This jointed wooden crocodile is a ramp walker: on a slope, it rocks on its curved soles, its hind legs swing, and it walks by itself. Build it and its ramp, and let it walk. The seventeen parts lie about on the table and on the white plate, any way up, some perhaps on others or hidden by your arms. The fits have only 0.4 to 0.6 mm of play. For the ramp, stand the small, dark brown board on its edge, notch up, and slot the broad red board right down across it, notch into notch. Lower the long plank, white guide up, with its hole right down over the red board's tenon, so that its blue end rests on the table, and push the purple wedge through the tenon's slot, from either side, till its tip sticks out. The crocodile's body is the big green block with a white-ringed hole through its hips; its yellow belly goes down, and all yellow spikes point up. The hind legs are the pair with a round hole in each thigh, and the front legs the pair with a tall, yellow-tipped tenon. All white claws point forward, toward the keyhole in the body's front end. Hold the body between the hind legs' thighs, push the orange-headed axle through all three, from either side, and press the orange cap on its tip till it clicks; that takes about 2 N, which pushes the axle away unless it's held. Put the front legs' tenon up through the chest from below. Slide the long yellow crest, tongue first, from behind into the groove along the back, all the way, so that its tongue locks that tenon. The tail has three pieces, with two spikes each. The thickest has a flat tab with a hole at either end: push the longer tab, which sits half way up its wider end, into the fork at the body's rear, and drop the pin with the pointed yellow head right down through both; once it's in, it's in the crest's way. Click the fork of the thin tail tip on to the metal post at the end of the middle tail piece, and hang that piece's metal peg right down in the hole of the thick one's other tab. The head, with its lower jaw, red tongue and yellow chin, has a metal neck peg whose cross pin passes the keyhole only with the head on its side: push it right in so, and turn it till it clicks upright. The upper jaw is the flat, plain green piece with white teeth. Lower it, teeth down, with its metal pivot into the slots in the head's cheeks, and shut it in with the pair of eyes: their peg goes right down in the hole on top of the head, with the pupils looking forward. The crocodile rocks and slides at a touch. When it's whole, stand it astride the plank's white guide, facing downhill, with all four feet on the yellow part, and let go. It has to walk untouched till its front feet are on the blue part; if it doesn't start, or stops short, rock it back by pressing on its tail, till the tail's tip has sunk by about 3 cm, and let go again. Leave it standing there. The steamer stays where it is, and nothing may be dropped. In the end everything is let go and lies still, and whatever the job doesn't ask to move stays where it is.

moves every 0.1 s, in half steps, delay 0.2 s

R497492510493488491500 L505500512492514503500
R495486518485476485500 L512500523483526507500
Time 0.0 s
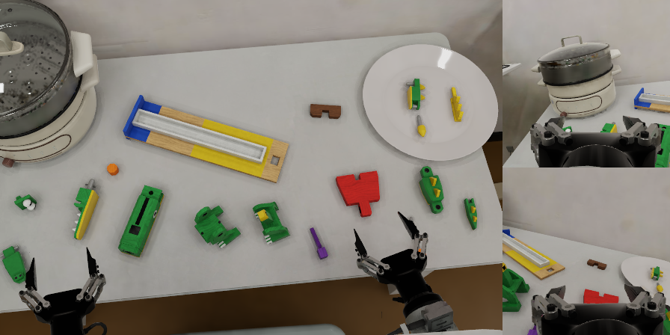C567 R558737323473533591593483534090e595684169 L415727304470528591595516526089e432682150

R496468530485470481500 L508490531483530511500
R496468530486470479500 L510490531481530509500e407492533
R494466530488468479500 L510492531481530509500e405490541
R494468530486468479500 L510490533483532511500
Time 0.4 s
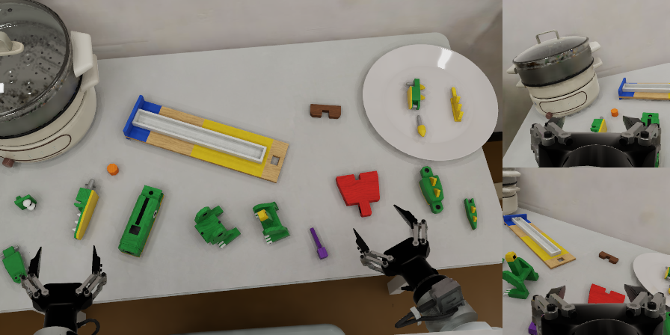C567 R556736326462548579583479552090e606683178 L418728308487540591597523504089e419681154

R496470532486470479500 L510492531483532509500
R495468534488470479500 L508494531481530509500
R496470532486470479500 L508496529481530511500
R498474532484468479500 L508494531483530511500
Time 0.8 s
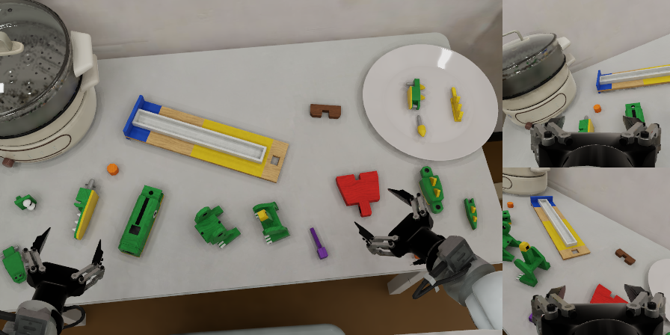C567 R554732330454562563567477571090e621678196 L421728313505553585594527478089e401678165

R498472532486468479500e570426632 L506496531481530509500e401454585
R503474534486470479500e560416633 L506496531481530509500e401440593
R504476530486470477500 L506498529481532511500
R505474535486470477500 L508502527479532510500
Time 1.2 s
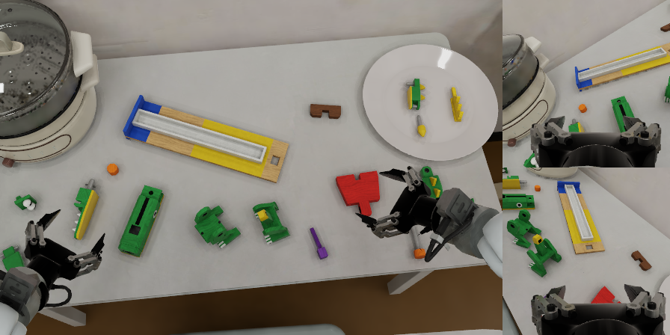C567 R552728334451576543547481586090e632669219 L423727319519564574584528454089e383671181

R500486548491496487500 L506500529479530510500
R495498564496524498500 L506500529481530509500e444426606
R478516554496534506500e520400580 L506500529481530509500e462446601
R500526552494538498500e516386585 L502502528481530511500
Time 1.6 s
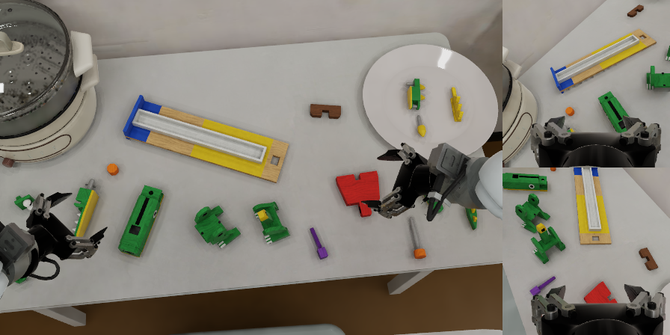C567 R549727342455582535542485589090e636660238 L426727323531575558570524432089e371661200

R509526565496544498500e499410586 L506500531481530511500
R507528571496550498500e487440587 L508498533481528509500
R504530575496550500500e475468586 L507496535481528507500
R491526569496544500500 L507496535481528507500
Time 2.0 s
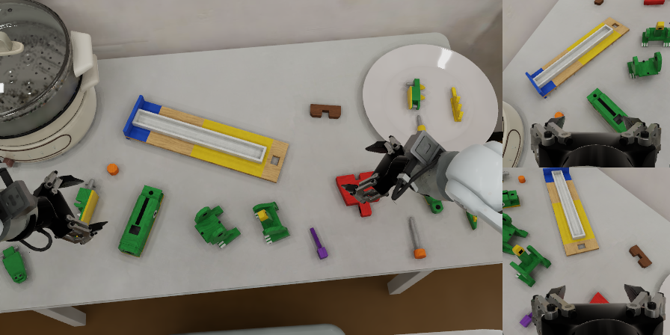C567 R548732350463583542564489576090e636649252 L427728328536585538550517415089e369659218

R481522563496538502500 L502498524490516505500
R474526556496536504500 L499498514
R474530554496536506500
R472530554496536506500e451522566
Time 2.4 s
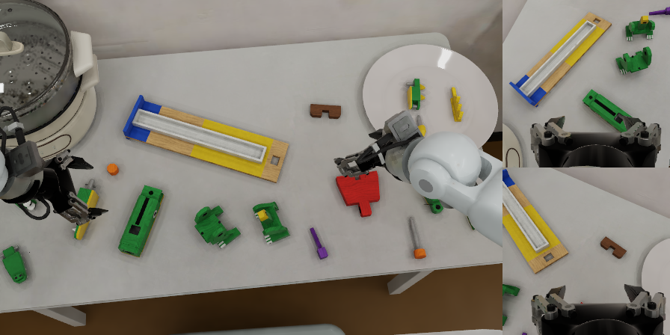C567 R548738363477584549584492553090e629650265 L428727332537589527539511409089e371663230

R474534554496536506500e447514568
R477530560496534504500 Le496490504
R477534560496536504500 Le496488502
R475536562496536504500
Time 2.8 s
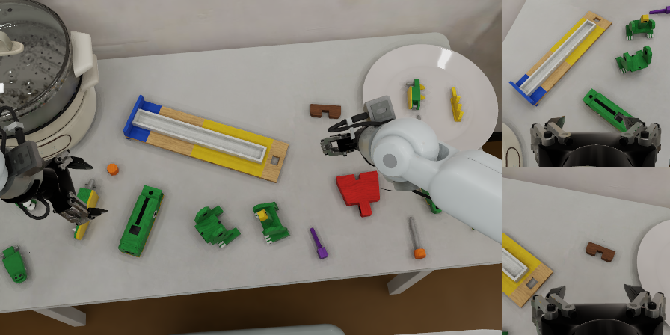C567 R545744374488585551596496529090e619655277 L429727332538589527539511409089e371663231

R474542554496532504500e427526557
R476538548496528504500e434516549
R483530541498522502500
R486516529500512502500
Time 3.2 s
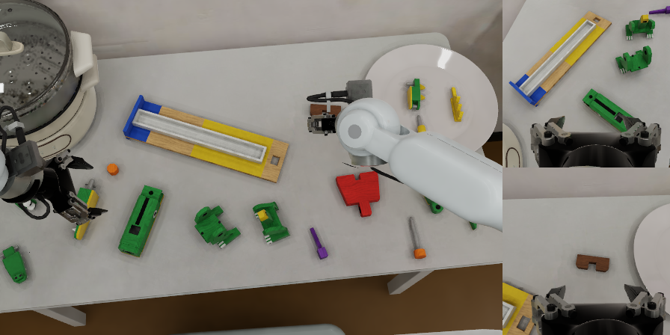C567 R543752385499587550600499505090e608661286 L428727332537589527539511409089e371662231

R491518517498506502500
R497522516498506502500
R497522514
R495518512500504500500
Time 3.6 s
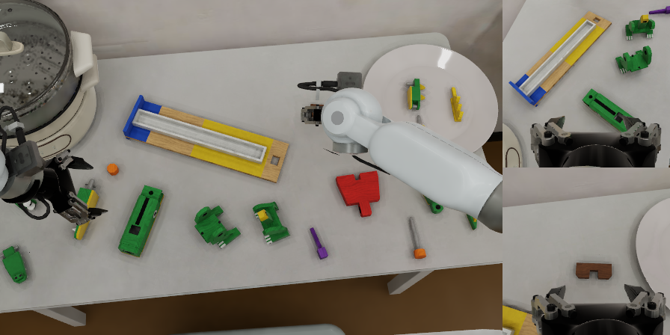C567 R542755390501587550600500498090e601663290 L428727332537589527539511409089e370662231

R497516510e485494513
R495516508e487492513
R499512510500502500500
R499510512 Le496488502
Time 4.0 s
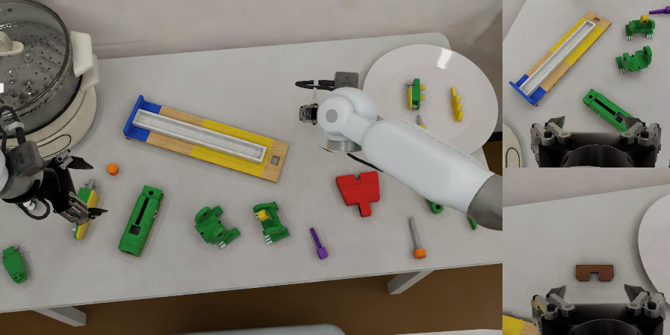C567 R541759392502587549600500496090e598663292 L428727332537589527539511409089e370661231

R497508508 Le496488502
R498506504
R498504500
hold
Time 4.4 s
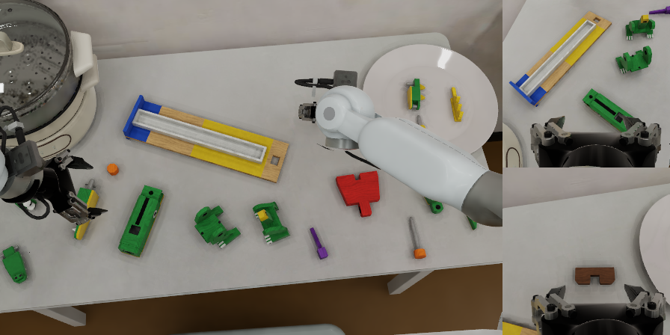C567 R541760394502587550600500495090e596663293 L428727332537589527539511409089e370660231

hold
R501520510500502500500
R506536523
R506544525
R504540520
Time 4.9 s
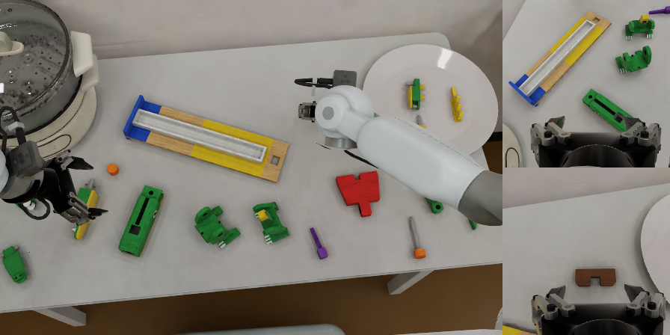C567 R542764397502587550600500494090e594665294 L428727332537589527539511409089e370660231

R499534514
R499528510
R500516506498500500460
R500506502498500500460
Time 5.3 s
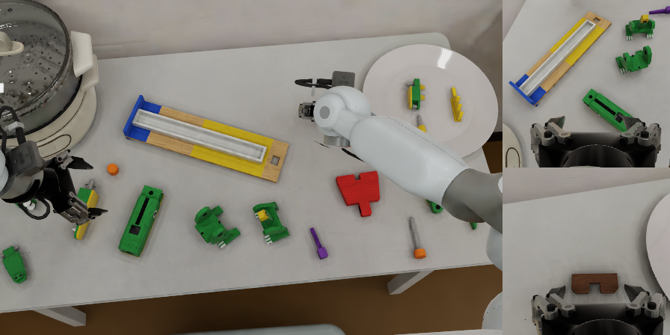C567 R542770400503587550600500494090e590666295 L428727332537589527539511409089e370660231

R500500500500500500460
R500498500500502500460
R500498500500502500460
R498498502500500500460
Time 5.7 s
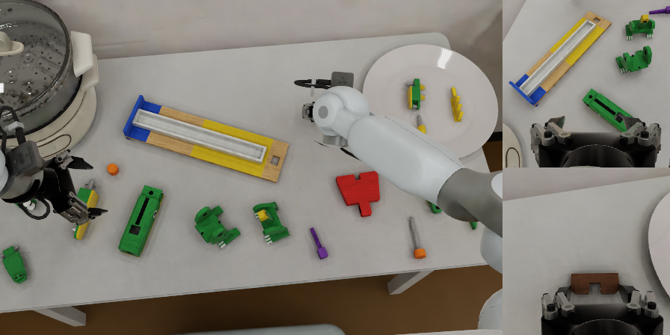C567 R542770400503587549600500494071e588667295 L428727332537589527539511409089e370660231

R498490502
R500482502
R502472502
R504468502
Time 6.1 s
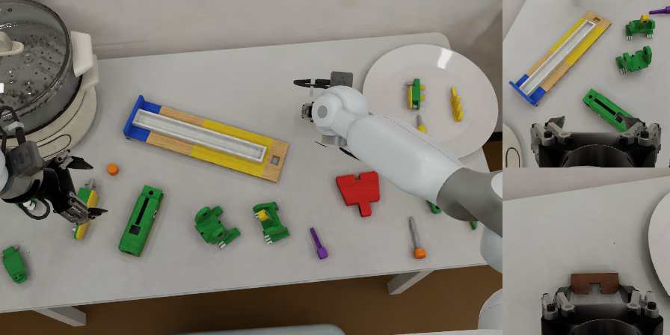C567 R541769400503587549600500494071e589666295 L428727332537589527539511409089e370660231

R504458502
R504450502
R504464504
R504484504e506484504
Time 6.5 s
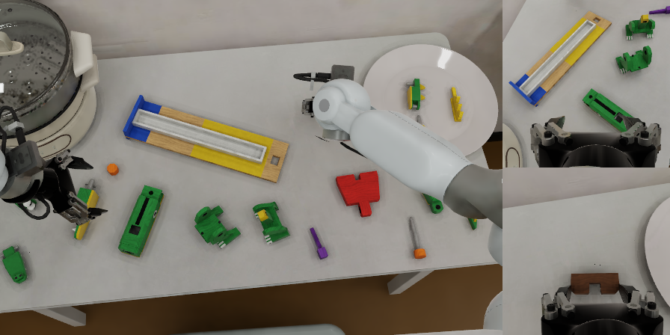C567 R541762399503587549600500494071e591664296 L428727332537589527539511409089e370660231

R504498500e502490504
R506498500
R504498500
R504500500
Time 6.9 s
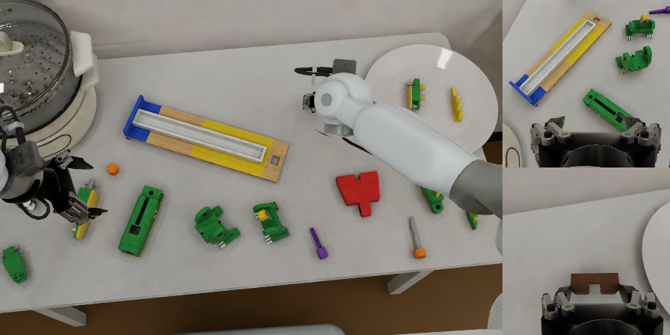C567 R541760400503587549600500494071e593662296 L428727332537589527539511409089e370660231

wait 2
R500498498509488493490
R498498494517476487490
R497502486519470485490
R501504482517470483490
R503504482515470483490
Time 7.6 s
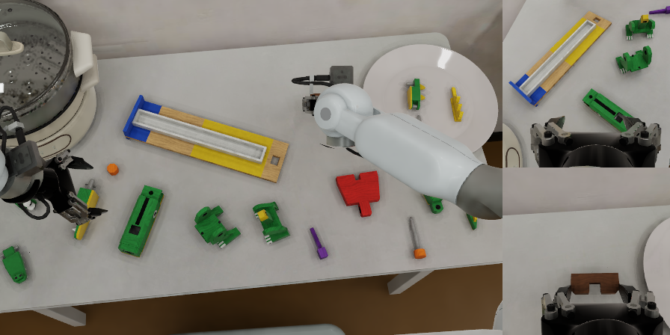C567 R541759400502581559599493507071e596661294 L428727332537589527539511409089e370660231

R499502486515470483490
R503502488515470483490
R501500488513468483490
R503500486513468481490
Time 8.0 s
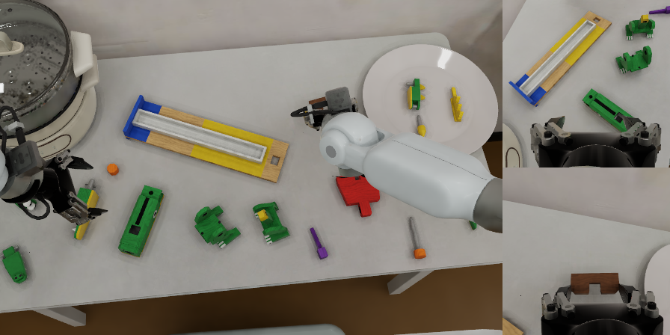C567 R540759398497573568594479527071e601659292 L428727332537589527539511409089e370660231

R503498488513470481490
R501500488511470481490
R501498490510468481490
R503498492510468481490e519490489
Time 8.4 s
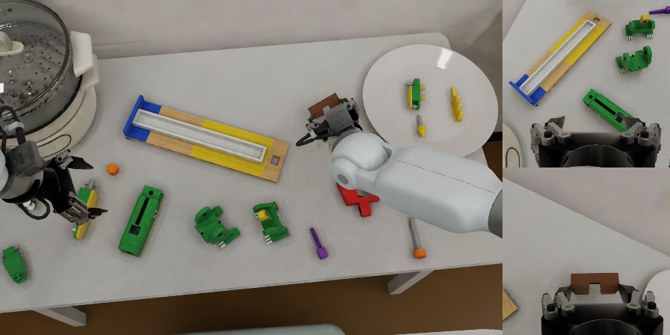C567 R540758396491567573582463544071e605657290 L428727332537589527539511409089e370660231

R505496492510470481490e519492487
R505500488510470481490
R503502486508468479490
R503500490508470479490
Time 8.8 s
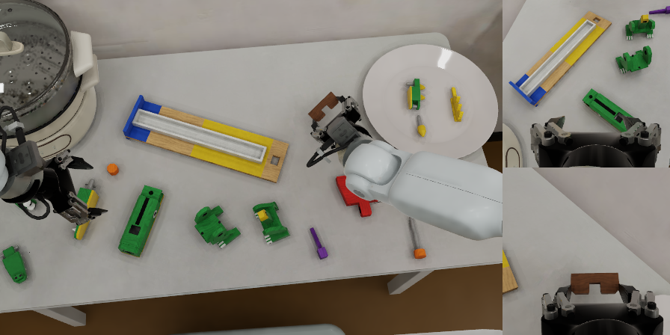C567 R539757394482564575564449558071e608654289 L428727332537589527539511409089e370660231

R502496494508470479490
R501498492506470476490
R503496492508470477490
R499496492508470477490
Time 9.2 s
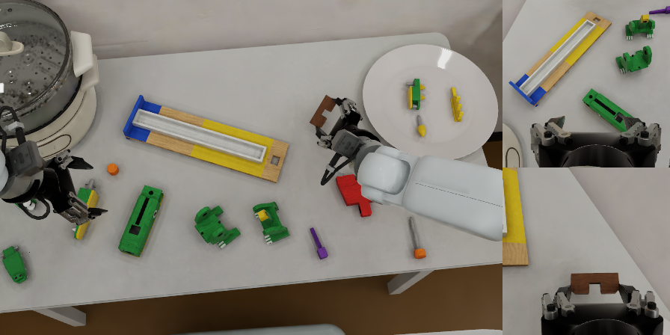C567 R539757392476563574541438567071e609650289 L428727332537589527539511409089e370660231

R501500490506472476490
R501498492506472474490
R499496492506472474490e502482502
R497496492506472474490e500482504
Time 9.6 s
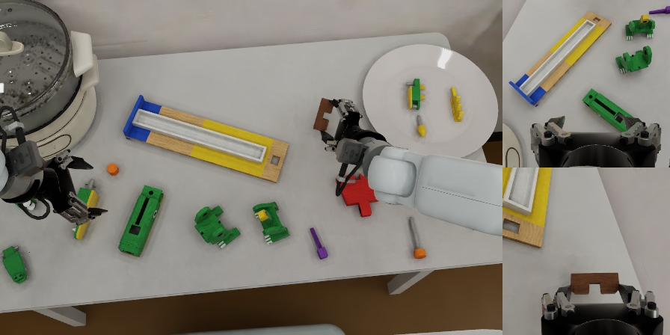C567 R539757390472564571514429569071e610645290 L428727332537589527539511409089e370660231

R497496492506472474490
R501498492506474472490
R495496492506474472490
R492498495503484482490
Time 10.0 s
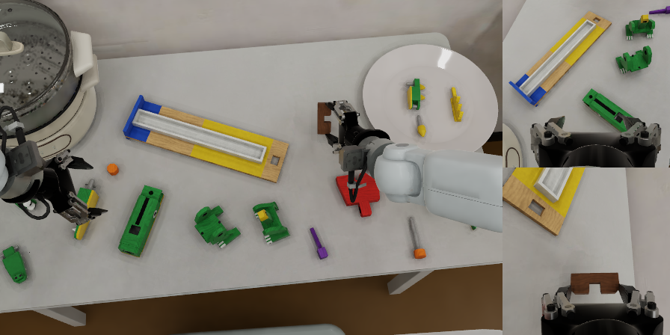C567 R540757388470567568487426566071e609641292 L428727332537589527539511409089e370660231

R494498500500494494490
R494500500
hold
R496500498503490488490
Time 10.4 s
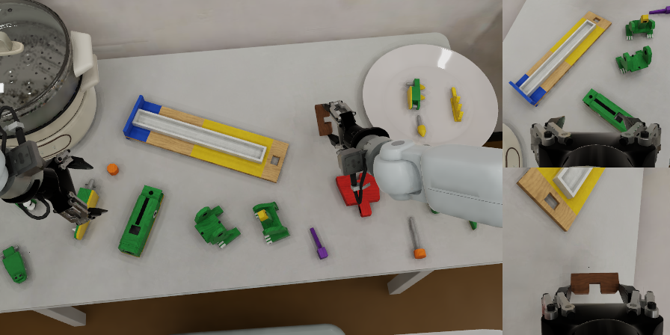C567 R539757388471568567477427564071e608638293 L428727332537589527539511409089e370660231

R496500494506478476490
R495496492506474470490
R495496492506476470490
R491496491508476471490
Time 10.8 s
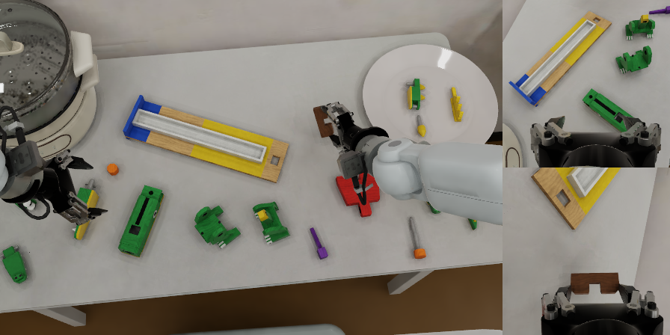C567 R539757386473570566457430557071e605635295 L428727332537589527539511409089e370660231

R493498489508476471490
R493500487508476471490
R495500490510476469490
R493500489510478469490e475484514
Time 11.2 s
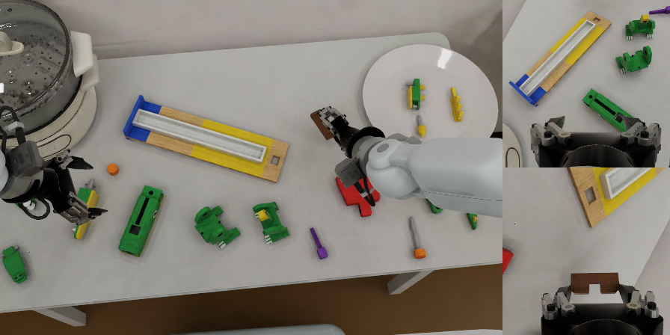C567 R539757385478571566434439544071e601630299 L428727332537589527539511409089e370660231

R493500489510478469490e473486514
R493500489510478471490
R493500487512478469490
R493500487514480469490
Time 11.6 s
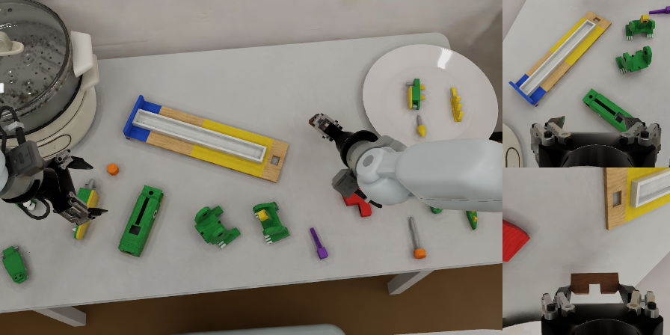C567 R539757383483571569419450530071e596627302 L428727332537589527539511409089e370660231

R491504487514480469490
R491504487514480469490
R491504487516480469490e463506515
R489506485518480471490e506536498
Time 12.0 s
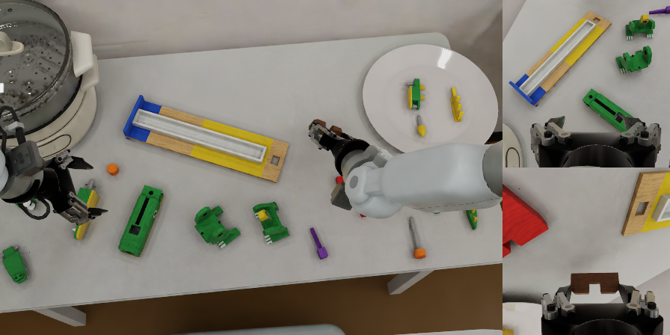C567 R540757382489566575406468514071e589627305 L428727332537589527539511409089e370660231

R494512479516482473490
R502516480516486475490
R505516484520486477490
R505526484517488481490e532578474
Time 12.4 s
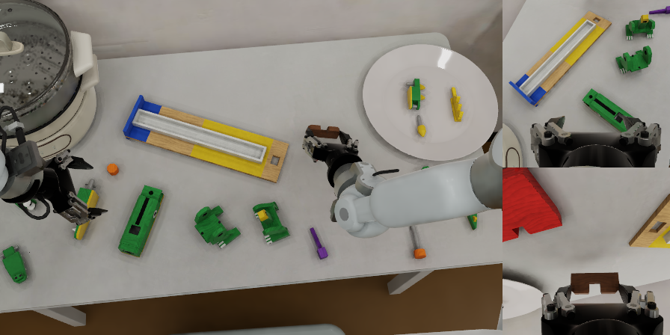C567 R538757380490557582401488496071e589634304 L428727332537589527539511409089e370660231

R509538485513492483490
R509530491507496490490
R500526494e517542481
R498520500e526544476
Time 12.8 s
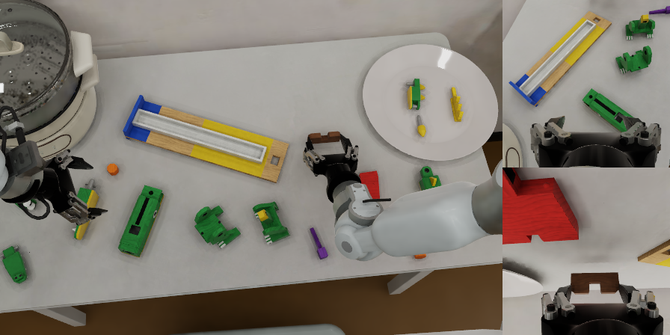C567 R539761378490549587401501488071e594646300 L428727332537589527539511409089e370660231

R508524499
R508522499
R502512498e518530479
R498512498e524534474
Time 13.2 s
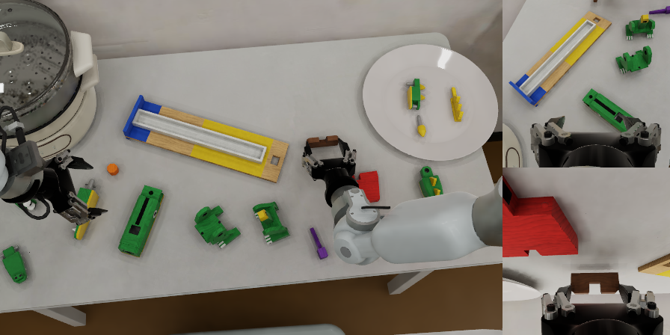C567 R539765378490549587401501488071e597652297 L428727332537589527539511409089e370660231

R508516499
R510520499
R502510500e509522485
R498504500e509518487
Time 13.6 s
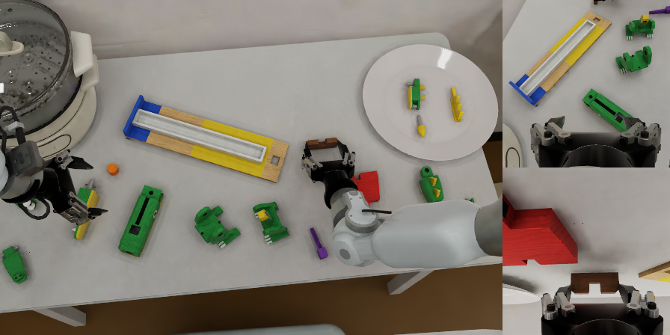C567 R539767378490549587401501488071e599656294 L428727332537589527539511409089e370660231

R506504498
R506504498
R506504498
R504504498
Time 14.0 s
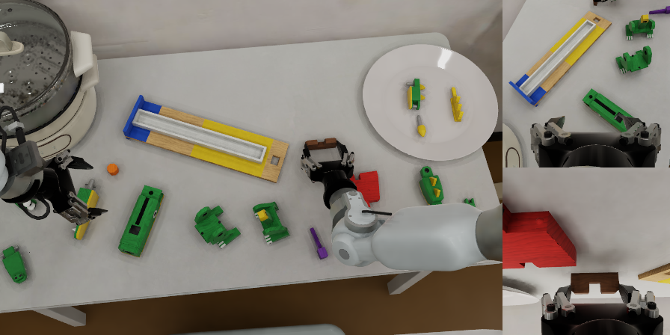C567 R538767378489548587401500488071e600658293 L428727332537589527539511409089e370660231

R504504498
R504504498
R504504498
R504504498
R504504498
R504504498
R504504498
R504504498
R504504498500502500517
R504502498500502500517
R502502498500500500515
R494496502500498500505
R496496502
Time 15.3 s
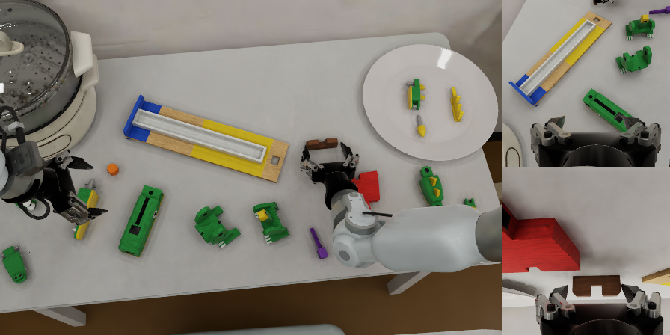C567 R539768378490549587401500489087e600658293 L428727332537589527539511409089e370660231

R496494502
R496496502
hold
hold
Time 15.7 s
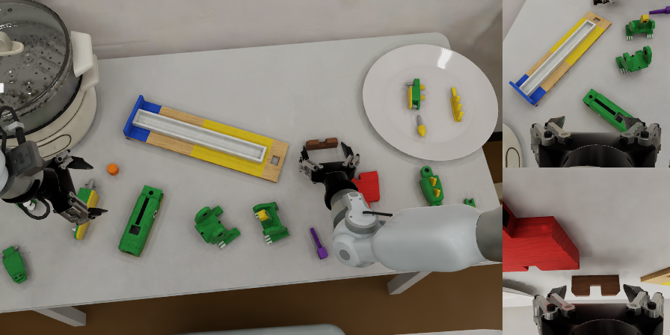C567 R538768378490549587401501488087e601658293 L428727332537589527539511409089e370660231

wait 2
R504490478
R507478456
R517476439498500500460e553500462
R523478434498500500460e564506447
R529486440498504502464
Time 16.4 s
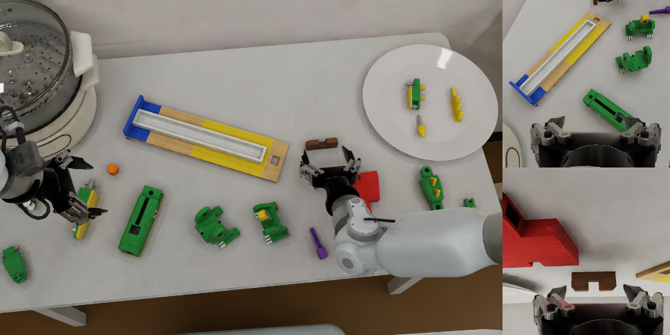C567 R538764371489548587401501487078e604657291 L428727332537589527539511409089e370660231

R531494438498502500483
R529490436500498500494e552504446
R533496432e557510436
R543500431
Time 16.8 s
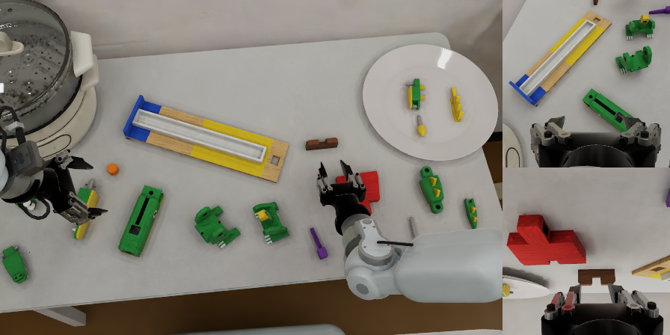C567 R543760358488548587401501486042e615657281 L428727332537589527539511409089e370660231

R542498429
R537498435496500500500e545496441
R539502433e547498433
R543502431498500502500
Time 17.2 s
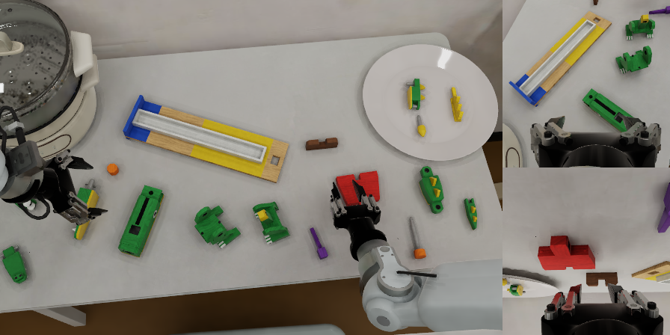C567 R548759347488549587401501485042e623657272 L428727332537589527539511409089e370660231

R541506433
R541508439
R536508447498498500500e530494446
R534510452e528496446
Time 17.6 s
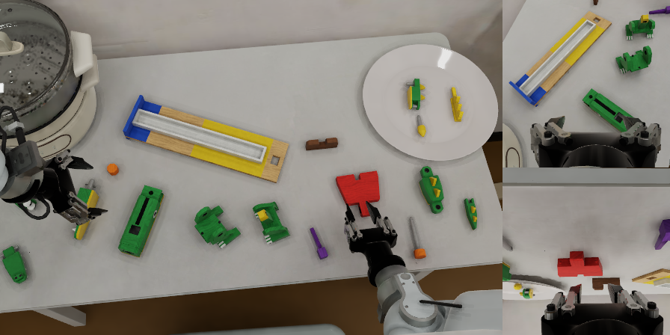C567 R555758336487548587401500485042e629656262 L428727332537589527539511409089e370660231

R535510463
R522508470
R513510489
R510514499e505508482
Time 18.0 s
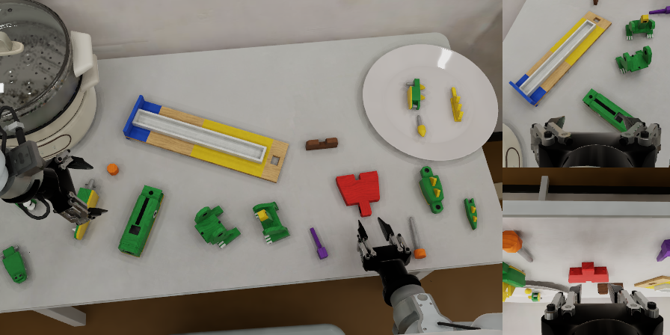C567 R560759329486549586401500484042e633655256 L428727332537589527539511409089e370660231

R508516507e503510482
R508516507
R508516507
R503514508
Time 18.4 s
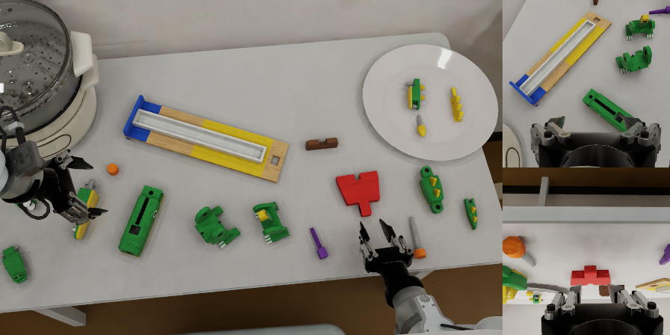C567 R561762329486549586401500484042e633656254 L428727332537589527539511409089e370660231

R504510506
R502506502e503506484
Re505504484
R504504496
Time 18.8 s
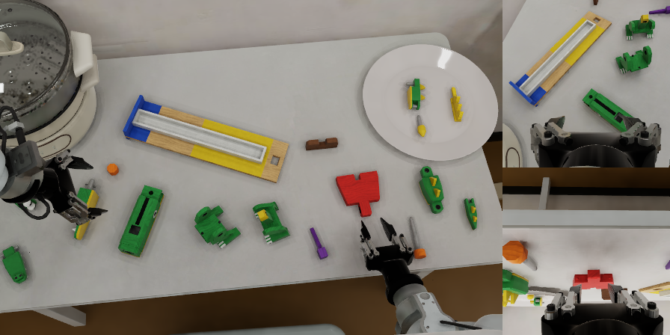C567 R561763331486549586401500484042e633657254 L428727332537589527539511409089e370660231

R504504496
hold
hold
hold
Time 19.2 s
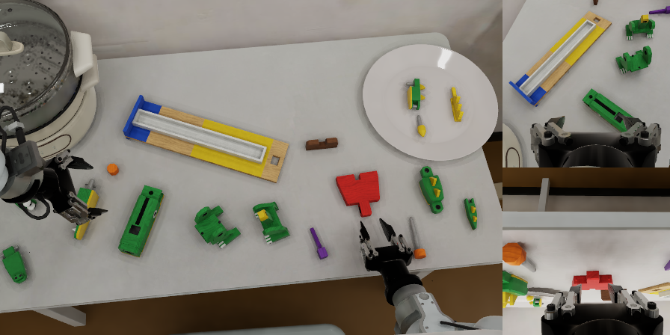C567 R562764330486549586401500484042e634656252 L428727332537589527539511409089e370660231

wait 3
R495494510490490493500
R489490517481480485500
R489472533479480484500
R487468537481480485500
R487466539483478487500
R485468537481478487500
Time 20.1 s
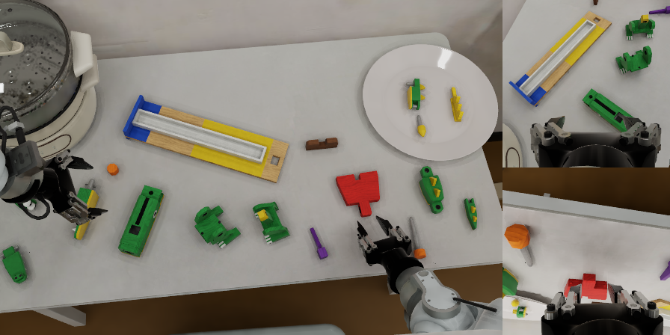C567 R559764333481565574405508468042e636650252 L428727332537589527539511409089e370660231

R487470537481480485500
R483468539481478485500
R479470537481478485500
R479470541483478487500
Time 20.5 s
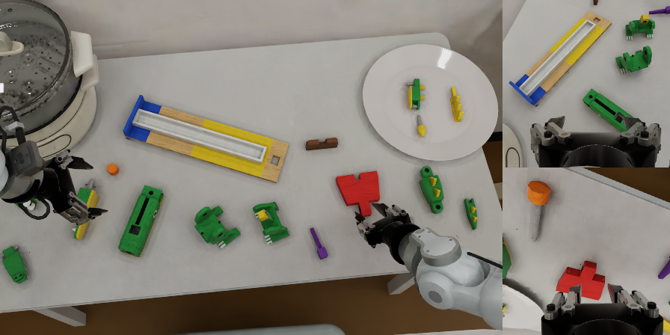C567 R558761337479579558413512452042e636645254 L428727332537589527539511409089e370660231

R475474540481478487500
R479476541481478485500
R473476540481476487500
R475478538481476487500
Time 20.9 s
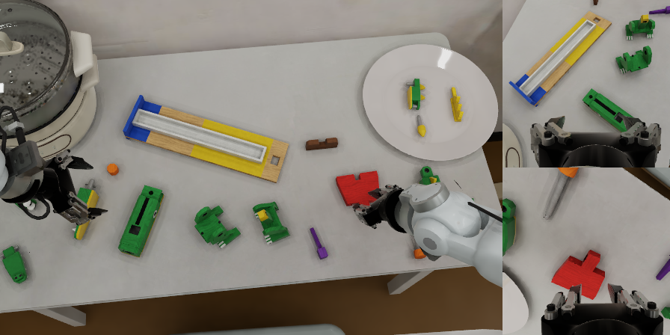C567 R556757341481589541424513437042e633643262 L428727332537589527539511409089e370660231

R477480540481478485500
R475482536481476485500
R481480541481474481500
R485480543481474481500e391396612
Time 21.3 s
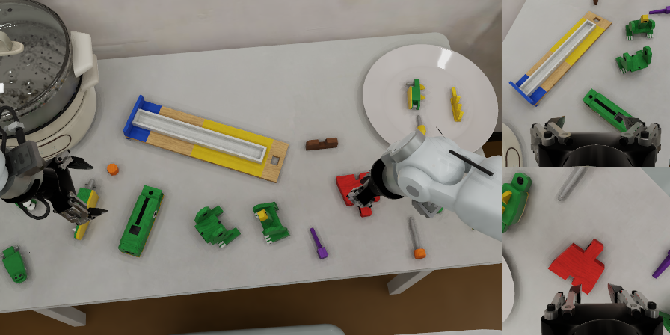C567 R552755346486597520438507422042e620634280 L428727332537589527539511409089e370660231

R485488541482474479500
R487492539482474479500
R488498525489484487500
R493506517496492494500e437470533
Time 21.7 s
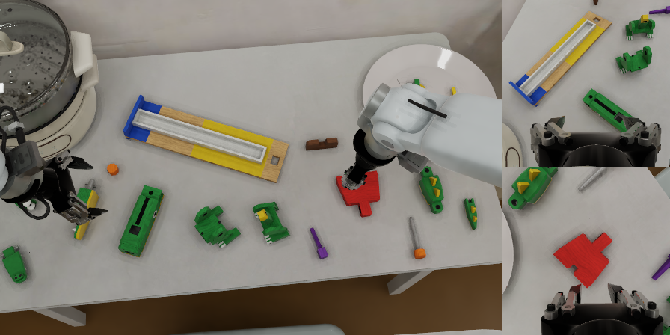C567 R550754351494600505450502413042e605622295 L428727332537589527539511409089e370660231

R498514504496496496500e446474526
R502514506496494494500
R495512508498494496500
R498514504496496496500e454488519
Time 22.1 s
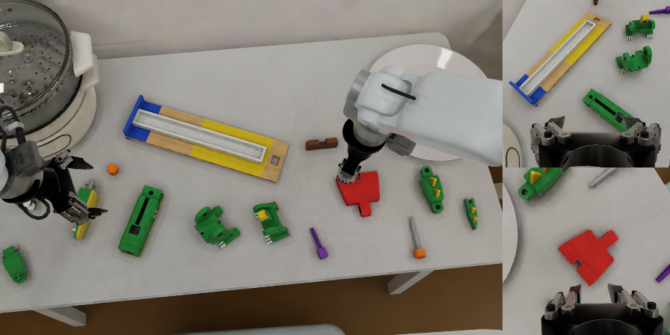C567 R549756354498600502454501411042e592617302 L428727332537589527539511409089e370660231

R498516500496496498500e446484520
R500510506498496496500
R500504504
Re486494505
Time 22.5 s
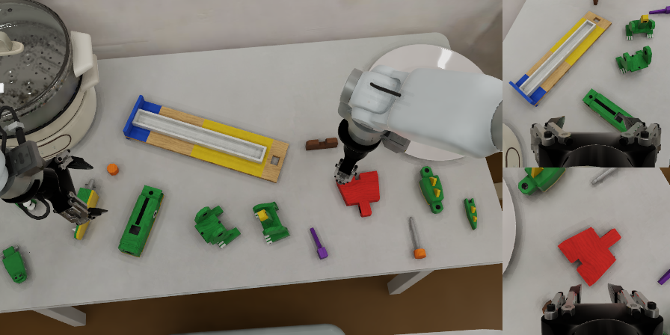C567 R549759354499600501456500410042e587616305 L428727332537589527539511409089e370660231

R500502496e490494503
hold
R498496502
R496498500
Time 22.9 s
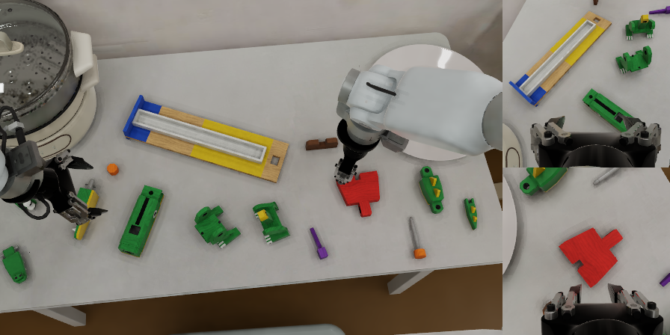C567 R549759354500600500456500410042e585615305 L428727332537589527539511409089e370660231

hold
hold
hold
hold
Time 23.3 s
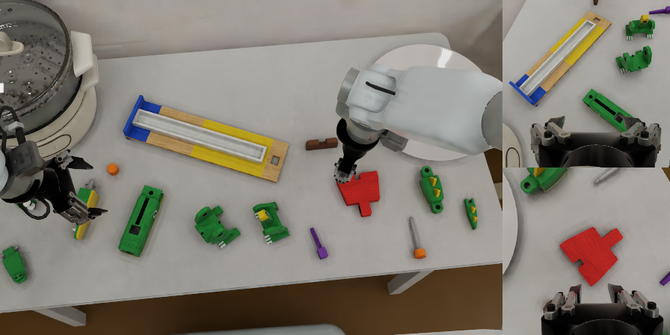C567 R548759354500600500456500410042e586615305 L428727332537589527539511409089e370660231

R509496491504514502500
R516492479506530504500
R520488469506536506500e548476476
R520488471507536509500e538468477
R524488472508534507500
R524490470508534505500
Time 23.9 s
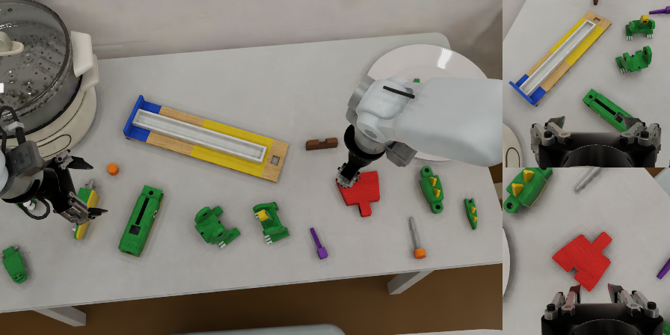C567 R550757350496600506437502423042e593612301 L428727332537589527539511409089e370660231

R520490471508534507500e538480473
R514488471507534509500e532478474
R524490474508534505500
R520494469508534507500
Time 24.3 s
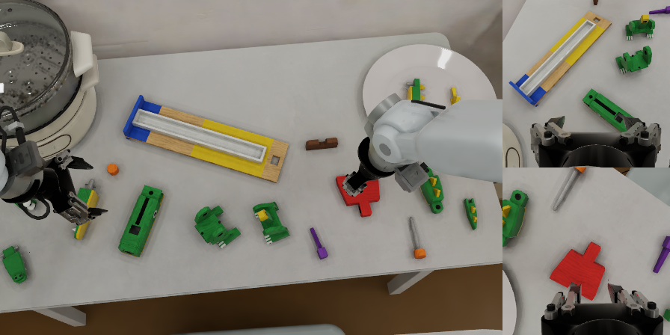C567 R554755345495599513420504440042e601609296 L428727332537589527539511409089e370660231

R518496469505534508500
R520496469505536508500
R520500475508536507500
R516504473508534507500
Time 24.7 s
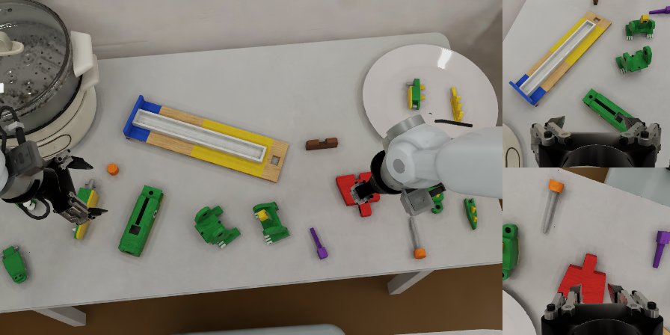C567 R558754340495598520407503462042e608608291 L428727332537589527539511409089e370660231

R510504481504520504500
R505512486500510502500
R504514498500506502500
R504518498500506502500
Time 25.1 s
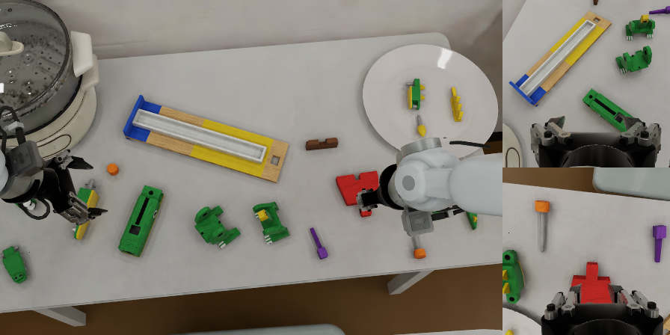C567 R560755337496597525403501477042e613610287 L428727332537589527539511409089e370660231

R504516502502508502500
R504518500502508500500
R504518498502506500500
R502512498
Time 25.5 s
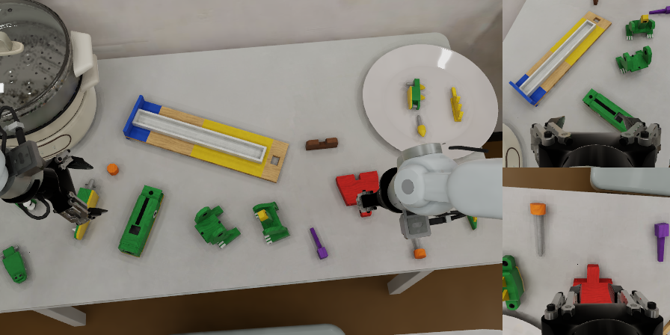C567 R561758337496597526402501482042e613612288 L428727332537589527539511409089e370660231

R500504500
hold
hold
hold
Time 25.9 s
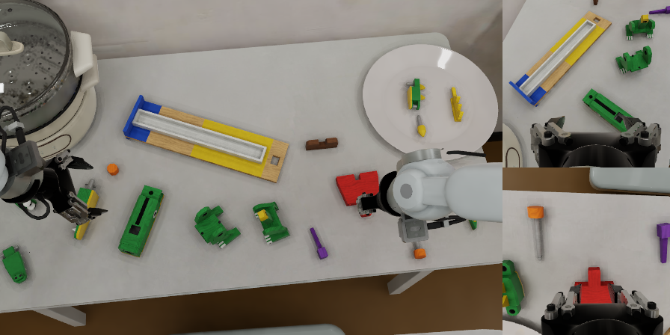C567 R561759337496596526401501483042e612614289 L428727332537589527539511409089e370660231

R497520508
R497540512
R497548508
R497544508
R498534506
R498528506
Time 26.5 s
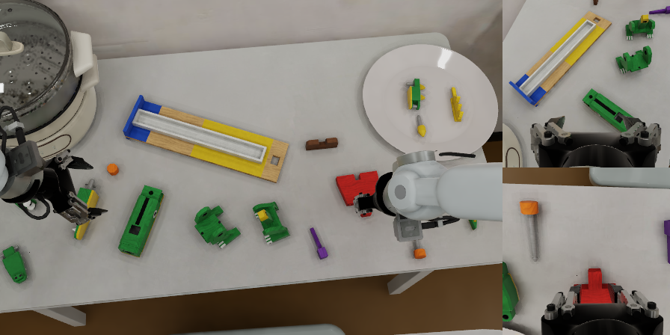C567 R560767339496596526401501483042e610618292 L428727332537589527539511409089e370660231

R498516504500500500460
R498506502500500500460
R498500500500500502469
R498500500500500502479
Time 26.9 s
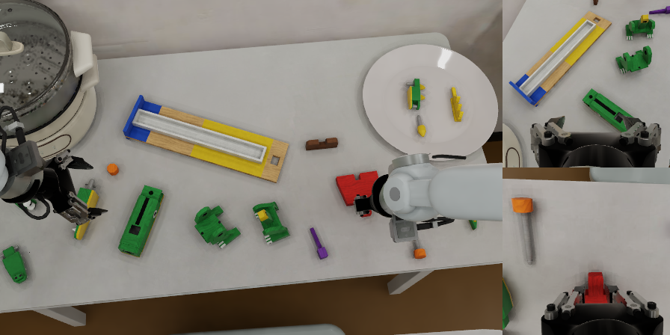C567 R560770340496596526401501483022e608620293 L428727332537589527539511409089e370660231

R500500500500500500479
R502500500500500500479
R500492500
R500484500
R500474502
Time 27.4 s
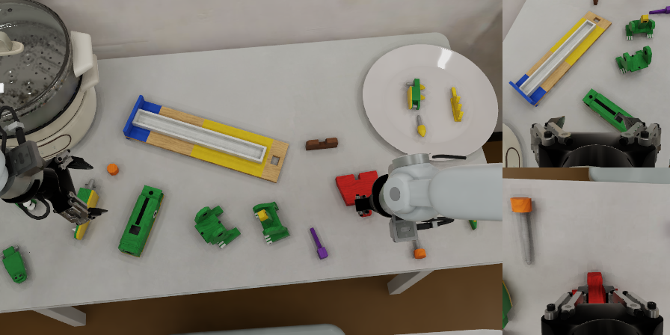C567 R560770340496596526401500483022e609620293 L428727332537589527539511409089e370660231

R500468502
R500458500
R500452500e526480474
R500468502e521490482
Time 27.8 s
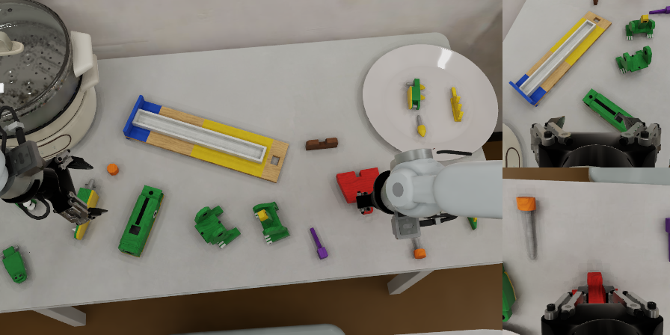C567 R560764340496596526401500483022e610617291 L428727332537589527539511409089e370660231

R498486504
hold
hold
hold
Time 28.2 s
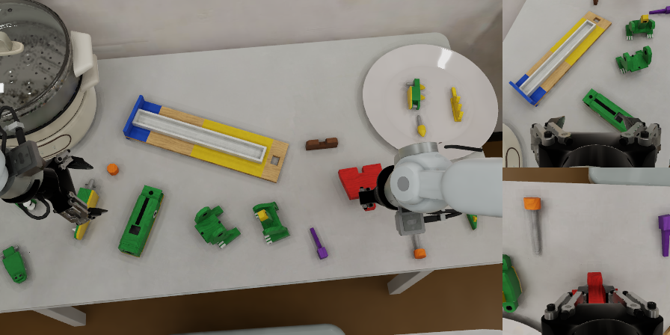C567 R560760340496596526401500483022e614615288 L428727332537589527539511409089e370660231

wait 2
R498482498493508508490
R496464498487518517490
R497460508486526523490
R501468510486528523490
R502476504484528523490
R500478504482528523490
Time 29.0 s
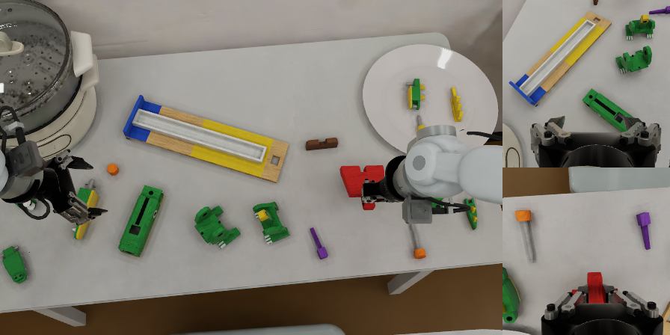C567 R559754338485598516401485499022e618614284 L428727332537589527539511409089e370660231

R502478506484528523490
R501480508484528523490
R500484504484528523490
R500486506484528523490
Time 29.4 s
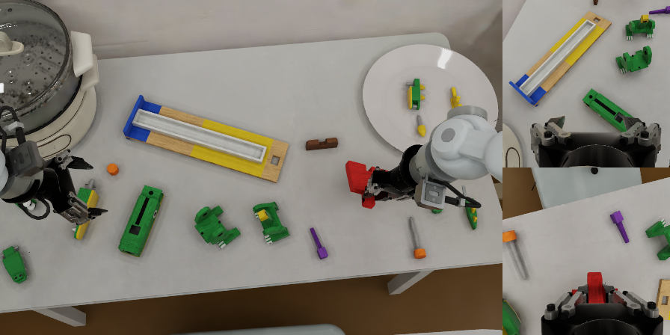C567 R558750338471596508407470520022e622615280 L428727332537589527539511409089e370660231

R500488500482528523490
R502488502482528523490
R502490500482526523490
R502492500482526523490
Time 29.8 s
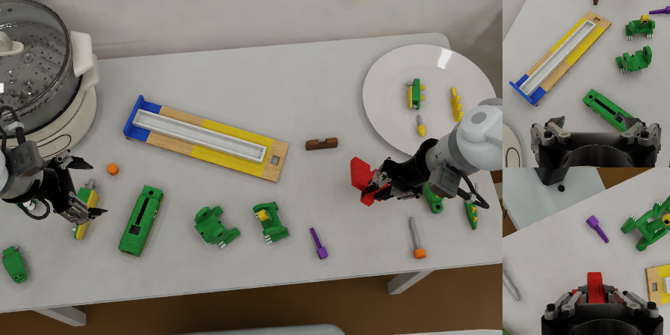C567 R556746338457590503418460541022e624617277 L428727332537589527539511409089e370660231

R502492500482528523490
R500492500482528523490
R502494498482528523490e515528483
R502496498482528523490e515530481
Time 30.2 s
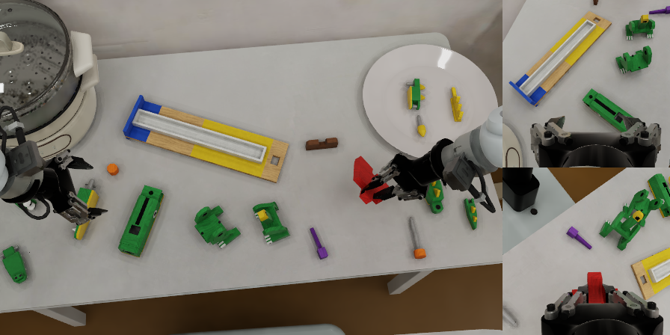C567 R555743338442582501435453561022e626620275 L428727332537589527539511409089e370660231

R502496498480528523490
R502496496480526523490
R500496498482526523490
R502500494480526523490e516532477
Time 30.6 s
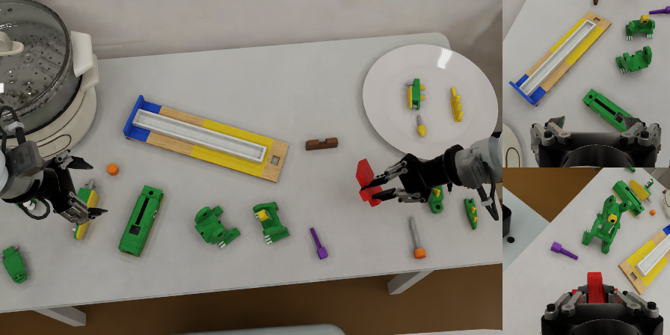C567 R554741338430571503456453577022e629624272 L428727332537589527539511409089e370660231

R503502492480526523490e518536475
R502500498482528523490
R502502494480528523490
R500500496480528523490
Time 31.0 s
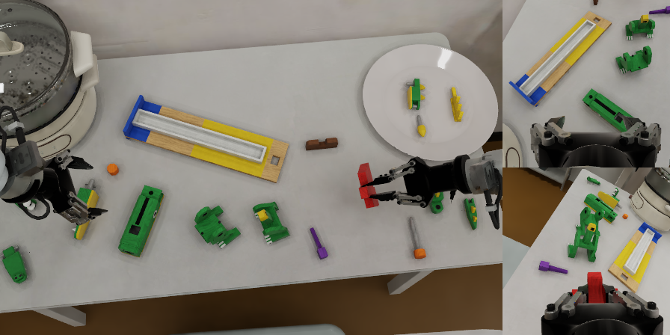C567 R554739338420559508479459589022e631630269 L428727332537589527539511409089e370660231

R500502494482528523490
R500502494482526523490e512530475
R499504492480526525490
R498506494480526523490
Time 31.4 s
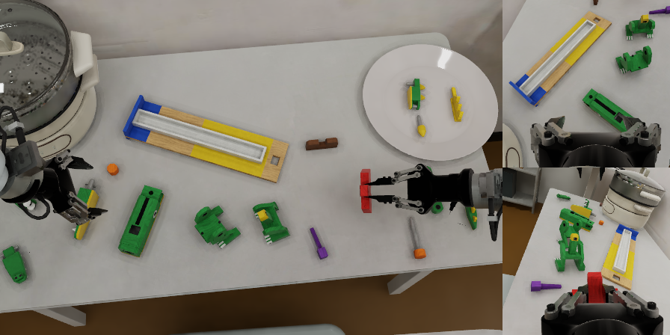C567 R553738338413545519506471595022e633635264 L428727332537589527539511409089e370660231

R499510492480526523490
R497508492480526523490
R497514490480526525490
R497518492480526525490
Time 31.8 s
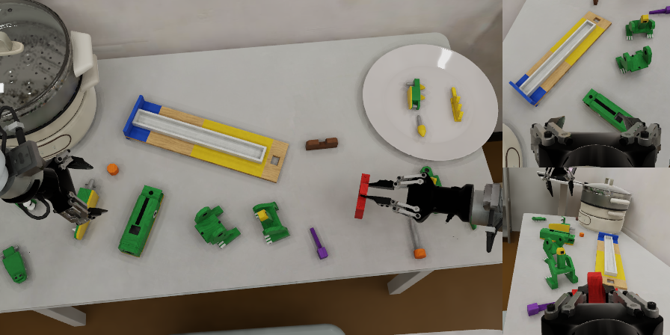C567 R552738338411535529525484596022e634640261 L428727332537589527539511409089e370660231

R499536490483520519490
R501546488487514511490
R498540494491510507490
R496534496496504504490
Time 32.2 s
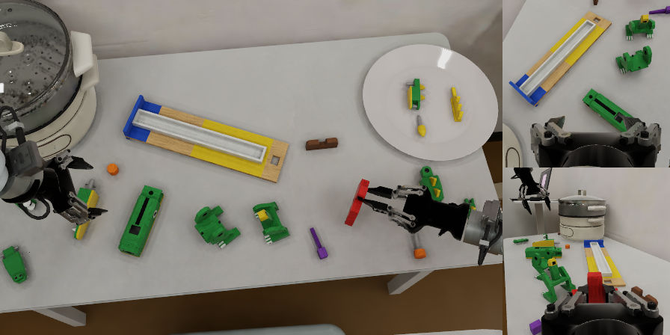C567 R552743337412527538539498592022e634646258 L428727332537589527539511409089e370660231

R498528498
R498524498
R498520498
R498514498
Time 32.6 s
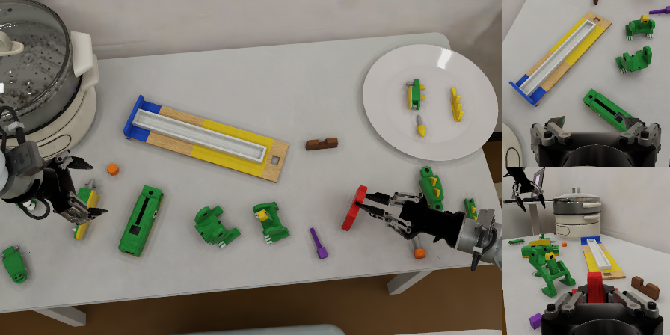C567 R552748337412526539541500591022e633652257 L428727332537589527539511409089e370660231

R498514498e497522486
R498516498e497526486
R498520498
R498516498
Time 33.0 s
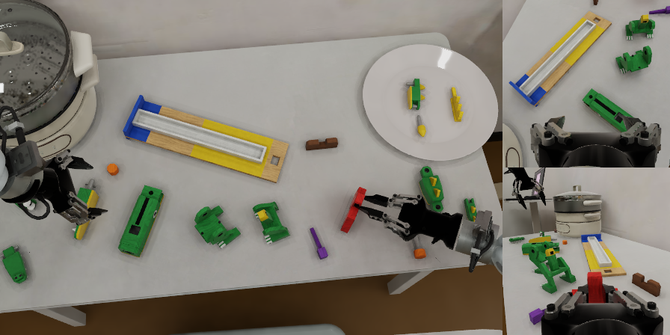C567 R552750337412526539541500591022e633655256 L428727332537589527539511409089e370660231

R496508498
hold
hold
hold
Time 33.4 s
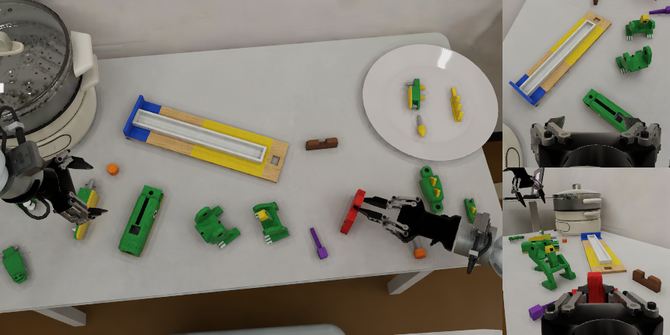C567 R552752336412526539541501591022e632657256 L428727332537589527539511409089e370660231

R498502500500502502517
R498500500500502502517
R500502500500500500515
R500500500500500500505
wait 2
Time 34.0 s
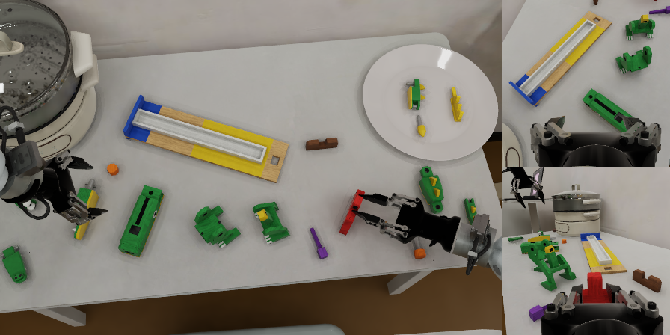C567 R552752336412526540541501591037e632657255 L428727332537589527539511409089e370660231

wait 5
R523492490
R546484481
R543488483492516495500
R525494490485530493500
R500490480480530494500
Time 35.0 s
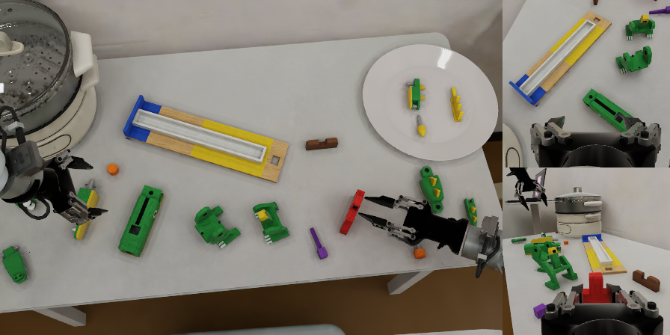C567 R558750336414527544546502589037e635654252 L428727332537589527539511409089e370660231

R497490482480530494500
R495490486482530495500e519464459
R493492485483530493500e515468463
R491492487482530495500
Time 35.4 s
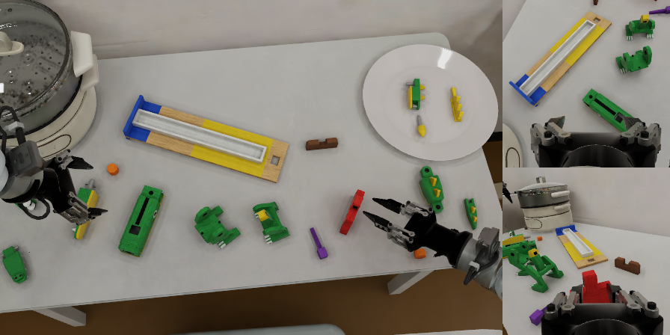C567 R558749334428538558565510575037e639646245 L428727332537589527539511409089e370660231

R489490487482530495500
R491490491482530495500
R489488491482530495500
R488488495482530495500
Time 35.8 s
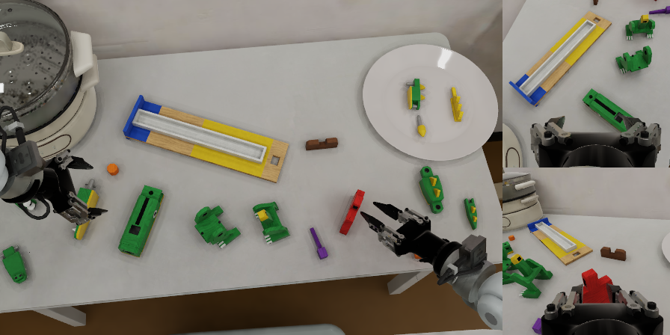C567 R557749333444550567581515556037e641641240 L428727332537589527539511409089e370660231

R484486497484530495500
R484486497484530495500
R478488496484530497500
R476488498484530497500
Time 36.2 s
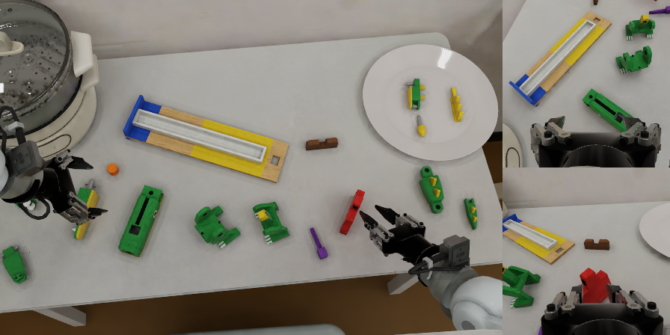C567 R557748332464561570593516533037e641641241 L428727332537589527539511409089e370660231

R474490498482528497500
R472488500484528497500
R474486504486530497500
R472490502484530497500
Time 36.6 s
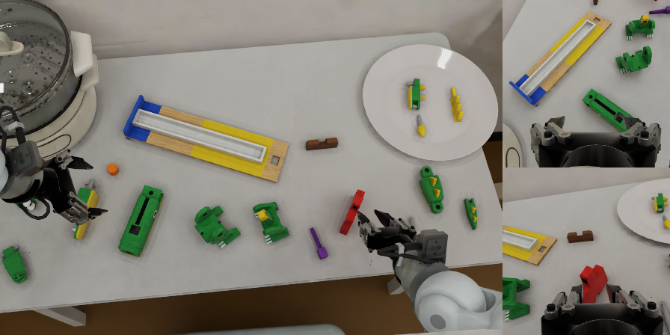C567 R556747331484572568599513509037e638647246 L428727332537589527539511409089e370660231

R472490502484528497500e465566543
R472490504484528497500e458568545
R472496502484530497500
R472498504484530497500
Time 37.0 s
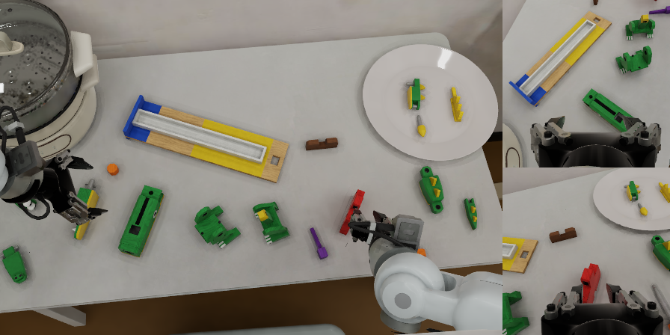C567 R555746330503580560598508484037e632658255 L428727332537589527539511409089e370660231

R473496508484530497500
R479502512490520499500
R483506515496510502500
R495512510494510500500
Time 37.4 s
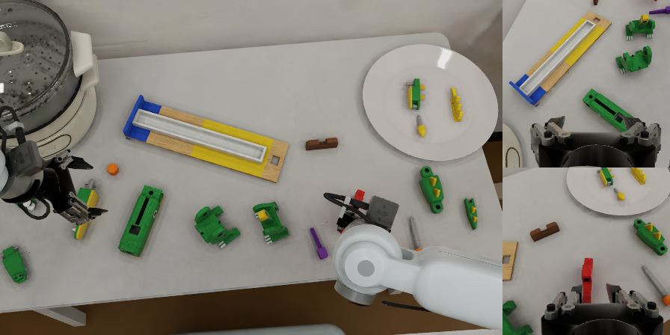C567 R552746330516586549594502465037e623667264 L428727332537589527539511409089e370660231

R499512510494510498500e482498531
R495508512498506498500e486490531
R499504508
hold
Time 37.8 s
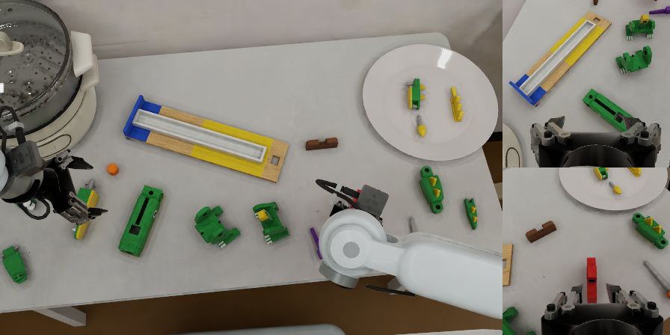C567 R552749332520587545591500459037e619669268 L428727332537589527539511409089e370660231

hold
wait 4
R499518508
R501536516
R507544517
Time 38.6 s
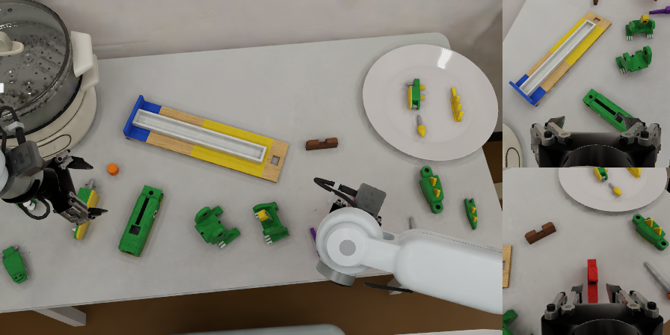C567 R551750333520587546591500459037e619669269 L428727332537589527539511409089e370660231

R511540515
R509532513e497494510
R507526511e497490512
R504510506498500500462
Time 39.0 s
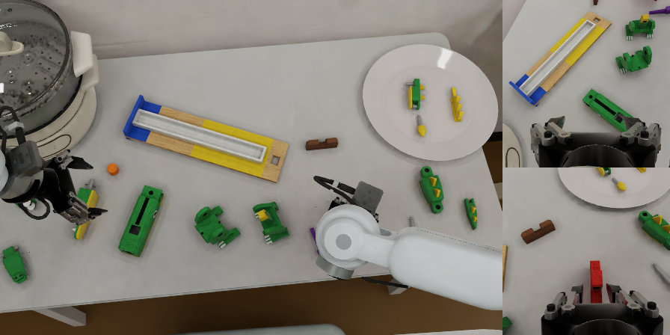C567 R553758336520587545591500459037e618670270 L428727332537589527539511409089e370660231

R502502502498500500462
R502498502500500500473
R502498502502500500485
R502498502502500500485
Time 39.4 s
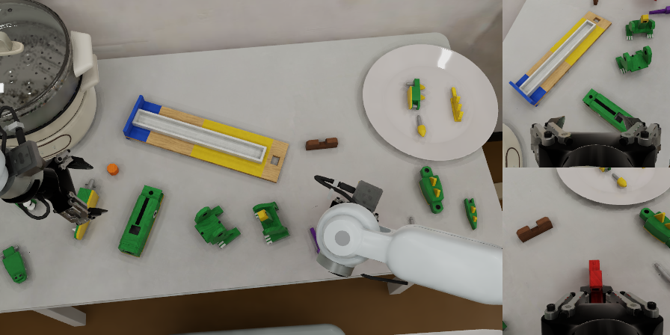C567 R553759337520587544591500459016e617669271 L428727332537589527539511409089e370660231

R502500500500500500485
R502492500
R500484500
R500472502
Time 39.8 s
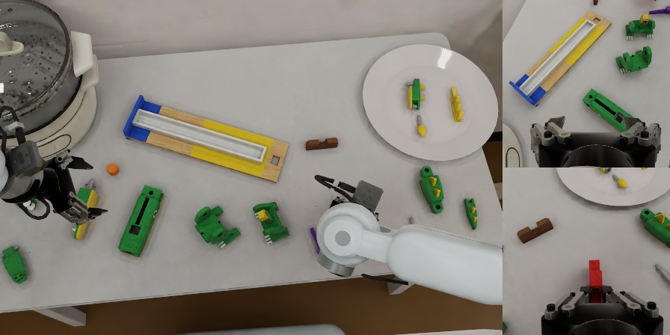C567 R553759337520587544591500459016e617668271 L428727332537589527539511409089e370660231

R500466504
R500458504
R500450504e509470513
R500466504e505474512
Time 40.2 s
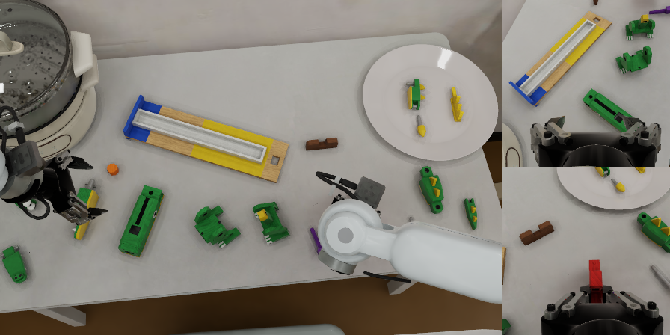C567 R553752336520588544591500459016e618666272 L428727332537589527539511409089e370660231

R501484508
hold
hold
hold
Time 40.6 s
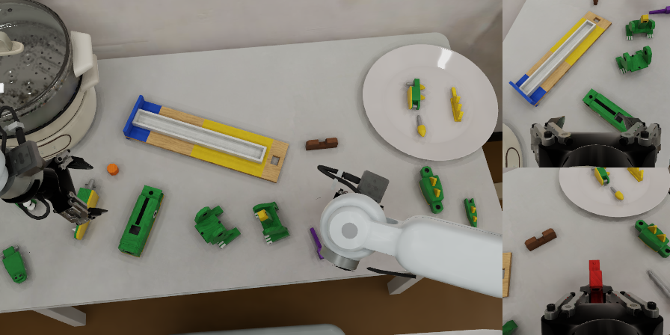C567 R553749337520587545591500459016e619663273 L428727332537589527539511409089e370661231

R492492523500492500490 L521506512502496494500
R485482545500482500490 L544514523505492488500
R481474565502478500490 L560522529507490485500
R479472571502478500490 L562524533507488485500
R481476565502480500490 L554522528507490486500
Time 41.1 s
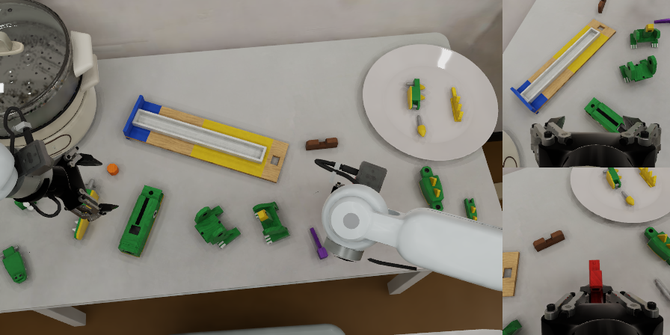C567 R550747344515588546595499470016e619662275 L435729337542585532544512411089e372665232

R477476564502480502490 L556520528507490485500
R477478566500478500490 L558522531507488485500
R479476571502478500490 L562524531507490485500
R476480572502478500490 L560524531507490483500e527538508
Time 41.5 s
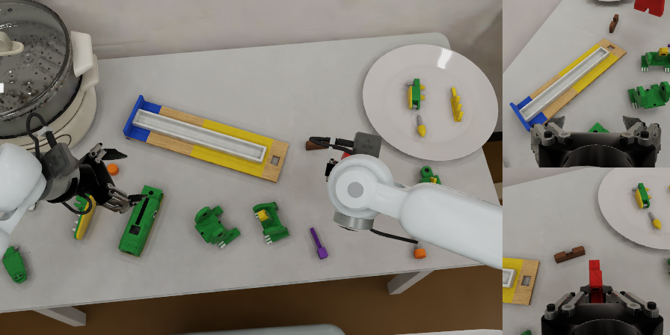C567 R546743356508588547599499486016e617659278 L447733343547579540552512416089e377674234

R478484573502476500490 L560522533507488483500e529536508
R479486571502478500490 L558528529505490484500
R483498561502482500490 L564528527505490484500
R484510553500484500490 L560526531507488485500
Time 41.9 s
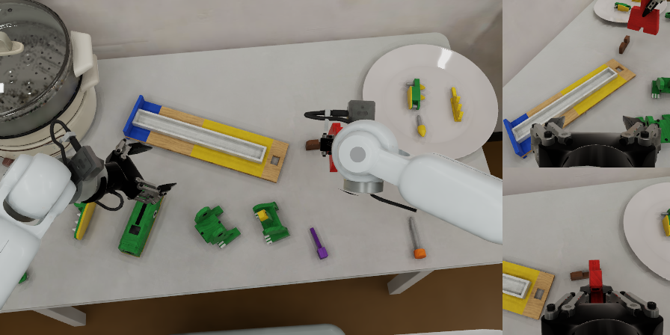C567 R541741369499588548600500503016e615657282 L459737350553570548559510420089e384682235

R487518543500484500490 L560522531507490485500
R492522529500490500490 L560526531507490485500
R497528512e489488515 L560526533507488485500
R498530502e491488513 L558528529505488484500e544534507
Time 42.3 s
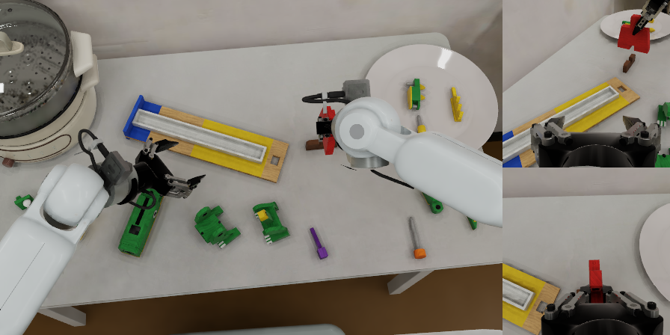C567 R539744378493587548599501513016e612656285 L473743358556560557567508426089e395692236

R498524502 L558526531505488484500e543530509
R498518502 L554526528505490486500
R498514502 L550522522505492486500
R498514498 L537522517503494490500
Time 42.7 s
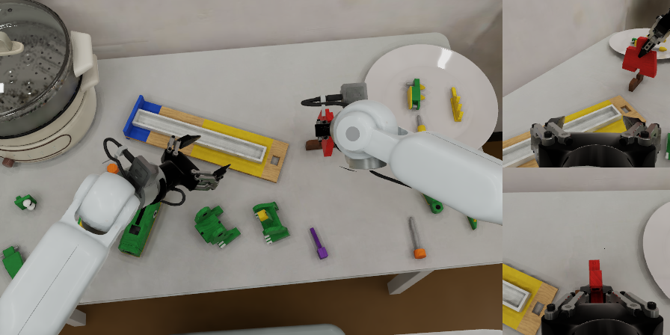C567 R539748378493587548599500513016e611655286 L484746363557552564573504432089e402698237

R498508500e497486508 L529518514503494492500
R498504498e497482510 L523512512502494494500
L519512508502496496500
R498496502 L515508507502498496500
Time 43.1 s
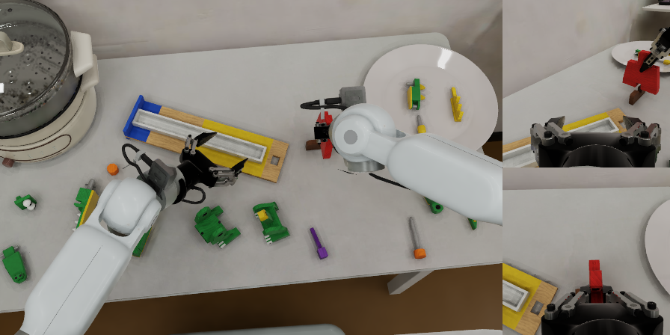C567 R539750378493588548599500513016e610655287 L490749367557547567576501435089e409702238

L514508505
L514510505500498496500
L514508507
Re497484508 L514508507502496496500
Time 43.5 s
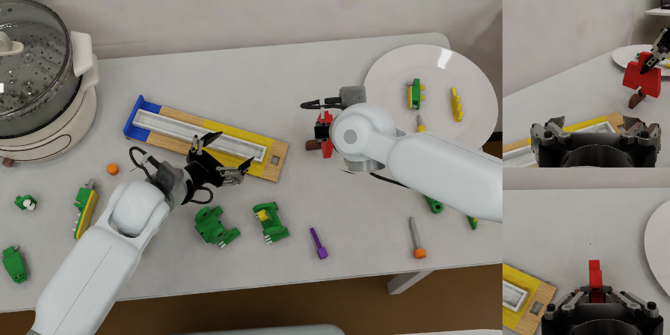C567 R539750378493588548599500513016e610653288 L493750368557544569577500436089e412704239

Re497482510 L508504505
L506504498
hold
hold
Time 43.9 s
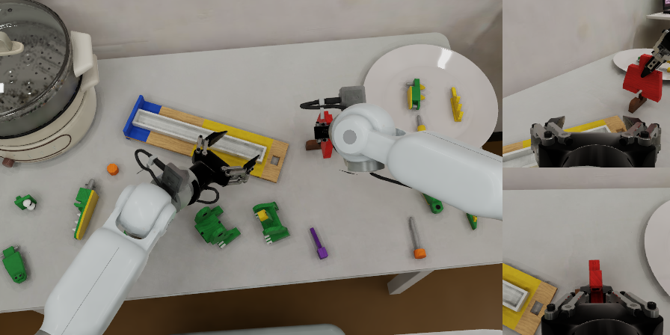C567 R539750378493588548599500513016e610652288 L495751369557543570578500437089e414704239

hold
hold
hold
hold
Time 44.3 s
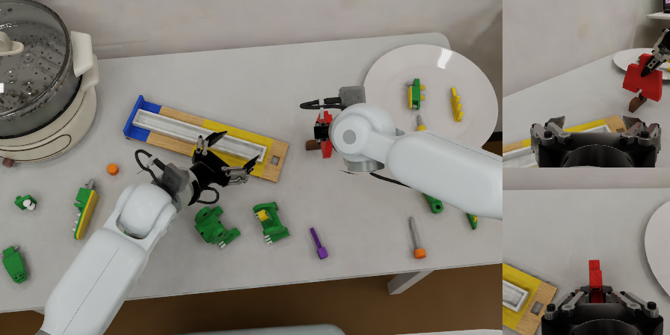C567 R539750378493588548599500513016e610651289 L495751369557543570578500437089e414705239

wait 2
R500502500
R500502500500502502490
R500506500
R502508498
R502510500
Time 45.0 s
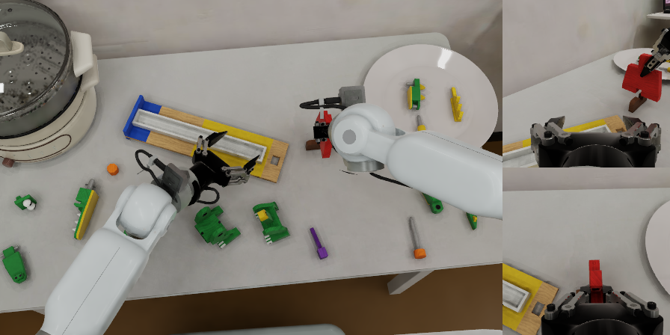C567 R538750378493588548599501513016e610651289 L495751369557543570578500437089e414705239

R502510500
R502510500
R502510500e498492506
R502508500e498490506
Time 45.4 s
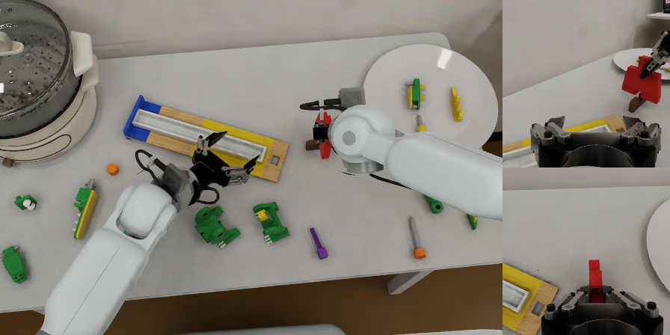C567 R538751378493588548599501513016e610651289 L495751369557543570578500437089e414705239

R504506502
R502506502
R502508502
R502510500
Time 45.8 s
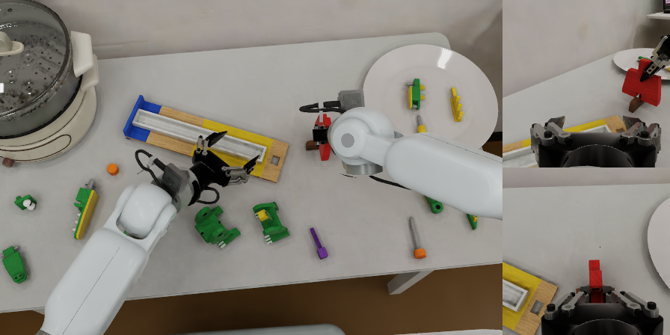C567 R538753378493588548599501512016e609651289 L495751369557543570578500437089e414705239

R502510500
R502510500
R502506500
R504504500
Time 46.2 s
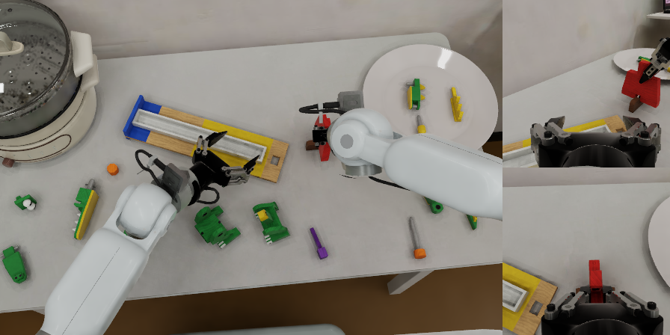C567 R538754378493588548599501513016e609651290 L495751369557543570578500437089e414705239

R504504500
R504504500
R504504500
hold
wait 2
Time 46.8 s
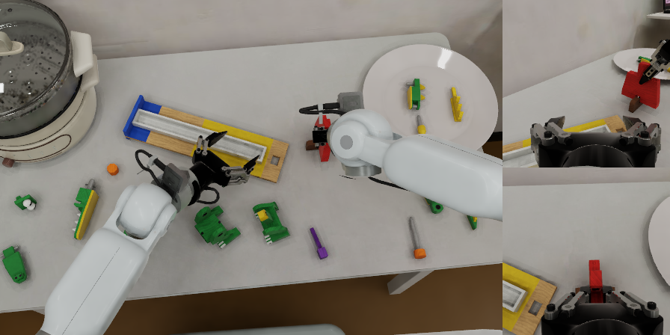C567 R538754378493588548599501512016e609652290 L495751369557543570578500437089e414705239

hold
R502504500
R504508500
R502508498
R498508498
R496508500
R498508500
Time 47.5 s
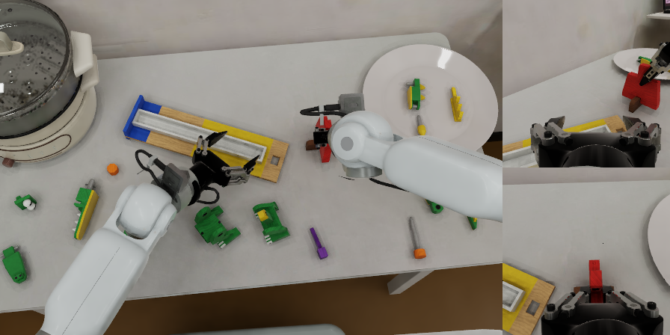C567 R539756378493588548599501512016e608652290 L495751369557543570578500437089e414705239

R498506500
R498506500
R498504500
hold
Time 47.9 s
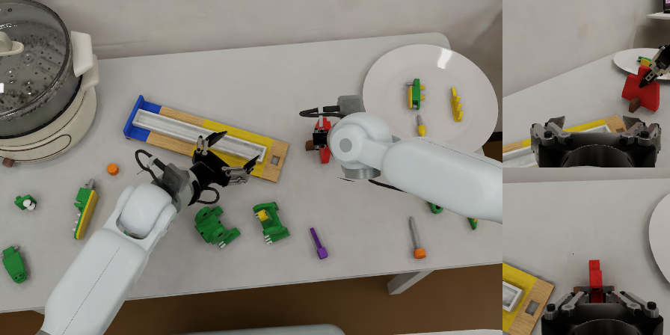C567 R539757378493588548599501512016e608653290 L495751369557543570578500437089e414705239

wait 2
R498504500
R500508500
R500510498
R500508498
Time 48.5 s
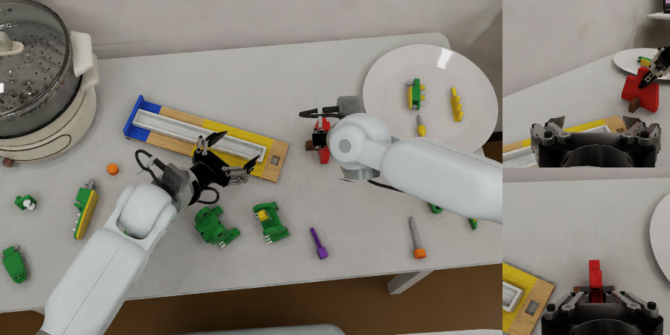C567 R538758378493587548599501512016e608653290 L495751369557543570578500437089e414705239

R498506498
R498504500
hold
hold
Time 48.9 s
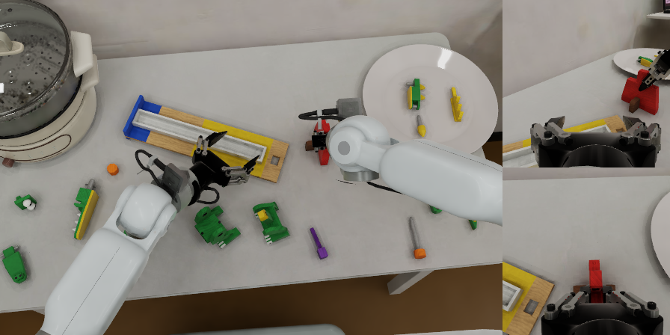C567 R538759378493588548599501512016e607653290 L495751369557543570578500437089e414705239

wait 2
R500502498500500500517
R500502498500500500517
R500502498500500500515
R500500500500500500505
hold
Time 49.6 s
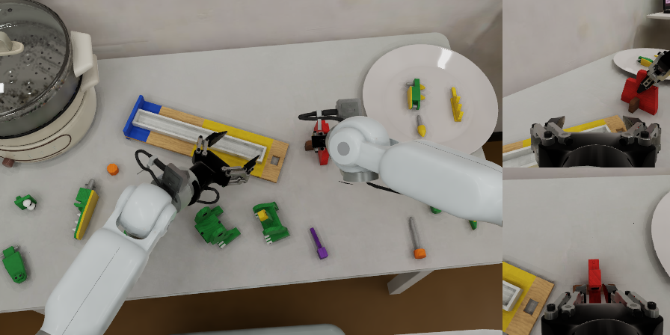C567 R538759378493588548599501512031e607653290 L495751369557543570578500437089e414705239

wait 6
Re495474514
Re486448527
R502494504e479434535
R502492506e475434532
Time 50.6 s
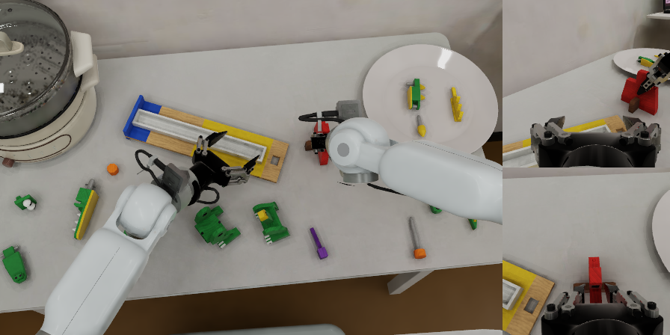C567 R538760377493588547599502512032e606650292 L495751369557543570578500437089e414705239

R504496504
R506496504
R506500502
R506500500
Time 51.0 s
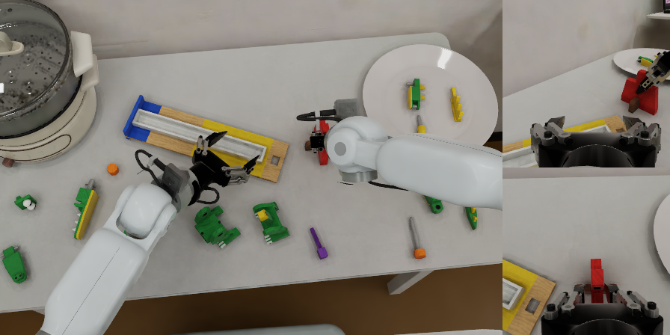C567 R538759378493588548599501513032e604643295 L495751369557543570578500437089e414705239

R504500502
hold
hold
hold
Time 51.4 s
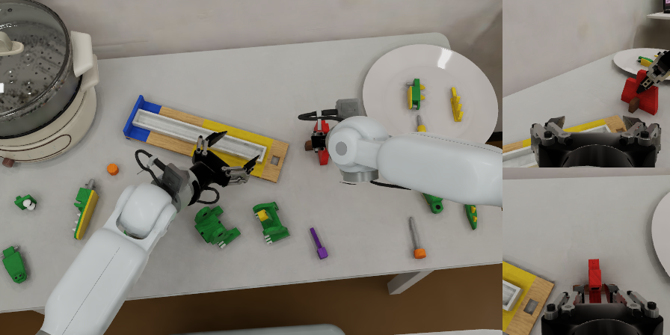C567 R538759378493588548599501513032e604642296 L495751369557543570578500437089e414705239

hold
hold
hold
R503478486 L500484480
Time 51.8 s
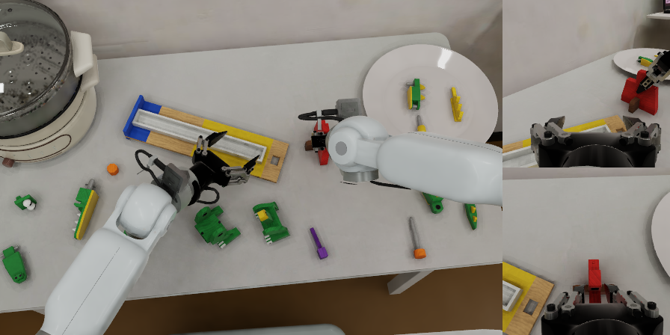C567 R538759378493588548599501512032e604640295 L495751369557543570578500437089e413704237

R506454474 L499468460
R509428465 L496444444
R509412461 L493428437
R486412471504486502528 L483416438
R465420481508472505528 L475412440
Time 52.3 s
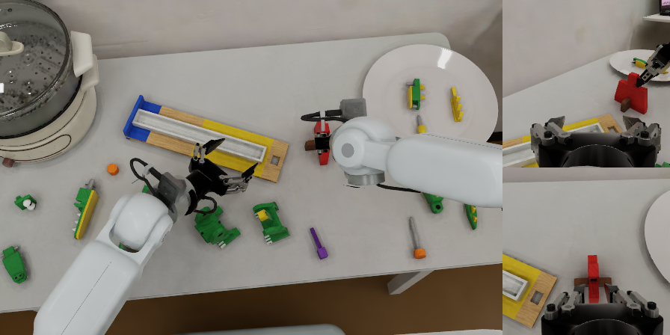C567 R539748371494588547599501512032e609636293 L493743359556543570578500438089e408703231

R464448493508472507520 L465420457
R470474498506476504505 L464430471
R476488500506478502500 L465442479
R470494500506476504500 L456452497e452462500
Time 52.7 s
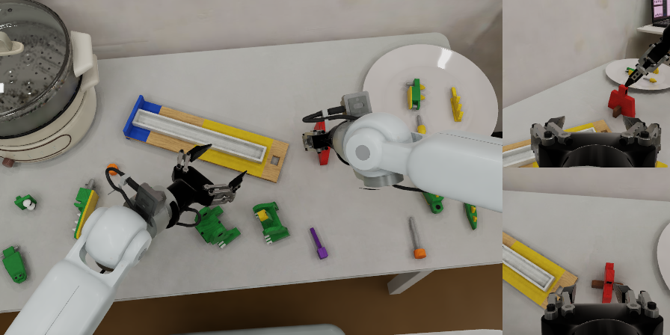C567 R532737369481585549595503531059e614630289 L486728350557543570578499438089e400699223

R468498502506476504500 L447458514e449458512
R474500502504480502500 L442464524
R472502504504478502500 L457490539
R465504505506474502500 L462514555
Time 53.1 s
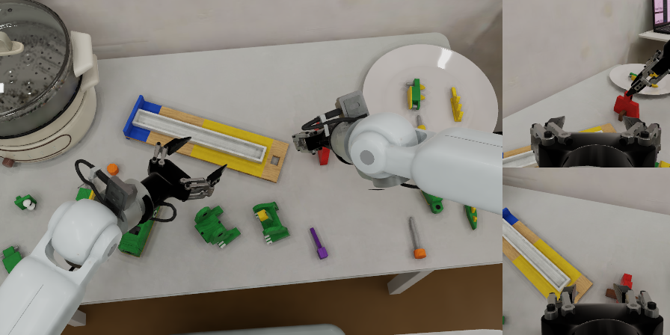C567 R525736369470583548588505547059e615630289 L477719351557543570578499437089e392693224

R472506504506478502500 L468522554e493486542
R464510503506476504500 L478532552e497488542
R454514504506468504500 L484540557
R449520508508466503500 L491530535
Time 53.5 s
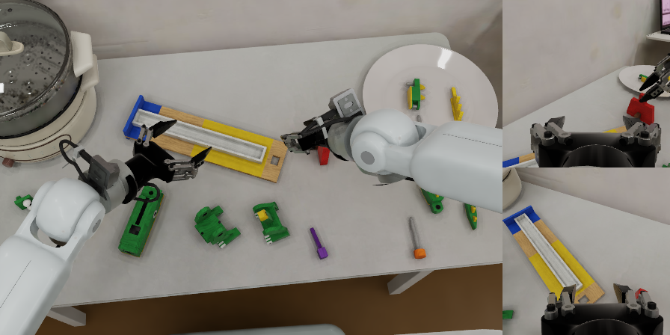C567 R517736370459579545578505562059e613630290 L471722362557542571578500437089e391691230

R449522510508466505500 L495512512
R445530506506466504500
R449534510508466503500
R441538510508466505500
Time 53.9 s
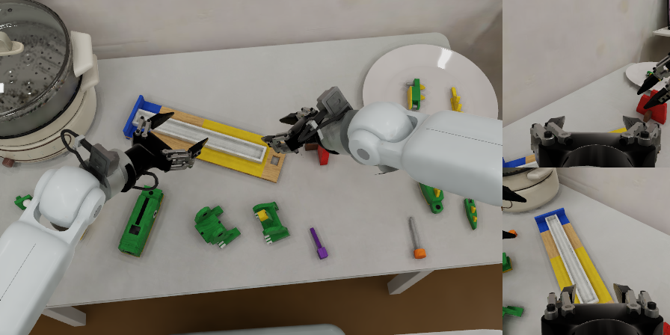C567 R506739372445575537560504580059e607632294 L470726366557543570578500437089e392691234

R439544511508466505500 Le490488505
R465534505504480500500 Le488486505
R470538504502484500500
R463540505502482502500
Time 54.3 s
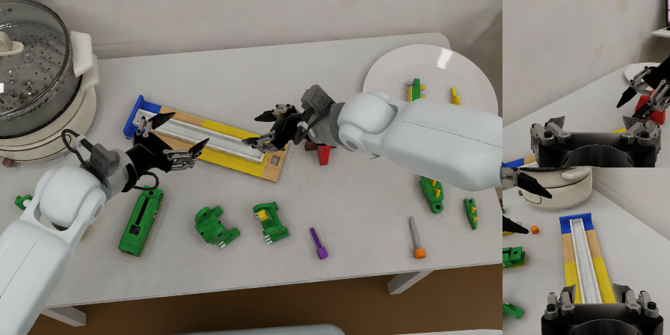C567 R495745374436571529542501591059e598637300 L470726366557543570578500437089e391690234

R463546507504484500500
R468536504502488500500
R476530500500492500500
R484526503
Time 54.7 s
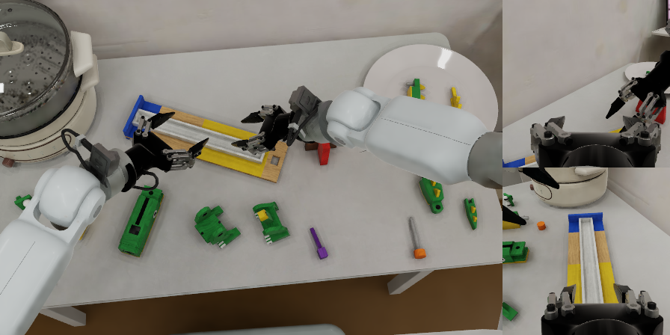C567 R488751375432570523532500595059e590641303 L470726366557543570578500437089e391690234

R486524501 Le490488505
R488520499500498500500 Le487486507
R488516499
R490516501
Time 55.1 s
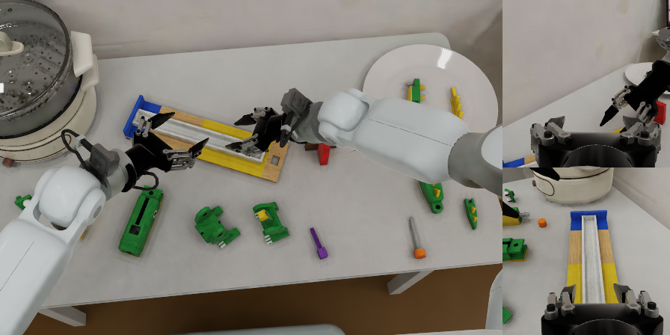C567 R486755376432570522530500595059e585645304 L470726366557543570578500437089e390689235

R490516501
R490514499500498500500
R492510499
R496504498
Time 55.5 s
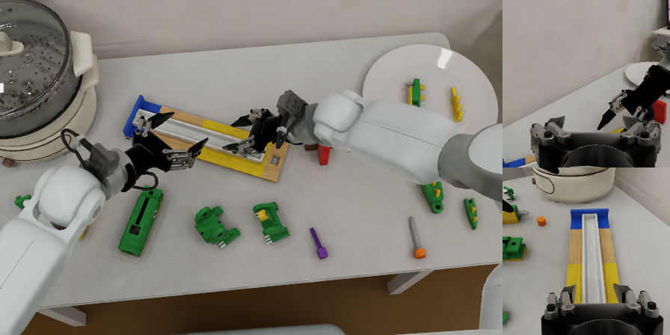C567 R484758377432570521530500595059e583647305 L470726366557543570578500437089e389688235

hold
hold
hold
hold
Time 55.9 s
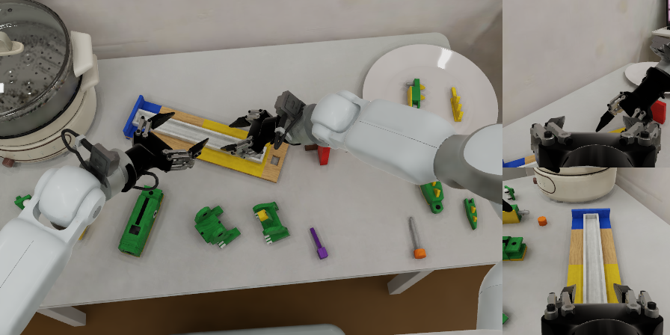C567 R483758376431570521529500596059e581648305 L470726366557543570578500437089e389688235

R486516505
R473532510
R463536507
R462532503
R470524504
R476520502
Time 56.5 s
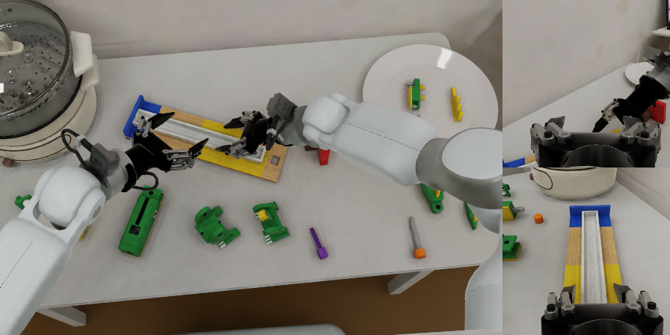C567 R479764379432570521529499596059e576652306 L470726366557543570578500437089e389688235

R486512501500500502460
R492504499500500502460
R498502500500500500460
R498500500500500500462
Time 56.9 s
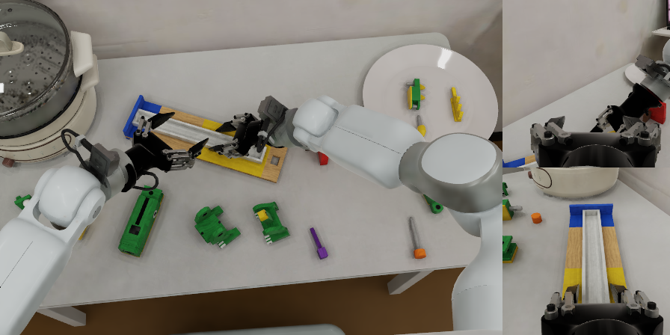C567 R476766379431569521529500596039e572655306 L470726366557543570578500437089e389688235

R498500500500500500462
R498500500500500500462
R498492500
R498484500
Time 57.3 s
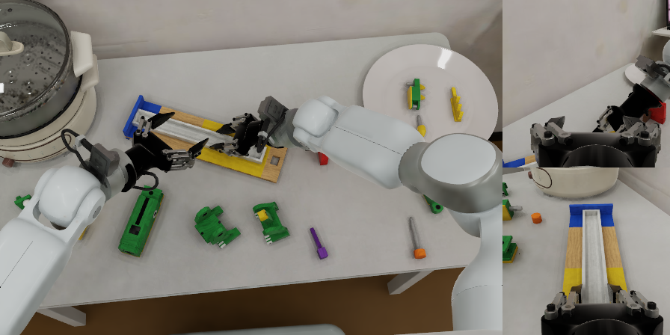C567 R476766379431569521529499596039e572655306 L470726366557543570578500437089e389688235

R500472500
R502464506
R503454508
R502446506
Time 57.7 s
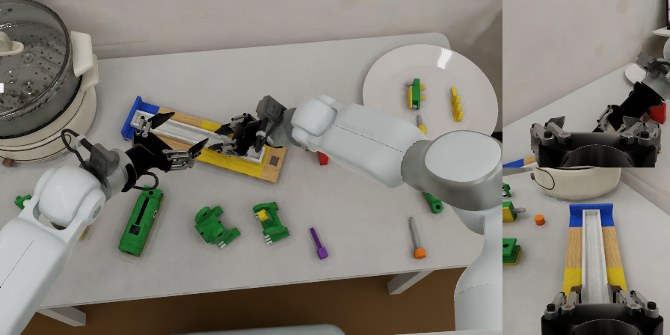C567 R475762378432570521529500596039e574652306 L470726366557543570578500437089e389688235

R502460506
R501478508
R502492506
R500494504
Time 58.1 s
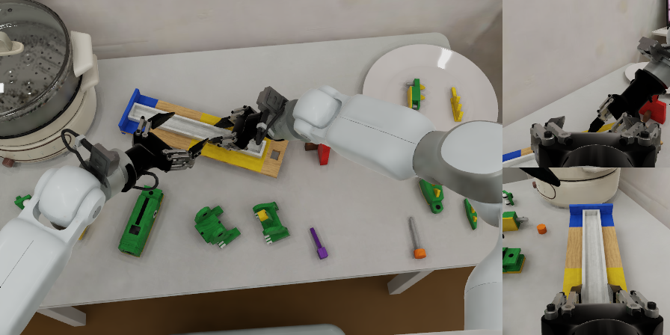C567 R476757378432570521529500596039e576648307 L470726366557543570578500437089e389688235

R500494504
R500494504
R500494504
R500494504
R500496502
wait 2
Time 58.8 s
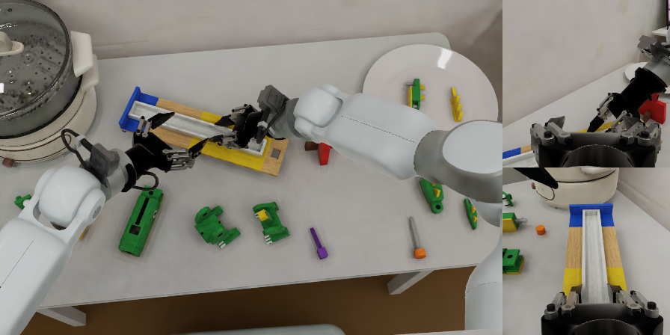C567 R476757379431570521529499596039e577647307 L470726366557543570578500437089e390689235

hold
R508478497500496498490 L523506488500490500500
R516454495500492496490 L546510477500482500500
R532440498501488492490 L575512460498482498500
R542440499501484490490 L573510461500478498500
R542446499501482490490 L571510463500480498500
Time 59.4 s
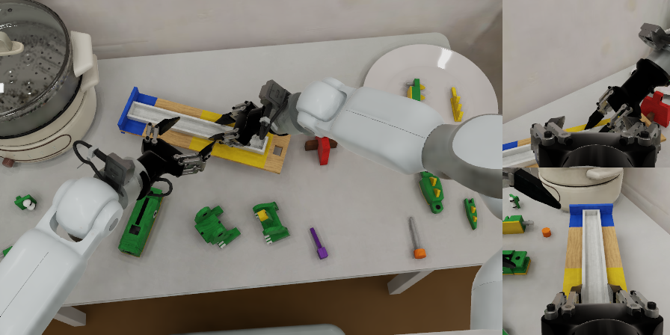C567 R478750377432571517524500597039e579642307 L476728364548543577585500447089e394693232

R546454500501482490490 L573514461498480498500e551538486
R550458496501480490490 L569512467500478498500e557538490
R554460496501480488490 L577514462498478498500
R536474505503490492490 L550512474498488498500
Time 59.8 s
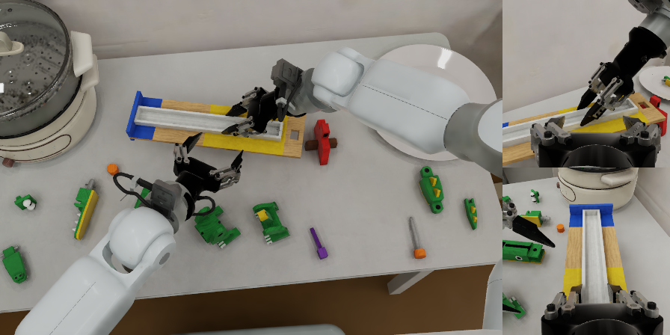C567 R486740375435575507509499600039e582633307 L489730358534542584593500462089e405702228

R542482503503486492490 L548508474498488498500
R559488488499474488490 L546510477500480502500e558526496
R552490500501482488490 L556512472498488498500e542516505
R533512509503490492490 L525508486
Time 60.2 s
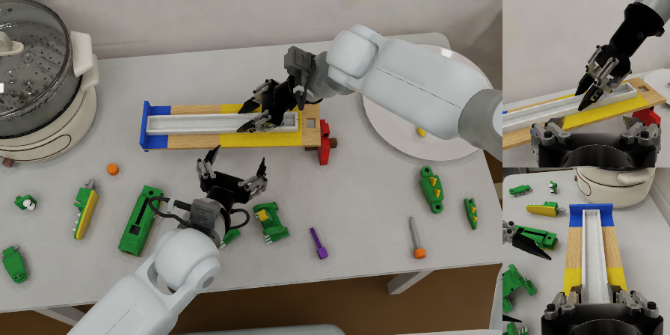C567 R495735372439579497495500600039e583628307 L499731353523542588597500475089e415708227

R523534494500490494490
R525546492499490492490
R515530493498494494490 Le485492515
R506526500 Le480490521
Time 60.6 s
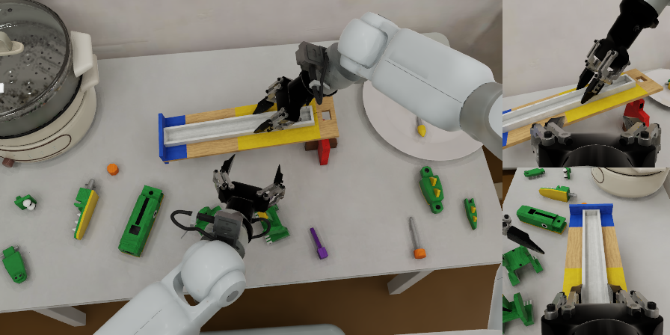C567 R500739372443582494488499599039e582628307 L502732351522543588597499476089e419709228

R502526500
R504530498
R502526498
R502520498 Le483488519
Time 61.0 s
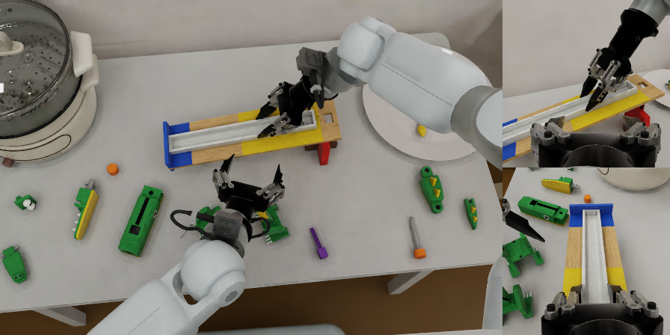C567 R501742373443582493487499599039e580631308 L502732351522542588597499476089e417708230

R502518498 Le478486522
R502520500
R504522500
R502518498
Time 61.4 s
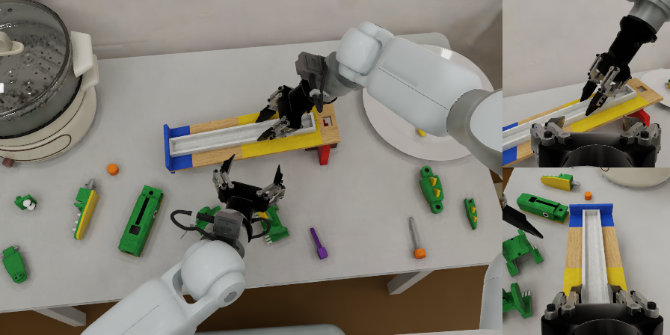C567 R501745373443582493487499599039e579633308 L502732351522543588597499476089e415707232

R502512498 Le487490515
R502508498 Le487490515
R502506498
R502506498
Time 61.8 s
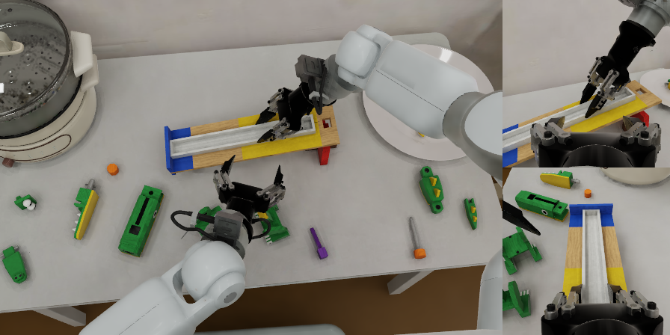C567 R501746373443582493487499599039e578634308 L502732351522543588597499476089e414706233

R502506498
R502506498
hold
hold
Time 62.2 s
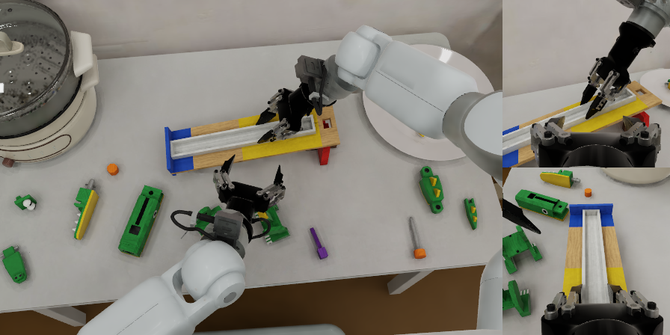C567 R501747372444582493487499599039e578634308 L502732351522543588597499476089e414706233

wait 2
R498502504
R496504506500504500490
R494504504
R494504498
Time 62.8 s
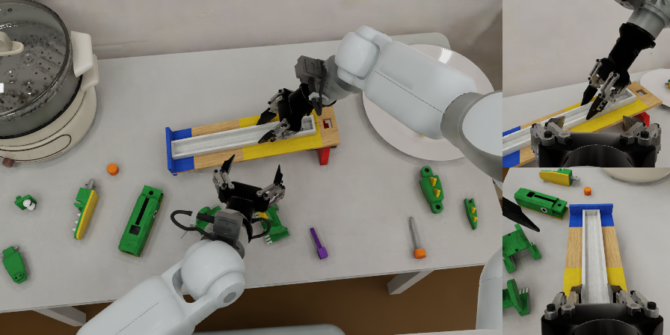C567 R501748373444583494488499599039e578635308 L502732351522543588597499476089e414706234

R496504498
R496504500
R496504500
R496504498
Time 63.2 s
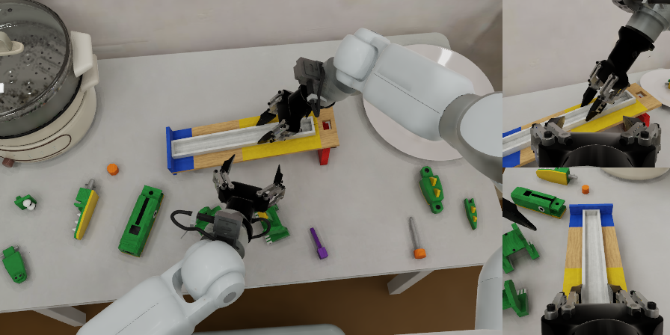C567 R501749373444583494489499599039e577635308 L502732351522543588597499476089e414706234

R498504500
R498506500
R498508500
R496510498
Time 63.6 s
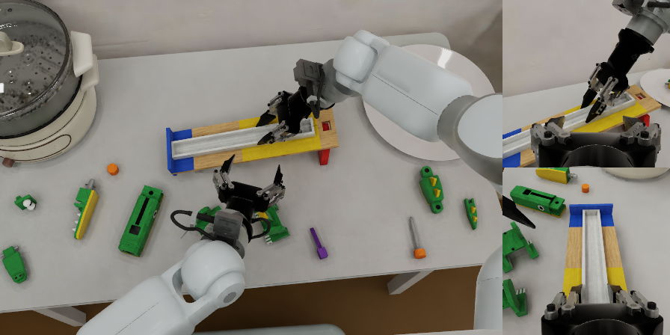C567 R501750373444583494489499599039e577636308 L502732351522543588597499476089e414706234

R498506500
R498504500
hold
hold
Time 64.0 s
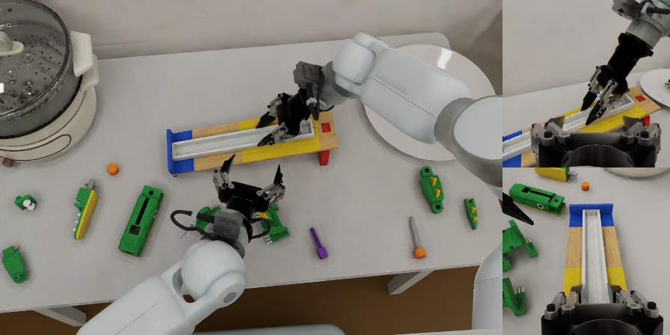C567 R501752373444583494489499599039e576637308 L502732351522543588597499476089e414706234

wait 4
R500502502
R502504504500502502490
R500512504
R500514502
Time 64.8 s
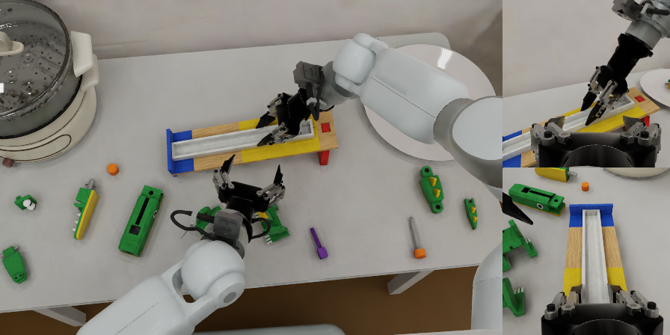C567 R501752373444582494489499599039e576638308 L502732351522543588597499476089e414706234

R498514500
R498512500
R498514500
R500514500
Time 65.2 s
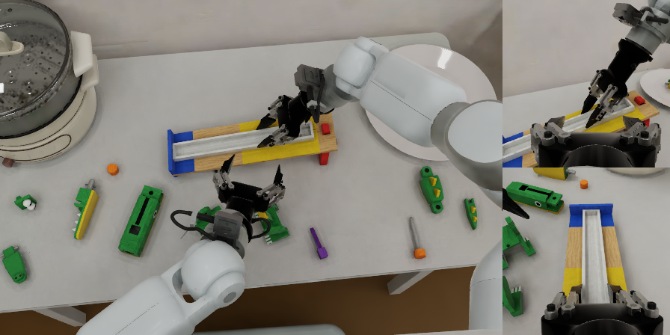C567 R501755374443582494489499599039e575640308 L502732351522543588597499476089e414706234

R498510500
R500506502
hold
hold
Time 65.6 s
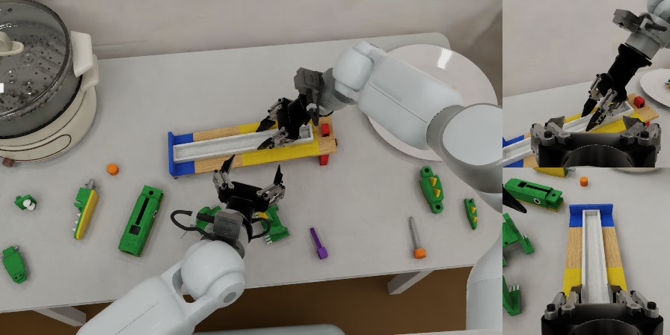C567 R501757374443582495489499599039e575642308 L502732351522543588597499476089e414706234

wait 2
R500500500502500500517
R500500500502500500517
R502502498500500498515
R504500500500500498505
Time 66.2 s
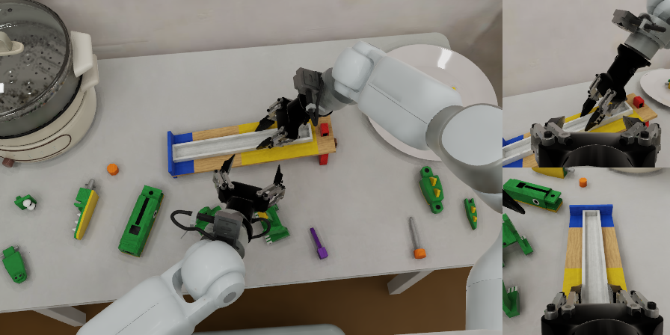C567 R500757374443582495489499599050e575642308 L502732351522543588597499476089e414706234

hold
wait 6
R516480501
R530458504
R547448486500514498481
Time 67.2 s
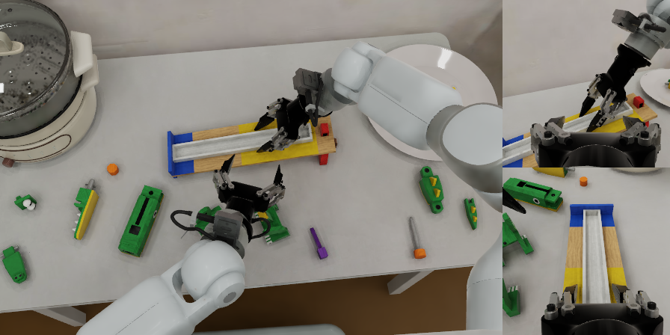C567 R501756373443582495489499599054e578639308 L502732351522543588597499476089e414706234

R553450464496526494481
R549464436492530493486
R541474437494532494500
R524486452496518498500
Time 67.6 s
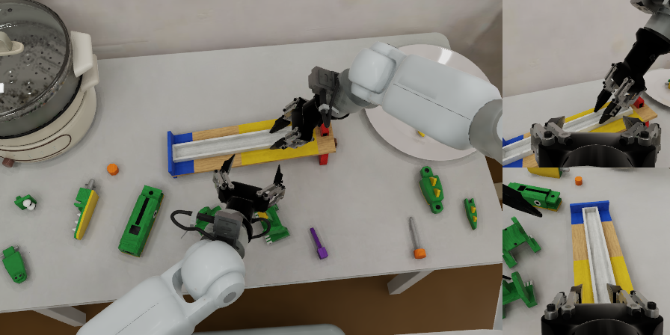C567 R510748369447585502505500600036e589629304 L502732351522543588597499476089e414706234

R520488453496520498500
R526492448494530494500
R528492428492534493500
R529492430492534495500
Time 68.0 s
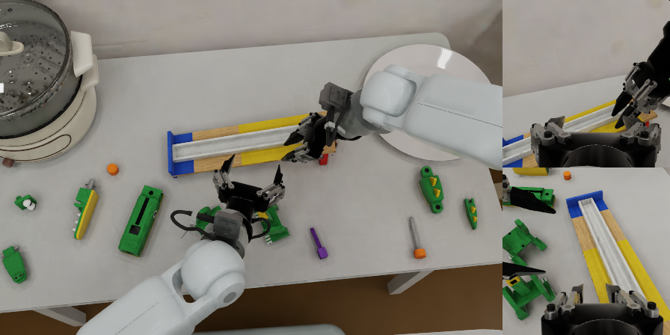C567 R516746359452587509523502597036e601623298 L502732351522543588597499476089e414706234

R527494430492534495500
R525496432494534494500
R521496429494534494500
R519498429492534495500e524486476
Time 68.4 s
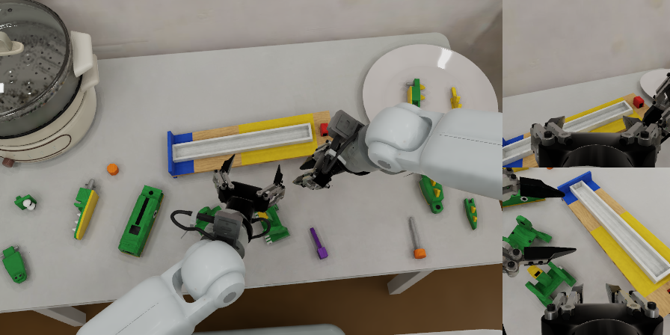C567 R523746346461590517548504588036e611620291 L502732351522543588597499476089e414706234

R521502431492534495500e515482483
R525506434495534492500
R523508432492534493500
R520510427492532493500
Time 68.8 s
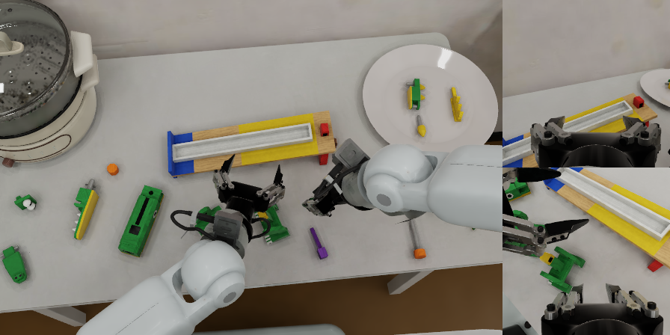C567 R529747334471593523569503572036e616619287 L502732351522543588597499476089e414706234

R519512431492534493500e502504500
R515516429492534493500e496508506
R509512455494518496500
R505516458494514498500
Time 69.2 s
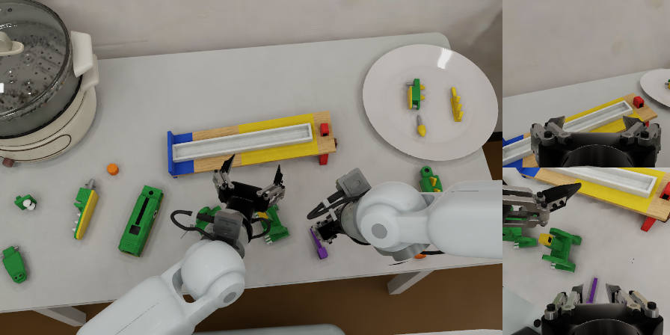C567 R534749322483595525585502552036e618621285 L502732351522543588597499476089e414706234

R511516465496520496500
R509520457494520496500
R500512472496510498500
R497516484498506500500
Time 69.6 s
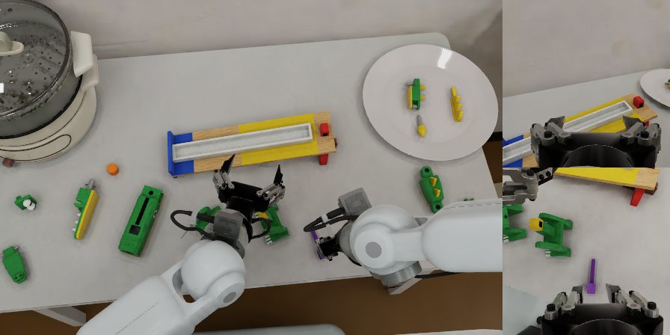C567 R537752314489596524592500540036e617624286 L502732351522543588597499476089e414706234

R497520492
R499524492498504498500
R500520496
R498518496498504500500
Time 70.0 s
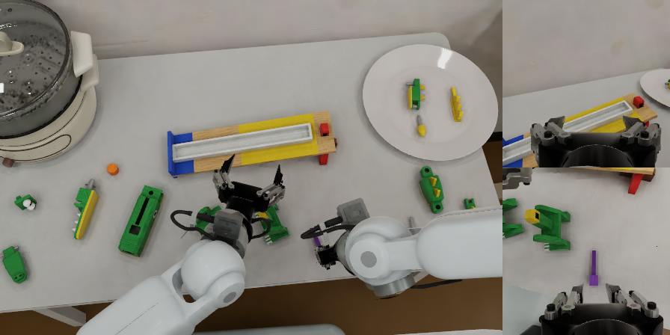C567 R537755313490596525593500537036e616626287 L502732351522543588597499476089e414706234

R498516496
R498516496498504500500
R498514496
R498508498
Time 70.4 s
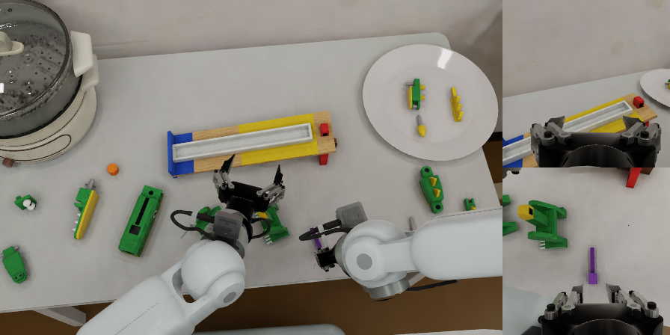C567 R537758312491597524594500535036e614627289 L502732351522543588597499476089e414706234

R496504500
hold
hold
hold
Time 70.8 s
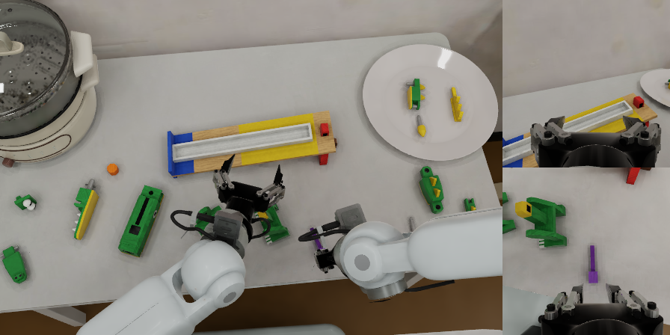C567 R537759312491597524594500535036e614629289 L502732351522543588597499476089e414706234

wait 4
R498518506
R495538512
R497546512
R497542508
R498534504
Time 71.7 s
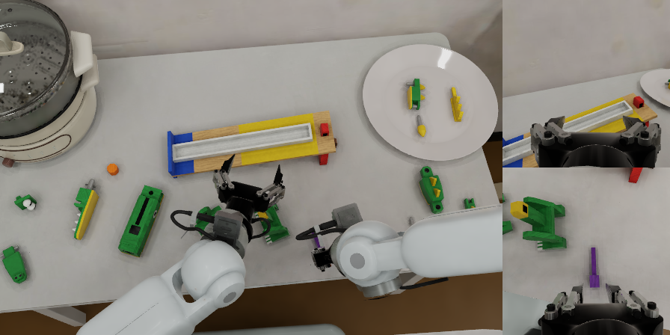C567 R536765314491597524594500534036e611631291 L502732351522543588597499476089e414706234

R498528504
R500516502500500500464
R500504502500500500464
R500500500500500500475
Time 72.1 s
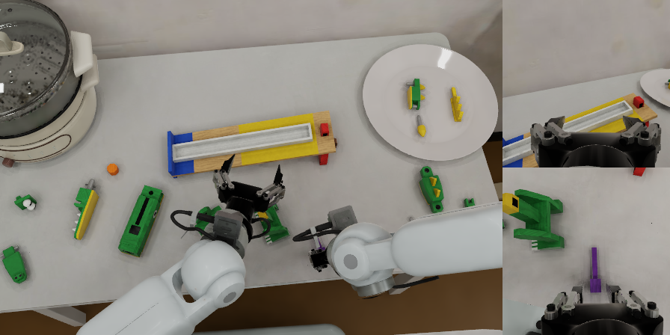C567 R536770315491597524594500534025e609634293 L502732351522543588597499476089e414706234

R500500500500500500485
R500500500500500500485
R500500500500500500485
R500492500
R500484500
R500472502
R502466502
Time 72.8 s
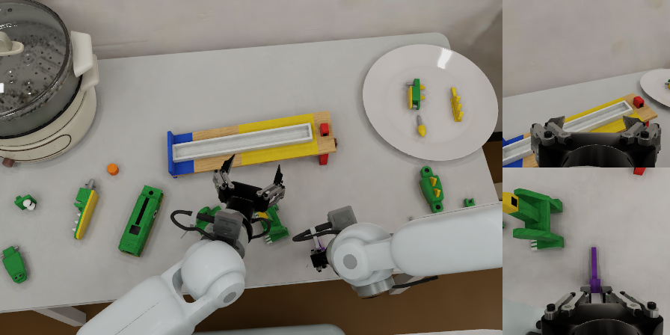C567 R536769314491597523594500534015e609633293 L502732351522543588597499476089e414706234

R502458502
R502452502
R500468504
R500486504
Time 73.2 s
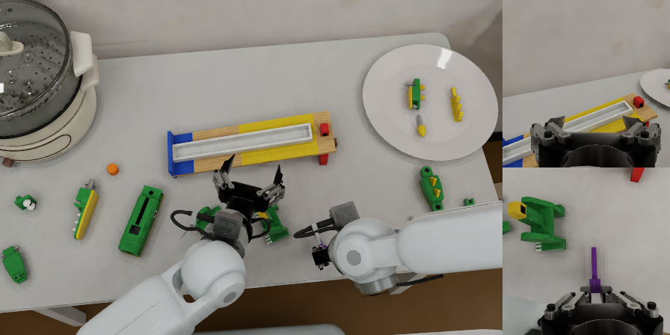C567 R536761314491597523594500534015e611630291 L502732351522543588597499476089e414706234

hold
hold
R504488520500504500490 L498514496
R507476541500510500490 L499526492
R509466565502514500490 L499538488
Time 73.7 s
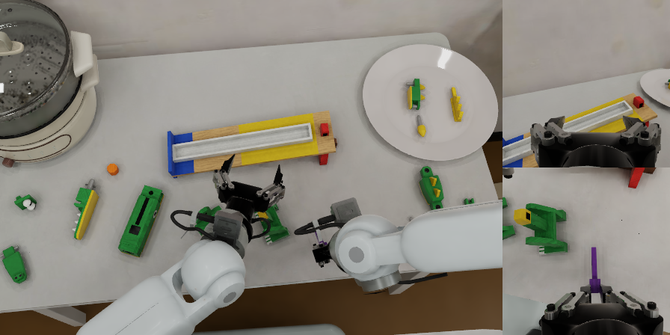C567 R536760315491597523594501534015e612628291 L502732351522542588597499476089e413706233

R511464571502516500490 L499536488
R509470561504512500490 L499528492
R509472563502512498490 L500516494
R511474565500514498490 L502506496
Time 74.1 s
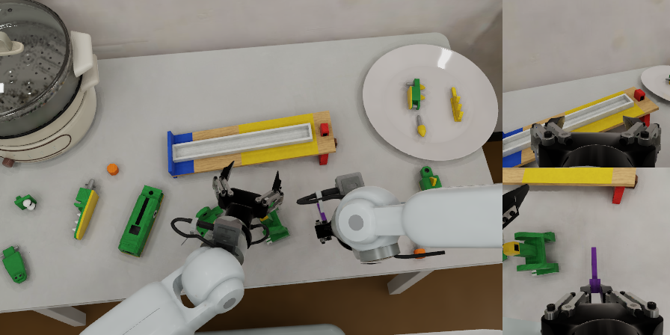C567 R538754326493597524597500525015e612625290 L501738350522542588597499476089e413706232

R507472571504512500490 L502502498e493494510
R505476569502510500490 Le491494511
R505480571500510500490
R503482570502510500490
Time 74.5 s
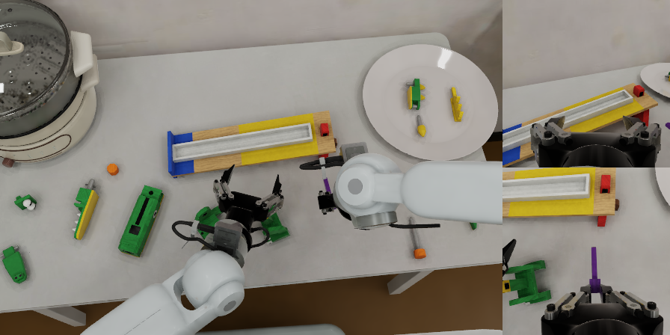C567 R540749339496597524599500515015e610623292 L501739349522543588597499476089e412705232

R500490558502506500490
R498498548502504500490
R499502540
R498504520
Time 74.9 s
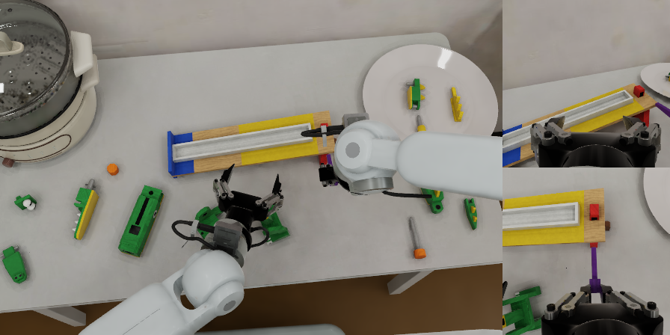C567 R540747350497597525599500511015e608622294 L501739349522543588597499476089e412705233

R497506516
R495506518
R497506518e494516506
R497506516e496516504
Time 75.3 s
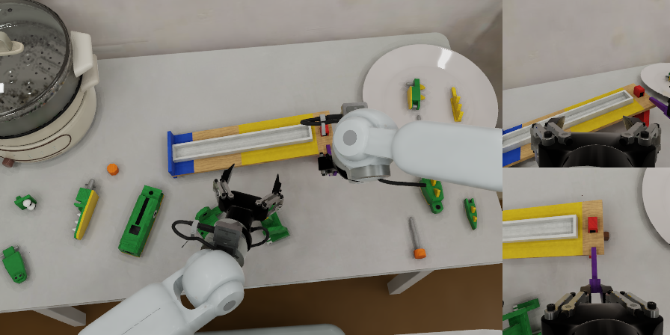C567 R540748354497597525599500510015e606624295 L501739349522543588597499476089e412705233

R499506508 Le493494510
R501504510 Le493494512
R497504512
R497506516
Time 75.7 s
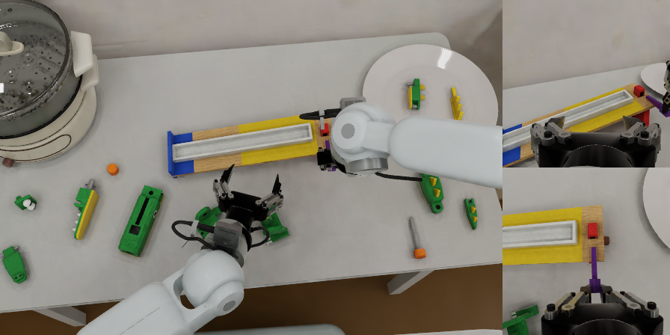C567 R540749356497597525599500510015e605625296 L501739349522543588597499476089e411704234

R497504510
R498502504
hold
hold
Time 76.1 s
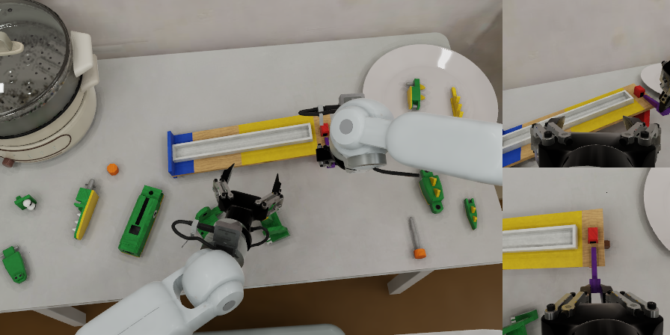C567 R540750358497597525599500510015e604625297 L501739349522543588597499476089e411704234

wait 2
R500502502
R500502506
R500502506
R500500506
R500500506
R499500508
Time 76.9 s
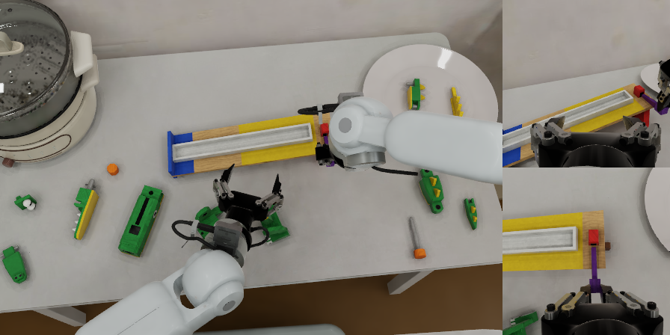C567 R540750359497597525599500511016e604626297 L501739349522543588597499476089e411704234

R497500508
R498502506
R498502506
R500500506
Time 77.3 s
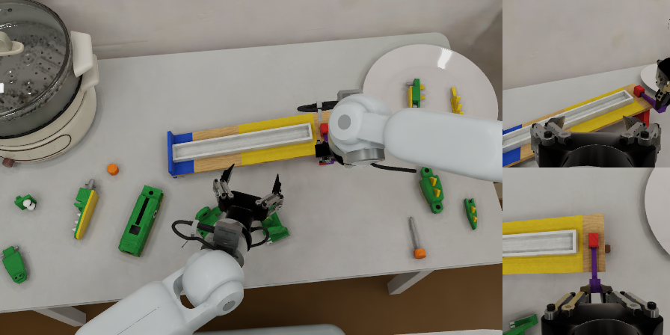C567 R540750360498597525599500511016e603626297 L501739349522543588597499476089e411704234

R499500508
R499500508
R498500506
hold
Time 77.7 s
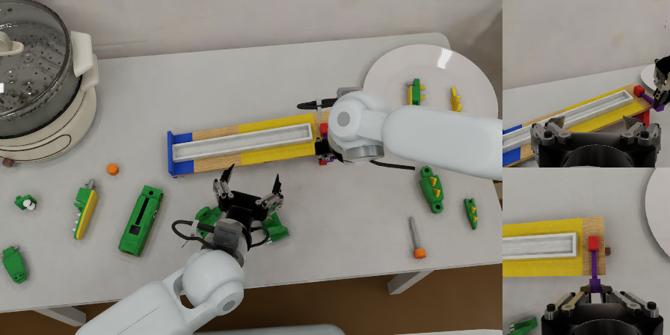C567 R539750362498597525599500511016e602626298 L501739349522543588597499476089e411704234

hold
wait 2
R500502502
R499502508
R499502514
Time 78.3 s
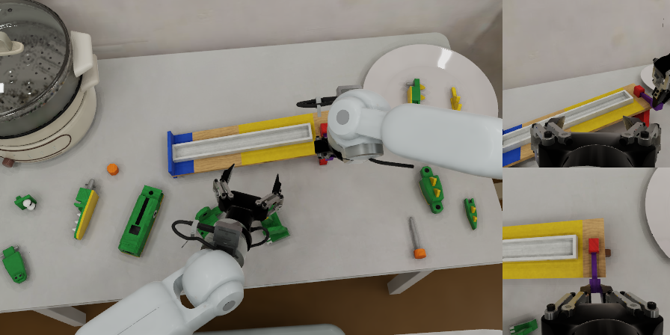C567 R539750362497597525599500511016e602626298 L501739349522543588597499476089e411704234

R497502518
R496502520
R499500518
R499500514
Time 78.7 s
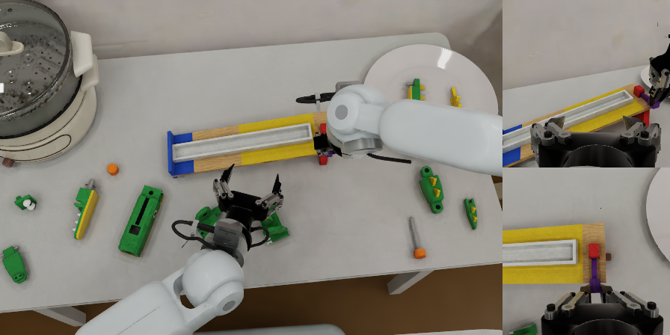C567 R539751365497597525599500511016e600626299 L501739349522543588597499476089e411704234

R499500512
R499502512
R499500512
R499500510
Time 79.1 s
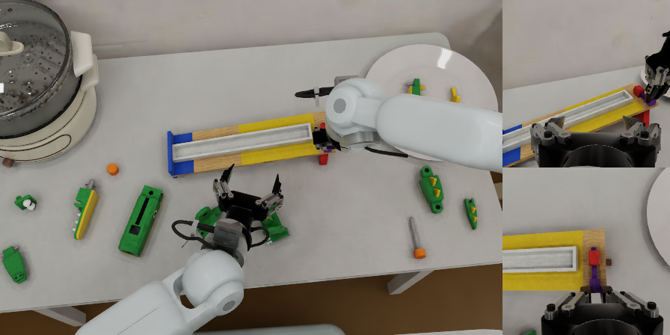C567 R539751368497597525599500511016e599627300 L501739349522543588597499476089e411704234

R500500506
R500500504e494492504
Re494492504
hold
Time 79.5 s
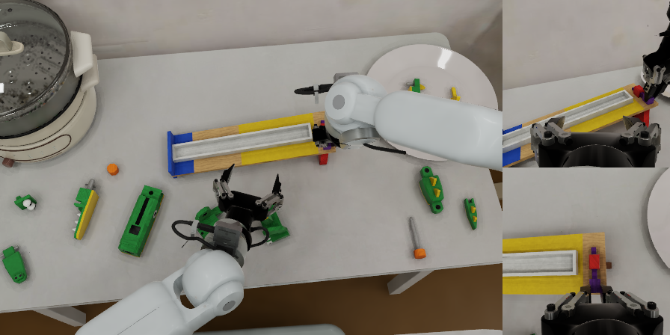C567 R538751369497597525599500511016e598627300 L501739349522543588597499476089e411704234

hold
hold
R502500502502500500514
R502500502502500500507
R502500500500500500505
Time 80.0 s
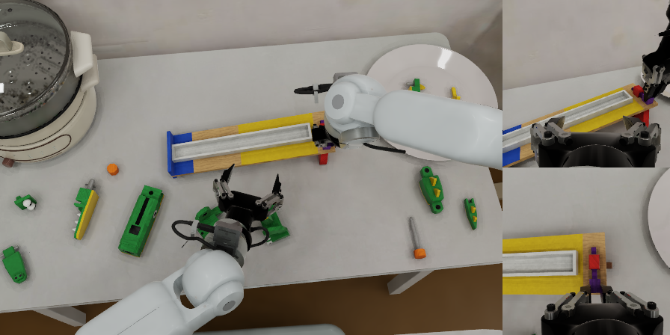C567 R538751369497597525599500510016e597626301 L501739349522543588597499476089e411704234

hold
hold
hold
hold
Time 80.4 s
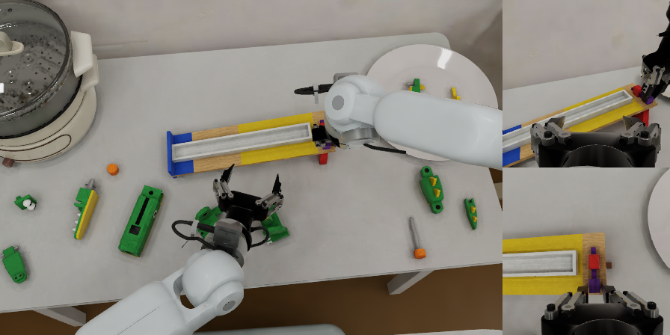C567 R539751369497597526599500511022e598625300 L501739349522543588597499476089e408703234

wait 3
R500480496 L483502483496508504494
R503462492 L466502467492516505494
R513448493 L451500458489524507495
R522444496 L451496454489526507500
R520460500 L464494471494516506500
R526470506 L468496469494518504500
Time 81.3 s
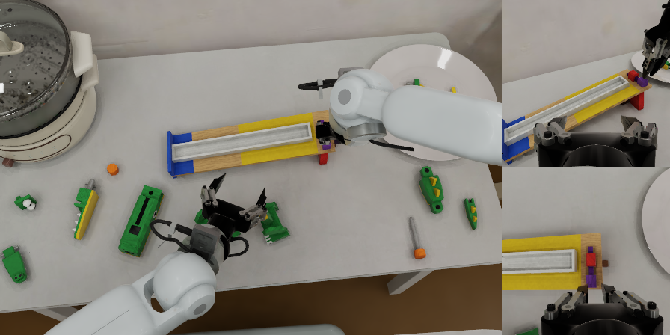C567 R541743368497597525599500511022e601622298 L493741341532551580592502462083e397695231

R534474505 L461502455490526505500
R530480506 L458502471493516508500e444440500
R514490505 L466498471494518506500e450440502
Re494486504 L465506455489526507500
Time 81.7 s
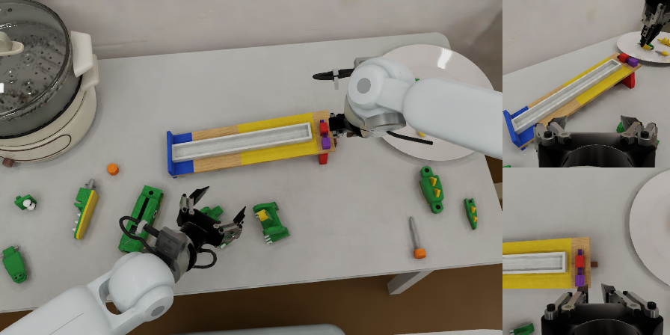C567 R546737369497597526599500510022e605619295 L485741334540556572587503450083e384684229

Re492486503 L462506471493516508500
L470506470492518505500
L469510458488524505500
L464508477493516508500
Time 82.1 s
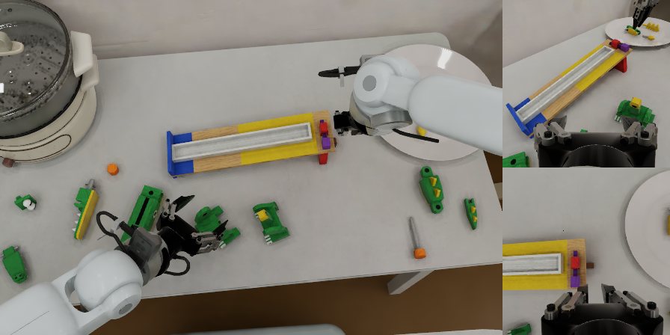C567 R547737369497597525599500510022e605617295 L478743325549563560576501436083e376673228

L474512478494516506500
L478518472492518505500e483464507
L469518480493514508500
Re492488503 L483512487496510504500
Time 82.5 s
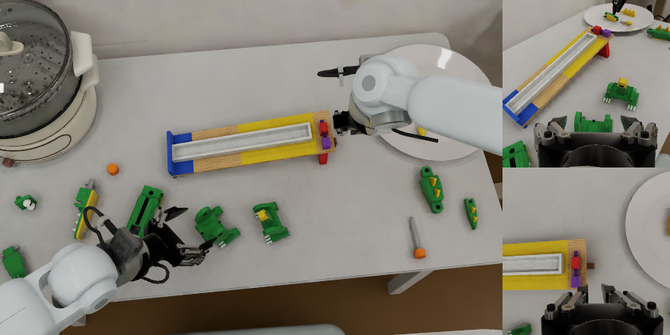C567 R547737369497597526599500510022e605617295 L473745321553568551569500428083e372666227

Re492488503 L496514496498506502500
L504516502498504502500
L510516503498504500500
L506516504498504500500
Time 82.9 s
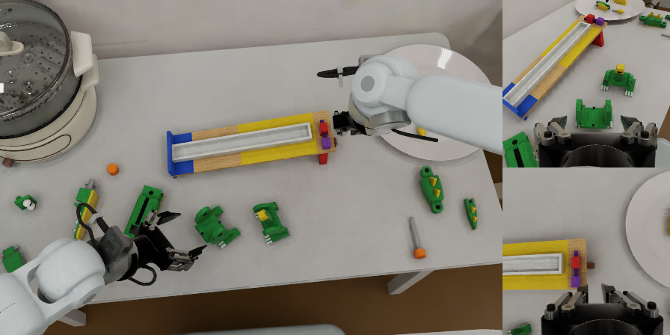C567 R546737369497597526599500511022e604616295 L471748319554570547565500424083e371664229

L506516502
L506514504498504502500
L508514503e503500518
L502508504e501496514
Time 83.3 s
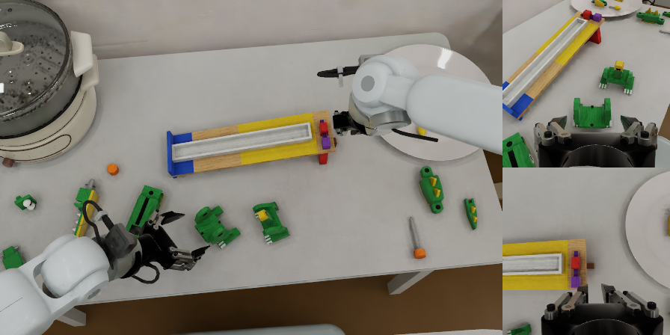C567 R547737369497597525599500510022e604615295 L473751320555571544563499422083e372665230

L502504500
hold
hold
L511516509
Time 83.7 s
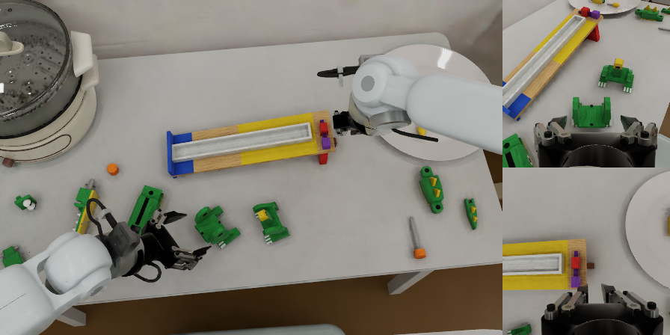C567 R547737369497597525599500510022e604615296 L473751320555571544563499422083e373666233

L523530518
L525534520
L519532519
L515526515
L511520511
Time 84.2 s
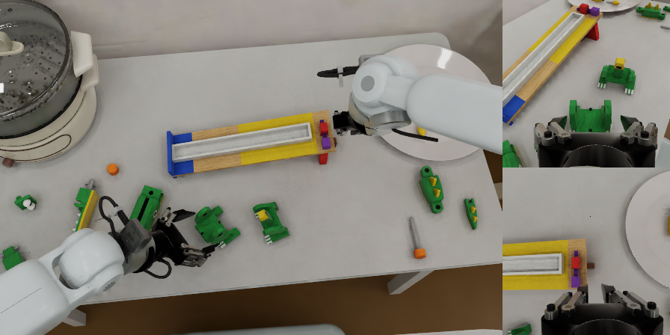C567 R547737369497597525599500510022e604615296 L477757323555571544563499422083e376670236

L506510506500502500460
L502504504502502500460
L500500502502500500460
L502502498500500500460
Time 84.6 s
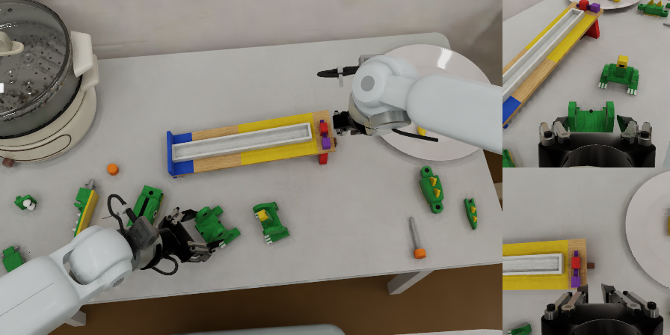C567 R547737369497597525599500510022e604615296 L479760325556571544562499422063e378673238

L502502498498500500460
L502500498498500500460
L500492498
L500484498
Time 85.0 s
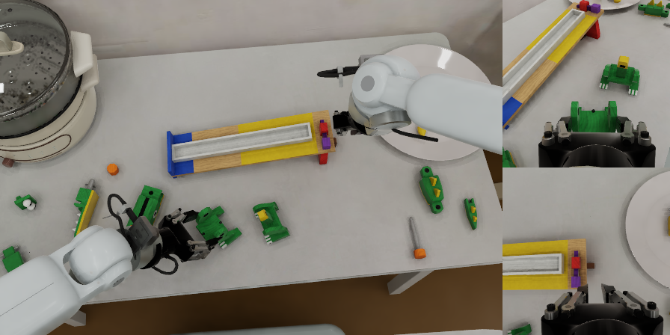C567 R547737369497597525599500510022e604615296 L479760325555571543562499422063e378672238

L500472502
L502464506e489478509
L502456506e487474509
L500452502
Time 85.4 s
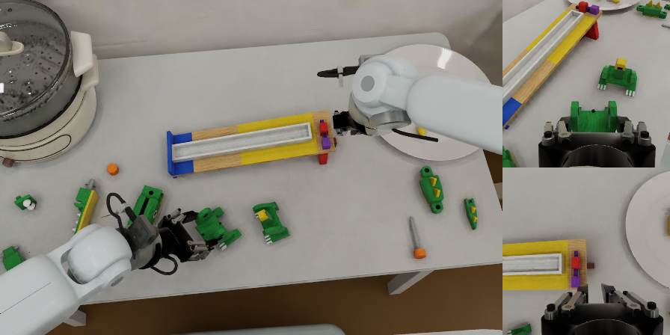C567 R547737369497597525599500510022e604615296 L479756325555571543563499422063e377671238

L502468502
L502484504
L500496502
L500496502
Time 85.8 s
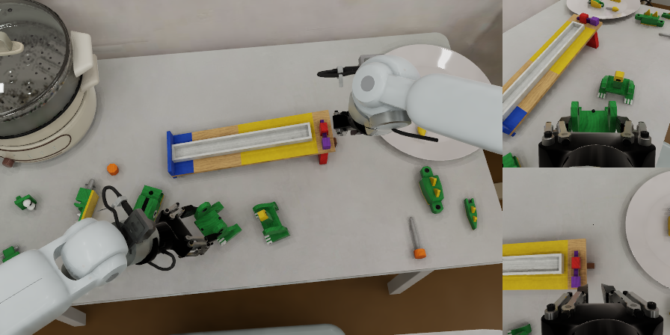C567 R547737369497597525599500510022e604615296 L479750325555571543562499422063e375668238

L500496504
L500496504
L500496504
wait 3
L486496521500486502490
L473494540498474502490
L470496550496468502490
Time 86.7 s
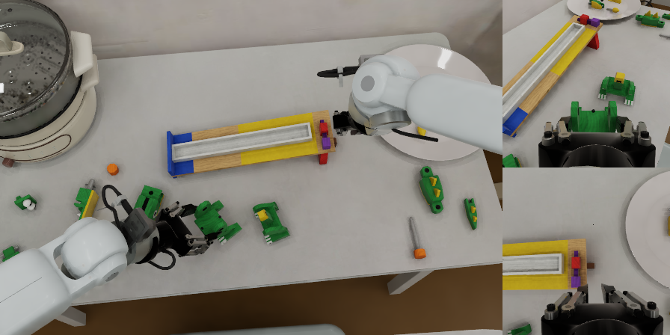C567 R547737369497597525599500510022e604615296 L477750327553572546566500425063e376668239

L468502550496468502490
L479504535498480502490e505500516
L486520521500488502490e502494520
L489530515500490502490
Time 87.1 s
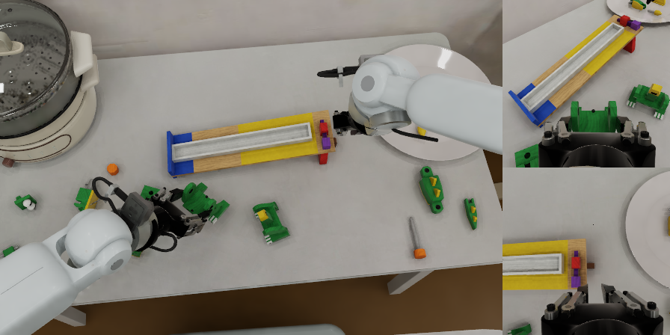C567 R547737369497597525599500510022e604615296 L472749336542573554580499439063e377671240

L491534509498492502490
L496528504
L500526498
L500526494e499492514
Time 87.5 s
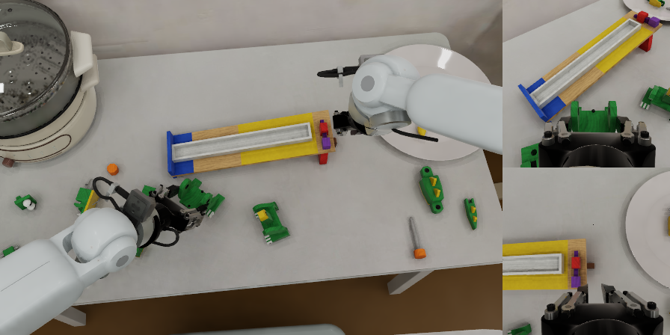C567 R547737369497597525599500510022e604615296 L470754339538573556583500444063e378671243

L502522494e499488516
L498514498
L496514500
L500516500
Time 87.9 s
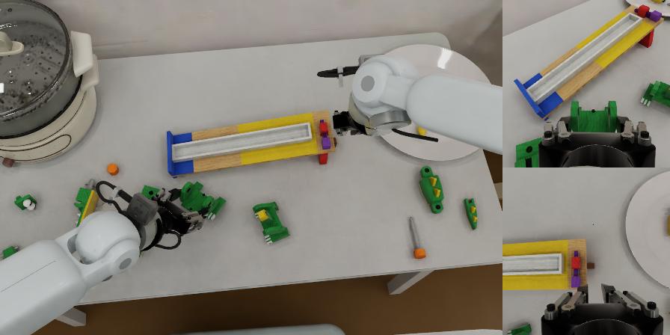C567 R547737369497597525599500510022e604615296 L470757339538574556583500444063e379671244

L500518498
L502512494e499492510
L502508494e497490508
hold
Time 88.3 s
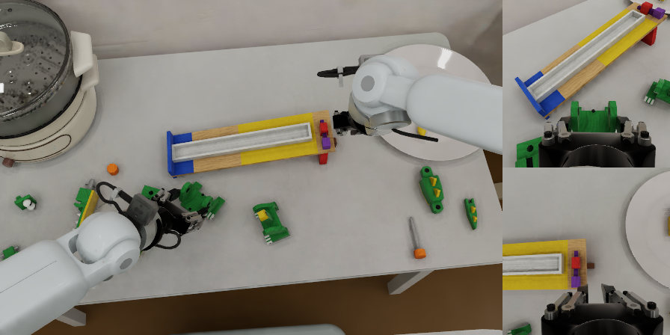C567 R547737369497597525599500510022e604615296 L471759339538574556583499444063e379670245

hold
L498504498
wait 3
L500500500500500500517
L500500500500500500517
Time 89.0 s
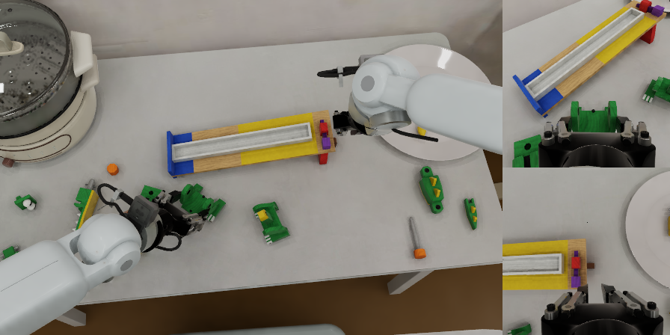C567 R547737369497597525599500510022e604615296 L470759339538574556583500444063e379670246

L500500500500500500515
L500500500500500500505
hold
hold
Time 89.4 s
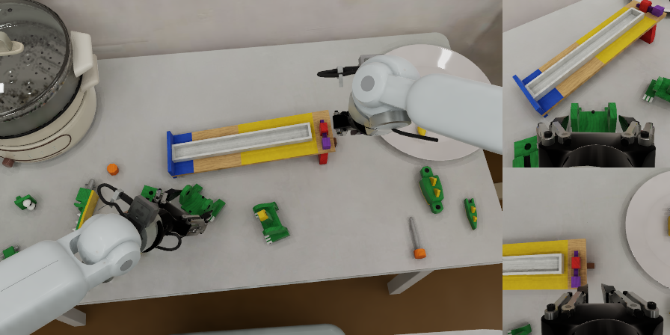C567 R547737369497597525599500510022e604615296 L470759339538574556583500444078e379670246

hold
hold
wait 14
R514504477504500500519 L491484487
R530508454508498501519 L482466477
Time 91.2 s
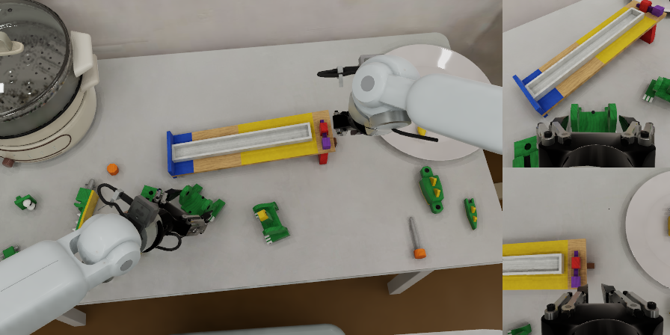C567 R547737369497597525599500510022e606615294 L470759339538574556583500444079e378669245

R545514435508498501514 L476456474
R547514433508498501500 L478454476
R545514433508498501500 L478454478
R545514433510498503500 L477460488
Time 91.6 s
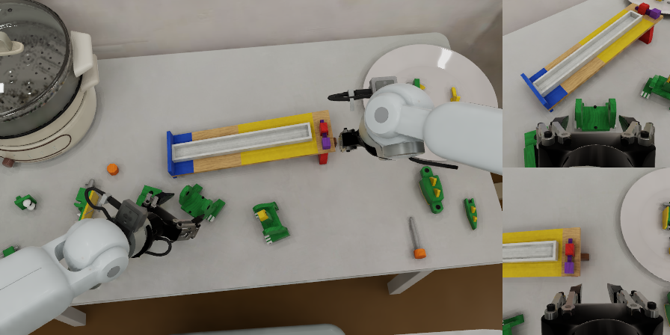C567 R553739358496594533599499513041e615616286 L464751333538574556583500444079e374663240

R545514431510500503500 L476464498
R546516429508500503500 L472468504e485464493
R532510454 L484478503e488470499
R532510454506500500500 L496492500
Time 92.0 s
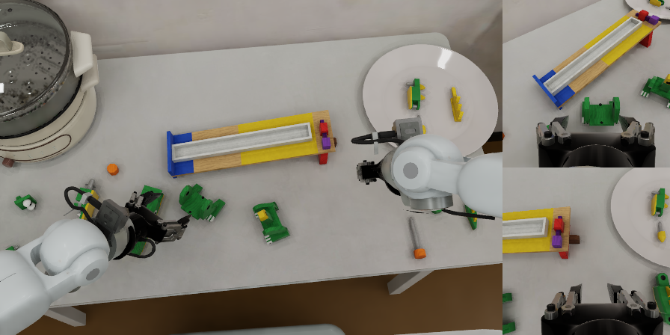C567 R560741347495592539599499515041e625618276 L460745333538574556583500444079e371659237

R536510451510498501500 L504500496
R544520429508498503500
R532512452
R532512452504502502500
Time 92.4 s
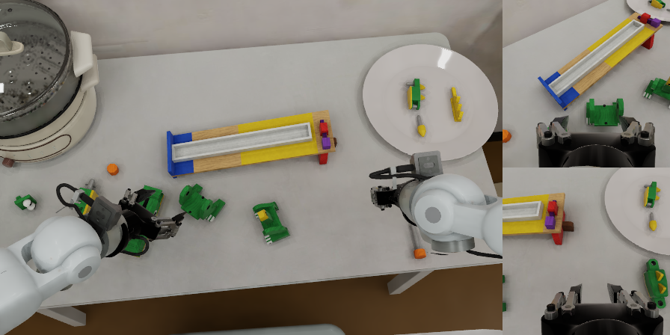C567 R566743338493589545598499517041e632621265 L459744333538574556583500444079e370656237

R536512451510500501500
R545522433508500503500 Le499488510
R532516450 Le497486512
R534516452506502502500
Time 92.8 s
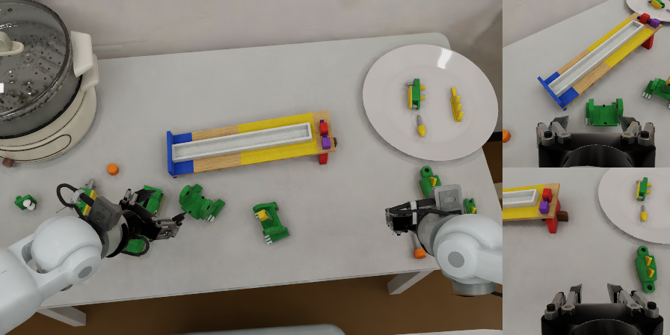C567 R572746328491587549598499519041e639625251 L459744332539574556583499444079e369655237

R536514451512500501500
R546528427508502503500
R532520448
R536524453504504500500
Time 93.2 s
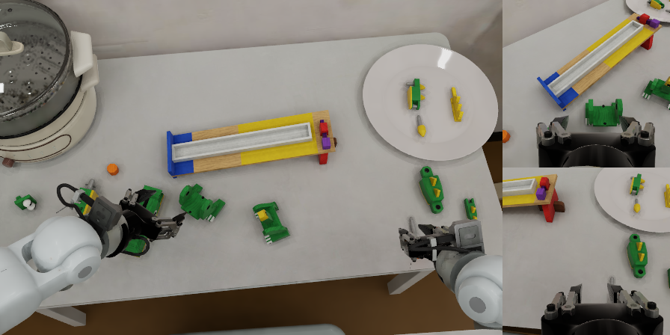C567 R578748319490583555598498521041e642630233 L459744332538574556583500444079e369654238

R533522456508498501500
R538530445504500502500
R539526457504504500500 Le499488510
R528518470 Le499486510
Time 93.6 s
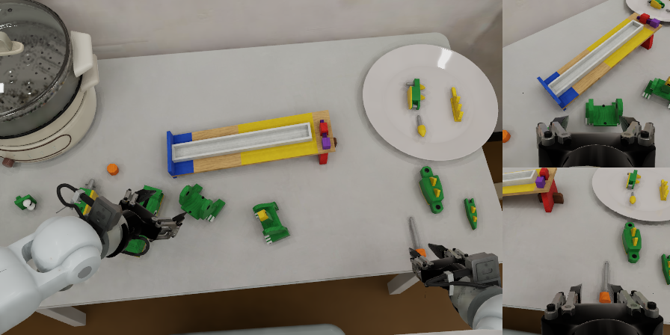C567 R583752311488580558597499522041e643633218 L459744332538574556583500444079e369654239

R517522481502500500500
R513522493
R512526495
R506520498
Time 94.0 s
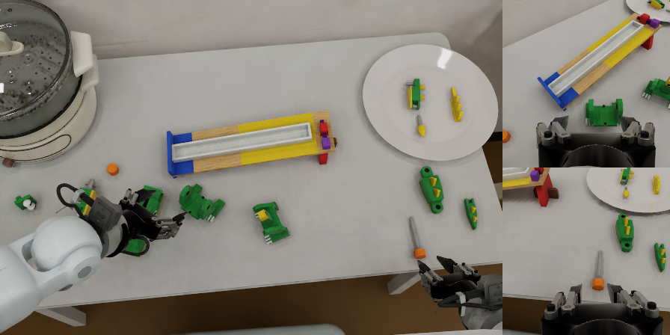C567 R587756307488579561598499521041e643633214 L459744332538574556583500444079e369652239

R508516501502500498500
R508516501
R506518500
R506514502
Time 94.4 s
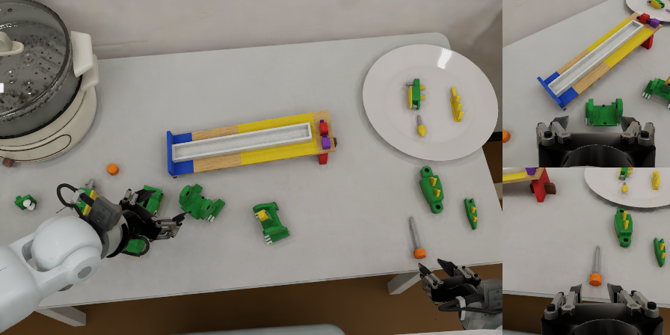C567 R588759307488578561598498521041e643633218 L459744332538574556583500444079e369652240

R504508500 Le499490508
R504502500 Le499490508
hold
hold
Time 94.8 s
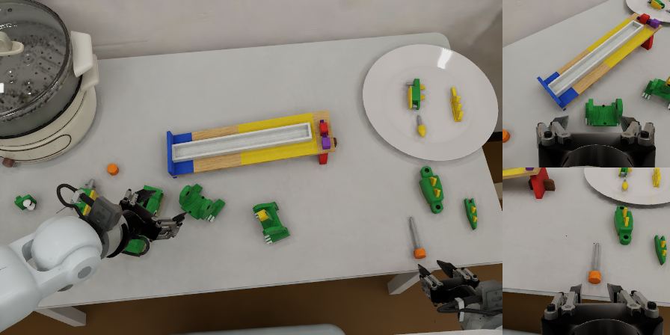C567 R588760308488578561598498521041e643633221 L459744333538574556583500444079e369651240

hold
hold
R501516512502500502500
R498532524
R496540526
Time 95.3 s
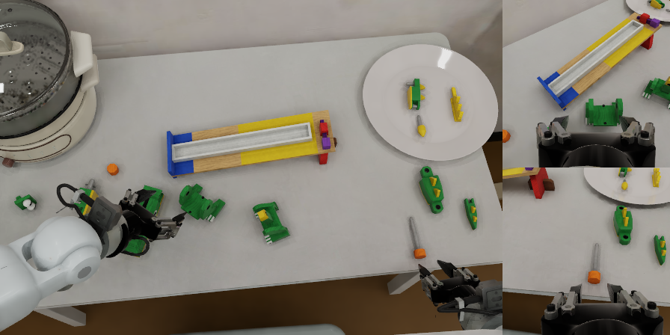C567 R588761309488577562598499519041e642631228 L459744332538574556583500444079e369651240

R486538523496492496500
R487534513496496498500
R491526511
R494516504498496500460
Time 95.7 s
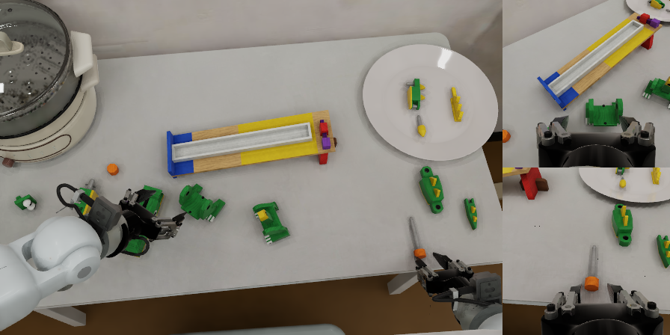C567 R588767314489577562598499519041e639628251 L459744332538574556583500444079e369651240

R496508500498498500460
R500502500500500500470
R500502498500500500479
R500502498500500500479
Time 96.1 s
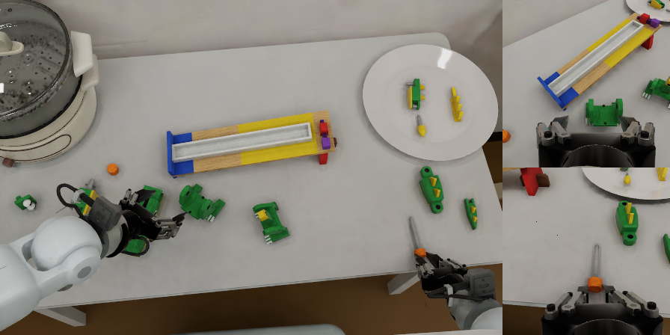C567 R587769315488578562598499520022e637629256 L459744332538574556583500444079e369651240

R498502498500500500479
R498494498
R500486498
R500474500
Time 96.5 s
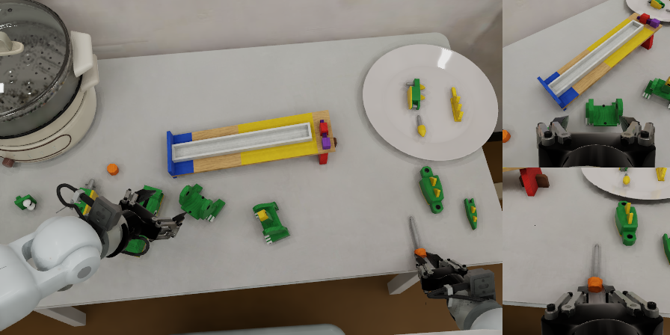C567 R587769314488578562598499521022e638629254 L459744332538574556583500444079e369651240

R500466504
R498456504
R500448506
R499462510
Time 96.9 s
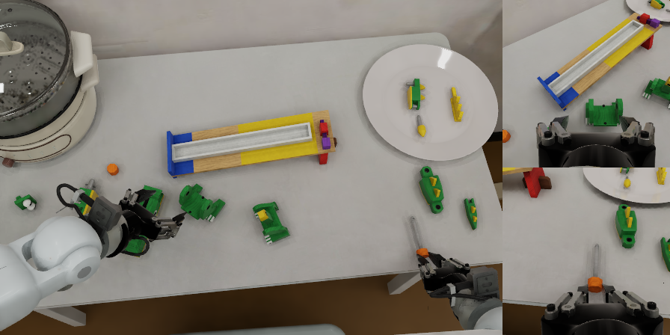C567 R587764314488579560597498522022e640629244 L459744332538574556583500444079e369651240

R501476516506510506490
R500492506
R498496504
hold
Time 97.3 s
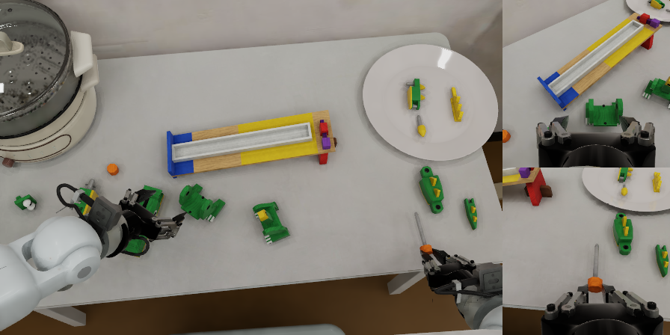C567 R588759315488578561598499520022e643633227 L459744332538574556583500444079e369651240

hold
hold
hold
R507476513 L479504486494492504485
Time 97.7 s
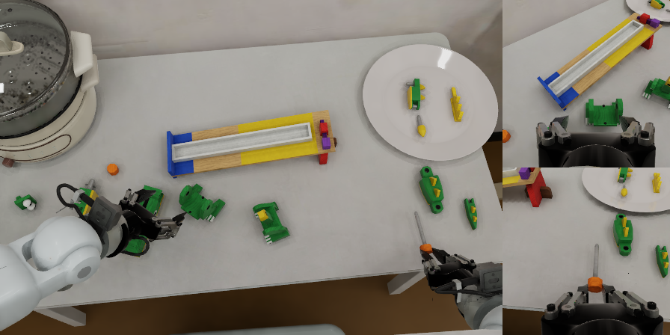C567 R587759314488578561598499520022e643634225 L459744332538574556583500444079e369651240

R516454525 L458508473490482505485
R515434535502502500490 L450510468487480507489
R506430533500500498490 L452512466488480505500
R496432530500498498490 L458508475490482505500
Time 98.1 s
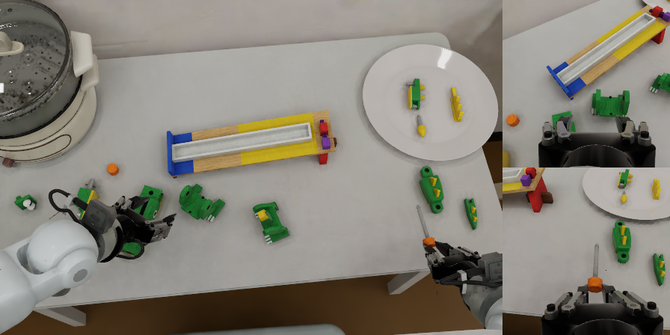C567 R589753318488579560598498522022e643636216 L452746328530578554588499452064e368650238

R476440522500494498490 L458514475490482505500
R459444517498490496490 L460518477488482505500
R447444514496488494490 L458522477487482507500
R437450513499484492490 L473528492492486505500
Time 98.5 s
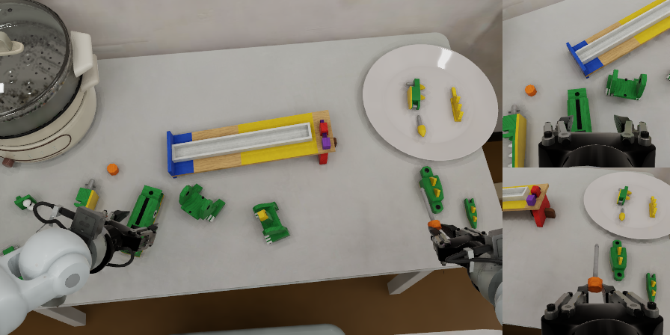C567 R585741322488581558597496526022e642637213 L443749323520584551594499465064e367649235

R429458509501480490490 L486538503494492502500
R426466502499478490490 L491542509496494502500
R422472500501476490490 L492528505
R420478498503474488490 L496512500e501492512
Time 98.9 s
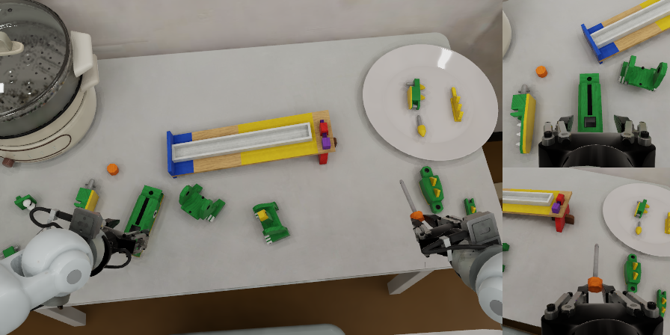C567 R571732323487582555592490538022e643633225 L439756323514586549596500473064e368650237

R426488492501476488490 L498504498e499486510
R425494490503474488490
R423498488505470486490
R435502485503474488490
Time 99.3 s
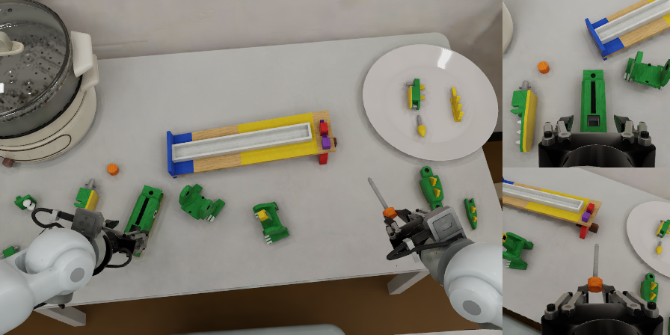C567 R558729323485582555583481552022e641628241 L438757323513587548596501473064e368650238

R435504487505474490490
R429506489509472489490e465486596
R439506487507478490490
R435512483507478490490
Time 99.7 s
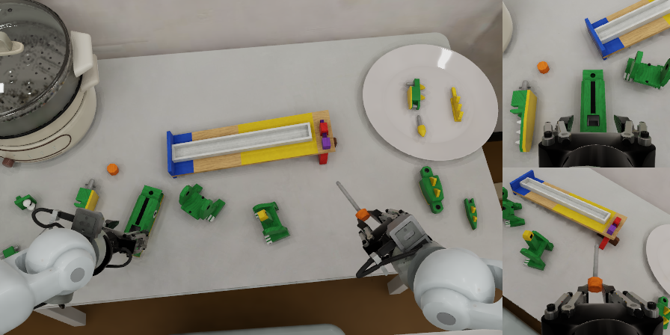C567 R547729322482580557573472562022e637624256 L439757323513587548596500473064e368649239

R429514487511474491490 Le499488510
R435514483509476493490 Le499486512
R439518483511478493490
R431520487515478493490
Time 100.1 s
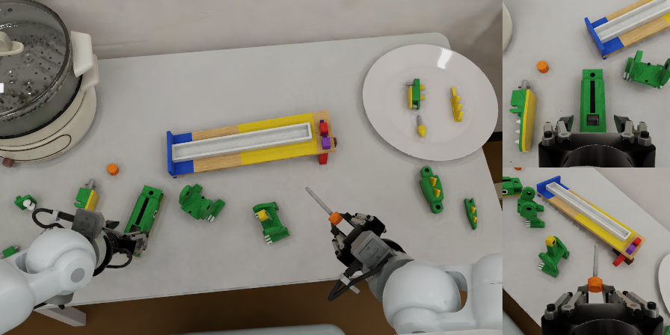C567 R535730320478578559562464570022e628624273 L439757323513587548596501473064e368649239

R433524485511478493490
R433530485512480495490
R433534491516482497490
R429542483514480497490
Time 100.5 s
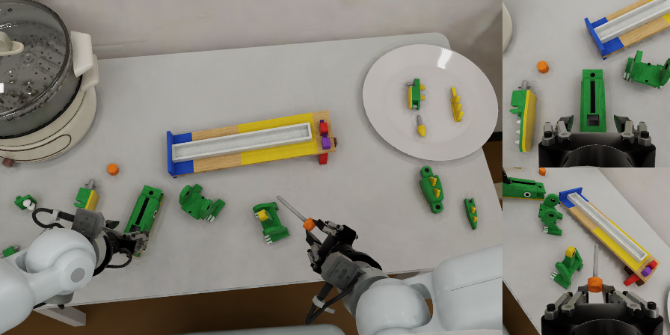C567 R523733319474572565551453572022e616630286 L439757323513587548596501473064e368648240

R431548487512484497490
R434552491512486499490
R434554491512488499490 Le499488510
R448558494508492499490 Le499488510
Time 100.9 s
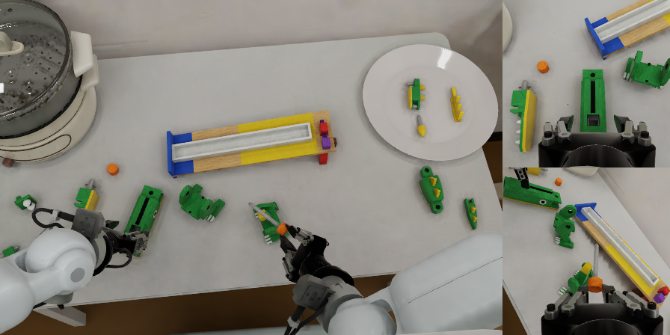C567 R510740318468565569542445572022e603641296 L439757323513587548596501473064e368648240

R458554495504494500490
R472544500504496500490
R480530500
R482522505
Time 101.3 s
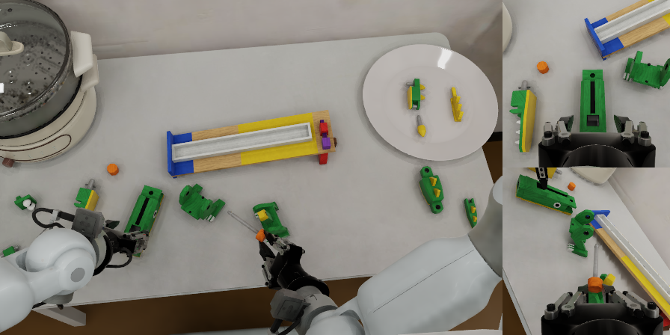C567 R503750318465562571539441571022e594651299 L439757323513587548596500473064e368647241

R481518509e496522496
R483516507e498520494
R490514505
R489508507
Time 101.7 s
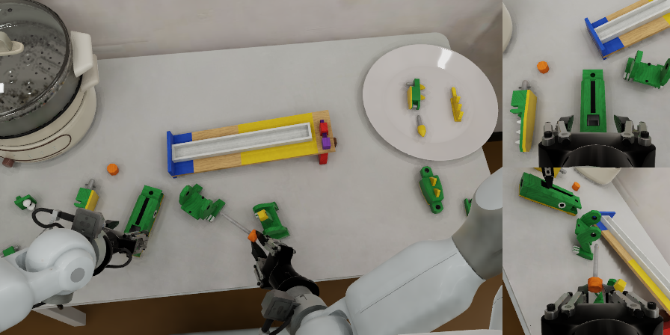C567 R499754319465561571539441571022e591655300 L439757323513587548596501473064e368646241

R487502507 Le501490508
R485500509 Le501488510
R487500509
R491500507e504506496
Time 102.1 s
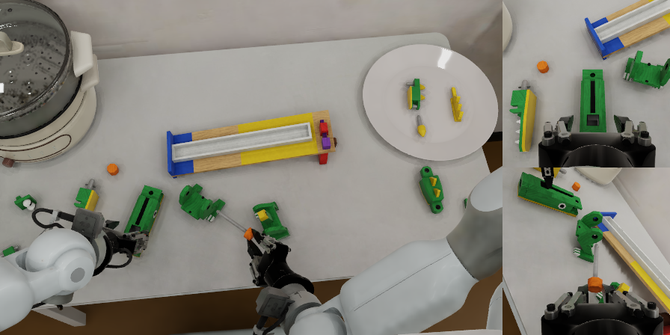C567 R497754321465561571539441571022e590656299 L439757323513587548596501473064e368646242

R498500504e506506494
hold
R504504500
hold
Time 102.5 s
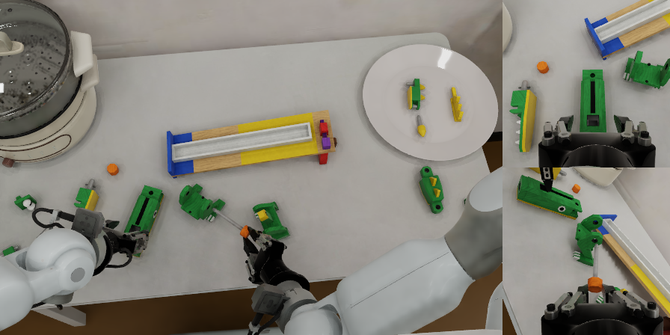C567 R496754322465561571539441571022e590657299 L439757323513587548596501473064e368645242

hold
hold
hold
hold
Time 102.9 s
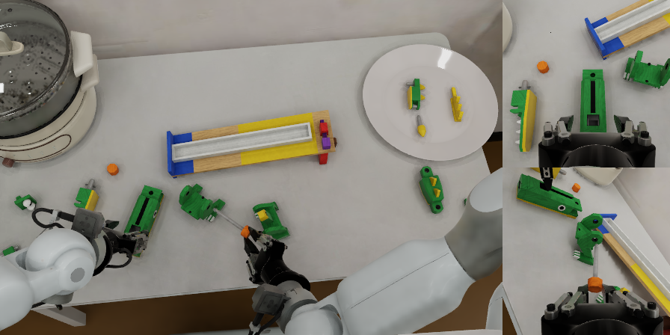C567 R496754322465561571539441571022e590657299 L439757323513587548596500473064e369645245

L501508508486500503500
L505516516471500508500
L501512534471500510500
L500514532471500510500
L494526524481500509500e533490567
L496532522496498504500e526486550
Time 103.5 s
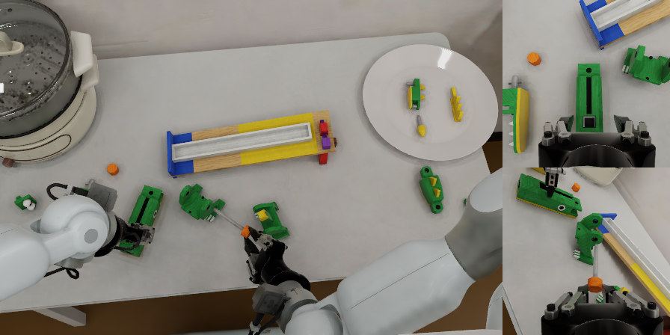C567 R496754322465561571539441571022e590657299 L440761325509596527596499472064e373646254

L491534507
L494528504
L498514504500500500460
L498508498498502502460e505492510
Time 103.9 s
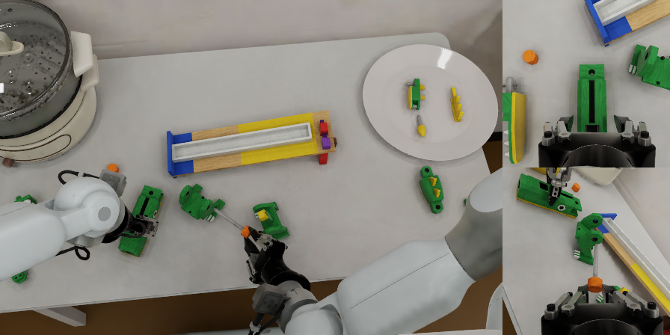C567 R496754322465561571539441571022e590657299 L440766328507596525596500473059e378645263

L498504498500502502460e503490510
L498502500500500500460
L498502498500500500460
L498502498500500500460
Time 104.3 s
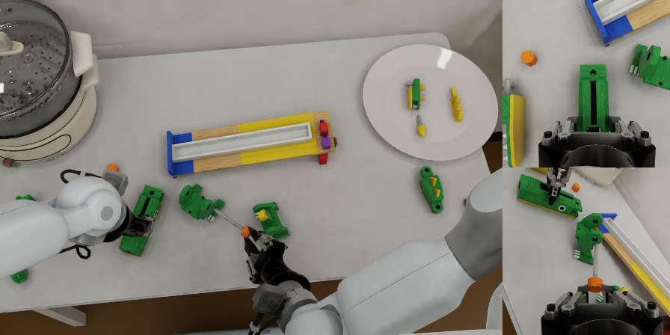C567 R496754322465561571539441571022e590657299 L440767328507597525596500472044e378645264

L498494498
L498486498
L500474500
L502464506e501458512
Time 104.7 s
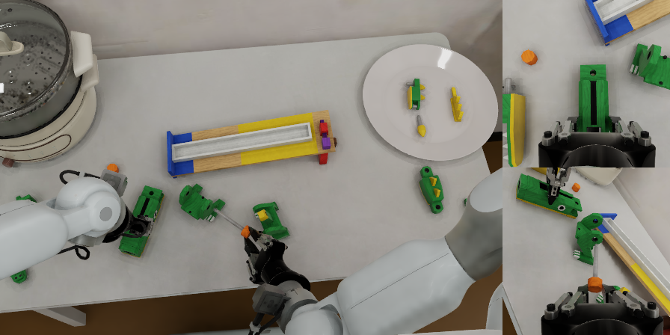C567 R496754322465561571539441571022e590657299 L440766327507597524596500472044e378643264

L504454506e499448514
L502450506
L502468502
L500488502
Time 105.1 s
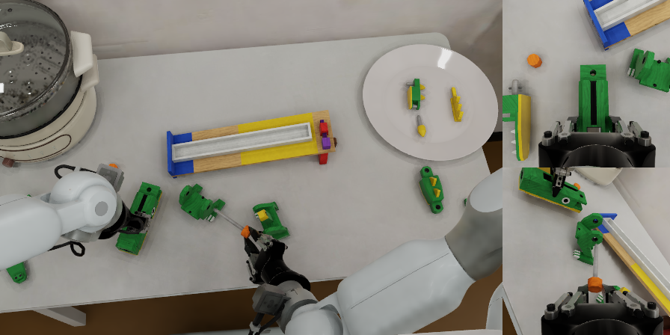C567 R496754322465561571539441571022e590657299 L440759328507597525596500472044e378638264

L500496502
L500496502
L500496502
L500496502
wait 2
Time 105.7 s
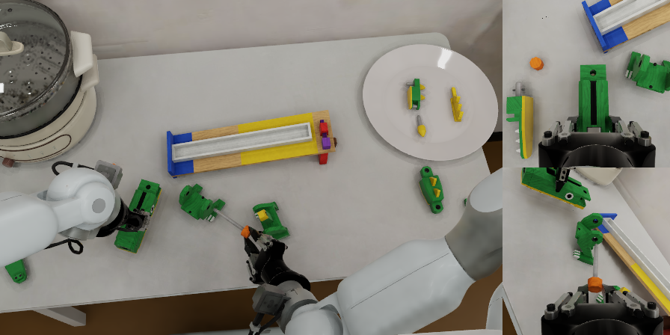C567 R496754322465561571539441571022e590657299 L440757328507597525596500472044e377636264

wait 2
L508476501498502500490
L516454503498504500490
L533428513500510502490
L543418513498514502490e518440529
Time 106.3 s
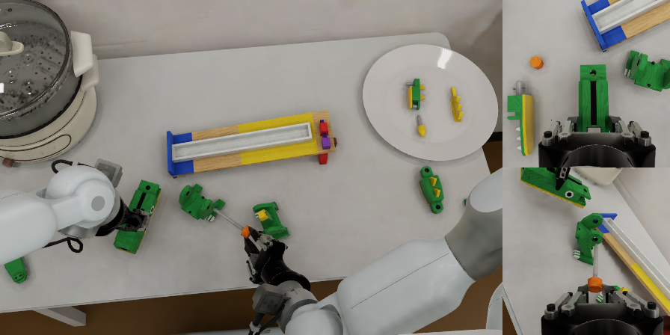C567 R496754322465561571539441571022e590657299 L441753328507597523596500471044e378633265

L561414519496518502490e540410553
L561416521496520504490
L567426521496524506490
L571432521494526506490e613360569
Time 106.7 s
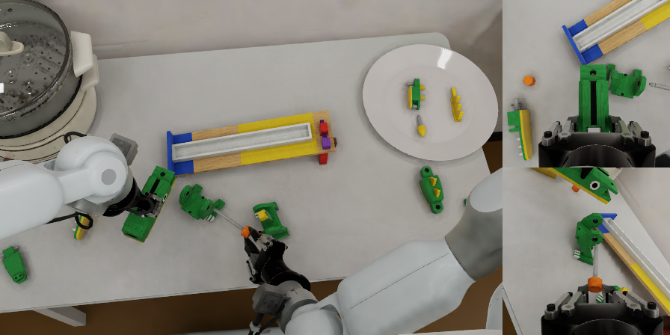C567 R496754322465561571539441571022e590657299 L452737330508598519592500460044e385619273

L561476521494524506490e607408564
L540514523497518508490
L525534508496510506490
L516534503
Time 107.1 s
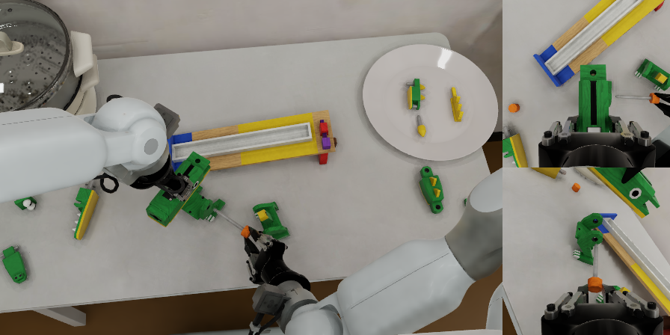C567 R496754322465561571539441571022e590657299 L465731333508599513584501446044e402602284

L506532506e541488519
L502532502e547478520
L494522504
L494514506
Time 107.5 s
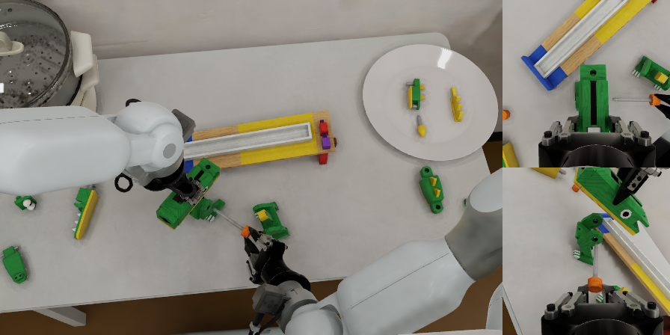C567 R496754322465561571539441571022e590657299 L467738333507599511583500444044e410602289

L500514502e533482511
L502516500e543478513
L496514504
L496514506
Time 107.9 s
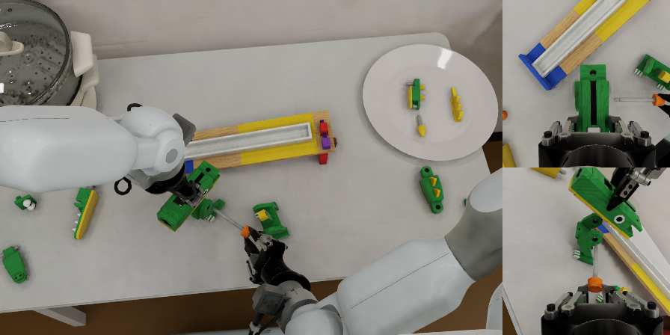C567 R496754322465561571539441571022e590657299 L467740333508599511583500444044e414600291

L502516502
L502512500e520496506
L502506500e518490503
hold
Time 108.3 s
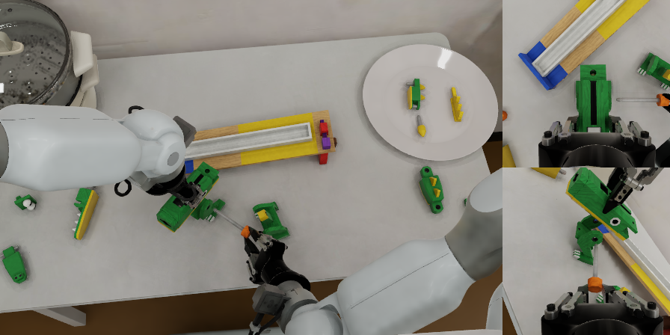C567 R496754322465561571539441571022e590657299 L467743333507599511583500444044e417600292

hold
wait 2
L500502500
L498506498500500498490
L498508496
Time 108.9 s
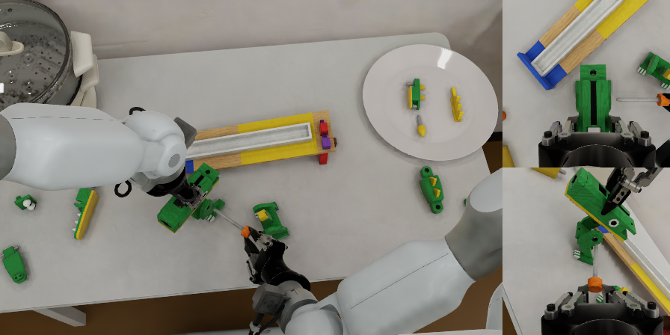C567 R496754322465561571539441571022e590657299 L467743334507599512583500444044e419599293

L498510496e514498505
L500510496e518496505
L498508498
L496508500
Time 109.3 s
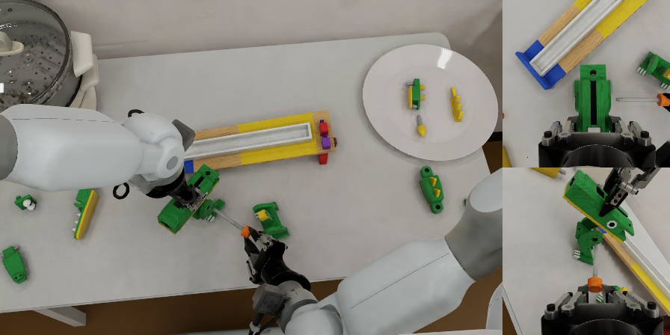C567 R496754322465561571539441571022e590657299 L467744333508599511583500444044e420599293

L498510500
L498516498
L498520498
L498524496
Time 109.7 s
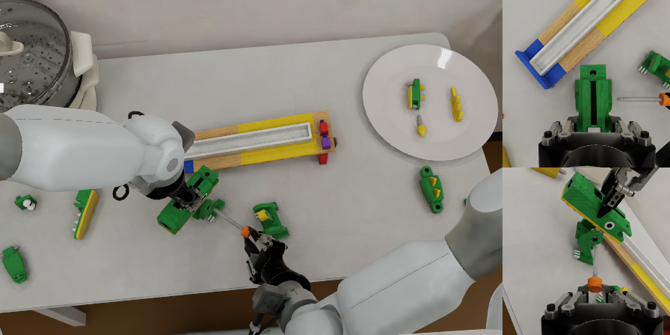C567 R496754322465561571539441571022e590657299 L466746333508599512583500444044e421600294

L498524496
L498516496
L498514498
L498514498
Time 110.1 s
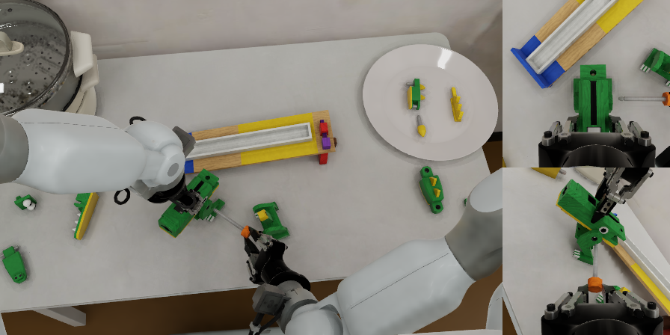C567 R496754322465561571539441571022e590657299 L466750333508599512583500444044e421603295

L498518496
L498518496
L500518496
L500510498
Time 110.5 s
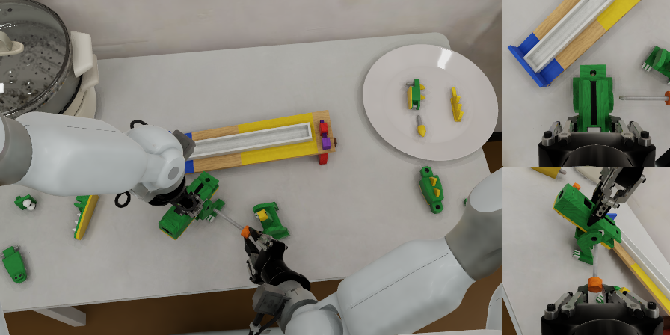C567 R496754322465561571539441571022e590657299 L466752332508599512583500444044e421604295

L500508498
L498506500
L498506498
L500504498
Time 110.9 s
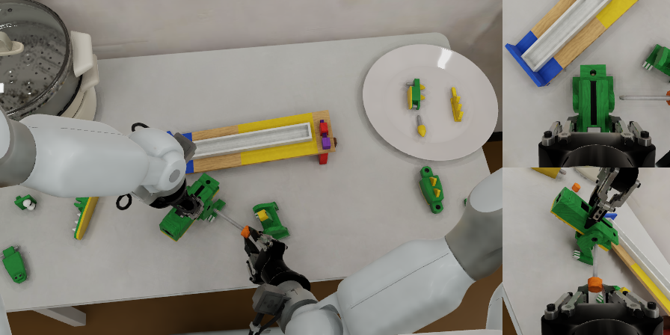C567 R496754322465561571539441571022e590657299 L466754332508599512583500444044e422605296

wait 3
L502500496498500502490
L502500498
hold
hold
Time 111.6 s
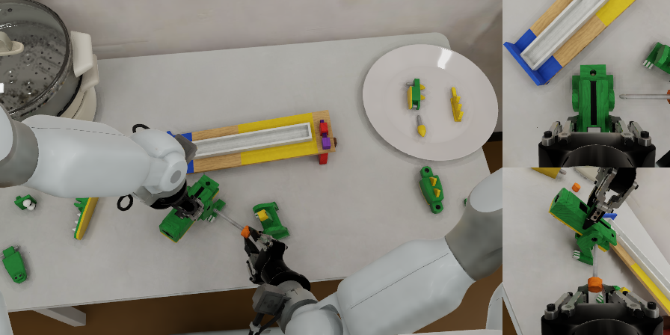C567 R496754322465561571539441571022e590657299 L466754332507599511583500444044e422606296

hold
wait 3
R496502500502498500490
R492504497502496502490
R492504497
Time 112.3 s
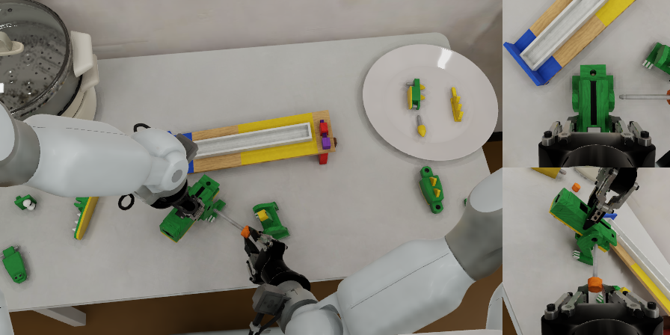C567 R496754322465561571539440570022e590657299 L466754332507599511583500444044e422606296

R492500501
R490498503
R490498505
R489496507
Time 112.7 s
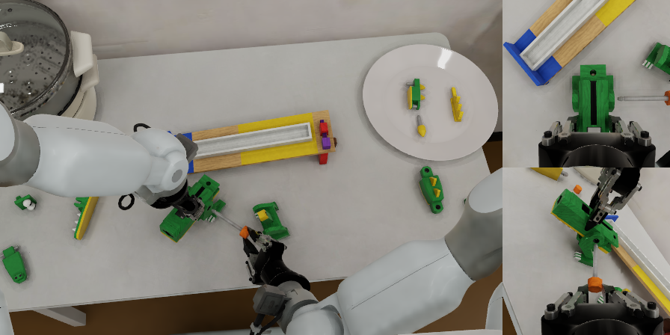C567 R495755322463561571538441571022e590657299 L466754332507599511583500444044e422606296

R489496507e502506496
R489496507e502508496
R494498506
R496500504
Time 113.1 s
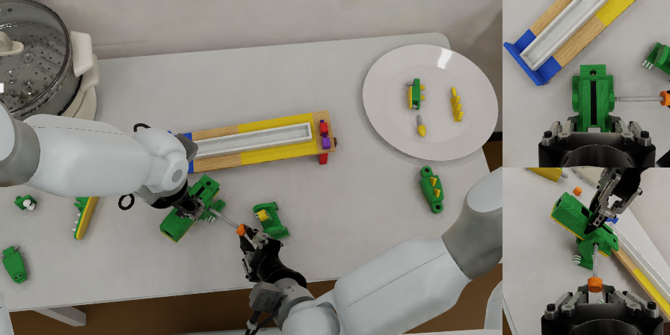C567 R493755323463560571538441571022e589657299 L466754332507599511583500444044e422606296

R496500504
R496500502
R496500500
R496498500
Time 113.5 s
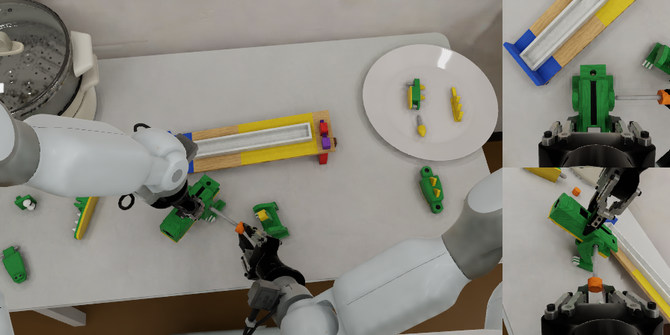C567 R493755324463560571538440571022e589658299 L466754332507599511583500444044e422606296

R496498500
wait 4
R498500500
R498500498
R498500500
R496500502
R494500504
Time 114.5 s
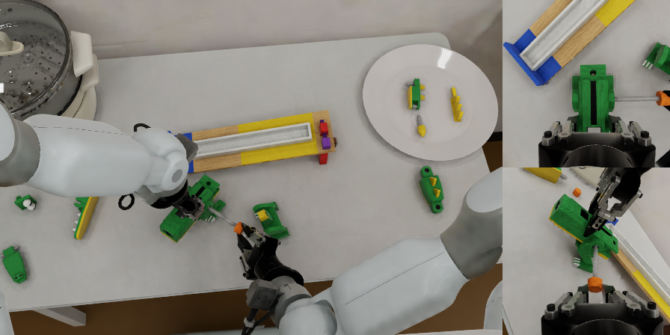C567 R492755324463560571538441571022e589658299 L466754332507599511583500444044e422606296

R494500506
R491500507
R489500509
R489500509
R489500507
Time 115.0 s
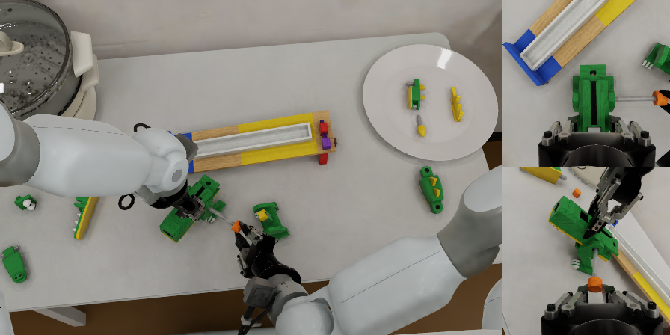C567 R491755325463560571538441571022e588658300 L466754332507599511583500444044e422606296

R487500509
R485500509
R489500507
R494500504
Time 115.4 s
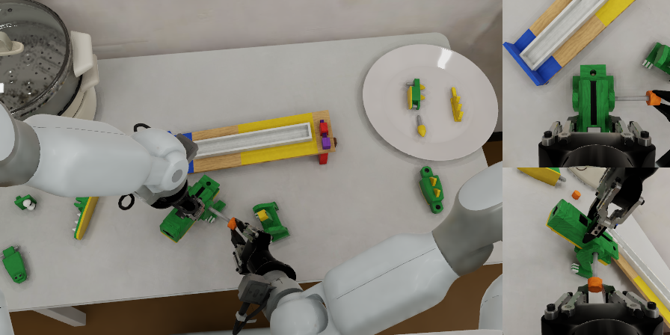C567 R489755326463560571538441571022e586658300 L466754332507599511583500444044e422606296

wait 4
R496500502
R494500504
R489500507
R485500511
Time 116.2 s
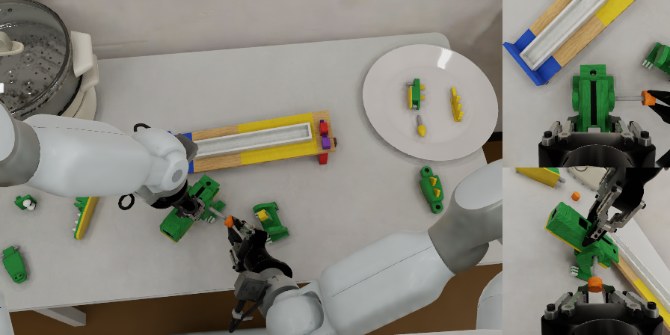C567 R488755327463560571538441571022e585659301 L466754332507599511583500444044e422606296

R483500511
R483500511
R487500507
R489500507
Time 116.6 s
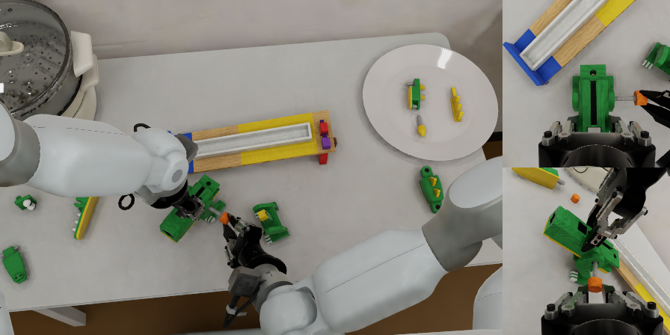C567 R485755329463560571538441571022e583659301 L466754332507599511583500444044e422606296

R487500507
R487500507
R490498505 L502500496
R492498505 L504500496
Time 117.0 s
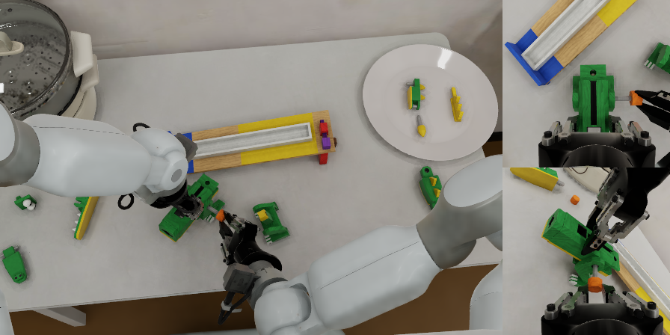C567 R483755330463561571538441571022e582659302 L466754332507599511583501445044e422606296

R494498504 L504500496
R496498504 L504500498
R496498502 L504500498
R496498502
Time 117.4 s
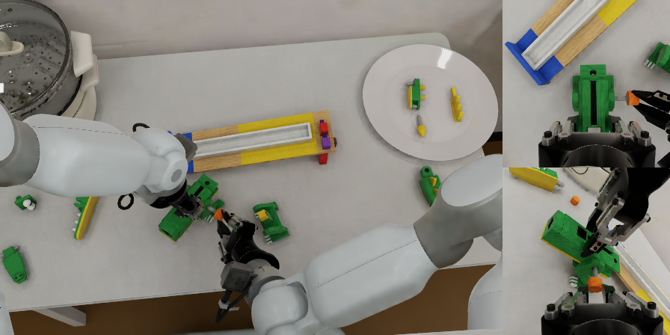C567 R482755331463561571538441571022e581659302 L466754332507599511583500444044e422606296

R496498502
R498498502
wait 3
L494500504
L494500504
L494500504
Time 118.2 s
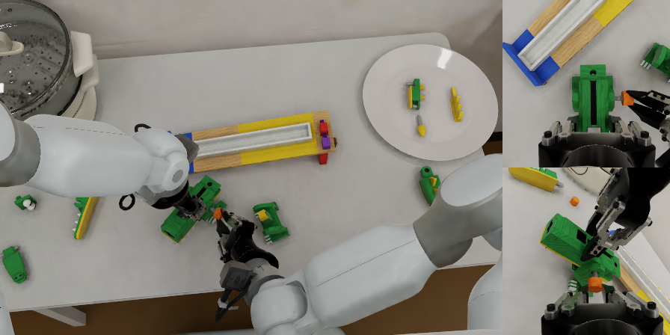C567 R482755331463560571538441571022e580659302 L467754331508599511583500444044e422606296

L494500502
R496500502 L494500502
R494500504500502498490 L494500502
R492500505 L496500502
R490500505
R489502507
R487502507e483492507 L502500498
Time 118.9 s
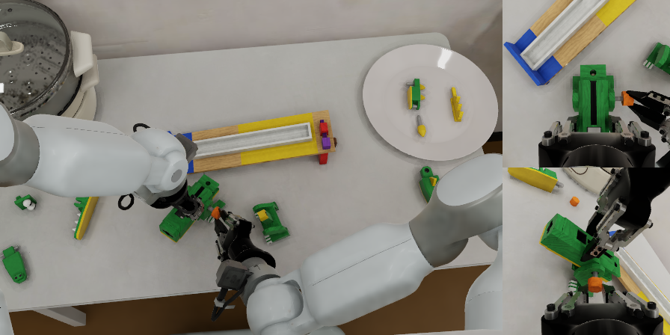C567 R481755332464561571538440570022e579659302 L466754332507599511583500445044e422606296

R490500505e485492507 L504500496
R496500504
hold
hold
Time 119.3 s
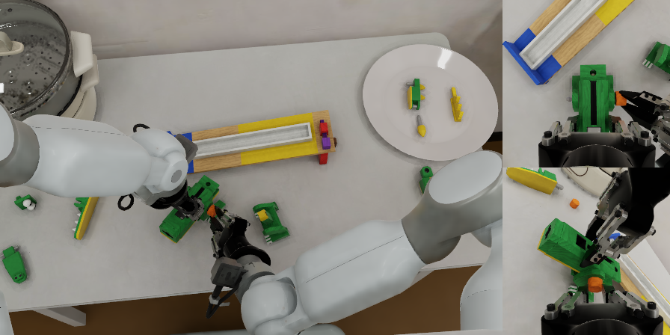C567 R479755333464561571538440571022e577659303 L466754331507599511583500444044e422606296

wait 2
R502502500500500500517
R502502500500500500517
R502502500500500500515
R504502500498500500505
hold
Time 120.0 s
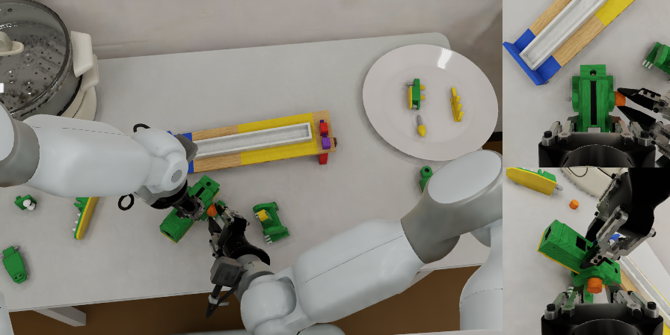C567 R478755333464560571538440570037e577659303 L466754331507599511583500444044e422606296

R504500500
hold
hold
hold
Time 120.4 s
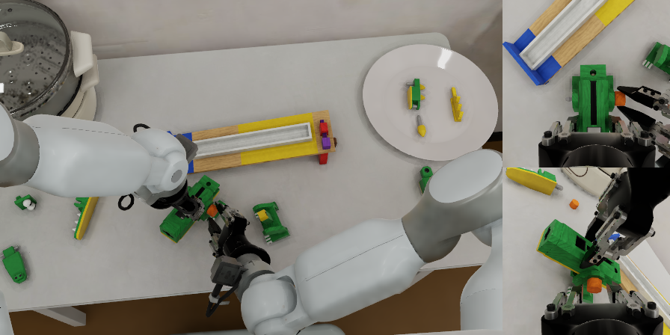C567 R479755333464561571538441571037e578658303 L466754332507599511583500444044e422606296

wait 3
R511484483
R523468466
R523448486500502500490
R521438516500502502490
R515430537502504504492
R538428549500508504500e540428505 L500476500
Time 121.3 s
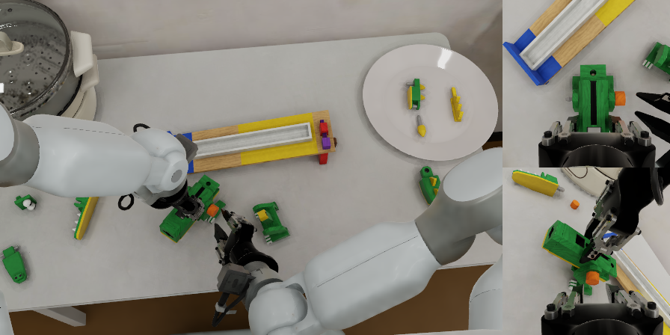C567 R483745330464561570539442571029e584651303 L466754332507599511583500444044e422605296

R556424556500512506500e554416496 L500450500
R566434559502512506500 L508434501502502498490
R564452551499512508500 L518434499504506494490e478456476
R565462545497512508500 L520436496504508494490e478458474
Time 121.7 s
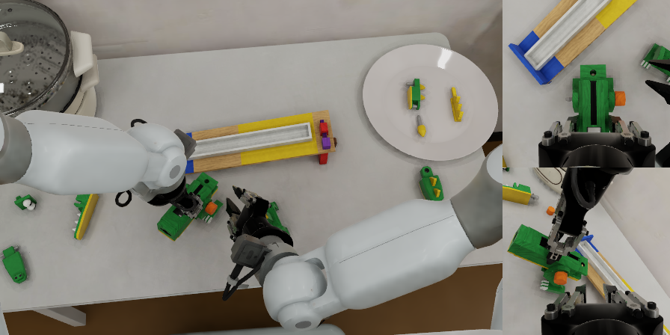C567 R491734338466561571546444569028e591642302 L466747332507599511583500444044e421601294

R542476531500508504500 L512460497502506496490
R544480529500510504500 L524464496505510492490
R552482532498512506500 L533458492505514490490
R567476543497514508500 L545444493507518488490e496460478
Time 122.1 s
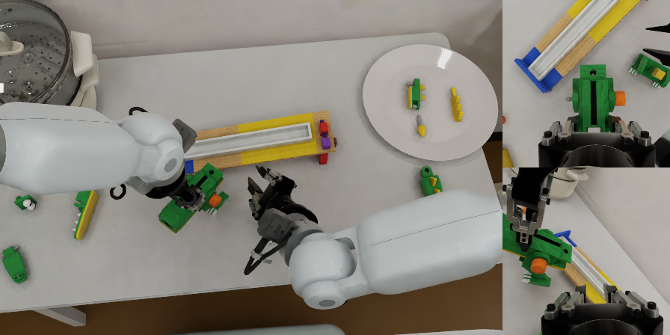C567 R500729344468561572552448567028e602635298 L469738331511598514579499439044e418594290

R544482529500510504500 L528464496507512492490
R546486530500510504500 L527474494507512492490
R552488530497510508500 L533476492507514490490
R573484542497514508500 L543468493509518487490
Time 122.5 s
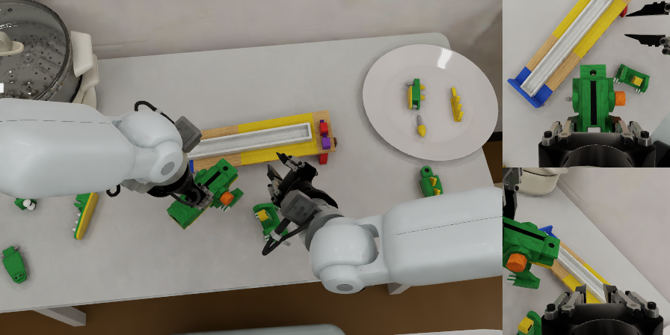C567 R509727350470562573559451565028e610632292 L475731331519597517573498431044e417589287

R552488530500510504500 L528478496505512492490
R550492530500512504500 L529484494505510492490
R558496531498512506500 L538482495507514490490
R575492540497516508500 L547478492509518487490
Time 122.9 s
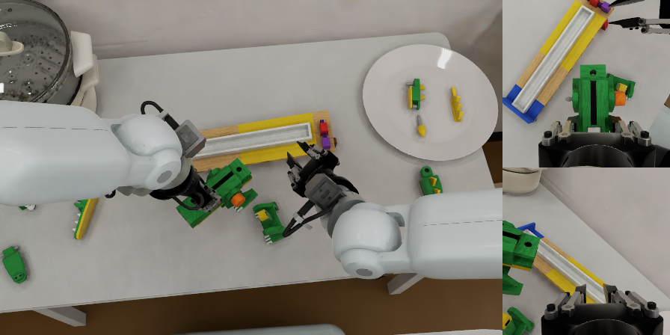C567 R519725355473562574565456561028e617630286 L481727330526595519566497425044e415588286

R552492528500510504500 L528486496505512492490
R550496528500510504500 L529492494505512492490
R558498531497512508500 L540494497509516489490
R577498538497516508500 L549494490507518486490
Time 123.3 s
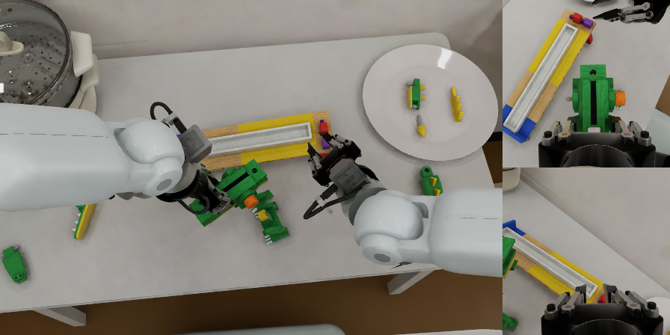C567 R529724360475562574571460557028e622629281 L488724330534592521557498418044e414588285

R552496526498512504500 L529498490503510492490
R550500526498510504500 L531506494505512492490e487526507
R556500530497512508500 L542514495509516491490e489538513
R575502538497516508500 L551518494507516486490
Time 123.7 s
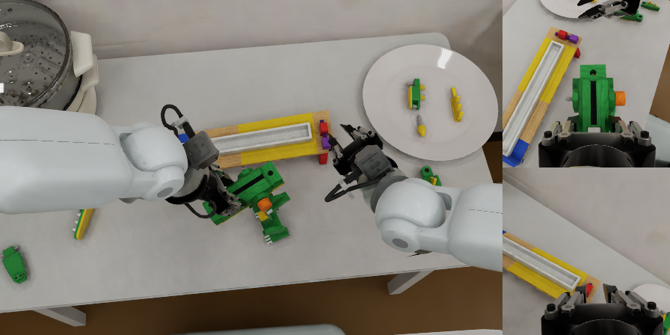C567 R541725366478563574578466552028e627628274 L496725329543588521547499412044e414592287

R575502536497516508500 L540524499505512490490
R575502536497516508500 L528534502504508494490
R577504536497516508500 L524540502504508496490
R548500526500510504500 L514524499e495534510
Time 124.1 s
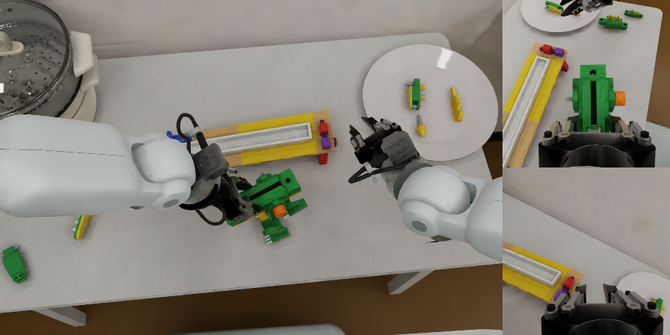C567 R555726372482564574585473545028e630628270 L503731329550584521539500408044e414599290

R550502524500510504500 L506520500e490530505
R556506526497512508500 L510518505
R578510532497516508500 L512524503
R550506522500510504500 L510514503
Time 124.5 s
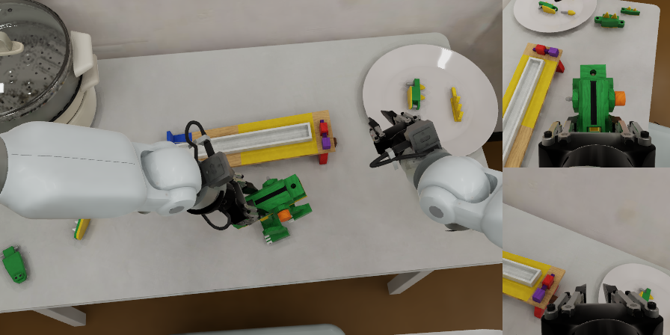C567 R563727376484565574589477540028e632628267 L504735329550584521538500408044e415603292

R551508520498510504500 L508510503
R556512522495512508500 L508510503e492522501
R578514530497516508500 L508512503e492526503
R551510518500510504500 L506506502
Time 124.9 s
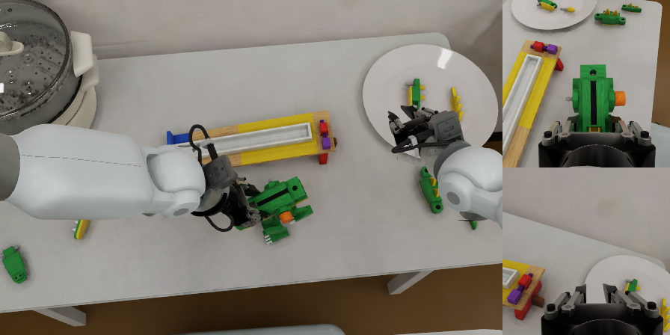C567 R574729380486566574593482533028e633629265 L505738329550584521538501407044e415607294

R549514516498510504500 L504500502
R555518520496512506500 L504498500
R576520528496514506500
R547512518498508504500
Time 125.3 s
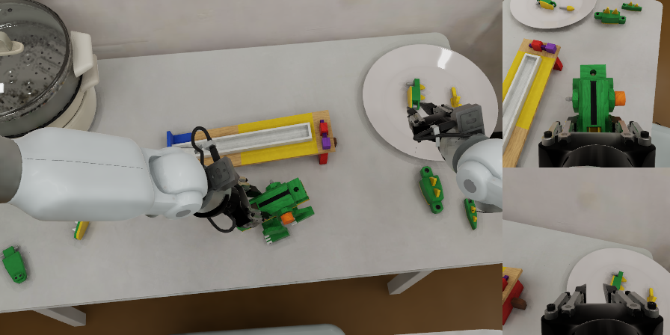C567 R586733384490567573596487525028e633629264 L506739329550584521538500408044e415609294

R547514516500510504500
R555520516497512508500
R573528520495514508500 Le488508497
R545516515498508504500 Le488510497
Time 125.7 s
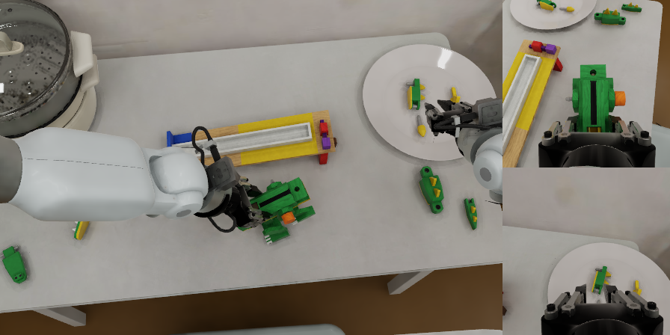C567 R595736387492568573598492519028e633630264 L506739329550584521538500407044e414609294

R541520513498508502500
R547530514498510506500
R565538515498514506500
R544526507498508504500
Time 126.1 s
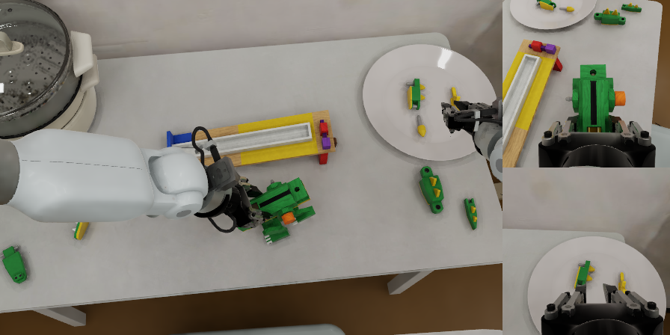C567 R605740389494569572599496512028e633632265 L506739329550584521538500408044e414610294

R534530503498506504500
R534536501498506504500
R540542497496508502500
R530536498498506502500
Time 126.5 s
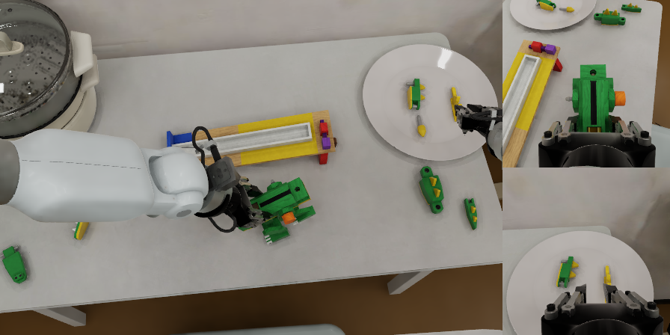C567 R614746390496570571600500506028e632634267 L506739329550584521538500407044e413610294

R518524499
R510522499
R504522500498502500500
R502524500
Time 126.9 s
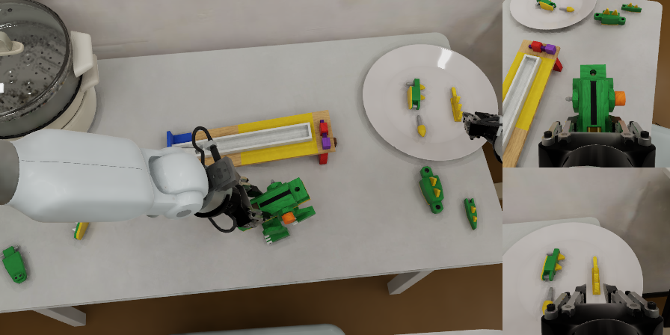C567 R619752390497570571600501503028e631636268 L506739329550584521538500407044e413610294

R500518502
R502516502
R502516502
R502516500
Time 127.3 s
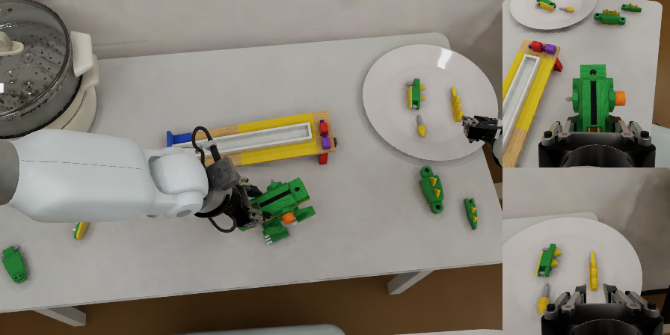C567 R620755389497571570600501502028e630638270 L506739329550584521538500408044e413611294

R500514500 Le492506497
R500508502 Le492506497
R498504502
hold
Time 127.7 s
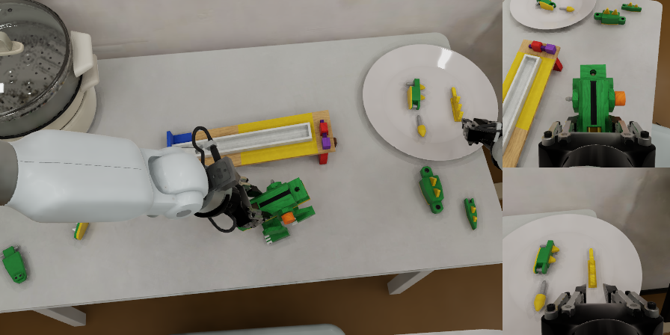C567 R620758389497571570600501502028e629639271 L506739329550584521538500408044e413611293

hold
hold
hold
hold
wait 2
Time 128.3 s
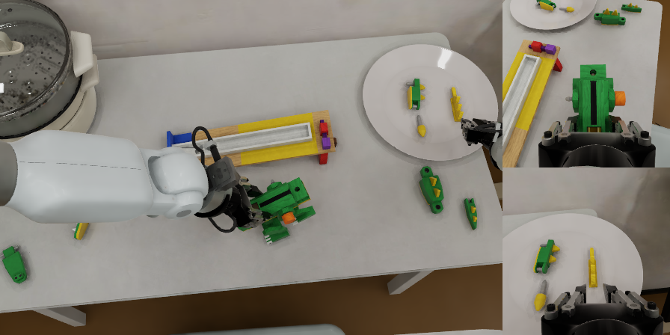C567 R620758389497571570600501503028e628640272 L506739329550584521538500407044e413611293

R499512516
R496526532
R491532535
R492532531
R496526524
R496520520
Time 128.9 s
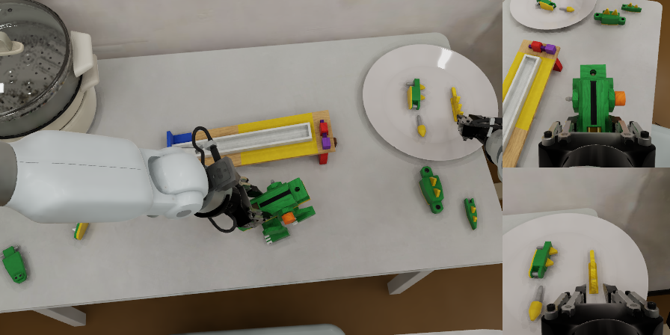C567 R620763395497571570600501502028e624643277 L506739329550584521538500407044e412611293

R497512510500498500472
R498504504500498500472
R500500500500500500482
R500500500500500500493
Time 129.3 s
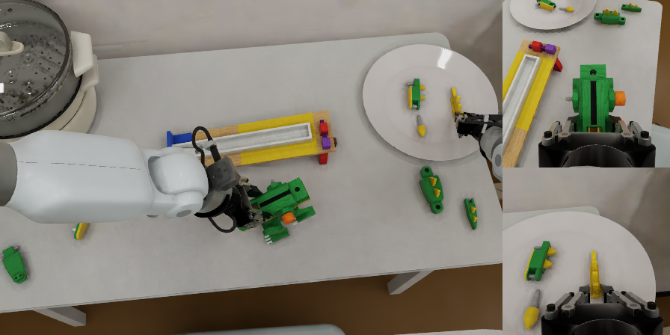C567 R619766398497571570600501503007e621646279 L506739329550584521538500407044e412611293

R500500500500500500493
R498500500500500500493
R500492500
R500484500
R502472500
R504466500
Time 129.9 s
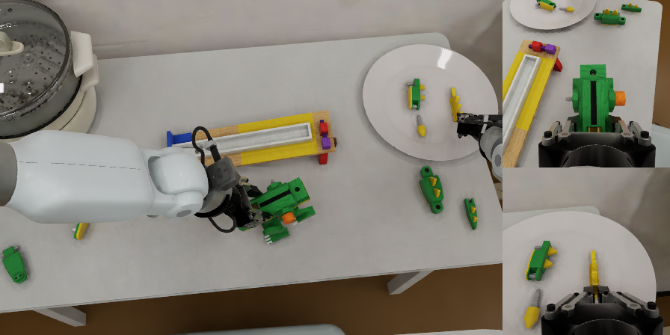C567 R619765398497571570600501503007e622645279 L506739329550584521538500407044e412611293

R504456500
R506450500
R506466500
R506486500
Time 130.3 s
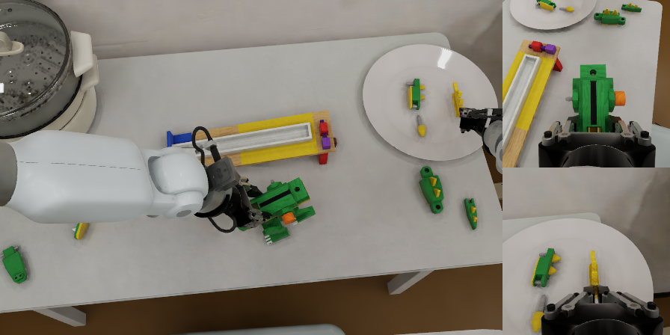C567 R618757398497571570600501503007e624641277 L506739329550584521538500407044e412611293

R504498498
R504500498
R504500498
R504500498
R504500498
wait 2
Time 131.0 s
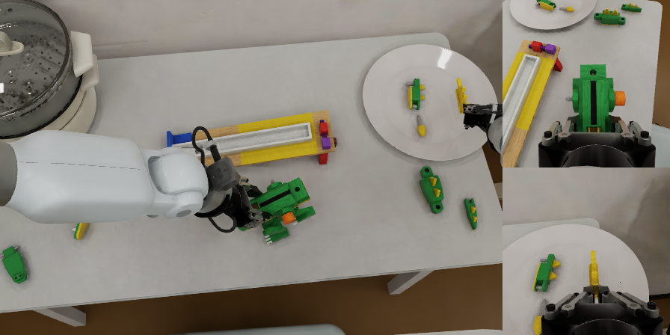C567 R619756398497571570600501503007e625640276 L506739329550584521538500407044e412611293

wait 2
R483490489498484498493
R466482475496468494493
R464474469496464494493
R464474469496464494493
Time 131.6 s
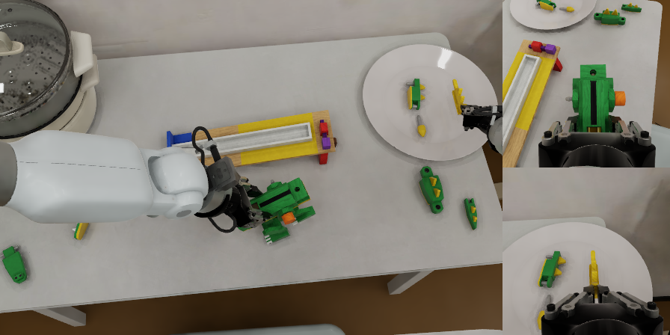C567 R615754395491572569599499515007e626638274 L506739329550584521538500407044e412611293

R462472469498466494493
R460474469498466496493
R458474469496464496493
R462474471496464494493
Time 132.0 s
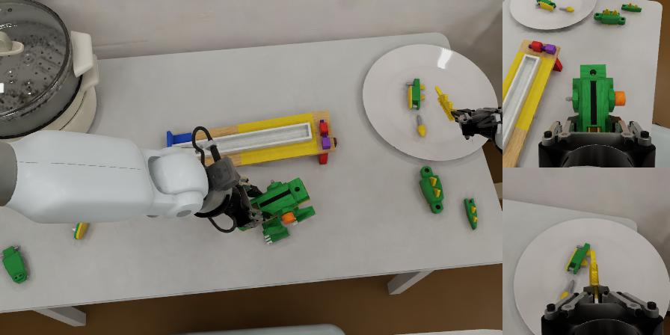C567 R606750388476574562591496540007e629633271 L506739329550584521538500407044e412611293

R460472473496464494493
R458474471496464494493
R458474473498464494493
R456474473498462494493
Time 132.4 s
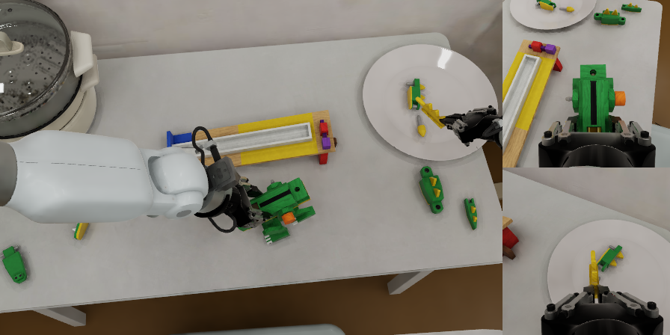C567 R598746382464578552577493563007e630629270 L506739329550584521538500407044e412611293

R456476471496462494493
R454474472496464494493
R450474474498464496493
R448474474498462496493
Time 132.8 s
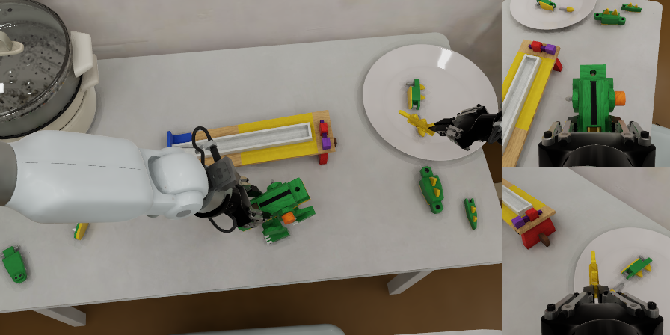C567 R588741374455581537555492583007e630626271 L506739329550584521538500407044e412611293

R450478470496462494493
R450476472496462494493
R448476472496462494493
R448476472498462494493
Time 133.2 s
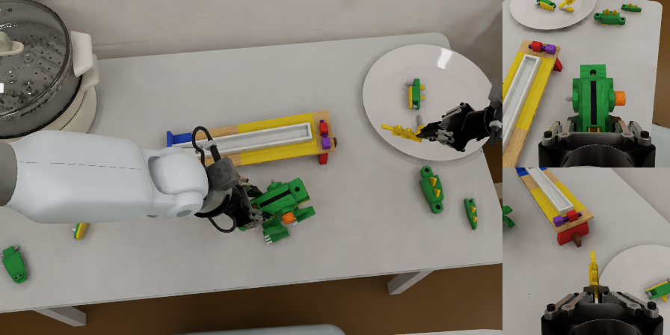C567 R580737367450584524533493594007e628623273 L506739329550584521538500407044e412611293

R446476472498462494493
R444478468496460494493
R442480468496460494493
R442480469496462494493
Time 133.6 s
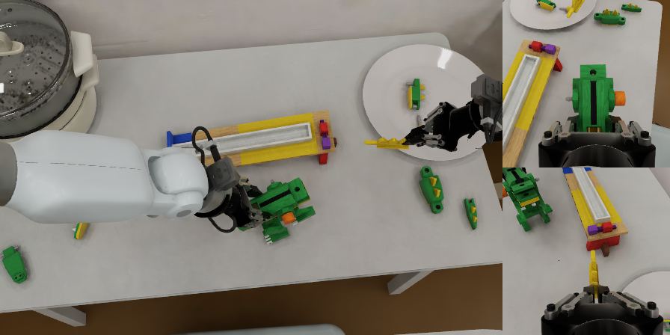C567 R571733360450586508507495600007e624619277 L506739329550584521538500407044e412611293

R440480467496462494493
R438482467498460494493
R436486467498464494493
R442492469496470496493
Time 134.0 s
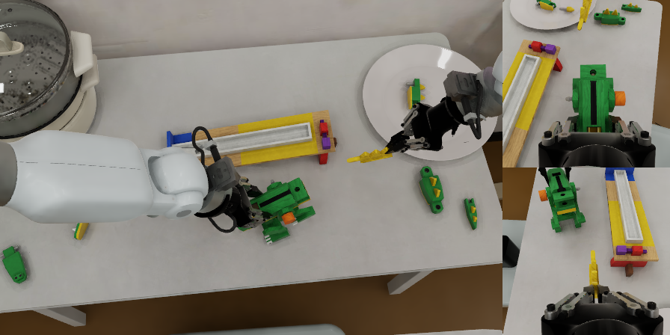C567 R560730353454588493480497598007e619616283 L506739329550584521538500407044e412611293

R450494472496474496493
R469498486500484498493
R473502490500492500493
R477508492
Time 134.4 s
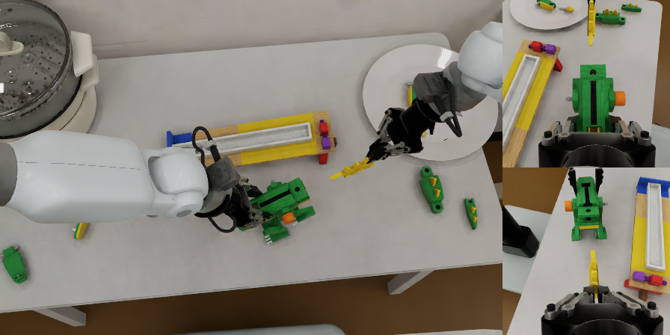C567 R551729348458590484463500593007e614614287 L506739329550584521538500407044e412611293

R475510490
R477510490
R481508492
R483508493
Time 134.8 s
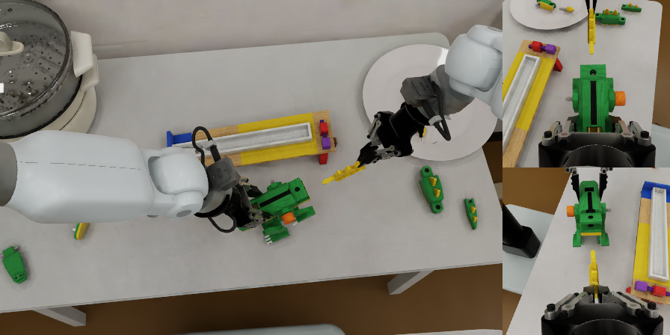C567 R548730347459590484463500593007e613614288 L506739329550584521538500407044e412611293

R483508493
R483508493500498500493
R485506493
R490504495
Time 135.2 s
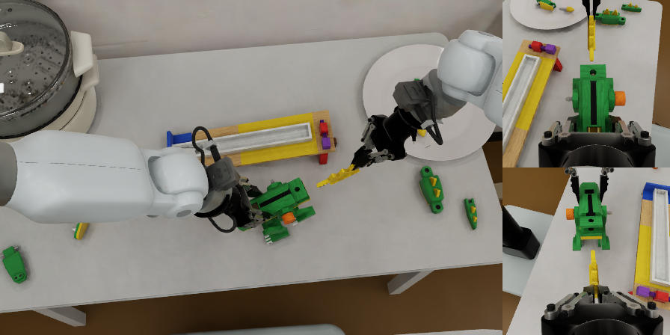C567 R546732346459590484463500593007e612614289 L506739329550584521538500407044e412611293

R496502498
hold
R496502500
hold
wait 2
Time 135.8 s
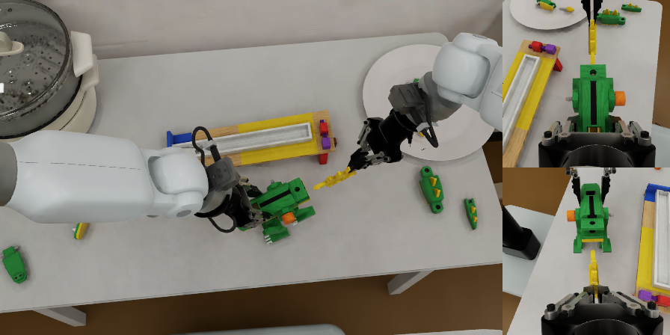C567 R544732345459590483462500592007e612614289 L506739329550584521538500407044e412611293

hold
L498504502498500498490
L498508502
L500510502
L502508500
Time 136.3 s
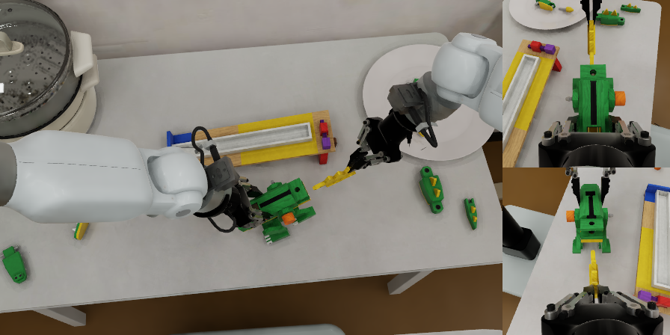C567 R544732345459590483462500592007e612614289 L506740329551583520538499408044e412612293

L502508500
L502508502
L502508502
L502508502
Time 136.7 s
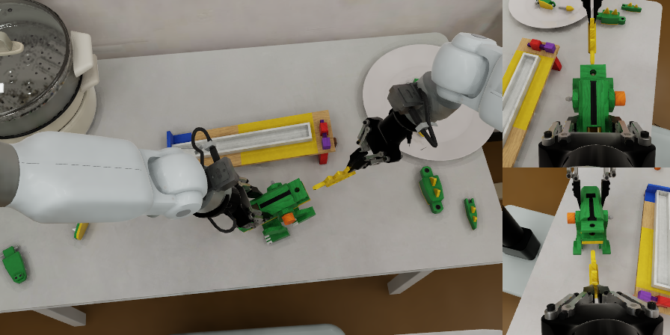C567 R544732345459590483462500592007e612614289 L506741329551583520538499408044e413613294

L502508502
L500508500
L502508500
L502510502
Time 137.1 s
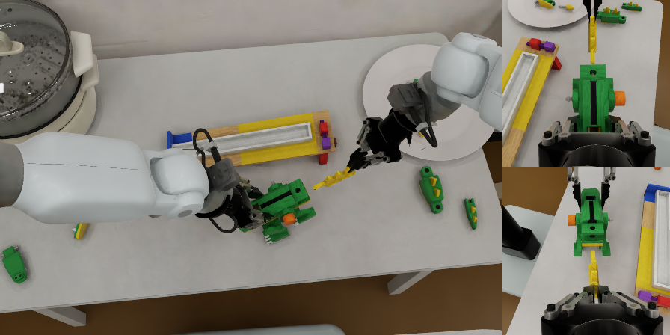C567 R544732345459590483462500592007e612614289 L507743329551583520538499408044e413614294

L502510502e498516502
L502508502e496514500
L502504500
hold
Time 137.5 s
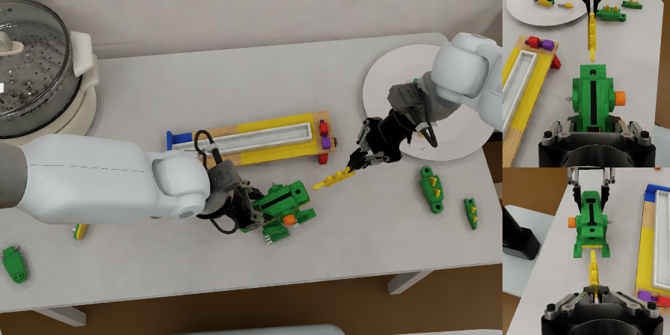C567 R544732345459590483462500592007e612614289 L507744329551584520538499407044e413616295

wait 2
L502502502
L504504502498498500490
L504512502
L506518502
L506520502
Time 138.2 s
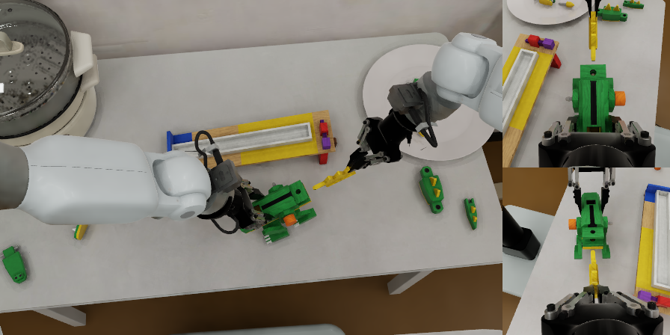C567 R544732345459590483462500592007e612614289 L507745330551584520539498408044e414617295

L506520502
L506520502
L506520502e498528502
L506520502e496528500
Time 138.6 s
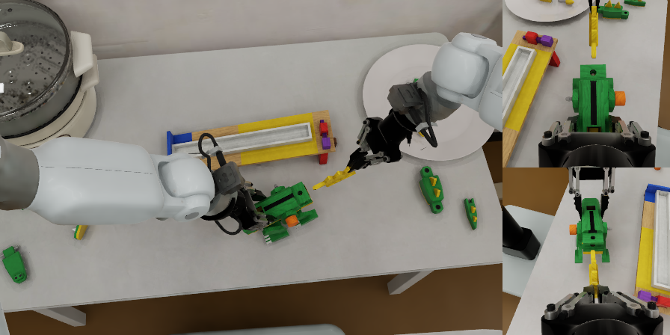C567 R544732345459590483462500592007e612614289 L509750330551584520539498408044e415621296

L506518502
L504512502
L504512502
L504514500
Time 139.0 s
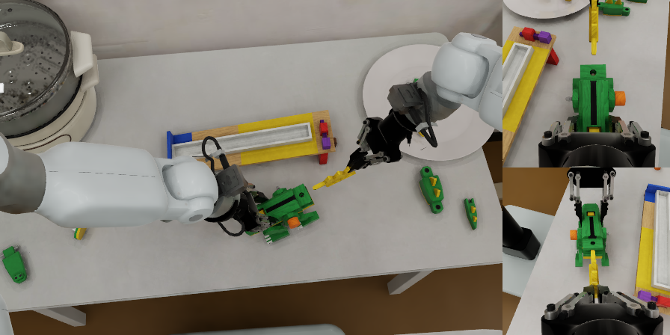C567 R544732345459590483462500592007e612614289 L510752331551584520539498408044e415625296

L504514500
L502514498e496520498
L502514498e494522498
L502508500
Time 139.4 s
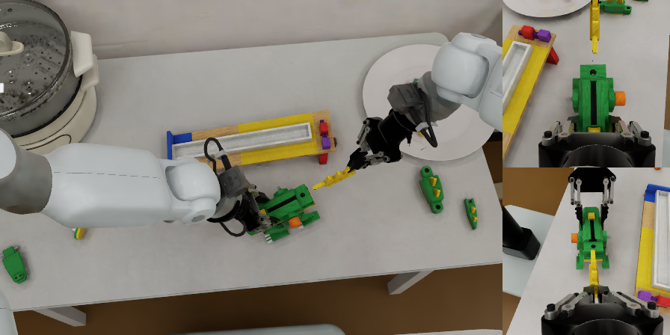C567 R544732345459590483462500592007e612614289 L510755331551584520539499408044e416627297

hold
hold
hold
hold
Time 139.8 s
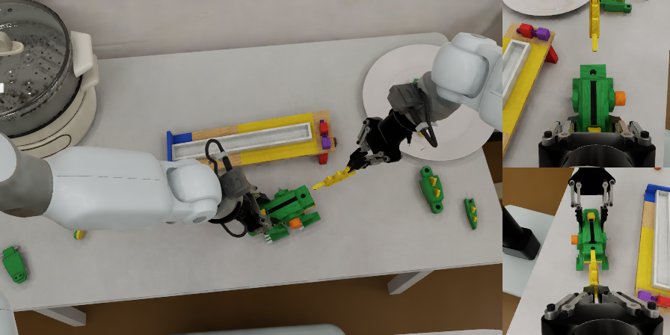C567 R544732345459590483462500592007e611614290 L511755331551584520539498408044e415629296

hold
R480510494498498500493
R465520491
R463520489
R471518486
R475514486
R479512486
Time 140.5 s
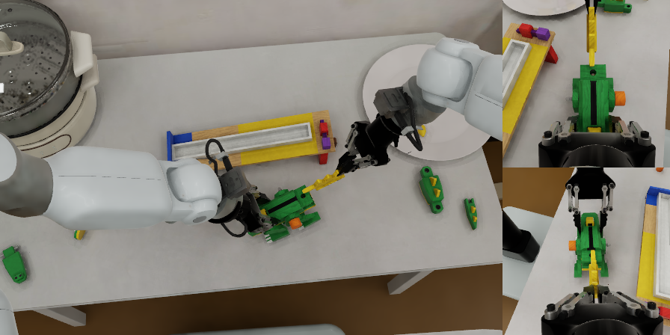C567 R538735344459590483462500592007e609615292 L511755331551584520539498408044e415629296

R483510491
R486508493
R489508491
R489506491
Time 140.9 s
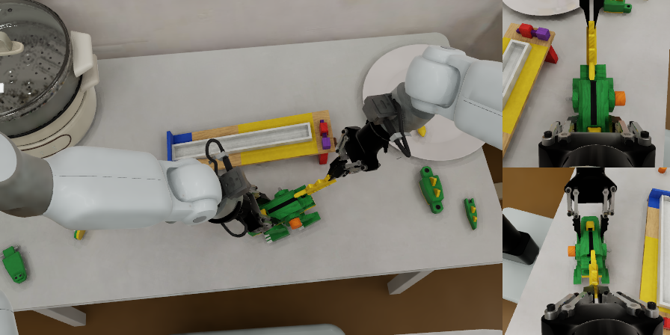C567 R535737343459589483461500592007e608616293 L511755331551584520539498408044e415629296

R487508491
R486508493
R492504493
R498502496
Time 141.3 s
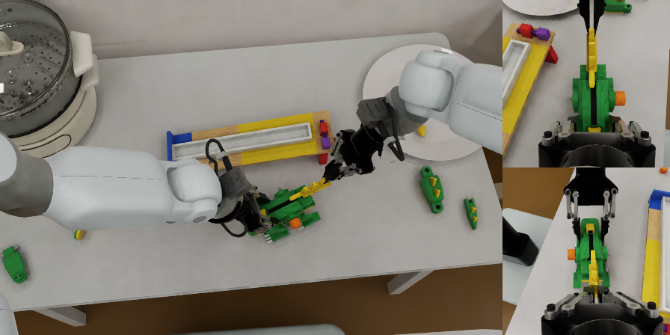C567 R533739342459589482461500592007e607616294 L511755331551584520539498408044e415629296

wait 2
R498500498
R498500496
R496502496
R494504496
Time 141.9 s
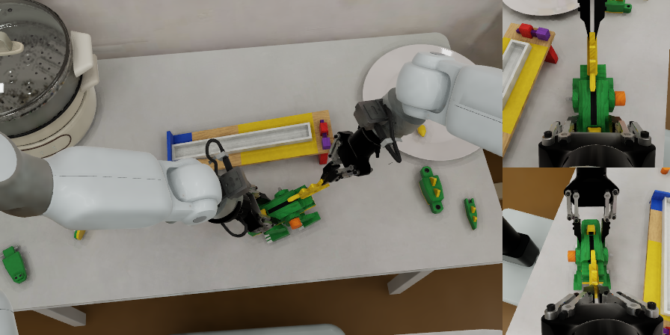C567 R532739341459589482461501592007e607616294 L511755331551584520539498408044e415629296

R494504496
R492502495
R494502498
R492502497
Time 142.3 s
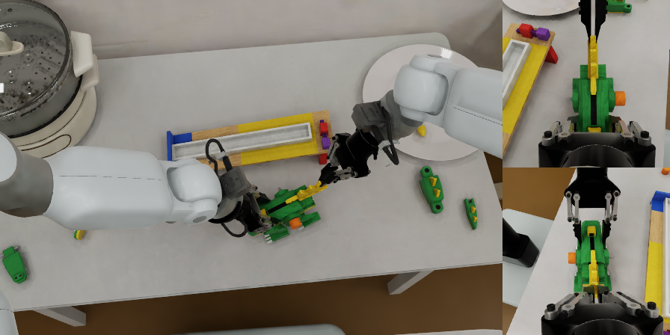C567 R531739341459589482461500592007e606616294 L511755331551584520539498408044e415629296

R492502495
R492502495
R490504495
R488504495
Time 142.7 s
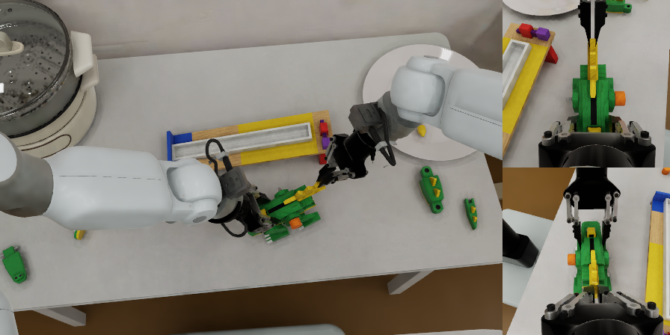C567 R530740340459590482461501592007e606616294 L511755331551584520539498408044e415629296

R490502495
R494500498
hold
hold
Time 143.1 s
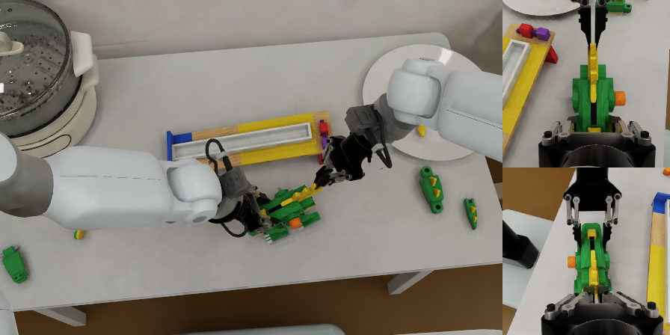C567 R529740340459590482461501592007e605617295 L511755331551584520539498408044e415629296

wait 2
R496500498
R494502498
R488504495
R485506493
R481506490
R481506492
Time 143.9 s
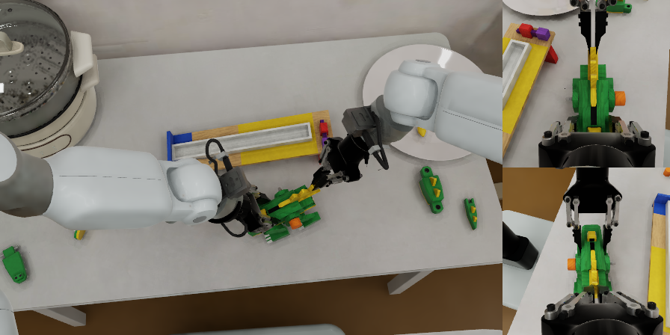C567 R527741339459589482461501592007e605617295 L511755331551584520539498408044e415629296

R483506493
R483506493
R483506493
R485506493
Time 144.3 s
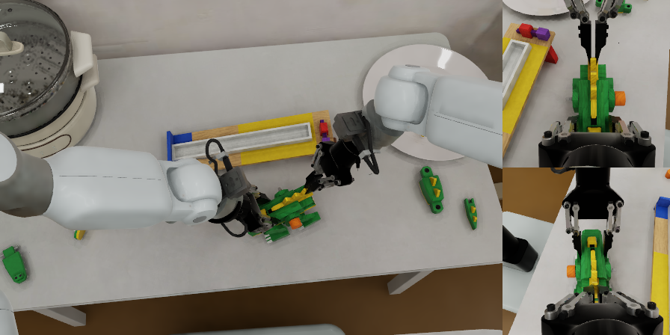C567 R524742337459589482461501592007e603617296 L511755331551584520539498408044e415629296

R488504495
R488504495
R486504495
R488504493
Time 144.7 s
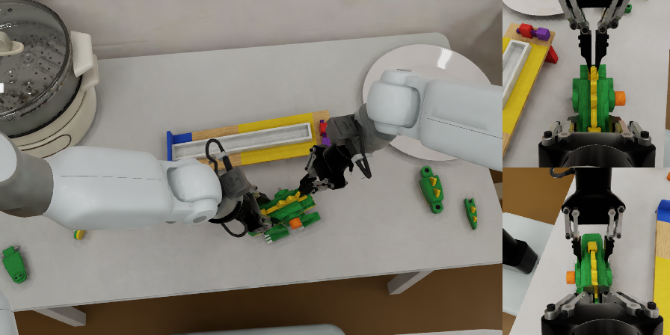C567 R521743336459589482461501592007e602618297 L511755331551584520539498408044e415629296

R492502497
hold
hold
hold
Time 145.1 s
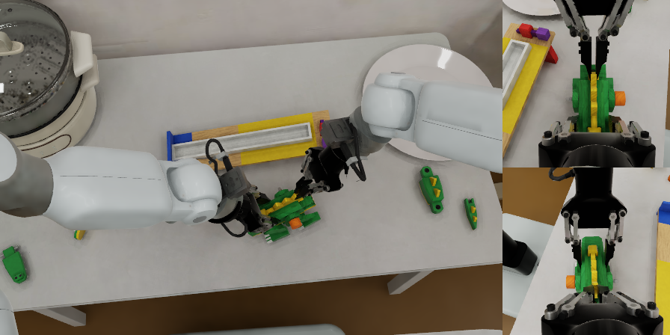C567 R519744336459590482461501592007e601618298 L511755331551584520539498408044e415629296

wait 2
R498500498
R494502498498500500493
R490504495
R486504495
R486504495
R490502495
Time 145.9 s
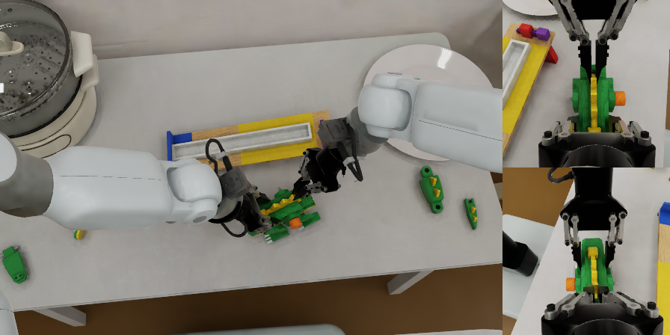C567 R518745335459589481461502592007e600618298 L511755331551584520539498408044e415629296

R492502495
R496500498
R496500498
R496500498
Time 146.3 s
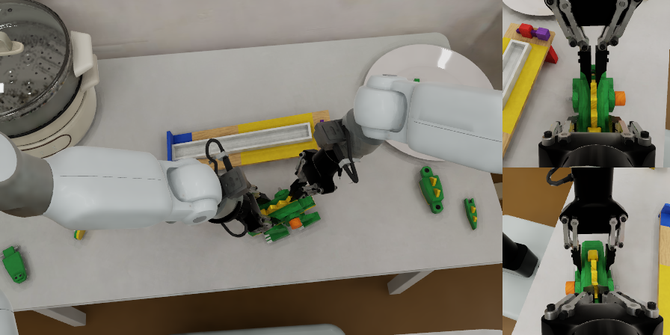C567 R517745335459589482461502592007e600619299 L511755331551584520539498408044e415629296

R496500498
R496500498
R496500498
R496500498
R496500498
R496500498
R496500498
R496500498
R496500498
R496500498
R496500498500500500517
R496500498500500500517
R498500498500500500514
R506502502
R506502502
R506502502
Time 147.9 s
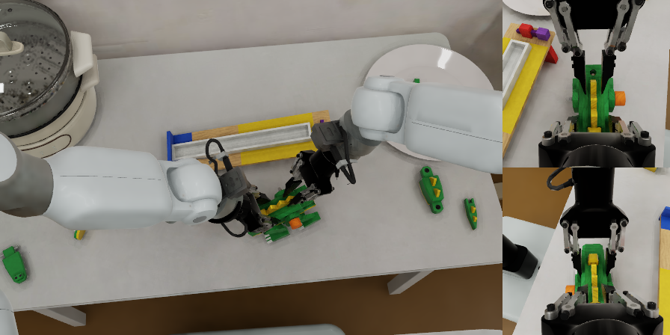C567 R515744334459589481461501592023e599619299 L511755331551584520539498408044e415629296

R506502502
R504502502
hold
hold
hold
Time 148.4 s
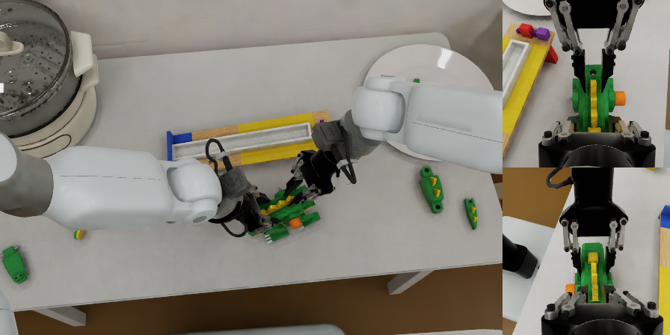C567 R516745334459589482462501592023e601618298 L511755331551584520539498408044e415629296

R512478505
R521454510
R541448515502514500534
R557456514502526502534
R542476505500520502525
R542488505500524502508
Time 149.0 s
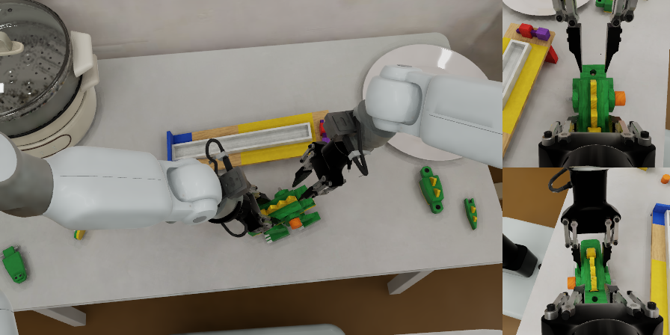C567 R524737336458590485469501595050e606615294 L511755331551584520539498408044e415629296

R550494504500530502500
R566498503500538502500
R564498503502538502500
R560500499502538504500
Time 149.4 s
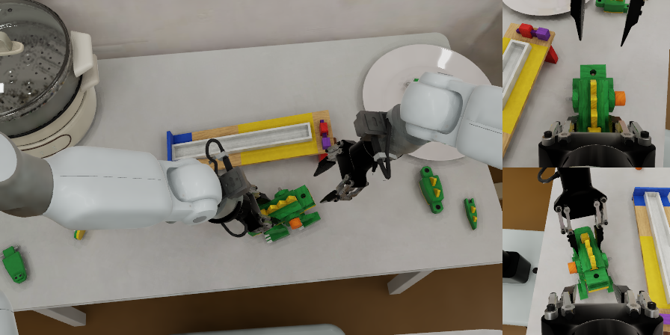C567 R535736338456590496493500600057e617614284 L511755331551584520539498408044e415629296

R558502500500538504500
R558504500500538504500
R556504502500536502500
R558506500500538502500
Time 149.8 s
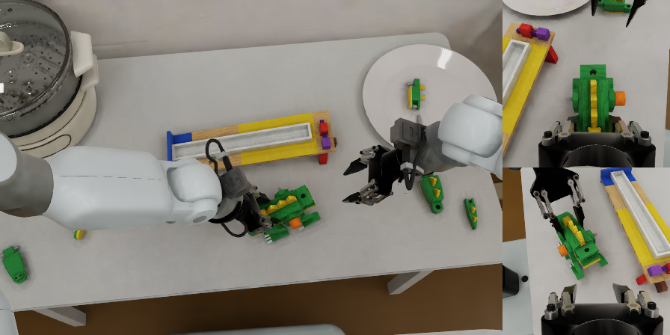C567 R548738339455589509519500598057e627616272 L511755331551584520539498408044e415629296

R556506502502538502500
R556508500502538504500
R554508500500536504500
R554510500500536504500
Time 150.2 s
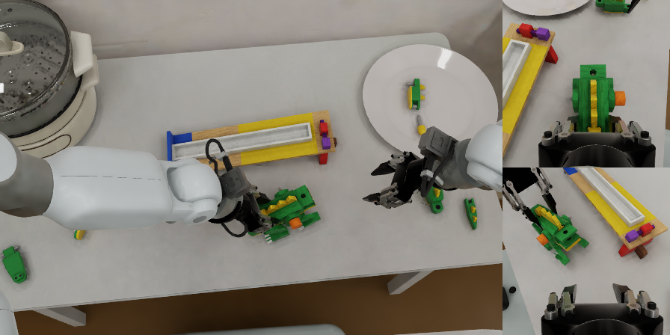C567 R558739340458589520542499591057e634619262 L511755331551584520539498408044e415629296

R554510502502538502500
R554514500500538502500
R552514498500536504500
R552514502500536504500
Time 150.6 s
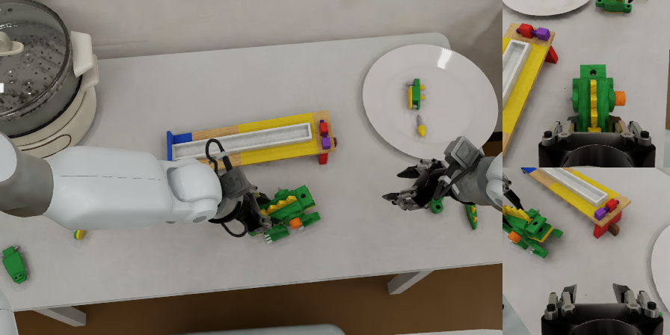C567 R570742341465588531564499577057e638623253 L511755331551584520539498408044e415629296

R552516502500538502500
R552518504502538502500
R550520502502536502500
R552524502500536502500e503500492
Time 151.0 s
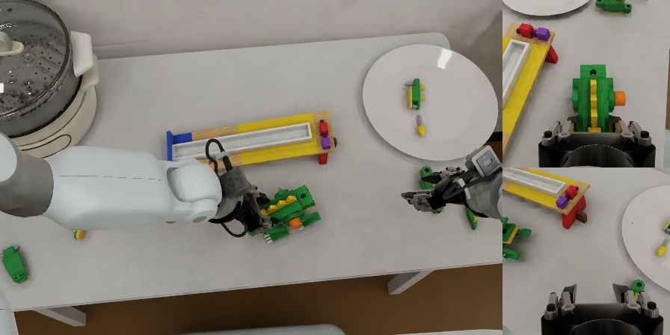C567 R582745343473587541582499557057e640626247 L511755331551584520539498408044e415629296

R552524506500536502500
R549524510500532502500
R539524511500528502500
R530524506500522500500
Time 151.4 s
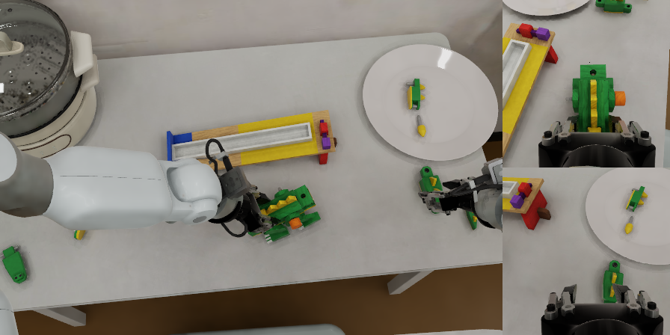C567 R593749344483587547594500534057e640627246 L511755331551584520539498408044e415629296

R515524507500512500500
R505522508500506500500
R503520508498504500500
R500516506498504500500
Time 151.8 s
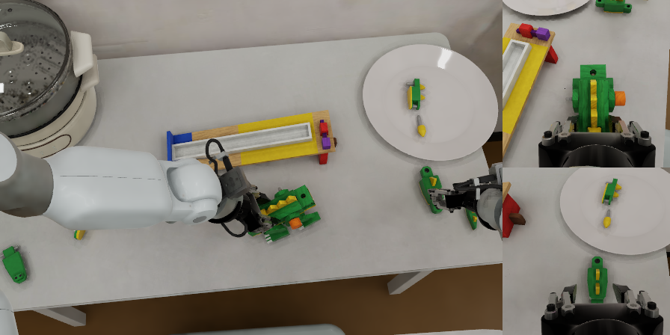C567 R598754346489587549597500523057e640627249 L511755331551584520539498408044e415629296

R501514508
R499514508500502500500
R499514508
R499512508500502500500
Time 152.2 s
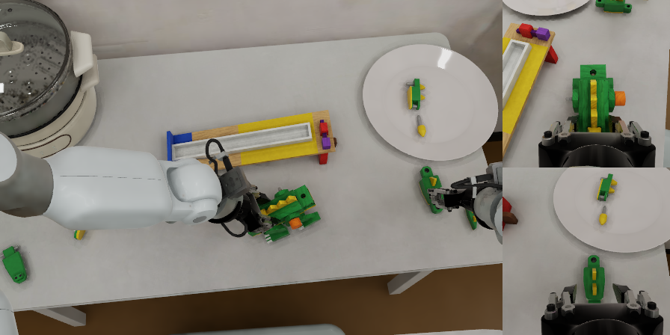C567 R599757347490587548598500520057e638626253 L511755331551584520539498408044e415629296

R498506506
R496500504
R496498504
R496498504
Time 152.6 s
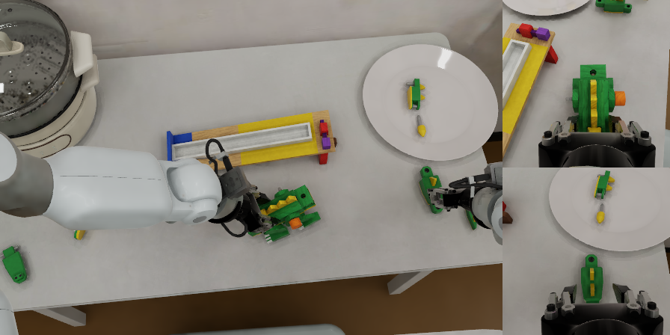C567 R599759348491587548598500519057e637627255 L511755331551584520539498408044e415629296

R496498504
R496498504
R496498502
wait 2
R495516510
R490534519
R492542519
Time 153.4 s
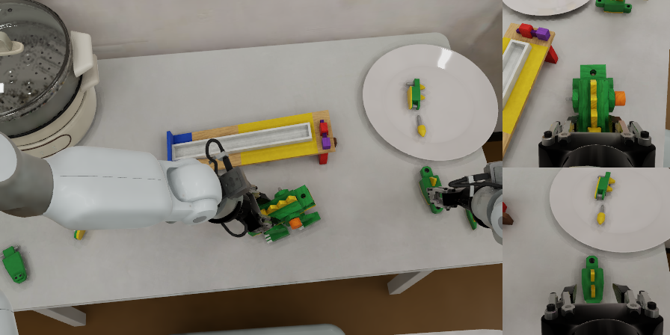C567 R598760350490587549598501518057e636627258 L511755331551584520539498408044e415629296

R495540516
R497532514
R497526512
R498514506500500500460
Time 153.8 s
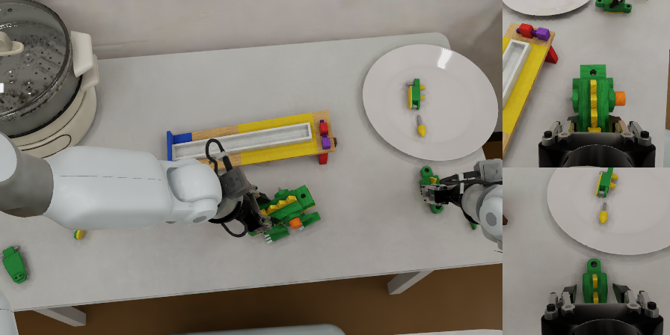C567 R597767353490587549598500519057e633628265 L511755331551584520539498408044e415629296

R500506500500500500460
R502502498500500500460
R502502500500500500463
R502502500500500500463
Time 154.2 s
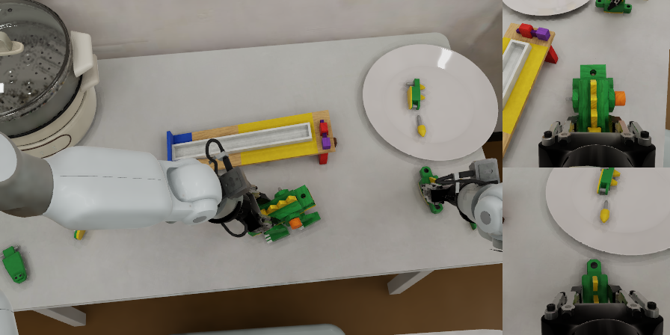C567 R597768354490587549598500519038e632629267 L511755331551584520539498408044e415629296

R502502498500500500463
R502494498
R502484498
R502472500
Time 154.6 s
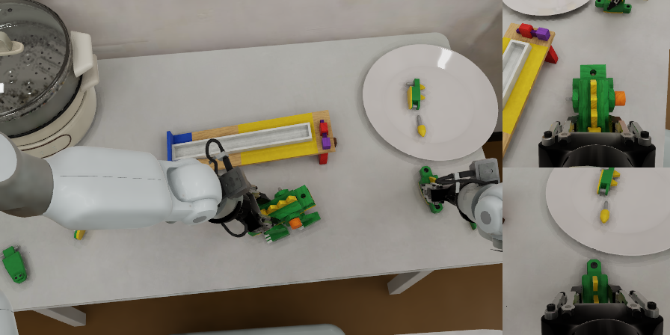C567 R597768354490587549598501519038e632629267 L511755331551584520539498408044e415629296

R500466504
R500458504
R502450504
R502464506
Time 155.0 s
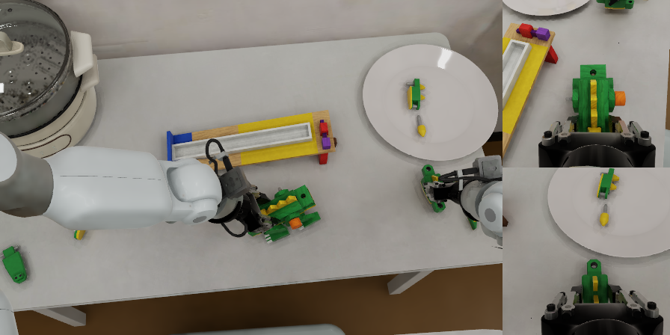C567 R597763353490587548598500519038e634627263 L511755331551584520539498408044e415629296

R502482506
R500494502
hold
hold
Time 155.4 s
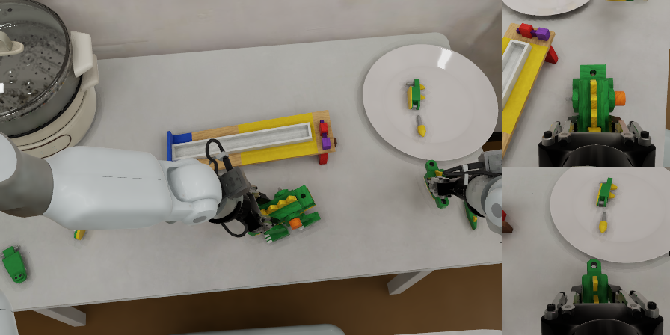C567 R597758353490587549598501519038e635626260 L511755331551584520539498408044e415629296

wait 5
R486494499498484498490
R472488498496468494490
R470484504496464494490
R467484506498464494490
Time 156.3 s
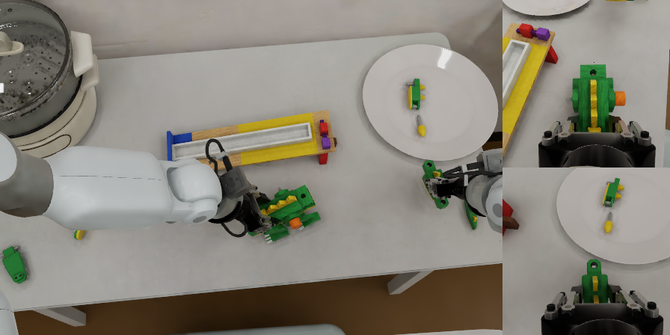C567 R594757353487588546595499530038e635625261 L511755331551584520539498408044e415629296

R468484504498464494490
R466486501496464494490
R468484504497464492490
R468484504497462492490
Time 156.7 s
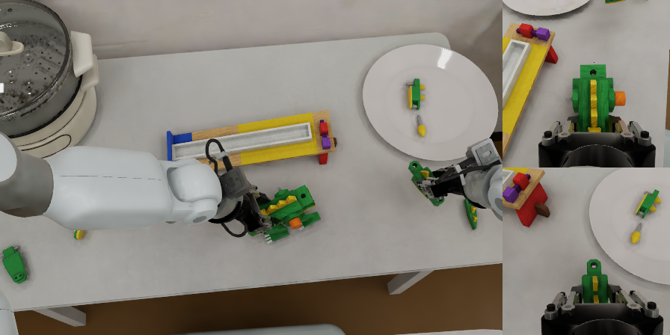C567 R587755352479590539584496554038e634623263 L511755331551584520539498408044e415629296

R466484503496462494490
R466486503496464494490
R466486503497462492490
R464486503499462492490
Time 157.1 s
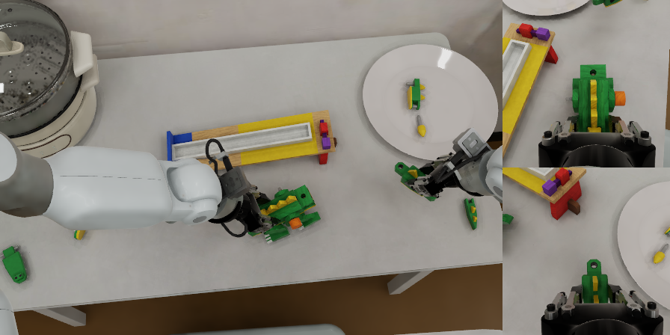C567 R581752351474592530567495574038e631619268 L511755331551584520539498408044e415629296

R463484505498462494490
R462486501496462494490
R464486503497464492490
R462486501497462492490
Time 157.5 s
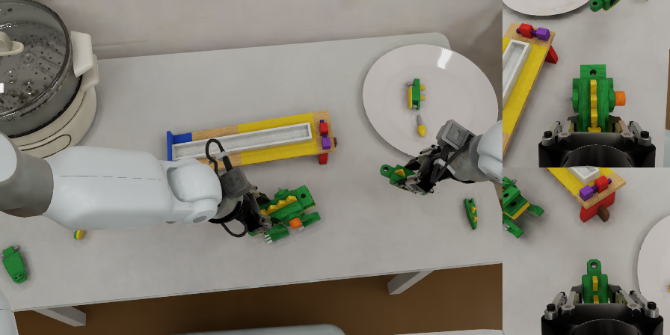C567 R573750351471594520544494590038e626615275 L511755331551584520539498408044e415629296

R460488501497462492490
R462488501497462492490
R460488501496462494490
R460488501496462494490
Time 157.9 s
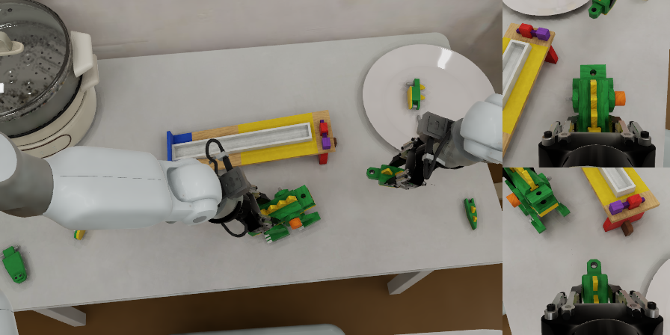C567 R565747349472596509515496599038e617611283 L511755331551584520539498408044e415629296

R458490501497462492490
R456490499497462492490
R452492496497462492490
R448492494497462492490
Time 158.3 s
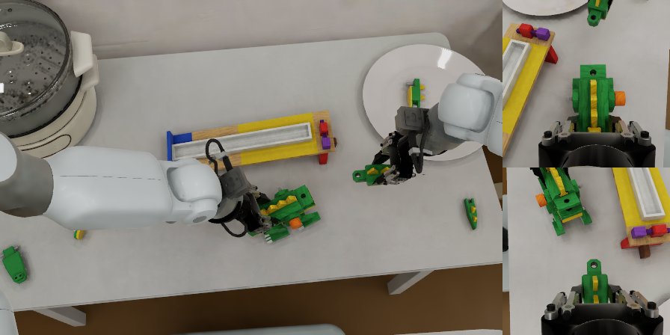C567 R558745349475597500492498600038e610608289 L511755331551584520539498408044e415629296

R442496492496464494490
R446498492496468496490
R457500491498476496490
R467504491500488498490
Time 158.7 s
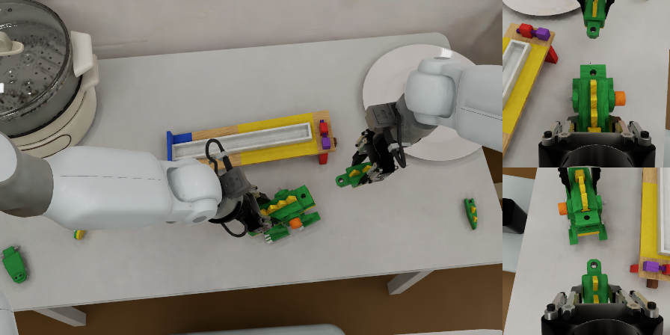C567 R548744347480598492468501595038e601606295 L511755331551584520539498408044e415629296

R469506490498494500490
R475508490
R477506492
R484504495500498500490
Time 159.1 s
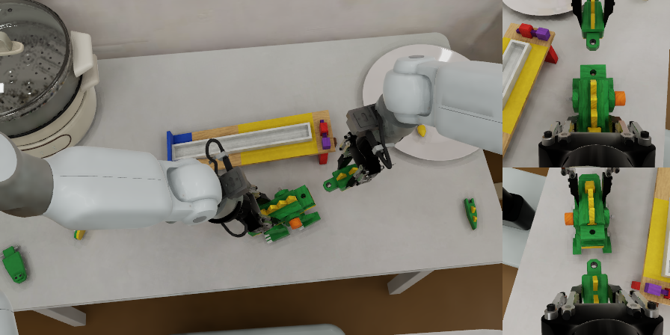C567 R543745345482598491463502593038e597606298 L511755331551584520539498408044e415629296

R483504493
R483506493
R481506490
R485506491
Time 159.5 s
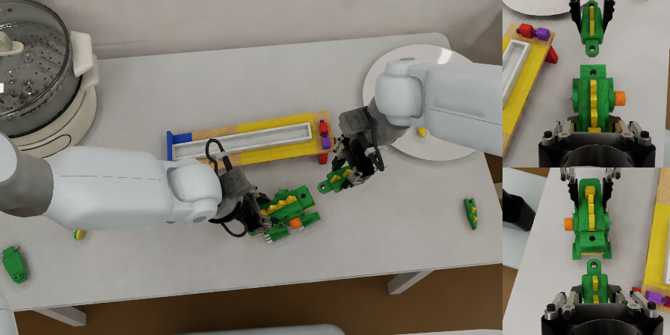C567 R541745345482598491462501593038e595606299 L511755331551584520539498408044e415629296

R488504493
R492502497
R494500498
R496500498
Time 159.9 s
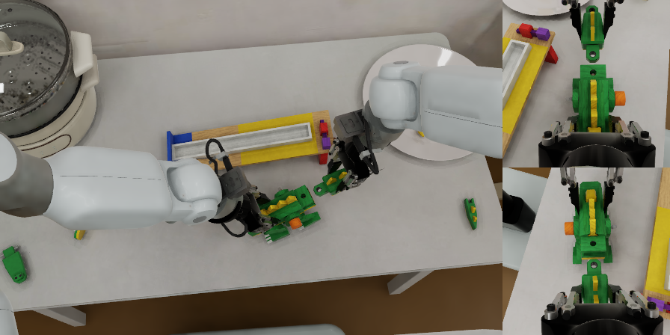C567 R539746344482598491462502592038e594607299 L511755331551584520539498408044e415629296

R496502498
R496502498
hold
hold
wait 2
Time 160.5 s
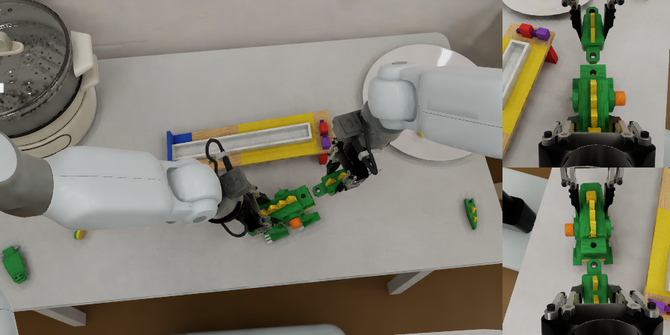C567 R539746344482598491462502592038e594607299 L511755331551584520539498408044e415629296

hold
R500498502500500498490
R498498502502500496490
R494498500
R492500495
R494500498
R494500498
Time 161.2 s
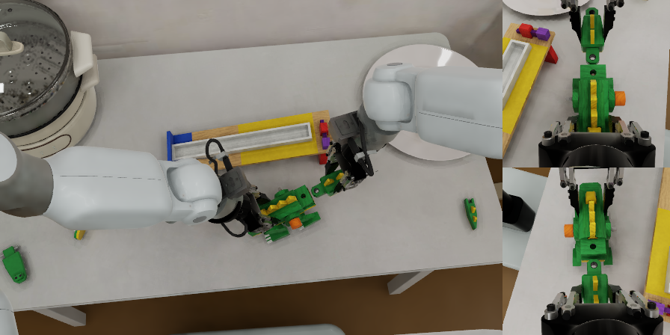C567 R538746343483598491462502592038e593606300 L511755331551584520539498408044e415629296

R494502498
R494502496
R494502496
R492502495
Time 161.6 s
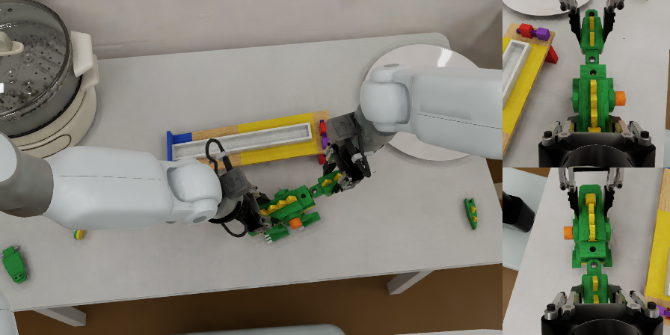C567 R537746343483598492462501592038e593606300 L511755331551584520539498408044e415629296

R488502493
R486502493
R487502491
R487500491
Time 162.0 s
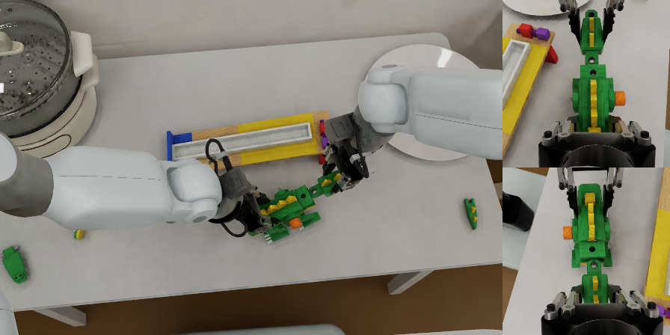C567 R537747343484598492462501593038e592606300 L511755331551584520539498408044e415629296

R487500491
R487500491
R487500491
R487500491
R487500491
R487500491
R487500491
R487500491
R487500491
R487500491
R487500491
R492500493
R498498496
R502496498
R508496501
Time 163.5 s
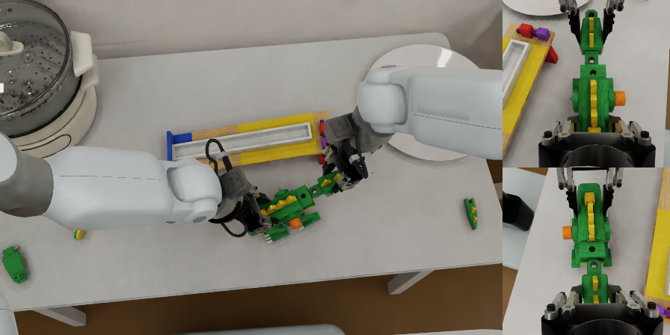C567 R537747343484598492462501593038e592606300 L511755331551584520539498408044e415629296

R508496503
R510498505
R512498505
R510498503
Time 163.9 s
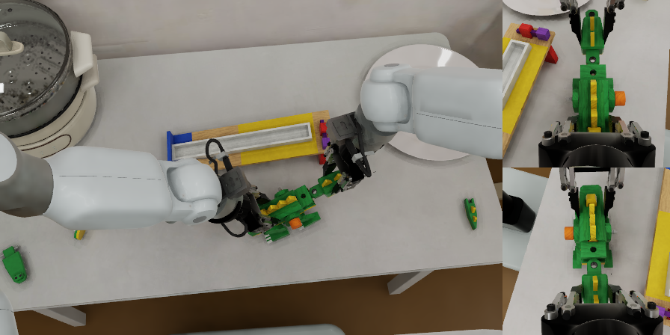C567 R537746343483598491462502592038e593606300 L511755331551584520539498408044e415629296

R508498503
R506498502
R506498502
R506500502
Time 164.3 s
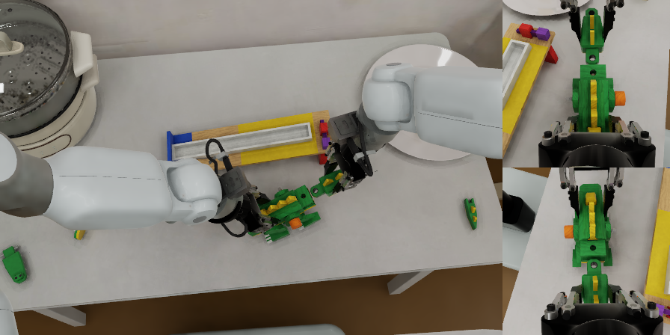C567 R538746343483598491462502592038e593606300 L511755331551584520539498408044e415629296

hold
hold
hold
hold
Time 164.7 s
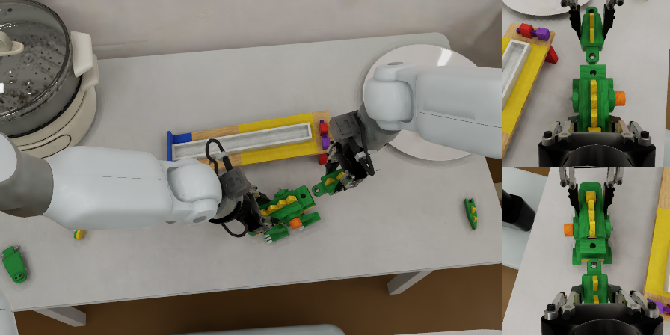C567 R539746344483598492462501592038e593606300 L511755331551584520539498408044e415629296

R500502498
R498502498
R494504496
R492504495
R490504493
R488504495
R486502493
R488502493
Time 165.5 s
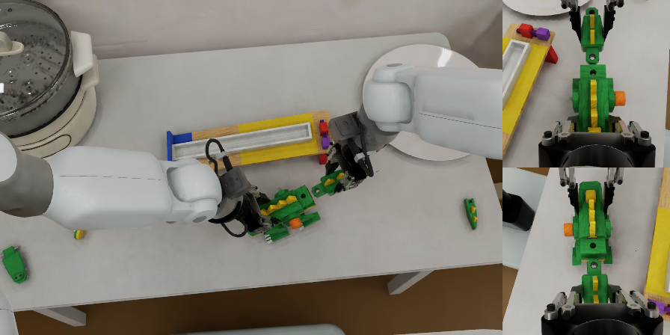C567 R538746344484598492462501592038e593606300 L511755331551584520539498408044e415629296

R488500495
R486498497
R484500495
R485502493
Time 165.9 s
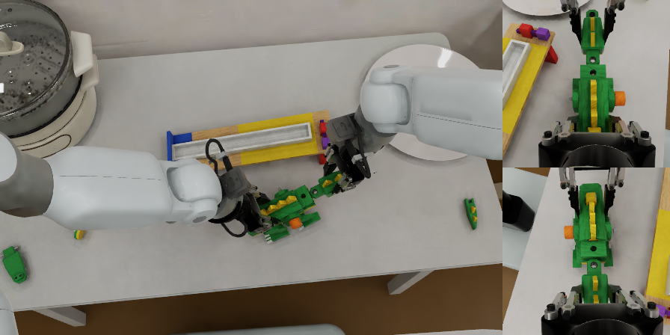C567 R537746343484598492462501593038e593606300 L511755331551584520539498408044e415629296

R485502493
R485502491
R485500491
R485500491
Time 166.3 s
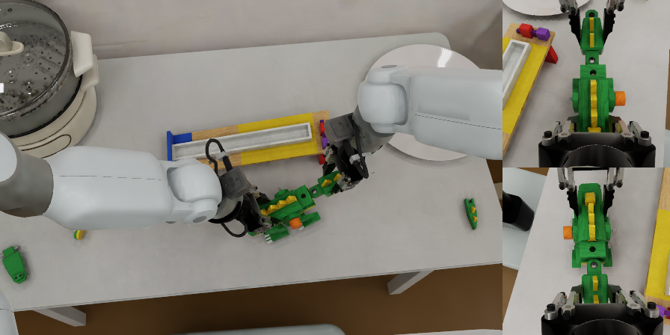C567 R537747343484598492462501593038e592606300 L511755331551584520539498408044e415629296

R485500491
R485500491
R486500493
R486500493
R487500491
R486500493
R486500493
R486500493
R487500491
R492500495
R496500498
R502498500
R508498501
R508500501
R510498503
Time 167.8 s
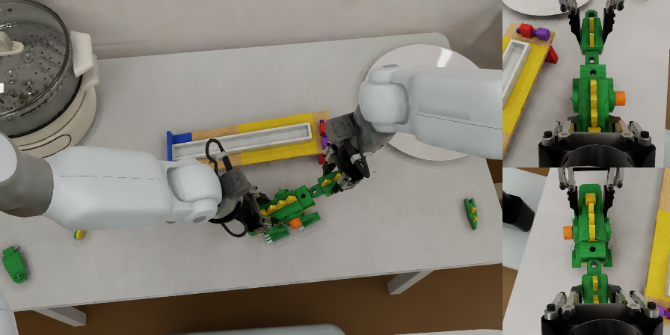C567 R537746343483598492462501592038e593606300 L511755331551584520539498408044e415629296

R510498507
R510498507
R508498505
R508500503
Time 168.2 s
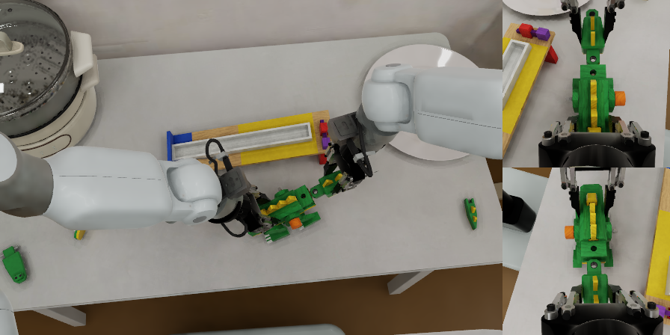C567 R538746343483598491462502592038e593606300 L511755331551584520539498408044e415629296

R506500502
R506500502
R504500502
hold
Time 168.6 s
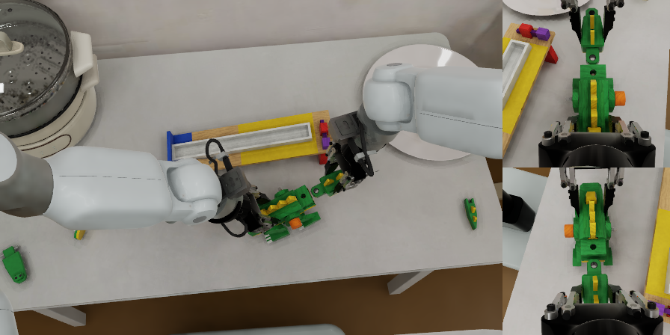C567 R538746344483598491462502592038e593606300 L511755331551584520539498408044e415629296

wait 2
R498496500
R494494498
R492494495
R492498495
R494498498
R494500498
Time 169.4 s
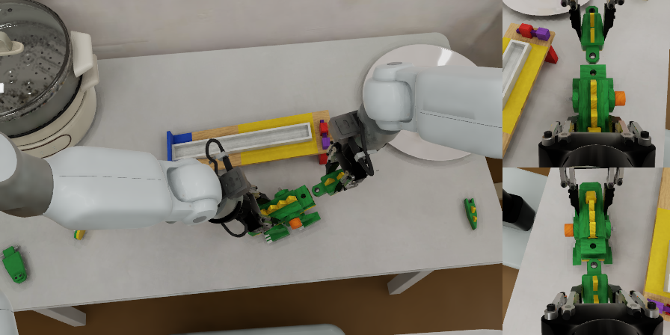C567 R538746344484598492462502592038e593606299 L511755331551584520539498408044e415629296

R494500498
R494500498
R496500500
hold
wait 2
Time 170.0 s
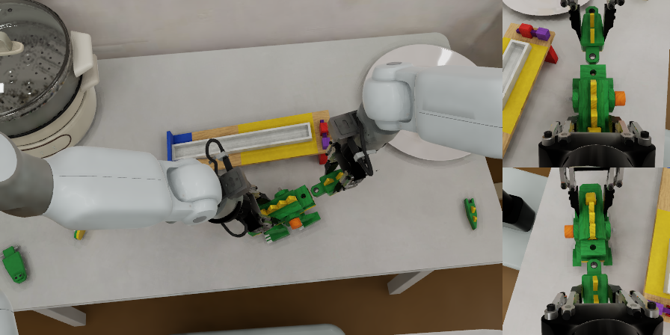C567 R538746343483598492462502592038e593606299 L511755331551584520539498408044e415629296

hold
R500502500
R500502498498500502490
R496502498
R496502500
R494502498
R494504498
R494504496
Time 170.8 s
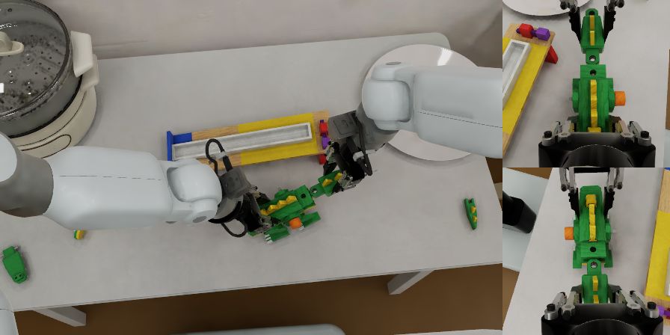C567 R537746343483598491462502592038e593606300 L511755331551584520539498408044e415629296

R494504496
R490504493
R490504493
R492504493
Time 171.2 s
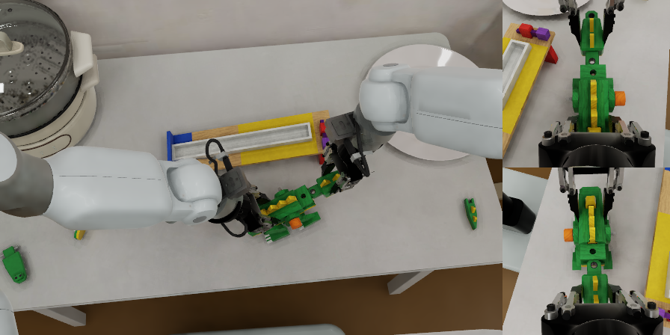C567 R536746343483598491462502593038e592607300 L511755331551584520539498408044e415629296

R496502498
hold
hold
hold
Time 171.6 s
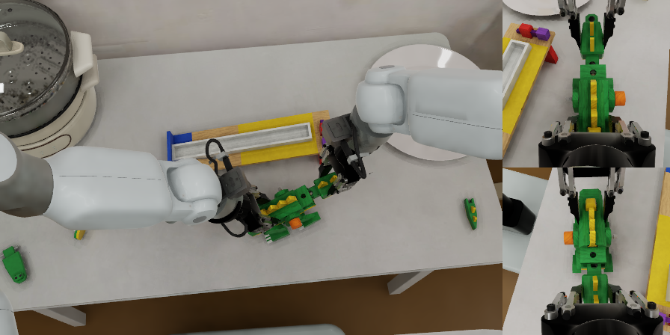C567 R535747342483598491462502592038e592607300 L511755331551584520539498408044e415629296

hold
R496500498
R494500498
R490504495
R486506493
R485506491
R489504491
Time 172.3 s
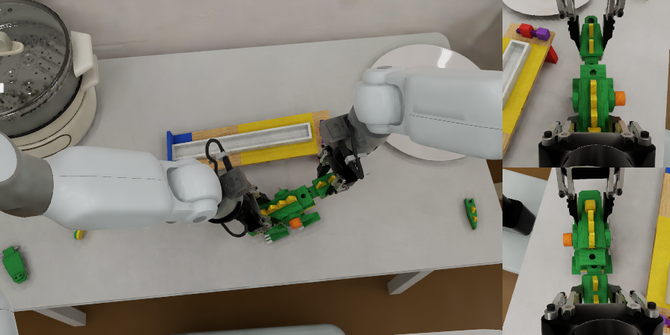C567 R534747342483598491462502593038e591607301 L511755331551584520539498408044e415629296

R490504493
R494502496
R496500498
hold
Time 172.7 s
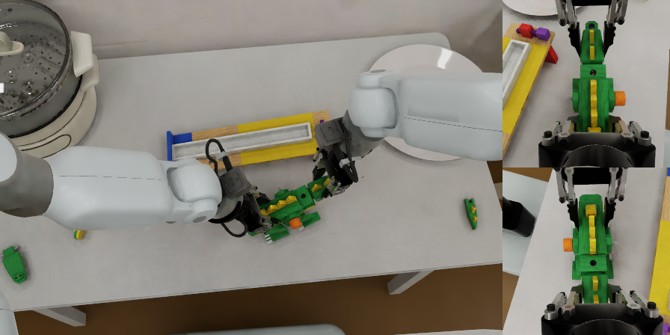C567 R532748341483598491462502592038e590607301 L511755331551584520539498408044e415629296

hold
R500500498500500500517
R500500498500500500517
R500500500500500500515
R500500500500500500505
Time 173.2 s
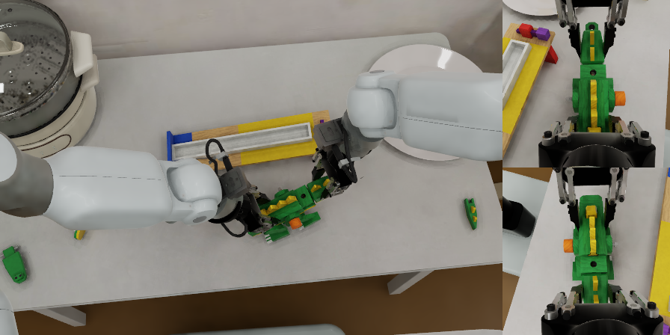C567 R532748341483598491462502592049e590607301 L511755331551584520539498408044e415629296

hold
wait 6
R506474502
R510448505
R521422514504498498500
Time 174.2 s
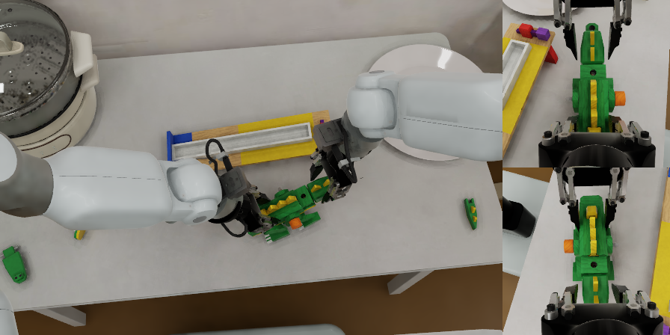C567 R532747340483598490461503592053e591605300 L511755331551584520539498408044e415629296

R531412516506496496500
R546440524515486491483
R556472528523478488483
R559498521523476486488
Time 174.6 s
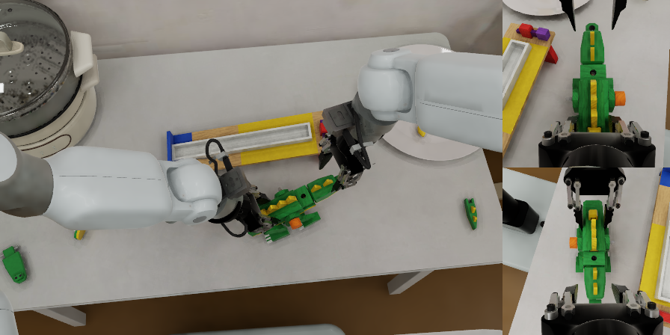C567 R537732344486599495457499590049e594598296 L511755331551584520539498408044e415629296

R559506519521476486500
R557512516521474484500
R555514516521474484500
R553518514521476486500
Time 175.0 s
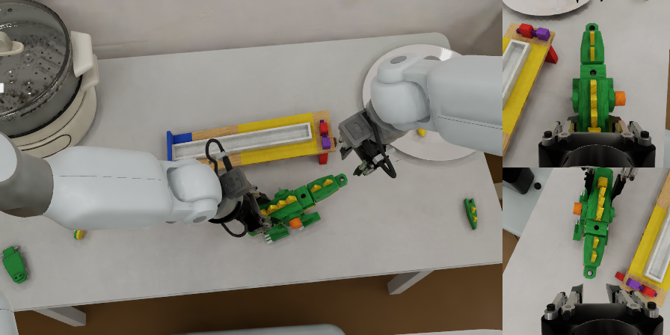C567 R548733349496599510441489580037e596593293 L511755331551584520539498408044e415629296

R555518516521476486500
R559522515521476484500
R559522517521476484500
R557524512521476486500
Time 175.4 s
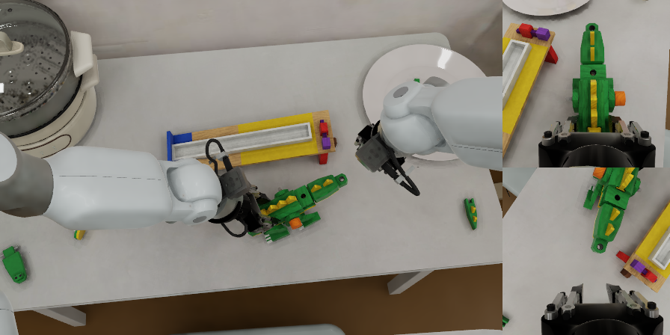C567 R559736354504596527426484565037e596591292 L511755331551584520539498408044e415629296

R557526514521476486500
R557530512519476483500e489510511
R557532512519476483500e487514515
R557534512519474483500
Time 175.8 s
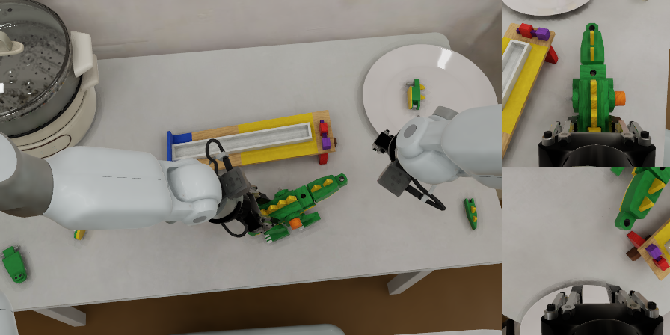C567 R569740359507589544414483548037e596592292 L511755331551584520539498408044e415629296

R559536513519474483500
R559538515519476483500
R559538519521476484500
R559540519519476483500
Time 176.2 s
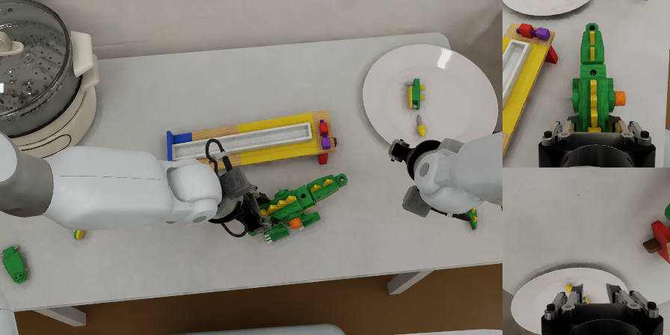C567 R579745364506580560405487528037e595598296 L511755331551584520539498408044e415629296

R563544519519476483500
R558542523519478485500e536572501
R553544516515482487500e545570493
R545536515513490491500
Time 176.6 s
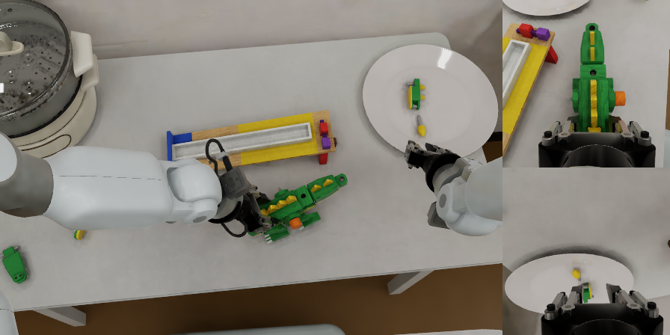C567 R590752371502568574400495506037e596609299 L511755331551584520539498408044e415629296

R527524508506494494500
R513518511502496496500e529528486
R509516517e538528481
R515516515504500500500
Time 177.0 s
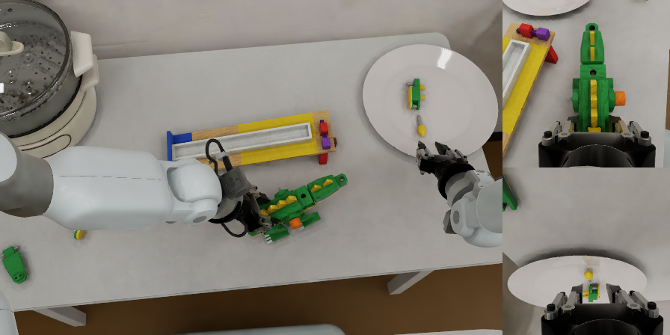C567 R594756373500564577400499501037e601617298 L511755331551584520539498408044e415629296

R511514511
R509514509502498498500
R507512511e523520486
R505512510e529522482
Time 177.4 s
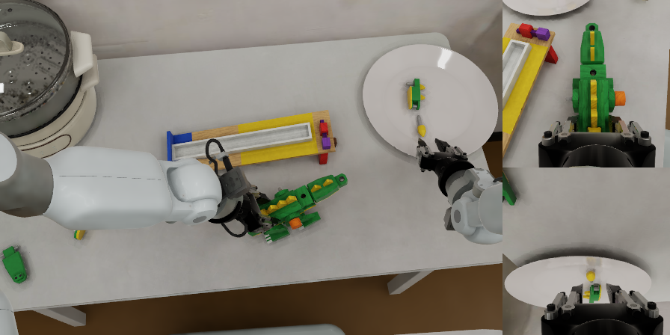C567 R596759377500562578400499501037e605622296 L511755331551584520539498408044e415629296

R511510509502500500500
R510508505
R506506500
Re513506491
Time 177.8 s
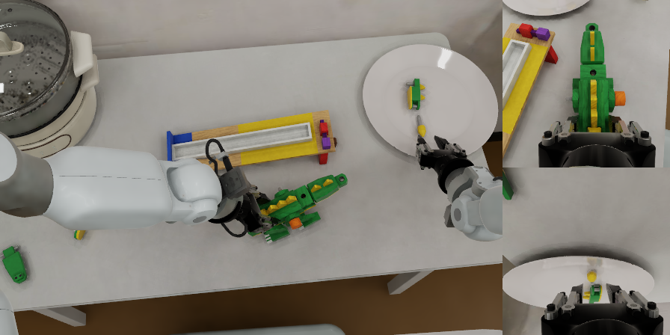C567 R596760378499562579400500499037e608625294 L511755331551584520539498408044e415629296

Re513504491
R506502496
R504502496
hold
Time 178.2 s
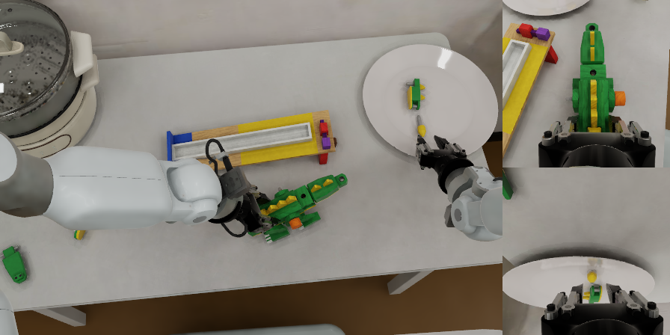C567 R596760379499562579400500499037e609625293 L511755331551584520539498408044e415629296

hold
hold
hold
hold
hold
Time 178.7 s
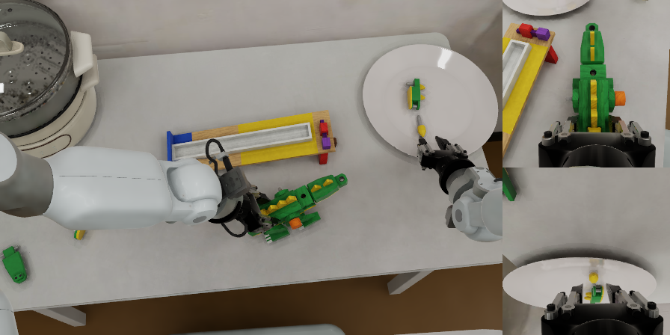C567 R596760378499562579400500499037e609626293 L511755331551584520539498408044e415629296

R499514514
R500528530
R499530538
R495526536e498538502
R496520528e502532496
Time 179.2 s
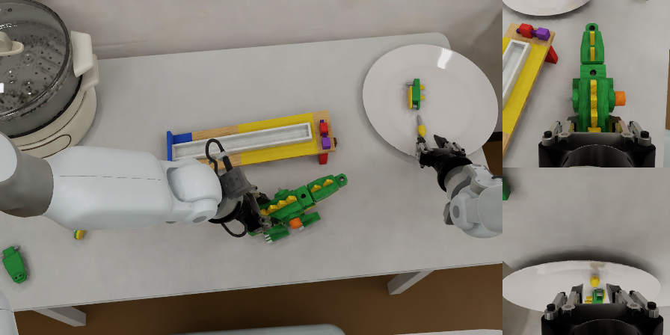C567 R597765382499562578400500499037e608630294 L511755331551584520539498408044e415629296

R502516522
R505510512500500500463
R500504506500500500463
R498498504500500500474
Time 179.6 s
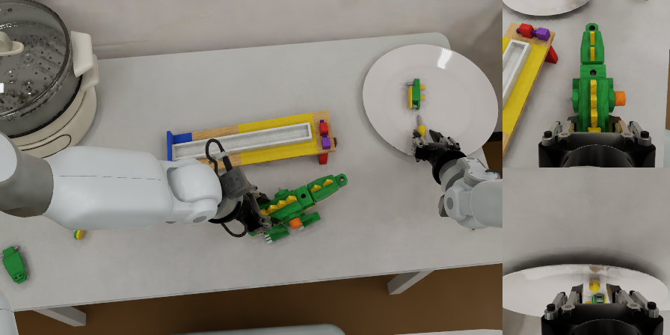C567 R597768386499562578400500499026e607635294 L511755331551584520539498408044e415629296

R498498504500500500485
R498498504500500500485
R498498504500500500485
R498490502
R498482502
R500472502
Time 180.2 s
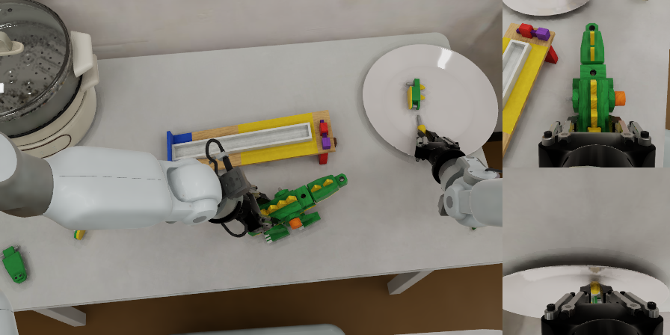C567 R596768387499562578400500499016e608634294 L511755331551584520539498408044e415629296

R504468500e528480480
R506458500e532476474
R506450500
R504466502
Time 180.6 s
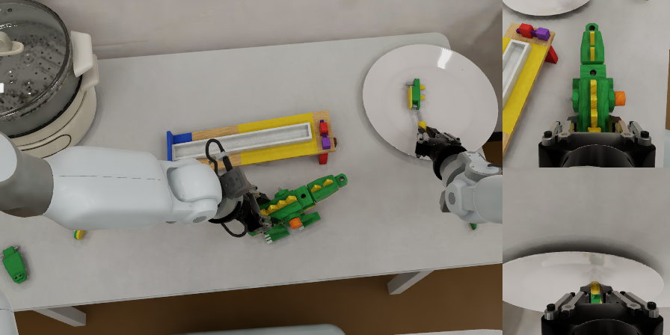C567 R596762387499563578400500498016e610630292 L511755331551584520539498408044e415629296

R502486502
R504500498
R504500498
hold
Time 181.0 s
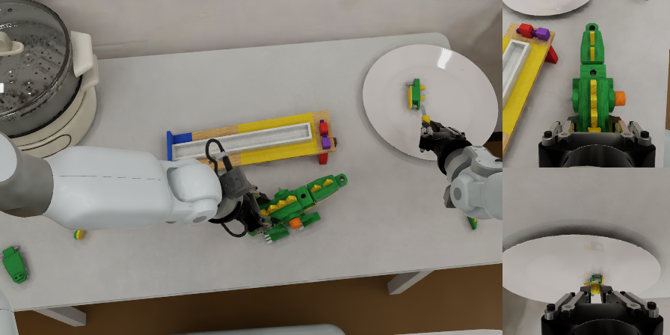C567 R596758387499562578400500499016e612627291 L511755331551584520539498408044e415629296

hold
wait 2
R485480489494504502490
R471460480488510503490
R444440474483516509490
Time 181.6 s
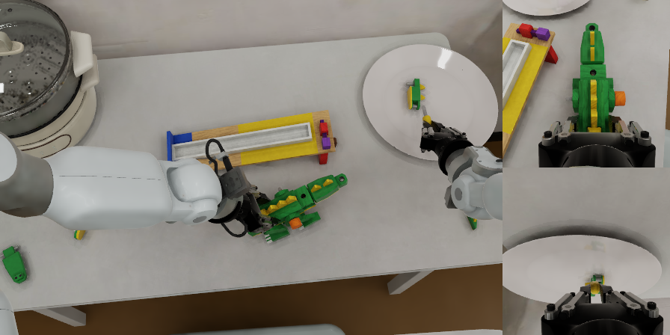C567 R595757385501565576400500501016e613623290 L511755331551584520539498408044e415629296

R427436464477520512490
R421442464479520512490
R426446474483516511490
R438460475483512511490
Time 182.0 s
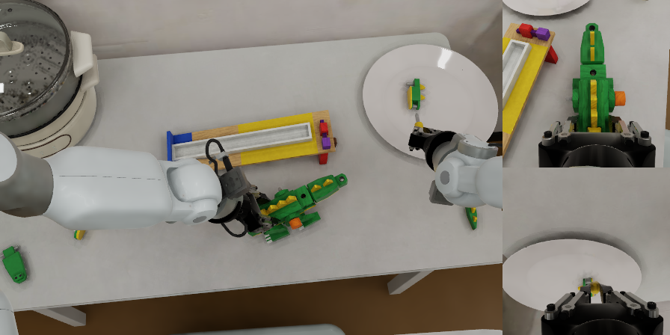C567 R584747377507577564401495516016e613614288 L511755331551584520539498408044e415629296

R440462475483514511490
R438462471481516509490
R438466475483512509490
R438466477483512509490
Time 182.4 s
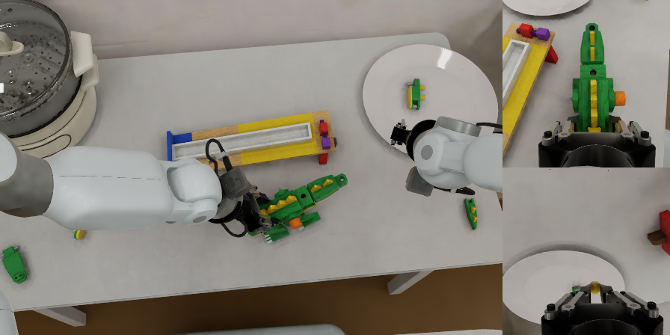C567 R575742370508585553404492527016e612608287 L511755331551584520539498408044e415629296

R438468471481516509490
R438468477485514509490
R438470475483514509490
R438472467479516508490e471478516
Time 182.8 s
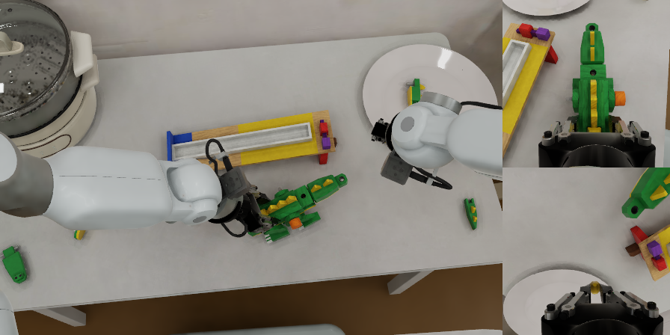C567 R564736364508591541408491539016e609604289 L511755331551584520539498408044e415629296

R444472478483512507490e471478514
R443472480485512507490
R440474471481516509490
R446476476483514509490
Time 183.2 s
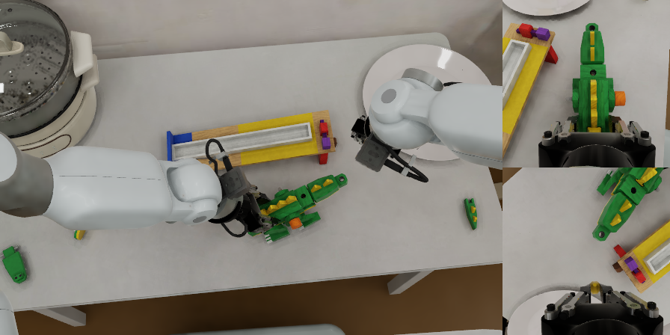C567 R554732357507596526414493550016e605601291 L511755331551584520539498408044e415629296

R446478478483514509490
R440482469479518508490
R446484474483514507490
R446486474483514509490
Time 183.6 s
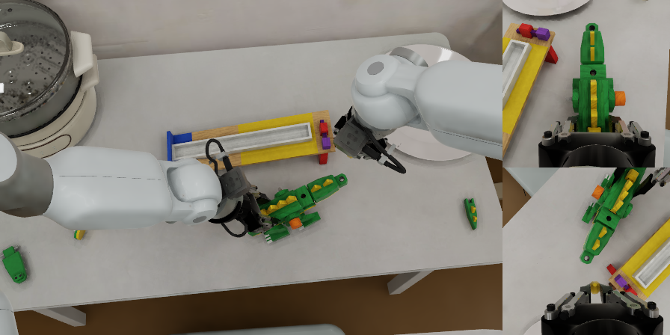C567 R543727350503599512421495561016e601601293 L511755331551584520539498408044e415629296

R440488465479518510490
R448490474483514507490e471500516
R446494472481512507490e469502518
R442496466477516508490
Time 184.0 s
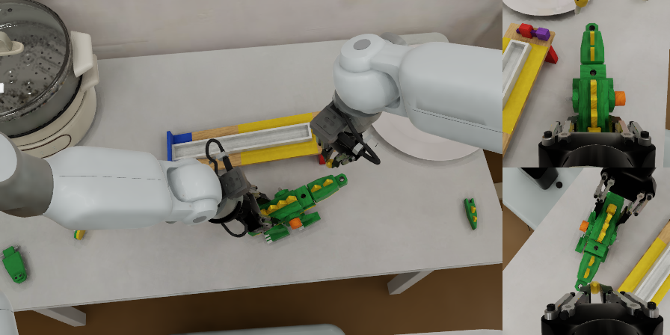C567 R532725344498600499428499570016e597602296 L511755331551584520539498408044e415629296

R452498476483514507490
R458512477485512507490
R458522473483514507490
R462526473483514507490
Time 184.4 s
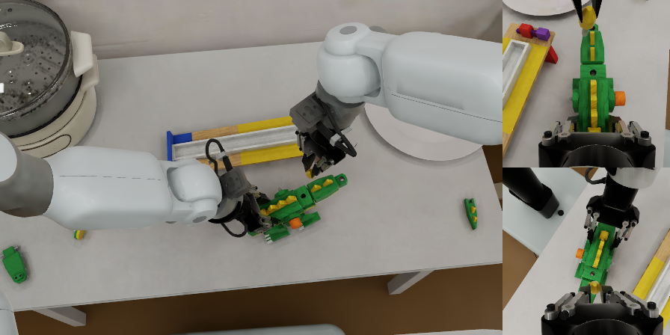C567 R523724339492599487436505576016e593604299 L511755331551584520539498408044e415629296

R477516486490506503490
R492520495
R498524500
R500526498
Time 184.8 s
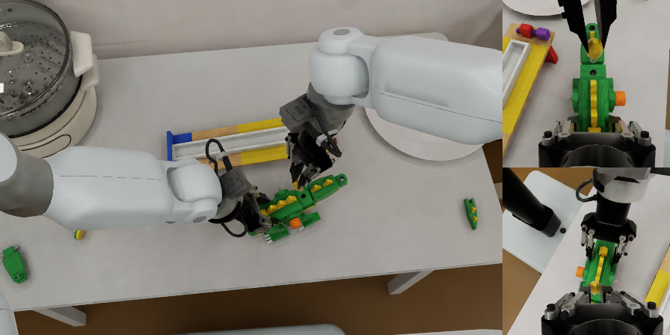C567 R519729336488597480440509579016e591608301 L511755331551584520539498408044e415629296

R502522500498502500490
R500516500
R500514500
R500516500
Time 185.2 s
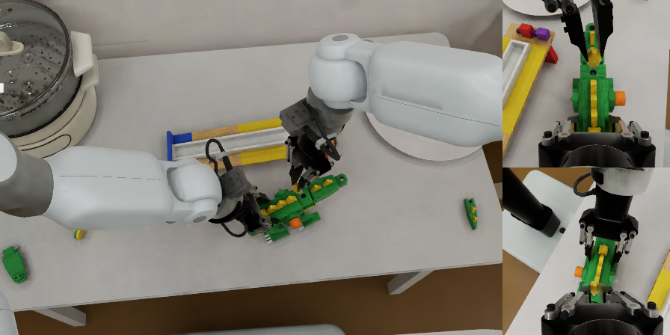C567 R520732336488597480440509580016e590610302 L511755331551584520539498408044e415629296

R502518500
R504516500
R502510500
R500504500
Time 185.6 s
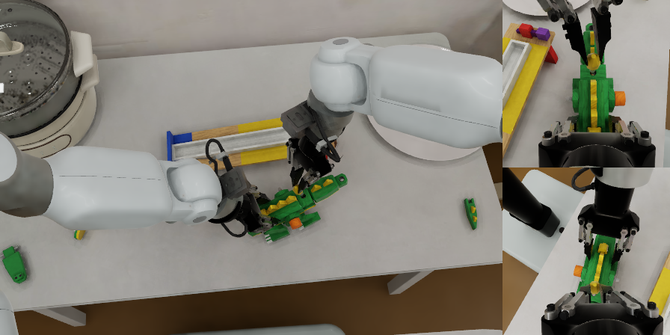C567 R520735336488597479440510580016e590611302 L511755331551584520539498408044e415629296

hold
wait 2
R498502500496500500490
R500506500
R500508502
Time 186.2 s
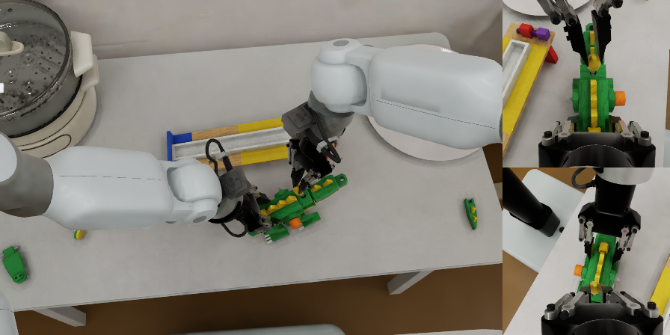C567 R520735336488597478440510580016e590612303 L511755331551584520539498408044e415629296

R500506500
R502506500
R502506500
R502508500
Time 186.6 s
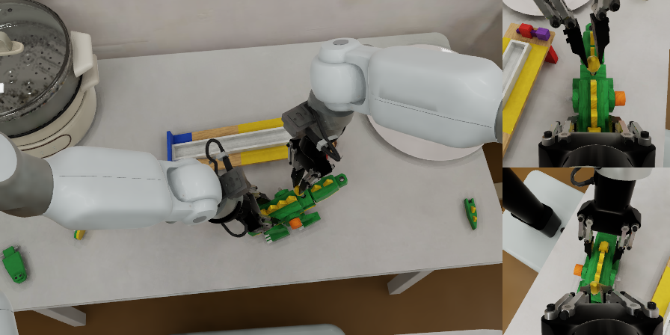C567 R520736336488597478441511580016e589613303 L511755331551584520539498408044e415629296

R502508500
R502506500
R504508500
R504508500
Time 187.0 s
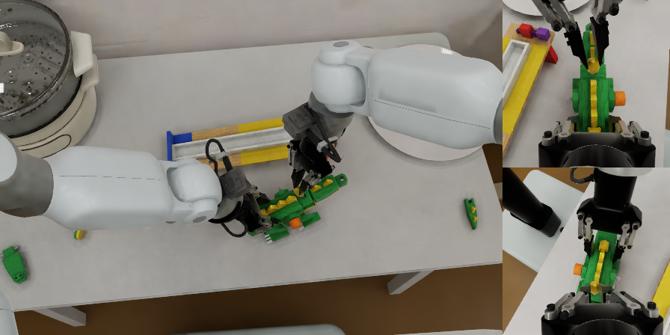C567 R521737336488597478441511580016e589613303 L511755331551584520539498408044e415629296

R502506500
hold
hold
hold
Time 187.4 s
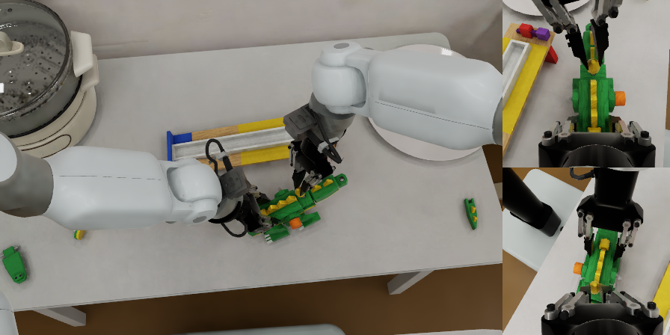C567 R521738336488597478441511580016e589614303 L511755331551584520539498408044e415629296

R502504500
R502506500
R504512500
R504516502
R504514502
R504514500
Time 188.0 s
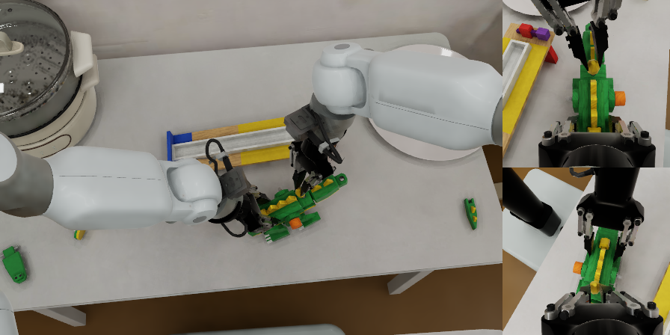C567 R522740336488597478440511580016e589615303 L511755331551584520539498408044e415629296

R504514502
R504514502
R502510500
R502506500
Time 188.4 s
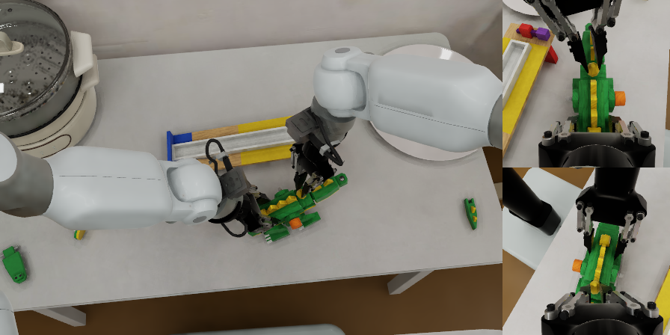C567 R523742337488597477440511580016e589616304 L511755331551584520539498408044e415629296

hold
hold
hold
hold
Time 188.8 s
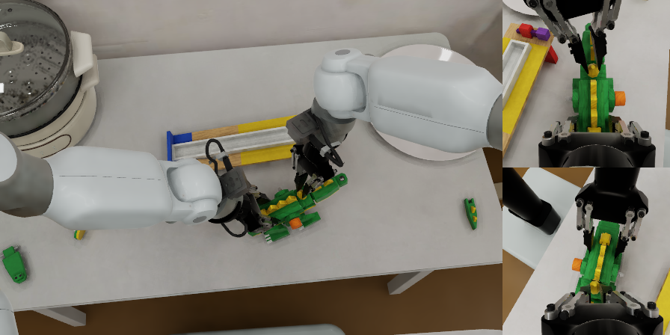C567 R523743337488597478440511580016e589617304 L511755331551584520539498408044e415629296

R502504500
R504506500
R504508500
R504510500
R502508500
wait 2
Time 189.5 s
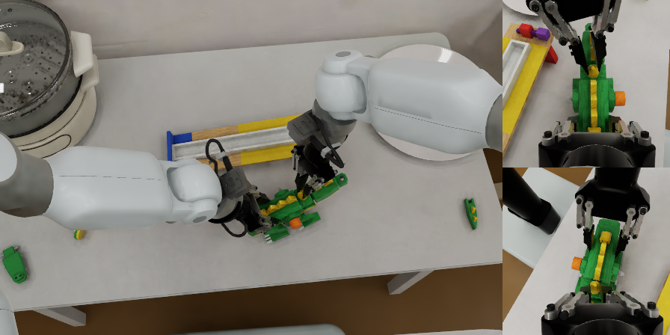C567 R523744337488597478440511579016e589617304 L511755331551584520539498408044e415629296

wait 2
R500502500500500502517
R500502500500500502517
R502502500500500500514
R502498502500500500505
R502496502
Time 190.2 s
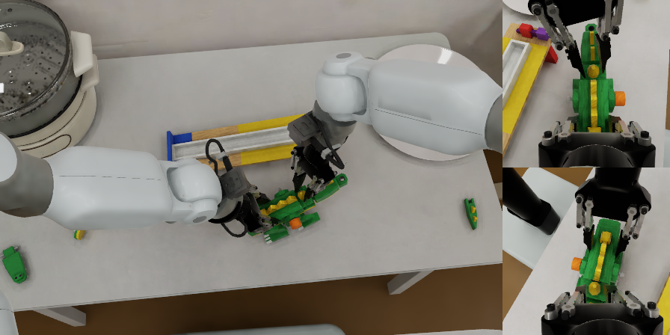C567 R523745337488597477440511579031e589617304 L511755331551584520539498408044e415629296

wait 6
R502478504
R505456510
R513438519
R521432518
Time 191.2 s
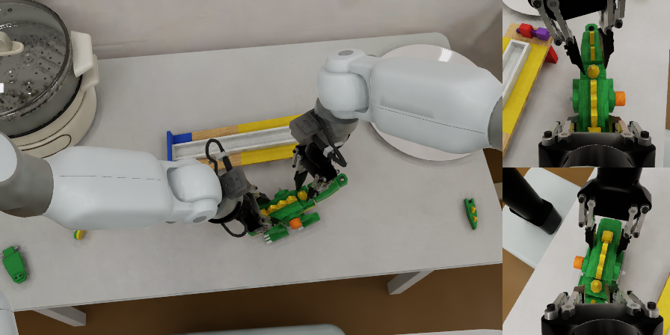C567 R524741337488597477440511579032e590616303 L511755331551584520539498408044e415629296

R515454513
R525466508
R542468501
R536478505 L502478494e485496493
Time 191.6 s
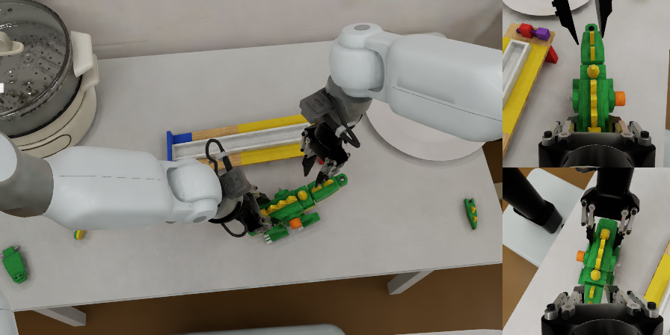C567 R528731339487597477440511579032e593611301 L511755331551584520539498408044e415628296

R516492503 L505454488e475484488
Re494490502 L524450470
Re492490501 L543454459504502496490
L542470443
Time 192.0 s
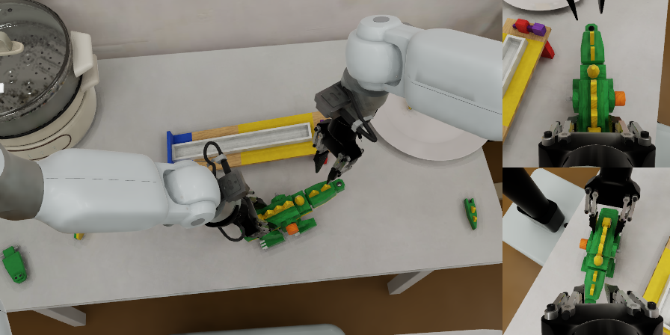C567 R532728340487597477440510580032e596609299 L510751328549585520539498408044e413628295

L532470442502508502490
L527466442502510506490
L527462440502512506490e506484502
L506460442501518512490e510464503
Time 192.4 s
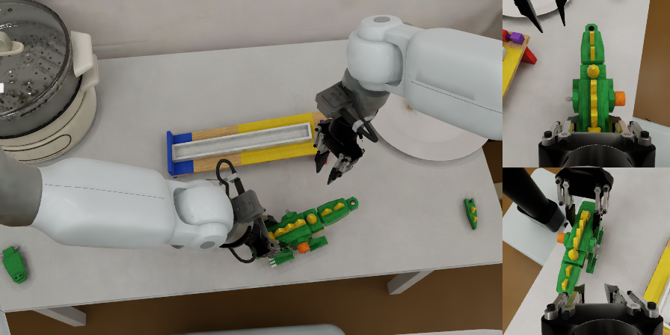C567 R532728340487597478440510579032e596608299 L514748314547587517536499407044e413624295

L486460449499526518490
L463466479500528520490
L448474504500528520490
L439482531502524520490e534420497
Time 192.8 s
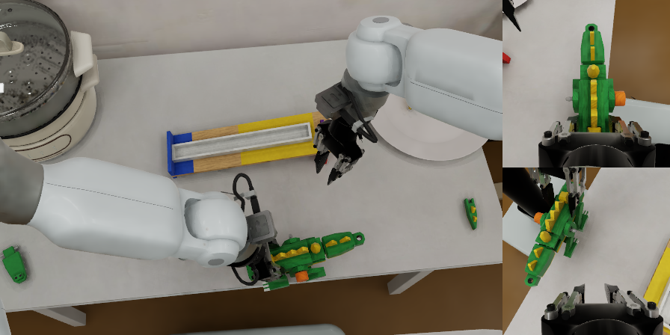C567 R532729340487597477440511579032e595608299 L509743302536593506517500401044e418614296

L442486550503522518490e542426497
L454488553503518514490
L459494559503512512490
L463496563503514510490
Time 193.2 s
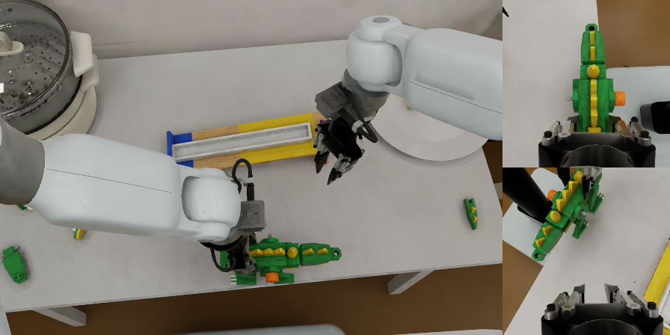C567 R532729340487597478440511579032e595608299 L496742308523597500502500400044e423604296

L460498573503514510490
Re492492501 L466500580503510508490
Re492490501 L472502582504508506490
L474504582502508506490
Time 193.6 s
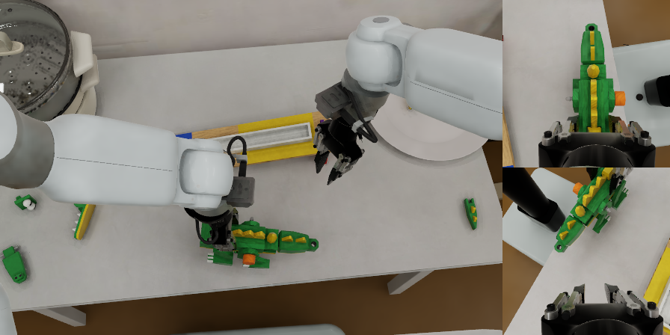C567 R532729340487597477440511580032e595607299 L489743318516599498493499400044e427602296

L480506581502506504490e499530510
L486506583e491540509
L494504576502500498490
L501506564
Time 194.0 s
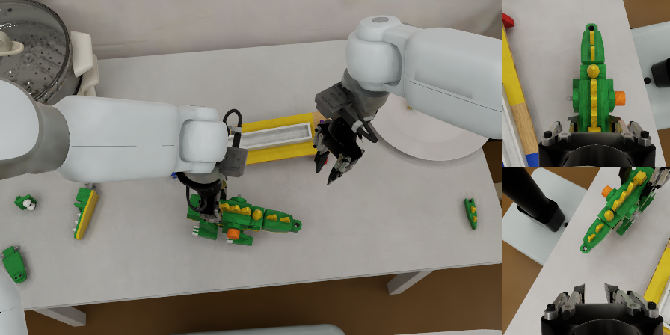C567 R532729340487597478440511579032e595606299 L482746333512599497489498401044e429606298

L502510554e499536508
L499512542e490538505
L506504529
L511502519
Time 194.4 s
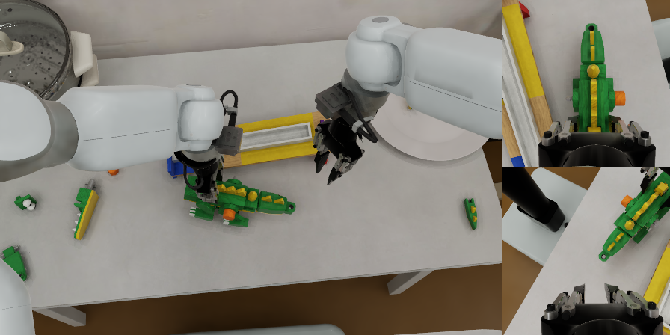C567 R532729340487597478440511579032e594606299 L480749340511599497488498401044e429611299

L511506511
L511510509502502498490e490526501
L511508511e486528501
L511500509
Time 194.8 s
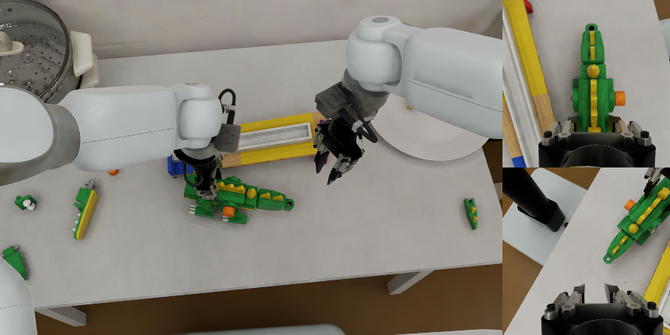C567 R532729340487597478440511579032e594606299 L480751341511599497488498401044e428615300

L511500511
L509502511
L509506511
L509502509
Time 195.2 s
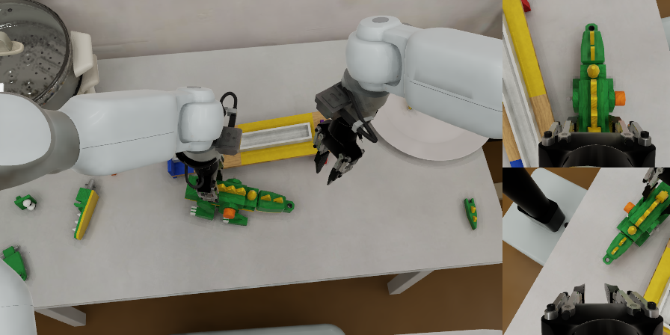C567 R532729340487597478440511579032e594606299 L481753342511599497488498401044e427619300

L510500507e492512499
L510500505e492510499
L510500503
L508500503
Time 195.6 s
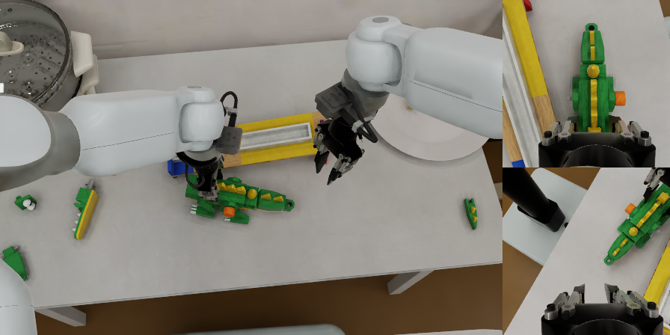C567 R532729340487597478440511579032e594606299 L481754342511599497488499401044e427620300

L508500503
L508500505
L508500505
L508500503
L508498503
L508498503
L508498503
L508500503
L508500503502500498517
L508498503502500498517
L508498503502500498515
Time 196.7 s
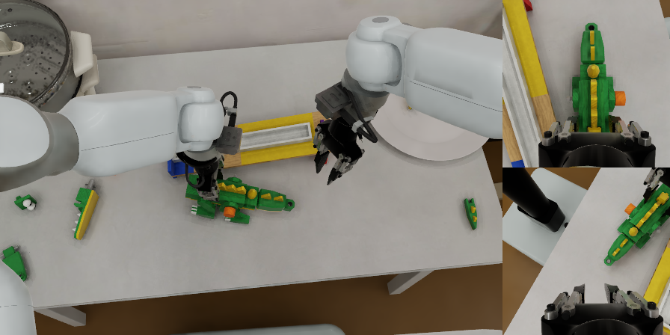C567 R532729340487597478440511579032e594606299 L481754342511599498488499401044e426621300

L506494506502500498505
L506496504
L504496504
L502496504
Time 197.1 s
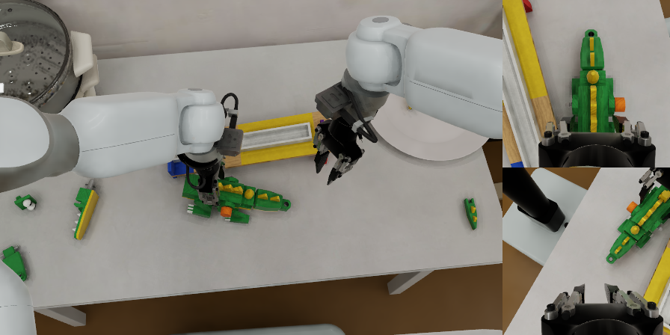C567 R532729340487597478440511579032e594606299 L482754342512599498488499401060e426621300

hold
hold
hold
hold
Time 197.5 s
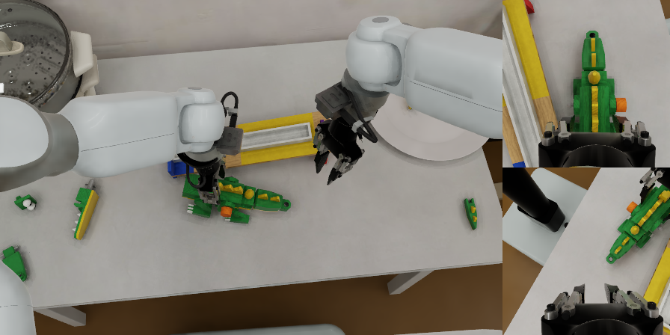C567 R532729340487597478440511579032e594606299 L482754343512599498488500401060e425619299

L498472502
L494444502
L480420504502494498500
L468414500502488498500
L448442492502476494492
L439472485505468492492e413486457
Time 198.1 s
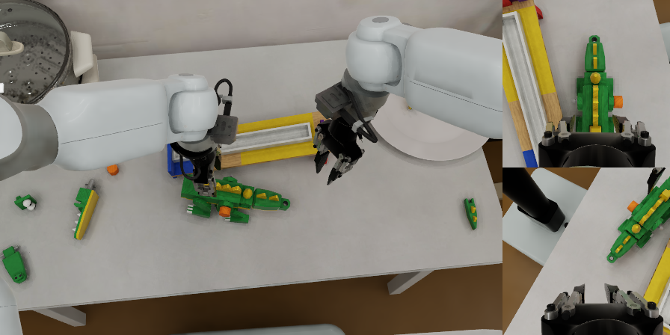C567 R532729340487597478440511579032e594606299 L478740343513599500493501400060e419613296

L453496484502478496494
L463498485502480494500
L453496488505470490500
L429502485505462490500e435490453
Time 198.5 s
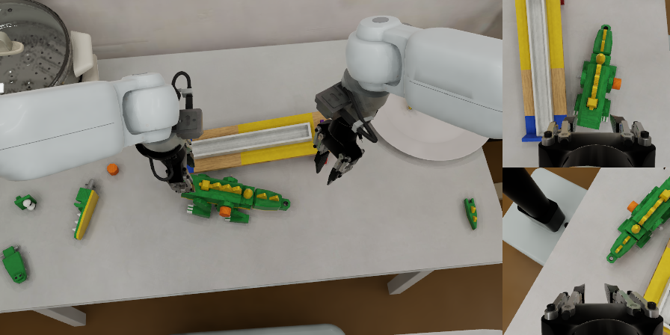C567 R532729340487597478440511579032e594606299 L469736342518598506511504401052e405609289

L435504483505464490500e447486456
L429508483505466492500
L427512482505464492500
L431512481505464492500
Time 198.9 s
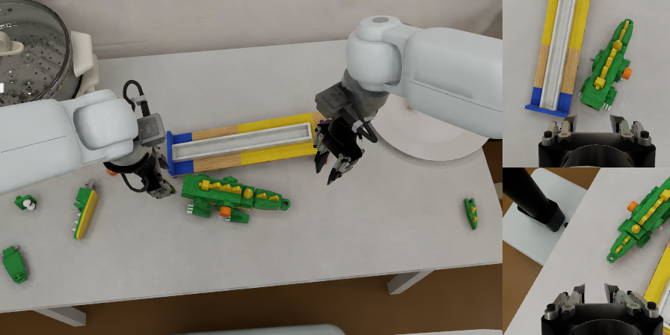C567 R532729340487597478440511579032e594606299 L453736340522596518541507409052e392609278

L433514481503464492500e457500453
L435518481503464490500e463498455
L431516487505464492500
L431518485505462492500
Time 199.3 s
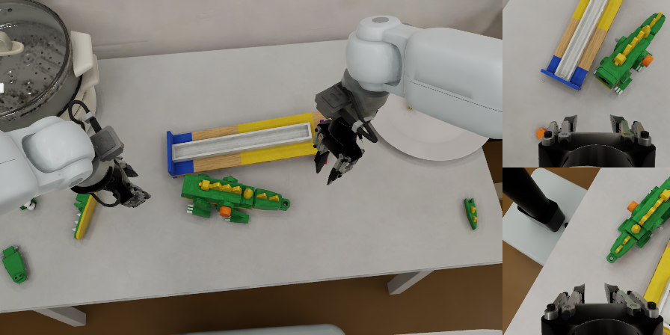C567 R532729340487597478440511579032e594606299 L442738338523594526561507421052e382611268

L437518485505464490500
L437522483505464490500e468516451
L433526487505464490500e473516454
L433526487505464492500
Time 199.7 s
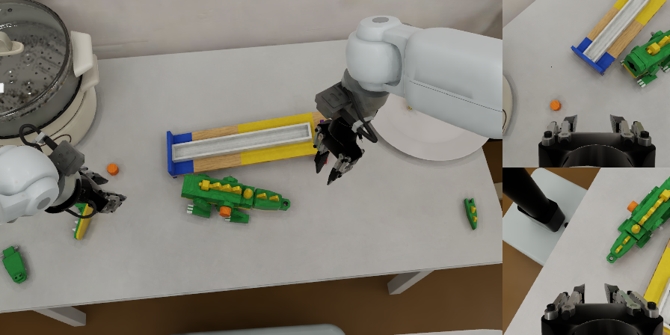C567 R532729340487597478440511579032e594606299 L429741336521591537581506441052e374615257

L431528489505462492500
L441532489503466492500
L450530494503472492500
L458524499502478494500
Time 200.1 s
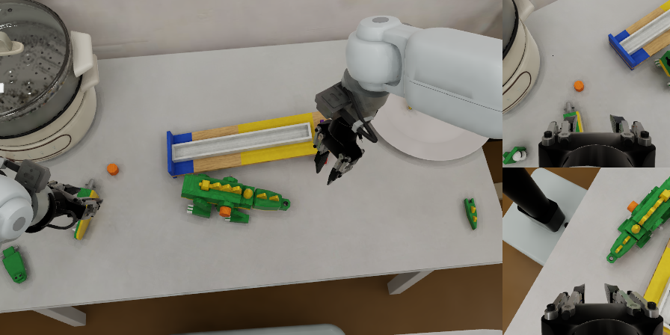C567 R532729340487597478440511579032e594606299 L416746335515588545593502464052e369619249

L472516498500488498500
L486518503500492500500
L491520507502494498500
L494524506
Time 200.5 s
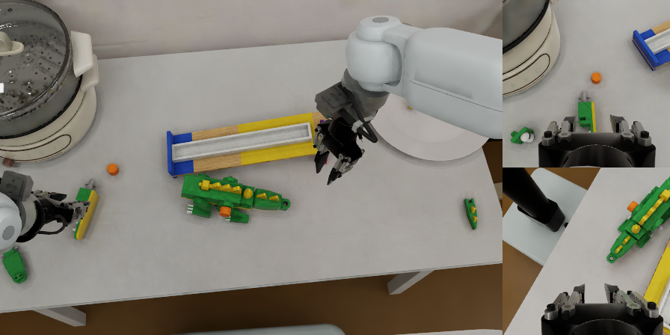C567 R532729340487597478440511579032e594606299 L411749336513587548597500474052e368621247

L492520503498496500500
L496516506
L494516506500496500500e500514502
L494518504e500516502
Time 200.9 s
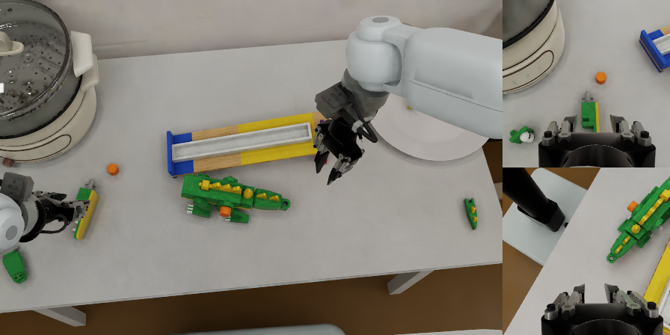C567 R532729340487597478440511579032e594606299 L409753337512587548597499477052e369623249

L494516502500496498500
L496510502
L500506498
hold
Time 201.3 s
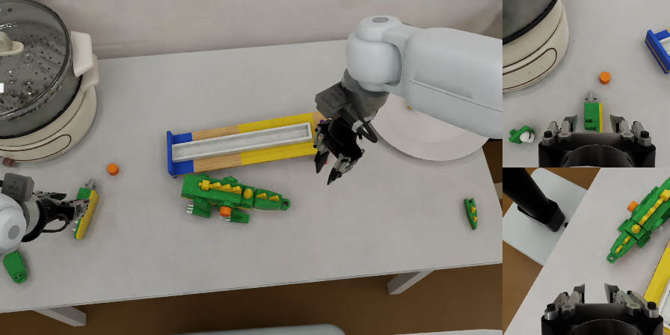C567 R532729340487597478440511579032e594606299 L408755338512586549598499479052e369625250

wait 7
L501518510
L504536520
L504540522
L500536522
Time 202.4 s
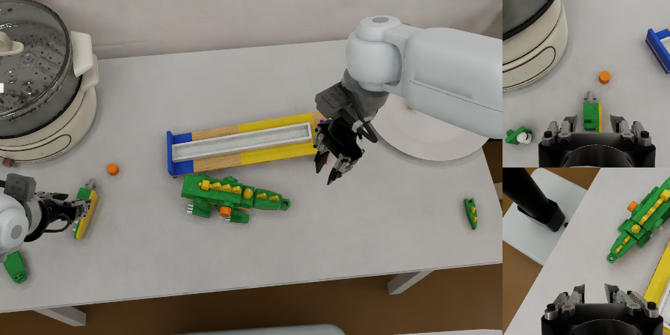C567 R532729340487597478440511579032e594606299 L410759340512586549598498479052e371627253

L499528518
L499524514
L499512508500502502460
L500504502500502502460
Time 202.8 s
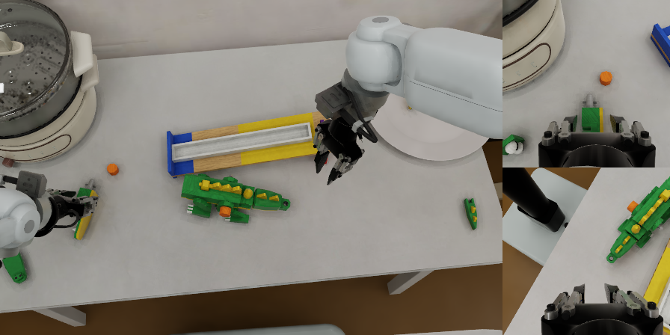C567 R532729340487597478440511579032e594606299 L410765343512586549598499479047e374630259

L498500500500500500460e496506494
L498500500500500500470
L498500500500500500469
L498500500500500500469
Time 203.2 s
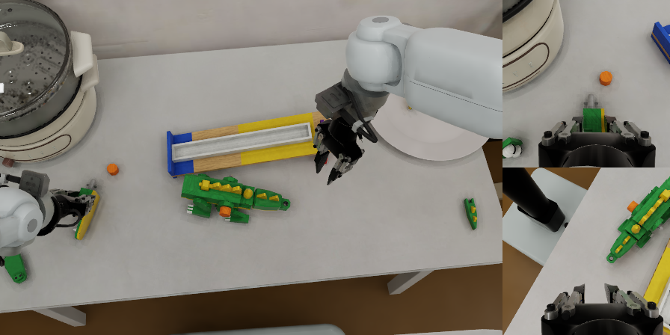C567 R532729340487597478440511579032e594606299 L410765343512586549598499478032e374631260

L498492500
L498484500
L500474500
L500468500
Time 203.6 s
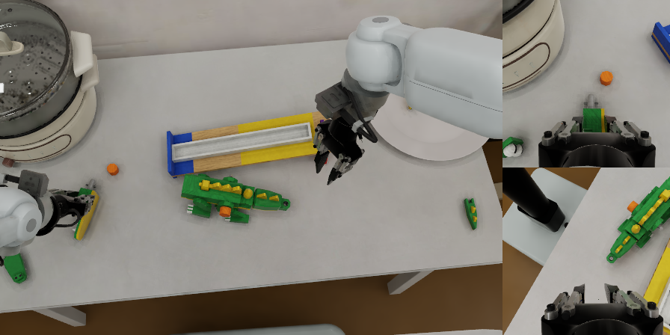C567 R532729340487597478440511579032e594606299 L410764343512586549598499478032e373630259

L500460502
L502452502
L502468502
L502488500
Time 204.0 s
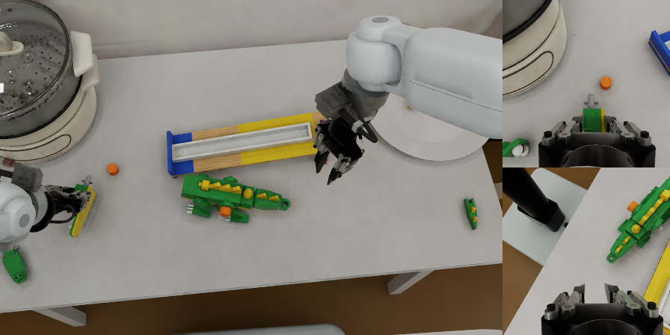C567 R532729340487597478440511579032e594606299 L410757343512587549598499479032e372627256

hold
hold
hold
hold
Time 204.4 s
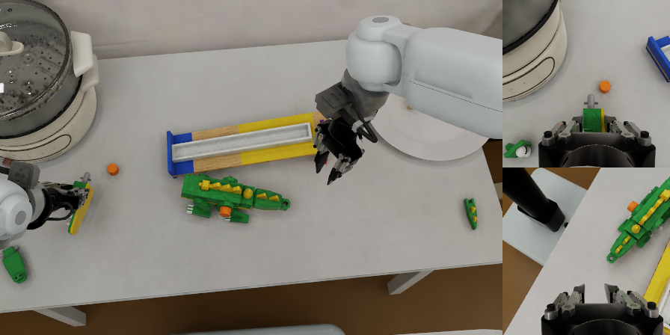C567 R532729340487597478440511579032e595606299 L410755343512586549598499478032e371626255

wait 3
R474502500502514504532 L510494503498516502490
R450504500501526508532 L520490502498530504490
R436504497501532510523 L521486508498536504490
R434506497501534510506 L520490504498536504490
R430508495501532512500 L517490507498534506490
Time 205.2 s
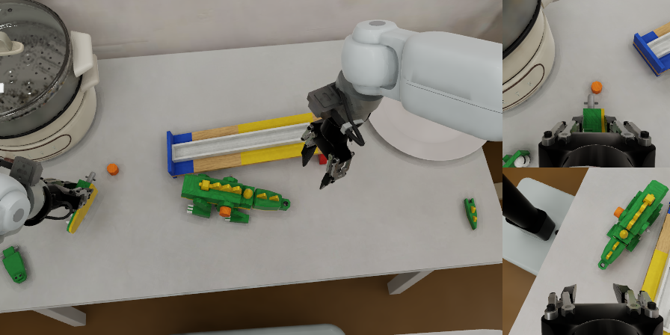C567 R524729341480596482453507588063e595607299 L414754343519587545592499461032e372624256

R430510495501532512500 L520490506498534506490
R430512497501534512500 L522488506498536504490e511496517
R428514497499534512500 L520488506498536504490e511498517
R428516495499534510500 L521490508498534504490
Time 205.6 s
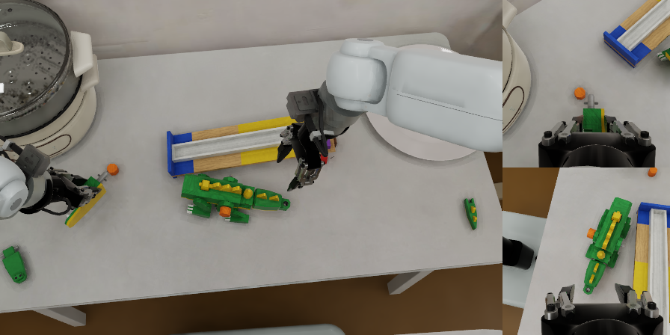C567 R510730342469595490476502597063e595611300 L418752344527589537579502438032e375621261

R428520495501532510500e485520511 L525488508498534504490
R451514490499518508500e481502511 L512492507500520502490
R457522491500516504500 L510494505500518502490
R446526502502524506500 L514496499498526504490
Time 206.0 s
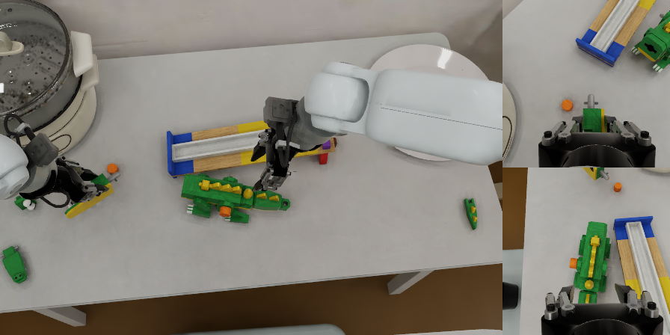C567 R497733341461592498497501600063e594616301 L423749345532590529564502423032e378620265

R445526490499518508500 L518492505498524504490
R453540490498510506500e458512519 L517492507498526504490
R456552497500508502500e444510524 L522492504498532504490e518498523
R476540498 L526490506500536504490e522498526
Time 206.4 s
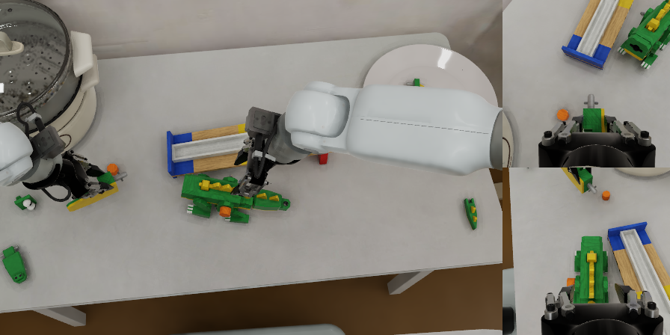C567 R487738342456590504511501599063e590620304 L426749344535591521549502413032e381618270

R488516493 L530490506498536504490
L532492504498536504490
Re486480503 L530490506498536504490
Re482476503 L530492502498534506490
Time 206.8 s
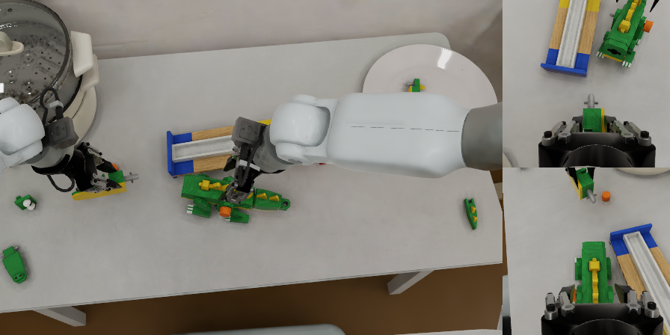C567 R483743342457590505512500599063e584620306 L433746345537592509521501402032e388617277

R504500504 L534494503498536506490
L542496501498534504490e534506531
L542498503498528504490e530510526
L538498501498520502490
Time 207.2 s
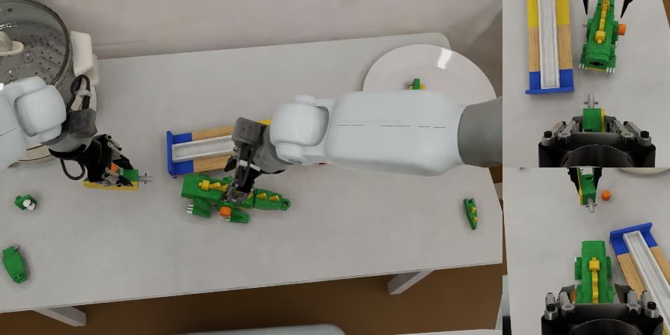C567 R484743342458590506512500599063e582618306 L439745346535594500498500400032e393617282

Re484478503 L532500500500510500490
Re482476503 L522504498
L522506496498502500490
L522504496
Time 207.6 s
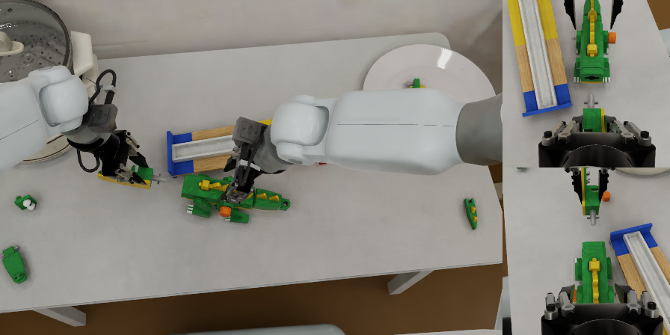C567 R484743342458590505512500599063e581617307 L445745346534594496490500401032e397617285

L514502497
L512504497
L516504497
Re488484501 L518504497
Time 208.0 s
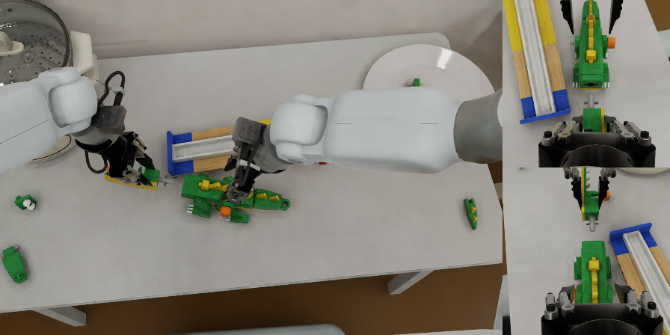C567 R484743342458590505512500599063e580615307 L448745346534594496489499401032e399618286

Re488484501 L514502497
L508502497
L506502498
L504502500
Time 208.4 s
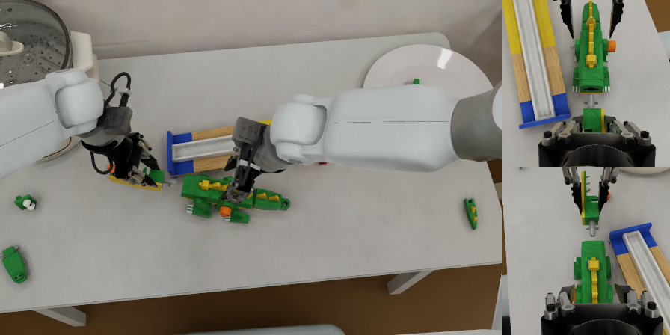C567 R484743342458590505512500599063e579614307 L451746345534594495489499401032e399618287

hold
hold
hold
R492516501498500498500
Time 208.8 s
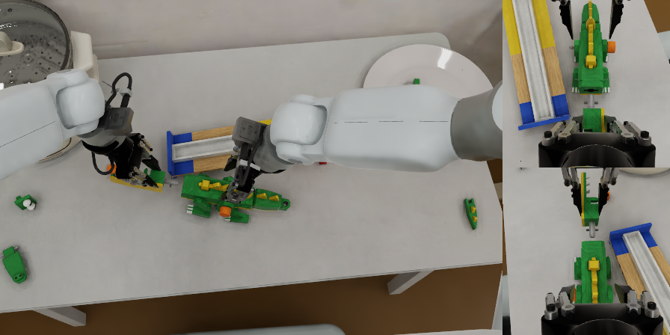C567 R484743342458590505512500599063e578614307 L451746345534594495489499401032e400618287

R484530503498500494500
R482532499496500494500
R482528495
R488522499
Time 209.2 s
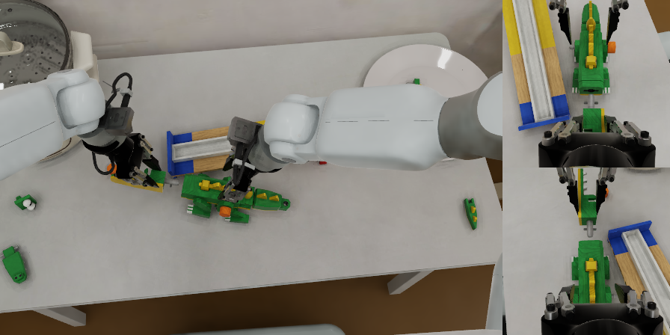C567 R482747343460592505513500599063e575616308 L451746345534594495489499401032e400618287

R490520497
R492518497
R494512498
R494512498
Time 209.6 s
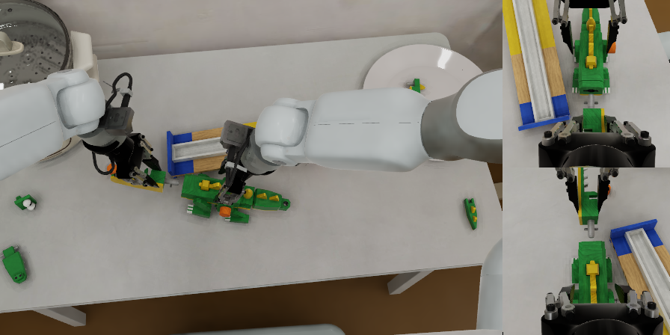C567 R480751343460592504513501599063e572619309 L451746345534594495489499401032e400618287

R492514497
R492516497
R494512498
R496506498500498500460
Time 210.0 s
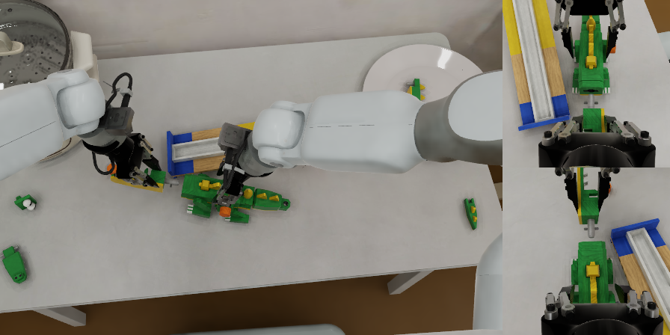C567 R479753343460592504513501599063e571620310 L451746345534594495489499401032e400618287

R498502496500498500460
R500502496500500500460
R500502498500500500460
R500502498500500500460
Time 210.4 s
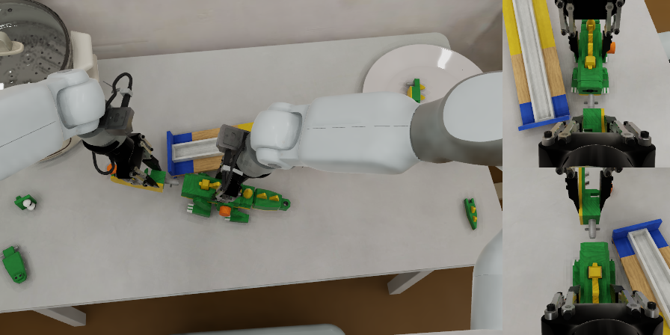C567 R478753343460592504512501599044e570621310 L451746345534594495489499401032e400618287

R502502498500500500460
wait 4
L502504500500502498490
L504510502498502494490
L502512502
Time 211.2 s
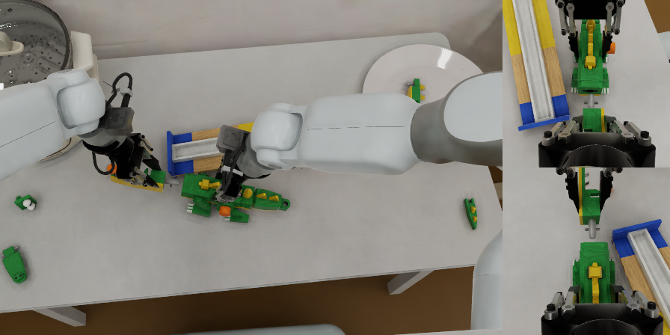C567 R478753343460592505512500599044e570621310 L451746345535594495488499401032e400619287

L500508502
L504502502
L504500500
hold
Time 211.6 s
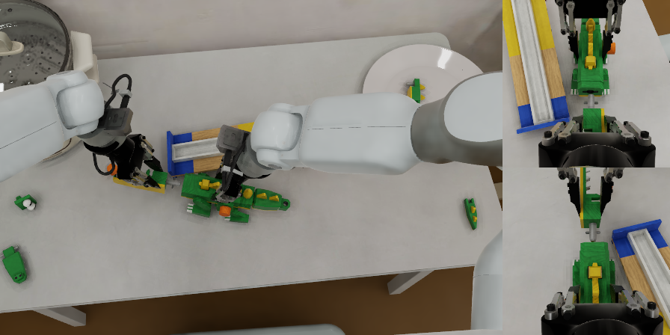C567 R478753343460592505512500599044e570621310 L452748346537593494488499401032e400620288

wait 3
L500500500
L502500500
L504500500
L506500500
L508500501
L508500499
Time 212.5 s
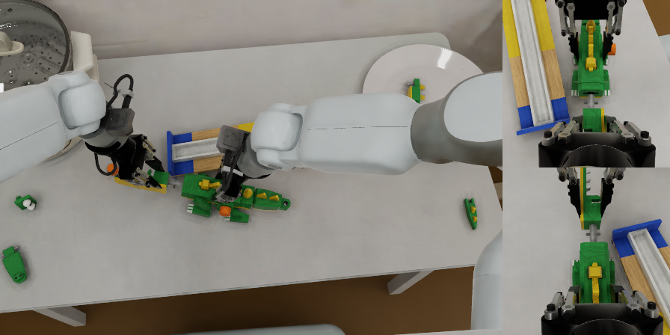C567 R479753343460592505512500599044e570621310 L453748346537593494488499401032e400620288

L508502499
L508502499
L510502499
L510502499
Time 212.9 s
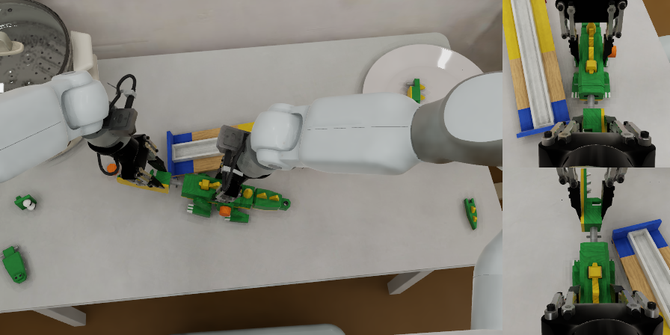C567 R479753343460592505512500599044e570621310 L454748345536593494488499401032e401620288

L508500499
L506500498
hold
hold
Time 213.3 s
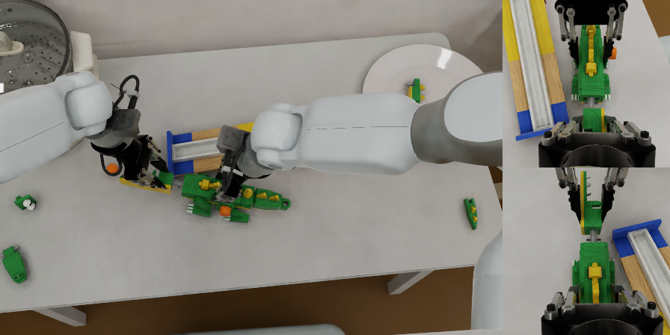C567 R479753343460592505512500599044e570621310 L455748345536593494488499401032e401621288

hold
L504500500
L506500498
L512502499
L514502497
L514502497
L510502499
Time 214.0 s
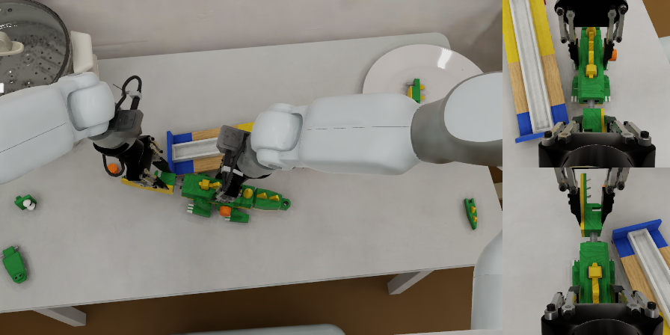C567 R479753343460592505512500599044e570621310 L457748345536593494488499401032e402621289

L506500498
hold
hold
hold
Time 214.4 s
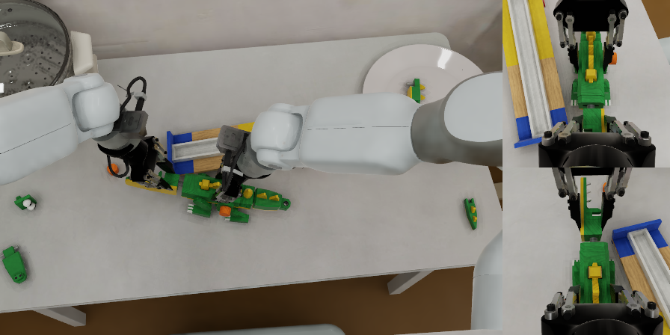C567 R479753343460592505512500599044e570621310 L458749345537593494488499401032e402621289

hold
L502500500
L506500498498500500490
L510502499
L514502499
L514502499
L514502499
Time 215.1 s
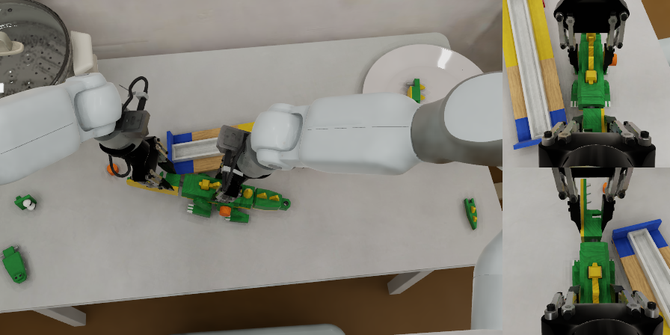C567 R479753343460592505512500599044e570621310 L459749345536593494488498401032e403621290

L510502499
L506500498
hold
hold
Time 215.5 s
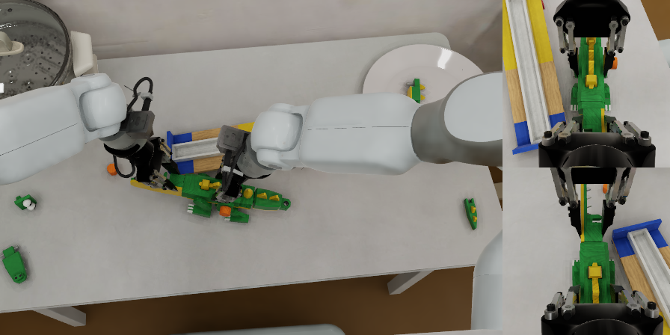C567 R479753343460592505512500599044e570621310 L460749344536593494488498401032e403621289

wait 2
L502500498512502497490
L502500498525504494490
L500500496531504492490
L500498496531504494490
L500498496530504496490
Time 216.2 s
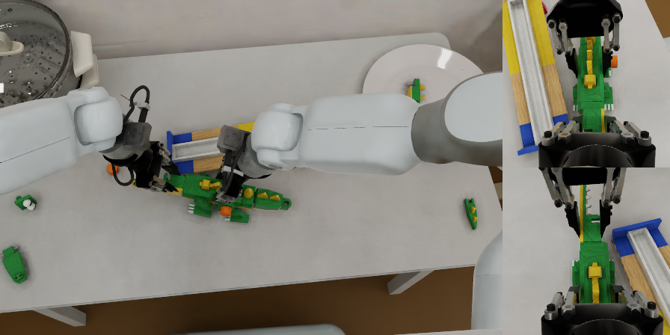C567 R479753343460592505512500599044e570621310 L461750344539592506487512402032e398620286

L500498496530504496490
L500498496531504494490e459512465
L500498496531506494490e461516465
L502500496531504494490
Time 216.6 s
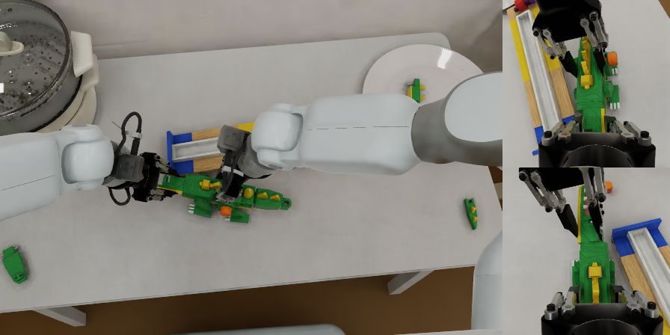C567 R479753343460592505512500599044e570621310 L460750344542587525484534407032e390620280

L502500496530504496490
L502500496530504496490
L502500496531504494490
L502502496531504494490
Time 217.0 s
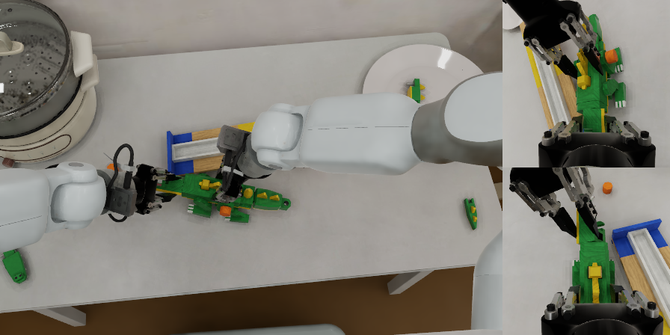C567 R479753343460592505512500599044e570621310 L460750344546577544482557420032e384624273

L502502496531504494490
L502502496531506494490e484536479
L502502496531506494490e486540479
L502502496529504494490
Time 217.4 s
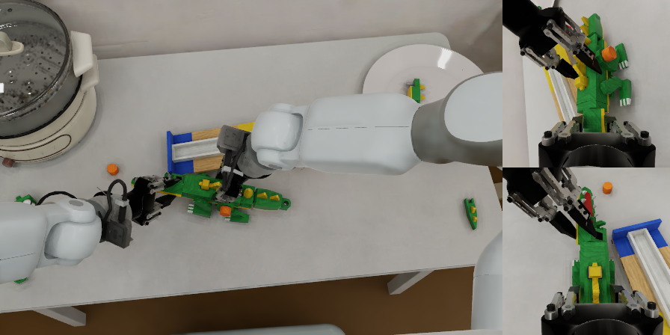C567 R479753343460592505512500599044e570621310 L460750344550565557482572433032e381629270

L502502498528504496490
L502502498530504496490
L502502498531506494490
L502502498531506494490
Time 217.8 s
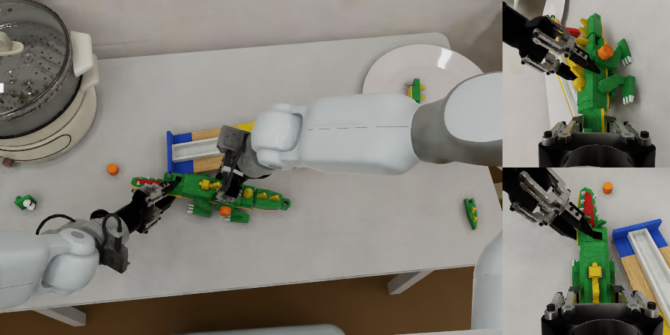C567 R479753343460592505512500599044e570621310 L460751344553551568483585450032e380637268

L504502498532506496490
L504504500532506496490
L504504500530506496490e511558493
L504504500530506496490e513560491
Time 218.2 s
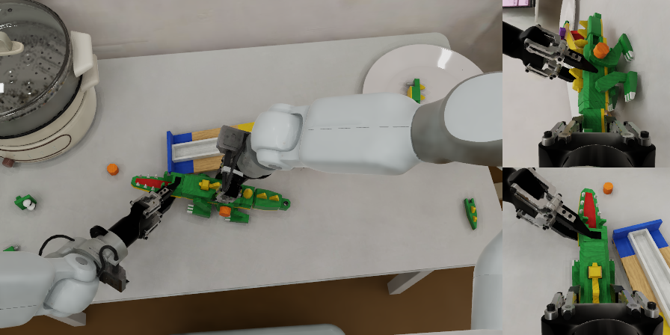C567 R479753343460592504512500599044e570621310 L460751344557533576484594471032e382647268

L502502500533504494490
L504502500532506496490
L504502500532506496490
L504502500518504497490
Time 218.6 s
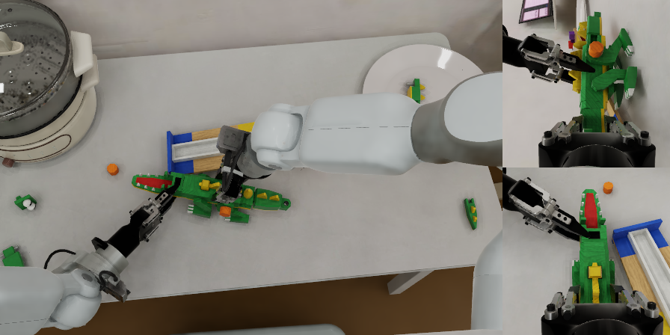C567 R479753343460592504512500599044e570621310 L460751344559514579487599492032e385657267

L504502500506502498490
hold
hold
hold
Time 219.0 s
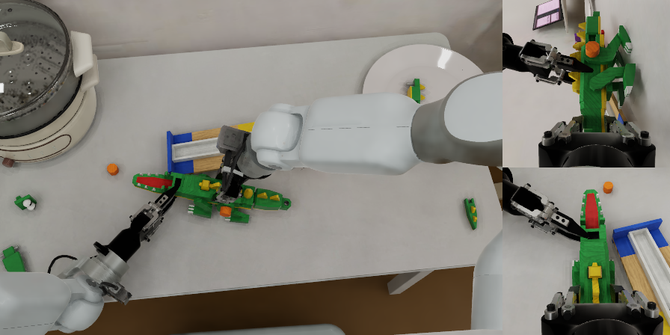C567 R479754343460592504512500599044e570621310 L460752344561507579488599500032e388663267

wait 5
L502498500500502500517
L502498500500500500517
L502498500502500500515
L492504499500498502505
L490508499
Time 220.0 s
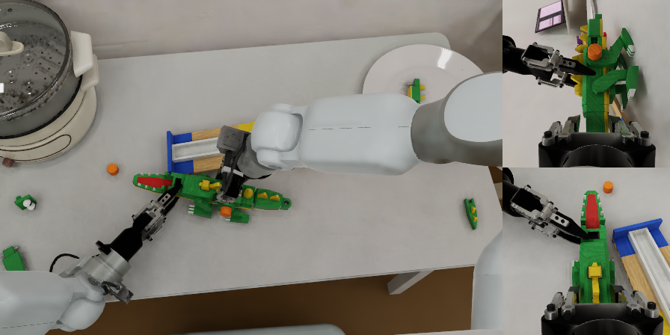C567 R479754343460592504512500599044e570621310 L462751344562506579489599502047e388663267

L492506499
L496502500
hold
hold
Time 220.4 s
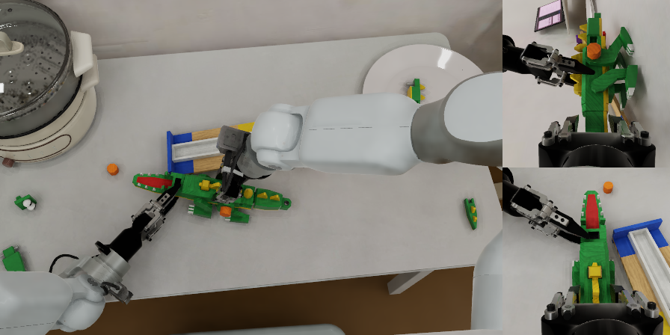C567 R479754343460592504512500599044e570621310 L461751344561506579488599501048e388663267

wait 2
L484498479
L467496459
L452498446498498506508
L452498444495498512508
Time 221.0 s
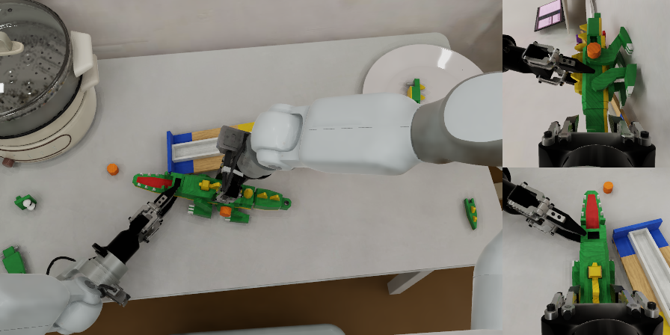C567 R479754343460592504512500599044e570621310 L457751341561507579488599501048e385661265

L458496451495498512506
L453496456493496517500e459460457
L447498456490492525500e454450450
L458494469493492517500
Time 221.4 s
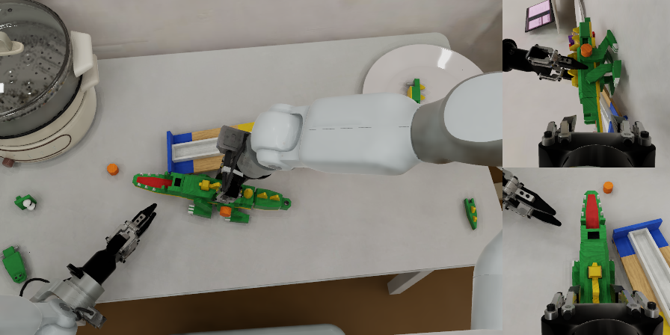C567 R479754343460592504512500599044e570621310 L447751330558516580477597497055e378654258

L466492467490496519500
L453496464490494527500
L464494475495494518500
L470496474493494517500e477470458
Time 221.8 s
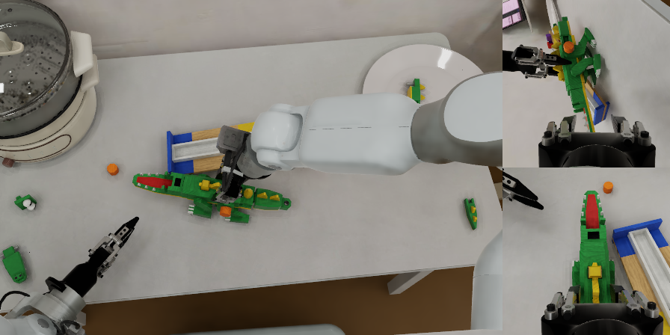C567 R479754343460592504512500599044e570621310 L436751324548532581460591489055e371645250

L452498470490494529500e472460442
L440494465487490533500
L446494468488490531500
L448496466488492531500
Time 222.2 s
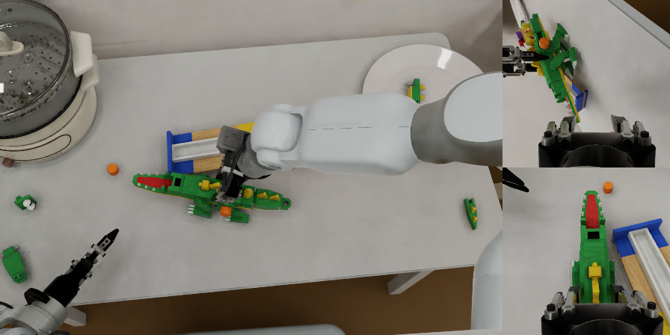C567 R479754343460592504512500599044e570621310 L426752317537546581444580480055e366637240

L444498468488492531500e483476431
L446496470490490531500e486486425
L444496472490490531500
L450494476490492531500
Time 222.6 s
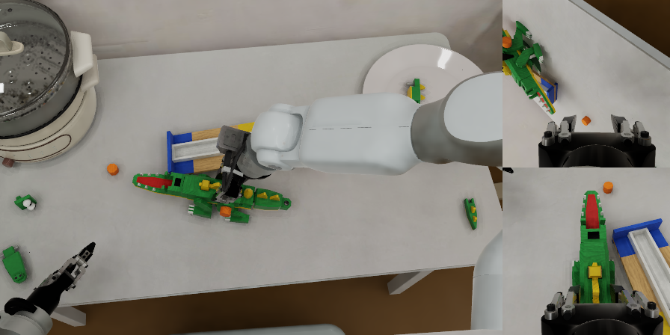C567 R479754343460592504512500599044e570621310 L413752310518561577428562468055e363631229

L448500474489492533500
L450502474487492533500
L448504474488490531500e500506478
L446504478490492531500e499510486
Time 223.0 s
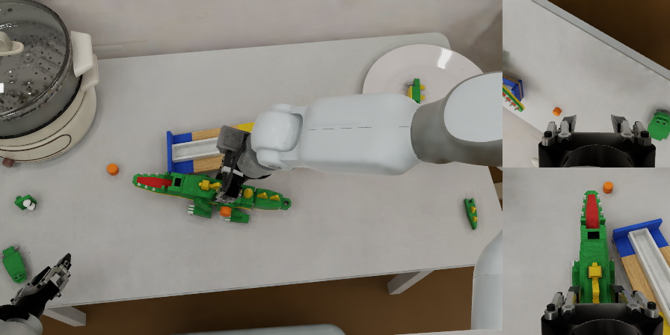C567 R479754343460592504512500599044e570621310 L400752304494570571417536458055e362630222

L442508475487492533500
L447512484488492529500
L459514489490494523500
L463514489492496521500e502516520
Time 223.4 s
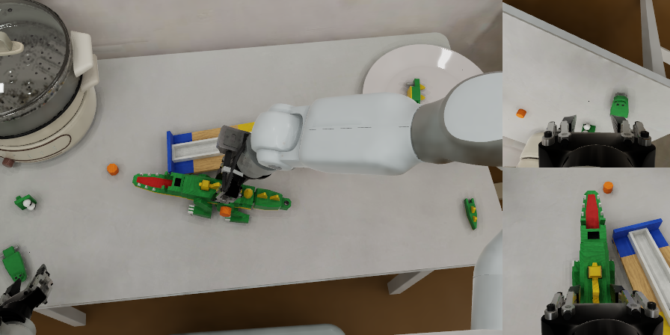C567 R479754343460592504512500599044e570621310 L389753300476572565415516451055e363631222

L479508492495498514500e500516498
L486512503498498506500
L485514509500500504500
L483514511500500504500
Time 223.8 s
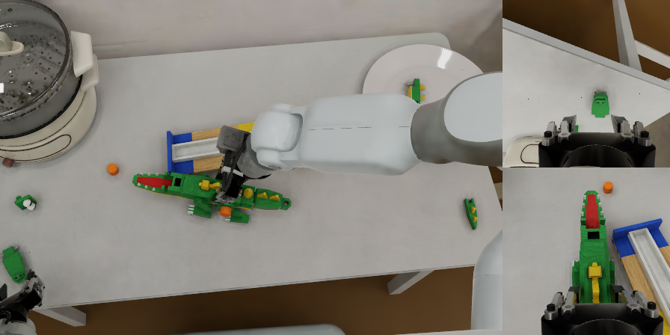C567 R479754343460592504512500599044e570621310 L384756298467572561415505448055e363633227

L487512507498500504500
L491510509e500514498
L491510507500500504500e500516494
L488510505500498504500
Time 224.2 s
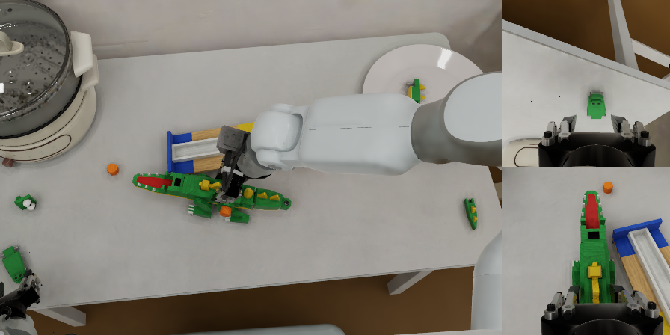C567 R479754343460592504512500599044e570621310 L381758300465571561415503448055e364634229

L489510507
L494504506
L498502504
hold
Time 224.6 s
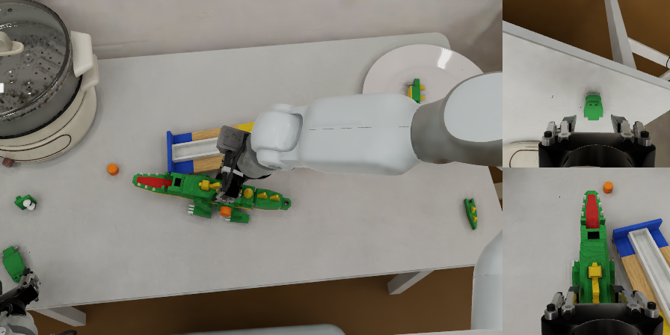C567 R479754343460592504512500599044e570621310 L379760301463571560415501447055e364636229

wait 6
L495516512498500500500
L488530523496500500500
L482530529
L480528527e505522510
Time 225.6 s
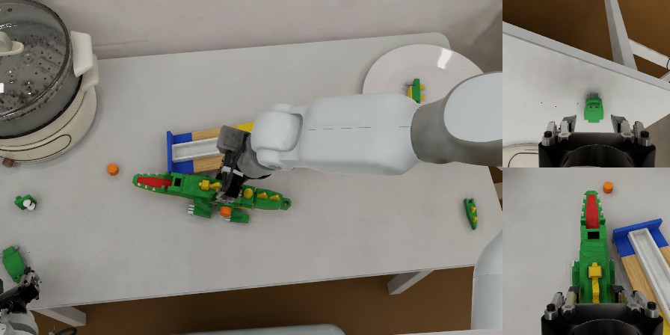C567 R479754343460592504512500599044e570621310 L379763303464572559415501447055e364638231

L483524519e504522500
L485518515
L491510509500498500460
L498502504500500500460
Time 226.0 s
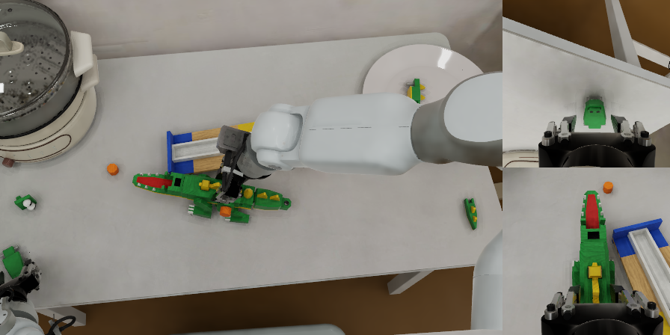C567 R479754343460592504512500599044e570621310 L376768307464572559415500447055e365641234

L500500500500500500460
L500500500500500500466
L500500500500500500466
L500500500500500500466
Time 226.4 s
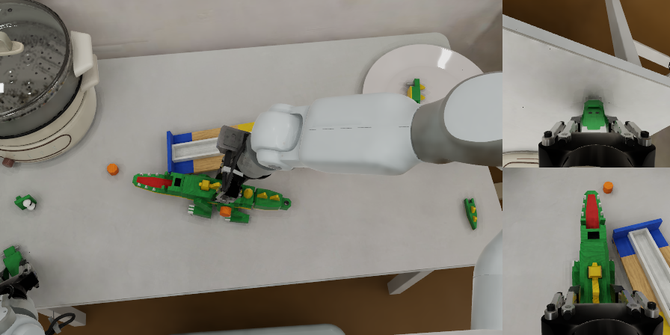C567 R479754343460592504512500599044e570621310 L375768308464572559415500447035e365641234

L500492500
L500484500
L500472500
L500468502e491490461
L500460502e492488453
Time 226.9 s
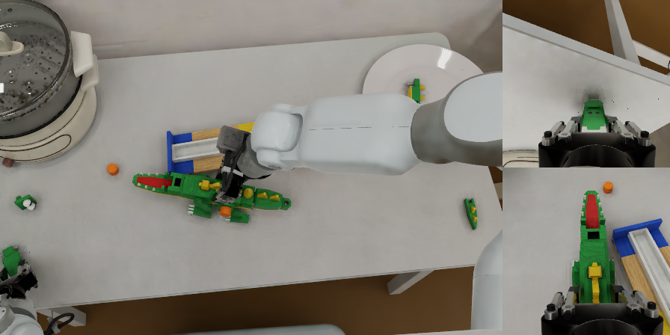C567 R479754343460592504512500599044e570621310 L375766307464572559415500447035e365640232

L500452500
L504468502
L504486504
L502498504
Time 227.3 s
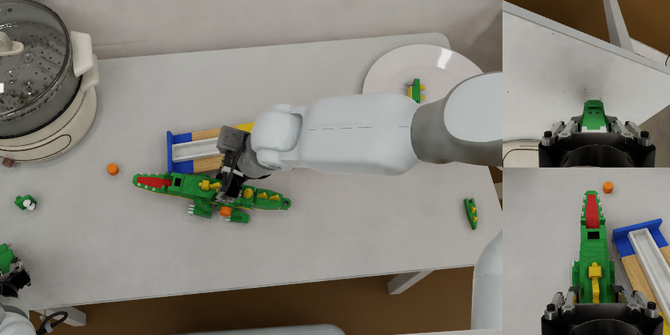C567 R479754343460592504512500599044e570621310 L375758307463572559415500447035e363637225

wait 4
L519490511500516500490
L537482521498532500490
L543480519498536500490
L542482521498536502490
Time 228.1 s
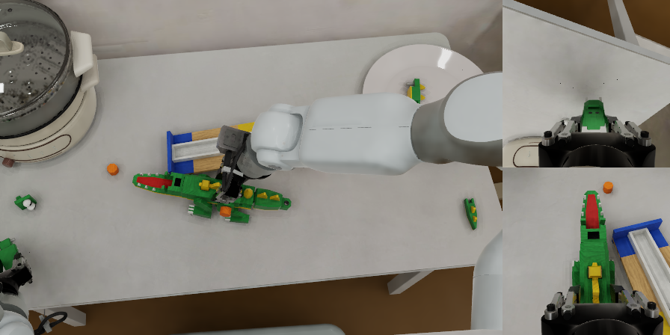C567 R479754343460592504512500599044e570621310 L379757310471573562409500458035e363636223

L544482521498536502490
L544480521498536500490
L542480521498536500490
L542478525500536500490
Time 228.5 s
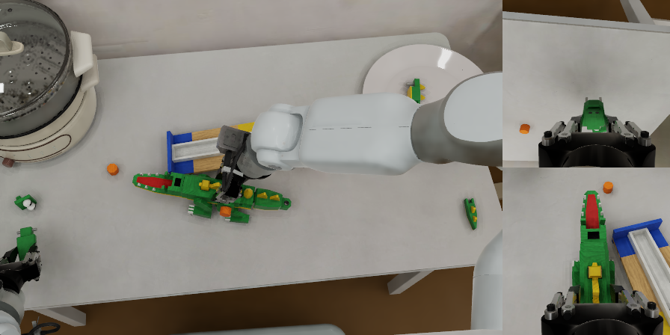C567 R479754343460592504512500599044e570621310 L389753315488574567401499483035e362633218

L540478527500536500490
L538480525500536502490
L536480527500536502490
L538480525498538500490
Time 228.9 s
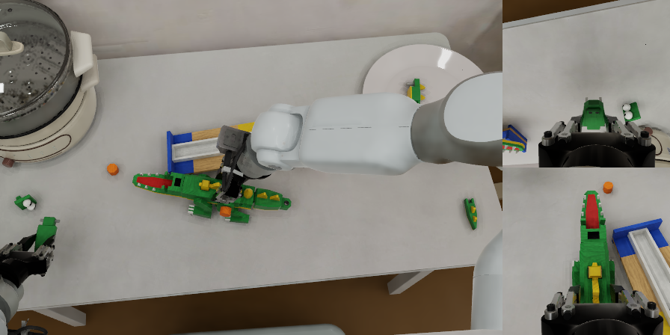C567 R479754343460592504512500599044e570621310 L399749320506574567401498511035e362632215

L536478527498536502490
L536480529500536502490
L542480529500536500490
L536482529500536502490
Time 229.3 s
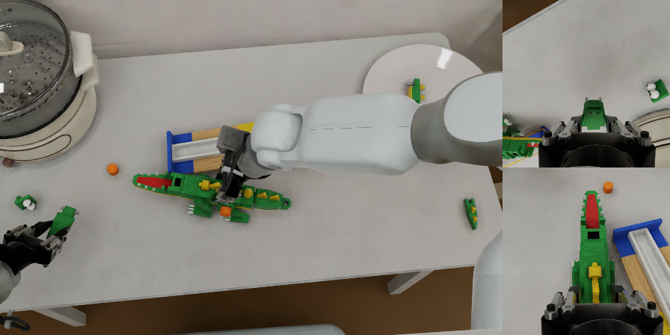C567 R479754343460592504512500599044e570621310 L408746324524575562408498538035e362632216

L538480529500536502490
L538482529498536502490
L538482529498538502490e503516534
L538482529500538500490e505518537
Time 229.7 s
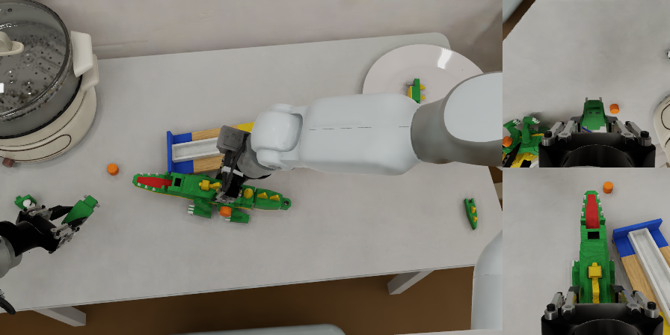C567 R479754343460592504512500599044e570621310 L417742329539576552421499562036e363633222

L536486527500534500490
L536488527498536502490
L540484531500536502490
L538482533500536500490
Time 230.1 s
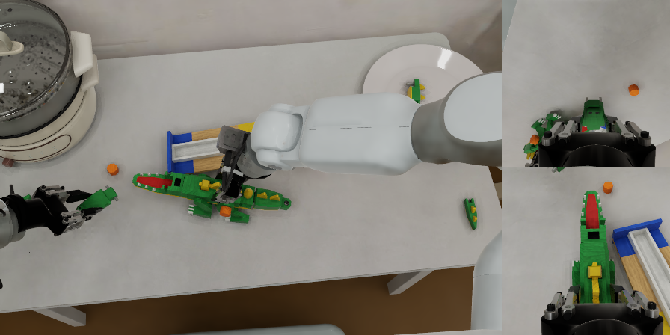C567 R479754343460592504512500599044e570621310 L426739333552577538441499581036e364635232

L538486527498536500490
L534486531500536502490
L536486531500536502490
L536488531500536502490
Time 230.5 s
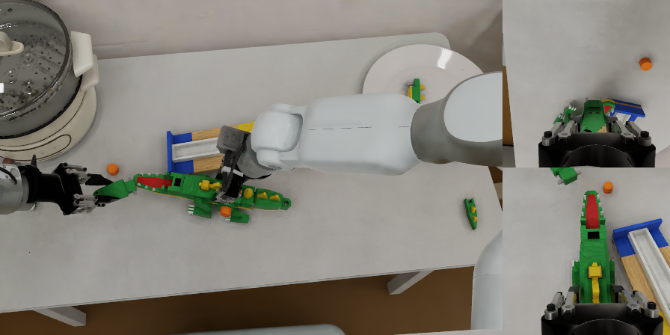C567 R479754343460592504512500599044e570621310 L435736338560577522466500594036e368636245

L536492531500536502490
L536494531500536502490
L536500531498536502490e550522576
L530502530498532502490e553524570
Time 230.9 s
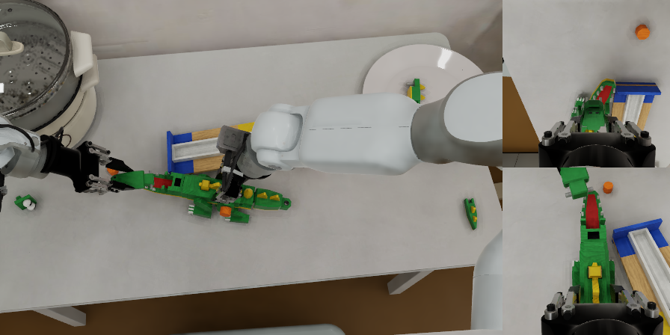C567 R479754343460592504512500599044e570621310 L444735343563578504493501600036e375638260

L518506521500520500490
L503518512500510500490
L498526504
L502526500498504500490
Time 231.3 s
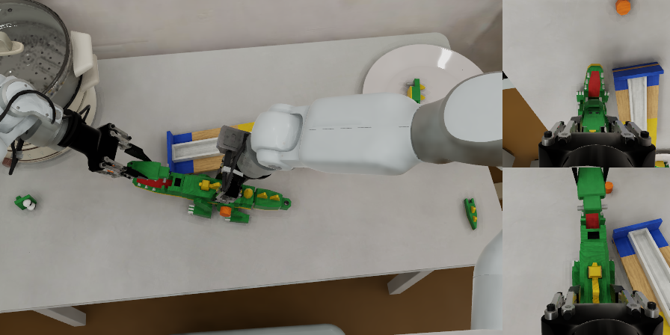C567 R479754343460592504512500599044e570621310 L449736347562578493510501600036e383641271

L500520498
L500516498498502502490
L498516498
L498516498
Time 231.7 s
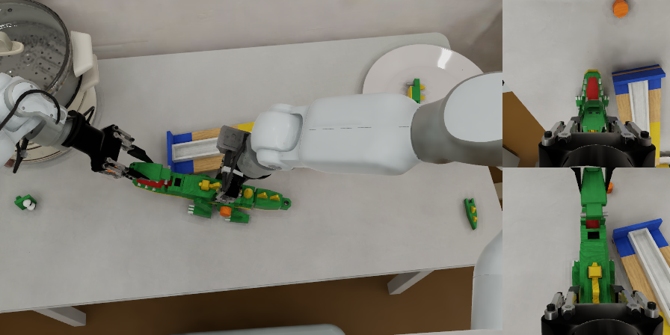C567 R479754343460592504512500599044e570621310 L449739347562578492511501599036e385643273

L496520496
L496518496
L498512496
L498506498
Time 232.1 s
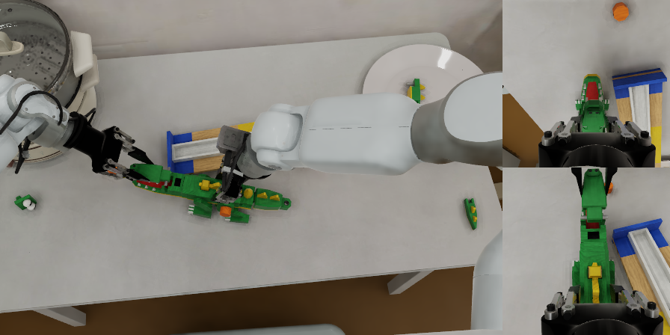C567 R479754343460592504512500599044e570621310 L449741348562578491512502599036e386644274

L500504498
L500504496
L500504496
L500504496
L500504498
hold
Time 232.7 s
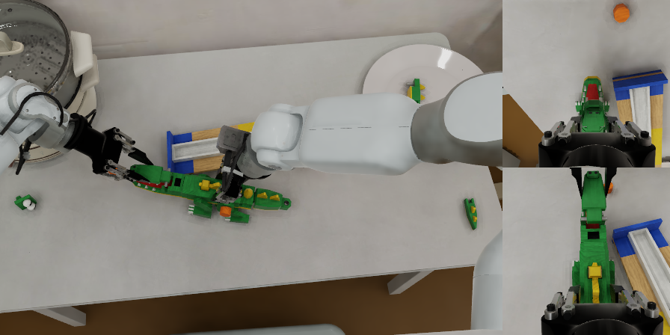C567 R479754343460592504512500599044e570621310 L449742347562578491512502599036e387645274

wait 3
L498500500502500498490
L498502502
L496504500
L500506500
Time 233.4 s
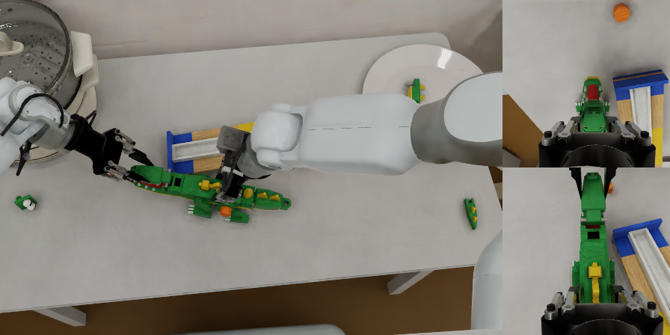C567 R479754343460592504512500599044e570621310 L449743347562578492512501599036e387645274

L502506500
L500506502
L500506502
L500506502
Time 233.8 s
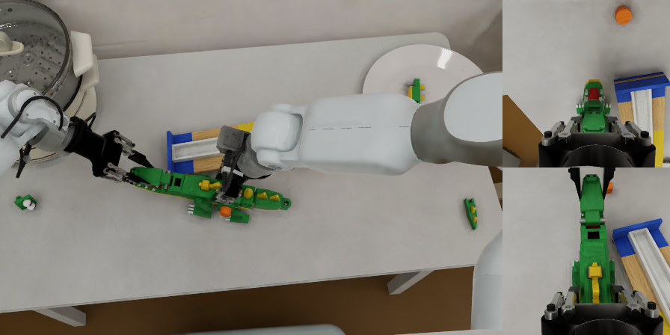C567 R479754343460592504512500599044e570621310 L449744347562578492512501599036e387646274

L500506502
L498506502
L498506500
L500506500
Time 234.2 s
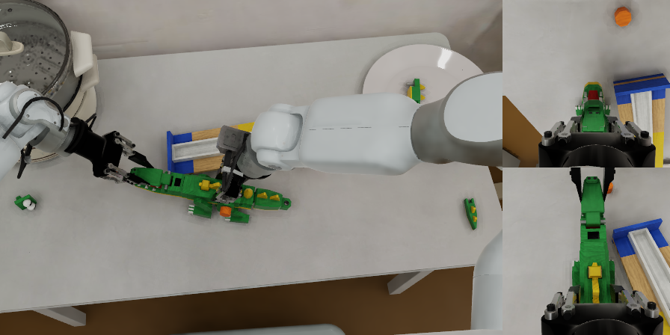C567 R479754343460592504512500599044e570621310 L448745347562578492512501599036e387646275

L500504502
hold
hold
hold
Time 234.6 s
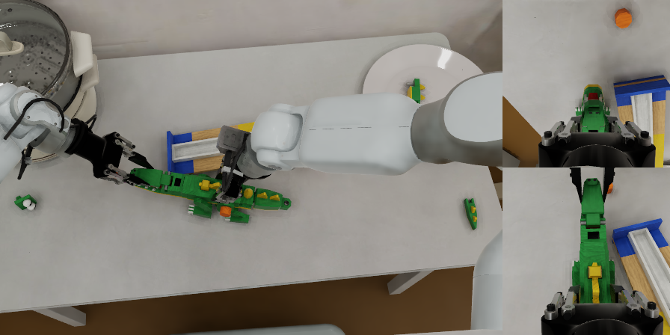C567 R479754343460592504512500599044e570621310 L448746347562578492512501599036e388647275

hold
L500502500
L500506500
L498510500
L498512502
L498510502
L498508500
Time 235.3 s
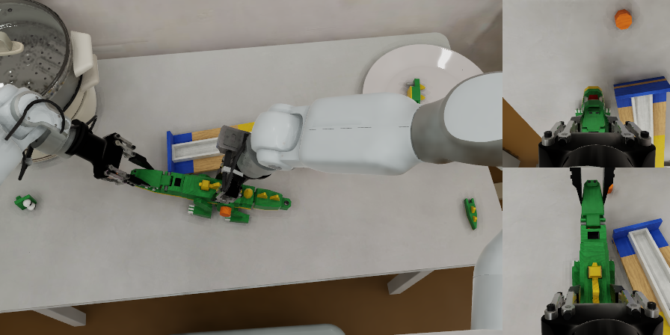C567 R479754343460592504512500599044e570621310 L448747347562578492512501599036e388647275

L500504500
hold
hold
hold
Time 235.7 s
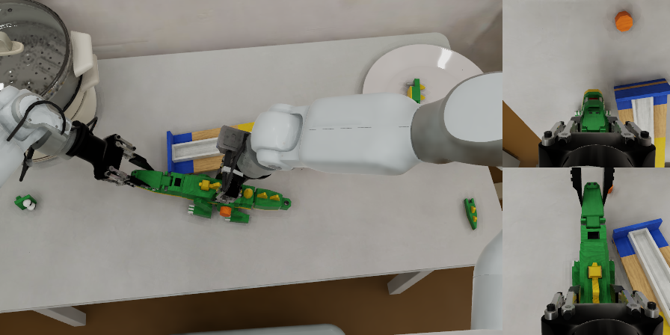C567 R479754343460592504512500599044e570621310 L448748347562578492512501599036e389648275

L500502500500500500517
L500502500500500500517
L500500500500500500515
L500500500500500500505
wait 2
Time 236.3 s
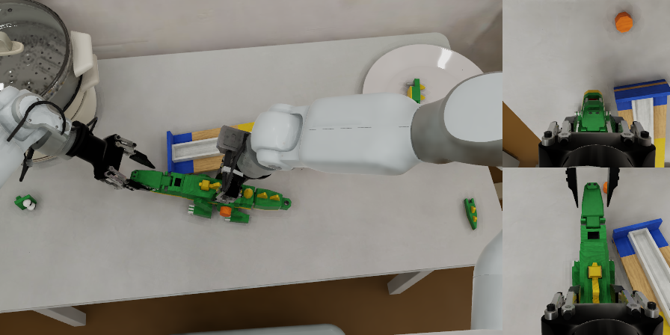C567 R479754343460592504512500599044e570621310 L448748348562578492512501599051e389648275

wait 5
R498500502500500496490
R496502502499500492490
R492504501499500492490
R492504501499500492490
R492504501499500488490
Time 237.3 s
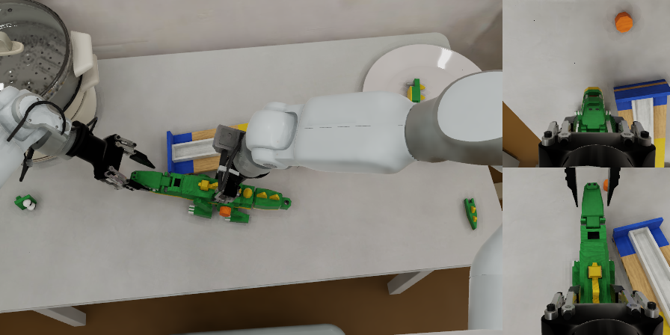C567 R478754343464593504512501599044e566621310 L448748348562578492512501599051e389648275

R490506501499500484490
R486504503499498482490
R490502501499498490490e472506502 Le502500502
R494502502e502516502 Le502500502
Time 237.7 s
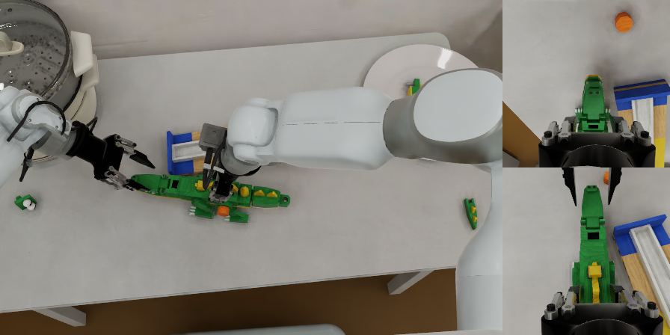C567 R477755343473596503513501599044e561621311 L448748348562578492512501599051e389648275

R494502502498500494490
R494502500498502494490e492514501 L502496502e502500502
R496502500e504518500 L502496502e502500502
Re518524501 Le502500502
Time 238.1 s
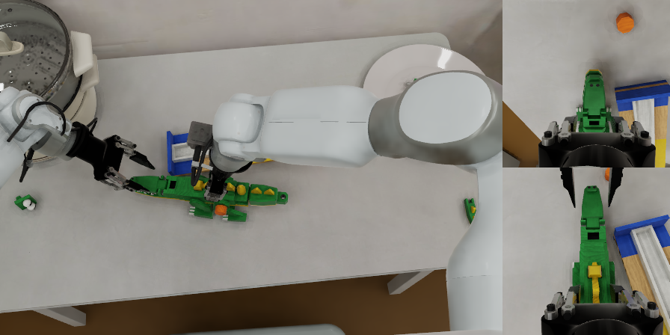C567 R476755344478597502512501599044e559623311 L448749347562578492512501599051e389648275

R496502500498500494490
R494502500e486508501 Le502502500
R496502500e498512500 Le502502500
Re514520499 Le502502500
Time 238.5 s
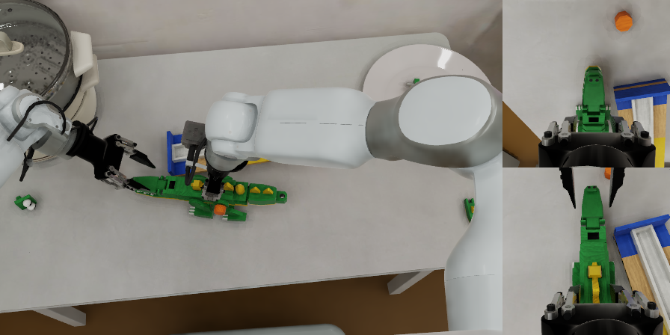C567 R475755344481598502512501599044e559626311 L448748348562578492512501599051e389648275

hold
hold
hold
hold
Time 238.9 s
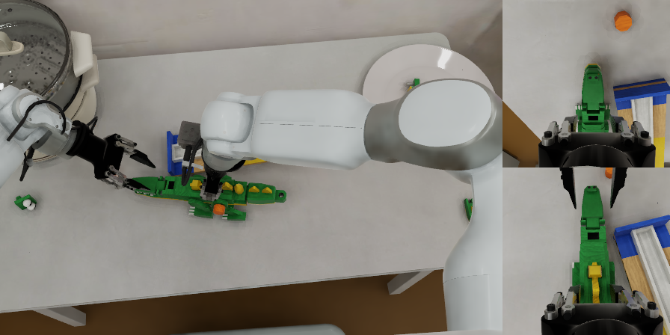C567 R475755344481598502512501599044e559628311 L448748348562578492512501599051e389648275

R500502498500500500517
R500502498500500500517
R500502498500500500515
R498498500500500500505
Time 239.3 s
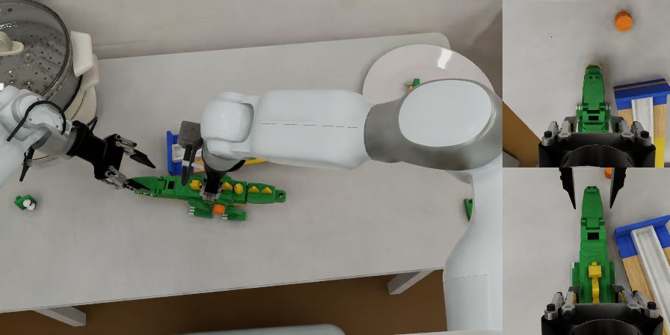C567 R475755344481598502512501599055e559628311 L448748348562578492512501599051e389648275

hold
hold
hold
hold
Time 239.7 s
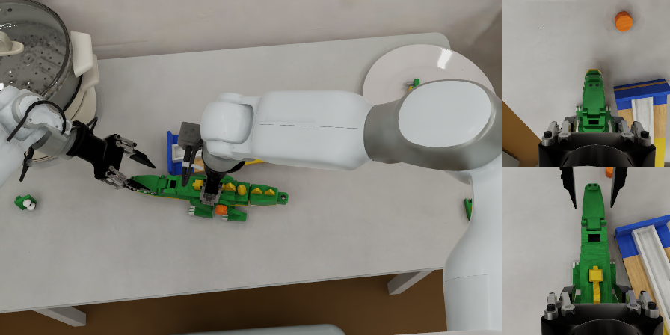C567 R475755344481598502512501599059e559628311 L448748348562578492512501599051e389648275

hold
hold
hold
hold
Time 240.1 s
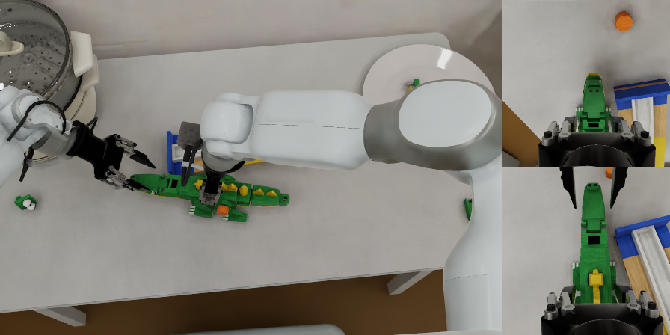C567 R475755344481598502512501599059e559626311 L448748348562578492512501599051e388647275

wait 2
R504478498 L484478503
R508456497 L467456506
R516428501 L454444519501496508500
R522412504e509402489 L452446522503496516500
R539422509e517404483 L471468516500496522491
R557440514 L485492513500496526491
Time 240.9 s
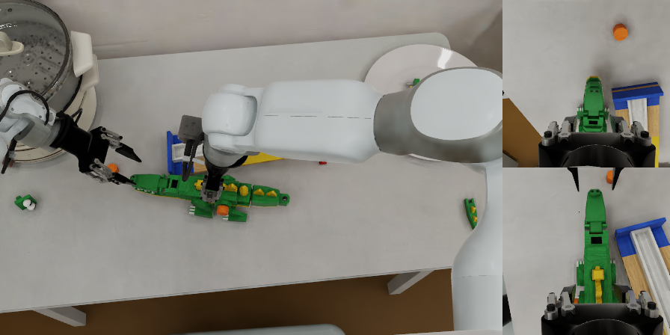C567 R477744342480598501513502599059e562617310 L440740349558581493510502599051e386643274

R560462509 L497504508500498522493
R563474511e523444482 L499504510500498522500
R569484509e518442479 L493506512500496526500
R573488512 L499504512500496524500
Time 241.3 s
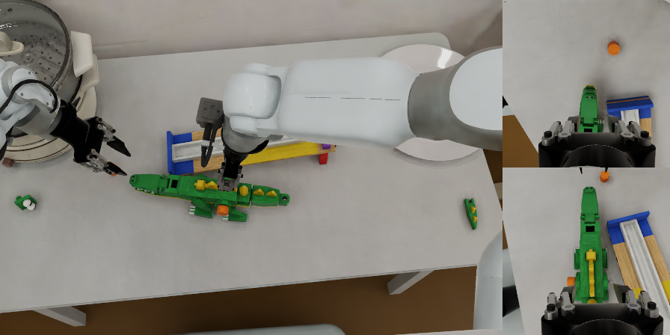C567 R487735343479598501512501599059e567605307 L436740352543590494505504600043e386637275

R569492509 L497506514500496526500
R569496509 L493512515499494534500
R548498508e507472488 L497514518499494536500e545462544
R518500503e485474493 L499514516499494536500e552460548
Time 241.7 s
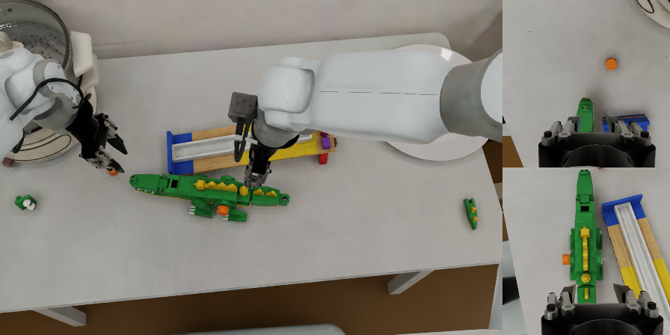C567 R500734345481598502512501599059e570598304 L434742354523597495500505600043e390633279

L487516515499494538500
L487518517499494538500
L489520519499494538500
L491520517499494536500e583484548
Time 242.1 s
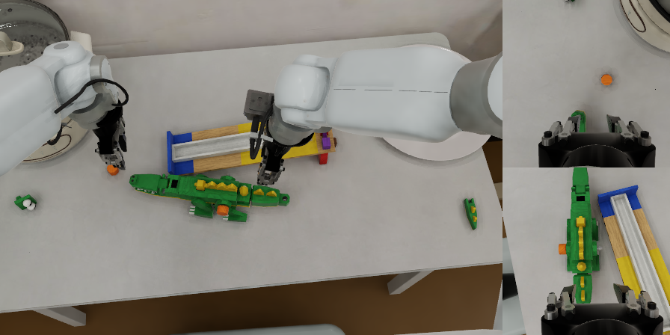C567 R503734346481598502512501599059e571595303 L433746357497600494493505600043e401628288

Re486488497 L489524515499494536500e593488547
Re484486497 L478520520499494540500
L480524521501492538500
L481530517499492536500
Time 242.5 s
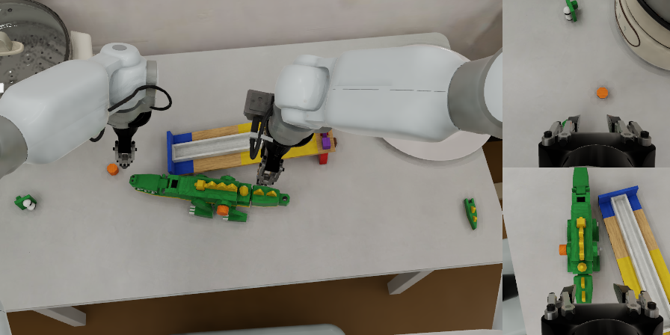C567 R503734346481598502512500599059e569594303 L431751361468595492486503599043e419629297

L485522509498496522500e569524517
L487516509501498512500e541512509
L479512510503498510500
L488516505501498508500
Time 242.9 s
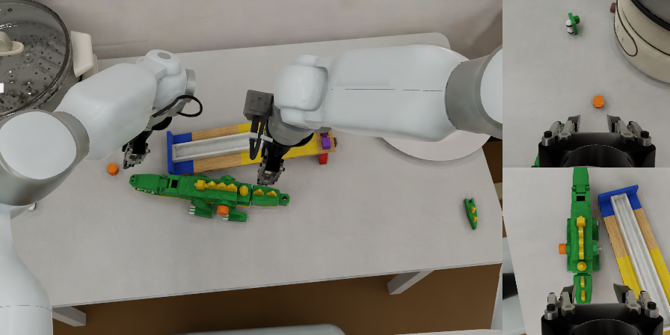C567 R503734346481598502512500599059e569594303 L429756362456589491483502598043e431634301

L492516503
L490512503500500504500
L490510503500500506500
L492512501
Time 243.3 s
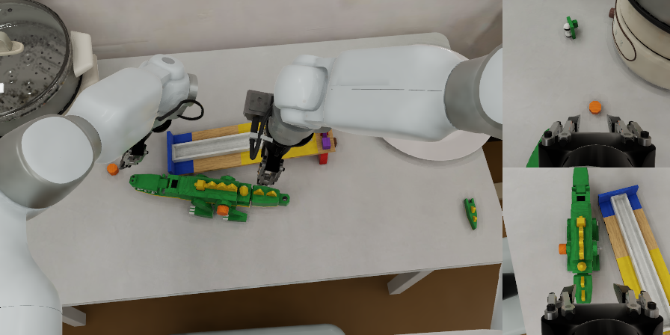C567 R503734346481598502512501599059e568594303 L427758362453588490482501598043e434637302

L494510504502500504500
L494504504
hold
hold
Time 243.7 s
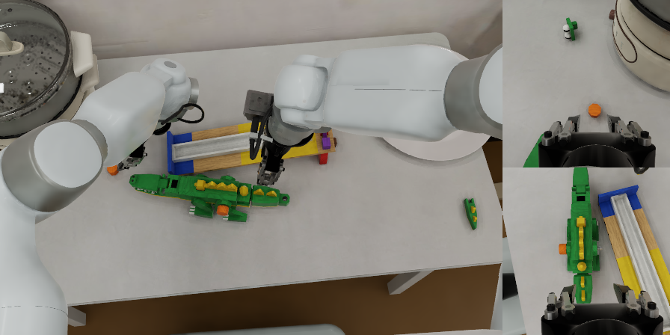C567 R503734346481598502512501599059e568594303 L426760362451586490482501598043e435639302

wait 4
L490518501
L478536498
L474542494
L476536494
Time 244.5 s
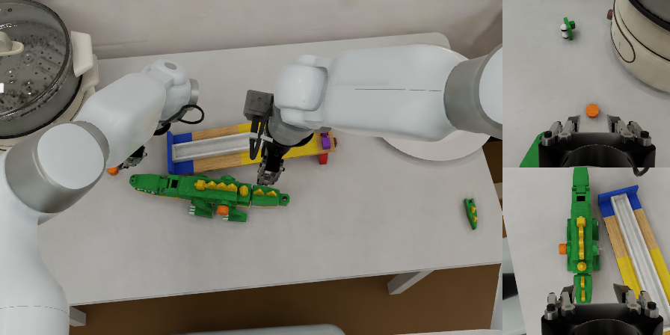C567 R503734346481598502512501599059e568594303 L425764363450586491482500598043e436642301

L480528498
L484524497
L490512497500500500460
L494504500500500500460
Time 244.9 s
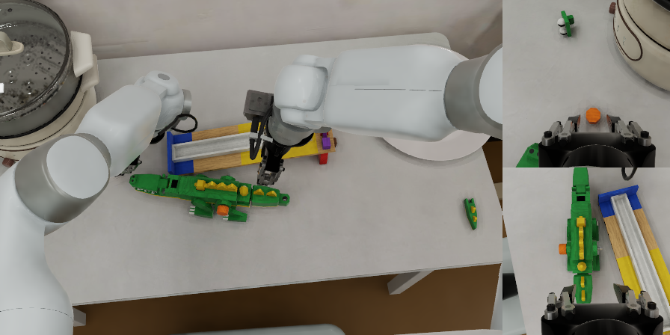C567 R503734346481598502512501599059e568594303 L421770362450586491482500598043e436647300

L498500500498500500469
L498500500498500500480
L500500500500500500480
L500502498500500500480
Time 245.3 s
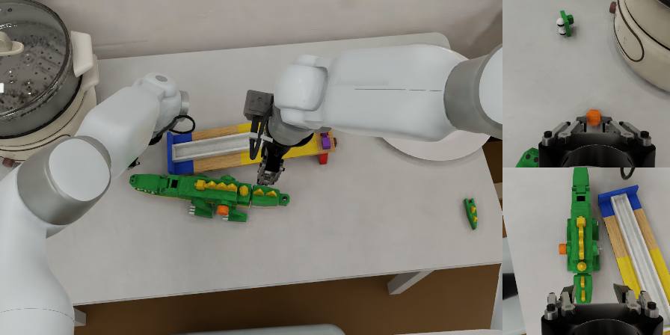C567 R503734346481598502512501599059e568594303 L420770362450586490482501598021e436648300

L500492498
L500484500
L500472502
L500468500
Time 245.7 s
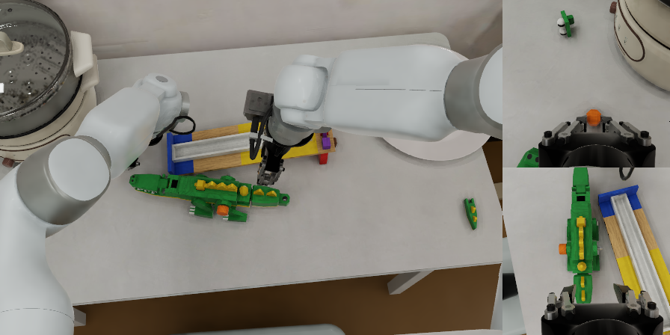C567 R503734346481598502512501599059e568594303 L420769362450586490482501598021e435646300

L500460500
L502454500
L504470500
L502490500
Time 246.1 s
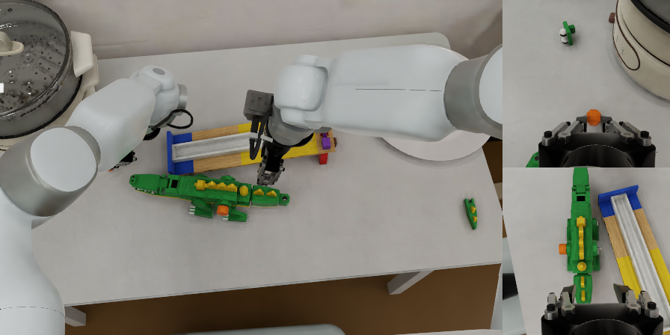C567 R503734346481598502512501599059e568594303 L420761362450586491482500598021e433640301

hold
hold
hold
L476492494502498496490
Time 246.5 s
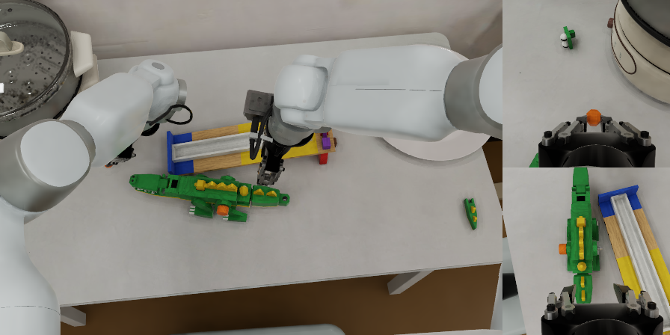C567 R503734346481598502512501599059e568594303 L420760362450586491482500598021e429637300

L455484491505496492490
L445476488513490483490
L461478485518488475490
L474482478518486471490e395450454
L490486479518486471490e407458451
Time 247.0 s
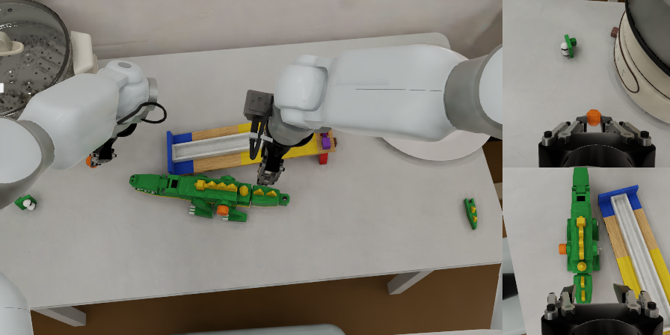C567 R503734346481598502512501599059e568594303 L410757360460591495476494597021e415631296

L494486479518486473490
L498490480520486471490
L505490484520486469490
L507492483518486471490e432488439
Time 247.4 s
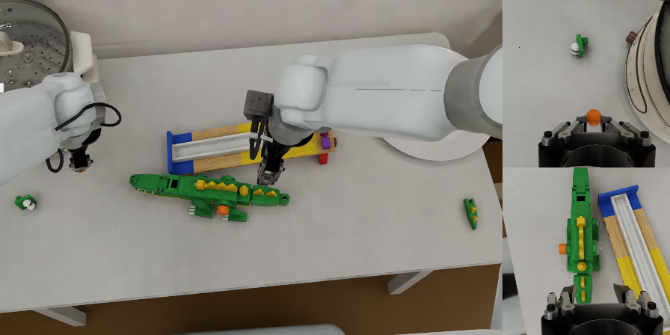C567 R503734346481598502512501599059e568594303 L407754356479598506463487592021e396625285

L509492485520486471490e442490441
L507492485520488473490
L506496480518486473490
L515494485520486471490
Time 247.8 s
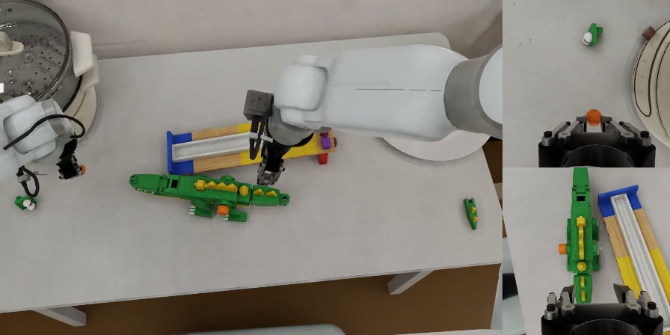C567 R503734346481598502512501599059e568594303 L407753353497598518451483585021e383625271

L515498483520486471490
L515500481518486471490
L517500483518486471490
L517500483518486471490
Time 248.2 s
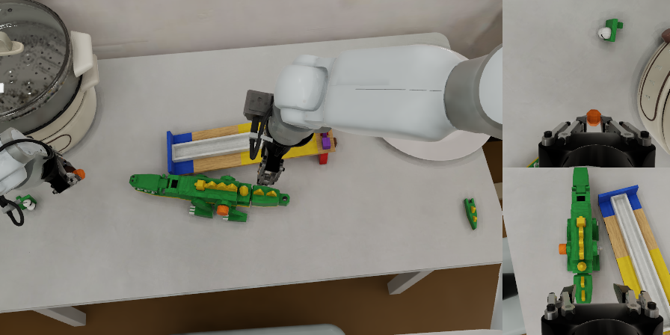C567 R503734346481598502512501599059e568594303 L409752350516592535437482576021e372629256

L519502483518486471490
L521502484518484473490
L523504484518484473490
L527506484520486471490
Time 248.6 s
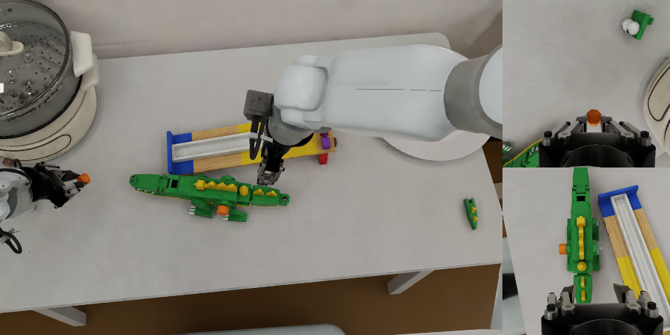C567 R503734346481598502512501599059e568594303 L412752348528583548427485567021e368633247

L527510484518486473490
L529514482516486473490
L539514485518486473490
L539520483518484473490
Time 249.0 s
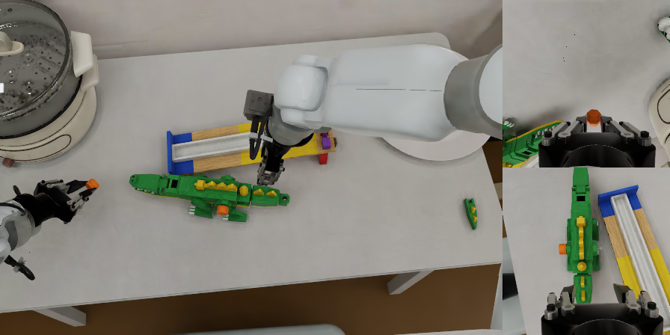C567 R503734346481598502512501599059e568594303 L418752346538568562419492558021e367638243

L555528486516488475490
L559534490514490479490
L546528496509492487490e515550511
L532530496502496494490e512542503
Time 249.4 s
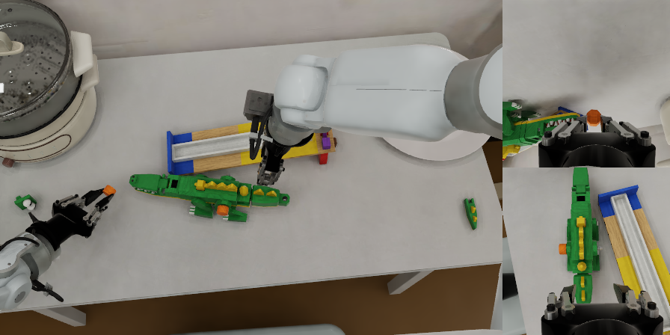C567 R503734346481598502512501599059e568594303 L428756344542553574413500549021e369645244

L524526504
L524522506502500498490
L512512503
L502514502
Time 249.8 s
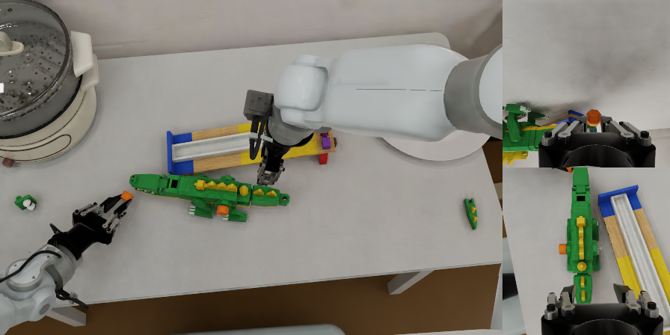C567 R503734346481598502512501599059e568594303 L434762343542550575412502548021e372653247

L498516502e503522490
L500518502e503524486
L498516500
L498514502
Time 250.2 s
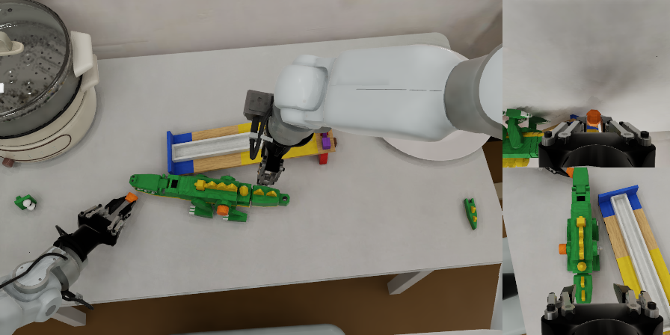C567 R503734346481598502512501599059e568594303 L434765343542550576412502548021e373655247

L504514502
L502514502
L502508502e503514490
Le499510488
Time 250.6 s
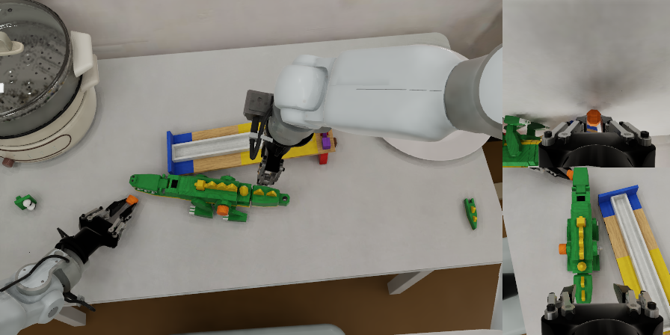C567 R503734346481598502512501599059e568594303 L434768343542550576412502548021e373658246

hold
hold
hold
L498500500500500500517
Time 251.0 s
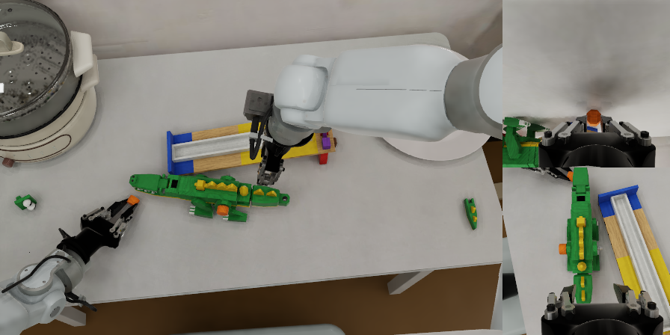C567 R503734346481598502512501599059e568594303 L434768343542550576412502547021e374659245

L498500500500500500517
L500500502500500500515
L500498502
hold
hold
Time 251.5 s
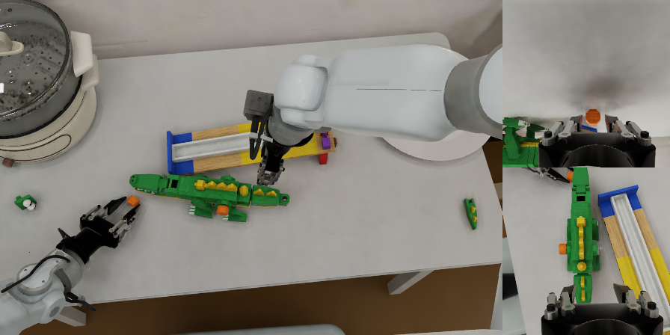C567 R503734346481598502512501599059e568594303 L434768343542550576412502547037e373658245

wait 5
L487486481
L475472462
L457464459490490501516
L450462466480482500516
L451460484476478498511
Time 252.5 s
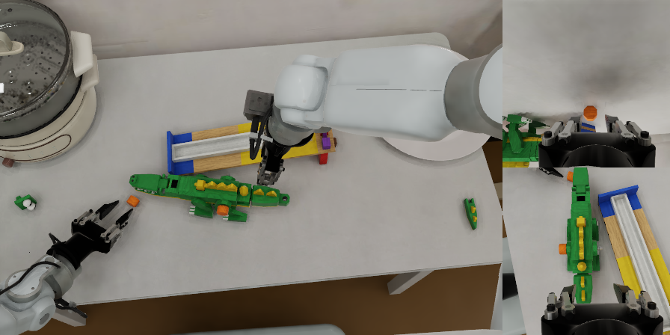C567 R503734346481598502512501599059e568594303 L428765337539553575411503545042e370654239

L452464496474478498500e481462454
L456466505474478498500e487470463
L453470506474476498500
L453474506474476500500
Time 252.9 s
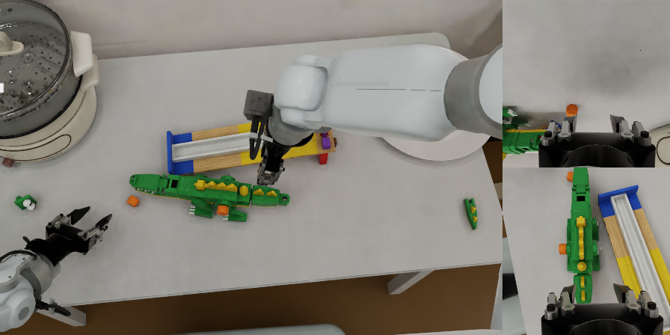C567 R503734346481598502512501599059e568594303 L416759335528567568405511528053e365645231

L453472512474476500500
L453474512474476500500
L451476514474478500500
L451478514474478500500
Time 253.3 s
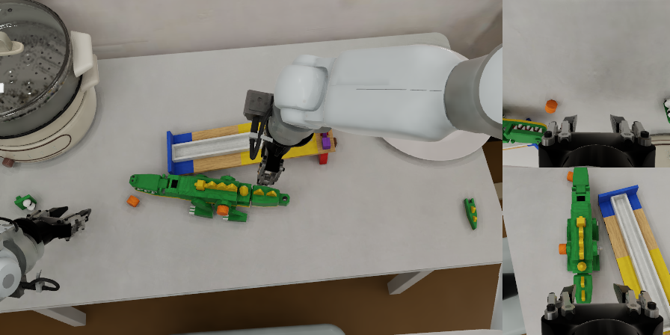C567 R503734346481598502512501599059e568594303 L406756335517581556401515508053e364641229

L446478518476476502500
L450482518474476502500
L450484518474476502500
L446484520474476502500
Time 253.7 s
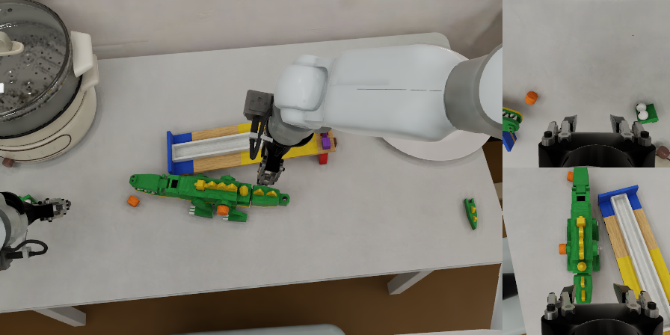C567 R503734346481598502512501599059e568594303 L397753336509591540402515488053e365640232

L446486518474476502500
L446490520474474502500
L446492520474474502500
L446498520476476502500
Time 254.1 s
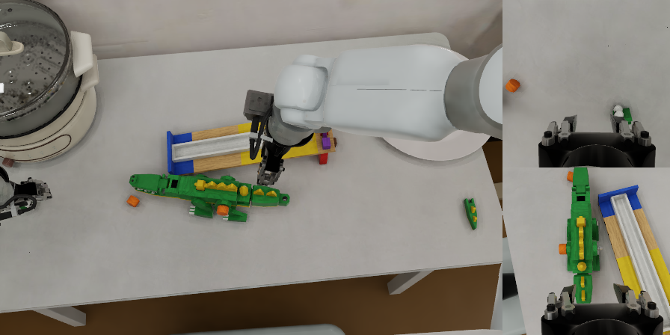C567 R503734346481598502512501599059e568594303 L387751338503598521405510469053e367641241

L451502516478478502500
L461504511484484501500
L467510508490492503500
L476516502494494504500
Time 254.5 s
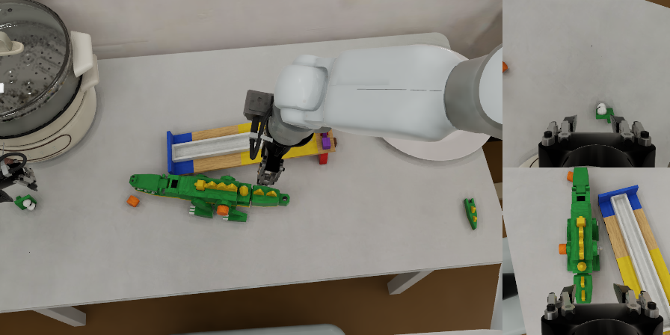C567 R503734346481598502512501599059e568594303 L380751340502600506411505455053e371640252

L486518501496496502500
L490516501496496502500
L490518499496496502500
L492516499496498502500
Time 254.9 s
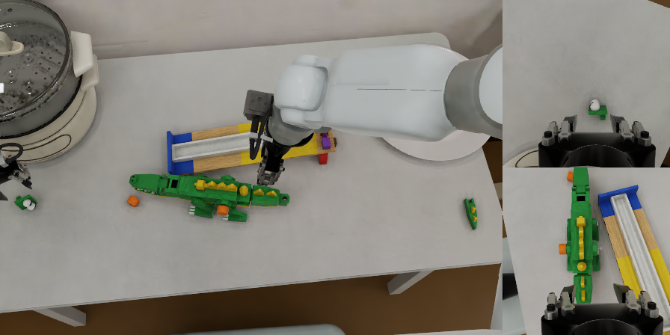C567 R503734346481598502512501599059e568594303 L377754341501600503413502452053e374637258

L490518497496498500500e514490525
L492510499
L490502501
L496500502
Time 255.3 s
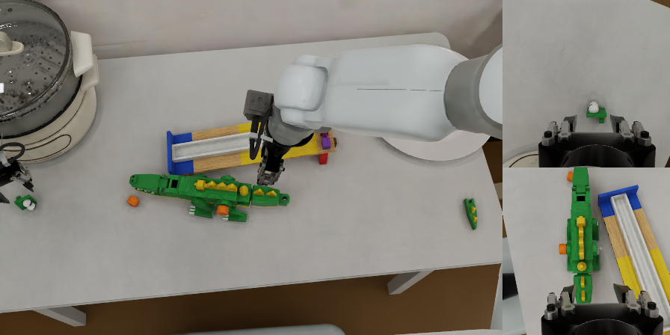C567 R503734346481598502512501599059e568594303 L376757341501600501413501451053e375636261

hold
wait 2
L498520502
L498542502500498502500
L496550494
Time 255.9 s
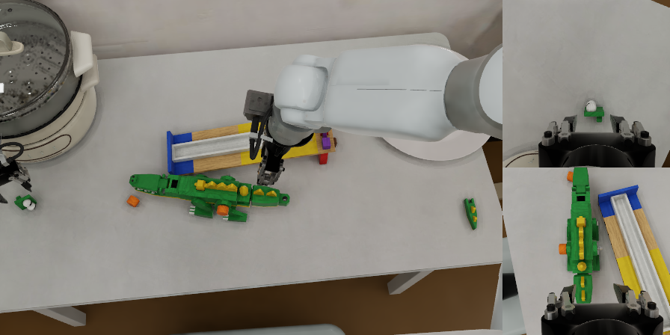C567 R503734346481598502512501599059e568594303 L376758342501600501413502450053e376637262

L496546494
L494534498e514506521
L496530496e514500521
L494514498498500502460
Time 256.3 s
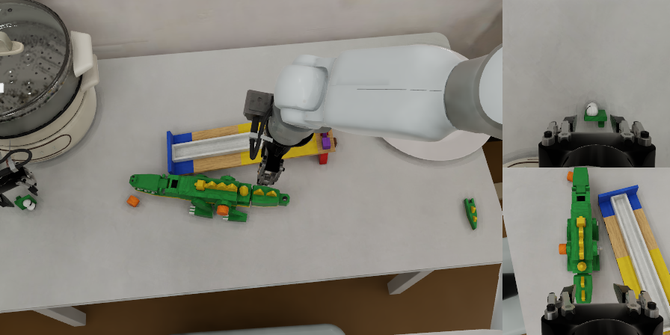C567 R503734346481598502512501599059e568594303 L376767341501600501414501450053e378640265

L494504498500500502460
L498500500500500500460
L498500498500500500468
L498500498500500500468
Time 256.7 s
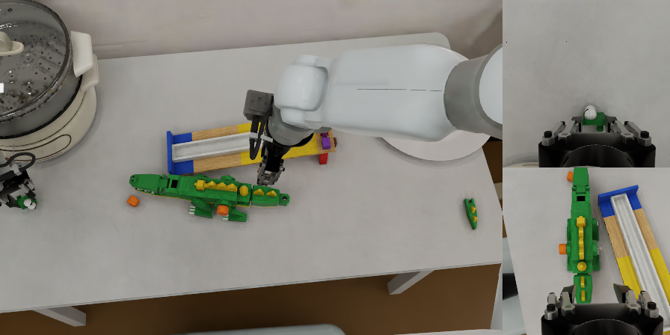C567 R503734346481598502512501599059e568594303 L376768341500600501413500450033e380640267

L498500498500500500468
L498492500
L498484500
L500474500
L502470498
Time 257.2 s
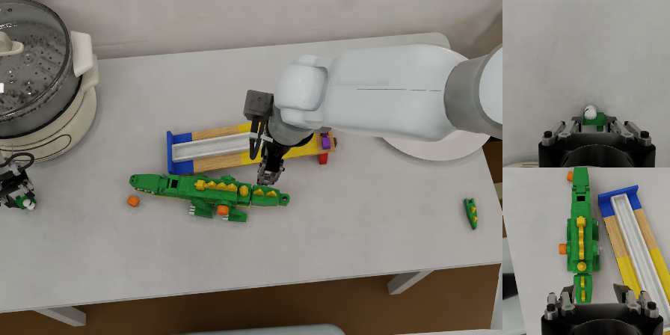C567 R503734346481598502512501599059e568594303 L375767341500600501414500450033e379638267

L502462500e494466498
L502456500e494462498
L500470502
L502490498
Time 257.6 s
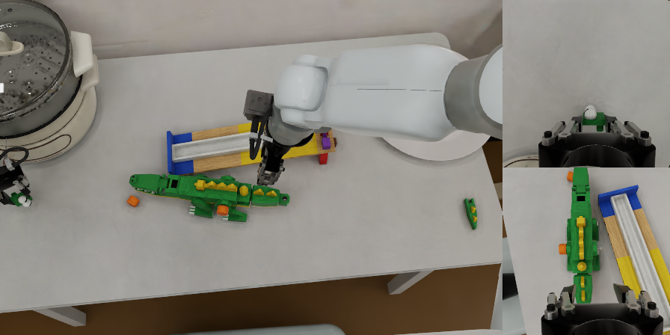C567 R503734346481598502512501599059e568594303 L375759341500600501414500450033e378634265

L502502494
hold
hold
hold
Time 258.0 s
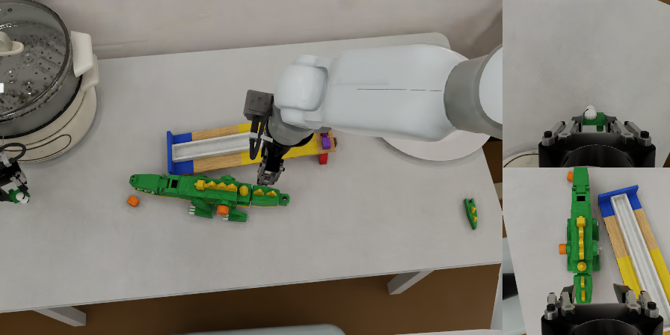C567 R503734346481598502512501599059e569593302 L376758341500600501413500450033e378632265

R503488492508488503493 L526490498498500496490
R503478486518476505493 L554482496497498492490
R507474485518476505494 L572476500495498488490
R507478486514480505500 L574476500495498486490
R507480490514482505500 L574474500495498488490
R507480490514482505500 L574474498495498488490
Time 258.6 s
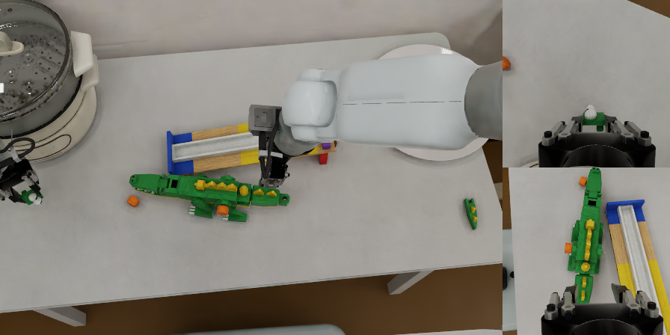C567 R502730343476597509496489599053e573589300 L387755340508600497415505447033e378630266

R507480488512482505500e537490485 L576474502495498488490
R507482490512482505500e537492485 L572476500495498488490
R502488494508490505500 L548484502499500492490
R502488494510490503500 L548482502499500492490
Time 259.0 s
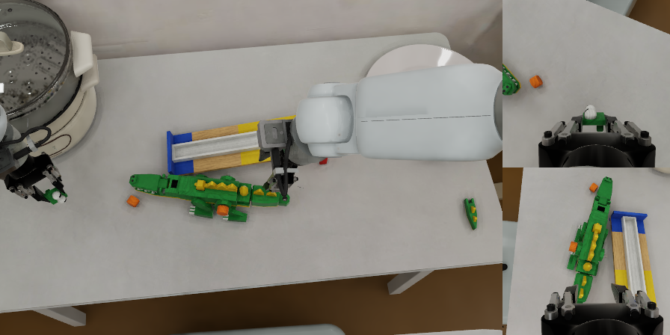C567 R503726341471595515482480596052e578586297 L403750339517598493417510445034e379628267

R503484492512484503500 L562478499497498490490e509486513
R505482488512480505500 L574474500495498488490e511486515
R506488496508488503500 L546484498497500492490
R506488494508490503500 L544486497497498492490
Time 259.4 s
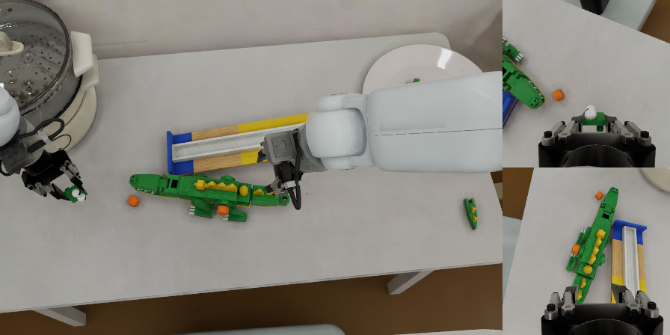C567 R503723339467593518472472592052e581584295 L414746338524597491419514444034e380627269

R500484494512486505500 L562480499495498490490
R503482490514482505500 L576474500495498488490
R504488494508490503500 L550482502499500492490
R505488492508490503500 L544484499499500492490
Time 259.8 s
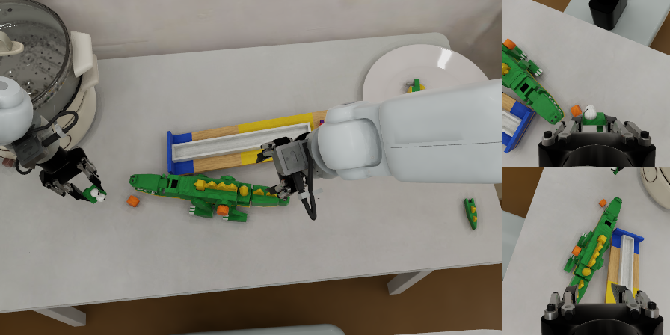C567 R503721338463590521464465586052e584582292 L425743337531594488421518441034e381626271

R503486492512484505500 L560480499497498490490
R505484490514482505500 L576474498495498488490
R506490496508490503500 L550482500497500492490e502514502
R502488494508490503500 L546482500497498492490e500520500
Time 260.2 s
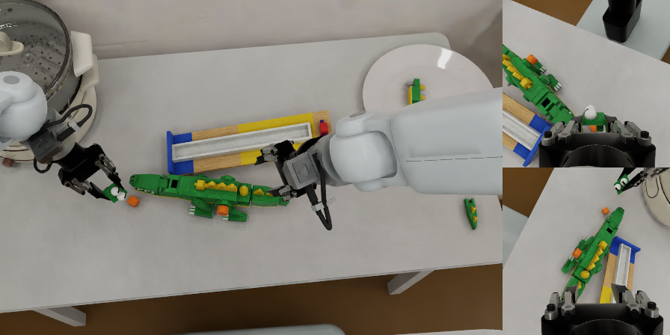C567 R503718336458588524456458579052e587580290 L436739336537592485423522440034e383626272

R501486492512484503500 L560482497495496490490
R503484490512482505500 L575476496495498488490
R504490494508490503500 L550484496497500492490
R504488496508490503500 L546486496497498492490e502516502
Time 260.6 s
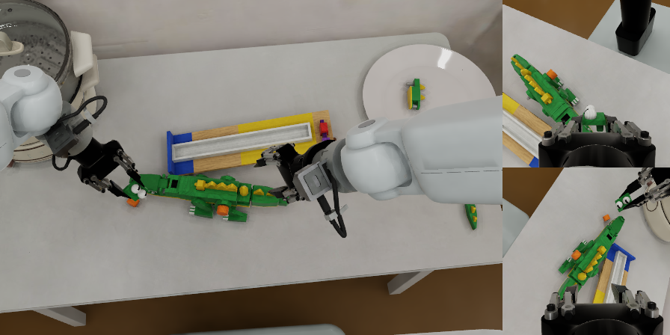C567 R503716334453585525449451571052e589579288 L447735336544588483426525438034e383628273

R501486492512484505500 L561482495495496490490e504522504
R503484492514482505500 L577478494495498486490
R504492494508490503500 L550486496497500492490
R502490496508490503500 L548486498497498492490
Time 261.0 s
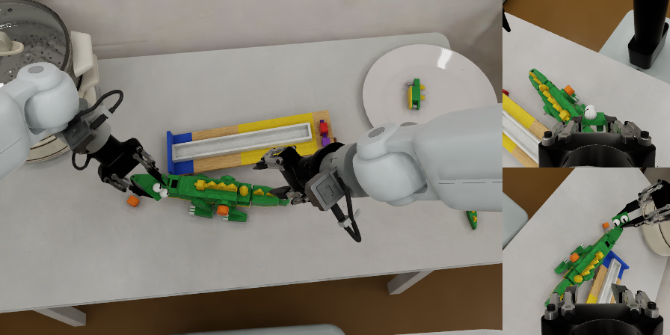C567 R503713332449582526443445561052e592578286 L458732335550585481429528435034e385630275

R500486494512484505500 L560482497495498490490
R501486492512482505500 L577476494495498486490e511524511
R502492496508490503500 L550484496497498492490e504524502
R500490496508490503500 L548486496497498492490
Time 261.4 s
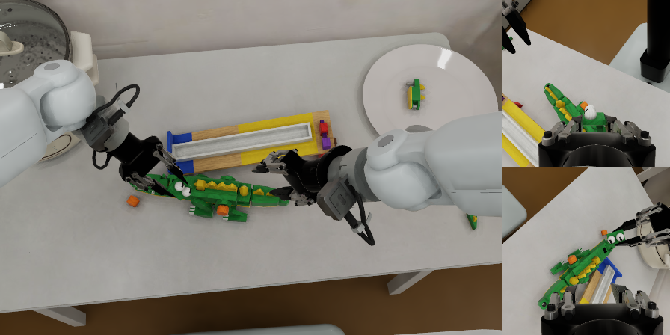C567 R503711331444579526439440551052e594578284 L469728334556580480432531433034e387631277

R498488494512484505500 L562480497495498488490
R500488494514482505500 L577476494495498486490
R502494496508490503500 L548486498497498492490
R498494496508488503500 L542486497496500494490e508522505
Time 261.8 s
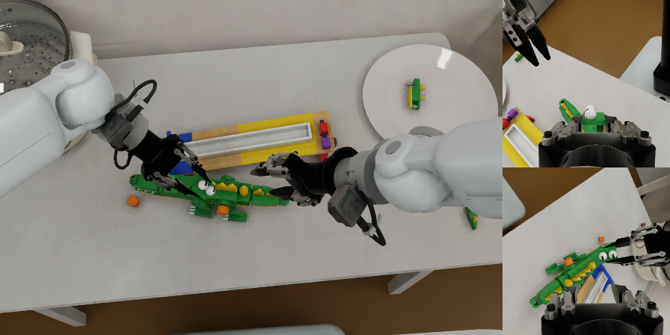C567 R502709329439575525435434539052e596578283 L480725333562575478436533431034e389635278

R492494495512484505500 L544486497497498492490e508526505
R494496498512486505500 L548484496497498490490
R498500496506490502500 L534490497498498494490
R494508502504494502500 L518494499
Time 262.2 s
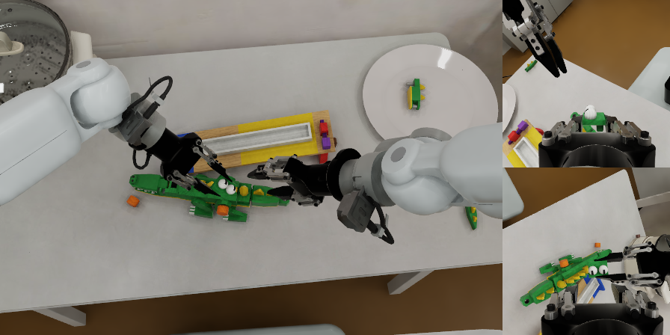C567 R501708328435572524433430527052e597579283 L489722332566571477438535429034e391637280

R487512507 L508498499
R486516505
R486512505
R488512505502498500500
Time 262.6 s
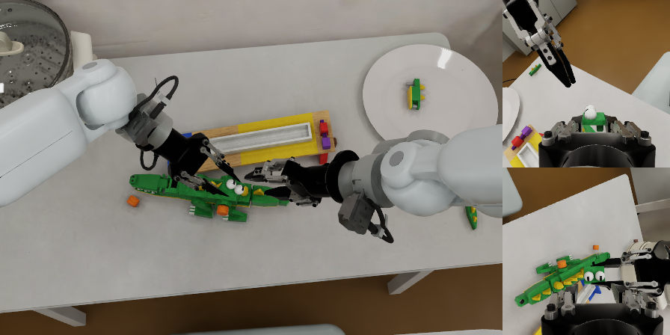C567 R499710328434571524434429525052e596581285 L490722332567571477439535429034e391638280

R488510505 Le500514498
R488510503 Le500514498
R490508503
R494504504
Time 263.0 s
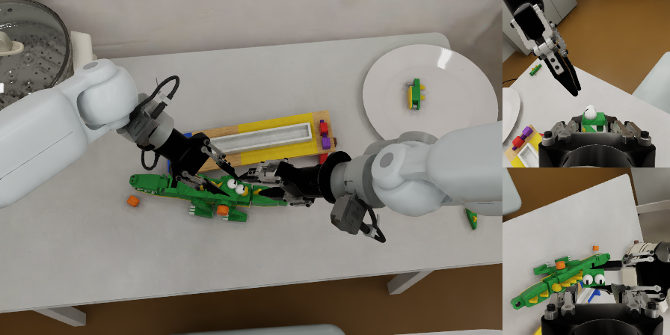C567 R497712329433571524433429524052e594582287 L491722332567571477439535429034e391639280

R498502504
hold
hold
hold
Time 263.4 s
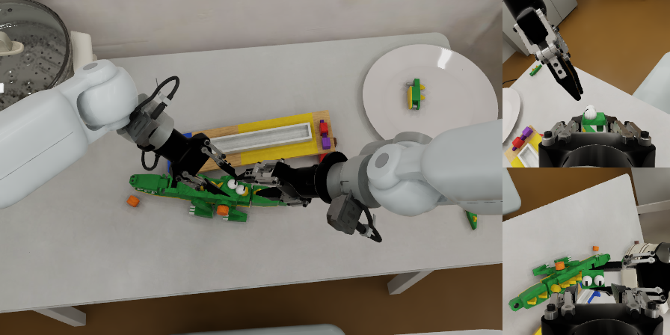C567 R496713329433571524433429523052e594583288 L491722332567571477439535429034e391639280

hold
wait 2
R492510503500498500500
R483518507502496500500
R484520505
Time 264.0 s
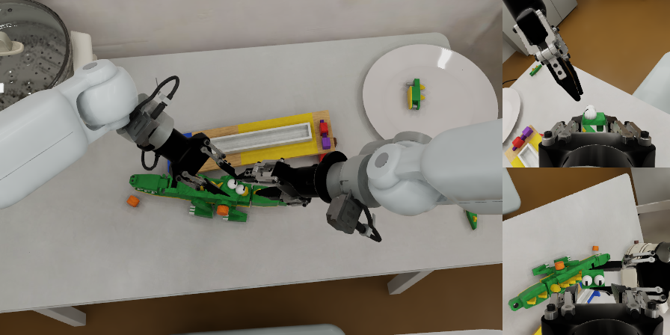C567 R496713330433571524433429523052e593584289 L491722332567571477439535429034e391639280

R488518503
R490514503
R490512503
R490510501
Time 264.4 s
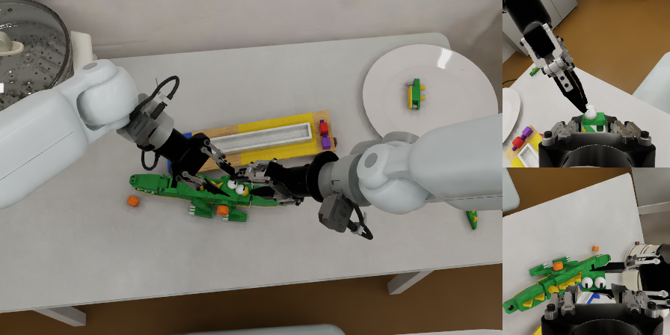C567 R493717331433570523433429522052e590587292 L491722332567571477439535429034e391639280

R490510501
R490510501
R492508501
R496506500498500500460
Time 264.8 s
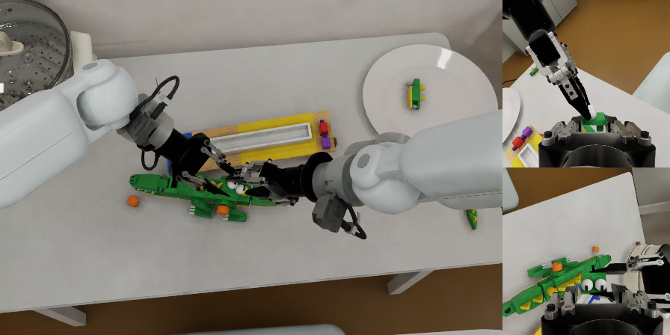C567 R491718331433570523433429522052e589588294 L491722332567571477439535429034e391639280

R500502500500500500460
R500500500500500500460
R500500500500500500462
R500500500500500500462
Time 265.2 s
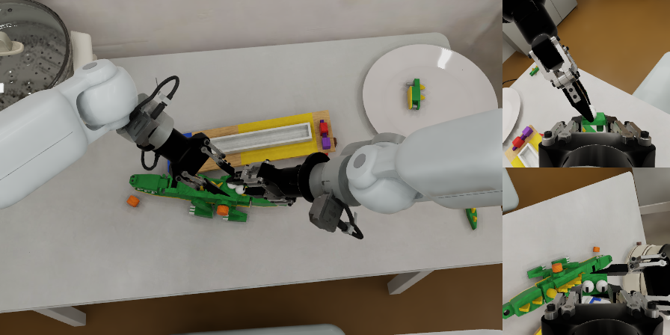C567 R490719332433571523433429522039e588589295 L491722332567571477439535429034e391639280

R500500500500500500462
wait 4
L500500500500500500514
L500500500500500500510
L500500500500500500508
hold
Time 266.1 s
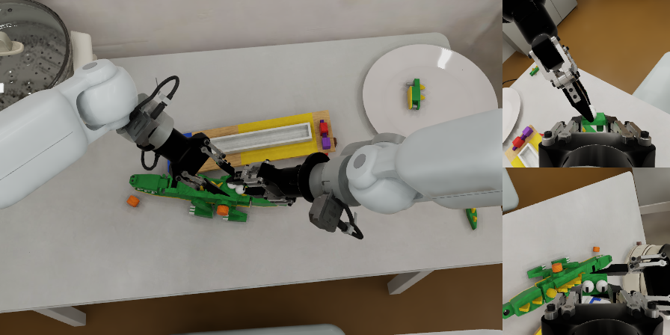C567 R490719332433571523433429522039e588589295 L491722332567571477439535429042e391639280

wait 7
L483482507
L465464511
R526492504 L454460523501492508522
R552484506 L456466527501486514522
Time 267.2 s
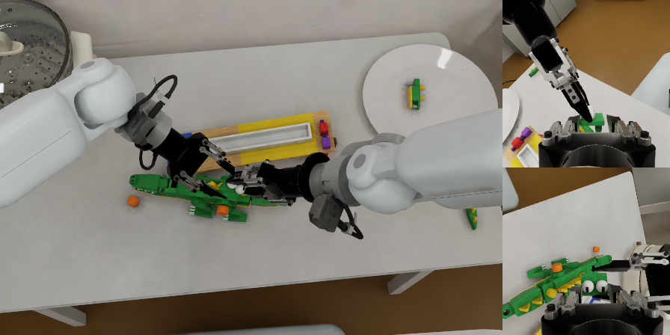C567 R490719332433571523433429522039e589588294 L488719332567571477438534429042e390638279

R573478514 L475484516501486516515
R575474514 L485502511499486518500
R575474514 L491510507499486518500
R575476514 L493514510500484520500e504498504
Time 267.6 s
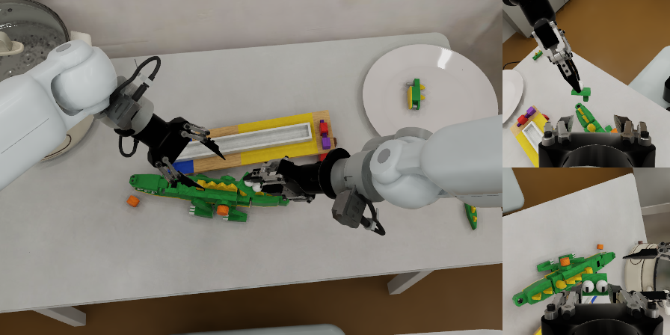C567 R502716332433571522433429522039e595585289 L481716336560578483443527422064e388634277

R575476514 L493518510500482522500e506500506
R553482514 L502512502499488514500
R525490510 L502514504499486516500
R506496502 L495520512498480524500
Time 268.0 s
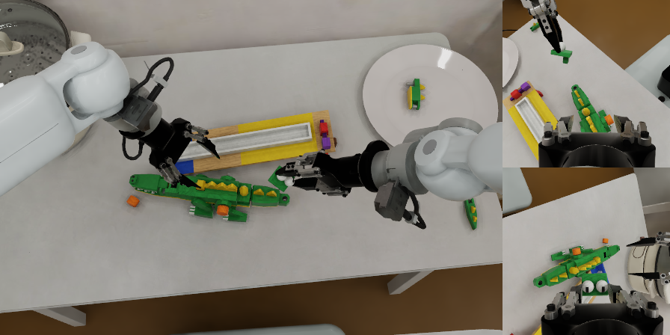C567 R515712334433571523433429522039e602583282 L479719338551585489449520416064e389632279

L497524510498480526500
L497526510500478526500
L497532510500478526500
L499532508498480526500
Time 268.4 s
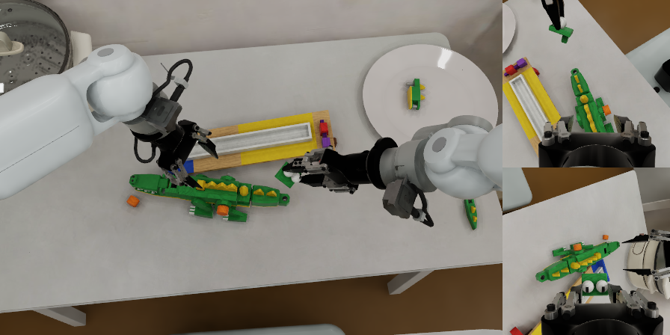C567 R515711334433571523433429522039e603582281 L478724340536593495461510408064e394631283

L497534510498478526500
L495536512500478526500
L497540512500478526500
L499542510498480522500
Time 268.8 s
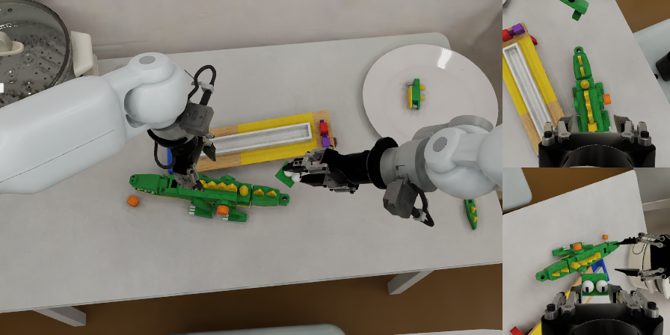C567 R515711334433571523433429522039e603582281 L477731342518598499475503403064e401631289

L499534508499486516500
L498528506499492510500
L498524504500496506500
L498522502
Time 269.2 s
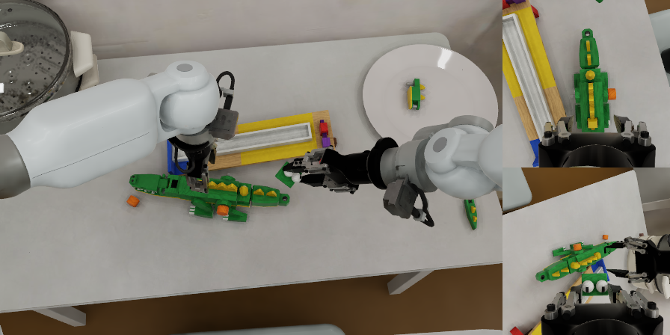C567 R515711334433571523433429522039e603582281 L477738343506600499485500401064e409633293

L500518502500498502500
L500516502500496502500e515490509
L500516502e517486509
L496514506502498504500
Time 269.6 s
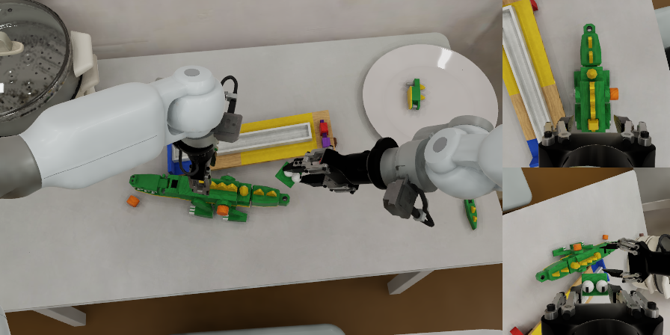C567 R515711334433571523433429522039e603582281 L478742343505600499487499401064e411634294

L498512506
L500506502
L500504500
hold
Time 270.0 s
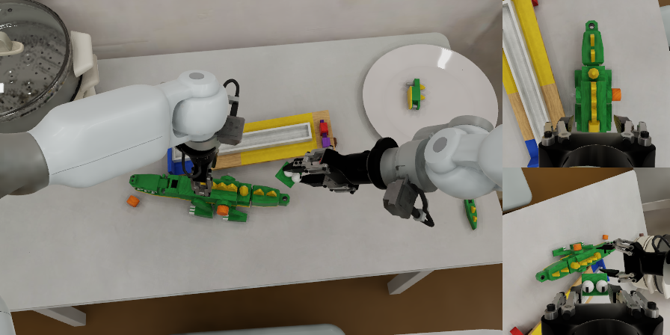C567 R515711334433571523433429522039e603582281 L477744344503600499488500401064e413633295

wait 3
L500518500
L500532500
L500534496
L500528498
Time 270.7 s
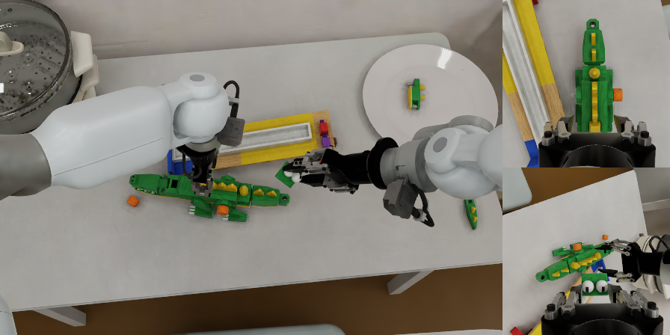C567 R515711334433571523433429522039e603582281 L477747344503600500488500401064e414634295

L502522500e515498507
L500520500e517494507
L498514504
L498508504
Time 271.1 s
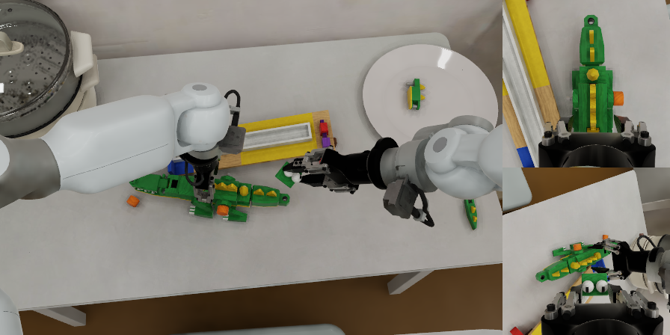C567 R515711334433571523433429522039e603582281 L478752343503600499488500401064e415636296

L500510500
L500514498
L500516498e514496505
L500510498e514490507
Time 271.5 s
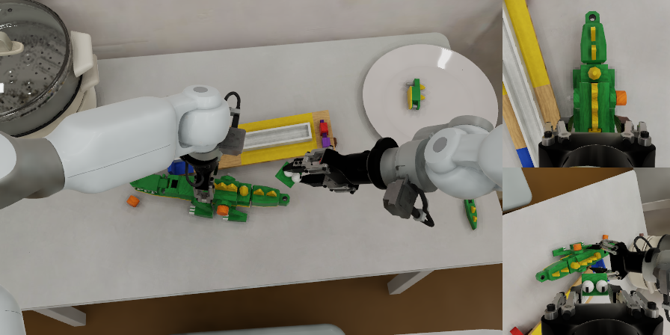C567 R515711334433571523433429522039e603582281 L477755343503600499488500401064e417636297

L498502502500500502460
L500498504500500502460
L500498502500500500460
L500498502500500500460
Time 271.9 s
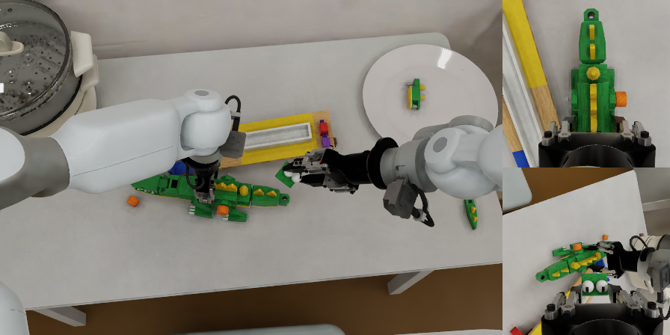C567 R515711334433571523433429522039e603582281 L478756343503600499488500401044e418635297

L500498500500500500460
L500498500500500500460
hold
hold
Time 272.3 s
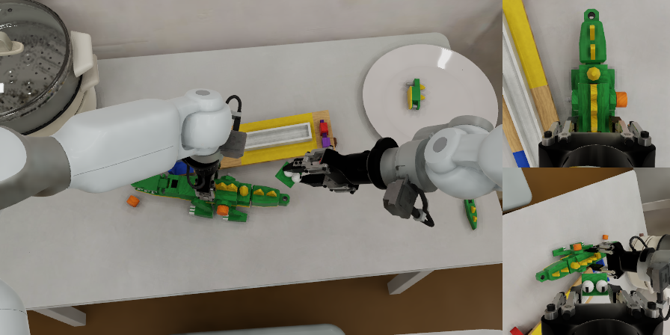C567 R515711334433571523433429522039e604582280 L477756343503600499488500401044e417634297

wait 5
R496500496492512503490 L492476499
R495498492484526505490 L486454499
R493498487480532504490 L474454500500484500490
R489496487479530506490 L468466496500470500490
R489496487481530507490 L475478492500466500490e506426502
R491496489481530507490 L484480495502466500490
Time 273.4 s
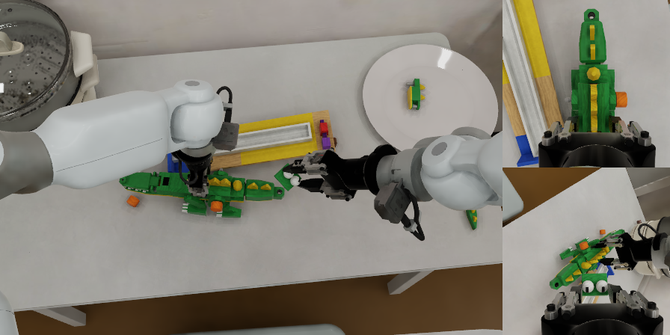C567 R514711333436572527443431545039e604581279 L472748342503600499500499400044e415628296

R489496485479530506490 L484482501502468504490
R489496489480532504490 L482486499500466504490e548426508
R487496487480530504490 L490488497502466504490e552434506
R487496485481528507490 L492488501502468504490
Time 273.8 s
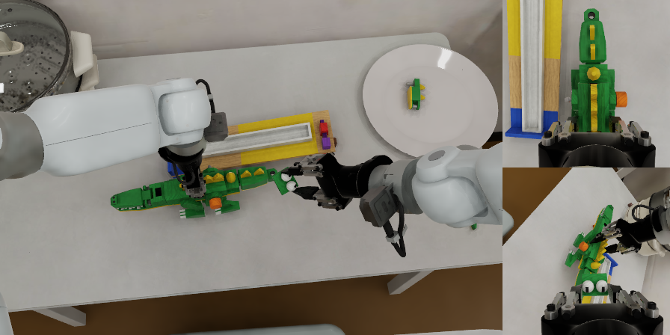C567 R513711331440574532458438566039e605581278 L471745340504600498526497404044e420614297

R489496487481530507490 L494490500500468504490
R489498485479532506490 L498492498500466502490e542460501
R487498487479530506490 L500490500502466502490
R489498485479530506490 L498490500502466504490
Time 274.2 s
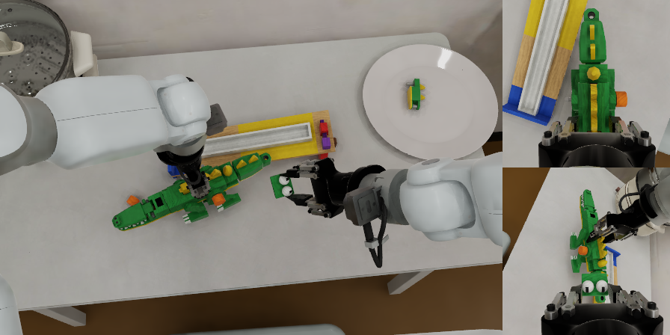C567 R512711329445576534478447582039e606582278 L472742339503600499550497413044e427605297

R489500485479530506490 L500490498500466502490e528474498
R487498485479530506490 L504490498500468502490
R487500487479530506490 L500490502502466502490
R487500487479530506490 L504492498502466502490
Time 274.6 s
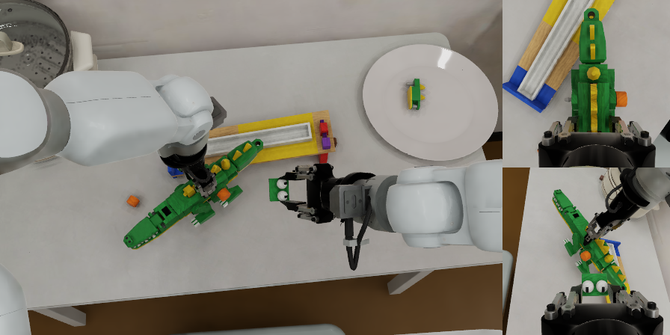C567 R511711327449579535500459591039e607583278 L473740338503600500570498429044e432600297

R489502485479530506490 L506492496500466502490
R489500485479530506490 L508492497500466500490
R489502485479530506490 L510490499500466500490
R487502487479530506490 L508490501500466502490
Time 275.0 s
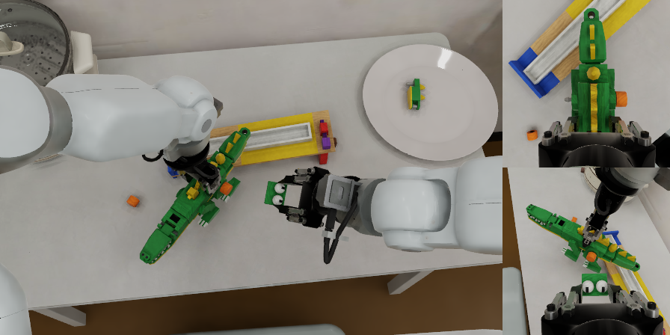C567 R509711325454582534523474594039e607585279 L474739337502600500586498450044e433598296

R487504487480530504490 L508492501502466502490e476512498
R487504487480530504490 L508492501502466502490e460520499
R487508487481528507490 L516494495500464498490
R489510489481530507490 L521494494500466498490
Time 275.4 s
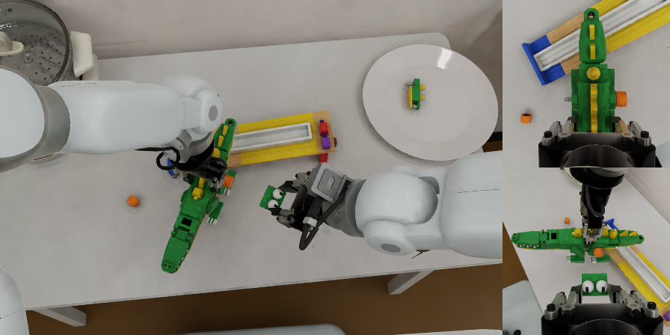C567 R507712322459585532547490588039e607587282 L476737337500600501597500477044e425606295

R491522491484522505490 L521494494498464496490e355698477
R490532493490514503490 L531494490496462494490e402692470
R498538496494508500490 L535492493499462492490
R498536494 L531492494500464494490
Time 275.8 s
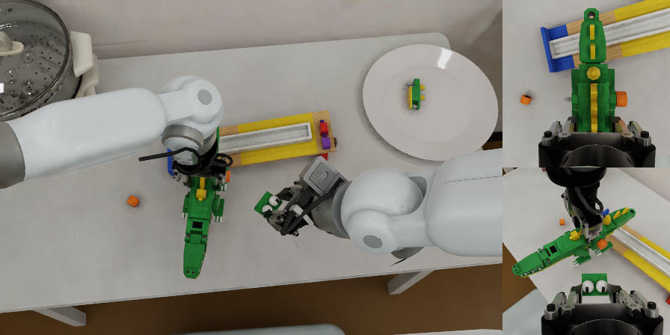C567 R506715321460587530559499580039e605589284 L477736336498600501600502499044e409625293

R498520500 L520492496500464498490
R500510500 L518492495498464498490
L518494495498464498490
L516494495500464498490
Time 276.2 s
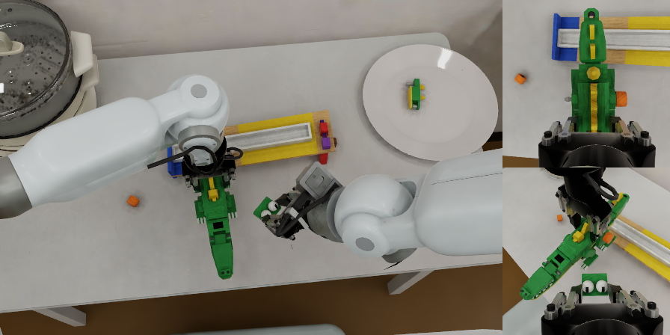C567 R506719321461587529560500580039e603592287 L481734336500600501597500525044e405644290

L518492495500466498490
L516492495500466500490
L516494495498466500490
L519494493498466500490
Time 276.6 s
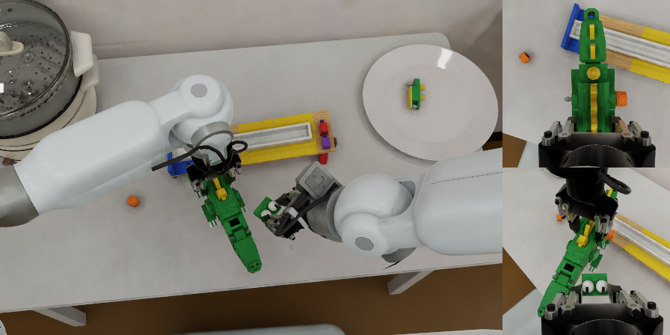C567 R506719321461587529560500580039e603592287 L484733335500600501587500550044e406649289

L518494495500466498490
L518492495500466498490e508526497
L512496495498480500490e508522497
L514496495498480500490
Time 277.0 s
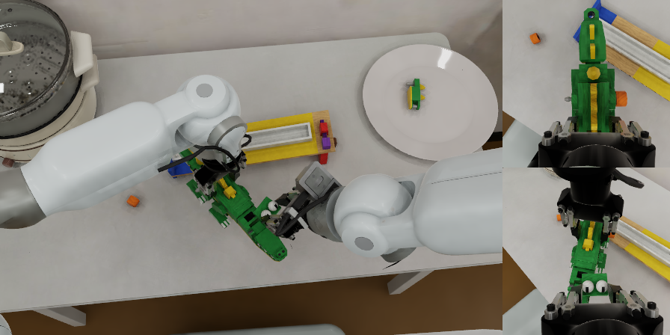C567 R506719321461587529560500580039e603592288 L486731335500600501571500570044e407651289

L514494497500472500490
L510496497500480500490
L506498496500494500490
L502498498
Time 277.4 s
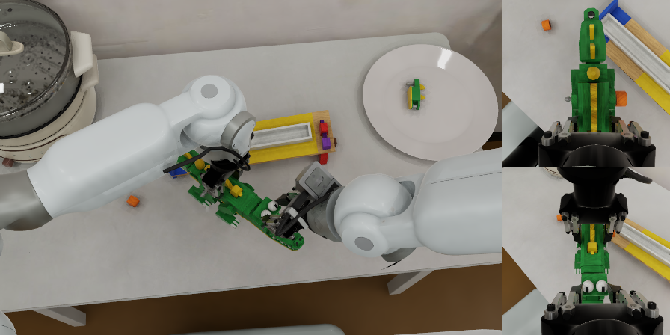C567 R506719321461587529560500580039e603592288 L489731335500600500560500580044e408653289

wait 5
R498502500
R496502500500498498490
R498504502
R498504502
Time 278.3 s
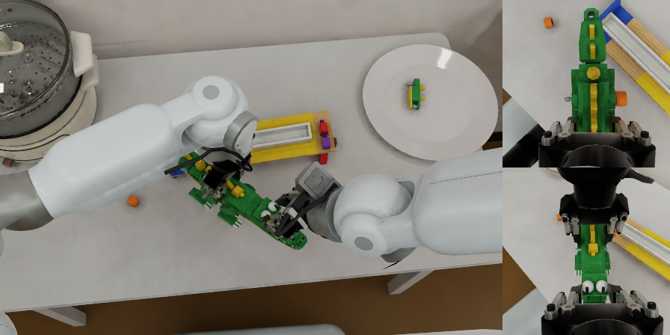C567 R506720321461588529560500580039e603592288 L489731334500600500560500580044e409653289

R500506502
R500506500
R500508500
R500508500
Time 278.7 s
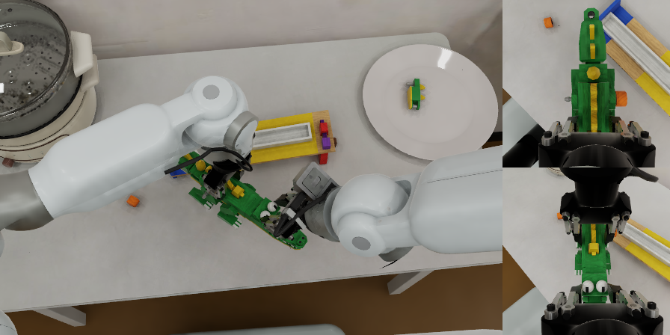C567 R506721321461588529559499581039e602592289 L489731334500600500560500580044e409653289

R500506502
R500506500
R500508500
R500510500
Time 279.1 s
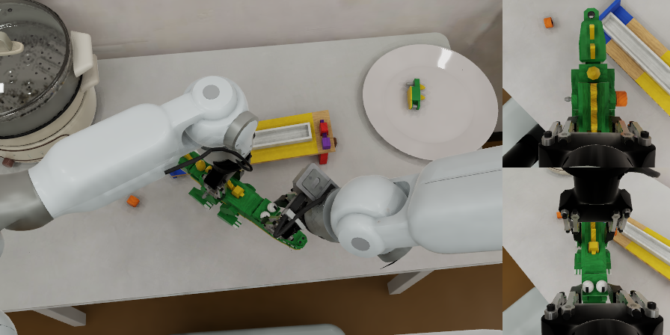C567 R506722321461588529559499581039e601593289 L489731334500600500560500580044e409653289

R500506500
hold
hold
hold
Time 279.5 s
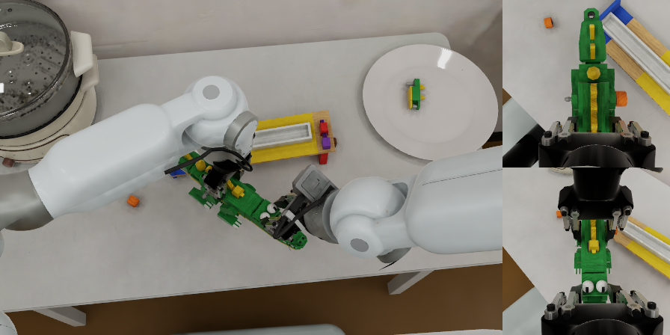C567 R506723321461588529559500581039e601594290 L489731334500600500560500580044e409653289

R500504500
R500506500498500502490
R500510500
R500510500
R500508500
R500504498
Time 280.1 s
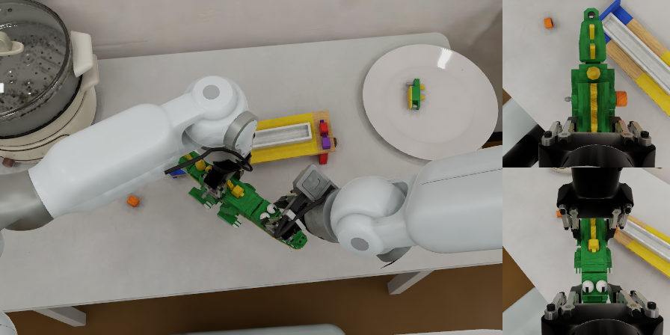C567 R506724321461587528559500581039e601594290 L489731334500600500560500580044e409653289

hold
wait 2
R502502498500500498517
R502502498500500498517
R500502500500500500515
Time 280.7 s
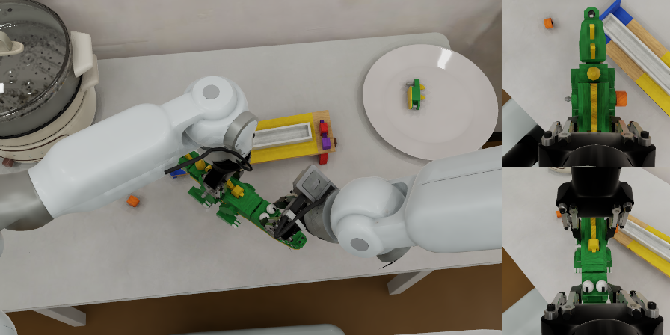C567 R506725321461588528559500581045e601595291 L489731334500600500560500580044e409653289

R500500500500500500505
hold
hold
hold
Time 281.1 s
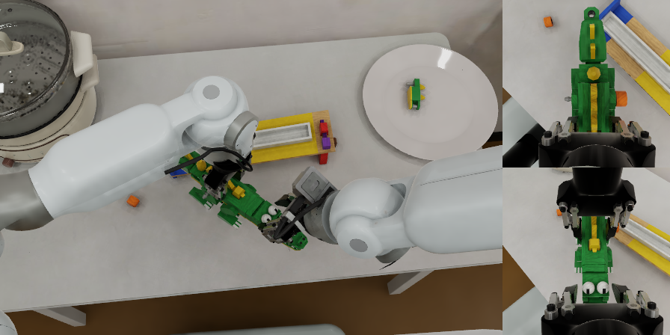C567 R506725321461588528559500581055e602594290 L489731334500600500560500580044e409653289

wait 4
R506484494
R515468489
R527452488
R535446493
R540448505 L494506500502516500490
R541456513 L488512501504532500490
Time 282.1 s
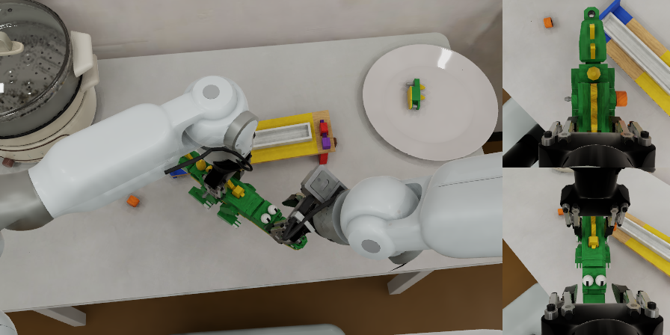C567 R511718319462588528559500581055e607591284 L489731334500600500560500580044e408653289

R525474512 L484514501504538502490
R508488507 L484514499504538502490e491512489
L484516497504536500490e489514487
L485518491502536500490
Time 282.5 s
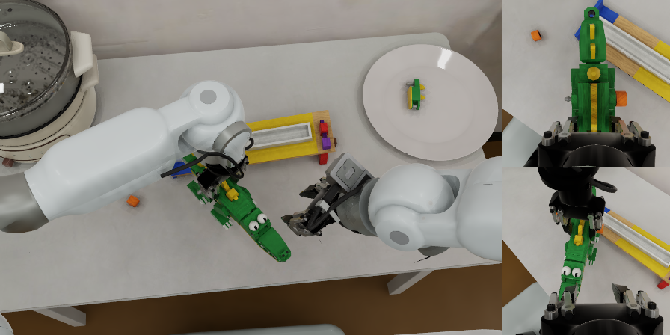C567 R516712320462588529559500581055e613588276 L486733335499600504579499562044e407653288

L486518495502536502490
L486518495502538502490
L484518497504538500490
L484520497504536500490
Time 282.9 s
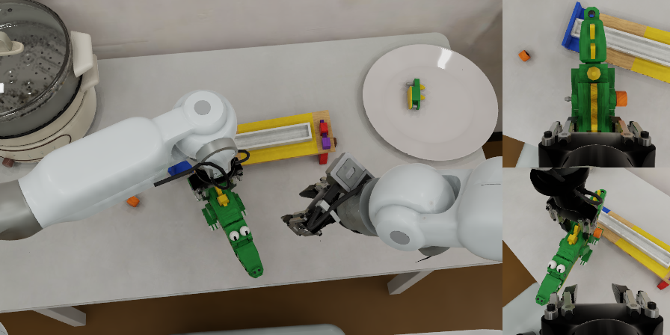C567 R516712320461588528559500581055e613588276 L483737334499600505592499539044e404654286

L486522495502536502490
L486524495502538502490
L484526495502538500490e488474501
L484528495502536500490e488468503
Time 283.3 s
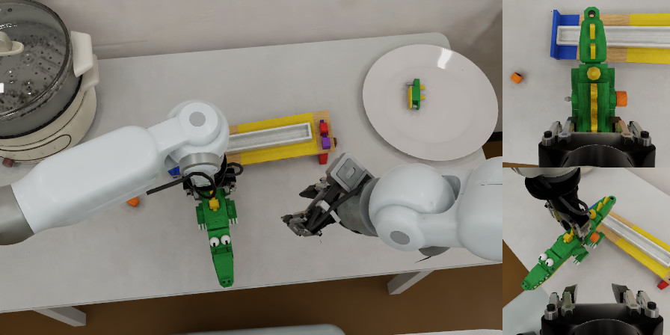C567 R516712320461588528559500581055e613588276 L480741333500600508599499512044e402653285

L484534497504530502490
L490538497502520502490
L495536492500514502490
L498530494498506500490e507484511
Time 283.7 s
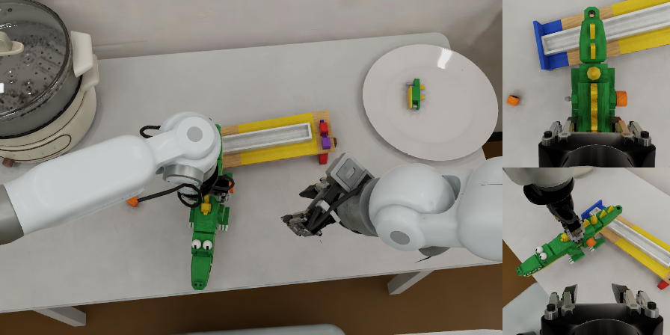C567 R516712320461588528559500581055e613588276 L477747333501599510600500491044e401649285

L502526496e509478513
L498518502
L498516502
L500510498
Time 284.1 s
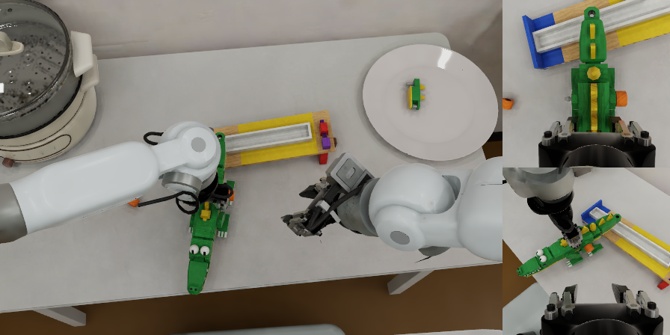C567 R516712320461588528559500581055e613588276 L477752333501600509599500488044e402648286

L500514496e507482509
L500516498e509478513
L498514500
L500508502
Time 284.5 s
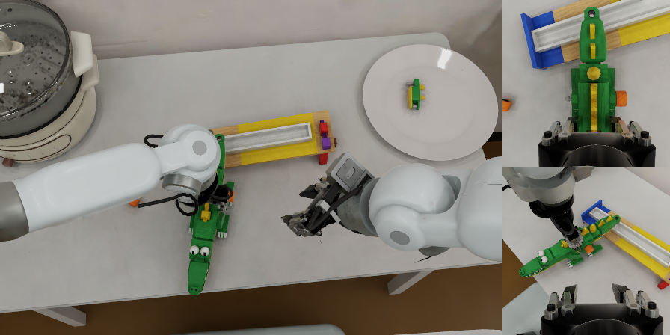C567 R516712320461588528559500581055e613588276 L477755333502600509599500488044e403647287

L502504500
L502504498
L500502496
L500502496
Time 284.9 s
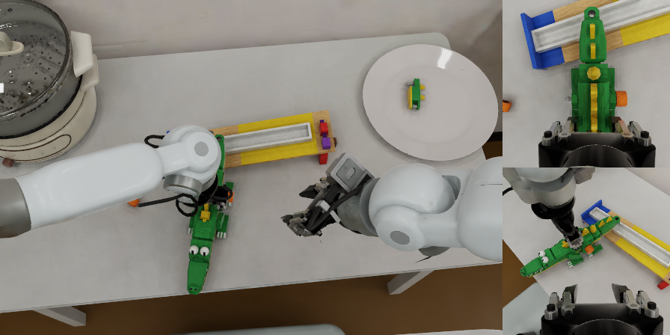C567 R516712320461588528559500581055e613588276 L477755333501600509599500488044e403646288

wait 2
L500502498500500500517
L500500500500500500517
L500500500500500500515
L500500500500500500505
hold
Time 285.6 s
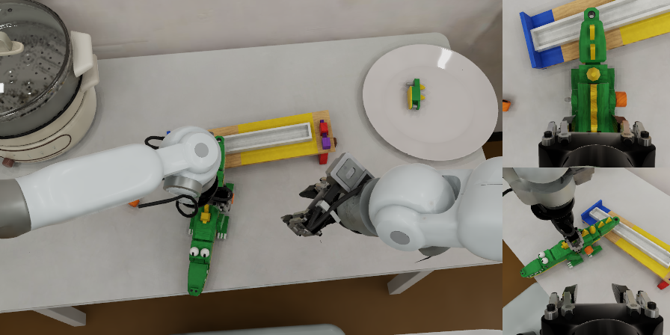C567 R516712320461588528559500581055e613588276 L477755333501600509599500488059e403646288

hold
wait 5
L498474498
L498446496
L492416497
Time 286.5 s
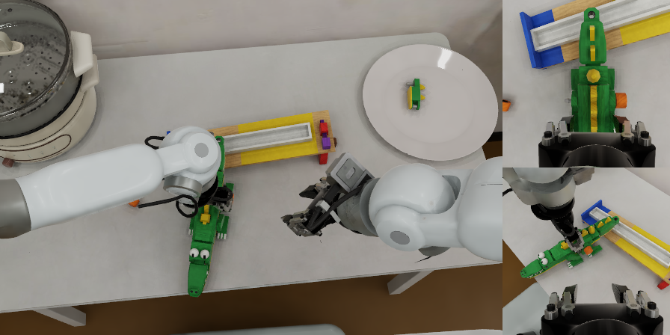C567 R516712320461588528559500581055e613588276 L476754332501600509599500488060e402644287

L488402493502504500500
L462434499506510498483
L442472504508516497483
L424496500506516498487
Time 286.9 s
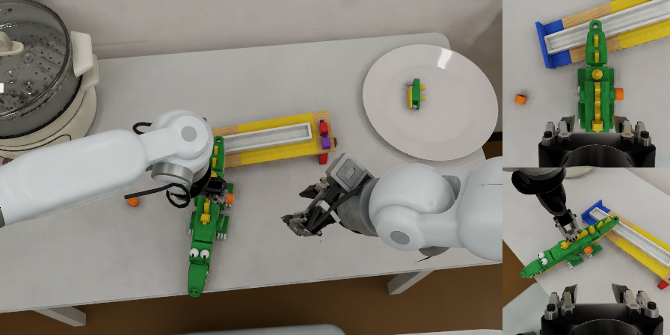C567 R516712320461588528559500581055e613588276 L473738332503599511599499485055e396637284

L456498499502510500500e475466482
L458508501502510500500e485448491
L441516506506514500500
L417522504506514502500
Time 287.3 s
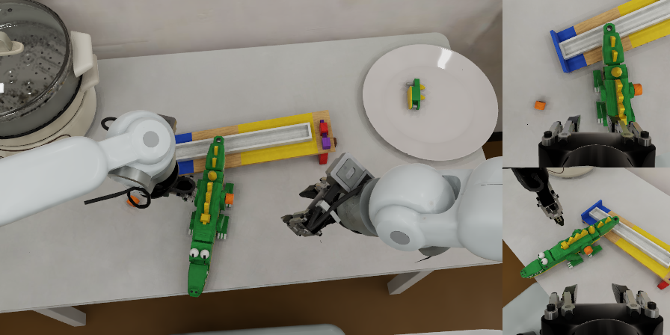C567 R516712320461588528559500581055e613588276 L463737333506599514597498475042e388631278

L450514498502508502500e493450491
L452516502504508500500
L443526508506514498500
L424536502504514500500e478490472
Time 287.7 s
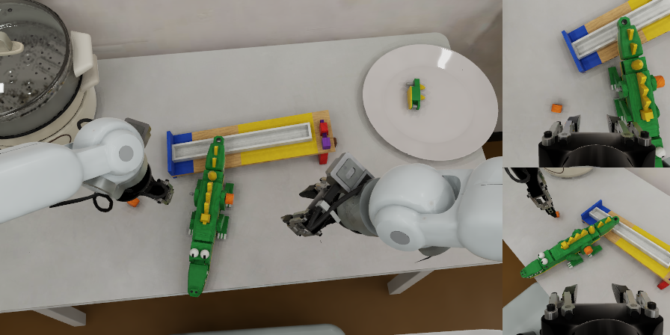C567 R516712320461588528559500581055e613588276 L452740335508598518594499467042e385623275

L454524498502508502500e496480494
L455526507504506502500
L457534511504510498500
L445542506502508500500e502492500
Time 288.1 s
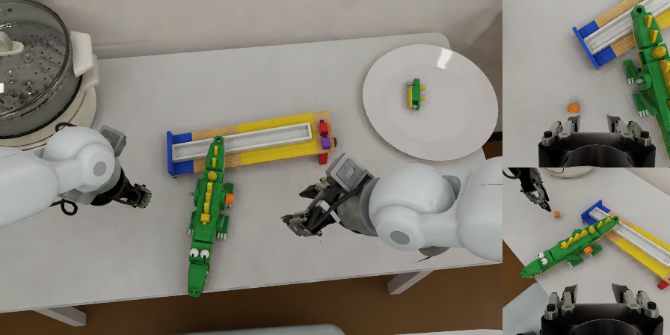C567 R516712320461588528559500581055e613588276 L441746336510597521591500458042e383621272

L456534503502506500500e509480509
L474516504
L484518505
L493522508502502500500e524488526
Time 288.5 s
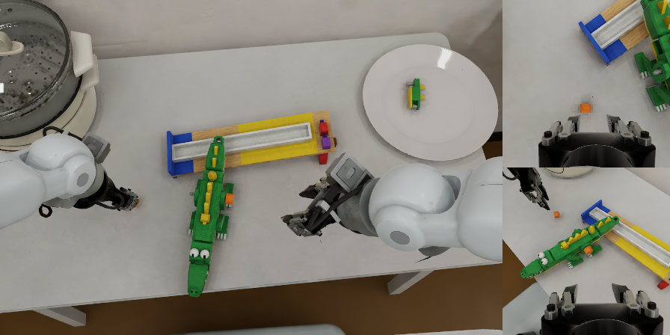C567 R516712320461588528559500581055e613588276 L434752337511597522589500455042e384620273

L494526504e528484528
L488520501
L492516505
L494518504500502502500e521494520
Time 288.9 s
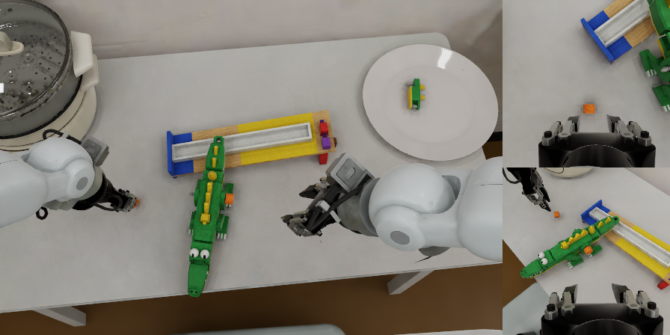C567 R516712320461588528559500581055e613588276 L433755338512597523589500454042e387618276

L496518502e524490522
L492516501
L492510503
L496508500
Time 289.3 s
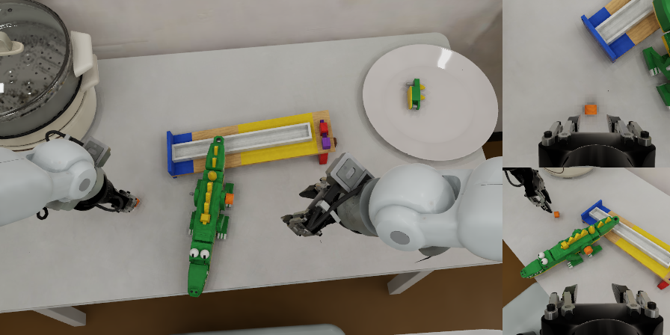C567 R516712320461588528559500581055e613588276 L433758339512597523588501453042e390617279

L498504498e508494507
L498504498e508494507
hold
hold
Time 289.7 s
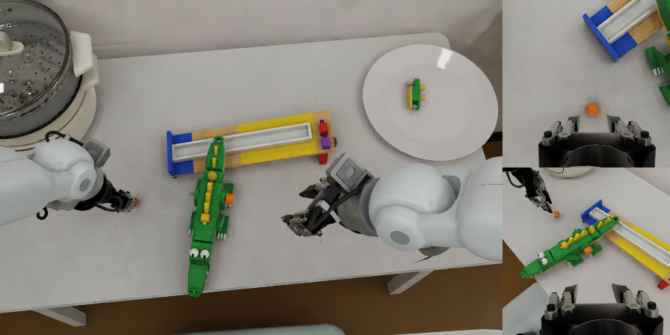C567 R516712320461588528559500581055e613588276 L433759339511597523588501453042e391618280

hold
L500520504
L503540508
L505546508
L507540511
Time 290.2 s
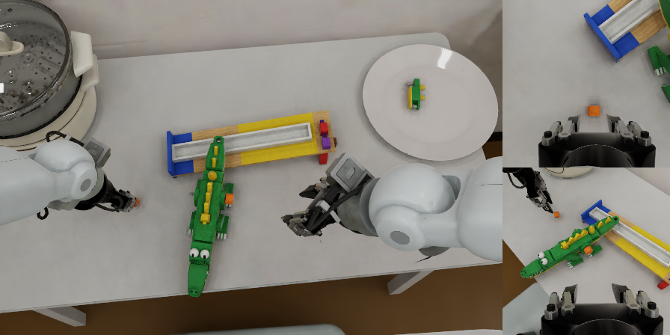C567 R516712320461588528559500581055e613588276 L433763339511597523588501453042e392619281

L505532510
L504526506
L502514504500500500460
L504504504500502500460e511498509
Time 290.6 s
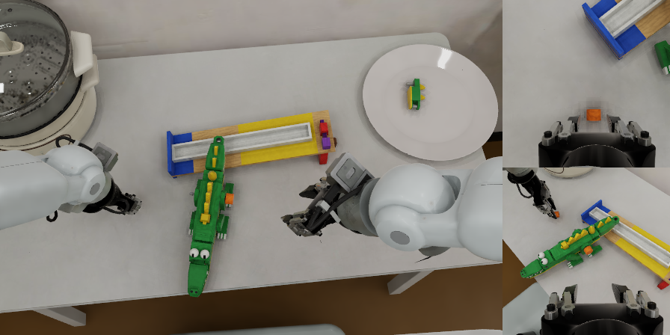C567 R516712320461588528559500581055e613588276 L433770341511597523588501453042e395624284

L504500502500502500470e510494507
L500500502500500500480
L498500500500498500480
L500500500502500500480
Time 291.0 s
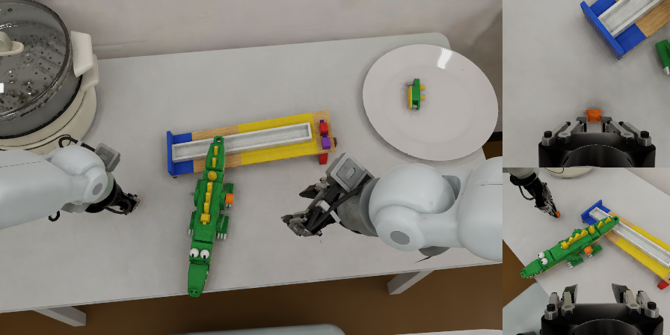C567 R516712320461588528559500581055e613588276 L434770341511597522588501453021e396625285

L500492500
L500484500
L500474502
L500470500
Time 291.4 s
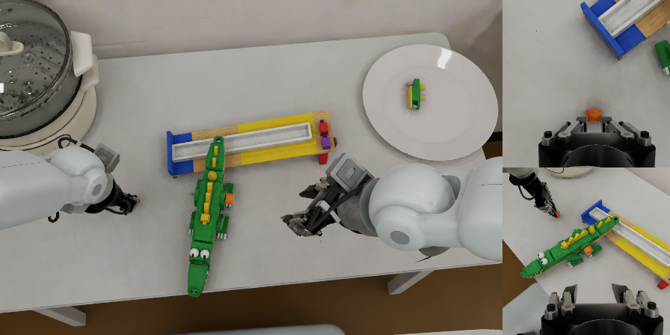C567 R516712320461588528559500581055e613588276 L434769341511597523588501452021e396623285

L500460500
L500454498
L500470500
L500490498e506486502
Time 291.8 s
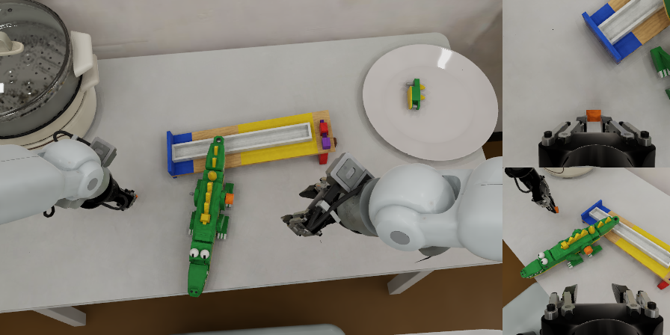C567 R516712320461588528559500581055e613588276 L434761342511597523588501452021e395619283

Le510494507
hold
hold
hold
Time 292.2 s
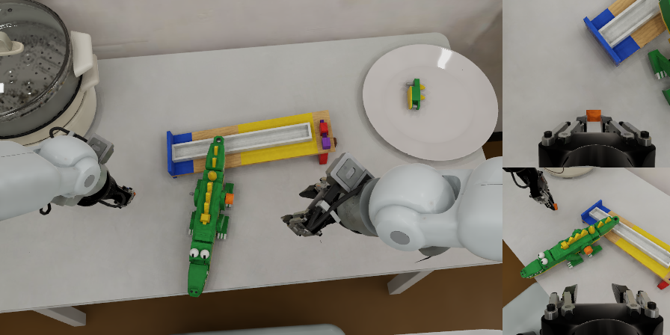C567 R516712320461588528559500581055e613588276 L433760341511597523588502453021e395616283

hold
R485520511504486500487 L508498503498514500490
R470538522508474499487 L514496501498530498490
R466556529508470495490 L510494505498534500490
R460558529510468495500 L506496504498532500490
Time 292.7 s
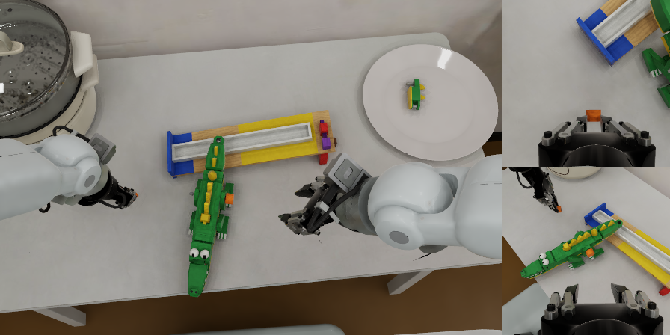C567 R513715323459587528552497586044e610589279 L436760341515597521582500443021e396616284

R470544520506478496500 L506496506500522500490
R473546518504480496500 L504496506500518500490
R464550527508474497500 L510498503498524500490
R466550525508476497500 L508496505498522500490
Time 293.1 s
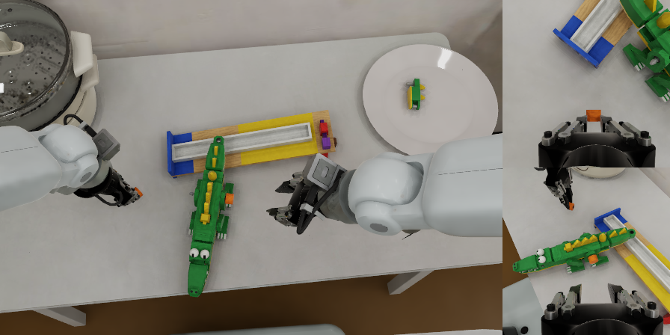C567 R506724327456586525535491593042e601593289 L438759341519597516570498429021e399614286

R466554519506480496500 L506496506500520500490
R462558521506480496500 L506496504500522500490
R458562523506478496500 L510496505498524500490
R458564521504484498500 L510496505498528500490
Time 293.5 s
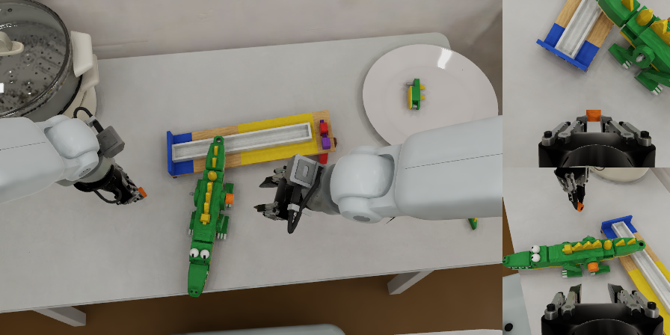C567 R499734333454586523520485597042e592599297 L440758341522597512557497418021e403614288

R458566519502490498500 L512496507500530498490
R471546510 L506498504500520500490
R484520501 L508498503498522500490
R494504500 L514498499498530500490
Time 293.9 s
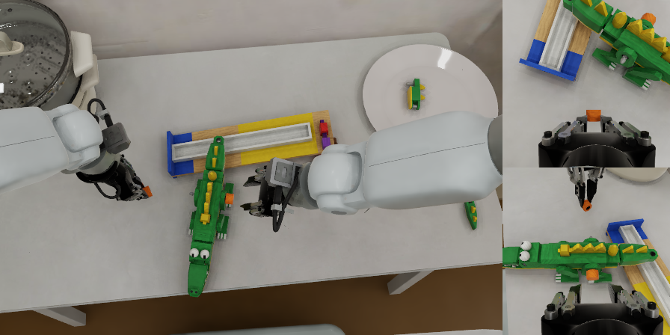C567 R493745336453586521512483598042e584606303 L443757342525597507541496409021e407613291

R496500500 L518498505498534500490
R496500502 L518498503498536500490
R496500502 L520498504498536498490e517514511
L520496502498534498490e513516509
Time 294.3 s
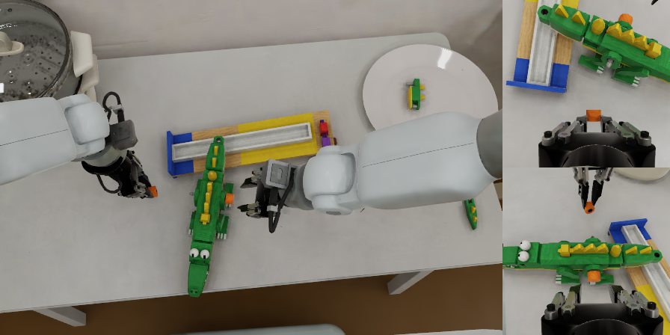C567 R492745336453586521512483598042e582607304 L447756342526596499518494402021e411613293

L532496504498534498490
L538494505498534498490
L526498504500520498490
L518502503500506500490
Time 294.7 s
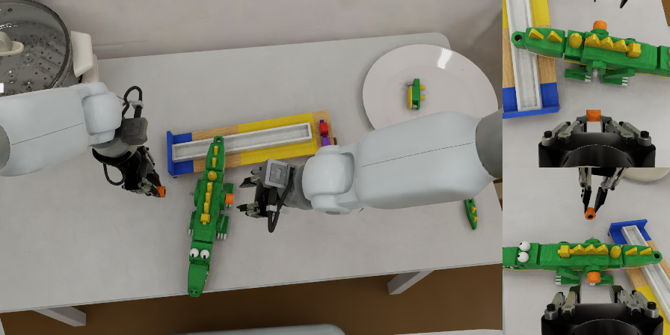C567 R492745337453586521512483598042e582607304 L452755342526596490492492401021e416615296

L518502499500504500490
L524500498e494512500
L518500497e488514497
L514502495
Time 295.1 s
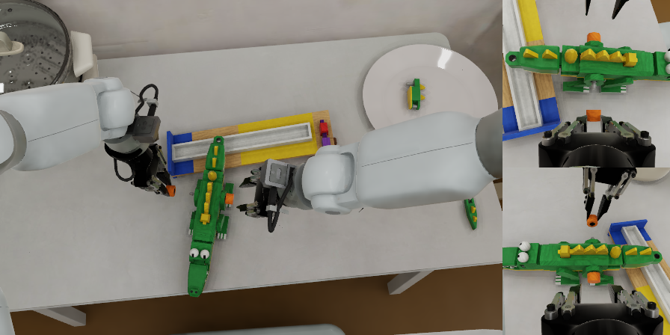C567 R492745337453586521512483598042e582607304 L456755343525596489488492401021e418616297

L512502495
L514502497
L518502497
L514502499
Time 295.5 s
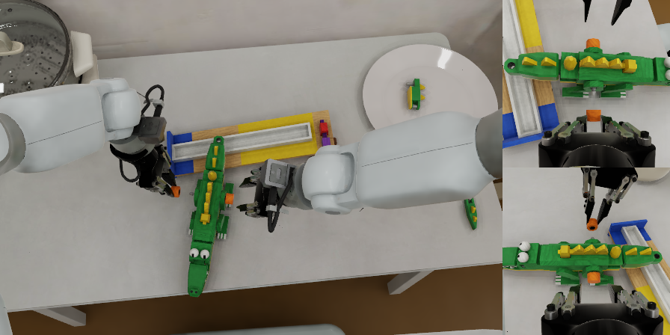C567 R492745337453586521512483598042e582607304 L458755342526596489488492401021e417617296

L506502498e492512497
Le490510497
hold
hold
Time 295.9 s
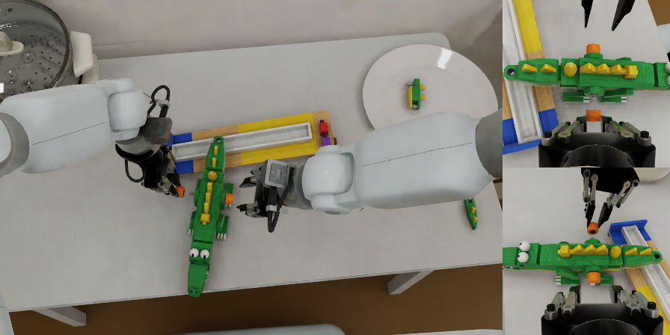C567 R492745337453586521512483598042e582607305 L460755342526596489488492401021e417617297

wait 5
R492514503504500500500
R486528505508500499500
R486530501508500499500
R486526499
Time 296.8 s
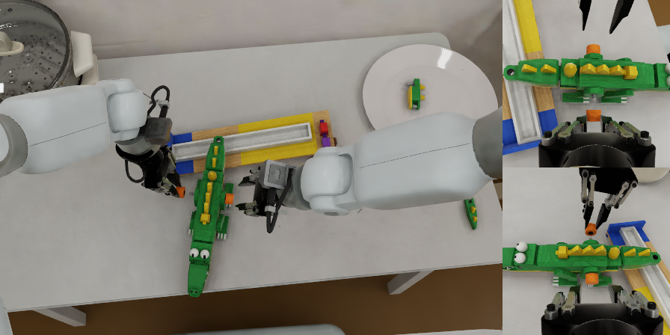C567 R491748338453585524512479597042e581609305 L460755342526596489488492401021e417618296

R490520501
R492518503
R492514505
R496508504
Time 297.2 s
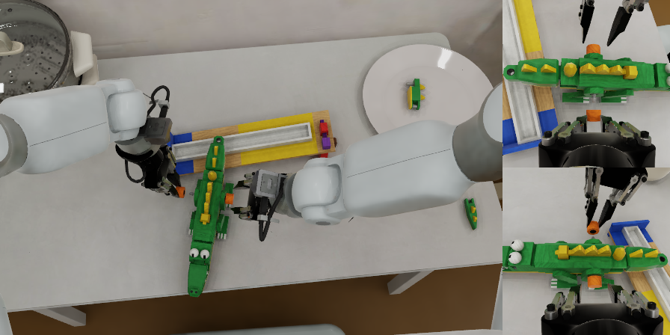C567 R489752338453585525512478597042e578613307 L460755342526596489488492401021e417618296

R496508504
R494512504
R492514503
R496508502e506516500
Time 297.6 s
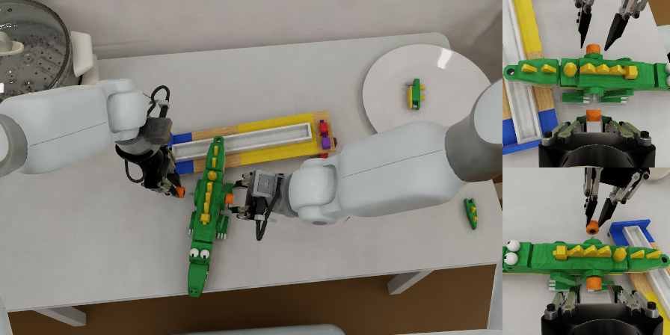C567 R487754339453585525512478597042e576615308 L460755342526596489488492401021e417618296

R498504500498502500460e510510499
R502500500498502500460
R504500502500502500469
R504500502500500500479
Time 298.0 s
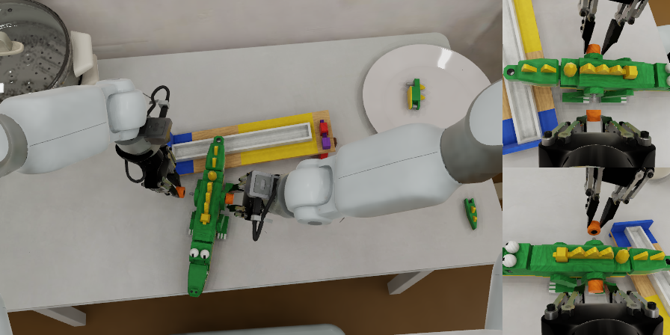C567 R486755339453585525512478597022e576617308 L460755342526596489488492401021e417618296

R504500502500500500479
R502500502500500500479
hold
hold
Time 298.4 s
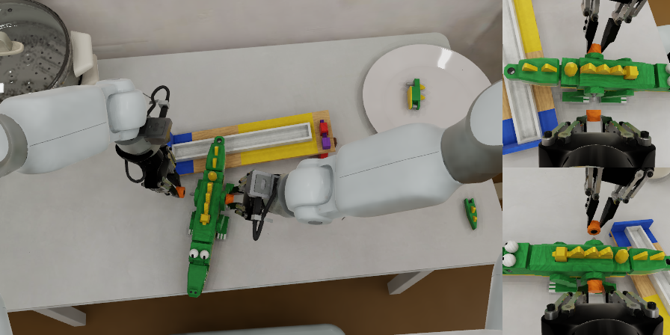C567 R487755339453585525512478597022e576617308 L460755342526596489488492401021e417618297

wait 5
L504502500500502502490
L506502500500504502490
L512502499
L514500501
L514500501
L512500501e490508497
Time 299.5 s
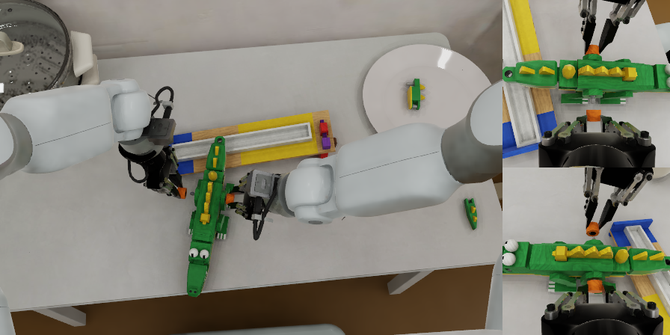C567 R487755339453585525512478597022e577617308 L461756342525596488487491401021e418618297

L508500501e488510497
L510498499
L508498499
L508498501
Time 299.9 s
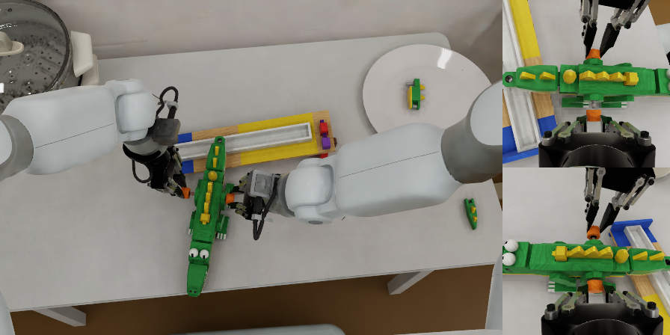C567 R487755339453585525512478597022e577617308 L463756342525596488487492401021e417619297

L510498501
L510498501
L506498502e492506497
L504498502e492506497
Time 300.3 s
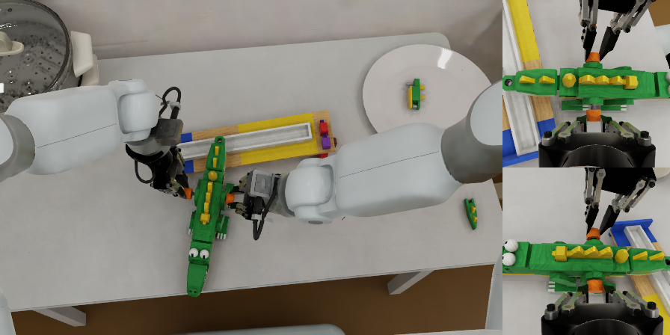C567 R487755339453585525512478597022e577617308 L464755341525596488487491401021e417620297

hold
hold
hold
L502500500502500502490
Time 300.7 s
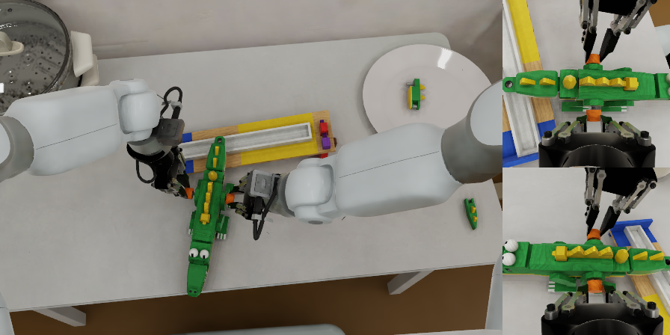C567 R487755339453585525512478597022e577617308 L465755341525596489487492401021e417620297

L504500500502502504490
L510498499
L512500497
L512500497
L514500497e494512500
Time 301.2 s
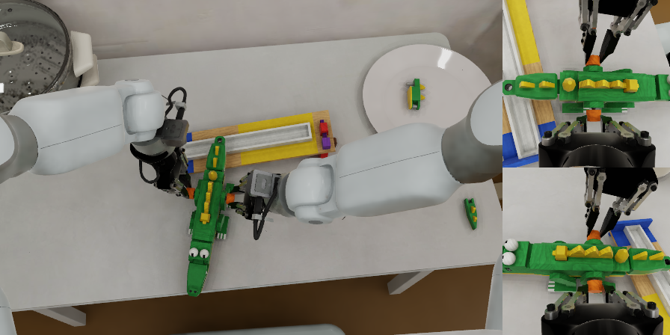C567 R487755339453585525512478597022e577617308 L466755341523597489486492401021e418620297

L510500497e492512497
L510500497
L508500497
L508500497
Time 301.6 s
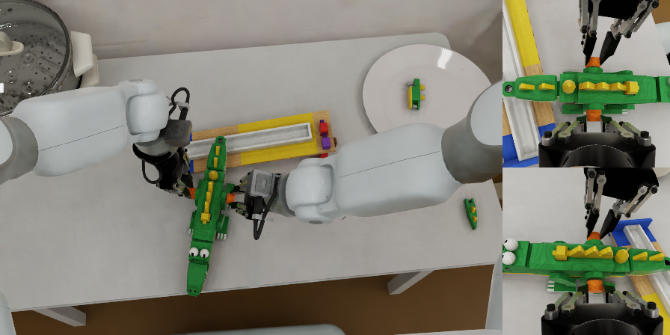C567 R487755339453585525512478597022e577617308 L467755341523597489486492401021e417621297

L508500497
L508500497
L506500496
L506500496
L504500496
L504500498
L504500498
L504500498
L504500498
L504500498
L504500498
L504500498
L504500498
L504500498
L498500498
L494500500
R500500500500500500517 L494500500498500500517
R500500500500500500517 L494500500498500500517
R502500500500500500515 L496500502500498500515
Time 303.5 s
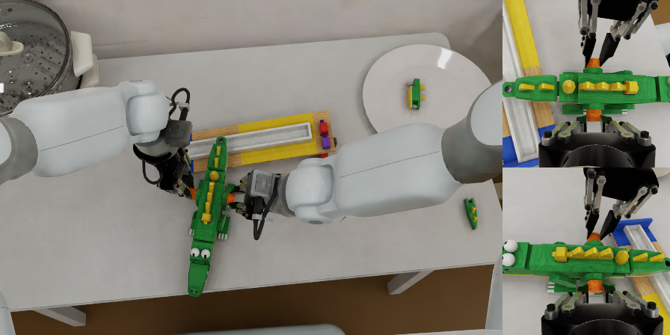C567 R487755339453585525512478597023e577617308 L467755341523597488486492401022e417621297

R506502500500502498505 L487500507
R506502500 L485500507
R504502500 L485500509
L487500507
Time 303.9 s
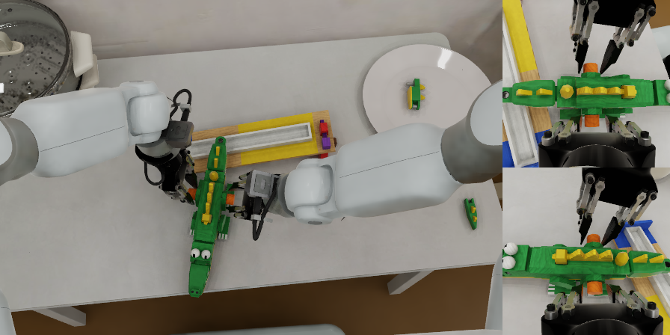C567 R486755339453585525512478597038e577617308 L468755340524596488486491401037e417621297

L490500505
L494500504
hold
hold
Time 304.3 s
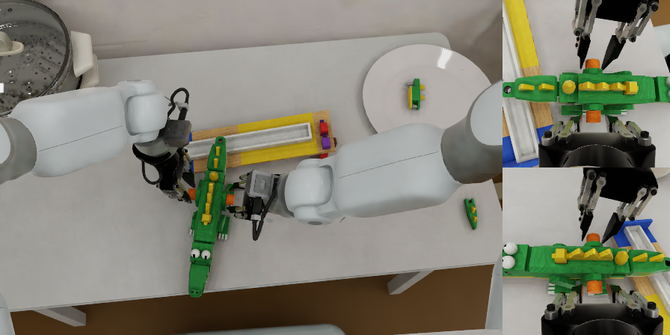C567 R487755339453585525512478597038e577616308 L467755341524596488487491401037e416620296

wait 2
R513476493 L496482502
R523454488 L492462503
R546452502502510504500 L484452503
R563462515502518506500 L480456498
R567474515500520504500 L480464496
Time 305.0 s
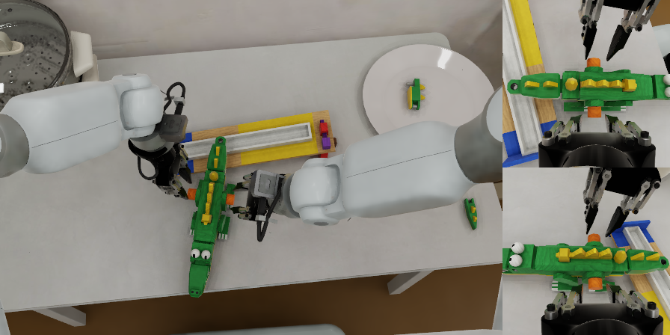C567 R490748338453584526514478596038e582612306 L464749342523597489487492401037e414617295

R566482523502522506500 L478470494e473488484
R568490527502524506500 L475474492e469490484
R572498528500526506500 L476478494
R568496529501526508500 L490486495
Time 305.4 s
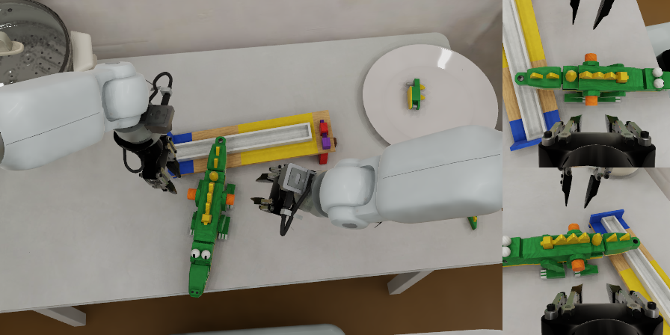C567 R504745342455583534529478593038e593610301 L459743341523597489487492401037e410613293

R570498531501528508500 L498496496
R566500529500526506500 L502500494
R566502529500526506500
R570502533501528508500
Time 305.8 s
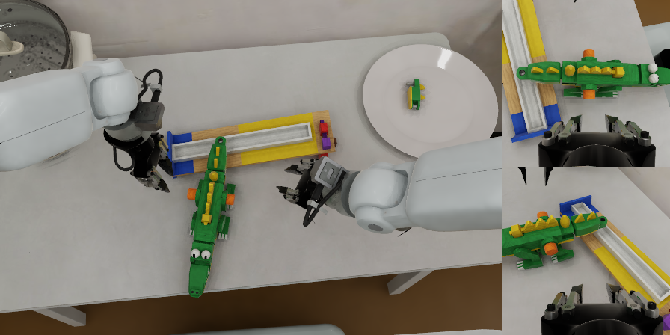C567 R516744348458580542546479586038e602612296 L457741341523597489487492401037e408612291

R566504531502526506500
R568506531500526506500
R568506533501526508500
R566506533502526506500
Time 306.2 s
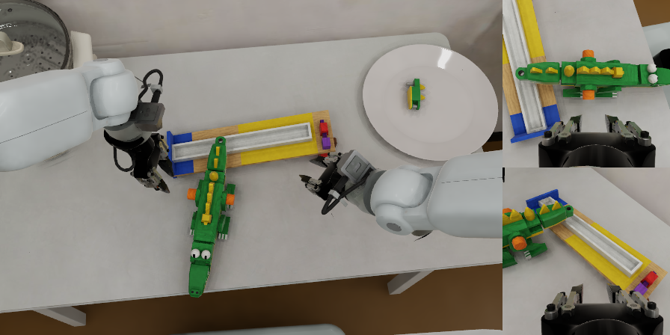C567 R528744354462578549561481577038e609614291 L457741341523597489487492401037e408612291

R568510531500526506500
R566506535502526506500
R566506535502526506500
R562508533501526508500
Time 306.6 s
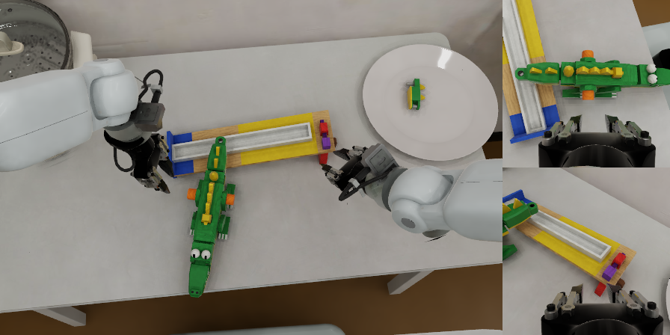C567 R543746361469576557576484562038e615617287 L457741341524597489487492401037e408612291

R567508537501526508500
R564508533502524506500
R564508535502526506500
R566510535502528506500
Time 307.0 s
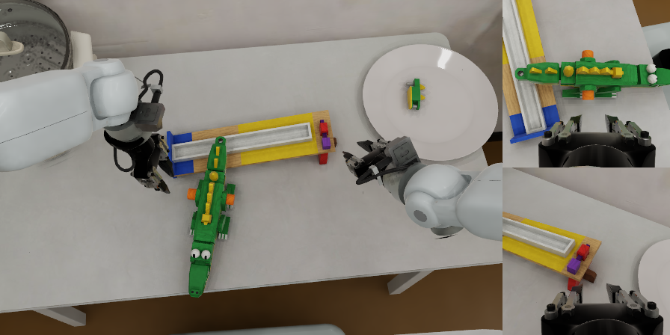C567 R553747367475574562586487550038e618619285 L457741341524597489487492401037e408612291

R564510535502526506500
R562510535502524506500
R565512537502526506500
R563512537502524506500
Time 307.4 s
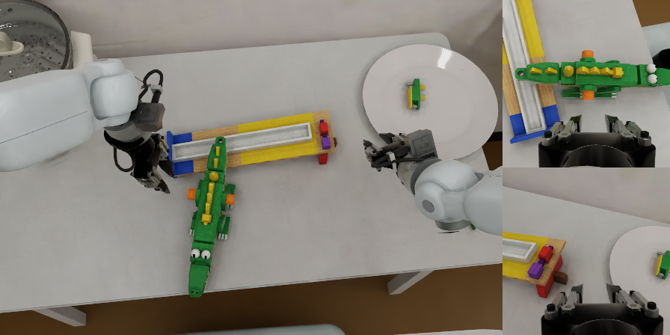C567 R565748374483573566594491534038e620622283 L457741341524597489487492401037e408612291

R561514537502524506500
R563514539502526506500
R561514539502524506500
R557516540502522506500
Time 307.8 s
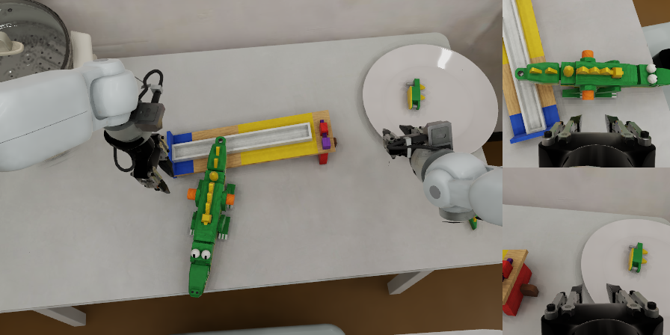C567 R578751381492572569599495516038e620626283 L457741341524597489487492401037e408612291

R551518540502522506500
R541518535502518504500
R532514529500514502500
R520516526500508502500
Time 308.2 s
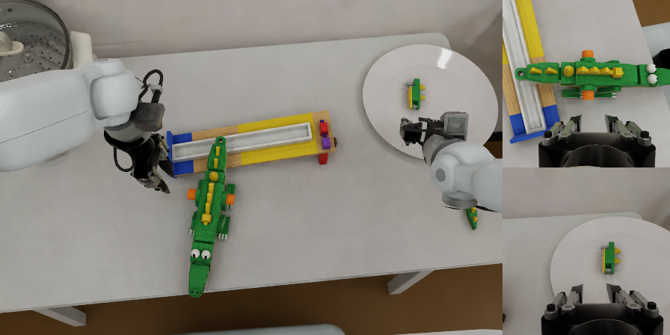C567 R588754388500571570600499501038e619630285 L457741341524597489487492401037e408612291

R512514525500504502500
R509516519500504500500
R507512515
R503510512502502500500
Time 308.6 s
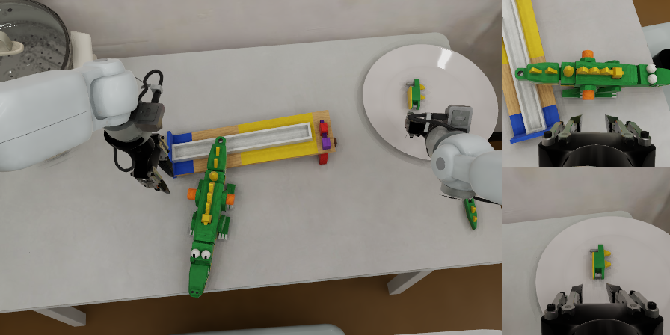C567 R592757393503572570600500496038e617632287 L457741341524597489487492401037e408612291

R505510512
R503510512500502502500
R503510512
R501506508
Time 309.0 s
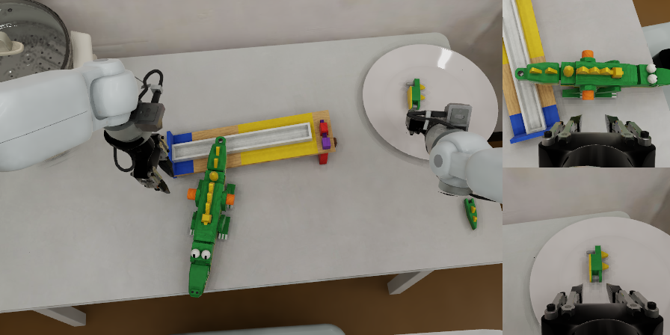C567 R593759395503571570600501495038e615634288 L457741341524597489487492401037e408612291

R502504502
hold
hold
hold
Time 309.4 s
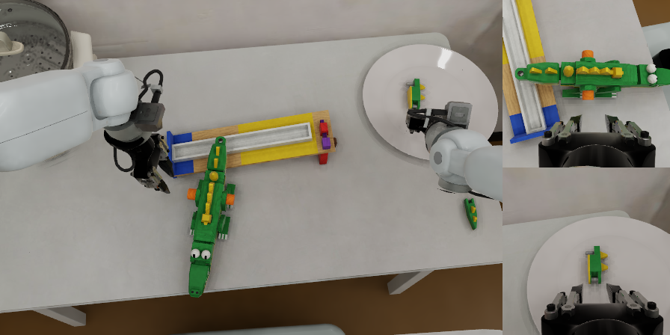C567 R593759396503571570600501495038e613636289 L457741341524597489487492401037e408612291

R501516516
R502530530
R500534532
R498532528
R498526522
R498520520
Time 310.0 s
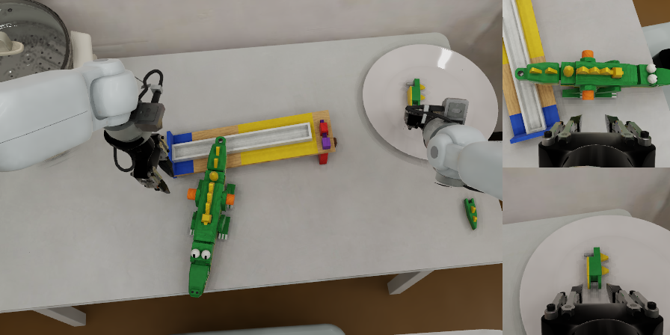C567 R594765402503571570600501494038e610640292 L457741341524597489487492401037e408612291

R497512510500502500462
R498504504500502500462
R498500500500500500473
R500500500500500500479
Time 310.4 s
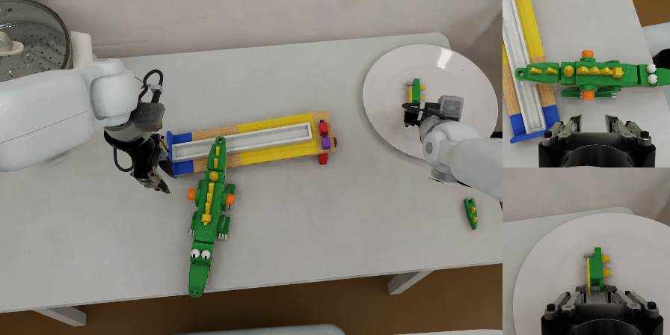C567 R594767404504571570600501494022e607643293 L457741341524597489487492401037e408612291

R500500500500500500479
R500500500500500500479
R500492500
R500484500
R500472502
R504466502
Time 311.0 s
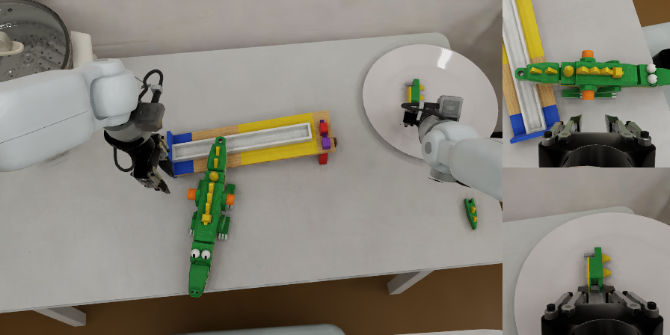C567 R593766404503572570600501494022e607642293 L457741341524597489487492401037e408612291

R506456502
R506450502
R506464502
R504484502
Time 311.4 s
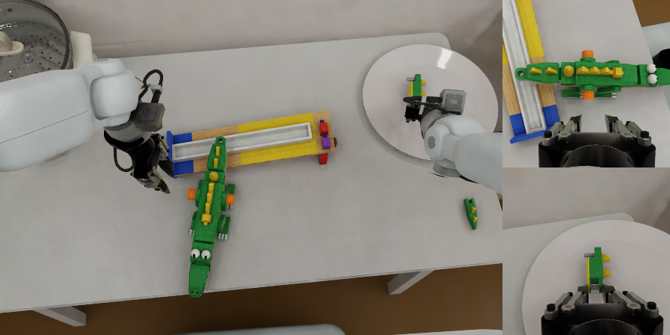C567 R593759404504572570600501494022e609638292 L457741341524597489487492401037e408612291

R506498498
R506500500
R504500500
R504498500
hold
L506498494502484500527
L513496489502468498527
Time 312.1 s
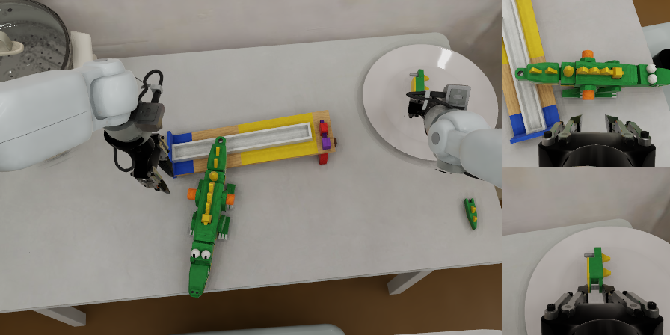C567 R594757404504571570600501494022e611636291 L457741341524597490489492401041e406612290

L519494483502464496519
L519494483504466498500
L521494484504466498500
L521494482504464496500
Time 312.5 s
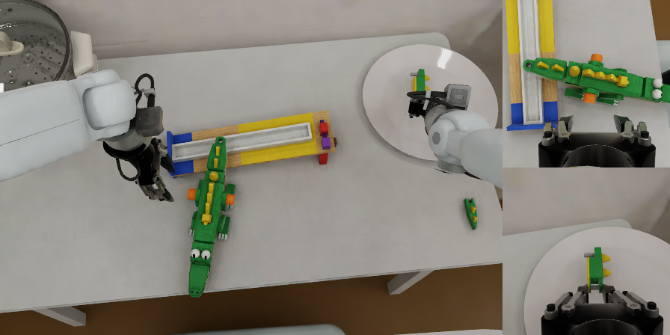C567 R594757404504571570600501494022e611636291 L460741339526597497512494401064e402612287

L519494481502464496500
L522496480502466498500
L523498482502466498500e489496489
L522498480502466498500e493492491
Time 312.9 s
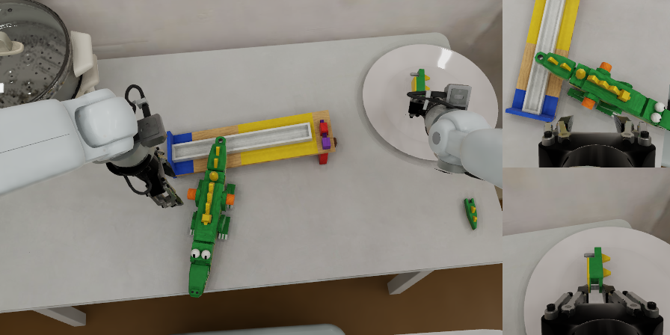C567 R594757404504571570600501494022e611636291 L464739336527596509541497409064e395613283

L513498481504466500500
L515498481504464498500
L522498480502464496500e498498498
L522500480502466498500e510488505
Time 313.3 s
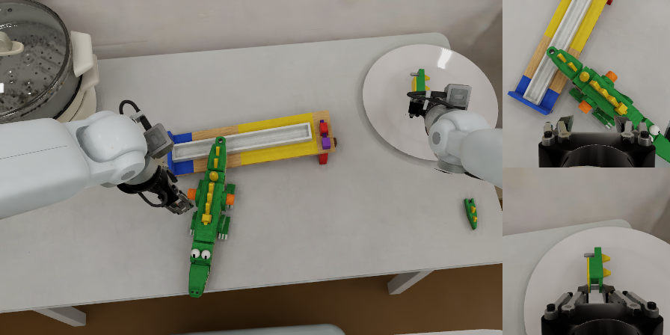C567 R594757404504571570600501494022e611636291 L466739334524595518561499421064e393613281

L515498483504466500500
L515500481502466498500
L519502481502466498500e513498511
L519502483502464498500e519496515
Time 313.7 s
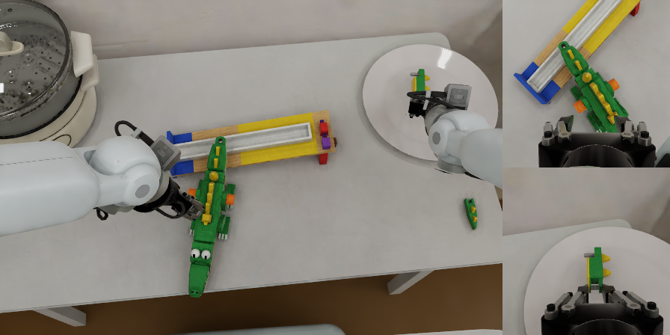C567 R594757404504571570600501494022e611636291 L470739331520594526580499440064e393613281

L517502483502466500500
L517504485504466498500
L523506486504466498500
L521510484502466498500
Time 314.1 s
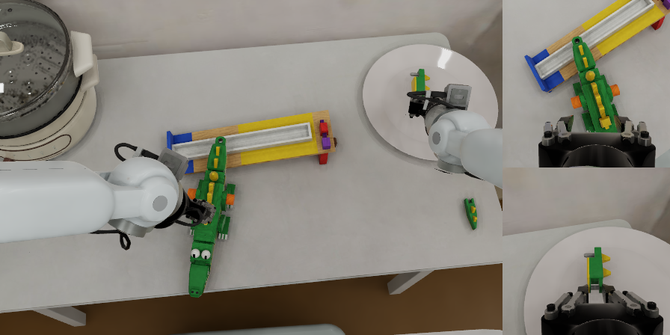C567 R594757404504571570600501494022e611636291 L473739329512593534595500467064e396615284

L519514491500478498500
L510516497500490500500e506528506
L504516504500492500500e504526504
L506516504500492498500
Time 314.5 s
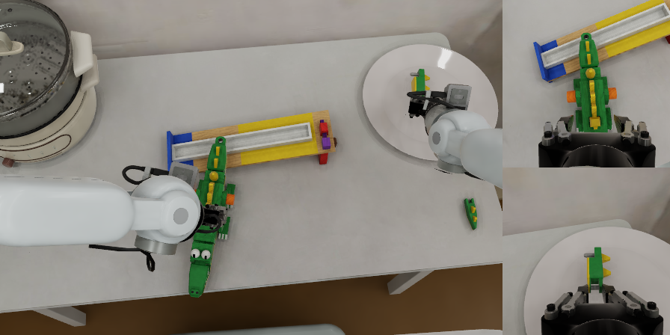C567 R594757404504571570600501494022e611636291 L476741327508593536598500480064e398619286

L504516504500492500500
L504516502500494500500
L504510502
L500504502
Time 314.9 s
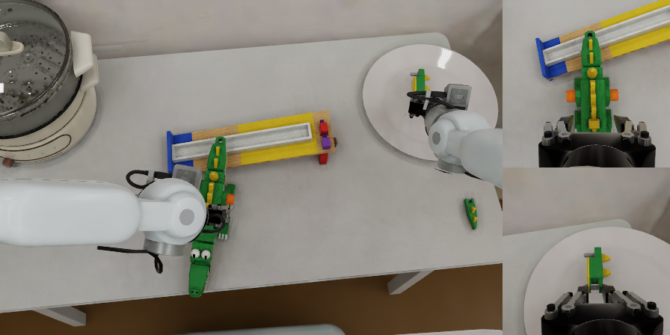C567 R594757404504571570600501494022e611636291 L477744328507593537599499486064e399623287

hold
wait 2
L502518506502498500500
L503532510504498500500
L502534506
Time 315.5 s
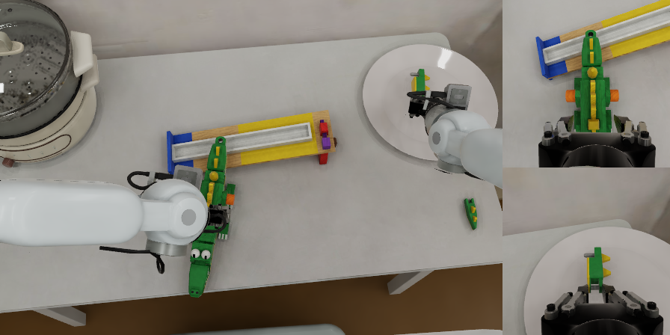C567 R594757404504571570600501494022e611636291 L477745329506592538599499487064e400624288

L500528506
L499522508
L500520506
L498518506
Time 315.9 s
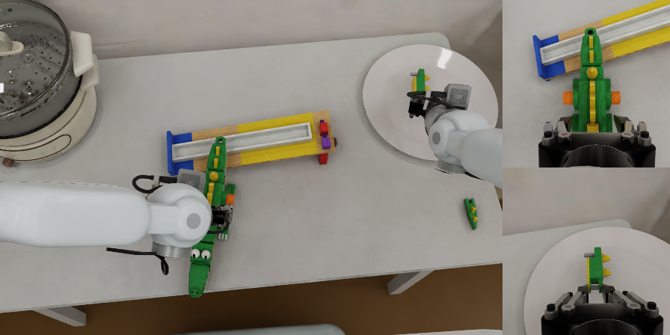C567 R594757404504571570600501494022e611636291 L478750331506592539599499487064e402627289

L498512504
L498512504e500516500
L502514502e500518500
L500516504
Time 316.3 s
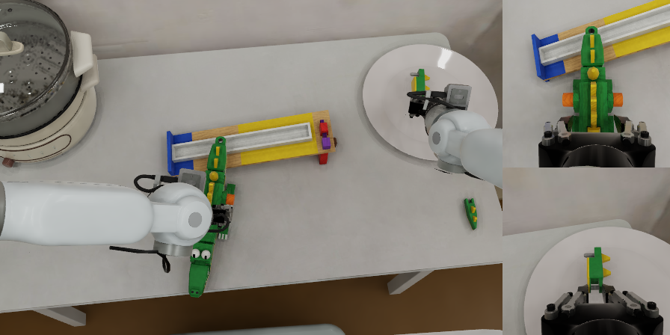C567 R594757404504571570600501494022e611636291 L477753332506592539599499487064e402629290

L500510504
L500504502500500500460
L502502498500500500460
L502502498500500500460
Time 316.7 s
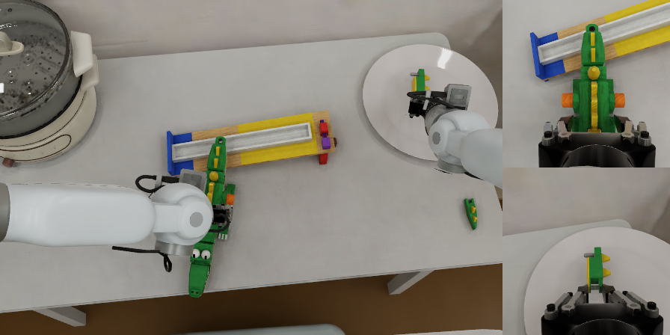C567 R594757404504571570600501494022e611636291 L477755333506592539599499487054e403631290

L500502498500500500460
L500502498500500500460
L500502498500500500460
hold
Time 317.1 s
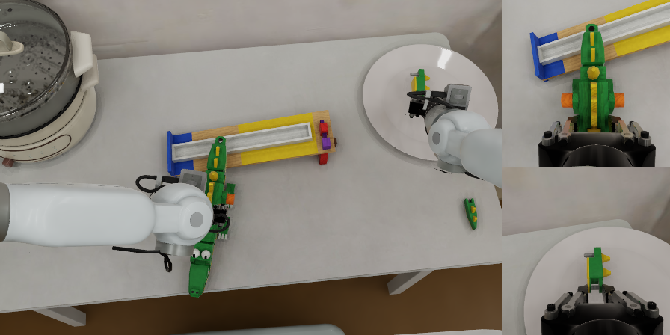C567 R594757404504571570600501494022e611636291 L477755333506592539599499487044e402631289

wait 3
R483488491511490493490 L500474500
R467476481521480488490 L500448502500504500490
R456478469521476486490 L501436510500518500490
R460478467521476484490 L503442516500530502490
R458476469521476484490 L499456514500534504490e479470484
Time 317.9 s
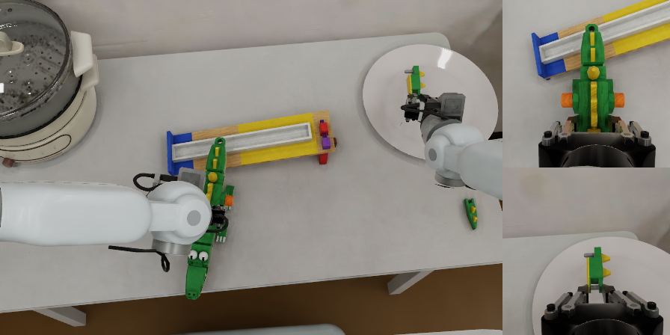C567 R588753402501562578600493505022e612635290 L477749332508593537598499481044e401627288

R460478467521476484490 L497464512500534504490e481474485
R460478469521476484490 L499466512498534502490
R460480469521476484490 L499466516498534502490
R458478471521474484490 L493470517500532502490
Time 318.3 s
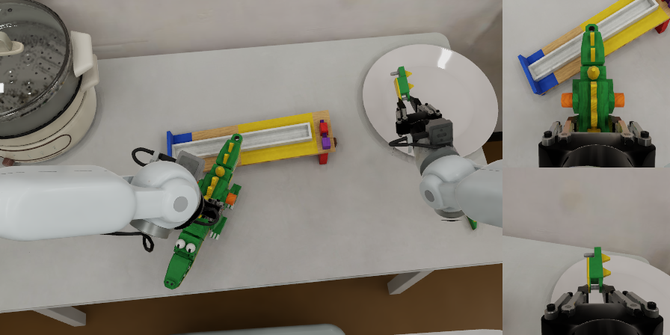C567 R581747396493548587596479519022e613634290 L478742332515594531590500456044e398621286

R454480470521474484490e509514491 L495470516500532502490
R456480471521476484490e513520485 L495472514498534504490e524438506
R464482469521478488490 L495472516498534504490e533430509
R464482469521476486490 L492472519500534506490
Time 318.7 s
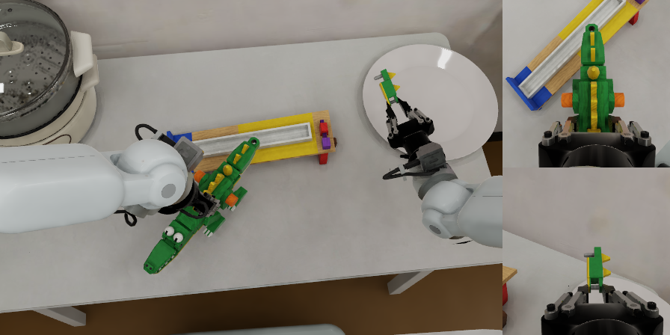C567 R571741391481534592587463531022e613635290 L477738332521595523576499435044e398614285

R462482469521476484490 L491474517500532504490
R458482469521476484490e513524483 L495474514500534502490e534446505
R456482469521476484490e520528477 L495474514500534504490e546438507
R472480474523478486490 L493474517500534506490
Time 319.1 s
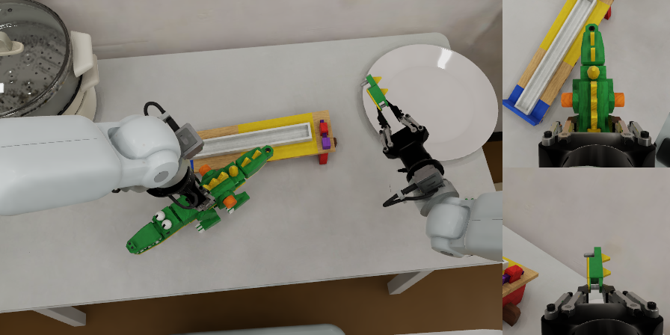C567 R562736385467522592575447539022e614637288 L477734333524596516557499418044e404605287

R472482476523478484490 L493476517500532504490
R468482475523478484490 L497482516500518502490e540462505
R460484473521476484490e509516489 L499488514e538464503
R460484473521476484490e511516487 L497492510
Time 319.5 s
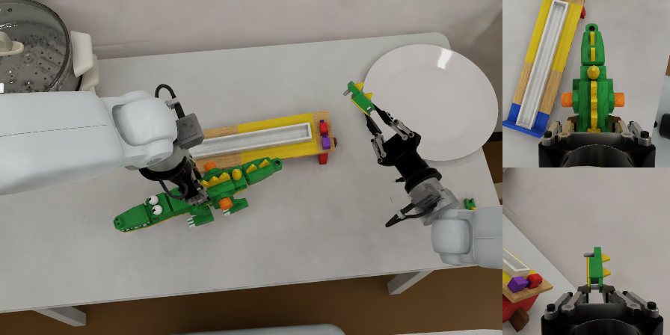C567 R556730380455510589562433540022e616641286 L476731334524597509539499408044e411597288

R470478476523478484490 L495494508
R468480475523478484490 L499494508
R464482475523476484490 L499492508e520480500
R460482475523476484490 L500494506e524478500
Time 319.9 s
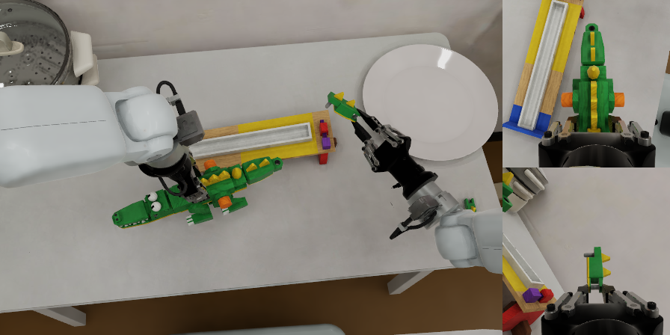C567 R548726374440502580546420537022e616642285 L476731335524597509538499408044e415594289

R462482475523476484490 L498498504
R460480475523476484490
R459480479523476482490
R458480479523476484490
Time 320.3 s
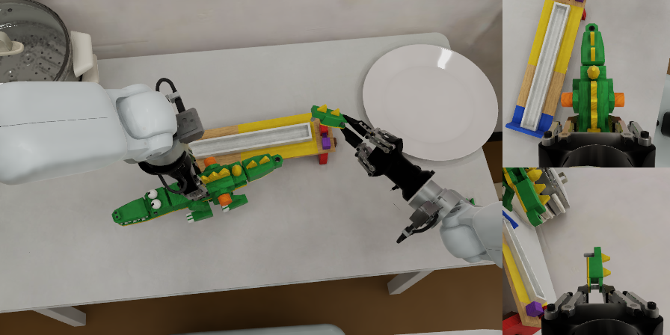C567 R540722368427498568530409529022e615642286 L476730335524597509539499408044e417592289

R459480479525476484490e498498502
R460484477525476484490e500498502 Le514488501
R463484479523478484490 Le512490499
R462490477523476484490
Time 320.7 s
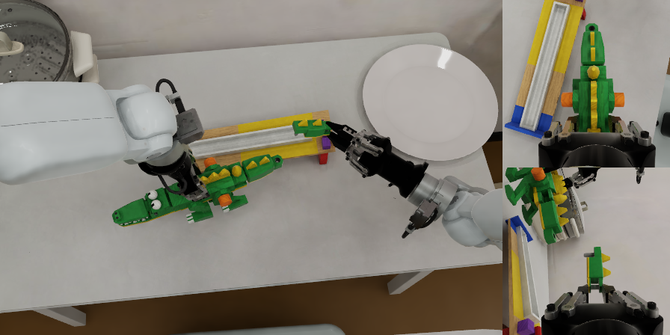C567 R531719362416497554515402517022e614641288 L476730335524597509539499408044e417592289

R461492479523476486490
R473498490515486491490
R484510495506494494490e498512500
R488520495504494496490e500520496
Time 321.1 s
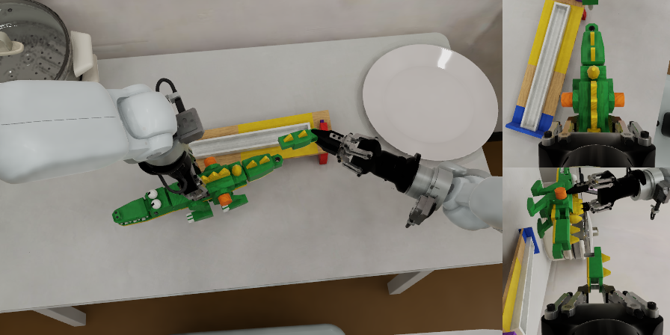C567 R524718358408499540503400504022e612641289 L476730336524597509539500408044e419591289

R496522498
R498520498502498498490
R492514495
R494512500
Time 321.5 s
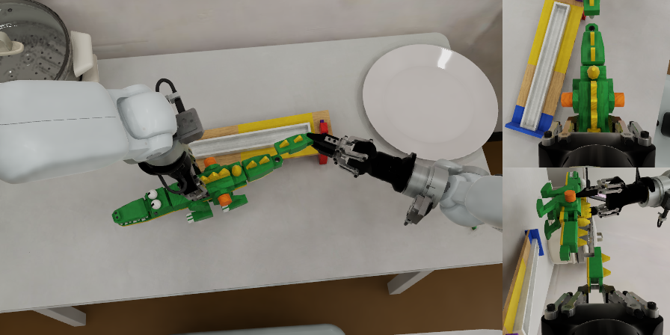C567 R524721357408499538501400502022e612643290 L476730336524597509539500408044e419591289

R496514502
R496516502e500522494
R496512502e505520490
R500506502
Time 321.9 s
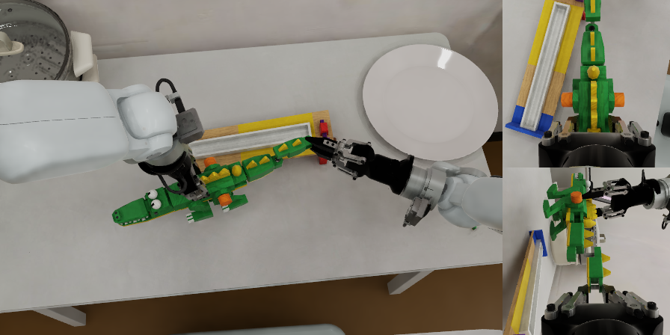C567 R523724357407500537501400501022e611645290 L476730336524597509539499408044e419591289

R502504502
hold
hold
hold
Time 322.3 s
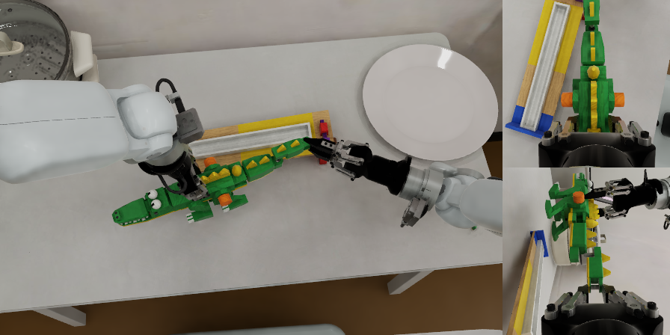C567 R523725357407500538501400501022e611647289 L476730336524597509539499408044e419591289

hold
R502502500
R502506498502502502490
R500506498
R498508498
R498504502
R498506502e505514490
R496506500e507516490
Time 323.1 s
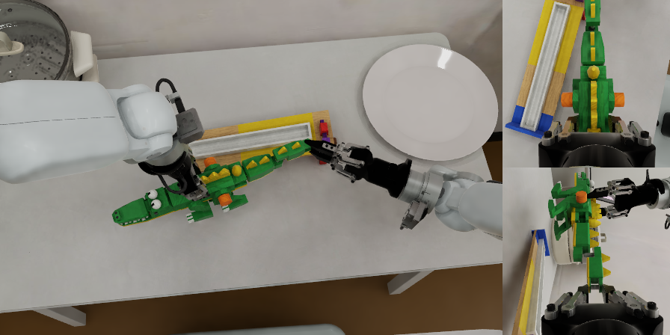C567 R524726357408499539502400501022e611649288 L476730336524597509539499408044e419591289

R502506500
R504506500
R502506500
R498508500
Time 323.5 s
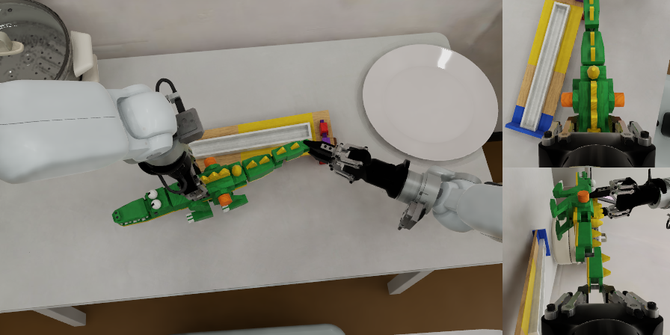C567 R523727357408498539502400501022e611651288 L476730336524597509539499408044e419591289

R498510500
R498508500e502512494
Re505508492
hold
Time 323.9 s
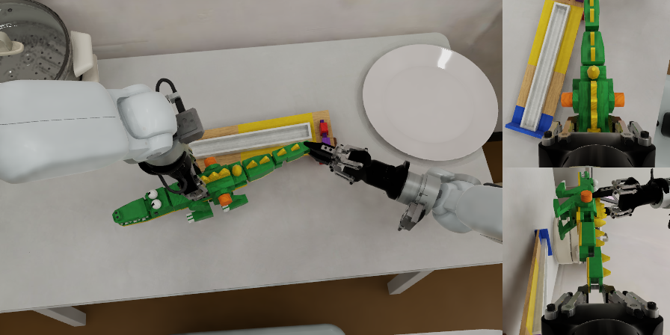C567 R523729357408499538502400501022e611652287 L476730336524597509539499408044e419591289

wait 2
R500504500
R498508500500498502490
R498510500
R498514500
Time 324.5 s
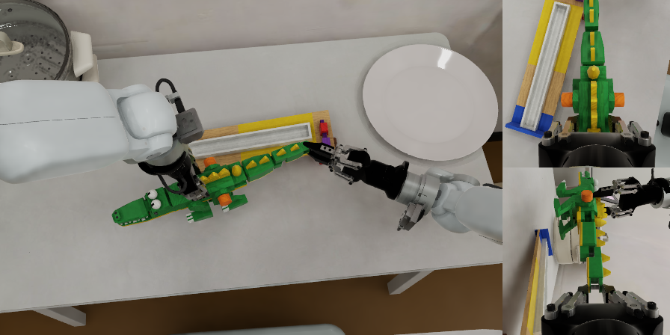C567 R523729357408498538503400501022e611653287 L476730336524597509539499408044e419591289

R498512500
R498510500
R498506500e505510492
R498504500e507508492
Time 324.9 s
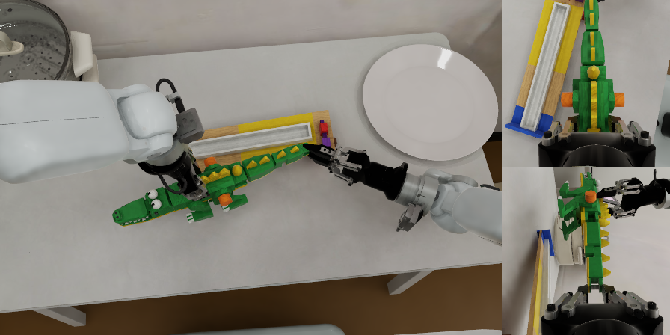C567 R523731357408497538503400501022e610656287 L476730336524597509539499408044e419591289

hold
hold
hold
R500502500500500498517
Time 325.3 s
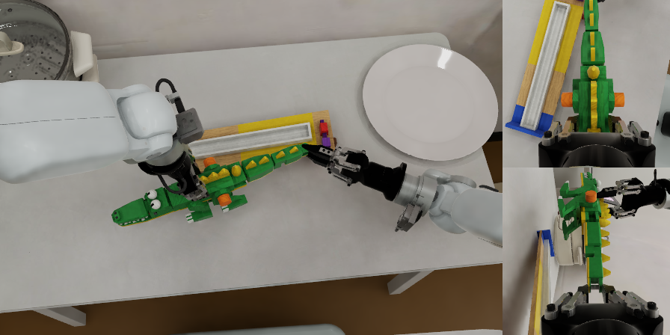C567 R523731357407497538503400501022e610657286 L476730335524597509539499408044e419591289

R500502500500500498517
R500498500500500500515
R500496500500500502505
R498498500
hold
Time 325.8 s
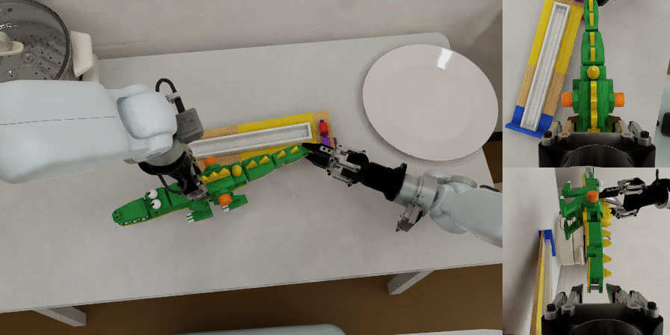C567 R523732357407498538503400501037e610657286 L476730336524597509539499408044e419591289

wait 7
R527500490
R552502480
R574510476488512499500
R580514478478522502500
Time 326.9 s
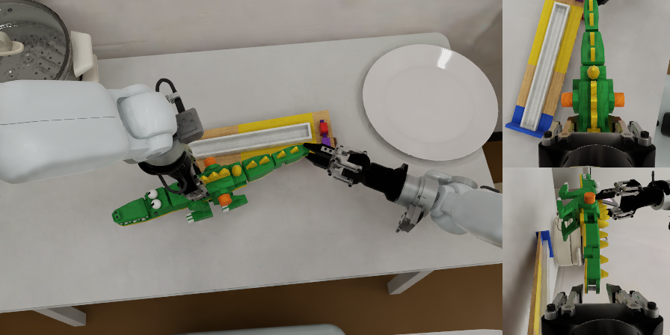C567 R526731355407496537504400500037e612656285 L476730336524597509539499408044e419591289

R552504482486514503500
R543504487484516503500
R545506487476522504500e546478455
R555504484472526504500e552472446
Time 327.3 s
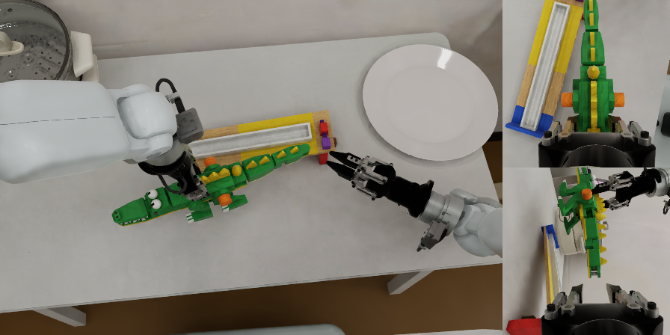C567 R538734352414502550507401515037e621652277 L476730336524597509539499408044e419591289

R559502488474528504500
R553500490473528506500
R551500490473526506500
R549500488473526506500
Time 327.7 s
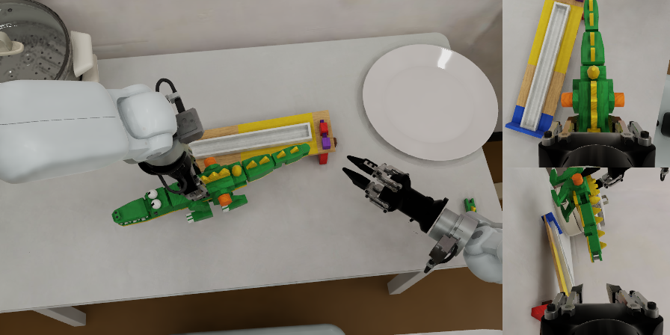C567 R548735350424511565514406532037e629647268 L476730336524597509539499408044e419591289

R551500490474528504500
R547500490472526504500
R547498492473526506500
R549498494473528506500
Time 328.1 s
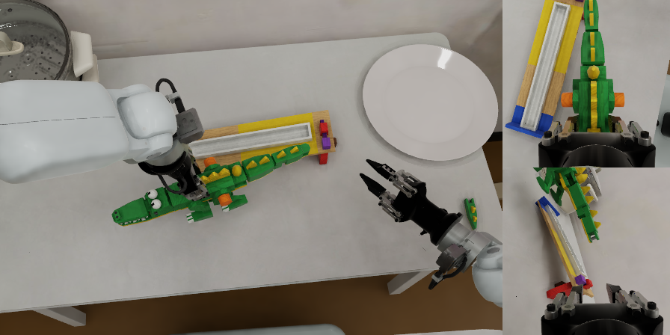C567 R556737349435522573523414545037e634642261 L476730336524597509539499408044e419591289

R547502492474528504500
R545498493474528504500
R545498493473526506500
R542496495475526506500
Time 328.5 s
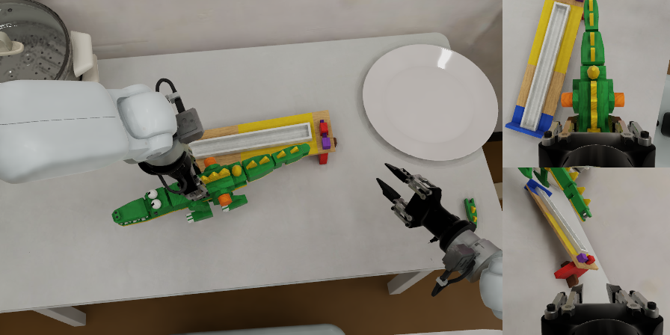C567 R565739348450536579535425556037e638636252 L476730336524597509539499408044e419591289

R544496495476528504500
R540496495475528506500
R540496497475526506500
R540498497475526506500
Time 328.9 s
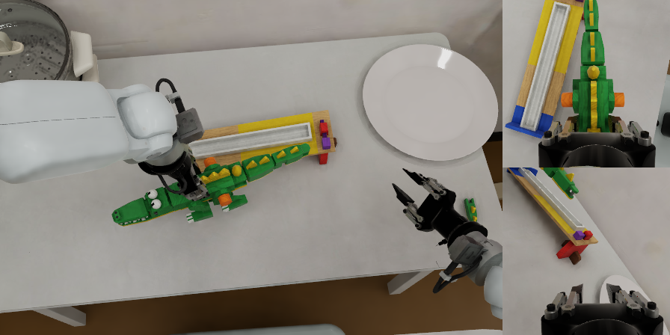C567 R574740346464550579549438562037e641633243 L476730336524597509539499408044e419591289

R540494497475526506500
R538496497475526506500
R538496499476526504500
R536498499476526504500
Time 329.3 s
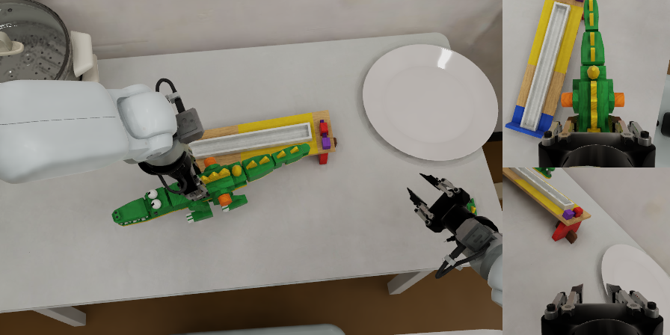C567 R582742345476564573563453562037e642631237 L476730336524597509539499408044e419591289

R536496501477526506500
R536498501475526506500
R538500501476526504500
R538498503476526504500
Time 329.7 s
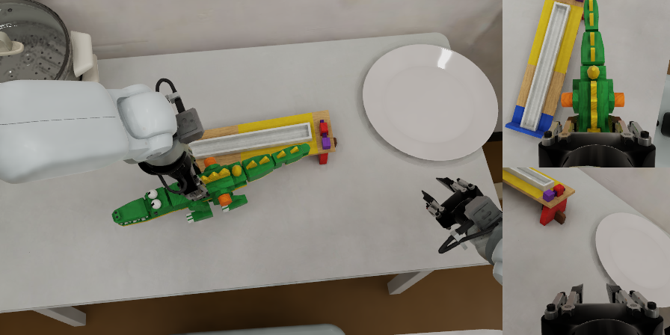C567 R590744343487577562575467557037e642630235 L476730336524597509539499408044e419591289

R536502503476526504500
R536502505476524504500
R538504505476524504500
R538502507476526504500
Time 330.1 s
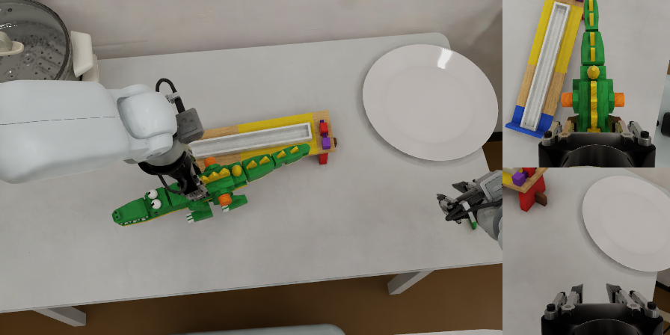C567 R599746341495589545587481545037e642630239 L476730336524597509539499408044e419591289

R538504505476526504500
R536506507476524504500
R540510505476526502500
R548504508476526500500
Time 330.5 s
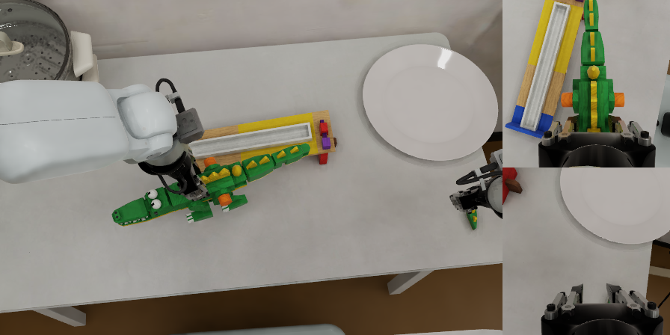C567 R605749339498595530594492532037e640628247 L476730336524597509539499408044e419591289

R549498514476524500500
R545508509476522500500e442426604
R546512507478520498500
R536508505484512497500
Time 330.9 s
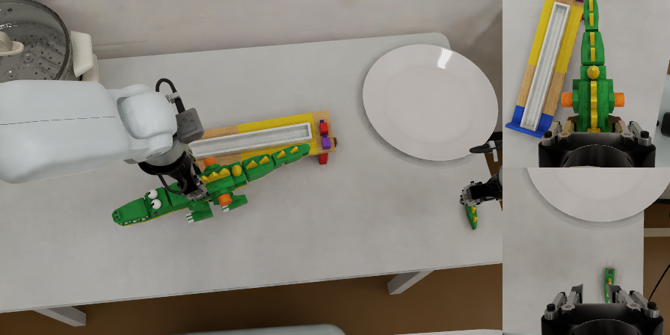C567 R612752338498599512599501514037e633617262 L476730336524597509539499408044e419591289

R522514502490506497500e458478555
R512520497492504497500e462484549
R512520497494504498500
R510518497496502500500
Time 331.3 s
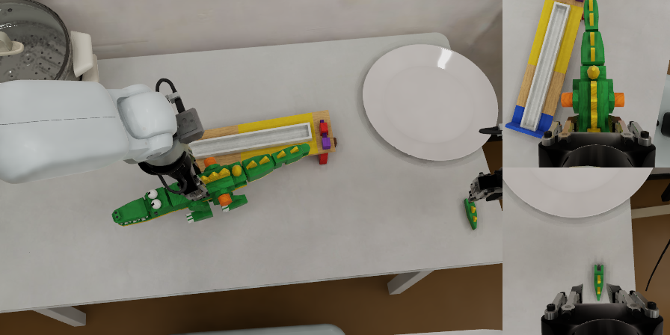C567 R617755339499600503600501507037e624611275 L476730336524597509539499408044e419591289

R508518497496502500500e467490536
R508516497496504500500e459486543
R512512497494502496500
R510510499
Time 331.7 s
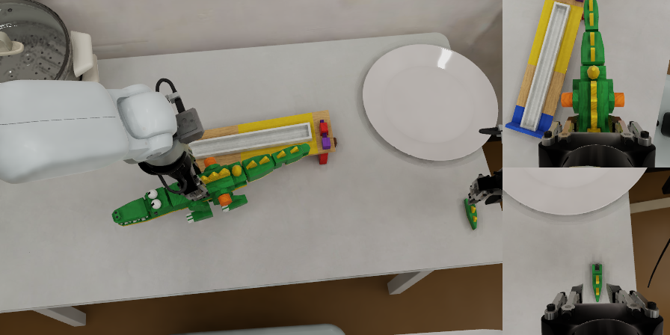C567 R617758339498600501600502504037e620610280 L476730336524597509539499408044e419591289

R504506496
Re485492515
Re485492513
hold
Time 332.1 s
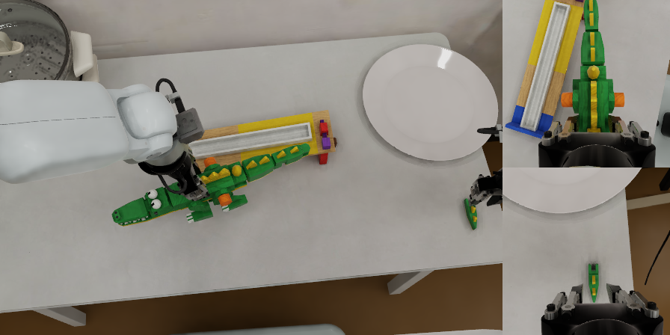C567 R618760339499600500600501503037e617610283 L476730336524597509539499408044e419591289

hold
hold
hold
hold
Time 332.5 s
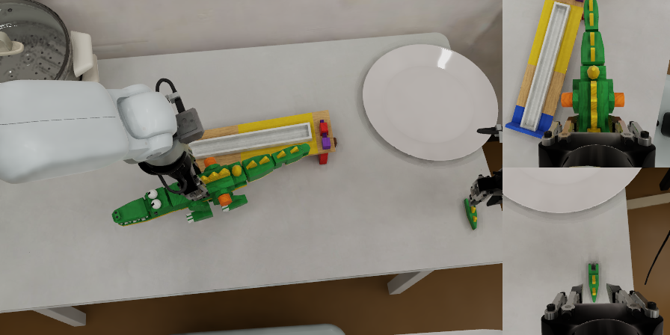C567 R618759339499600500600501504037e616609285 L476730336524597509539499408044e419591289

hold
hold
hold
R498520502
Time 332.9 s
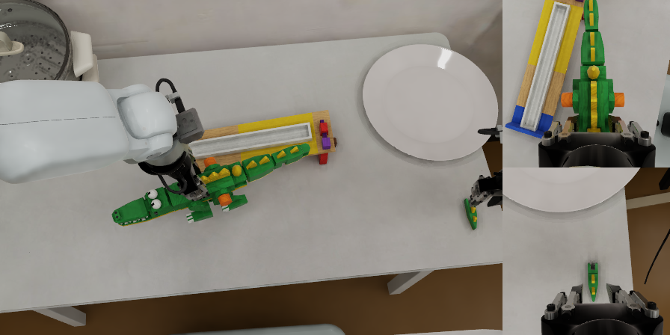C567 R618759339499600500600501504037e615610285 L476730336524597509539499408044e419591289

R498542500
R500548496e469526536
R500544494e463522537
R506534496
R504530496
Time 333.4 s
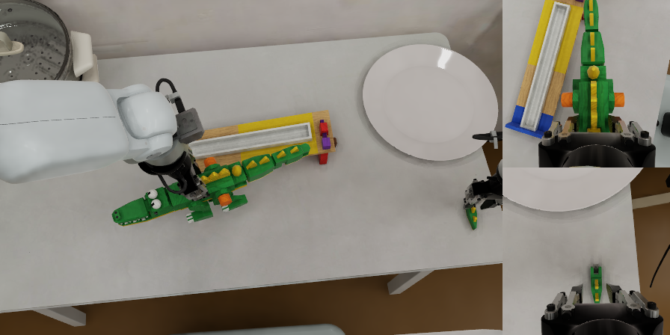C567 R618767339498600500600502503037e612613289 L476730336524597509539499408044e419591289

R502518498498500500462
R500506500500500500462e489504509
R500500502500500500473
R502500500500500500483
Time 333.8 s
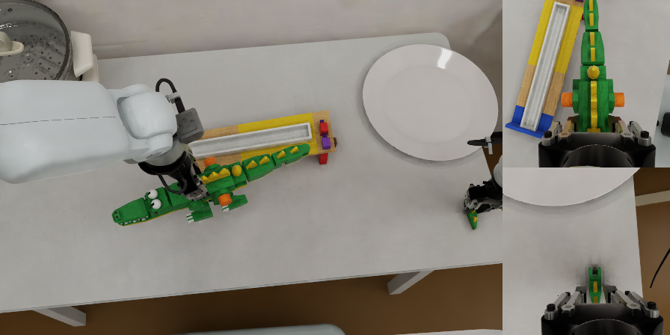C567 R618770339499600500600501503017e609615292 L476730336524597509539499408044e419591289

R502500500500500500483
R504500500500500500483
R502492500
R502486498
R502476498
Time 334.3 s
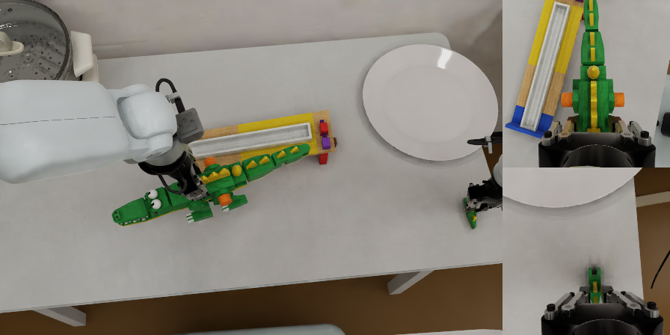C567 R618770339499600499600501503017e609614292 L476730336524597509539499408044e419591289

R502470498
R500460500e496464494
R500452500e497458492
R498468502
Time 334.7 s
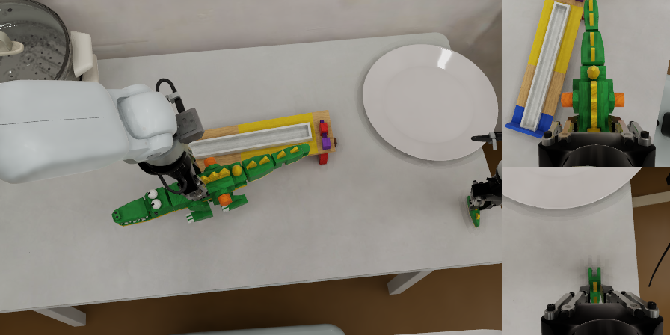C567 R618765338499600499600501503017e609611291 L476730336524597509539499408044e419591289

R498486506
hold
hold
R481492507500484500490 L474492496
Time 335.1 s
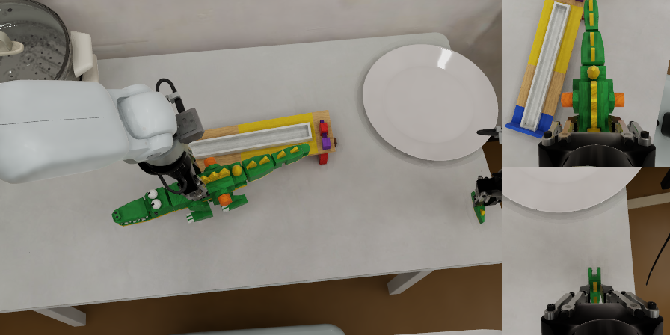C567 R618761339499600500600501503017e608607290 L476730336524597509539499408044e417590288

R463486515500468500490 L448484494
R454484521502466502490 L428480495
R458484519502472502490 L428478495
R465486515500474500490 L428478493
R458484519500470500490 L428480493
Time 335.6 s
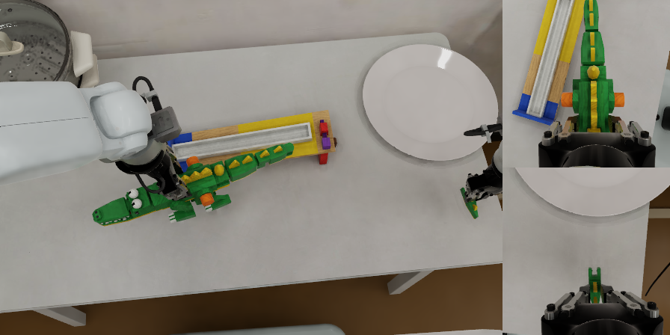C567 R612758341498600500597502524017e605604292 L464727334524597509538499408044e412587283

R452482520502466502490 L428480493
R463486515502476502490 L450486494
R463486515500474500490 L480494498
R454484521500466500490
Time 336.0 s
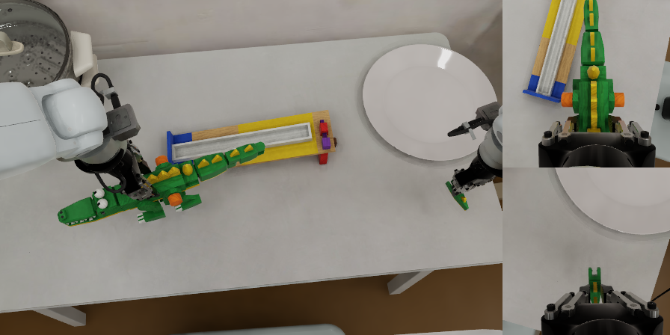C567 R604755344498600500591502542017e600602294 L451723333524597510539500408044e406584278

R444480526502460502490
R444478524502460502490
R446478522502460502490
R444478524502460500490
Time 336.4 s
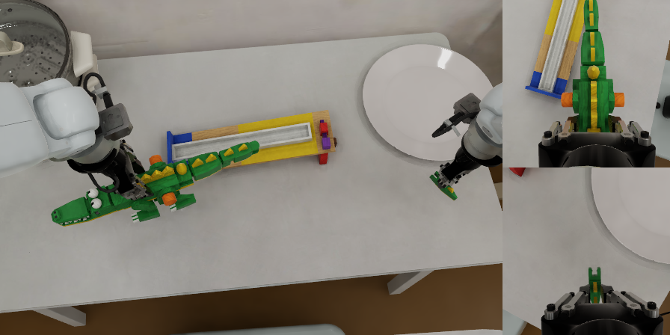C567 R595752348497600499577503564017e595600296 L451723333524597510539500408044e405584277

R444480522502462500490
R442480522500462502490e479492506
R444480520500460502490e484494505
R442478526502462502490
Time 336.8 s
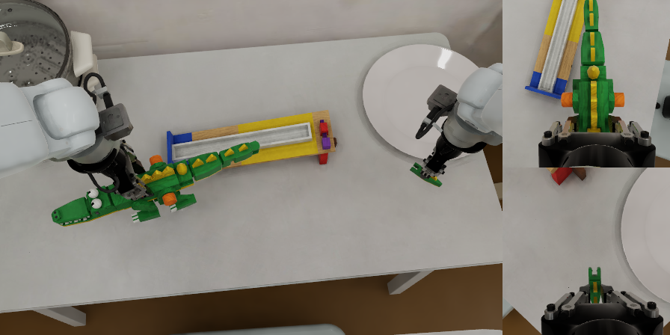C567 R585748352497600499556503583017e589597298 L451723333524597509539500408044e405584277

R442480522502462500490
R442478524502460500490
R442478522502460500490
R442478522502460500490
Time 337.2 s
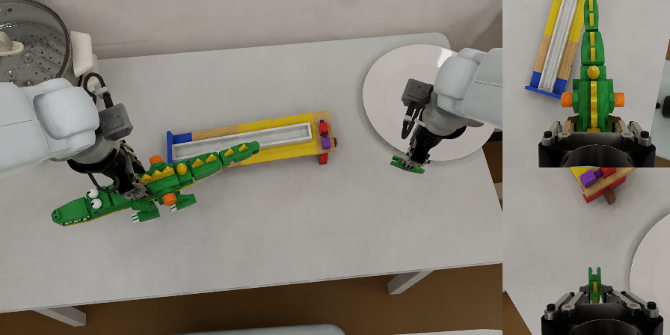C567 R573744356496600499528502596017e582595300 L451723333524597509539500408044e405584277

R440478522500460502490
R440478522500462502490e473498506
R440480522502462500490e478498504
R437482517502462502490
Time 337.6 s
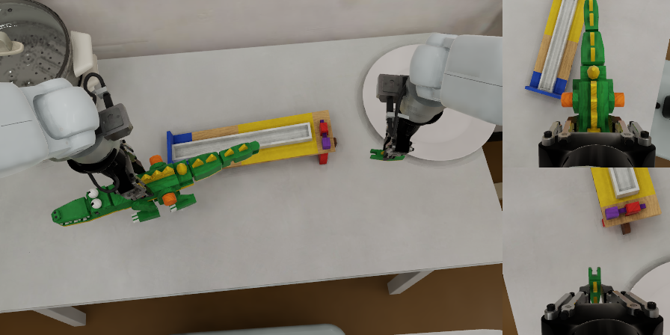C567 R563740359496600498504502600017e576594301 L451723333524597509539500408044e405584277

R433480517502460502490
R435480517502460500490
R435482513500466500490
R441486508500472500490e490506505
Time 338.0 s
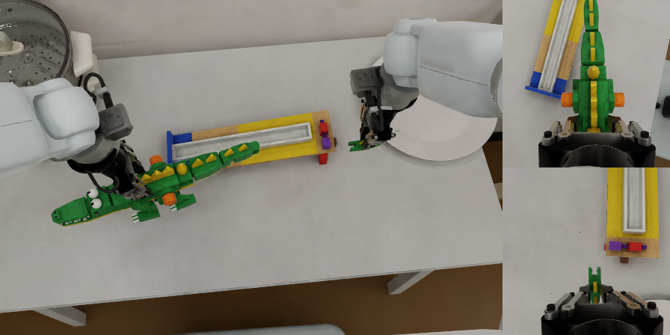C567 R551737362495600498476501597017e572594302 L451723333524597509539499408044e405584277

R452490504502476500490e502508502
R468494502500488502490
R476498494
R476500494
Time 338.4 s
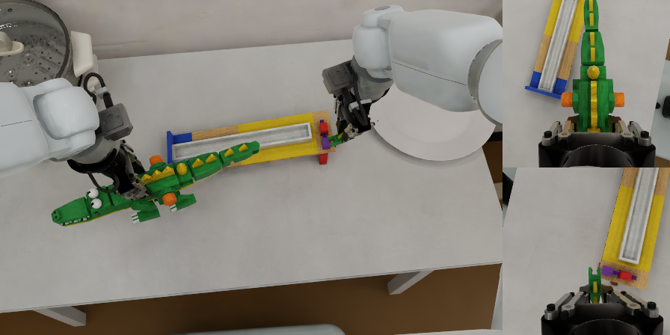C567 R542734364496600498461501592017e569594303 L451723333524597509539499408044e405584277

R473500490500496502490e512506501
R477498492e520508500
R485500491
R486502493
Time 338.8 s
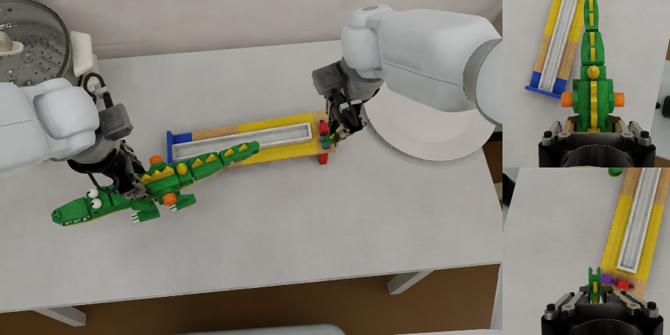C567 R538734363496600498460500592017e569594303 L451723333524597509539499408044e405584277

R486502493
R485500491
R485500491e514508501
R488500495e516508501
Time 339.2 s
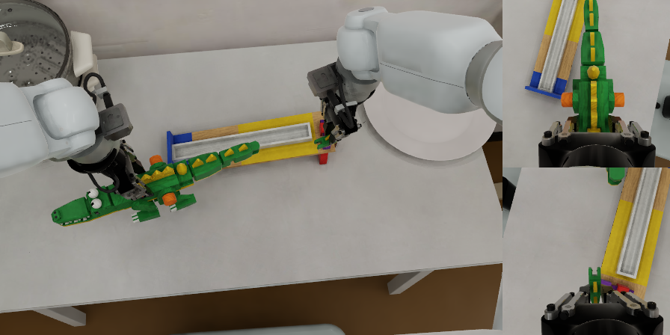C567 R536734362496600497460501592017e570595303 L451723333524597509539499408044e405584277

R492500497
R500502496
hold
hold
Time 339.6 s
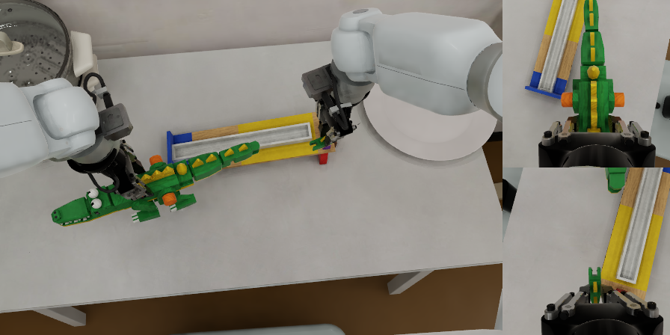C567 R534733361495600497460500592018e571595303 L451723333524597509539499408044e405584277

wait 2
R492498497
R482496497
R474494498
R472492498
R474492500e506506502
R474490500e510508501
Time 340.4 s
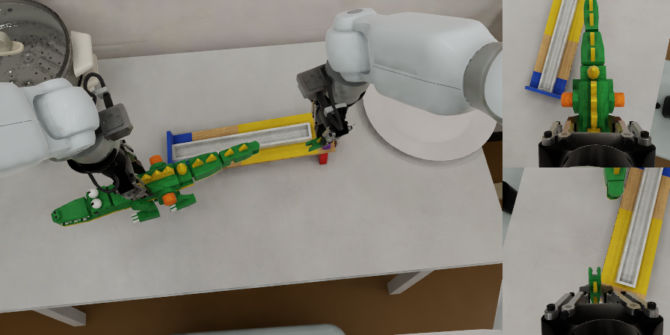C567 R531733360496600497460501592018e571596303 L451723333524597509539499408044e405584277

R472492500
R476492498
R476494498
R474492498
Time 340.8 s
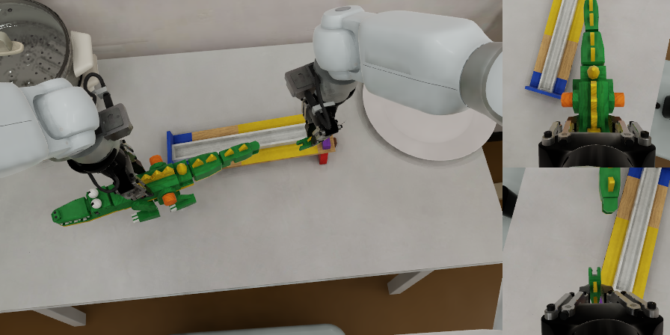C567 R526731360496600497460501592018e571596304 L451723333524597509539499408044e405584277

R474492500e504508502
R474490502e508510503
R472492500
R476494498
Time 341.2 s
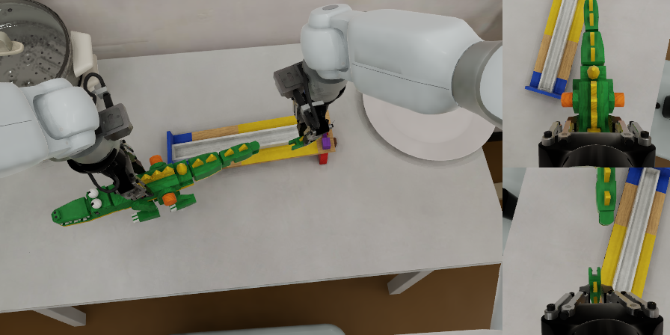C567 R522730360496600497460501591018e570597304 L451723333524597509539499408044e405584277

R476494498
R474492498
R474492500e504510502
R474492500e506512504
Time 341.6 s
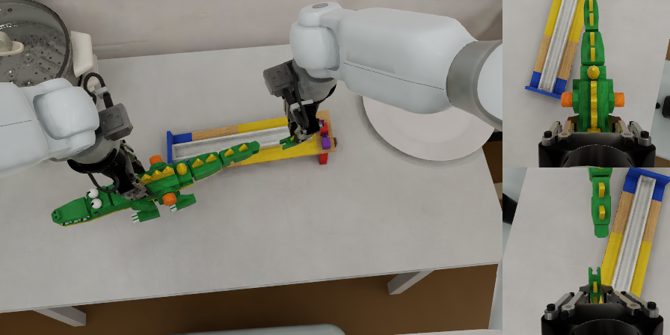C567 R518729359496600497460501592018e569598304 L451723333524597509539499408044e405584277

R472494500502498502490
R478494500
R484496499
R484496497
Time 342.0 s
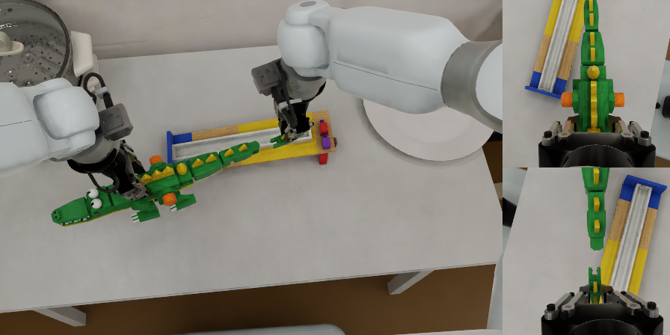C567 R513727359496600498459500591018e569599305 L451723333524597509539499408044e405584277

R484498495e508512503
R480498494e510514503
R485500493
R490500495
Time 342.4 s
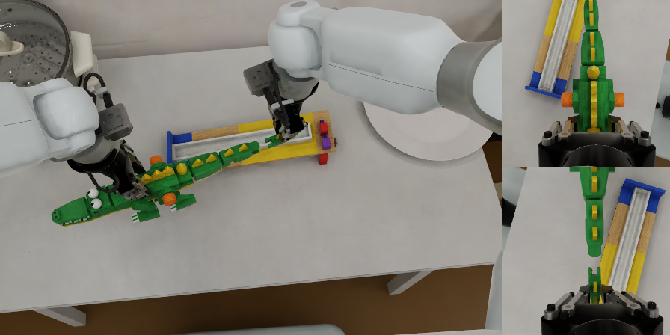C567 R511727359496600499459500591018e569600305 L451723333524597509539499408044e405584277

R490500495
R490500495
R490500495e510512503
R492500495e512512503
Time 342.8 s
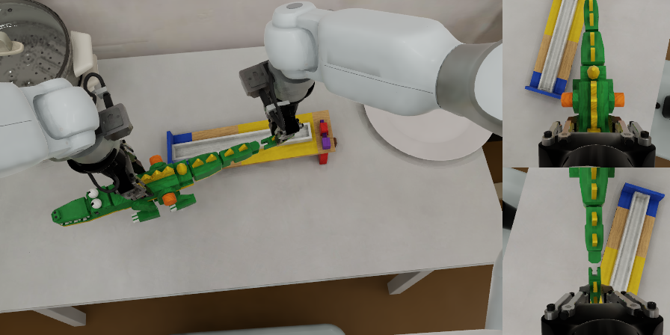C567 R509727358496600498459500591018e569601306 L451723333524597509539499408044e405584277

R494502496
hold
hold
hold
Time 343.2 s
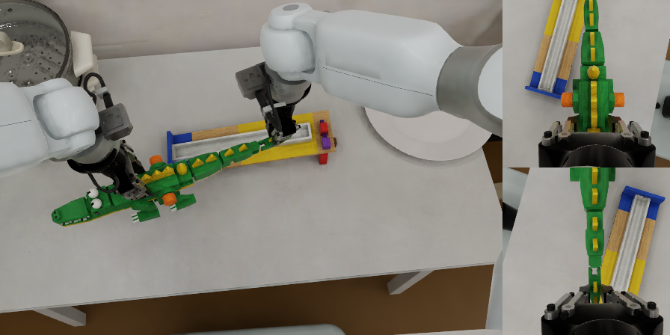C567 R508727358495600498459500591018e570602306 L451723333524597509539499408044e405584277

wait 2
R498502500498502500490
R496502498
R492500497
R490498497e508510501
R490498497e510510501
R490498495
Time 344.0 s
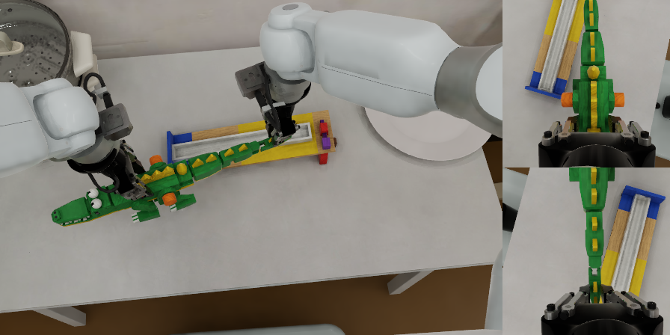C567 R508727358496600498459500591018e570603306 L451723333524597509539499408044e405584277

R492498497
R494500498
R496500498
R496500498
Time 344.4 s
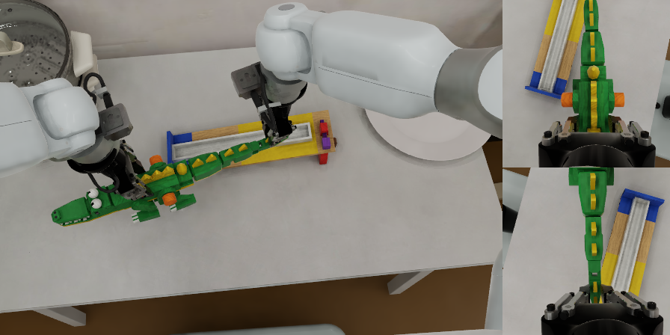C567 R507726357496600498460500592018e570604306 L451723333524597509539499408044e405584277

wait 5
R498500498
R494500498
R490500495
R488500493
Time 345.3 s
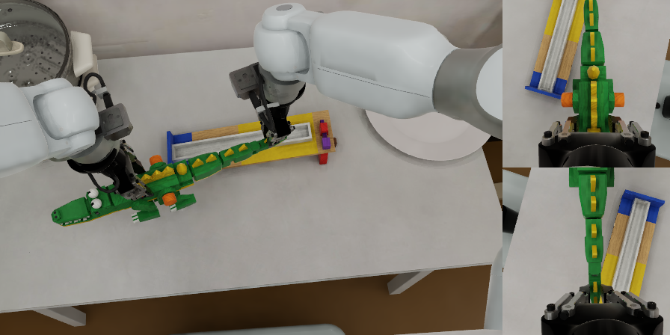C567 R506726357496600497460501592018e570604307 L451723333524597509539499408044e405584277

R486500493
R483500491
R486500493
R494500496e506506500
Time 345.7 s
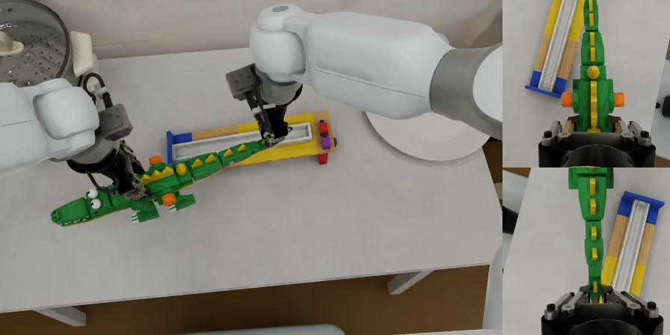C567 R504726356496600498460501592018e569604307 L451723333524597509539499408044e405584277

R494500496e508506501
R494502494
R496502494
R496500496
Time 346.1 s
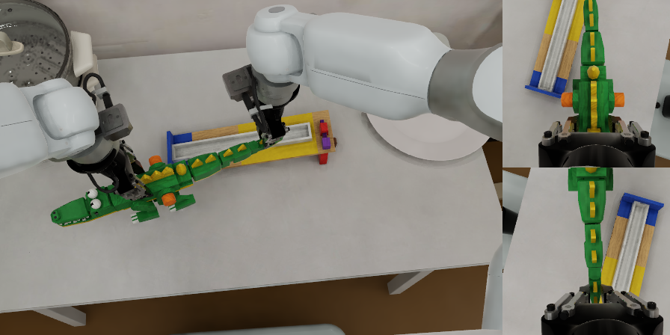C567 R504726356496600498460500592018e570605307 L451723333524597509539499408044e405584277

R496500496
R496500496
R496500496
R496500498
R496500500
R496498500
R496498500
R496498500
R496498500
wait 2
R500500500
R502500502
R502500502500498500517
R502498502502500500517
R504500502502500500515
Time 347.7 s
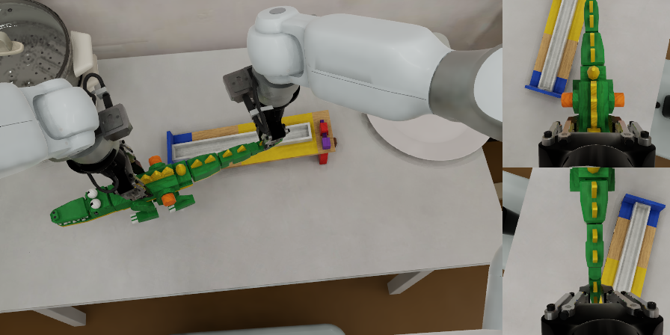C567 R504727356495600497459501591018e570605307 L451723333524597509539499408044e405584277

R510500507500502498505 L492502497
R513498511 L492502497
R511500511 L494502498
R508502505 L496500500
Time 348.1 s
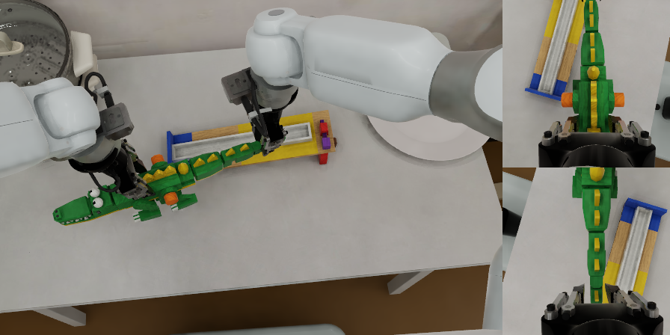C567 R503726355495600497459501591033e570605307 L451723333524597510539499408044e405584277

R506500504 L496500500
R504500502
hold
hold
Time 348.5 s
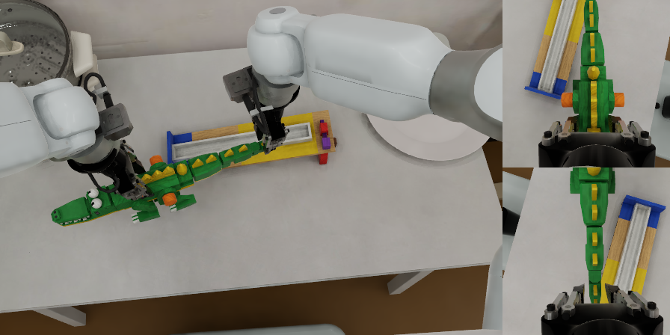C567 R504727356495600497459501591033e570605307 L451723333524597509539499408044e405584277

hold
R502472500
R502448500
R518434505
R536438507
R542450507
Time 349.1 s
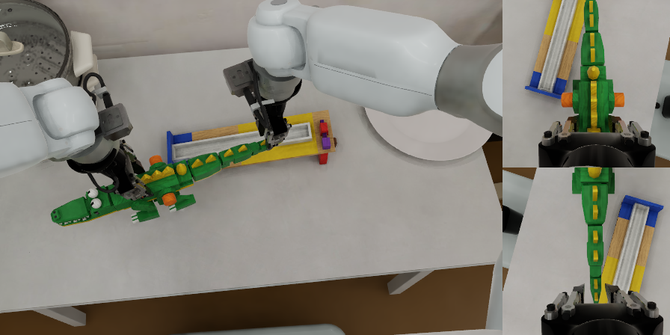C567 R506718356496600497459501591033e573600305 L451723333524597509539499408044e405583277

R556468508 L484494503
R568482507 L470486504500502498490
R578488508 L461482509
R576492508 L487478533502506494490
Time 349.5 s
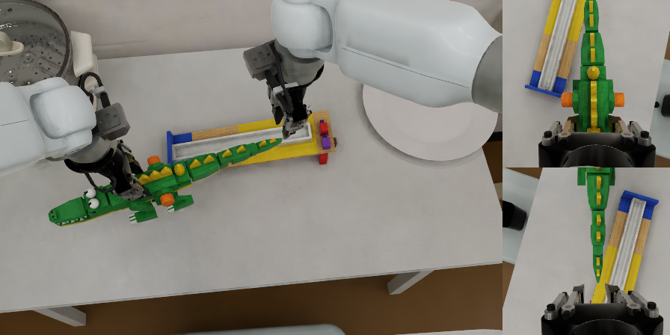C567 R516712357496600497459501591033e579596302 L448721333524597509538499407044e404583276

R574496506 L512476557503512490490
R552498502 L518480552505510492490
R524500500 L530490548504508494490
L549496546500510494490
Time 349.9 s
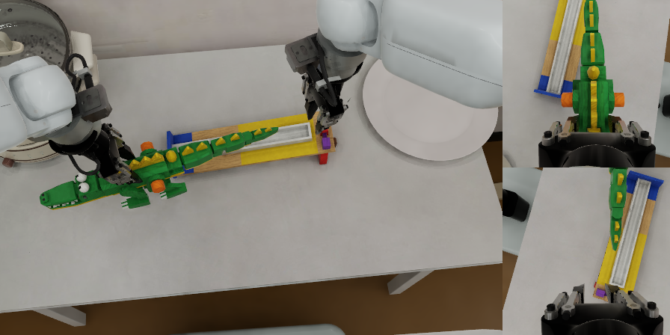C567 R529711359496600498460501591033e586595299 L447717341529595509533499405044e404584277

L551496544503510492490e514528529
L551496546503508492490e510530527
L555500544501508492490
L553500540502508494490
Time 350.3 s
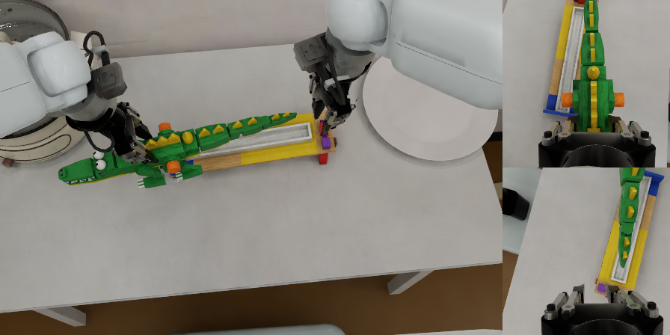C567 R529711359496600498460501591033e588595298 L455716349534594508527498404044e408588282

L555502540502508494490
L559506541502508494490
L557504536502506494490
L558504534502506494490e518538525
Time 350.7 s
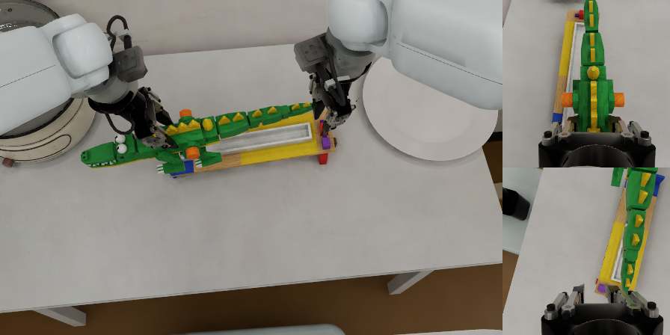C567 R529711358496600497460501591033e588595298 L467717358538592507520499402044e413594288

L561510537500506494490e518548527
L560510531500506494490
L560510533502506494490
L562514533502506494490
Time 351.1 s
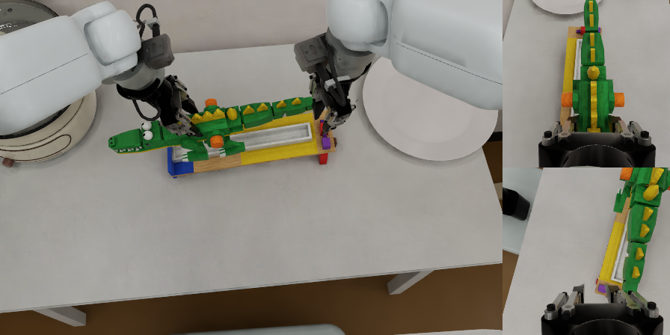C567 R529711358496600497460501591033e588595298 L477719363540591506517499401044e418600293

L560512529500504494490
L560516525500504494490e523552520
L564520529e523560520
L563518521500502494490
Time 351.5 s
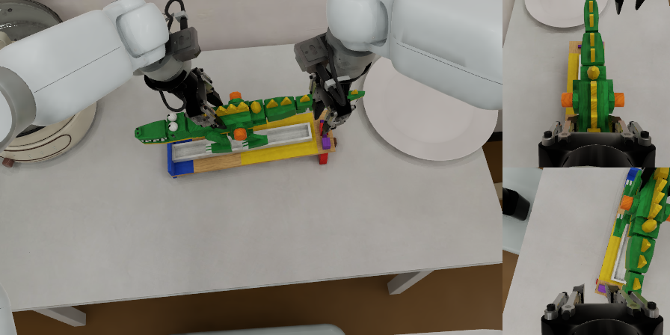C567 R529711358496600497460501591033e588595298 L488722370543590505513499401044e426609298

L563520517500504496490
L555524518
L553524514500502496490e527550512
L533512509e506540506
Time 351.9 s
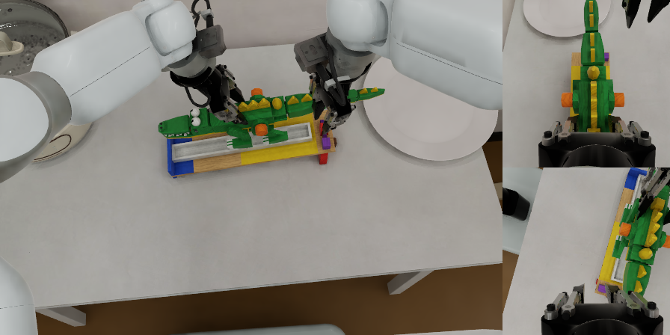C567 R529711358496600497460501591033e588595298 L498727373544590504511500401044e430616300

L526512506
L524516506
L526520502
L524516502
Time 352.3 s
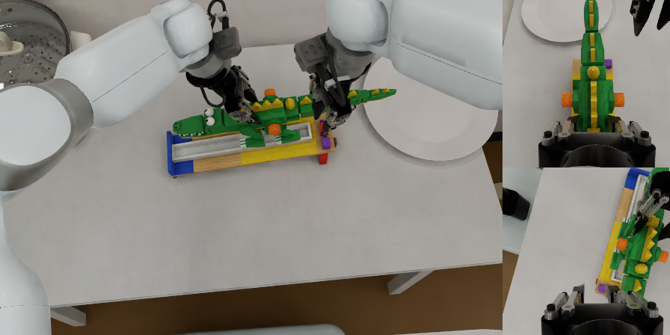C567 R529711358496600497460501591033e588595298 L503730374545589504511499401044e434622302

L516508503e496528500
L512508501e490528499
L512510497
L510514499
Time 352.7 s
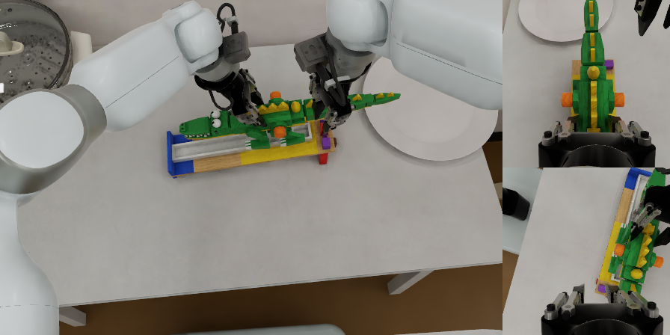C567 R529711358496600497460501591033e588595298 L505733375545589505511500401044e435626302

L508514499
L510512499
L508506499e496518500
L508502499e494514500
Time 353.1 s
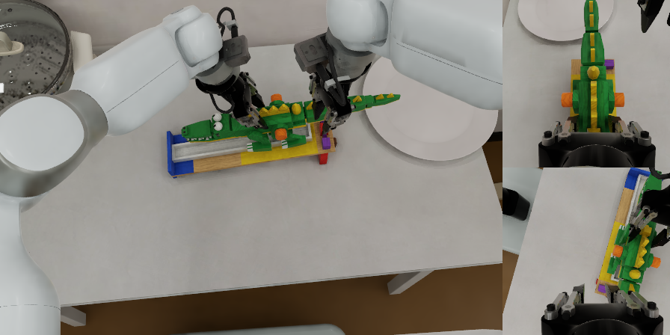C567 R529711358496600497460501591033e588595298 L505735375545589504511499401044e435629302

L510498499
L508498499
L506500498
L508500497
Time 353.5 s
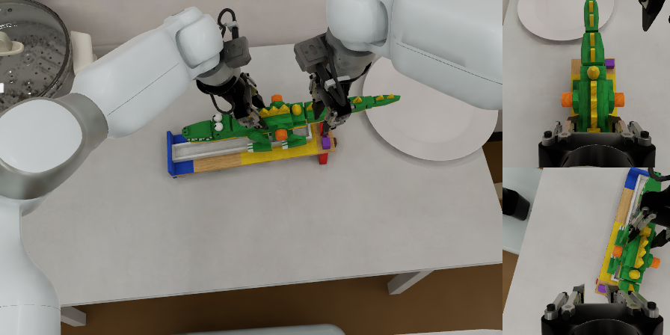C567 R529711358496600497460501591033e588595298 L505735375545589505511500401044e434631302

L506500496
L504500498
hold
hold
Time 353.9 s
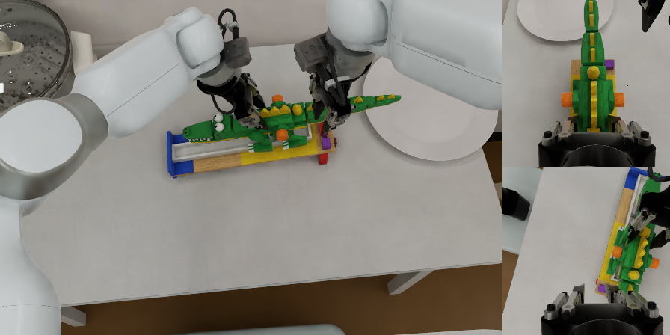C567 R529711358496600497460501591033e588595298 L506735375545589504511499401044e435631302

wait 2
L502502500
L502506498
L502508500
L502510500
L502512500
L500512500e496524498
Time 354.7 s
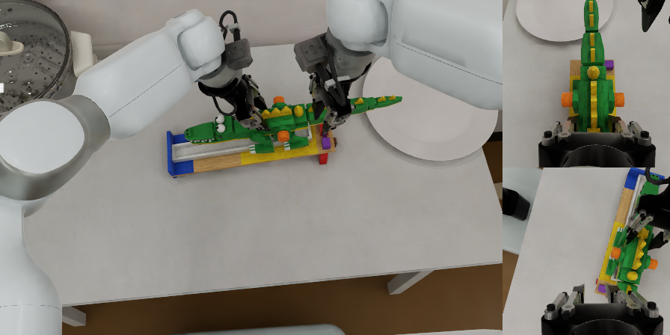C567 R529711358496600497459501591033e588595298 L507737374546589504511499401044e435632302

L500512502e494526498
L502508500
L500508502
L498510500
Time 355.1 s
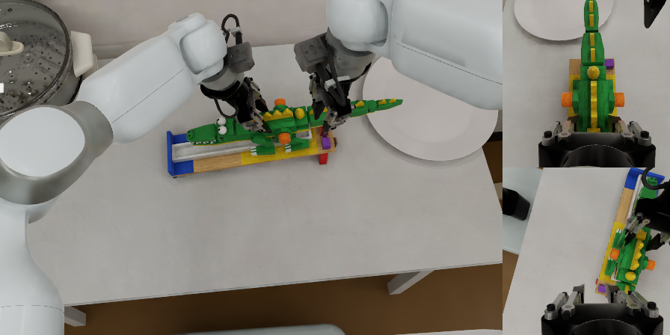C567 R529711358496600497459501591033e588595298 L507739374546589504511499401044e435635302

L498510500
L500506500
L500504502
L498504500e494516498
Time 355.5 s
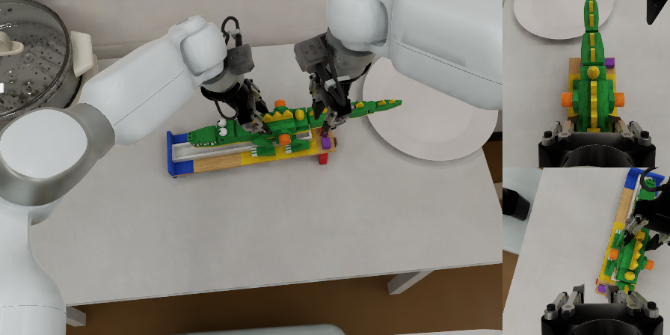C567 R529711358496600497459501591033e588595298 L507740374546589504511499401044e435637302

L498504500e494516498
hold
hold
hold
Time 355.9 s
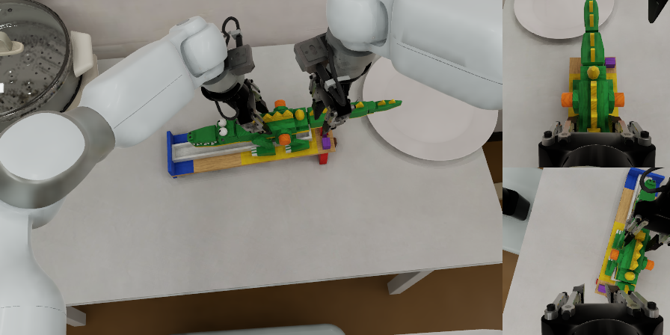C567 R529711358496600497459501591033e588595298 L507741374546589504511499401044e435638302

hold
hold
hold
hold
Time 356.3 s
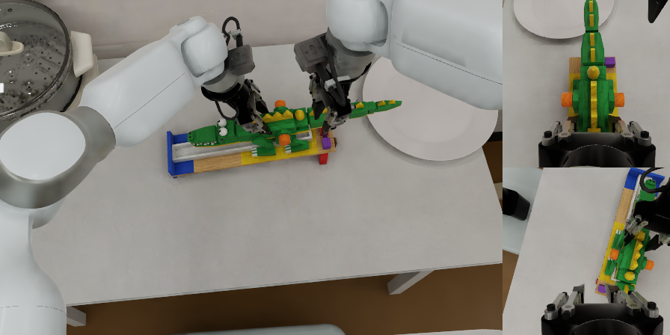C567 R529711358496600497459501591033e588595298 L507741375545589504511499401044e435638302

L498498498500500506490
L498496498499500514490
L502494500499500518507
L504492502498500520500
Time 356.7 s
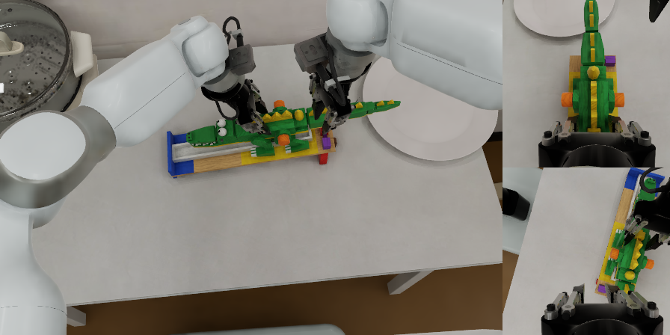C567 R529711358496600497459501591033e588595298 L507741374542591504511499401044e437638302

L498494504498500520500
L498494504499500518500
L496496504499500510500e518504501
L496498506e502506500
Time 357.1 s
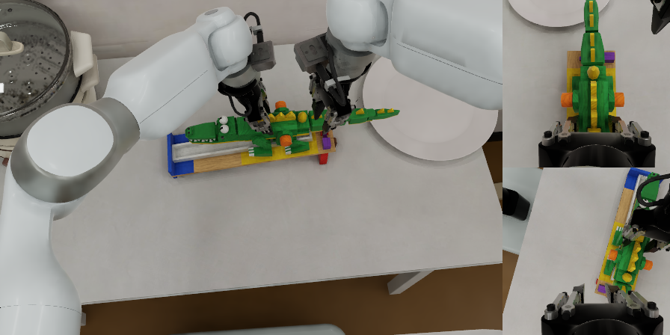C567 R529711358496600497459501591033e588595298 L508739374530595502511499401044e443635303

L498500504
hold
hold
hold
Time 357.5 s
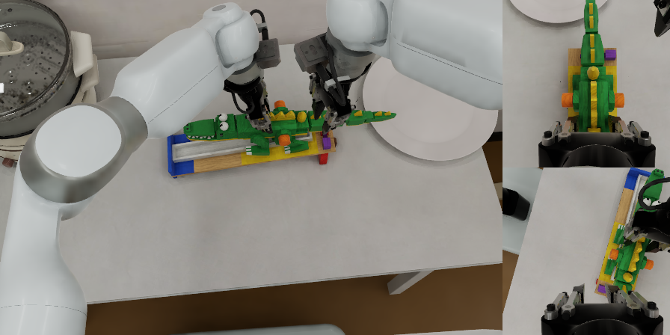C567 R529711358496600497459501591033e588595298 L507739374528596502511499401044e445636303

hold
L500498500502500500526
L500494500502500500526
L486456497500500502519
L474420496
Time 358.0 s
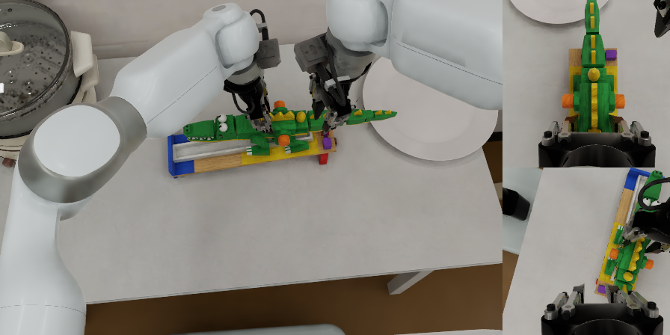C567 R529711358496600497459501591033e588595298 L507738375528596503511500401065e443633303

L470402502
L474412496
L480444472e449466490
L483468461e443478488
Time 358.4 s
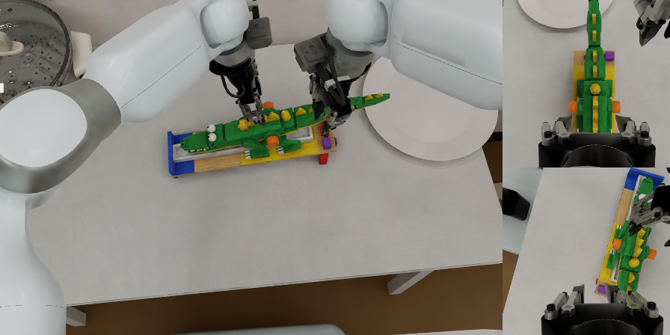C567 R529711358496600497459501591033e588595298 L502722374528596503512500401069e436625302

L490486453
L498492470
L496492478
L494492479
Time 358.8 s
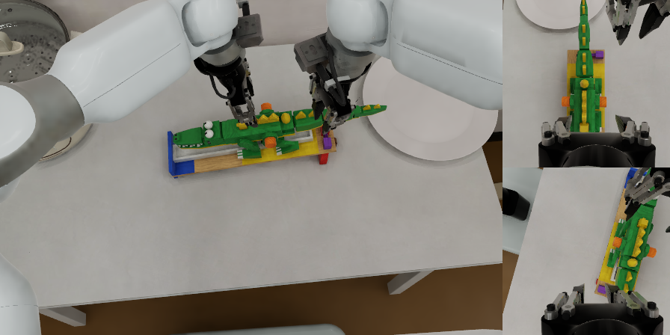C567 R529711358496600497459501591033e588595298 L499717368528596503512499401069e427620300

L492492479
L495494482e490474493
L495496484e494472496
L489496487
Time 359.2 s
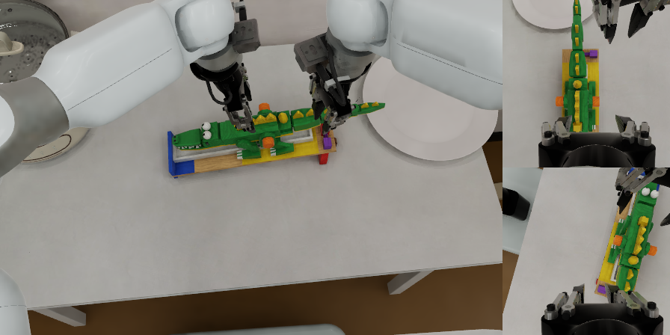C567 R529711358496600497459501591033e588595298 L498715364529596502512499401069e424618299

L491498483
L491498485
L495500490e500478496
L496502496e506480498
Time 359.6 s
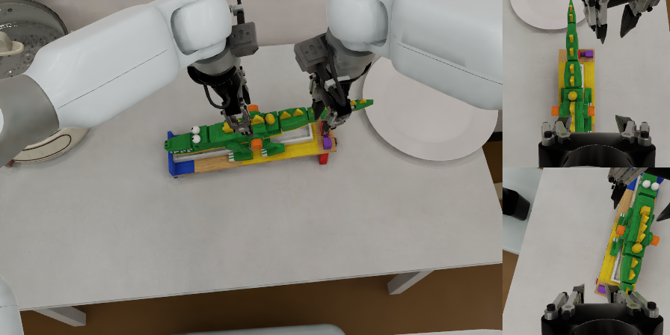C567 R529711358496600497459501591033e588595298 L497714362528596503511499401069e423614298

L494504500
L496504498
L498504498
L498504498
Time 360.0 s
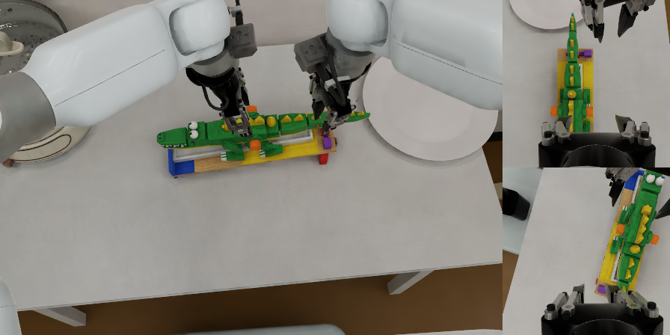C567 R529711358496600497459501591033e588595298 L497713362528596503512499401069e423612298

hold
hold
hold
hold
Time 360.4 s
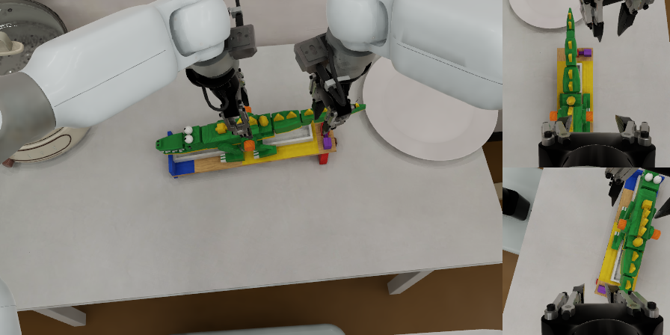C567 R529711358496600497459501591033e588595298 L497714361528596503511500401069e423612298

hold
hold
hold
hold
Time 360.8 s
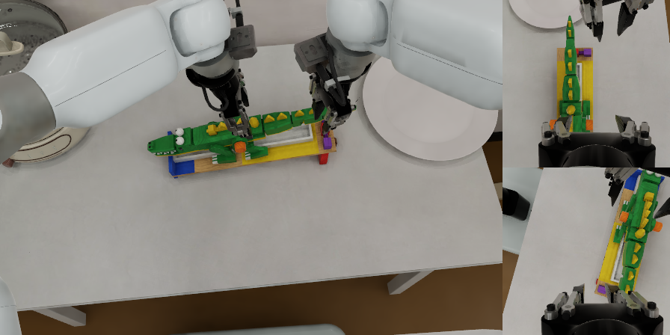C567 R529711358496600497459501591033e588595298 L497714361528596503511500401069e423612298

hold
hold
hold
hold
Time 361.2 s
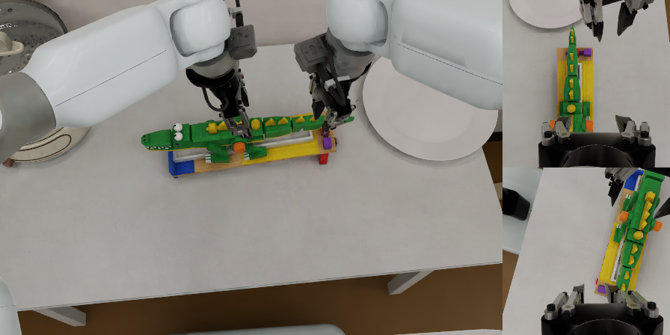C567 R529711358496600497459501591033e588595298 L497714361528596503511500401069e423612298

hold
hold
hold
hold
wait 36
done
